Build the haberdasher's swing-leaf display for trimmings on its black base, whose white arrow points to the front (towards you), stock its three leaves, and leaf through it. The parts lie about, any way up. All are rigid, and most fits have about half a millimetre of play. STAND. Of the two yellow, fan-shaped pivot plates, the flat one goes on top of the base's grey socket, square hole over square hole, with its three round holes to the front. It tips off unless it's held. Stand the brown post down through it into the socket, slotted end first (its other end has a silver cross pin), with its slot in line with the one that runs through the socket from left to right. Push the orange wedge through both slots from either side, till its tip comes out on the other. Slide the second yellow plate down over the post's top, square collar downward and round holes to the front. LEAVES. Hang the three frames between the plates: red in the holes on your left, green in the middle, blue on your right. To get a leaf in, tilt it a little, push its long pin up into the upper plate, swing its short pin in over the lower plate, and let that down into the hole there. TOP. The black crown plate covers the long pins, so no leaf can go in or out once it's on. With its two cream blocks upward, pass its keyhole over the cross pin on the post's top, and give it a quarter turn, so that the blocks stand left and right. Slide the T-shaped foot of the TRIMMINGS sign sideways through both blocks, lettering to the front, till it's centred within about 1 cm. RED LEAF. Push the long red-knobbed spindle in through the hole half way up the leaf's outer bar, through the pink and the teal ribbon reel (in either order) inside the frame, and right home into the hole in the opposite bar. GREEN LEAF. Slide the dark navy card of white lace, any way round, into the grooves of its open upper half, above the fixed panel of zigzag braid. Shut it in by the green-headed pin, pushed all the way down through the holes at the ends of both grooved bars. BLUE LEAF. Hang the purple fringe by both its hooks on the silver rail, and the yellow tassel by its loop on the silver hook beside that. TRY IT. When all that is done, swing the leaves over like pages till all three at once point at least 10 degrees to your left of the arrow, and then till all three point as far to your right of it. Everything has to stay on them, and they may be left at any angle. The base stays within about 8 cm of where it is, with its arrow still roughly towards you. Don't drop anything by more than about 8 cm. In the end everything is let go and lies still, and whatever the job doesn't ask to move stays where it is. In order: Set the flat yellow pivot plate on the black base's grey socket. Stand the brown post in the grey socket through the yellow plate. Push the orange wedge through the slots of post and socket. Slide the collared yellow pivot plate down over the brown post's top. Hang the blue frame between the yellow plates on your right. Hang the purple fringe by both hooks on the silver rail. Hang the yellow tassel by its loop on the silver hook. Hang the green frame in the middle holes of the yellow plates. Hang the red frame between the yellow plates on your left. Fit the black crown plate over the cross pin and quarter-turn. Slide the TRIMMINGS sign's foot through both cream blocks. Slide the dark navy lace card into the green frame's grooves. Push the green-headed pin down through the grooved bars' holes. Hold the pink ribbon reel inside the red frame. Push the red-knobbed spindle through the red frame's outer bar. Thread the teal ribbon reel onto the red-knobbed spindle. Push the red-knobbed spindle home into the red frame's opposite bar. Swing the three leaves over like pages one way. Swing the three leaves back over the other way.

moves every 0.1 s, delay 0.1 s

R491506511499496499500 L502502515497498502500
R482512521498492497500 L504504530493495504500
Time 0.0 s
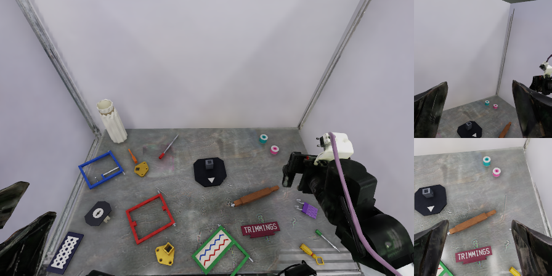C549 R569623327510535593599502489083 L439565283541446573582486444083

R483512521498492497500 L504504529493495504500
R477514528498490497500 L504506536491495504500
R474512530500488497500 L503505534491496504500
R471511532502487497500 L502502530492496504500
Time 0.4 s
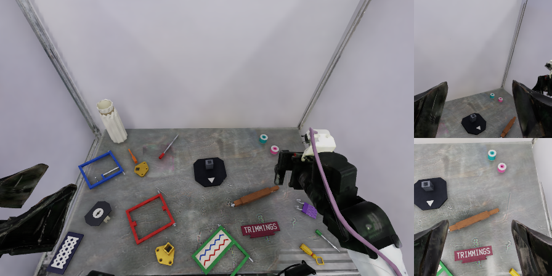C549 R565629332505540591600498495083 L440568295539456581584482449083

R468513532502485496500 L502502533491495504500
R466515533502485496500 L501506537490495505500
R466515532503485496500 L503508535490496505500
R465516530503485497500 L503510534490496505500
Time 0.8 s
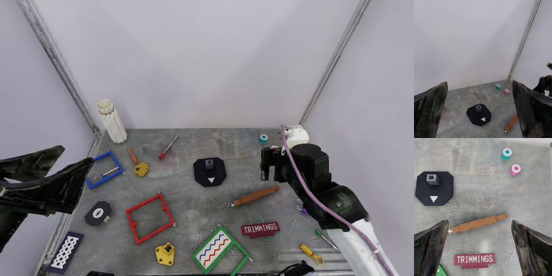C549 R557637341496545589600494508083 L441572309537468587587479456083

R465515528504484497500 L500510534491494505500
R465515527504484498500 L494508533492492504500
R465518525504484497500 L492508533492492504500
R464520524504484497500 L492509532492493504500
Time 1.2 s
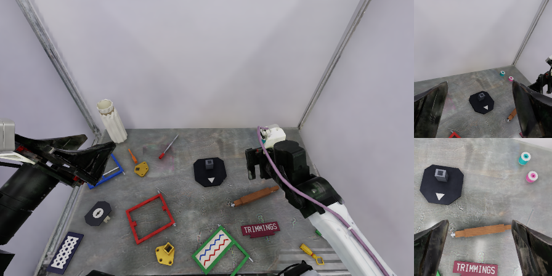C549 R548646348486548587597491521083 L443579322537484592589477460083

R464520522504484498500 L493509530492494504500
R464522520504484498500 L494510529492495505500
R464523519504483498500 L493510529492495505500
R464522517504483498500 L493511529493495505500
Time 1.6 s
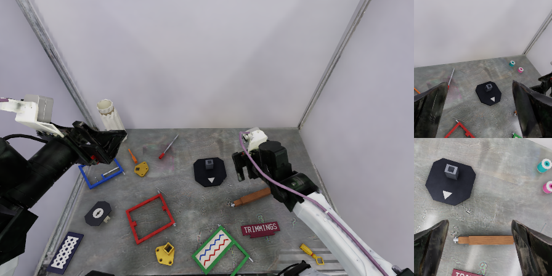C549 R539656353476550583593488535083 L443588336533501594592476468083

R463523515505483498500 L491512527493494505500
R463525512505483498500 L491512526493495505500
R464525510505483498500 L490511525493495504500
R466523509505484499500 L489513527493495505500
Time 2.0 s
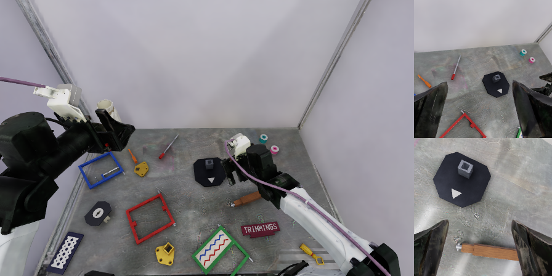C549 R531667356466553578586485548083 L442597347529516594594476475083

R468520508505485500500 L490516526492495505500
R470518506505486500500 L490515525493495505500
R473515504505487500500 L489516525493495505500
R476513503505488500500 L488517525493495505500
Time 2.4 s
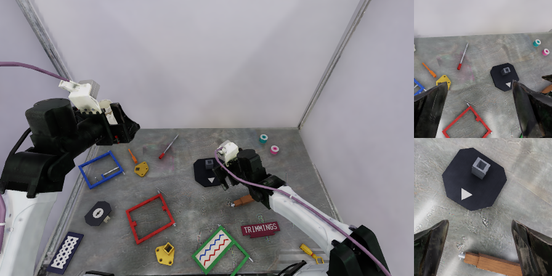C549 R524677357458554573579484559083 L441608356524532592596477482083

R478512502505489500500 L487516524493495505500
R483505502505492501500 L487518523492496505500
R487500502505494501500 L487520522492496505500
R491495502504496502500 L487520521492496505500
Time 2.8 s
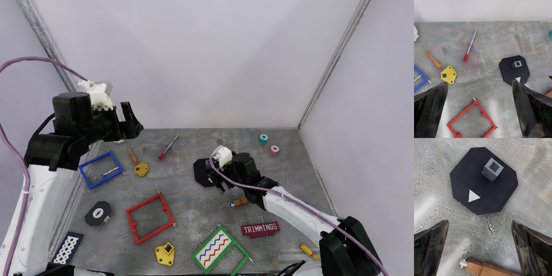C549 R520682357453555569574482564083 L438619365519545587597480489083

R492493503504497502500 L487522520492496505500
R493495502503497502500 L486522520492497505500
R493495502503498501500 L485522520492497505500
R494496501502498501500 L485524519492497505500
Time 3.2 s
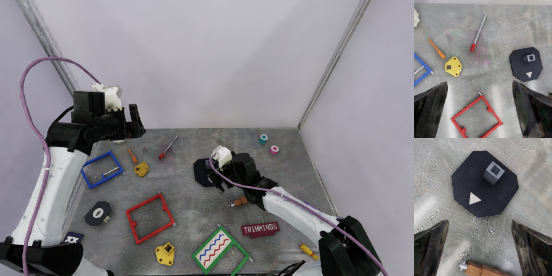C549 R519681357451553570573482565083 L436632371515559580598483494083

R496498500 L485525518491497506500
R498499500 L486525516491497506500
L484525515491497505500
L483527513491497505500
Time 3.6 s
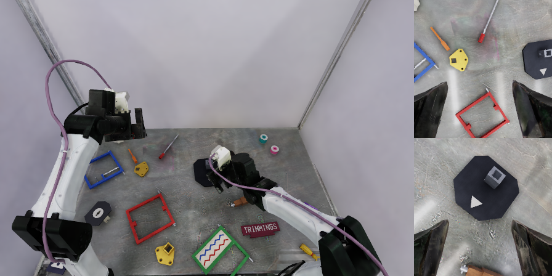C549 R518681358450551570573481566083 L434644377511570570599487498083

L483528512491497505500
L483528511490498505500
L483529511490498505500
L483529510490498505500
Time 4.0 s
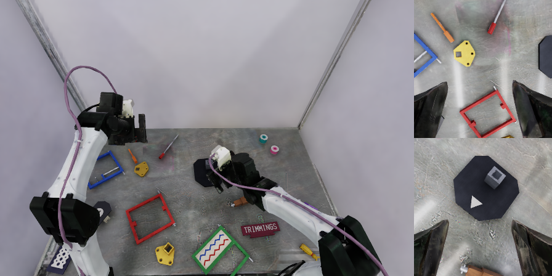C549 R518681358450551570573481566083 L430658380507580559600490502083

L482531507489498505500
L482531505489498505500
L482530504489498505500
L483527502490499505500
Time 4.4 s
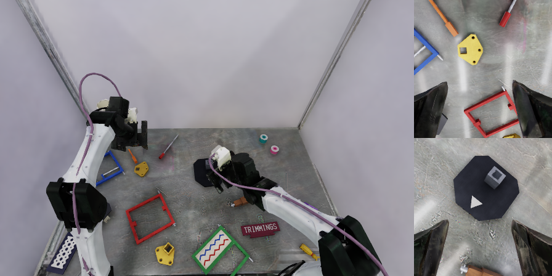C549 R518681358450551570573481566083 L427672382503589546600494504083

L484522501492499504500
L486515500494499503500
L487509501496499503500
L489501502498499502500
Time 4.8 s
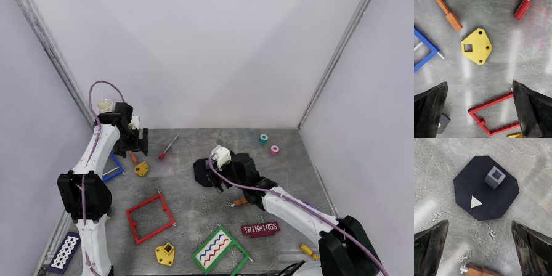C549 R518681358450551570573481566083 L424683382500594535600498505083

L490500502499499502500
L490499501499499502500
L490499501499499502500
L490500501499499502500
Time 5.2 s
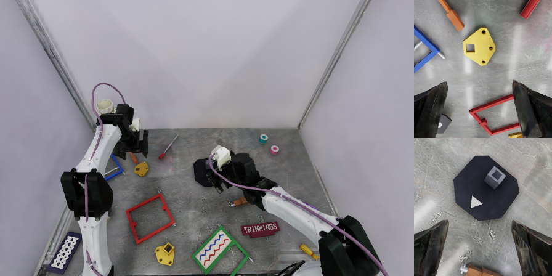C549 R518681358450551570573481566083 L423686381499595531600499505083

L490501501499499502500
L490500501499500502500
L490499501499500501500
L491497501
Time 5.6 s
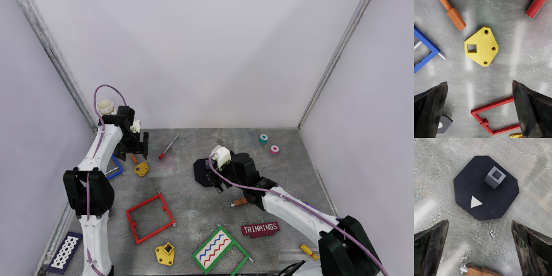C549 R518681358450551570573481566083 L423689381498596529600500505083

L492494502
L493491502
L494490502
L494491502
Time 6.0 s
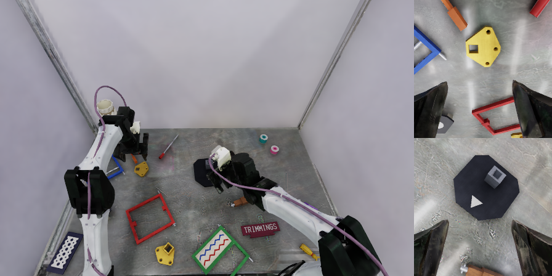C549 R518681357450552569572481566083 L422690381498596527600501505083

L494491502
L494492502
L496494501
L498497500
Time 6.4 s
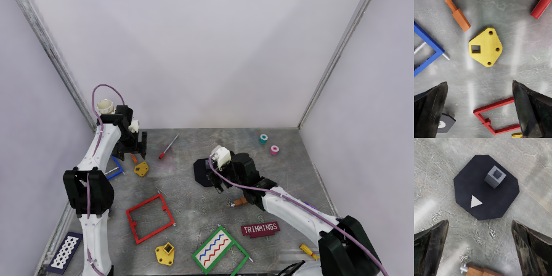C549 R518681357450552569572481566083 L421689382498596528600501506083

L500498499
L501498499
L501498500
L501498500
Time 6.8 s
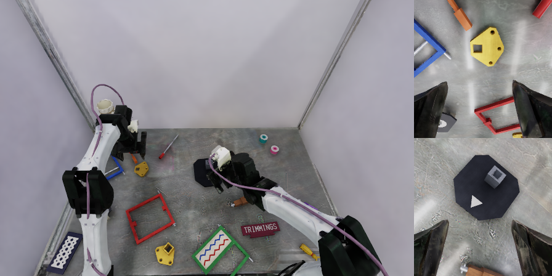C549 R518681357450552569572481566083 L420688381497596528600501506083

hold
L501498500
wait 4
L504510503
L508523505
L509536506501501500500
L508541507
L508529509
L508523512504502500500
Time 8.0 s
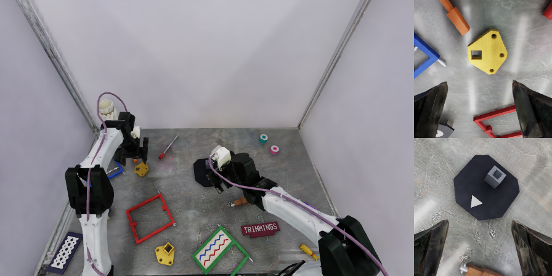C549 R518681357450552569572481566083 L421698381497597525600501505083

L508522513504501500500
L507527509
L507526505
L506527503
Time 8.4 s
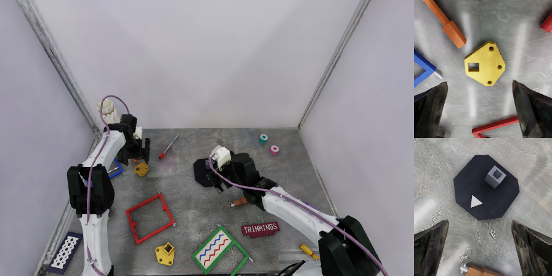C549 R518681357450552569572481566083 L421702384498596529600501505083

L504527501
L504529500
L503528499
L503525500
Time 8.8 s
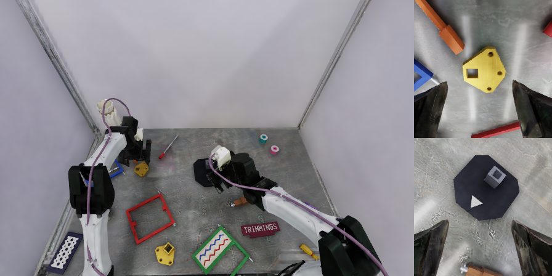C549 R518681358450552569573481566083 L422705384498595530600501505083

L503526499
L503527498
L503527498
L503524498
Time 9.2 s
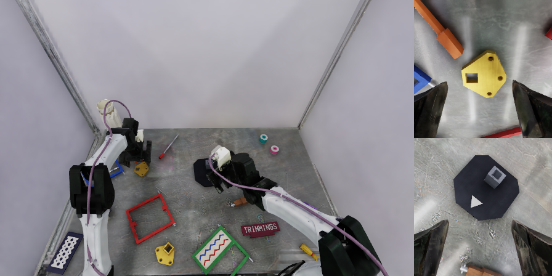C549 R518681358450552569573481566083 L422707385498595531600501505083

L503521498
L503519497
L503519497
L503517497497501500500
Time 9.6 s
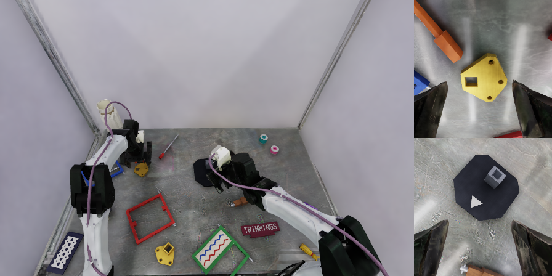C549 R518681358450552569573481566083 L422709385498595531600501505083

L503511498
L502504499
L502499500
L502499500
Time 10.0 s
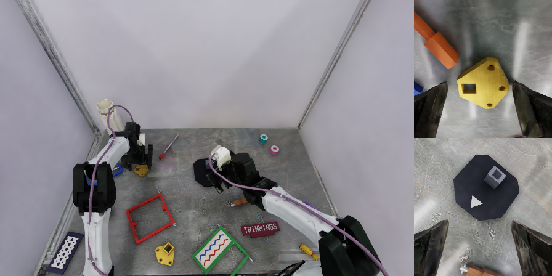C549 R518681358450552569573481566083 L422713384498596528600501504083

hold
hold
hold
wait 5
L500499499500500500460
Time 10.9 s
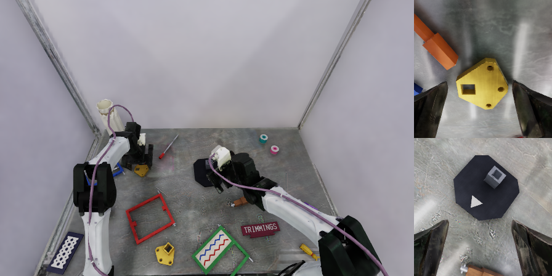C549 R518681358450552569572481566083 L422713384498596529600501504083

L500499499500500500460
L499499499500500501460
L497499498499499501460
L497499498499499500460
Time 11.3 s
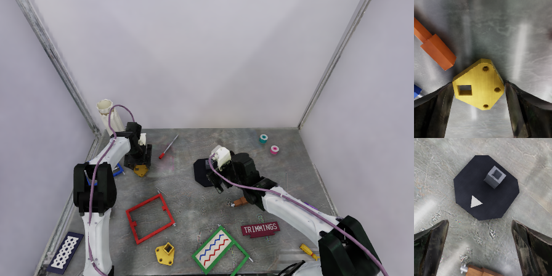C549 R518681358450552569572481566083 L423713385498595530600501504065

L498499498499499500460
L498499498
L498499498
L498499498
L498499498
L499499498
L499499498
L499499498
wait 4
R497495498497502504500 L501489500
R493489495493504507500 L502478501500501500490
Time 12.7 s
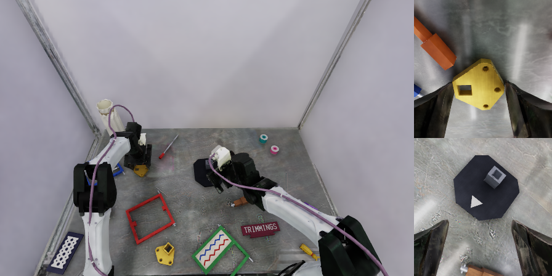C549 R518681358450552569573481566083 L423713384497596529600501504065

R489481491487506512500 L509464502503504498490
R486477485483507515500 L515452509507507497490
R486477479479508516479 L529450510512513494490
R487479473476509516479 L541446510516519492490
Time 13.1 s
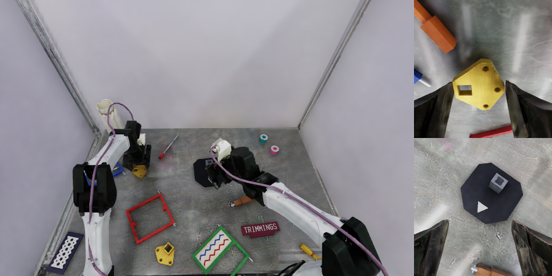C549 R515674357448552568577494563080 L423709381498597523600502503065

R488478470474510516465 L551446509520524489490
R490476468474510516479 L554450507521526488490
R494484473480508512485 L540463510518520490490
R495484471480508512484 L539468512519519490490
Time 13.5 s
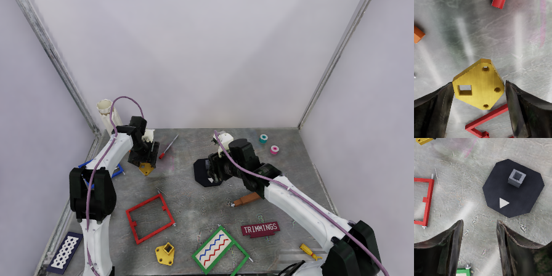C549 R510666352446557562582517555043 L436698379509595530599495484065

R495481468479509512485 L540469511520520489490
R496480473483507510489 L533472510518517491490
R495473472483508511500 L541463510520520489490
R497472469481509512500 L545458511523522488490
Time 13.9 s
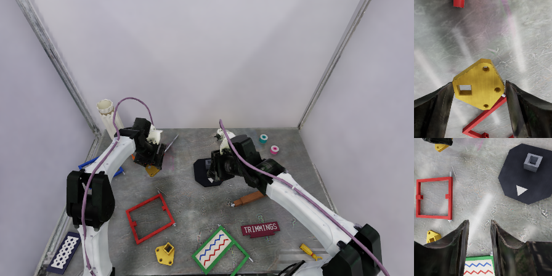C549 R508661346445562556583533544028 L444696377519592534595491470065

R498479473484507509500 L536464511520518489490
R499478472484507509500 L539462506521520489490
R499479470483508509500 L542460505522521488490
R499479470483508509500 L546459499524524487490
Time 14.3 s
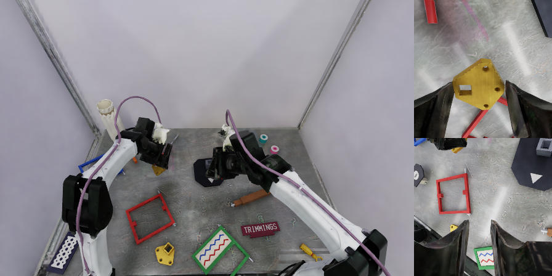C549 R507655341444565552583545532028 L453691376530587538589489455065

R499478471484507508500 L551455496525526486490
R501484477489505506500 L552452495526527485490
R502490482492503504500 L551451494527527485490
R502496486495501502500 L549453492527527485490
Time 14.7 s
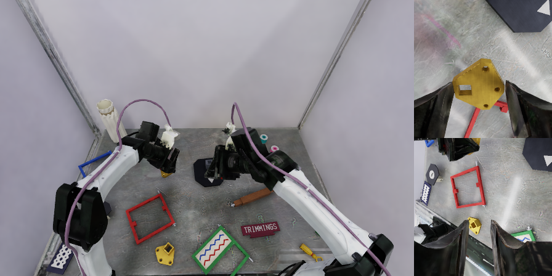C549 R506649336443567547582554521028 L464685370545580540577488437065

R502497489497501501500 L548454489527527484490
R502496491 L547453486527528484490
R501496492 L546453485527528484490
R501496493 L545452482528528483490
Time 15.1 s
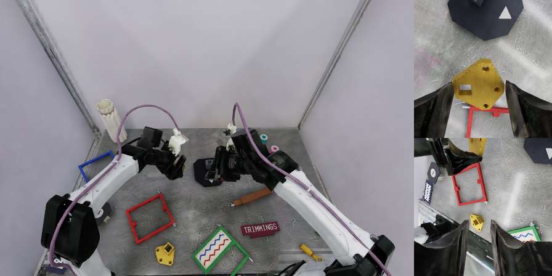C549 R506649334444569546582555518028 L475679363560571538560492420065

R501497495 L544452480528527483490
R501501497 L542453477528527483490
R501503499 L540452476528527483490
R501505500 L538453475528527482490
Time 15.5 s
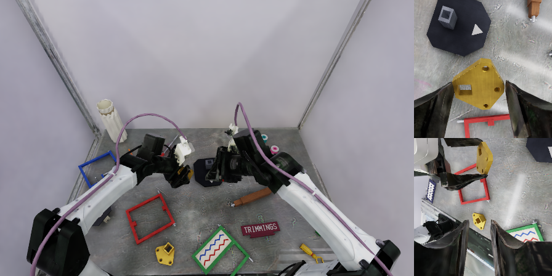C549 R506647332443568546581556518028 L485673355573560533541500409065

R500504501 L534456475526525483490
R500504501 L529460481523521484490
R500504501 L526462485522519485490
R500504501 L523464488520516486490
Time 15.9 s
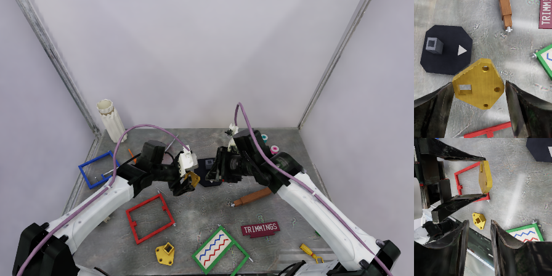C549 R506647332443568546581556518028 L492667346583550526524510403065

R500504501 L521467488519515487490
R500504501 L519467489518514488490
R500504501 L517469493516512489490
R500503501 L516470495515510489490
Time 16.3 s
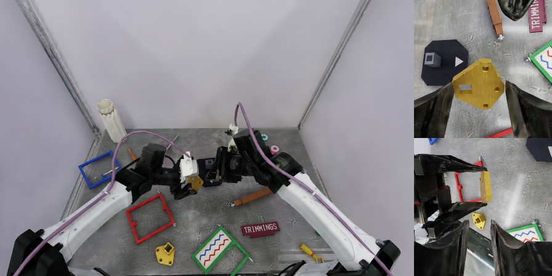C549 R506647332443568546581556518028 L495664342587544521515516403065

R500503501 L515472494514510489490
R500502501 L515473493514510489490
R500502501 L515472492514510489490
L515471493514510489490
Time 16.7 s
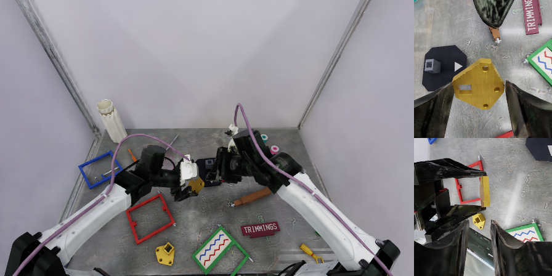C549 R506648332443568546581556518028 L497663340589542519512519403065

L514472495513509490490
L512473498512508490490
L511475499512507491490
L511476500511506491490
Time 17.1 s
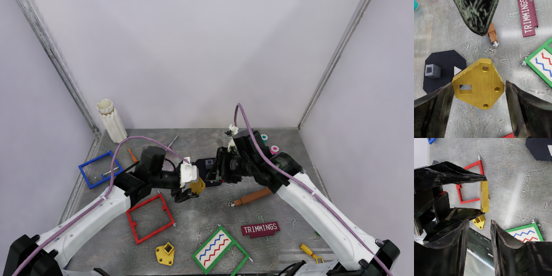C549 R506648332443568546581556518028 L498662338590540517509521403065

L510476500511506491490
L511476500511506491490
L510477501510505492490
L508481502508504493490
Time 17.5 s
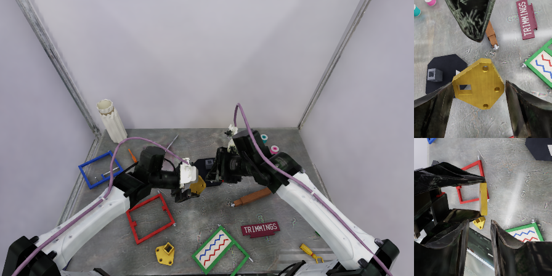C549 R506648332443568546581556518028 L499660337592537516507525403065

L505488503506502495490
L503494504504500497490
L501498504
L500500503
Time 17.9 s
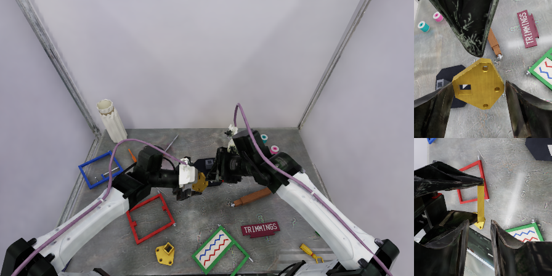C549 R506648332443568546581556518028 L501655338594531515505530405065

L499501502
L499502501
L499502501
L499502501
L499502501
L499502501
L499502501
L499502500
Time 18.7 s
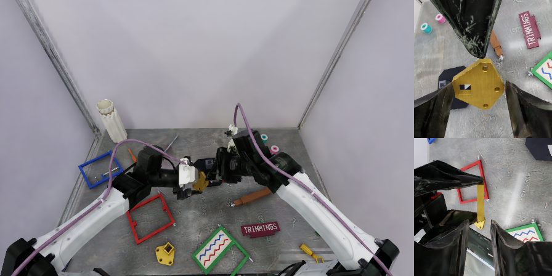C549 R506648332443568546581556518028 L501655338594530516506532405065

L499502500
L499502500
L499502499
hold
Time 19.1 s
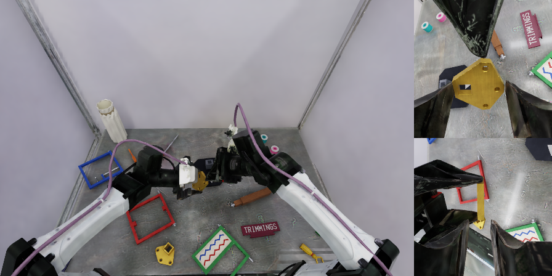C549 R506648332443568546581556518028 L501655338594531516506532405065

R494507503
R490512505500499499500
R487516506
R486515505
R488511503
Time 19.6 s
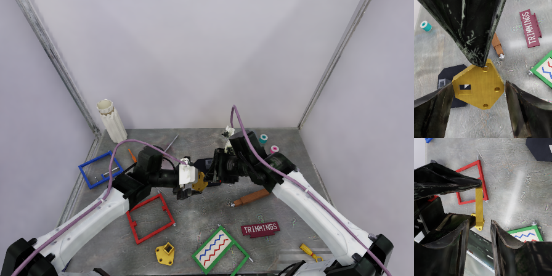C549 R504652333443569544581555518028 L501655338594531516506531405065

R490507503
R492505504
R493505503
R494506503
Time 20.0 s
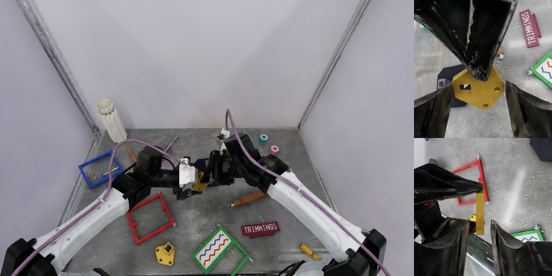C549 R502655334442569544581555519028 L500655338594531516506531405065

R493506503
R493506503
R495505502
R497503502
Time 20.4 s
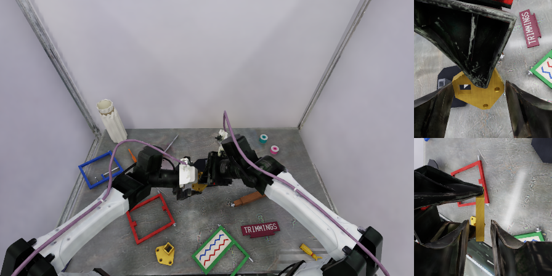C549 R500656334442569544581556519028 L500655338594531516506531405065

R498501502
R498500502
R498500501
hold
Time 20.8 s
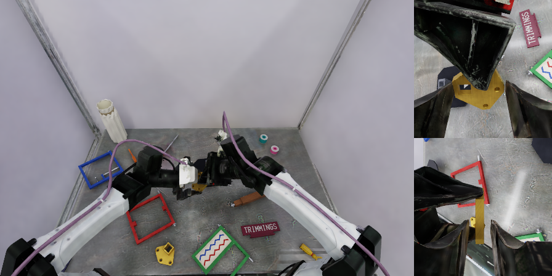C549 R500657334442569544581556519028 L500655338594531516506531405065

hold
R500500501501500500472
R500499501501500500472
R500499501501500500482
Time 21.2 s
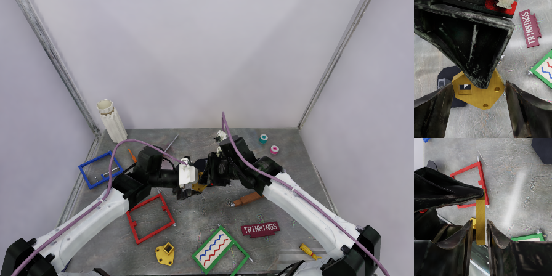C549 R499657334443569545581555519014 L500655338594531516506531405065

R500499500500500501490
R500499500500499501490
R500499500501499501490
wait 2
R500498500
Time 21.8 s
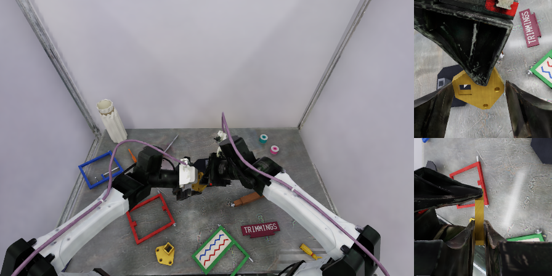C549 R499658334443569545581555519010 L500656338593532516506531405065

R500497500 L501498500
R500497500 L501498500
R500497500 L501498500
R500497500 L501498500
R500498500 L501498500
R500498500 L501498500
R500498500 L501498500
R500498500 L501498500
R500498500 L501498500
R500498500 L501498500
R500498500 L501498500500501500519
R500498500 L501498500500501500519
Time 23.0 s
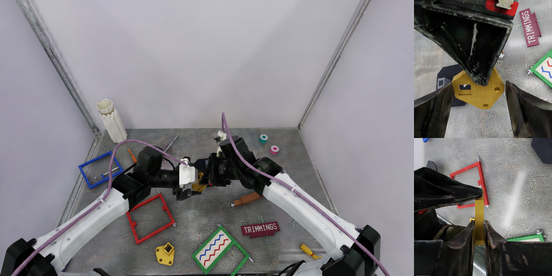C549 R499658334443569545581555519010 L500656338593532517506531405065

R500498500 L501498500500501500518
hold
hold
R501499499
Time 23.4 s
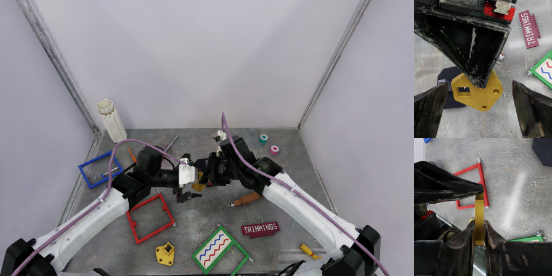C549 R499657335442568545581555520010 L501655338594531516506531405082

L499503501
L494500500
L488497499
L484493497
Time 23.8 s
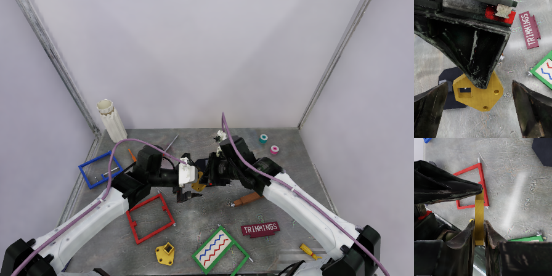C549 R499657335442568545581555520010 L501654338594531515505531405082

L482490496
L481488497
L483489497
L485493498
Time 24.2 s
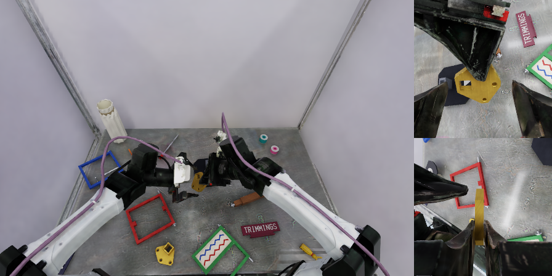C549 R499658335442568545581555520010 L497651336594531515505531405082

L486495498
R500498500 L487496499
R500498500 L487495499
R499498500 L488495499
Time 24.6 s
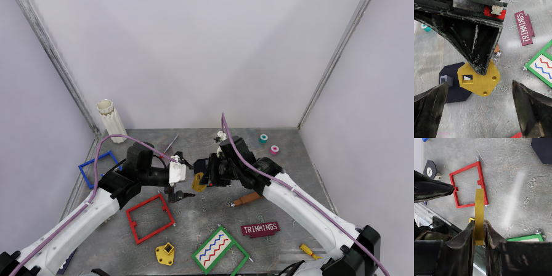C549 R500658334443569544581555520010 L495650336594531514505530405082

R499498500 L490496500
L492498500
L494499501
L494500501
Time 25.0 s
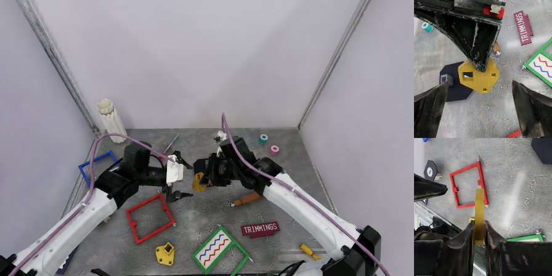C549 R500658334443569545581555520010 L494649335594531514504530405082

L494500501
L494499502
L495499501
L497500501
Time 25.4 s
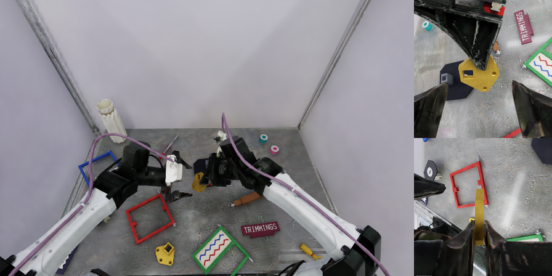C549 R500658334443569545581555520010 L493648335594531515505530405082

hold
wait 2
L503500494505499502500
L505499487510499503500
L506496481517498504500
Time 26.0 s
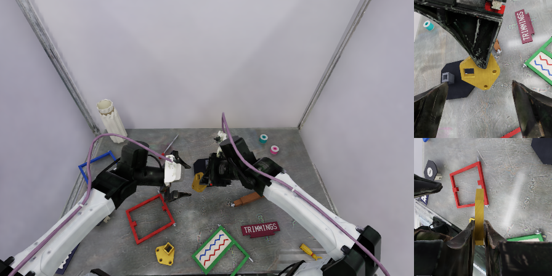C549 R500658334443569545581555520010 L492647335594531516505532405082

L507498477522497505500
L504498480525495505480
L502498485526493504480
L498497488527491503465
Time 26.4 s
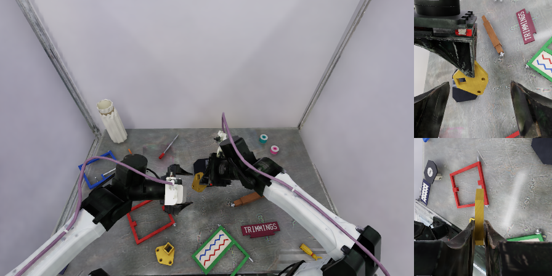C549 R500657334443569545581555520010 L494643325593530520502550414071

L496495490527490502479
L493493491528488500471
L490490492528487498484
L489489495527486497489
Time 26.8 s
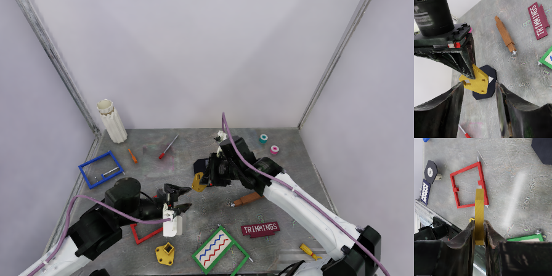C549 R500657334443569545581555520010 L493639316592524530504571430035

L489487498527485495500
L492486504526483493500
L494487507525482492500
L498485511523480489500
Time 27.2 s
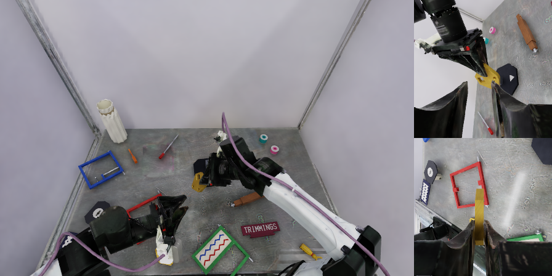C549 R500657334443569545581555520010 L491635310591511541511586450029

L501481513522479487500
L506481513521477484500
L508480513519476482500
R501492497498502504490 L508486510516474480500
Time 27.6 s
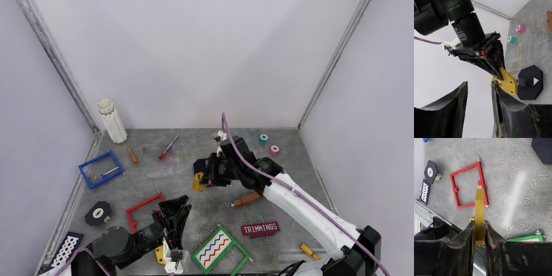C549 R500657334443569545581555520010 L493631309586494551523593472029

R503484493496504507490 L506493507513473478500
R503474486494506512490 L496499502508473477500
R503468479492507516490 L484501497505473475500
R503467474490507518490 L473500496501476475500
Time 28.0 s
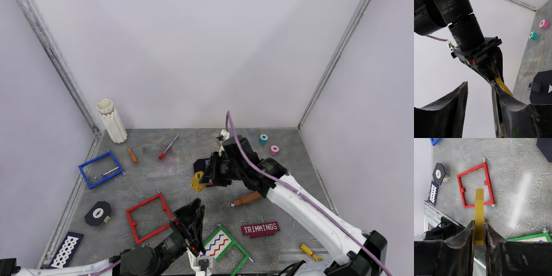C549 R499652332439565546578561516010 L501634308575480563534593489029

R504474474488506517490 L469503496498479477500
R503488479487505512490 L470505499496483482500
R502500483486503509490 L475503501496487486500
R502508487486503506490 L481504502496491491500
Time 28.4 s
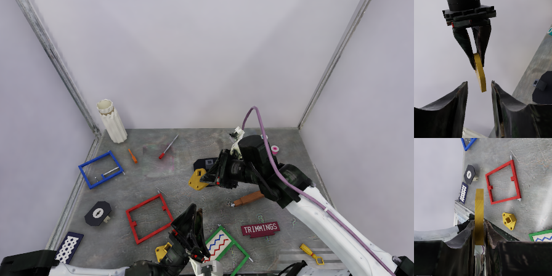C549 R500638325431554547565575510010 L497635306560467573550587498029

R502511488487502505490 L486506501497494495500
R503510489489502504490 L491509500497497498500
R503509490490501503490 L494511499497498500500
R503509491491501503490 L495512498497498500500
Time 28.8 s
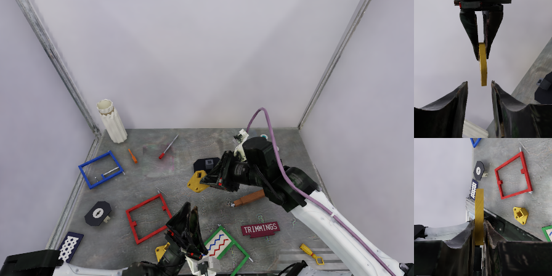C549 R500635322428552545560580503010 L493633306554464576555583500029

R503511492491501502490 L496511499
R503512492491501502490 L498507499
R502512493492500501490 L500505500
R502514496493500500490 L500502500
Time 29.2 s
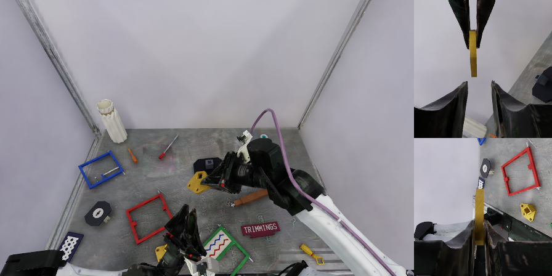C549 R500632320426550545556583500010 L492636306553465577556583499029

R501517498493500499490
R501518499494500498490
R501519500494500497490
R501518500495500497490
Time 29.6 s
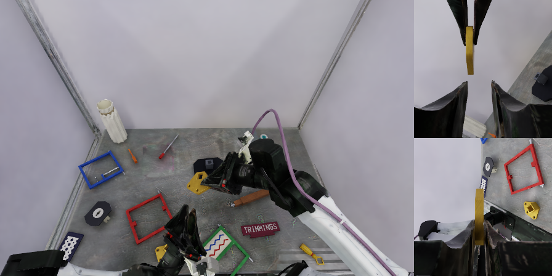C549 R500631319425549544555584499010 L492636306553465578556583499029

R501519500495500497490
R501517500495500497490
R501512500496500498490
R500506500
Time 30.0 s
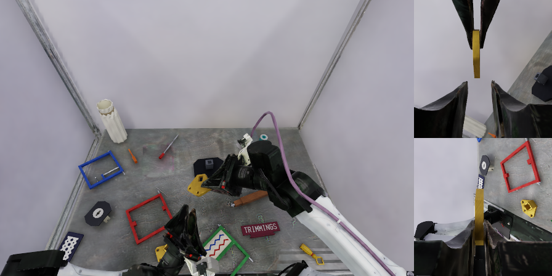C549 R501634319426552543556583497010 L492636306553465578556583499029

R500505500
R499505500
R499504501
R499503501
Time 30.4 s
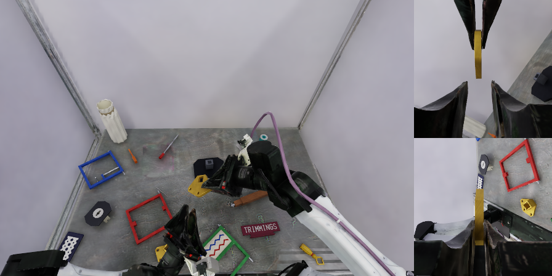C549 R501635319426553542556583496010 L492636306553465578556583499029

R499502501
hold
hold
hold
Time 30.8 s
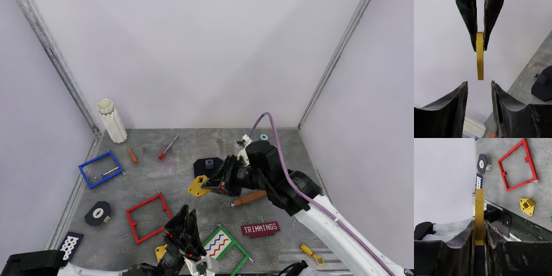C549 R501636319427554542557582495010 L492636306553465578556583499029

L503499509501501500500
L505498516
L507497521502502499500
L505496517
L507494513
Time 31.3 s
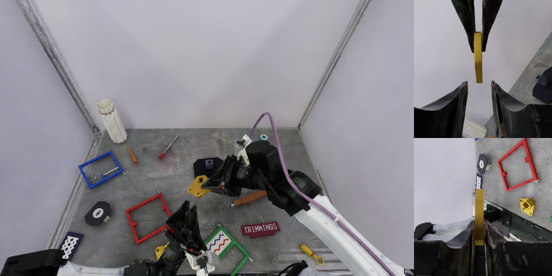C549 R501636319427554542557582495010 L492637310553465577555583499029

L508493510
L507491513
L506490514
L505489511500500497500
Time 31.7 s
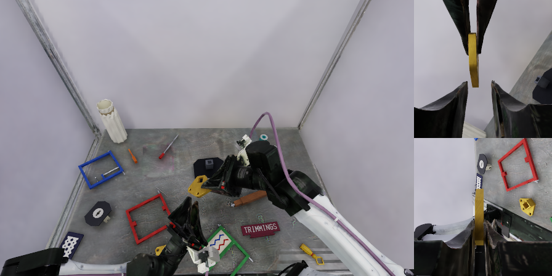C549 R501636319427554542557582495010 L494637313556466576554584498029

L505489511500500497500
L505489511500499497500
L504488512501499496500
L503488509501499497500
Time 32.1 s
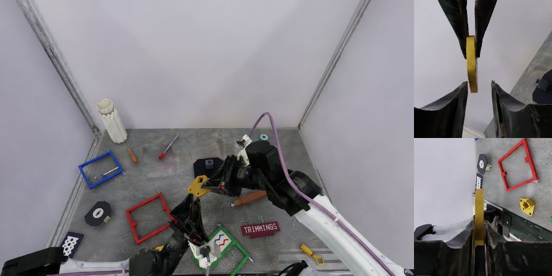C549 R501636319427554542557582495010 L495637315556466575554584498029

L502489507501499497500
L501488505500499496500
L500488505500498496500
L500489505500498496500
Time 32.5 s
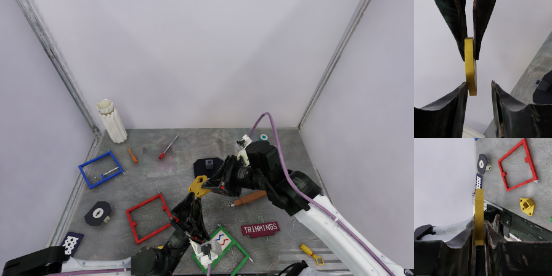C549 R501636319427554542557582495010 L496637316557466575554584497029

L499489505501498496500
L499490504501498497500
L498494503
L499496501
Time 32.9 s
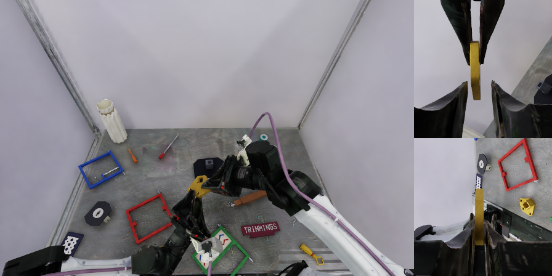C549 R501636319427554542557582495010 L496635317555465576555583498029

L499498501
L498499501
L498499500
L498498500
hold
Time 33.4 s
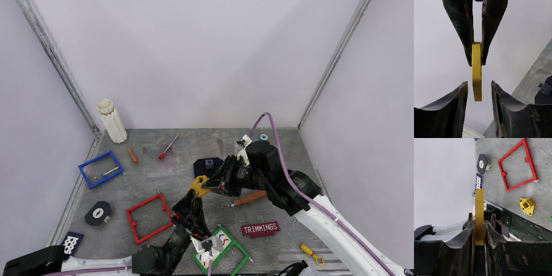C549 R501636319427554542557582495010 L496634317555464576556583499029

hold
L499500500500500500471
L499500500500500500471
L500500500500500500482
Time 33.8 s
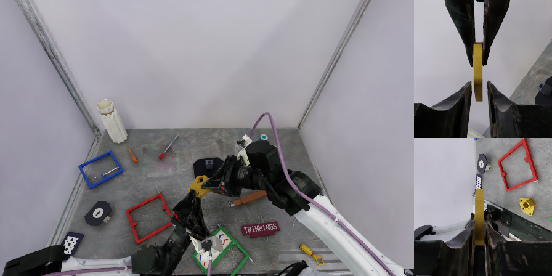C549 R501636319427554542557582495010 L496634317554464576556583499014

L500500500499500500491
L500500500499500499491
L500500500499500499491
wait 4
R500499500500500500518
R500499500500500500518
R500499500500500500517
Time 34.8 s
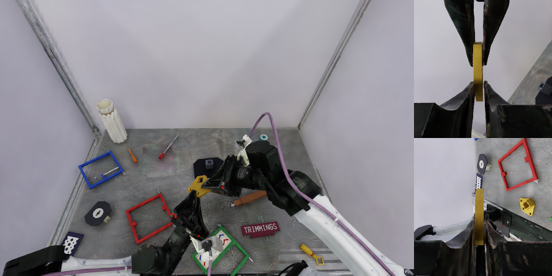C549 R501636319427554542557582495018 L496634317554464576556583499010

hold
L501498499
R501502499 L501498499
R501502499 L500498499
R506498498 L500498499
R511494497500499500500 L500498499
R516491497 L500498499
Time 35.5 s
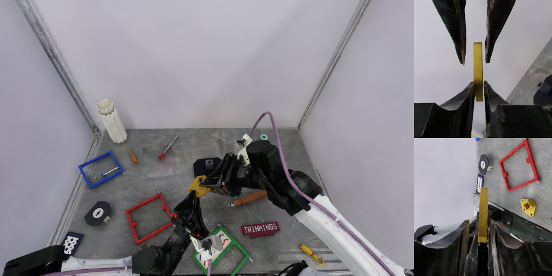C549 R501635319426553542556583495027 L495635317554465577557582498010

R518491495 L500498499
R517492492 L500498499
R515493490 L501498499
R513495490
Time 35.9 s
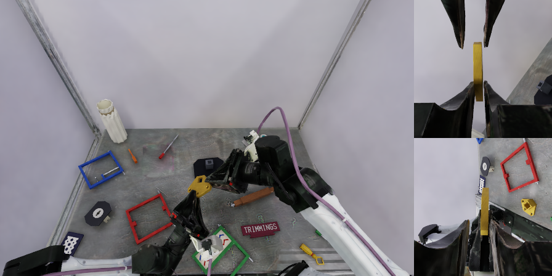C549 R505631320426552543555583494027 L495635317554465577557582498010

R512497491
R511498492
R511498492
R510498493
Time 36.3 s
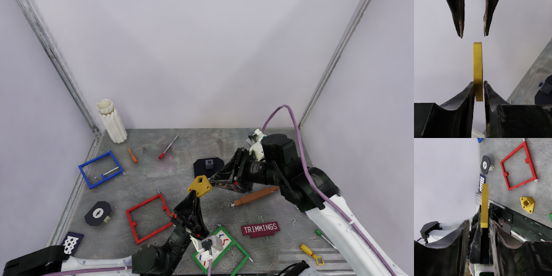C549 R508630320426552542555583494027 L496635317554465576556583499010

R507498493
R505500493
R504501493
R504502494
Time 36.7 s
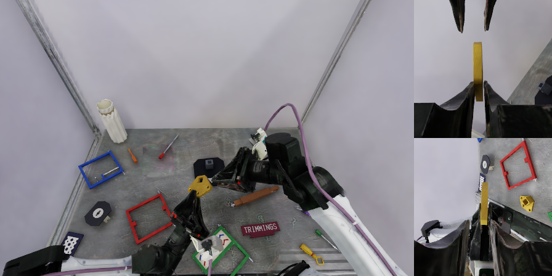C549 R509629320426552542555583495027 L496634317554464576556583499010

R503501494
R503501496
R502501497
R501502499
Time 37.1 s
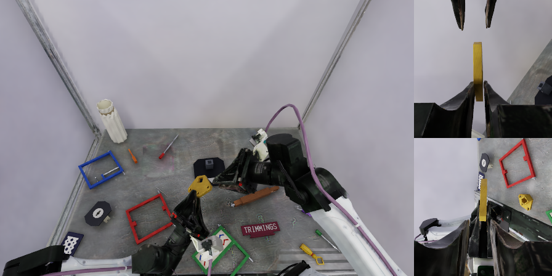C549 R510629318426552542556583496027 L496634317554464576556583499010

hold
hold
hold
R505504501502499495517
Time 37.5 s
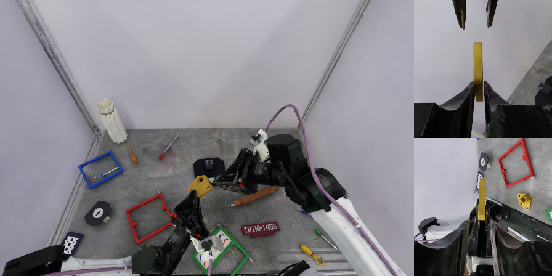C549 R510629318426553541556583496027 L496634317554464576556583499010

R510508501505498490517
R518511500508496485512
R523513501511494480500
R528517501511492477500
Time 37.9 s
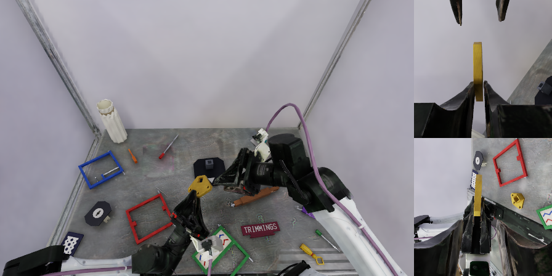C549 R513630317428555541562579502044 L496634317554464576556583499010

R529519500511491475500
R528525502510490474500
R527529504509489473500
R525533508508488473500
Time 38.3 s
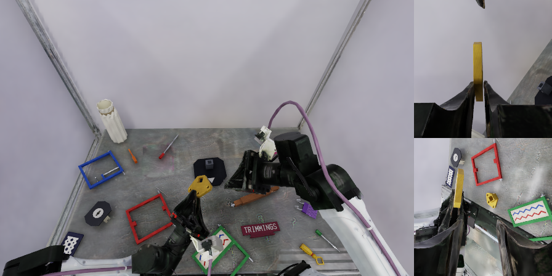C549 R521633317435563543574564518044 L496634317554464576556583499010

R524534513508487473500
R522536515507486473500
R520536517507485473500
R519535518507484474500
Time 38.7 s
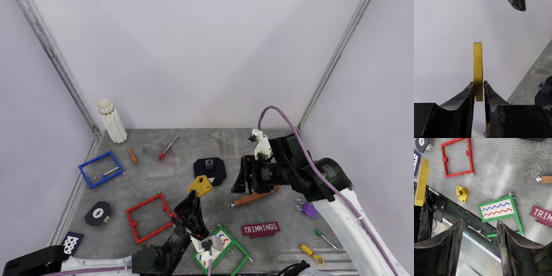C549 R527641319445573540583544533044 L496634317554464576556583499010

R518535518507484475500
R518535519507483475500
R518536518506483475500
R519540518504482475500
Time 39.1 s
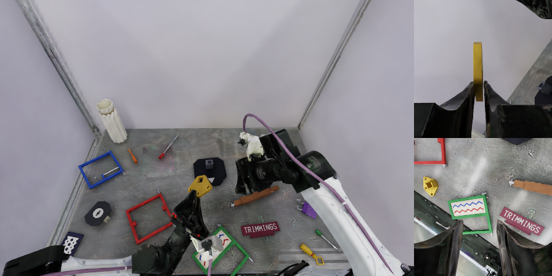C549 R532649325455580539584523549044 L496634317554464576556583499010

R518543517502481475500
R517544516501480475500
R517544516501480475500
R516542515501480476500
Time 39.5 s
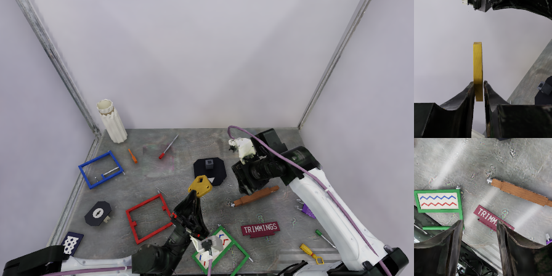C549 R537658330465587536576505564044 L496634317554464576556583499010

R516541514501479477500
R515540514500479477500
R515540514500478478500
R514539513499478478500
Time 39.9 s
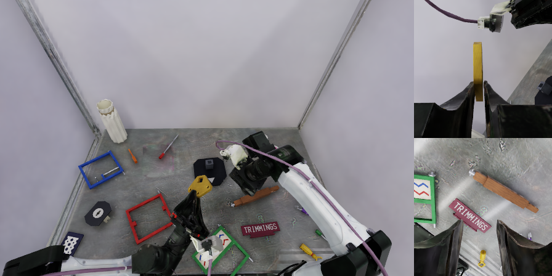C549 R541667335475592531562490578044 L496634317554464576556583499010

R515539512498477478500
R515537511497477478500
R515537509497477478500
R515536508496477478500
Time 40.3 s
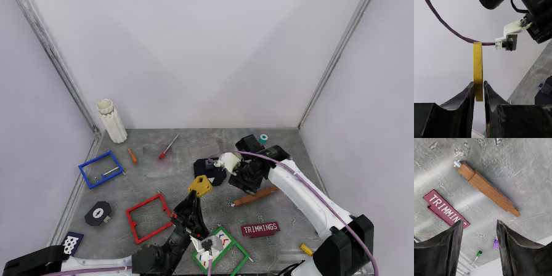C549 R545675340485595527542481589044 L496634317554464576556583499010

R515536506495477479500
R515534506495476479500
R516535504494476479500
R516534503493476479500
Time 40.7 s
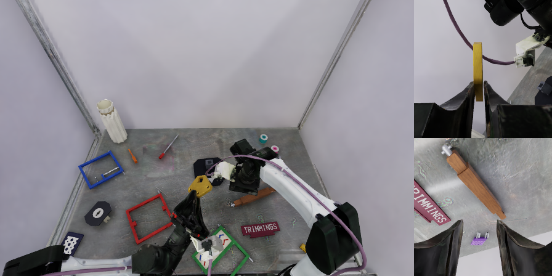C549 R548682343495597523518479596044 L496634317554464576556583499010

R515533502492476480500
R515532501492476480500
R515530499492478481500
R513525498493482484500
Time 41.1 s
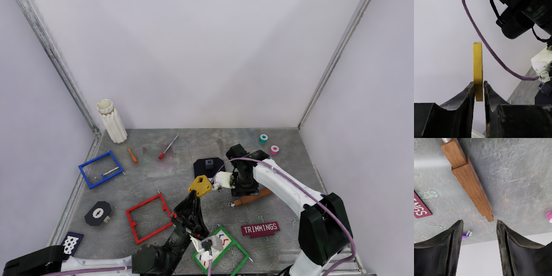C549 R551689346505598518494482598044 L496634317554464576556583499010

R511522497493485486500
R510519496493487487500
R510519495493488487500
R510519493493490488500
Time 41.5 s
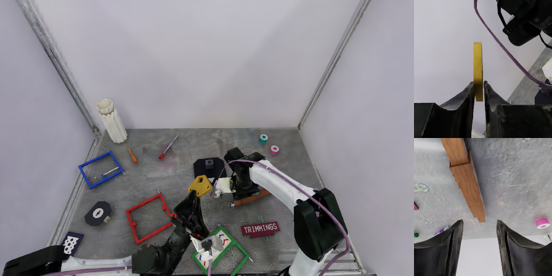C549 R552693348511598517479486597044 L496634317554464576556583499010

R510519492493490488500
R511519492492490488500
R510517492493491489500
R509515491493493490500
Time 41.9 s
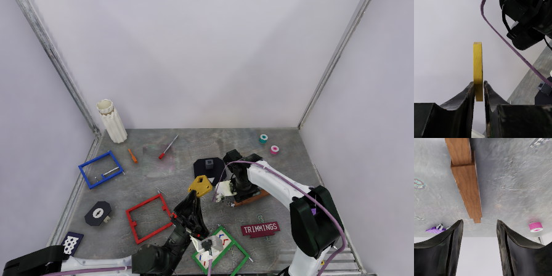C549 R553695349514598515469490595044 L496634317554464576556583499010

R508513490495496492500
R507511490495497492500
R507511490495498493500
R507510489495499493500
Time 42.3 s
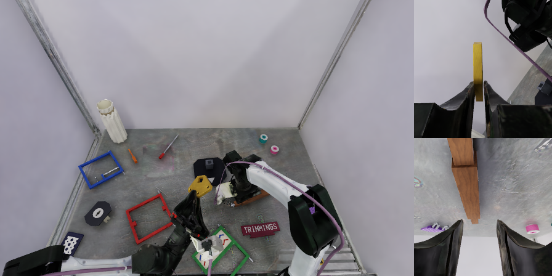C549 R553696349516598515466491593044 L496634317554464576556583499010

R507510489495499493500
R506509490496499494500
R505506492497500495500
R503502496
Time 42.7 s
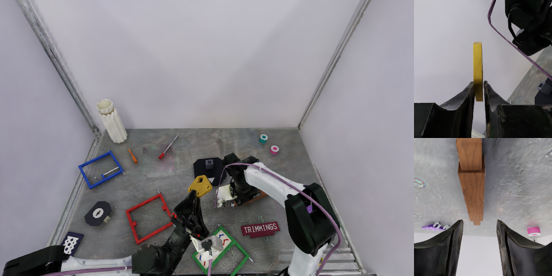C549 R554699348520597513464495593044 L496634317554464576556583499010

R502499499
R501499499
hold
hold
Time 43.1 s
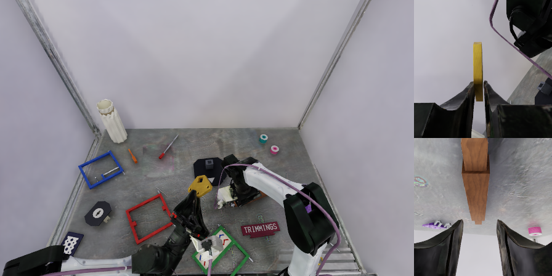C549 R555699347522597512463496593044 L496634317554464576556583499010

hold
hold
hold
hold
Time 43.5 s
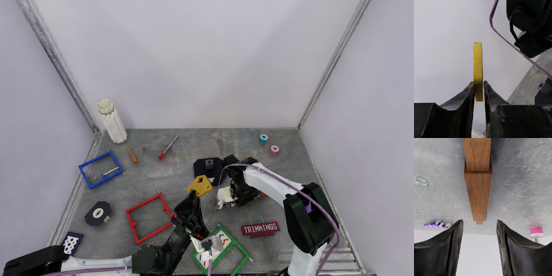C549 R555699347522597512464497593044 L496634317554464576556583499010

R503509502
R507516502500501501500
R510522502
R510522502
R508519504
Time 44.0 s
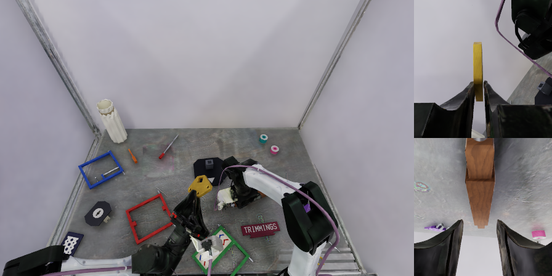C549 R556702346523597511465498594044 L496634317554464576557582499010

R506516505
R505514505
R505514504
R504512504
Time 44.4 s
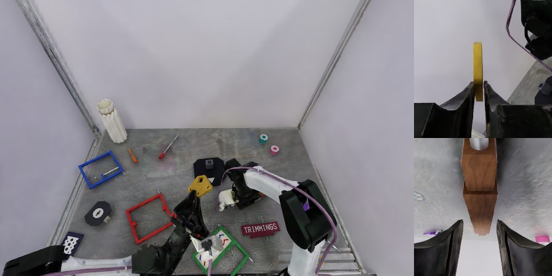C549 R558706347522597511466497594044 L496634317554464576557582499010

R504512503
R505512503
R506512502
R505509502
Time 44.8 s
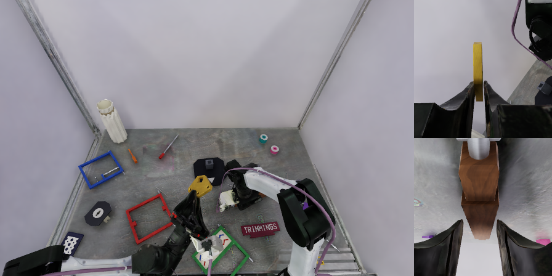C549 R558709347523597511466498594044 L496634317554464576557582499010

R504507502
R503505502
R503504501
R503504500
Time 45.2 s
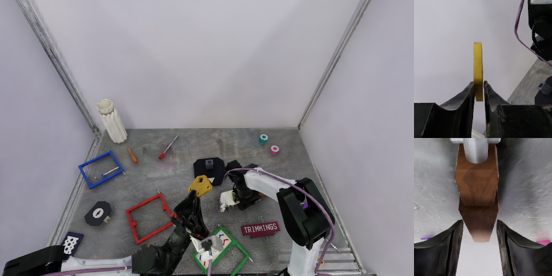C549 R559710347522597511465497594044 L496634317554464576557582499010

R503504500
R503503500
R501502501
hold
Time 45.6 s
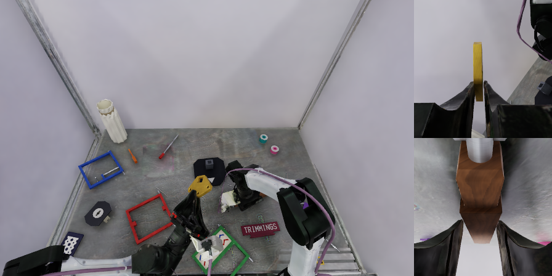C549 R560711347522597511465498594044 L496634317554464576557582499010

hold
hold
hold
hold
R499501499500501501460
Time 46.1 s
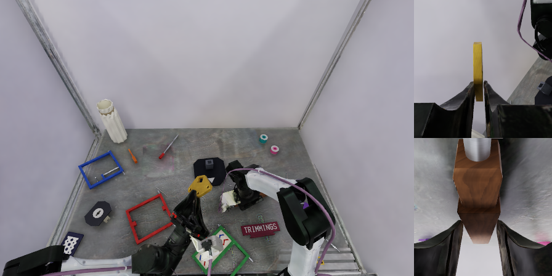C549 R560711348522597511464497593044 L496634317554464576557582499010

R499501499500501501460
R500500499500501500468
R500500499500501500473
R500500499500500500473
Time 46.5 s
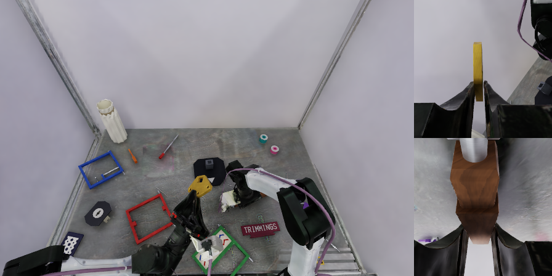C549 R560711348522597511465497593027 L496634317554464576557582499010

R500500499500500500473
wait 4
R499491500 L504507508501498505491
R498483500 L508513517502495509491
R501472502 L512522528502493515491
R505462503 L515530536503491519491
R505458507503501501490 L513528532503493519491
R513453510505500502490 L512529531502494519491
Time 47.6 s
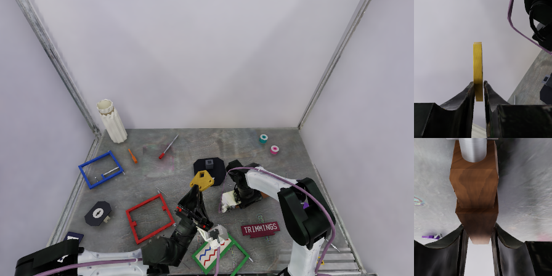C549 R560709347523597508465501594027 L498639325551469580548588503010

R523451510505500502490 L511528531502495518491
R528452510504499501490 L511528532502495518491
R531453510503498500490 L511534535501495520491
R531454509503497500490 L510537535500495520491
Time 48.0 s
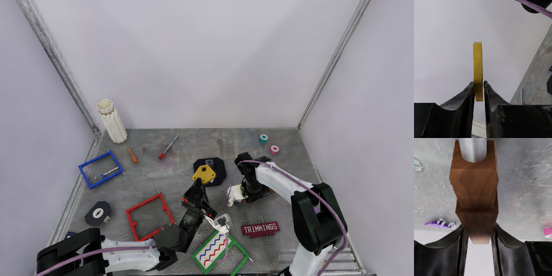C549 R567700348521597509468499595027 L500646335549475584536593506010

R531457507503496500490 L509536535500495519491
R530458504503496500490 L509537536499496517491
R528459503504496499490 L510538536499497516491
R524461503504496499490 L510537535498497515491
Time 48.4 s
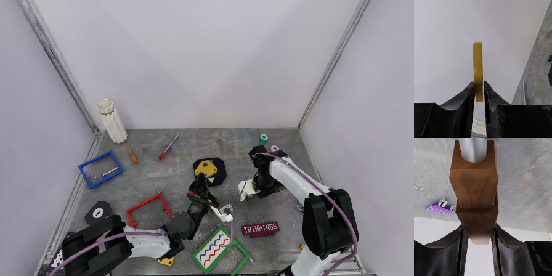C549 R577692349521597508469499595027 L502656345547483587522597507010

R521464503504496499490 L511537535498497514491
R520465503504496499490 L512538535498498513491
R518467503504496499490 L511537534499498512491
R512471504505497499490 L510540534498498511491
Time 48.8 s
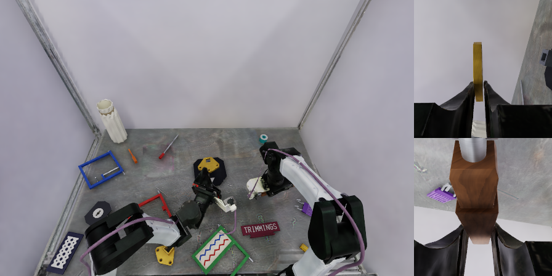C549 R584687348521597507468500595027 L506664356545489588513599506010

R506475505505497500490 L508541534498498510491
R502478506505497500490 L508539532498499509491
R501479506505497500490 L505538529498499509491
R501479507506498499490 L503535524498499508491
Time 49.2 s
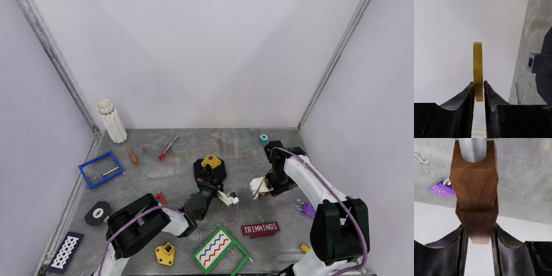C549 R586686348521598507467501594027 L509675366544493590507600504010

R501479507506498499490 L501531520499499508491
R501481506506499499490 L501527517499499507491
R502487503503499499490 L499521512499499506491
R502495501 L498518510499499505491
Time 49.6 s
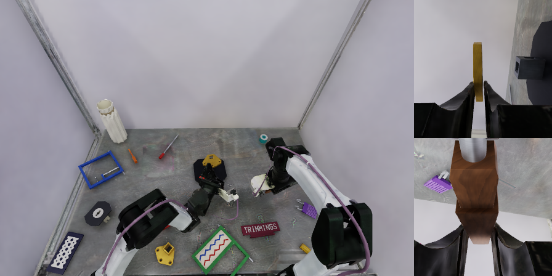C549 R585681349520597512465496594027 L510682372543495590504600503010

R502501500 L497517509499499505491
R502503500 L498518510499499505491
R502503500 L497520510499499505491
R502503501 L496520510499499505491
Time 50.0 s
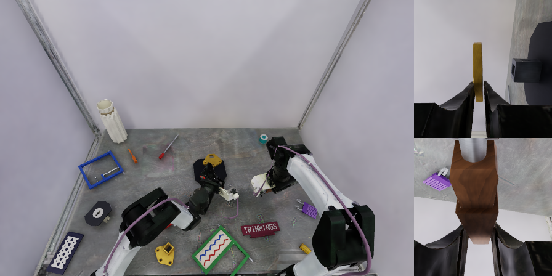C549 R585679349520597512465495593027 L510684373543496590503600503010

R501503501 L496519510499499505491
R501504501 L496516509499499505491
R501504501 L496513507499499504491
R500503500 L496512505499500504491
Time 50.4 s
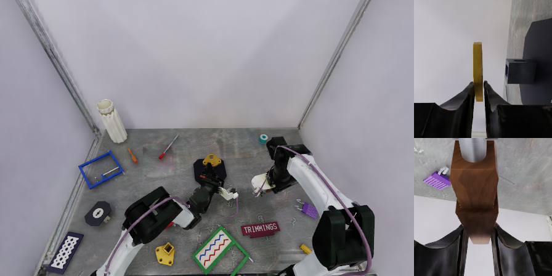C549 R586679349521597512465496593027 L510686375543497590502600503010

R500503500 L497512504499500504491
L496512504499500504491
L496512504499499504491
L496512504499499504491
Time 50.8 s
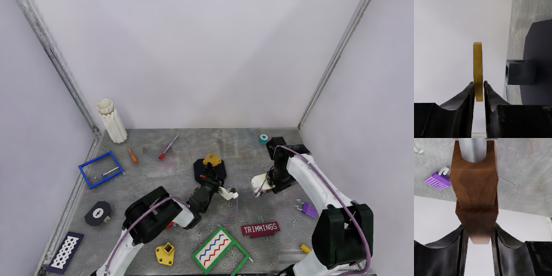C549 R586680349521597511465497593027 L510686376543497590502600503010

L496511503499499504491
L497507502500499503491
L499502500
hold
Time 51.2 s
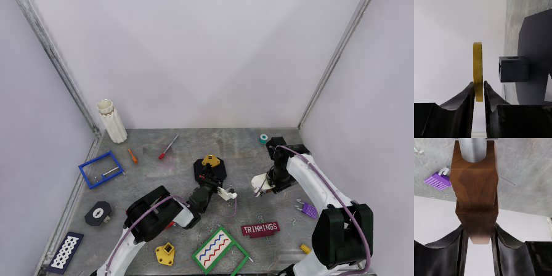C549 R586680349521597511465497594027 L509689376543499590498600502010

hold
hold
R496501505504503500490 L501505498
R492501512508507501490 L501510497499500499491
R488499519514512502490 L501513497
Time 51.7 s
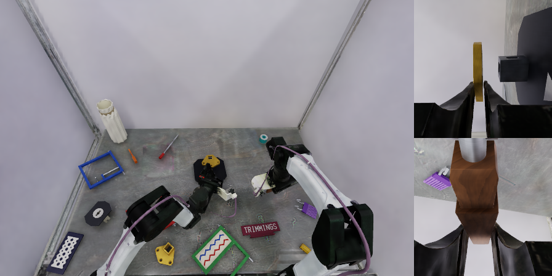C549 R586680349521597512466496594027 L509690376543499591497600502010

R484498526519515503490 L500512498
R479495531522517504490 L500508499501499497491
R478494533524518505490 L501505499502499496491
R477493533524519507490 L501500499502499496491
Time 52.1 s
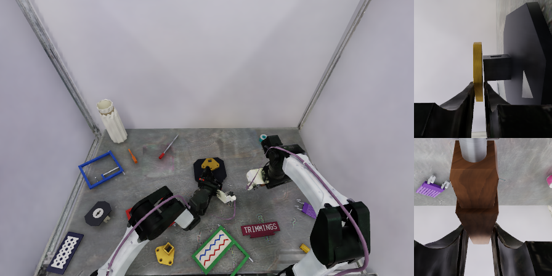C549 R582680354521595522477483596027 L509695376543502590495600500010

R477491534526519508490 L500499499501499497491
R475489534526519510490 L500499498
R474487534527519511490 L500499498
R472487534526519513490 L500499498
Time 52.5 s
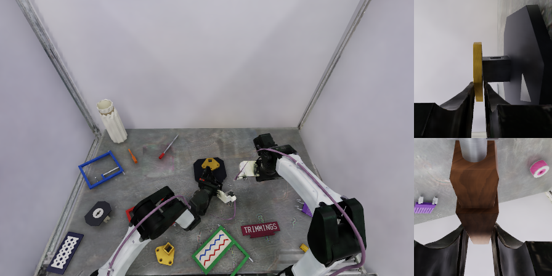C549 R576680360520591536494465593027 L509696376543500591497600501010

R471486534527519514490 L500499498
R470484534527518515490 L500499498
R468482534527518516490
R467480534527517518490
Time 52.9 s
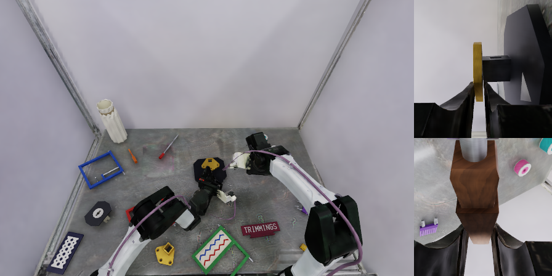C549 R569679365518585549513449585027 L509696377542500591497600501010

R466480533527517519490
R464478533527516520490
R463476533527516521490
R462475532526515523490
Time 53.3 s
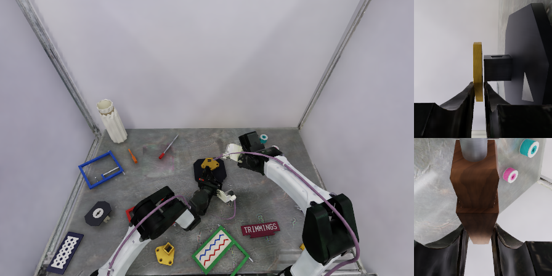C549 R561678370514578560532439572027 L508695377541499591498600502010

R462474532526515524490
R461472531526515525490
R459470531526514525490
R457468530526513526490
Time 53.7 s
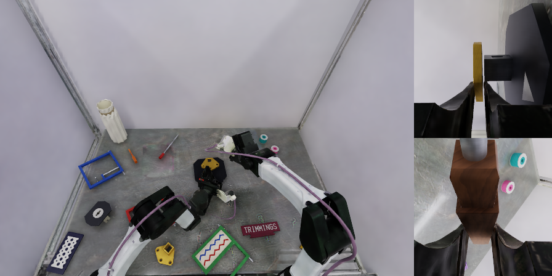C549 R552677374510571570551436557027 L508695377541499591499600502010

R457467529525513527490
R458465527525512529490
R458464526524512529490
R457463525524511530490
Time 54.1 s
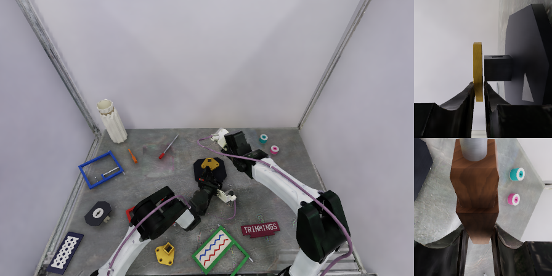C549 R542675378505562579569441542027 L509695376541499591499600502010

R456462524523511531490
R455461522523510532490
R455459521523509532490
R455456520522508533490
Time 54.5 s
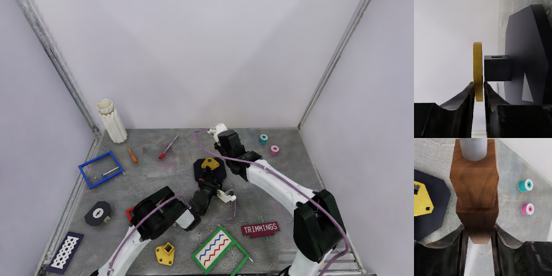C549 R531672381500552585584454528027 L509695376542499591499600502010

R455456518522508533490
R456456517521507534490
R457457515520507534490
R466460513517505528490
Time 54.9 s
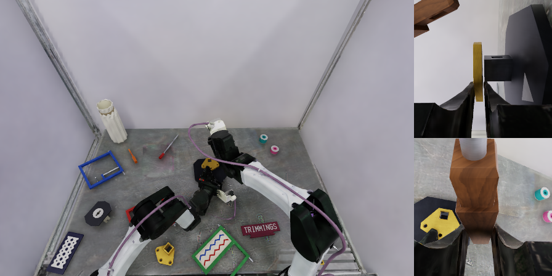C549 R520669383495542591594472518027 L509695376542499591499600502010

R469465512516504526490
R471468511516503525490
R474471510515503522490
R479479508512502517490
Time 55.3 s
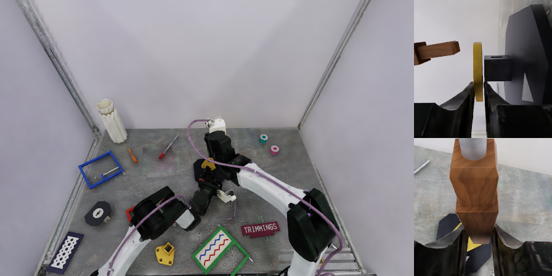C549 R513666384492534594599489512027 L509695376542499591499600502010

R485487505510501512490
R490494504508501509490
R492497503507500507490
R491496503507500507490
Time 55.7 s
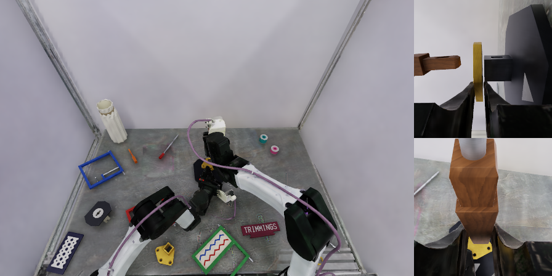C549 R511666385491530595599496510027 L509695376542499591499600502010

R491494504507500507490
R491493504507500507490
R491491503507500507490
R492489503507499506490
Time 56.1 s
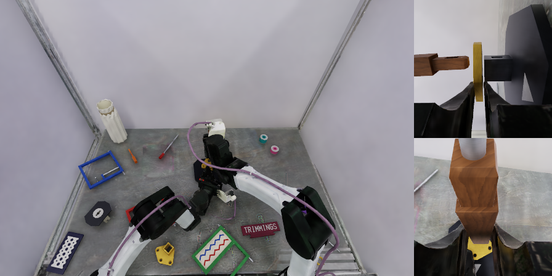C549 R510669385492530595599496510027 L509695376542499591499600502010

R492487502507499506490
R492486503507499506490
R492486503507499506490
R492486502507499506490
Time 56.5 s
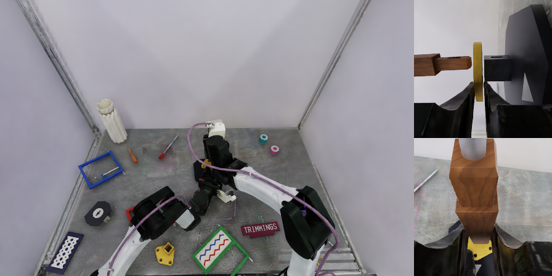C549 R510669385491530595599497510027 L509695376542499591499600502010

R492486502506499506490
R493487502505499505490
R495488502504500504490
R497491501503500502490
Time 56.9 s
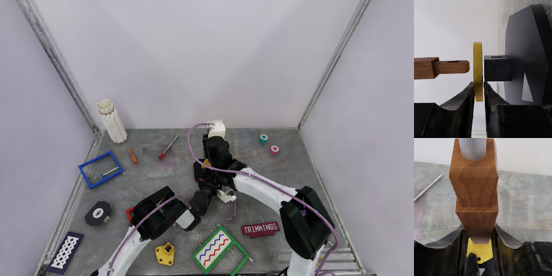C549 R509668386490526596599500510027 L509695376542499591499600502010

R498494500
R500496500
R501498500
R502498500
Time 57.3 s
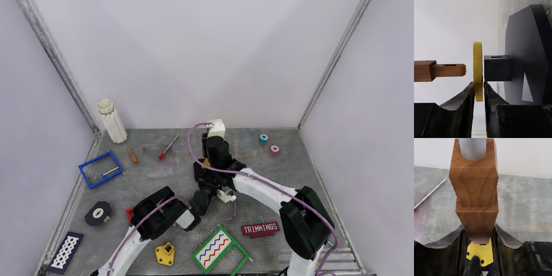C549 R508666386490524596599501510027 L509695376542499591499600502010

R502498500
R502498500
R501499500
R501498500
R501498500
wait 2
R501501501
R502504501 L500501499
R503506502 L500502499
R502508501
R501511501
R500512501
R501512501
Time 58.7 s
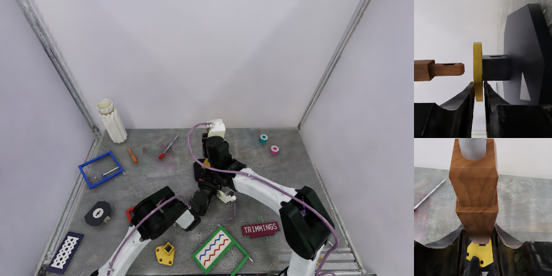C549 R508666386490524597599501510027 L509696376542500591498600501010

R501511501
R501512501
R501512501
R502512501
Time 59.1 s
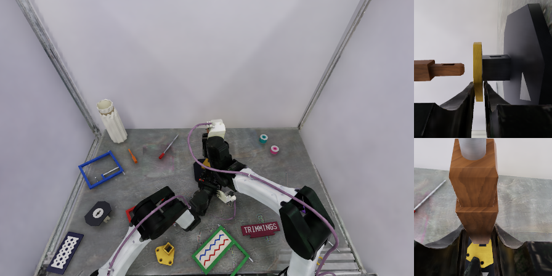C549 R508666386490523597599502510027 L509696376542500591498600501010

R501511501
R501509501
R500506501
R500504501
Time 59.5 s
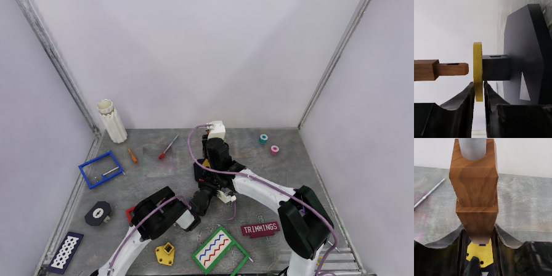C549 R508668386490524597599502510027 L509696376541499591498600501010

hold
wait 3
L500500500500499499491
hold
hold
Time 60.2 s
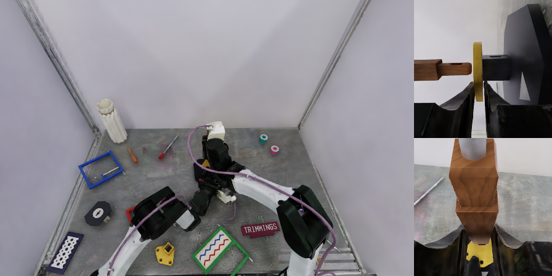C549 R508669386490524596599501510027 L509696376541499591499600502010

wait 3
R500502500
R500504500500501500490
R500507500
R499509499499500500490
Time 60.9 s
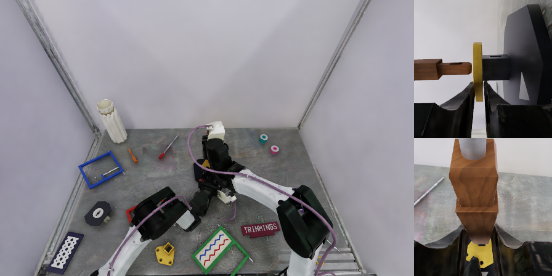C549 R508669386490524597599501510027 L509696376541499591499600502010

R502510499498500499490
R503511498
R502512498
R501513498
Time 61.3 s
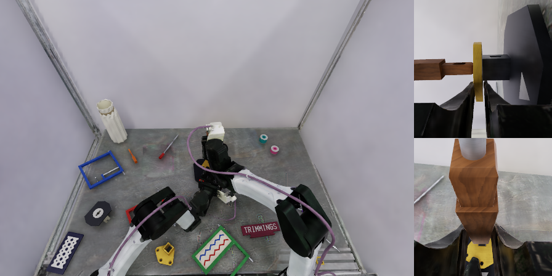C549 R508671386490525596599501510027 L509696376541499591499600502010

R500513498
R500512499
R500512499
R501513499
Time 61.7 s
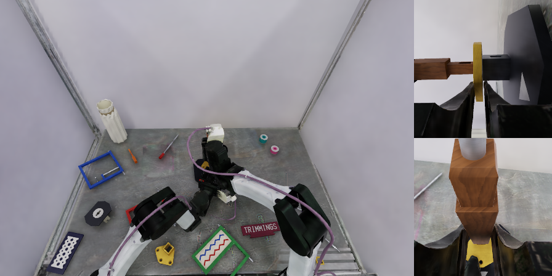C549 R508673386490525596599500510027 L509696376541499591499600502010

R501513498
R500512498
R500509498
R500508499
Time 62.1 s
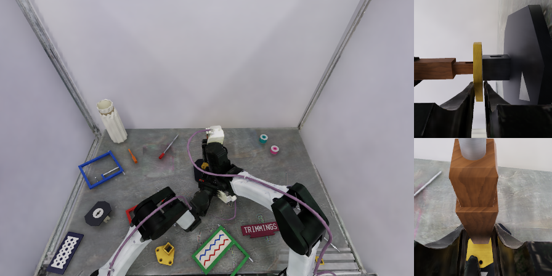C549 R508675386490525596599500510027 L509696376541499591499600502010

R501507499
R501506498
R500506498
R500506498
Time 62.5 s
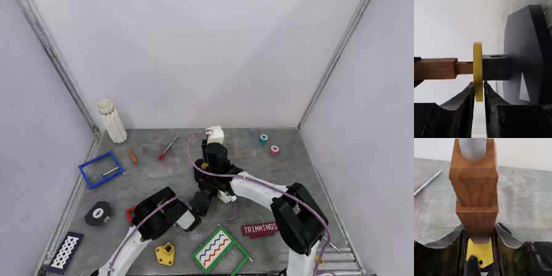C549 R508676386490525596599500510027 L509696376540499591499600502010

R501505498
R501505499
R500504499
R500504499
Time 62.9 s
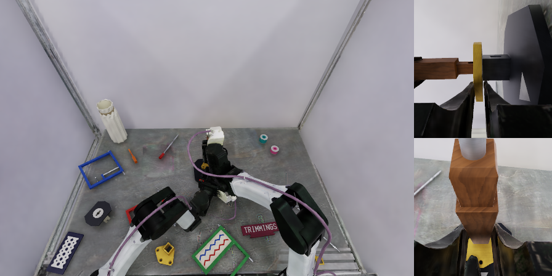C549 R508676386490525596599500510027 L509696376540499591499600502010

R500503499
R500503499
R500503499
R500503499
R501503499
R500503499
R500503499
R500503499
R501503499
R501502499
R500507499
R499512499500501500490
R499512499
R501513500
R501509500
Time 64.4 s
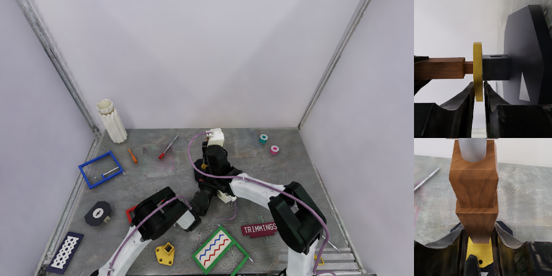C549 R508679386490526596599501510027 L509696376540499591499600502010

R501507500
R501508501
R501509501
R501509501
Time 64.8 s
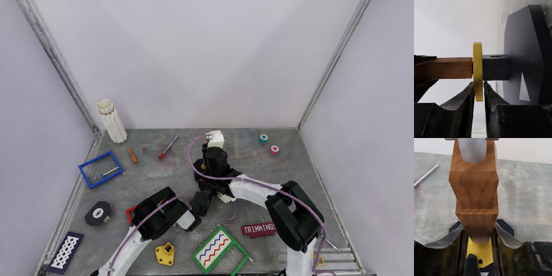C549 R508682386490526596599501510027 L509696376540499591499600502010

R501505501
R501503501
R501503501
R501503501
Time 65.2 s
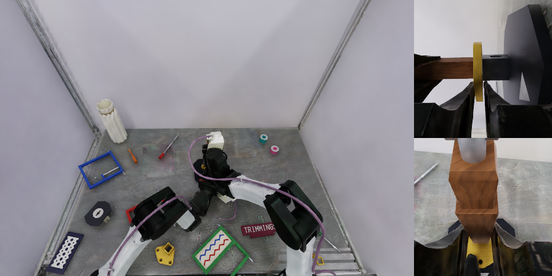C549 R508683386490526596599501510027 L509696376540499591499600502010

R501503501
R500503501
R500503501
R500503500
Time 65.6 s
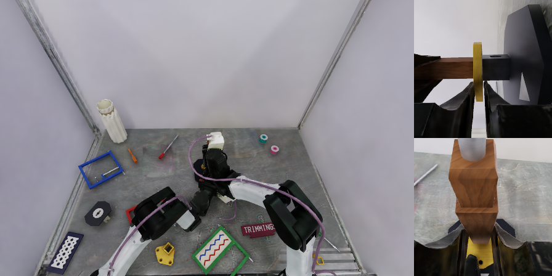C549 R508683386490525596600501510027 L509696376540499591499600502010

R500503500
R501503500
R500503500
R500503500
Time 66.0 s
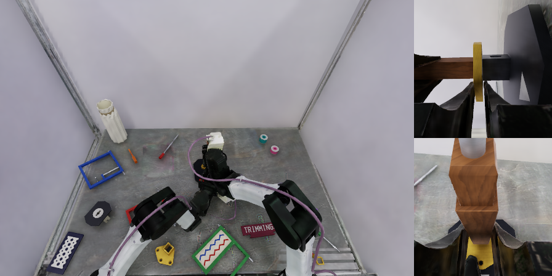C549 R508683386491524597600501509027 L509696376540499591499600502010

R500503500
R501503500
R501502500 L500501500
R501502501500500500490 L499502501
R501502500 L499501501
R500502500 L499500500
R500502500 L500500500500500500528
L501500499500500500528
R500502500 L500500499500500500525
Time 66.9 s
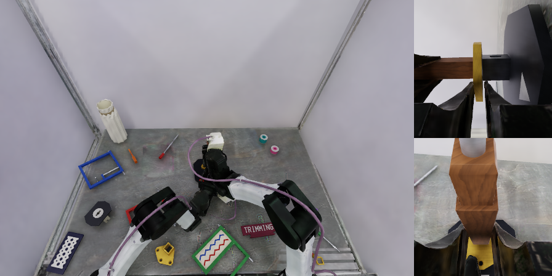C549 R508683386491523597600501509027 L509696376540499591499600501023

R500502500
hold
R501502500
R501502500
R500502500 L500498490
L500498480
L495497467500499500500
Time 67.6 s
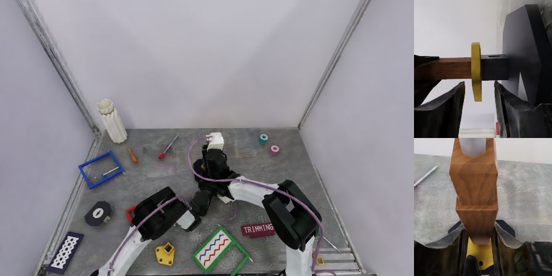C549 R508683386491523597600501509027 L509696376540500592499600501036

R501502500 L492495456499499500500
R501502500 L492491465
R501502500 L481477479499494498500
L469470491498489499500
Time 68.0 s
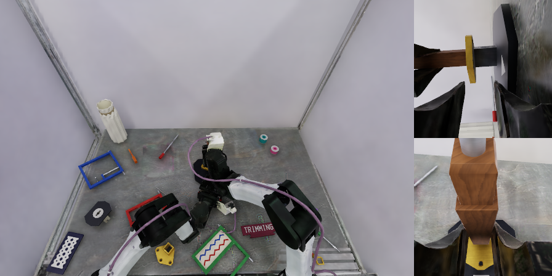C549 R508683386491523597600501509027 L508699364541503591495600498036

L457464493496485500500
L466469496497487500500
L463476495496487501500
R500502500 L459486492494487504500
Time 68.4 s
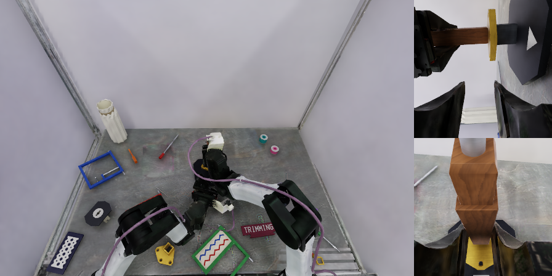C549 R508683386491523597600501509027 L500688362532504595498600497036

R499502500 L451491488492486507500
L448485487493485506500
R499502500 L447482487495484504500
R500502500 L445487486495484505500
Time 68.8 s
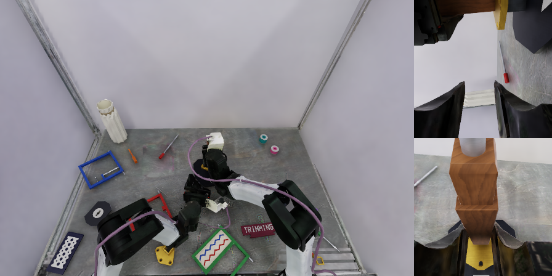C549 R508683386491523597600501509027 L489684358521510597495599491036

L458496490495488505500
R500502500 L457499492495487504494
R500502500 L454500493495485502494
R500502500 L447499492494483501495
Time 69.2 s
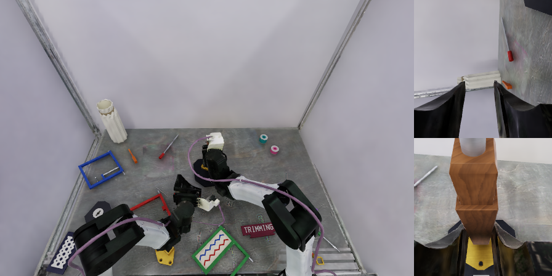C549 R508683386491523597600501509027 L478680355510513599494599487033

R499502500 L442496496495480497500
R499502500 L441496500496478494500
R499502500 L452501501496482495500
R500502500 L454507504496481493500
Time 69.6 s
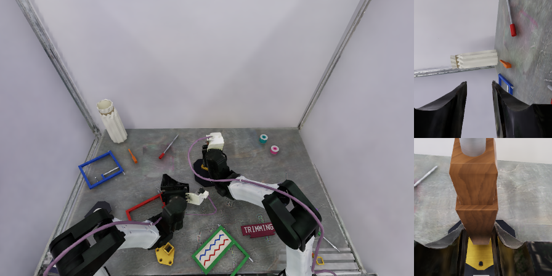C549 R508683386491523597600501509027 L463677355494515599502599485031

R500502500 L456507506497481491500
L454505512499479487500
R499502500 L454500516501478484500
R499502500 L459496520504478482500
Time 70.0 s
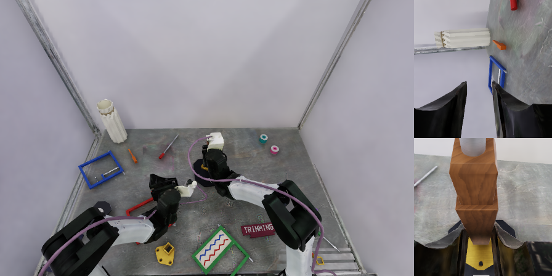C549 R508683386491523597600501509027 L450680357478520596514598483031

R499502500 L462497522505479481500
R500502500 L462499521506479482500
R500502500 L461504521505480482500
R500502500 L459508520505480483500
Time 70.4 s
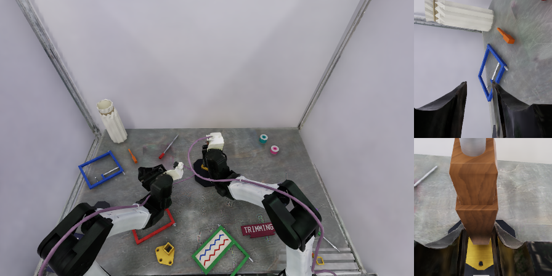C549 R508683386491523597600501509027 L437677364462518591535594496031

R499502500 L459510519505480484500
R499502500 L460509518506481483500
R499502500 L461509517507481483500
R500502500 L463509516508482482500
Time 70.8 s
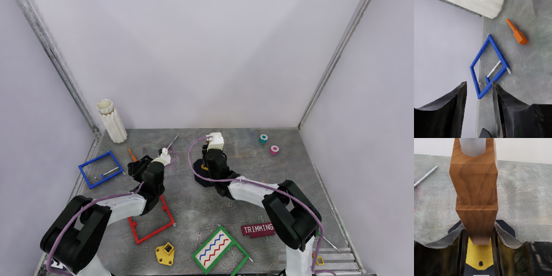C549 R508683386491523597600501509027 L424678370448519583550586511031

R500502500 L465510516509483482500
R499502500 L468512515510484482500
R499502500 L471514515511485482500
R499502500 L477515515512488481500
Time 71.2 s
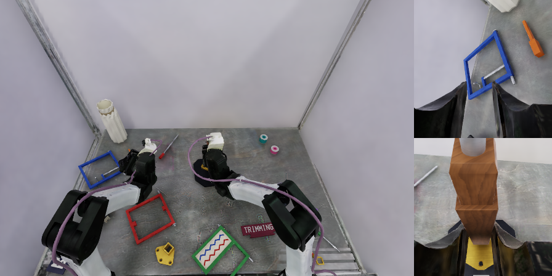C549 R508683386491523597600501509027 L413679374438520576560574530031

R500502500 L482516516513489480500
L492517516514493479500
R500502500 L499518517516495478500
L509520517516498478500
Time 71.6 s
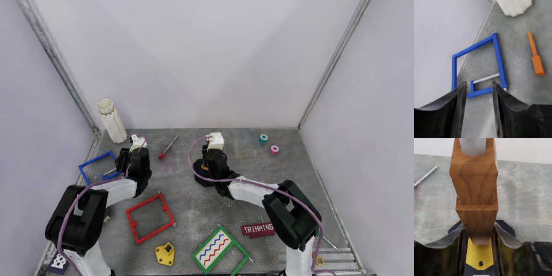C549 R508683386491523597600501509027 L407683377434521572568557546031

L516520518517499477500
R499502500 L513513515513500483500
R499502499 L514509515514500483500
R499502500 L515507515514501484500
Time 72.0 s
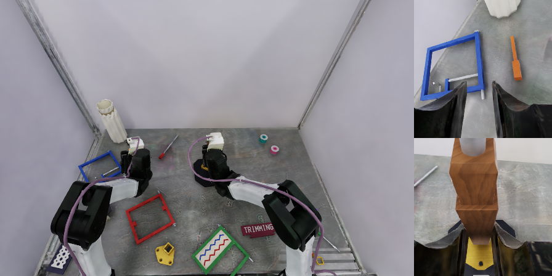C549 R508683386491523597600501509027 L410690380436524573576537554031

L515507514513501485500
R500502500 L514508513511501486500
R500502500 L512507511509501488500
R500502500 L512506511509501489500
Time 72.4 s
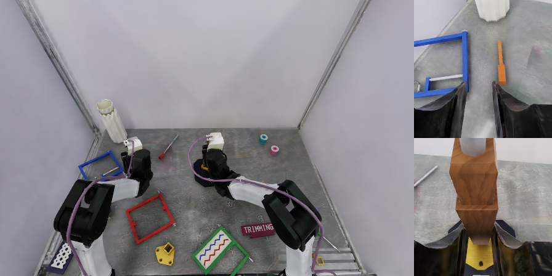C549 R508683386491523597600501509027 L412692383439523576579520557031

R500502500 L511505510507501490500
R499502500 L511505509507501491500
R499502499 L511505509507501491500
R499502499 L511505509507501491500
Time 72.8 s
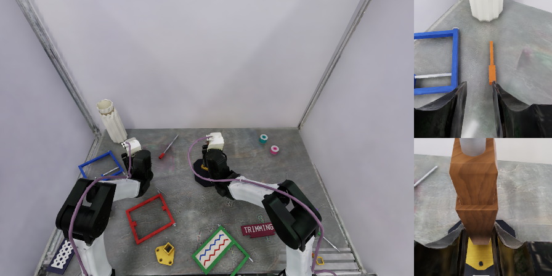C549 R508683386491523597600501509027 L414694384441524577580509559031

L510504507505501494500
L509503506503502496500
L507501505
L506501504
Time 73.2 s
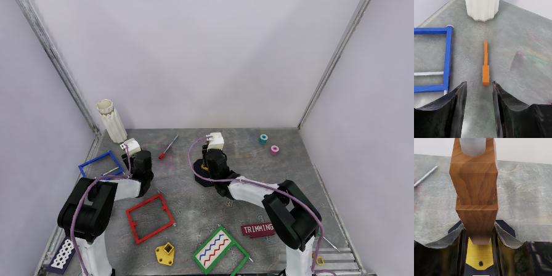C549 R508683386491523597600501509027 L415695385442523578580502559031

L505501504
L505501503
R500502500 L504501503
L503501502
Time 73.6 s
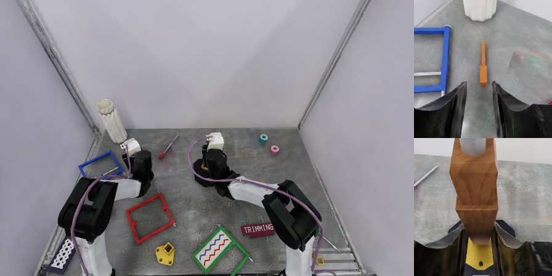C549 R508683386491523597600501509027 L416695386443523579581501559031

L502500501
R499502499
R499502499
R499502500
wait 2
R499502500 L495509505
R500502500 L492516510
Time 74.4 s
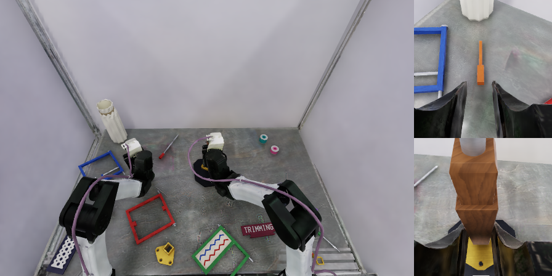C549 R508683386491523597600501509027 L417696387444523579582500558031

R499502500 L490522512
L489521510
R499502499 L486514509
L487507509
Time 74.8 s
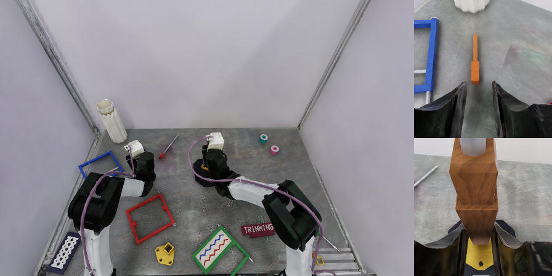C549 R508683386491523597600501509027 L417703389445525580582501557031

L488505508
L490506506
L490506504
R500502500 L489506504
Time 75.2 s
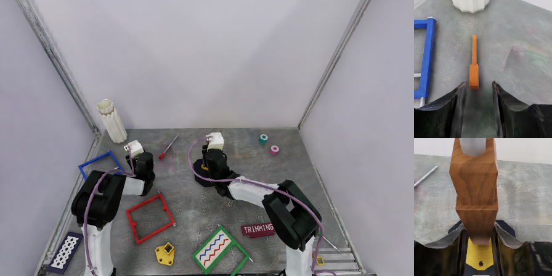C549 R508683386491523597600501509027 L416705392445524580582500557031

L488506504
L488506504
R499502500 L489505502
R499502499 L490502501
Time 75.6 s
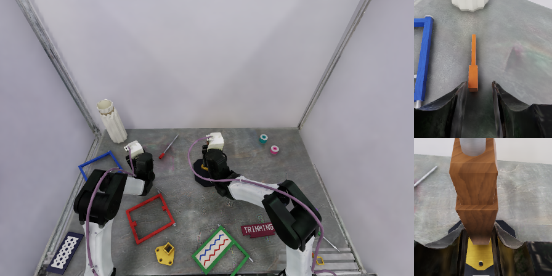C549 R508683386491523597600501509027 L415707393445524580582500557031

R499502499 L491500500
R500502500 L491499500
L491500500
L492500500
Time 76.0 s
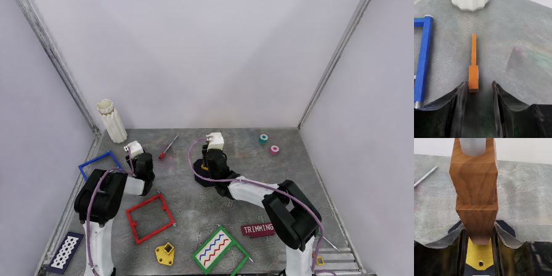C549 R508683386491523597600501509027 L415707393445523580582500557031

R499502499 L494500500
R499502499
R499502499
hold
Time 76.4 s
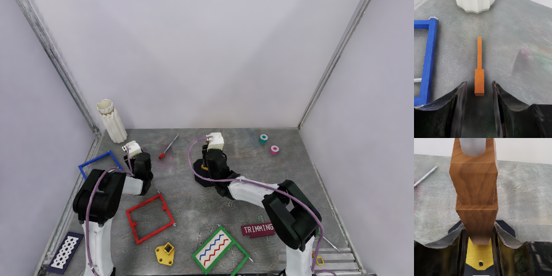C549 R508683386491523597600501509027 L413707393444523579582500558031

hold
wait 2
L501500500500500501469
L501500500500500501469
L501500500500500500481
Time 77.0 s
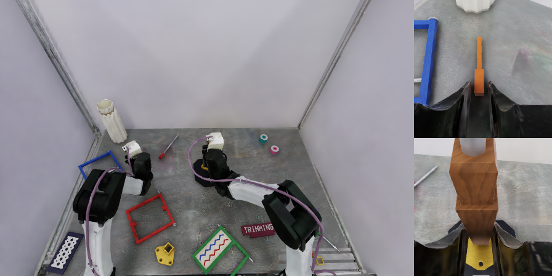C549 R508683386491523597600501509027 L413707393444523579582501557016

L501500500500500500490
R500502500 L501500499500500500490
R500502500 L501500500500500500490
R500502500
R499502499
R499502499
R499502499
R500502500
R500502500
R500502500
R499502499
R499502499
R499502499
hold
R500502500
hold
L501491500
R499502499 L503481500
R499502499 L504469503497503501490
L504457506496506501490
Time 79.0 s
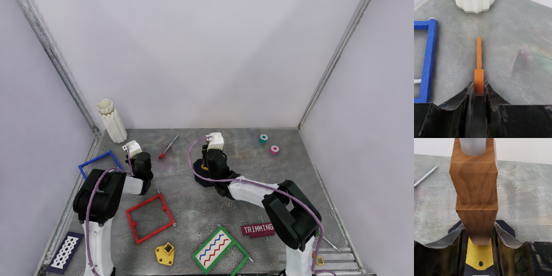C549 R508683386491523597600501509027 L413707393444524579582502558011

L511452511493512502490
L518453516491518503490
L523465516488523504490
L524478512485525505490
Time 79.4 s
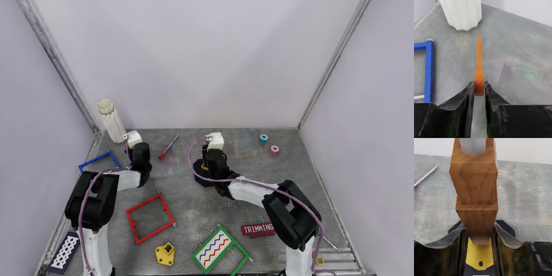C549 R508683386491523597600501509027 L416695398451526583587505550011

R500502500 L524483507483526505490
L524480506484527505490
L523473504486527504490
R499502499 L523468501488528504490
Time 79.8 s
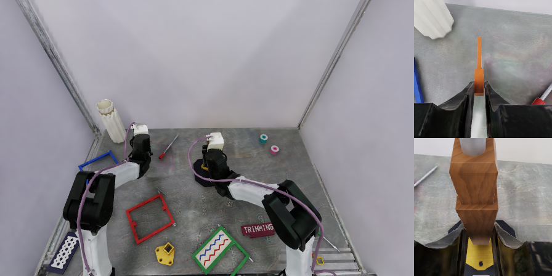C549 R508683386491523597600501509027 L423693404469538587595515527011

R499502499 L523465497489528503490
L524464494490529502490
L524465491490529502490
L524466488491530501490
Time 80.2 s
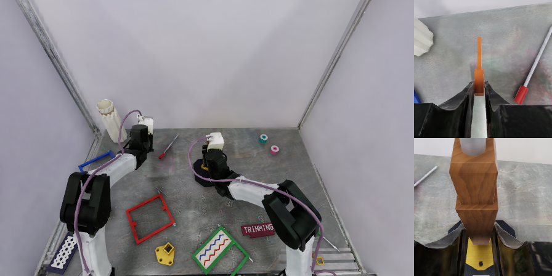C549 R508683386491523597600501509027 L430687406489548587598519502011

L525469485492530500490
L525472482492530499490
L526476481493531498490
R500502500 L527478480494531498490
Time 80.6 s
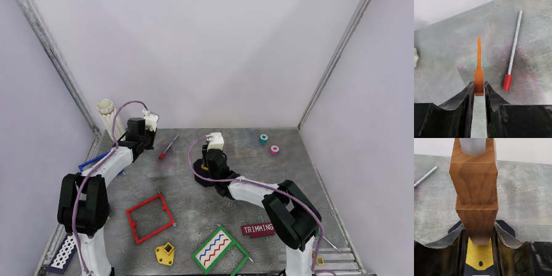C549 R508683386491523597600501509027 L437683406511556582595519475011

L527482479495531496490
L527487478496531495490
R499502500 L527494478497532494490
R499502499 L527499479497532493490
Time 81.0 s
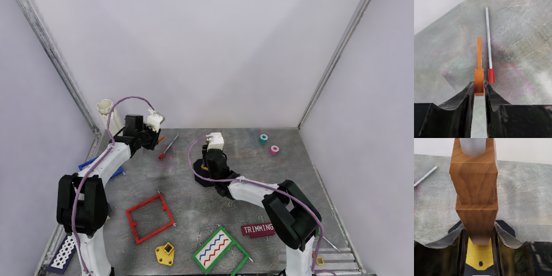C549 R508683386491523597600501509027 L445682403532560573585515450011

R499502499 L528506480498532492490
R500502500 L529513480498532491490
L529524479498531489490
L528530477498531488490
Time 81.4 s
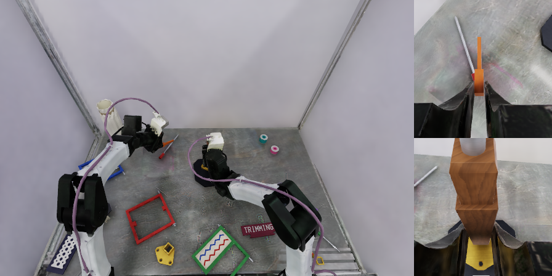C549 R508683386491523597600501509027 L453683400553558561570511429011

R499502499 L527530475499531486490
R499502499 L526531472500530485490
R499502499 L525529470501530483490
R500502500 L524527469501529482490
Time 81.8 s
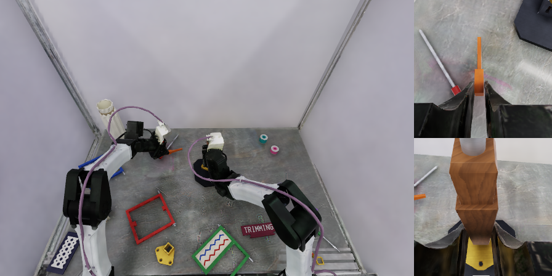C549 R508683386491523597600501509027 L461693396572553545550505414011

R499502499 L524522468503528480490
L523519466503527478490
R499502499 L524514466503525478490
L525508470503521480490
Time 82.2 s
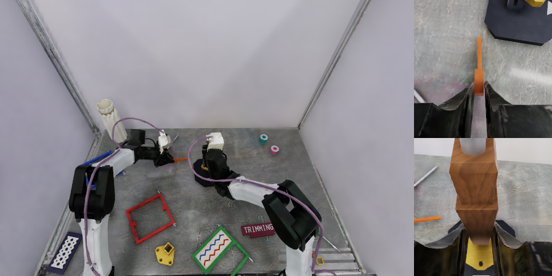C549 R508683386491523597600501509027 L467701390586542528530502405011

L523504473502518482490
L518499477500513486490
L517497481499510489490
L517497483498507491490
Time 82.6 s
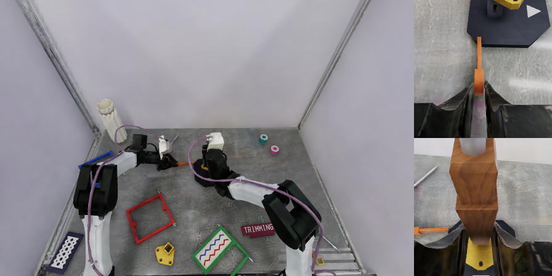C549 R508683386491523597600501509027 L472703388593531519519504402012

L518498483497506493490
L519499482495506494490
L519499482494505494490
L517499484494505494490
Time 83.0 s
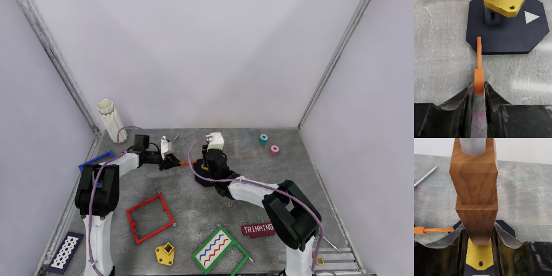C549 R508683386491523597600501509027 L475702388594529518517507402012

L515500485494504495490
L512501484493504495490
L509502484493504496490
L507503484493504496490
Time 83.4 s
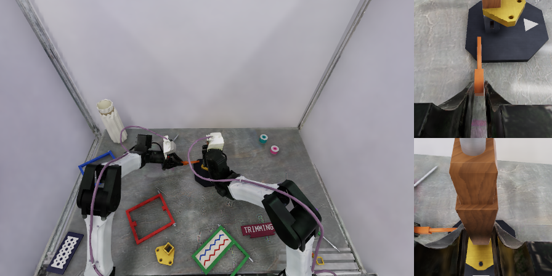C549 R508683386491523597600501509027 L478701388594527518516508402012

L506504483493504496490
L506504483493504496490
L506504484493504496490
L505503485494504496490
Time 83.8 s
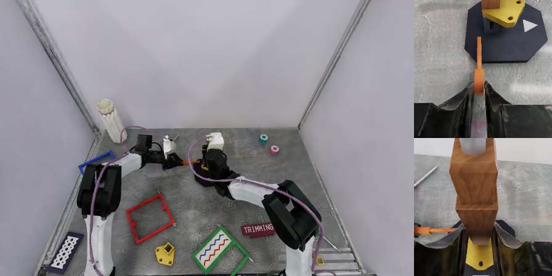C549 R508683386491523597600501509027 L478701387595527517516507402012

L504502488495503497490
L502501491496502498490
L501501495
L500500498
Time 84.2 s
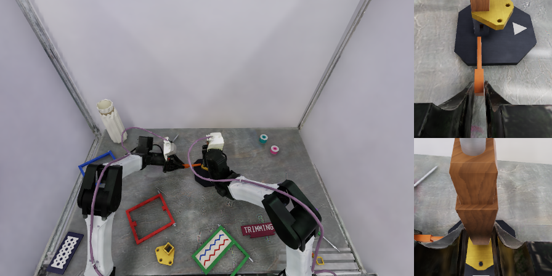C549 R508683386491523597600501509027 L480702384596525514513502401012

hold
hold
hold
hold
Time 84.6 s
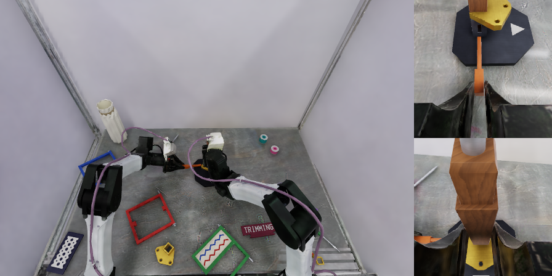C549 R508683386491523597600501509027 L480702384596524513513501401012

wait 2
L503499501
L506499501
L506499501
L507499503
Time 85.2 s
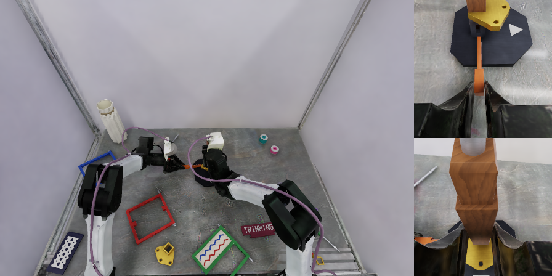C549 R508683386491523597600501509027 L481702383596524512513499401012

L506499505
L507499506503499501490
L508499506503498501490
L506500507503498501490
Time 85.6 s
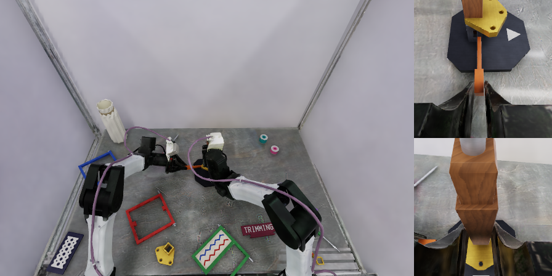C549 R508683386491523597600501509027 L483701382596524511511499401012

L503501507503498501490
L499502507502497502490
L498502507502497502490
L497503507502497502490
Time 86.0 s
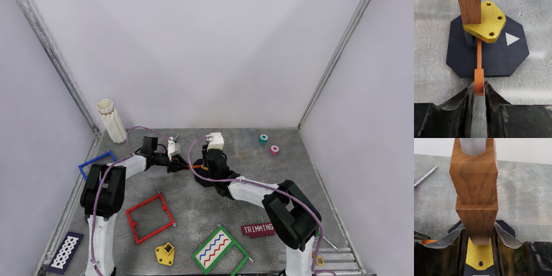C549 R508683386491523597600501509027 L485701382597523510511499401012

L498502507503497502490
L498502506502498502490
L498502505
L498502503
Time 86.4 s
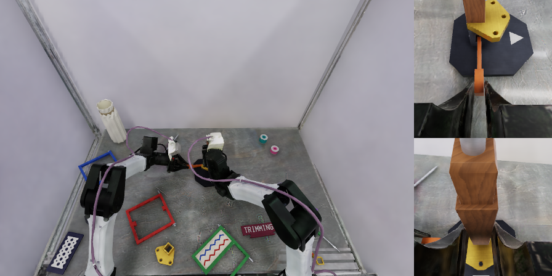C549 R508683386491523597600501509027 L485701384596524512513500401012

L499501502
L499499502
L499497502
L500497501
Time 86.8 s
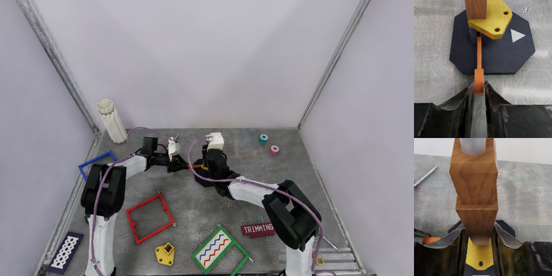C549 R508683386491523597600501509027 L485702384596525513513500401012

L500497501
L500497501
L500497501
L500497501
L501497501
L500498500
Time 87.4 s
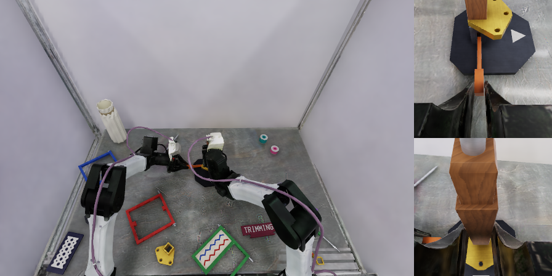C549 R508683386491523597600501509027 L485702384596525513513500401012

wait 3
L501500499
L502501499
L504500499
L504500500501500499490
L506499500501501499490
L507498499
L508499498
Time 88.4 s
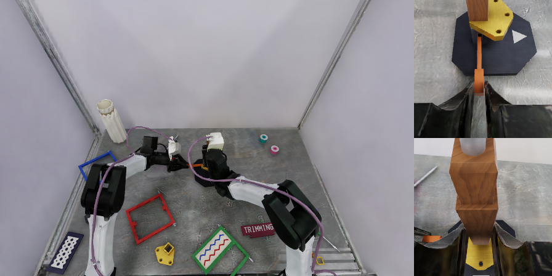C549 R508683386491523597600501509027 L485701384596525513513502401012

L509498498500502498490
L508498499
L506498499
L506499499
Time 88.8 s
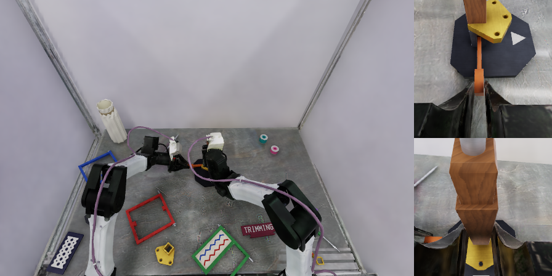C549 R508683386491523597600501509027 L486701384596525512512502401012

L505499499
L505499499
L505499499
L505499499
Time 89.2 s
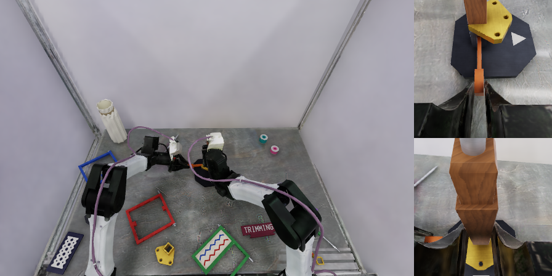C549 R508683386491523597600501509027 L486701384596525513512502401012

L505499498
L503498498
L502499498
L501499498
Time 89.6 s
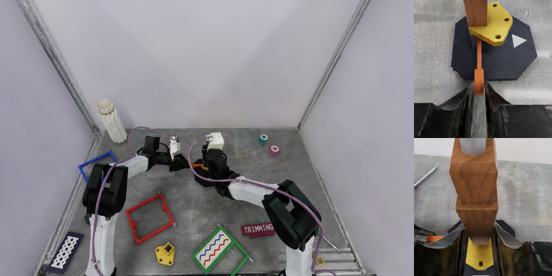C549 R508683386491523597600501509027 L487701385596524512512502401012

L501499498
L501499498
L501499498
L501499498
L501499498
L501500498
L501500498
L501499498
L504498497
L508497497500502500490
L511497497
L514497498
L516497497
L517497498
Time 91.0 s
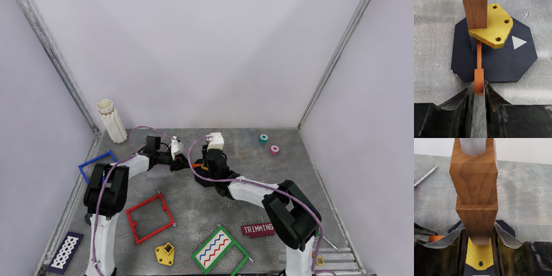C549 R508683386491523597600501509027 L488701385596524512512502401011

L518497498
L518497498
L517497498
L517498498
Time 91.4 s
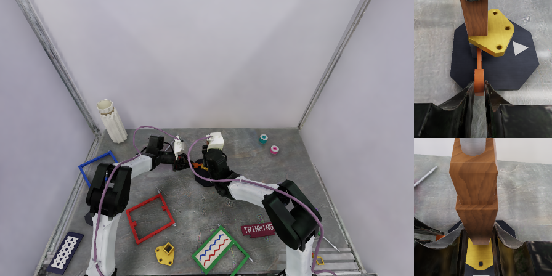C549 R508683386491523597600501509027 L491701385596524511511502401011

L514498497
L516498498
L516498497
L514498497
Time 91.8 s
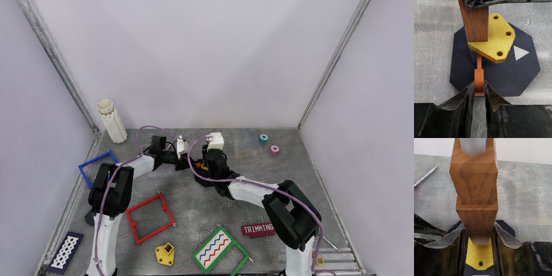C549 R508683386491523597600501509027 L494701386596524512511502401011

L514498497
L515498497
L514497497
L512498497
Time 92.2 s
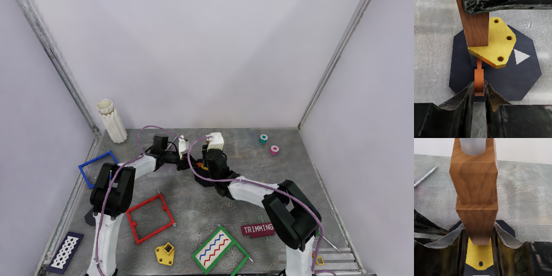C549 R508683386491523597600501509027 L496701386596524511511502401011

L510497497
L509498497
L508498497
L508497497
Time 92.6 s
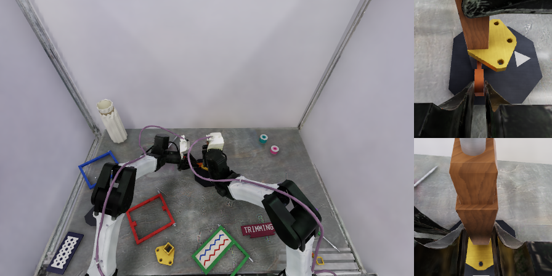C549 R508683386491523597600501509027 L497701386596524512511502401011

L507498497
L506498497
L505498497
L504498497
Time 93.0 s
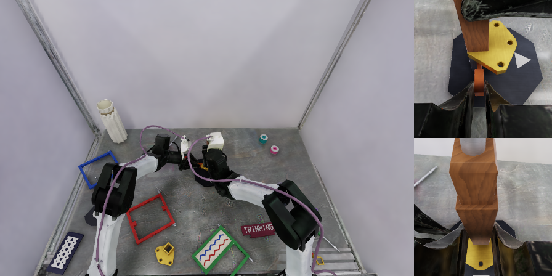C549 R508683386491523597600501509027 L497701386596524512512502401011

L504498497
L504498497
L504498498
L503498498
L503498498
L503498498
L503498498
L503498498
L503498498
L503498498
L503498498
L501499499
L498500501500500500490
L498500501500500500514
L499500500500500500513
L499500500500500500512
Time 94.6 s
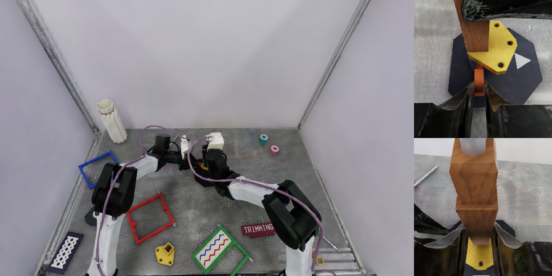C549 R508683386491523597600501509027 L499701385596524511511502401017

L491502506
L490502506499497501500
L490502506499497501500
L490502506
R500499500 L490502505
L491502505
R500498500501500501527 L491502505
R500498500501500501527 L491502505
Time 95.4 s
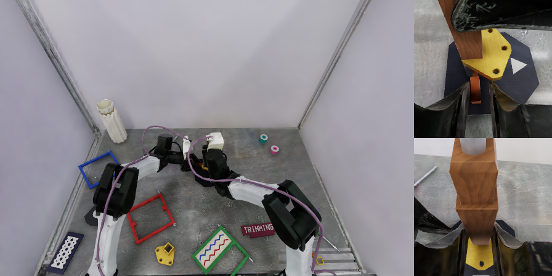C549 R508683386491523597600501509027 L500700385597524510509502400023

R500498501501500501525 L492502505
R498482504506501504500 L494502503
R496461508511501508500 L494502503
R495456509513501509500 L495502503
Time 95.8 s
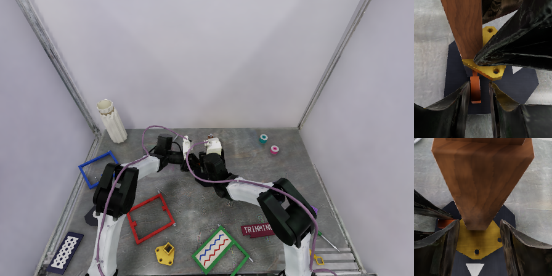C549 R510695383492535593599494511053 L500700385597524510510501400023

R496457510513501509500 L496502503
R495453501512501508500 L492498503
R496455491510501507500 L487494503
R497461477506501506500 L483490502
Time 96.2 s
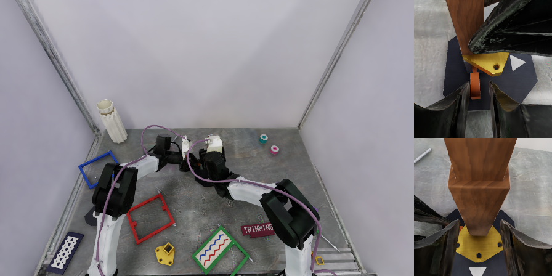C549 R509688384491529595599498510053 L498701384597524510510499401023

R496471465502500505500 L481485502503499500500
R496485471 L488484502505500500500
R488501471493499505500 L485476501507500500500
R481515472486498507500 L481470499507501500500
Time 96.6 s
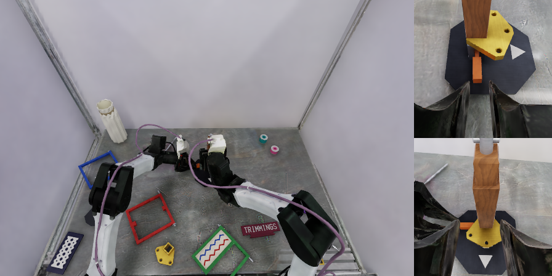C549 R507676376487524596599504512053 L493702385596525510512495401023

R482522475485498505500 L482471500507501499500
R477521470483497507500 L486476501507500499500
R474514468482496510500 L494483501507501500500
R477506475486497510500 L501488499506501500500
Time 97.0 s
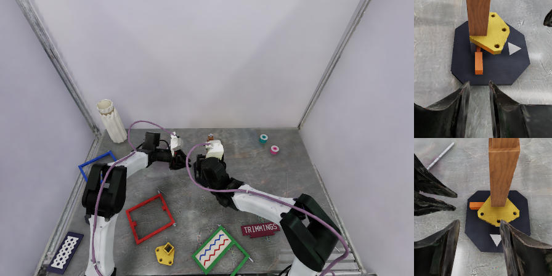C549 R503682368485537592599510513053 L487697385596525511512496401023

R475503471484497511500 L502490499506501500500
R475505467482498511500 L503488501507501500500
R478505471484498509500 L503488501507501500500
R478506465483499509500 L503489501506501500500
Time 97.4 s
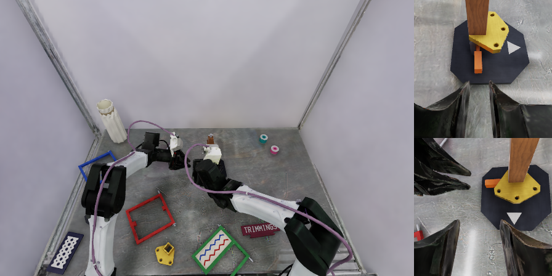C549 R498684359479549585597521512053 L487697384596525511512496401023

R480507461481500509500 L502492500505500500500
R484504468484501508500 L501497500
R482504464481502508493 L500502500
R482504462479503508493 L500504501
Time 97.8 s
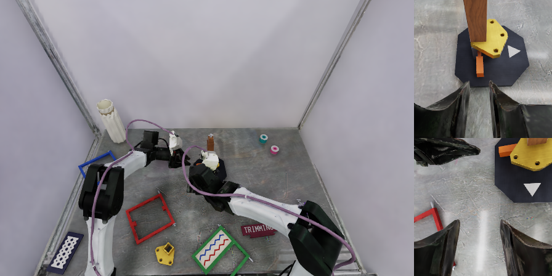C549 R493687348476561575596529508052 L487693384596524512512501401023

R485504469483502506495 L500504501
R484506465481503505500 L500505501
R484509461478505504500 L500505501
R481508457475507504500 L500505500
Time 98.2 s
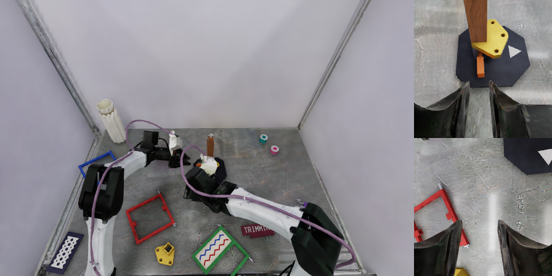C549 R489687339474571565594535500047 L487693385597523512512502401023

R479512454473508503500 L500505500
R481521453471510500500 L500505500
R483528454469511497500 L500504500
R484530455469513494500 L500503500
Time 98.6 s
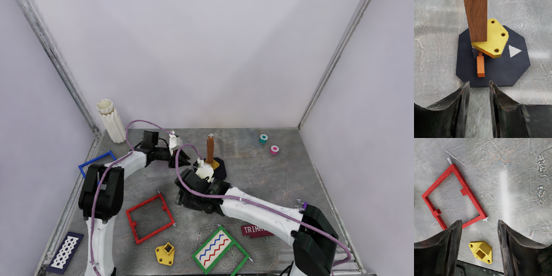C549 R482685327473582551591539486047 L487693385596524512512502401023

R484528455470514493500 L500503500
R485525455472515492500 L501503500
R488525454472515490500 L501503500
R491524456474516489500 L501503499
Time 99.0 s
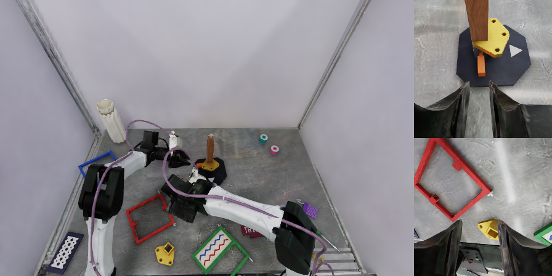C549 R476688316480593532589531466047 L487693385596524513512502401023

R495523460476516488500 L501502500
R499521466480513488500 L501502500
R502519470483512488500 L500502500
R503517474485510489500 L500502500
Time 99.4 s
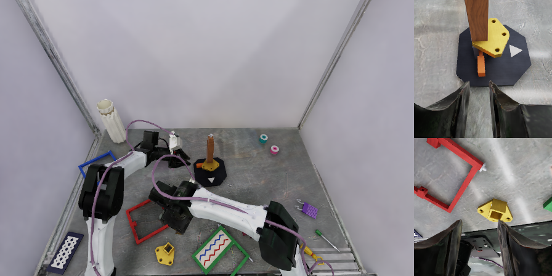C549 R471690306488598516585518450047 L487693385596524512512503401023

R503516476487509489500 L500502500
R503516478488507490500 L500502500
R504515482491505491500
R505515483491504491500 L500502500
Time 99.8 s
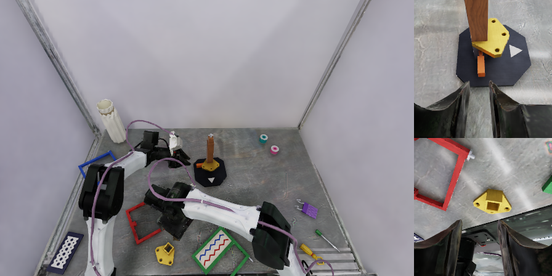C549 R470691302493599509581510442047 L487693385596524512512502401023

R504515484492504491500
R503515484492504490500
R503516483492504490500
R504515485493502491500
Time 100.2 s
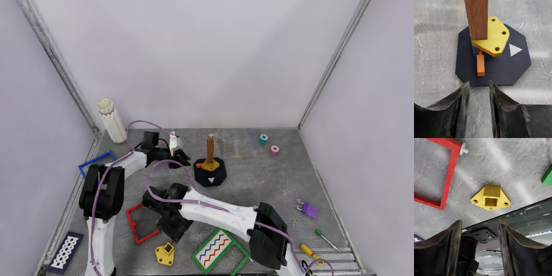C549 R470691300496600505578506438047 L487694385596524512512502401023

R506514488494501492500
R506513491495500493500
R505513493496500494500
R504513493496500494500
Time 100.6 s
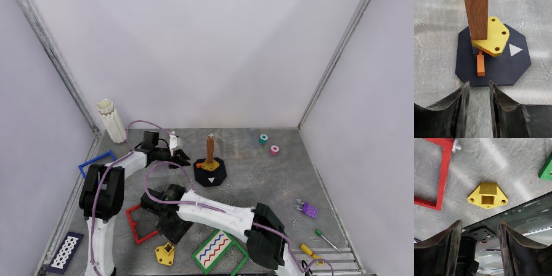C549 R470691298498600503577503437047 L487694385596524512512502401023

R504513493496500494500
R504512494496500494500
R504508495497499496500
R503503497
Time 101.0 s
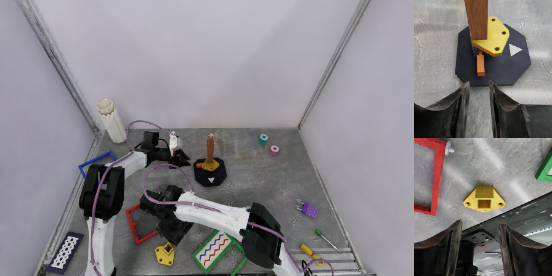C549 R470694297503600500577498436047 L487694385596524512512502401023

R501498498
R500498499
R500498500
R499498500
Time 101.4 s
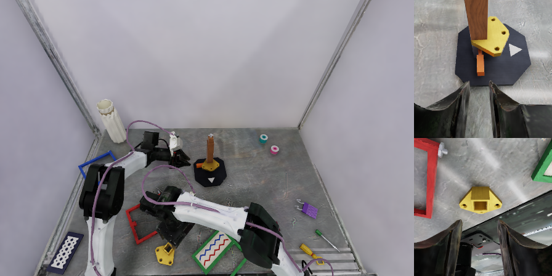C549 R471695296504600499577496437047 L487694385596524512512502401023

R499498501
R500498501
R500498501
R500498501
R500498501
R499498501
R498509499
R497517498
R497524497
R498525496
R497523496
R497521497
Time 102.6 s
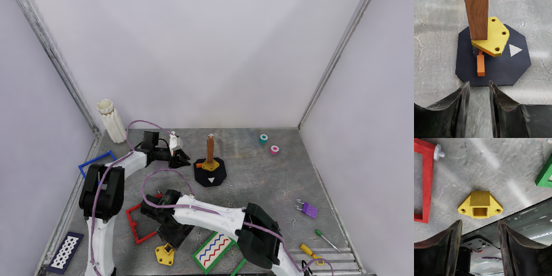C549 R470699295503600499578497437047 L487694385596524512512502401023

R498521497
R499521497
R500519498
R501521497
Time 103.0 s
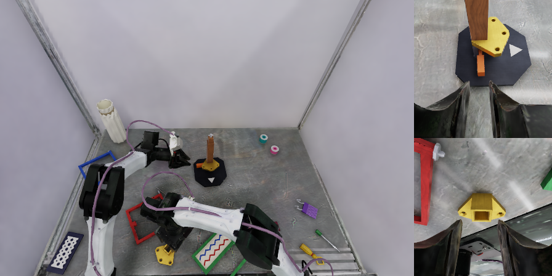C549 R469701295502600500578499438047 L487694385596524512512502401023

R502523497
R502523496
R502520497
R502519497499502497500
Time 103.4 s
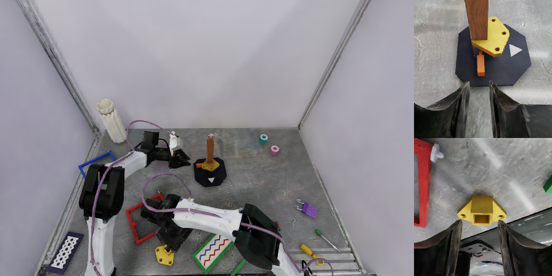C549 R469703295501600500578499438047 L487694385596524512512502401023

R503517497499502497500
R504517497499502497500
R505517497499502497500
R504516498499501497500
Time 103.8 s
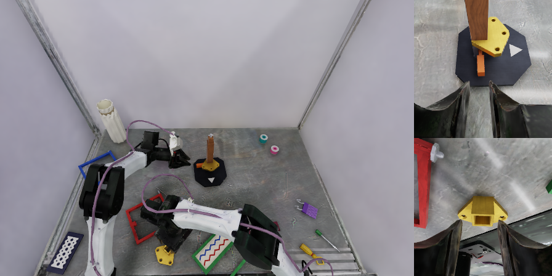C549 R469704295501600500578499438047 L487694385596524512512502401023

R503513498499501497500
R501508500
R501504500
hold
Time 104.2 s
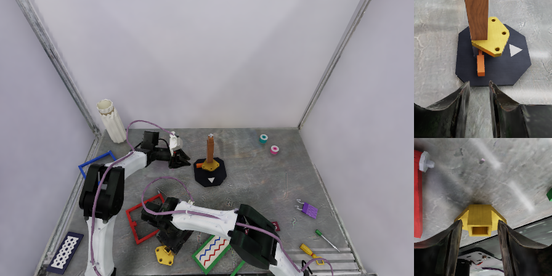C549 R469708294503600499578497437047 L487694385596524512512502401023

hold
hold
hold
R501499500500500500460
R501499500500500500460
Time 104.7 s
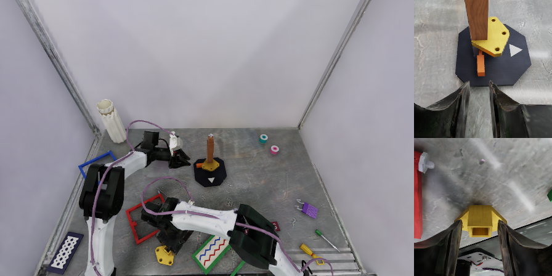C549 R469708294503600499577497437041 L487694385596524512512502401023

R501499500500500500465
R501499500500500500472
R501499500500500500471
R501499500500500500471
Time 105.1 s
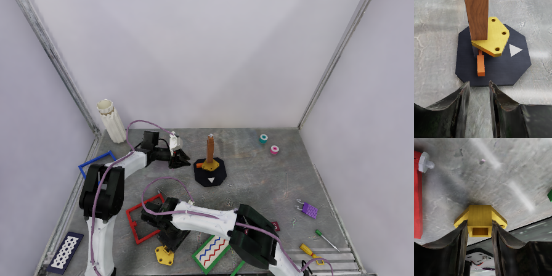C549 R469708294503600499577497437029 L487694385596524512512502401023

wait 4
R501489501
R500479502
R499465507500501503490
R497452512500503506490
R494455513501503508490
R492452521501504514490
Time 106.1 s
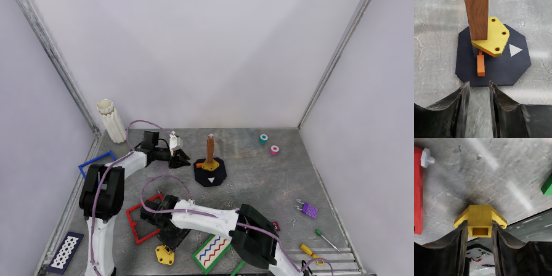C549 R470704294504600498577496436029 L487694385596524512512502401023

R491449528500506519490
R489452528500506520490
R488451532501505523490
R486452532502504524490
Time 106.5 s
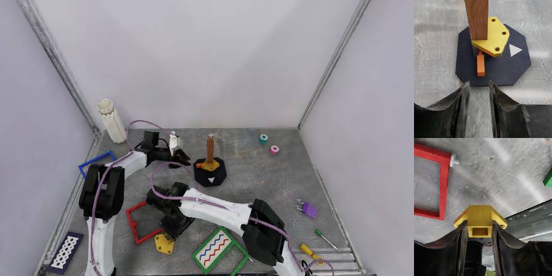C549 R470695302495600498572502430029 L487694385596524512512502401023

R487458528502503523490
R488456528503502524490
R490454531504502525490
R490453530505502524490
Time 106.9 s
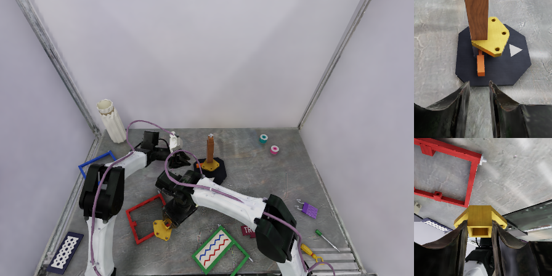C549 R469687311479598499566513426029 L487694385596524512512502401023

R491448533507502525490
R493446533508501526490
R494447530508500525490
R497444531509500525490
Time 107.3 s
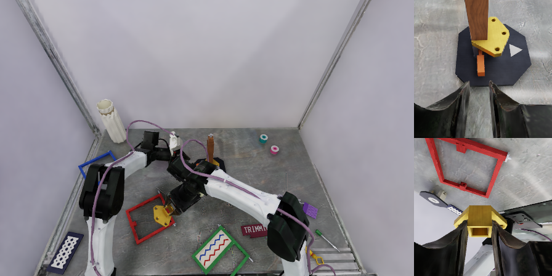C549 R470678320464593503559525423029 L487694385596524512512502401023

R498442531511500525490
R499441529512499525490
R502439529513499525490
R504436529514498525490
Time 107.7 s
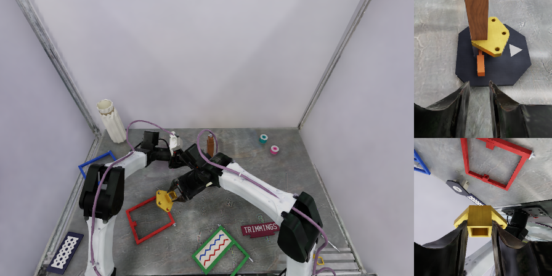C549 R472669329450586509550537422029 L487694385596524512512502401023

R505436528515498525490
R508435526517498525490
R510434523518498524490
R511433522519497524490
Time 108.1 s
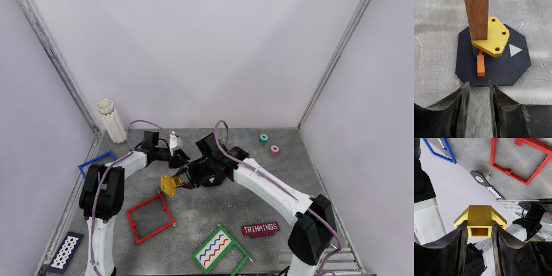C549 R477659337438577517541550423029 L487694385596524512512502401023

R513430521521497523490 L495495492
R515430519522496522490 L490491484500500501500
R517431516522496521490 L486487476501499501500
R518431513523496520490 L482480466
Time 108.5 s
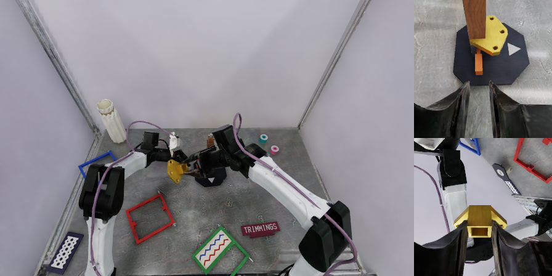C549 R483647344428565526530562428029 L487695383596525512512500401023

R520432510524496520490 L479473462505498501500
R522432508525495519490 L475471462507498501500
R514442505522495515490 L479479474506498501500
R513443503522495514490 L486483473508498503500
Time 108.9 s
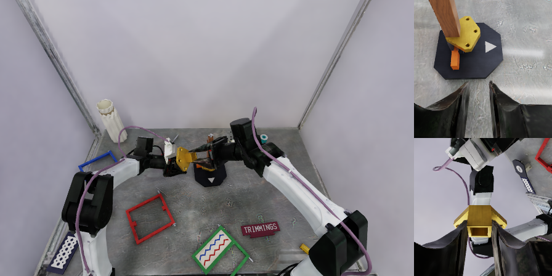C549 R491636348422552534521574435029 L483688371596525512512501401023

R514445500523495513490 L492488468508497506500
R516445499523495513490 L494491460508497507500
R520443497524495512490 L502479467516494510500
R522441497526496512490 L513472473522492511500
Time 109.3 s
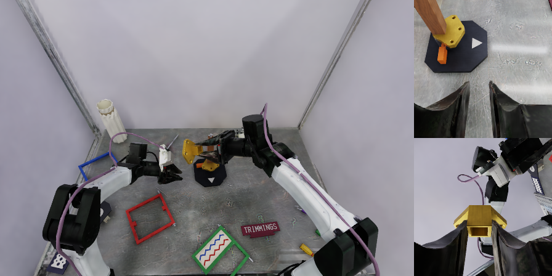C549 R496629350418543539515581443029 L480684361595528515514505401023

R514450495522495509490 L519470479525489511500
R506460494518495507490 L520468486525486510500
R500467494515495506490 L509477499519486507500
R499471496514495505490 L506476503517484504500
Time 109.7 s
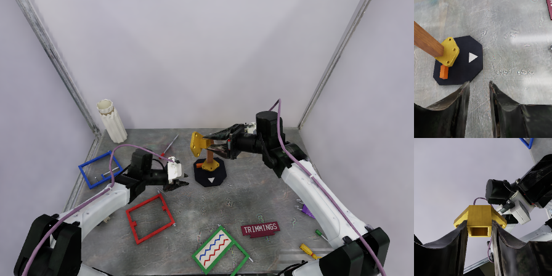C549 R501623350416535543510586450029 L489673350592532524515528405023

R500472496513496505490 L504475502516483502500
R500473496513496505490 L504478499514484501500
R499475496512497504490 L506466495516484497500
R499478497510498503490 L504460497517483494500
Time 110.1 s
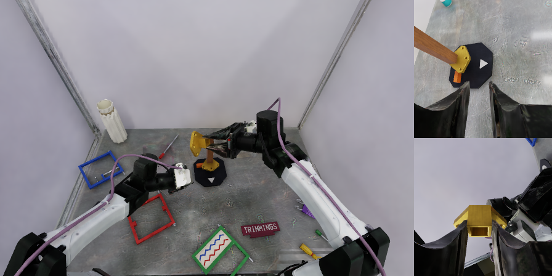C549 R500621350415531542510588454029 L492665348588531536522542412023

R500484498507499502490 L501464498515483493500
R500490500504500501490 L500460495515483491500
R500494501 L498457495514482489500
R501496502 L496460494513482488500
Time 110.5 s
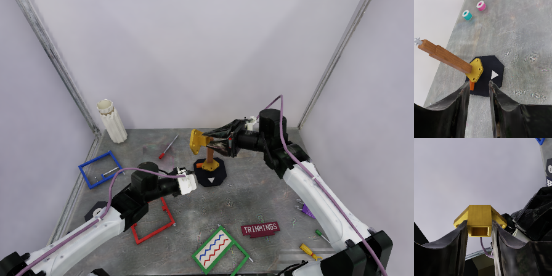C549 R500617348413526542508591460029 L496654343585521548532552421023

R501497502 L493456492512482485500
R501499502 L489456492511482483500
R501502502 L488460493509483484500
R500503502 L485458491508483481500
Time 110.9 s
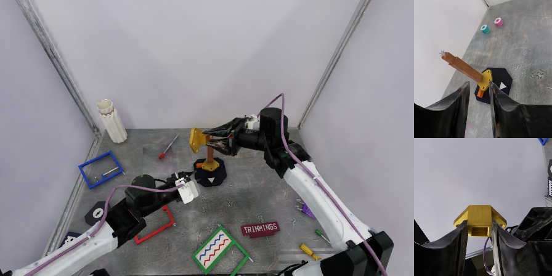C549 R500615348413525542508592462029 L496642337582506557545556430023

R500503502 L482458489507483479500
R501503502 L482465490505485481500
R500504502 L478463489504484479500
R500504501 L475462488503484476500
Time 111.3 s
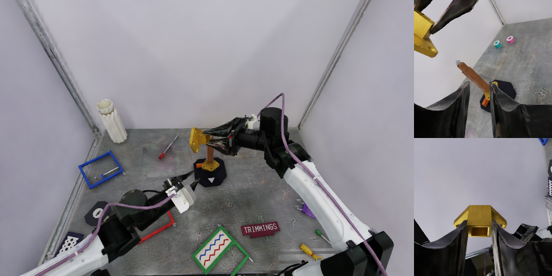C549 R500615348413525542508592462029 L495630331577490563558552438023

R500504501 L477472492501486480500
R500503501 L473472491500486477500
R500503501 L470471492498486475500
R500502501 L467474489496487472500
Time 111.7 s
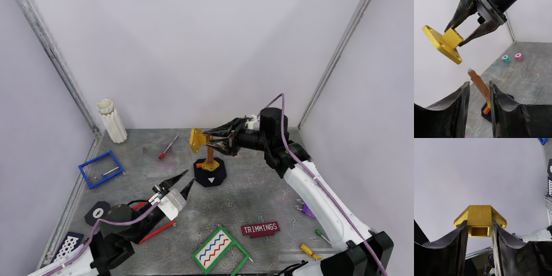C549 R500615348413525542508592461029 L490621326568475569572543445023

R500502501 L465473486495488470500
R500502501 L463476490494487469500
L464480493492488469500
L468487498490489470500
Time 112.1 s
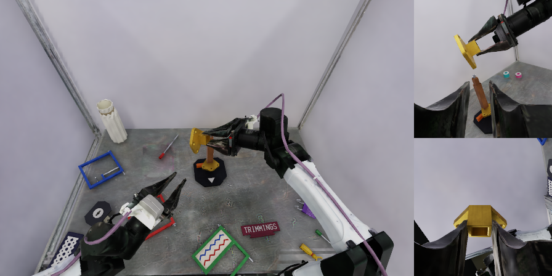C549 R500616348413526542508592461029 L483612319556461573583522449023

L470492501489490470500
L486498514489490472500
L502503526490491475500
L513509534492492481500
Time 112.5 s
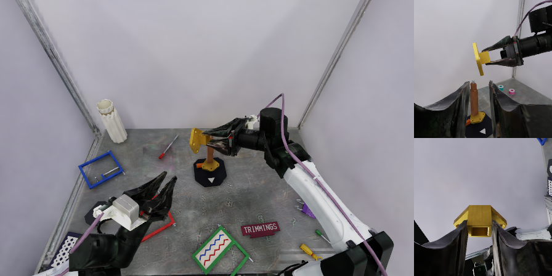C549 R500616348413526542508592461029 L477608318540453579588496453023

L517513535494494487500
L507503529497495487500
L497489520501496485500
L494482512503497486500
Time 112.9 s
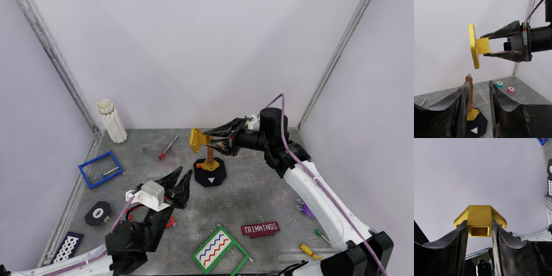C549 R500616348413526542508592461029 L485617328534458584590488458023

L497488511502498489500
L498493510502499492500
L498495511501498493500
L499496511501498494500
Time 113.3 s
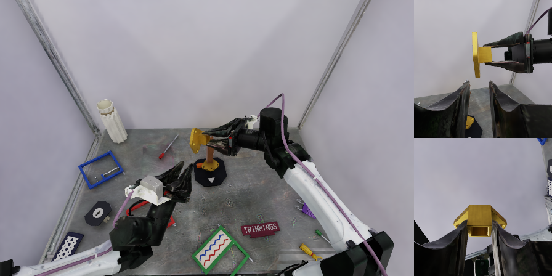C549 R500616348413526542508592461029 L486616331531455584589482458023

L499496510501498494500
L499496511501498495500
L498496511501498495500
L497495508502499495500
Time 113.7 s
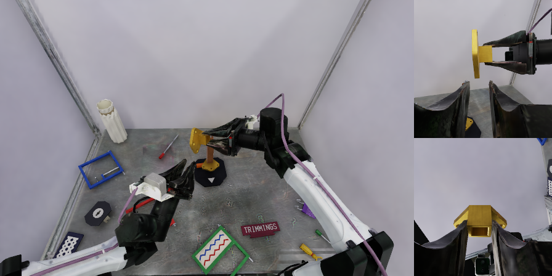C549 R500616348413526542508592461029 L487617334530455584589481458023

L496494505502499495500
L495493503502499496500
L494494503501498496500
L494495504501498497500
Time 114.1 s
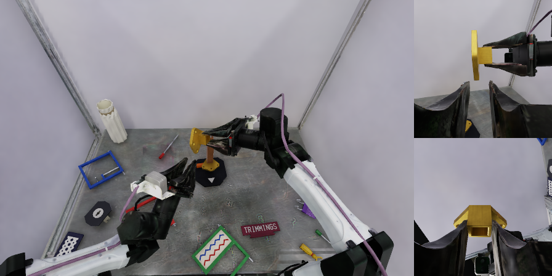C549 R500616348413526542508592461029 L488617334530454584588480458023

L494495504501498497500
L495496503501498497500
L497497502
L499498501
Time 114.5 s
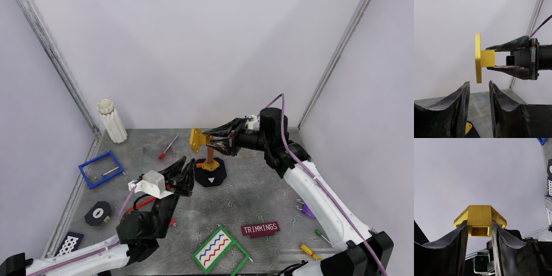C549 R500616348413526542508592461029 L487616335528453584588479458023

hold
hold
hold
L499502501
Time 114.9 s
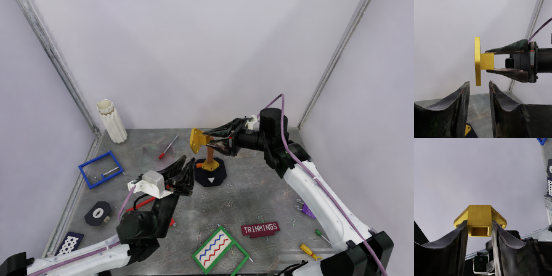C549 R500616348413526542508592461029 L487615335527452583588478459023

L499502501
L499502501
L499502501
L499502501
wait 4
L504500508
L507499514
L509498517
L511497514
L512496510500503501500
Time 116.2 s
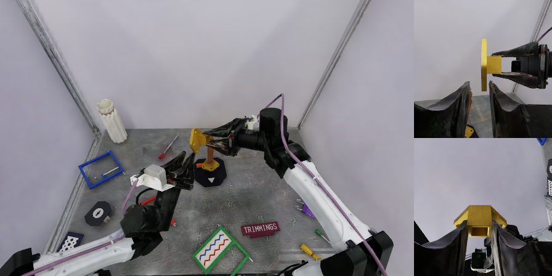C549 R500616349413526542508592461029 L486616340524453585589477462023

L511496508501503501500
L511496507501503501500
L510498505501503502500
L510498505501503502500
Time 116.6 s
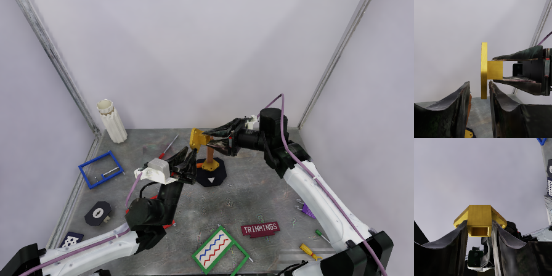C549 R500616349413526542508592461029 L488615343523453585589476462023

L510496505501503502500
L510497505501503502500
L509498503501503502500
L507499501501504502500
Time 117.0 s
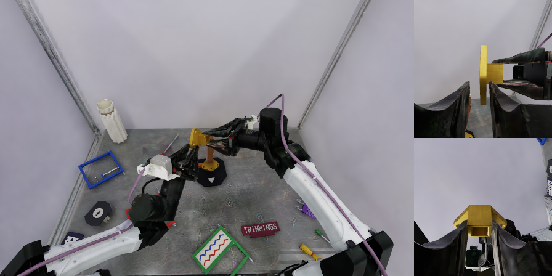C549 R500616349413526542508592461029 L489614345523453585589476462023

L506499499501503501500
L506498499501503501500
L506498498501503501500
L506498498501503501500
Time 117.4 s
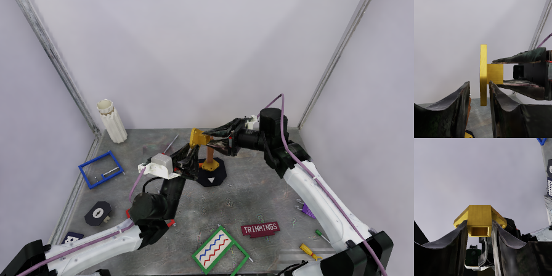C549 R500616349413526542508592461029 L489615346524453585589477462023

L505498498
L504499499
L503500499
hold
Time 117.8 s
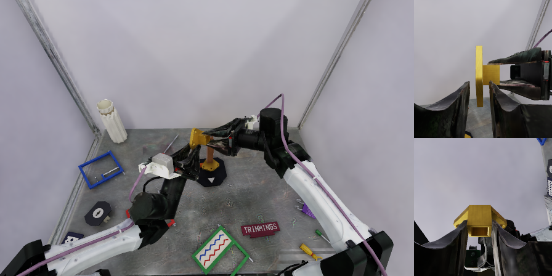C549 R500616349413526542508592461029 L490614345526453584589477460023

hold
hold
L500500500500500500477
L500500500500500500477
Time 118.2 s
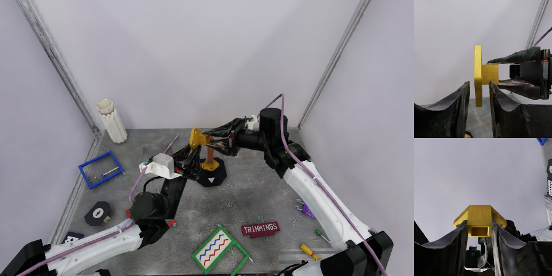C549 R500616349413526542508592461029 L491614345527453584589478459019

L500500500500500500485
L500500499500500500493
L500500499500500500493
L500500499500500500493
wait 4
R500499500500500500518
R500499500500500500518
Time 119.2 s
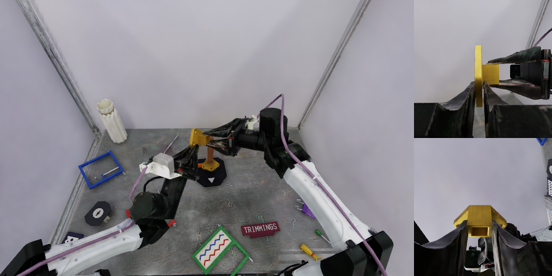C549 R500616349413526542508592461029 L491614346527453584589478459008

R500499500500500500517
hold
L498497500
L498497500
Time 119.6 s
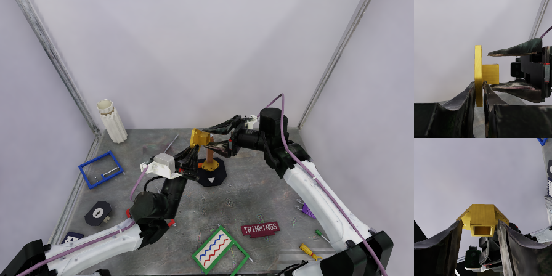C549 R500616349413525542508592461046 L491615346527454584589479460008

L498497500
R506500499 L499497499
R512500498 L499497499
R518499497 L499497499
R519499494 L499497499
R516499489 L499498499
R513498486501496500500 L499498500
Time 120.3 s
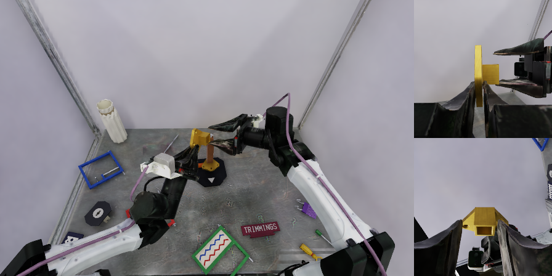C549 R505616352415526545506591460046 L491615346527454584589478460008

R511497484501496500500 L498498500
R510497484501496499500 L499498500
R510498485501497499500
R509499485501497499500
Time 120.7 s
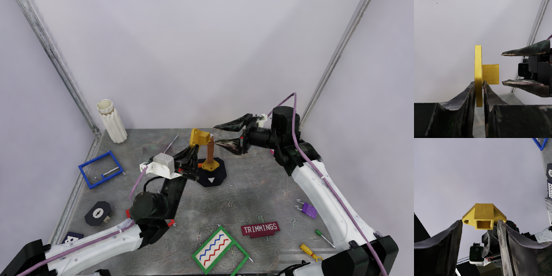C549 R509615351414525545506591460046 L491614346527453584589478460008

R508498486501497499500
R505499487501497499500
R502500487500497499500
R501499488500497499500
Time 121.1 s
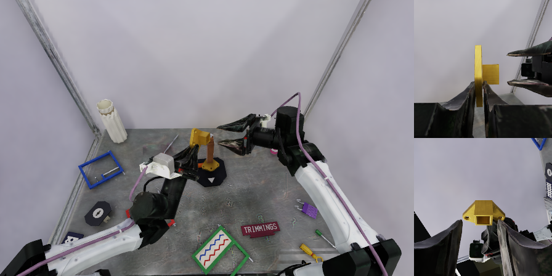C549 R511615351414525545506592460046 L491614346527453584589478460008

R501499488501497499500
R501498489501497499500
R501498490
R501498493
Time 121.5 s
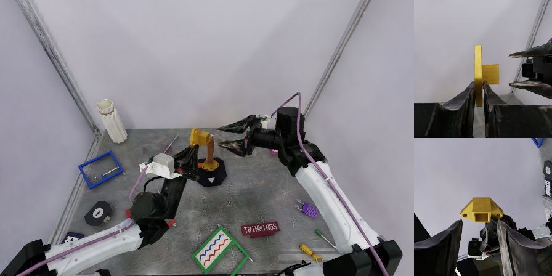C549 R511615349414526543508592460046 L491614346527453584589478460008

R500501497
R500503500
R500504502
R500503502
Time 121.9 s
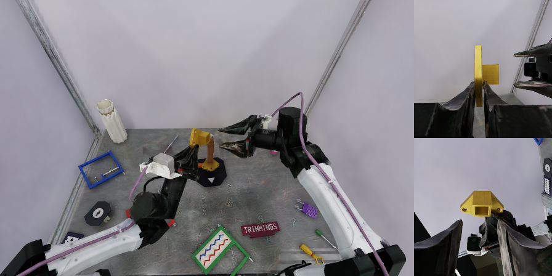C549 R511614347413525542508592462046 L491614346527453584589478460008

R500502502
R500501502
R500501502
R500501502
R500501502
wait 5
R503502502505500500500 L502502504501499505493
R507504503510499499500 L504504507502497510493
R513506504517499497500 L507506511503496517493
R516503503524498495500 L510511515504495524493
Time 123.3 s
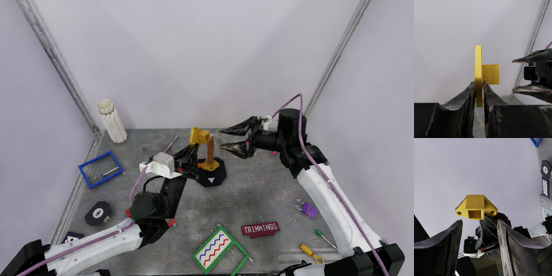C549 R513617348413526543509592463046 L491613346526452584590480460008

R517500501529497494500 L513516519504494529493
R517497498532497494500 L514519521504494531493
R517495495534496493500 L515520520505495532493
R518494494535497493500 L514519520505495533493
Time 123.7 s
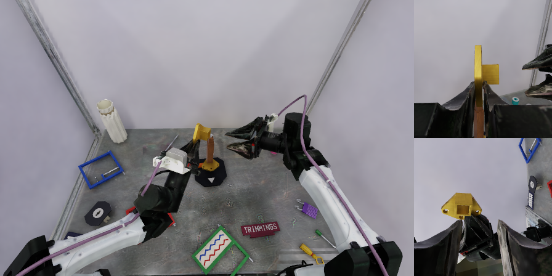C549 R519623351415522547513597479046 L493613350531455584594501466008

R517493493535497492500 L513518519506496533493
R517495493535497491500 L512517519506496532493
R516496494535497490500 L512517519506497532493
R516497494535497490500 L512517520506497532493
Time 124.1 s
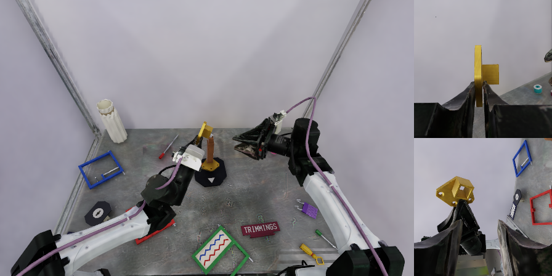C549 R525626352415515551520598505046 L495615355538460584592527472008

R516499495534498489500 L512517520507497532493
R516499496534498489500 L511517520507497531493
R515500499534499488500 L510518519507498531493
R514502501534499488500 L510517519507498531493
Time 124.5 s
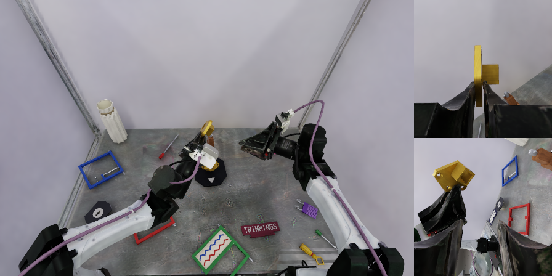C549 R531630353416508553528592529046 L498616360545466583582552477008

R513505505533499488500 L509516519508498531493
R512507508533500487500 L509515519508499531493
R509512519532500487500 L509516519508499531493
R506520528531501487500 L509516520508500531493
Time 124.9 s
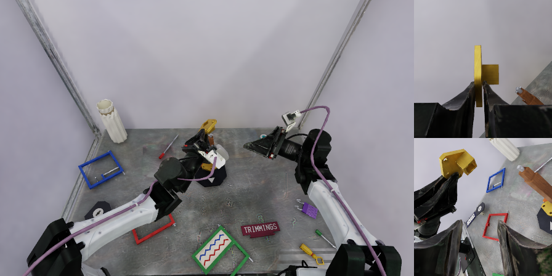C549 R536634355416502555536577552046 L501618364551474582565574483008

R503518525523501491500 L506514515506500523493
R502520525521501492500 L506515515506501523493
R502516525522502492500 L506515515506501523493
R501514525522502492500 L508514517508502526493
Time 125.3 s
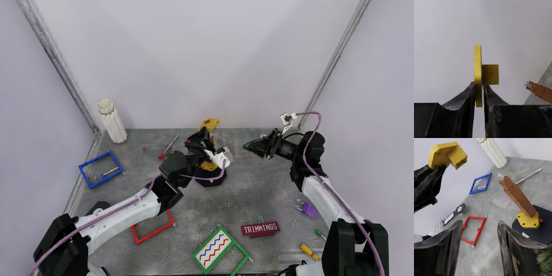C549 R537642363416498554541563566046 L504621368556481581547587488008

R501517525520502492500 L508515519509502528493
R501509516515502494500 L508518519509502529493
R500501509511502496500 L508520519509503529493
R499495504508502498500 L508524517508503527493
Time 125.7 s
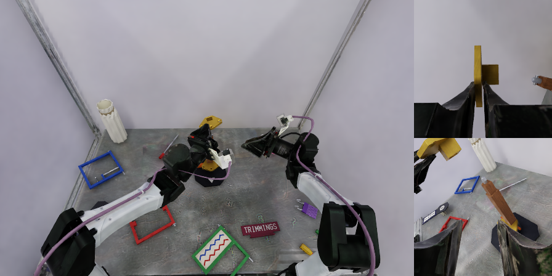C549 R538648370416496554545551573046 L506623373560489579525597494008

R498495503506502499500 L507526515507503523493
R498496502504502499500 L505524511506503518493
R498497502503502500500 L503521507504502512493
R498498502 L501517505503502507493
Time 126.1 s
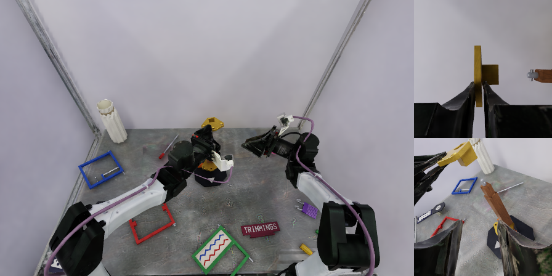C549 R538647370416494554546547576046 L509629376564498577504600499008

R498498501 L500516503502501504493
R499498501 L500519503
L499522503
L499525502
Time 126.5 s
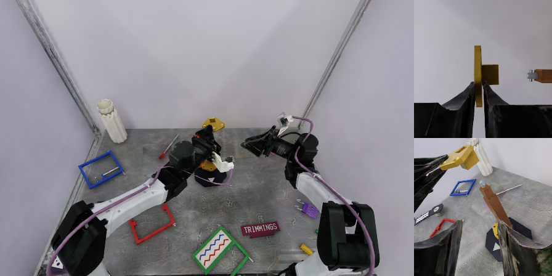C549 R538647371417493555547546576046 L510630376565498576501600502008

L499525502
L498521502
L498517502
L498514502
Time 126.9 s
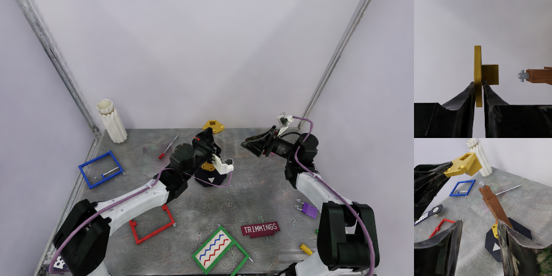C549 R538647371417493556547545576046 L510633376565499576500600501008

L498514502
L498514502
L498514502
L498510502
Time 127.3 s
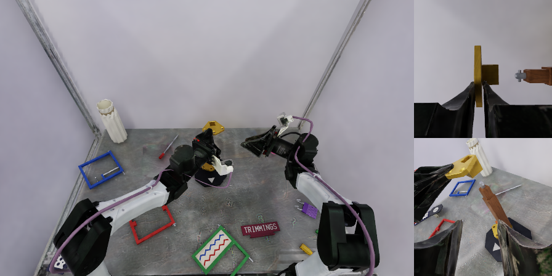C549 R538647371417493556547545576046 L510635376565499576500600502008

L499503501
L500498500
L500497500
L500498500
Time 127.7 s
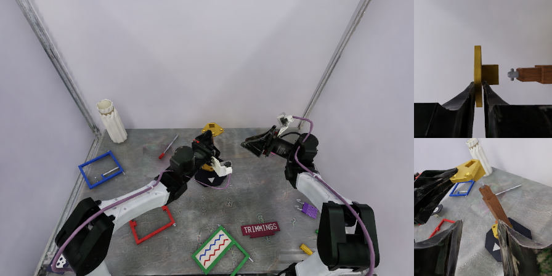C549 R538647371417493556547546576046 L509637377565500576499600501008

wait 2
L499502500
L498504501
L499506500
L501509499
L502509498
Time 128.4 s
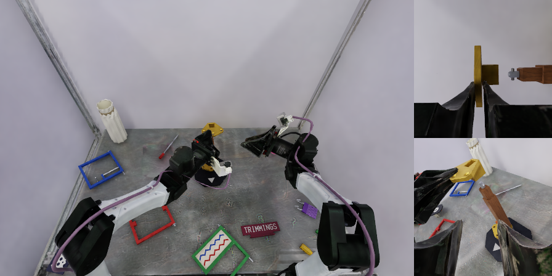C549 R538647371417493556547546576046 L509637377565499576500600502008

L502510498
L502510498
L502508498
L502506498
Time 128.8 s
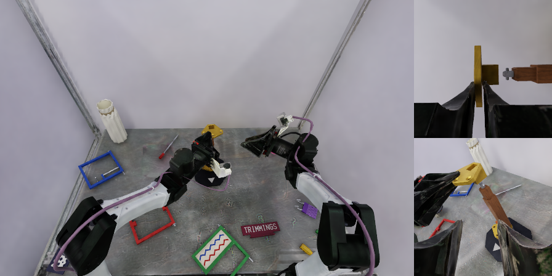C549 R538647371417493556547546576046 L509639377565499576499600502008

L502504498
L502503498
L502503498
L502503498
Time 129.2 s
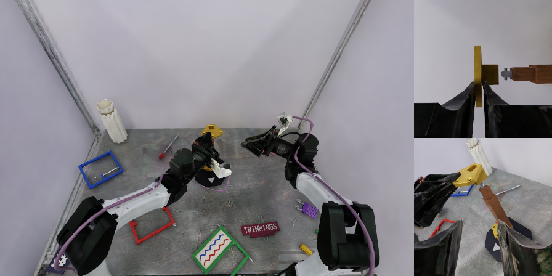C549 R538647371417493556547546576046 L509639377565499576500600502008

L502503498
L501503499
L500502500
hold
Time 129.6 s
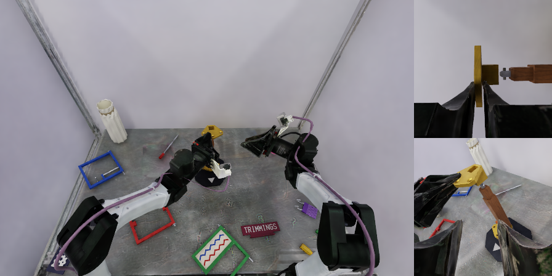C549 R538647371417493556547546576046 L509640377565499576499600502008

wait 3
L501502499
L501504499
L501505499
L500506500
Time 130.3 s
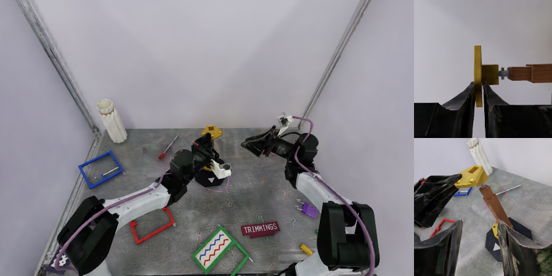C549 R538647371417493555547546576046 L509641377564499576499600501008

L501505500
L501505500
L501504500500500500493
L500504500
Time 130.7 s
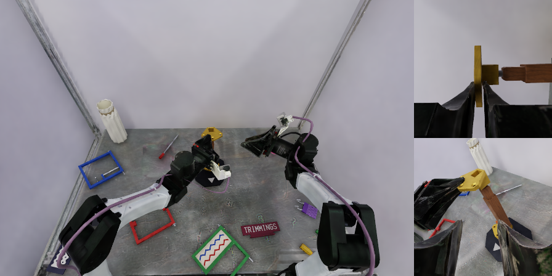C549 R538647371417493555547546576046 L509643377564500576499600501008

L500504500
L500504500
L501505500
L500505500
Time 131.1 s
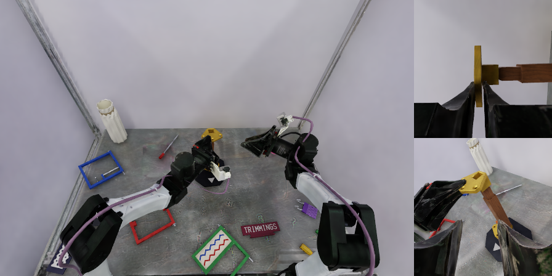C549 R538647371417493555547546576046 L509645377564500576499600501008

L500505500
L500504500
L500503500
hold
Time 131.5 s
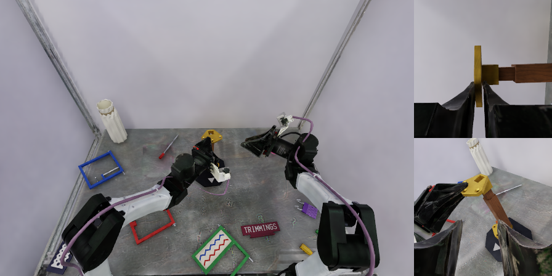C549 R538647371417493555547546576046 L509647377564501576499600500008

hold
hold
hold
hold
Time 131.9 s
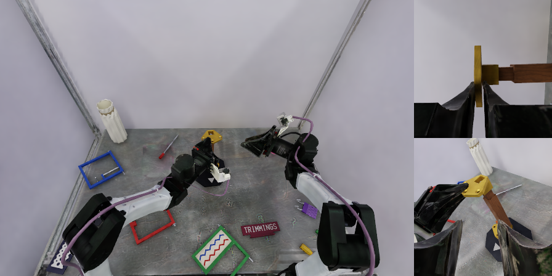C549 R538647371417493555547546576046 L509647377564500576499600501008

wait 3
L501504500
L502507499
L501510500
L500512500500499500493
L500508500
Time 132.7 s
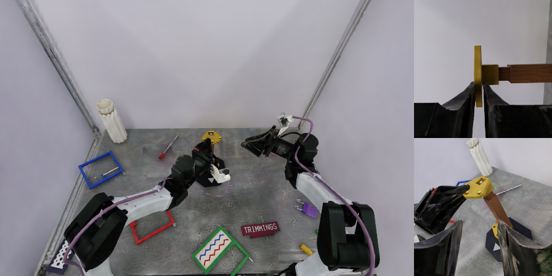C549 R538647371417493555547546576046 L509649377564500577499600501008

L500506500
L501505499
L501504499
L501506499
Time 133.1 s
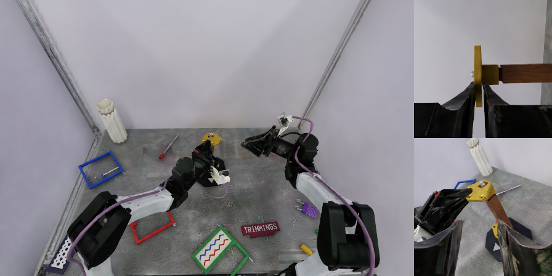C549 R538647371417493555547546576046 L509651377564500577499600501008

L501508500
L501507499
L501505499
L501504499
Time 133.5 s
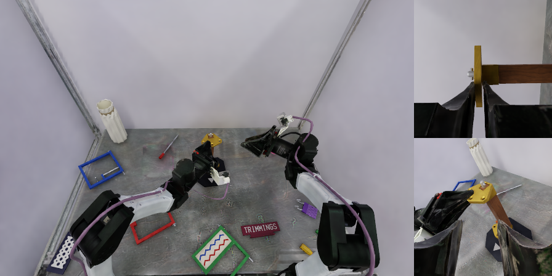C549 R538647371417493555547546576046 L509652377564499577500600502008

L501504499
L501504499
L501504500
L501504500
L501504500
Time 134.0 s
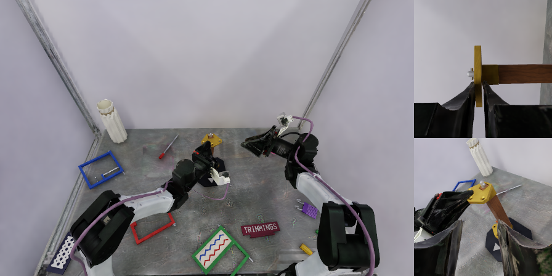C549 R538647371417493555547546576046 L509652377564498577500600502008

L500504500
L500504500
L500504500
L500504500
L500504500
L500504500
L500501501
L499500501500500500493
L499499501500499500528
L499499501500499500528
L499499501500499500525
hold
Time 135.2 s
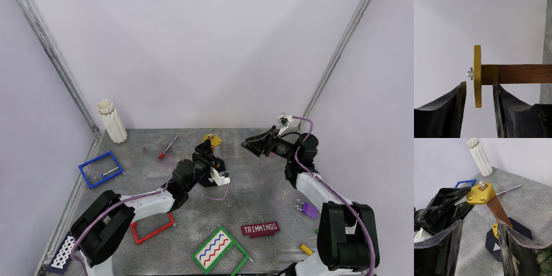C549 R538647371417493555547546576046 L509653377563499577500600502034

L499498501
L500498500
L500498500
R512492499 L497498492
R524483497 L495498483
R523482497 L495498482
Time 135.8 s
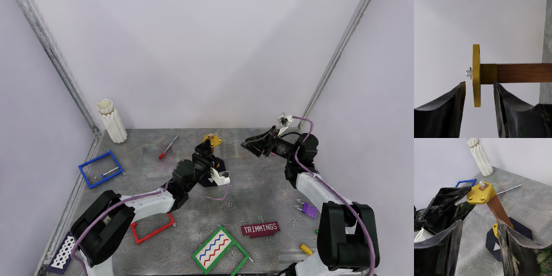C549 R539647371417494555547546576046 L508654377563500578499600501034

R529475495 L490489474501501497500
R528473491 L484489469499500496500
R523478491 L483489472499500496500
R523478490 L476492481492497492500
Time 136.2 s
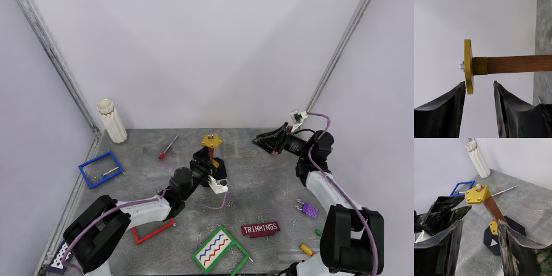C549 R548641370418493557548545575046 L506657369563502577497600500035

R522480490 L468492493487494489500
R515486492 L460497497481491486500
R509490495 L456499497479490485500
R502495497 L454504498477489484500
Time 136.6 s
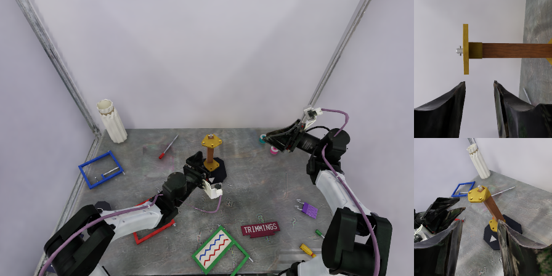C549 R555636368418493556548545575046 L499657365561506579504599489035

R499496499 L455511496476489484500
R499496500 L456516493476488484500
R500496500 L457517490476488484500
R500496500 L459517490477487484493
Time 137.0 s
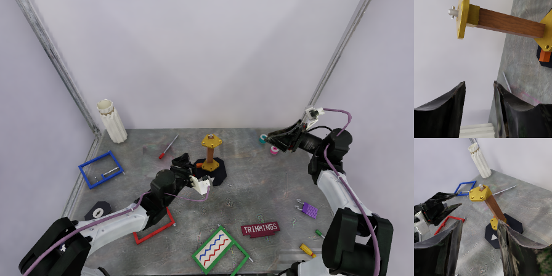C549 R556635368417493556547546576046 L487659364554515583520594471035

L460516490477486484493
L463516492478486483494
L465517494478485483500
L468518496478484483500
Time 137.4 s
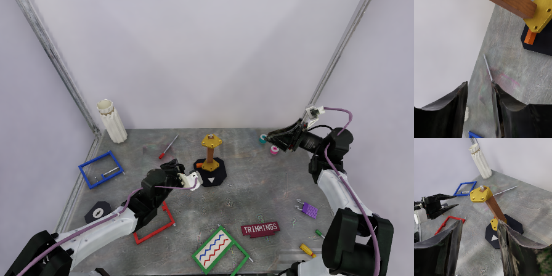C549 R556634368417493555547546576046 L476664363546524585537582457029

L470517497479484483500
L472514499480484483500
L474508501482483482500
L476501503484482481500
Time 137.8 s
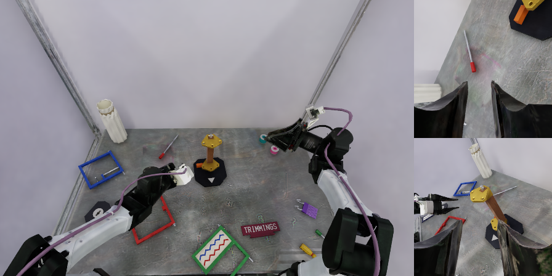C549 R556634368417493555547546576046 L466673362537538585553566448029

L479496505485481481500
L480496506486481481500
L480498506485480481500
L479502506485480482500
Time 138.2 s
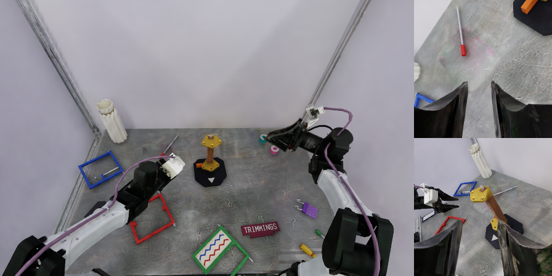C549 R556634368417493555547546576046 L460676362529545584571549449028

L480505507484480483500
L480506507485479483500
L481505506485479483500
L481504506486479483500
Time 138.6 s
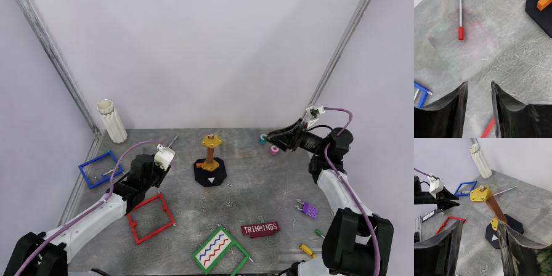C549 R556634368417493555547546576046 L453679364520554582585531459028

L481503506486478483500
L482502507487478483500
L482503506487478484500
L482502506488477484500
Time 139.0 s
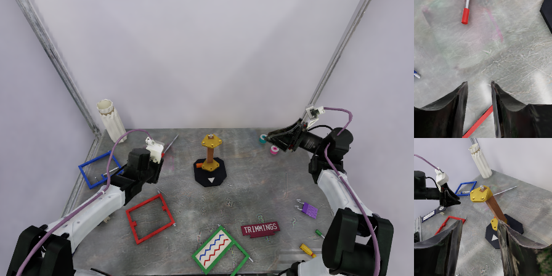C549 R556634368417493555547546576046 L447682365512562578595514474028

L482502506488477484500
L482501507488476484500
L481501507489476484500
L481501507489476485500
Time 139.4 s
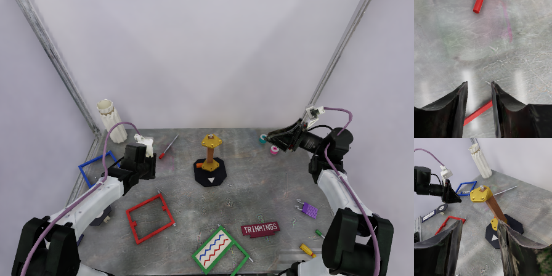C549 R556634368417493555547546576046 L442685366504569572600500494028

L481502505489476485500
L482502505489476485500
L482501505490475485500
L481501505490475485500
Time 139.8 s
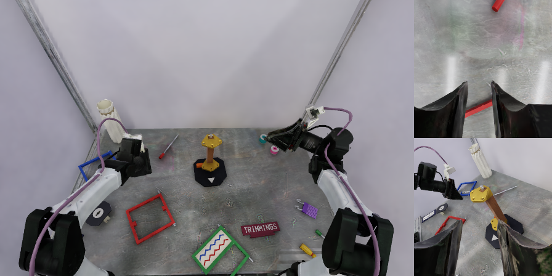C549 R556634368417493555547546576046 L436688367498575566598488517028

L481500505490475485500
L481500505491475486500
L481501504491475486500
L481501502491474486500
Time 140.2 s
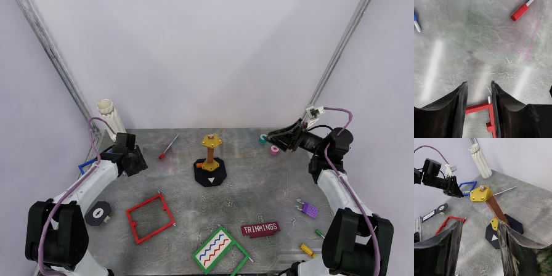C549 R556634368417493555547546576046 L431690368492581558589479540028

L481501502491474487500
L480500502491473487500
L480500502491474487500
L479501501491473488500
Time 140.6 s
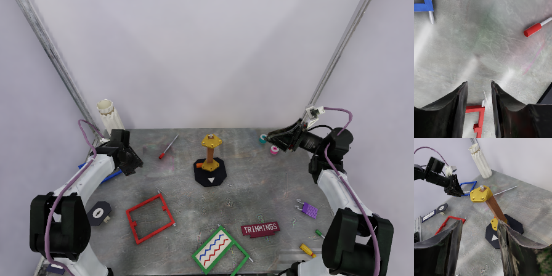C549 R556634368417493555547546576046 L425691369489586550574474562028

L479501501491473488500
L479502500491473488500
L478501499491473489500
L477501498491472489500
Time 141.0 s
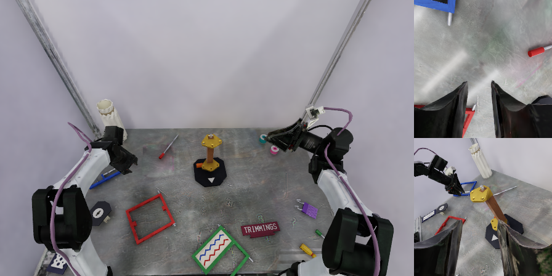C549 R556634368417493555547546576046 L420693369486590540554473579028

L477501497491472489500
L477501497491472490500
L477502496491472490500
L477502495491472490500
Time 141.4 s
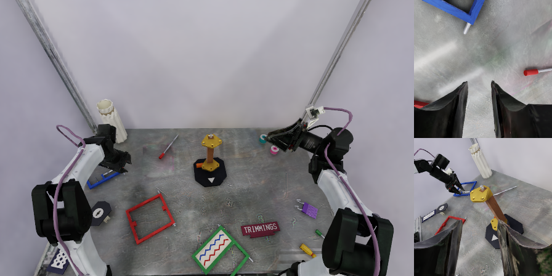C549 R556634368417493555547546576046 L414695369485594531531474592028

L477502494491472491500
L476502493491471491500
L476502492491471491500
L476502491490471492500
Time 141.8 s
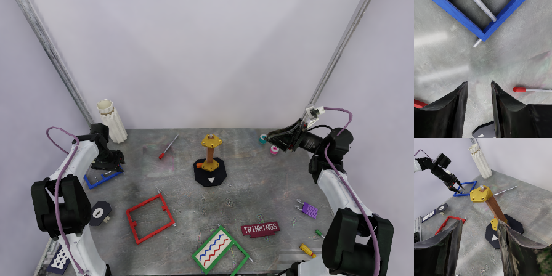C549 R556634368417493555547546576046 L408696369485597522505479598028

L476502490490471492500
L476502490490471492500
L476503487490471492500
L476502486490471493500
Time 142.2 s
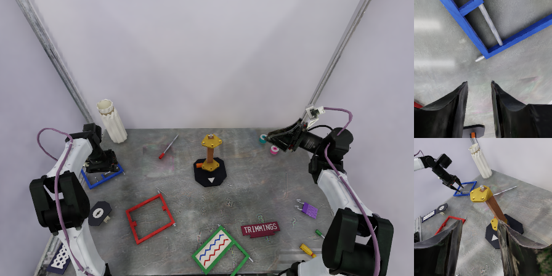C549 R556634368417493555547546576046 L402698369487598512478485596028

L478502486490473493500
L483500487491478494500
L487500487492481495500
L489500487493484495500
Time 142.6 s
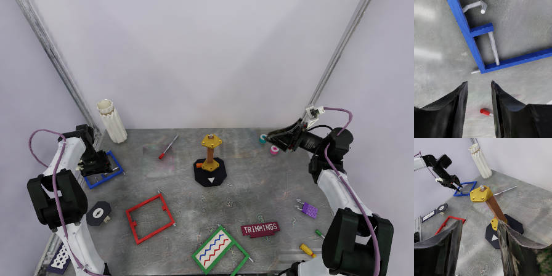C549 R556634368417493555547546576046 L396699368489599505457491590028

L490499487493485496500
L490499488494487496500
L490499488494488496500
L490500488493488496500
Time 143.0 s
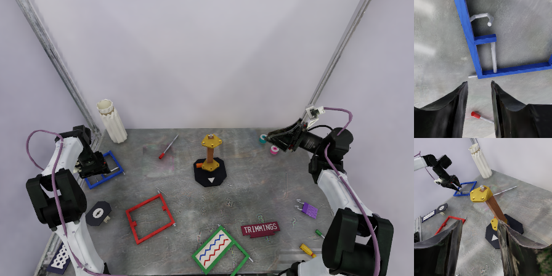C549 R556634368417493555547546576046 L394699367491600501446494584028

L490499488494488496500
L493499489494490497500
L496498488495493497500
L498497489495495497500
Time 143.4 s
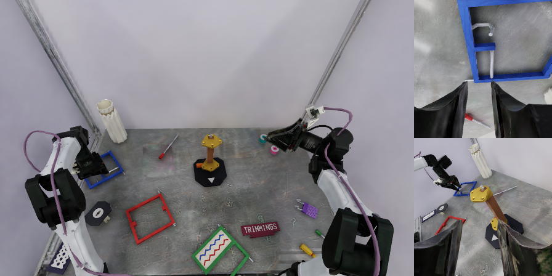C549 R556634368417493555547546576046 L392700366492600498440497580028

L498497490496497497500
L498497490496497497500
L498498490496497497500
L498498491496497498500
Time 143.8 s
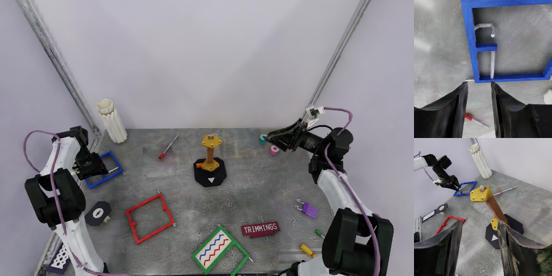C549 R556634368417493555547546576046 L392700366493600497438498579028

L500499493497498498500
L501500496
L502500498
hold
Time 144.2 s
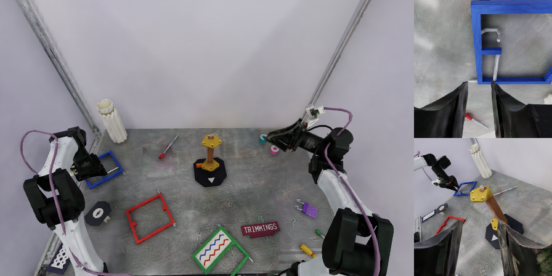C549 R556634368417493555547546576046 L392699364495600494437501577028

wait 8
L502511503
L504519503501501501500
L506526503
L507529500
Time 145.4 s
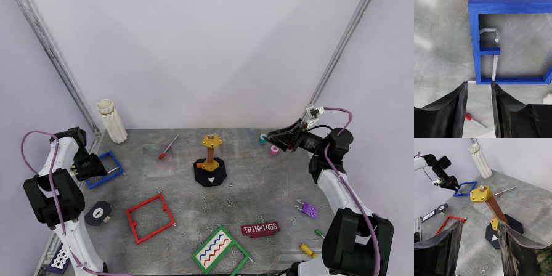C549 R556634368417493555547546576046 L392701364495600495437501577028

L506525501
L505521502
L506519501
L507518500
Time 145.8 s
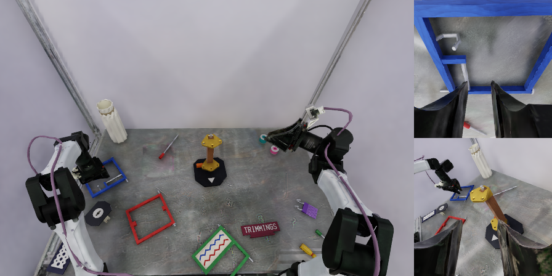C549 R556634368417493555547546576046 L392706365494600495436500577028

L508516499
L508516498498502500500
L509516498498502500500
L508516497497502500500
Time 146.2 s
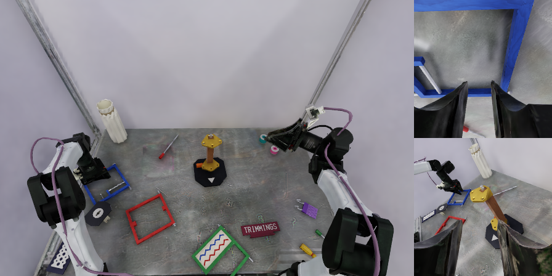C549 R556634368417493555547546576046 L391709366494600496436499577028

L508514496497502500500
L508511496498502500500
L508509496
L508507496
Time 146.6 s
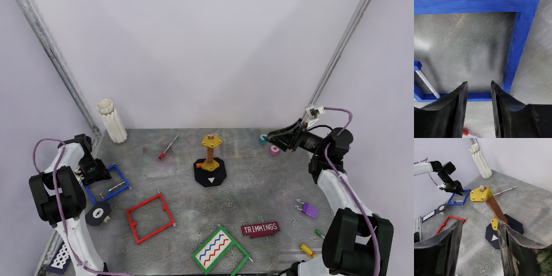C549 R556634368417493555547546576046 L392711366494600496436500577028

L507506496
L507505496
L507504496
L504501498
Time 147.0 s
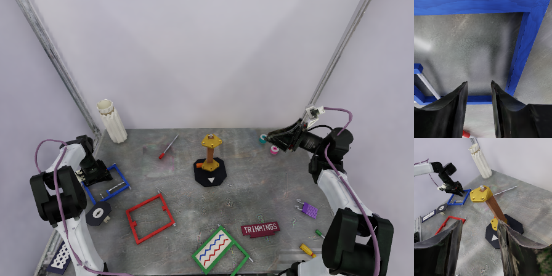C549 R556634368417493555547546576046 L393713365495600495437501577028

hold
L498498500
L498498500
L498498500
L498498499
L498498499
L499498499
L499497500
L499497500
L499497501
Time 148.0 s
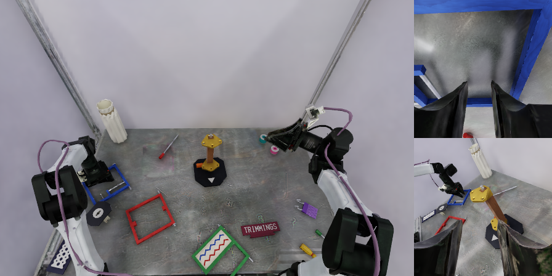C549 R556634368417493555547546576046 L394714365494600494437502578028

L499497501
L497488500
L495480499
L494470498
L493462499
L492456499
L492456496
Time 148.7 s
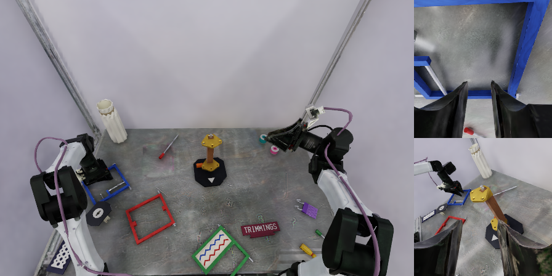C549 R556634368417493555547546576046 L394709365494600494438501578028

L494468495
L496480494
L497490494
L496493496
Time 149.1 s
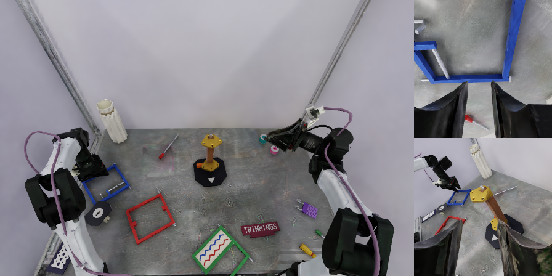C549 R556634368417493555547546576046 L393701364494600494438501578028

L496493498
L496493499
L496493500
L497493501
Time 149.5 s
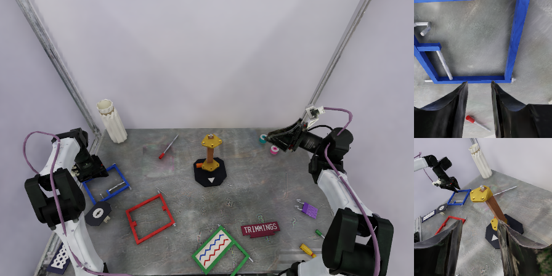C549 R556634368417493555547546576046 L392701363495600493438502578028

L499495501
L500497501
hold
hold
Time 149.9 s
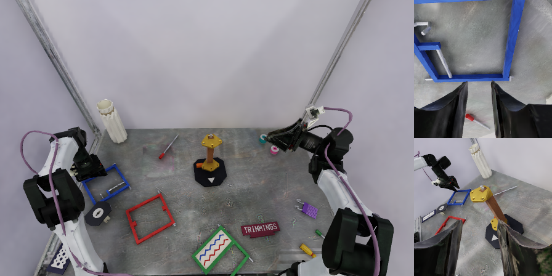C549 R556634368417493555547546576046 L392699363494600494438501578028

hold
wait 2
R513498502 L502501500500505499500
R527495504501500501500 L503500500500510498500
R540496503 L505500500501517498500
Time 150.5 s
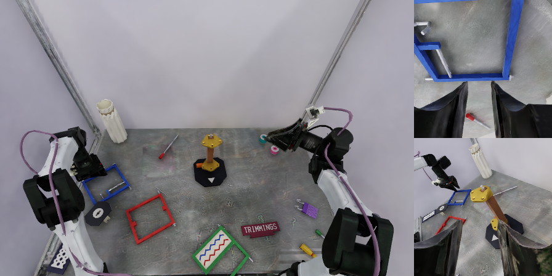C549 R556634368417493556547546576046 L392699363494600494439501579028

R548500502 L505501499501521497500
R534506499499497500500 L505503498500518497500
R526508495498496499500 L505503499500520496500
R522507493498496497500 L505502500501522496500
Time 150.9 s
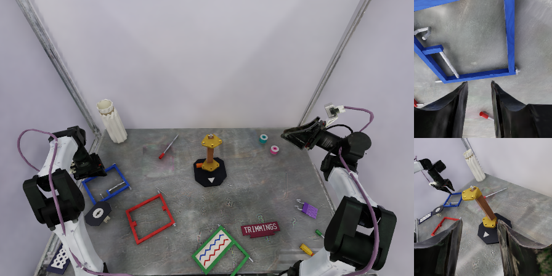C549 R571633369419491558549546574046 L392698363494600496453501588028

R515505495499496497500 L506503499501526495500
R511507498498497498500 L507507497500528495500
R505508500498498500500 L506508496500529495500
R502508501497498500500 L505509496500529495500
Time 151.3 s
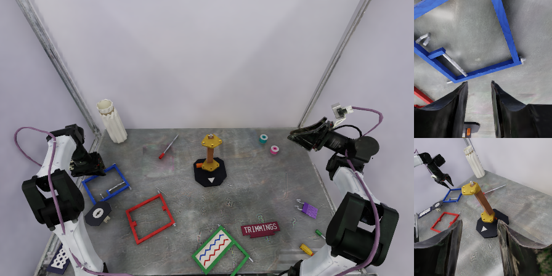C549 R575633368418492557548543576046 L392696362495600499474499597028

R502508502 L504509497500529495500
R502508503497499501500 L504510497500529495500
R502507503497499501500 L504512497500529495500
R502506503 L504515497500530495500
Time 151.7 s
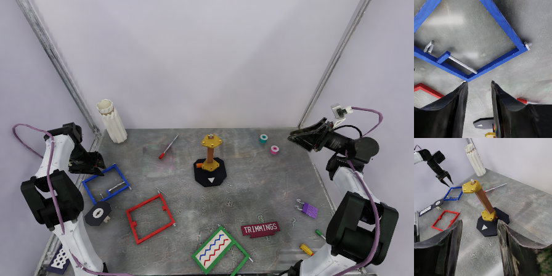C549 R575634367417493556548544576046 L391694362496600503501497600028

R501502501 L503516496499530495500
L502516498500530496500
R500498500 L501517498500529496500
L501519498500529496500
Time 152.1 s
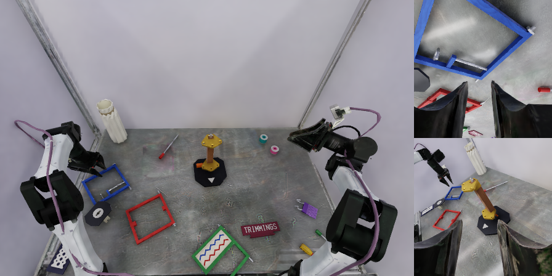C549 R576635368417494555547546576046 L391693361498600506528494596028

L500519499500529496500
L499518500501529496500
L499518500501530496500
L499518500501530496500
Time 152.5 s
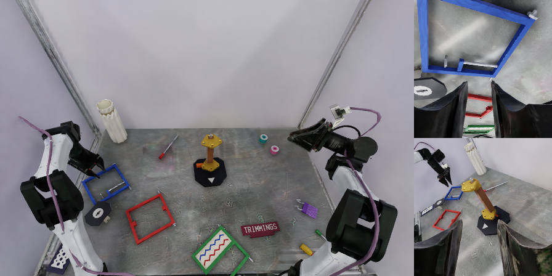C549 R576635368417494555547546576046 L389693360501600508552492585028

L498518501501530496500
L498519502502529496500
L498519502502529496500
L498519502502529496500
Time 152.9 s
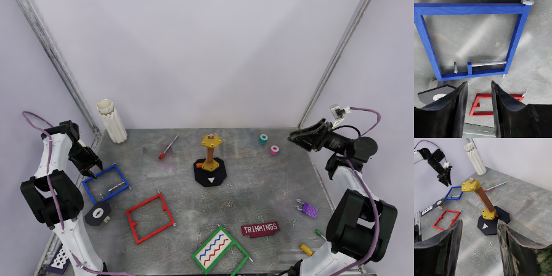C549 R576635368417494555547546576046 L388693360503599511573490568028

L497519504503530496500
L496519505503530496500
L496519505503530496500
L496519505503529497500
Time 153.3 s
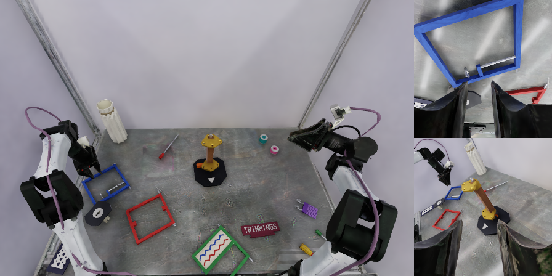C549 R576635368417494555547546576046 L385693361506599514588488545028

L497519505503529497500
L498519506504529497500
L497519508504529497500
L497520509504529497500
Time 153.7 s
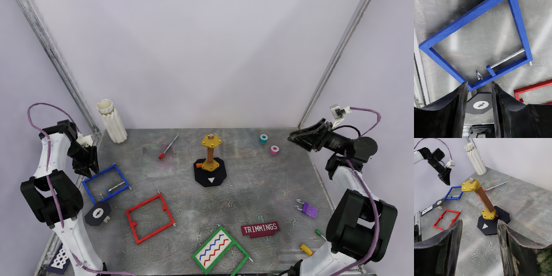C549 R576635368417494555547546576046 L383693362509598516597488520028

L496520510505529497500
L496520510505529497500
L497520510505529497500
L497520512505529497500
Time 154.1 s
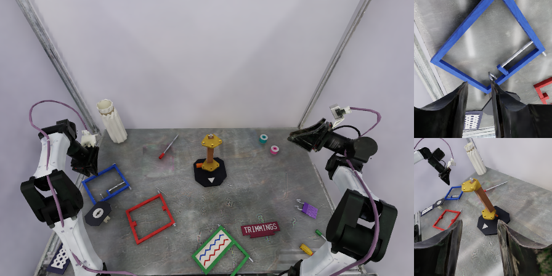C549 R576635368417494555547545576046 L381693364512598518599490493028

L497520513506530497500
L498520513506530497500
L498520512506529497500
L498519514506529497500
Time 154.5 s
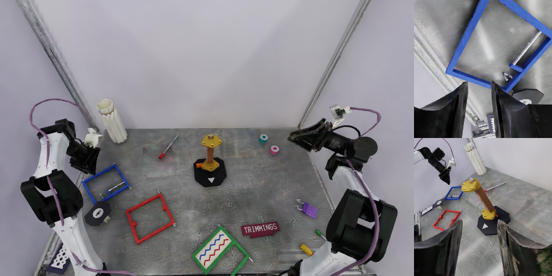C549 R576635368417494555547545576046 L379693367515597520594493467028

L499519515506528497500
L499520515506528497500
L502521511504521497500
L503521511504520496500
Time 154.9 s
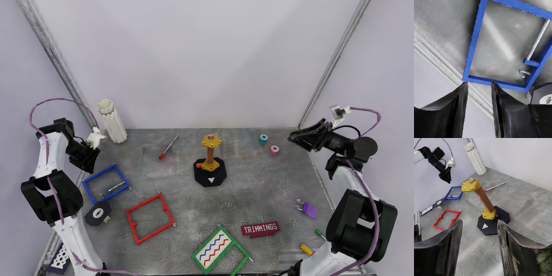C549 R576635368417494555547545576046 L377693370517596522583498444028

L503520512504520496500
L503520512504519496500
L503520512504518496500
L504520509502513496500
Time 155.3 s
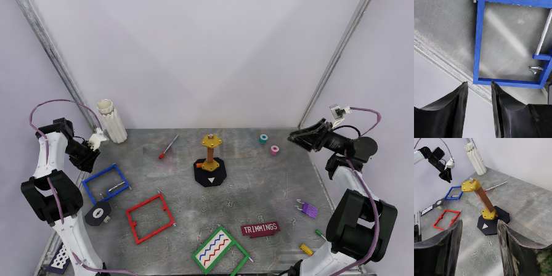C549 R576635368417494555547545576046 L377693373519595523571503430028

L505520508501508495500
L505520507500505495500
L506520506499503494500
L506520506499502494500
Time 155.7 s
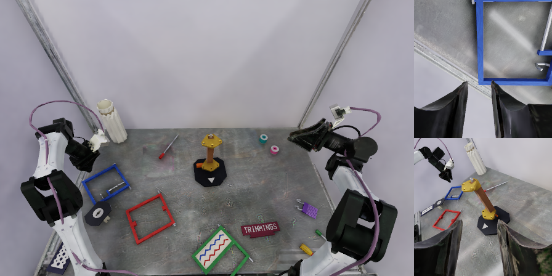C549 R576635368417494555547545576046 L377693373520595523565505425028

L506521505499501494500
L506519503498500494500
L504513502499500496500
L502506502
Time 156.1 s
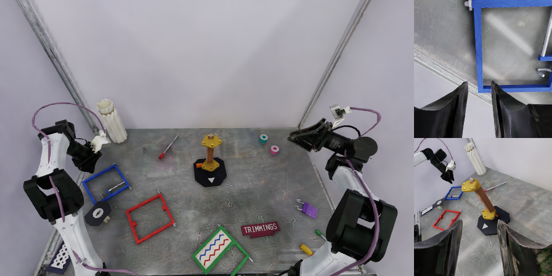C549 R576635368417494555547545576046 L378697374524595522565501424028

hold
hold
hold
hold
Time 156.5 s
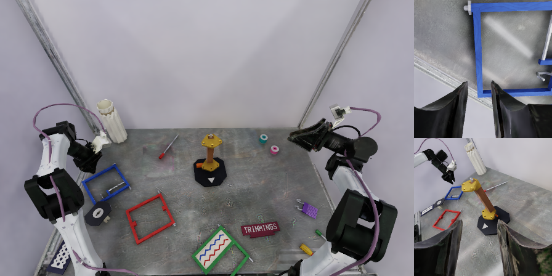C549 R576635368417494555547545576046 L378698375526594522565500424028

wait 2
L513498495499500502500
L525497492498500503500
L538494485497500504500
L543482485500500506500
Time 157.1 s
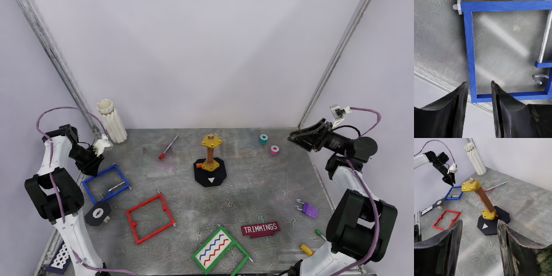C549 R576635368417494555547545576046 L381703372527594518565495424028

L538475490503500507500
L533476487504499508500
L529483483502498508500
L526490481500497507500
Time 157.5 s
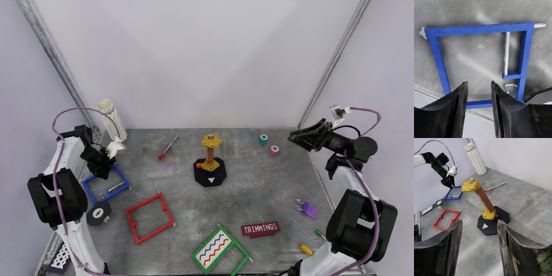C549 R576635368417494555547545576046 L394700367525595516563496422028

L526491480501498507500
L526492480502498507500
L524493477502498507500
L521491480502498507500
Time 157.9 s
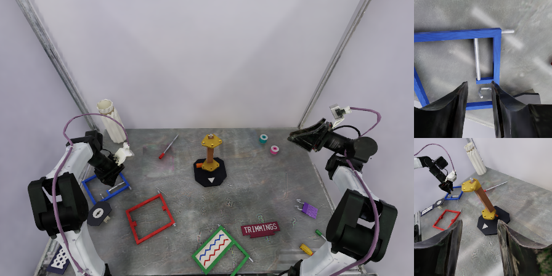C549 R576635368417493555547545576046 L403701359523597512563495423028

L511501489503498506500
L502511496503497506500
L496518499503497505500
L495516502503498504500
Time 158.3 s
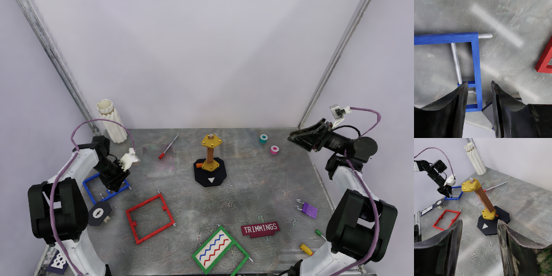C549 R576635368417493555547545576046 L408704355520597512564496423028

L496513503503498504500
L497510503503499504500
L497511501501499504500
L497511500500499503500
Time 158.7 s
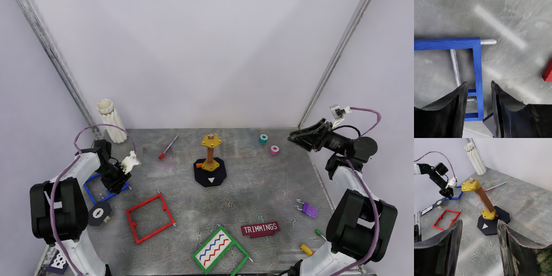C549 R576635368417493555547545576046 L408708355519597515564499423028

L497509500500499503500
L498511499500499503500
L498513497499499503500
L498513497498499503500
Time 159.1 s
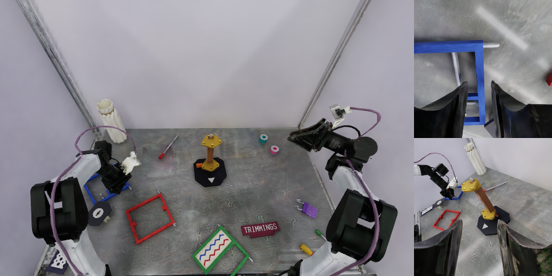C549 R576635368417493555547545576046 L407709356519597516564501423028

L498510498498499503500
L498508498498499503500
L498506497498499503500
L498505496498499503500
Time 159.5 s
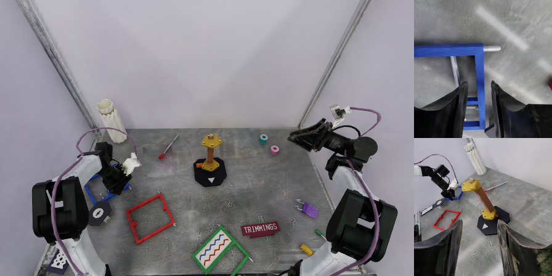C549 R576635368417493555547545576046 L407711356519597516564501423028

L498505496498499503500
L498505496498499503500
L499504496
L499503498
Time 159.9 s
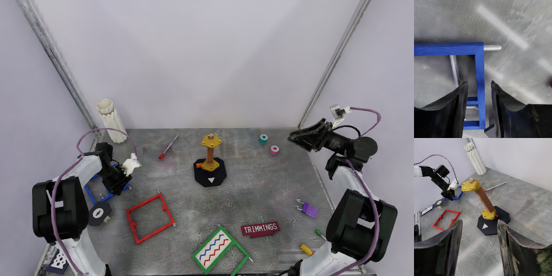C549 R576635368417493555547545576046 L407712355517597516565501424028

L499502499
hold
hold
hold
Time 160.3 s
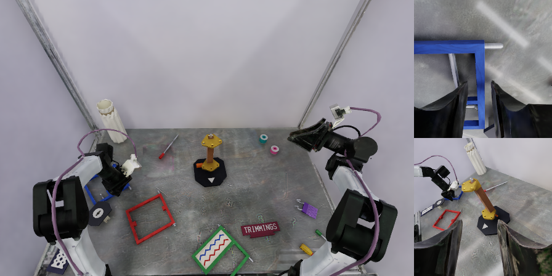C549 R576635368417493555547545576046 L406712355516598515565501424028

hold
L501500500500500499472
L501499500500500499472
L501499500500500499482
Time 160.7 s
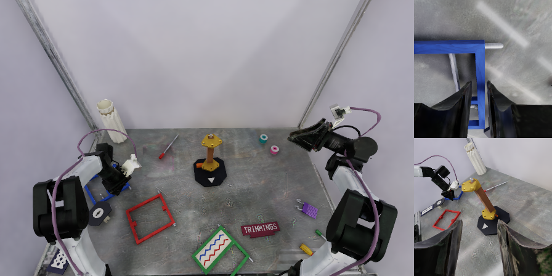C549 R576635368417493555547545576046 L406712355516598515565501424014

L501500500500500499492
L501500499500500499491
L502500500500500499491
L502500500
L502500500
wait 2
L503490500
L504481501500501499491
L506465501502499500491
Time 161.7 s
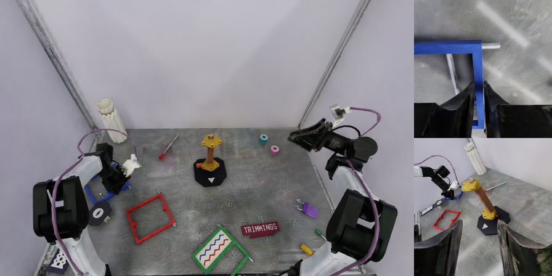C549 R576635368417493555547545576046 L406712355516598515565501424010

L507451503504496501491
L511441505508490503491
L514432508514485505491
L515432508517480506491
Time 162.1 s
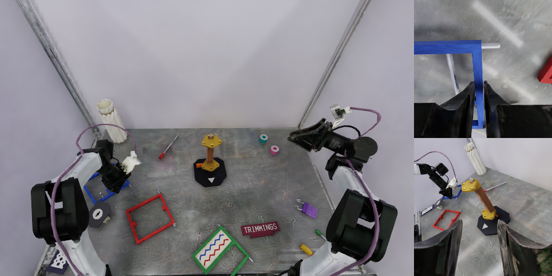C549 R576635368417493555547545576046 L409705354516598515569500427010

L513436508518477506491
L512442507518475505491
L510447506518474504491
L515449507519474502491
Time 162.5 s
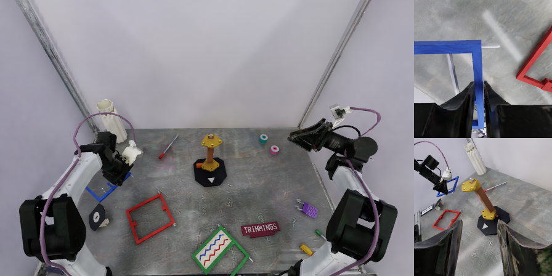C549 R576635368417493555547545576046 L415690355509595529580510442010

L519449508521474501491
L527451508522473500491
L533453508522473498491
L535458508521474497491
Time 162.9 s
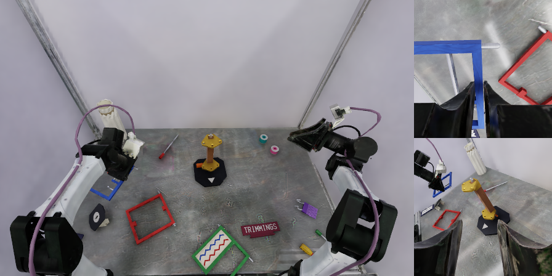C549 R576635368417493555547545576046 L423679355502590543591516461010

L535461508520475496491
L529464509519477496491
L529463509519479496491
L531459510520480495491
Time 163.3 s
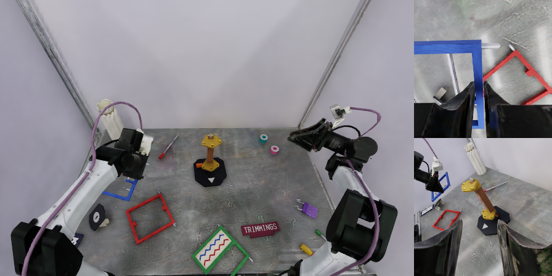C549 R576635368417493555547545576046 L437674353497586550596516478010

L533455510522480494491
L536453509523481492491
L536454507522481491491
L535455506522482490491
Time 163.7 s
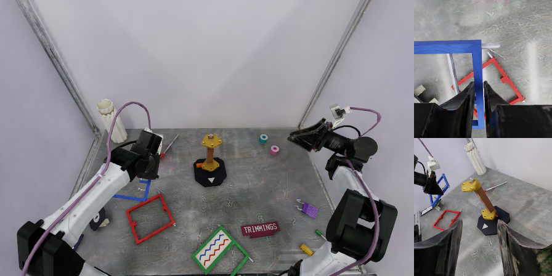C549 R576635368417493555547545576046 L450670352494582557599513491010

L535453506523482489491
L534454503522483489491
L534455502522483488491
L535454502522483486491
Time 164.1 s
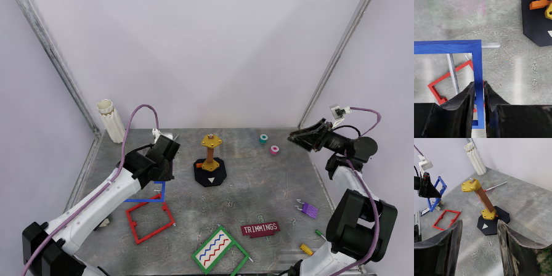C549 R576635368417493555547545576046 L463665349495576565600506502010

L535456502522483485491
L531459503520484485491
L533460504520484483491
L535462506520484481491
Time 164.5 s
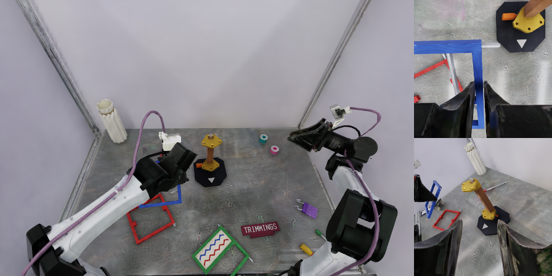C549 R576635368417493555547545576046 L475659345497569573599494510010

L530465508519486483491
L534467509518486481491
L536466510519485479491
L529467512517487481491
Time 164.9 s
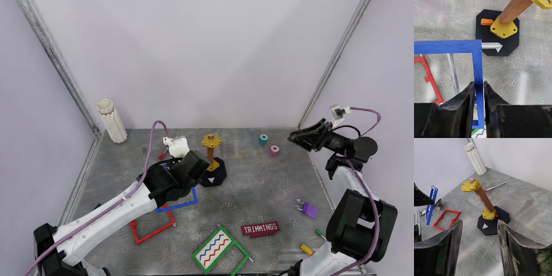C549 R576635368417493555547545576046 L486657343499562578596479517010

L533468512517487479491
L535467514517487476491
L542469515517486473491
L547471515517487471491
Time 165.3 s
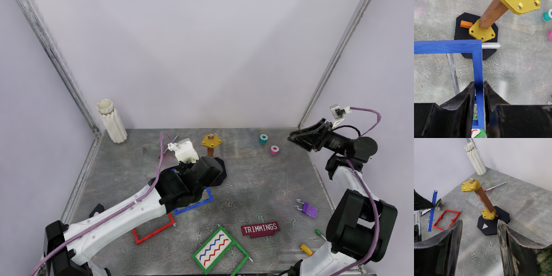C549 R576635368417493555547545576046 L497656343503556583590463522010

L546472519517486469491
L543472523516486468491
L539475527516485467491
L537479529515486467491
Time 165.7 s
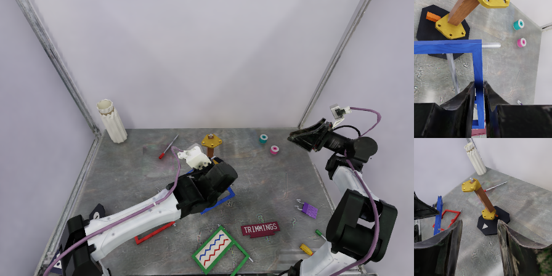C549 R576635368417493555547545576046 L511657346508548587578442524010

L534484532514486467491
L530488533513487468491
L526490533513487468491
L523489533513488467491
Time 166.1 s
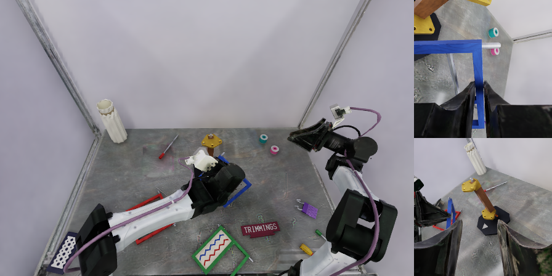C549 R576635368417493555547545576046 L523660353512539591559423525010

L520487532513488466491
L516486532513488466491
L511485532513488466491
L506485531513488465491
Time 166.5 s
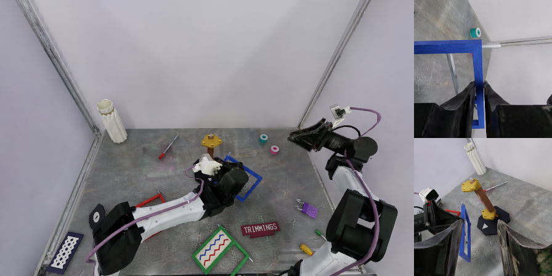C549 R576635368417493555547545576046 L532666359516531594537410523010

L502485529513489465491
L499484527512489465491
L491482527512490467491
L485479526511491470491
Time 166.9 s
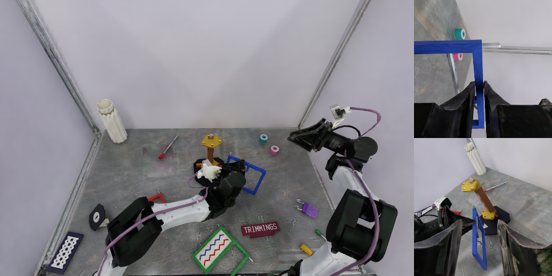C549 R576635368417493555547545576046 L536672365517521596513403519010

L482476522510492475491
L482473519509494481491
L484472515508495486491
L485475512506496490491
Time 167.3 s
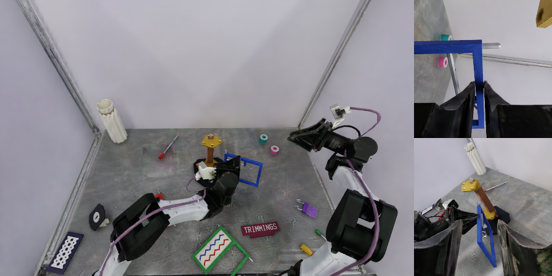C549 R576635368417493555547545576046 L533672371515514598496401514010

L485478512505496492491
L484479511505496493491
L484477511505497494491
L484476510505497494491
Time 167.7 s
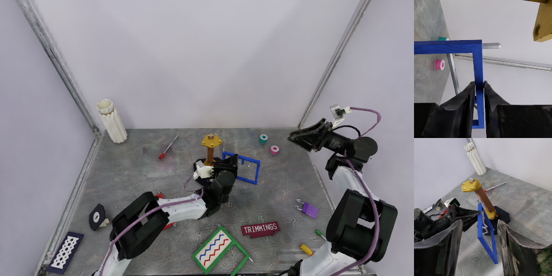C549 R576635368417493555547545576046 L531672373514513598494401514010

L487474509506497494491
L489471507506496493491
L491469505506496492491
L491469505506496493491
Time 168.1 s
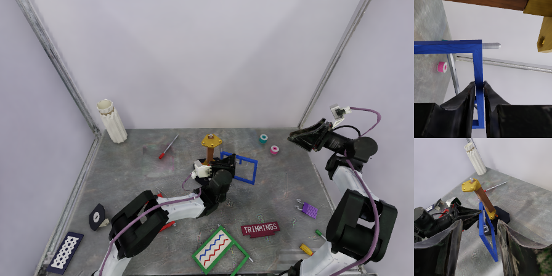C549 R576635368417493555547545576046 L530674374514514598494401515010

L491470505506496493491
L491470505506496493491
L492471504506497494491
L493474504505497495491
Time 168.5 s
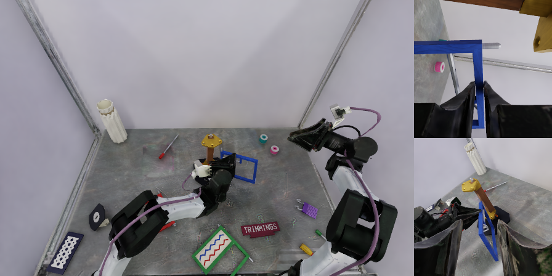C549 R576635368417493555547545576046 L530672374515512598492401513010

L494478502504498496491
L496485501503498498491
L498493500
hold
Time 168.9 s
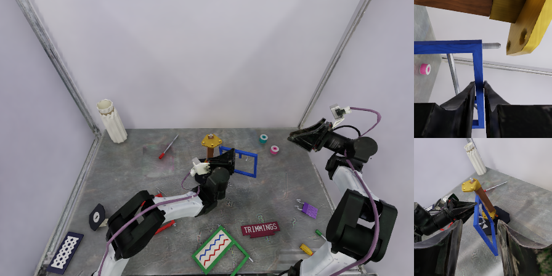C549 R576635368417493555547545576046 L528665375513507599486401508010

L501505500
L502505500
L502505500
L502505500
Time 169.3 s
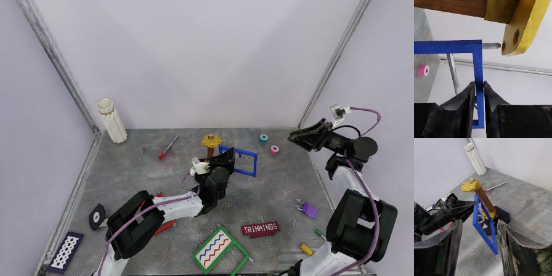C549 R576635368417493555547545576046 L528665375512506599487401508010

L502505500
L502505500
L502505500
L502505500
L502504500
L501504500
L501503500
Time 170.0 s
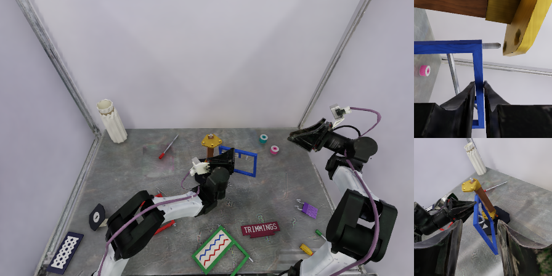C549 R576635368417493555547545576046 L528665375512507599488401508010

L501502500
L500501499500502501491
L499499497501503501491
L499497498501503501491
L498496498
L497493499
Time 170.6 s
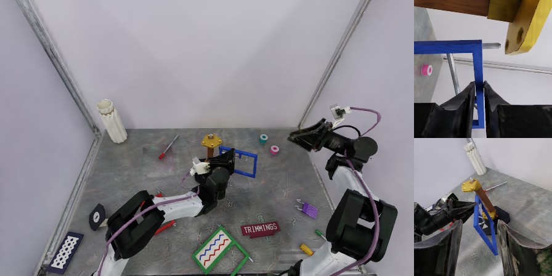C549 R576635368417493555547545576046 L528666375513507599489401508010

L496491499
L496490499
L496488499501501500491
L496486499
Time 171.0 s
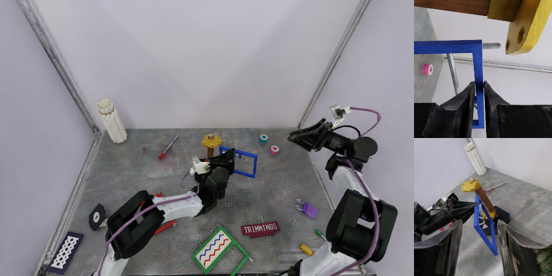C549 R576635368417493555547545576046 L528666375514507599490401509010

L495484499502501501491
L495481499
L495479499
L495478499503500499491
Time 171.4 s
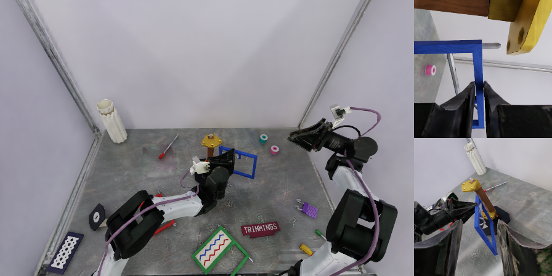C549 R576635368417493555547545576046 L528666375514508599492401509010

L496478499503501499491
L496480500503501499491
L496481500503500499491
L496481500503500498491
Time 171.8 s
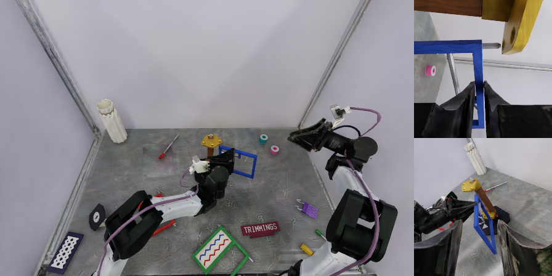C549 R576635368417493555547545576046 L528665375514508599494401508010

L496481499502500498491
L497481499502500497491
L497482500502500497491
L498487500
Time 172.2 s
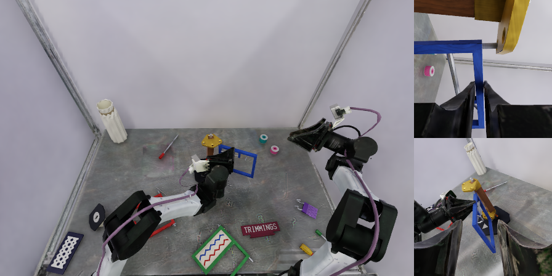C549 R576635368417493555547545576046 L527663375514507599494400508010

L499494501
hold
hold
hold
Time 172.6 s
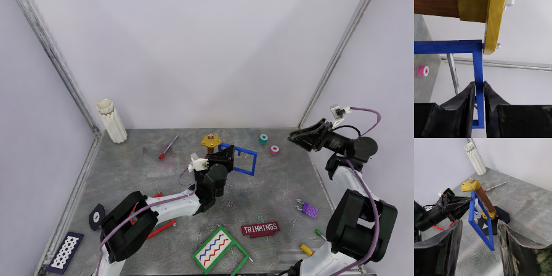C549 R576635368417493555547545576046 L527660375514505599492401506010

L500502501501500501491
L500502501502500502491
L501503500503500503491
L502504499503500503491
L502505498503500503491
L502505498504500503491
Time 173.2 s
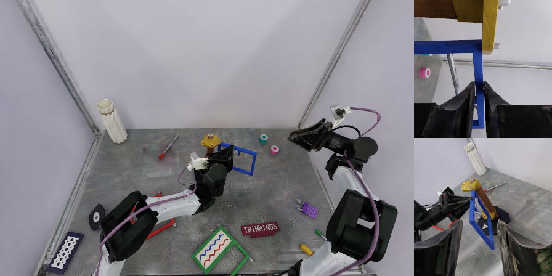C549 R576635368417493555547545576046 L526660375514504599495400505010

L501506498504500503491
L501506498505500502491
L501506498505500502491
L502506498505500501491
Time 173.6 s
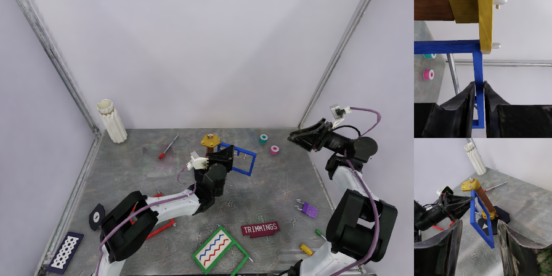C549 R576635368417493555547545576046 L526660375514504599500400504010

L502506498505500500491
L502506498504501499491
L502505498503501499491
L502505498
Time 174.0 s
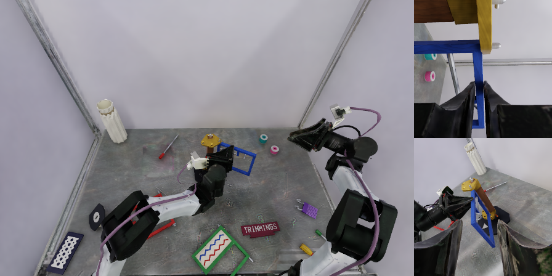C549 R576635368417493555547545576046 L526661375514502599502400501010

L502505498
L502505498
L502504498
L502505499
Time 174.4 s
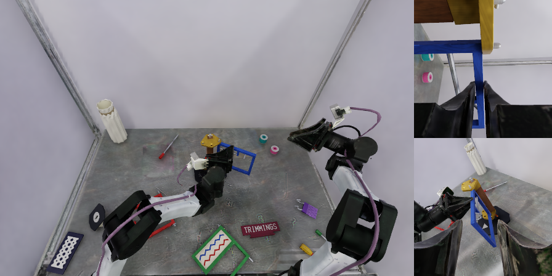C549 R576635368417493555547545576046 L526661375514499599500400499010

L502505499
L502505499
L502505499
L502505499
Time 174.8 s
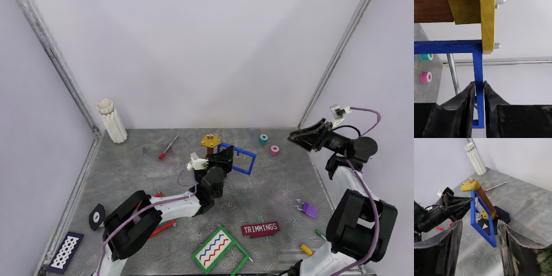C549 R576635368417493555547545576046 L526661375514498599500400498010

L501504499
L501504500
L500504500
L500504500
L500504500
L500504500
L500504500
L500503500
L500503500
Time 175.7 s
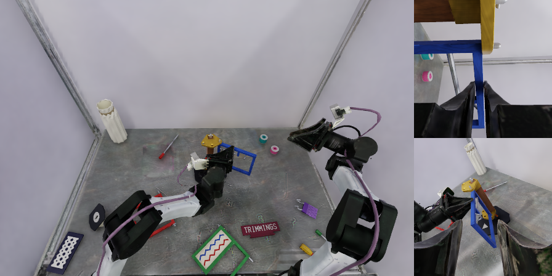C549 R576635368417493555547545576046 L526661375515499599500400499010

L500502500
hold
hold
hold
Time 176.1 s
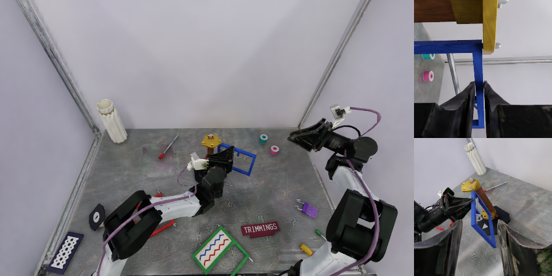C549 R576635368417493555547545576046 L526661375515499599501400499010

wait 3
L501502499
L503504498500500501491
L503504498
L501504499
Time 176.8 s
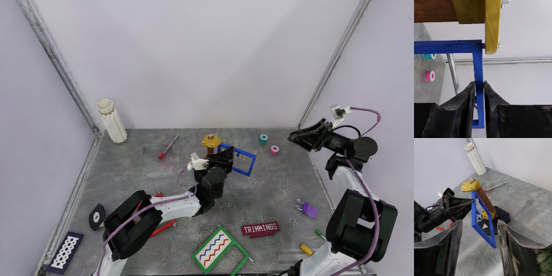C549 R576635368417493555547545576046 L526662375515500599502400500010

L500503500
L500503500
L500504500
L500505500
L500506500
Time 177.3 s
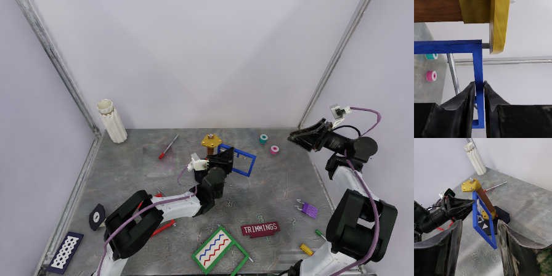C549 R576635368417493555547545576046 L527663375515500599502400500010

L500507499
L500508499
L500508499
L500505499
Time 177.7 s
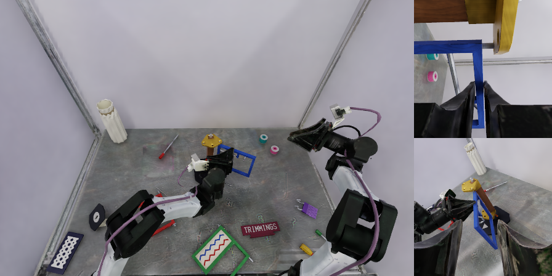C549 R576635368417493555547545576046 L526664375514500599502400500010

L500505499
L500505499
L500505499
L500505499
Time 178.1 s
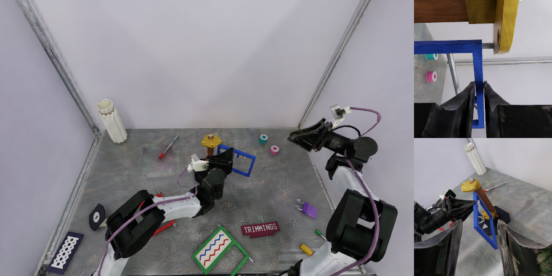C549 R576635368417493555547545576046 L526664375514499599501400499010

L501505500
L501505500
L501505500
L501505500
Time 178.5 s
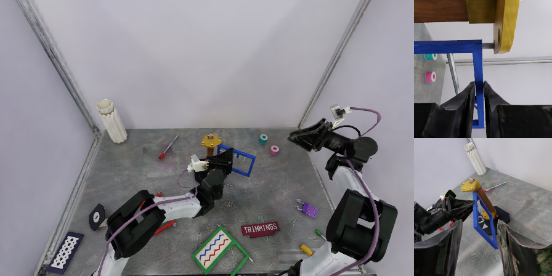C549 R576635368417493555547545576046 L526664375514499599501400498010

L501505500
L501504500
L501504500
L501502500
L501500500500500500491
L501500500500500500528
L501500500500500500528
L501499500500500500525
L500493499
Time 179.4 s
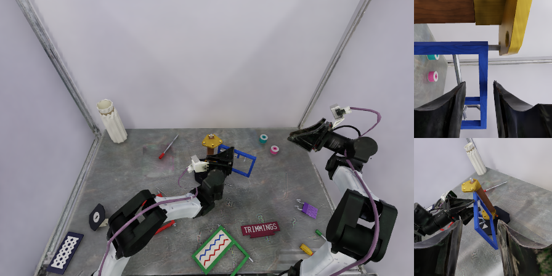C549 R576635368417493555547545576046 L527666375514499599501400499035

L500495499
L500495499
L500495499
L497495493
L494496487
L491496482
L488496480
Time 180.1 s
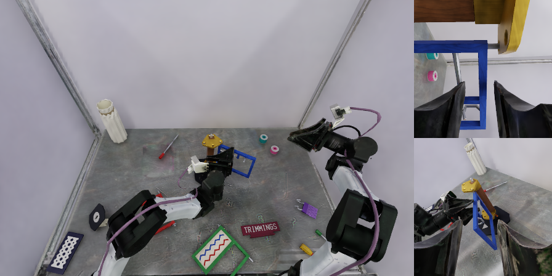C549 R576635368417493555547545576046 L526666374514499599501400499036

L490495486
L490495488
L490489489
L489482489503499496500
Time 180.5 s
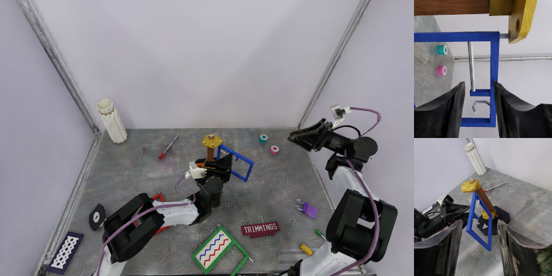C549 R576635368417493555547545576046 L524670369515503599505400502036

L490475489504499494500
L490469490505499493500
L490469491505499492500
L489470491505499492500
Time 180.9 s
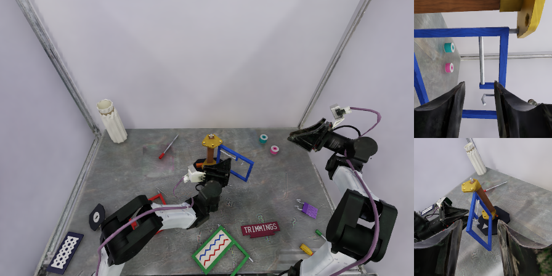C549 R576635368417493555547545576046 L523672366516505599507400504036

L490471493506499492500
L492470495506499492500
L494469498506498492500
L495469498506498492500
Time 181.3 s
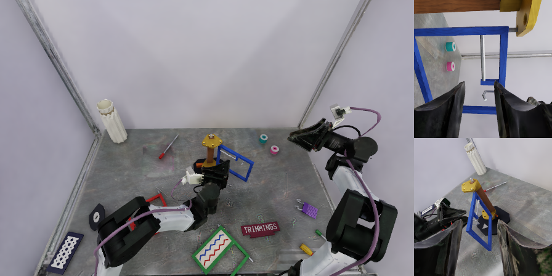C549 R576635368417493555547545576046 L522673364516505599507400504036

L495469499506498492500
L495469499506499492500
L495472499505499493500
L496480499504499495500
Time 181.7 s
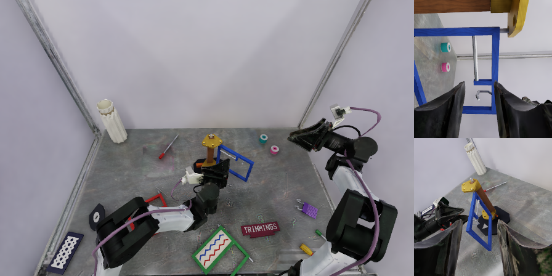C549 R576635368417493555547545576046 L522668364516502599504400501036

L498492500
L500503501
L501508500
L501509500
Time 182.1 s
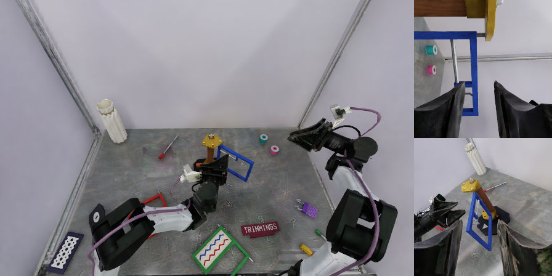C549 R576635368417493555547545576046 L520663364514497599499400497036

L501509500
L501508501
L502507501
L502507501
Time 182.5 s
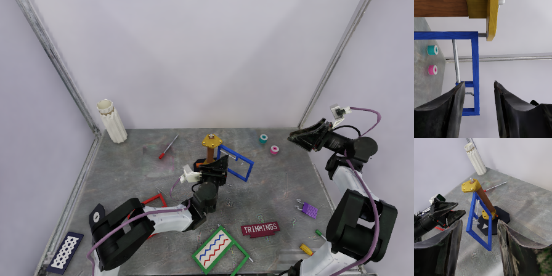C549 R576635368417493555547545576046 L520663364514497599499400497036

L502506501
L502506501
L502506501
L502506501
L501504500
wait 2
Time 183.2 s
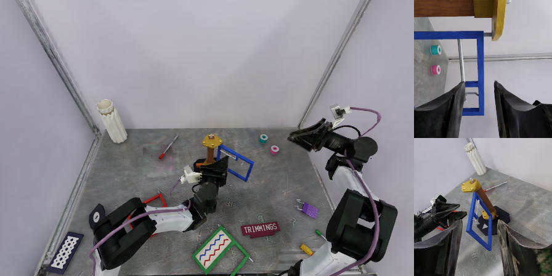C549 R576635368417493555547545576046 L520665364514499599501400498036

hold
hold
R486494501499501504500 L491492492
R472488502498502508500 L481485484
R471488502498502509500 L480484483
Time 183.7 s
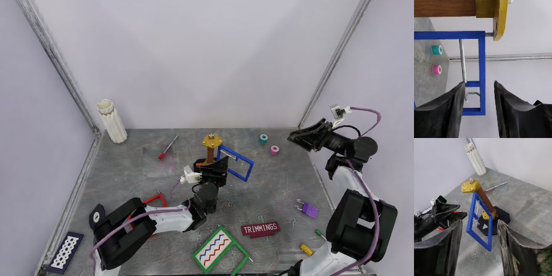C549 R575635368417493556547547575046 L520667363514500599502400499036

R463488502497504510500 L475471478502500497500
R463490503495506510500 L472464475503500495500
R460494504492508512500 L467471471502500497500
R457501501490510510480 L462474471502499497500
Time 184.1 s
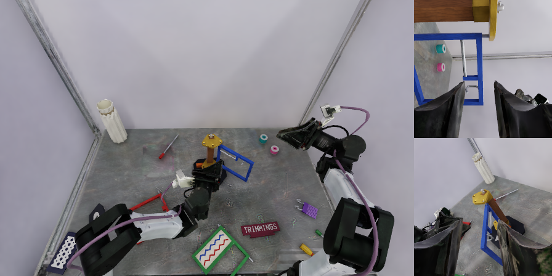C549 R563631367419487557543553573046 L513663357515501599503400500036

R459510500488512508480 L460477473502499497500
R463517499486513506485 L459482474
R468526498486513502481 L456485482
R473535496485513500482 L454484488
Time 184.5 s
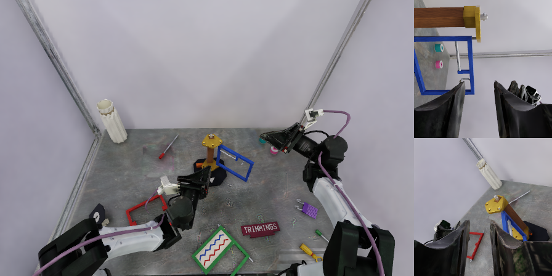C549 R548630364424487564543564564024 L502658348516499599501400499036

R476542494485512497487 L452486494501498499500
R486534497489509497500 L465490498
R489535495491507495492 L465493500
R490539493492506494493 L465496500
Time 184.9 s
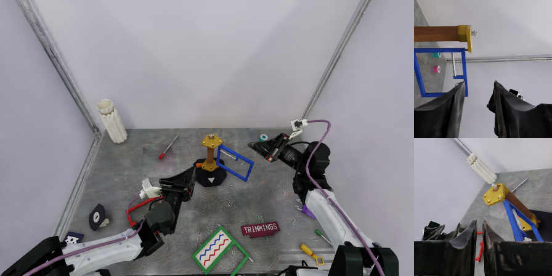C549 R540639361431497572549572550005 L490653345514497599499400498036

R486546487491505493500 L456497501
R485544485492504493500 L452492500
R488539486494503492500 L454491499
R492536488496503492500 L457497497
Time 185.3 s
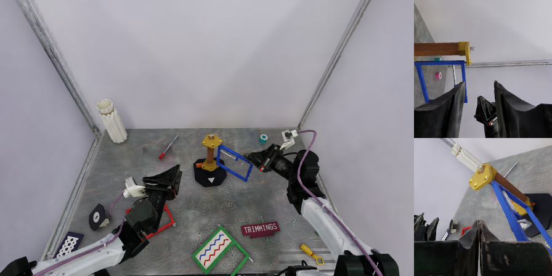C549 R537652357435508575555574539000 L476651345512497599500400497036

R493532488497502493500 L459502495498503502500
R493529488498501494500 L460505491498504502500
R494524489499500494500 L462507489498504501500
R495514492500499495500 L464509499498504501500
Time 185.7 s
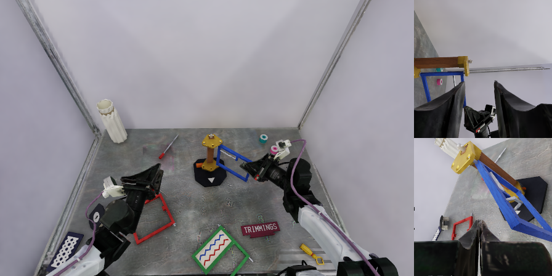C549 R535662353438517577560573532000 L460648344511496599500400496036

R496507495502498497500 L467510511497505501500
R496502497502498498500 L479510514497505500500
R496501497502497498500 L497510521498506499500
R495500497503497499500 L514505527500508498500
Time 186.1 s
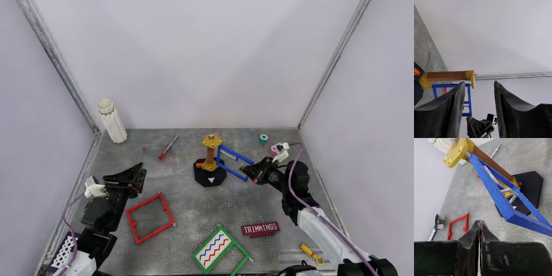C549 R535664353440520578562572530000 L447652347508500600503400500036

R495500497503497499500 L518497535504506497500
R495499497503497499500 L514486537508503496500
R496498498503497499500 L510474532512501495500
R498496499503498500500 L507468526514501494500
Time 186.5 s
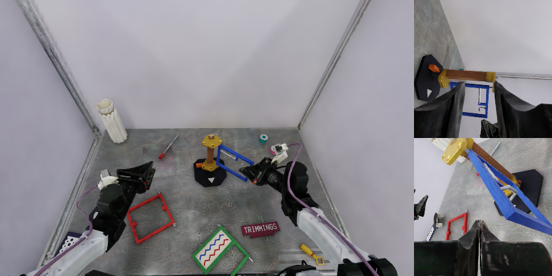C549 R535665352439520577563571531000 L452664357514512598505401511036

R499497499 L505470521514500494500
R499498499 L504471515512500495500
L503474513511500495500
L502473512510500495500
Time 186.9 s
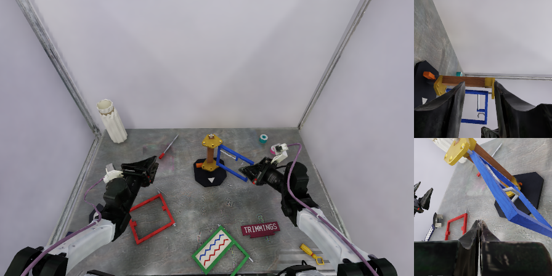C549 R535664352439518577563570533000 L453665362514508599504400508036

L501475512510500495500
L502479511509500496500
L502479511509500496500
L502479511509500496500
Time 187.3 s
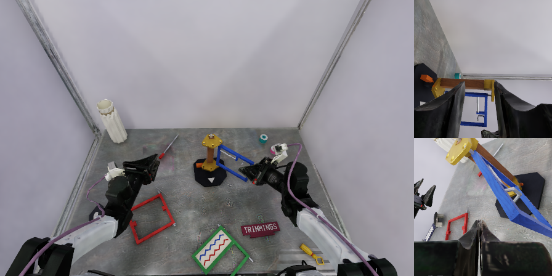C549 R534664352438518577563570534000 L454665365515507599504400506036

L502478511509500496500
L501477508509500496500
L500475506508500496500
L500474504508500496500
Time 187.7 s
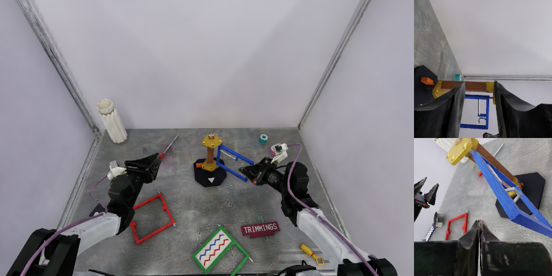C549 R534664352438518577563570534000 L455666367515506599504400506036

L500474504508500496500
L500475503508499496500
L500476503508499496500
L499478503507500496500
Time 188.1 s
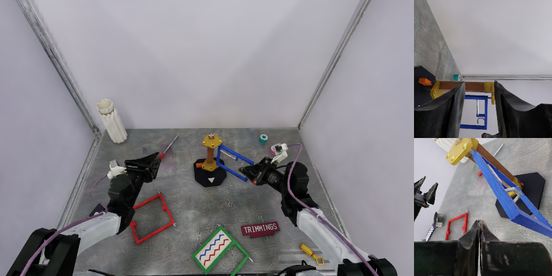C549 R534664352438518577563570534000 L455665367515504599503400504036

L498484502505499497500
L498492501503499498500
L499497500
hold
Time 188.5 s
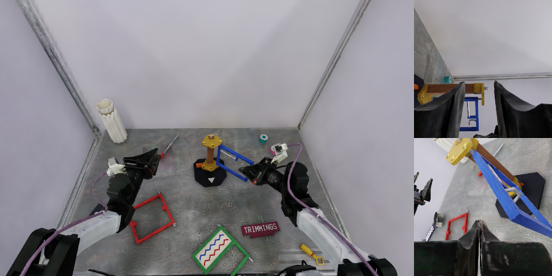C549 R534664352438518577563570534000 L455660368515498599500400498036

L499502500
L499503500
L499503500
L499503500
L500503500
L500503500
L500503500
L500503500
R505500504 L500503500
R509501507 L500503499
R512500509 L500503500
R513500512 L500503499
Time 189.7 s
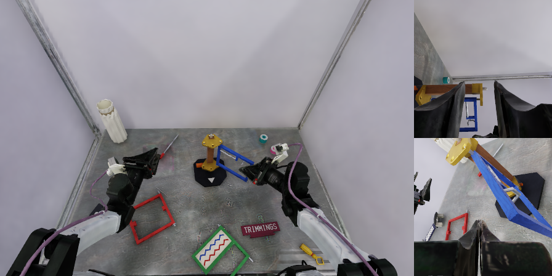C549 R536664352439518577563571533000 L455659368515497599500400497036

R510499513 L500503499
R507496513 L500503499
R506492513502498499500 L500503499
R506490513503498499500 L500503500
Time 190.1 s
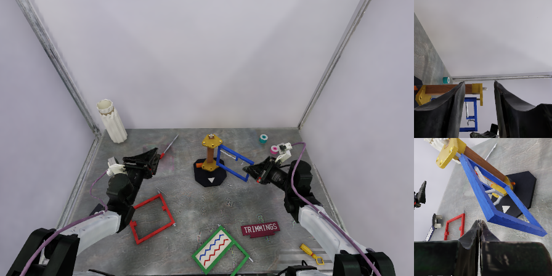C549 R539666354439520577562572530000 L455659368515497599500400497036

R507491514503498498500 L500502500
R507493514503498498500 L500503500
R507495514502498498500 L500503500
R507495514502498499500 L500502500
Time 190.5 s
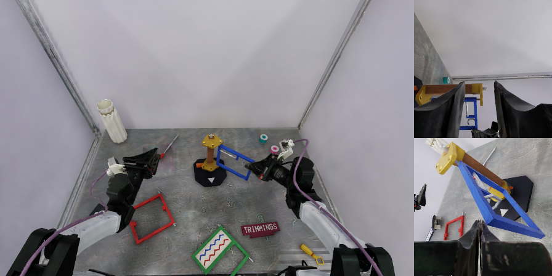C549 R541665357439519577562572531000 L455659368515497599500400497036

R504495512502498499500 L500502500
R504494512503498499500 L500502500
R504493512503498498500 L500502500
R504492512504498498500 L500502500
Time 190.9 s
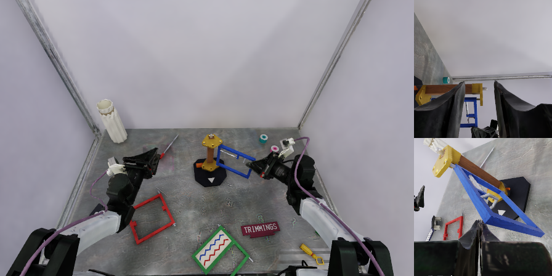C549 R542666359439520577562573530000 L455659368515497599500400497036

R505492513504499498500 L500502500
R505494513503499498500 L500502500
R504494512503499498500 L500502500
R504493511503499498500
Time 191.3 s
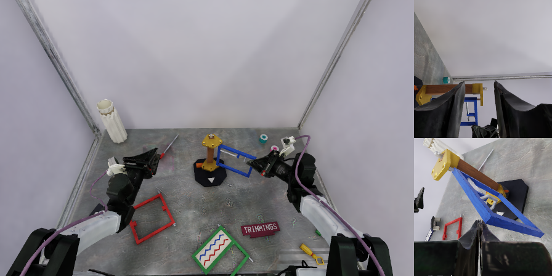C549 R544666361439520577562572531000 L455659368515498599500400498036

R502494508503498499500
R501494507503498499500
R501495507503498499500
R501494507503499499500
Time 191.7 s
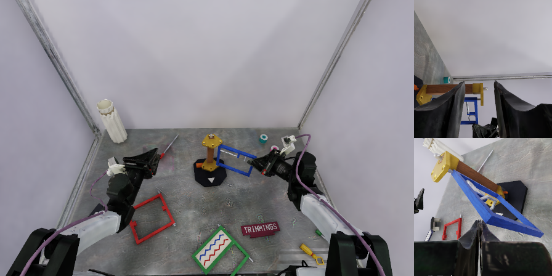C549 R544665361439520577562572531000 L455660368515498599500400498036

R501494506503499499500
R501495504
R500497502
hold
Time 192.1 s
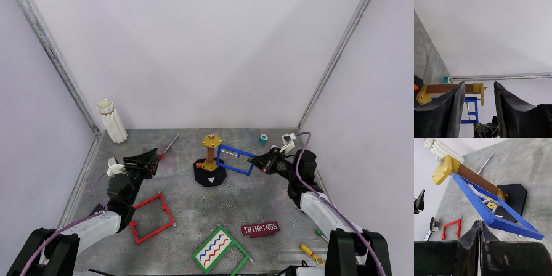C549 R544664363438519576562571533000 L455660368515498599500400498036

hold
hold
hold
hold
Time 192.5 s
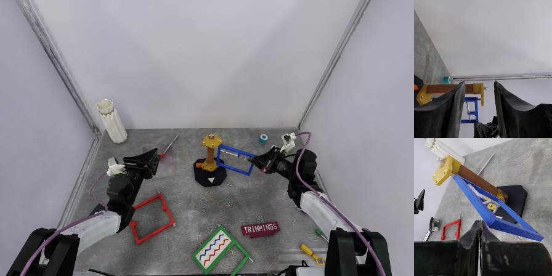C549 R544664363438518576562571534000 L455660368515498599500400498036

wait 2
R501498491
R503495482
R511497473499502495500
R519500465498504491500
R528510464496505484520
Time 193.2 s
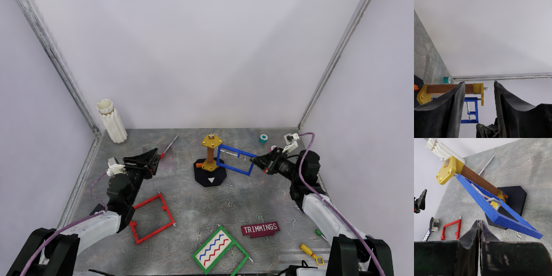C549 R546661361439517578564569535000 L455660368515498599500400498036

R534521467494506479520
R536534469490506476537
R537538470488505474522
R536538474488504473535
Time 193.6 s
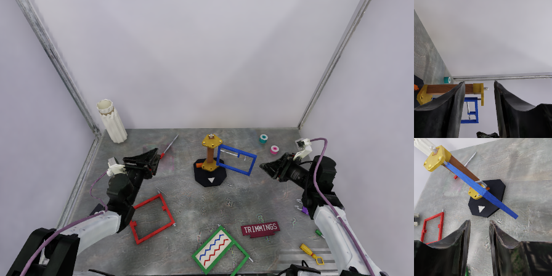C549 R557662353448526581577555531031 L455660368515498599500400498036

R537534478488503472521
R537532482488500472519
R537533483488499472505
R537535484486497472500
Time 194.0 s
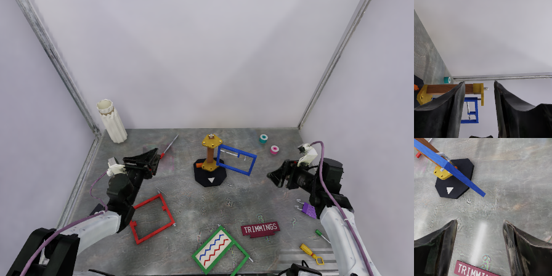C549 R569670349460544580590535526061 L455660368515498599500400498036

R536538484484496473500
R535537483483494474500
R535534483484492475500
R534533481483490476500
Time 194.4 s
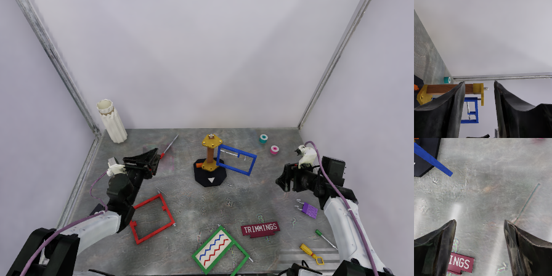C549 R580678348470561574595514527063 L455660368515498599500400498036

R533531480483489476500
R532529479482487478500
R531527477481486479500
R530525476481485480500
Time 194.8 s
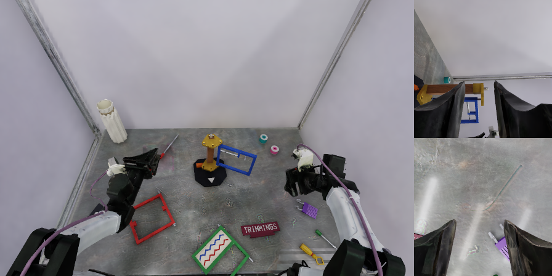C549 R591685345478575563593497536063 L455660368515498599500400498036

R528524474480484481500
R526523472479483483500
R525521471479482484500
R525520470479481486500
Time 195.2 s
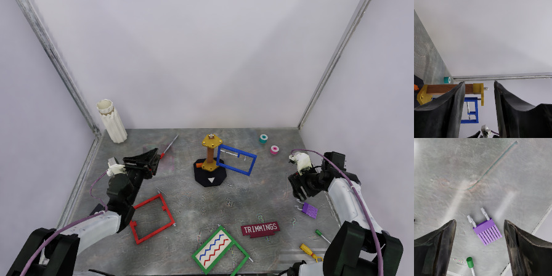C549 R600691343485586549585486550063 L455660368515498599500400498036

R523519469478480488500
R521516469478480490500
R517514470479481492500
R512511471482484494500
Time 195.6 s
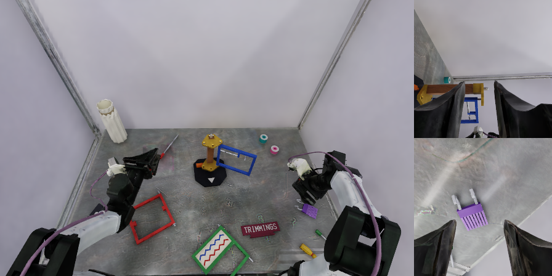C549 R609695339489594534573484567063 L455660368515498599500400498036

R508508473483486496500
R506506475485488497500
R505506477485490498500
R504506477486491499500
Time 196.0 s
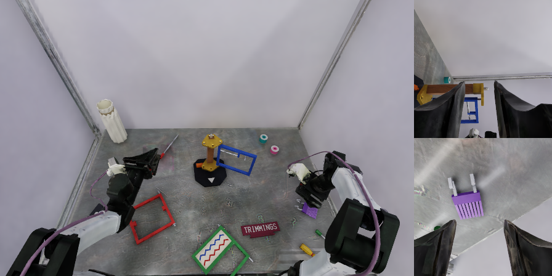C549 R613697337491597523562487577063 L455660368515498599500400498036

R504505476486492499500
R503505477487492499500
R502504477487493500500
R500503479489495501500
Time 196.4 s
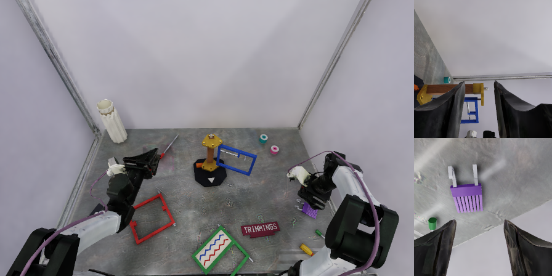C549 R615698335493598517555490583063 L455660368515498599500400498036

R498502481490497501500
R497501482491499501500
R496500483492500501500
R495500484492500502500
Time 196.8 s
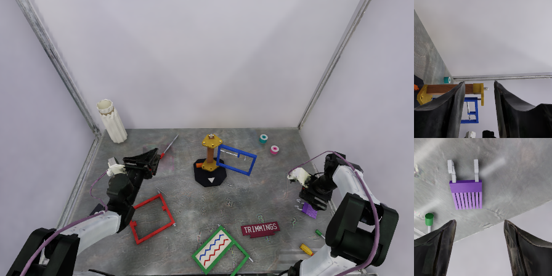C549 R617698335493599515552491585063 L455660368515498599500400498036

R495501484492500502500
R495501485493500502500
R496501488495500502500
R496501492497500501500
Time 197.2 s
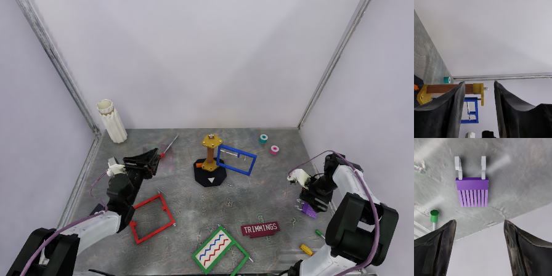C549 R616698332493599510552495585063 L455660368515498599500400498036

R498500496
R499500498
hold
hold
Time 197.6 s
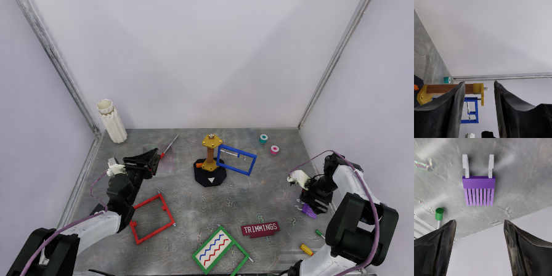C549 R616698331492599508552497585063 L455660368515498599500400498036

hold
R500511499
R501520498
R501527497
R502525499
R504523502
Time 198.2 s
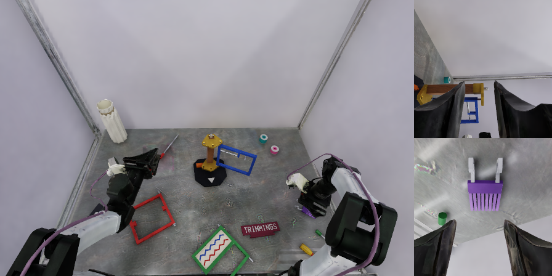C549 R615703329491599506552499585063 L455660368515498599500400498036

R504520503
R504518503
R504516502
R503513501
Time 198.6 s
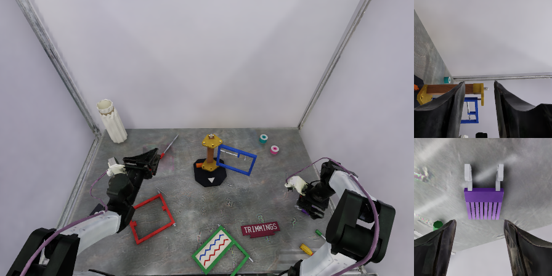C549 R616707329492599507552498585063 L455660368515498599500400498036

R502513500
R502514500
R502514499
R502512500
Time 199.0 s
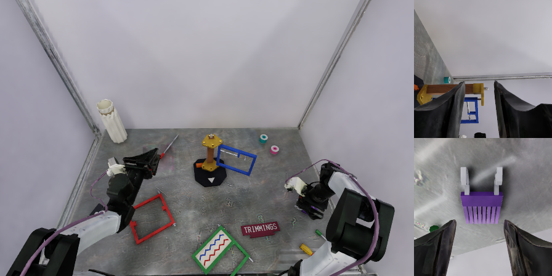C549 R616710329492599508552498585063 L455660368515498599500400498036

R501509499
R501507500
R500506499
R500506499
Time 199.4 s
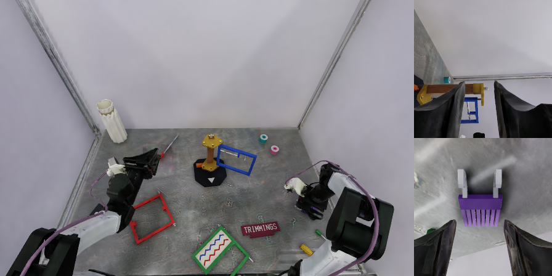C549 R616711330492599508552497585063 L455660368515498599500400498036

R500506499
R500505499
R500504499
hold
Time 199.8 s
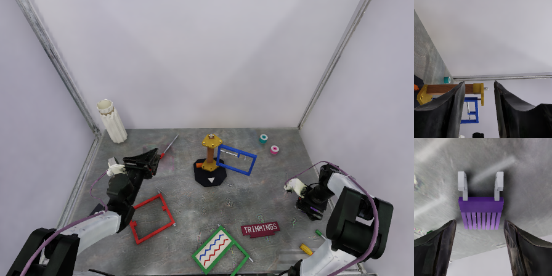C549 R616712329492599508552498585063 L455660368515498599500400498036

hold
hold
hold
R500499500499500501460
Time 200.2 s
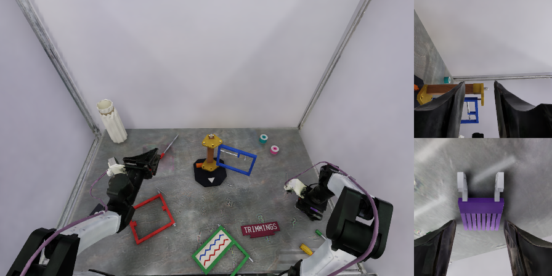C549 R616712329492599508552498585063 L455660368515498599500400498036

R500499500499500501460
R500499500499500501460
R500499501500500500460
R500499501500500500460
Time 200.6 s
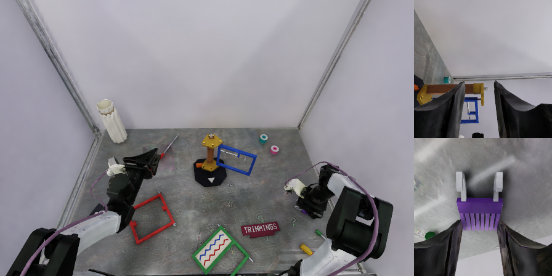C549 R617712329492599508552498585045 L455660368515498599500400498036

R500499501500500500460
hold
hold
hold
hold
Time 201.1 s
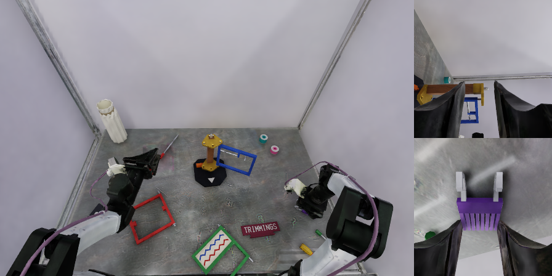C549 R617712329492599507552498585045 L455660368515498599500400498036

hold
R500490502 L506500500501503504500
R501480503 L512499501503507508500
R495467500501501498490 L519498502505510513500
R488458496500502496490 L525495503508514516500
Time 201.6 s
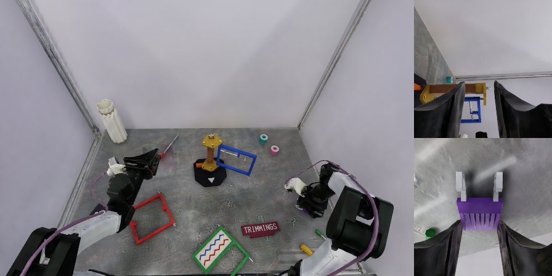C549 R617710330492599507552498585045 L456661368516499599504400499036

R486463493500503496490 L523489503509512513500
R477465488501506493490 L521484503510512512500
R471472483501509490490 L520483502511512511500
R464476476501511487490 L521482502512512512500
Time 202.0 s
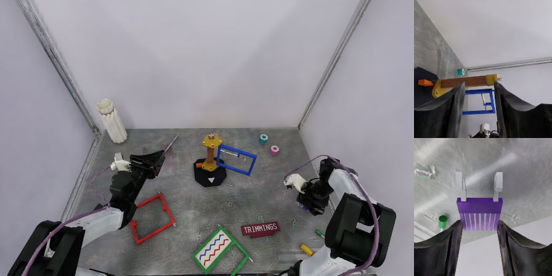C549 R613702329495600508553496584045 L460663369525499597516401495036

R472484477500510490490 L517484502510510509500
R475487474502513489490 L517485501511510509500
R477491470503516487490 L519484501513512510500
R476493469504515486490 L519484501513512510500
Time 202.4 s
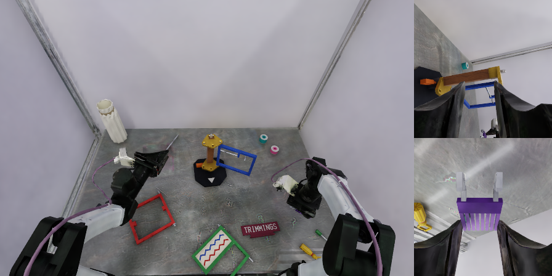C549 R603696323504600508558491581045 L464663370534498594525404488036

R475491476509516484490 L521483501515513513500
R480492481512520483490 L523483500517514514500
R483495486515523483490 L524482500519516516500
R485496494518524483490 L525485499520517516500
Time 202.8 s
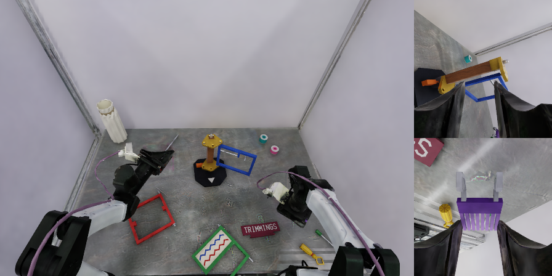C549 R594694315518598512563479575045 L468662371544494590535409477036

R487496503522525485490 L525486497521517517500
R488495509525525486490 L524486497522517517500
R488495513527524488490 L523487497523516516500
R487494516529523489490 L522487496523516516500
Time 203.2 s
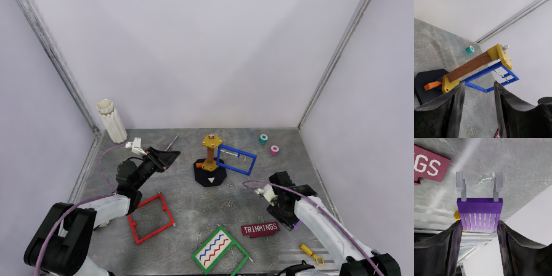C549 R587693314532592521570462560045 L474662372557491581544420460036

R485493518531522492490 L521489495524516515500
R484493519532521493490 L521489495524516515500
R482493519533520496490 L521489495525516514500
R481494519533519497490 L520490495525516514500
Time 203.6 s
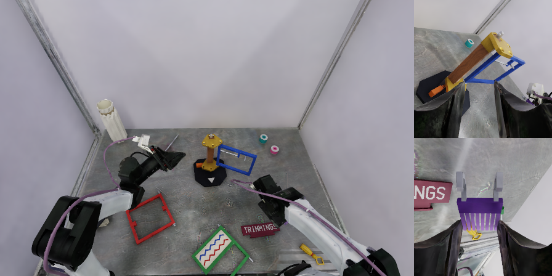C549 R579692317541584536575446539045 L479662372569488571549435442036

R480494520533518499490 L519490494526516513500
R479493522534517501490 L519491494526516513500
R477492524534516503490 L518493494526516512500
R474491526535515505490 L517494494526516512500
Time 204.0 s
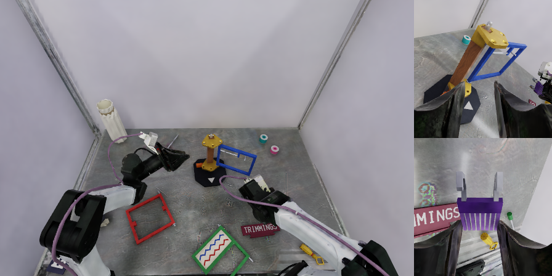C549 R571692321545574550579440516045 L483661372579485559547455425036

R471490528535514507490 L516495493526516511500
R468487530535513509490 L515495493526516510500
R465484534536512511490 L514495493524514509500
R461482537536511513490 L512495494523513508500
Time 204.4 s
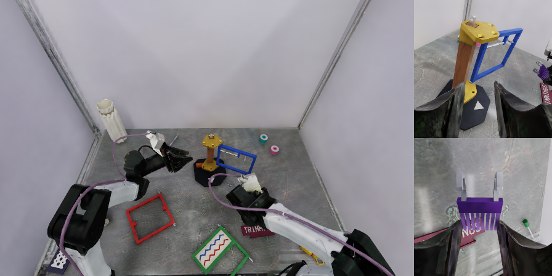C549 R561694326546564562582443497045 L487662371588484545541476412036

R470481533531510511490 L509494494517510506500
R469481533529509512490 L508494496515509504500
R468481535528509512490 L508495496512508503500
R468482534527507511490 L507496498511507503500
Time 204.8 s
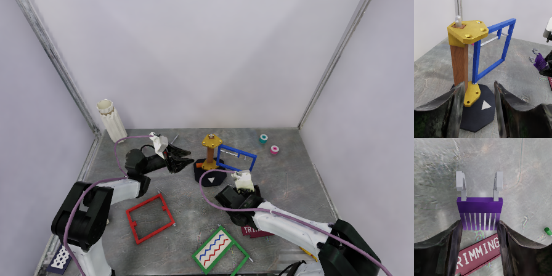C549 R551693333544555571587454482045 L489662370592484535534493406036

R464484535527507512490 L506496498508505502500
R463484535527507513490 L505494499506504501500
R464482534526507513490 L504493499504503500500
R461482535527507515490 L504493500502503500500
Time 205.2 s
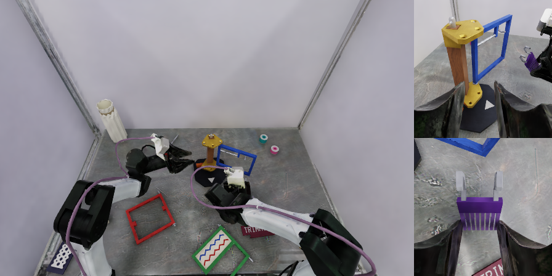C549 R541694341542548577590465473045 L490662370594484531531499405036

R460482534527507516490 L504493500
R463482531526507515490 L504495500
R468483531524507514490 L503499500
R475482530523507513490 L502502500
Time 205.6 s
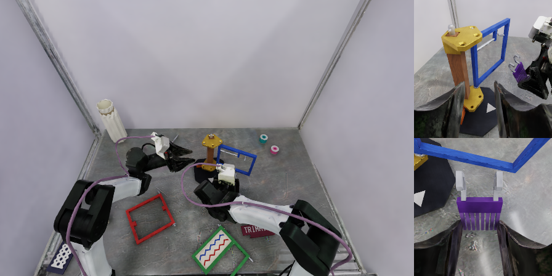C549 R529695349539541582592479466045 L491660370594483528529502404036

R480481529521507513490 L500502500
R484481525519507511490 L500502500
R492480522516506509490
R498480520513506507490
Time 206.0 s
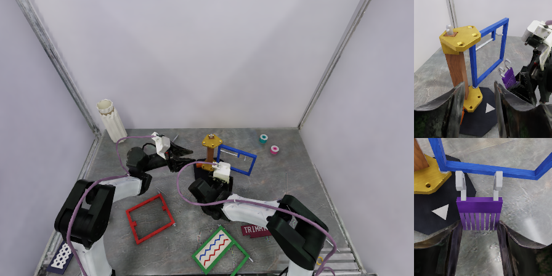C549 R523696355538536585592491463045 L491660370595483528528501404036

R503481518511505505490
R505482517509505503490
R506484516508504502490
R504484515508503502490
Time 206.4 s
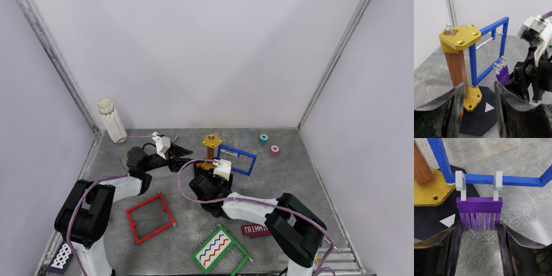C549 R523695359538534586592496461045 L491660370595484528528501404036

R504485514508503502490
R502486511507502502490
R501488508506502502490
R500489506506502502490
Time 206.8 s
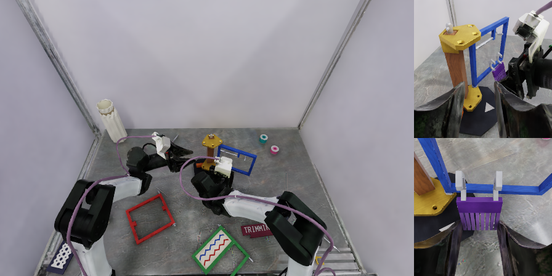C549 R524694361539532587592496460045 L491660370595484528528501404036

R500490505505502503490
R500490505505502503490
R500490504505502503490
R500490504505502502490
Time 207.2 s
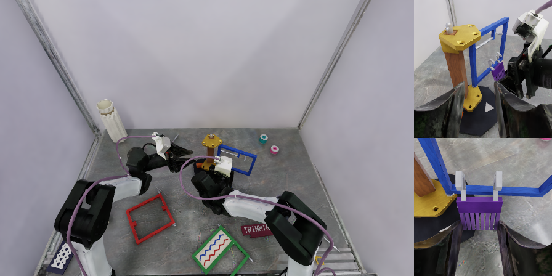C549 R524693362539531587592497460045 L492660370595484528528501404036

R500491503504502502490
R501493502503502501490
R502494501
R502495500
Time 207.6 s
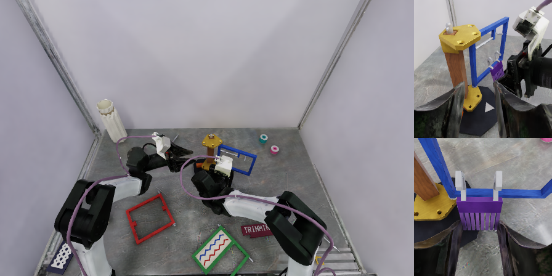C549 R523692363539530587592499460045 L492660370595484528528501404036

R501495500
R501496500
R500497500
R500498500
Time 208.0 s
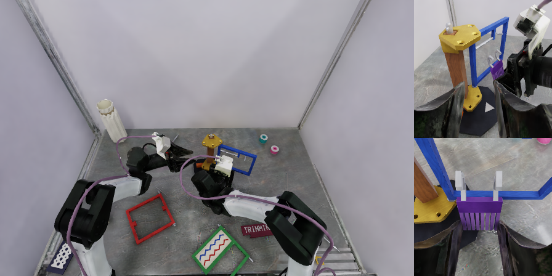C549 R524692363540529587591499459045 L492660370595484528528501404036

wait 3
R502498500501499501490
R503498500
R504498503
R506500505
R506503506
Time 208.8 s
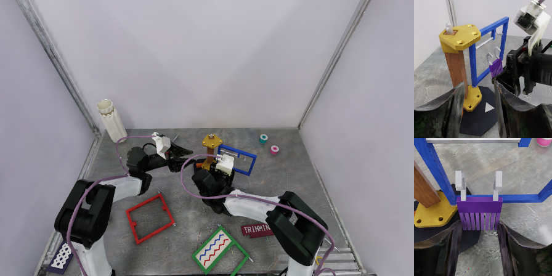C549 R524690364540528587591502458045 L492660370595484528528501404036

R506505507
R504506507498497500490
R502507507498496500490
R500508508497496500490
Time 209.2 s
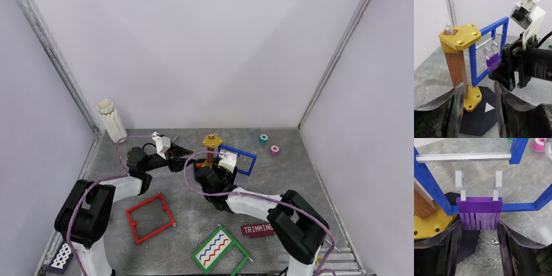C549 R527689367542526587590503456045 L492660370595484528528501404036

R499509508497495500490
R499510508497495499490
R498509510497495500490
R498509510498495499490
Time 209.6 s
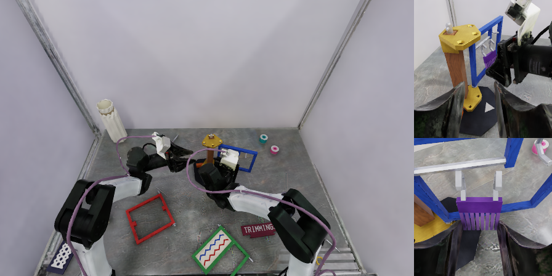C549 R528688369542526587590503456045 L492660370595484528528501404036

R497510510498495499490
R496509510498495499490
R496510510498495499490
R496511510498495498490
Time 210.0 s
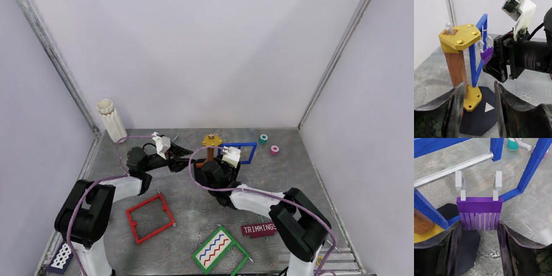C549 R530687372542525587589504456045 L492661370595484528528501404036

R496512511499495498490
R494510510501495497490
R493508508504495496490
R493506507505495495490
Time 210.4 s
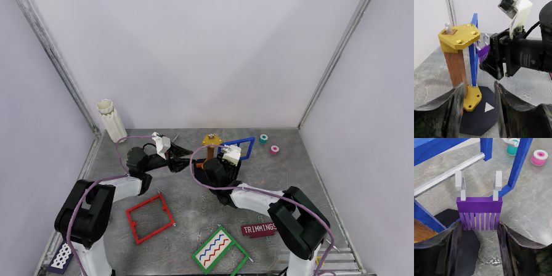C549 R531686374542522588590504456045 L491661369595484528528501404036

R496506505506496494490
R500508503506497492490
R502509503507498492490
R503508503507499492490
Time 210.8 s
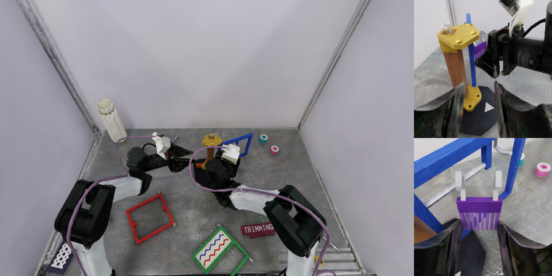C549 R530683377541513590590506458045 L491661369595484528528501404036

R503506503507499492490
R502504503508498492490
R502503502508498492490
R498507497505497493490
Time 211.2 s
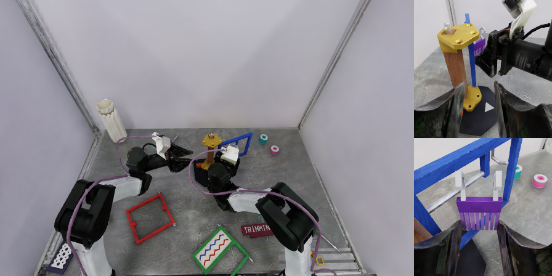C549 R531681379543503590590506457045 L491661369595484528528501404036

R496509493502497494490
R495510491500497495490
R494512490498497496490
R491515489497496496490
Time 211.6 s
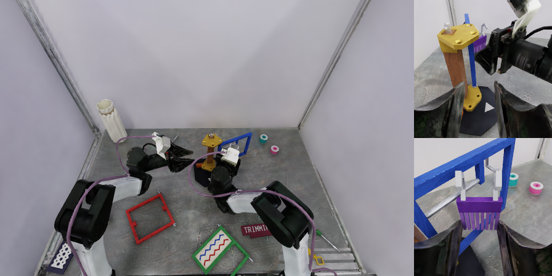C549 R532679379545497589589508456045 L491661369595484528528501404036

R490517489497495495490
R491515490497495495490
R493514492497495496490
R493515493497495496490
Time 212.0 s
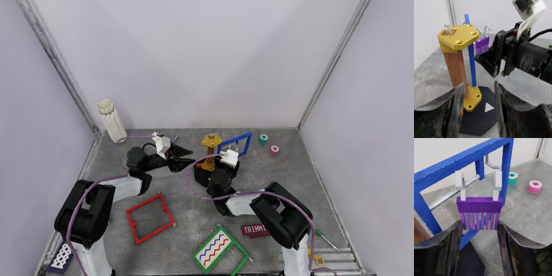C549 R531680377545496589589507456045 L491660369595484528528501404036

R493515493496495496490
R493514494497495496490
R493514494497495496490
R493514495497495496490
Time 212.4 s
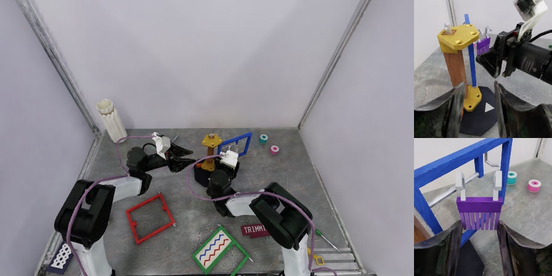C549 R531680376545496589589507455045 L491660369595484528528501404036

R494514495497495496490
R493514496496495496490
R493512497497495496490
R494509499498496497490
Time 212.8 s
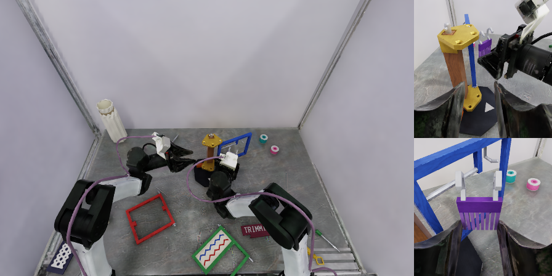C549 R531681375544497590590506456045 L491660369595484528528501404036

R496507500498497498490
R497506501
R498503501
R499502501
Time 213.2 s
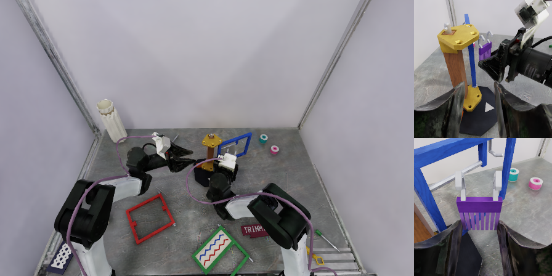C549 R530683375542497591591503458045 L491660369595484528528501404036

hold
hold
hold
hold
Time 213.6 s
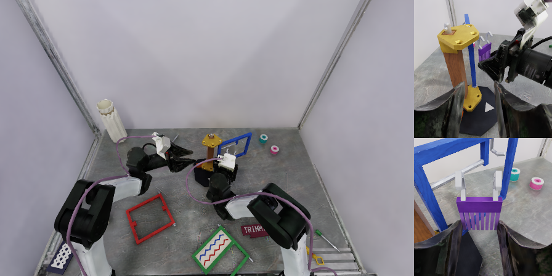C549 R530683375541497591591503459045 L491660369595484528528501404036

hold
hold
hold
hold
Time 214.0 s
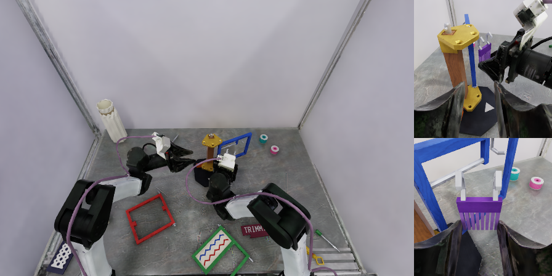C549 R530684375541498591591502459045 L491660369595484528528501404036

R500500500
R499502500
R499504500
R498505500
R498504500
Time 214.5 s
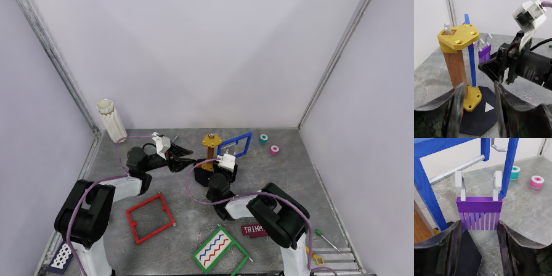C549 R530685375541498591591501459045 L491660369595484528528501404036

R498502500
R498499500
R498497500
R498496500
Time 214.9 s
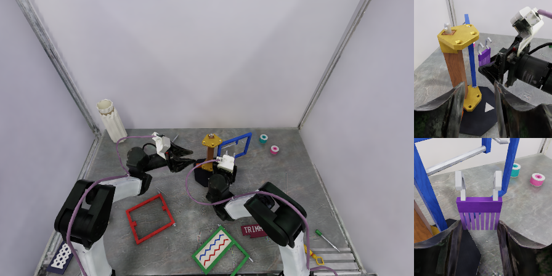C549 R529687375541499591591500459045 L491660369595484528528501404036

R498496500
R498496500
R499498499
hold
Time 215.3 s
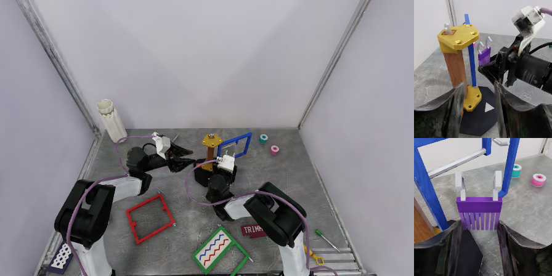C549 R529686375541498591591502459045 L491660369595484528528501404036

hold
hold
hold
hold
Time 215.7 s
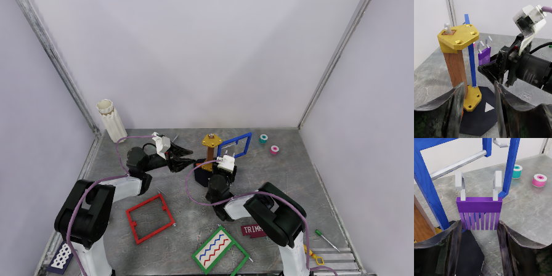C549 R529686375541497591591503459045 L491660369595484528528501404036

R507491493497496497490
R514481487495491495490
R521473478492485494490
R523461476492481495490
R519467483491478497490
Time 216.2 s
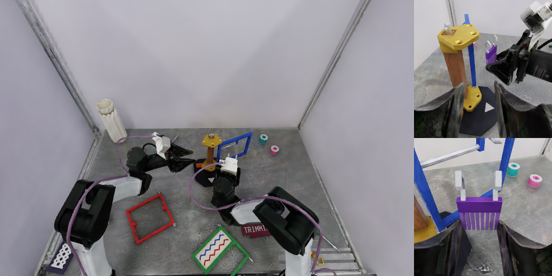C549 R533683369533501594594496467045 L491660369595484528528501404036

R513485490488476495490
R506506495483474494490
R501518496480473493490
R499520494480472496490
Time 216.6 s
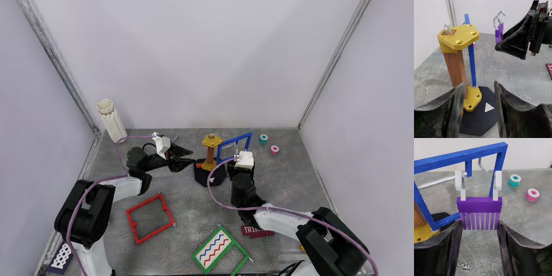C549 R539674367515507599599492486045 L491660369595484528528501404036

R497516492481472499490
R494517493482473501490
R490519495482473503490
R486518501484476504490
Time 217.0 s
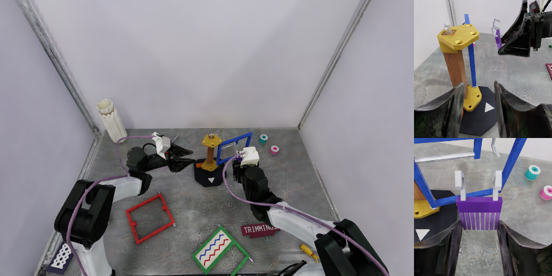C549 R541679366493524597599489509046 L491660369595484528528501404036

R484511507488480505490
R483504512493484505490
R485504511495487504490
R490501508497491503490
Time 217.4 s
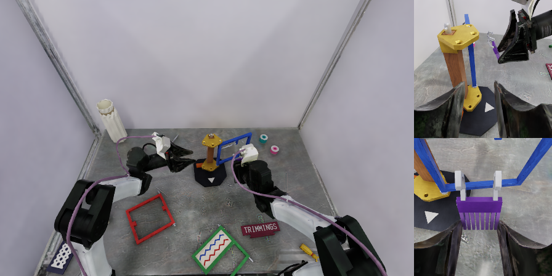C549 R538686367477537590596495527046 L491660369595484528528501404036

R494496509499493503490
R496493510500494503490
R497493512500494503490
R497494512499494503490
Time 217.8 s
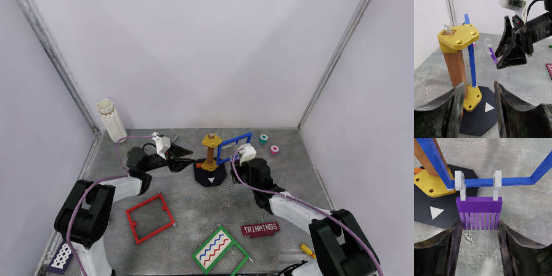C549 R536689368470541586594499533046 L491660369595484528528501404036

R497495512499494503490
R497493510501495502490
R498491507502497501490
R499490506502498501490
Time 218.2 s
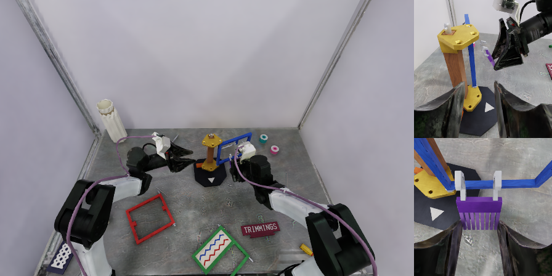C549 R536690370467543584593502536046 L491660369595484528528501404036

R499488506503498500490
R500488506503498500490
R500488506503499500490
R500489506503499501490
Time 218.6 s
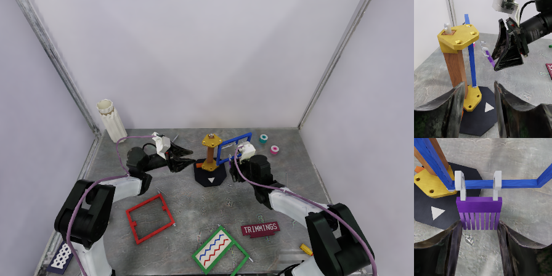C549 R535690370466543584593502537046 L491660369595484528528501404036

R501492504
R501496502
R500497501
R500497501
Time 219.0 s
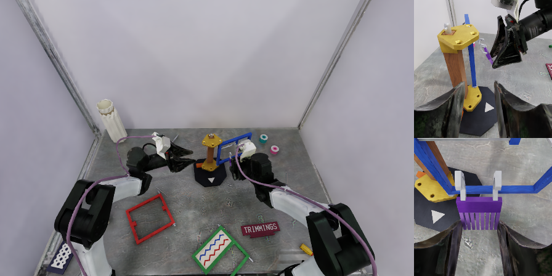C549 R535688371465541584593502538046 L491660369595484528528501404036

R499497501
R500498500
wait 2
R498499503
R495500506
R494501509
R494504510
R495509510
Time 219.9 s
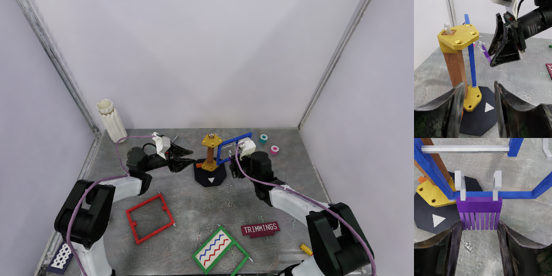C549 R535687373465540585593502538046 L491660369595484528528501404036

R495510509
R494508510
R494507511
R493506511
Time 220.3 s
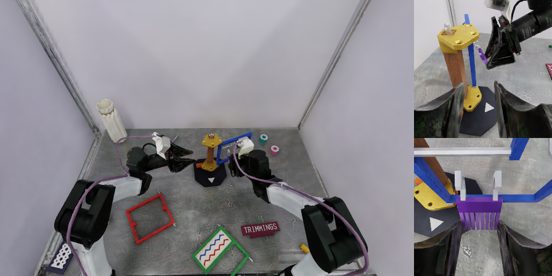C549 R534689375465541584593502538046 L491660369595484528528501404036

R493506511
R493507511
R492507511
R493506509
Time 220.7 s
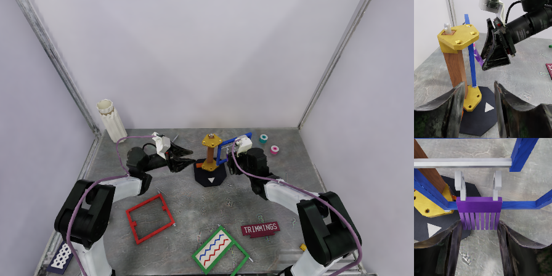C549 R533690378465541584593502538046 L491660369595484528528501404036

R494505507
R494503505
R494502505
R494502505
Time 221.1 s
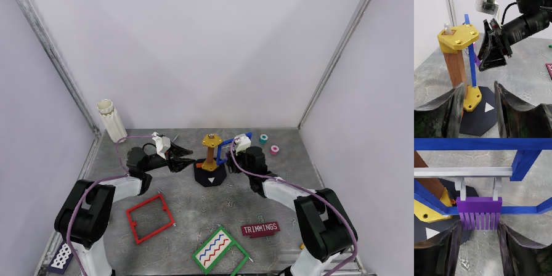C549 R532690380465541584593502538046 L492660369595484528528501404036

R495502504
R495502503
R495502502
R496503501
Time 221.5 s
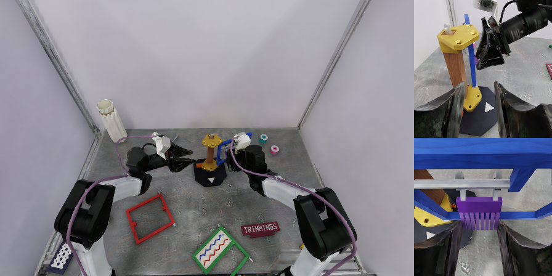C549 R532689382465539585593502538046 L492660369595484528528501404036

R496504500
R496504500
R496503500
R495501500
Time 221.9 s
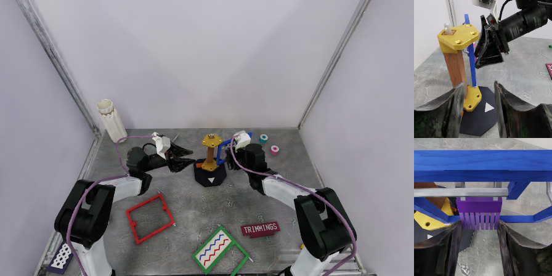C549 R531687383464538585593502538046 L492660369595484528528501404036

R495500500
R496500499497500499490
R496499499497500499490
R496499499
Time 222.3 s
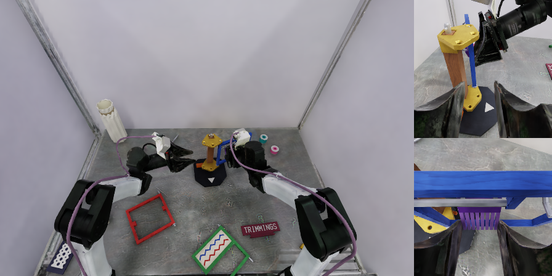C549 R531685384464538585592502538046 L492660369595484528528501404036

R496498499
R497499499
R497501498
R497503497
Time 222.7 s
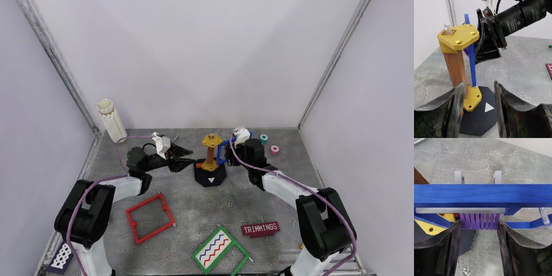C549 R531683385464539585592502538046 L492660369595484528528501404036

R497504497
R497503497
R497502498
R498502499
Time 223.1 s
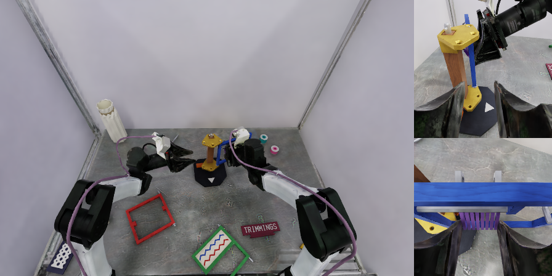C549 R530684384464540584592502538046 L492660369595484528528501404036

R500501500
hold
hold
hold
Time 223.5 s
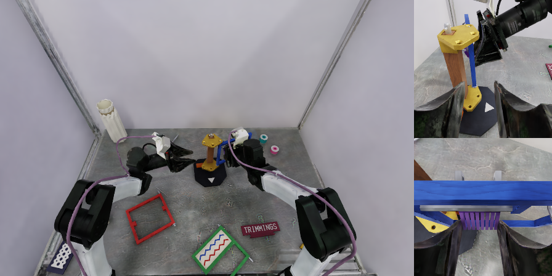C549 R530684384464541584592502538046 L492660369595484528528501404036

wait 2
R502499498504500501490
R503499496507500503490
R504498494510501504490
R505498491511501505490
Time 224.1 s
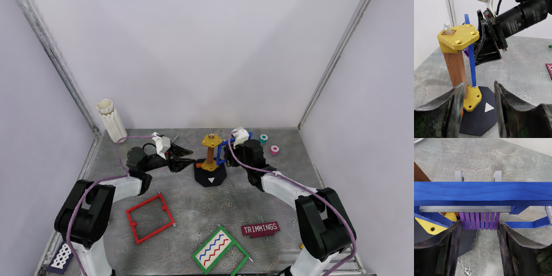C549 R530685384464539585592501538046 L492660369595484528528501404036

R504492494515501506490
R503486498518500508490
R501485501520500508490
R500487503519500508490
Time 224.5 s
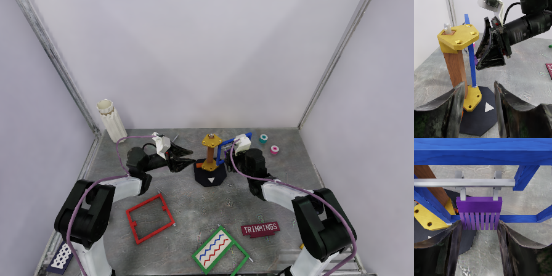C549 R531687382464530588593501538046 L492660369595484528528501404036

R498491504518500508490
R498497505516500508490
R499504503514500507490
R499506501513499507490
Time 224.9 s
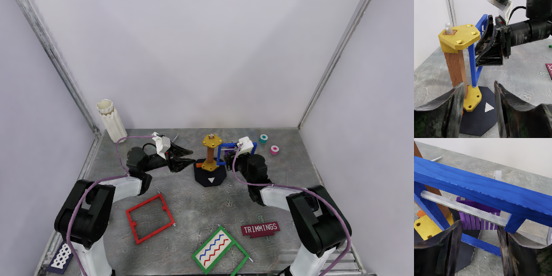C549 R530685384462513592593501538046 L492660369595484528528501404036

R500503499511499505490
R500500497508499504490
R501498496505499503490
R501500495503499502490
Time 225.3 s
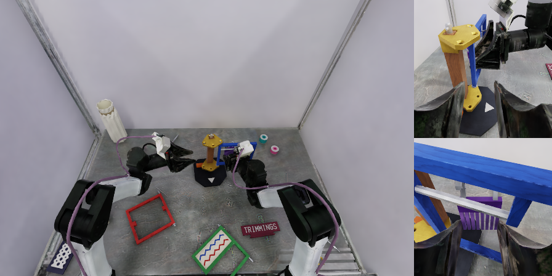C549 R529686386462503593593502538046 L492660369595484528528501404036

R501505494
R501508494
R501509495
R500507497
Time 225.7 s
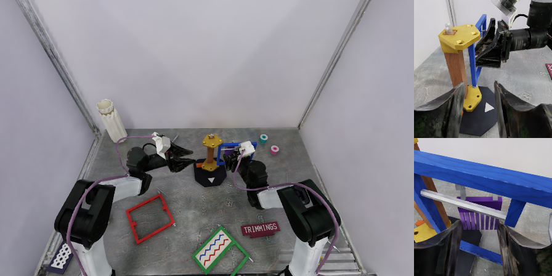C549 R529685385462501593593502538046 L492660369595484528528501404036

R500505498
R500502499
hold
hold
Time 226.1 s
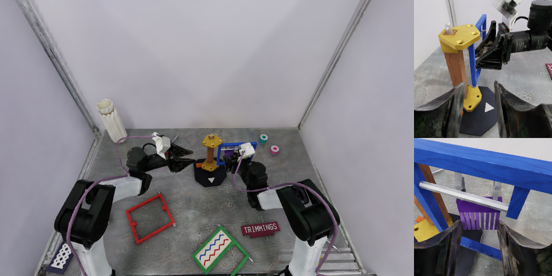C549 R529686385462501592592503538046 L492660369595484528528501404036

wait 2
R500500499499503500490
R499499499499506500490
R500498499499510500490
R501497499498512500490
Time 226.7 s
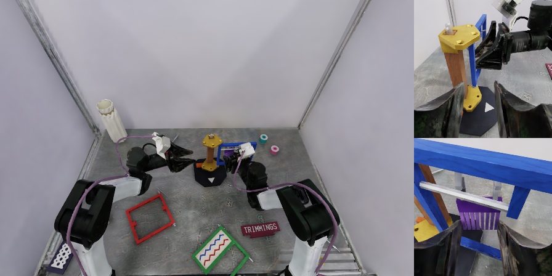C549 R529686385463501593593503537046 L492660369595484528528501404036

R503497499498514500490
R506496499498515500490
R508493500499516501490
R507490500499516501490
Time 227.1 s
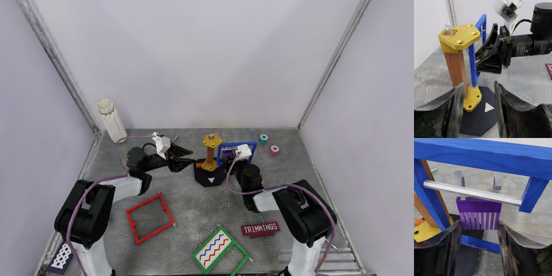C549 R528687384472503596596503528046 L492660369595484528528501404036

R507488500499516501490
R507486501500516501490
R507483501501516501490
R506479503502516501490
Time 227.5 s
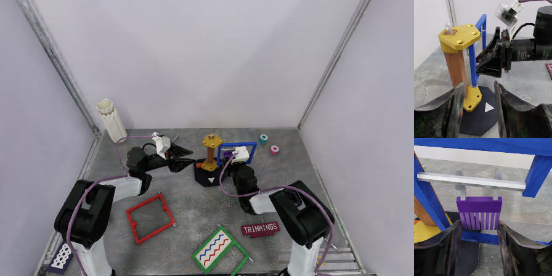C549 R529690382483507598599503517046 L492660369595484528528501404036

R505477504503513501490
R504477505503509502490
R504478504503506502490
R503479504503505502490
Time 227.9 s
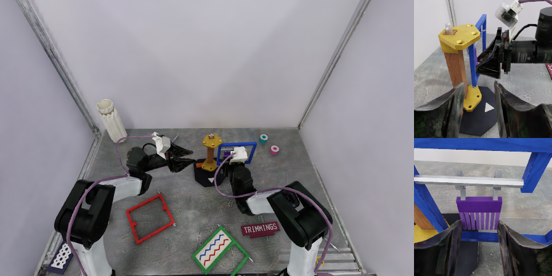C549 R529689382492508599600502508046 L492660369595484528528501404036

R502478504503504502490
R501477504504503502490
R500479504504502502490
R500486502503501501490
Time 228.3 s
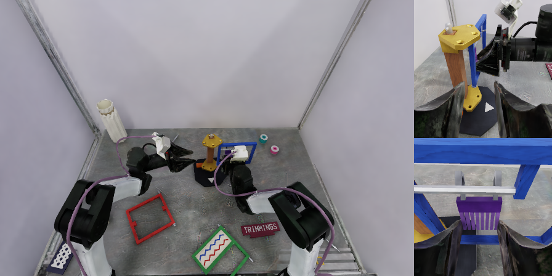C549 R530686383495506600600503505046 L492660369595484528528501404036

R499496500
R499503499
R499504499
R499503500
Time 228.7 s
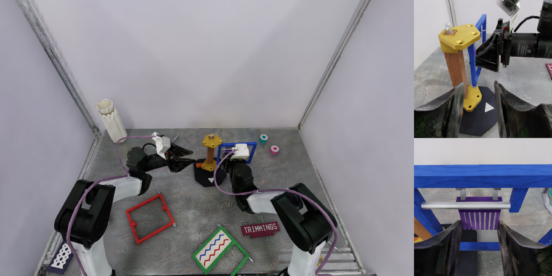C549 R530683384496504600600504504046 L492660369595484528528501404036

R500502500
R500502500
R500502500
R500502500
hold
hold
R500502500
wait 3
R500502498
R501501497
R501501495
R501501493500501499490
R501501491
R501501490
R503500490
R504497492
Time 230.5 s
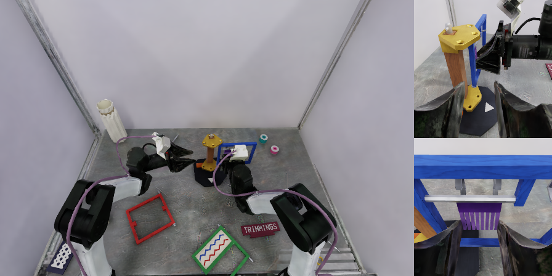C549 R529685382495505600600504505046 L492660369595484528528501404036

R505495493
R504494493
R504495492
R504495492
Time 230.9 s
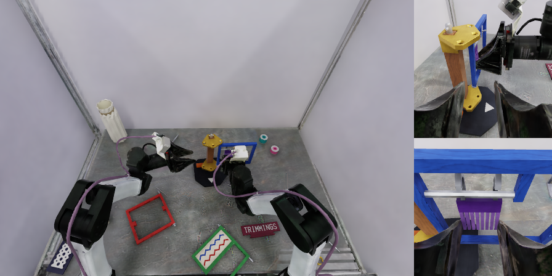C549 R530685381495506600600503505046 L492660369595484528528501404036

R503495493
R503495494
R504495495
R504495495
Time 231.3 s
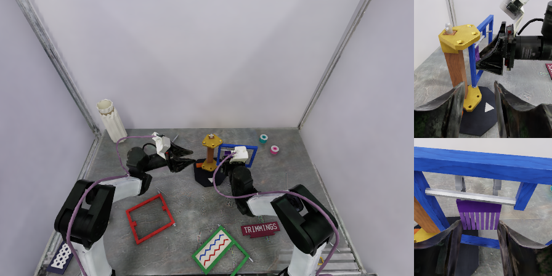C549 R530685381495506600600503505046 L492660369595484528528501404036

R504495496
R503494497
R502495498
R501498499
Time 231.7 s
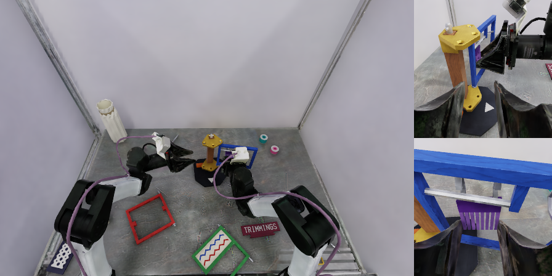C549 R530684380496505600600503504046 L492660369595484528528501404036

hold
hold
R500502500
R500502500
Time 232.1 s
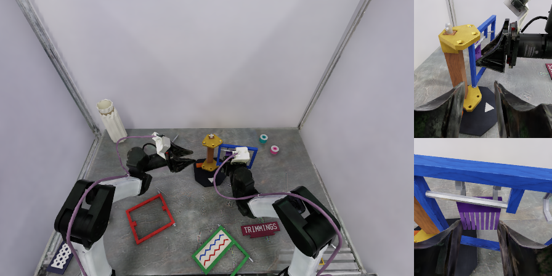C549 R531683380497504600600503503046 L492660369595484528528501404036

R499502500
R500502500
R499502500
R500502500
R499502500
R500502500499502500490
R500503500499505500490
R500503500499508500490
R501503501499510500490
R502504503499511501490
R503504505499512501490
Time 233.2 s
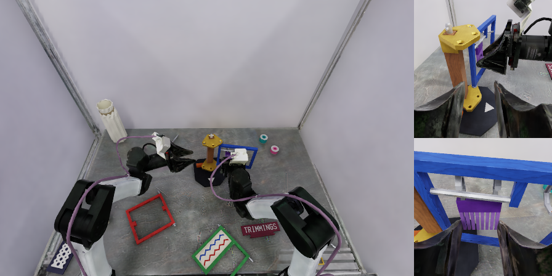C549 R530683378502503600600503498046 L492660369595484528528501404036

R503505506499512501490
R502507505498512501490
R502507505498509501490
R502507505498507501490
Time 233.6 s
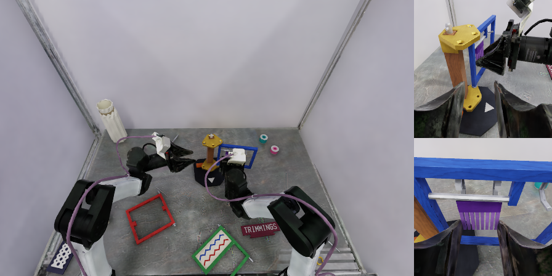C549 R530682378511503599599503489046 L492660369595484528528501404036

R502507505498504501490
R500507505499503501490
R499507505
R498506505
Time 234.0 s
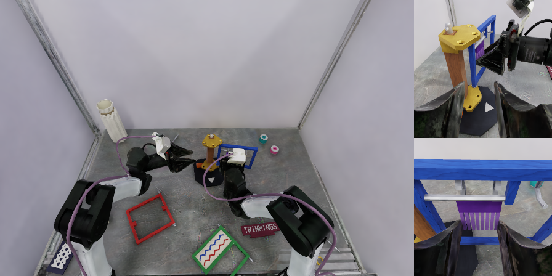C549 R531683378515503599599503485046 L492660369595484528528501404036

R498505505
R498501503
hold
hold
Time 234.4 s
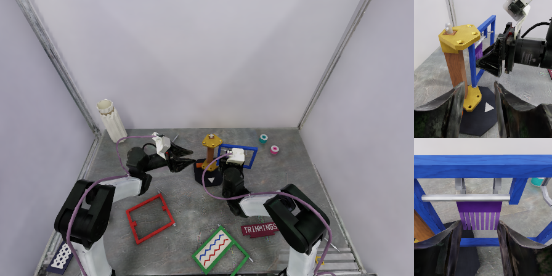C549 R531684380516504599599504484046 L492660369595484528528501404036

hold
R500501498
R500501497
R500501496
R500501496
R500500495
R501500494
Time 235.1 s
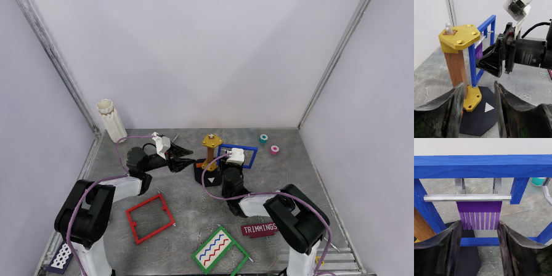C549 R530684379516504599599504484046 L492660369595484528528501404036

R501501494
R501501493
R502501493
R502500493
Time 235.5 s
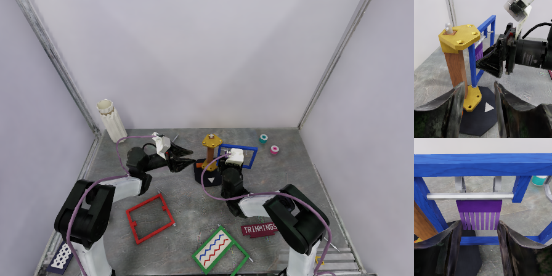C549 R530684379516504599599504484046 L492660369595484528528501404036

R503501493
R503501492
R503501492
R504501493
R504500493
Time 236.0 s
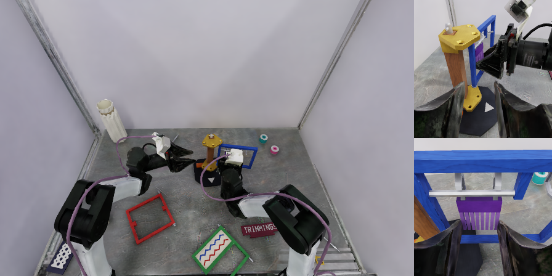C549 R529684378516504599599504484046 L492660369595484528528501404036

R504499494
R503497495
R503497496
R502497498
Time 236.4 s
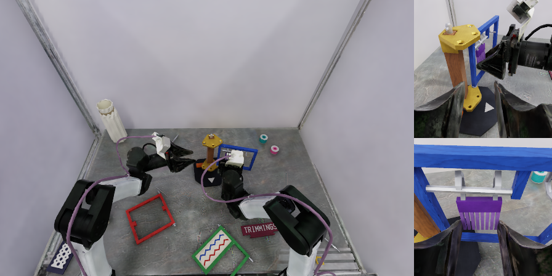C549 R530685377516504599599503484046 L492660369595484528528501404036

R501497500
R500497501
R500497501
R499497501
R500498501
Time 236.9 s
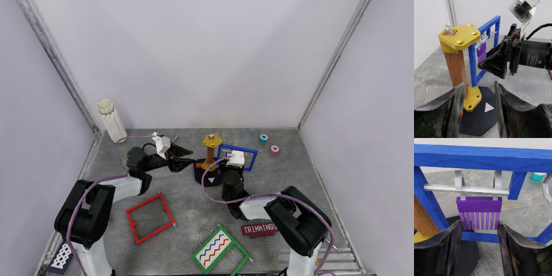C549 R530685377516504599599503484046 L492660369595484528528501404036

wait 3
R500499500500501500490
R500499500500503500490
R499498499500504500490
R499498499501505500490
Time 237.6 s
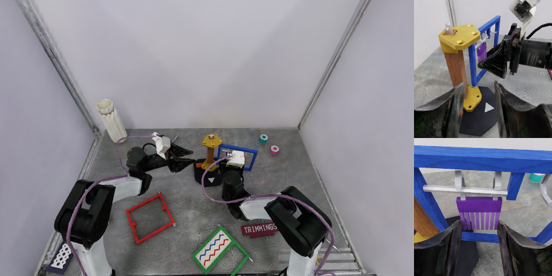C549 R531685376517504598598503483046 L492660369595484528528501404036

R497497499501505500490
R497497500502505500490
R497497501502505500490
R498499501501505500490
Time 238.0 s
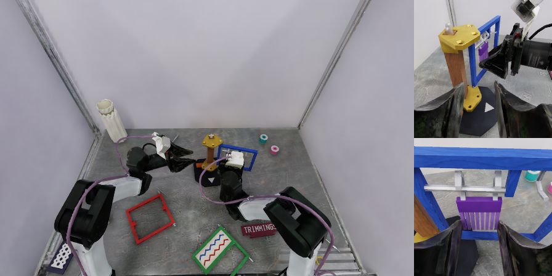C549 R531684375521504598598503479046 L492660369595484528528501404036

R498500502501504500490
R498502502501503500490
R497504502
R497504502
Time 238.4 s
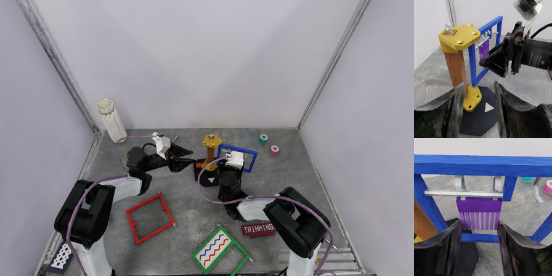C549 R531683375524503597597504475046 L492660369595484528528501404036

R497504503
R498504502
R499503501
hold
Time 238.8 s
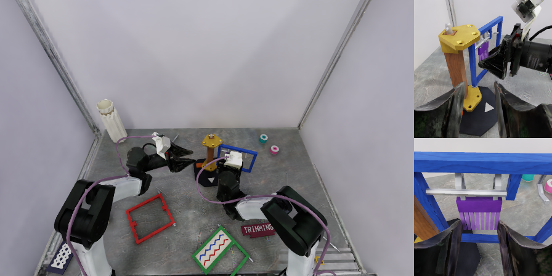C549 R530683376525502597597504475046 L492660369595484528528501404036

hold
hold
hold
hold
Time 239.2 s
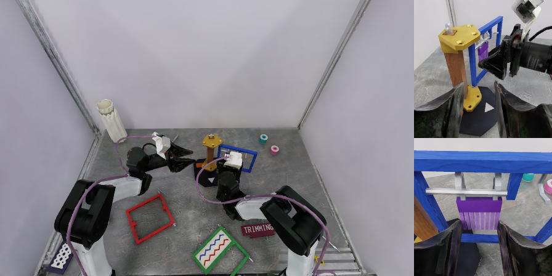C549 R530684376525502597597504475046 L492660369595484528528501404036

R499501499
R499501499500502500490
R499501499
R500501499500504499490
R501501499500504499490
R501500498501504500490
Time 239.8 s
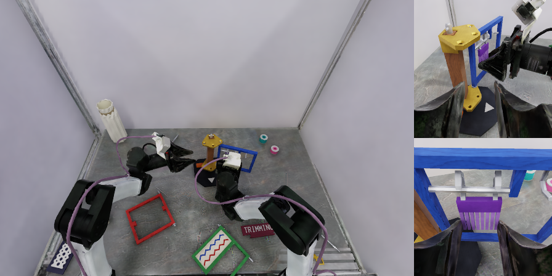C549 R530684375527502596596504473046 L492660369595484528528501404036

R501500499501503500490
hold
hold
hold
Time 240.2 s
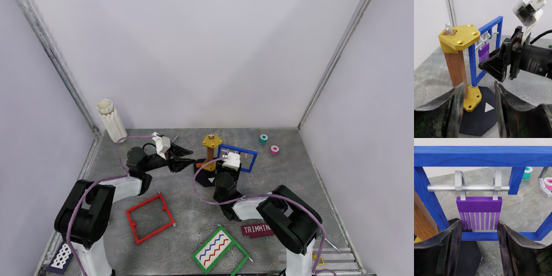C549 R530684375529501596596504471045 L492660369595484528528501404036

hold
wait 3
R501503500
R501505501
R501506501
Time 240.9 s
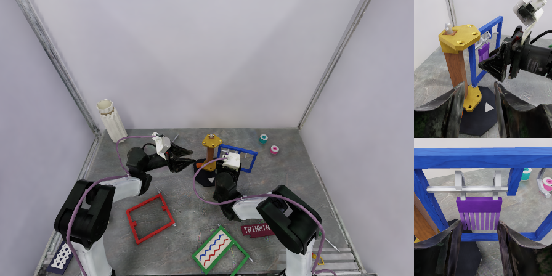C549 R530684375530501595595504470046 L492660369595484528528501404036

R501507501
R501506501501500499490
R502506501
R502505500
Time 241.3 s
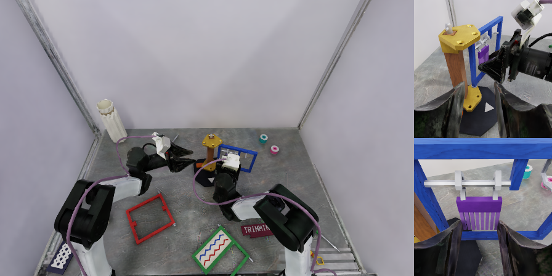C549 R530686375530501595595504470045 L492660369595484528528501404036

R502502500
R502502499
R502502499
R502502499
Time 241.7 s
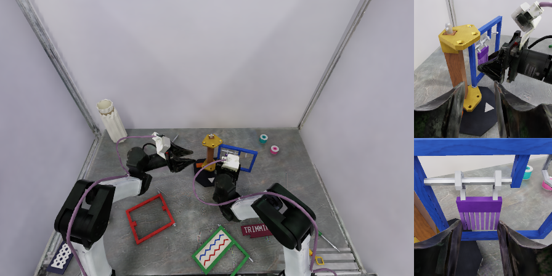C549 R530686376530500595595504470046 L492660369595484528528501404036

R502503499
R502503499
R502503499
R502503499
R502503499
R502503499
R502503499
R501502499
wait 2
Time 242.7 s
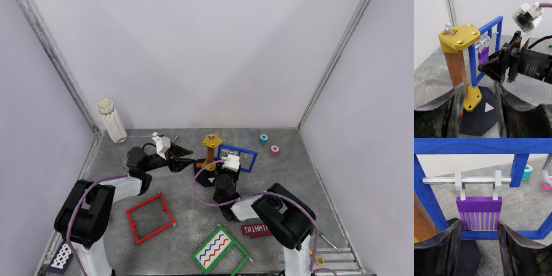C549 R530686376530500595595504470046 L492660369595484528528501404036

hold
R500500500
R499499500
R499499500500500500521
R499499500500500500521
R499499500500500500520
hold
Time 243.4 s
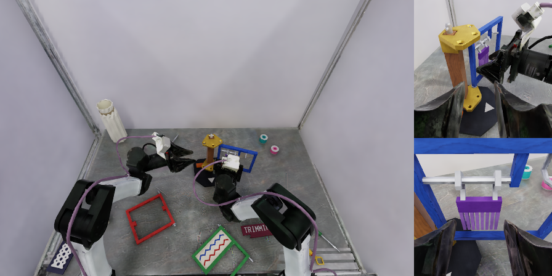C549 R530686376530500595595504470064 L492660369595484528528501404036

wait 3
R497496492
R494493484
R492487471
R491477461
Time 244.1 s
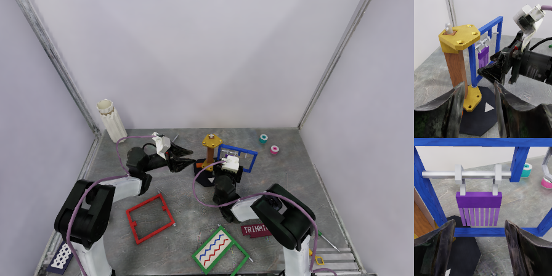C549 R529688373530501596595502470065 L492660369595484528528501404036

R494473469502501502500
R509466479500504504500
R524466487497507504500
R534467487494508504500
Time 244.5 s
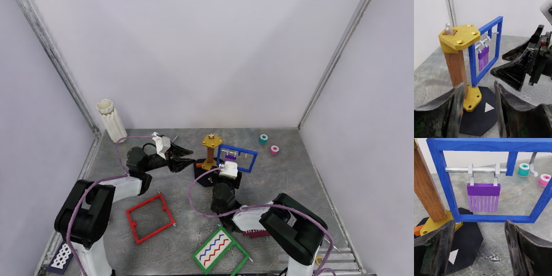C549 R527681365528501596596503472065 L492660369595484528528501404036

R529475490496506503500
R530482487494506503500
R531490483492506502500
R536488479491506502500
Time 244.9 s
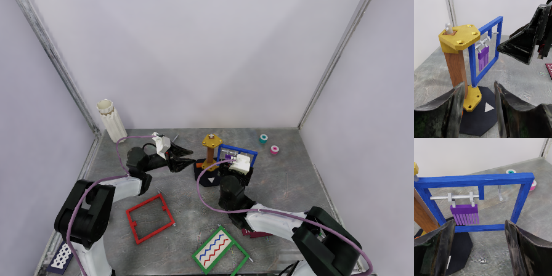C549 R535671362533504594594506467065 L492660369595484528528501404036

R540482475492507504500
R540484472493507504500
R538491470491506503500
R540499470490506503500
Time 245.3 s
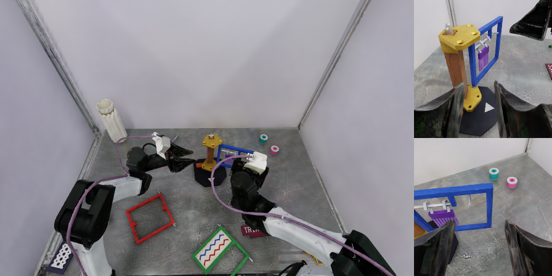C549 R546663356538510592592508461065 L492660369595484528528501404036

R542504471489507503500
R542506471489507504500
R541512472489508505480
R541517473488509506480
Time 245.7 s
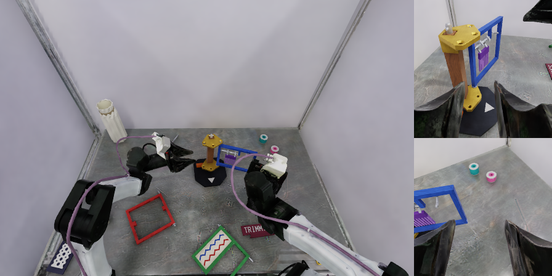C549 R559661348545518587588507453063 L492660369595484528528501404036

R540519474489509507485
R540523474488510509491
R537525474488511510492
R532525475489510510494
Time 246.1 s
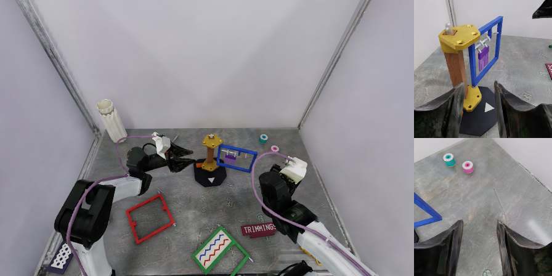C549 R572664342553529580582507443041 L492660369595484528528501404036

R530528475489512512500
R529528474489513513500
R523524478492511512500
R522525476492512513500
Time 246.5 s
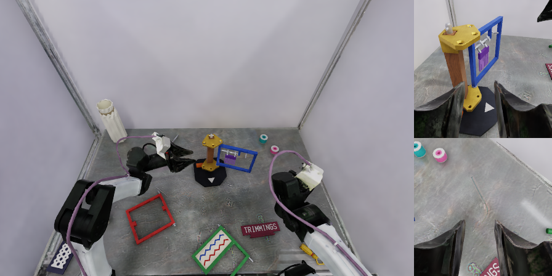C549 R583671335560542568573508432038 L492660369595484528528501404036

R522526475492513515500
R524529472492516517500
R524531470491518518500
R518531470492518518500
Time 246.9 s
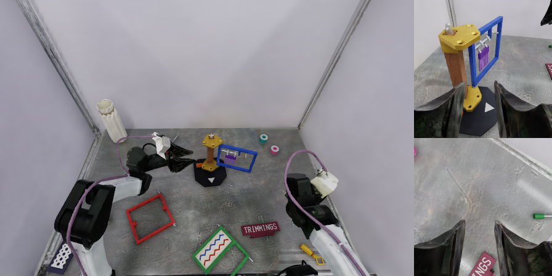C549 R591677329563555555560510421038 L492660369595484528528501404036

R514529471493518519500
R511529471494519519500
R509528470494519519500
R506527470494519519500
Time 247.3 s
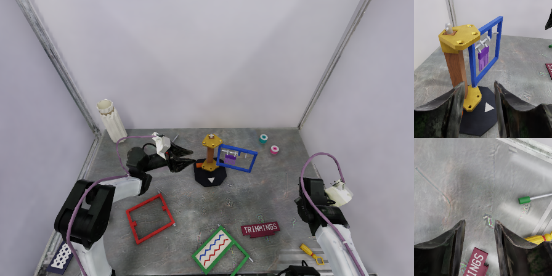C549 R597684321562568539542513410038 L492660369595484528528501404036

R505525471495520519500
R502524471496520519500
R500523471496520519500
R497521472497521519500
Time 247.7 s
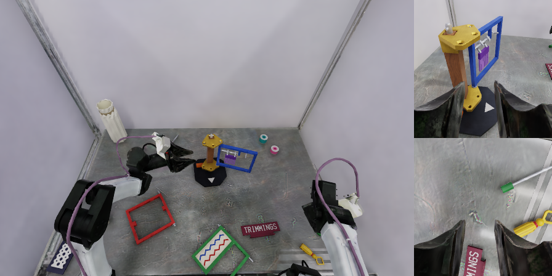C549 R601690313556579523521514403038 L492660369595484528528501404036

R496519473497521519500
R494518474498521519500
R492516474498521519500
R490515475498522519500
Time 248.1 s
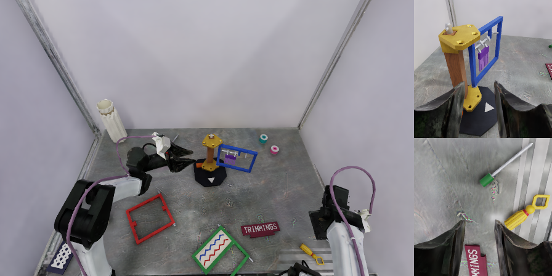C549 R602694307547588511498514401038 L492660369595484528528501404036

R488514476499522519500
R487512477499522519500
R486511478500522518500
R485509480500522518500
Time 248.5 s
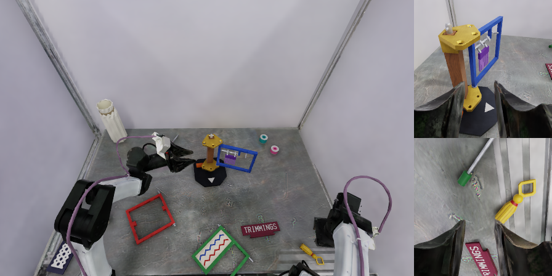C549 R601696301534594502475512404038 L492660369595484528528501404036

R484509481500522518500
R485507486499517515500
R485506488499516514500
R485505489500515514500
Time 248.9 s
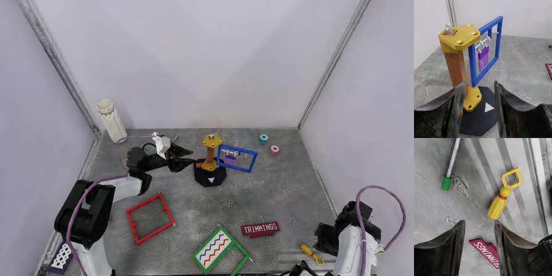C549 R600698297521598498455508411038 L492660369595484528528501404036

R486504489500515513500
R486503488500517513500
R484503489500517514500
R484503489500516514500
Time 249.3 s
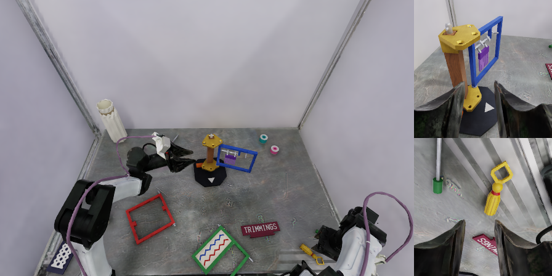C549 R598698296512599498443505418038 L492660369595484528528501404036

R485503490500516514500
R486503493499511511500
R487502495499507508500
R488502496499504506500
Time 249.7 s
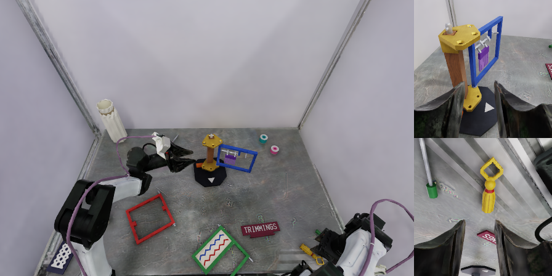C549 R598698295505600498433502426038 L492660369595484528528501404036

R490501496498503505500
R491501496498502505500
R491501496498502505500
R493501496499502504500
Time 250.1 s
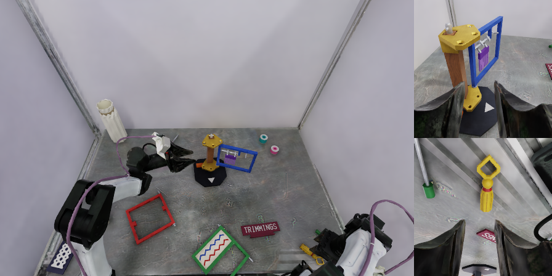C549 R597698295503600498432500427038 L492660369595484528528501404036

R494501497499502503500
R496501498
hold
hold
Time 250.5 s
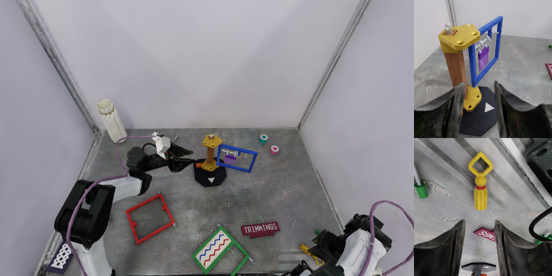C549 R595698294499600497431497428038 L492660369595484528528501404036

hold
hold
R500511502
R499519503
R498524505
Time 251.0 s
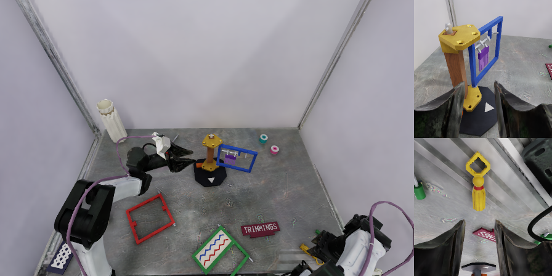C549 R594700293498600496430496428038 L492660369595484528528501404036

R502520507
R505516510502499496500
R507513510503500496500
R506512509502499496500
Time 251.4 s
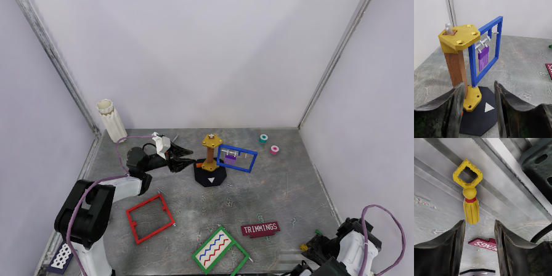C549 R592706293497600495430494429038 L492660369595484528528501404036

R506510507502500497500
R505508507502499497500
R505508506502499497500
R504508506501499497500
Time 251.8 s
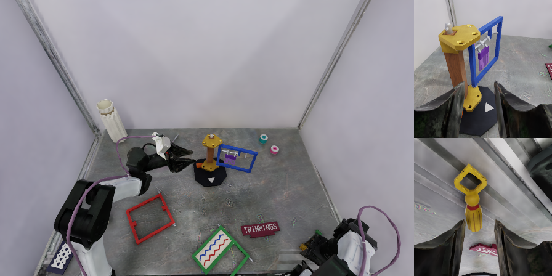C549 R592709294497600496430495429038 L492660369595484528528501404036

R503508506
R504506506
R505503505
R505501504
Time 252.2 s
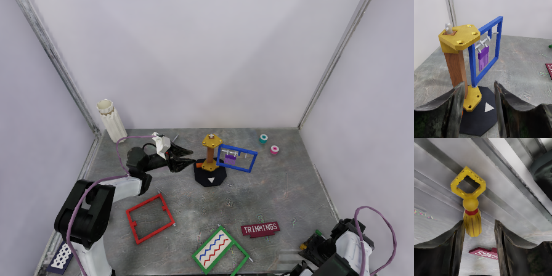C549 R592711294497600495430495429038 L492660369595484528528501404036

R504501503
R504501503
R504500503
R503500502
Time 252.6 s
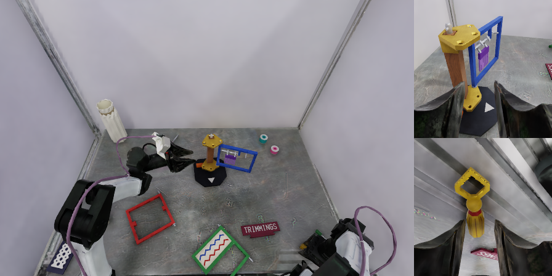C549 R592711295498600496430496429038 L492660369595484528528501404036

R502500501
R502500500
hold
hold
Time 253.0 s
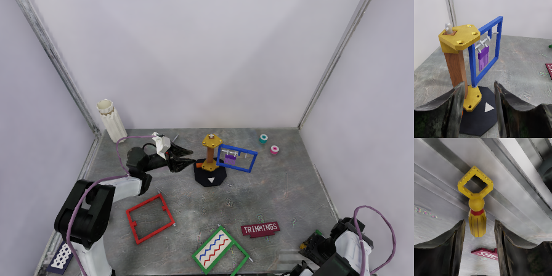C549 R592711295499600497430497428038 L492660369595484528528501404036

hold
R501500499500500500462
R501500499500500500462
R501500500500500500475
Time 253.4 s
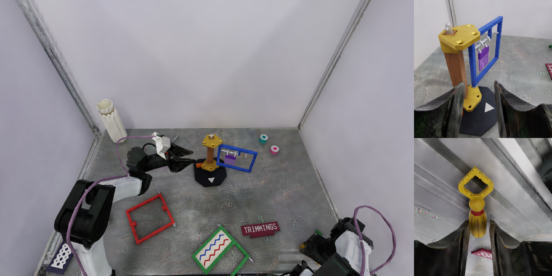C549 R593712295499600496430497428022 L492660369595484528528501404036

R501500500500500500481
R500500500500500500481
R501500500500500500481
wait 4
R501490500
R503481501
R502471502500496497490
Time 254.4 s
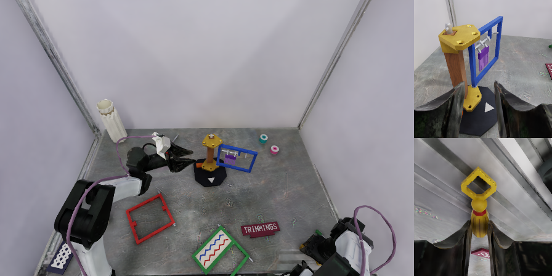C549 R593711295499600496430497428020 L492660369595484528528501404036

R502464503500493495490
R498470501500487491490
R495479500499482490490
R494490500498478488490
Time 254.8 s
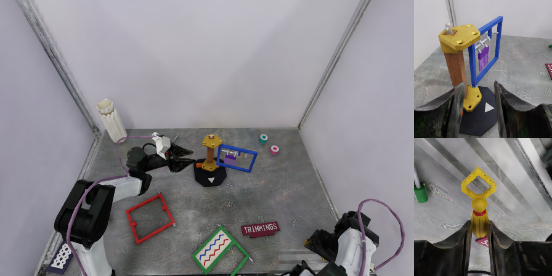C549 R594703297506600498435502424020 L492660369595484528528501404036

R497494502497477487490
R500496503498477485490
R501498504498478485490
R503499505500478484490
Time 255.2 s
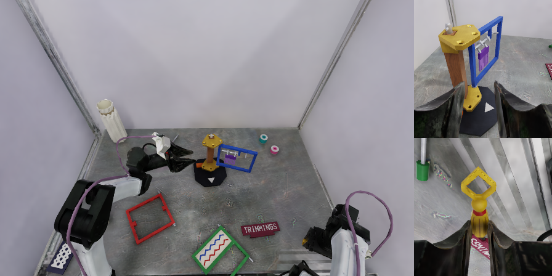C549 R592702297517598499454507411020 L492660369595484528528501404036

R504499506500478483490
R504499508501478482490
R504497510502478482490
R504496512503478482490
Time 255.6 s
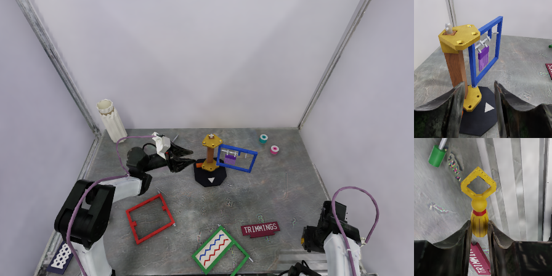C549 R591702298531595505477512403020 L492660369595484528528501404036

R505495513503479482490
R505494514504479481490
R504493515504479481490
R503492517506480481490
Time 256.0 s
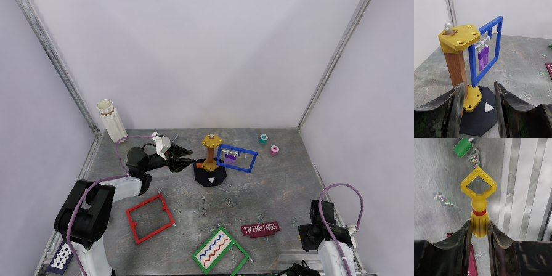C549 R591702301542589516502517401020 L492660369595484528528501404036

R503490519507480481490
R502489523507480481490
R501487526508480480490
R500485530509481480490
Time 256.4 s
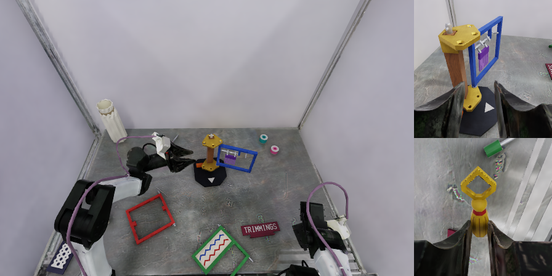C549 R590701305550581531526520405020 L492660369595484528528501404036

R498484533510481481490
R497480537512482481490
R494478540513482481490
R490477544514482481490
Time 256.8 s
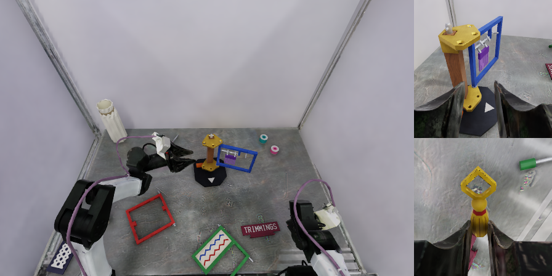C549 R587698313553570547548520415020 L492660369595484528528501404036

R487476546514482482490
R485475548515483483490
R483472549516485484490
R485474541515488487490
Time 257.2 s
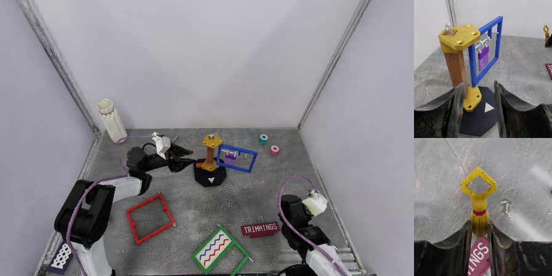C549 R583695324552558563567518428020 L492660369595484528528501404036

R482474541516489488490
R480473541516490488490
R479472541516490489490
R475473542517490489490
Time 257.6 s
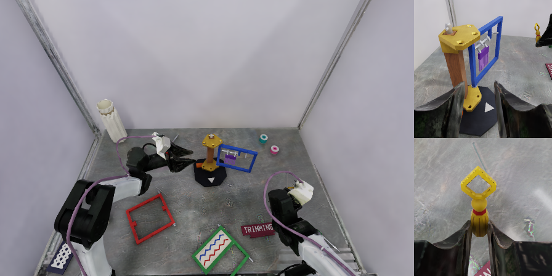C549 R577692334549547574578514440020 L492660369595484528528501404036

R473471542518491490490
R469468543519490491490
R466469542520491491490
R463467541521491491490
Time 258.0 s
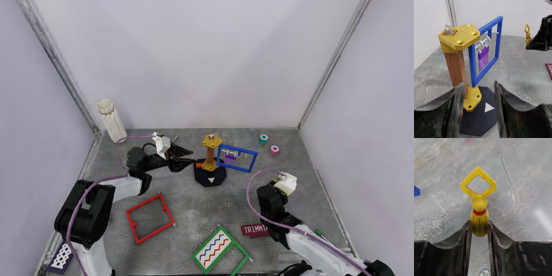C549 R569692344544536582586508450020 L492660369595484528528501404036

R461465540522491492490
R457465535523492493490
R455463532524492494490
R453463529525493495490
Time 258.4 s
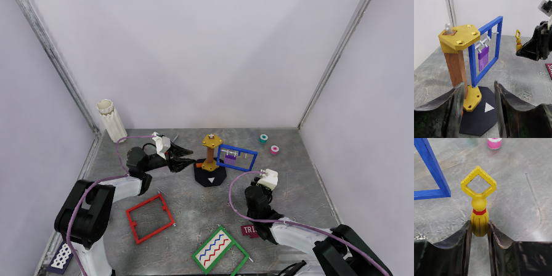C549 R558693352537524590592501461020 L492660369595484528528501404036

R457465527524494497490
R463466525523495499490
R470467521521496501490
R476468517519497503490
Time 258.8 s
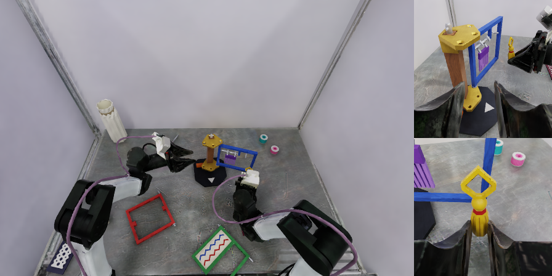C549 R547693358531510595595496469020 L492660369595484528528501404036

R484469516516498504490
R491471516513499505490
R495474516511499505490
R497477516509499505490
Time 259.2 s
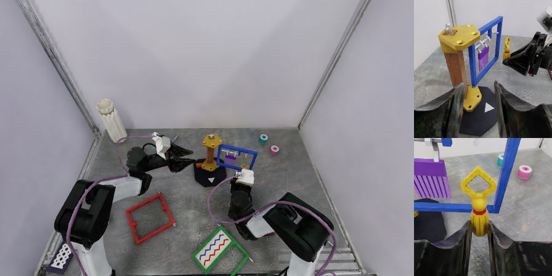C549 R543690362530501595595498470020 L492660369595484528528501404036

R498481515507499504490
R497483516506498504490
R496484516506497504490
R494486513505496503490
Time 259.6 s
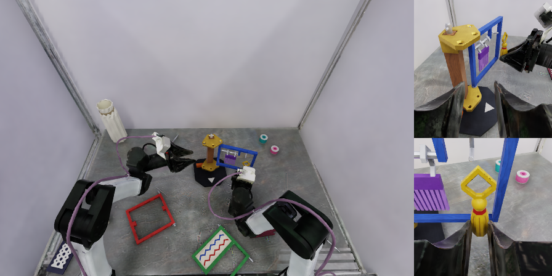C549 R545688365532499595595500468020 L492660369595484528528501404036

R493487510505496503490
R492487508505496503490
R491487507505496503490
R491487507505496503490
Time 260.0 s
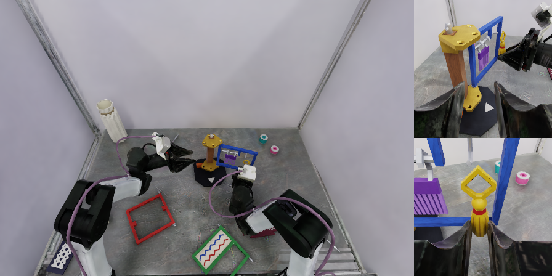C549 R545688366532499595595500468020 L492660369595484528528501404036

R492486507505496503490
R493487506505497503490
R495489504504498502490
R498492502503499501490
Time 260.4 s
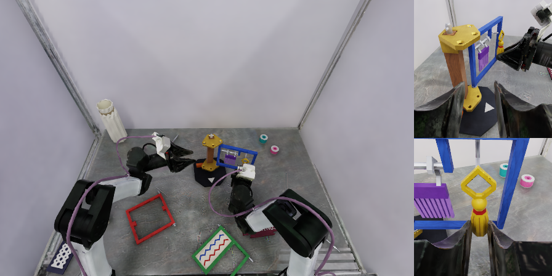C549 R543687367530497595595503470020 L492660369595484528528501404036

R500495501
R501498500
hold
hold
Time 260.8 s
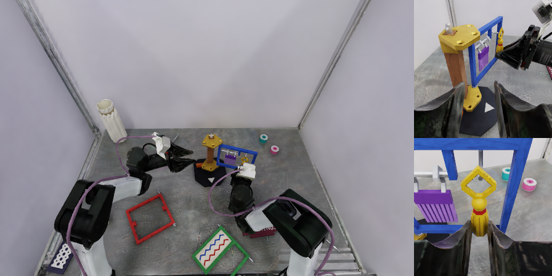C549 R543685368529496596596504471020 L492660369595484528528501404036

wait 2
R501501501
R502501503
R502500505
R502500506
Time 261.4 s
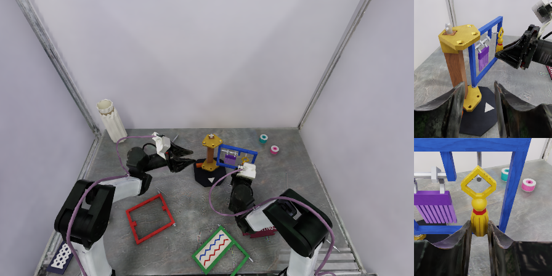C549 R543685368530495595596504471020 L492660369595484528528501404036

R501501507
R500502507
R500504507
R500505508
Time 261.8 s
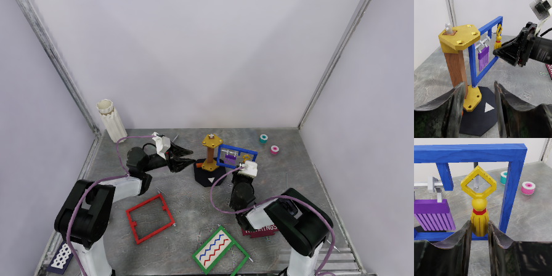C549 R544683370530494595595505470020 L492660369595484528528501404036

R500507506
R500508505
R499509504498499498490
R498509504498499498490
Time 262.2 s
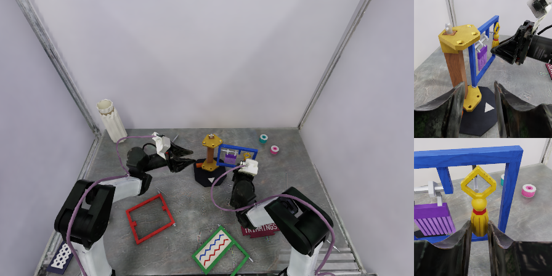C549 R545683372530493595595506470020 L492660369595484528528501404036

R499509505
R499506505
R499503504
R499503502
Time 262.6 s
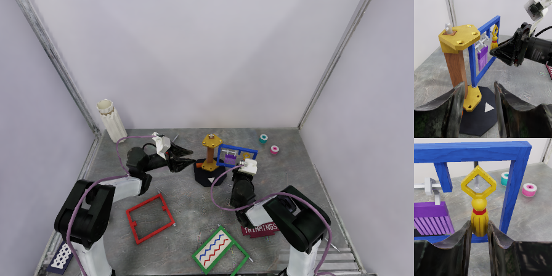C549 R545684372530494595595504470020 L492660369595484528528501404036

R499504501
R499504501
R499504501
R499502501
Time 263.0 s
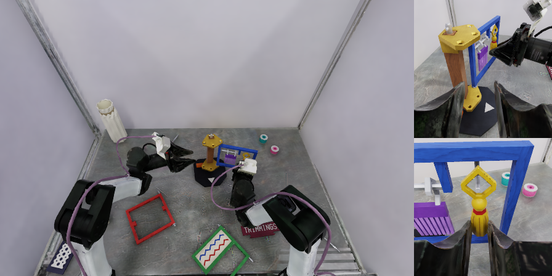C549 R545685373529494595596504471020 L492660369595484528528501404036

hold
hold
hold
hold
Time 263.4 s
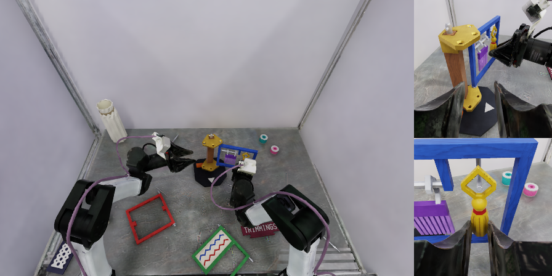C549 R544685373529495596596504471020 L492660369595484528528501404036

hold
R500500501500499500490
R501500501500498500490
R501499502500497500490
R501499502500497500490
R500499502500496500490
R500499501500496500490
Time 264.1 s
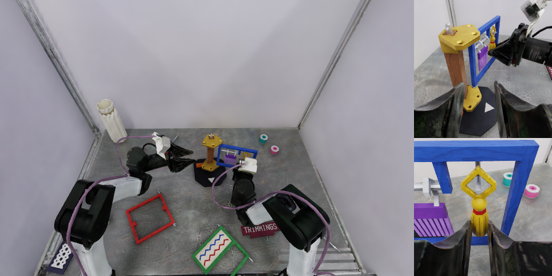C549 R545685374527494596596504473020 L492660369595484528528501404036

R500500501499497500490
R500502500
R499503499
R500503498
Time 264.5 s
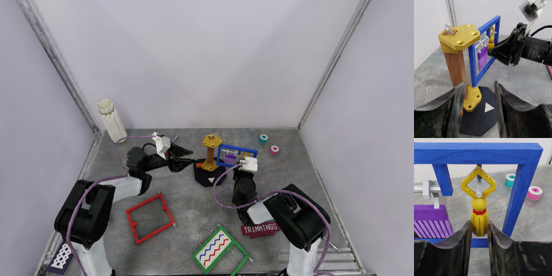C549 R545685375525494597597503475020 L492660369595484528528501404036

R500505498
R500506498
R500507498
R500509498
R500509498
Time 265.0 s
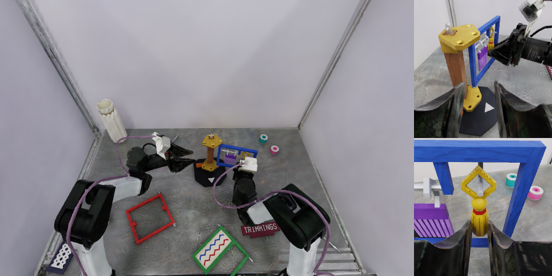C549 R545686375525495597597503476020 L492660369595484528528501404036

R500508498
R500505498
R500503498
R500503498
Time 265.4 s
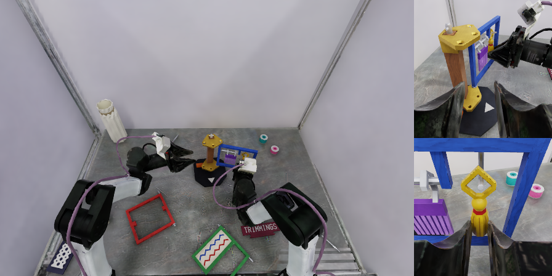C549 R545687375525495597597503476020 L492660369595484528528501404036

R500503498
R500503498
R500503498
R500503498
R500503498
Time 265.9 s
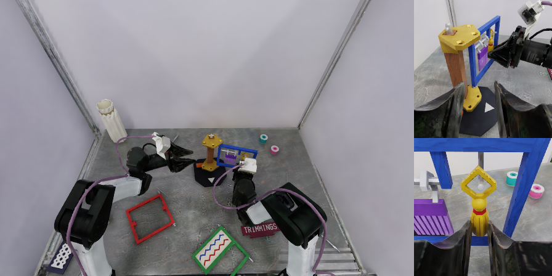C549 R545687375525495597597503476020 L492660369595484528528501404036

R501503498
R501503498
R501502498
R500502499
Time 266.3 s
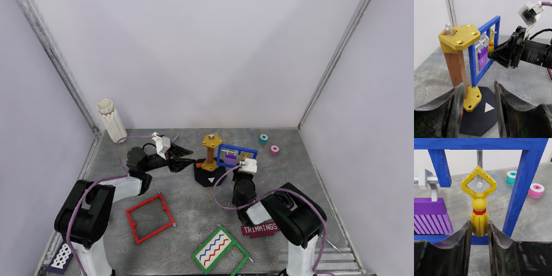C549 R545688375525495597597503476020 L492660369595484528528501404036

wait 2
R500500500
R499499500
R499500500500500500514
R499500500500500500512
R500500500500500500511
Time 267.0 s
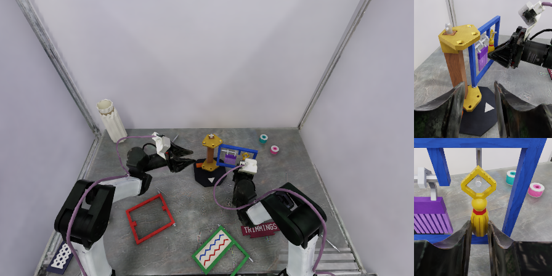C549 R545688375525495597597504476025 L492660369595484528528501404036

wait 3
R498497492 L491495489499499500500
R496495484 L482490478497499501500
R496494485 L482490478497499501500
R493485481 L480484473498499500500
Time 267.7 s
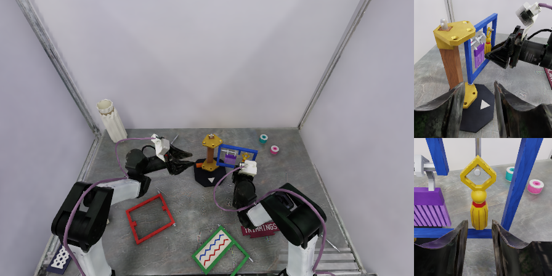C549 R544690372523497597597501477031 L490660366595485528528499404036

R495476479504501502500 L478487471497499500500
R496474473503502502500 L476496463493499501500
R502464477503503502500 L484499464488500501492
R508455483502503501500 L494500468485501501492
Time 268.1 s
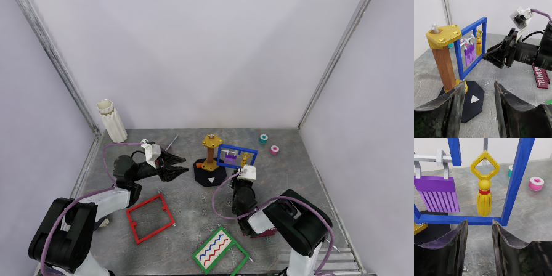C549 R542687366521496598598502479031 L485656356595485529529498404036

R513453488501504500500 L502507472482501501493
R517455487500503499500 L511516479478501503500
R519463486497503497500 L517521483476501503500
R520469486495503496500 L521520489477500504500
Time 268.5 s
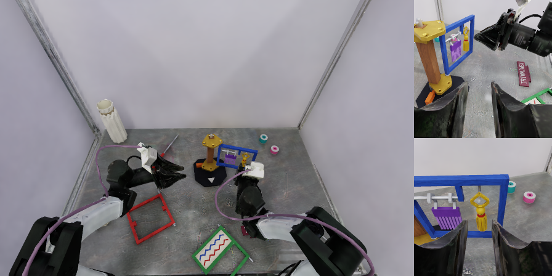C549 R544670362522491597597508479031 L485655348595489528527487405029

R523469489495502496500 L521520492477499505500
R525468492495502496500 L522518495478498506500
R525468495496501497500 L522514496480498506500
R524466503497499497500 L523512496481497506500
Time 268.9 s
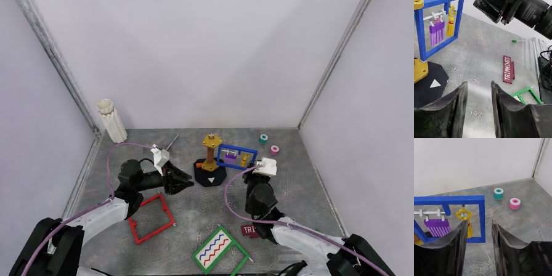C549 R552660359525492596597506475031 L492662344596499528526469409029

R525466509497498498500 L523514495481497507500
R525468513497498498500 L523516494481497508500
R525469515497497498500 L524518493482498510500
R524470516498496499500 L524521492482498511500
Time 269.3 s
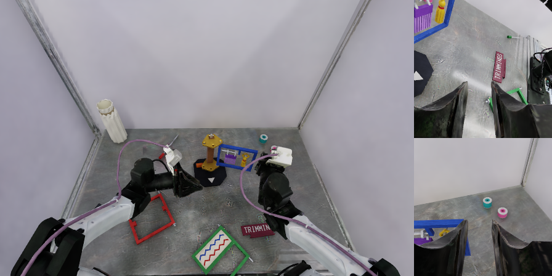C549 R562650361528493596596505472031 L500666341596509527529456415029

R524470516499496499500 L523523492482498512500
R526468514499496500500 L524529487481498514500
R526466513500495500500 L525531483480498517500
R518472509500495500500 L519526487484497514500
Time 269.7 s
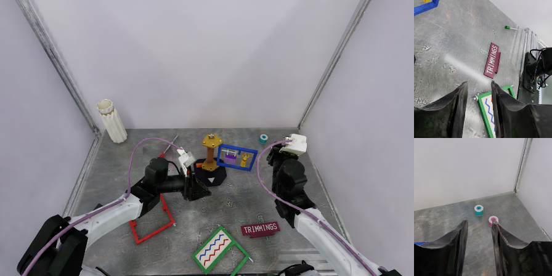C549 R572644367528495596596503472031 L507671336594523524533446422029

R515475506500495500500 L517527483485498516500
R513478504500495500500 L515529480485497518500
R509480503500496500500 L513523484488498515500
R506481502 L513525477488499517500
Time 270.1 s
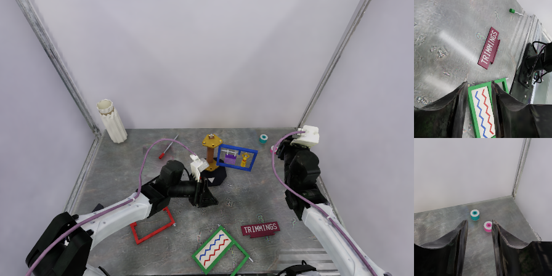C549 R578639369526496597597503474031 L513678330590539520541441430029

R499485500 L510527474488499520500
R496487500 L507522481490498517500
R497486500 L507523474490500519500
R498485500503499500500 L503526471490499521500
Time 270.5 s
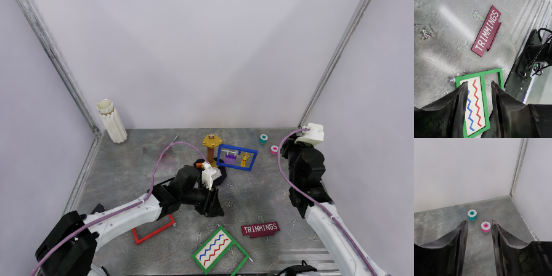C549 R580639369525497597597503475031 L517683321583554513548441435029

R499486500503500500500 L501527465491500525500
R499490499 L500527459491502527500
R499495499 L494525459493502529500
R499497499 L490524461494501530500
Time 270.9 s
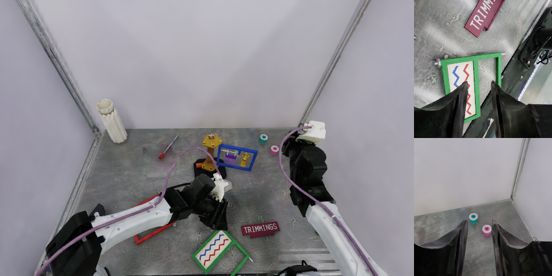C549 R580635370525495597597503475031 L519689310571570506557447437029

R499499499 L485521463496502531500
R499498499 L483519463498502532500
R499498499 L481516466500503532500
L480513467501504532500
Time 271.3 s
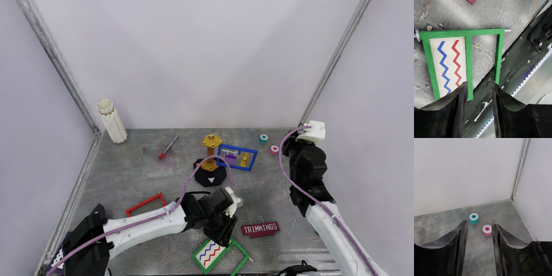C549 R580635370525495597597503475031 L518692298551586500566461436029

R500498499 L481510470503504532500
R501499499 L482507472504505532500
R502499499 L497506478505504529500
L510507484505504528500
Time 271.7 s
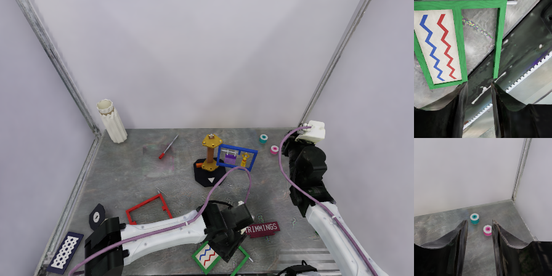C549 R579635370524495597597504476031 L518693288528596500568479430029

L508508492504502521500
L507512497503500518500
L501513500502499515500
L509509501502499511500
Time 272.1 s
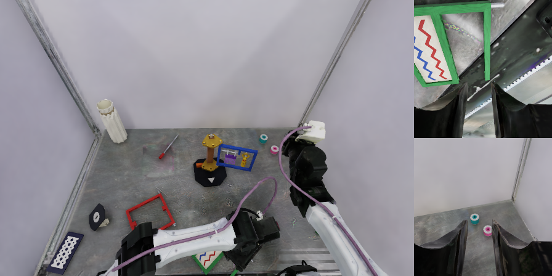C549 R579635369524495597597504476031 L525694284514599501567492426029

L511511502502499509500
L502511498501500509500
L499511497501500508500
L498510497501500508500
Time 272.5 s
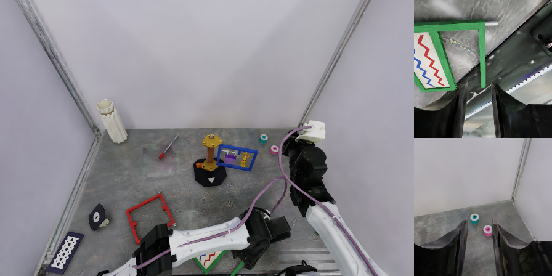C549 R579635369524495597597504476031 L531696286510599502567495426029

L501510498501500507500
L502511498501500507500
L499513498501500507500
L498512498501500507500
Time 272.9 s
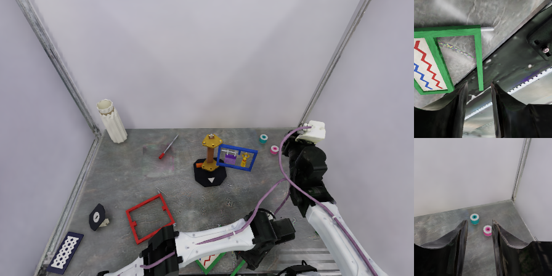C549 R579635369524495597597504476031 L533697286508600503567496426029

L499510498501500506500
L498508498501499506500
L495508498501499506500
L493507498501499506500
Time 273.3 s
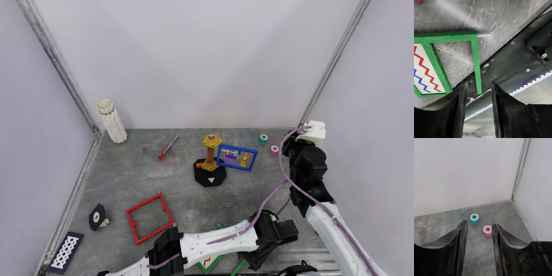C549 R579635369524495597597504476031 L535699286507600503567497426029

L493506498501499505500
L494506499501500505500
L494506499501500505500
L495506499500500504500
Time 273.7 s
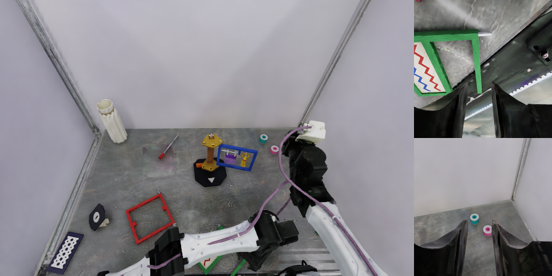C549 R579635369524495597597504476031 L534699285506600503567499426029

L496505499500500503500
L497502500
hold
hold
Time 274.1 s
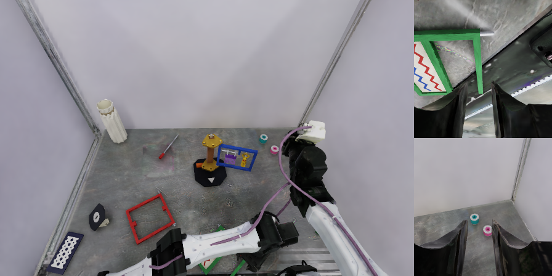C549 R579635369524495597597504476031 L534700285503600504567500426029

hold
L498511499
L496520499500499500500
L496525499
L503514501500499496500
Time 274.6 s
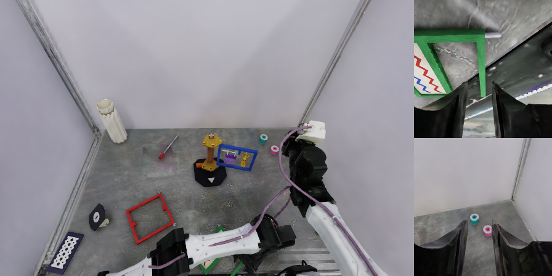C549 R579635369524495597597504476031 L530706284497600502567504426029

L511502501501499491500
L512497501502499491500
L508497500501500492500
L508493500501500492500
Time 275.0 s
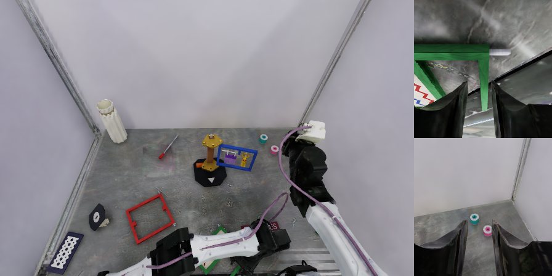C549 R579635369524495597597504476031 L529713284496600502567504426028

L509493500501500493500
L508495499501500493500
L508498499501500494500
L508500499501500494500
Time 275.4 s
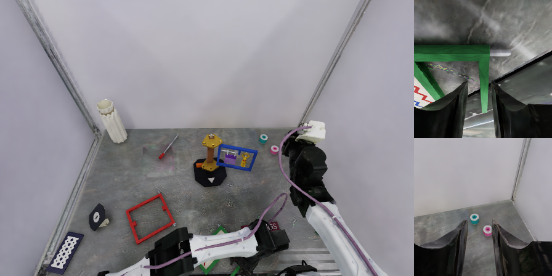C549 R579635369524495597597504476031 L529714284497600502568504426028

L508500499501500495500
L508500499501500495500
L508500499501500495500
L508500499501500495500
L508500499501500495500
L508500499501500495500
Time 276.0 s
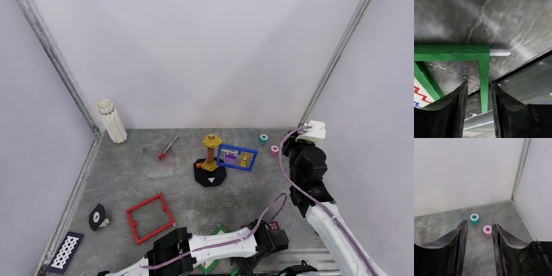C549 R579635369524495597597504476031 L529714284498600503568503426028

L507500499501500495500
L507500499500500496500
L506500500500500497500
L504500500
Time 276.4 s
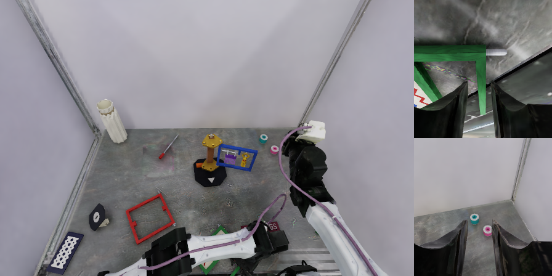C549 R579635369524495597597504476031 L530714284501600503568502426028

L502500501
hold
hold
hold
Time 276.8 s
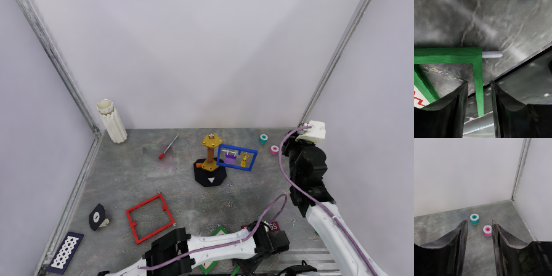C549 R579635369524495597597504476031 L531714284503600504568501426028

hold
L499500501500500501472
L499500501500500501472
L498500501500500501482
L496500501500500502491
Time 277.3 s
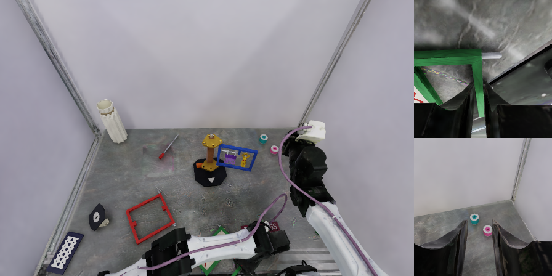C549 R579635369524495597597504476031 L532714283504600503568500426010

L496500501500500502491
L496500501500500502491
L496500501
L496500500
L497500500
L498500500
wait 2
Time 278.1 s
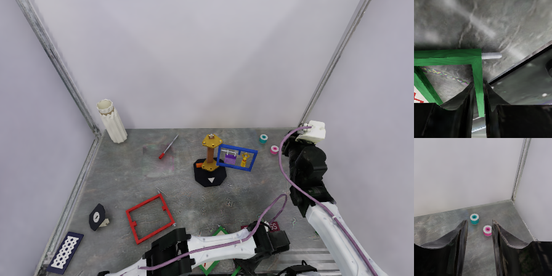C549 R579635369524495597597504476031 L532714283503600503568500426010

hold
hold
hold
hold
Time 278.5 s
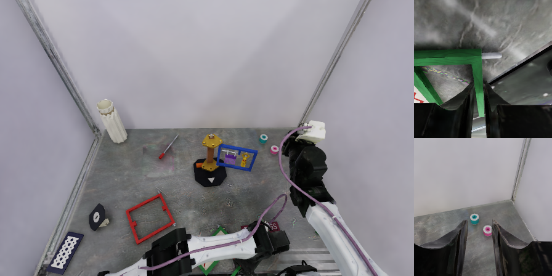C549 R579635369524495597597504476031 L531714283503600503568501426010

R496503505497496498500 L501491501
R492506510493493496500 L501481502
R486511515488487493500 L501467505500498497491
R482514520485483491500 L500457507500495496491
R485513516487486492500 L497465506500496497491
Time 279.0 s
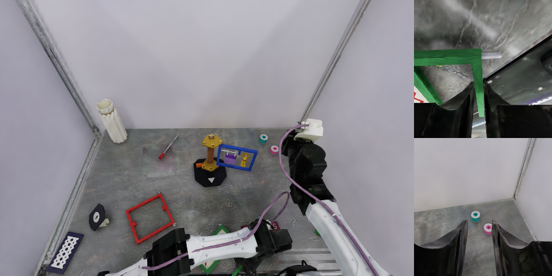C549 R578636371520499598598500480031 L532710284503600503568500426010

R482516514486484492500 L497458514501490491491
R480518514485482492500 L497454521502485486491
R478517515483478492500 L496448527502480481491
R477520515482476492500 L500444531503477477491
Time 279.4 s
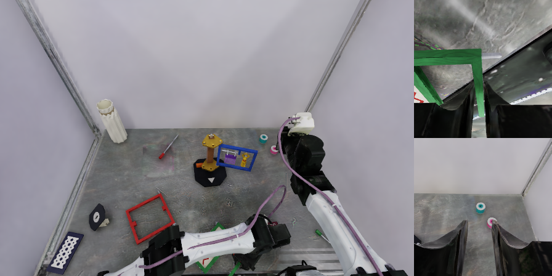C549 R574639375507510599599491494031 L529704286504600504572500431010

R475523510481475493500 L502447531503477475491
R473525507482474494500 L502454528502477475491
R472524503482473495500 L500459526502478476491
R473523501483473496500 L499459526502478475491
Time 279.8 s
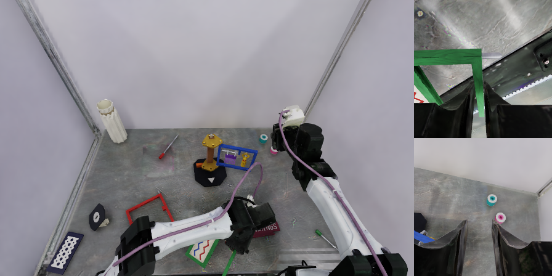C549 R569644378488525596598486516031 L526692294519598510584489447010

R473521498483472498500 L499458526502478474491
R473520495483472500500 L498456526502478473491
R473518492484471502500 L498458526502478472491
R473517489484471504500 L499460527502479472491
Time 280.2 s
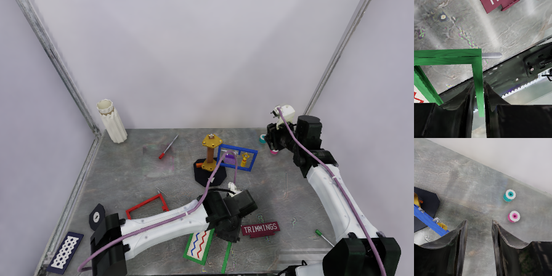C549 R563648379468539586591487539031 L521685300532593517590476465010

R473514486485471507500 L502464528502479472491
R472511484485471509500 L505466529503479471491
R472507481486471511500 L508469531503480471491
R472504479487471513500 L510470532503481470491
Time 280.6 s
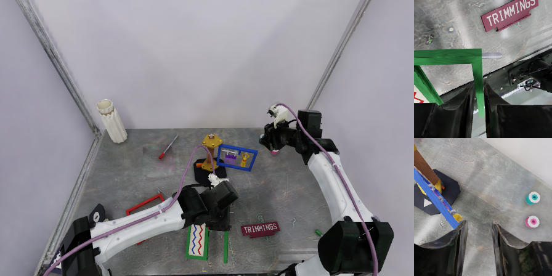C549 R558651378448547571580497560031 L518680307543586527590460482010

R473500477488472516500 L513469536503481469491
R474497476488473518500 L515469538504481468491
R476493476490475519500 L517469540504482468491
R478489477491477520500 L519468541505483467491
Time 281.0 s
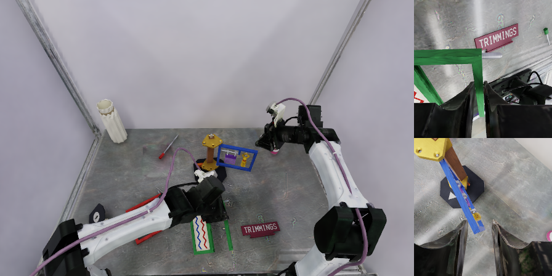C549 R553651374430547553565511576031 L518679315552577537583445499010

R481488478492480519500 L520467545505483466491
R483486481493483518500 L520466546506483466491
R487490484494487515500 L520466548506484465491
R489493487495491511500 L519468548507485465491
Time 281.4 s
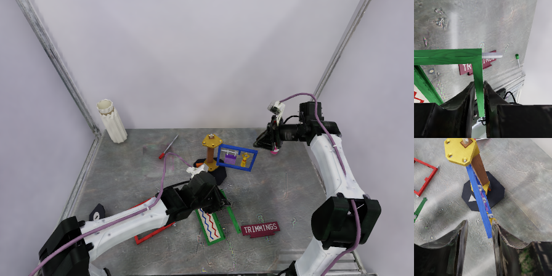C549 R549648371417540540551522583031 L521678327559565549569429511010

R492496490496494509500 L515473549506486466491
R494496493497495507500 L511476547506486467491
R495497494497496506500 L506472545506487466491
R495497494497496506500 L503467543508488465491
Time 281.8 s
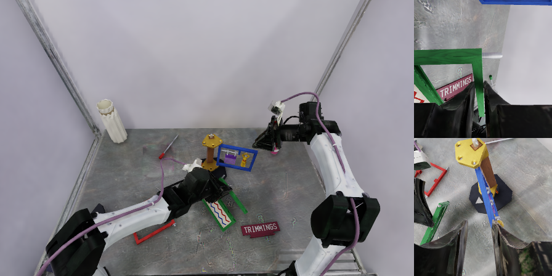C549 R548647370414537536547526585031 L523678340563550560549415519010

R496498495497497505500 L497463541509489464491
R497498497498498504500 L492461539510489464491
R498499498 L490461535510492467491
L490460530510494471491
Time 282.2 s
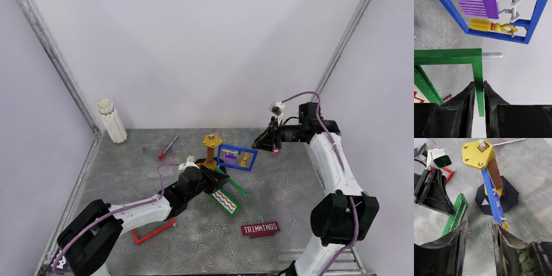C549 R547647368412534533543530585031 L522677352563533570526406521010

L492460524510497475491
L493464515509499480491
L496469511508500485491
L497473509507501488491
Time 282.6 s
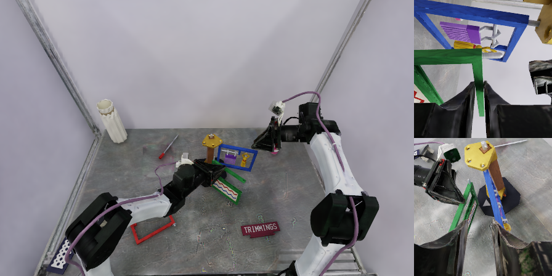C549 R546647368411533532542530585031 L520674360562521575510402519010

L498475509507502490491
L498474511507502491491
L498471512508502491491
L499467512508502491491
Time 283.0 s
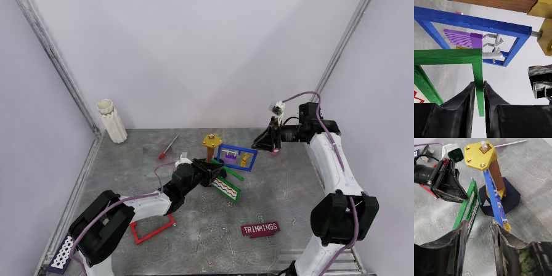C549 R546647368411533532542530585031 L519675363562521576508402520010

L500468510508502491491
L500470507508502492491
L501473504507502492491
L500474502507502492491
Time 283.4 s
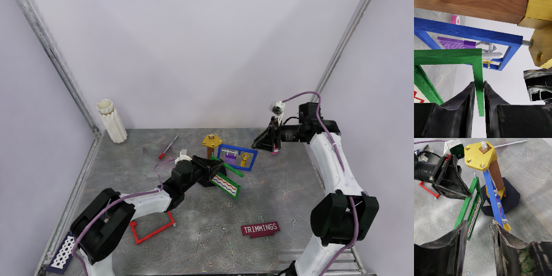C549 R546647368411533532542530585031 L519674365562519576507402519010

L500473502507502492491
L500473502507502492491
L500473502507502492491
L500473502507502493491
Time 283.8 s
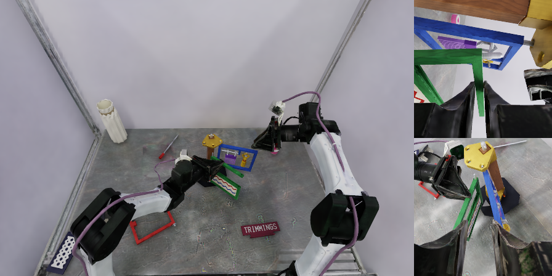C549 R546647368411533532543530585031 L519674365563519575506402519010

L500476502507501494491
L501480501506501495491
L501486500504500496491
L500491500502500498491
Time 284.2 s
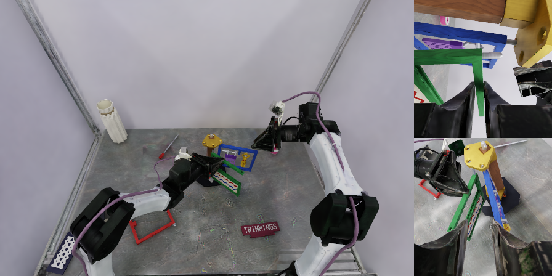C549 R546647368411533532543530585031 L519669366565512575502401515010

L500495500
L500498500
hold
hold
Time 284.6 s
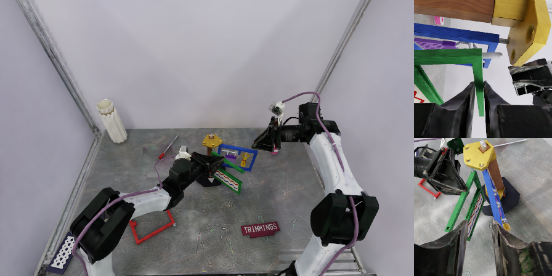C549 R546647368412534533543530585031 L519667366565510575501401513010

hold
L500497499
L500494499
L500493499501500501491
L499492500
L499491499
L499491500
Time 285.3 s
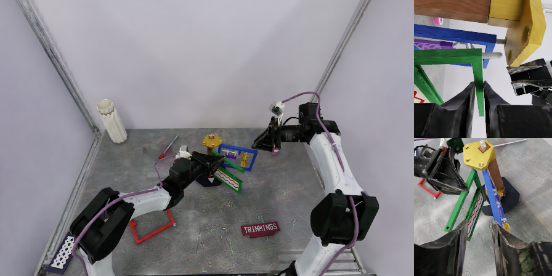C549 R546647368412534533543530585031 L519666367565510575500401513010

L498491500
L498491500
L498492499
L498492499502500501491
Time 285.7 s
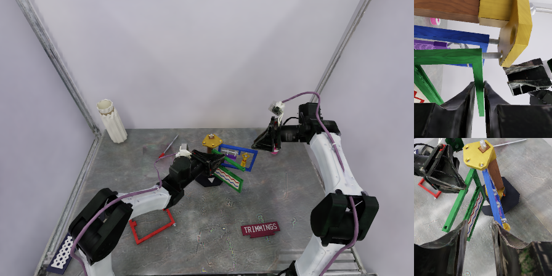C549 R546647368412534533543530585031 L520665367565510575500401513010

L498491500
L498490500503500501491
L498488500503500501491
L498487500504500501491
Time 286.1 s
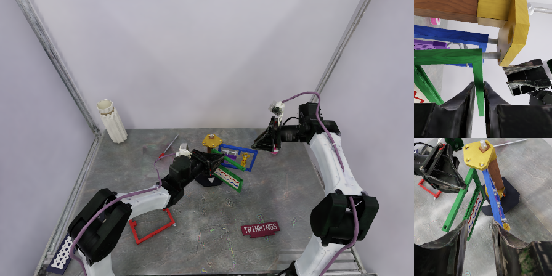C549 R546647368412534533543530585031 L520664367565510575500401513010

L498488499504500501491
L498489499504500501491
L499490499503500501491
L499491499503500501491
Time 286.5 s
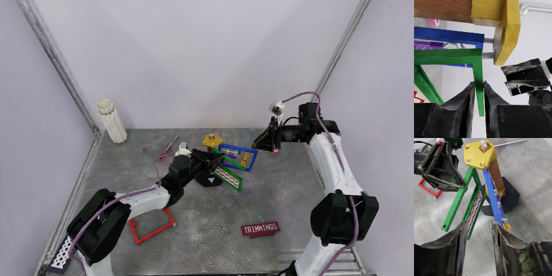C549 R546647368412534533543530585031 L519663367565509576501401512010

L499492499
L499494499
L499496499
hold
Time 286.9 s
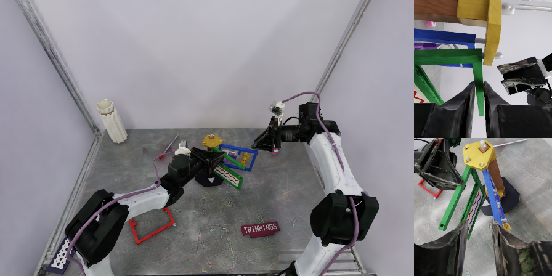C549 R546647368412534533543530585031 L519661367565508576501400509010

hold
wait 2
L500502500501500500491
L500502500502500500491
L500503500503500500491
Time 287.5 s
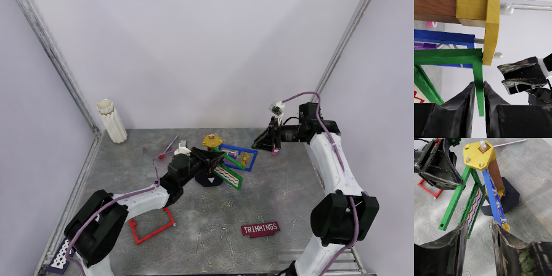C549 R546647368412534533543530585031 L519661367565508576502400509010

L500503500504500500491
L500503500505500500491
L500504500506500500491
L501505500507500499491
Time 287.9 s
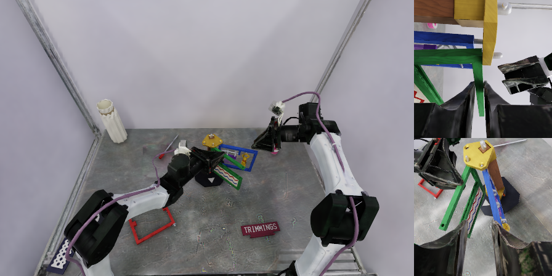C549 R546647368412534533543530585031 L519661367565508576503400507010

L501505500507500499491
L501505500508500499491
L501505500508501498491
L501505500507501498491
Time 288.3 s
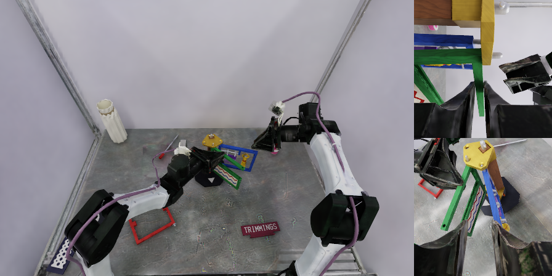C549 R546647368412534533543530585031 L519661368564506576505400504010

L501505500506501498491
L501505499505501498491
L501505499504501497491
L501504499503501497491
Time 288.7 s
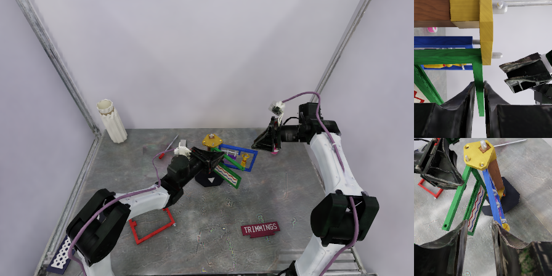C549 R546647368412534533543530585031 L519661368565504576505400501010

L501503499
L501503499
L500503499
L500503499
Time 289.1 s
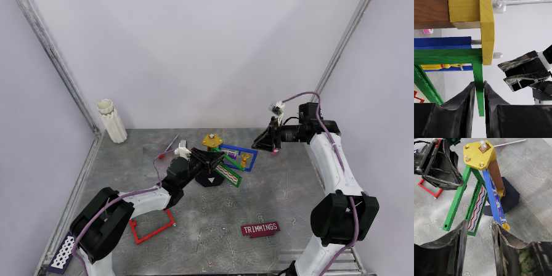C549 R546647368412534533543530585031 L519661368565500576503400497010

L500503499
L500503500
L501503499
L501503499
L501503500
L500503500
L501504499
L502504498
L502504498
L502503498
L502503499
L501503500
L501503500
L500503500
L501503500
L500503500
L500503500
L500503500
L500503500
L500503500
L500503501
L500504501
L500506501
L500507501499499501491
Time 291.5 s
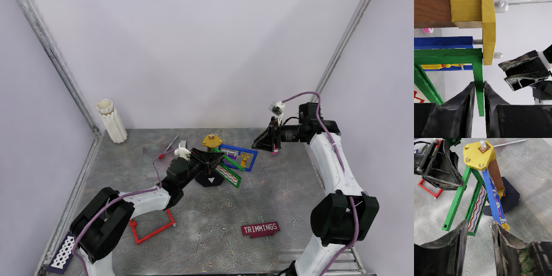C549 R546647368412534533543530585031 L519662368565500576502400498010

L499507501
L499505501
L499504501
L499506501
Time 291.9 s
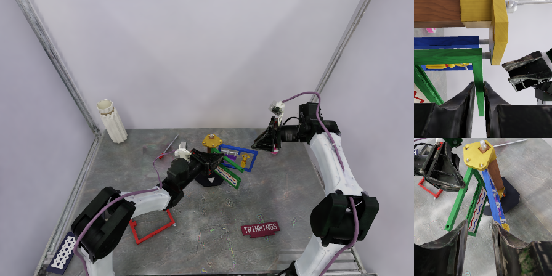C549 R546647368412534533543530585031 L519663368565501576503400499010

L499507501
L499506501
L499504501
L499503501
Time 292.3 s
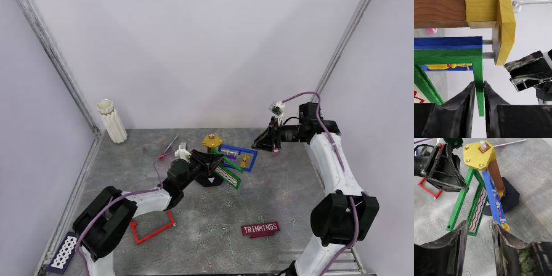C549 R546647368412534533543530585031 L519664368565501576503400498010

L499503501
L499503501
L499504501
L500503501
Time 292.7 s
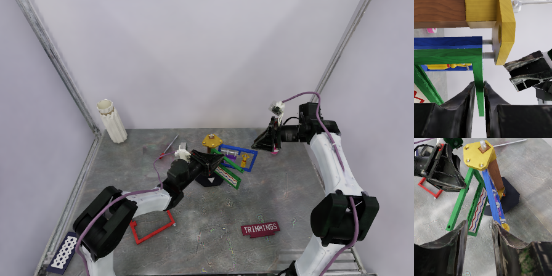C549 R546647368412534533543530585031 L519664368565500576503400498010

L500503501
L500503501
L500503501
L500503500
L500503500
L500503500
L500501500
L500500500
L500500500500500500528
L499500501500500500528
L500500500500500500525
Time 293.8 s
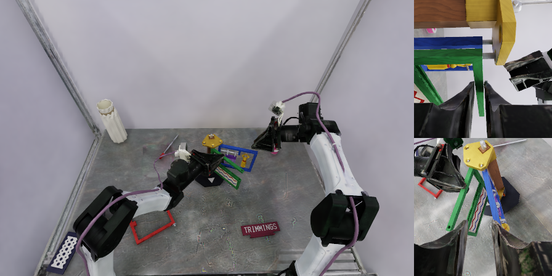C549 R546647368412534533543530585031 L519665368565500576503400498023

L499496500
L500492499
L499492499
L499492499
L493492497
L487492494
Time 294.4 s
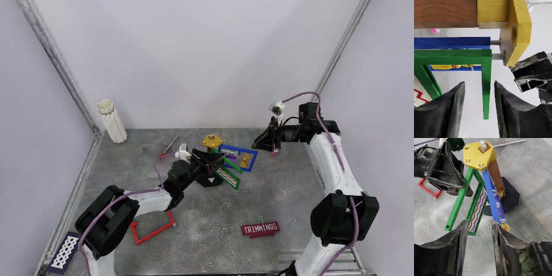C549 R546647368412534533543530585031 L519667368565502576503400499036

L482492491
L479488491
L479488492
L481488494
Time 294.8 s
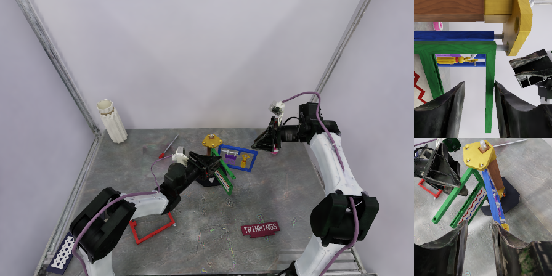C549 R546647368412534533543530585031 L515668365565503576504400501037

L484488494
L486488495503500499500
L487488495503501499500
L488488494503501499500
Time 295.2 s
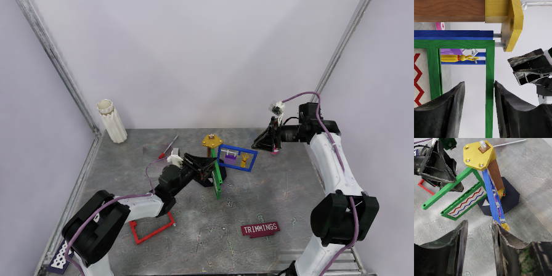C549 R546647368412534533543530585031 L511668364564503577504400501037

L488488494503501499500
L490488495503501499500
L494488496503502499500
L496488497503502499500
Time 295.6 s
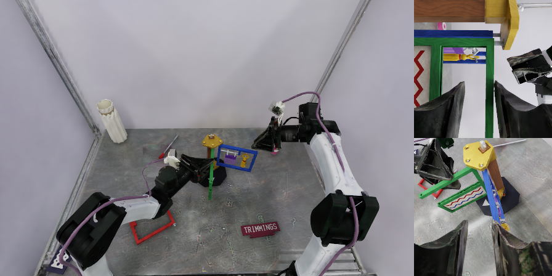C549 R546647368412534533543530585031 L508668363563503577504400501037

L497488497503502499500
L497488497503501499500
L497488497503501499500
L497488498503501499500
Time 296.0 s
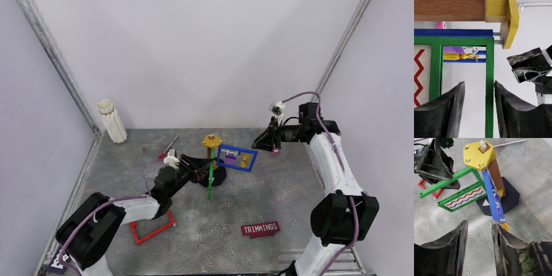C549 R546647368412534533543530585031 L508668362564503577504400501037

L498490500503501499500
L499495500
hold
hold
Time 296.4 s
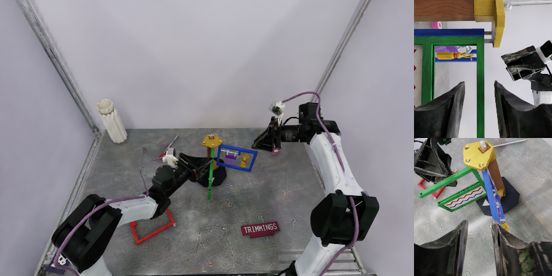C549 R546647368412534533543530585031 L508665362565501576503400499037

hold
R487500496499499495500 L488498507502495501500
R474501491498499490500 L475497513504490503500
R464500486497501486500 L461496518505487504500
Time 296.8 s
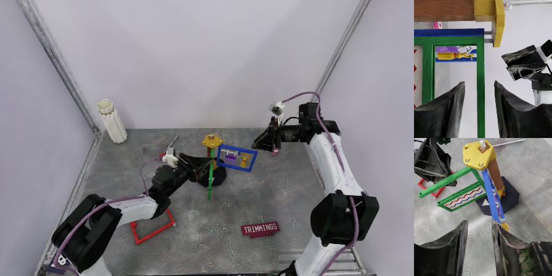C549 R546648368412535532543530585031 L507665362564501577504400499037

R457497482498502484500 L453494521505485504500
R461495483499505484500 L454493520505486503500
R467495485500508484480 L455495517503492502500
R470497488501511484480 L456497514501497501500
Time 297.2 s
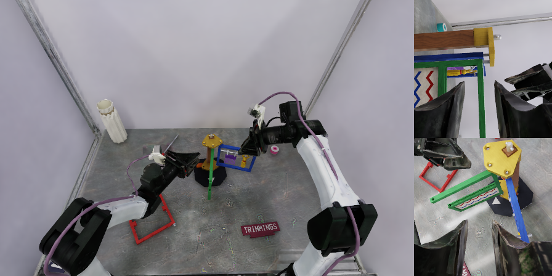C549 R532646360417547529544525586029 L493663368554500584508400495037

R471498490502512485485 L457497512500501500500
R471496489504514487487 L458497505499505499500
R471492489506515488488 L462498498497509498500
R472490490507517490494 L464500494496512498500
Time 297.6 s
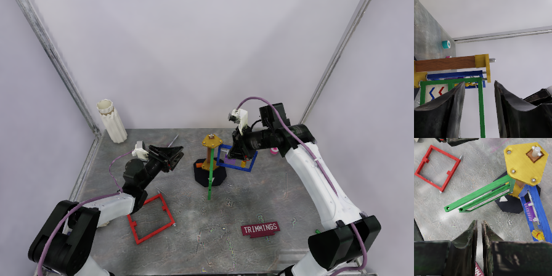C549 R521645352426558533552518583003 L477661373551498586508401493037

R470494493506518491500 L467500491495512497500
R468502496505520491500 L470502488494513497500
R471508501504520492500 L476502486494512497500
R474519507502519492500 L480503485494511497500
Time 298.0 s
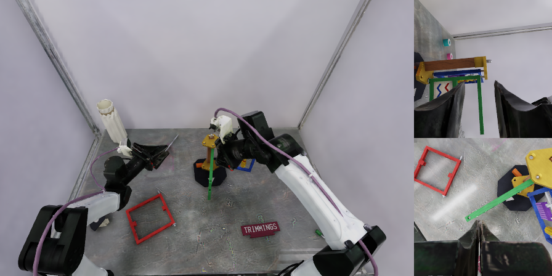C549 R510644344435564542561510579000 L463660372556498583506400493037

R478527514501517492500 L483503486494510497500
R481533518500516492500 L485504487494509497500
R480538519499513492500 L491504490494507498500
R482537516499511492500 L498505492494505498500
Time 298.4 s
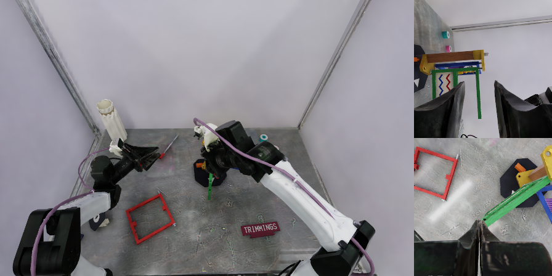C549 R504650342445569547569506572000 L456659370562498579505400493037

R484529515500509494500 L503504494495504498500
R486522514501508496500 L503504496495502498500
R489515513502507497500 L502505498495501498500
R490514512502506497500 L502505499495501498500
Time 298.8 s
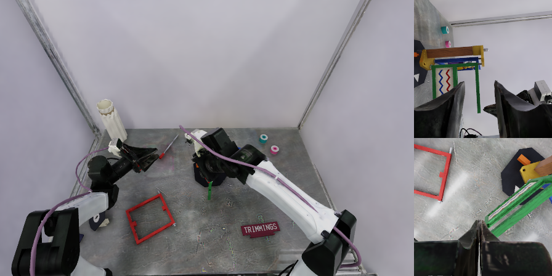C549 R500658342452574547573504568000 L456659368564498577504400494037

R490514511502505497500 L502505499496501498500
R490514511502505497500 L501504499497500499500
R489514511502504498500 L501503500
R489514511503504498500 L501502500
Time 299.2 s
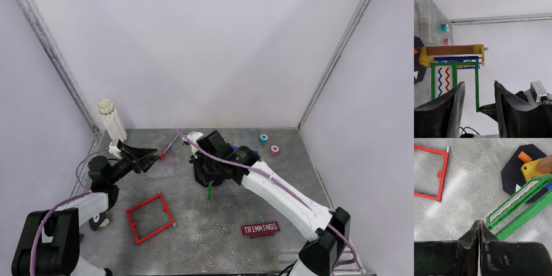C549 R499660342455576547575503566000 L456660368565500576503400497037

R489514510503504498500
R490513510503504498500
R492512510502504498500
R493510511502503498500
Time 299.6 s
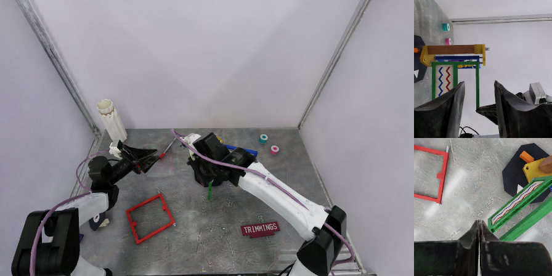C549 R497662342457576548576502566000 L456660368565500576502400498037

R494509511503503498500
R495507510503503499500
R495506510503503499500
R495506509502502499500
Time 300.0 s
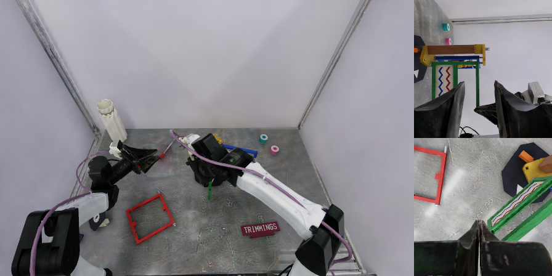C549 R497663343458576549576501565000 L456660368565500576502400498037

R496505506
R498502503
R499497501
R500494501
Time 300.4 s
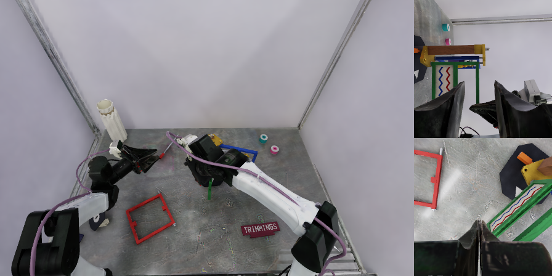C549 R496666344460577550577499563000 L456660368564500576502400498037

R500495500
R500495499
R500495500
R500495499
R500495500
R500496500
R500496500
R504496499
R509496498
R512496496
R515497494
R516500492
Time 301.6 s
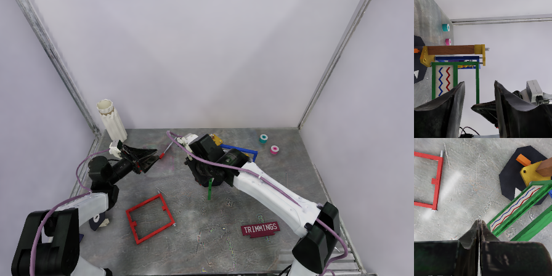C549 R496664344459576551577499563000 L456660368564500576503400498037

R516504494
R515506495
R514507496
R514507495
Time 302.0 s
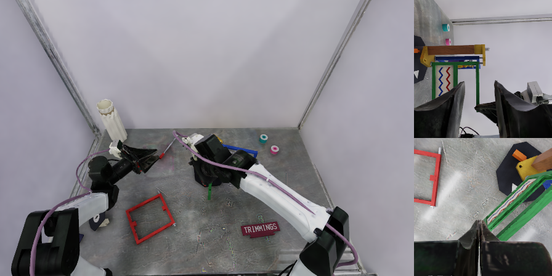C549 R500663343459575552578499562000 L456660368564500576503400498037

R514506495
R514505495
R514505495
R517505496
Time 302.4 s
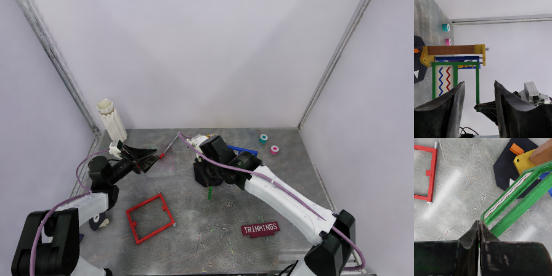C549 R503663342460576551578499562000 L456660368564500576503400498037

R520505497
R523506497
R524506497
R524506497
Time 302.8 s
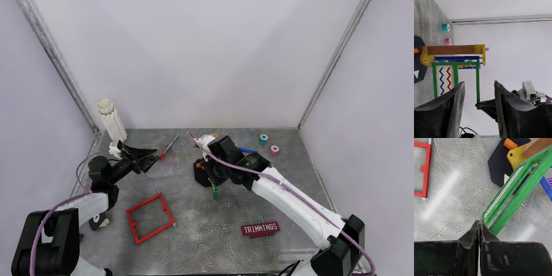C549 R509663342460576552579499562000 L456660368564500576503400498037

R523507499
R523507500
R522508500
R515508498499497499500
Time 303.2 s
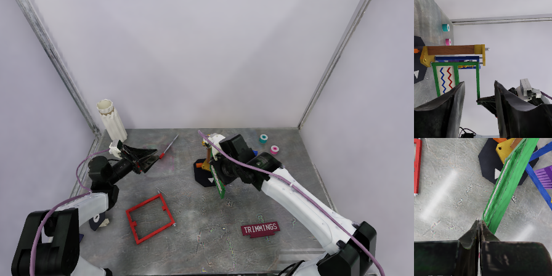C549 R516663343461575553579499561000 L456660368564500576503400498037

R511508498499497499500
R509508498499497499500
R511509499499497500500
R512508499
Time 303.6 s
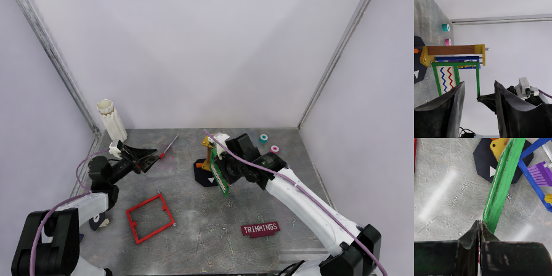C549 R519663344461575553579498561000 L456660368564500576503400498037

R510507499
R508506499
R508507498499497500500
R507508498498497500500
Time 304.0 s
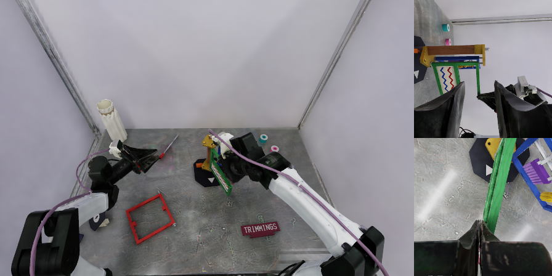C549 R522663345460575553579498561000 L456660368564500576503400498037

R508508499
R509508499498497500500
R507508498498498499500
R506508497
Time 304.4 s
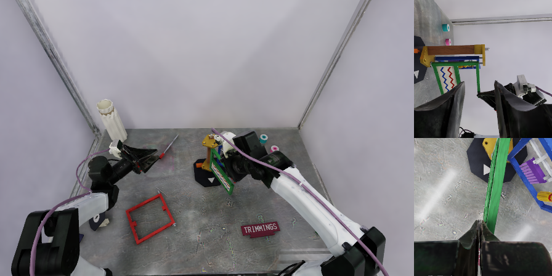C549 R524663346460575553579499561000 L456660368564500576503400498037

R503508495498497499500
R503508495498497499500
R503508495498497499500
R502508495498498500500
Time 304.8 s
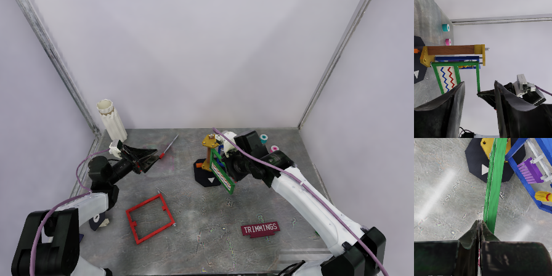C549 R524663346460575553579498562000 L456660368564500576503400498037

R502507495
R502505497
hold
hold
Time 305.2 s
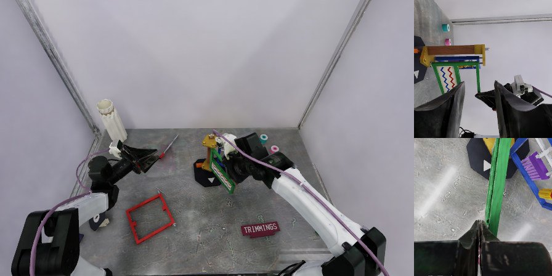C549 R525665345460576551578499563000 L456660368564500576503400498037

hold
hold
hold
R496495498 L497507500501500505500
R492491494 L495514501503500510500
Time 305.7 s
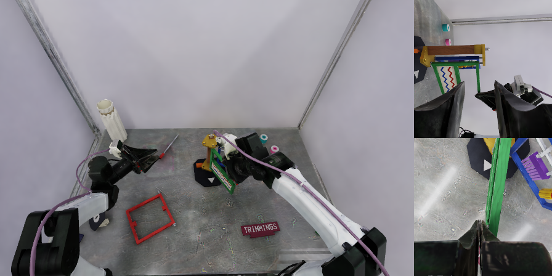C549 R525665345459576551578499563000 L456660368564500576503400498037

R490487492 L491523500505500517500
R488483490 L488530499505501522500
R488480490 L484535497506501526491
R489478491 L483536495506503527491
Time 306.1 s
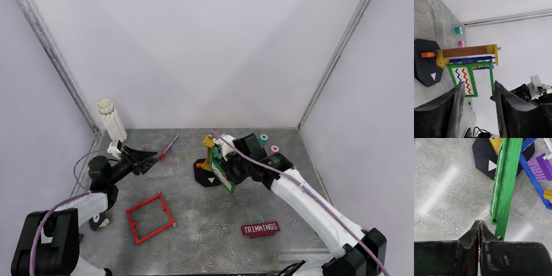C549 R522664343458576550576500565000 L454665368563506577518402493036

R494483494 L484536492507505528493
R498488496 L484536490507507528500
R501492498500503499500 L483535488507509527500
R501493499 L483533486508510527500
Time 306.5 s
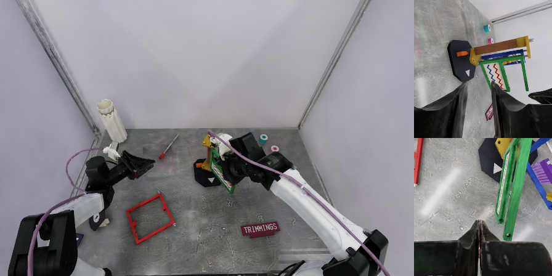C549 R520660341458576550576500565000 L448675366562518577542411486028

R500493499 L483531485508512526500
R499496499 L483528483508513526500
L484526481509514525500
L483524481509515524500
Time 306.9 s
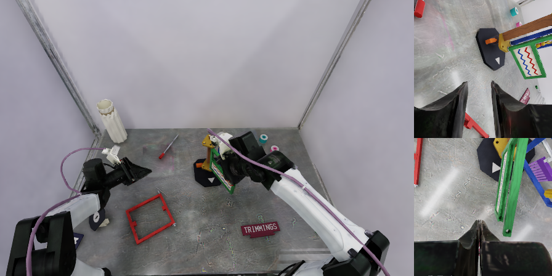C549 R520659341459576551578499563000 L443685363561529573563426477028

L484521480510517523500
L485521478509518522500
L486518477510520521500
L487514476511521519500
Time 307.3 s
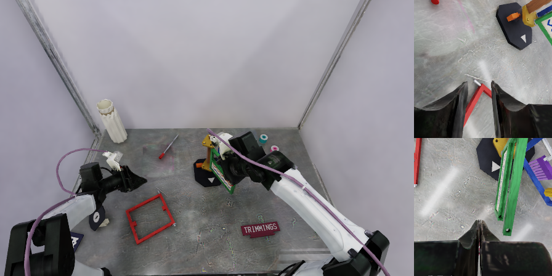C549 R521659341460576551578499563000 L437692357562539568575445463028

L487511476512522518500
L489509475512522516500
L491506474512523515500
L493504473512524514500
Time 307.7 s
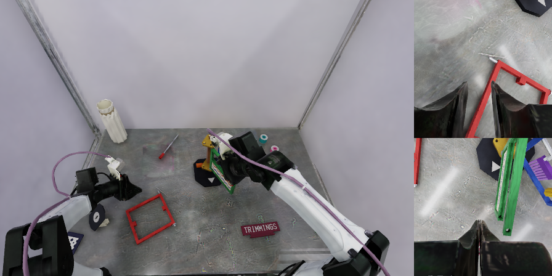C549 R521659341460576551578499563000 L432697351564546561577465446028

L495501474512524511500
L497499476512522509500
L499497479510519505500
L501494481509516503500
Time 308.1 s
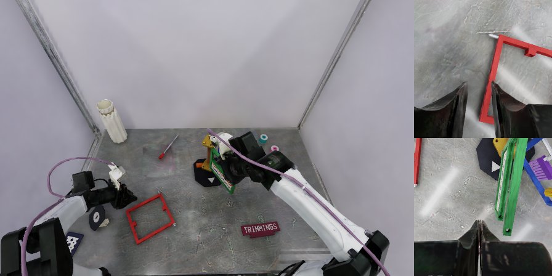C549 R521659341460576551578499563000 L429699345567551554569485429028

L503493483507514500500
L504492485506513499500
L505492487504511498500
L505491487504510497500
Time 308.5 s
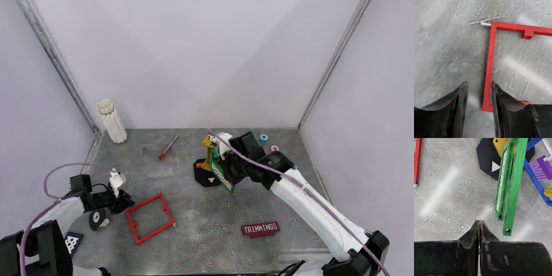C549 R521659341460576551578499563000 L429700342570552549560496420028

L505490488505510497500
L504489490504509496500
L505489492502506495500
L506489495500504494500
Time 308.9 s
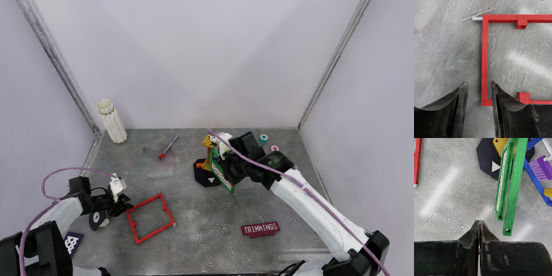C549 R521659341460576551578499563000 L429700339571553546553503415028

L507489496499502493500
L507489497499501492500
L506489497498501492500
L506490498498501493500
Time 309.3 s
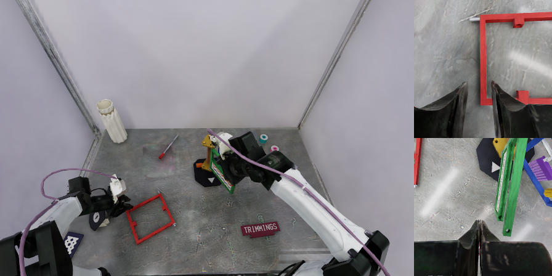C549 R520659341459576551578499563000 L429699338573552545551503414028

L504493498498500495500
L504498497498500496500
L503502496498500498500
L501502498
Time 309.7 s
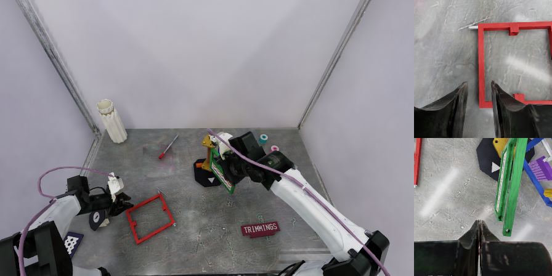C549 R520659341459576551578499563000 L430696338575548545550501414028

L500503498
L500503499
L500503499
L499503499
L499503499
L500503499
L500503499
L500503499
L500503499
L504513501
L507521503
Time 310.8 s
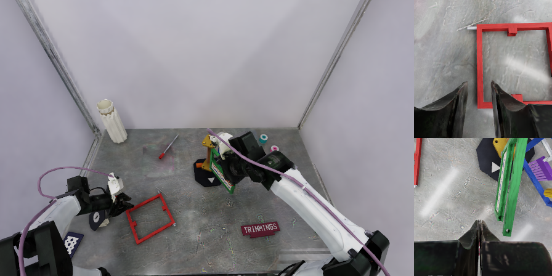C549 R520659341459576551578499563000 L430697338576548544550500414028

L510525505
L509522507
L507517509
L505514509
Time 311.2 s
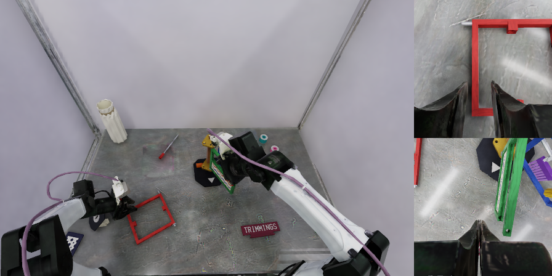C549 R520659341459576551578499563000 L433703338576547544551498414028

L504513508
L504512506
L503510505
L503510505
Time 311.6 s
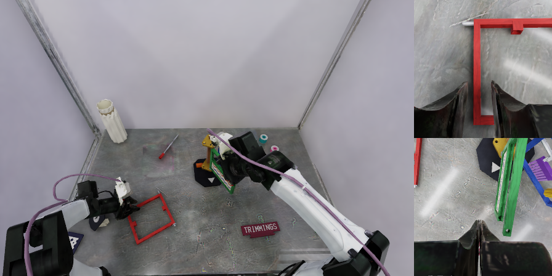C549 R520659341459576551578499563000 L434706339576547545551499414028

L503511504
L504511504
L503509503
L502506502
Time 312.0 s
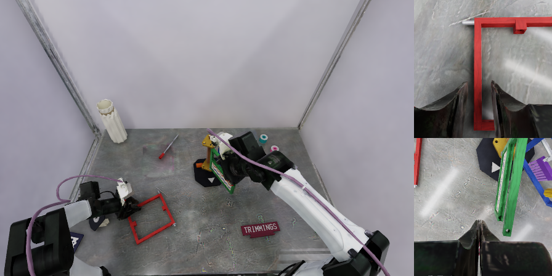C549 R520659341459576551578499563000 L435708340576547545551499414028

L501504502
L501504501
L501504501
L501504500
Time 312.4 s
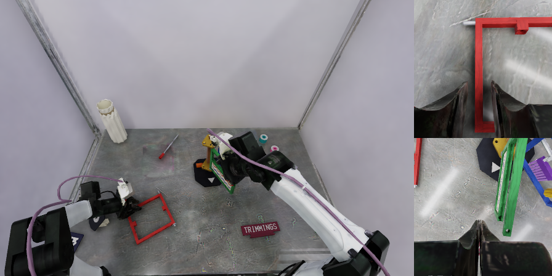C549 R520659341459576551578499563000 L435709341576547545551500414028

L501504500
L500503500
L500502500
hold
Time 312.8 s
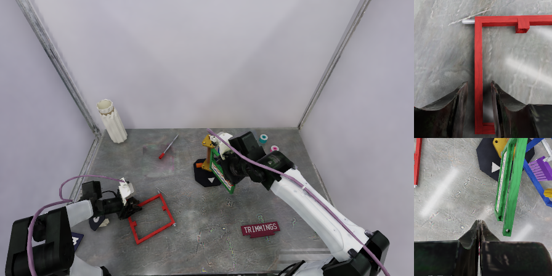C549 R520659341459576551578499563000 L435710341575548545551500414028

hold
hold
L500500500500500499472
L500500500500500499472
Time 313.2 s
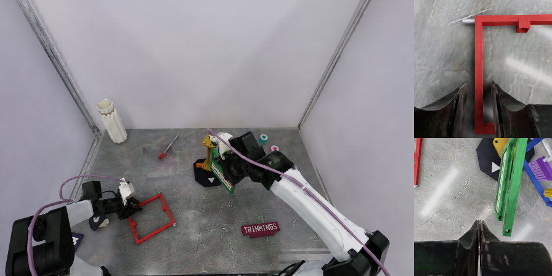C549 R520659341459576551578499563000 L435710341575548545551500414023

L500500500500500499482
L500500500500500499491
L500500500500500499491
L500500500500500499491
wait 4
R498495506501503502500 L500491500
R496489511503507504500 L499482501
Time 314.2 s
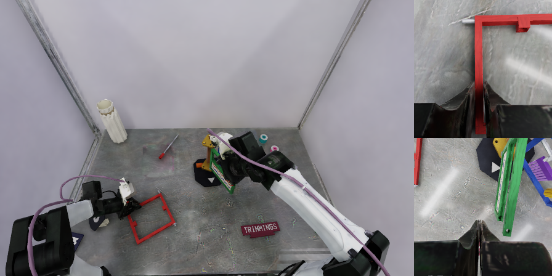C549 R520658341459576551578499563000 L435710341575548545551500414010

R494481518505512507500 L501468504502502502491
R492478523506516509500 L502454509505503504491
R492482526507519510500 L504445519514506508491
R491489529506521511500 L506444524519508512491
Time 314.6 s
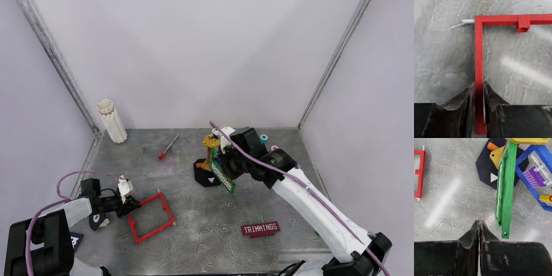C549 R518652344458570558582502557000 L435704341576548544550499414010

R492501529506521511500 L509450524520509514491
R492509530506521512500 L509454524521509515491
R493518528505520511500 L509452526523509515491
R495523524504518511500 L509449527525509516491
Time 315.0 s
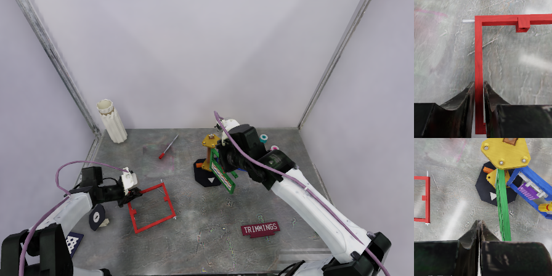C549 R515649350461560570590509543000 L440692348575549544541518410010

R497519521504516510500 L510445527526508516491
R498515519504514509500 L511443525527508515491
R499509514504511507500 L506454518521505512491
R500507510503508504500 L507456518522504511491
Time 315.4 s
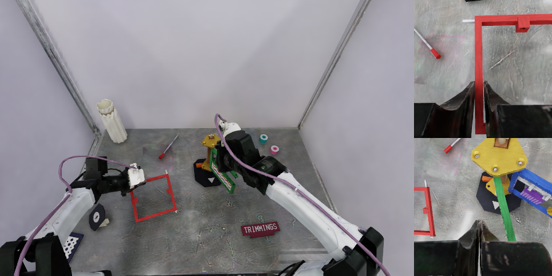C549 R512653355464555576593517532000 L444680354574549546528539412010

R502507506501505502500 L509456518523505511491
R503508504500504500500 L514453521527506512491
R504509503500504499500 L517447525532507512491
R504510503499504499500 L517448527535506512491
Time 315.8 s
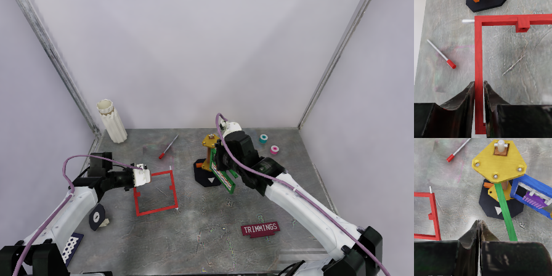C549 R511653356464552578593520530000 L449675356573550546518552416010

R504509502499503499500 L518451527536505511491
R503507501 L519455528536505510491
R502505501 L520460527537504509491
R501503501 L521469523536504509491
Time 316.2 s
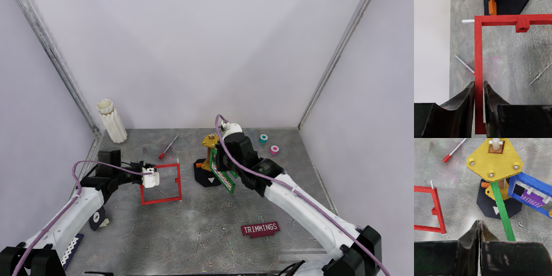C549 R512655356467552579594519527000 L457667361573545551505571430010

L522476520536503508491
L523476518536502507491
L523475517537502505491
L523473514538501504491
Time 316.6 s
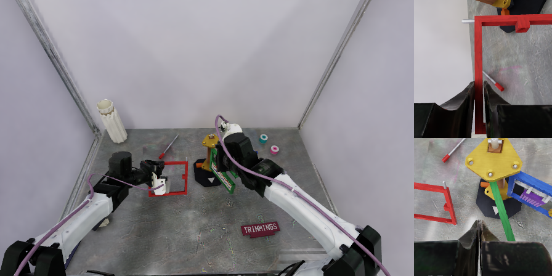C549 R512655356467552579594519527000 L466667363575538555494586449010

L523470511538501503491
L522466512536500501491
L521462514533498500491
L516461515529497499491
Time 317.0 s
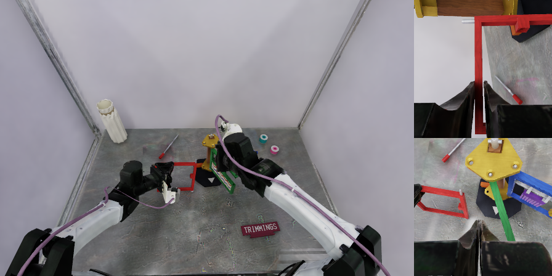C549 R512655356467552579594519527000 L475668363577529557487595470010

L511464515523496498491
L506466516518496498491
L504470516514495498491
L504471515512496498491
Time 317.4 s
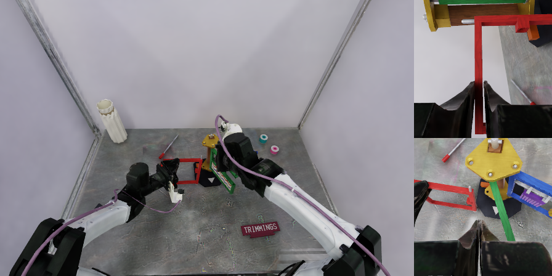C549 R512655356467552579594519527000 L479667365577522560486597482010

L506467516512496497491
L506463517513496497491
L505462517513496497491
L504462515513496496491
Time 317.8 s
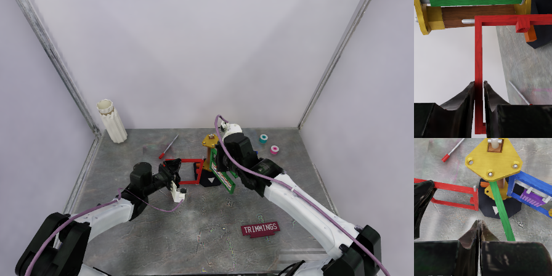C549 R512655357467553578594519527000 L481669366577523560485597481010

L503462514513496496491
L502462513513496496491
L502462512513496496491
L502462512512496496491
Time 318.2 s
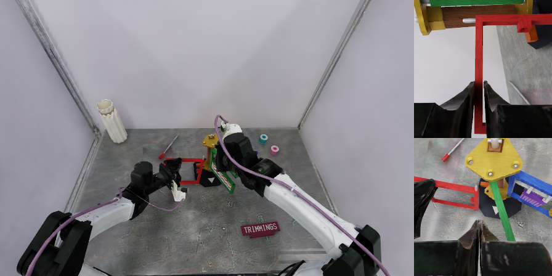C549 R512655357467553578594519527000 L481669367577523560485597481010

L501462512512497496491
L500463511512497496491
L499465509512498496491
L499468507511498496491
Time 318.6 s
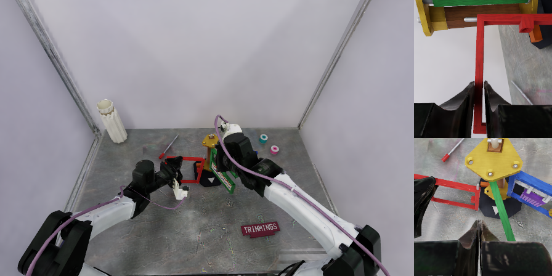C549 R512655357467553578594519527000 L482665369575521562486598484010

L499484501506499498491
L498508494
L498515493495501502491
L499517493494501502491
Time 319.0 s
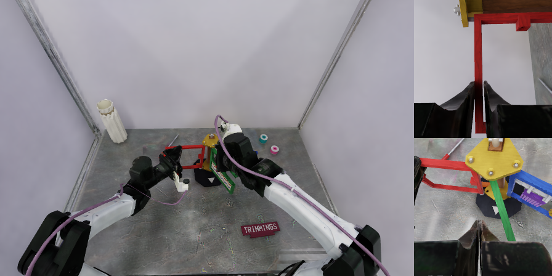C549 R512655357467553578594519527000 L482655372575510566490599496010

L499517493494501502491
L499517494494501502491
L500516495495501502491
L501515496495502502491
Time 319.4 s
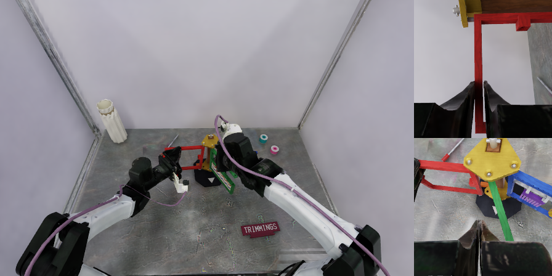C549 R512655357467553578594519527000 L481655371574510566490599496010

L501514497495502502491
L502509498496502501491
hold
L501494502
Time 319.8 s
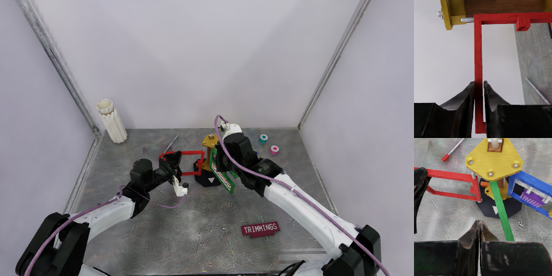C549 R512655357467553578594519527000 L481661369575517564487599490010

L500492503
L500493503
L500493503
L500493503
L500493503
L500493502
L501494502
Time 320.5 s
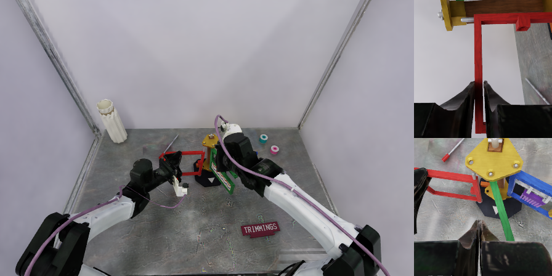C549 R512655357467553578594519527000 L481660369575516564487599490010

L501496502
L501496502
L500498502
hold
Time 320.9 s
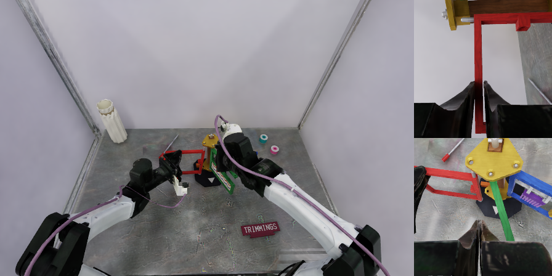C549 R512655357467553578594519527000 L482659370575515564488599492010

hold
L500502500
L500502500
hold
L499502501
L499502501
L499502500
L500502500
L499502503498499500491
L497501506497498500491
L497501506497498500491
L497504506495498501491
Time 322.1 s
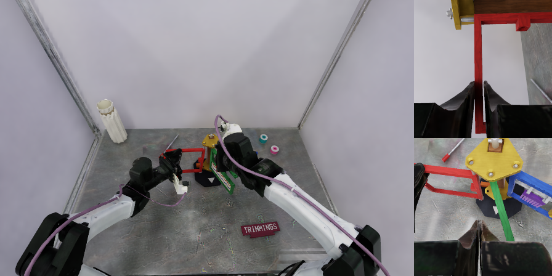C549 R512655357467553578594519527000 L482657370575513565489599492010

L497507507494498501491
L496507508493498501491
L496507509492498500491
L495507509492497500491
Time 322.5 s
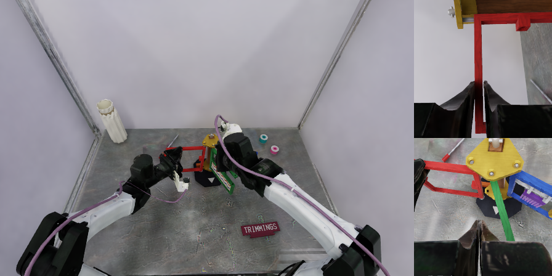C549 R512655357467553578594519527000 L482656372575515564490599489010

L494506509492497500491
L494505508494497500491
L493505506496498501491
L493505504497498501491
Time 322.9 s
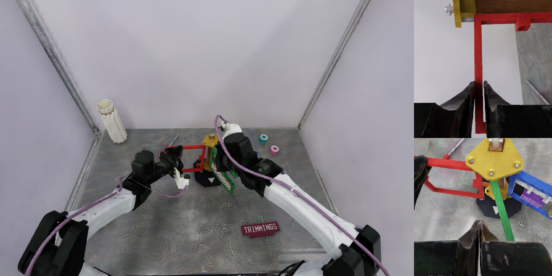C549 R512655357467553578594519527000 L482657374575518564490598484010

L494505503
L495505503
L495505503
L495505502
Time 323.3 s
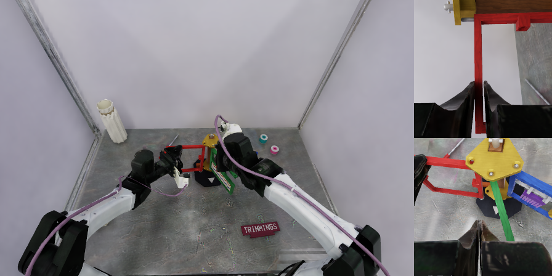C549 R512655357467553578594519527000 L482657374574519564490598483010

L497505501
L499504500
L500503500
L500502500
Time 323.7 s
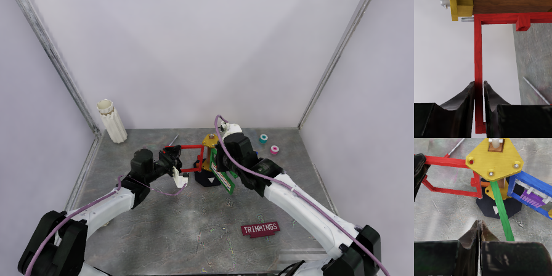C549 R512655357467553578594519527000 L481658375573520565490598481010

hold
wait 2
L503499498501500501491
L505499497502500502491
L508498495503501503491
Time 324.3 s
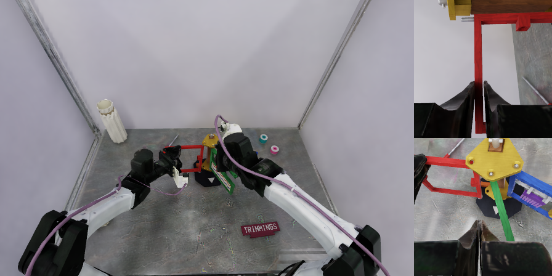C549 R512655357467553578594519527000 L480658375573520565490598481010

L508497494503501503491
L508497494503502503491
L507497495502502502491
L506496495502502502491
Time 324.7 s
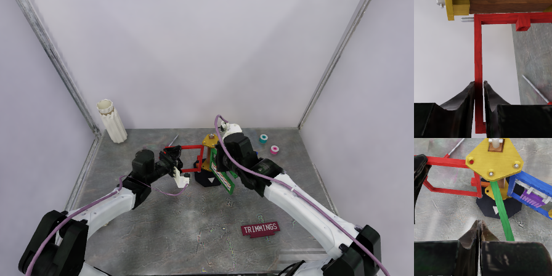C549 R512655357467553578594519527000 L481658375572521566489598481010

L505496496503502501491
L505495496503502501491
L505495496503502501491
L504495497
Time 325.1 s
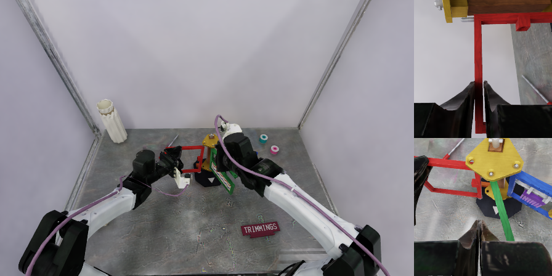C549 R512655357467553578594519527000 L481659374572522566487597482010

L502495498
L500496499
L499496499
L499496499
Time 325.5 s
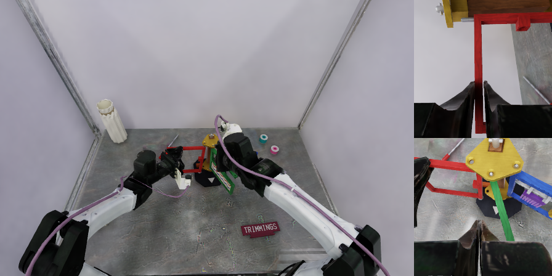C549 R512655357467553578594519527000 L482659374573522565486598483010

L499496499
L499496499
L499497499
hold
hold
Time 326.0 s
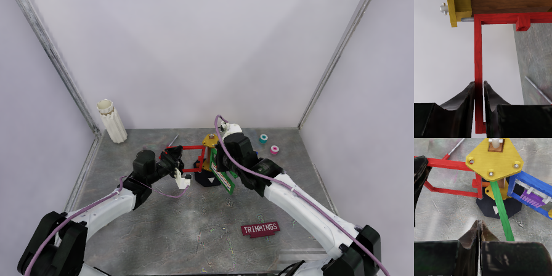C549 R512655357467553578594519527000 L482657374573521565487598484010

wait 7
L500500501
L499499501
L500497501
L501495501
L502494501
L502492502500500499491
L501491502
L501489503
L501488503501500498491
L502487503
L502486503502500497491
L502484504502500497491
L502484504502500497491
L502485504502500497491
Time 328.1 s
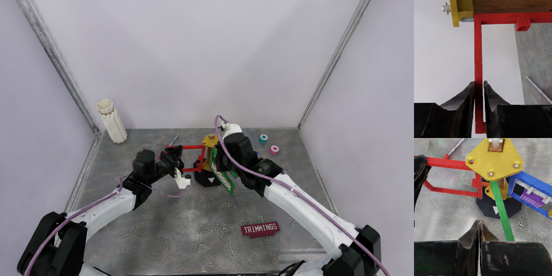C549 R512655357467553578594519527000 L482657374573520565487598484010

L502485503502500498491
L502485503502500498491
L502486503502500498491
L502486504502500498491
L501488503
L501488503502500498491
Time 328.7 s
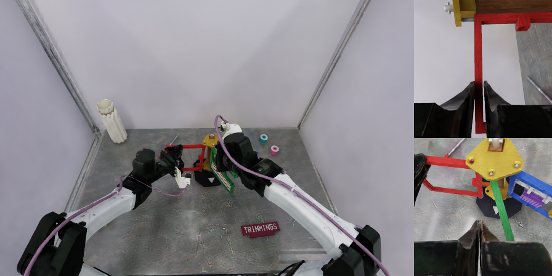C549 R512655357467553578594519527000 L482656374573520565487598484010

L501488502503500498491
L502489502503500498491
L501489502504500498491
L501489502504500498491
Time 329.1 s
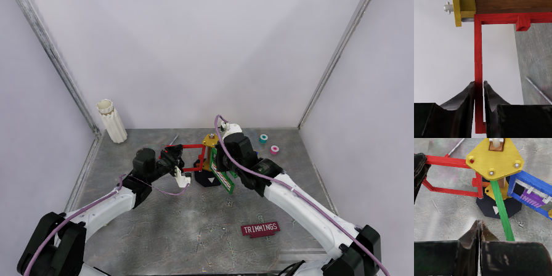C549 R512655357467553578594519527000 L482656374573521565488598482010

L501489502504500498491
L501489502504500498491
L501489502504500498491
L500489502504500498491
L501490502504500499491
L501490502504500499491
L501490501504500499491
L500491502504500499491
L500491502503500499491
L501491501503500499491
L501491501503500499491
L501491501503500499491
L500491502503500499491
L501492501503500499491
L500492501503500499491
L500492501503500499491
L500492501503500499491
L500492501503500499491
L500492501503500499491
L500492501503500499491
L500492501503500499491
L501492501503500499491
L501493501503500498491
L501493501503500498491
L501493501503500498491
L500493501503500498491
L500493501503500498491
L501493501503500498491
L501494500503500498491
L500497501
L498499501502500498491
L498502501501500499491
L498504500
L500506499
L499509498500500499491
L499508498
L499508498
L499508498
L499509498
L499508498
L499508498
L499508499
L500507499
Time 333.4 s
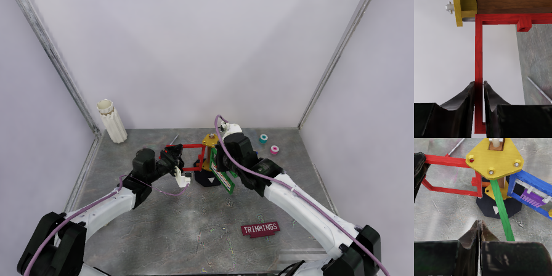C549 R512655357467553578594519527000 L482656374573520566488598484010

L500507500
L500506500
L500506500
L500505501
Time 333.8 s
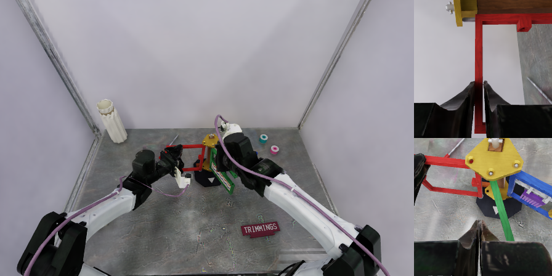C549 R512655357467553578594519527000 L482656374573519566489598484010

L500505501
L500505501
L500505500
L500505500
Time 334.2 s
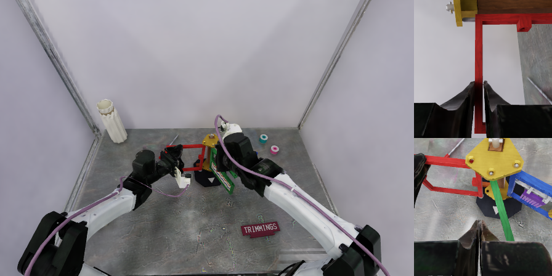C549 R512655357467553578594519527000 L482656374573518566489598485010

L500505500
L500505500
L500505500
L500505500
L499504500
L500504500
L499503500
L499502500
L500500500
L501499500
L501497501498500500491
L501495501
L501494501499500499491
L501492501
L502491502
L502490502500500499491
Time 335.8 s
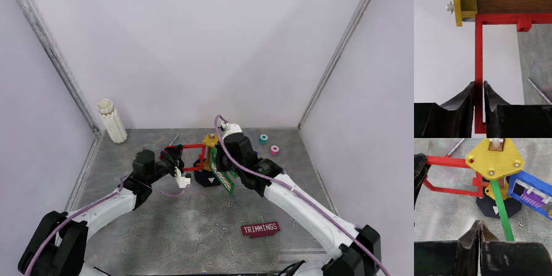C549 R512655357467553578594519527000 L482656374573518566490598484010

L502488502501500498491
L502487502
L502487502
L502487503
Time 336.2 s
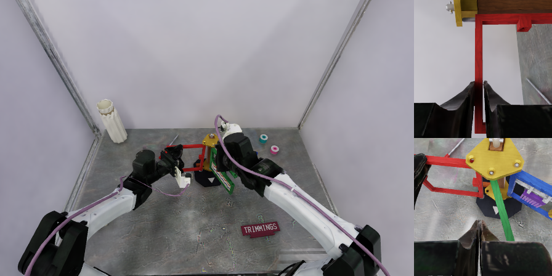C549 R512655357467553578594519527000 L482656374573518566490598483010

L502487503
L502487503
L502487502
L502487502503500499491
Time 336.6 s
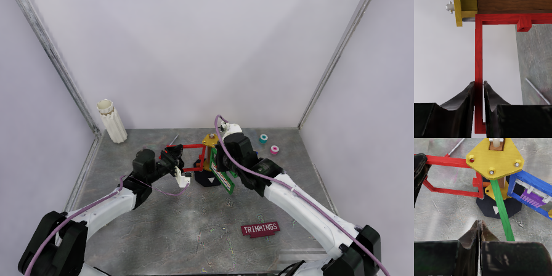C549 R512655357467553578594519527000 L482656374573519566490598482010

L501488502503500498491
L501488501504500498491
L501488501504500498491
L501488501504500498491
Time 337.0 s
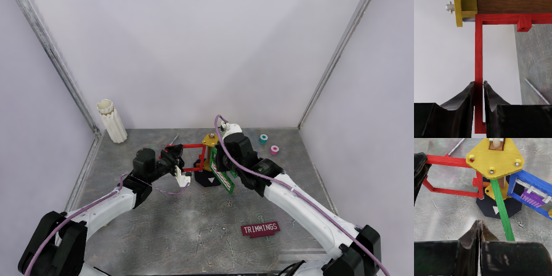C549 R512655357467553578594519527000 L483656374573520565490598481010

L501488501504500498491
L501489501504500499491
L501489501504500499491
L501489501504500499491
L500489502504500499491
L500489502504500499491
L500489502504500499491
L501489501504500499491
L501489501504500498491
L500490501504500498491
L500490501504500498491
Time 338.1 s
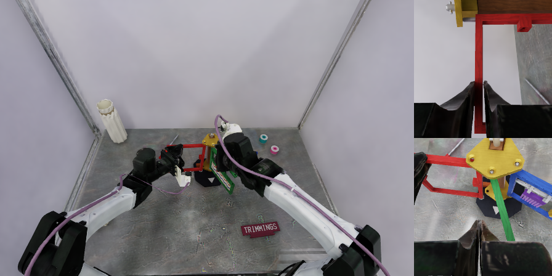C549 R512655357467553578594519527000 L483656375573520565490598481010

L500490501504500498491
L501490501504500498491
L499492501504500499491
L498493501504500499491
L498496501503500499491
L499498500503500500491
L499501500
L498503499
L498505499502500500491
L498508498
L498507498
L498507498
L498507498
L498507498
L498507498
L498507498
L498507499
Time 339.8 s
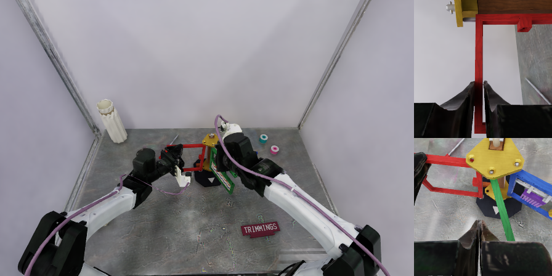C549 R512655357467553578594519527000 L483656374573519566490598482010

L498506499
L499506500
L499505501
L499505501
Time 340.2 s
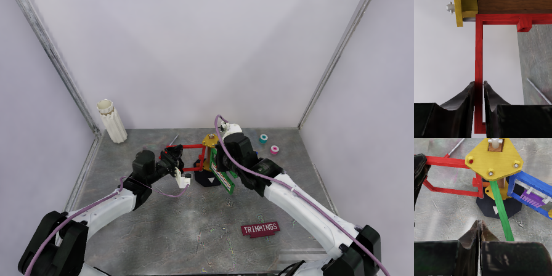C549 R512655357467553578594519527000 L482656374573518566491598484010

L499505501
L499505501
L499504501
L499504500
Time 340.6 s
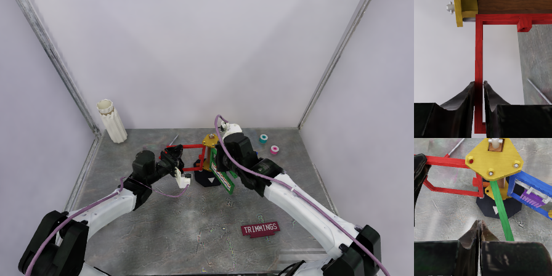C549 R512655357467553578594519527000 L482656374573517566491598485010

L499504500
L499504500
L499504500
L499504500
L499504500
L499505501497500501491
L499505501497500501491
L499505501497500501491
L499505501
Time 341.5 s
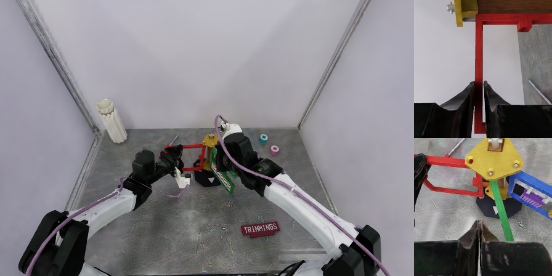C549 R512655357467553578594519527000 L482656374574517566491598485010

L499505501
L499505501
L499505501
L500505500
L500505500
L500505500
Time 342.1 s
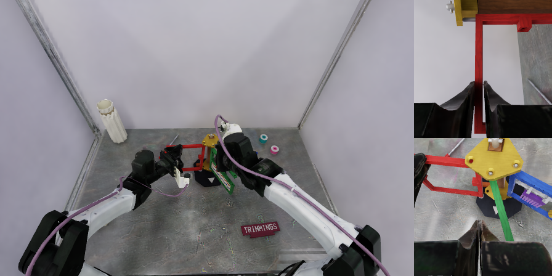C549 R512655357467553578594519527000 L482656374574517565491598484010

L500505500
L500505500
L500505499
L500504499
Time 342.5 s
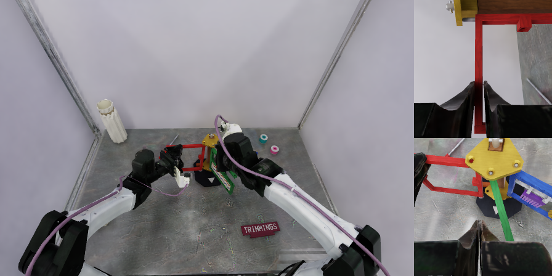C549 R512655357467553578594519527000 L482656374574518565491598484010

L500504500
L501503499
L502501499
L502500499
L502498500
L502496500
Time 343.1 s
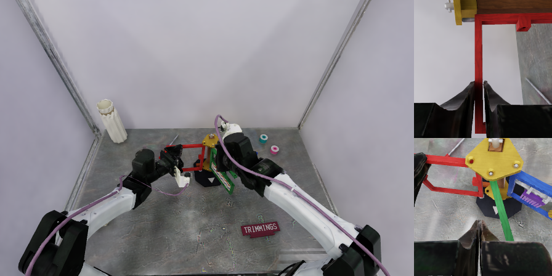C549 R512655357467553578594519527000 L482656375573519565490598483010

L503495500
L503494499501500499491
L503492499
L503491499502500498491
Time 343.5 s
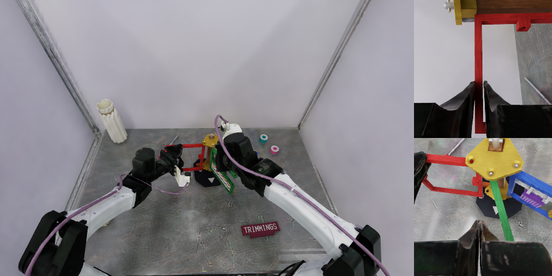C549 R512655357467553578594519527000 L482656375573520565490598482010

L503490500503500497491
L503488500503500497491
L504487500504500497491
L503487500504500497491
L504487500504500497491
L503487500504500497491
L503487500504500497491
L504487500504500497491
L503487500504500497491
L502487501504500497491
L501487501504500498491
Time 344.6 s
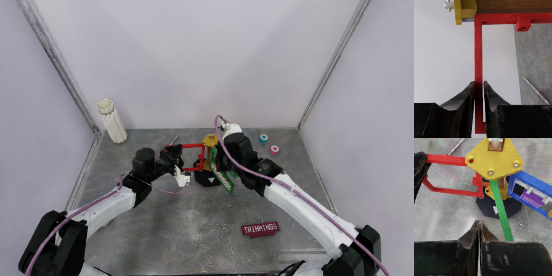C549 R512655357467553578594519527000 L482656375573520565491598481010

L501487501504500498491
L501487501505500498491
L501488501504500498491
L501488501504500498491
L501488501504500498491
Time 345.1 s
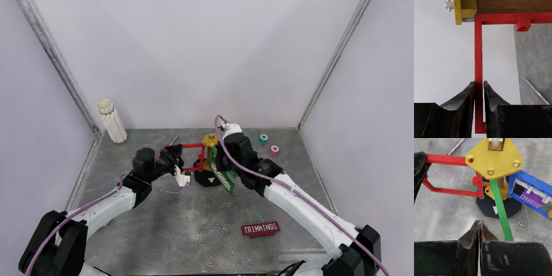C549 R512655357467553578594519527000 L482656375573520566491598481010

L501488501504501498491
L501489501504501498491
L501489501504501498491
L501490501504501498491
L501490501504501498491
L502490501504501498491
L502490500504501498491
L502490500504501499491
L502490501504501499491
L502490501504501499491
L501490501504501499491
L501490501504500499491
L501490501504500499491
L502491500504501499491
L500492501504500499491
L499495501503500499491
L498498500
L498500500502500500491
L499502499
L499505498501501501491
L499507498
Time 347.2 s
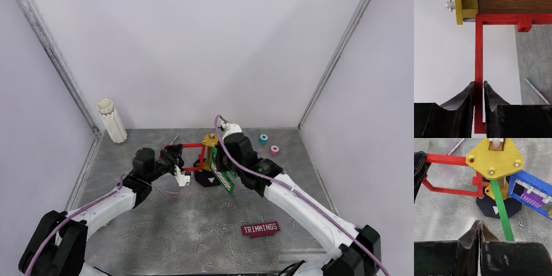C549 R512655357467553578594519527000 L482656375573519566491598481010

L499507498
L499507498
L499507498
L499507498
L499507498
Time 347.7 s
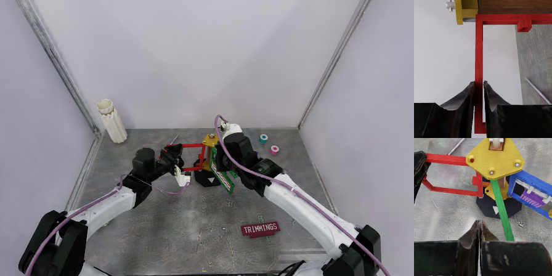C549 R512655357467553578594519527000 L482656375573519566490598482010

L499507498
L499506498
L499506499
L499506499
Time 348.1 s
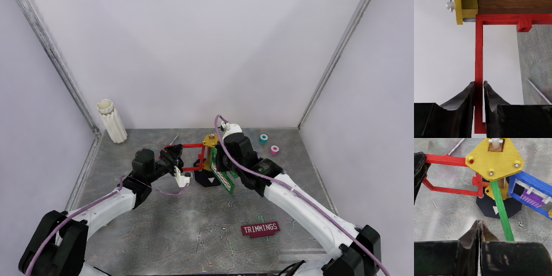C549 R512655357467553578594519527000 L482656375573518566491598484010

L499505499
L500505499
L500505500
L500505500
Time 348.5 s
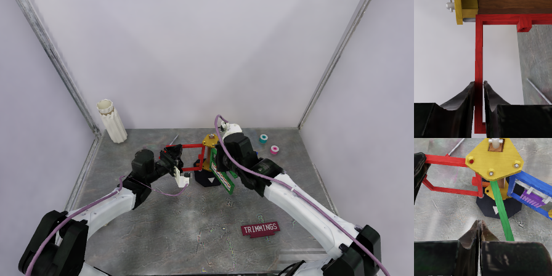C549 R512655357467553578594519527000 L482656374574518565491598484010

L500505500
L500505500
L500505500
L500505500
L500505500
L500505500
L501503499
L503502498498501500491
L503500499
L503498499
L503496500
L503495500
L503494500499500499491
L503492500
L504491501
L503490501500500498491
L503488502
L503487502
L503487502
L503487502
L503487502
L504487502
L503487502
L503487502
L501488502502500498491
L501488502503500498491
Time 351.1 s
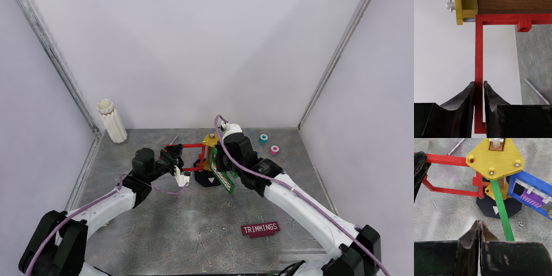C549 R512655357467553578594519527000 L482656375574519565491598481010

L501488501504500498491
L501488501504500498491
L501488501504500498491
L501488501504500498491
L501489501504500498491
L501489501504500498491
L501489501504500498491
L501489501504500498491
L501489501504500498491
L500489501504500499491
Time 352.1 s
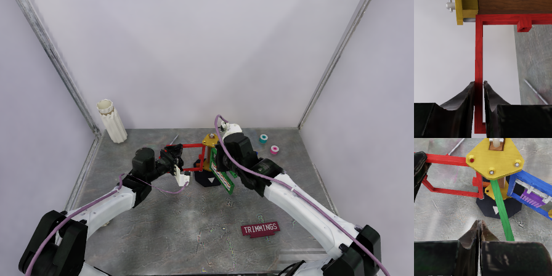C549 R512655357467553578594519527000 L482656375574519565492598481010

L501492501504500499491
L501495501503500499491
L500498501
L499501501502499499491
L499502502
L498505501501499500491
L498508501
L498508501500499500491
L498508501
L498508501
L498508501
L498508501
L498508501
L498507501
L498507501
L498507500
L498507500
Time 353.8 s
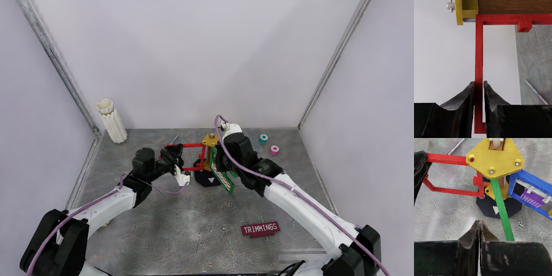C549 R512655357467553578594519527000 L482656375574518565492598481010

L498506499
L498506500
L499506499
L499505499
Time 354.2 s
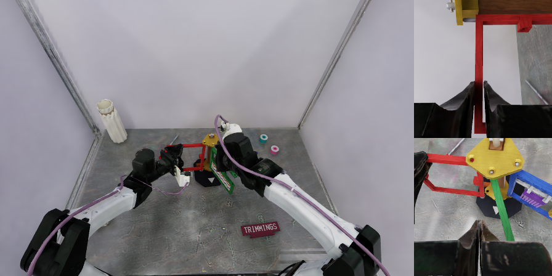C549 R512655357467553578594519527000 L482656375574517565493598482010

L499505499
L499505500
L499505500
L499505500
L499505500
L499505500
L499505500
L499505500
L499506500
L499508499
L499507497500500501491
L499506494502500501491
L500506494
L499505493504501502491
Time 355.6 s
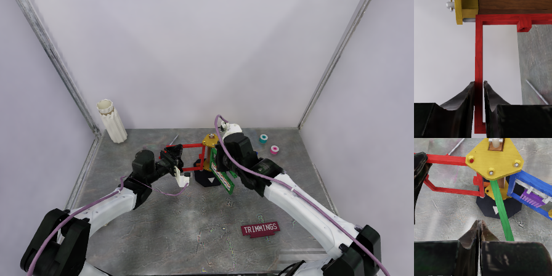C549 R512655357467553578594519527000 L482656375574516566493598484010

L499504491505501503491
L499504489506502503491
L499503488507502503491
L499502490505502503491
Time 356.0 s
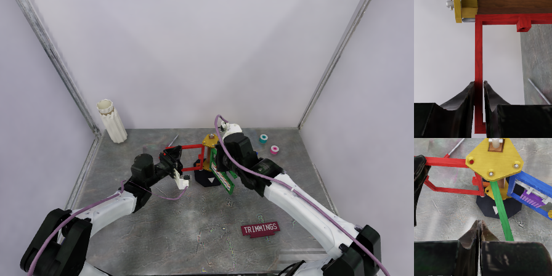C549 R512655357467553578594519527000 L481657374573513567494599488010

L500502492503501504491
L501501494502501504491
L501501494501501503491
L501501494501501503491
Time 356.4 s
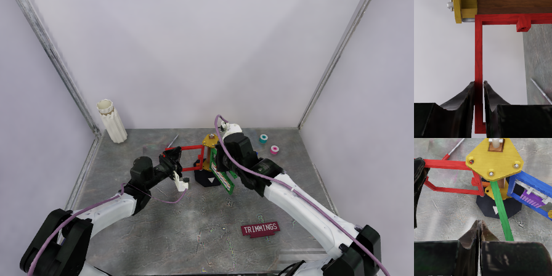C549 R512655357467553578594519527000 L481657373573511567493599491010

L501501494501501503491
L501502495500501503491
L501502496
L502502497
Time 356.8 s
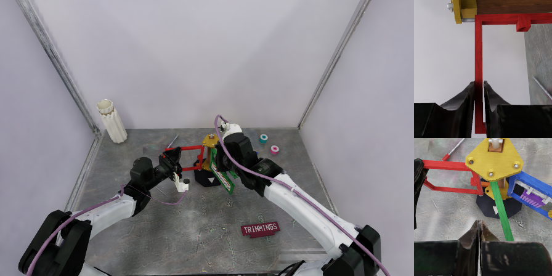C549 R512655357467553578594519527000 L481657372573511567491599493010

L502503497
L502503498
L502503499
L501503499
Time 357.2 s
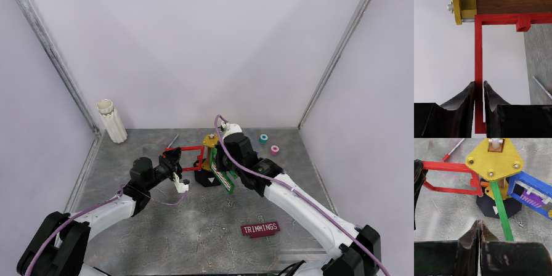C549 R512655357467553578594519527000 L481657371573512567490599493010

L501503499
L500503500
L500504501
L500504501
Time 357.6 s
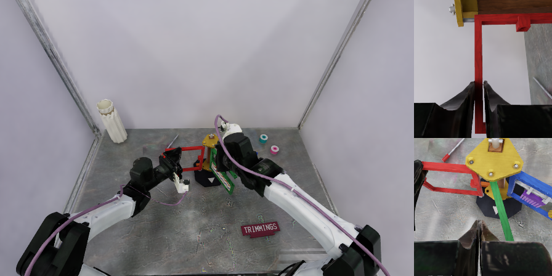C549 R512655357467553578594519527000 L481656371574512566490599493010

L499503501
L498502502
L500501501
L501499500499500501491
L502496500
L501494500
L501491501
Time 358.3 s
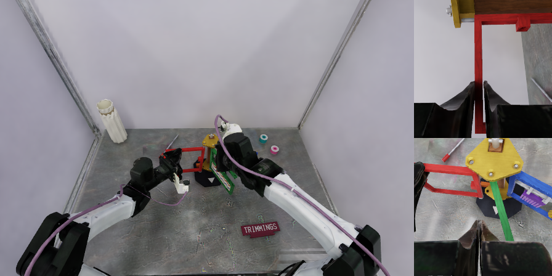C549 R512655357467553578594519527000 L482657371574514566489599491010

L501489502502500500491
L501488503503500499491
L501486504504500499491
L502485504504500499491
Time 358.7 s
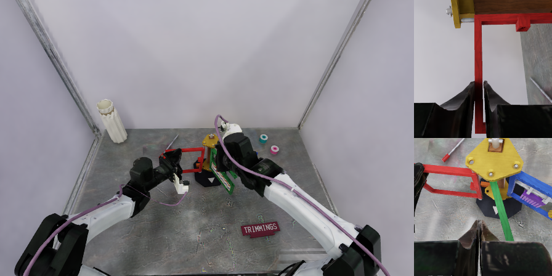C549 R512655357467553578594519527000 L482657370574514566489599491010

L502484504504500498491
L502484504504500498491
L502485504504500498491
L502485504504500498491
L502485504504500498491
L501486503504500499491
L501491502
L500496501
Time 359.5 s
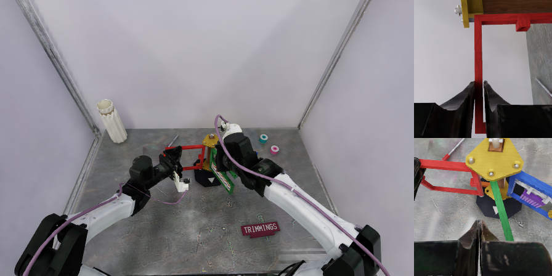C549 R512655357467553578594519527000 L482654371574512566490599494010

L500497500
L500498500
hold
hold
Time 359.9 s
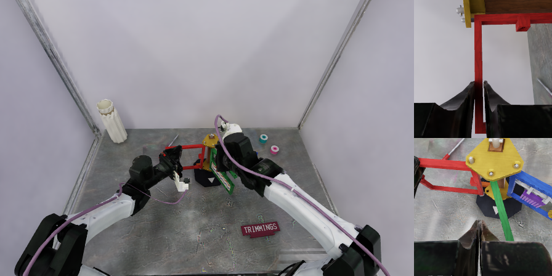C549 R512655357467553578594519527000 L482654371574511566491599494010

hold
hold
hold
L500501500501499499491
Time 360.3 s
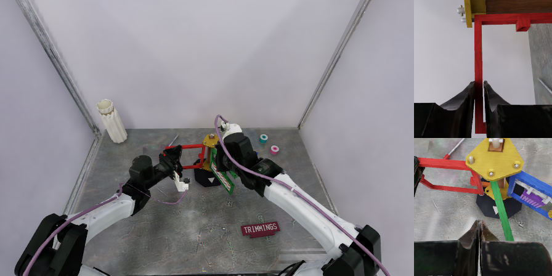C549 R512655357467553578594519527000 L482653371574511566490599495010

L500503500501499497491
L499505501502499497491
L498508501502499496491
L498509501503499495491
L498510501504499494491
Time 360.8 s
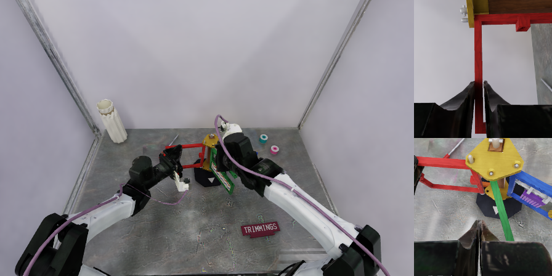C549 R512655357467553578594519527000 L482653371574508566491600497010

L498510501504500494491
L499511501504500494491
L499510500502500495491
L498509500501500496491
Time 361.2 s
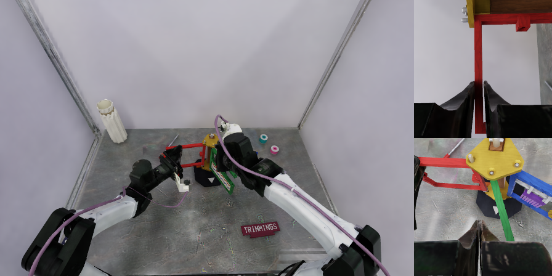C549 R512655357467553578594519527000 L482653371574502567495600502010

L498508499499500497491
L498508499
L498508500
L498508499
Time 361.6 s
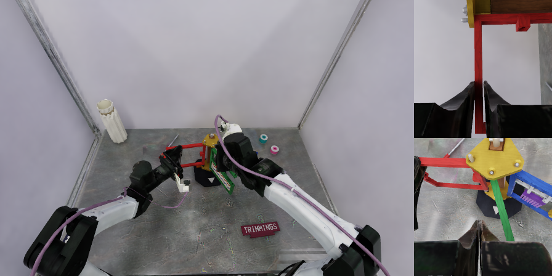C549 R512655357467553578594519527000 L482654371574501567496600503010

L498507500
L499506500
L499505500
L500505500
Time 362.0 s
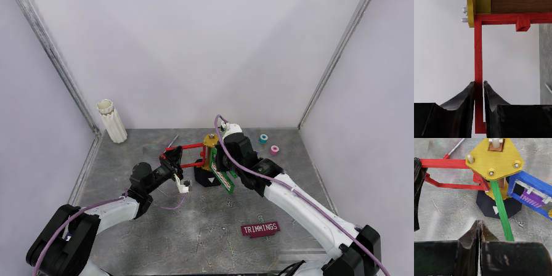C549 R512655357467553578594519527000 L482654371574499567498600503010

L500505500
L500505499
L501504499
L500504500
L500504500
L500504500
L500504500
L501504500
L500504500
L500504500
L500504500
L499504501500500501491
L499504501
L499504501
L499503500
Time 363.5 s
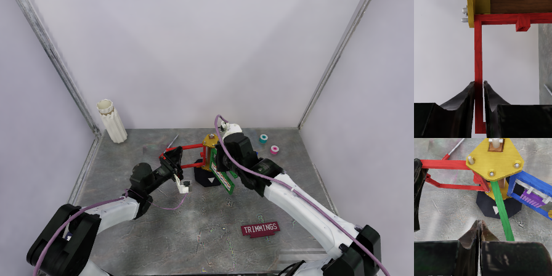C549 R512655357467553578594519527000 L482655371575499566499600503010

L499502500
L499502500
L499502501
hold
hold
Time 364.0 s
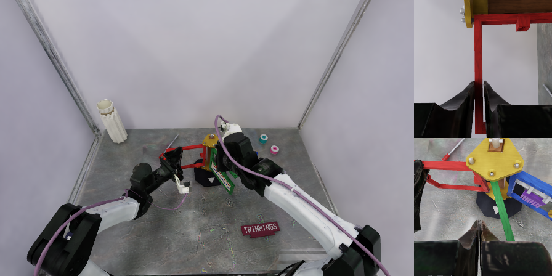C549 R512655357467553578594519527000 L482656371575500566498600503010

hold
L499497500
L499498500
L499497500
L499498500
L499497500
L500499500
L501500499
L500502500500500500491
L500503500
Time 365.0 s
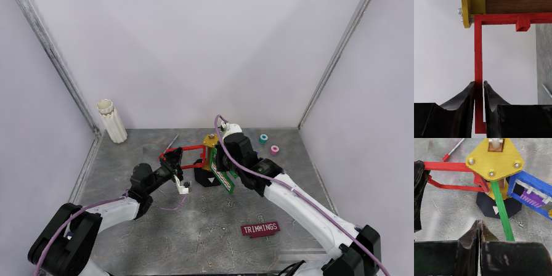C549 R512655357467553578594519527000 L482656371575500566498600503010

L500505500
L500506500
L500508500
L501508500
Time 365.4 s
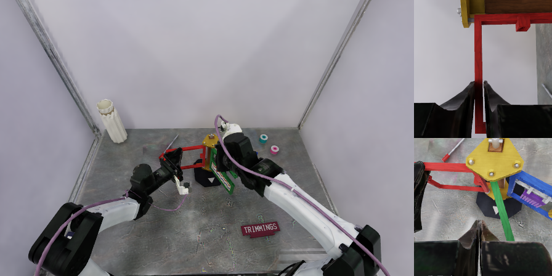C549 R512655357467553578594519527000 L482657371575499566498600503010

L501507500
L501506500
L501504500
L501504500
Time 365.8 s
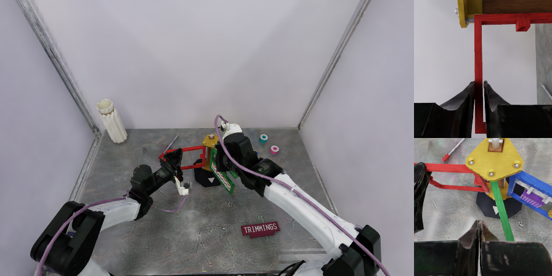C549 R512655357467553578594519527000 L482658371575499566498600504010

L501504500
L501504500
L501504500
L501504500
L501504500
L500504500
L501503500
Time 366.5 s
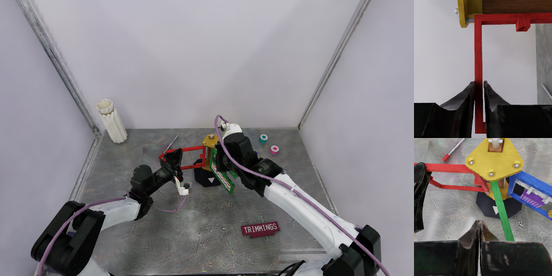C549 R512655357467553578594519527000 L482658371575499566498600504010

L501503500
L500503500
L501502500
L501500499500500500491
L501500499500500500528
L501500499500500500528
L500500500500500500525
L500498499
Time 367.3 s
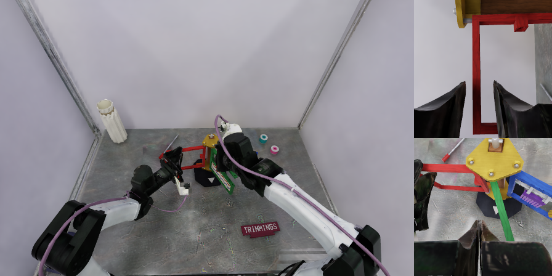C549 R512655357467553578594519527000 L482658371575499566498600503035

L500496499
L500496499
L499496500
L499496500
L499497500
L500497499
L500497499
L500497499
L500497500
L499497500
L500497500
L500497499
L500497499
L500497500
L499497500
L500497500
L498497498
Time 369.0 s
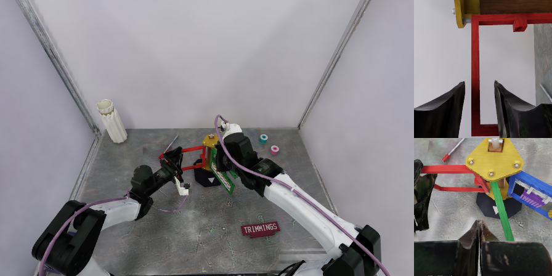C549 R512655357467553578594519527000 L482658371575499566498600503036

L496497496
L495499494
L496500493
L496502494
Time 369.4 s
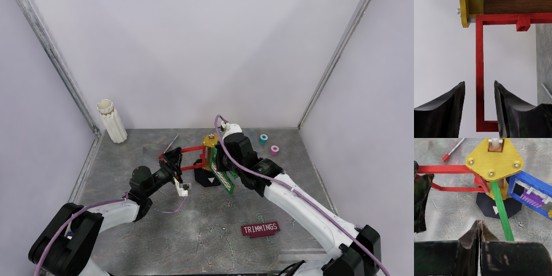C549 R512655357467553578594519527000 L481657369575499566498600504036

L496502494
L494502492
L492501490
L491501488
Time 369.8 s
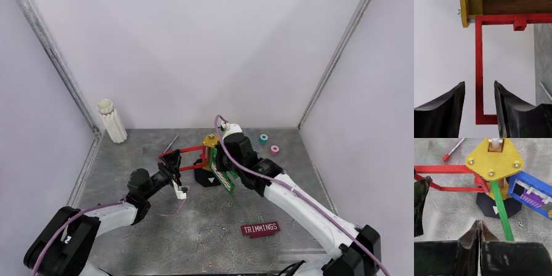C549 R512655357467553578594519527000 L480658366575499566498600504036

L490500488
L488500486
L486499484
R492497488503497500520 L483492480
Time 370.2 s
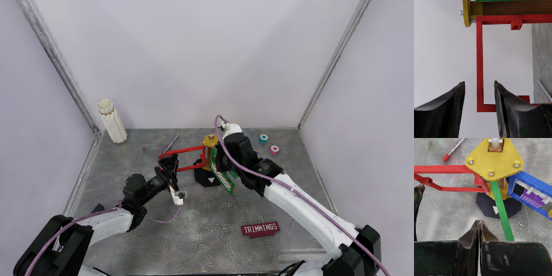C549 R512655357467553578594519527000 L478657361575499566498600504036

R483493475506494500520 L481486477
R485493476505494500518 L485490484
R482487470508493500522 L484492484
R485482471510493501520 L484500484495499502500
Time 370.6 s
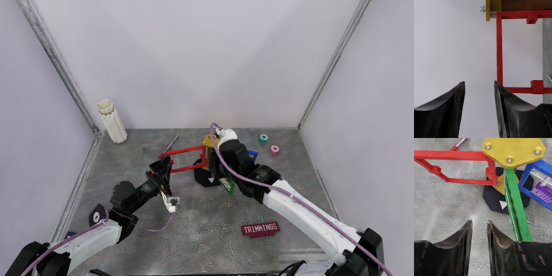C549 R508656350462552577593519533022 L473649353575493566500600510036

R483485464511492501515 L480502480493499503500
R486488472509493501500 L485502485494500502500
R487487473510494501500 L485496495494500502500
R487489473511494502500 L485497505492500503500
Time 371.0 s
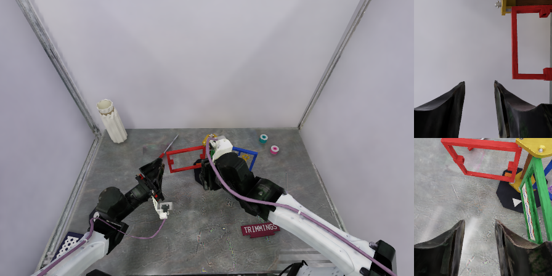C549 R503653340454546576589518542039 L468642346575491566501599512036

R484492465511492501500 L482492510491500504500
R486492471509493502500 L487485508494501502500
R481493480510494503500 L488477508497501501500
R476500486511494503500 L488479508495502502500
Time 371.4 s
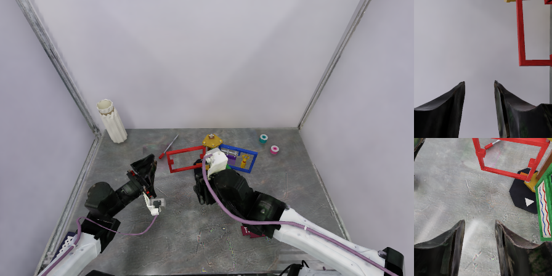C549 R498652330447540574584516552039 L462638347574495567500600509036

R467508482511492503500 L484475512495501502500
R472506485509493502500 L488479510496501501500
R471507491509495503500 L491482512496502501500
R469510495509496503500 L493487517495502501500
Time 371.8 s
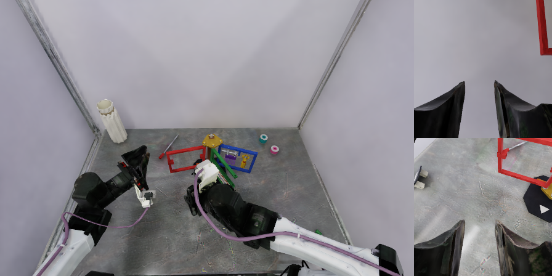C549 R490654324439534572579514560039 L458629349574495567499600508036

R462518491509494503500 L489481524495501501500
R470516492507495502500 L491487522496501501500
R471515493508496503500 L498500523496501501500
R471513493509496504500 L505512525495502501500
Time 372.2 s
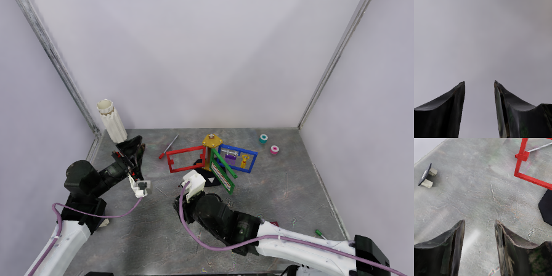C549 R481660321434529569574512566039 L455622354574495567499600508036

R465517490509495505500 L509515532496502501500
R473516492507496503500 L507508527
R475518491507496504500 L506501523
R476516490508496505500 L507497519
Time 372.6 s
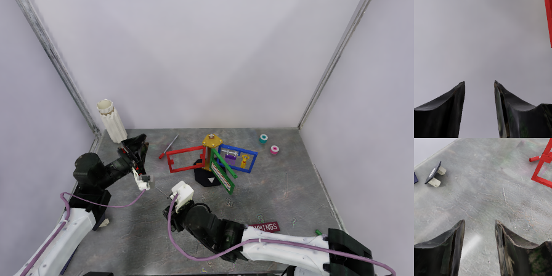C549 R472667317430525567570510570039 L456629361574500567498600502036

R471521486508495505500 L509497522503500500500
R477519488506496503500 L508499520
R479519486507496504500 L505499515
R480517485507496506500 L501495510
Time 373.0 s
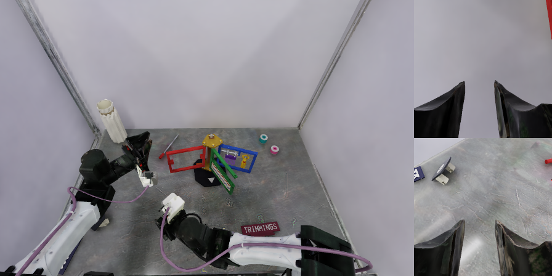C549 R464675313426521564566508575039 L458630364576500566499600502036

R477522480508495506500 L500493509
R482520483506496504500 L500494509
R482519483507496505500 L501494509
R480515484507496507500 L501496508
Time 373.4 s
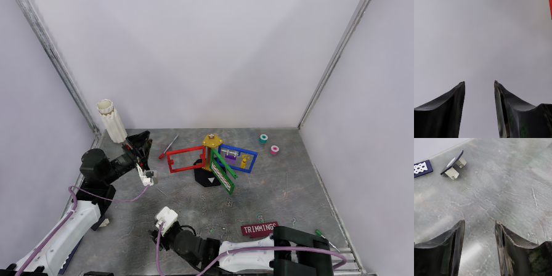C549 R458683308422516560561506579039 L458629365575499566499600504036

R475519481508495508500 L501500505
R481518484506496505500 L500502502
R476513489506496505500
R469505495506496507500
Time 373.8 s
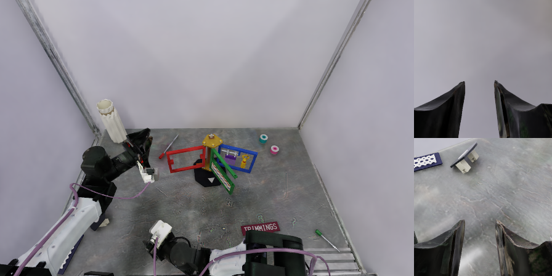C549 R452693303418512556557504582039 L458628367575498566498600504036

R459505496507495509500
R454506501506495507500
R454503506505495506500
R453496512504495506500
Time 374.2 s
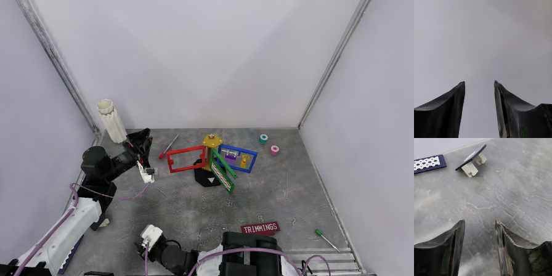C549 R442698303417507555555503583039 L458628367575498566498600504036

R466492510504496505500
R468497514503497502500
R469504519503497500500
R461506524502497500500
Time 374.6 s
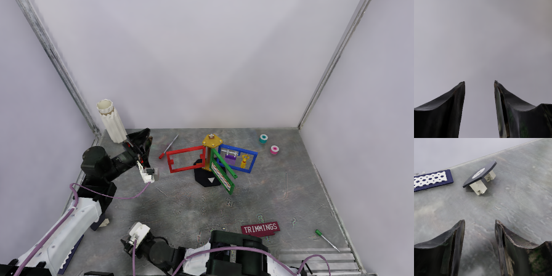C549 R430696306415500553553505585039 L458628367575498566498600504036

R472509518502497498500
R477513517501497496500
R479512514501497496500
R476508515502497498500
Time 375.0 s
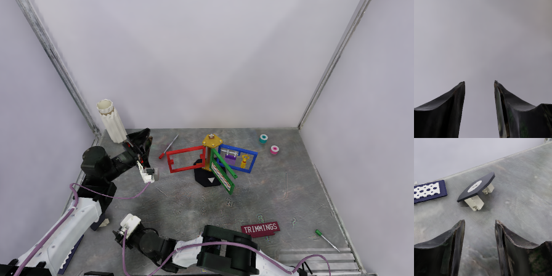C549 R421697313415498553553504585039 L458628367575498566498600504036

R478509514502497498500
R486511510501497497500
R489510508501497497500
R490508507501497497500
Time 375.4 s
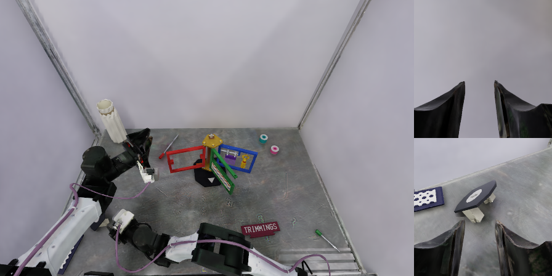C549 R415698317414498552552504586039 L458628367575498566498600504036

R489505507501498498500
R490506507501498498500
R491507507501498498500
R491508507501498498500
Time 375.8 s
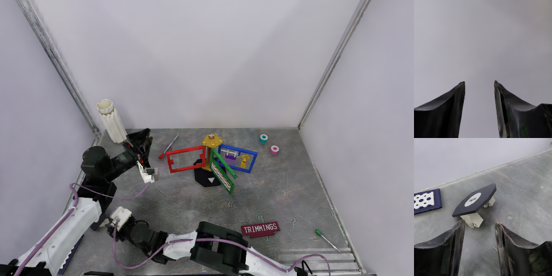C549 R413698319414498551551504586039 L458628367575498566498600504036

R491507507501498498500
R493506505
R495505503
R497504501
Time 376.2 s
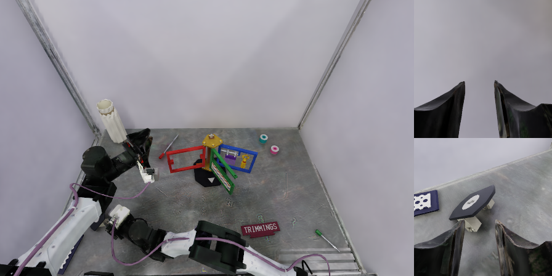C549 R411699321414498551551504586039 L458628367575499566498600504036

R497504500
R497504501
R497504501
R498504501
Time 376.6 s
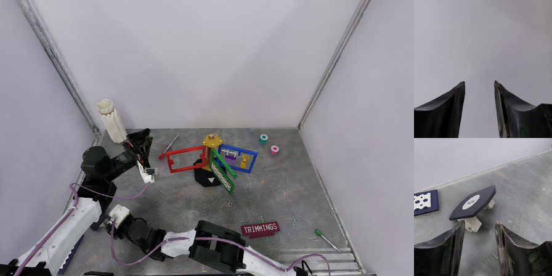C549 R411699321414498550550503586039 L458628367575499566498600504036

R499503500
hold
hold
hold
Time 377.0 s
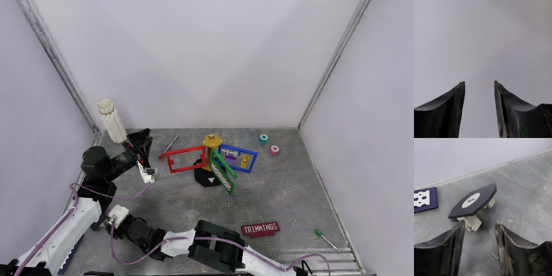C549 R410700321413499549549502587039 L458628367575499566498600504036

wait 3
R513495495497501498500 L493502500496498500521
R527491491493502495500 L486504500491495499521
R541490487491504492500 L481506497486492499535
R546475487490505494500 L477507495484490499521
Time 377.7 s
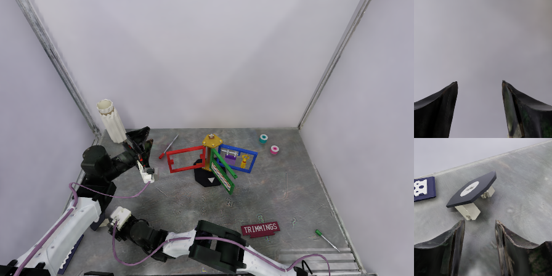C549 R415706319413507549549501587039 L457629367574501567498600500059

R543460490491506498500 L476509493482490498515
R545463492491507499500 L477514492481490498507
R548477491491508497500 L477519491479490498507
R551490490491508495500 L477521489479490498505
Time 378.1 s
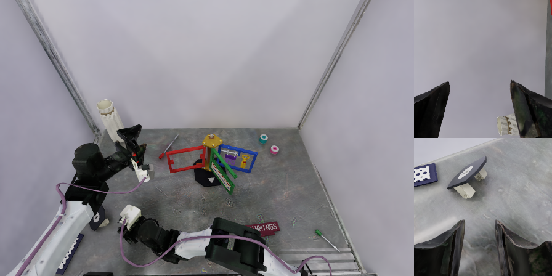C549 R428699316415516551552504585039 L451629365568510573499599488080

R552497489491508494500 L477521488479489498500
R553497490492508494500 L478523487480489498500
R552494490492508495500 L479524488480489498500
R552492492493509496500 L479527488480489498500
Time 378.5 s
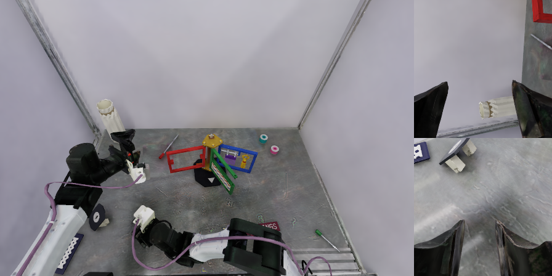C549 R442700312419527553556506583039 L446633363561522576502596472082

R553493493493509497500 L478527489480489498500
R553495494494509497500 L479527489480489498500
R555496496494509497500 L480528488481489498500
R556495499495509497500 L481528488481488499500
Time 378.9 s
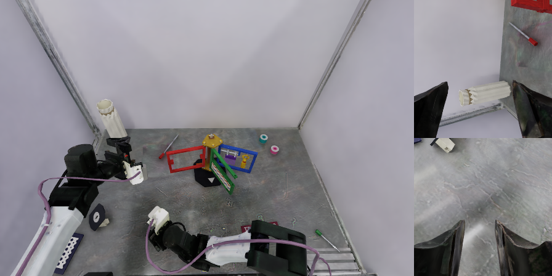C549 R456699309423534554560507580039 L440640360554534577506590456082

R556494501495509497500 L481530488481488499500
R556492503496509498500 L481529487481488499500
R555491504496509499500 L481529487482488499500
R555493505496509499500 L481531488481488499500
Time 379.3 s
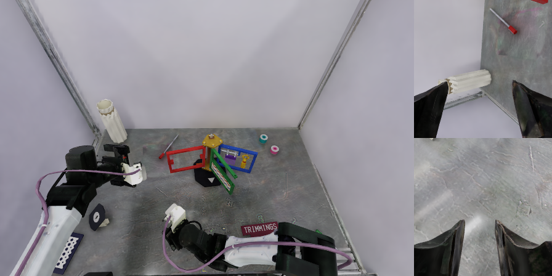C549 R471696310428538557564508576039 L436647357546546576510582443082

R554491507497508500500 L481532487481488500500
R552489507497507500500 L481533487481488500500
R551489506498506501500 L481534486481488500500
R548487506498505502500 L482533485481488500500
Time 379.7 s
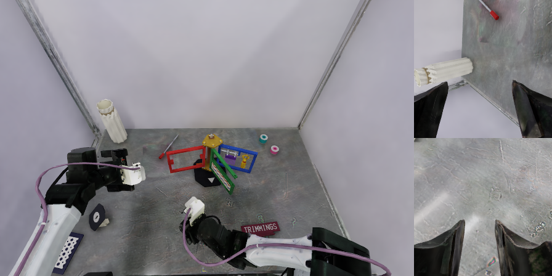C549 R485691314432538563570510570039 L431655354539558572516573433082

R546486506499504502500 L482532484481488500500
R544487507500504502500 L482530483481488501500
R542485506501503502500 L482529481481488501500
R540485505502502501500 L482529480481488501500
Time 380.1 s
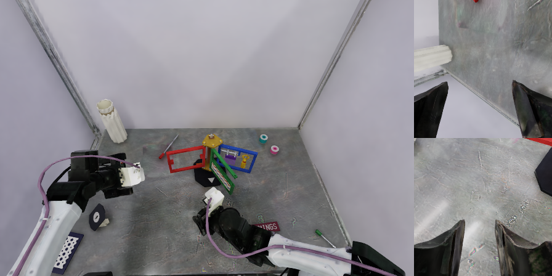C549 R498683319434533568574513566039 L426662350531569565521562424082

R539485505503501501500 L482529479481488502500
R539485503504501501500 L482528479481487502500
R539488501505501501500 L482528478481487502500
R538489499505501500500 L482527478481488502500
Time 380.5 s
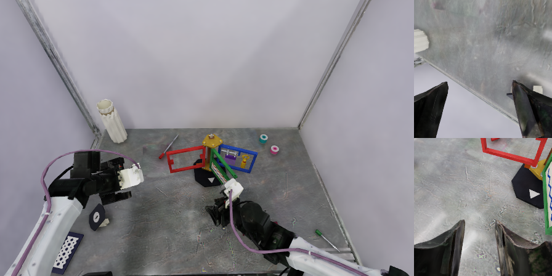C549 R509673324436525573576514563039 L422669345523579556527550418082

R538489496506501500500 L481526478481488503500
R539489495507501500500 L481526478480488503500
R538491493507501499500 L482525479481488504500
R538493490508502498500 L481528478479487504500
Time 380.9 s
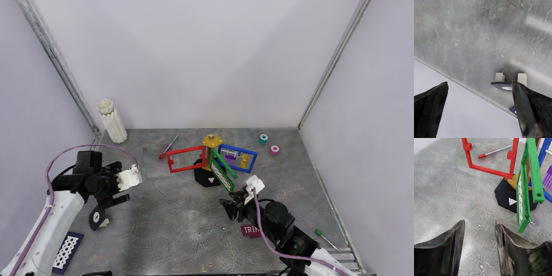C549 R521663326438514577579512561039 L417676340515588545534538414082

R536494488508502498500 L479531478478487505500
R527503488505500497500 L482526481481489504500
R523506488505500496500 L481530482480488505500
R518508489504500496500 L481529484481489505500
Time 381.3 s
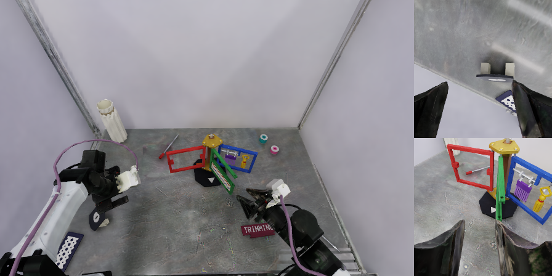C549 R533654324443501582582506557039 L412684336507595530541525412082

R514514490501500496500 L483527486482490505500
R509513493500500497500 L483526486483490504500
R503516496498499497500 L486521485485491504500
R499518498497499497500 L487518486487492503500
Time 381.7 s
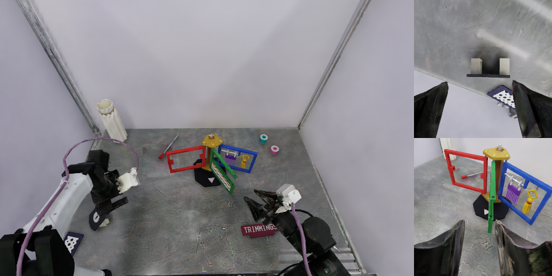C549 R538652322444497582582502557039 L407691334501599516546514413082

R499518499497499498500 L489517486488493503500
R500516499497499498500 L492513487490495502500
R501516500497500499500 L493511488491495501500
R500511499 L494510487491495501500
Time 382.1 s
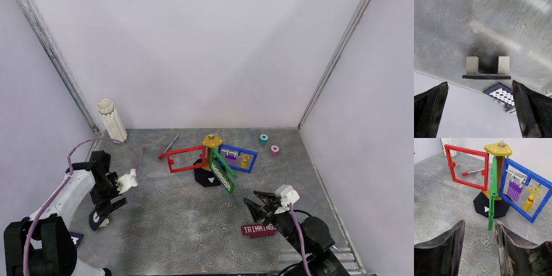C549 R537654322443499582582501557039 L404695333497600509550509414082

R500506499 L493511487490495501500
L493513486489495501500
L493513486490495501500
L495510487492496501500
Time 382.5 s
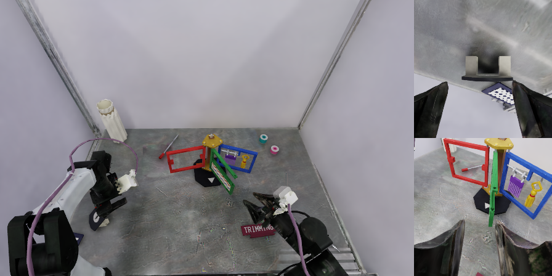C549 R538656322443501582582502557039 L403697333496600505552507415082

L497507488493497500500
L498505488494497500500
L499505488494498499500
L499505488494498499500
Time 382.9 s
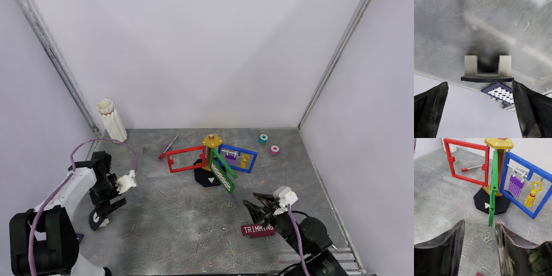C549 R538657322443501582582502557039 L402698332494600503553506415082

L499505488494498499500
L499505489494498499500
L500504492496498499500
L501503495
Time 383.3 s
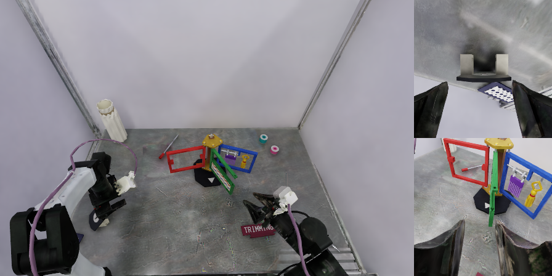C549 R538657322443501582582502557039 L401699330495600500554503416082

L501501497
L501501498
hold
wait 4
L499512498
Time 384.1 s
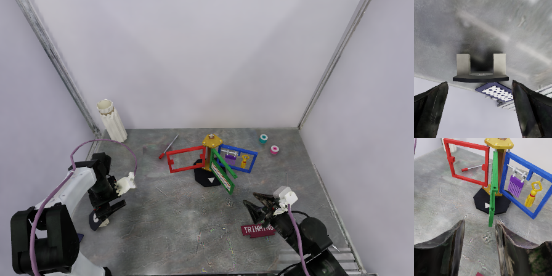C549 R538657322443501582582502557039 L401700329495600498555501416082

L498520497
L497525497
L496522502
L496519506
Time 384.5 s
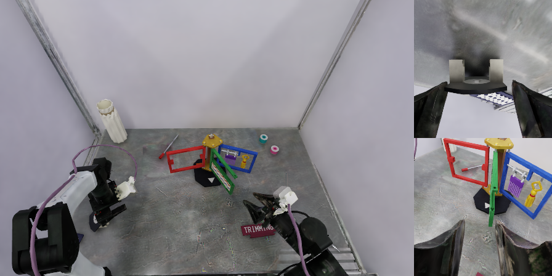C549 R538657322443501582582502557039 L401705326495600496556499417082

L497517507
L497515507
L498514506501503500500
L498511506501503500500
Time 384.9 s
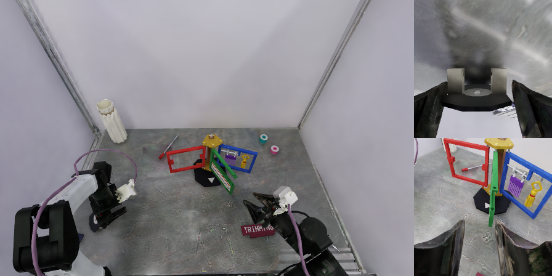C549 R538657322443501582582502557039 L400709326495600496556500417082

L498511505
L497511504
L497511503
L498509504
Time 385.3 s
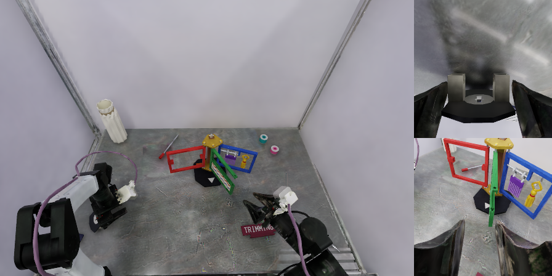C549 R538657322443501582582502557039 L400711326495600497556500417082

L499506504
L499504505
L499503504
L499503503
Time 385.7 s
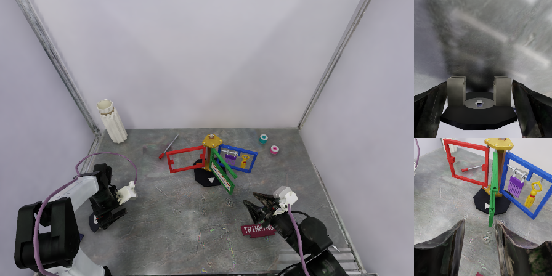C549 R538656322443500582582502557039 L399712326495600497556500417082

L499503503
L500503503
L500502502
hold
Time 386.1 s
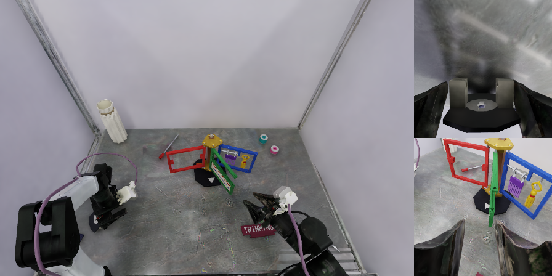C549 R538656322443500582582502557039 L399713327495600497555500416082

hold
hold
L500500500500500500460
L500500500500500500460
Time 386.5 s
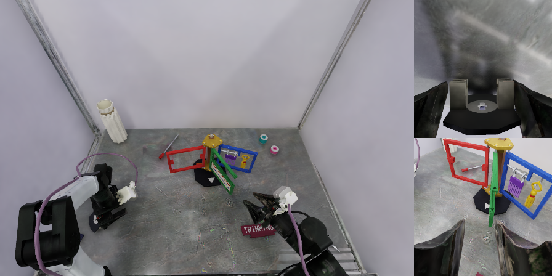C549 R538656322443500582582502557039 L399713327495600497554500416078

L500500500500500500460
L500500500500500500460
L500500500500500500460
L500500499
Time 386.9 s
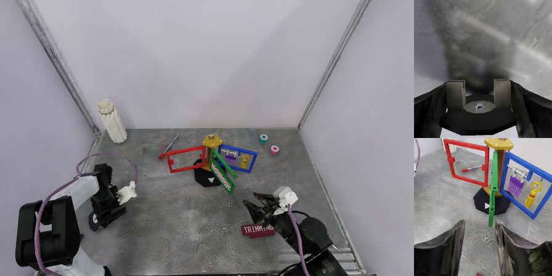C549 R538656322443500582582502557039 L399713327495600497554500416074

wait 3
L500490500
L500480501
L505466504504497499490
L510453507507495498490
L509457509509495498490
L517457510512491496490
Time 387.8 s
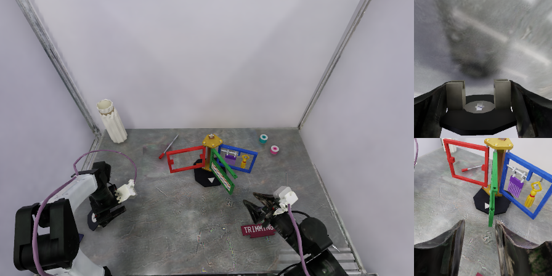C549 R538656322443500582582502557039 L400708327496600498556501417074

L524461508514487493490
L532461509516484490490
L536457513520483488490
L538456514521482486490
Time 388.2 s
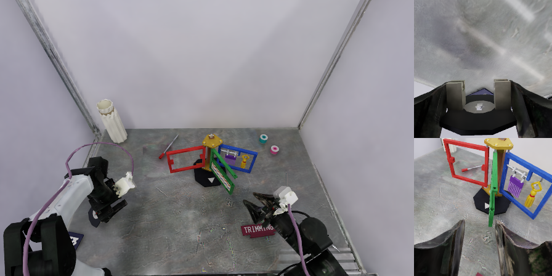C549 R538656322443500582582502557039 L405699328501600509564506423074

L540457513520482484490
L541457512519482482490
L542456511519482480490
L543454510519483478490
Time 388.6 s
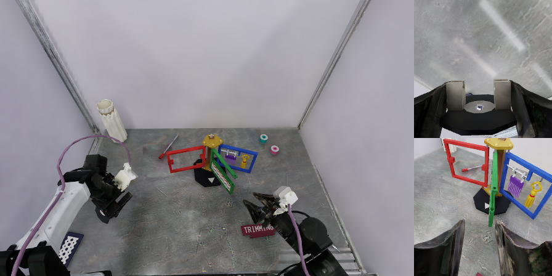C549 R538656322443500582582502557039 L414689329510596526576509436074

L544452511519484477490
L534461511515488482490
L535461514514490481490
L536460516514490480490
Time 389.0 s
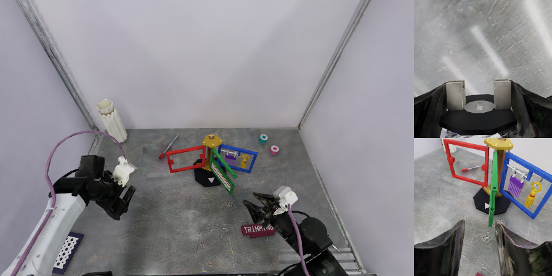C549 R538656322443500582582502557039 L423681329521590539585503448074

L532461517514492483490
L536454519516493481490
L538450522516493479490
L535453521515494481490
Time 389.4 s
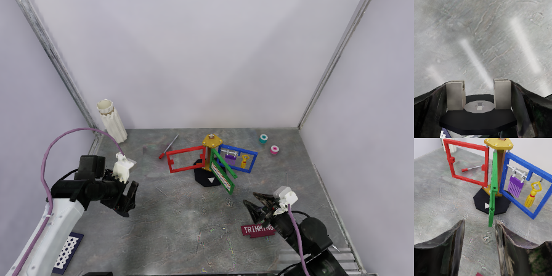C549 R538656322443500582582502557039 L431675330529584546589494455074

L538450523514495479490
L539448523514495478490
L538447523514496478490
L540445524513497478490
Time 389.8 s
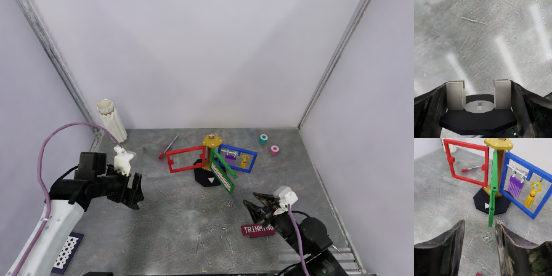C549 R538656322443500582582502557039 L439668333538576553590483459074

L542444525512497477490
L543442525512498477490
L545444526511499477490
L545446526509500477490
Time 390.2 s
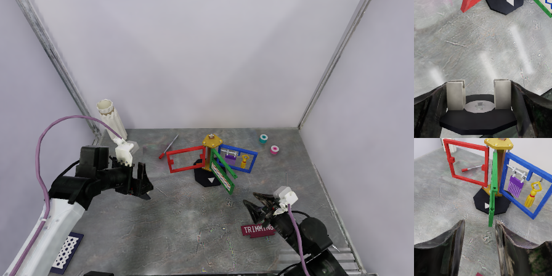C549 R538656322443500582582502557039 L449659338548565558587470461074

L546444527509501476490
L535452522509501481490
L536450520509501481490
L538448518508502480490
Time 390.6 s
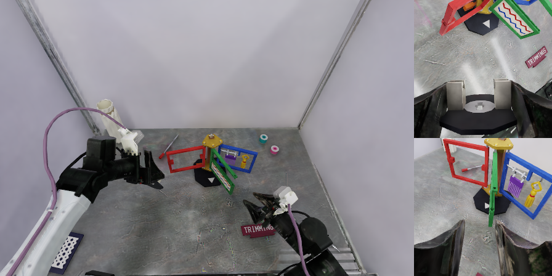C549 R538656322443500582582502557039 L459652343557557559582457462074

L545442520508503478490
L537449517508503481490
R496492503502498501500 L537448515507504481490
R492485506504496503500 L538446512507504480490
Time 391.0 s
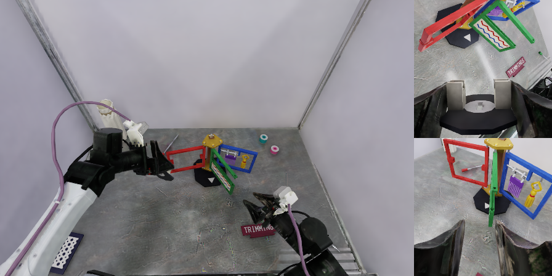C549 R538656322443500582582502557039 L468646347565549559575447462074

R488478509506495504500 L544440512507506478490
R479465513509491507500 L553434510506508474490
R474451515514488509500 L558428508504509471490
R478452510513489508483 L545437505505508477490
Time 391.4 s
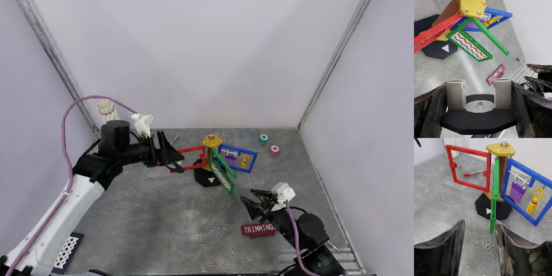C549 R535654325440497580580503560039 L479638351573539556565435460074

R477443509517487509483 L542438501504508477490
R477437508520486510487 L540438497504508478490
R473434510522484511500 L541438496504509478490
R471436511523483510500 L540441493504510479490
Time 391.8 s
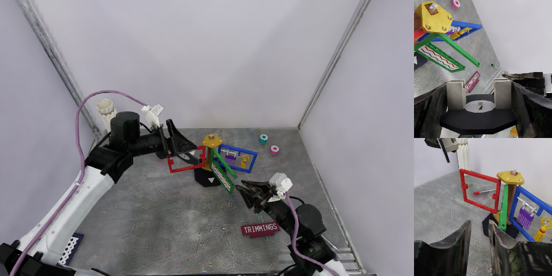C549 R528644330433484573574502568023 L491629352582528550550424460074

R479450505518486508500 L527451494505508483490
R482450501520486507500 L516458495506505487490
R484451499520487506500 L509463496507503490490
R485453498520488506500 L508465496508502492490
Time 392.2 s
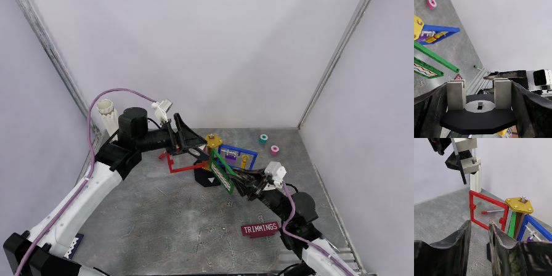C549 R521636335427472562565499576023 L498624352587520545540417460074

R484460499519488505500 L507467496509502493490
R486469499517488503500 L507468497509502494490
R488470498516489503500 L506471497509502494490
R491470497515491502500 L504481498506501496490
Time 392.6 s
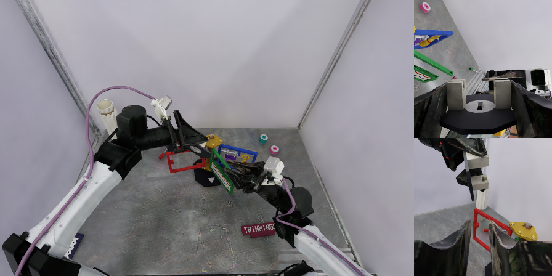C549 R516629337423462551557491581023 L499619351588516545537417457074

R491474496514492502500 L502492500503501498490
R491479497513492501500
R491483499512492501500
R493486500509493500500
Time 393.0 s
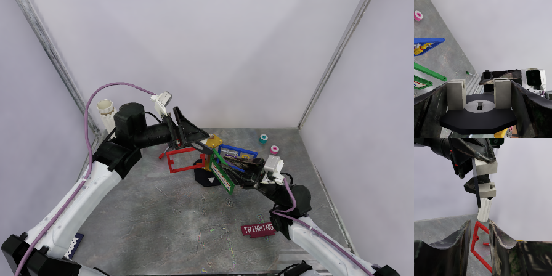C549 R514625337421455541552483584023 L500615351589511544534418453074

R493487499510493500500 L499502501
R493487499511493500500 L499502501
R494489499509494500500 L499502501
R496492500506496499500 L499502501
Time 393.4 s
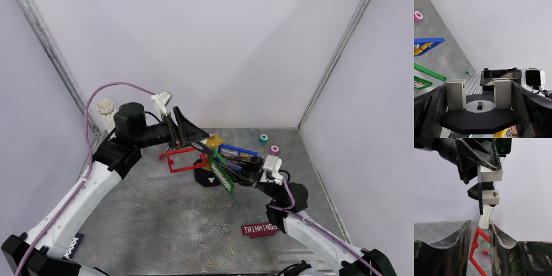C549 R512623337419451532547477585023 L500615351589511544533418453074

R498491499504498499500 L499502501
R499491499503498499500 L499502500
R499492501 L499502500
R499493501
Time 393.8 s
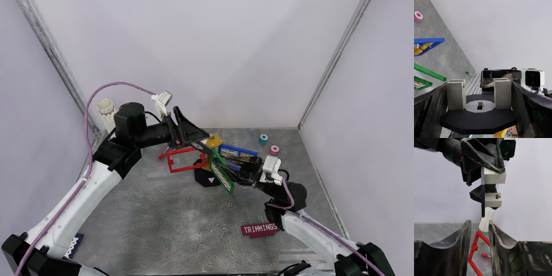C549 R511623337418450529546474585023 L500615351589511544533418453074

R499495502
R499500502
R499503502
R499504503
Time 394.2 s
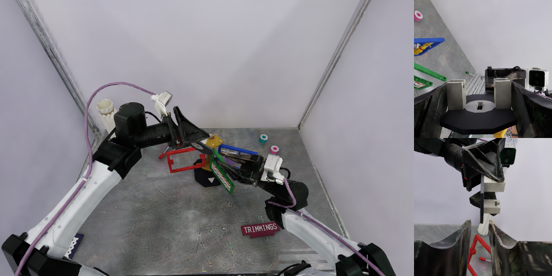C549 R511620336418450527545472585023 L500615351589511544534418453074

R499504503
R499503503
R500502502
hold
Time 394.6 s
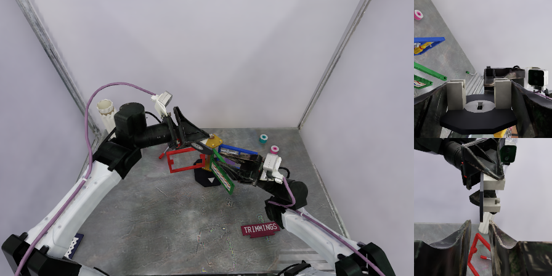C549 R511621337417451527544473585023 L500615351589512544534418453074

hold
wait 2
R492497503
R485495506
R482494508500501501500
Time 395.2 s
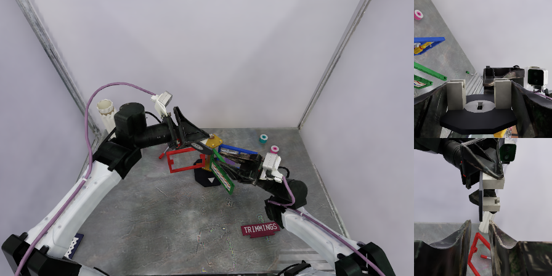C549 R510621338417451527544473586023 L500615351589512544534418454074

R482496509
R486498509499504501500
R489497510500504501500
R491497509500504501500
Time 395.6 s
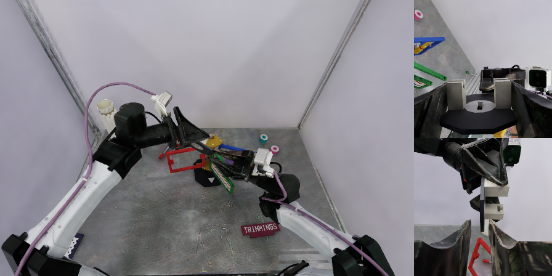C549 R505620339417451526543474587023 L500615351589512544534418454074

R493498508501503501500
R493499507501503501500
R492498505501503501500
R491497505501503501500
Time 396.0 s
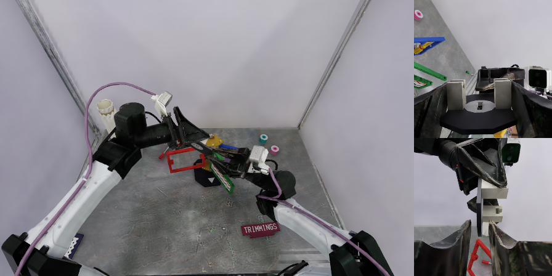C549 R503620341417452527543474586023 L500615351589512544534418453074

R494496503501503501500
R497497503501503501500
R499499503
R499498502
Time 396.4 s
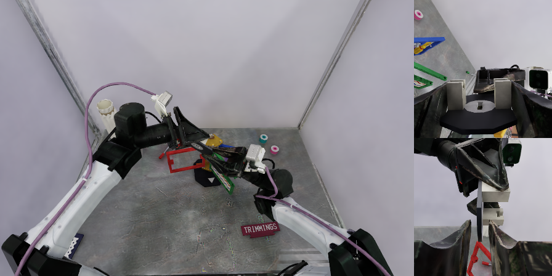C549 R501619341417452528544475586023 L500615351589512544534418453074

R499498501
R499498501
R499498501
hold
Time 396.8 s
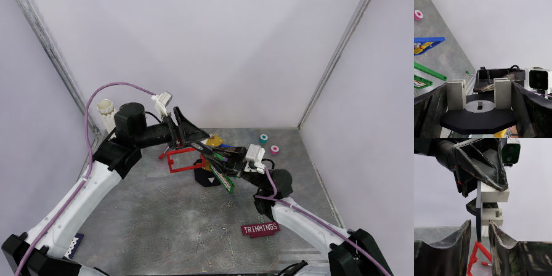C549 R501619342418451529545475586023 L500615351589512544534418453074

hold
hold
R500500499501500500477
R499500499500499500477
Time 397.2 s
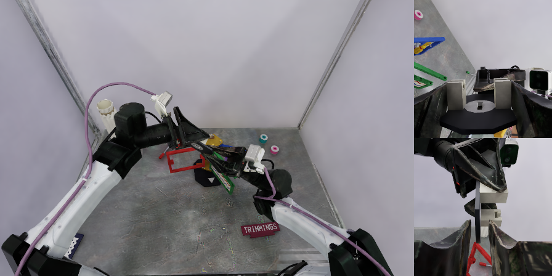C549 R501619342418451530546474585018 L500615351589512544534418453074

R500500499500499500486
R501500500500500500495
R501500500500500500495
R501500500500500500495
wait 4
L501501500500500500514
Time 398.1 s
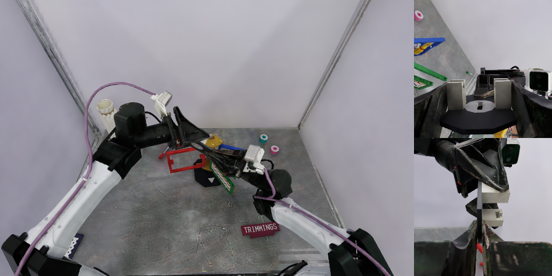C549 R501619342418451529546474585005 L500615351589511544534418453074

L500501500500500500510
L500501500500500500509
hold
hold
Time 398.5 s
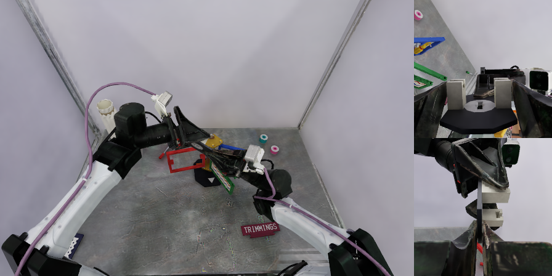C549 R501619342418451529546474585005 L500616351589512544534418453082

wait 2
L493498501
L486496501
L482494499
L478492498
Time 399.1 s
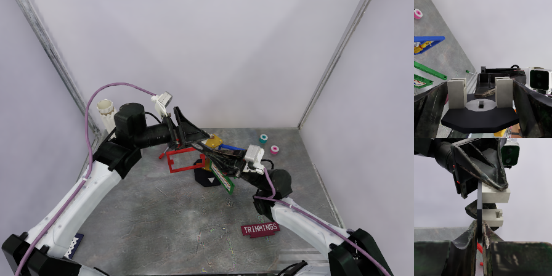C549 R501619342418451529546474585005 L500616351589512544533418453082

L479492496500499501500
L482494495
L485496495
L487496497
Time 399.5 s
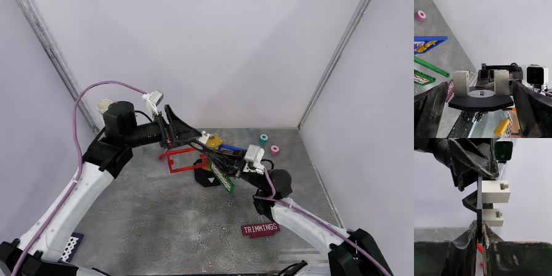C549 R501619342418451529546474585005 L494614351589512545534418454082

L487495497
L487494497
L488493497
L490493498
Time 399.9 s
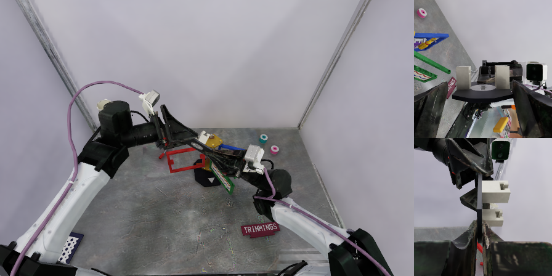C549 R501619342418451529546474585005 L492614350589512544534418454082

L493494498
L495494499
L495494499
L495494499
L495494499
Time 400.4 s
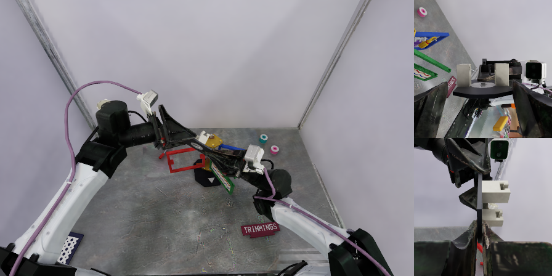C549 R501619342418451529545474585005 L491614350589513544534418455082

L496494500
L498494500
L500496500
L501497499
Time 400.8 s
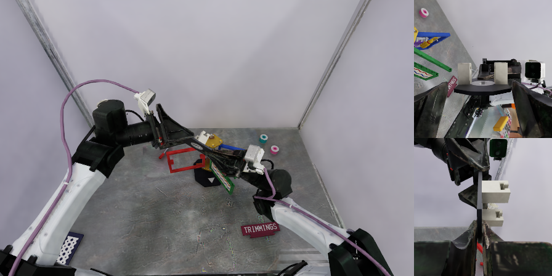C549 R501619342418451529545474585005 L489613350589513544535418454082

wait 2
R492508492497497496495
R485516485494495493495
R480525476490492489495
R476532467489490486495
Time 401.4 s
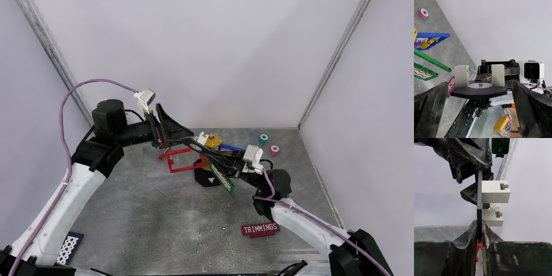C549 R499620340416453529543475587005 L489613350589512545535418454082

R480532470490491486495
R482536469490491485495
R483540469489491484495
R484541469489490484495
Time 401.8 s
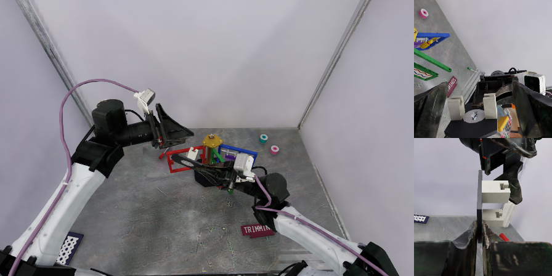C549 R494626331410464524533479592005 L489612350589512545535418454082

R487540465490489483495
R489540463491489483495
R491540462491489484495
R494542460492488483495
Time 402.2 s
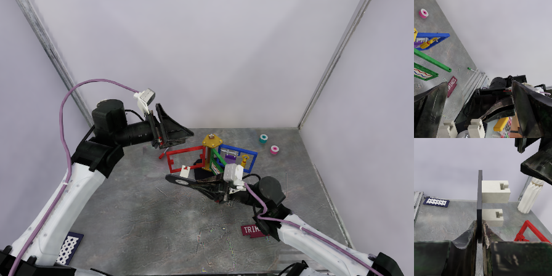C549 R490635321404479518522484596005 L489612350589512545535418454082

R496543460493488482495
R498543462495489483495
R502546463499488481495
R506550466504488479495
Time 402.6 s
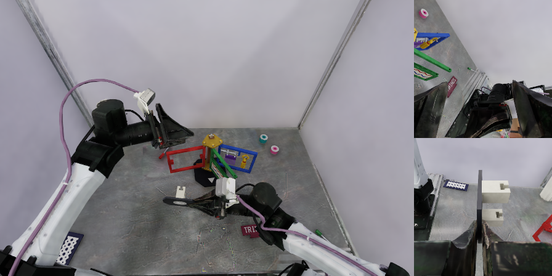C549 R490644310401493510511487599005 L489612350589512545535418454082

R507541476504490483495
R509537487510491484495
R511533496514492485495
R512528508520493486495 L507505495498496502500
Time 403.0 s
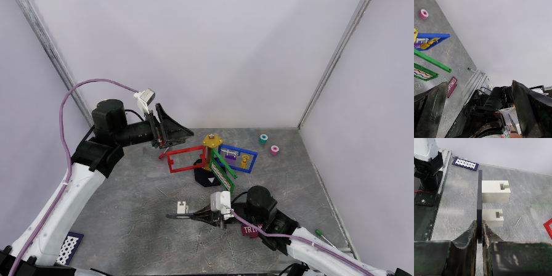C549 R492654306400508504502481598005 L489612350589512545535418454082

R513522517524493488495 L514511490496493504500
R512513525527494490495 L518519482493488509500
R510507529528493492495 L518531477490484513500
R509501530529492494495 L510545478487480517481
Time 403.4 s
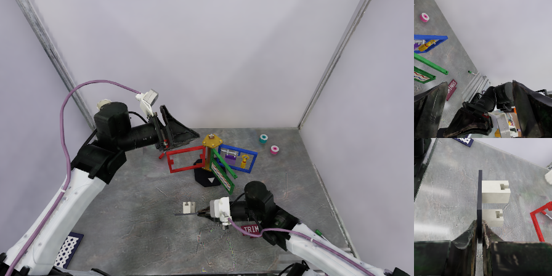C549 R496661313402519505497461592005 L494610345586513549539420454082

R509499530530492494495 L503554481486478520481
R510498529530492494495 L494559483487476523465
R511497528529491494495 L488559483489476524478
R511496525527491495495 L481558483492477526482
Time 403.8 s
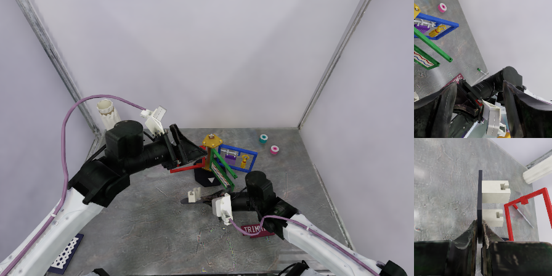C549 R500662324403524510493439579005 L497617335575527561555424466051

R510497523525490495495 L475557483495478526500
R507497517522490495495 L473554487498478527500
R505496513519490496495 L472554490500479528500
R501495505513491498495 L478554497502480528500
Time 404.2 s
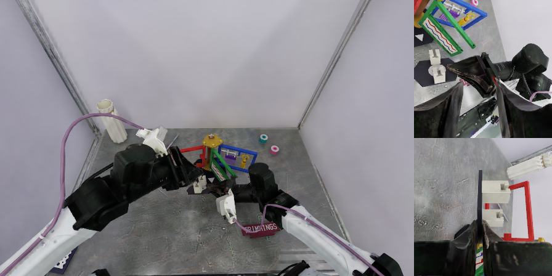C549 R505662334405527513487423563005 L493626327558540571573436477041

R499495499508492500495 L483555504503481528500
R496495495504493501495 L487547507502485523500
R496495495501494501495 L492542510502487520500
R496495495500495501495 L497540511502489518500
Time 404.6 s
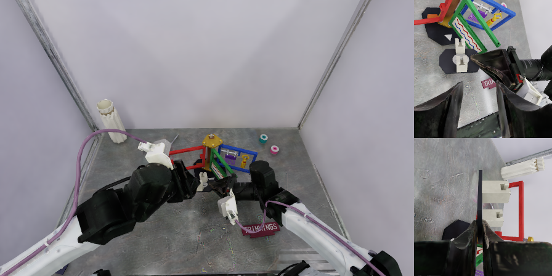C549 R506662336405528513484418555005 L489633325540545580586451485041

R496495495500495501495 L501541510501491517500
R497496496500495501495 L503539508501493516500
R498498497499497501495 L501532508501494513500
R499500498 L501528506501495511500
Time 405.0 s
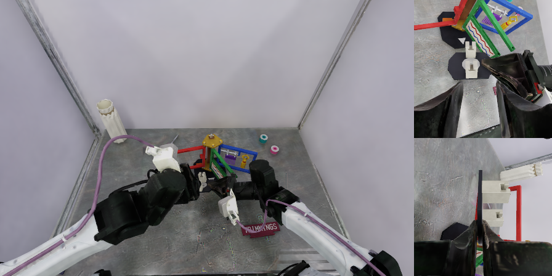C549 R505660335404527510482417554005 L489638327530547583591460489041

L502527505501495511500
L503529505501496511500
L504532505501496512500
L502531504501496512500
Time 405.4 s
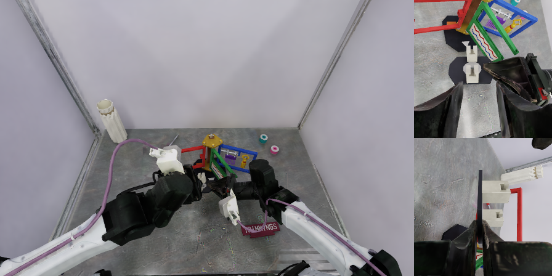C549 R504660335404526508482418554005 L490640328526545585593463491041

L501526503500497510500
L500523502499498509500
L498522502499498509500
L498523502499498509500
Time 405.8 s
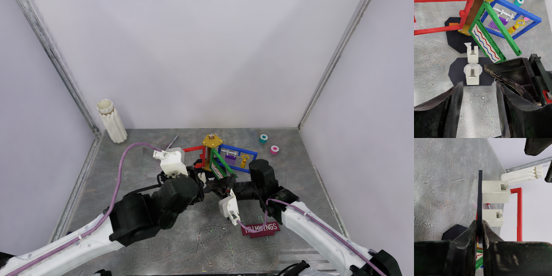C549 R504660335404526508482418554005 L491641328524544586594466492041

L499523502498498508500
L499521501498499508500
L499514500498500505500
L498506499
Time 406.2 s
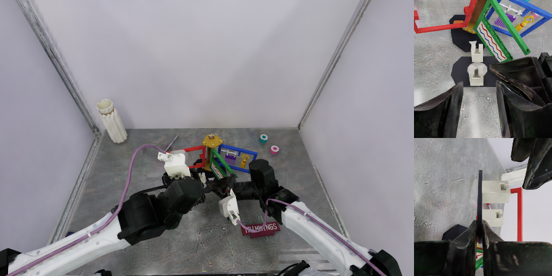C549 R504660335404526508482418554005 L491646329520546586595471494041

L497502499
L498500499
L498500499
L498500499
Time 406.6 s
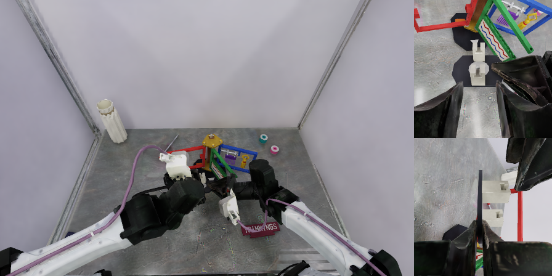C549 R504661335404526508482418555005 L491647329519547586596472494041

L498499499
hold
hold
hold
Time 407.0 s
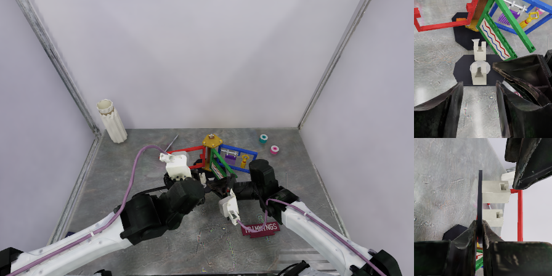C549 R504661335404526508482418555005 L490647329519548586596473494041

L500498500
L500498500
L500498500
L501504506
L503509512
L504512514
L507512516
L509510515501501497500
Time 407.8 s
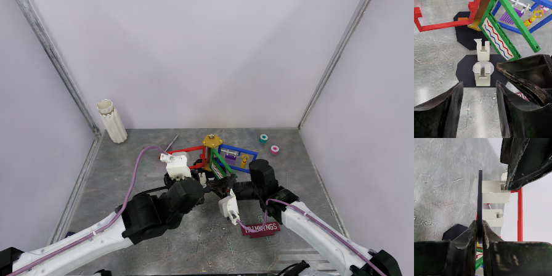C549 R505661335404527509482418555005 L490649330518548586596474494041

L511510513501502498500
L512511512
L511509511
L510510512
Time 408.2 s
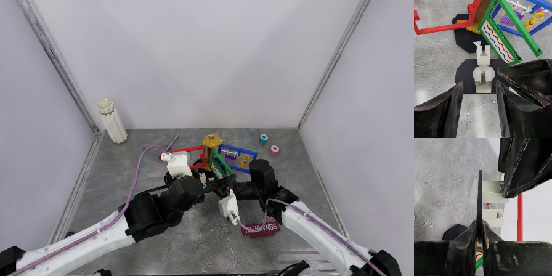C549 R505661335404527509482418555005 L490651332520547586596473493041

L509512512
L509512511
L508510509
L508508507
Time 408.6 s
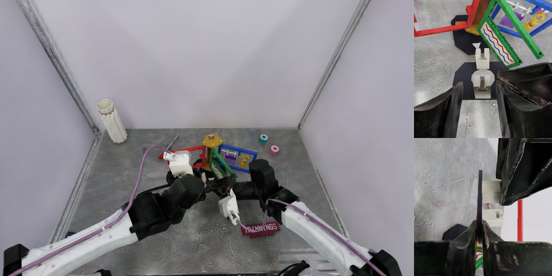C549 R505661335404527509482418555005 L491653334520547586596473492041

L507506506
L506506506
L506506506
L506506506
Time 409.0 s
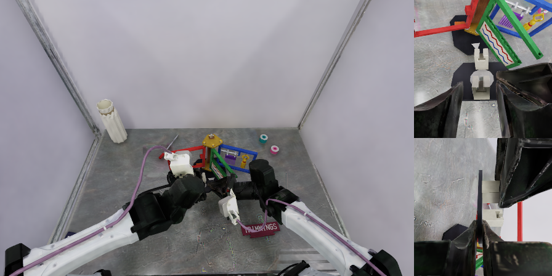C549 R505661335404527509482418554005 L492653334520546586596473492041

L505506505
L503504503
L502500501
hold
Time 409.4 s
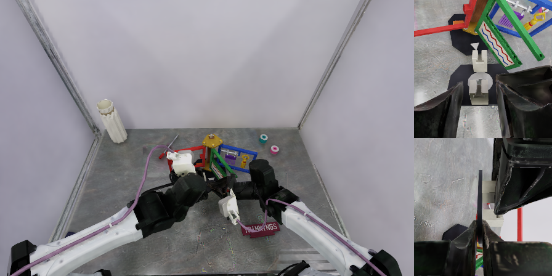C549 R505660335404527509482418554005 L493655336520547586596473492041

hold
L499499500500500500460
L499500500500500500460
L499500500500500500473
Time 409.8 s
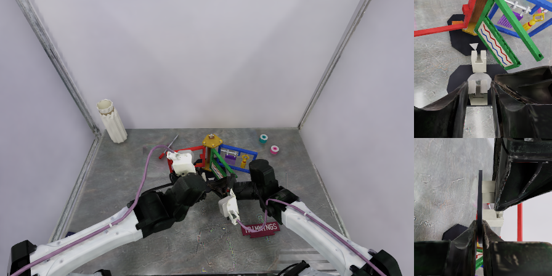C549 R505660335404527509482418554005 L493655336521547586596473492025

L500499499500500499479
L500500499500500499479
L500500500500500499479
hold
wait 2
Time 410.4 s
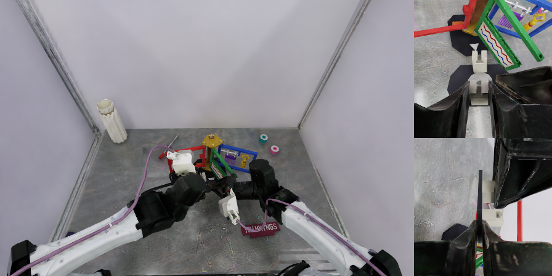C549 R505660335404527509482418554005 L493655336521547586596473492022

hold
R500500499500499500518
R500500499500499500518
R500500499500499500517
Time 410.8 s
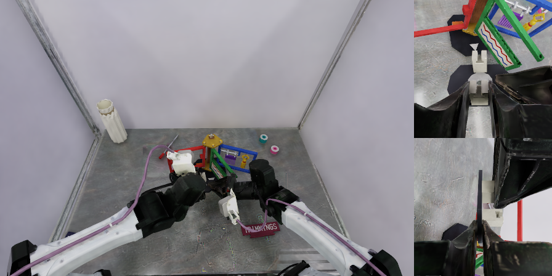C549 R505661335404527509482418554013 L493655336521547586596473492022

L500496500
L500495500
L500495500
L500495500
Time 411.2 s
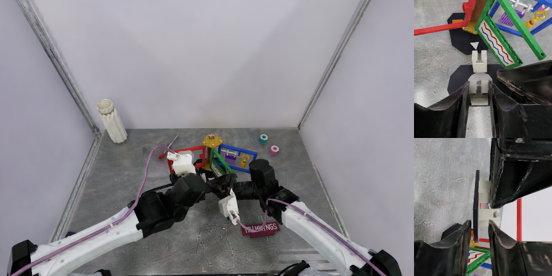C549 R505660335404527509482418554022 L493656336521548585596473492022

R505498497 L500495500
R510496494 L499495500
R515494492 L500495500
R516493491 L499495500
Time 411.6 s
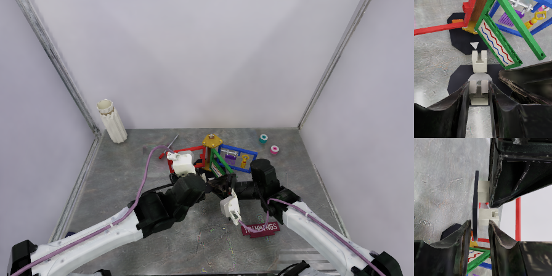C549 R506659335404526509482417553022 L493656336521548585596472492022

R515495490 L500495500
R512498492 L500496500
R511500493 L500496500
R509501493 L500497501
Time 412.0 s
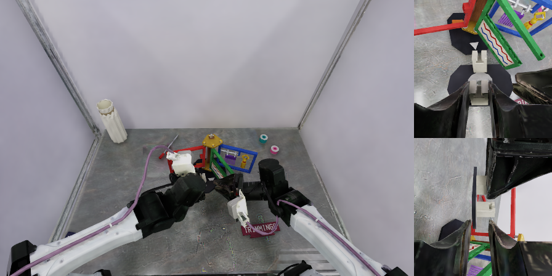C549 R510656333404525509483416552023 L493656336521547585596472492022

R509502493497500499500 L500498501
R509501493497500499500
R508501494
R506502495497500499500
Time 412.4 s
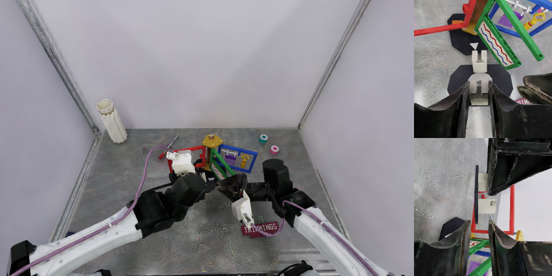C549 R513655332404525509483416552023 L493655336521547586596472492022

R503504496497500499500
R502505497497500499500
R501505498497500499500
R501505498
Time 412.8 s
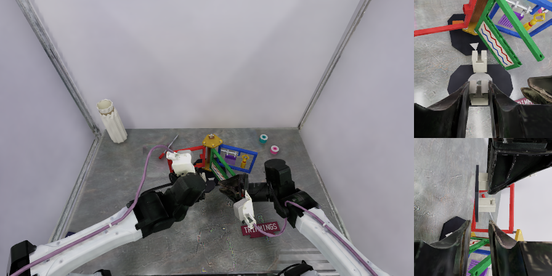C549 R513654331404526509483416552023 L493655336521547586596472492022

R501505498
R501504498
R501503499
R501502499
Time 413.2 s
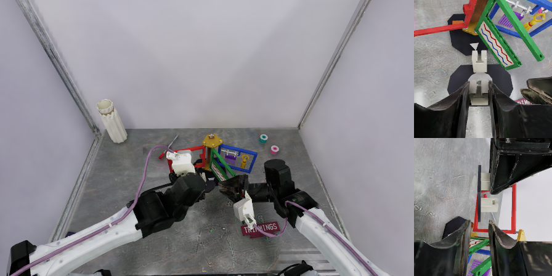C549 R514655331404526509482417553023 L493655336521547586596472492022

hold
hold
hold
hold
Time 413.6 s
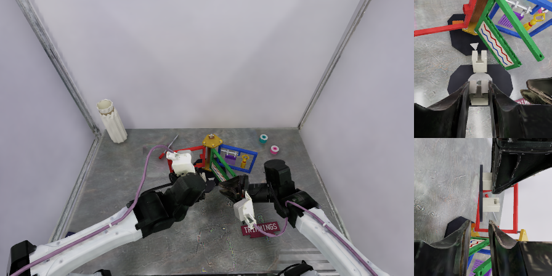C549 R514656331404527509482418554023 L493655336521547586596472492022

R501497507496503502500
R503495513492506504500
R506491521486510506500
R507488528482513508500
R507486531479514510500
R507485531478514511500
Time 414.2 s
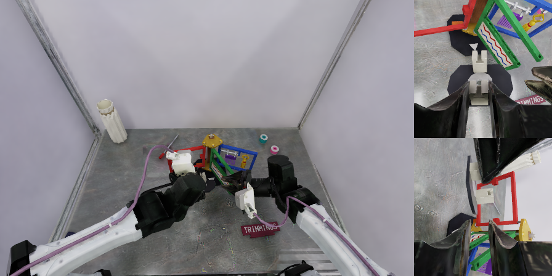C549 R516654336404524515491424565023 L493655336521547586596472492022

R508485529478514512500
R508484529478514513500
R509484528477514514500
R509483529477513514500
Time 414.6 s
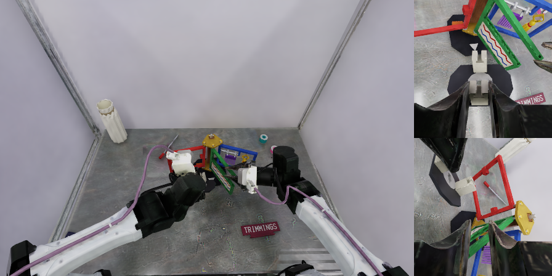C549 R519650344405519524508439579023 L493655336521547586596472492022

R510484529477513515500
R511485529478512515500
R512488527478512516500 L505491509503499501490
R512489527478512517500 L510481518507499502490
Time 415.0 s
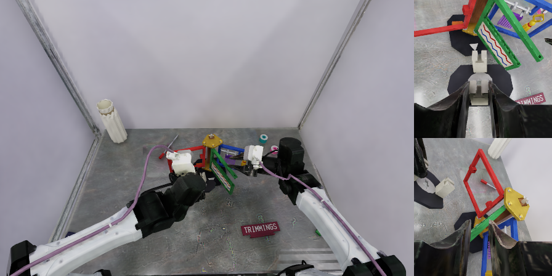C549 R523647351406513532525459588023 L493655336521547586596472492022

R511491525480510516500 L515471527510498503490
R510491523482509516500 L519469534512498505490
R509491520486508514500 L517476534511497507490
R509492519487507513500 L514479535511496508490
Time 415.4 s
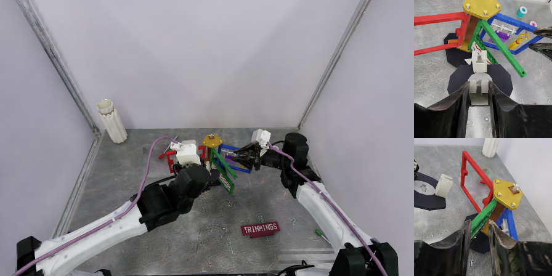C549 R527646357408509539537482591023 L498645342520538590596473490022

R509493518487507513500 L512477537512495508490
R510496518487507513500 L511476536512495507490
R511497519487507513500 L511476539513494507490
R512497519487507514500 L511477541514493508490
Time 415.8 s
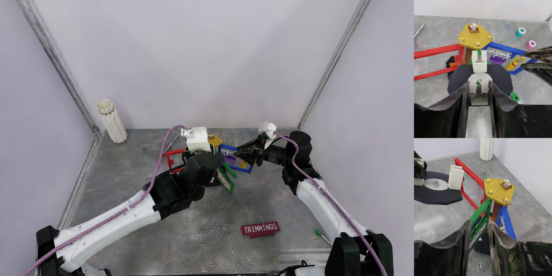C549 R529646361410505544544499590023 L501636351516528595597480490022

R511497517488507513500 L511481540513493508490
R513498517486507515500 L511486544514491509490
R514498517485507516500 L510489546515489510490
R512500515488506514500 L507493538512491509490
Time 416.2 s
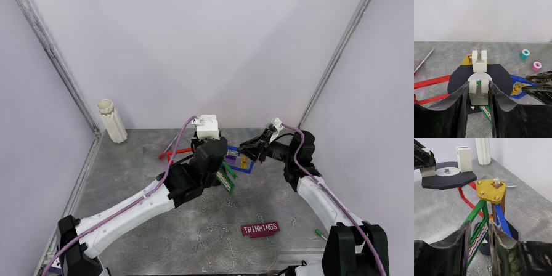C549 R533645364412500548548516586023 L504629362508516598599488494022

R513502514487506514500 L505498540512489509490
R512501512488505514500 L503501539512488509490
R510502510490504511500 L503499534510489506490
R509504509491504510500 L502509529508490506490
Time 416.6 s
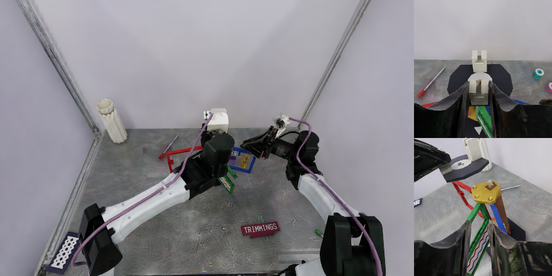C549 R536644367414496552548532582023 L506627372497504600600497504022

R507505507492504509500 L500515523506492505490
R506504507493504508500 L500515520505493504490
R506505506495503507500 L500516518504495503490
R504507506496503505500 L501521514502497503490
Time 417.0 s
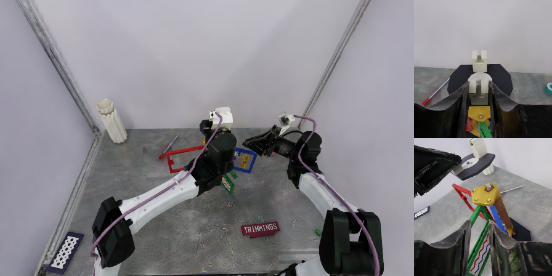C549 R538643368415494553546541579023 L505628377488497599599500512022

R502508505497503503500 L502523510500499503490
R501509504497503502500 L503525507499500503490
R501508504498503502500 L504529507498501504490
R501509504498503502500 L504531507498501504490
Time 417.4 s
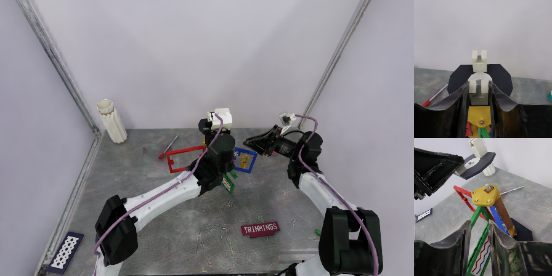C549 R538643369416493553546543578023 L504628378485494599599498515022

R501508504498503501500 L505531506497501504490
R502506505499503501500 L505529506497501504490
R502503504 L505526506497501504490
R502501503 L505526507497502504490
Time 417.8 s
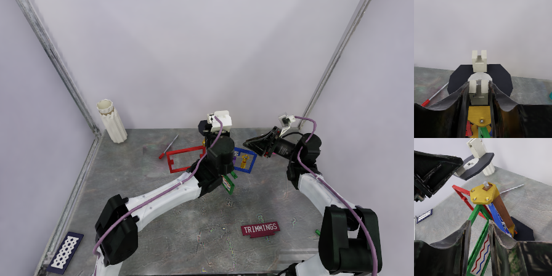C549 R538645369416493554546545577023 L504630378484494599599498516022

L505526507497502505490
L505526507497502505490
L505525507497502505490
L505524506496502505490
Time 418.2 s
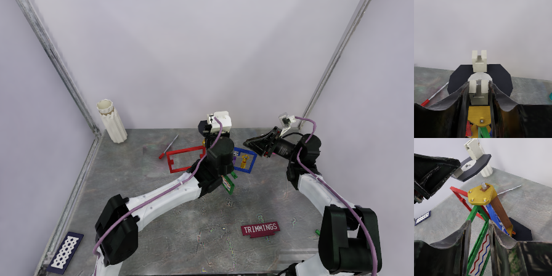C549 R539646370417493556547545576023 L504631378484493598599498516022

L505523506496502505490
L505517504497502504490
L504509502498502502490
L502503500
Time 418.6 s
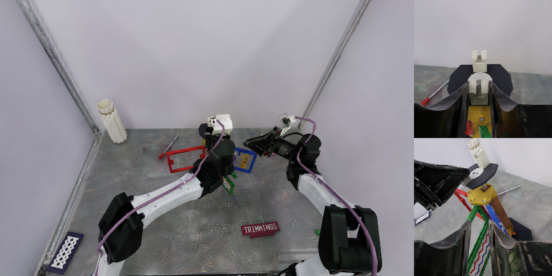C549 R539646370417493556547545576023 L505637380485495599599502515022

hold
L500498499
L499497499
L499497499
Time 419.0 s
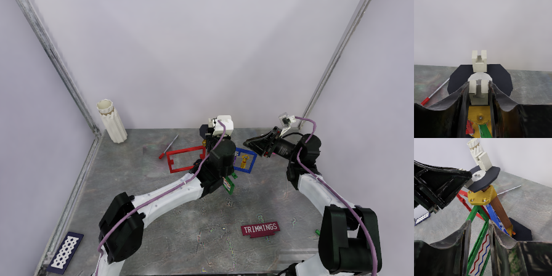C549 R539646370417493556547545576023 L506638380486496599599504514022

L499496499
L499496499
L499496499
L499496499
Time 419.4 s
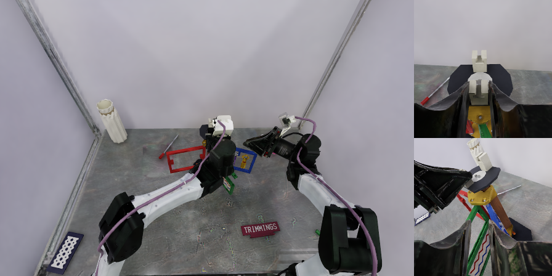C549 R539646370417493556547545576023 L506638380486496599599503514022

L499496499
L499499500
L499502500
L499503500
L500506499
L501506499
L501504499
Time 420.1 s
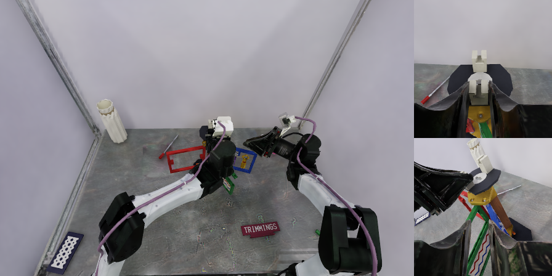C549 R539646370417493556547545576023 L506639380486497599599504514022

hold
hold
hold
hold
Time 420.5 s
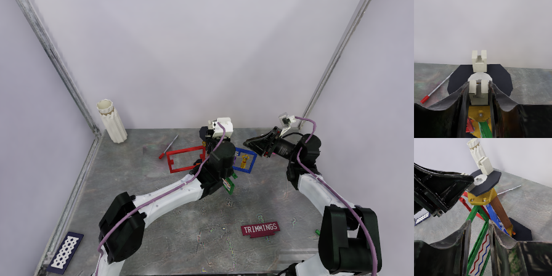C549 R539646370417493556547545576023 L505640380486497599599504514022

hold
hold
hold
hold
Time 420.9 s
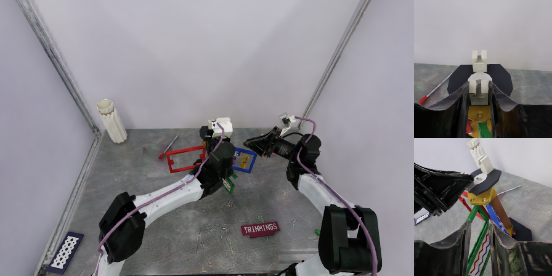C549 R539646370417493556547545576023 L505640380486496599599502514022

L501502500
L500502500
L500502500
L500504501499501502490
L499505502
L499504502
L501502501
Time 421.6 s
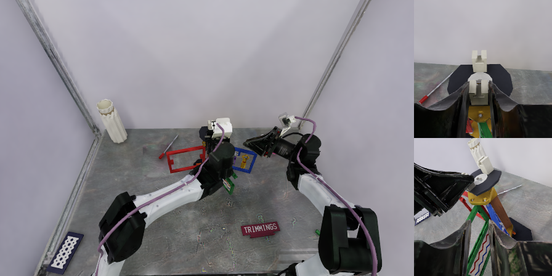C549 R539646370417493556547545576023 L505640380485496599599502515022

hold
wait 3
L501501501
L500502501
L500504501
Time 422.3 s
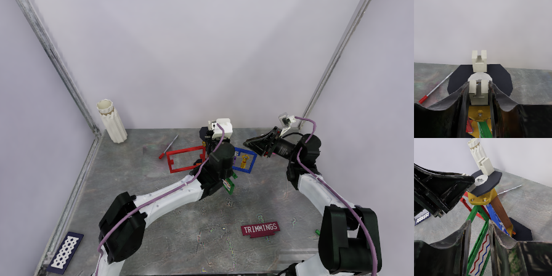C549 R539646370417493556547545576023 L506641380486496599599503514022

L500505500
L500506500
L500506500
L500506500500499501490
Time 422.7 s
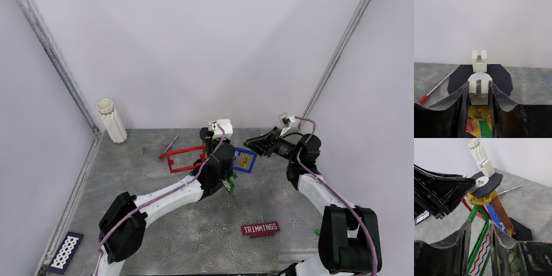C549 R539646370417493556547545576023 L506642380487497599599503513022

L500507501
L500508501499499502490
L500510501
L500511500
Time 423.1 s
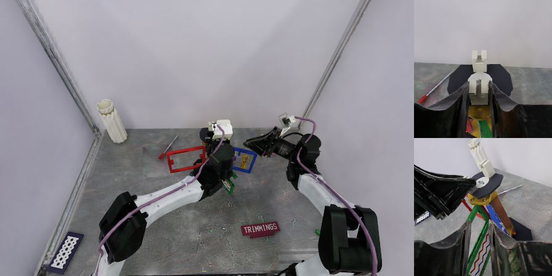C549 R539646370417493556547545576023 L506642380487496599599503513022

L500513501
L500515501
L500516501
L500516501498499502490
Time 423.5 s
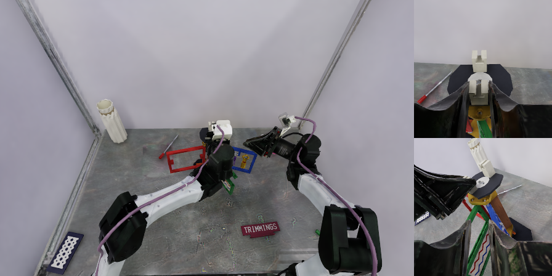C549 R539646370417493556547545576023 L506642380487496599599502513022

L500516501498500503490
L500516501497500503490
L500516500497500503490
L501514500497500503490
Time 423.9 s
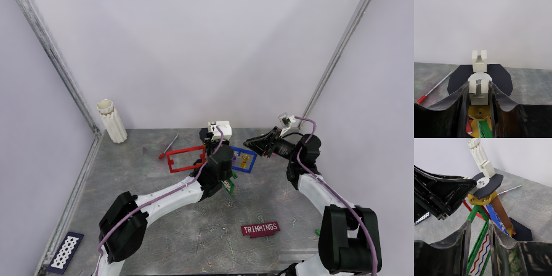C549 R539646370417493556547545576023 L505643380486495599599502514022

L501513500497500503490
L501513500497500503490
L501513500497500503490
L501512500498500503490
L501505499
L501502499
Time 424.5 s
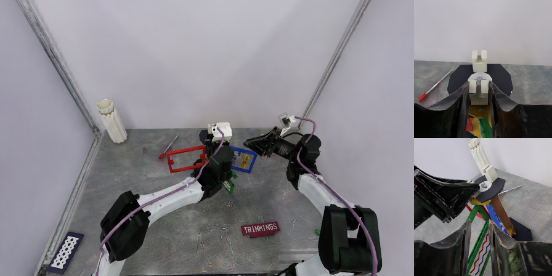C549 R539646370417493556547545576023 L505646381486497599599504514022

L500502499
hold
L499502500
hold
hold
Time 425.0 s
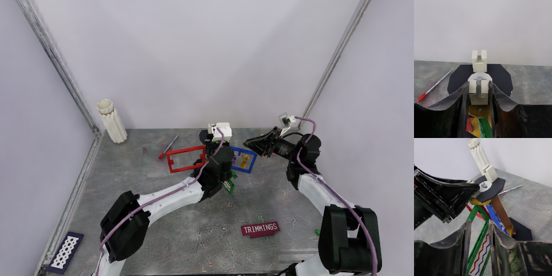C549 R539646370417493556547545576023 L505646381486497599599504514022

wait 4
L499501499500507500490
L498500499500514499490
L499500499500521500490
L499499500499524501490
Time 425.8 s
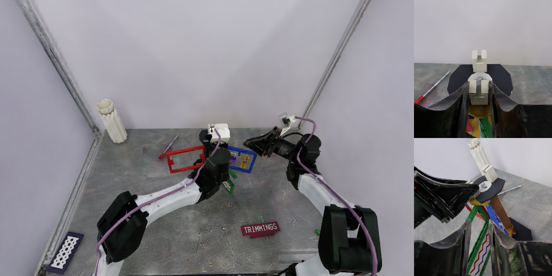C549 R539646370417493556547545576023 L505646380493495600600503508022

L500499500499525501490
L500500500499525501490
L500500500499526501490
L500500500499526501490
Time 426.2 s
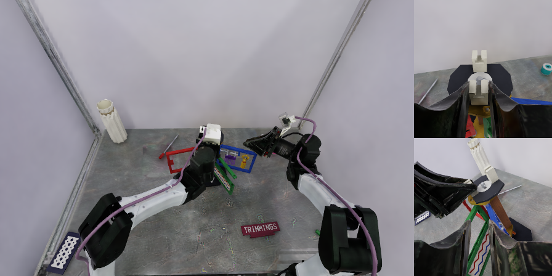C549 R539646370417493556547545576023 L504646381515495599599503485022

L500500500498527501490
L500500500498527501490
L500500499498527502490
L500500498498527502490
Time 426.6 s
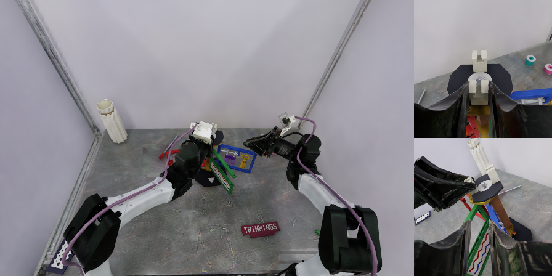C549 R539646370417493556547545576023 L504645383537495593593503463022

L501501498499528502490
L501501497499528502490
L501501497499528502490
L501501497499528502490
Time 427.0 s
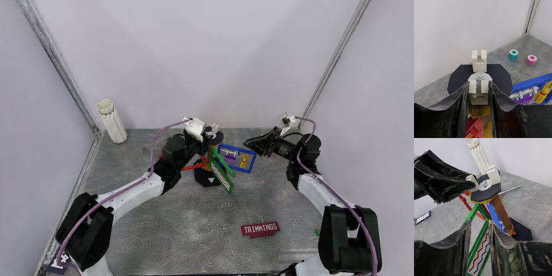C549 R539646370417493556547545576023 L504645384558496581581503442022

L501501497499528502490
L502500499499528502490
L503500499499528502490
L502500499499528502490
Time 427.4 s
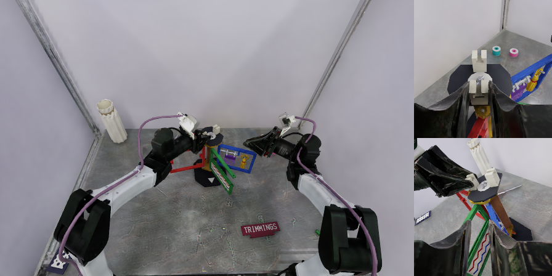C549 R539646370417493556547545576023 L504646385576497564565503424022

L502501499499528502490
L502500499500527502490
L502501498500527502490
L502501498500527502490
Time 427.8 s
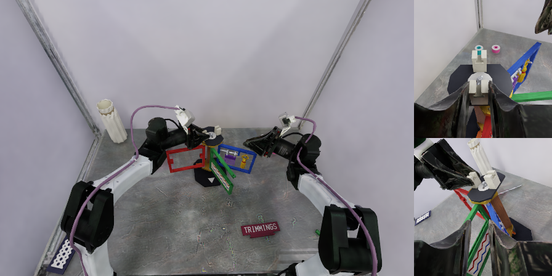C549 R539646370417493556547545576023 L504646386590498544544503410022

L502501498500527502490
L501501498500527502490
L501501497501520501490
L501501496501512501490
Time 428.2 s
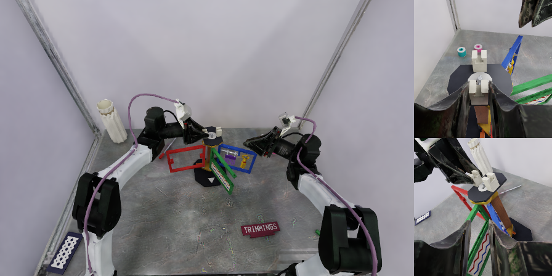C549 R539646370417493556547545576023 L505646387598499520521502402022

L501501496501506501490
L501501498500504501490
L501501498500503501490
hold
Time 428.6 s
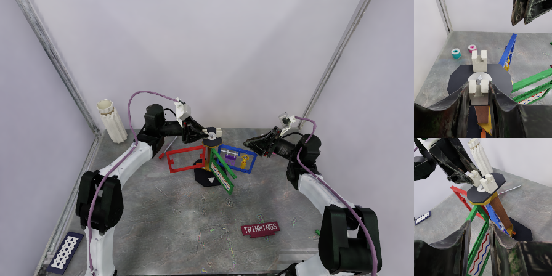C549 R539646370417493556547545576023 L505646386599499515515504401022

hold
hold
hold
hold
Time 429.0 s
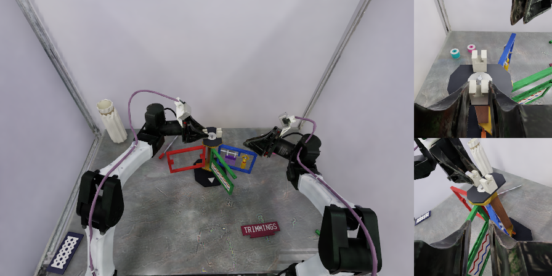C549 R539646370417493556547545576023 L506645386599499513513504401022

hold
hold
R505499499495503501520
R511498497490505502520
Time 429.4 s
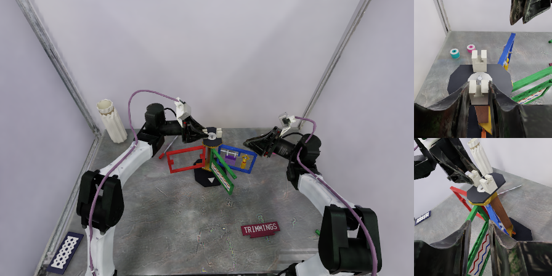C549 R539646370417493556547545576025 L506645386599499513513504401022

R518497494484509503525
R524493490482512504512
R526490486480514504508
R525491483479515505500
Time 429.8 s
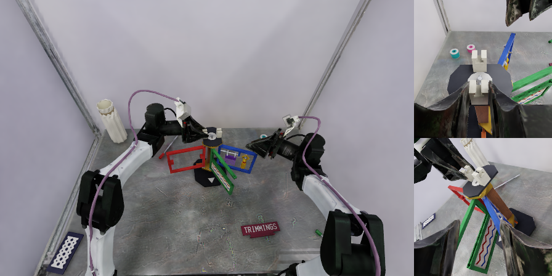C549 R544647368421500562551557565053 L506645386599499513513504401022

R524498482477515506500
R523505481475515506500
R521511482474515506500
R520515483474515506500
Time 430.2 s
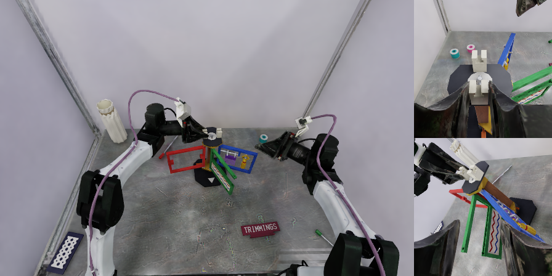C549 R551645363430511571556570545053 L506645386599499513513504401022

R519518483475515506500
R519520483475516505500
R519522483476516505500
R518523483476515504500
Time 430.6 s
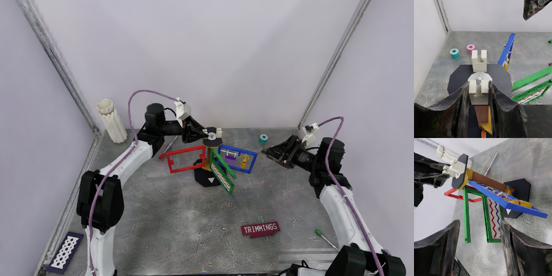C549 R556650359440526575556581517053 L506645386599499513513504401022

R518525482476515504500
R517526481476515504500
R516526480476515503500
R516526479477515502500
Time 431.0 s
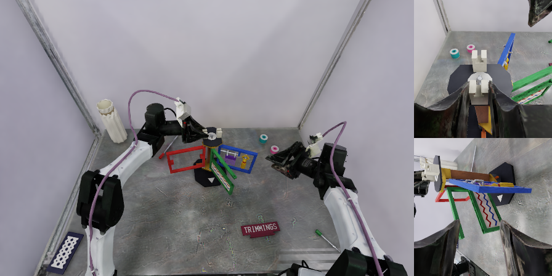C549 R562658354450543575554583489053 L506645386599499513513504401022

R515526477477515502500
R515526476477514502500
R514525473476514502500
R513526471476514502500
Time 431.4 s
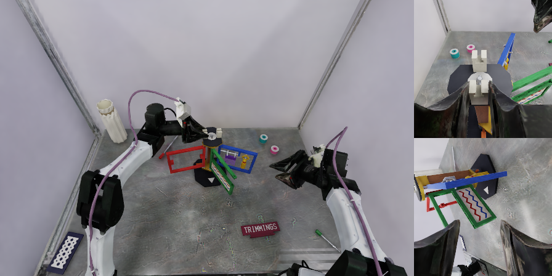C549 R566666349458559569549578462053 L506645386599499513513504401022

R512525469475514501500
R511525468475513501500
R510524466475513501500
R509524465474513501500
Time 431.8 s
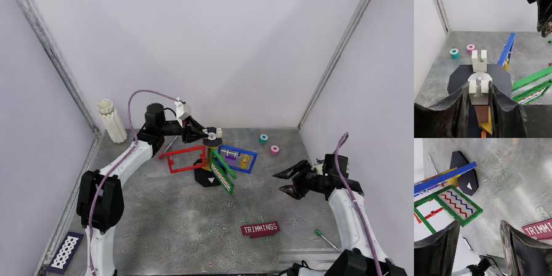C549 R569673341466574558543567439053 L506645386599499513513504401022

R509525465474512501500
R508526465473512502500
R507527466472512502500
R507528467471511502500
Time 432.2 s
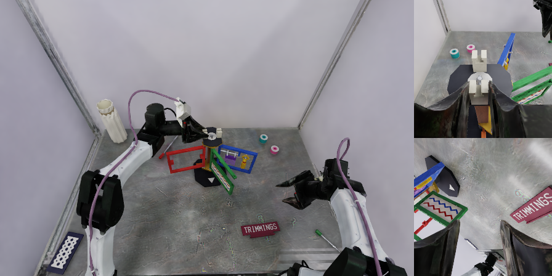C549 R572679333471586543535551421053 L506645386599499513513504401022

R506529469471511501500
R506530471471511501500
R505531472472510500500
R504529474474509500500
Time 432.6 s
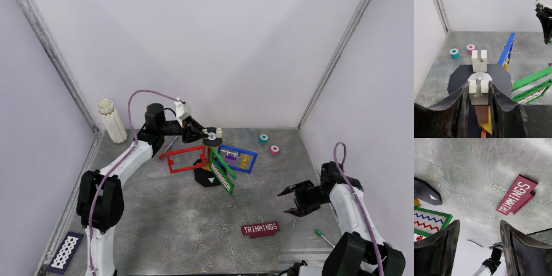C549 R574686326474594522526529408053 L506645386599499513513504401022

R503523478479508499500
R502519479481507499500
R502516480483506499500
R501516480484505500500
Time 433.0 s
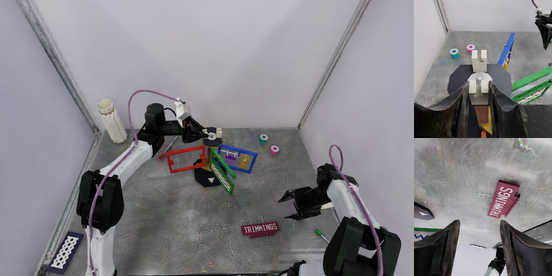C549 R576693323476597508520513403053 L506645386599499513513504401022

R500514481485504500500
R499510484488503500500
R498509483489502500500
R499509483489502500500
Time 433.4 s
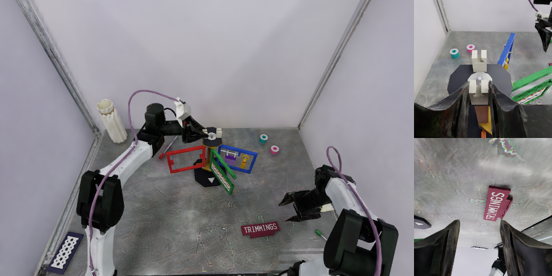C549 R576696322477597500516504401053 L506645386599499513513504401022

R498509482488503500500
R498510481487503500500
R498508482489502500500
R497505484491501501500
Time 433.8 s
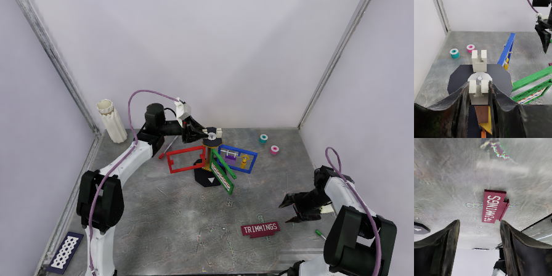C549 R577698321478597495514498401053 L506645386599499513513504401022

R496504485492501501500
R496503486493501501500
R496503486493501501500
R496503486493500501500
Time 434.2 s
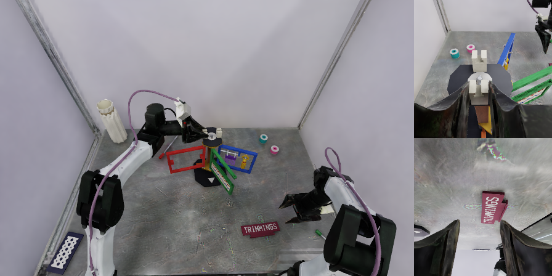C549 R577698320478597494514497401053 L506645386599499513513504401022

R496503487493500501500
R496503489495500501500
R497502492496500501500
R498502495
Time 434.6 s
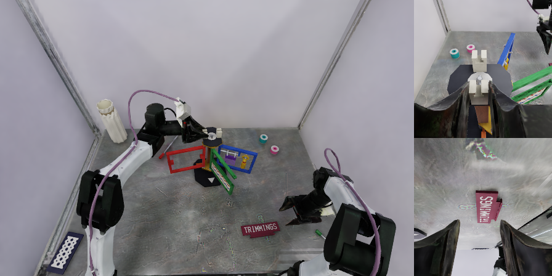C549 R577698318478597489513492401053 L506645386599499513513504401022

R499500498
hold
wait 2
R497511498501501500500
R494519496
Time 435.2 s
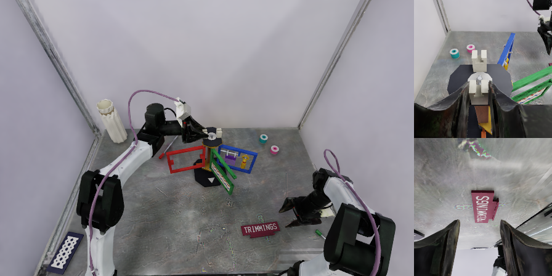C549 R576699317477597488513490401053 L506645386599499513513504401022

R493524496501502500500
R496519503503502499500
R499516509505502499500
R499514510505501499500
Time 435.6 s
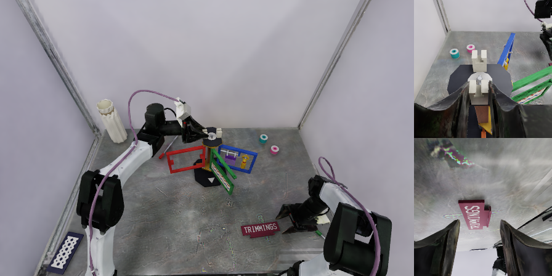C549 R574705312476596484512487402053 L506645386599499513513504401022

R499513510505501499500
R498511509504501499500
R499509509504501499500
R499508509504501500500
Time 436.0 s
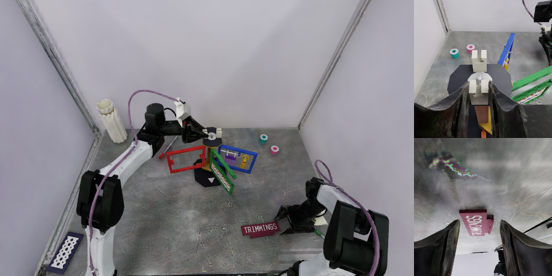C549 R573709313477596485512488401053 L506645386599499513513504401022

R498509508504500500500
R498508507504500500500
R498506507504500500500
R500503508504500500500
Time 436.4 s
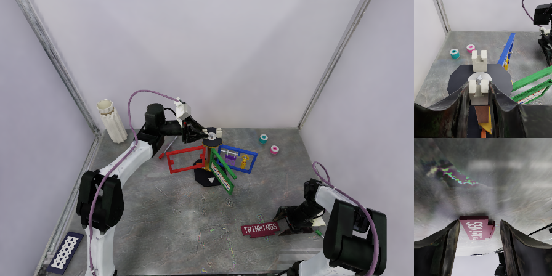C549 R573711313477596486512488401053 L506645386599499513513504401022

R500501509504501500500
R500501508503501500500
R500501508503501500500
R501501508503500500500
R501501508503500500500
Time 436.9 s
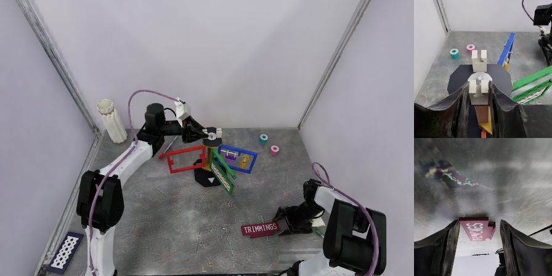C549 R572711313477596486511488401053 L506645386599499513513504401022

R501501507
R501501505
R501500504
R501500503
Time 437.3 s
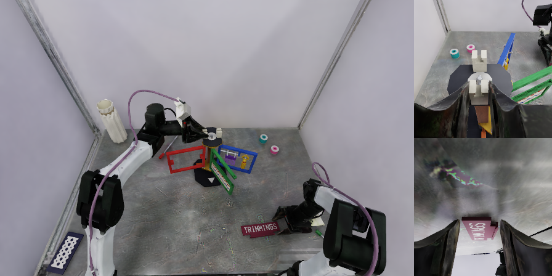C549 R572711314476596487511489401053 L506645386599499513513504401022

R502500502
R502500502
R502500501
R502500501
R502500501
R502500501
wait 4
R501500500500500499460
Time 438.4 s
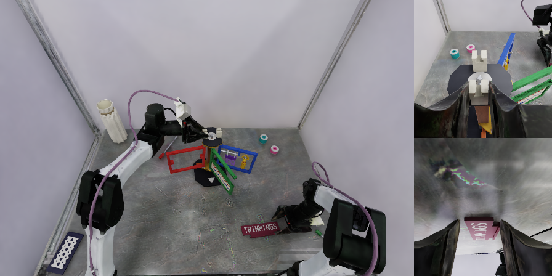C549 R572711314476596488511490401053 L505645386599499513513504401022

R501500500500500499460
R501500499500500500460
R500500497499500500465
R500500497499500500465
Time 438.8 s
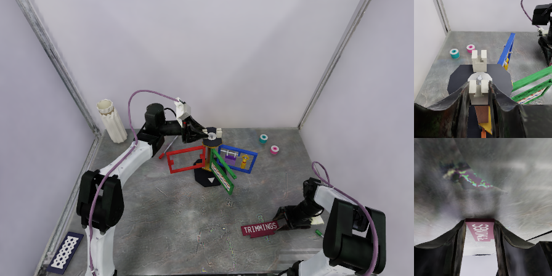C549 R572712315477597489511492401036 L505645386599499513513504401022

R500500497499500500465
R500500497
R500500497
R500500497
R500500497
R500500497
R500500497
R500500497
R499500498
R499500498
R499500498
R500500498
R500500498
R500500498
R500491498
R501482499
R502469505502501500490
R502456517508502500490
R503446536517504500490
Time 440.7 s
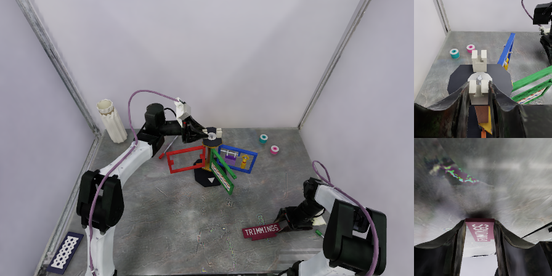C549 R573709314479597486512488401036 L505645386599499513513504401022

R503442546522505501490
R502441552525506502490
R501440555526507503490
R499436555528506505490
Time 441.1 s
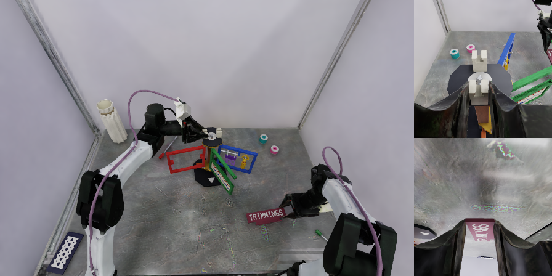C549 R577695325485599503509504401036 L505645386599499513513504401022

R498432555530506505490
R495427552532505506490
R494423549532504506490
R493439538526502506490
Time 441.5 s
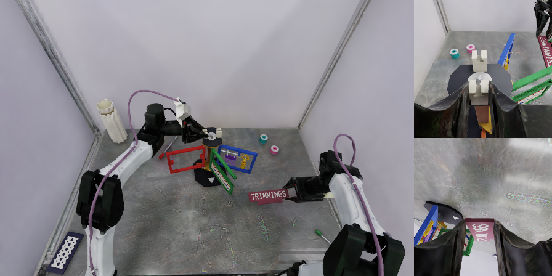C549 R578680337486596524504525403036 L505645386599499513513504401022

R493438540527501505490
R493437541529500505490
R494430549533499505490
R494438542530498504490
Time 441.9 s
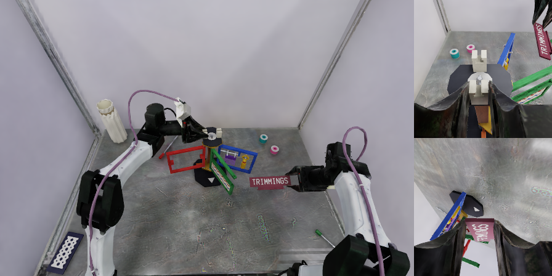C549 R578669345487591540500540408036 L505645386599499513513504401022

R494437544532497504490
R493439547533496504490
R493435555537496504490
R492441547533495503490
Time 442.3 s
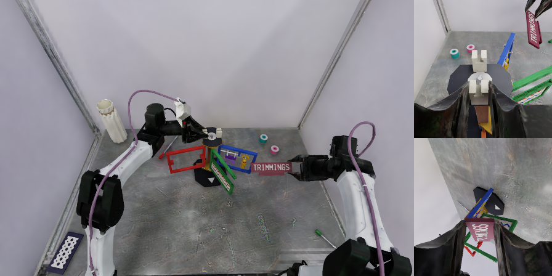C549 R579660354487582555498556417036 L505645386599499513513504401022

R490444550533494503490
R489447552534492503490
R489452547530492503490
R488459551532491503490
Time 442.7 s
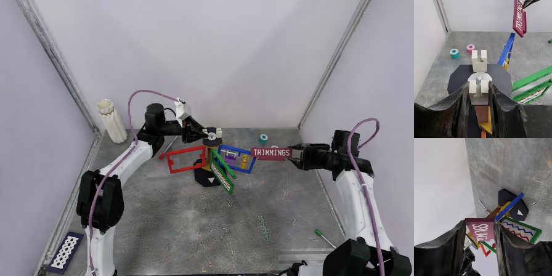C549 R579652364487569571497571430036 L505645386599499513513504401022

R486464553533490504490
R485467543529491503490
R483469543530489504490
R481467542533489503490
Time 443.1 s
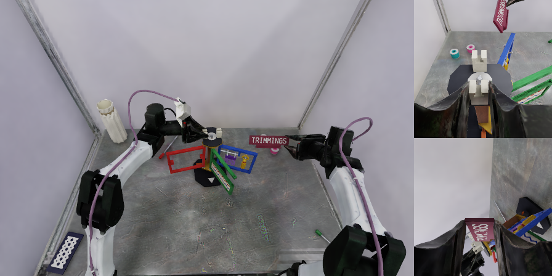C549 R579650376485556581497582443036 L505645386599499513513504401022

R477466542537487503490
R473468539538486503490
R469464531539484503490
R468458524541484502490
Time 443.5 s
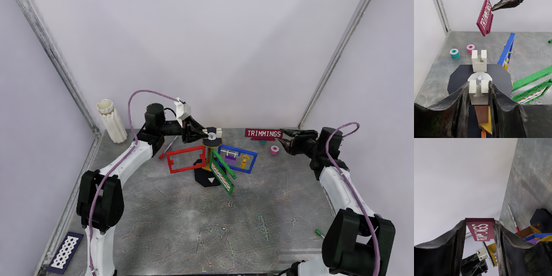C549 R576653387480539590496591459036 L505645386599499513513504401022

R464455514539484501490
R462456506535486500490
R462457499530487500490
R469460496525488499490
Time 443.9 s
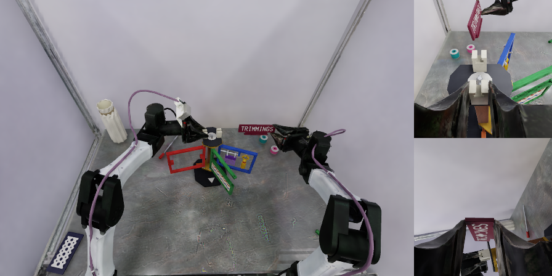C549 R569651392473518595495598480036 L505645386599499513513504401022

R474465495520490499490
R478471495515492499490
R477476494512492499490
R476478493511492499490
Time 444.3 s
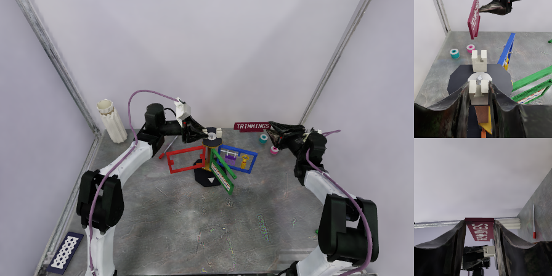C549 R564647392470509595495599489036 L505645386599499513513504401022

R479477493511493499490
R480477493511494499490
R482475494511495499490
R484474494512495499490
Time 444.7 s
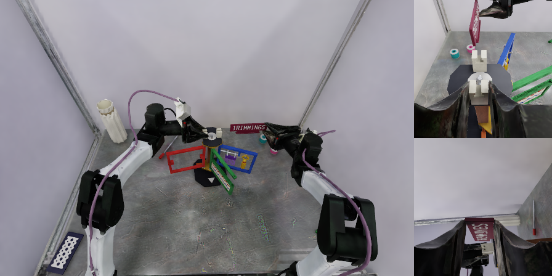C549 R560649392468509594495599488036 L505645386599499513513504401022

R487472494512495499490
R489472493512495499490
R490471493512495499490
R489471493512495499490
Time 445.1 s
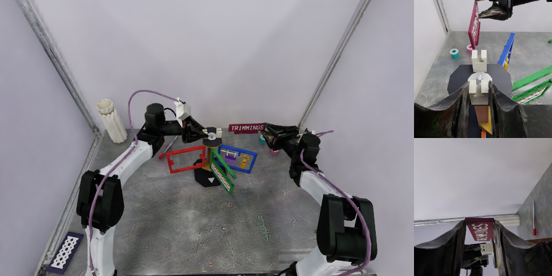C549 R559649392468509594495599489036 L505645386599499513513504401022

R490472493512495499490
R491475493510495499490
R494479494509496499490
R496485496506497499490
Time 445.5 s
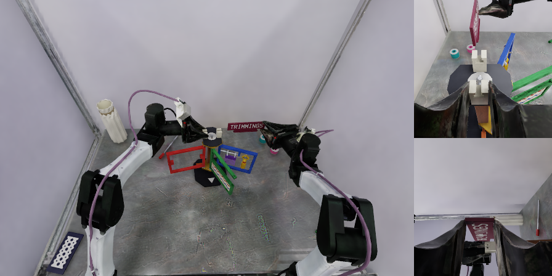C549 R558645391466504594496600495036 L505645386599499513513504401022

R498492498503499499490
hold
R501502501
R501502501
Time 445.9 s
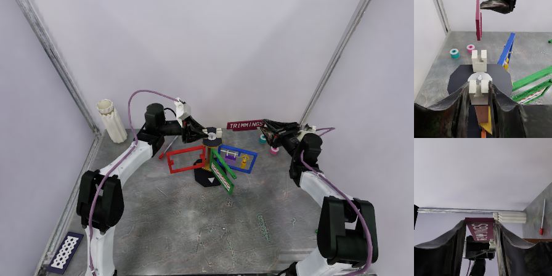C549 R557642390464499593496600499036 L505645386599499513513504401022

R501502501
R501502501
R501502501
R501502501
R501502501
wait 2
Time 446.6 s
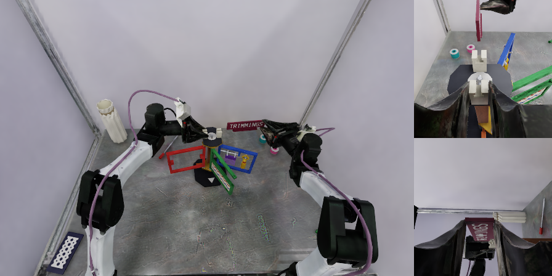C549 R557642390464500593496600498036 L505645386599499513513504401022

hold
hold
hold
R496497499502501501490
R491496497
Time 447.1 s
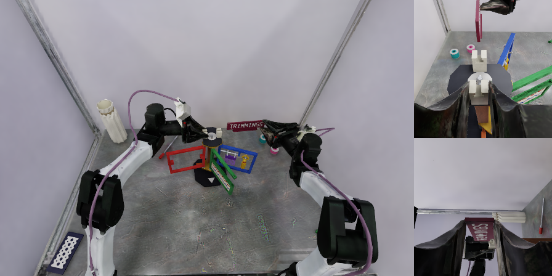C549 R557642390464501593496600498036 L505645386599499513513504401022

R485496496
R484497496
R489499497
R492502499
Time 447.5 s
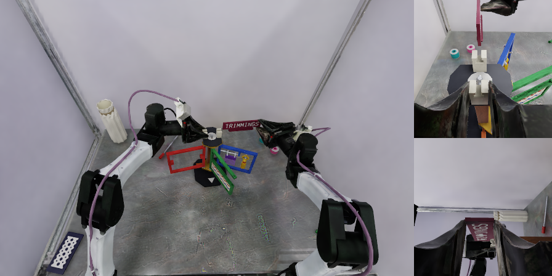C549 R552641389463499593496600499036 L505645386599499513513504401022

R495504499
R494503499
R494502499
R494501499
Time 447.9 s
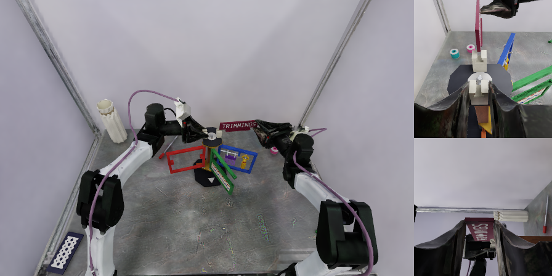C549 R549641389464500593496600499036 L505645386599499513513504401022

R494502498
R495503498
R497502498
hold
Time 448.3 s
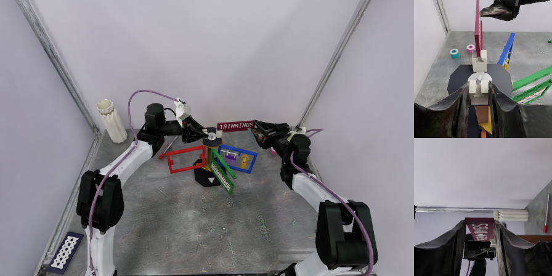C549 R547642388464500593496600498036 L505645386599499513513504401022

hold
hold
hold
hold
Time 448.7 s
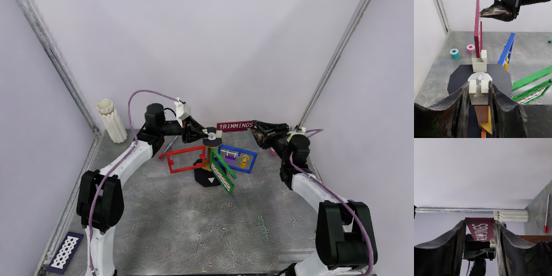C549 R547642388464500593496600498036 L505645386599499513513504401022

hold
hold
hold
hold
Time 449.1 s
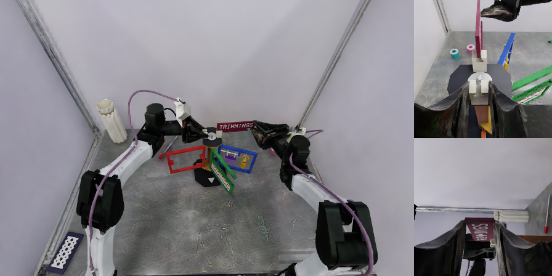C549 R547642388464499593496600500036 L505645386599499513513504401022

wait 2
R498502501
R496502501
R494502500
R492502500
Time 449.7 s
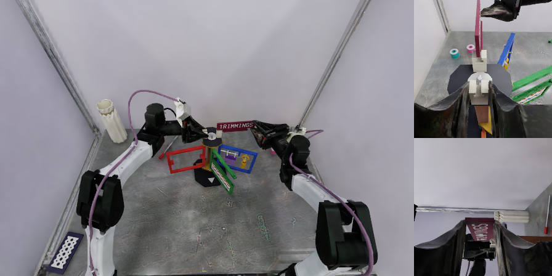C549 R547642388465498594496600500036 L505645386599499513513504401022

R492501500
R493500500500499500490
R494500500
R494500499
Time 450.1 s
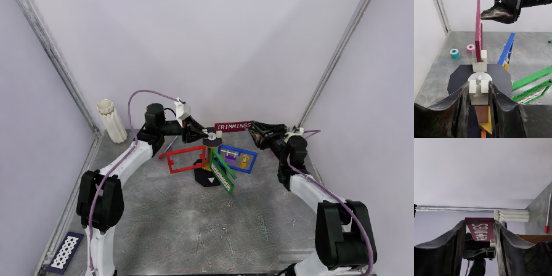C549 R545642388464499593496600500036 L505645386599499513513504401022

R494500500
R493500499
R493500500
R493500500
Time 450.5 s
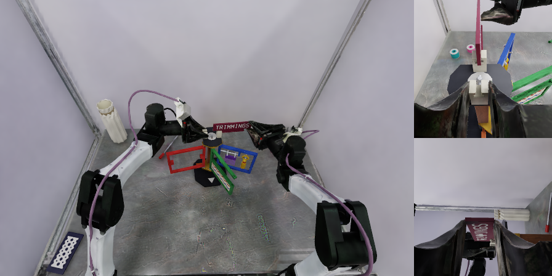C549 R543642388464499593495600500036 L505645386599499513513504401022

R495500500
R497500500
hold
hold
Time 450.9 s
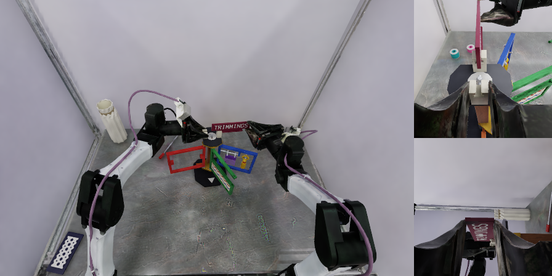C549 R542642388464499593495600500036 L505645386599499513513504401022

R495499499
R490499498
R487499498
R486499498
R487499498
R488500499
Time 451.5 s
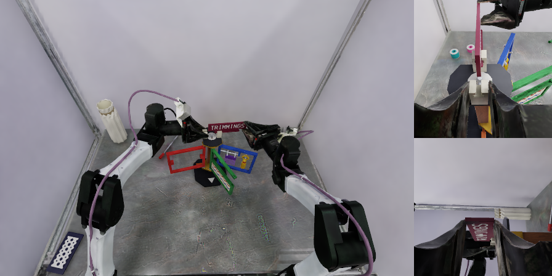C549 R538642387464499593495600500036 L505645386599499513513504401022

R490500499
R491500499
R491500499
R491500499
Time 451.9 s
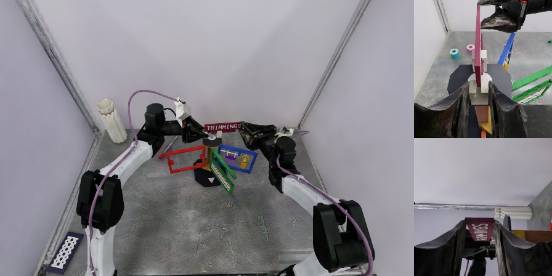C549 R535642387464499593495600500036 L505645386599499513513504401022

R493500499
R496500500
hold
hold
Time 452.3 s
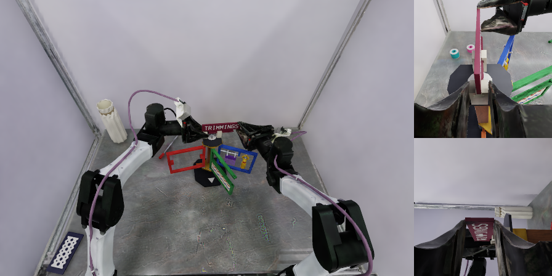C549 R533642387464499593495600500036 L505645386599499513513504401022

hold
R498499500
R496499499
R494499499
R494499499
R494499499
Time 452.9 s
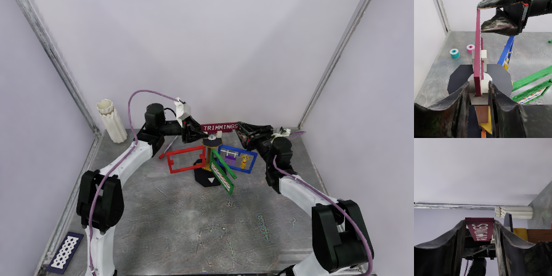C549 R532642386464498593495600500036 L505645386599499513513504401022

R494499500
R492499499
R491499499
R490499499
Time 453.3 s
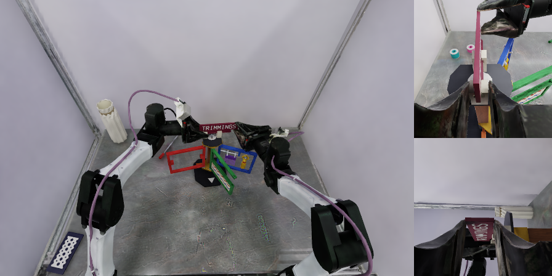C549 R530642386464499593495600500036 L505645386599499513513504401022

R489499499
R492499500
R491499500
R491499500
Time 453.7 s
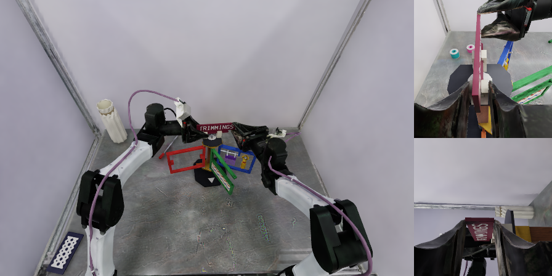C549 R528642386465498594495600500036 L505645386599499513513504401022

R489499500501499500490
R487499500
R490499500
R491499501
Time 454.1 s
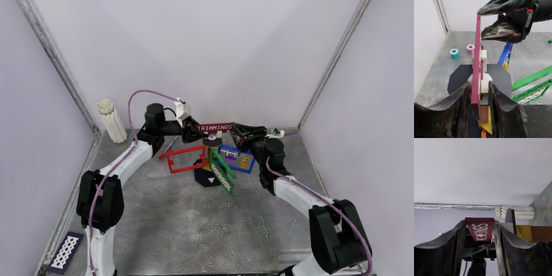C549 R526642385466498594495600500036 L505645386599499513513504401022

R493499501
R493499501
R493499501
R494499501
R494499501
R494499501
R495499501
R496499501
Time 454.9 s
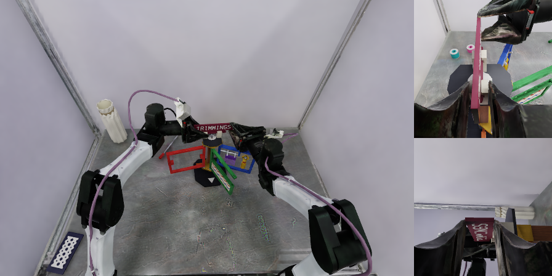C549 R525642385466498594495600500036 L505645386599499513513504401022

R498499501
R501499501
R502499501
R502499501
R502499501
R502499501
R502499501
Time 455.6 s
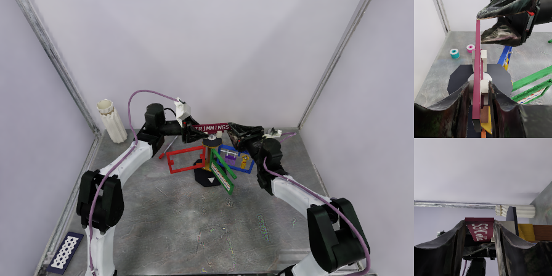C549 R524641385464498593495600500036 L505646386599499513513504401022

R502499501
R502499501
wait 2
R500499500500500500521 L500500500500500500523
R500499500500500500521 L500500500500500500523
R500499500500500500520 L500499500500500500521
R502504500 L500487501504500498500
R502508500498502499500 L500487500504500498500
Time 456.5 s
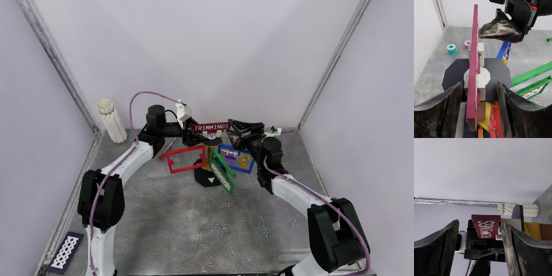C549 R523639385463496593494600502056 L505649386599501513513500401043

R503508500498502499500 L500487500503500498500
R502508500498502499500 L500488500503500498500
R503508500498502499500 L500488500503500498500
R502507500 L500488500504500498500
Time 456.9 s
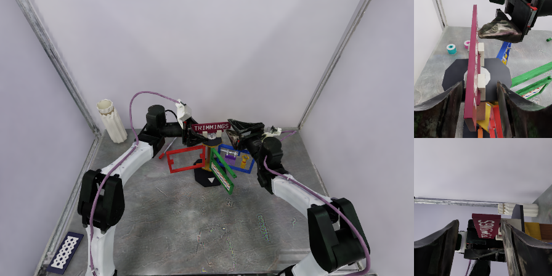C549 R523639385463496593494600502056 L505649386599501513513500401043

R503507500 L500489500504500498500
R502507500 L500489500504500499500
R502506500 L500490500504500499500
R501503500 L500491500504500499500
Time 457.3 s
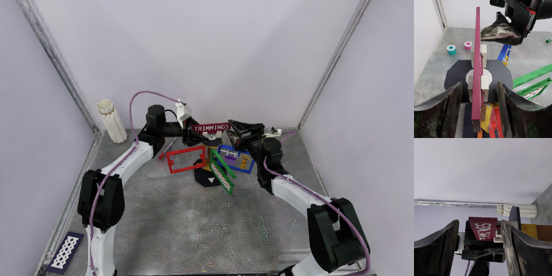C549 R524641385464497593495600501056 L506648386599500513513500401043

L499491500504500499500
L499492500503500499500
L500493500
L500494499
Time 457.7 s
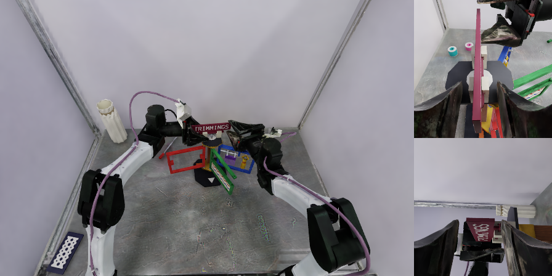C549 R524641386464498593495600501056 L506648386599500513513501401043

L500494499
L500494499
L499494499
L500495499
L499495499
L500495499
L500496499
L500496499
L499498499
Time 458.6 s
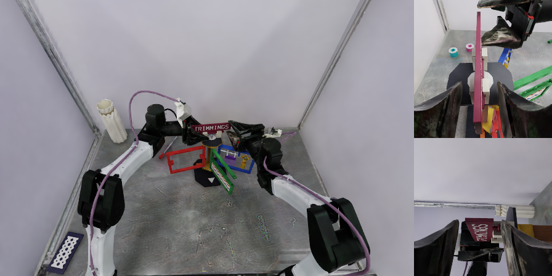C549 R524641386464498593495600500056 L506647386599499513513502401043

L499498499
L500498499
hold
hold
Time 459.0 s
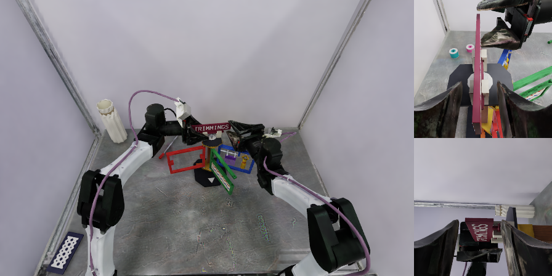C549 R524641386464498593495600500056 L506646386599499513513503401043

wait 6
R504500496 L495500500
R508500494 L490499499
R512500487 L482495498
R515498482 L474493498
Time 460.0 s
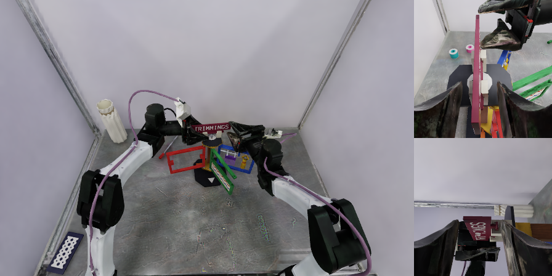C549 R525642385465499594496600500056 L505645386599499512512503401043

R520498475 L462490497
R523497470 L455492496
R518497475 L462499495497500502500
R516494478500498495500 L462503495496500502500
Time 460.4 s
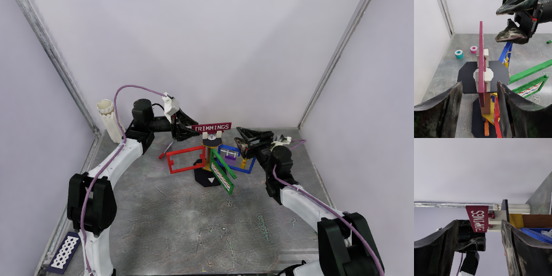C549 R532643378466499594496600499056 L495638386599497514514506401043

R513493479499496490500 L461507496494499502500
R514497478497496486500 L457509497493498502500
R515500475496496483500 L453516504491492503500
R513505474494495481500 L454522509490488504500
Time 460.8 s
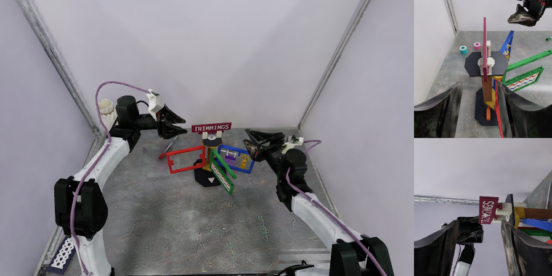C549 R538637371466499594503600503056 L483635385599498517517506402043

R509510477493494482500 L461526510489487504500
R509510472492493481500 L463533513488484505521
R509507468493492480500 L461537516487482506521
R507502470494493482500 L465536515488483505515
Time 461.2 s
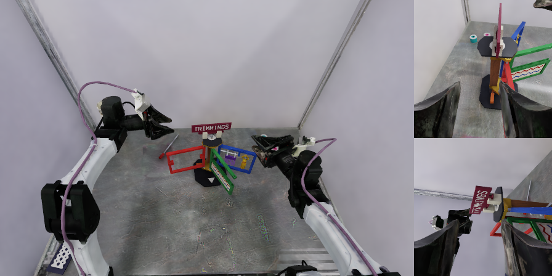C549 R544638363464508593520598499056 L471637388596502528528502404056

R505498468496491481500 L462536514489482506520
R503501468496490481500 L460538512489481507519
R502506472495491483500 L463536509489482507514
R502508474495491483500 L460536507489482507500
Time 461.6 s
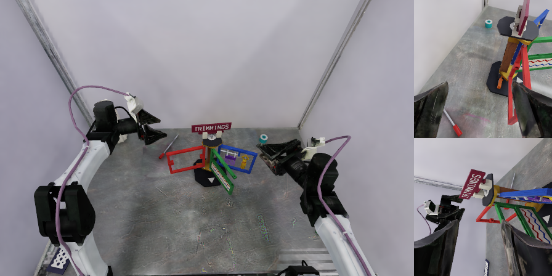C549 R547637352461516591537593500056 L460644392590509543543496410082

R499508476495489483500 L458538506489482508500
R500507480496490484500 L460538504489483507500
R500507482497489484500 L458540502488483508500
R499508482497488484500 L456541499488483509500
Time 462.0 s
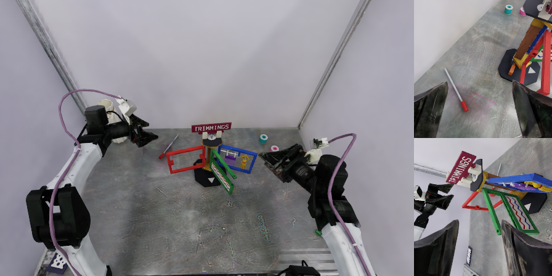C549 R549639345458525587551586501056 L448651393581518555557493418082

R498506484497488485500 L458539497488484509500
R498504486498487485500 L457540493488484509500
R498505487499486485500 L456541490487484509500
R499506489499487486500 L458541488487485509500
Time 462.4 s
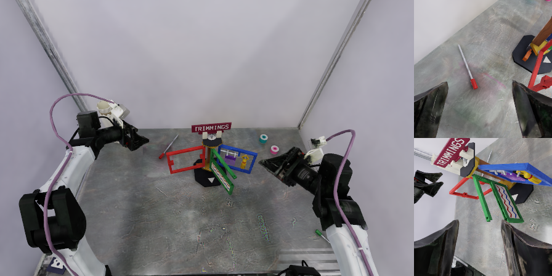C549 R550641340454532583563577506056 L436658392571528565569492428082

R499508491499486486500 L457541486487486510500
R498508493498486487500 L457542483486486510500
R498507494499486487500 L458542481486487510500
R498506495499485488500 L458542477485487510500
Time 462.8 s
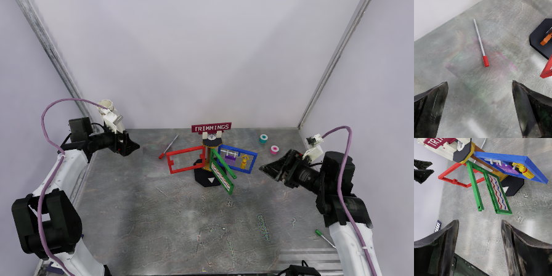C549 R550642337450538578572568514056 L424665389559540570579492439082

R498506495500485488500 L458541474485487510500
R498505496500484488500 L459541472485487510500
R498505497500484489500 L460540469484488510500
R498505497500483490500 L461539467484489510500
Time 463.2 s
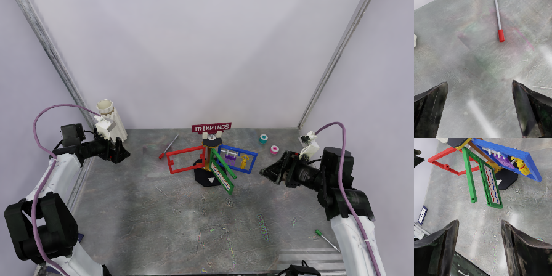C549 R551644336446543572578558524056 L412673383546552572586493450082

R498505497500483490500 L462539464483489509500
R498504498500487494500 L473533471486492507500
R498503498501487494500 L474532468486493507500
R497502498501486494500 L474532466485493507500
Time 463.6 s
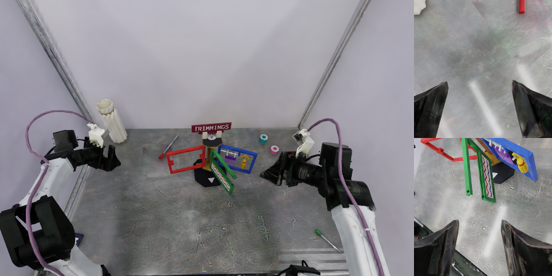C549 R552645335442548566580549535056 L402679375534563569591495460082

R497501499501484494500 L470535459483492508500
R497500500500487496500 L476530466486493506500
R497502498500487496500 L477530463485494506500
R496501497501486496500 L478530460484495506500
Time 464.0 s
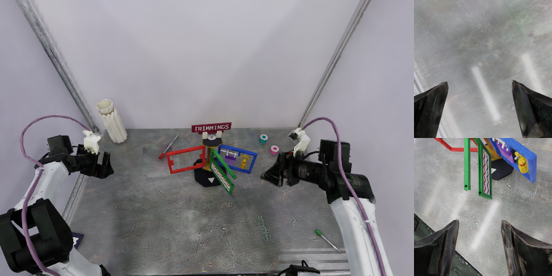C549 R552646335439551561579541545056 L395684367525572565594498466082

R496500498502484496500 L474531454482494506500
R496500499501486498500 L480528461485495505500
R496500499501486498500 L482527459484495505500
R496500498501485498500 L484527455483496505500
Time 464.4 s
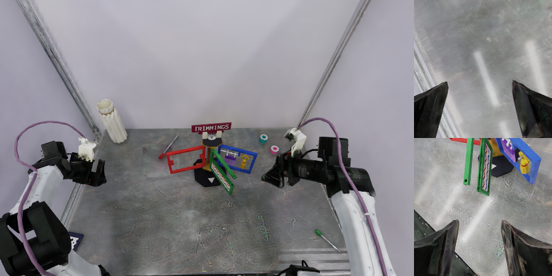C549 R553647335436553556576535555056 L388689358517580558596500472082

R496498499502483497500 L480527449481495505500
R496499499501486499500 L483524456484495504500
R495500498501486500500 L485524454483496504500
R494499497502485500500 L488524451481497504500
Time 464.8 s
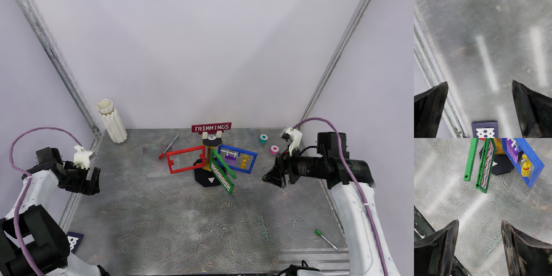C549 R553647336433555550571528565056 L383692348510586549597502476082

R494497498503483500500 L486525444479497504500
R495497499502487501500 L489521453482497502500
R494498498501487502500 L491520450481497502500
R494498497501488502500 L493519448481498502500
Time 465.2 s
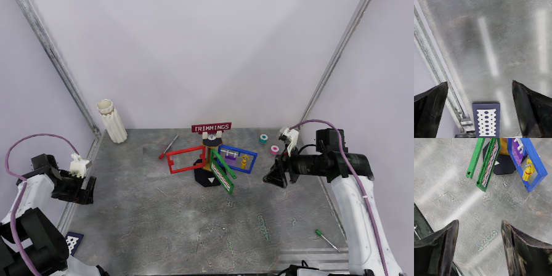C549 R553646336429555544564522574056 L379695338505592539598504479082

R494496499502486502500 L492520440478498502500
R494497499500489503500 L494517450481498501500
R494498499500490504500 L496515452482499500500
R494498498499491504500 L499515454482499500500
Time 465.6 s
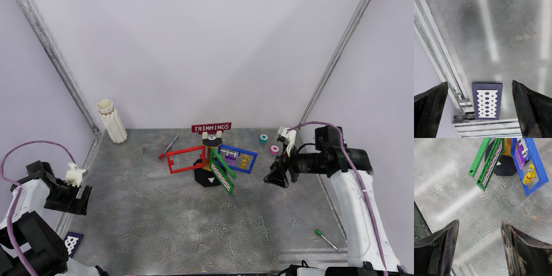C549 R553646336427555540557517581056 L375697326501596527598505481082

R494497498499492504500 L500515453482499499500
R494496499499492505500 L501513455483499499500
R494497499498494505500 L502512464486500498500
R494497499497495506500 L504512467487500498500
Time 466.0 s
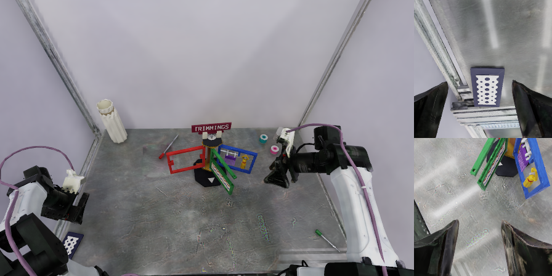C549 R553646336425555537552514585056 L374698318498598518598505482082

R494497499496497506500 L504511470488500498500
R494497499496498506500 L505511470488500497500
R495497499496498506500 L505511471488500497500
R496498499497499505500 L505511471488499497500
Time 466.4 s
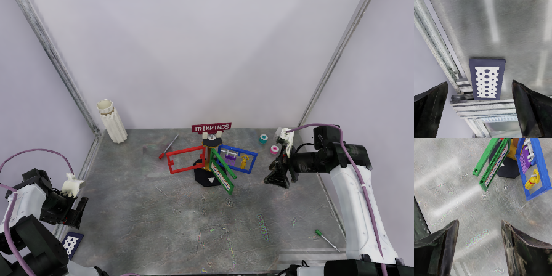C549 R553646336424555535549515586056 L373698314497599513598505481082

R497498499497499503500 L506511471488499497500
R498499499 L506510471489499497500
L506510475490500497500
L506510478491500496500
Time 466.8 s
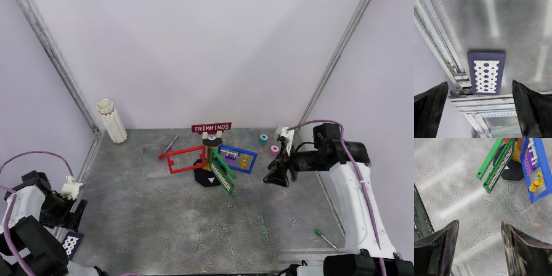C549 R552645336422553532548519586056 L373698311497599510598505481082

L506510481492500496500
L507510482492500496500
L507510482492500496500
L507510483492500496500
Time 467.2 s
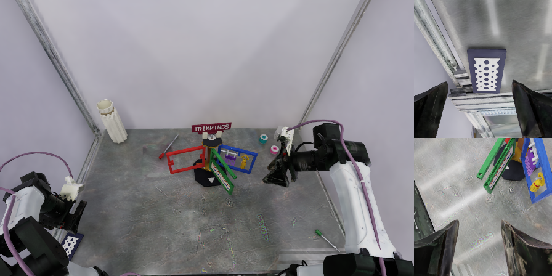C549 R552645336421553532548519586056 L373698310497600509598505481082

L506509485493499496500
L504507489495499497500
L502505494497500498500
L502505497
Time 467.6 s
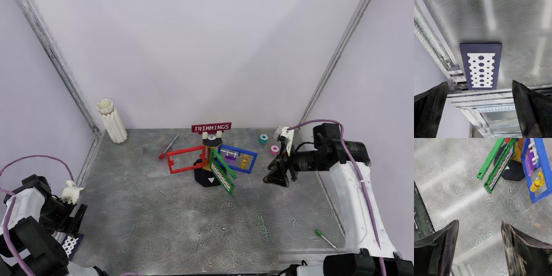C549 R552645336421553532548519586056 L374699306499600504598502481082

L501504500
L500503501
L500502501
hold
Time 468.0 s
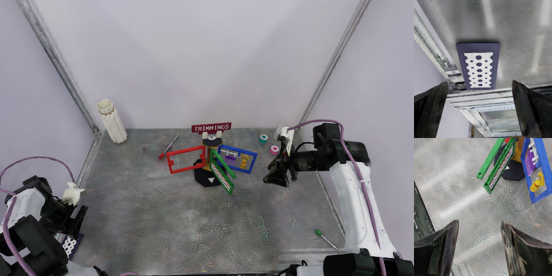C549 R552645336421553532548519586056 L375700306500600502598500481082

hold
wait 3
L499510499
L499519498
L498524497
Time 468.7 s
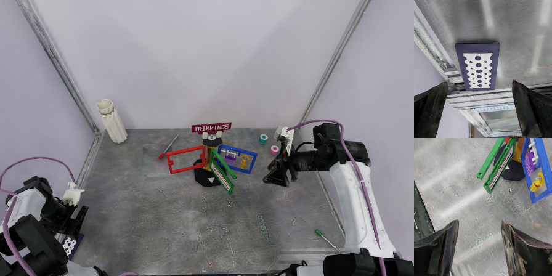C549 R552645336421553532548519586056 L375702305501600502598500481082

L495521500
L493518502
L493515504503500502500
L494513503502500502500
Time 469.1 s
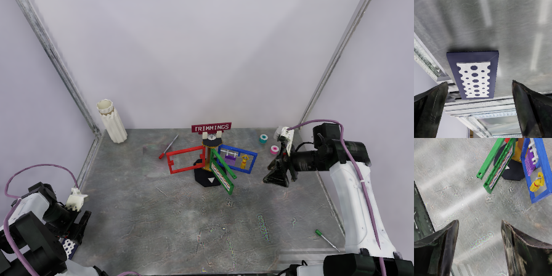C549 R552645336422553532548519586056 L376708303502600501598499481082

L495512503
L495509503
L496509502
L496509501
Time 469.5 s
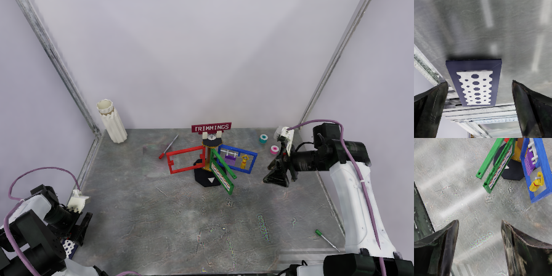C549 R552645336422553532548519586056 L375711303501600501598499480082

L496509500
L496507500
L496504501
L497502502
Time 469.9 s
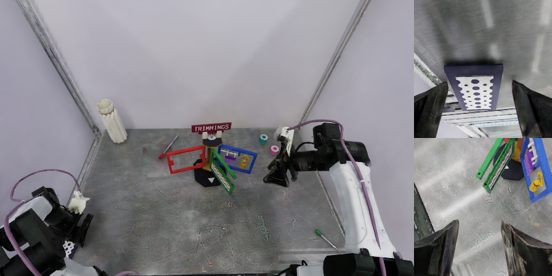C549 R552645336422553532548519586056 L375714303501600502598499480082

L497501502
L497501501
L498501501
L498501501
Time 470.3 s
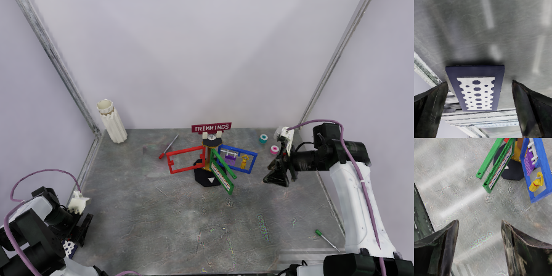C549 R552645336422553532548519586056 L375714303500600502598500480082

hold
hold
hold
hold
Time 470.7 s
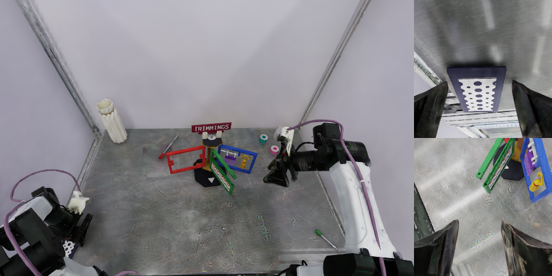C549 R552645336422553532548519586056 L374714303500600502598500481082

L500499500500500500460
L500499500500500500460
L500499500500500500460
L500500500500500500460
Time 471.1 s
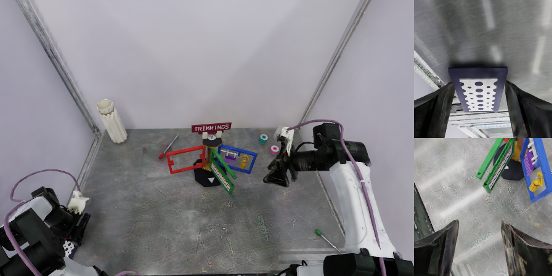C549 R552645336422553532548519586056 L374714303500600502598500481064

L500499500500500500460
L500499500500500500460
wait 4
L499490501
L499481502
L504467500501501501490
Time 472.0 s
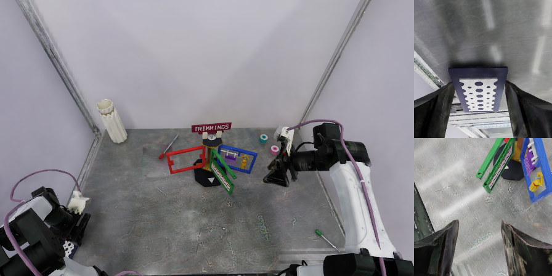C549 R552645336422553532548519586056 L374714303500600502598500481064

L509455499502502502490
L521455491503504503490
L531460485503505503490
L539469480502506503490
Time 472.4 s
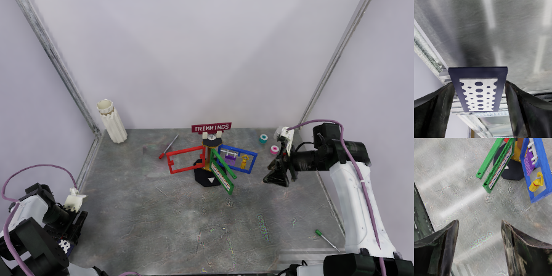C549 R552645336422553532548519586056 L376704302498600504598503479064

L545482473500508502490
L547491470500509502490
L538495476500508502490
L527499491503511504490
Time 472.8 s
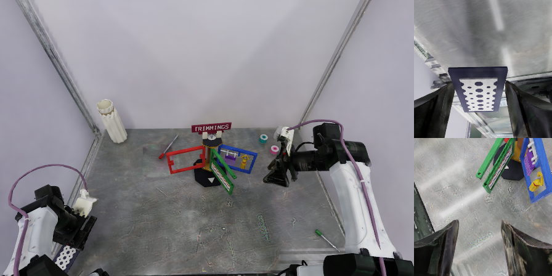C549 R552645336422553532548519586056 L388697297495600508595508470064

L518503506505514506490
L515507519506518508490
L512507528509521509490
L509504536512521510490
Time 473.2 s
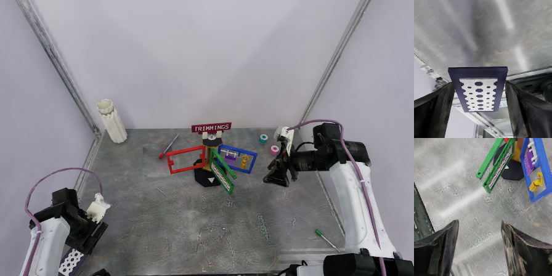C549 R552645336422553532548519586056 L396697297492599511589513455064

L509503540514521510490
L511501543515522510490
L513500546516522509490
L516498547517522509490
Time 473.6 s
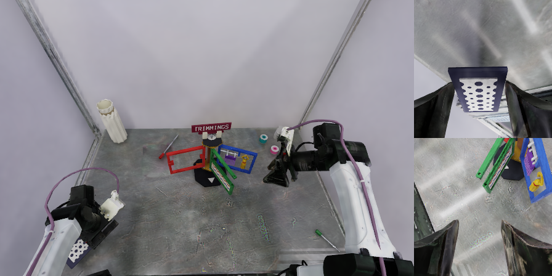C549 R552645336422553532548519586056 L400699307488597522575524439064

L519497549517522509490
L524495549517523508490
L526494549518523508490
L530494547518522507490
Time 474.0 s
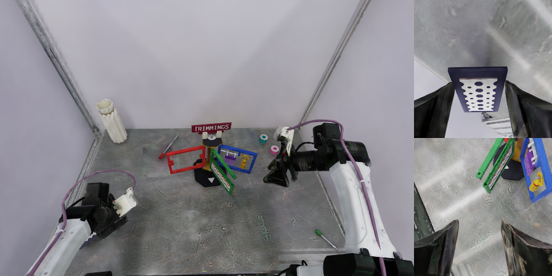C549 R552645336422553532548519586056 L407698320488592537558537427064

L533493545518522507490
L525493536514515505490
L527491534515515504490
L530490534516515504490
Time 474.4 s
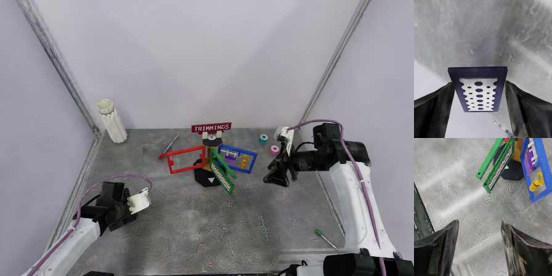C549 R552645336422553532548519586056 L416697330492587549539548421064

L527491529514513503490
L533490528515515503490
L535489528516515502490
L532489525514513502490
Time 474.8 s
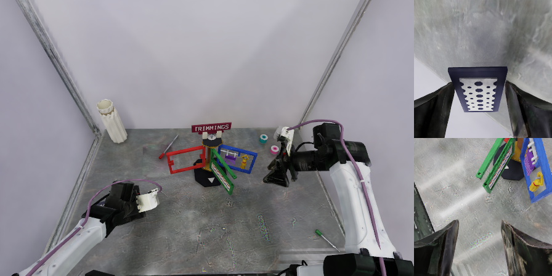C549 R552645336422553532548519586056 L424696336497582558526556422064

L539487524515515501490
L540486524516515501490
L538485521516514500490
L542485519516514500490
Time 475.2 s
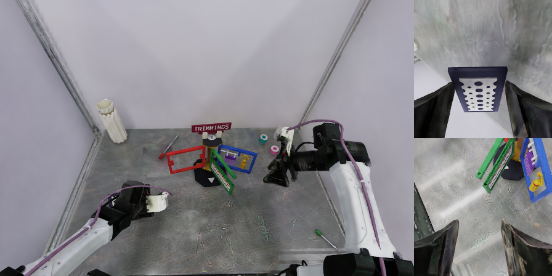C549 R552645336422553532548519586056 L434694341504576565513564424064

L543483517517514499490
L541483515516513499490
L544482513516514498490
L545480511517514498490
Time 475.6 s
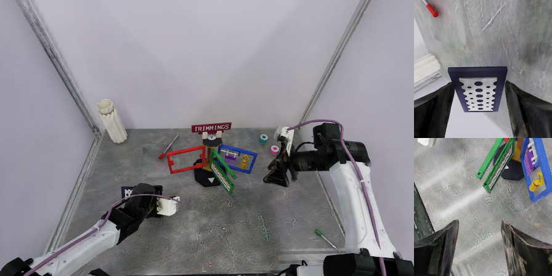C549 R552645336422553532548519586056 L446692344513570570501571430064

L544481509516513497490
L547480505517514496490
L547478503517514496490
L546477502517513495490
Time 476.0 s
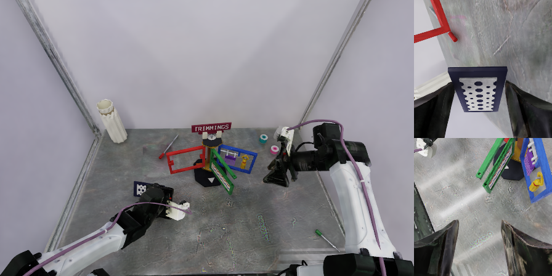C549 R552645336422553532548519586056 L458689345523563574491578438064

L548476499517513494490
L548475496517513494490
L547475494516512493490
L547473490516513492490
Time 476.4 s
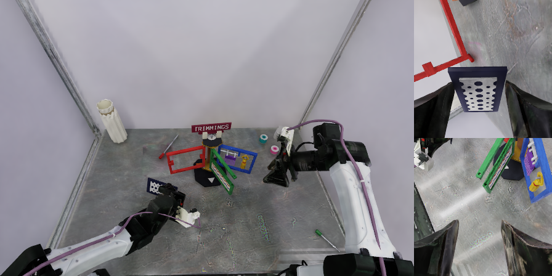C549 R552645336422553532548519586056 L472686343535554576483584448064

L546472488516512491490
L546472486516512491490
L546472483516513491490
L545472481515512490490
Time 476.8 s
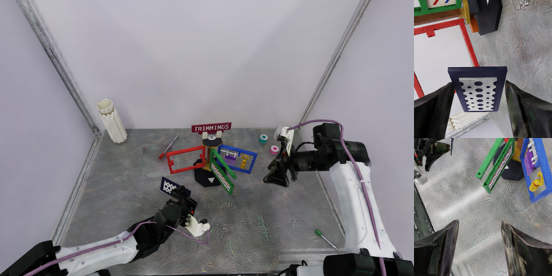C549 R552645336422553532548519586056 L485682338547545576478589460064

L544470479515512489490
L543469477515512488490
L542468475514512487490
L541468473513512487490
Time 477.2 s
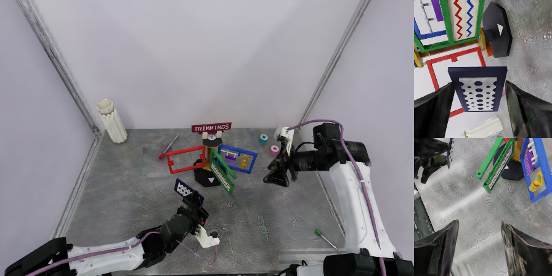C549 R552645336422553532548519586056 L498678331559536572477593472064

L540467471513511486490
L539467469512511486490
L539466469512511485490
L539465469511510484490
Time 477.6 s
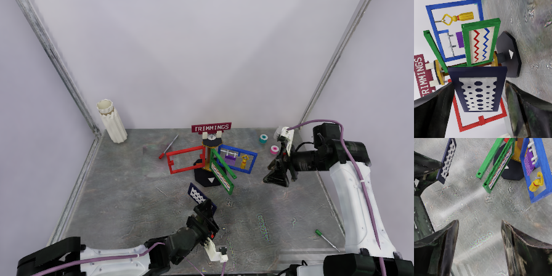C549 R552645336422553532548519586056 L509674321570527566478596484064

L540463469510510483490
L541461469509510483490
L546459475508509482490
L550460481508507482490
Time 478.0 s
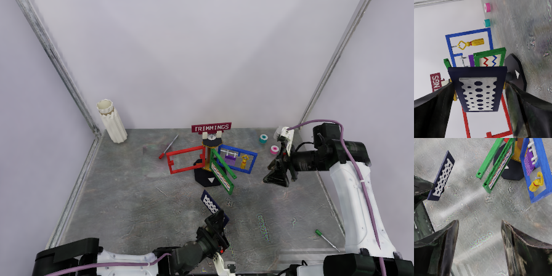C549 R552645336422553532548519586056 L520673312578520559480598492064

L550465485507506483490
L550472490505505484490
L550475494504505485490
L550477498504504485490
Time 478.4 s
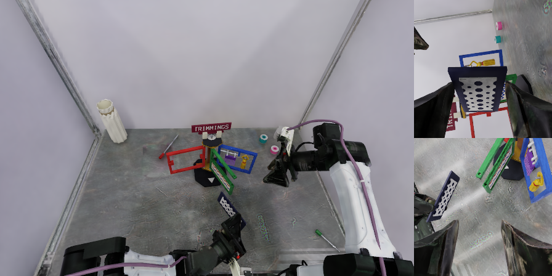C549 R552645336422553532548519586056 L534671309582514556485599498064

L536476497503504486490
L531479499503504487490
L526479501503505487490
L530479503503505487490
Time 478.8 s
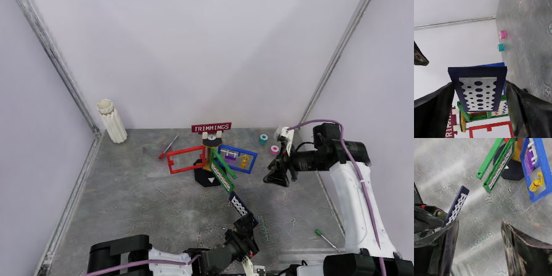C549 R552645336422553532548519586056 L543673311583511555488599500064

L526481503503505488490
L515479506502503489490
L507475507502503488490
L503473507502502488490
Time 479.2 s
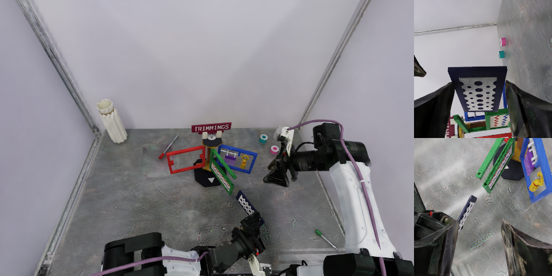C549 R552645336422553532548519586056 L549675313584509553488599501064

L502473507502502488490
L501474505502502489490
L500475504502503490490
L499476504502503490490
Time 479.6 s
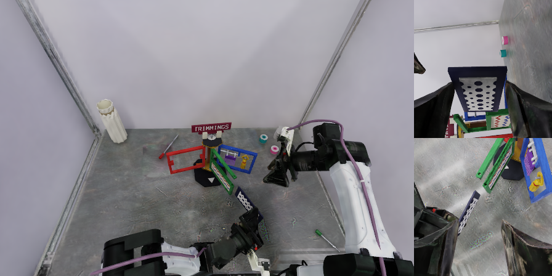C549 R552645336422553532548519586056 L548674316584508553490600501064

L500477502502503491490
L500477499502502491490
L501477496502503491490
L501477496502502491490
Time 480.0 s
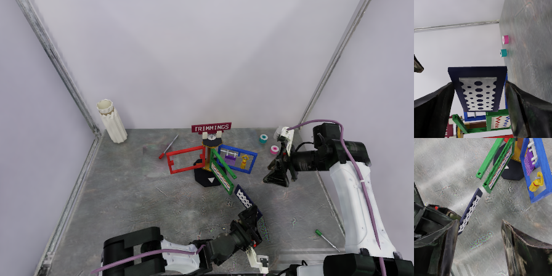C549 R552645336422553532548519586056 L548674317584507553491600501064

L501477496502502491490
L501477496502502491490
L501478496502502491490
L500481497502502493490
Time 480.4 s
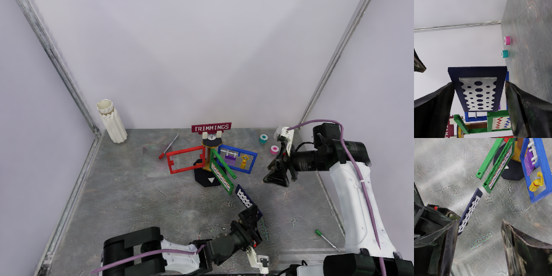C549 R552645336422553532548519586056 L548672317585505552493600501064

L500484497501501494490
L500488498501501496490
L500492499
L500497499
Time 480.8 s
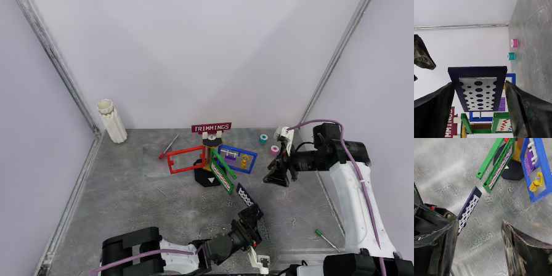C549 R552645336422553532548519586056 L548668317586500551499600503064

hold
L500503500
L500503500
L500503500
L500503499
L500503500
L500503500
L500502500
L500502500
L498502502
L496502504
L496501504
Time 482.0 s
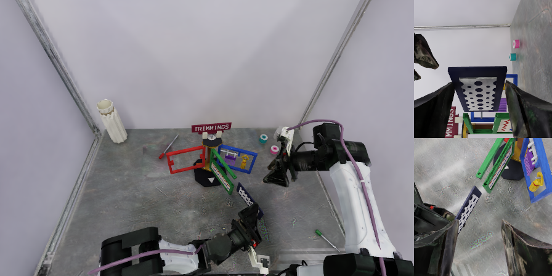C549 R552645336422553532548519586056 L547668316586499551499600503064

L495499507
L494498509
L494498509
L496499507
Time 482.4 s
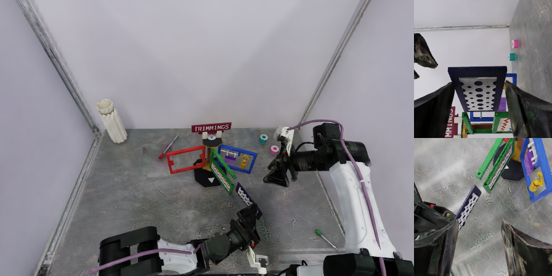C549 R552645336422553532548519586056 L546668317586500550499600503064

L498498505
L499499504
L498499504
L498498504
L498499504
L499499504
L499499502
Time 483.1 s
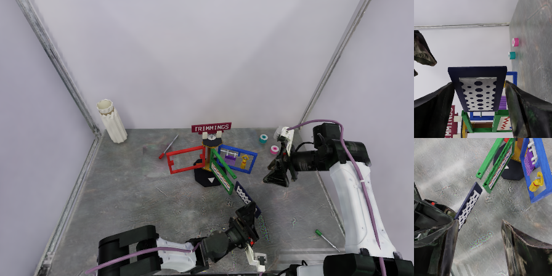C549 R552645336422553532548519586056 L546668318586500551499600503064

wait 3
L500500501
L499500503
L498500504
L497500505
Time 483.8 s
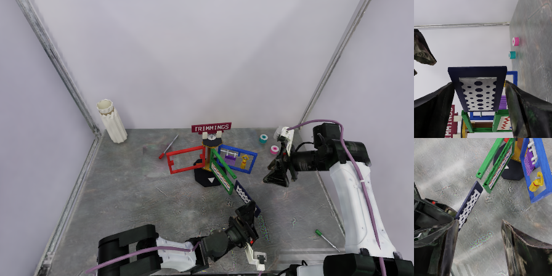C549 R552645336422553532548519586056 L545668319586500551499600503064

L497500505500499500490
L497499504
L497498504500498500490
L497499505
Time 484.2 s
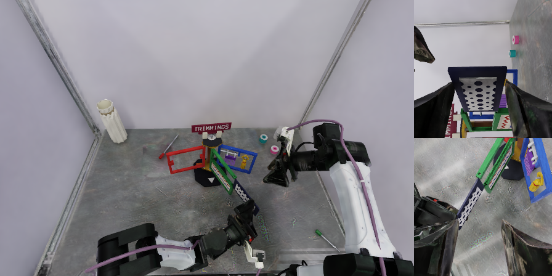C549 R552645336422553532548519586056 L545668320586500551499600503064

L497500505
L496501506
L497501505
L498501503
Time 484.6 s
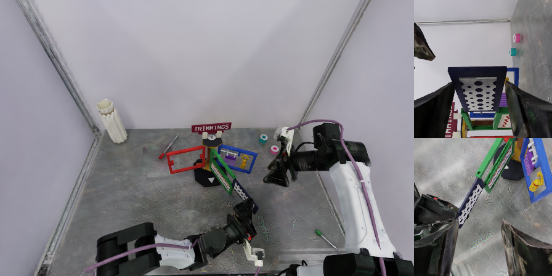C549 R552645336422553532548519586056 L544667321585499552499600503064

hold
hold
hold
L496501503500502500490
L492500506501503500490
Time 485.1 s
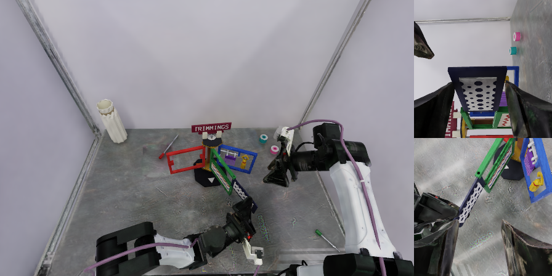C549 R552645336422553532548519586056 L543667322585500553499600503064

L491500510
L491499513
L493499513
L493499513
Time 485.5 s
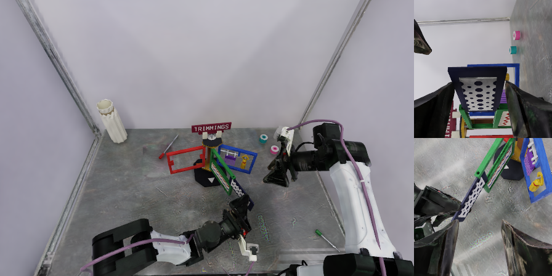C549 R552645336422553532548519586056 L541668325586500551498600503064

L492499513
L492499514
L492499514
L492499514
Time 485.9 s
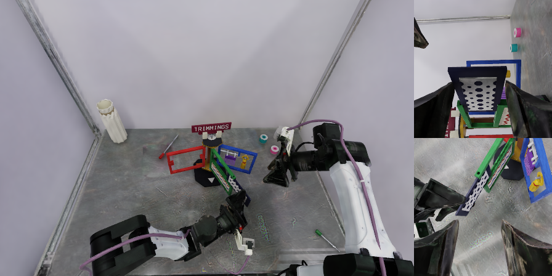C549 R552645336422553532548519586056 L538668329586500550498600504064

L492499513
L493499511
L494499509
L495499509
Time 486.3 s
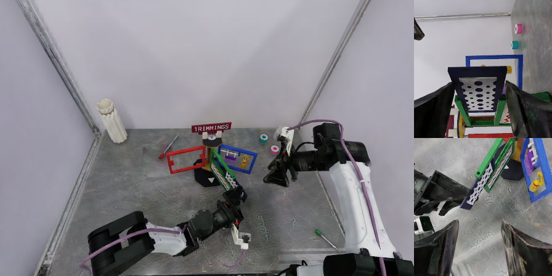C549 R552645336422553532548519586056 L536667332587500550498600504064

L495499509
L494499510500501499490
L495499507
L497499504
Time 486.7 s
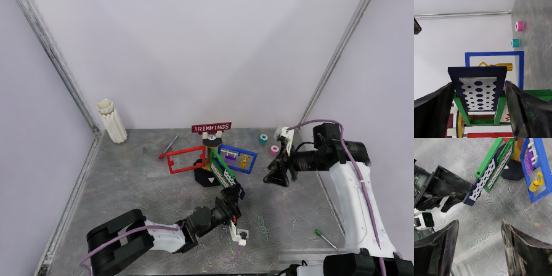C549 R552645336422553532548519586056 L535667335587500550498600504064

hold
hold
hold
L500500500500500499518
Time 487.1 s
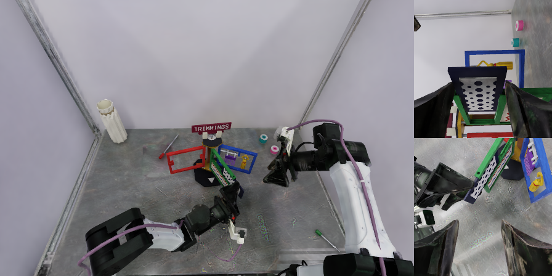C549 R552645336422553532548519586056 L534667336587500549498600504064

L500499500500500499518
L500499500500500499517
hold
hold
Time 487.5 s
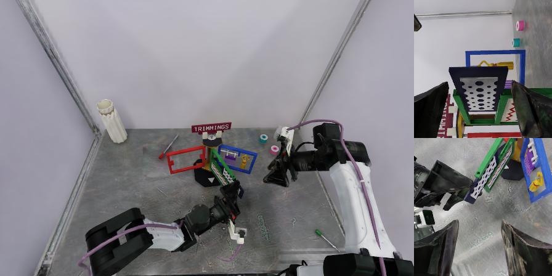C549 R552645336422553532548519586056 L534667336587499549499600504081

hold
hold
L500502500
L500502500
L500502500
L500502500
L500502500
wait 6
L505502495
L509502489
L514502482
L516502479499500501500
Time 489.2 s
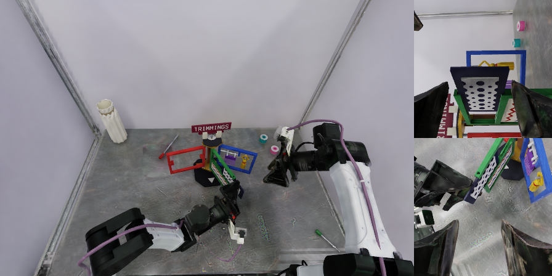C549 R552645336422553532548519586056 L534667335587499549499600504081

L517503478
L515503484
L513503489
L512503492
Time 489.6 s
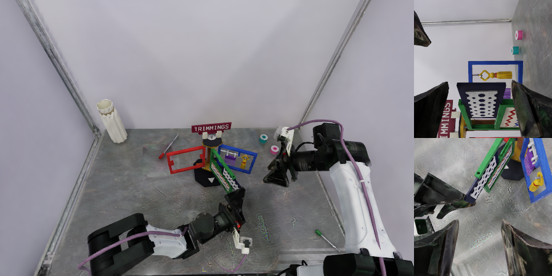C549 R552645336422553532548519586056 L538667328588499547500600504081

L512503493
L512504493
L513505493
L512506493500500502500
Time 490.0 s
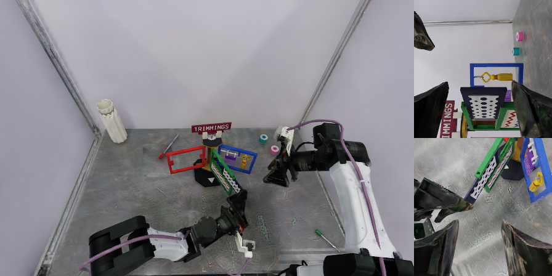C549 R552645336422553532548519586056 L539666326588498548500600504081

L510506496
L508506499
L507505500500499502460
L507505500500499502460
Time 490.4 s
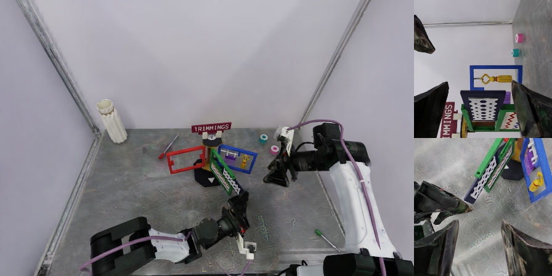C549 R552645336422553532548519586056 L540666325588498548500600504076

L507505500500499502460
L507505500500499502473
L507505500500499502478
L507504499500499502489
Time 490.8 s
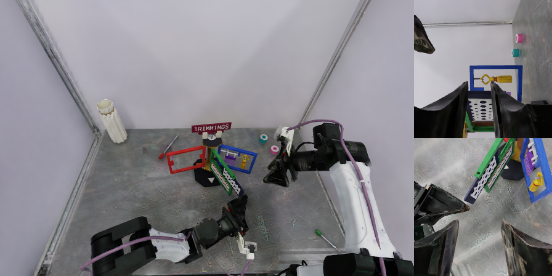C549 R552645336422553532548519586056 L541666325588498548500600504022

L505503498
L503501498
hold
hold
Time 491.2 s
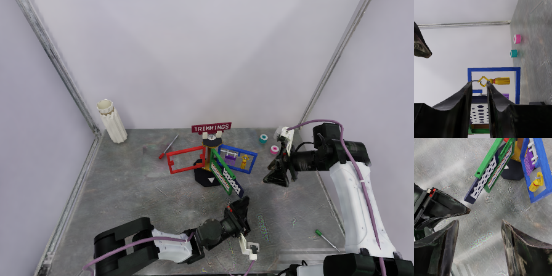C549 R552645336422553532548519586056 L542668325587500549499600503017

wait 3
L498500504
L495500507
L494500509
L493500510
L491500514
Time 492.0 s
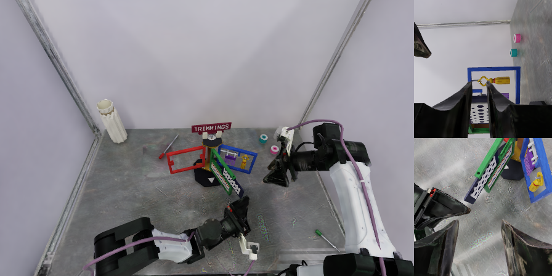C549 R552645336422553532548519586056 L542668325587500549498600504017

L490500516
L489500516
L489500515
L489500514
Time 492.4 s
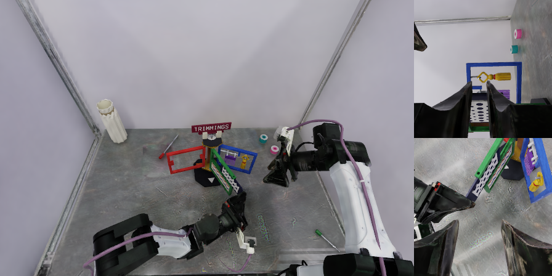C549 R552645336422553532548519586056 L540668330587500550498600504017

L488500514
L488499514
L487500514
L487499514
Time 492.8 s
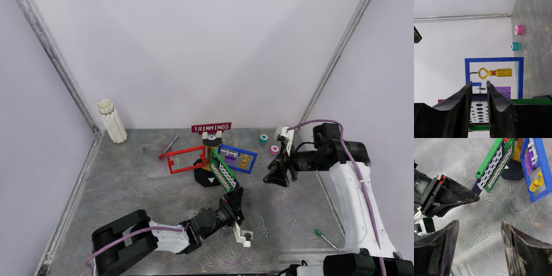C549 R552645336422553532548519586056 L538668334587500550498600504017

L487499514
L489499509
L490499508
L491499507
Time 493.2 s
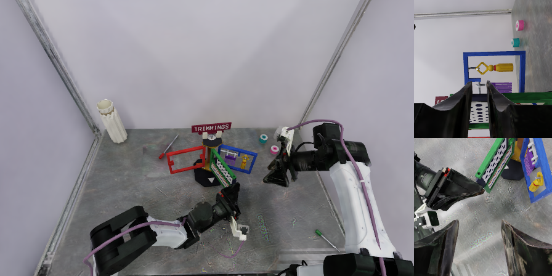C549 R552645336422553532548519586056 L536668338587500550498600503017

L490499508
L490499508
L491499507
L492499505
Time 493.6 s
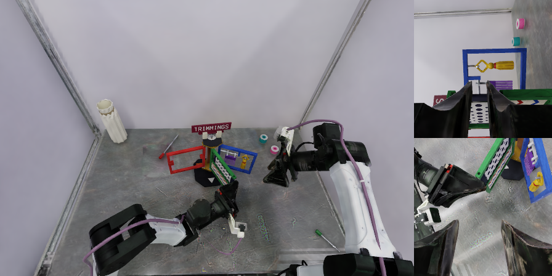C549 R552645336422553532548519586056 L534668340587500550498600503017

L492499504
L491499505
L491499506
L492498505
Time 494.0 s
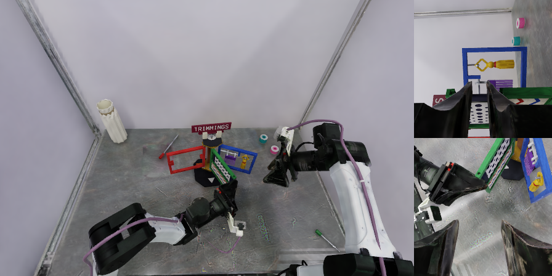C549 R552645336422553532548519586056 L534668341587500549498600503017

L493498503
L494498502
L494498501
L494498501
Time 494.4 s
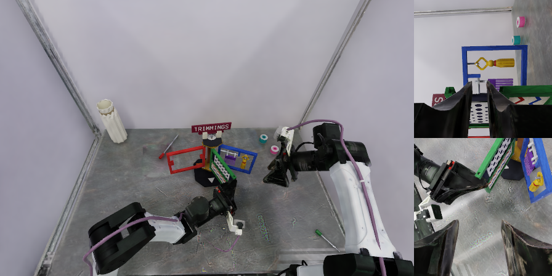C549 R552645336422553532548519586056 L533668342587500549498600503017

L494499501
L495499500
L496498499
L498495499
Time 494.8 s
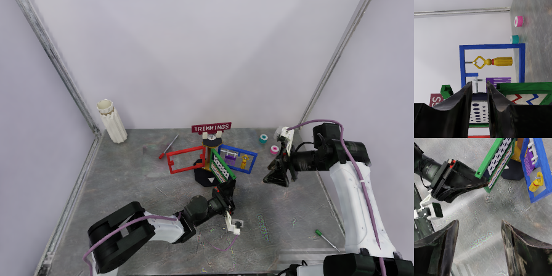C549 R552645336422553532548519586056 L532669342587501549497600503017

L498493499
L499494500
L499497500
hold
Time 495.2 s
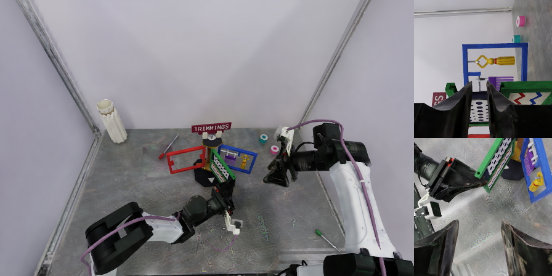C549 R552645336422553532548519586056 L532667342587500548498600503017

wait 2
R510511502499502496500 L503501496
R520522504498505492500 L506501492
R529533505497507488500 L509501487
R536538507497508485500 L510501483
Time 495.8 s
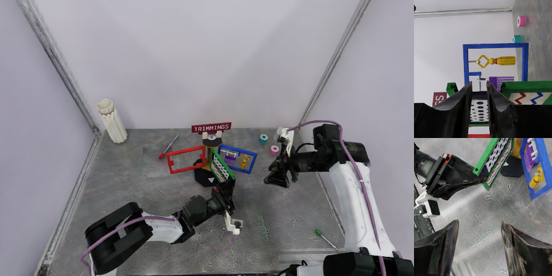C549 R554648336424556533550520584056 L532667342587500549498600503017

R537537507498507484500 L512501479
R538536506498506483480 L509501474
R539537503497505483480 L504501471
R540538502497505482485 L501499468
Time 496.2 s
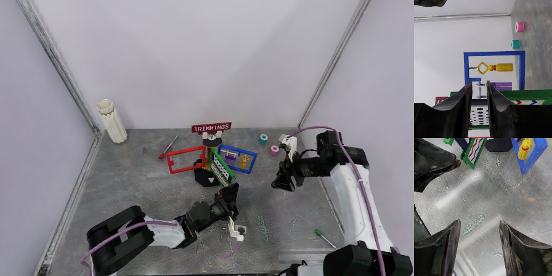C549 R564658337434566536559517579044 L535668336588501548497600503017

R541538499496505482495 L491487478496500495500
R542538497495505482500 L483476489493501491500
R542537496495505482500 L476471498489501489500
R542536493494504482500 L474473503486502489500
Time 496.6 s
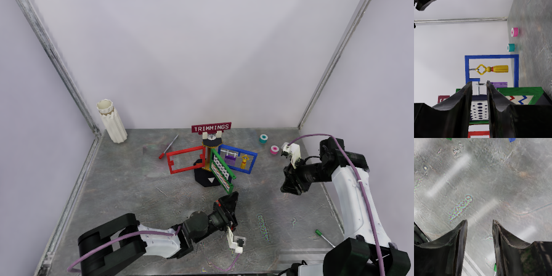C549 R574668335446576536566512574032 L532666329588500547500600500017

R542536490493504482500 L475482502484504491500
R541535489492503482500 L477491500483506493500
R542534486491503483500 L478497497482508494500
R542534483491503483500 L478498495481508495500
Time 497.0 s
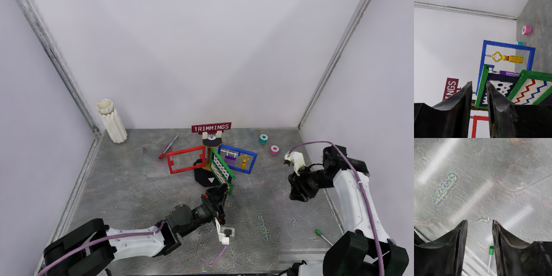C549 R585678332459585532571507570032 L522655331588493547513599490017

R541533481491503483500 L478499494481509495500
R540531477490502483500 L480500492480509495500
R540529476489501483500 L481504491480509495500
R539528475489501483500 L483508490480509496500
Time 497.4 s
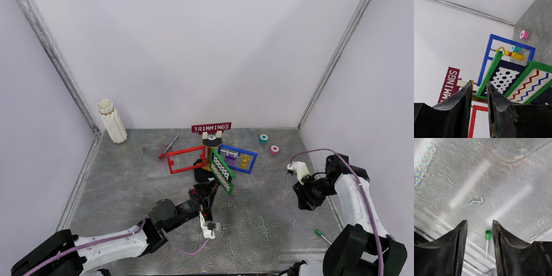C549 R595687326472592526574504567032 L513649331590490543521595477017

R539528472488501483500 L484511490478510496500
R537527469487501484500 L485511491477510495500
R531520475489500486500 L489512492479509496500
R528517476489500487500 L492515493478510496500
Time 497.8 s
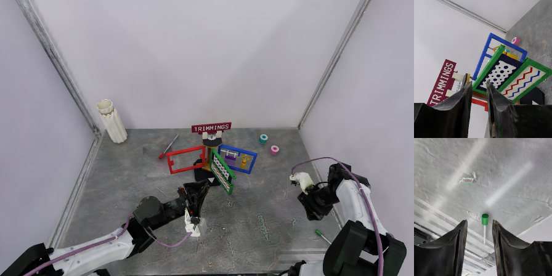C549 R605694318484597517577501564032 L505647330591489539527589462017

R524515478490499489500 L494517494478510496500
R520513480491499491500 L496517496480509497500
R515509485493499493500 L496516497478510497500
R510504491495499495500 L498514499476511496500
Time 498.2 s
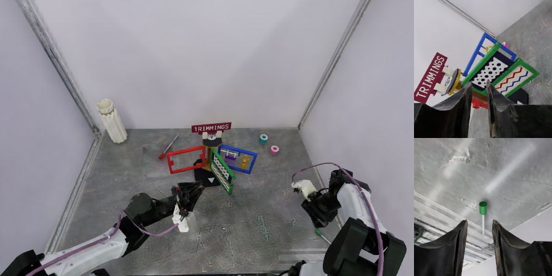C549 R610698313492599510577500563032 L501648331593489535530580448017

R507502495497499496500 L496514501474512495500
R505502495497499497500 L497513502474512495500
R504502495497499498500 L501511500478511496500
R504502495497499498500 L503510500481510496500
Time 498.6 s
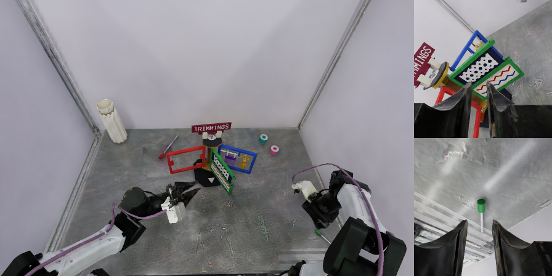C549 R611698313494599509577499564032 L497651332595490531530566431017

R503502495497499498500 L503505500483509496500
R502502496 L502503502486508497500
R501501497 L501502503486507497500
L501501504487507497500
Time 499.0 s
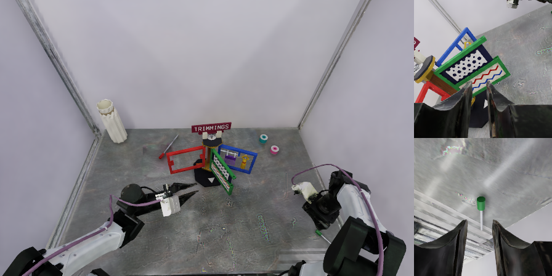C549 R612698312496600507577499564032 L496654332596490526527554420017

L502501504489505498500
L504501504492504499500
L505500503495503499500
L506500503497502500500
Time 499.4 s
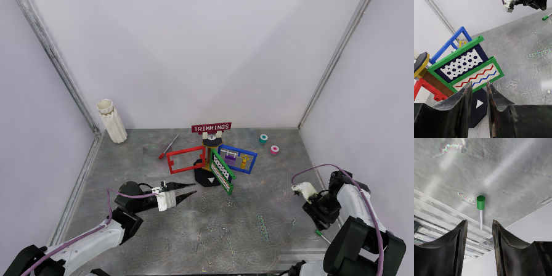C549 R612698311496600507576498564032 L495654332597490524526547415017

L505500505
L505501505
L504501505
L503503502
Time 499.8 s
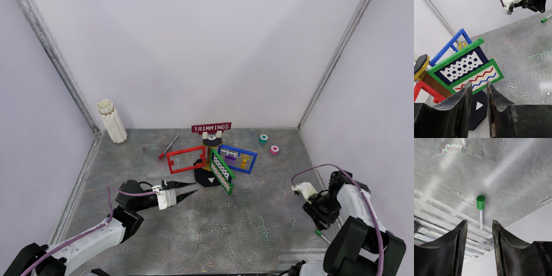C549 R612698311496600507576498564032 L496654333597490523525546415017

L502503500
L501502499
L501502499
hold
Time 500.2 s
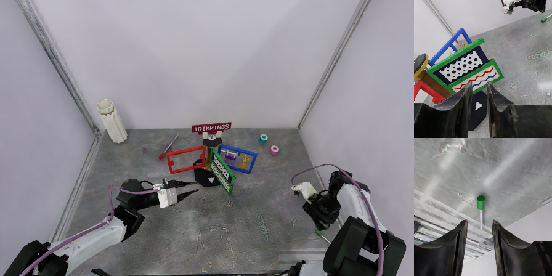C549 R612698311496600507576498564032 L496654334597490523525545414017

hold
hold
hold
hold
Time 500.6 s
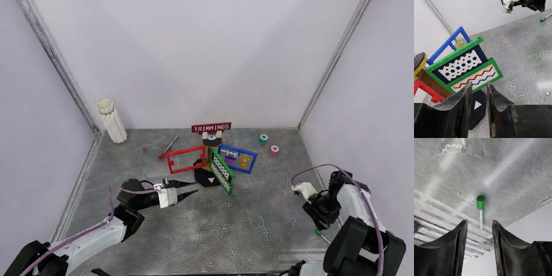C549 R612698311496600507576498564032 L496655334597491523525544414017

R501511499
R502519498
R502526497
R504523498501500499500
R506519501503500498500
R506515503503500498500
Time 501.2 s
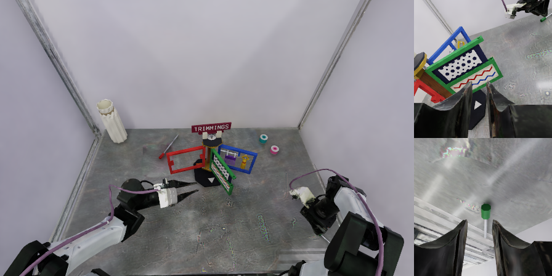C549 R612705309495600504577501564032 L496655334597491523525544414017

R505513503503500498500
R504512503
R504510501
R504509501
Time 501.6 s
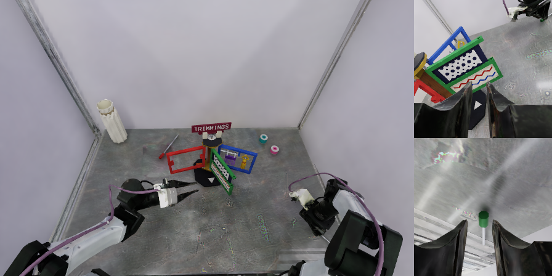C549 R613709309496600506577499564032 L496655334597491523525544414017

R504509501
R503509500
R502507500
R502505500
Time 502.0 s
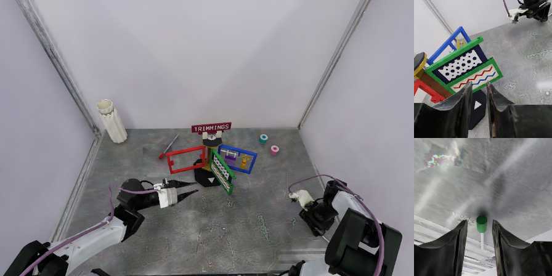C549 R613711309496600507577499564032 L496655334597491523525544414017

R501503501
R501502500
R501502500
R500502499
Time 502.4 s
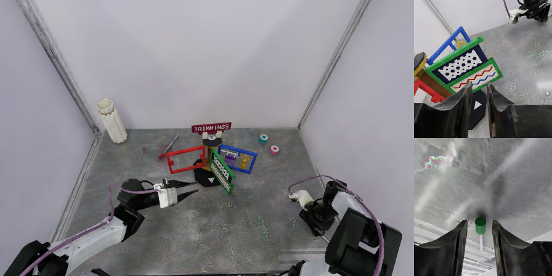C549 R613711310497600507577498564032 L496655334597491523525544414017

R500502499
hold
hold
hold
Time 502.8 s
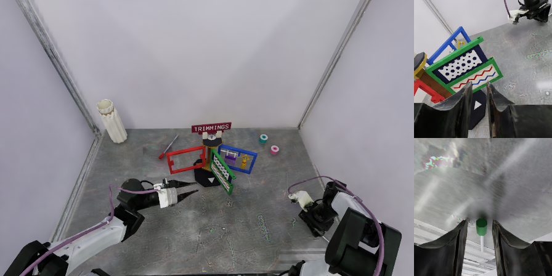C549 R613712309497600507577498564032 L496655334597491523525544414017

R501500500500500500467
R500500500500500500467
R500500500500500500479
R500500500500500500487
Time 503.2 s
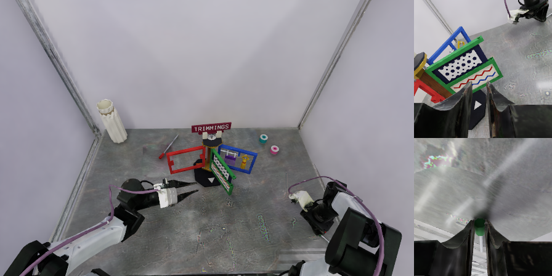C549 R614712309497600507577498564013 L496655334597491523525544414017

R500500500500500500487
R500500500500500501487
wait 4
R500490501
R500480503
R499466511504500498490
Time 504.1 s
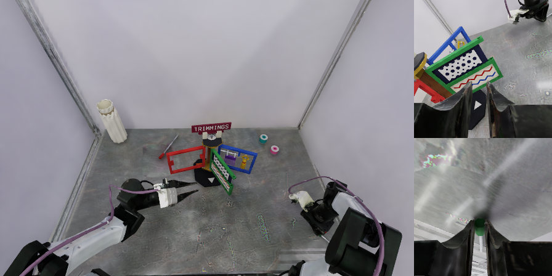C549 R614712309497600507577498564013 L496655334597491523525544414017

R498455520507500495490
R493455530513502493490
R488459538517503492490
R486468536517504493490
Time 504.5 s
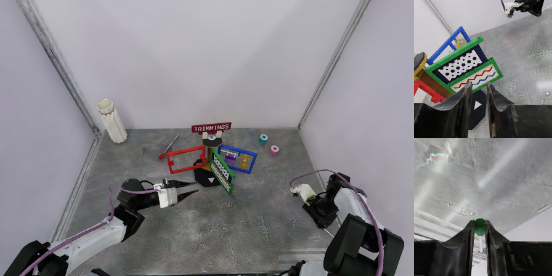C549 R613703314500599513576491565013 L496655334597491523525544414017

R485472538518505494490
R485470544521506494490
R486470545522506494490
R484466547525506495490
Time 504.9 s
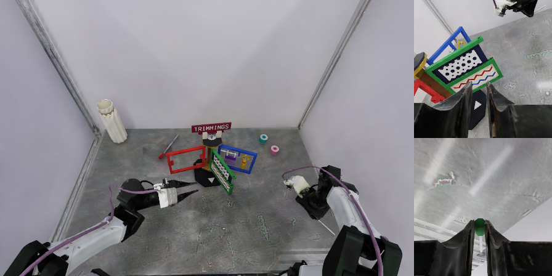C549 R607698322503597524576482563013 L496655334597491523525544414017

R483463548526506497490
R482463546526506498490
R475457549529506500490
R469452552532506502490
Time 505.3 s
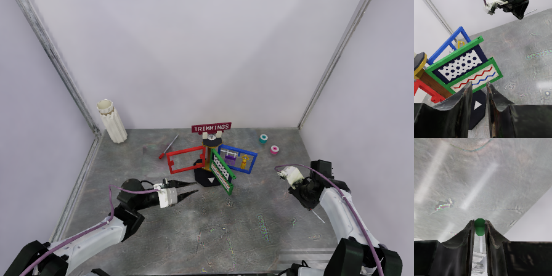C549 R600693332505592540577471557013 L496655334597491523525544414017

R462445552534505505490
R458441551535505507490
R455439546535504510490
R453436543535504512490
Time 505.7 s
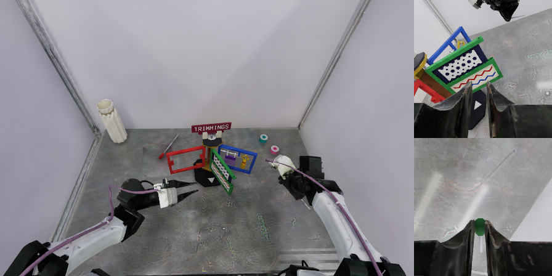C549 R588684342501581559578463550013 L496655334597491523525544414017

R452433537534503515490
R451431533533502517490
R450430527532501519490
R448428523531500521490
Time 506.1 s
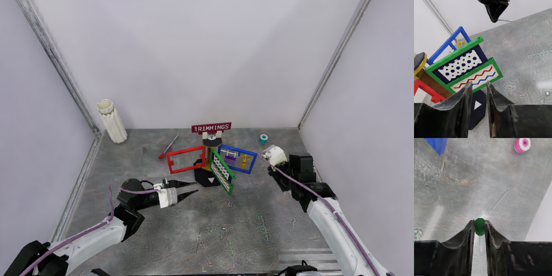C549 R573673350491565576582462542013 L496655334597491523525544414017

R463439518526501517490
R463438514525501518490
R462435511525500520490
R453430505525497523490
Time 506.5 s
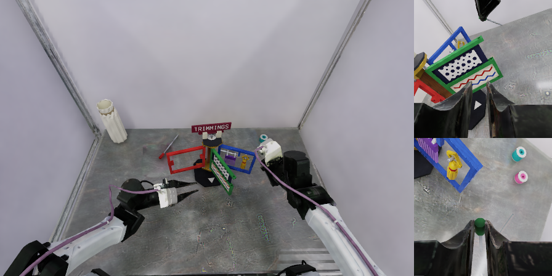C549 R561663353481550584587468538013 L496655334597491523525544414017

R450424501526495525490
R465435501522498520490
R466435497521497522490
R465433494520496523490
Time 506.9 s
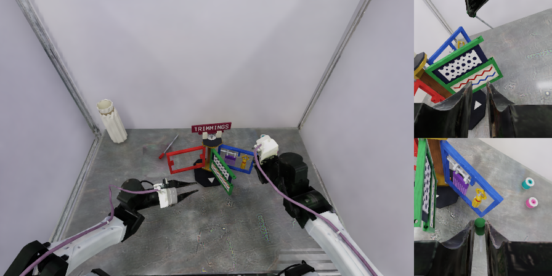C549 R548653352469534589589478540013 L496655334597491523525544414017

R460428488521494527490
R458423482522492529490
R471434487519495524490
R477445487516496521490
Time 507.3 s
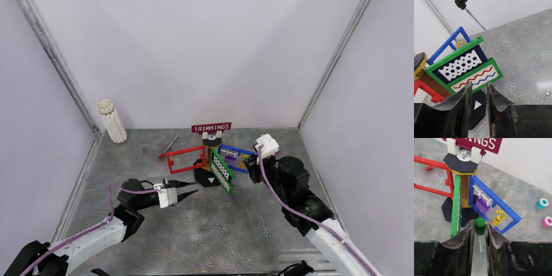C549 R536641348458518589589490545013 L496654334597491523525544414017

R482457489513497519490
R482463488512496518490
R487468489510497515490
R493475493509499512490
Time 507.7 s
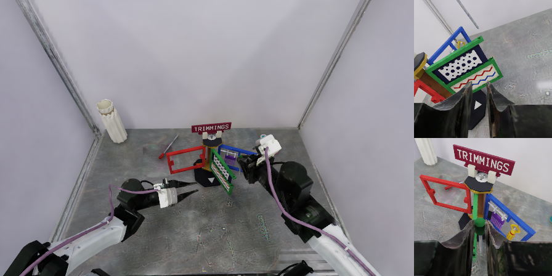C549 R530635345452507587588498548013 L496654334597491523525544414017

R496480495509500510490
R497486496508500508490
R498487496508501508490
R499484497508501507490
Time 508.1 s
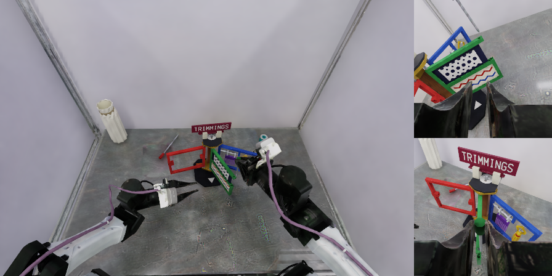C549 R529637345451505587587501549013 L496654334597491523525544414017

R499483497508501508490
R499483497508500507490
R499481497508500507490
R499481497507500507490
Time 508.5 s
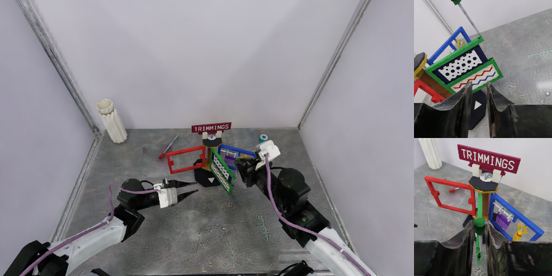C549 R529638345451504587587501549013 L496654334597491523525544414017

R499482497507500506490
R499482497507500506490
R499482496506500506490
R499482496506500506490
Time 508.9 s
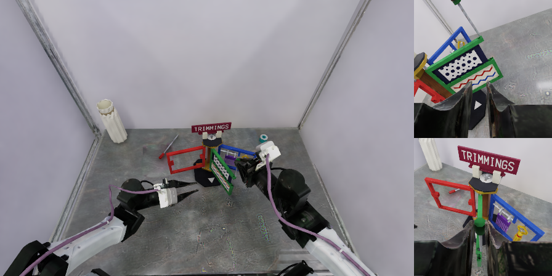C549 R529638345451503587587501549013 L496654334597491523525544414017

R499482497506500505490
R499485498505500504490
R499491499503501503490
R500497500
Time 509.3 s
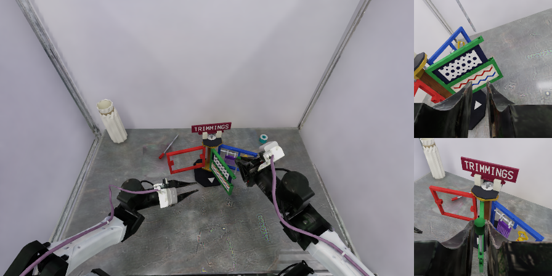C549 R528634344451496587587503549013 L496654334597491523525544414017

hold
R501502501
R501502501
R500502500
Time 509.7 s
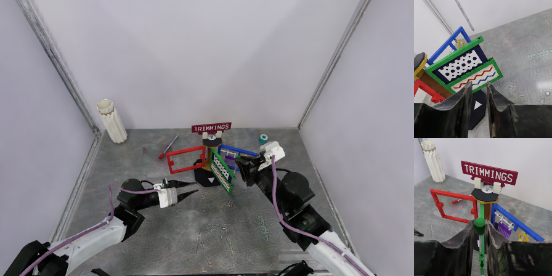C549 R528633344452495587587503548013 L496654334597491523525544414017

R500502500
R500502500
R500502500
R499502500
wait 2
R500505500
R501508500
R501507500
R501505499
R500502498503500501490
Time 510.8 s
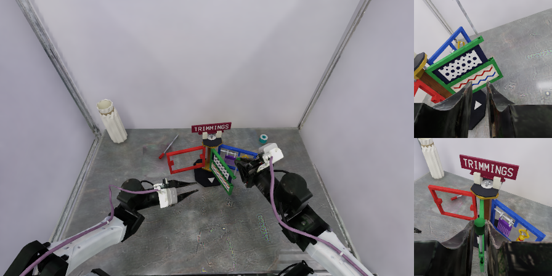C549 R528636344452497588588503548013 L496654334597491523525544414017

R500501498503500501490
R500498499503500501490
R500493500503500501490
R501493500
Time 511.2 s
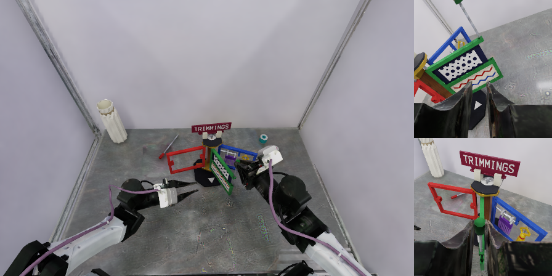C549 R528638344452497588588503548013 L496654334597491523525544414017

R501493500
R501493500
R501494500
R500495500
R500496500
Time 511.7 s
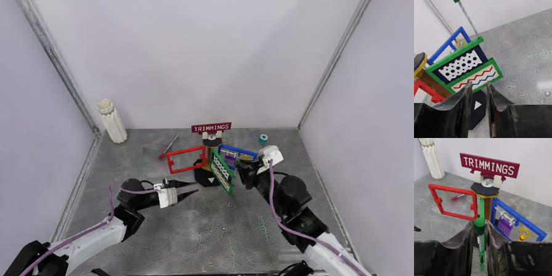C549 R528637344452496588587503548013 L496654334597491523525544414017

hold
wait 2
R501502501
R501503501
R501505501
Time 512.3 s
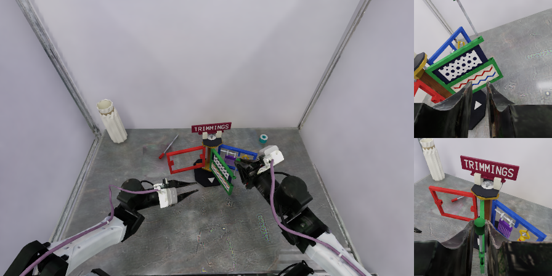C549 R528636344452494587587503548013 L496654334597491523525544414017

R501507501
R501510501
R501510501498500499490
R500509501
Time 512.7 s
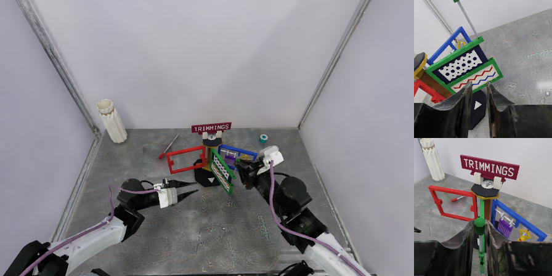C549 R528637344452494587587503548013 L496654334597491523525544414017

R500509501
R500510500
R501511501
R501511501
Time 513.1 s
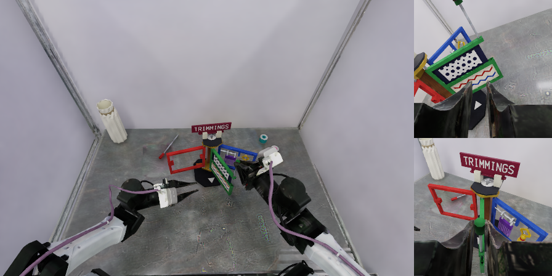C549 R528639344452495587587503548013 L496654334597491523525544414017

R500510501
R500511501
R500511501
R500509501
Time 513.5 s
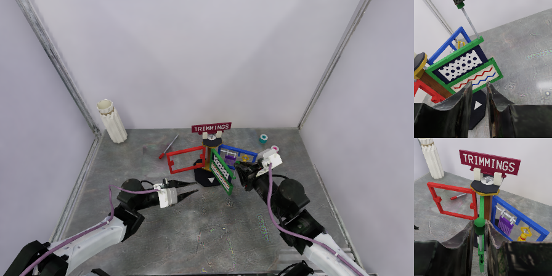C549 R528640344452495587587503548013 L496654334597491523525544414017

R500508501
R500506501
R500506501
R500506501
R500506501
R500506501
R500505501
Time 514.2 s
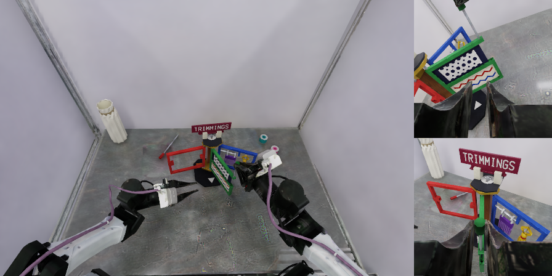C549 R528641344452495587587503548013 L496654334597491523525544414017

R500505501
R500504501
R500504501
R500503500
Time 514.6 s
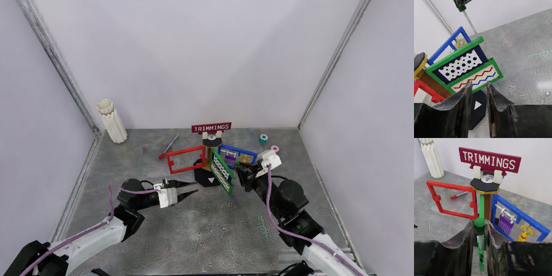C549 R528642344452495588587503548013 L496654334597491523525544414017

hold
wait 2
R500506499
R499512499501500500490
R499517499
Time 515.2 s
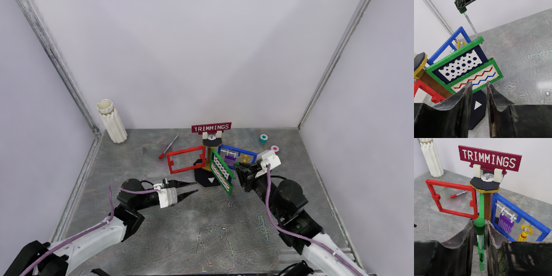C549 R528643344452495588587503548013 L496654334597491523525544414017

R499519500
R499512500
R499512501
R499511500
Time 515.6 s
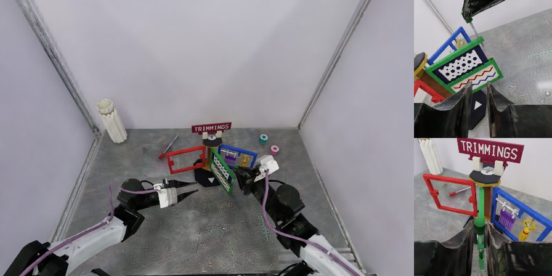C549 R528648344452495588588503548013 L496654334597491523525544414017

R499511500
R499508500
R498508500
R498508500
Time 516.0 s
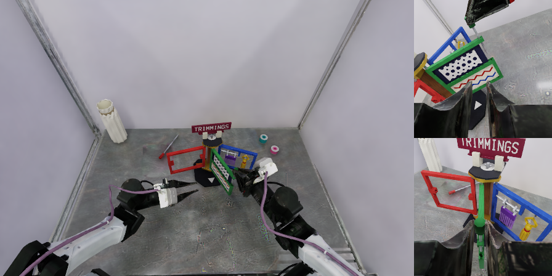C549 R528650344452495588588504548013 L496654334597491523525544414017

R498510500
R498509500
R499506500
R499502500
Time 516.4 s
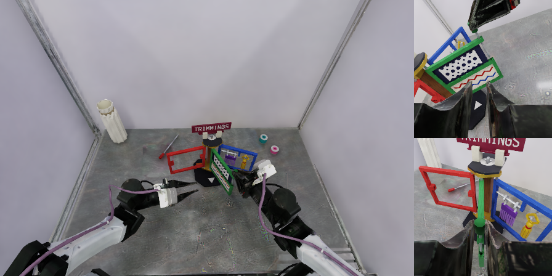C549 R528654344452495588588504548013 L496654334597491523525544414017

hold
hold
hold
hold
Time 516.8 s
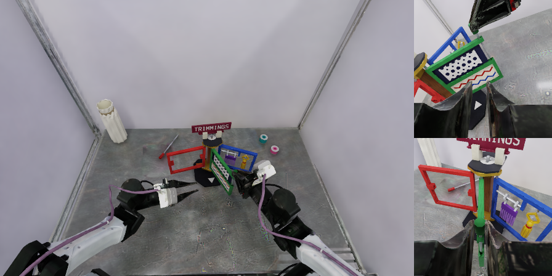C549 R528654344452495588588503548013 L496654334597491523525544414017

hold
hold
R499498500
R500498500
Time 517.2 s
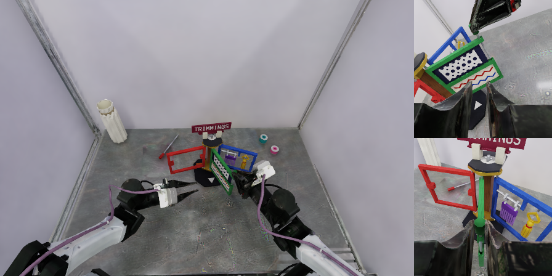C549 R528654344452495588588503548013 L496654334597491523525544414017

R500498500
R500498500
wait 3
R500501500
R500503500
R500504500
R500505501499501500490
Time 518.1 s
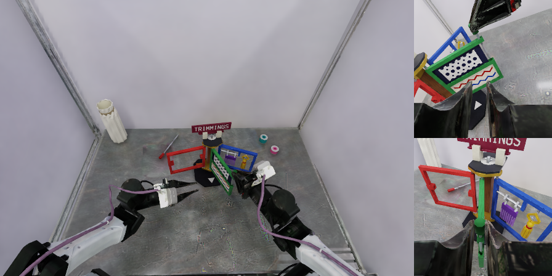C549 R528654344452495588588503548013 L496654334597491523525544414017

R500505501
R500505501
R500506500499500499490
R500506500
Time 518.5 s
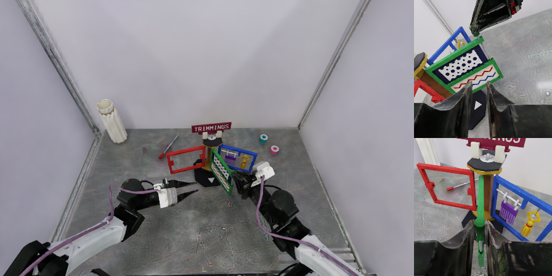C549 R528656344453495588588503547013 L496654334597491523525544414017

R500506500
R500507500498500499490
R500507500
R500507500
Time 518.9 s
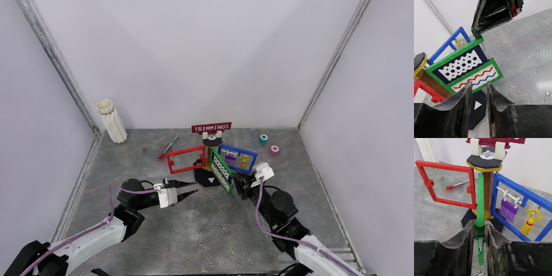C549 R528657344453496588588503547013 L496654334597491523525544414017

R500507500
R500506500
R500505500
R500505500
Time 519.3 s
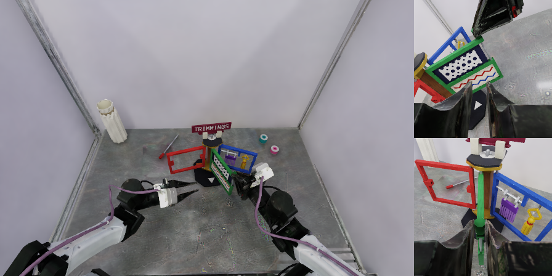C549 R528657344453496588588503547013 L496654334597491523525544414017

R500505500
R500505499
R500504499
R500504499
R500504499
R500504499
R500504500
R500504500
R500504500
R500504500
R500503500
R500503500
R500501500500500500490
R501499500
R501499500500500500528
R500499500500500500528
R500499500500500500525
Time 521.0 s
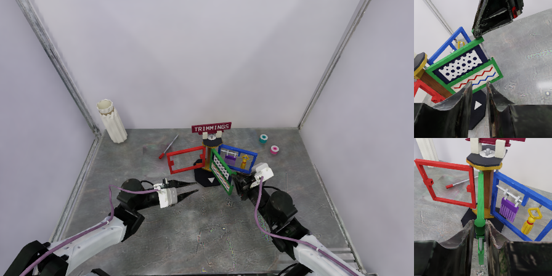C549 R528658344453497588588503547026 L496654334597491523525544414017

R500493501
R500490501504500502500
R500488502504500502500
R500488502504500502500
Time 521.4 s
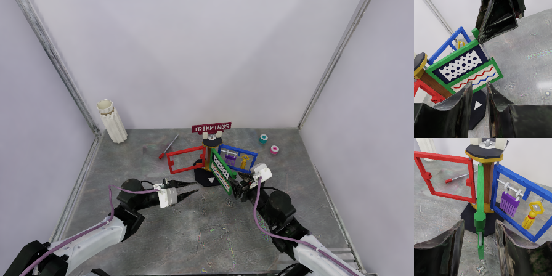C549 R528660344453500588588503547040 L496654334597491523525544414017

R500488502504500502500
R500488502504500502500
R500490501503500502500
R500492501
R499495501
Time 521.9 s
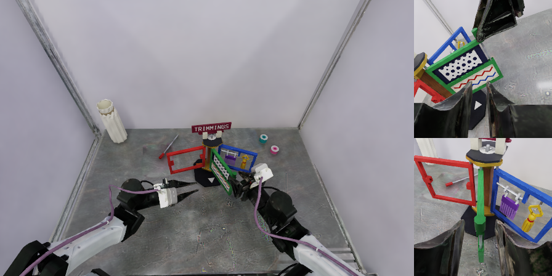C549 R528659344453497588588503547040 L496654334597491523525544414017

R499496500
R499497500
R500498500
R500498501
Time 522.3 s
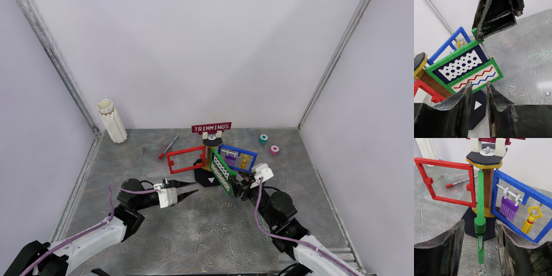C549 R528658344453496588588503547040 L496654334597491523525544414017

R500497501
R499498500
R499498500
hold
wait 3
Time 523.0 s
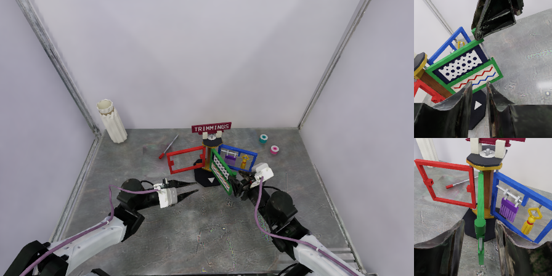C549 R528658344453496588588503547040 L496654334597491523525544414017

hold
hold
R502499496 L487495505497496501515
R504498492 L474490510494491502515
R507496487 L461487512492487503512
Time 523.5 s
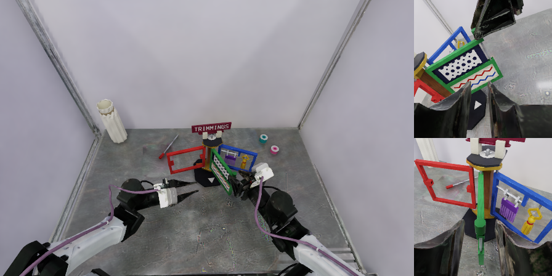C549 R528657344453496588588503547040 L495654334597491524525544414025

R510495483 L454485513490484503500
R510499483 L460491511488486503500
R515501478497501498500 L463501517484485504500
R520504474495501497500 L464509524481483504500
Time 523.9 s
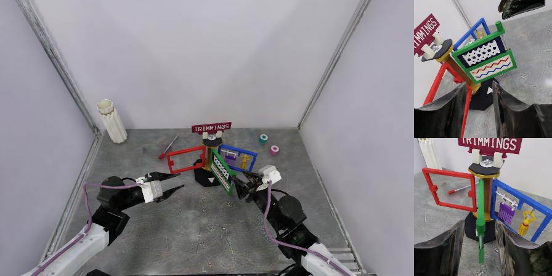C549 R531651340453491588588503547040 L482647337592493538537542417031

R518508479495501497500 L472512521482486504500
R524507480494503497516 L474512522484486503500
R528508483493504496516 L477510522485486502500
R531509482491505496512 L475508525486485501500
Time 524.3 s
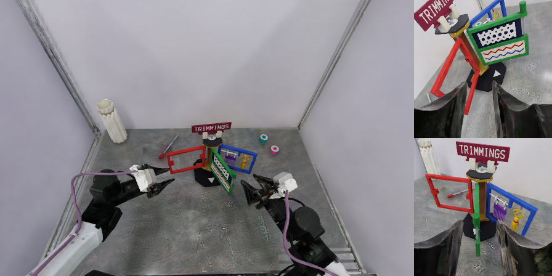C549 R538646333456488589589502545050 L473649343586501551548533419031

R535505491493507497500 L471510532485483501500
R534506500494509497500 L468515536484482502500
R527512508493507498500 L472516532485484501500
R519523520492505498500 L472516529486484501500
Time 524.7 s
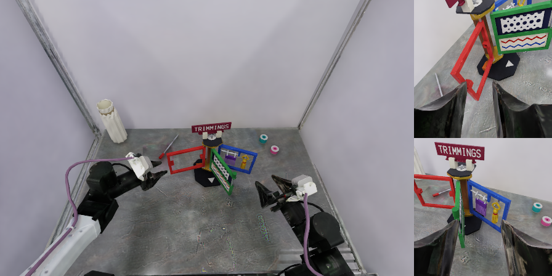C549 R551643331466489594594501534056 L465651352577508563559526424031

R513524529494504499500 L472516527486484501500
R510524536496503499500 L470514529487484501500
R512525539498504500500 L467515531487483501500
R515525537500504500500 L466517529487483501500
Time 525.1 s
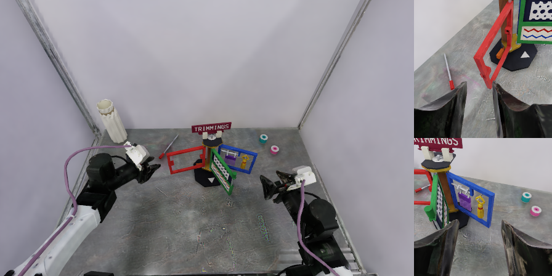C549 R556649340473497596596502527056 L456655360567517572570520431031

R516523534502504500500 L467517527487484501500
R518522532503504500500 L467517527487484501500
R519521531504504500500 L467518528486484501500
R520521529504504500500 L468519527486484500500
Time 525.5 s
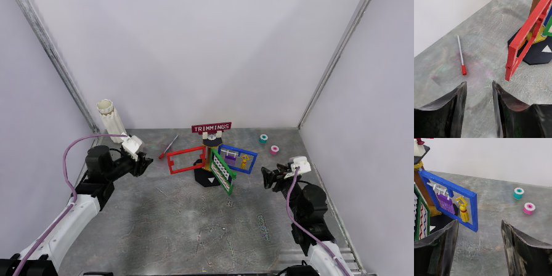C549 R562657352479501598598503521056 L446659368555526579579515440031

R520521529504504500500 L469523529485485501500
R521517529505504499500 L472525529485485501500
R520516529505504499500 L474525530485486501500
R521513530505504499500 L483529531484488502500
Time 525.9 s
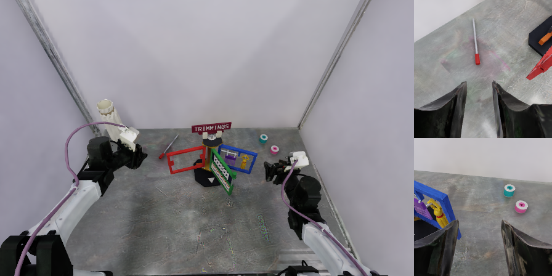C549 R569666362485502599599503514056 L438665377544537582586510450031

R520507532506503499500 L491531532483490502500
R520500535507503498500 L498533532483492502500
R520500536507503498500 L507537528483494503500
R518503536506502498500 L515539524484497503500
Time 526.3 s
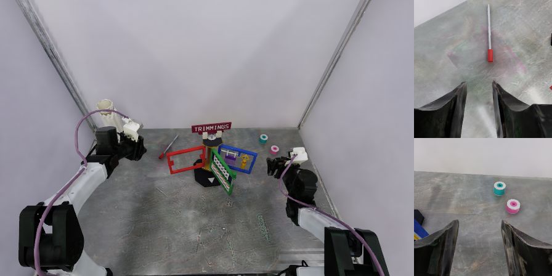C549 R575673373490503599599504509056 L434674388535549580590506457031

R518507535505502498500 L521539523485498503500
R519511535504502498500 L520537520486499503500
R519514534504502498500 L518536517487498503500
R518515532504502498500 L515534513488498503500
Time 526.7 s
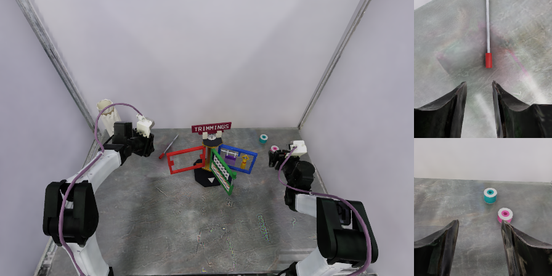C549 R581678385494502600600503506056 L439685397532560573590504457031

R518519529504501498500 L514530509489498503500
R518522527503501498500 L514527507490498502500
R518522525503501498500 L512525505491498502500
R516522521503501498500 L509517502493499501500
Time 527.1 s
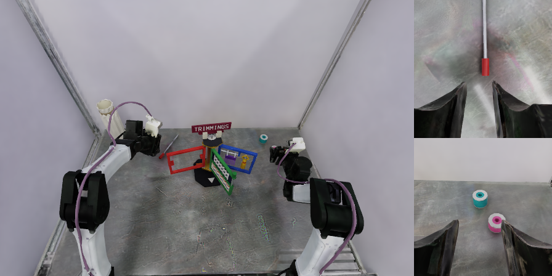C549 R586686395496501600600503504056 L443693401530567568590504457031

R513519517503501498500 L505512500495499500500
R510516513503501498500 L503506498497499500500
R508512510503501498500 L502503499
R506506506503500498500 L502503499
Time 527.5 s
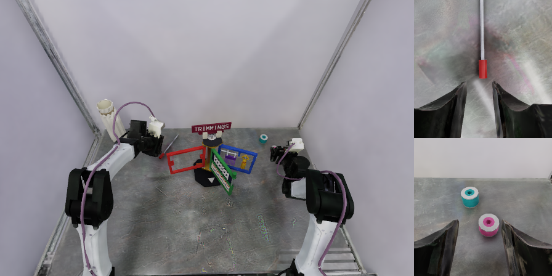C549 R590694401498501600600503502056 L444697401529570565590504457031

R505505504 L503503499
R505505503 L503503499
R505506504 L503502500
R505509503501500499500 L502502500
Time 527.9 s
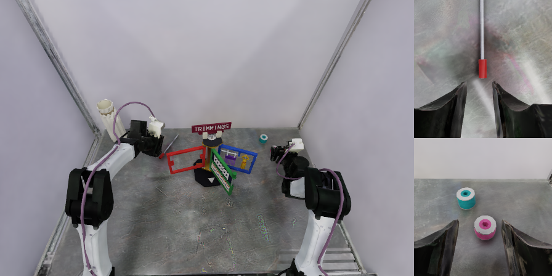C549 R592696403499499600600503501056 L444697401528570565590503457031

R504510503 L501502500
R504509502
R504508502
R503505501
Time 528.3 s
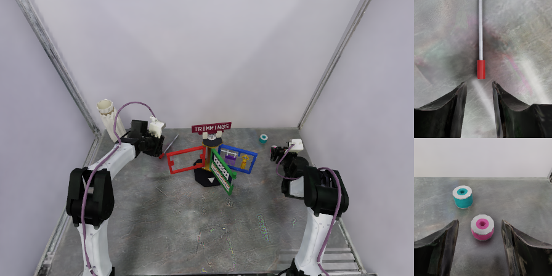C549 R593698404499499600600503501056 L445697401529571565590502457031

R502503500
R501501499
hold
R500502498
R500502498
R500502498
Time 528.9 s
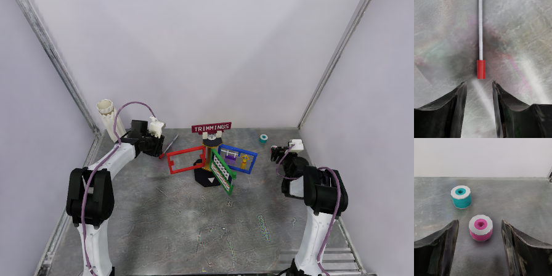C549 R593699405499498600600503501056 L445697401529571565590502457031

R501503498
R500504498
R500503498
R499503499
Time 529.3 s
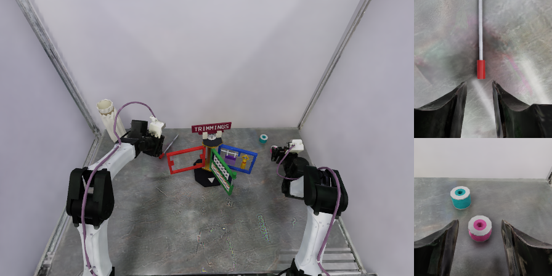C549 R593698405499497600600502501056 L445697401529571565590502457031

R499503499
R499503499
R498511505 L501511502
R497518511 L503520504
R497521515499499500500 L504526505499501499500
R498515516 L504525505
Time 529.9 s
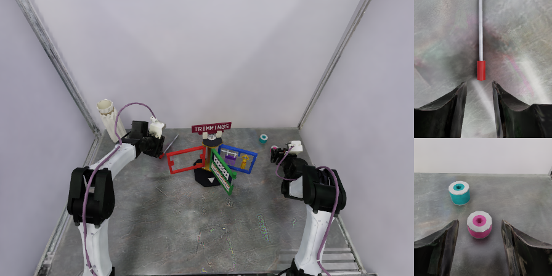C549 R594703405499500600600502501056 L445700402529571564590502457031

R497504516 L504520504
R497499515503498499500 L504513504
R496498514503498499500 L504509504503501499500
R495500512 L504510503
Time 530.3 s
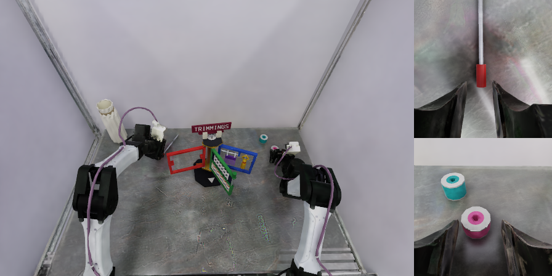C549 R594708409499500600600502501056 L445706403528572563590502457031

R494500510 L504510501
R494499510 L504512501
R494498511 L504512500
R494497511502498500500 L504512500
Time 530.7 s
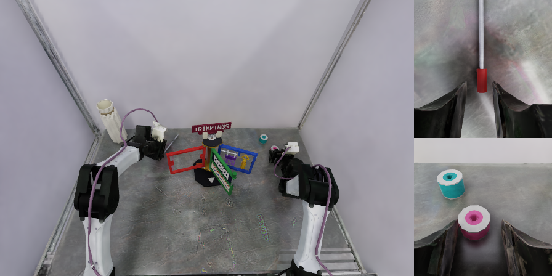C549 R595711410499501600600502501056 L445708404529571564590502457031

R494496509 L503510499
R494494507 L503507499
R494494506 L502505498
R494494506 L502504498
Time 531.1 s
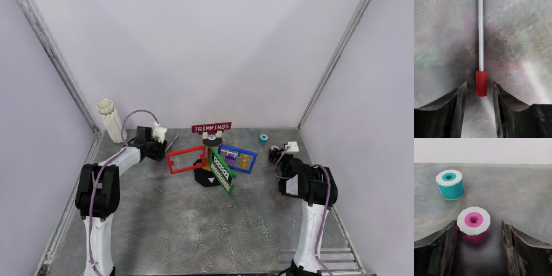C549 R595711411498500600600502502056 L446710404529571564590502457031

R494494506 L503504498
R495495505 L502504498
R496499503 L502504498
R498501501 L502502499
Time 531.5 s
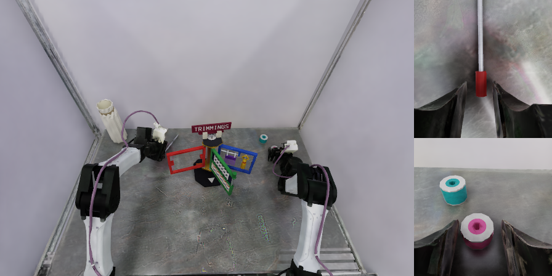C549 R593710413497498600600502503056 L446710404529571564590502457031

hold
R501502500
R500502500
hold
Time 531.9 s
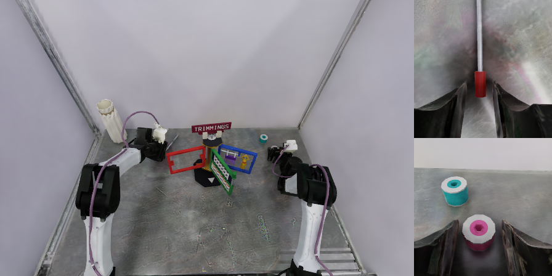C549 R593710413497498600600502503056 L446711404529571565590503457031

hold
hold
hold
hold
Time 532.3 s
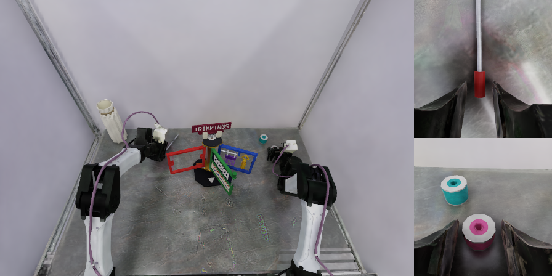C549 R593710413497499600600502503056 L446711404529571564590502457031

hold
R500500500500500500460 L500501499499500500469
R500500500500500500460 L500501499499500500469
R500500500500500500460 L500500499499500500479
R500500500500500500462 L500500499499500500488
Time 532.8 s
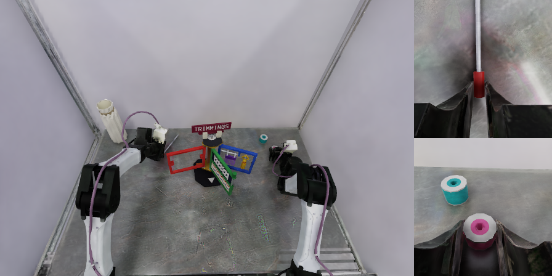C549 R593710413497499600600502503039 L446711404530571564590502456013

R500500500500500500462 L500500499499500500488
R500500500500500500462 L500501499499500500488
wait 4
R501490498 L498491500
R502481496501500499490 L497482500
R501465492501500497490 L492470497499502501490
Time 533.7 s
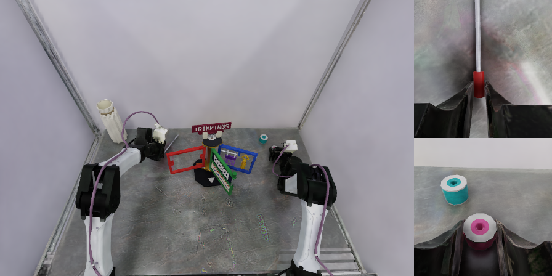C549 R593710413497499600600502503039 L447710404530571564590502456013

R501450488501500496490 L487459495500504503490
R499437484502500493490 L478458491501508505490
R497430483504500490490 L471458486502512506490
R495436481504499488490 L463458484503514507490
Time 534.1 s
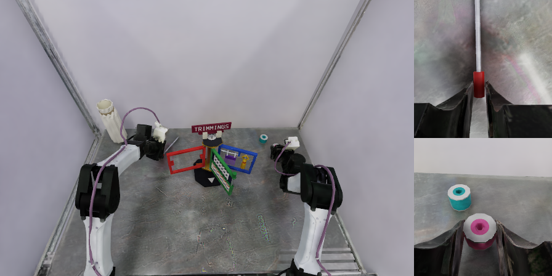C549 R592700410496500600600500504039 L446708401531576558588500452014

R496462483501500491490 L468461491505511506490
R494470480499499491490 L471462490506513505490
R493472477498500490490 L474464488506515505490
R491464472499499488490 L471463484506517505490
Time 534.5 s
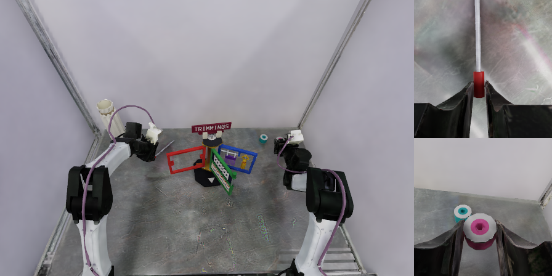C549 R592687407495497600600491504039 L438705396533579551582502443014

R493463478502500489490 L474464490507513504490
R493459476503499488490 L474464487508514504490
R493466472502500488490 L475466483507516503490
R492470466499500487490 L474467478506518503490
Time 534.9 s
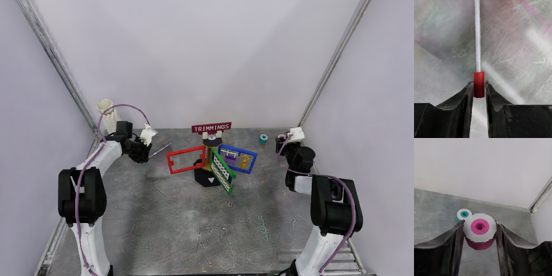C549 R590676401494495600598482505039 L432701392537580547575505434014

R489464462501500486490 L471466474506519503490
R488460461502500484490 L471467471506520502490
R488465460502500484490 L474468469507521501490
R486473461500501484490 L478468467507521500490
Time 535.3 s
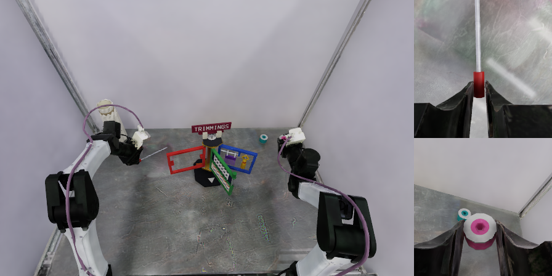C549 R586664392491494599595470507039 L424696385542581542564507423013

R483478462500502484490 L480468466508521499490
R481482462499503483490 L481467465508521499490
R488491472498503487490 L488472474507516499490
R488492475498504487490 L490472473508516498490
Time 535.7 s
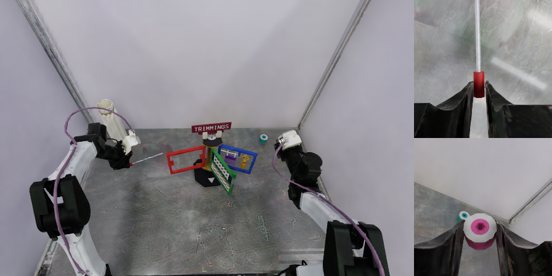C549 R579653382487491599590457508039 L418691377548580536550509414014

R486494475498505487490 L492472471508516496490
R479494472498504486490 L490469466509518495490
R474488469500504485490 L490464464510517494490
R476485470501505485490 L495462464511518493490
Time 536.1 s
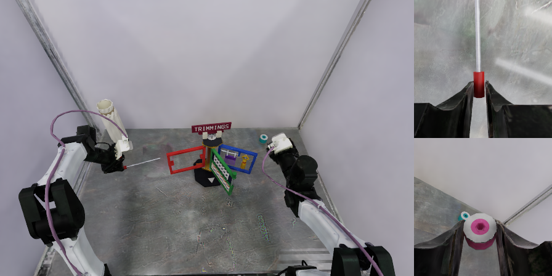C549 R571648376484492598584446509039 L415687371555577532538512408014

R477489472500506485490 L501462463510518492490
R490499480498507488490 L504470471508514493490
R492500480497508488490 L510476479503510493490
R491498478498508488490 L516479487499507493490
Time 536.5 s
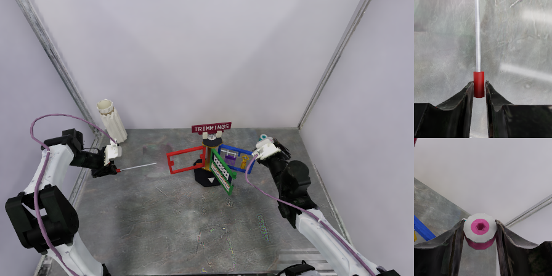C549 R560641368481490598577437508039 L414681363563573529526515405014

R483491473499507487490 L520479492496505493490
R478483468501505486490 L519482496495503494490
R483481467502506486490 L521490496492503494490
R486479468502507485490 L519495495490501495490
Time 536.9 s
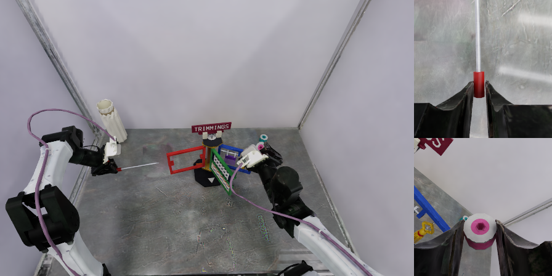C549 R550639361479493598569428509039 L418676362566571524522512403014

R484480470503508484490 L513494495492500495490
R482482472503508483490 L508493494495499496490
R482485474503508483490 L505492494497499497490
R480490480503508483490 L504492495499499497490
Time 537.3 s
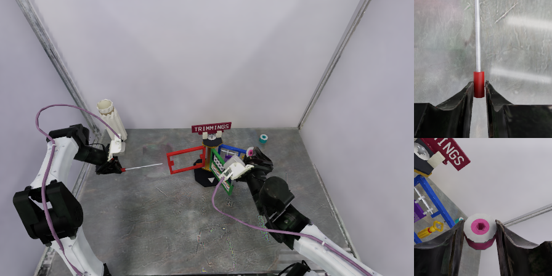C549 R539634351476493597558419508039 L421677362568571519522505402014

R477494487503509484490 L504492496
R473499492503509484490 L503492497
R471502493503508486490 L503493497
R472499492505507488490 L503493498
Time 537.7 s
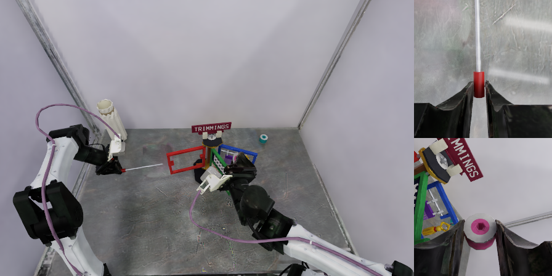C549 R527634346475496597542410507039 L421677362568571518522504403014

R472496492506507491490 L501494499
R485492495505507495490 L500494499
R485496497505507496490 L500495500
R483500498505506496490 L500495500
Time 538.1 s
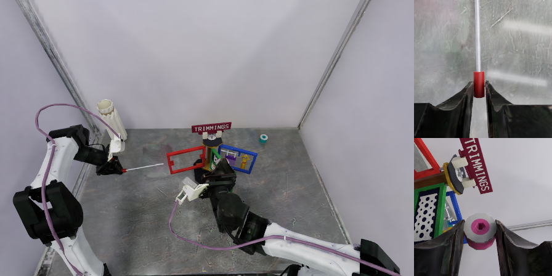C549 R515637343475497597530405505039 L422677361570570518522502403014

R474505497505505495490 L500496500
R468514499504504494490 L499496500
R470517501504504494490 L499497500
R473516503504504496490
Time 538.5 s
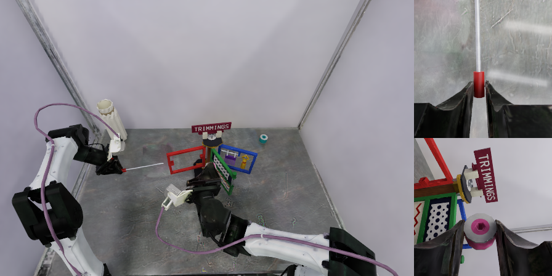C549 R504642342475497597522402502039 L422676361569570518522504403014

R486506503504504499490
R487507504504504500490
R487511505504504500490
R480519507504504499490
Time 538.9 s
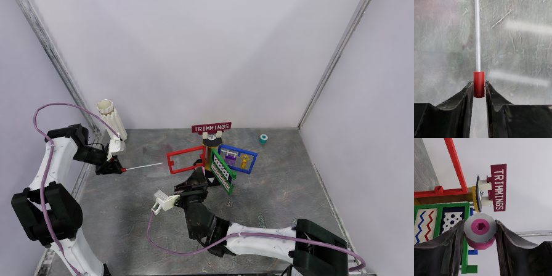C549 R497649343475497597515401500039 L422675361569570519522504403014

R486517504502503498490
R487518503502503498490
R489516504503503499490
R484521506504503499490
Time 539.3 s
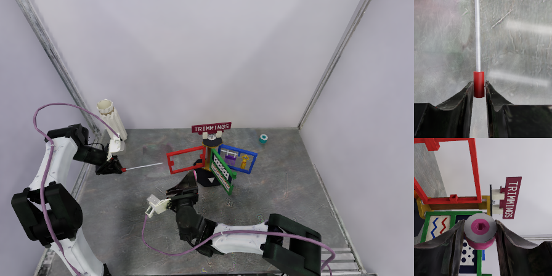C549 R490658345476497597510400500039 L422675361569570519522504403014

R489520504503502499490
R491522506502502498490
R491519510503502499490
R487522514503502500490
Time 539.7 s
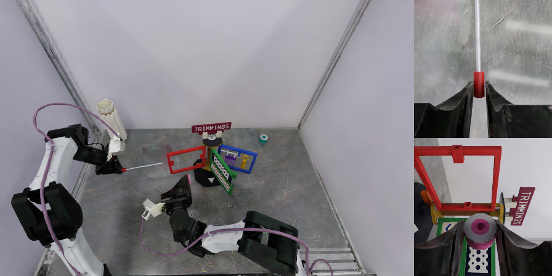C549 R484667346475497597505400499039 L422675361569570519522504403014

R491519512503502499490
R495513518
R497501522502501501490
R497495527503502504490
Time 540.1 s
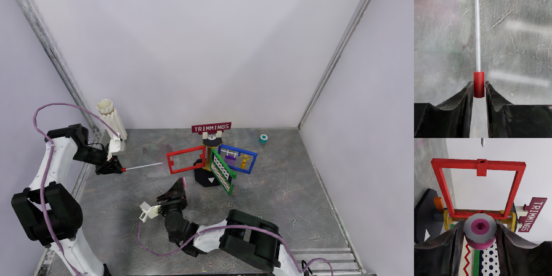C549 R480675349476498597501400498039 L422675361569570519522504403014

R499498527502501502490
R500502518
R500503515
R500500513
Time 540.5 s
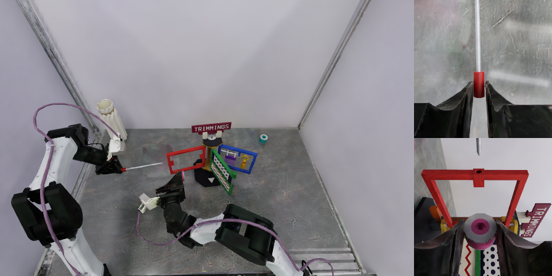C549 R478675355477496597504400497039 L422675361569570519522504403014

R500499514
R502500515
R503502515
R502503514
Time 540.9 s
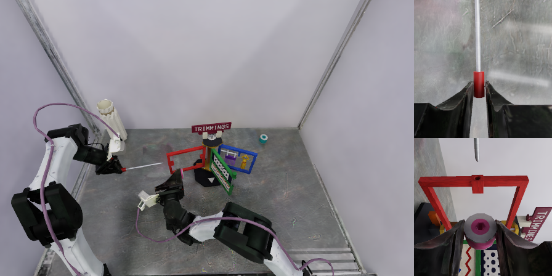C549 R477675358476495597505400496039 L422675361569570519522504403014

R502503514
R502502511
R503501508
R503501506
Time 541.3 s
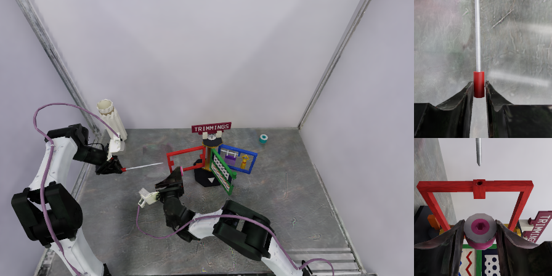C549 R477676360476495597505400496039 L422675361569570519522505403014

R503501505
R503501505
R504501504
R504501504
R503501503
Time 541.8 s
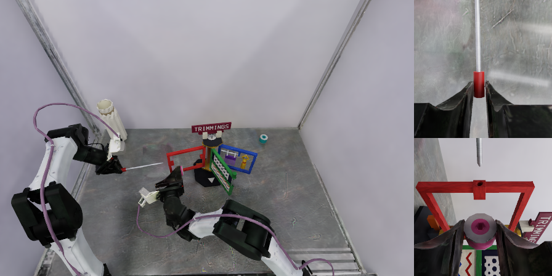C549 R477676361476495597504400496039 L422675361569570519522505403014

R502500501
R500500500
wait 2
L501501497
L502501495499498500490
L503501492
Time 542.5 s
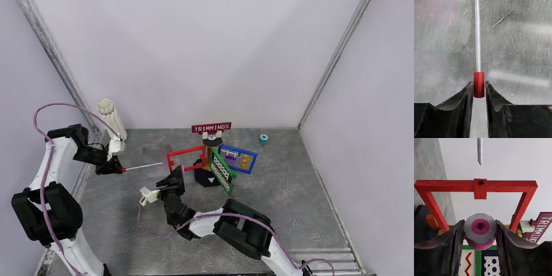C549 R477676362477495597503400496039 L422676361569570519522504403014

L503497491501496501490
L503492491503496501490
L503488492504495501490
L502487496504496501490
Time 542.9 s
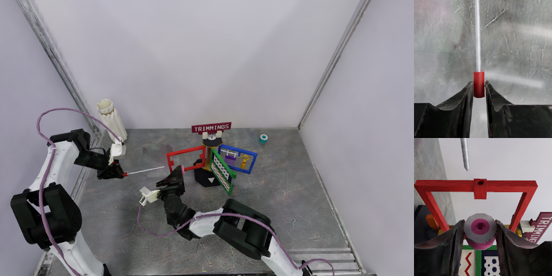C549 R477676362477495597503400496039 L423679358570570518524501403014

L503490500503497501490
L505493502502498501490
L507494502
L509493501
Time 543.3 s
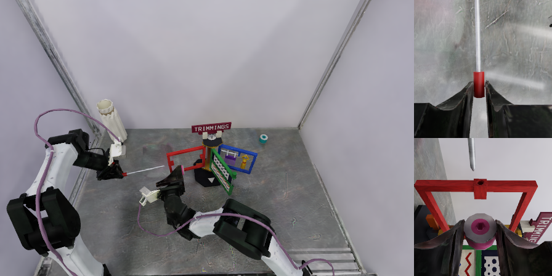C549 R477676362477495597503400496039 L424677357569570521527502404014

L507493500
L504492500
L502492499
L502491500
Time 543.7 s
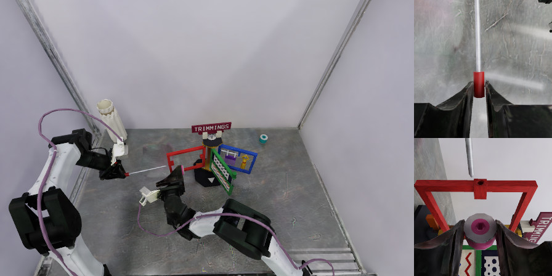C549 R477676362477495597503400496039 L425678358569570520527501404014

L502491499
L502491499
L501492499
L500495499
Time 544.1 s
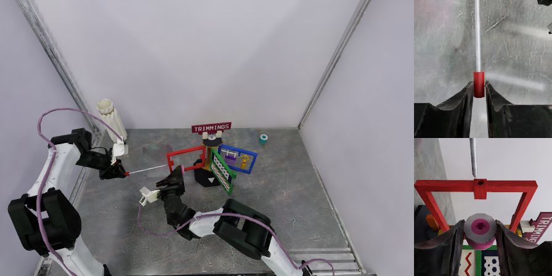C549 R477676362477495597503400496039 L426676358569569521527503404014

hold
L499502500
L500502501
L500502501
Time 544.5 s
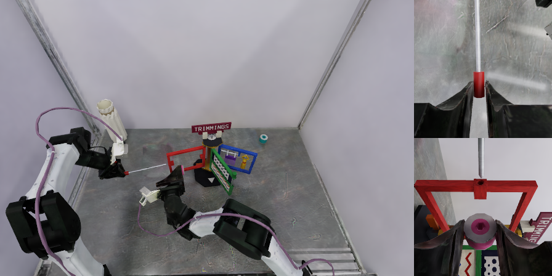C549 R477676362477495597503400496039 L426675357568570522528504404014

L500502501
L500502501
L500502501
L500502501
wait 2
L502502501
L504502501
L505501502
L505501501
L505502501500500499490
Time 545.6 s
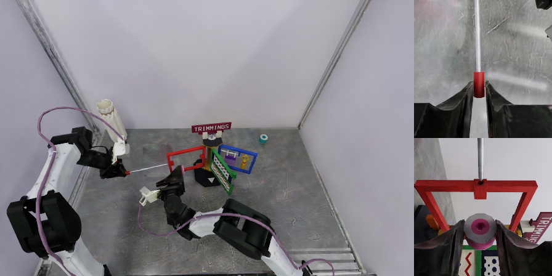C549 R477676362477495597503400496039 L427675358568570522527504404014

L505502501
L505501501
L506500501
L506499501
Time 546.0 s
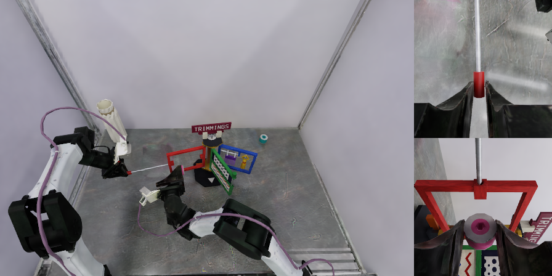C549 R477676362477495597503400496039 L428676358568570522527504404014

L506500501
L507500501
L508500500
L509499500
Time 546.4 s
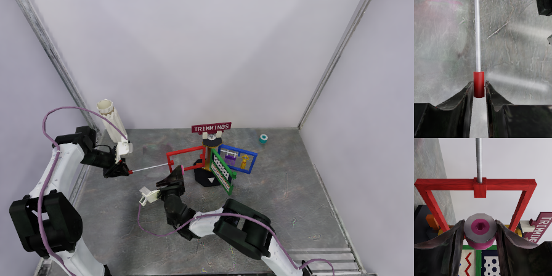C549 R477676362477495597503400496039 L429676359568570522527504404014

L509499501
L509499501
L510499501
L509499502
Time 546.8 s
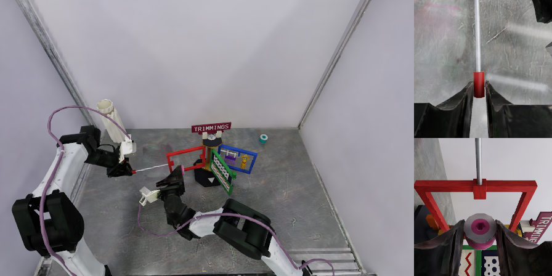C549 R477676362477495597503400496039 L432676360569569521526504404014

L509498502
L506498501
L503498500
L500498500
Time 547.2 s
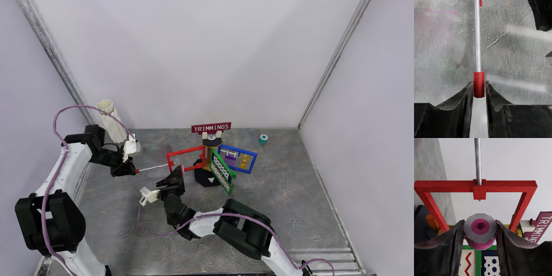C549 R477676362477495597503400496039 L435676360569569521526503404014

L499498499
L499498499
L499498499
L499497499
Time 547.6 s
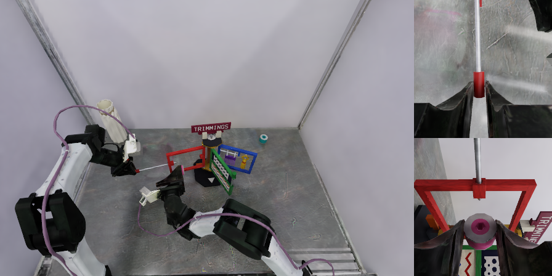C549 R477676362477495597503400496039 L435676361569569522527503404014

L499497498
L499497499
L499497499
L499498500
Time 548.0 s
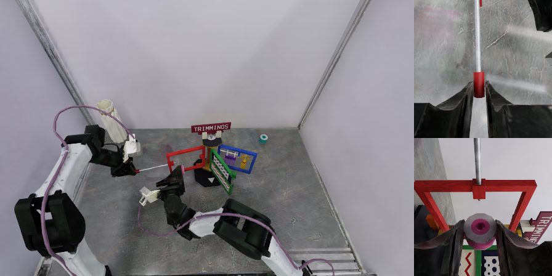C549 R477676362477495597503400496039 L435676360569569522527504404014

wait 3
R510501502 L504500501
R519501504500499500490 L508501502500500498490
R527502504500498500490 L512501503
R532497505501497501490 L515501504
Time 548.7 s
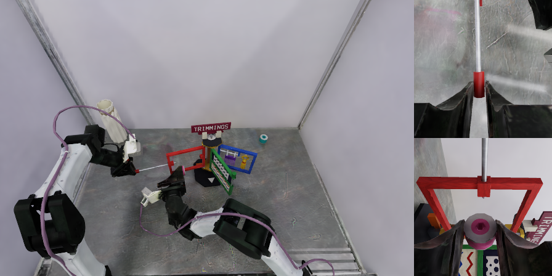C549 R480679362476497597501400497039 L435676360568570522528504404014

R531486505503496504490 L516500504
R528479504504495506490 L516500504
R519479507504495506490 L515500505
R511482510503496505490 L515500505
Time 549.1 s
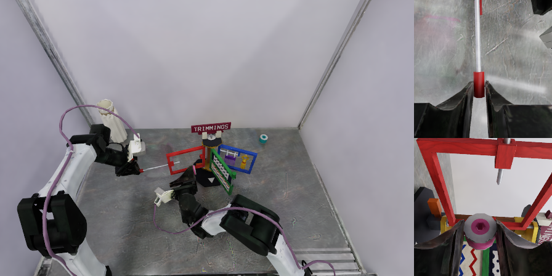C549 R490681365475499597498400499039 L439676361569569522527503404014

R505484513503497505490 L515500505
R504487513502498504490 L514500506
R501487514502498504490 L514500506
R498487515502499504490 L514500506
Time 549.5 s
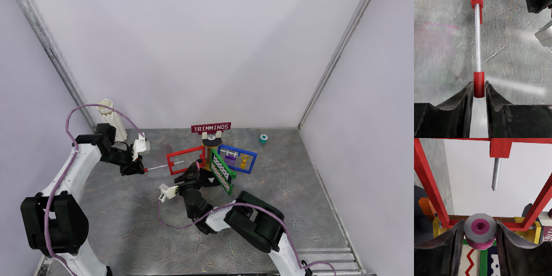C549 R492679369473498596499400498039 L443676362569569521527503404014

R496488512502499504490 L511500506
R495491511501499503490 L509500506
R495497510 L509500506
R496500511 L509500506
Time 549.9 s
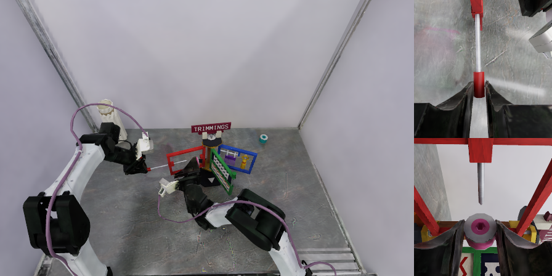C549 R492676372473495596502400496039 L446676362569569522527503404014

R496502510 L508501506
R497505510 L506501505
R496508510 L504501505
R497508509 L504501505
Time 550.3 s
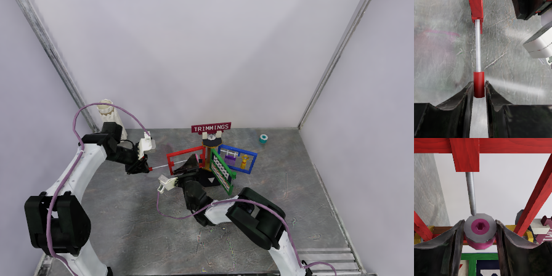C549 R491674375472494596503400495039 L447676363569569522528503404014

R498507507 L503501504
R498507504 L503501504
R498506503 L503501504
R498506503 L502501503
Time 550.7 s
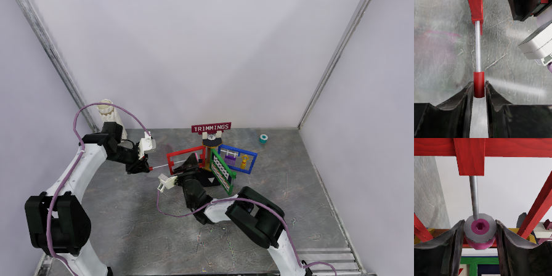C549 R491675376472495596503400496039 L448676363569569522528503404014

R499505502 L501501503
R499504501 L500501502
L500501502
L500501502
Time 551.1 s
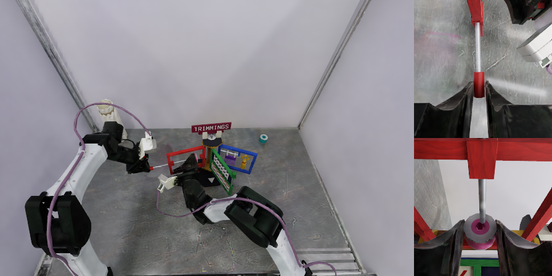C549 R490676376472496596503400497039 L448676364569569522527504404014

L500501501
L500501501
hold
hold
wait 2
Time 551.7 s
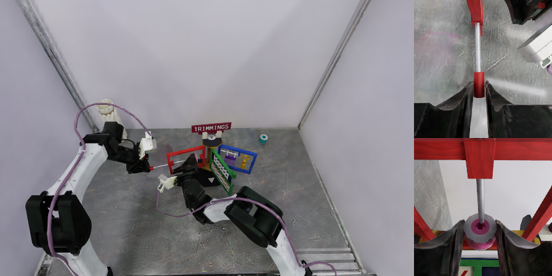C549 R490676377472496596503400497039 L448676364569569522527504404014

hold
R498499499
R495498497501499500490
R493498497
R493499496
R493500497
R492499496
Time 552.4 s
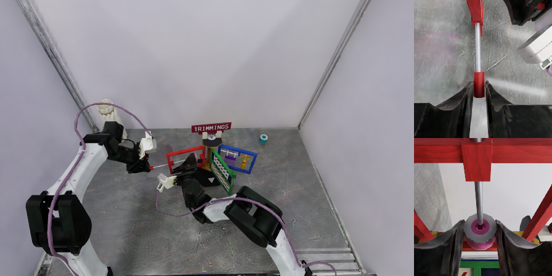C549 R489676377472495596504400496039 L448676364569569522527504404014

R490499495
R489500494
R489500494
R490502494
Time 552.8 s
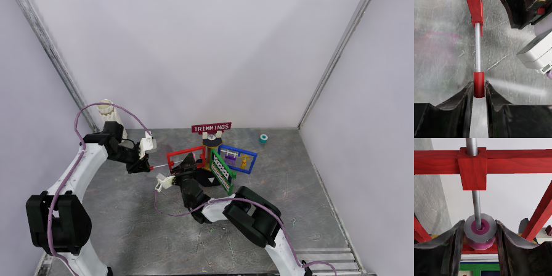C549 R488675377471494596505400496039 L448676364569569522527504404014

R489502493
R485502492
R483502491
R480502491499497498490
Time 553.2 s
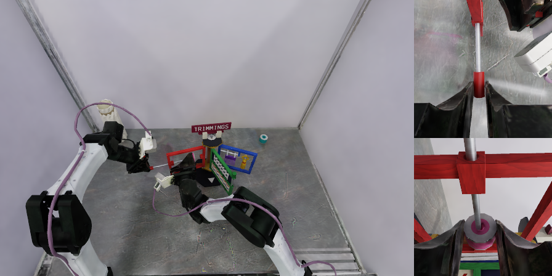C549 R487675377475494597505400495039 L448676364569569523527504404013

R481502490499496498490
R480501490500496498490
R481500491500497498490 L502501498
R486501494
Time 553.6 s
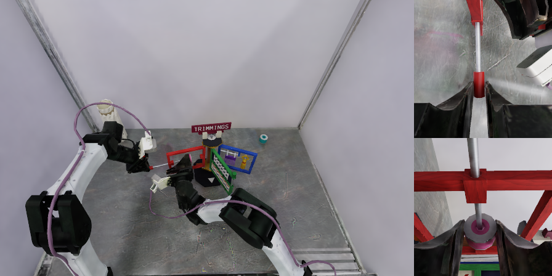C549 R484676375473495596505400496039 L448676364569569523528504404013

R488501494
R488501494
R489501494
R491501495
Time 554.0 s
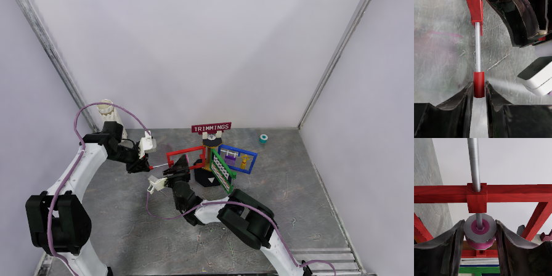C549 R481676375472494596505400496039 L448676364569569523528504404013

R494501495
R497501496
R497501496
R497501496
R497501497
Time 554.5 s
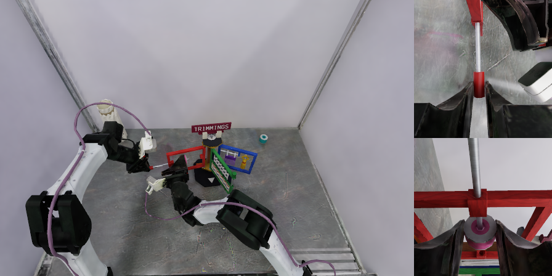C549 R479676374471495596505400496039 L448676364569569523528504404013

R498500497
hold
hold
hold
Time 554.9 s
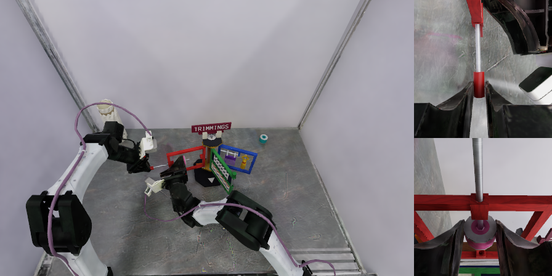C549 R478676373471495595503400496039 L449676364569569522527504404013

hold
hold
hold
R501500501500500500518
R501500501500500500518
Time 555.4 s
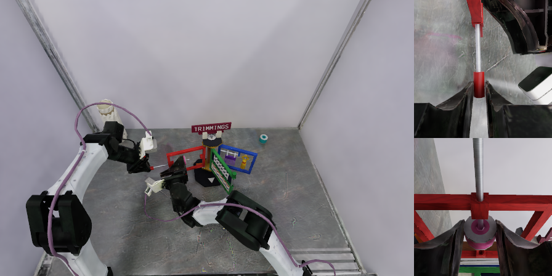C549 R479676373471495596503400496039 L449676364569569522527504404014

R501500500500500500518
hold
hold
hold
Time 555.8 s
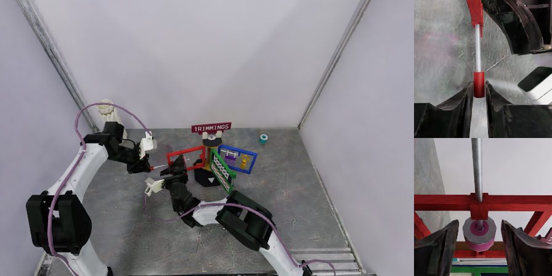C549 R479676373471495596503400496056 L449676364569569522527503404014

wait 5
R502500495
R503501491
R506501482
R508499474
R511493464
R515491457 L500498502
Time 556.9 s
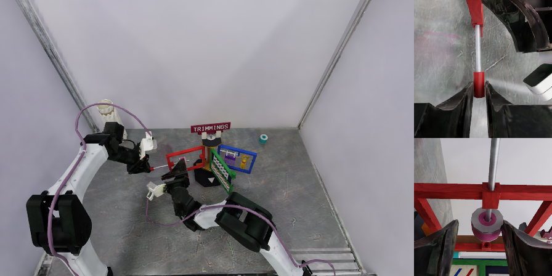C549 R480679369471497596500400497057 L449677363569569521527503404014

R514489464501500503500 L500498502
R516477466502501506500 L500498502
R519467467503502509500 L499498502
R522465466503502509500 L499498502
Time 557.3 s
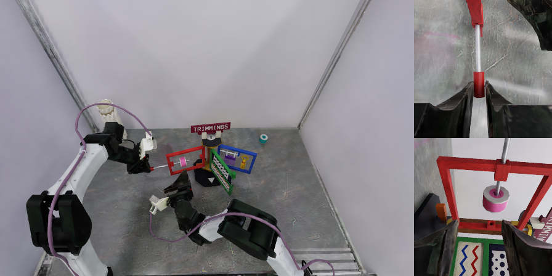C549 R484681358470500595496400499057 L449677363569569522527503404014

R523449469502502512500 L500498502
R524436474501501514500 L500498502
R529427480500502515500 L500498502
R532425483499502515500 L499498502
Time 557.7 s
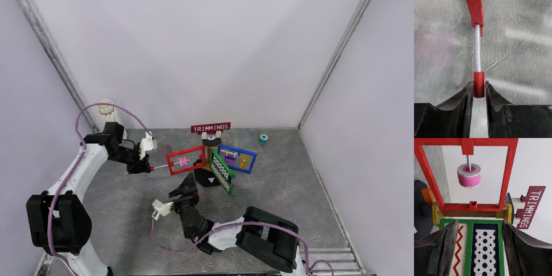C549 R490668349470496595504400497057 L449677363569569522527503404014

R536436483497501513500 L500498502
R538449483494501509500
R545461487493500508500
R551466491493500508500
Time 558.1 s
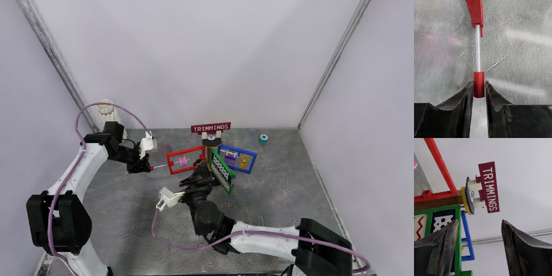C549 R501643345472490596522402496057 L449676364569569522527503404014

R551479497493500508500
R548489502493499507500
R540497504493497506500
R536505505493496506500
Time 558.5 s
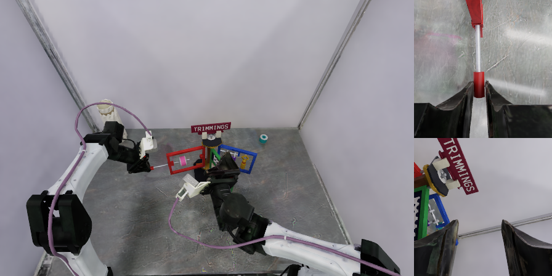C549 R519630344477489597533406497057 L449676364569569522527504404014

R536506506493495508500
R537505506493495509500
R537507508493495512500
R536510510493494514500
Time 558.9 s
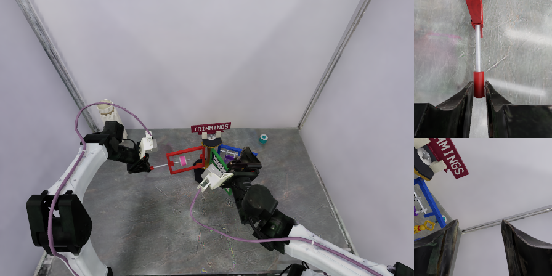C549 R533628347480490597541409500057 L449676364569569522527504404014

R532514511493493515500
R526520518493493516500
R520522523493492517500
R516523527493492518500
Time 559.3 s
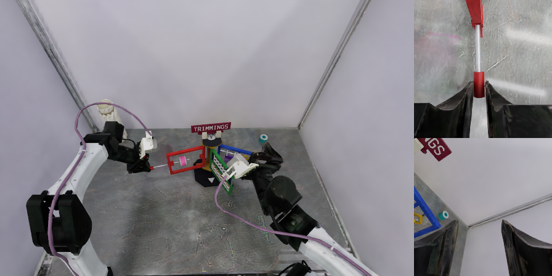C549 R548629352483491598554416502057 L449676364569569522527504404014

R514524530494491518500
R513524532495491518500
R513521533497492519500
R515518531498492518500
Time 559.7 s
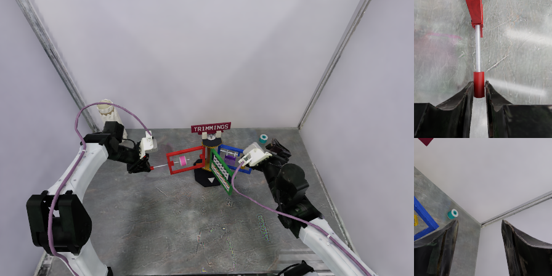C549 R557636362483496599565424508057 L449676364569569522527504404014

R517515529499493518500
R519513527500493518500
R520511527501494518500
R520510527501494518500
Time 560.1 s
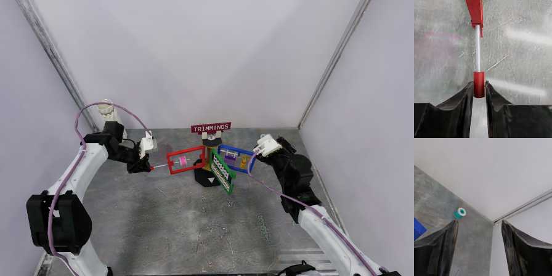C549 R566644371484499599575435511057 L449676364569569522527504404014

R521509527502494518500
R511499519503494514500
R510496521505494513500
R510493524505494514500
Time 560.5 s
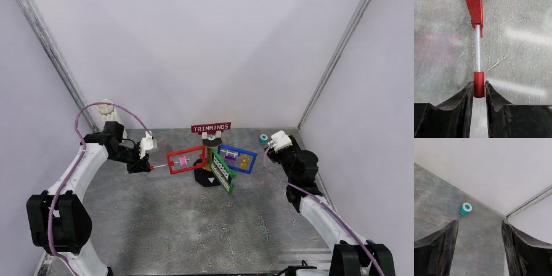C549 R575653378484502599584447514057 L449676364569569522527504404014

R516497531505495515500
R520506535503497515500
R517509535503497515500
R511508536503496515500
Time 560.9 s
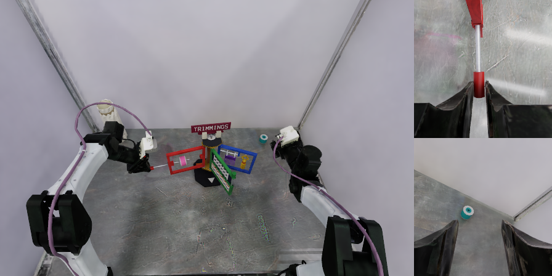C549 R580659387484501599590459515057 L449676364569569522527504404014

R507508536504496514500
R505509537504497514500
R504512537504498513500
R502515536504498513500
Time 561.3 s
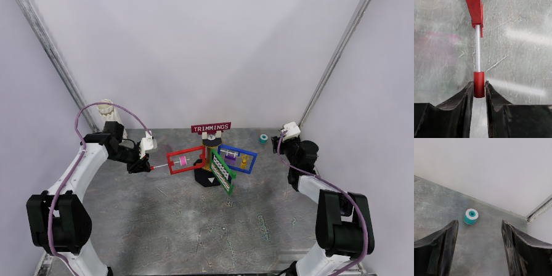C549 R583668398483502598594471517057 L449676364569569522527503404014

R501517534504498512500
R500518533504498512500
R500520531504498512500
R500521529504498511500
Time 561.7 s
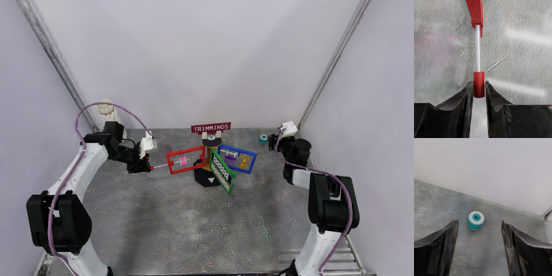C549 R583679408483502598597482517057 L449676364569569522527503404014

R499523527503499511500
R498512519504498508500
R498510517504499508500
R500507515505499507500
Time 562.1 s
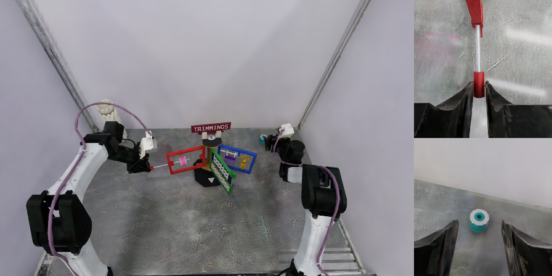C549 R583690415483503599598491517057 L449676364569569522527503404014

R499507516505499507500
R499510514503499506500
R499506509503498505500
R499501508504499504500
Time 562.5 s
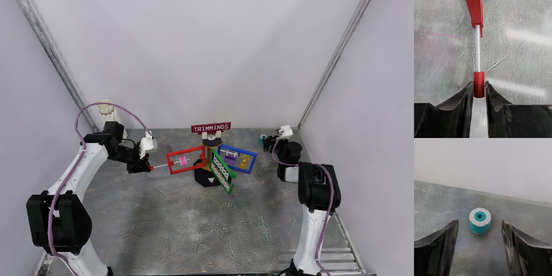C549 R583696418483502599599496517057 L449676364569569522527503404014

R499498508504499503500
R498499508504499503500
R499501507503499503500
R499502506503499503500
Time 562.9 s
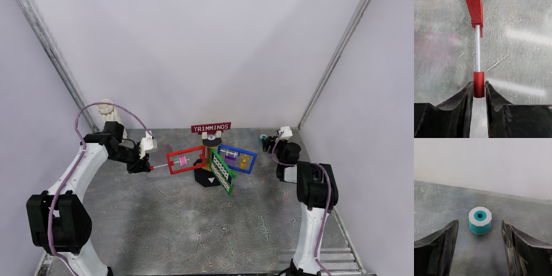C549 R583698420483501599599499517057 L449676364569569522527503404014

R499502506503499503500
R499501507503499503500
R499498506503499502500
R499495505504499502500
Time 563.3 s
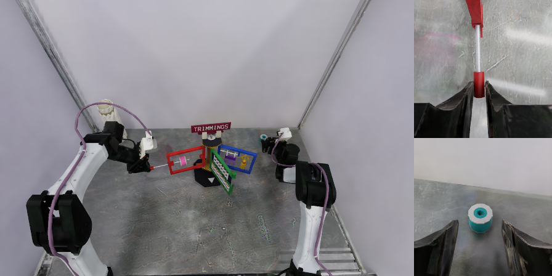C549 R583701420484502599599501516057 L449676364569569522527503404014

R499493504504499501500
R499492504504499501500
R499493504503499501500
R499493504503499501500
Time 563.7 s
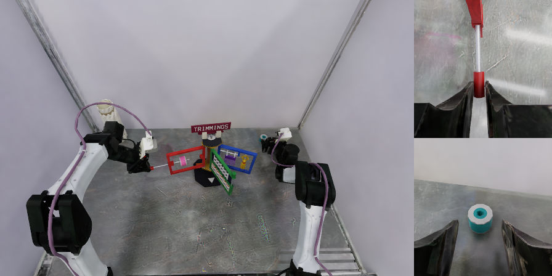C549 R583701421484501599599501516057 L449676364569569522527503404014

R499495503
R499497501
hold
hold
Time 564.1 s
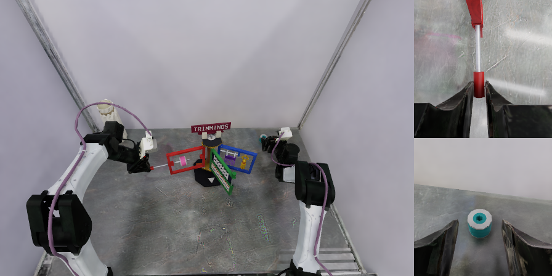C549 R583699422484498599599502516057 L449676364569569522527503404014

hold
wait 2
R498509507500499500500
R496516513
R495520516
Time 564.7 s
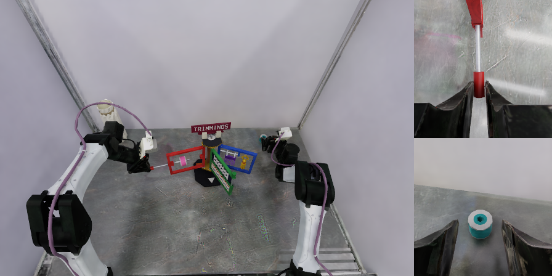C549 R583700423483497599599502517057 L449676364569569522527503404014

R494521513498499500500
R492516510
R492509510
R493508508
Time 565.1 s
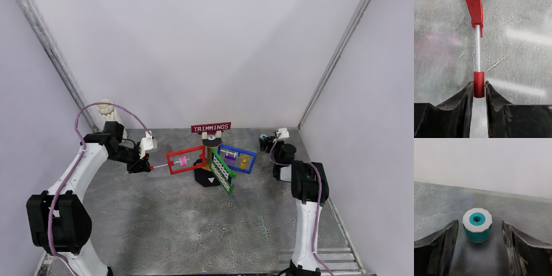C549 R583706427482497598598502518057 L449676364569569522527503404014

R494511507
R494512505
R494512505
R494512505497499500500
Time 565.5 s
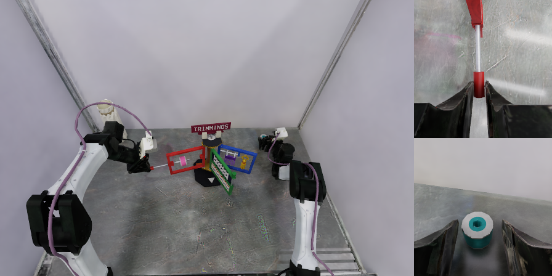C549 R582707429482496598598501518057 L449676364569569522527503404014

R494511505
R495509503497499500500
R495509501497499500500
R494508500497499500500
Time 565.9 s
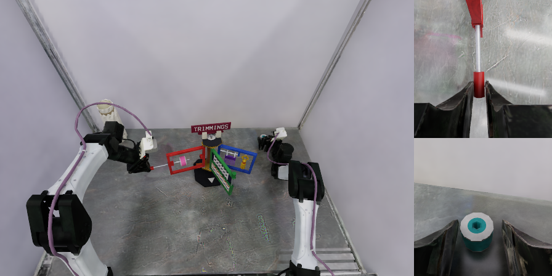C549 R582708430482496598598501518057 L449676364569569522527503404014

R495507500
R495507500
R495506500
R495506500
R496505500
R498503500
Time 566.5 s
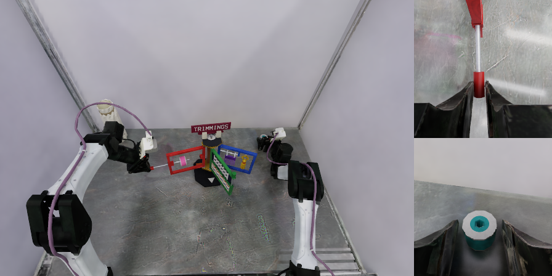C549 R581710430481498598598502519057 L449676364569569522527503404014

hold
hold
R502498500
R502498500
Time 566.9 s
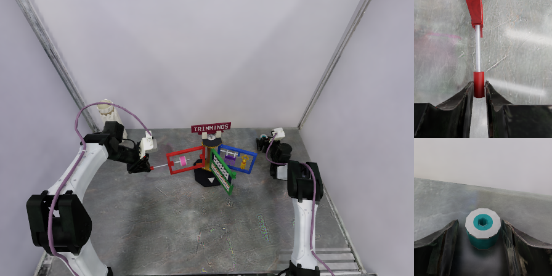C549 R580711430480499598598502520057 L449676364569569522527503404014

R502498500
R502498500
R502498500
R502498500
R501498500
R501498500
R501498501501500500460
R501498500501500500460
R500499500500500500460
R500499500500500500462
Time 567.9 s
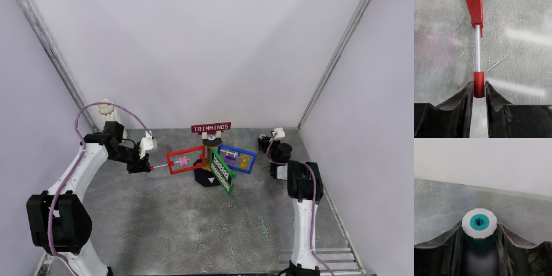C549 R580710430480499598598502520039 L449676364569569522527503404014

R500499500500500500462
R500499500500500500462
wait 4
R503490498
R505481497501501499490
R505466492501501497490
R504451488501501496490
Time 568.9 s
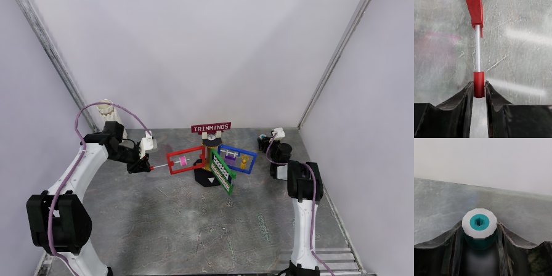C549 R580711430480500598598502520039 L449676364569569522527503404014

R505432481503500493490
R506418477505500490490
R506419469506500487490
R504427462504500485490
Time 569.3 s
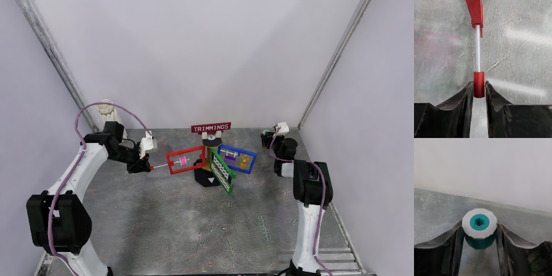C549 R581694425481498598598496519039 L449676364569569522527503404014

R502440456503500484490
R500448452501500483490
R500454448501500482490
R499456445501500482490
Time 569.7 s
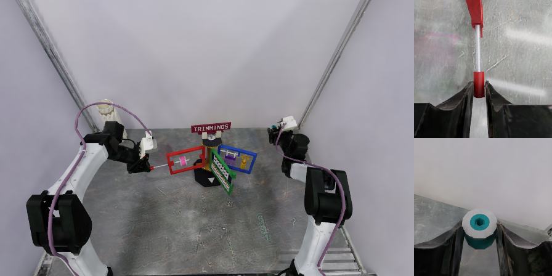C549 R582673414480496598596481519039 L449676364569569522527503404014

R494459442502500481490
R489463441502500481490
R483473447502500482490
R480481454501500483490
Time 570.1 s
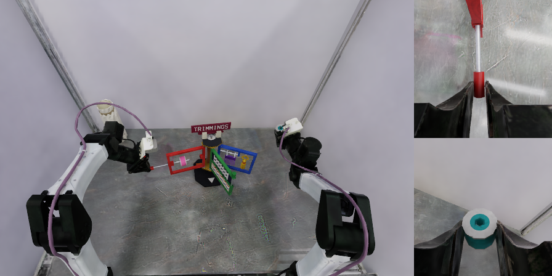C549 R582656397479493598592464517039 L449676364569569522527503404014

R476489461499500485490
R473495465498501486490
R474496467498503486490
R475495468499504487490
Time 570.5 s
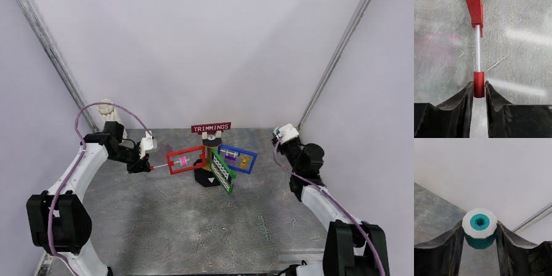C549 R574647385475492596585450518039 L449676364569569522527503404014

R474495469499504487490
R475496470498505487490
R475498471498505487490
R476500470498506487490
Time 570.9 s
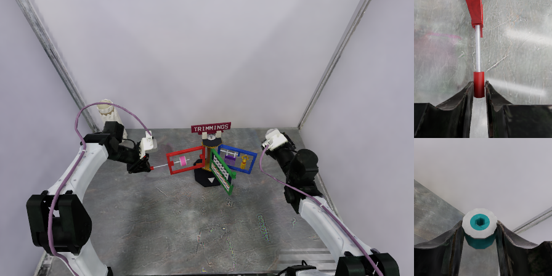C549 R563640376473490596578439516039 L449676364569569522527503404014

R478502469497506487490
R480503469497507488490
R483503467498507487490
R484503466498507486490
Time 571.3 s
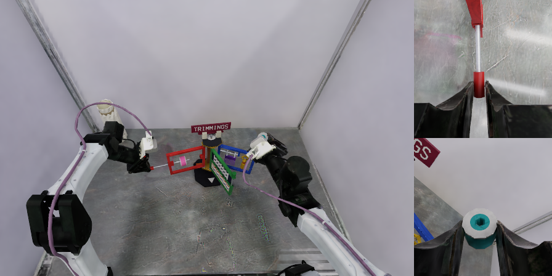C549 R553634366471490595571431514039 L449676364569569522527503404014

R486505466498507485490
R485506466498507484490
R483507468499508482490
R483509470499508482490
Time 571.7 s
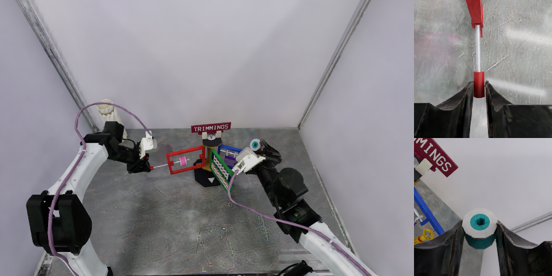C549 R544629355469489595562423511039 L449676364569569522527503404014

R479513477499508481490
R476516484500509481490
R474516489501509481490
R470519493501508482490
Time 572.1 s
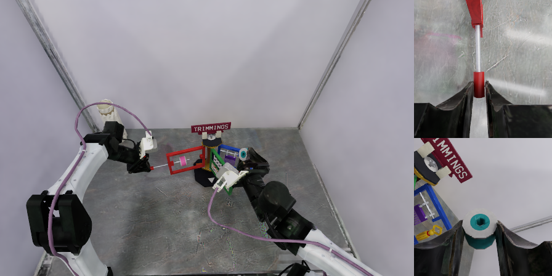C549 R533629346468492594549413510039 L449676364569569522527503404014

R470516494503508485490
R471510494505508488490
R471512496506507490490
R472515498506507491490
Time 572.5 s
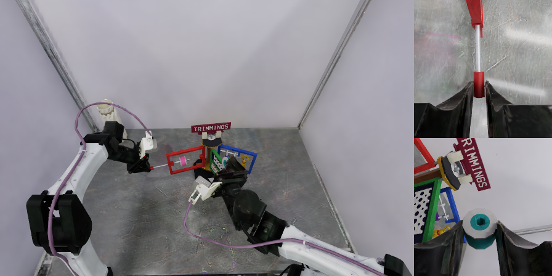C549 R520636344468498595532406508039 L449676364569569522527503404014

R473516500506506492490
R476520503505505494490
R478524505505504495490
R480526507505504496490
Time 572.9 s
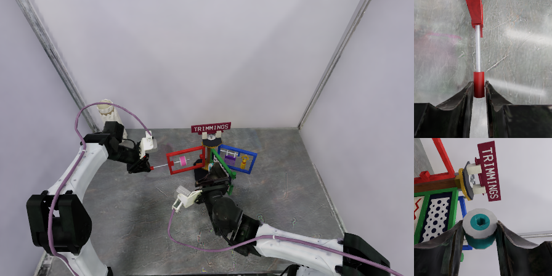C549 R510644344469498595520402505039 L449676364569569522527503404014

R483530508505504496490
R486534509505503496490
R489535509504503497490
R493537508504502497490
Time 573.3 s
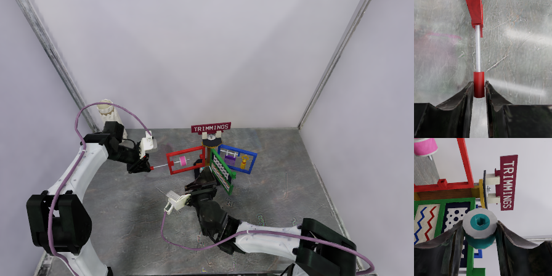C549 R503655347470498595513401502039 L449676364569569522527503404014

R496540507504502496490
R498541507504502496490
R498539514504501496490
R498535522503501496490
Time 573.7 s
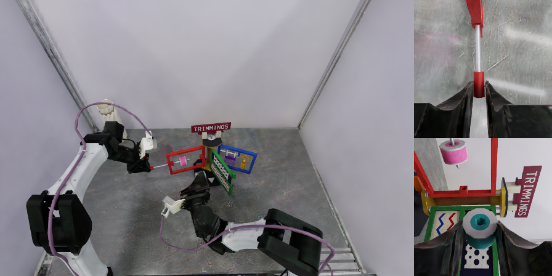C549 R499668349470497595507400499039 L449676364569569522527503404014

R499526525503501498490
R496510529504500501490
R492497528504499503490
R491492526503498503490
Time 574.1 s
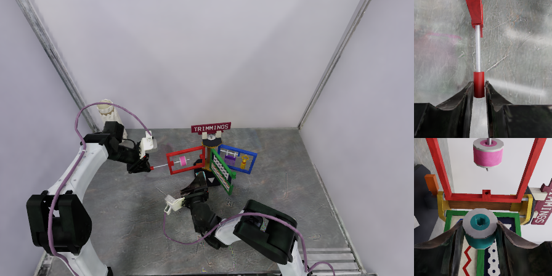C549 R498678357473498596501400498039 L449676364569569522527503404014

R493494523502499502490
R495500515
R496507512
R496509510498499497490
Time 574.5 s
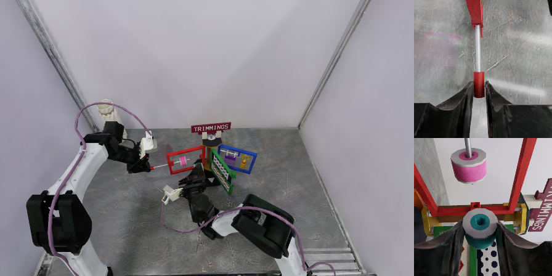C549 R496674364473493596506400495039 L449676364569569522527503404014

R496508511498499498490
R497507512
R497507511
R498508511
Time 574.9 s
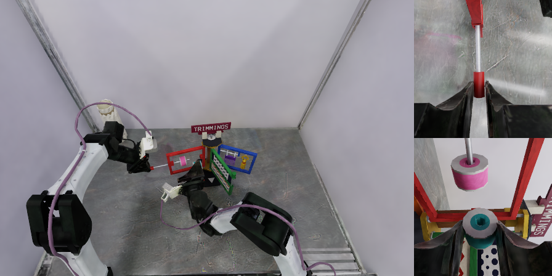C549 R495674367472494596506400495039 L449676364569569522527503404014

R498508510
R498508507
R499508505
R499508502
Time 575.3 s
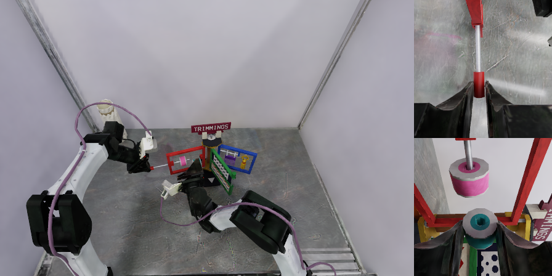C549 R495674369472494596505400495039 L449676364569569522527503404014

R499508502
R500508502
R500508502
R500507502
R500504501
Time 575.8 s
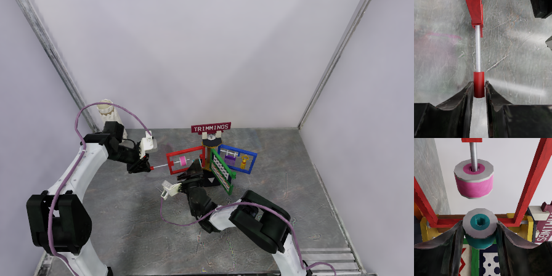C549 R494675369471495596504400496039 L449676364569569522527503404014

hold
hold
hold
R499499506
R497499511
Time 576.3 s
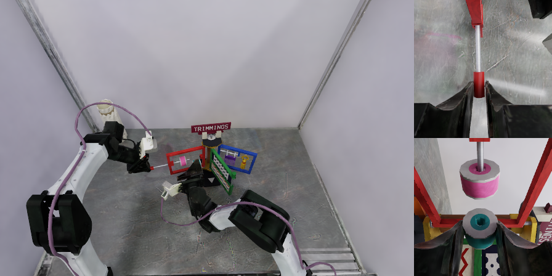C549 R494676370471496596503400497039 L449676364569569522527503404014

R497499511
R498501511
R498503508
R497502508
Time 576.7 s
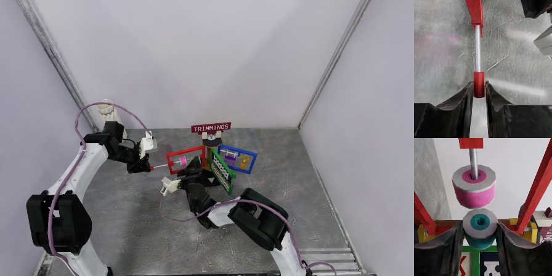C549 R494675373472495596505400496039 L449676364569569522527503404014

R498502508
R498502507
R499502506500500498490
R499502506
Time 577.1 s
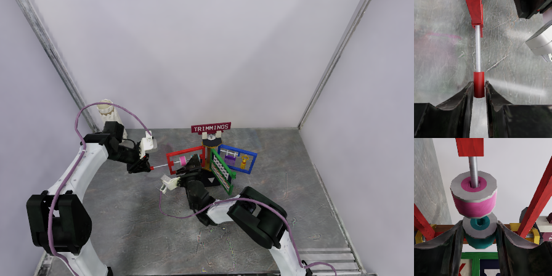C549 R493675375472495596505400496039 L449676364569569522527503404014

R499502505
R499502504
R499501502
hold
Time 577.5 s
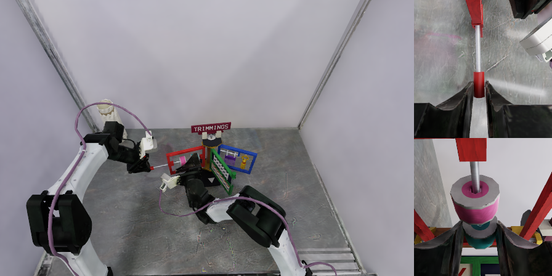C549 R492676377472495596504400496039 L449676364569569522527503404014

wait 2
R498501499
R496501498
R495501498
R495500498
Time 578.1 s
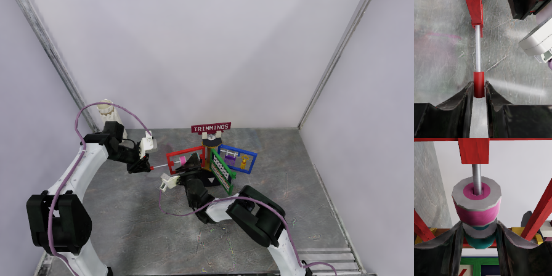C549 R492676377472495596504400496039 L449676364569569522527503404014

R495500498
R494500497
R492500496
R491501495
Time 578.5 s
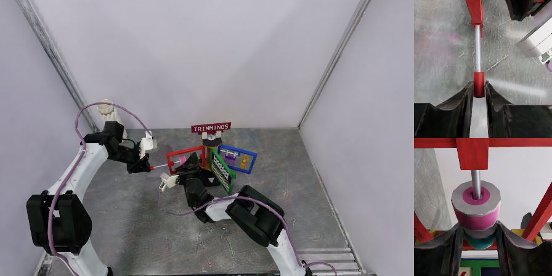C549 R491676378472495596504400496039 L449676364569569522527503404014

R490501494
R491501494
R490500494
R488499493
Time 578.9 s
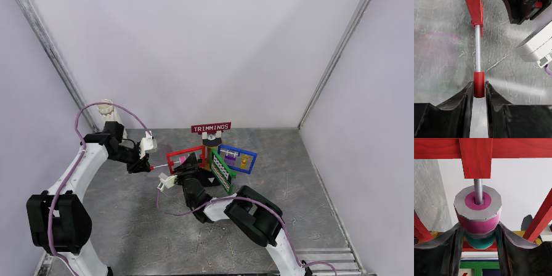C549 R490676378473496596504400496039 L449676364569569522527504404013

R487499493
R486499492
R483499491
R480499490500497499490
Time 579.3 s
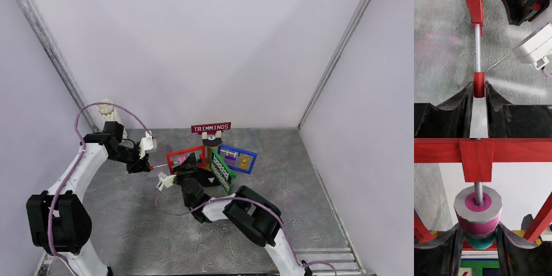C549 R490676378475496597504400496039 L448676364569569522527504404013

R481499491500497499490
R482499491500497499490 L501500498
R486500493 L501500498
R490500495 L501500498
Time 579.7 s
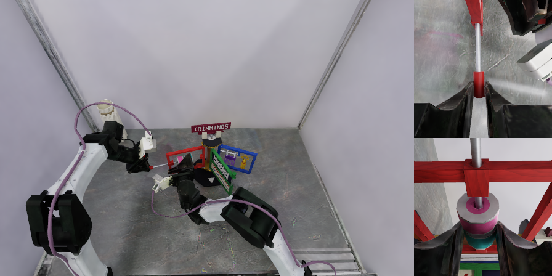C549 R485676376473496596504400497039 L448676364569569523528504404013

R490500495 L501500498
R488499494
R489499494
R492499495
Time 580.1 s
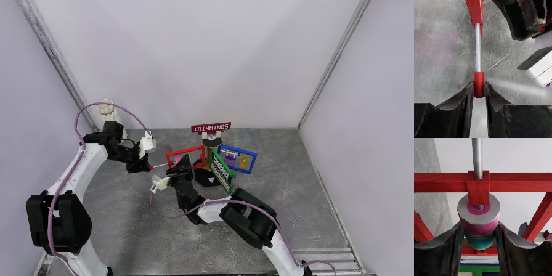C549 R483676375472496596504400497039 L448676364569569523528504404013

R496499495
R498499496
R498499496
R498499497
R499499497
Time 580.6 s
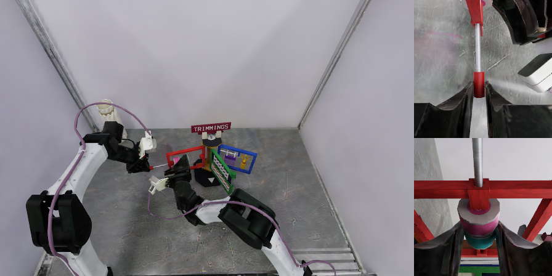C549 R482676375471496596503400497039 L448676364569569522528504404013

hold
hold
hold
hold
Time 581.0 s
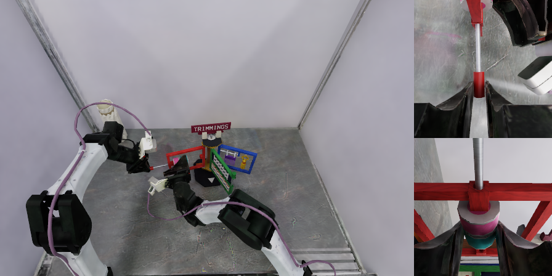C549 R481676374471496596503400497039 L448676364569569522527503404014

L505500501
L509500501
L512500502
L514500503
L514499503
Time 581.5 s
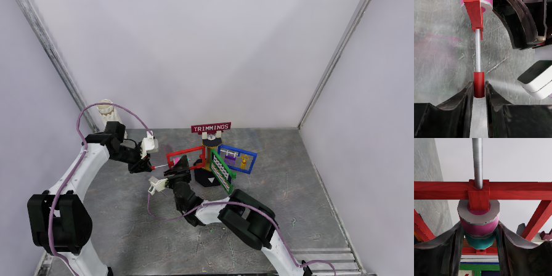C549 R482676374472496596503400497039 L450676364570568522527504404013

L514499503
L514500503
L514500503
L512500503
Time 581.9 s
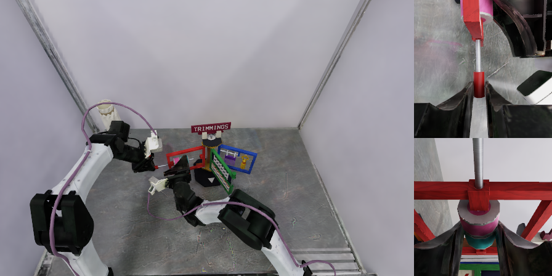C549 R482676374473496596503400497039 L453676365569569523527505404013

L513500503
L513500503
L513500504
L511500503
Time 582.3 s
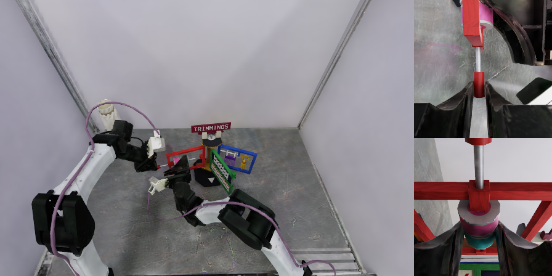C549 R482676374473496596503400497039 L455676366569569523528505404013

L509500503
L508500502
L507501502
L507501503
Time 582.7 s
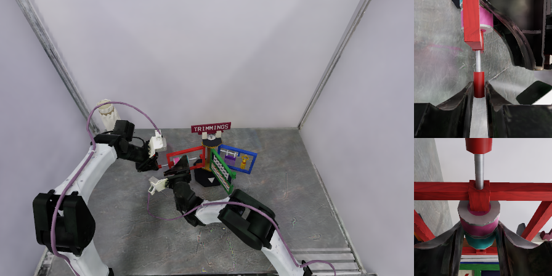C549 R482676374473496596503400497039 L456676366569569523528505404013

L507501503
L506500502
L503500501
hold
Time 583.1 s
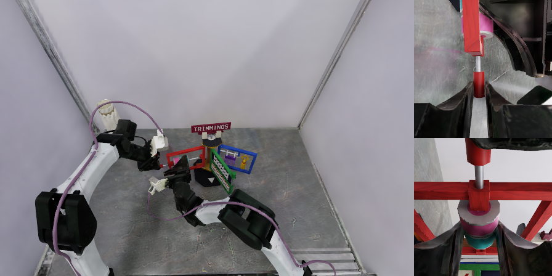C549 R482676374472496596503400497039 L458676366569569523527505404013

hold
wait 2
L501500500
L503501500499499499490
L505500500
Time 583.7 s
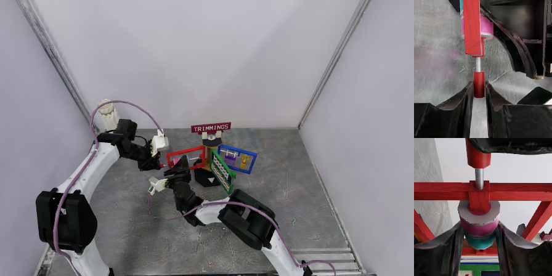C549 R482676374472496596503400497039 L458676366569569523527504404013

L506500501
L508500502
L509500503
L509500503
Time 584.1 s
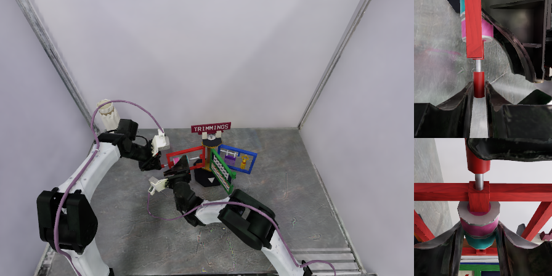C549 R482676374472496596503400497039 L459676367569569522529503404013

L508500503
L508500502
L508500502
L508500502
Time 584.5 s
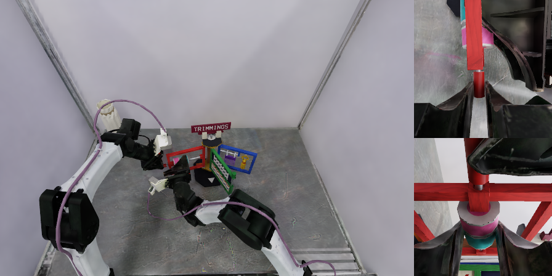C549 R482676374472496596503400497039 L461676367570568522528502404013

L508500503
L506500502
L504500502
L503500501
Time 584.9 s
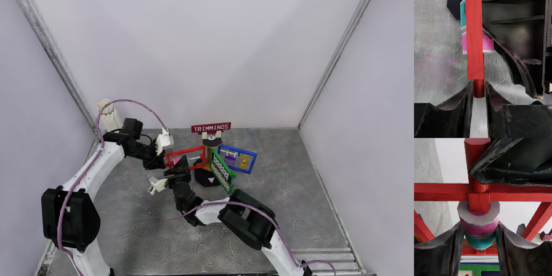C549 R482676374472496596503400497039 L463676368570568522528502404013

L503500501
L503500501
L503500501
L503500501
L503500501
L502500501
L502500501
L502500501
L502500501
L502500501
L502500501
L502500501
L501500501
L499500500500500500490
R500500500500500500516 L499500500500500500514
R500500500500500500516 L500501500500500500513
R500500500500500500515 L500500500500500500512
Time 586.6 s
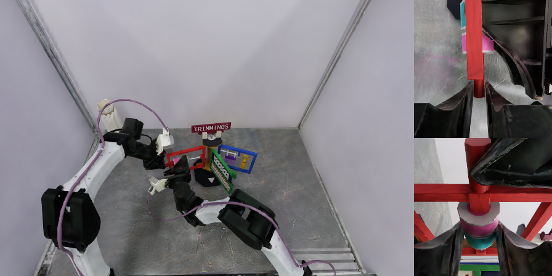C549 R482676374472496596503400497045 L464676367570568522528502404019

L494501502
L488501505500496500500
L487501506500496500500
L489501505500497500500
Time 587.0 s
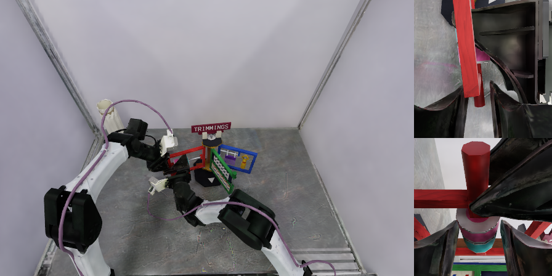C549 R482676374472496596503400497054 L466676366570568520525502403025

L490501504
L492501503
L496500501
hold
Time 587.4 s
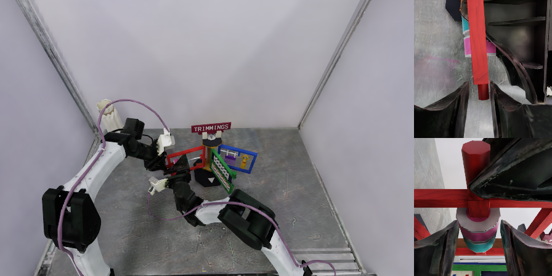C549 R482676374472496596503400497054 L464676367570568522528502404025

hold
hold
R501500494
R502500488
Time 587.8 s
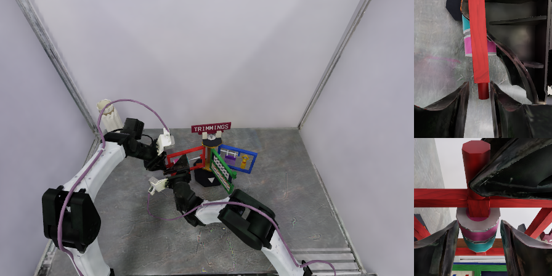C549 R482676374472496596503400497054 L463676367570568522528502404025

R505500481
R506495475
R510493466
R514493460
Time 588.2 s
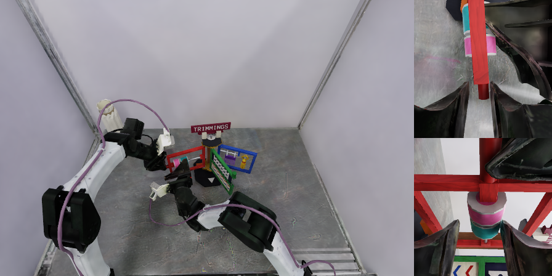C549 R483678369470497595501400498054 L463676367570568522528502404025

R513491470501502503500
R514480471501502504500 L498497499
R516472471501503505500 L496493499
R518472470500503504500 L495491499
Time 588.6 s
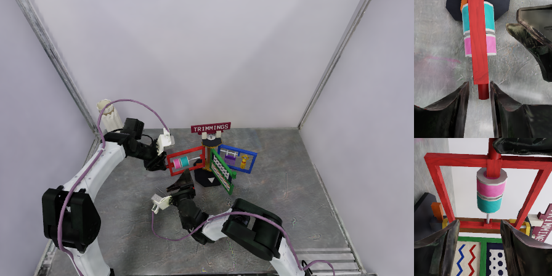C549 R486679358468499595499400499054 L463676367570568522528502404025

R513463477498501504500 L493486498
R510459487495501503500 L492479499
R510458495492501501500 L491475499
R516453493489500499500 L490463498
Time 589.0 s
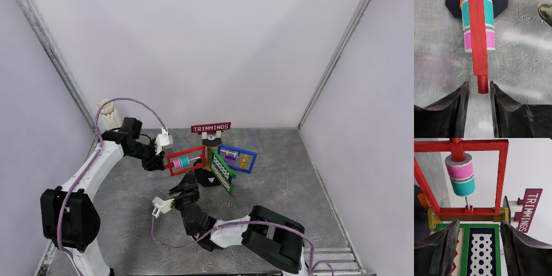C549 R489666351467498594505400499054 L462675367569569521528501404025

R519451491486498497500 L489455497
R526450486485497497500 L495445500503501503500
R531451482484496497500 L500446501505501507500
R536467484484497495500 L505465503505501511500
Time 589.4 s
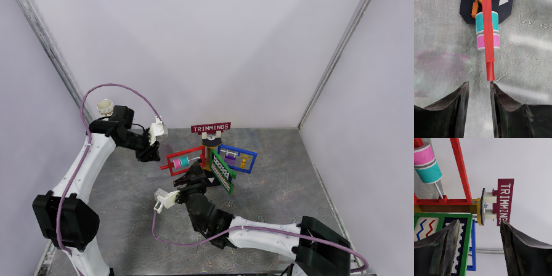C549 R496648347464504593509401508054 L459659369569567526528508404025

R538482488483498493500 L506483504505500515500
R536493491484498491500 L507496505505500517500
R536503503484497490500 L506498510507499517500
R537505513484496491500 L504495515510498517500
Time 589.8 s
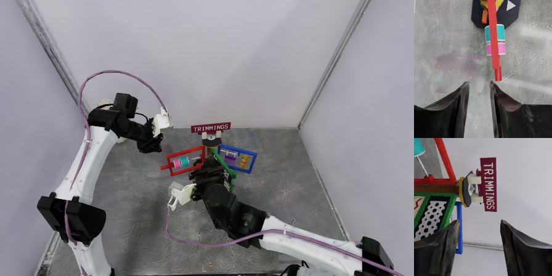C549 R507637344462515591507402519054 L462650371564571530525518405025

R536505521485496492500 L504491517512497516500
R536504520485495494500 L505494517513497515500
R534503516486493496500 L505499516513497514500
R533501512486492497500 L505502518514496513500
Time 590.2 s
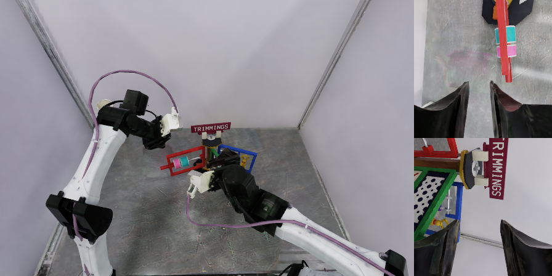C549 R521638351463529588502405532054 L465648375555575537522529407025

R536498507486491498500 L504506518513496511475
R536496502486490500500 L503505516514496509475
R535497498487490501500 L502500514515496508484
R535497501484489501500 L500490511515497505500
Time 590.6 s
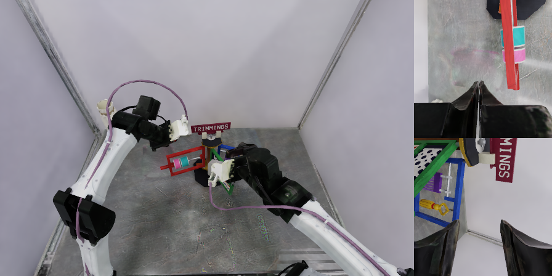C549 R535638356461540583502410544054 L468656377547579539519534408000

R532497505481488501500 L500479510514497503500
R520498506484489501500 L499475509512497501500
R510510516482488500480 L498477506510498501500
R502523523479487498480 L498480504509498501500
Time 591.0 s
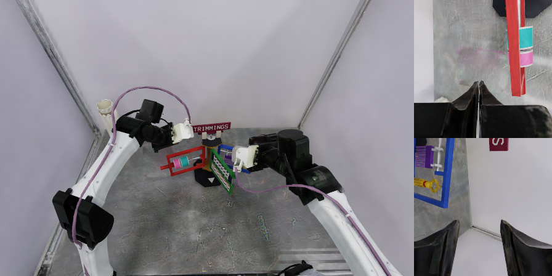C549 R548633360458547578503415553051 L468657379544578544519540410000

R502522531479488497485 L499480503508498501500
R509523535480490498479 L499482502507498501500
R512525530481490500480 L500488501504499500500
R512523527482490501485 L500496501
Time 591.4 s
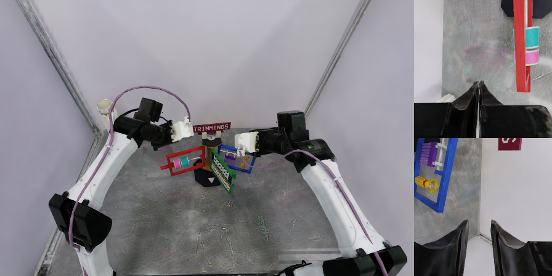C549 R550638371453560565498426567022 L468653380543575550520546413000

R512529525482491503485
R511535522481491504485
R508539516481491505492
R499539506483491505500
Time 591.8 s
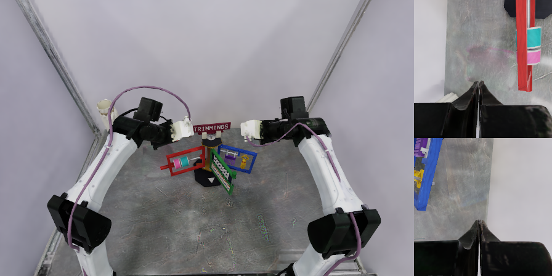C549 R555645383449567554496436576000 L468652380543575551520547414000

R491536497485492504500
R485531491488492503500
R484526492490493503500
R486524493491494503500
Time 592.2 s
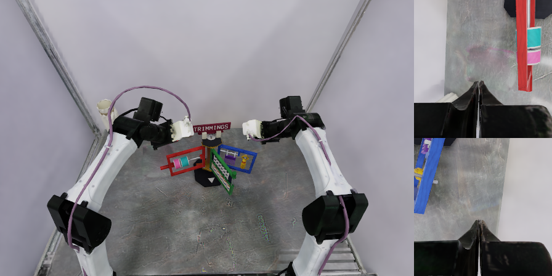C549 R556653385446571545494443582000 L467652380543575551520547414000

R487527493490495502500
R489528493490495502500
R489527493491496502500
R488526493491496502500
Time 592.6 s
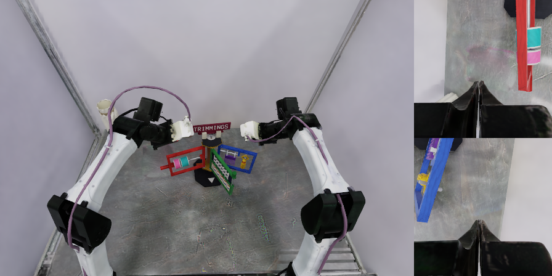C549 R554656384445572542493446584000 L468652380543575551520547414000

R489525493491496502500
R489522495493496502500
R490522495492496502500
R491521496493496502500
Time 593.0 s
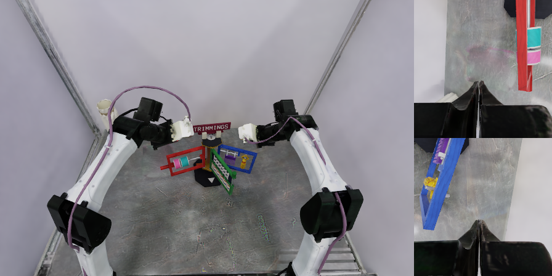C549 R552659383444573539492449585000 L468652380543575551520547414000

R491517496494497502500
R492514496494497501500
R493513496495497502500
R493512496495497502500
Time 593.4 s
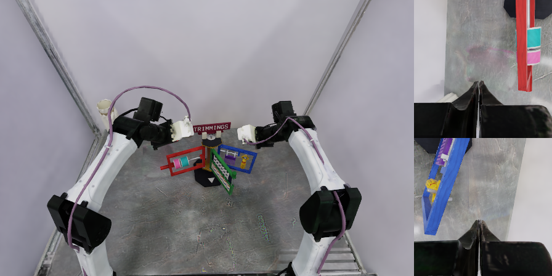C549 R551661383444574538492450586000 L468652380543575551520547414000

R494512496495497501500
R495512496495497501500
R496510496496498501500
R498505496497498501500
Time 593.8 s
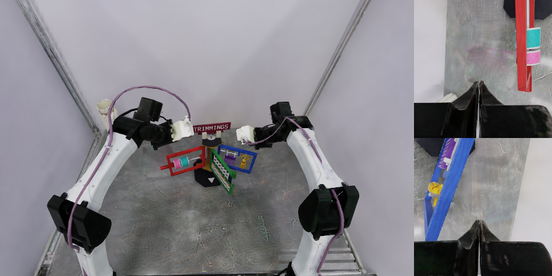C549 R550664383443575535491452587000 L468652380543575551520547414000

R499499497
R500498498
R500498500
R501497502
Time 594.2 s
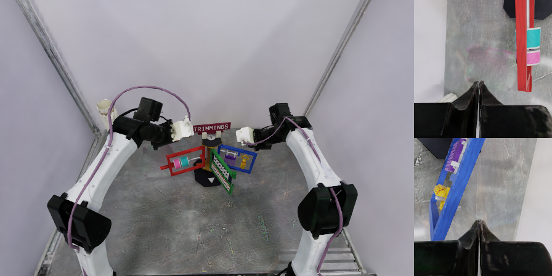C549 R550665382442575532490455589000 L468652380543575551520547414000

R501497502
R501497503
R501497503
R501497502
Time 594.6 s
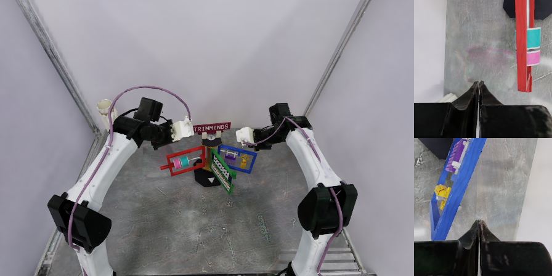C549 R550665382442575532490455589000 L468652380543575550520546414000

R501499501
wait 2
R501500497
R500499494
R500500490
R500500487
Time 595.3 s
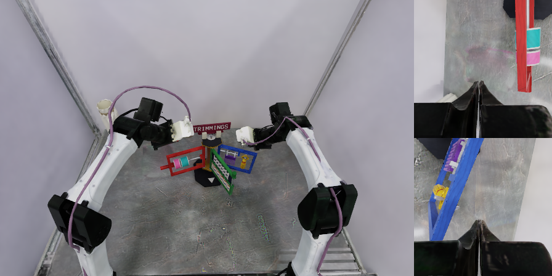C549 R550665382442575532490454588000 L468652380543575550520546414000

R499497485
R499489485504501499500
R498486485504501500500
R497487486503501501500
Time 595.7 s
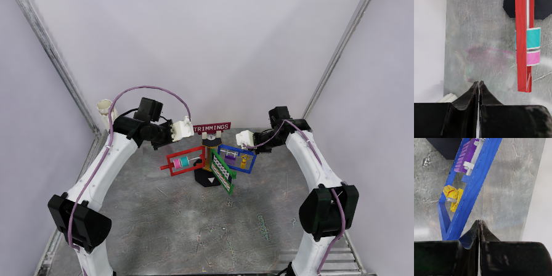C549 R550667378442576530490457590000 L468652380543575550520546414000

R497490487
R497493486501502502500
R496495485500502502500
R495492484500502503500
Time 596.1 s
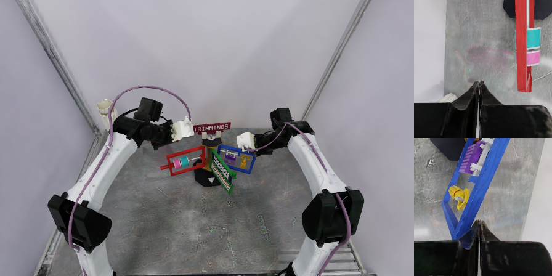C549 R550666375442576530490456589000 L468652380543575550520546414000

R492491479499502504500
R489491473498502506500
R486492469497502507500
R484491468497503508500
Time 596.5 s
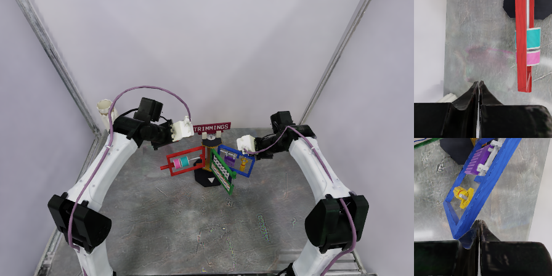C549 R549666370441575529492459591000 L468652380543575550520546414000

R481492469497503508500
R479493470496503508500
R477494472496503508500
R477494474496504508500
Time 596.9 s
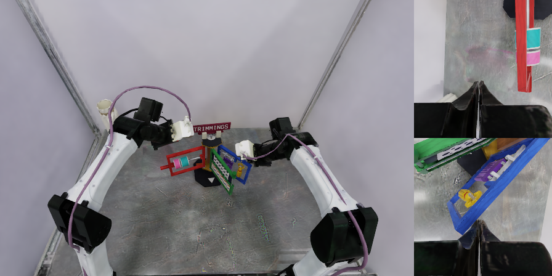C549 R544665362437573527496462593000 L468652380543575550520546414000

R479496478496504507500
R482495482497503506500
R484495486498503506500
R486496487498503505500
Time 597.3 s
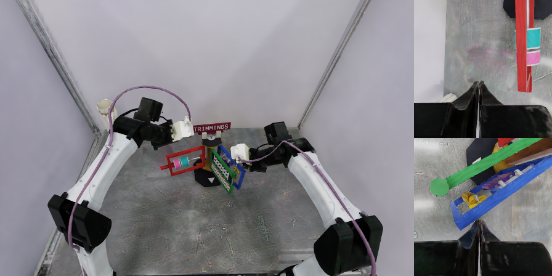C549 R538665356434570525499466594000 L468652380543575550520546414000

R486497487498503505500
R485495488498503505500
R484495488498503505500
R484496488498502505500
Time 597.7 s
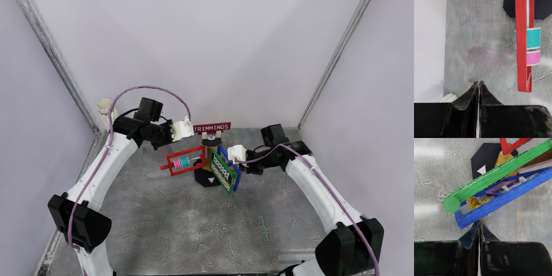C549 R535665353432569524502469595000 L468652380543575550520546414000

R485496489500502503500
R485496489502501501500
R485496490504501499500
R487497491505501497500
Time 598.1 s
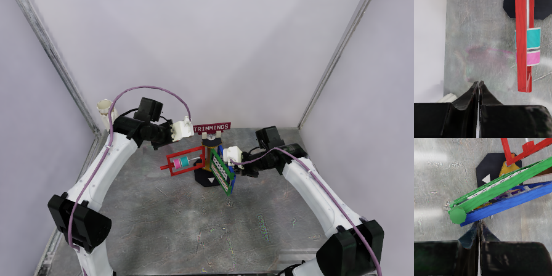C549 R530665350430568522502471596000 L468652380543575550520546414000

R485498493507502494500
R482499494508502492500
R478500496509502491500
R478500498509502491500
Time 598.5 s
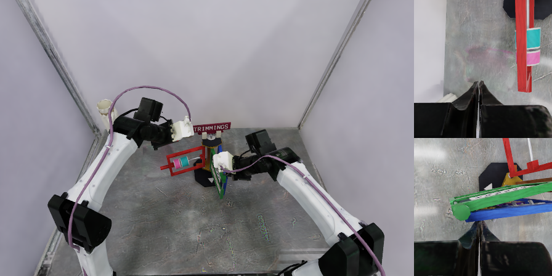C549 R522665347432570522497467594000 L468652380543575550520546414000

R489499502508504493500
R491499506508505493500
R492498508508505494500
R489498508508504494500
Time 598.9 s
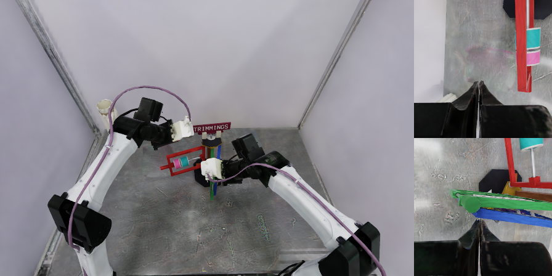C549 R516665345436573525492462592000 L468652380543575550520546414000

R491497508507504496500
R493497511506504497500
R494496512506504497500
R493495512507504497500
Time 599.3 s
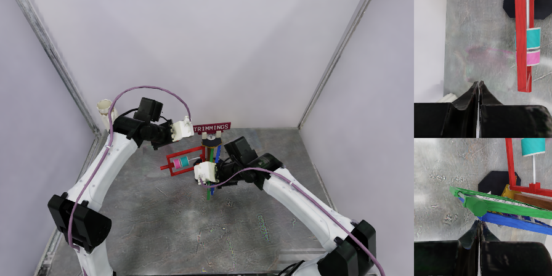C549 R513666344439574526490460591000 L468652380543575550520546414000

R491495511507503497500
R494495510506503498500
R494494511506504498500
R494494511506504498500
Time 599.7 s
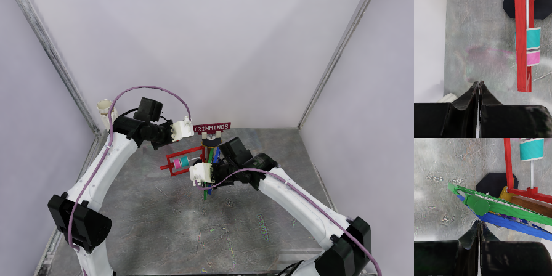C549 R511666345440575528488458590000 L468652380543575550520546414000

R494494509506503499500
R496494509505503499500
R499494509504504500500
R500494509504504500500
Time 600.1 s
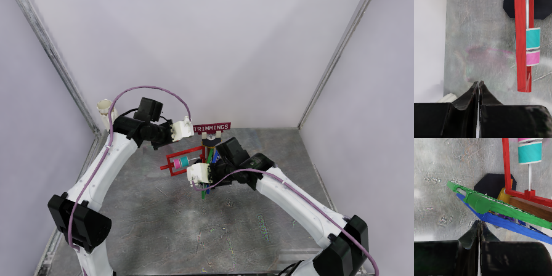C549 R509665345441576529487456589000 L468652380543575550520546414000

R500495508504504500500
R500495507504504500500
R499495506504503500500
R499496505503502500500
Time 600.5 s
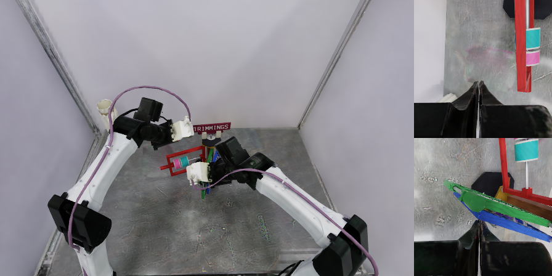C549 R510665347442576531489455589000 L468652380543575550520546414000

R499497503
R500498502
hold
hold
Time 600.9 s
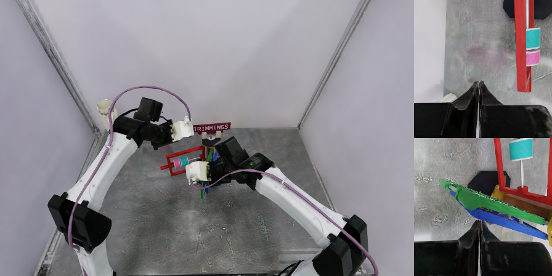C549 R509664348443575534490453588000 L468652380543575550520546414000

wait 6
R505500498 L502507501
R510500498 L504514502
R516494497 L505521503
R521488495 L506527503
R529484495496501502500 L507521503
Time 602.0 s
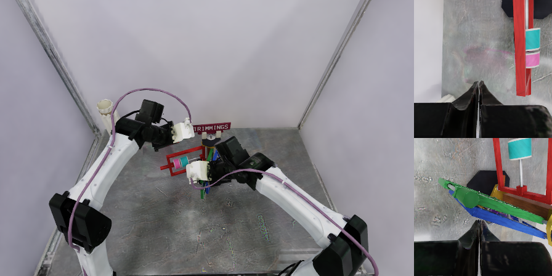C549 R510664348443575534491453588000 L468656380543576549520545413000

R534480494493502504500 L508513503
R534481496488504508500 L507507503504500499500
R532486496484505511500 L506507502503499499500
R529490494481505514500 L503505496
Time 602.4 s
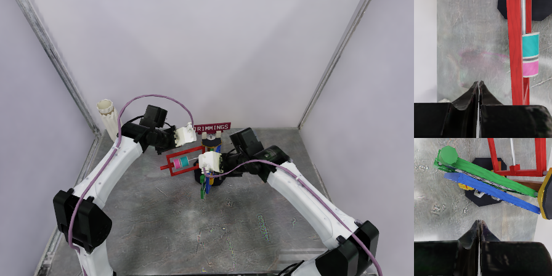C549 R520658351442574534498456590000 L470662381543576548519544413000

R525494493479505515500 L502500491503499500500
R522498493478506517500 L501497487503499500500
R520501493477506518500 L501492484504499500500
R520503492477507519500 L500487486505499499500
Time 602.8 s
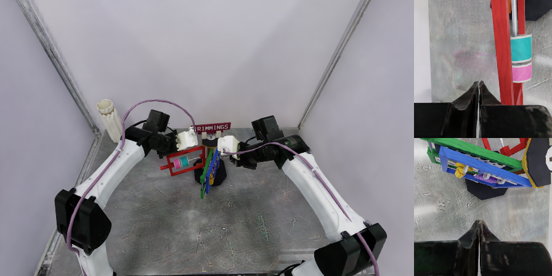C549 R530654353435570531511469594000 L471666379543578547519543412000

R520501493478508520500 L500488488505499499500
R519501493479508521500 L500491490504499499500
R519501494480508522500 L500494491503498500500
R519502495481508524500 L500495490503498500500
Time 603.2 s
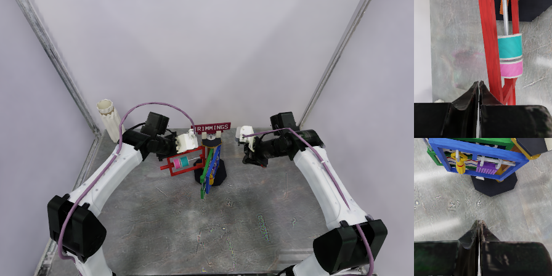C549 R538655355428563528526487596000 L471664376543576548519544412000

R519503495482508524500 L500495490503499500500
R519503494483508525500 L500494489503499500500
R519505493482508526500 L500493490503499499500
R517507493483507525500 L502493483503499499500
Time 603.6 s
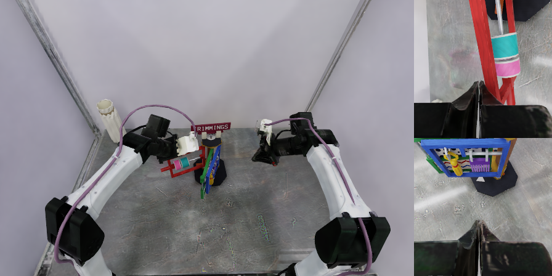C549 R546654357421553531538502593000 L472664373543577548519544412000

R516506494485507524500 L505494476503499499500
R512504493487505522500 L508494470503498500500
R510502493490504520500 L511493470504498500500
R504502494492502516500 L512493472504498499500
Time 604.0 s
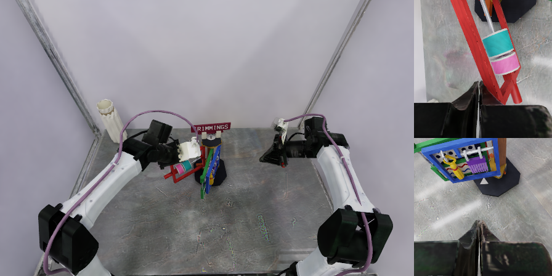C549 R553654357416542534544518588000 L474664366543577547518544412000

R500504493493500512500 L512496474503497499500
R496505493494499509500 L514497476503497499500
R496506493494499508500 L516497477503496500500
R496506493494499507500 L518497479503497500500
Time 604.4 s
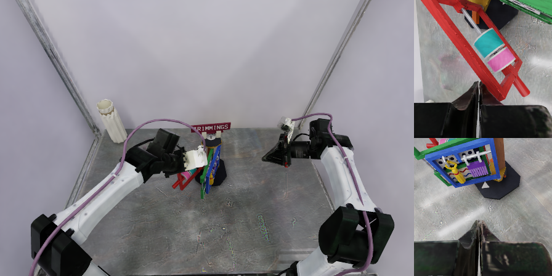C549 R555654357414537535545522587000 L480663358544576547517545412000

R496506493494499507500 L517497480502496499500
R497505494495499506500 L512498486502496499500
R498504495496499504500 L507498491502496499500
R499502497497500502500 L505497494503496499500
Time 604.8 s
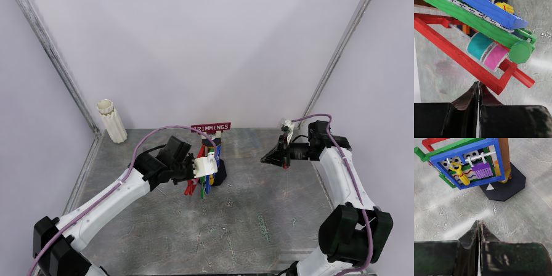C549 R553655356412534533543527586000 L487663352544576547517544412000

R500501497 L504497495503496499500
R501500498 L506498495503497500500
L507498495503497500500
L507498496503498500500
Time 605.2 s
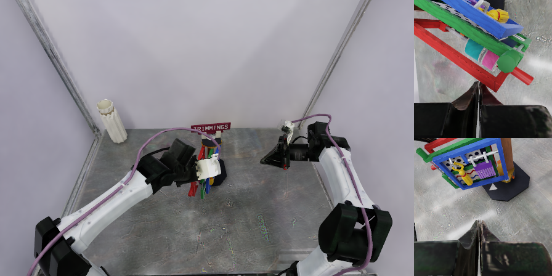C549 R553655355411534532542530586000 L489663350543576548518545412000

L508498497503498499500
L508498498502498499500
L509498499502498499500
L510498499502498499500
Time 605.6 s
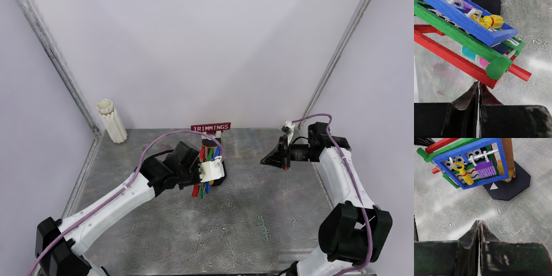C549 R553656355411534532542531585000 L492663348543576548518545412000

L512498499503498500500
L513498500503498500500
L513499501502498500500
L512499502502497500500
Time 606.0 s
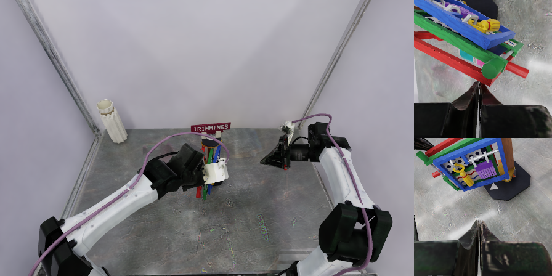C549 R553656355411534532542531585000 L495663347544576548518545413000

L511499503502497500500
L510500501502497500500
L511500501
L517500500
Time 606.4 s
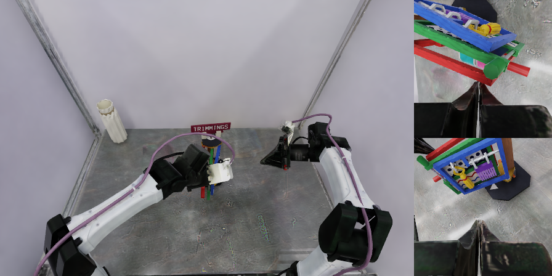C549 R553656355411534532542531585000 L498662347543576549519545413000

L525499501
L530500502
L531501503
L519502503
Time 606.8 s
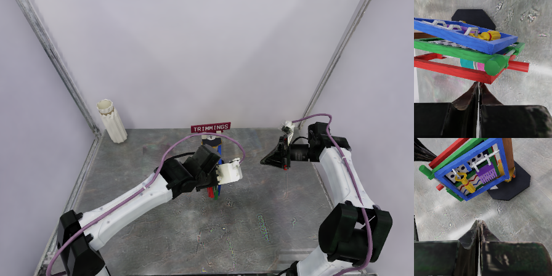C549 R553655355411534532542531585000 L507662347545575549519546413000

L516502504
L513501504501497501500
L515500505
L511502504
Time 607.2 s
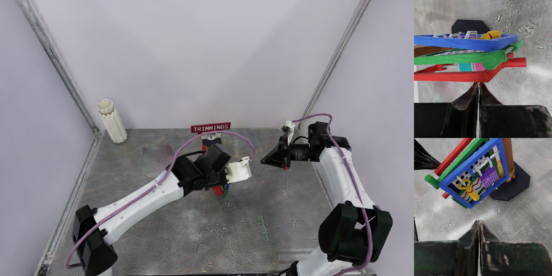C549 R553655355411534532542530585000 L513662348545575549519546413000

L508503503
L507502504
L508500505
L509501504
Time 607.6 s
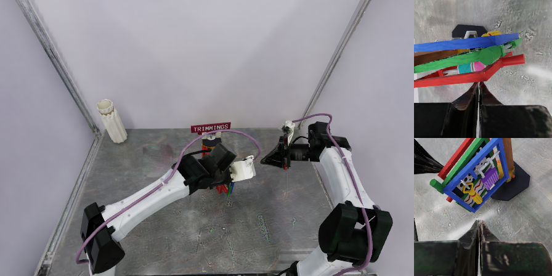C549 R553655355412534532543530585000 L516662349545575549520545413000

L506502503
L506502503
L507502503
L506502503
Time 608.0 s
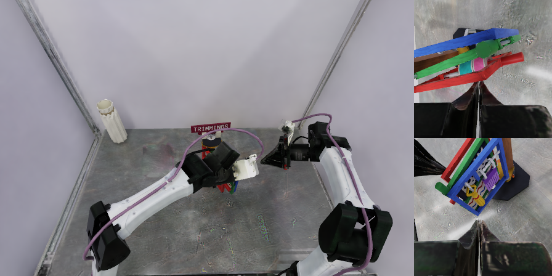C549 R553655355412534532543530585000 L518662350545575549520545413000

L504502502
L501502501
hold
hold
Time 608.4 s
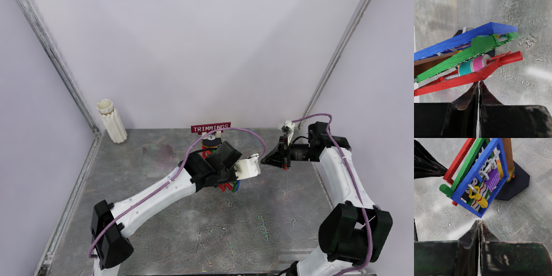C549 R553655355412534532543530585000 L519662350545575549520545413000

L500502501
L500502501
hold
hold
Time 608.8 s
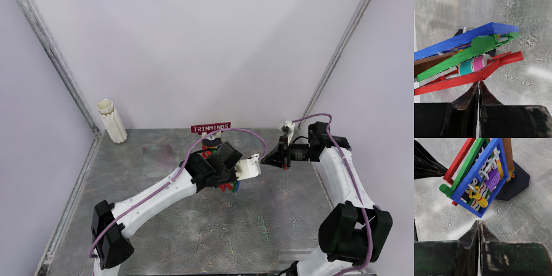C549 R553655355412534532543530585000 L519662350543575550520546414000

hold
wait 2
L496500500
L491500499
L484496496
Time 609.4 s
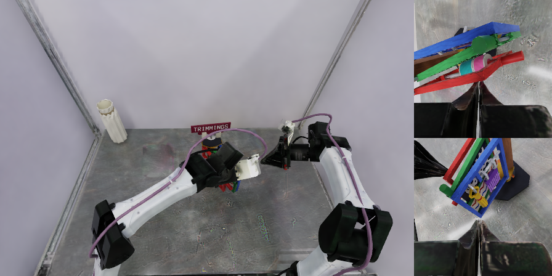C549 R553655355412534532543530585000 L519662351543575551520547414000

L477490492
R500500500500500500520 L470473490501500495500
R500500500500500500520 L464458490504499489500
R500500500500500500538 L462451492505497482520
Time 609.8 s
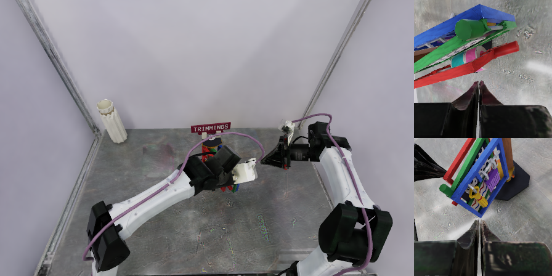C549 R553655355412534532543530585010 L515664348541577549520545413000

R500500500500500500522 L464452495506496477520
R500500500500500500535 L471456496507496473538
R500500500500500500521 L476460496508496471522
R500500500500500500537 L477464494508498470535
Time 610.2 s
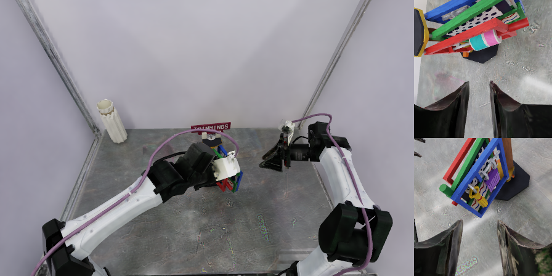C549 R553655355412534532543530585052 L503652345551566556532546417032

R500500500500500500523 L477462493509498469521
R500500500500500500516 L477462491510499469535
L480463490511500471522
L486469492510501476515
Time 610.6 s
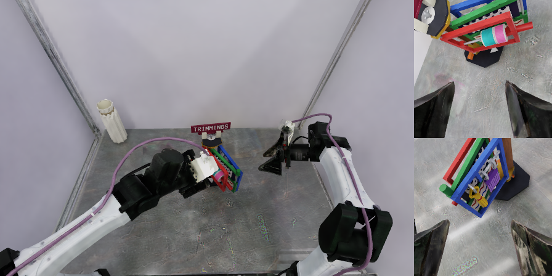C549 R553655355412534532543530585081 L493645341562548563546542422072

L489475493508501480500
L491481494507502483500
L490486493506502486500
L490487493506502488500
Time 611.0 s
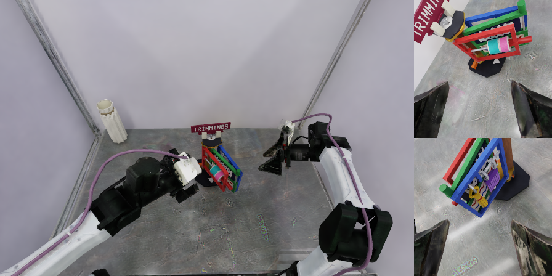C549 R553655355412534532543530585081 L489639339568532566554539425080

L494487495505501490500
L495489496505501491500
L494492496504501492500
L492495495504501492500
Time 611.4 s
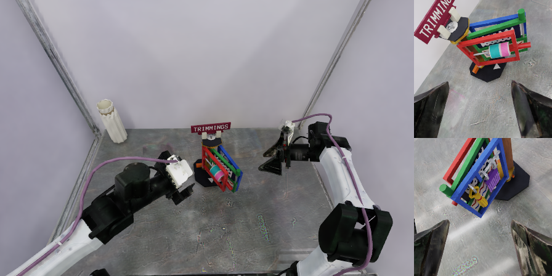C549 R553655355412534532543530585081 L487636337570524567556538427080

L490492495505501492500
L492491496505501492500
L495492497504502494500
L497495499503502495500
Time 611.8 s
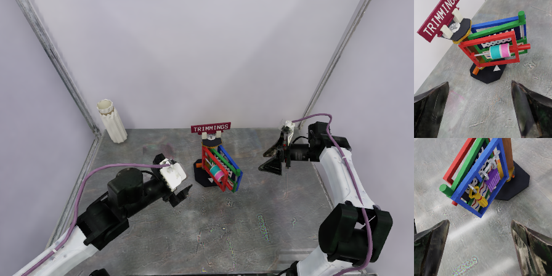C549 R553655355412534532543530585081 L485636335571519568559537428080

L498497499502502497500
L497499499502501498500
L498498499502501498500
L498498499
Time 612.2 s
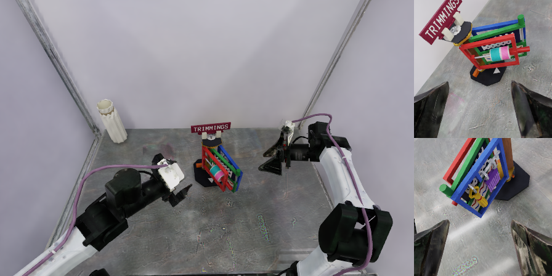C549 R553655355412534532543530585081 L485635335572517567559537428080

L498497500
L499498500
hold
hold
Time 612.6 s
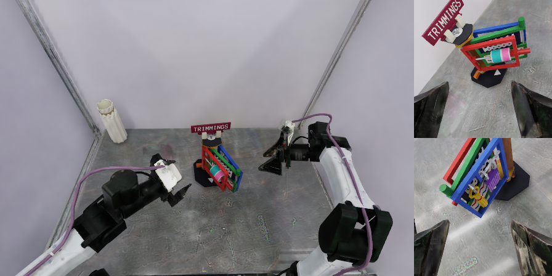C549 R553655355412534532543530585081 L484634335573515567559537428080

L500502500
hold
hold
hold
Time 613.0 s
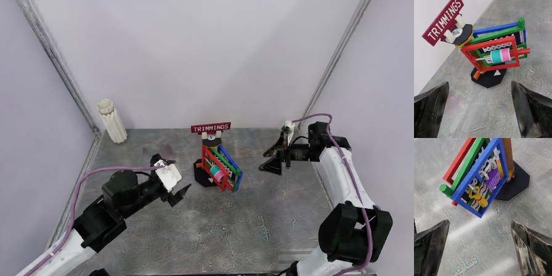C549 R553655355412534532543530585081 L484634335573515567559537428080

hold
hold
hold
hold
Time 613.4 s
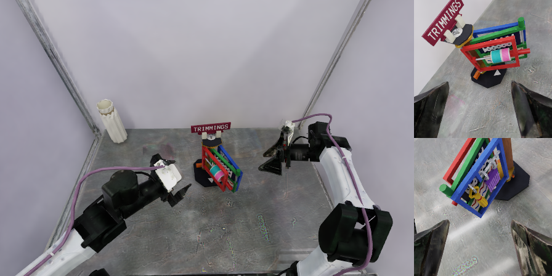C549 R553655355412534532543530585081 L484634335573515567559537428080

hold
hold
hold
hold
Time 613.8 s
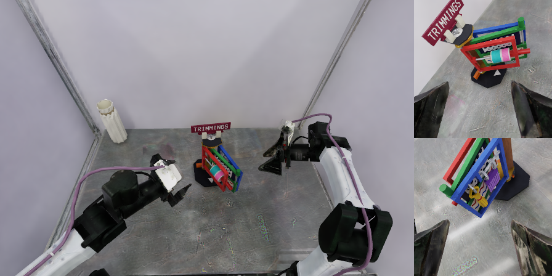C549 R553655355412534532543530585081 L484634335573515567559537428080

done
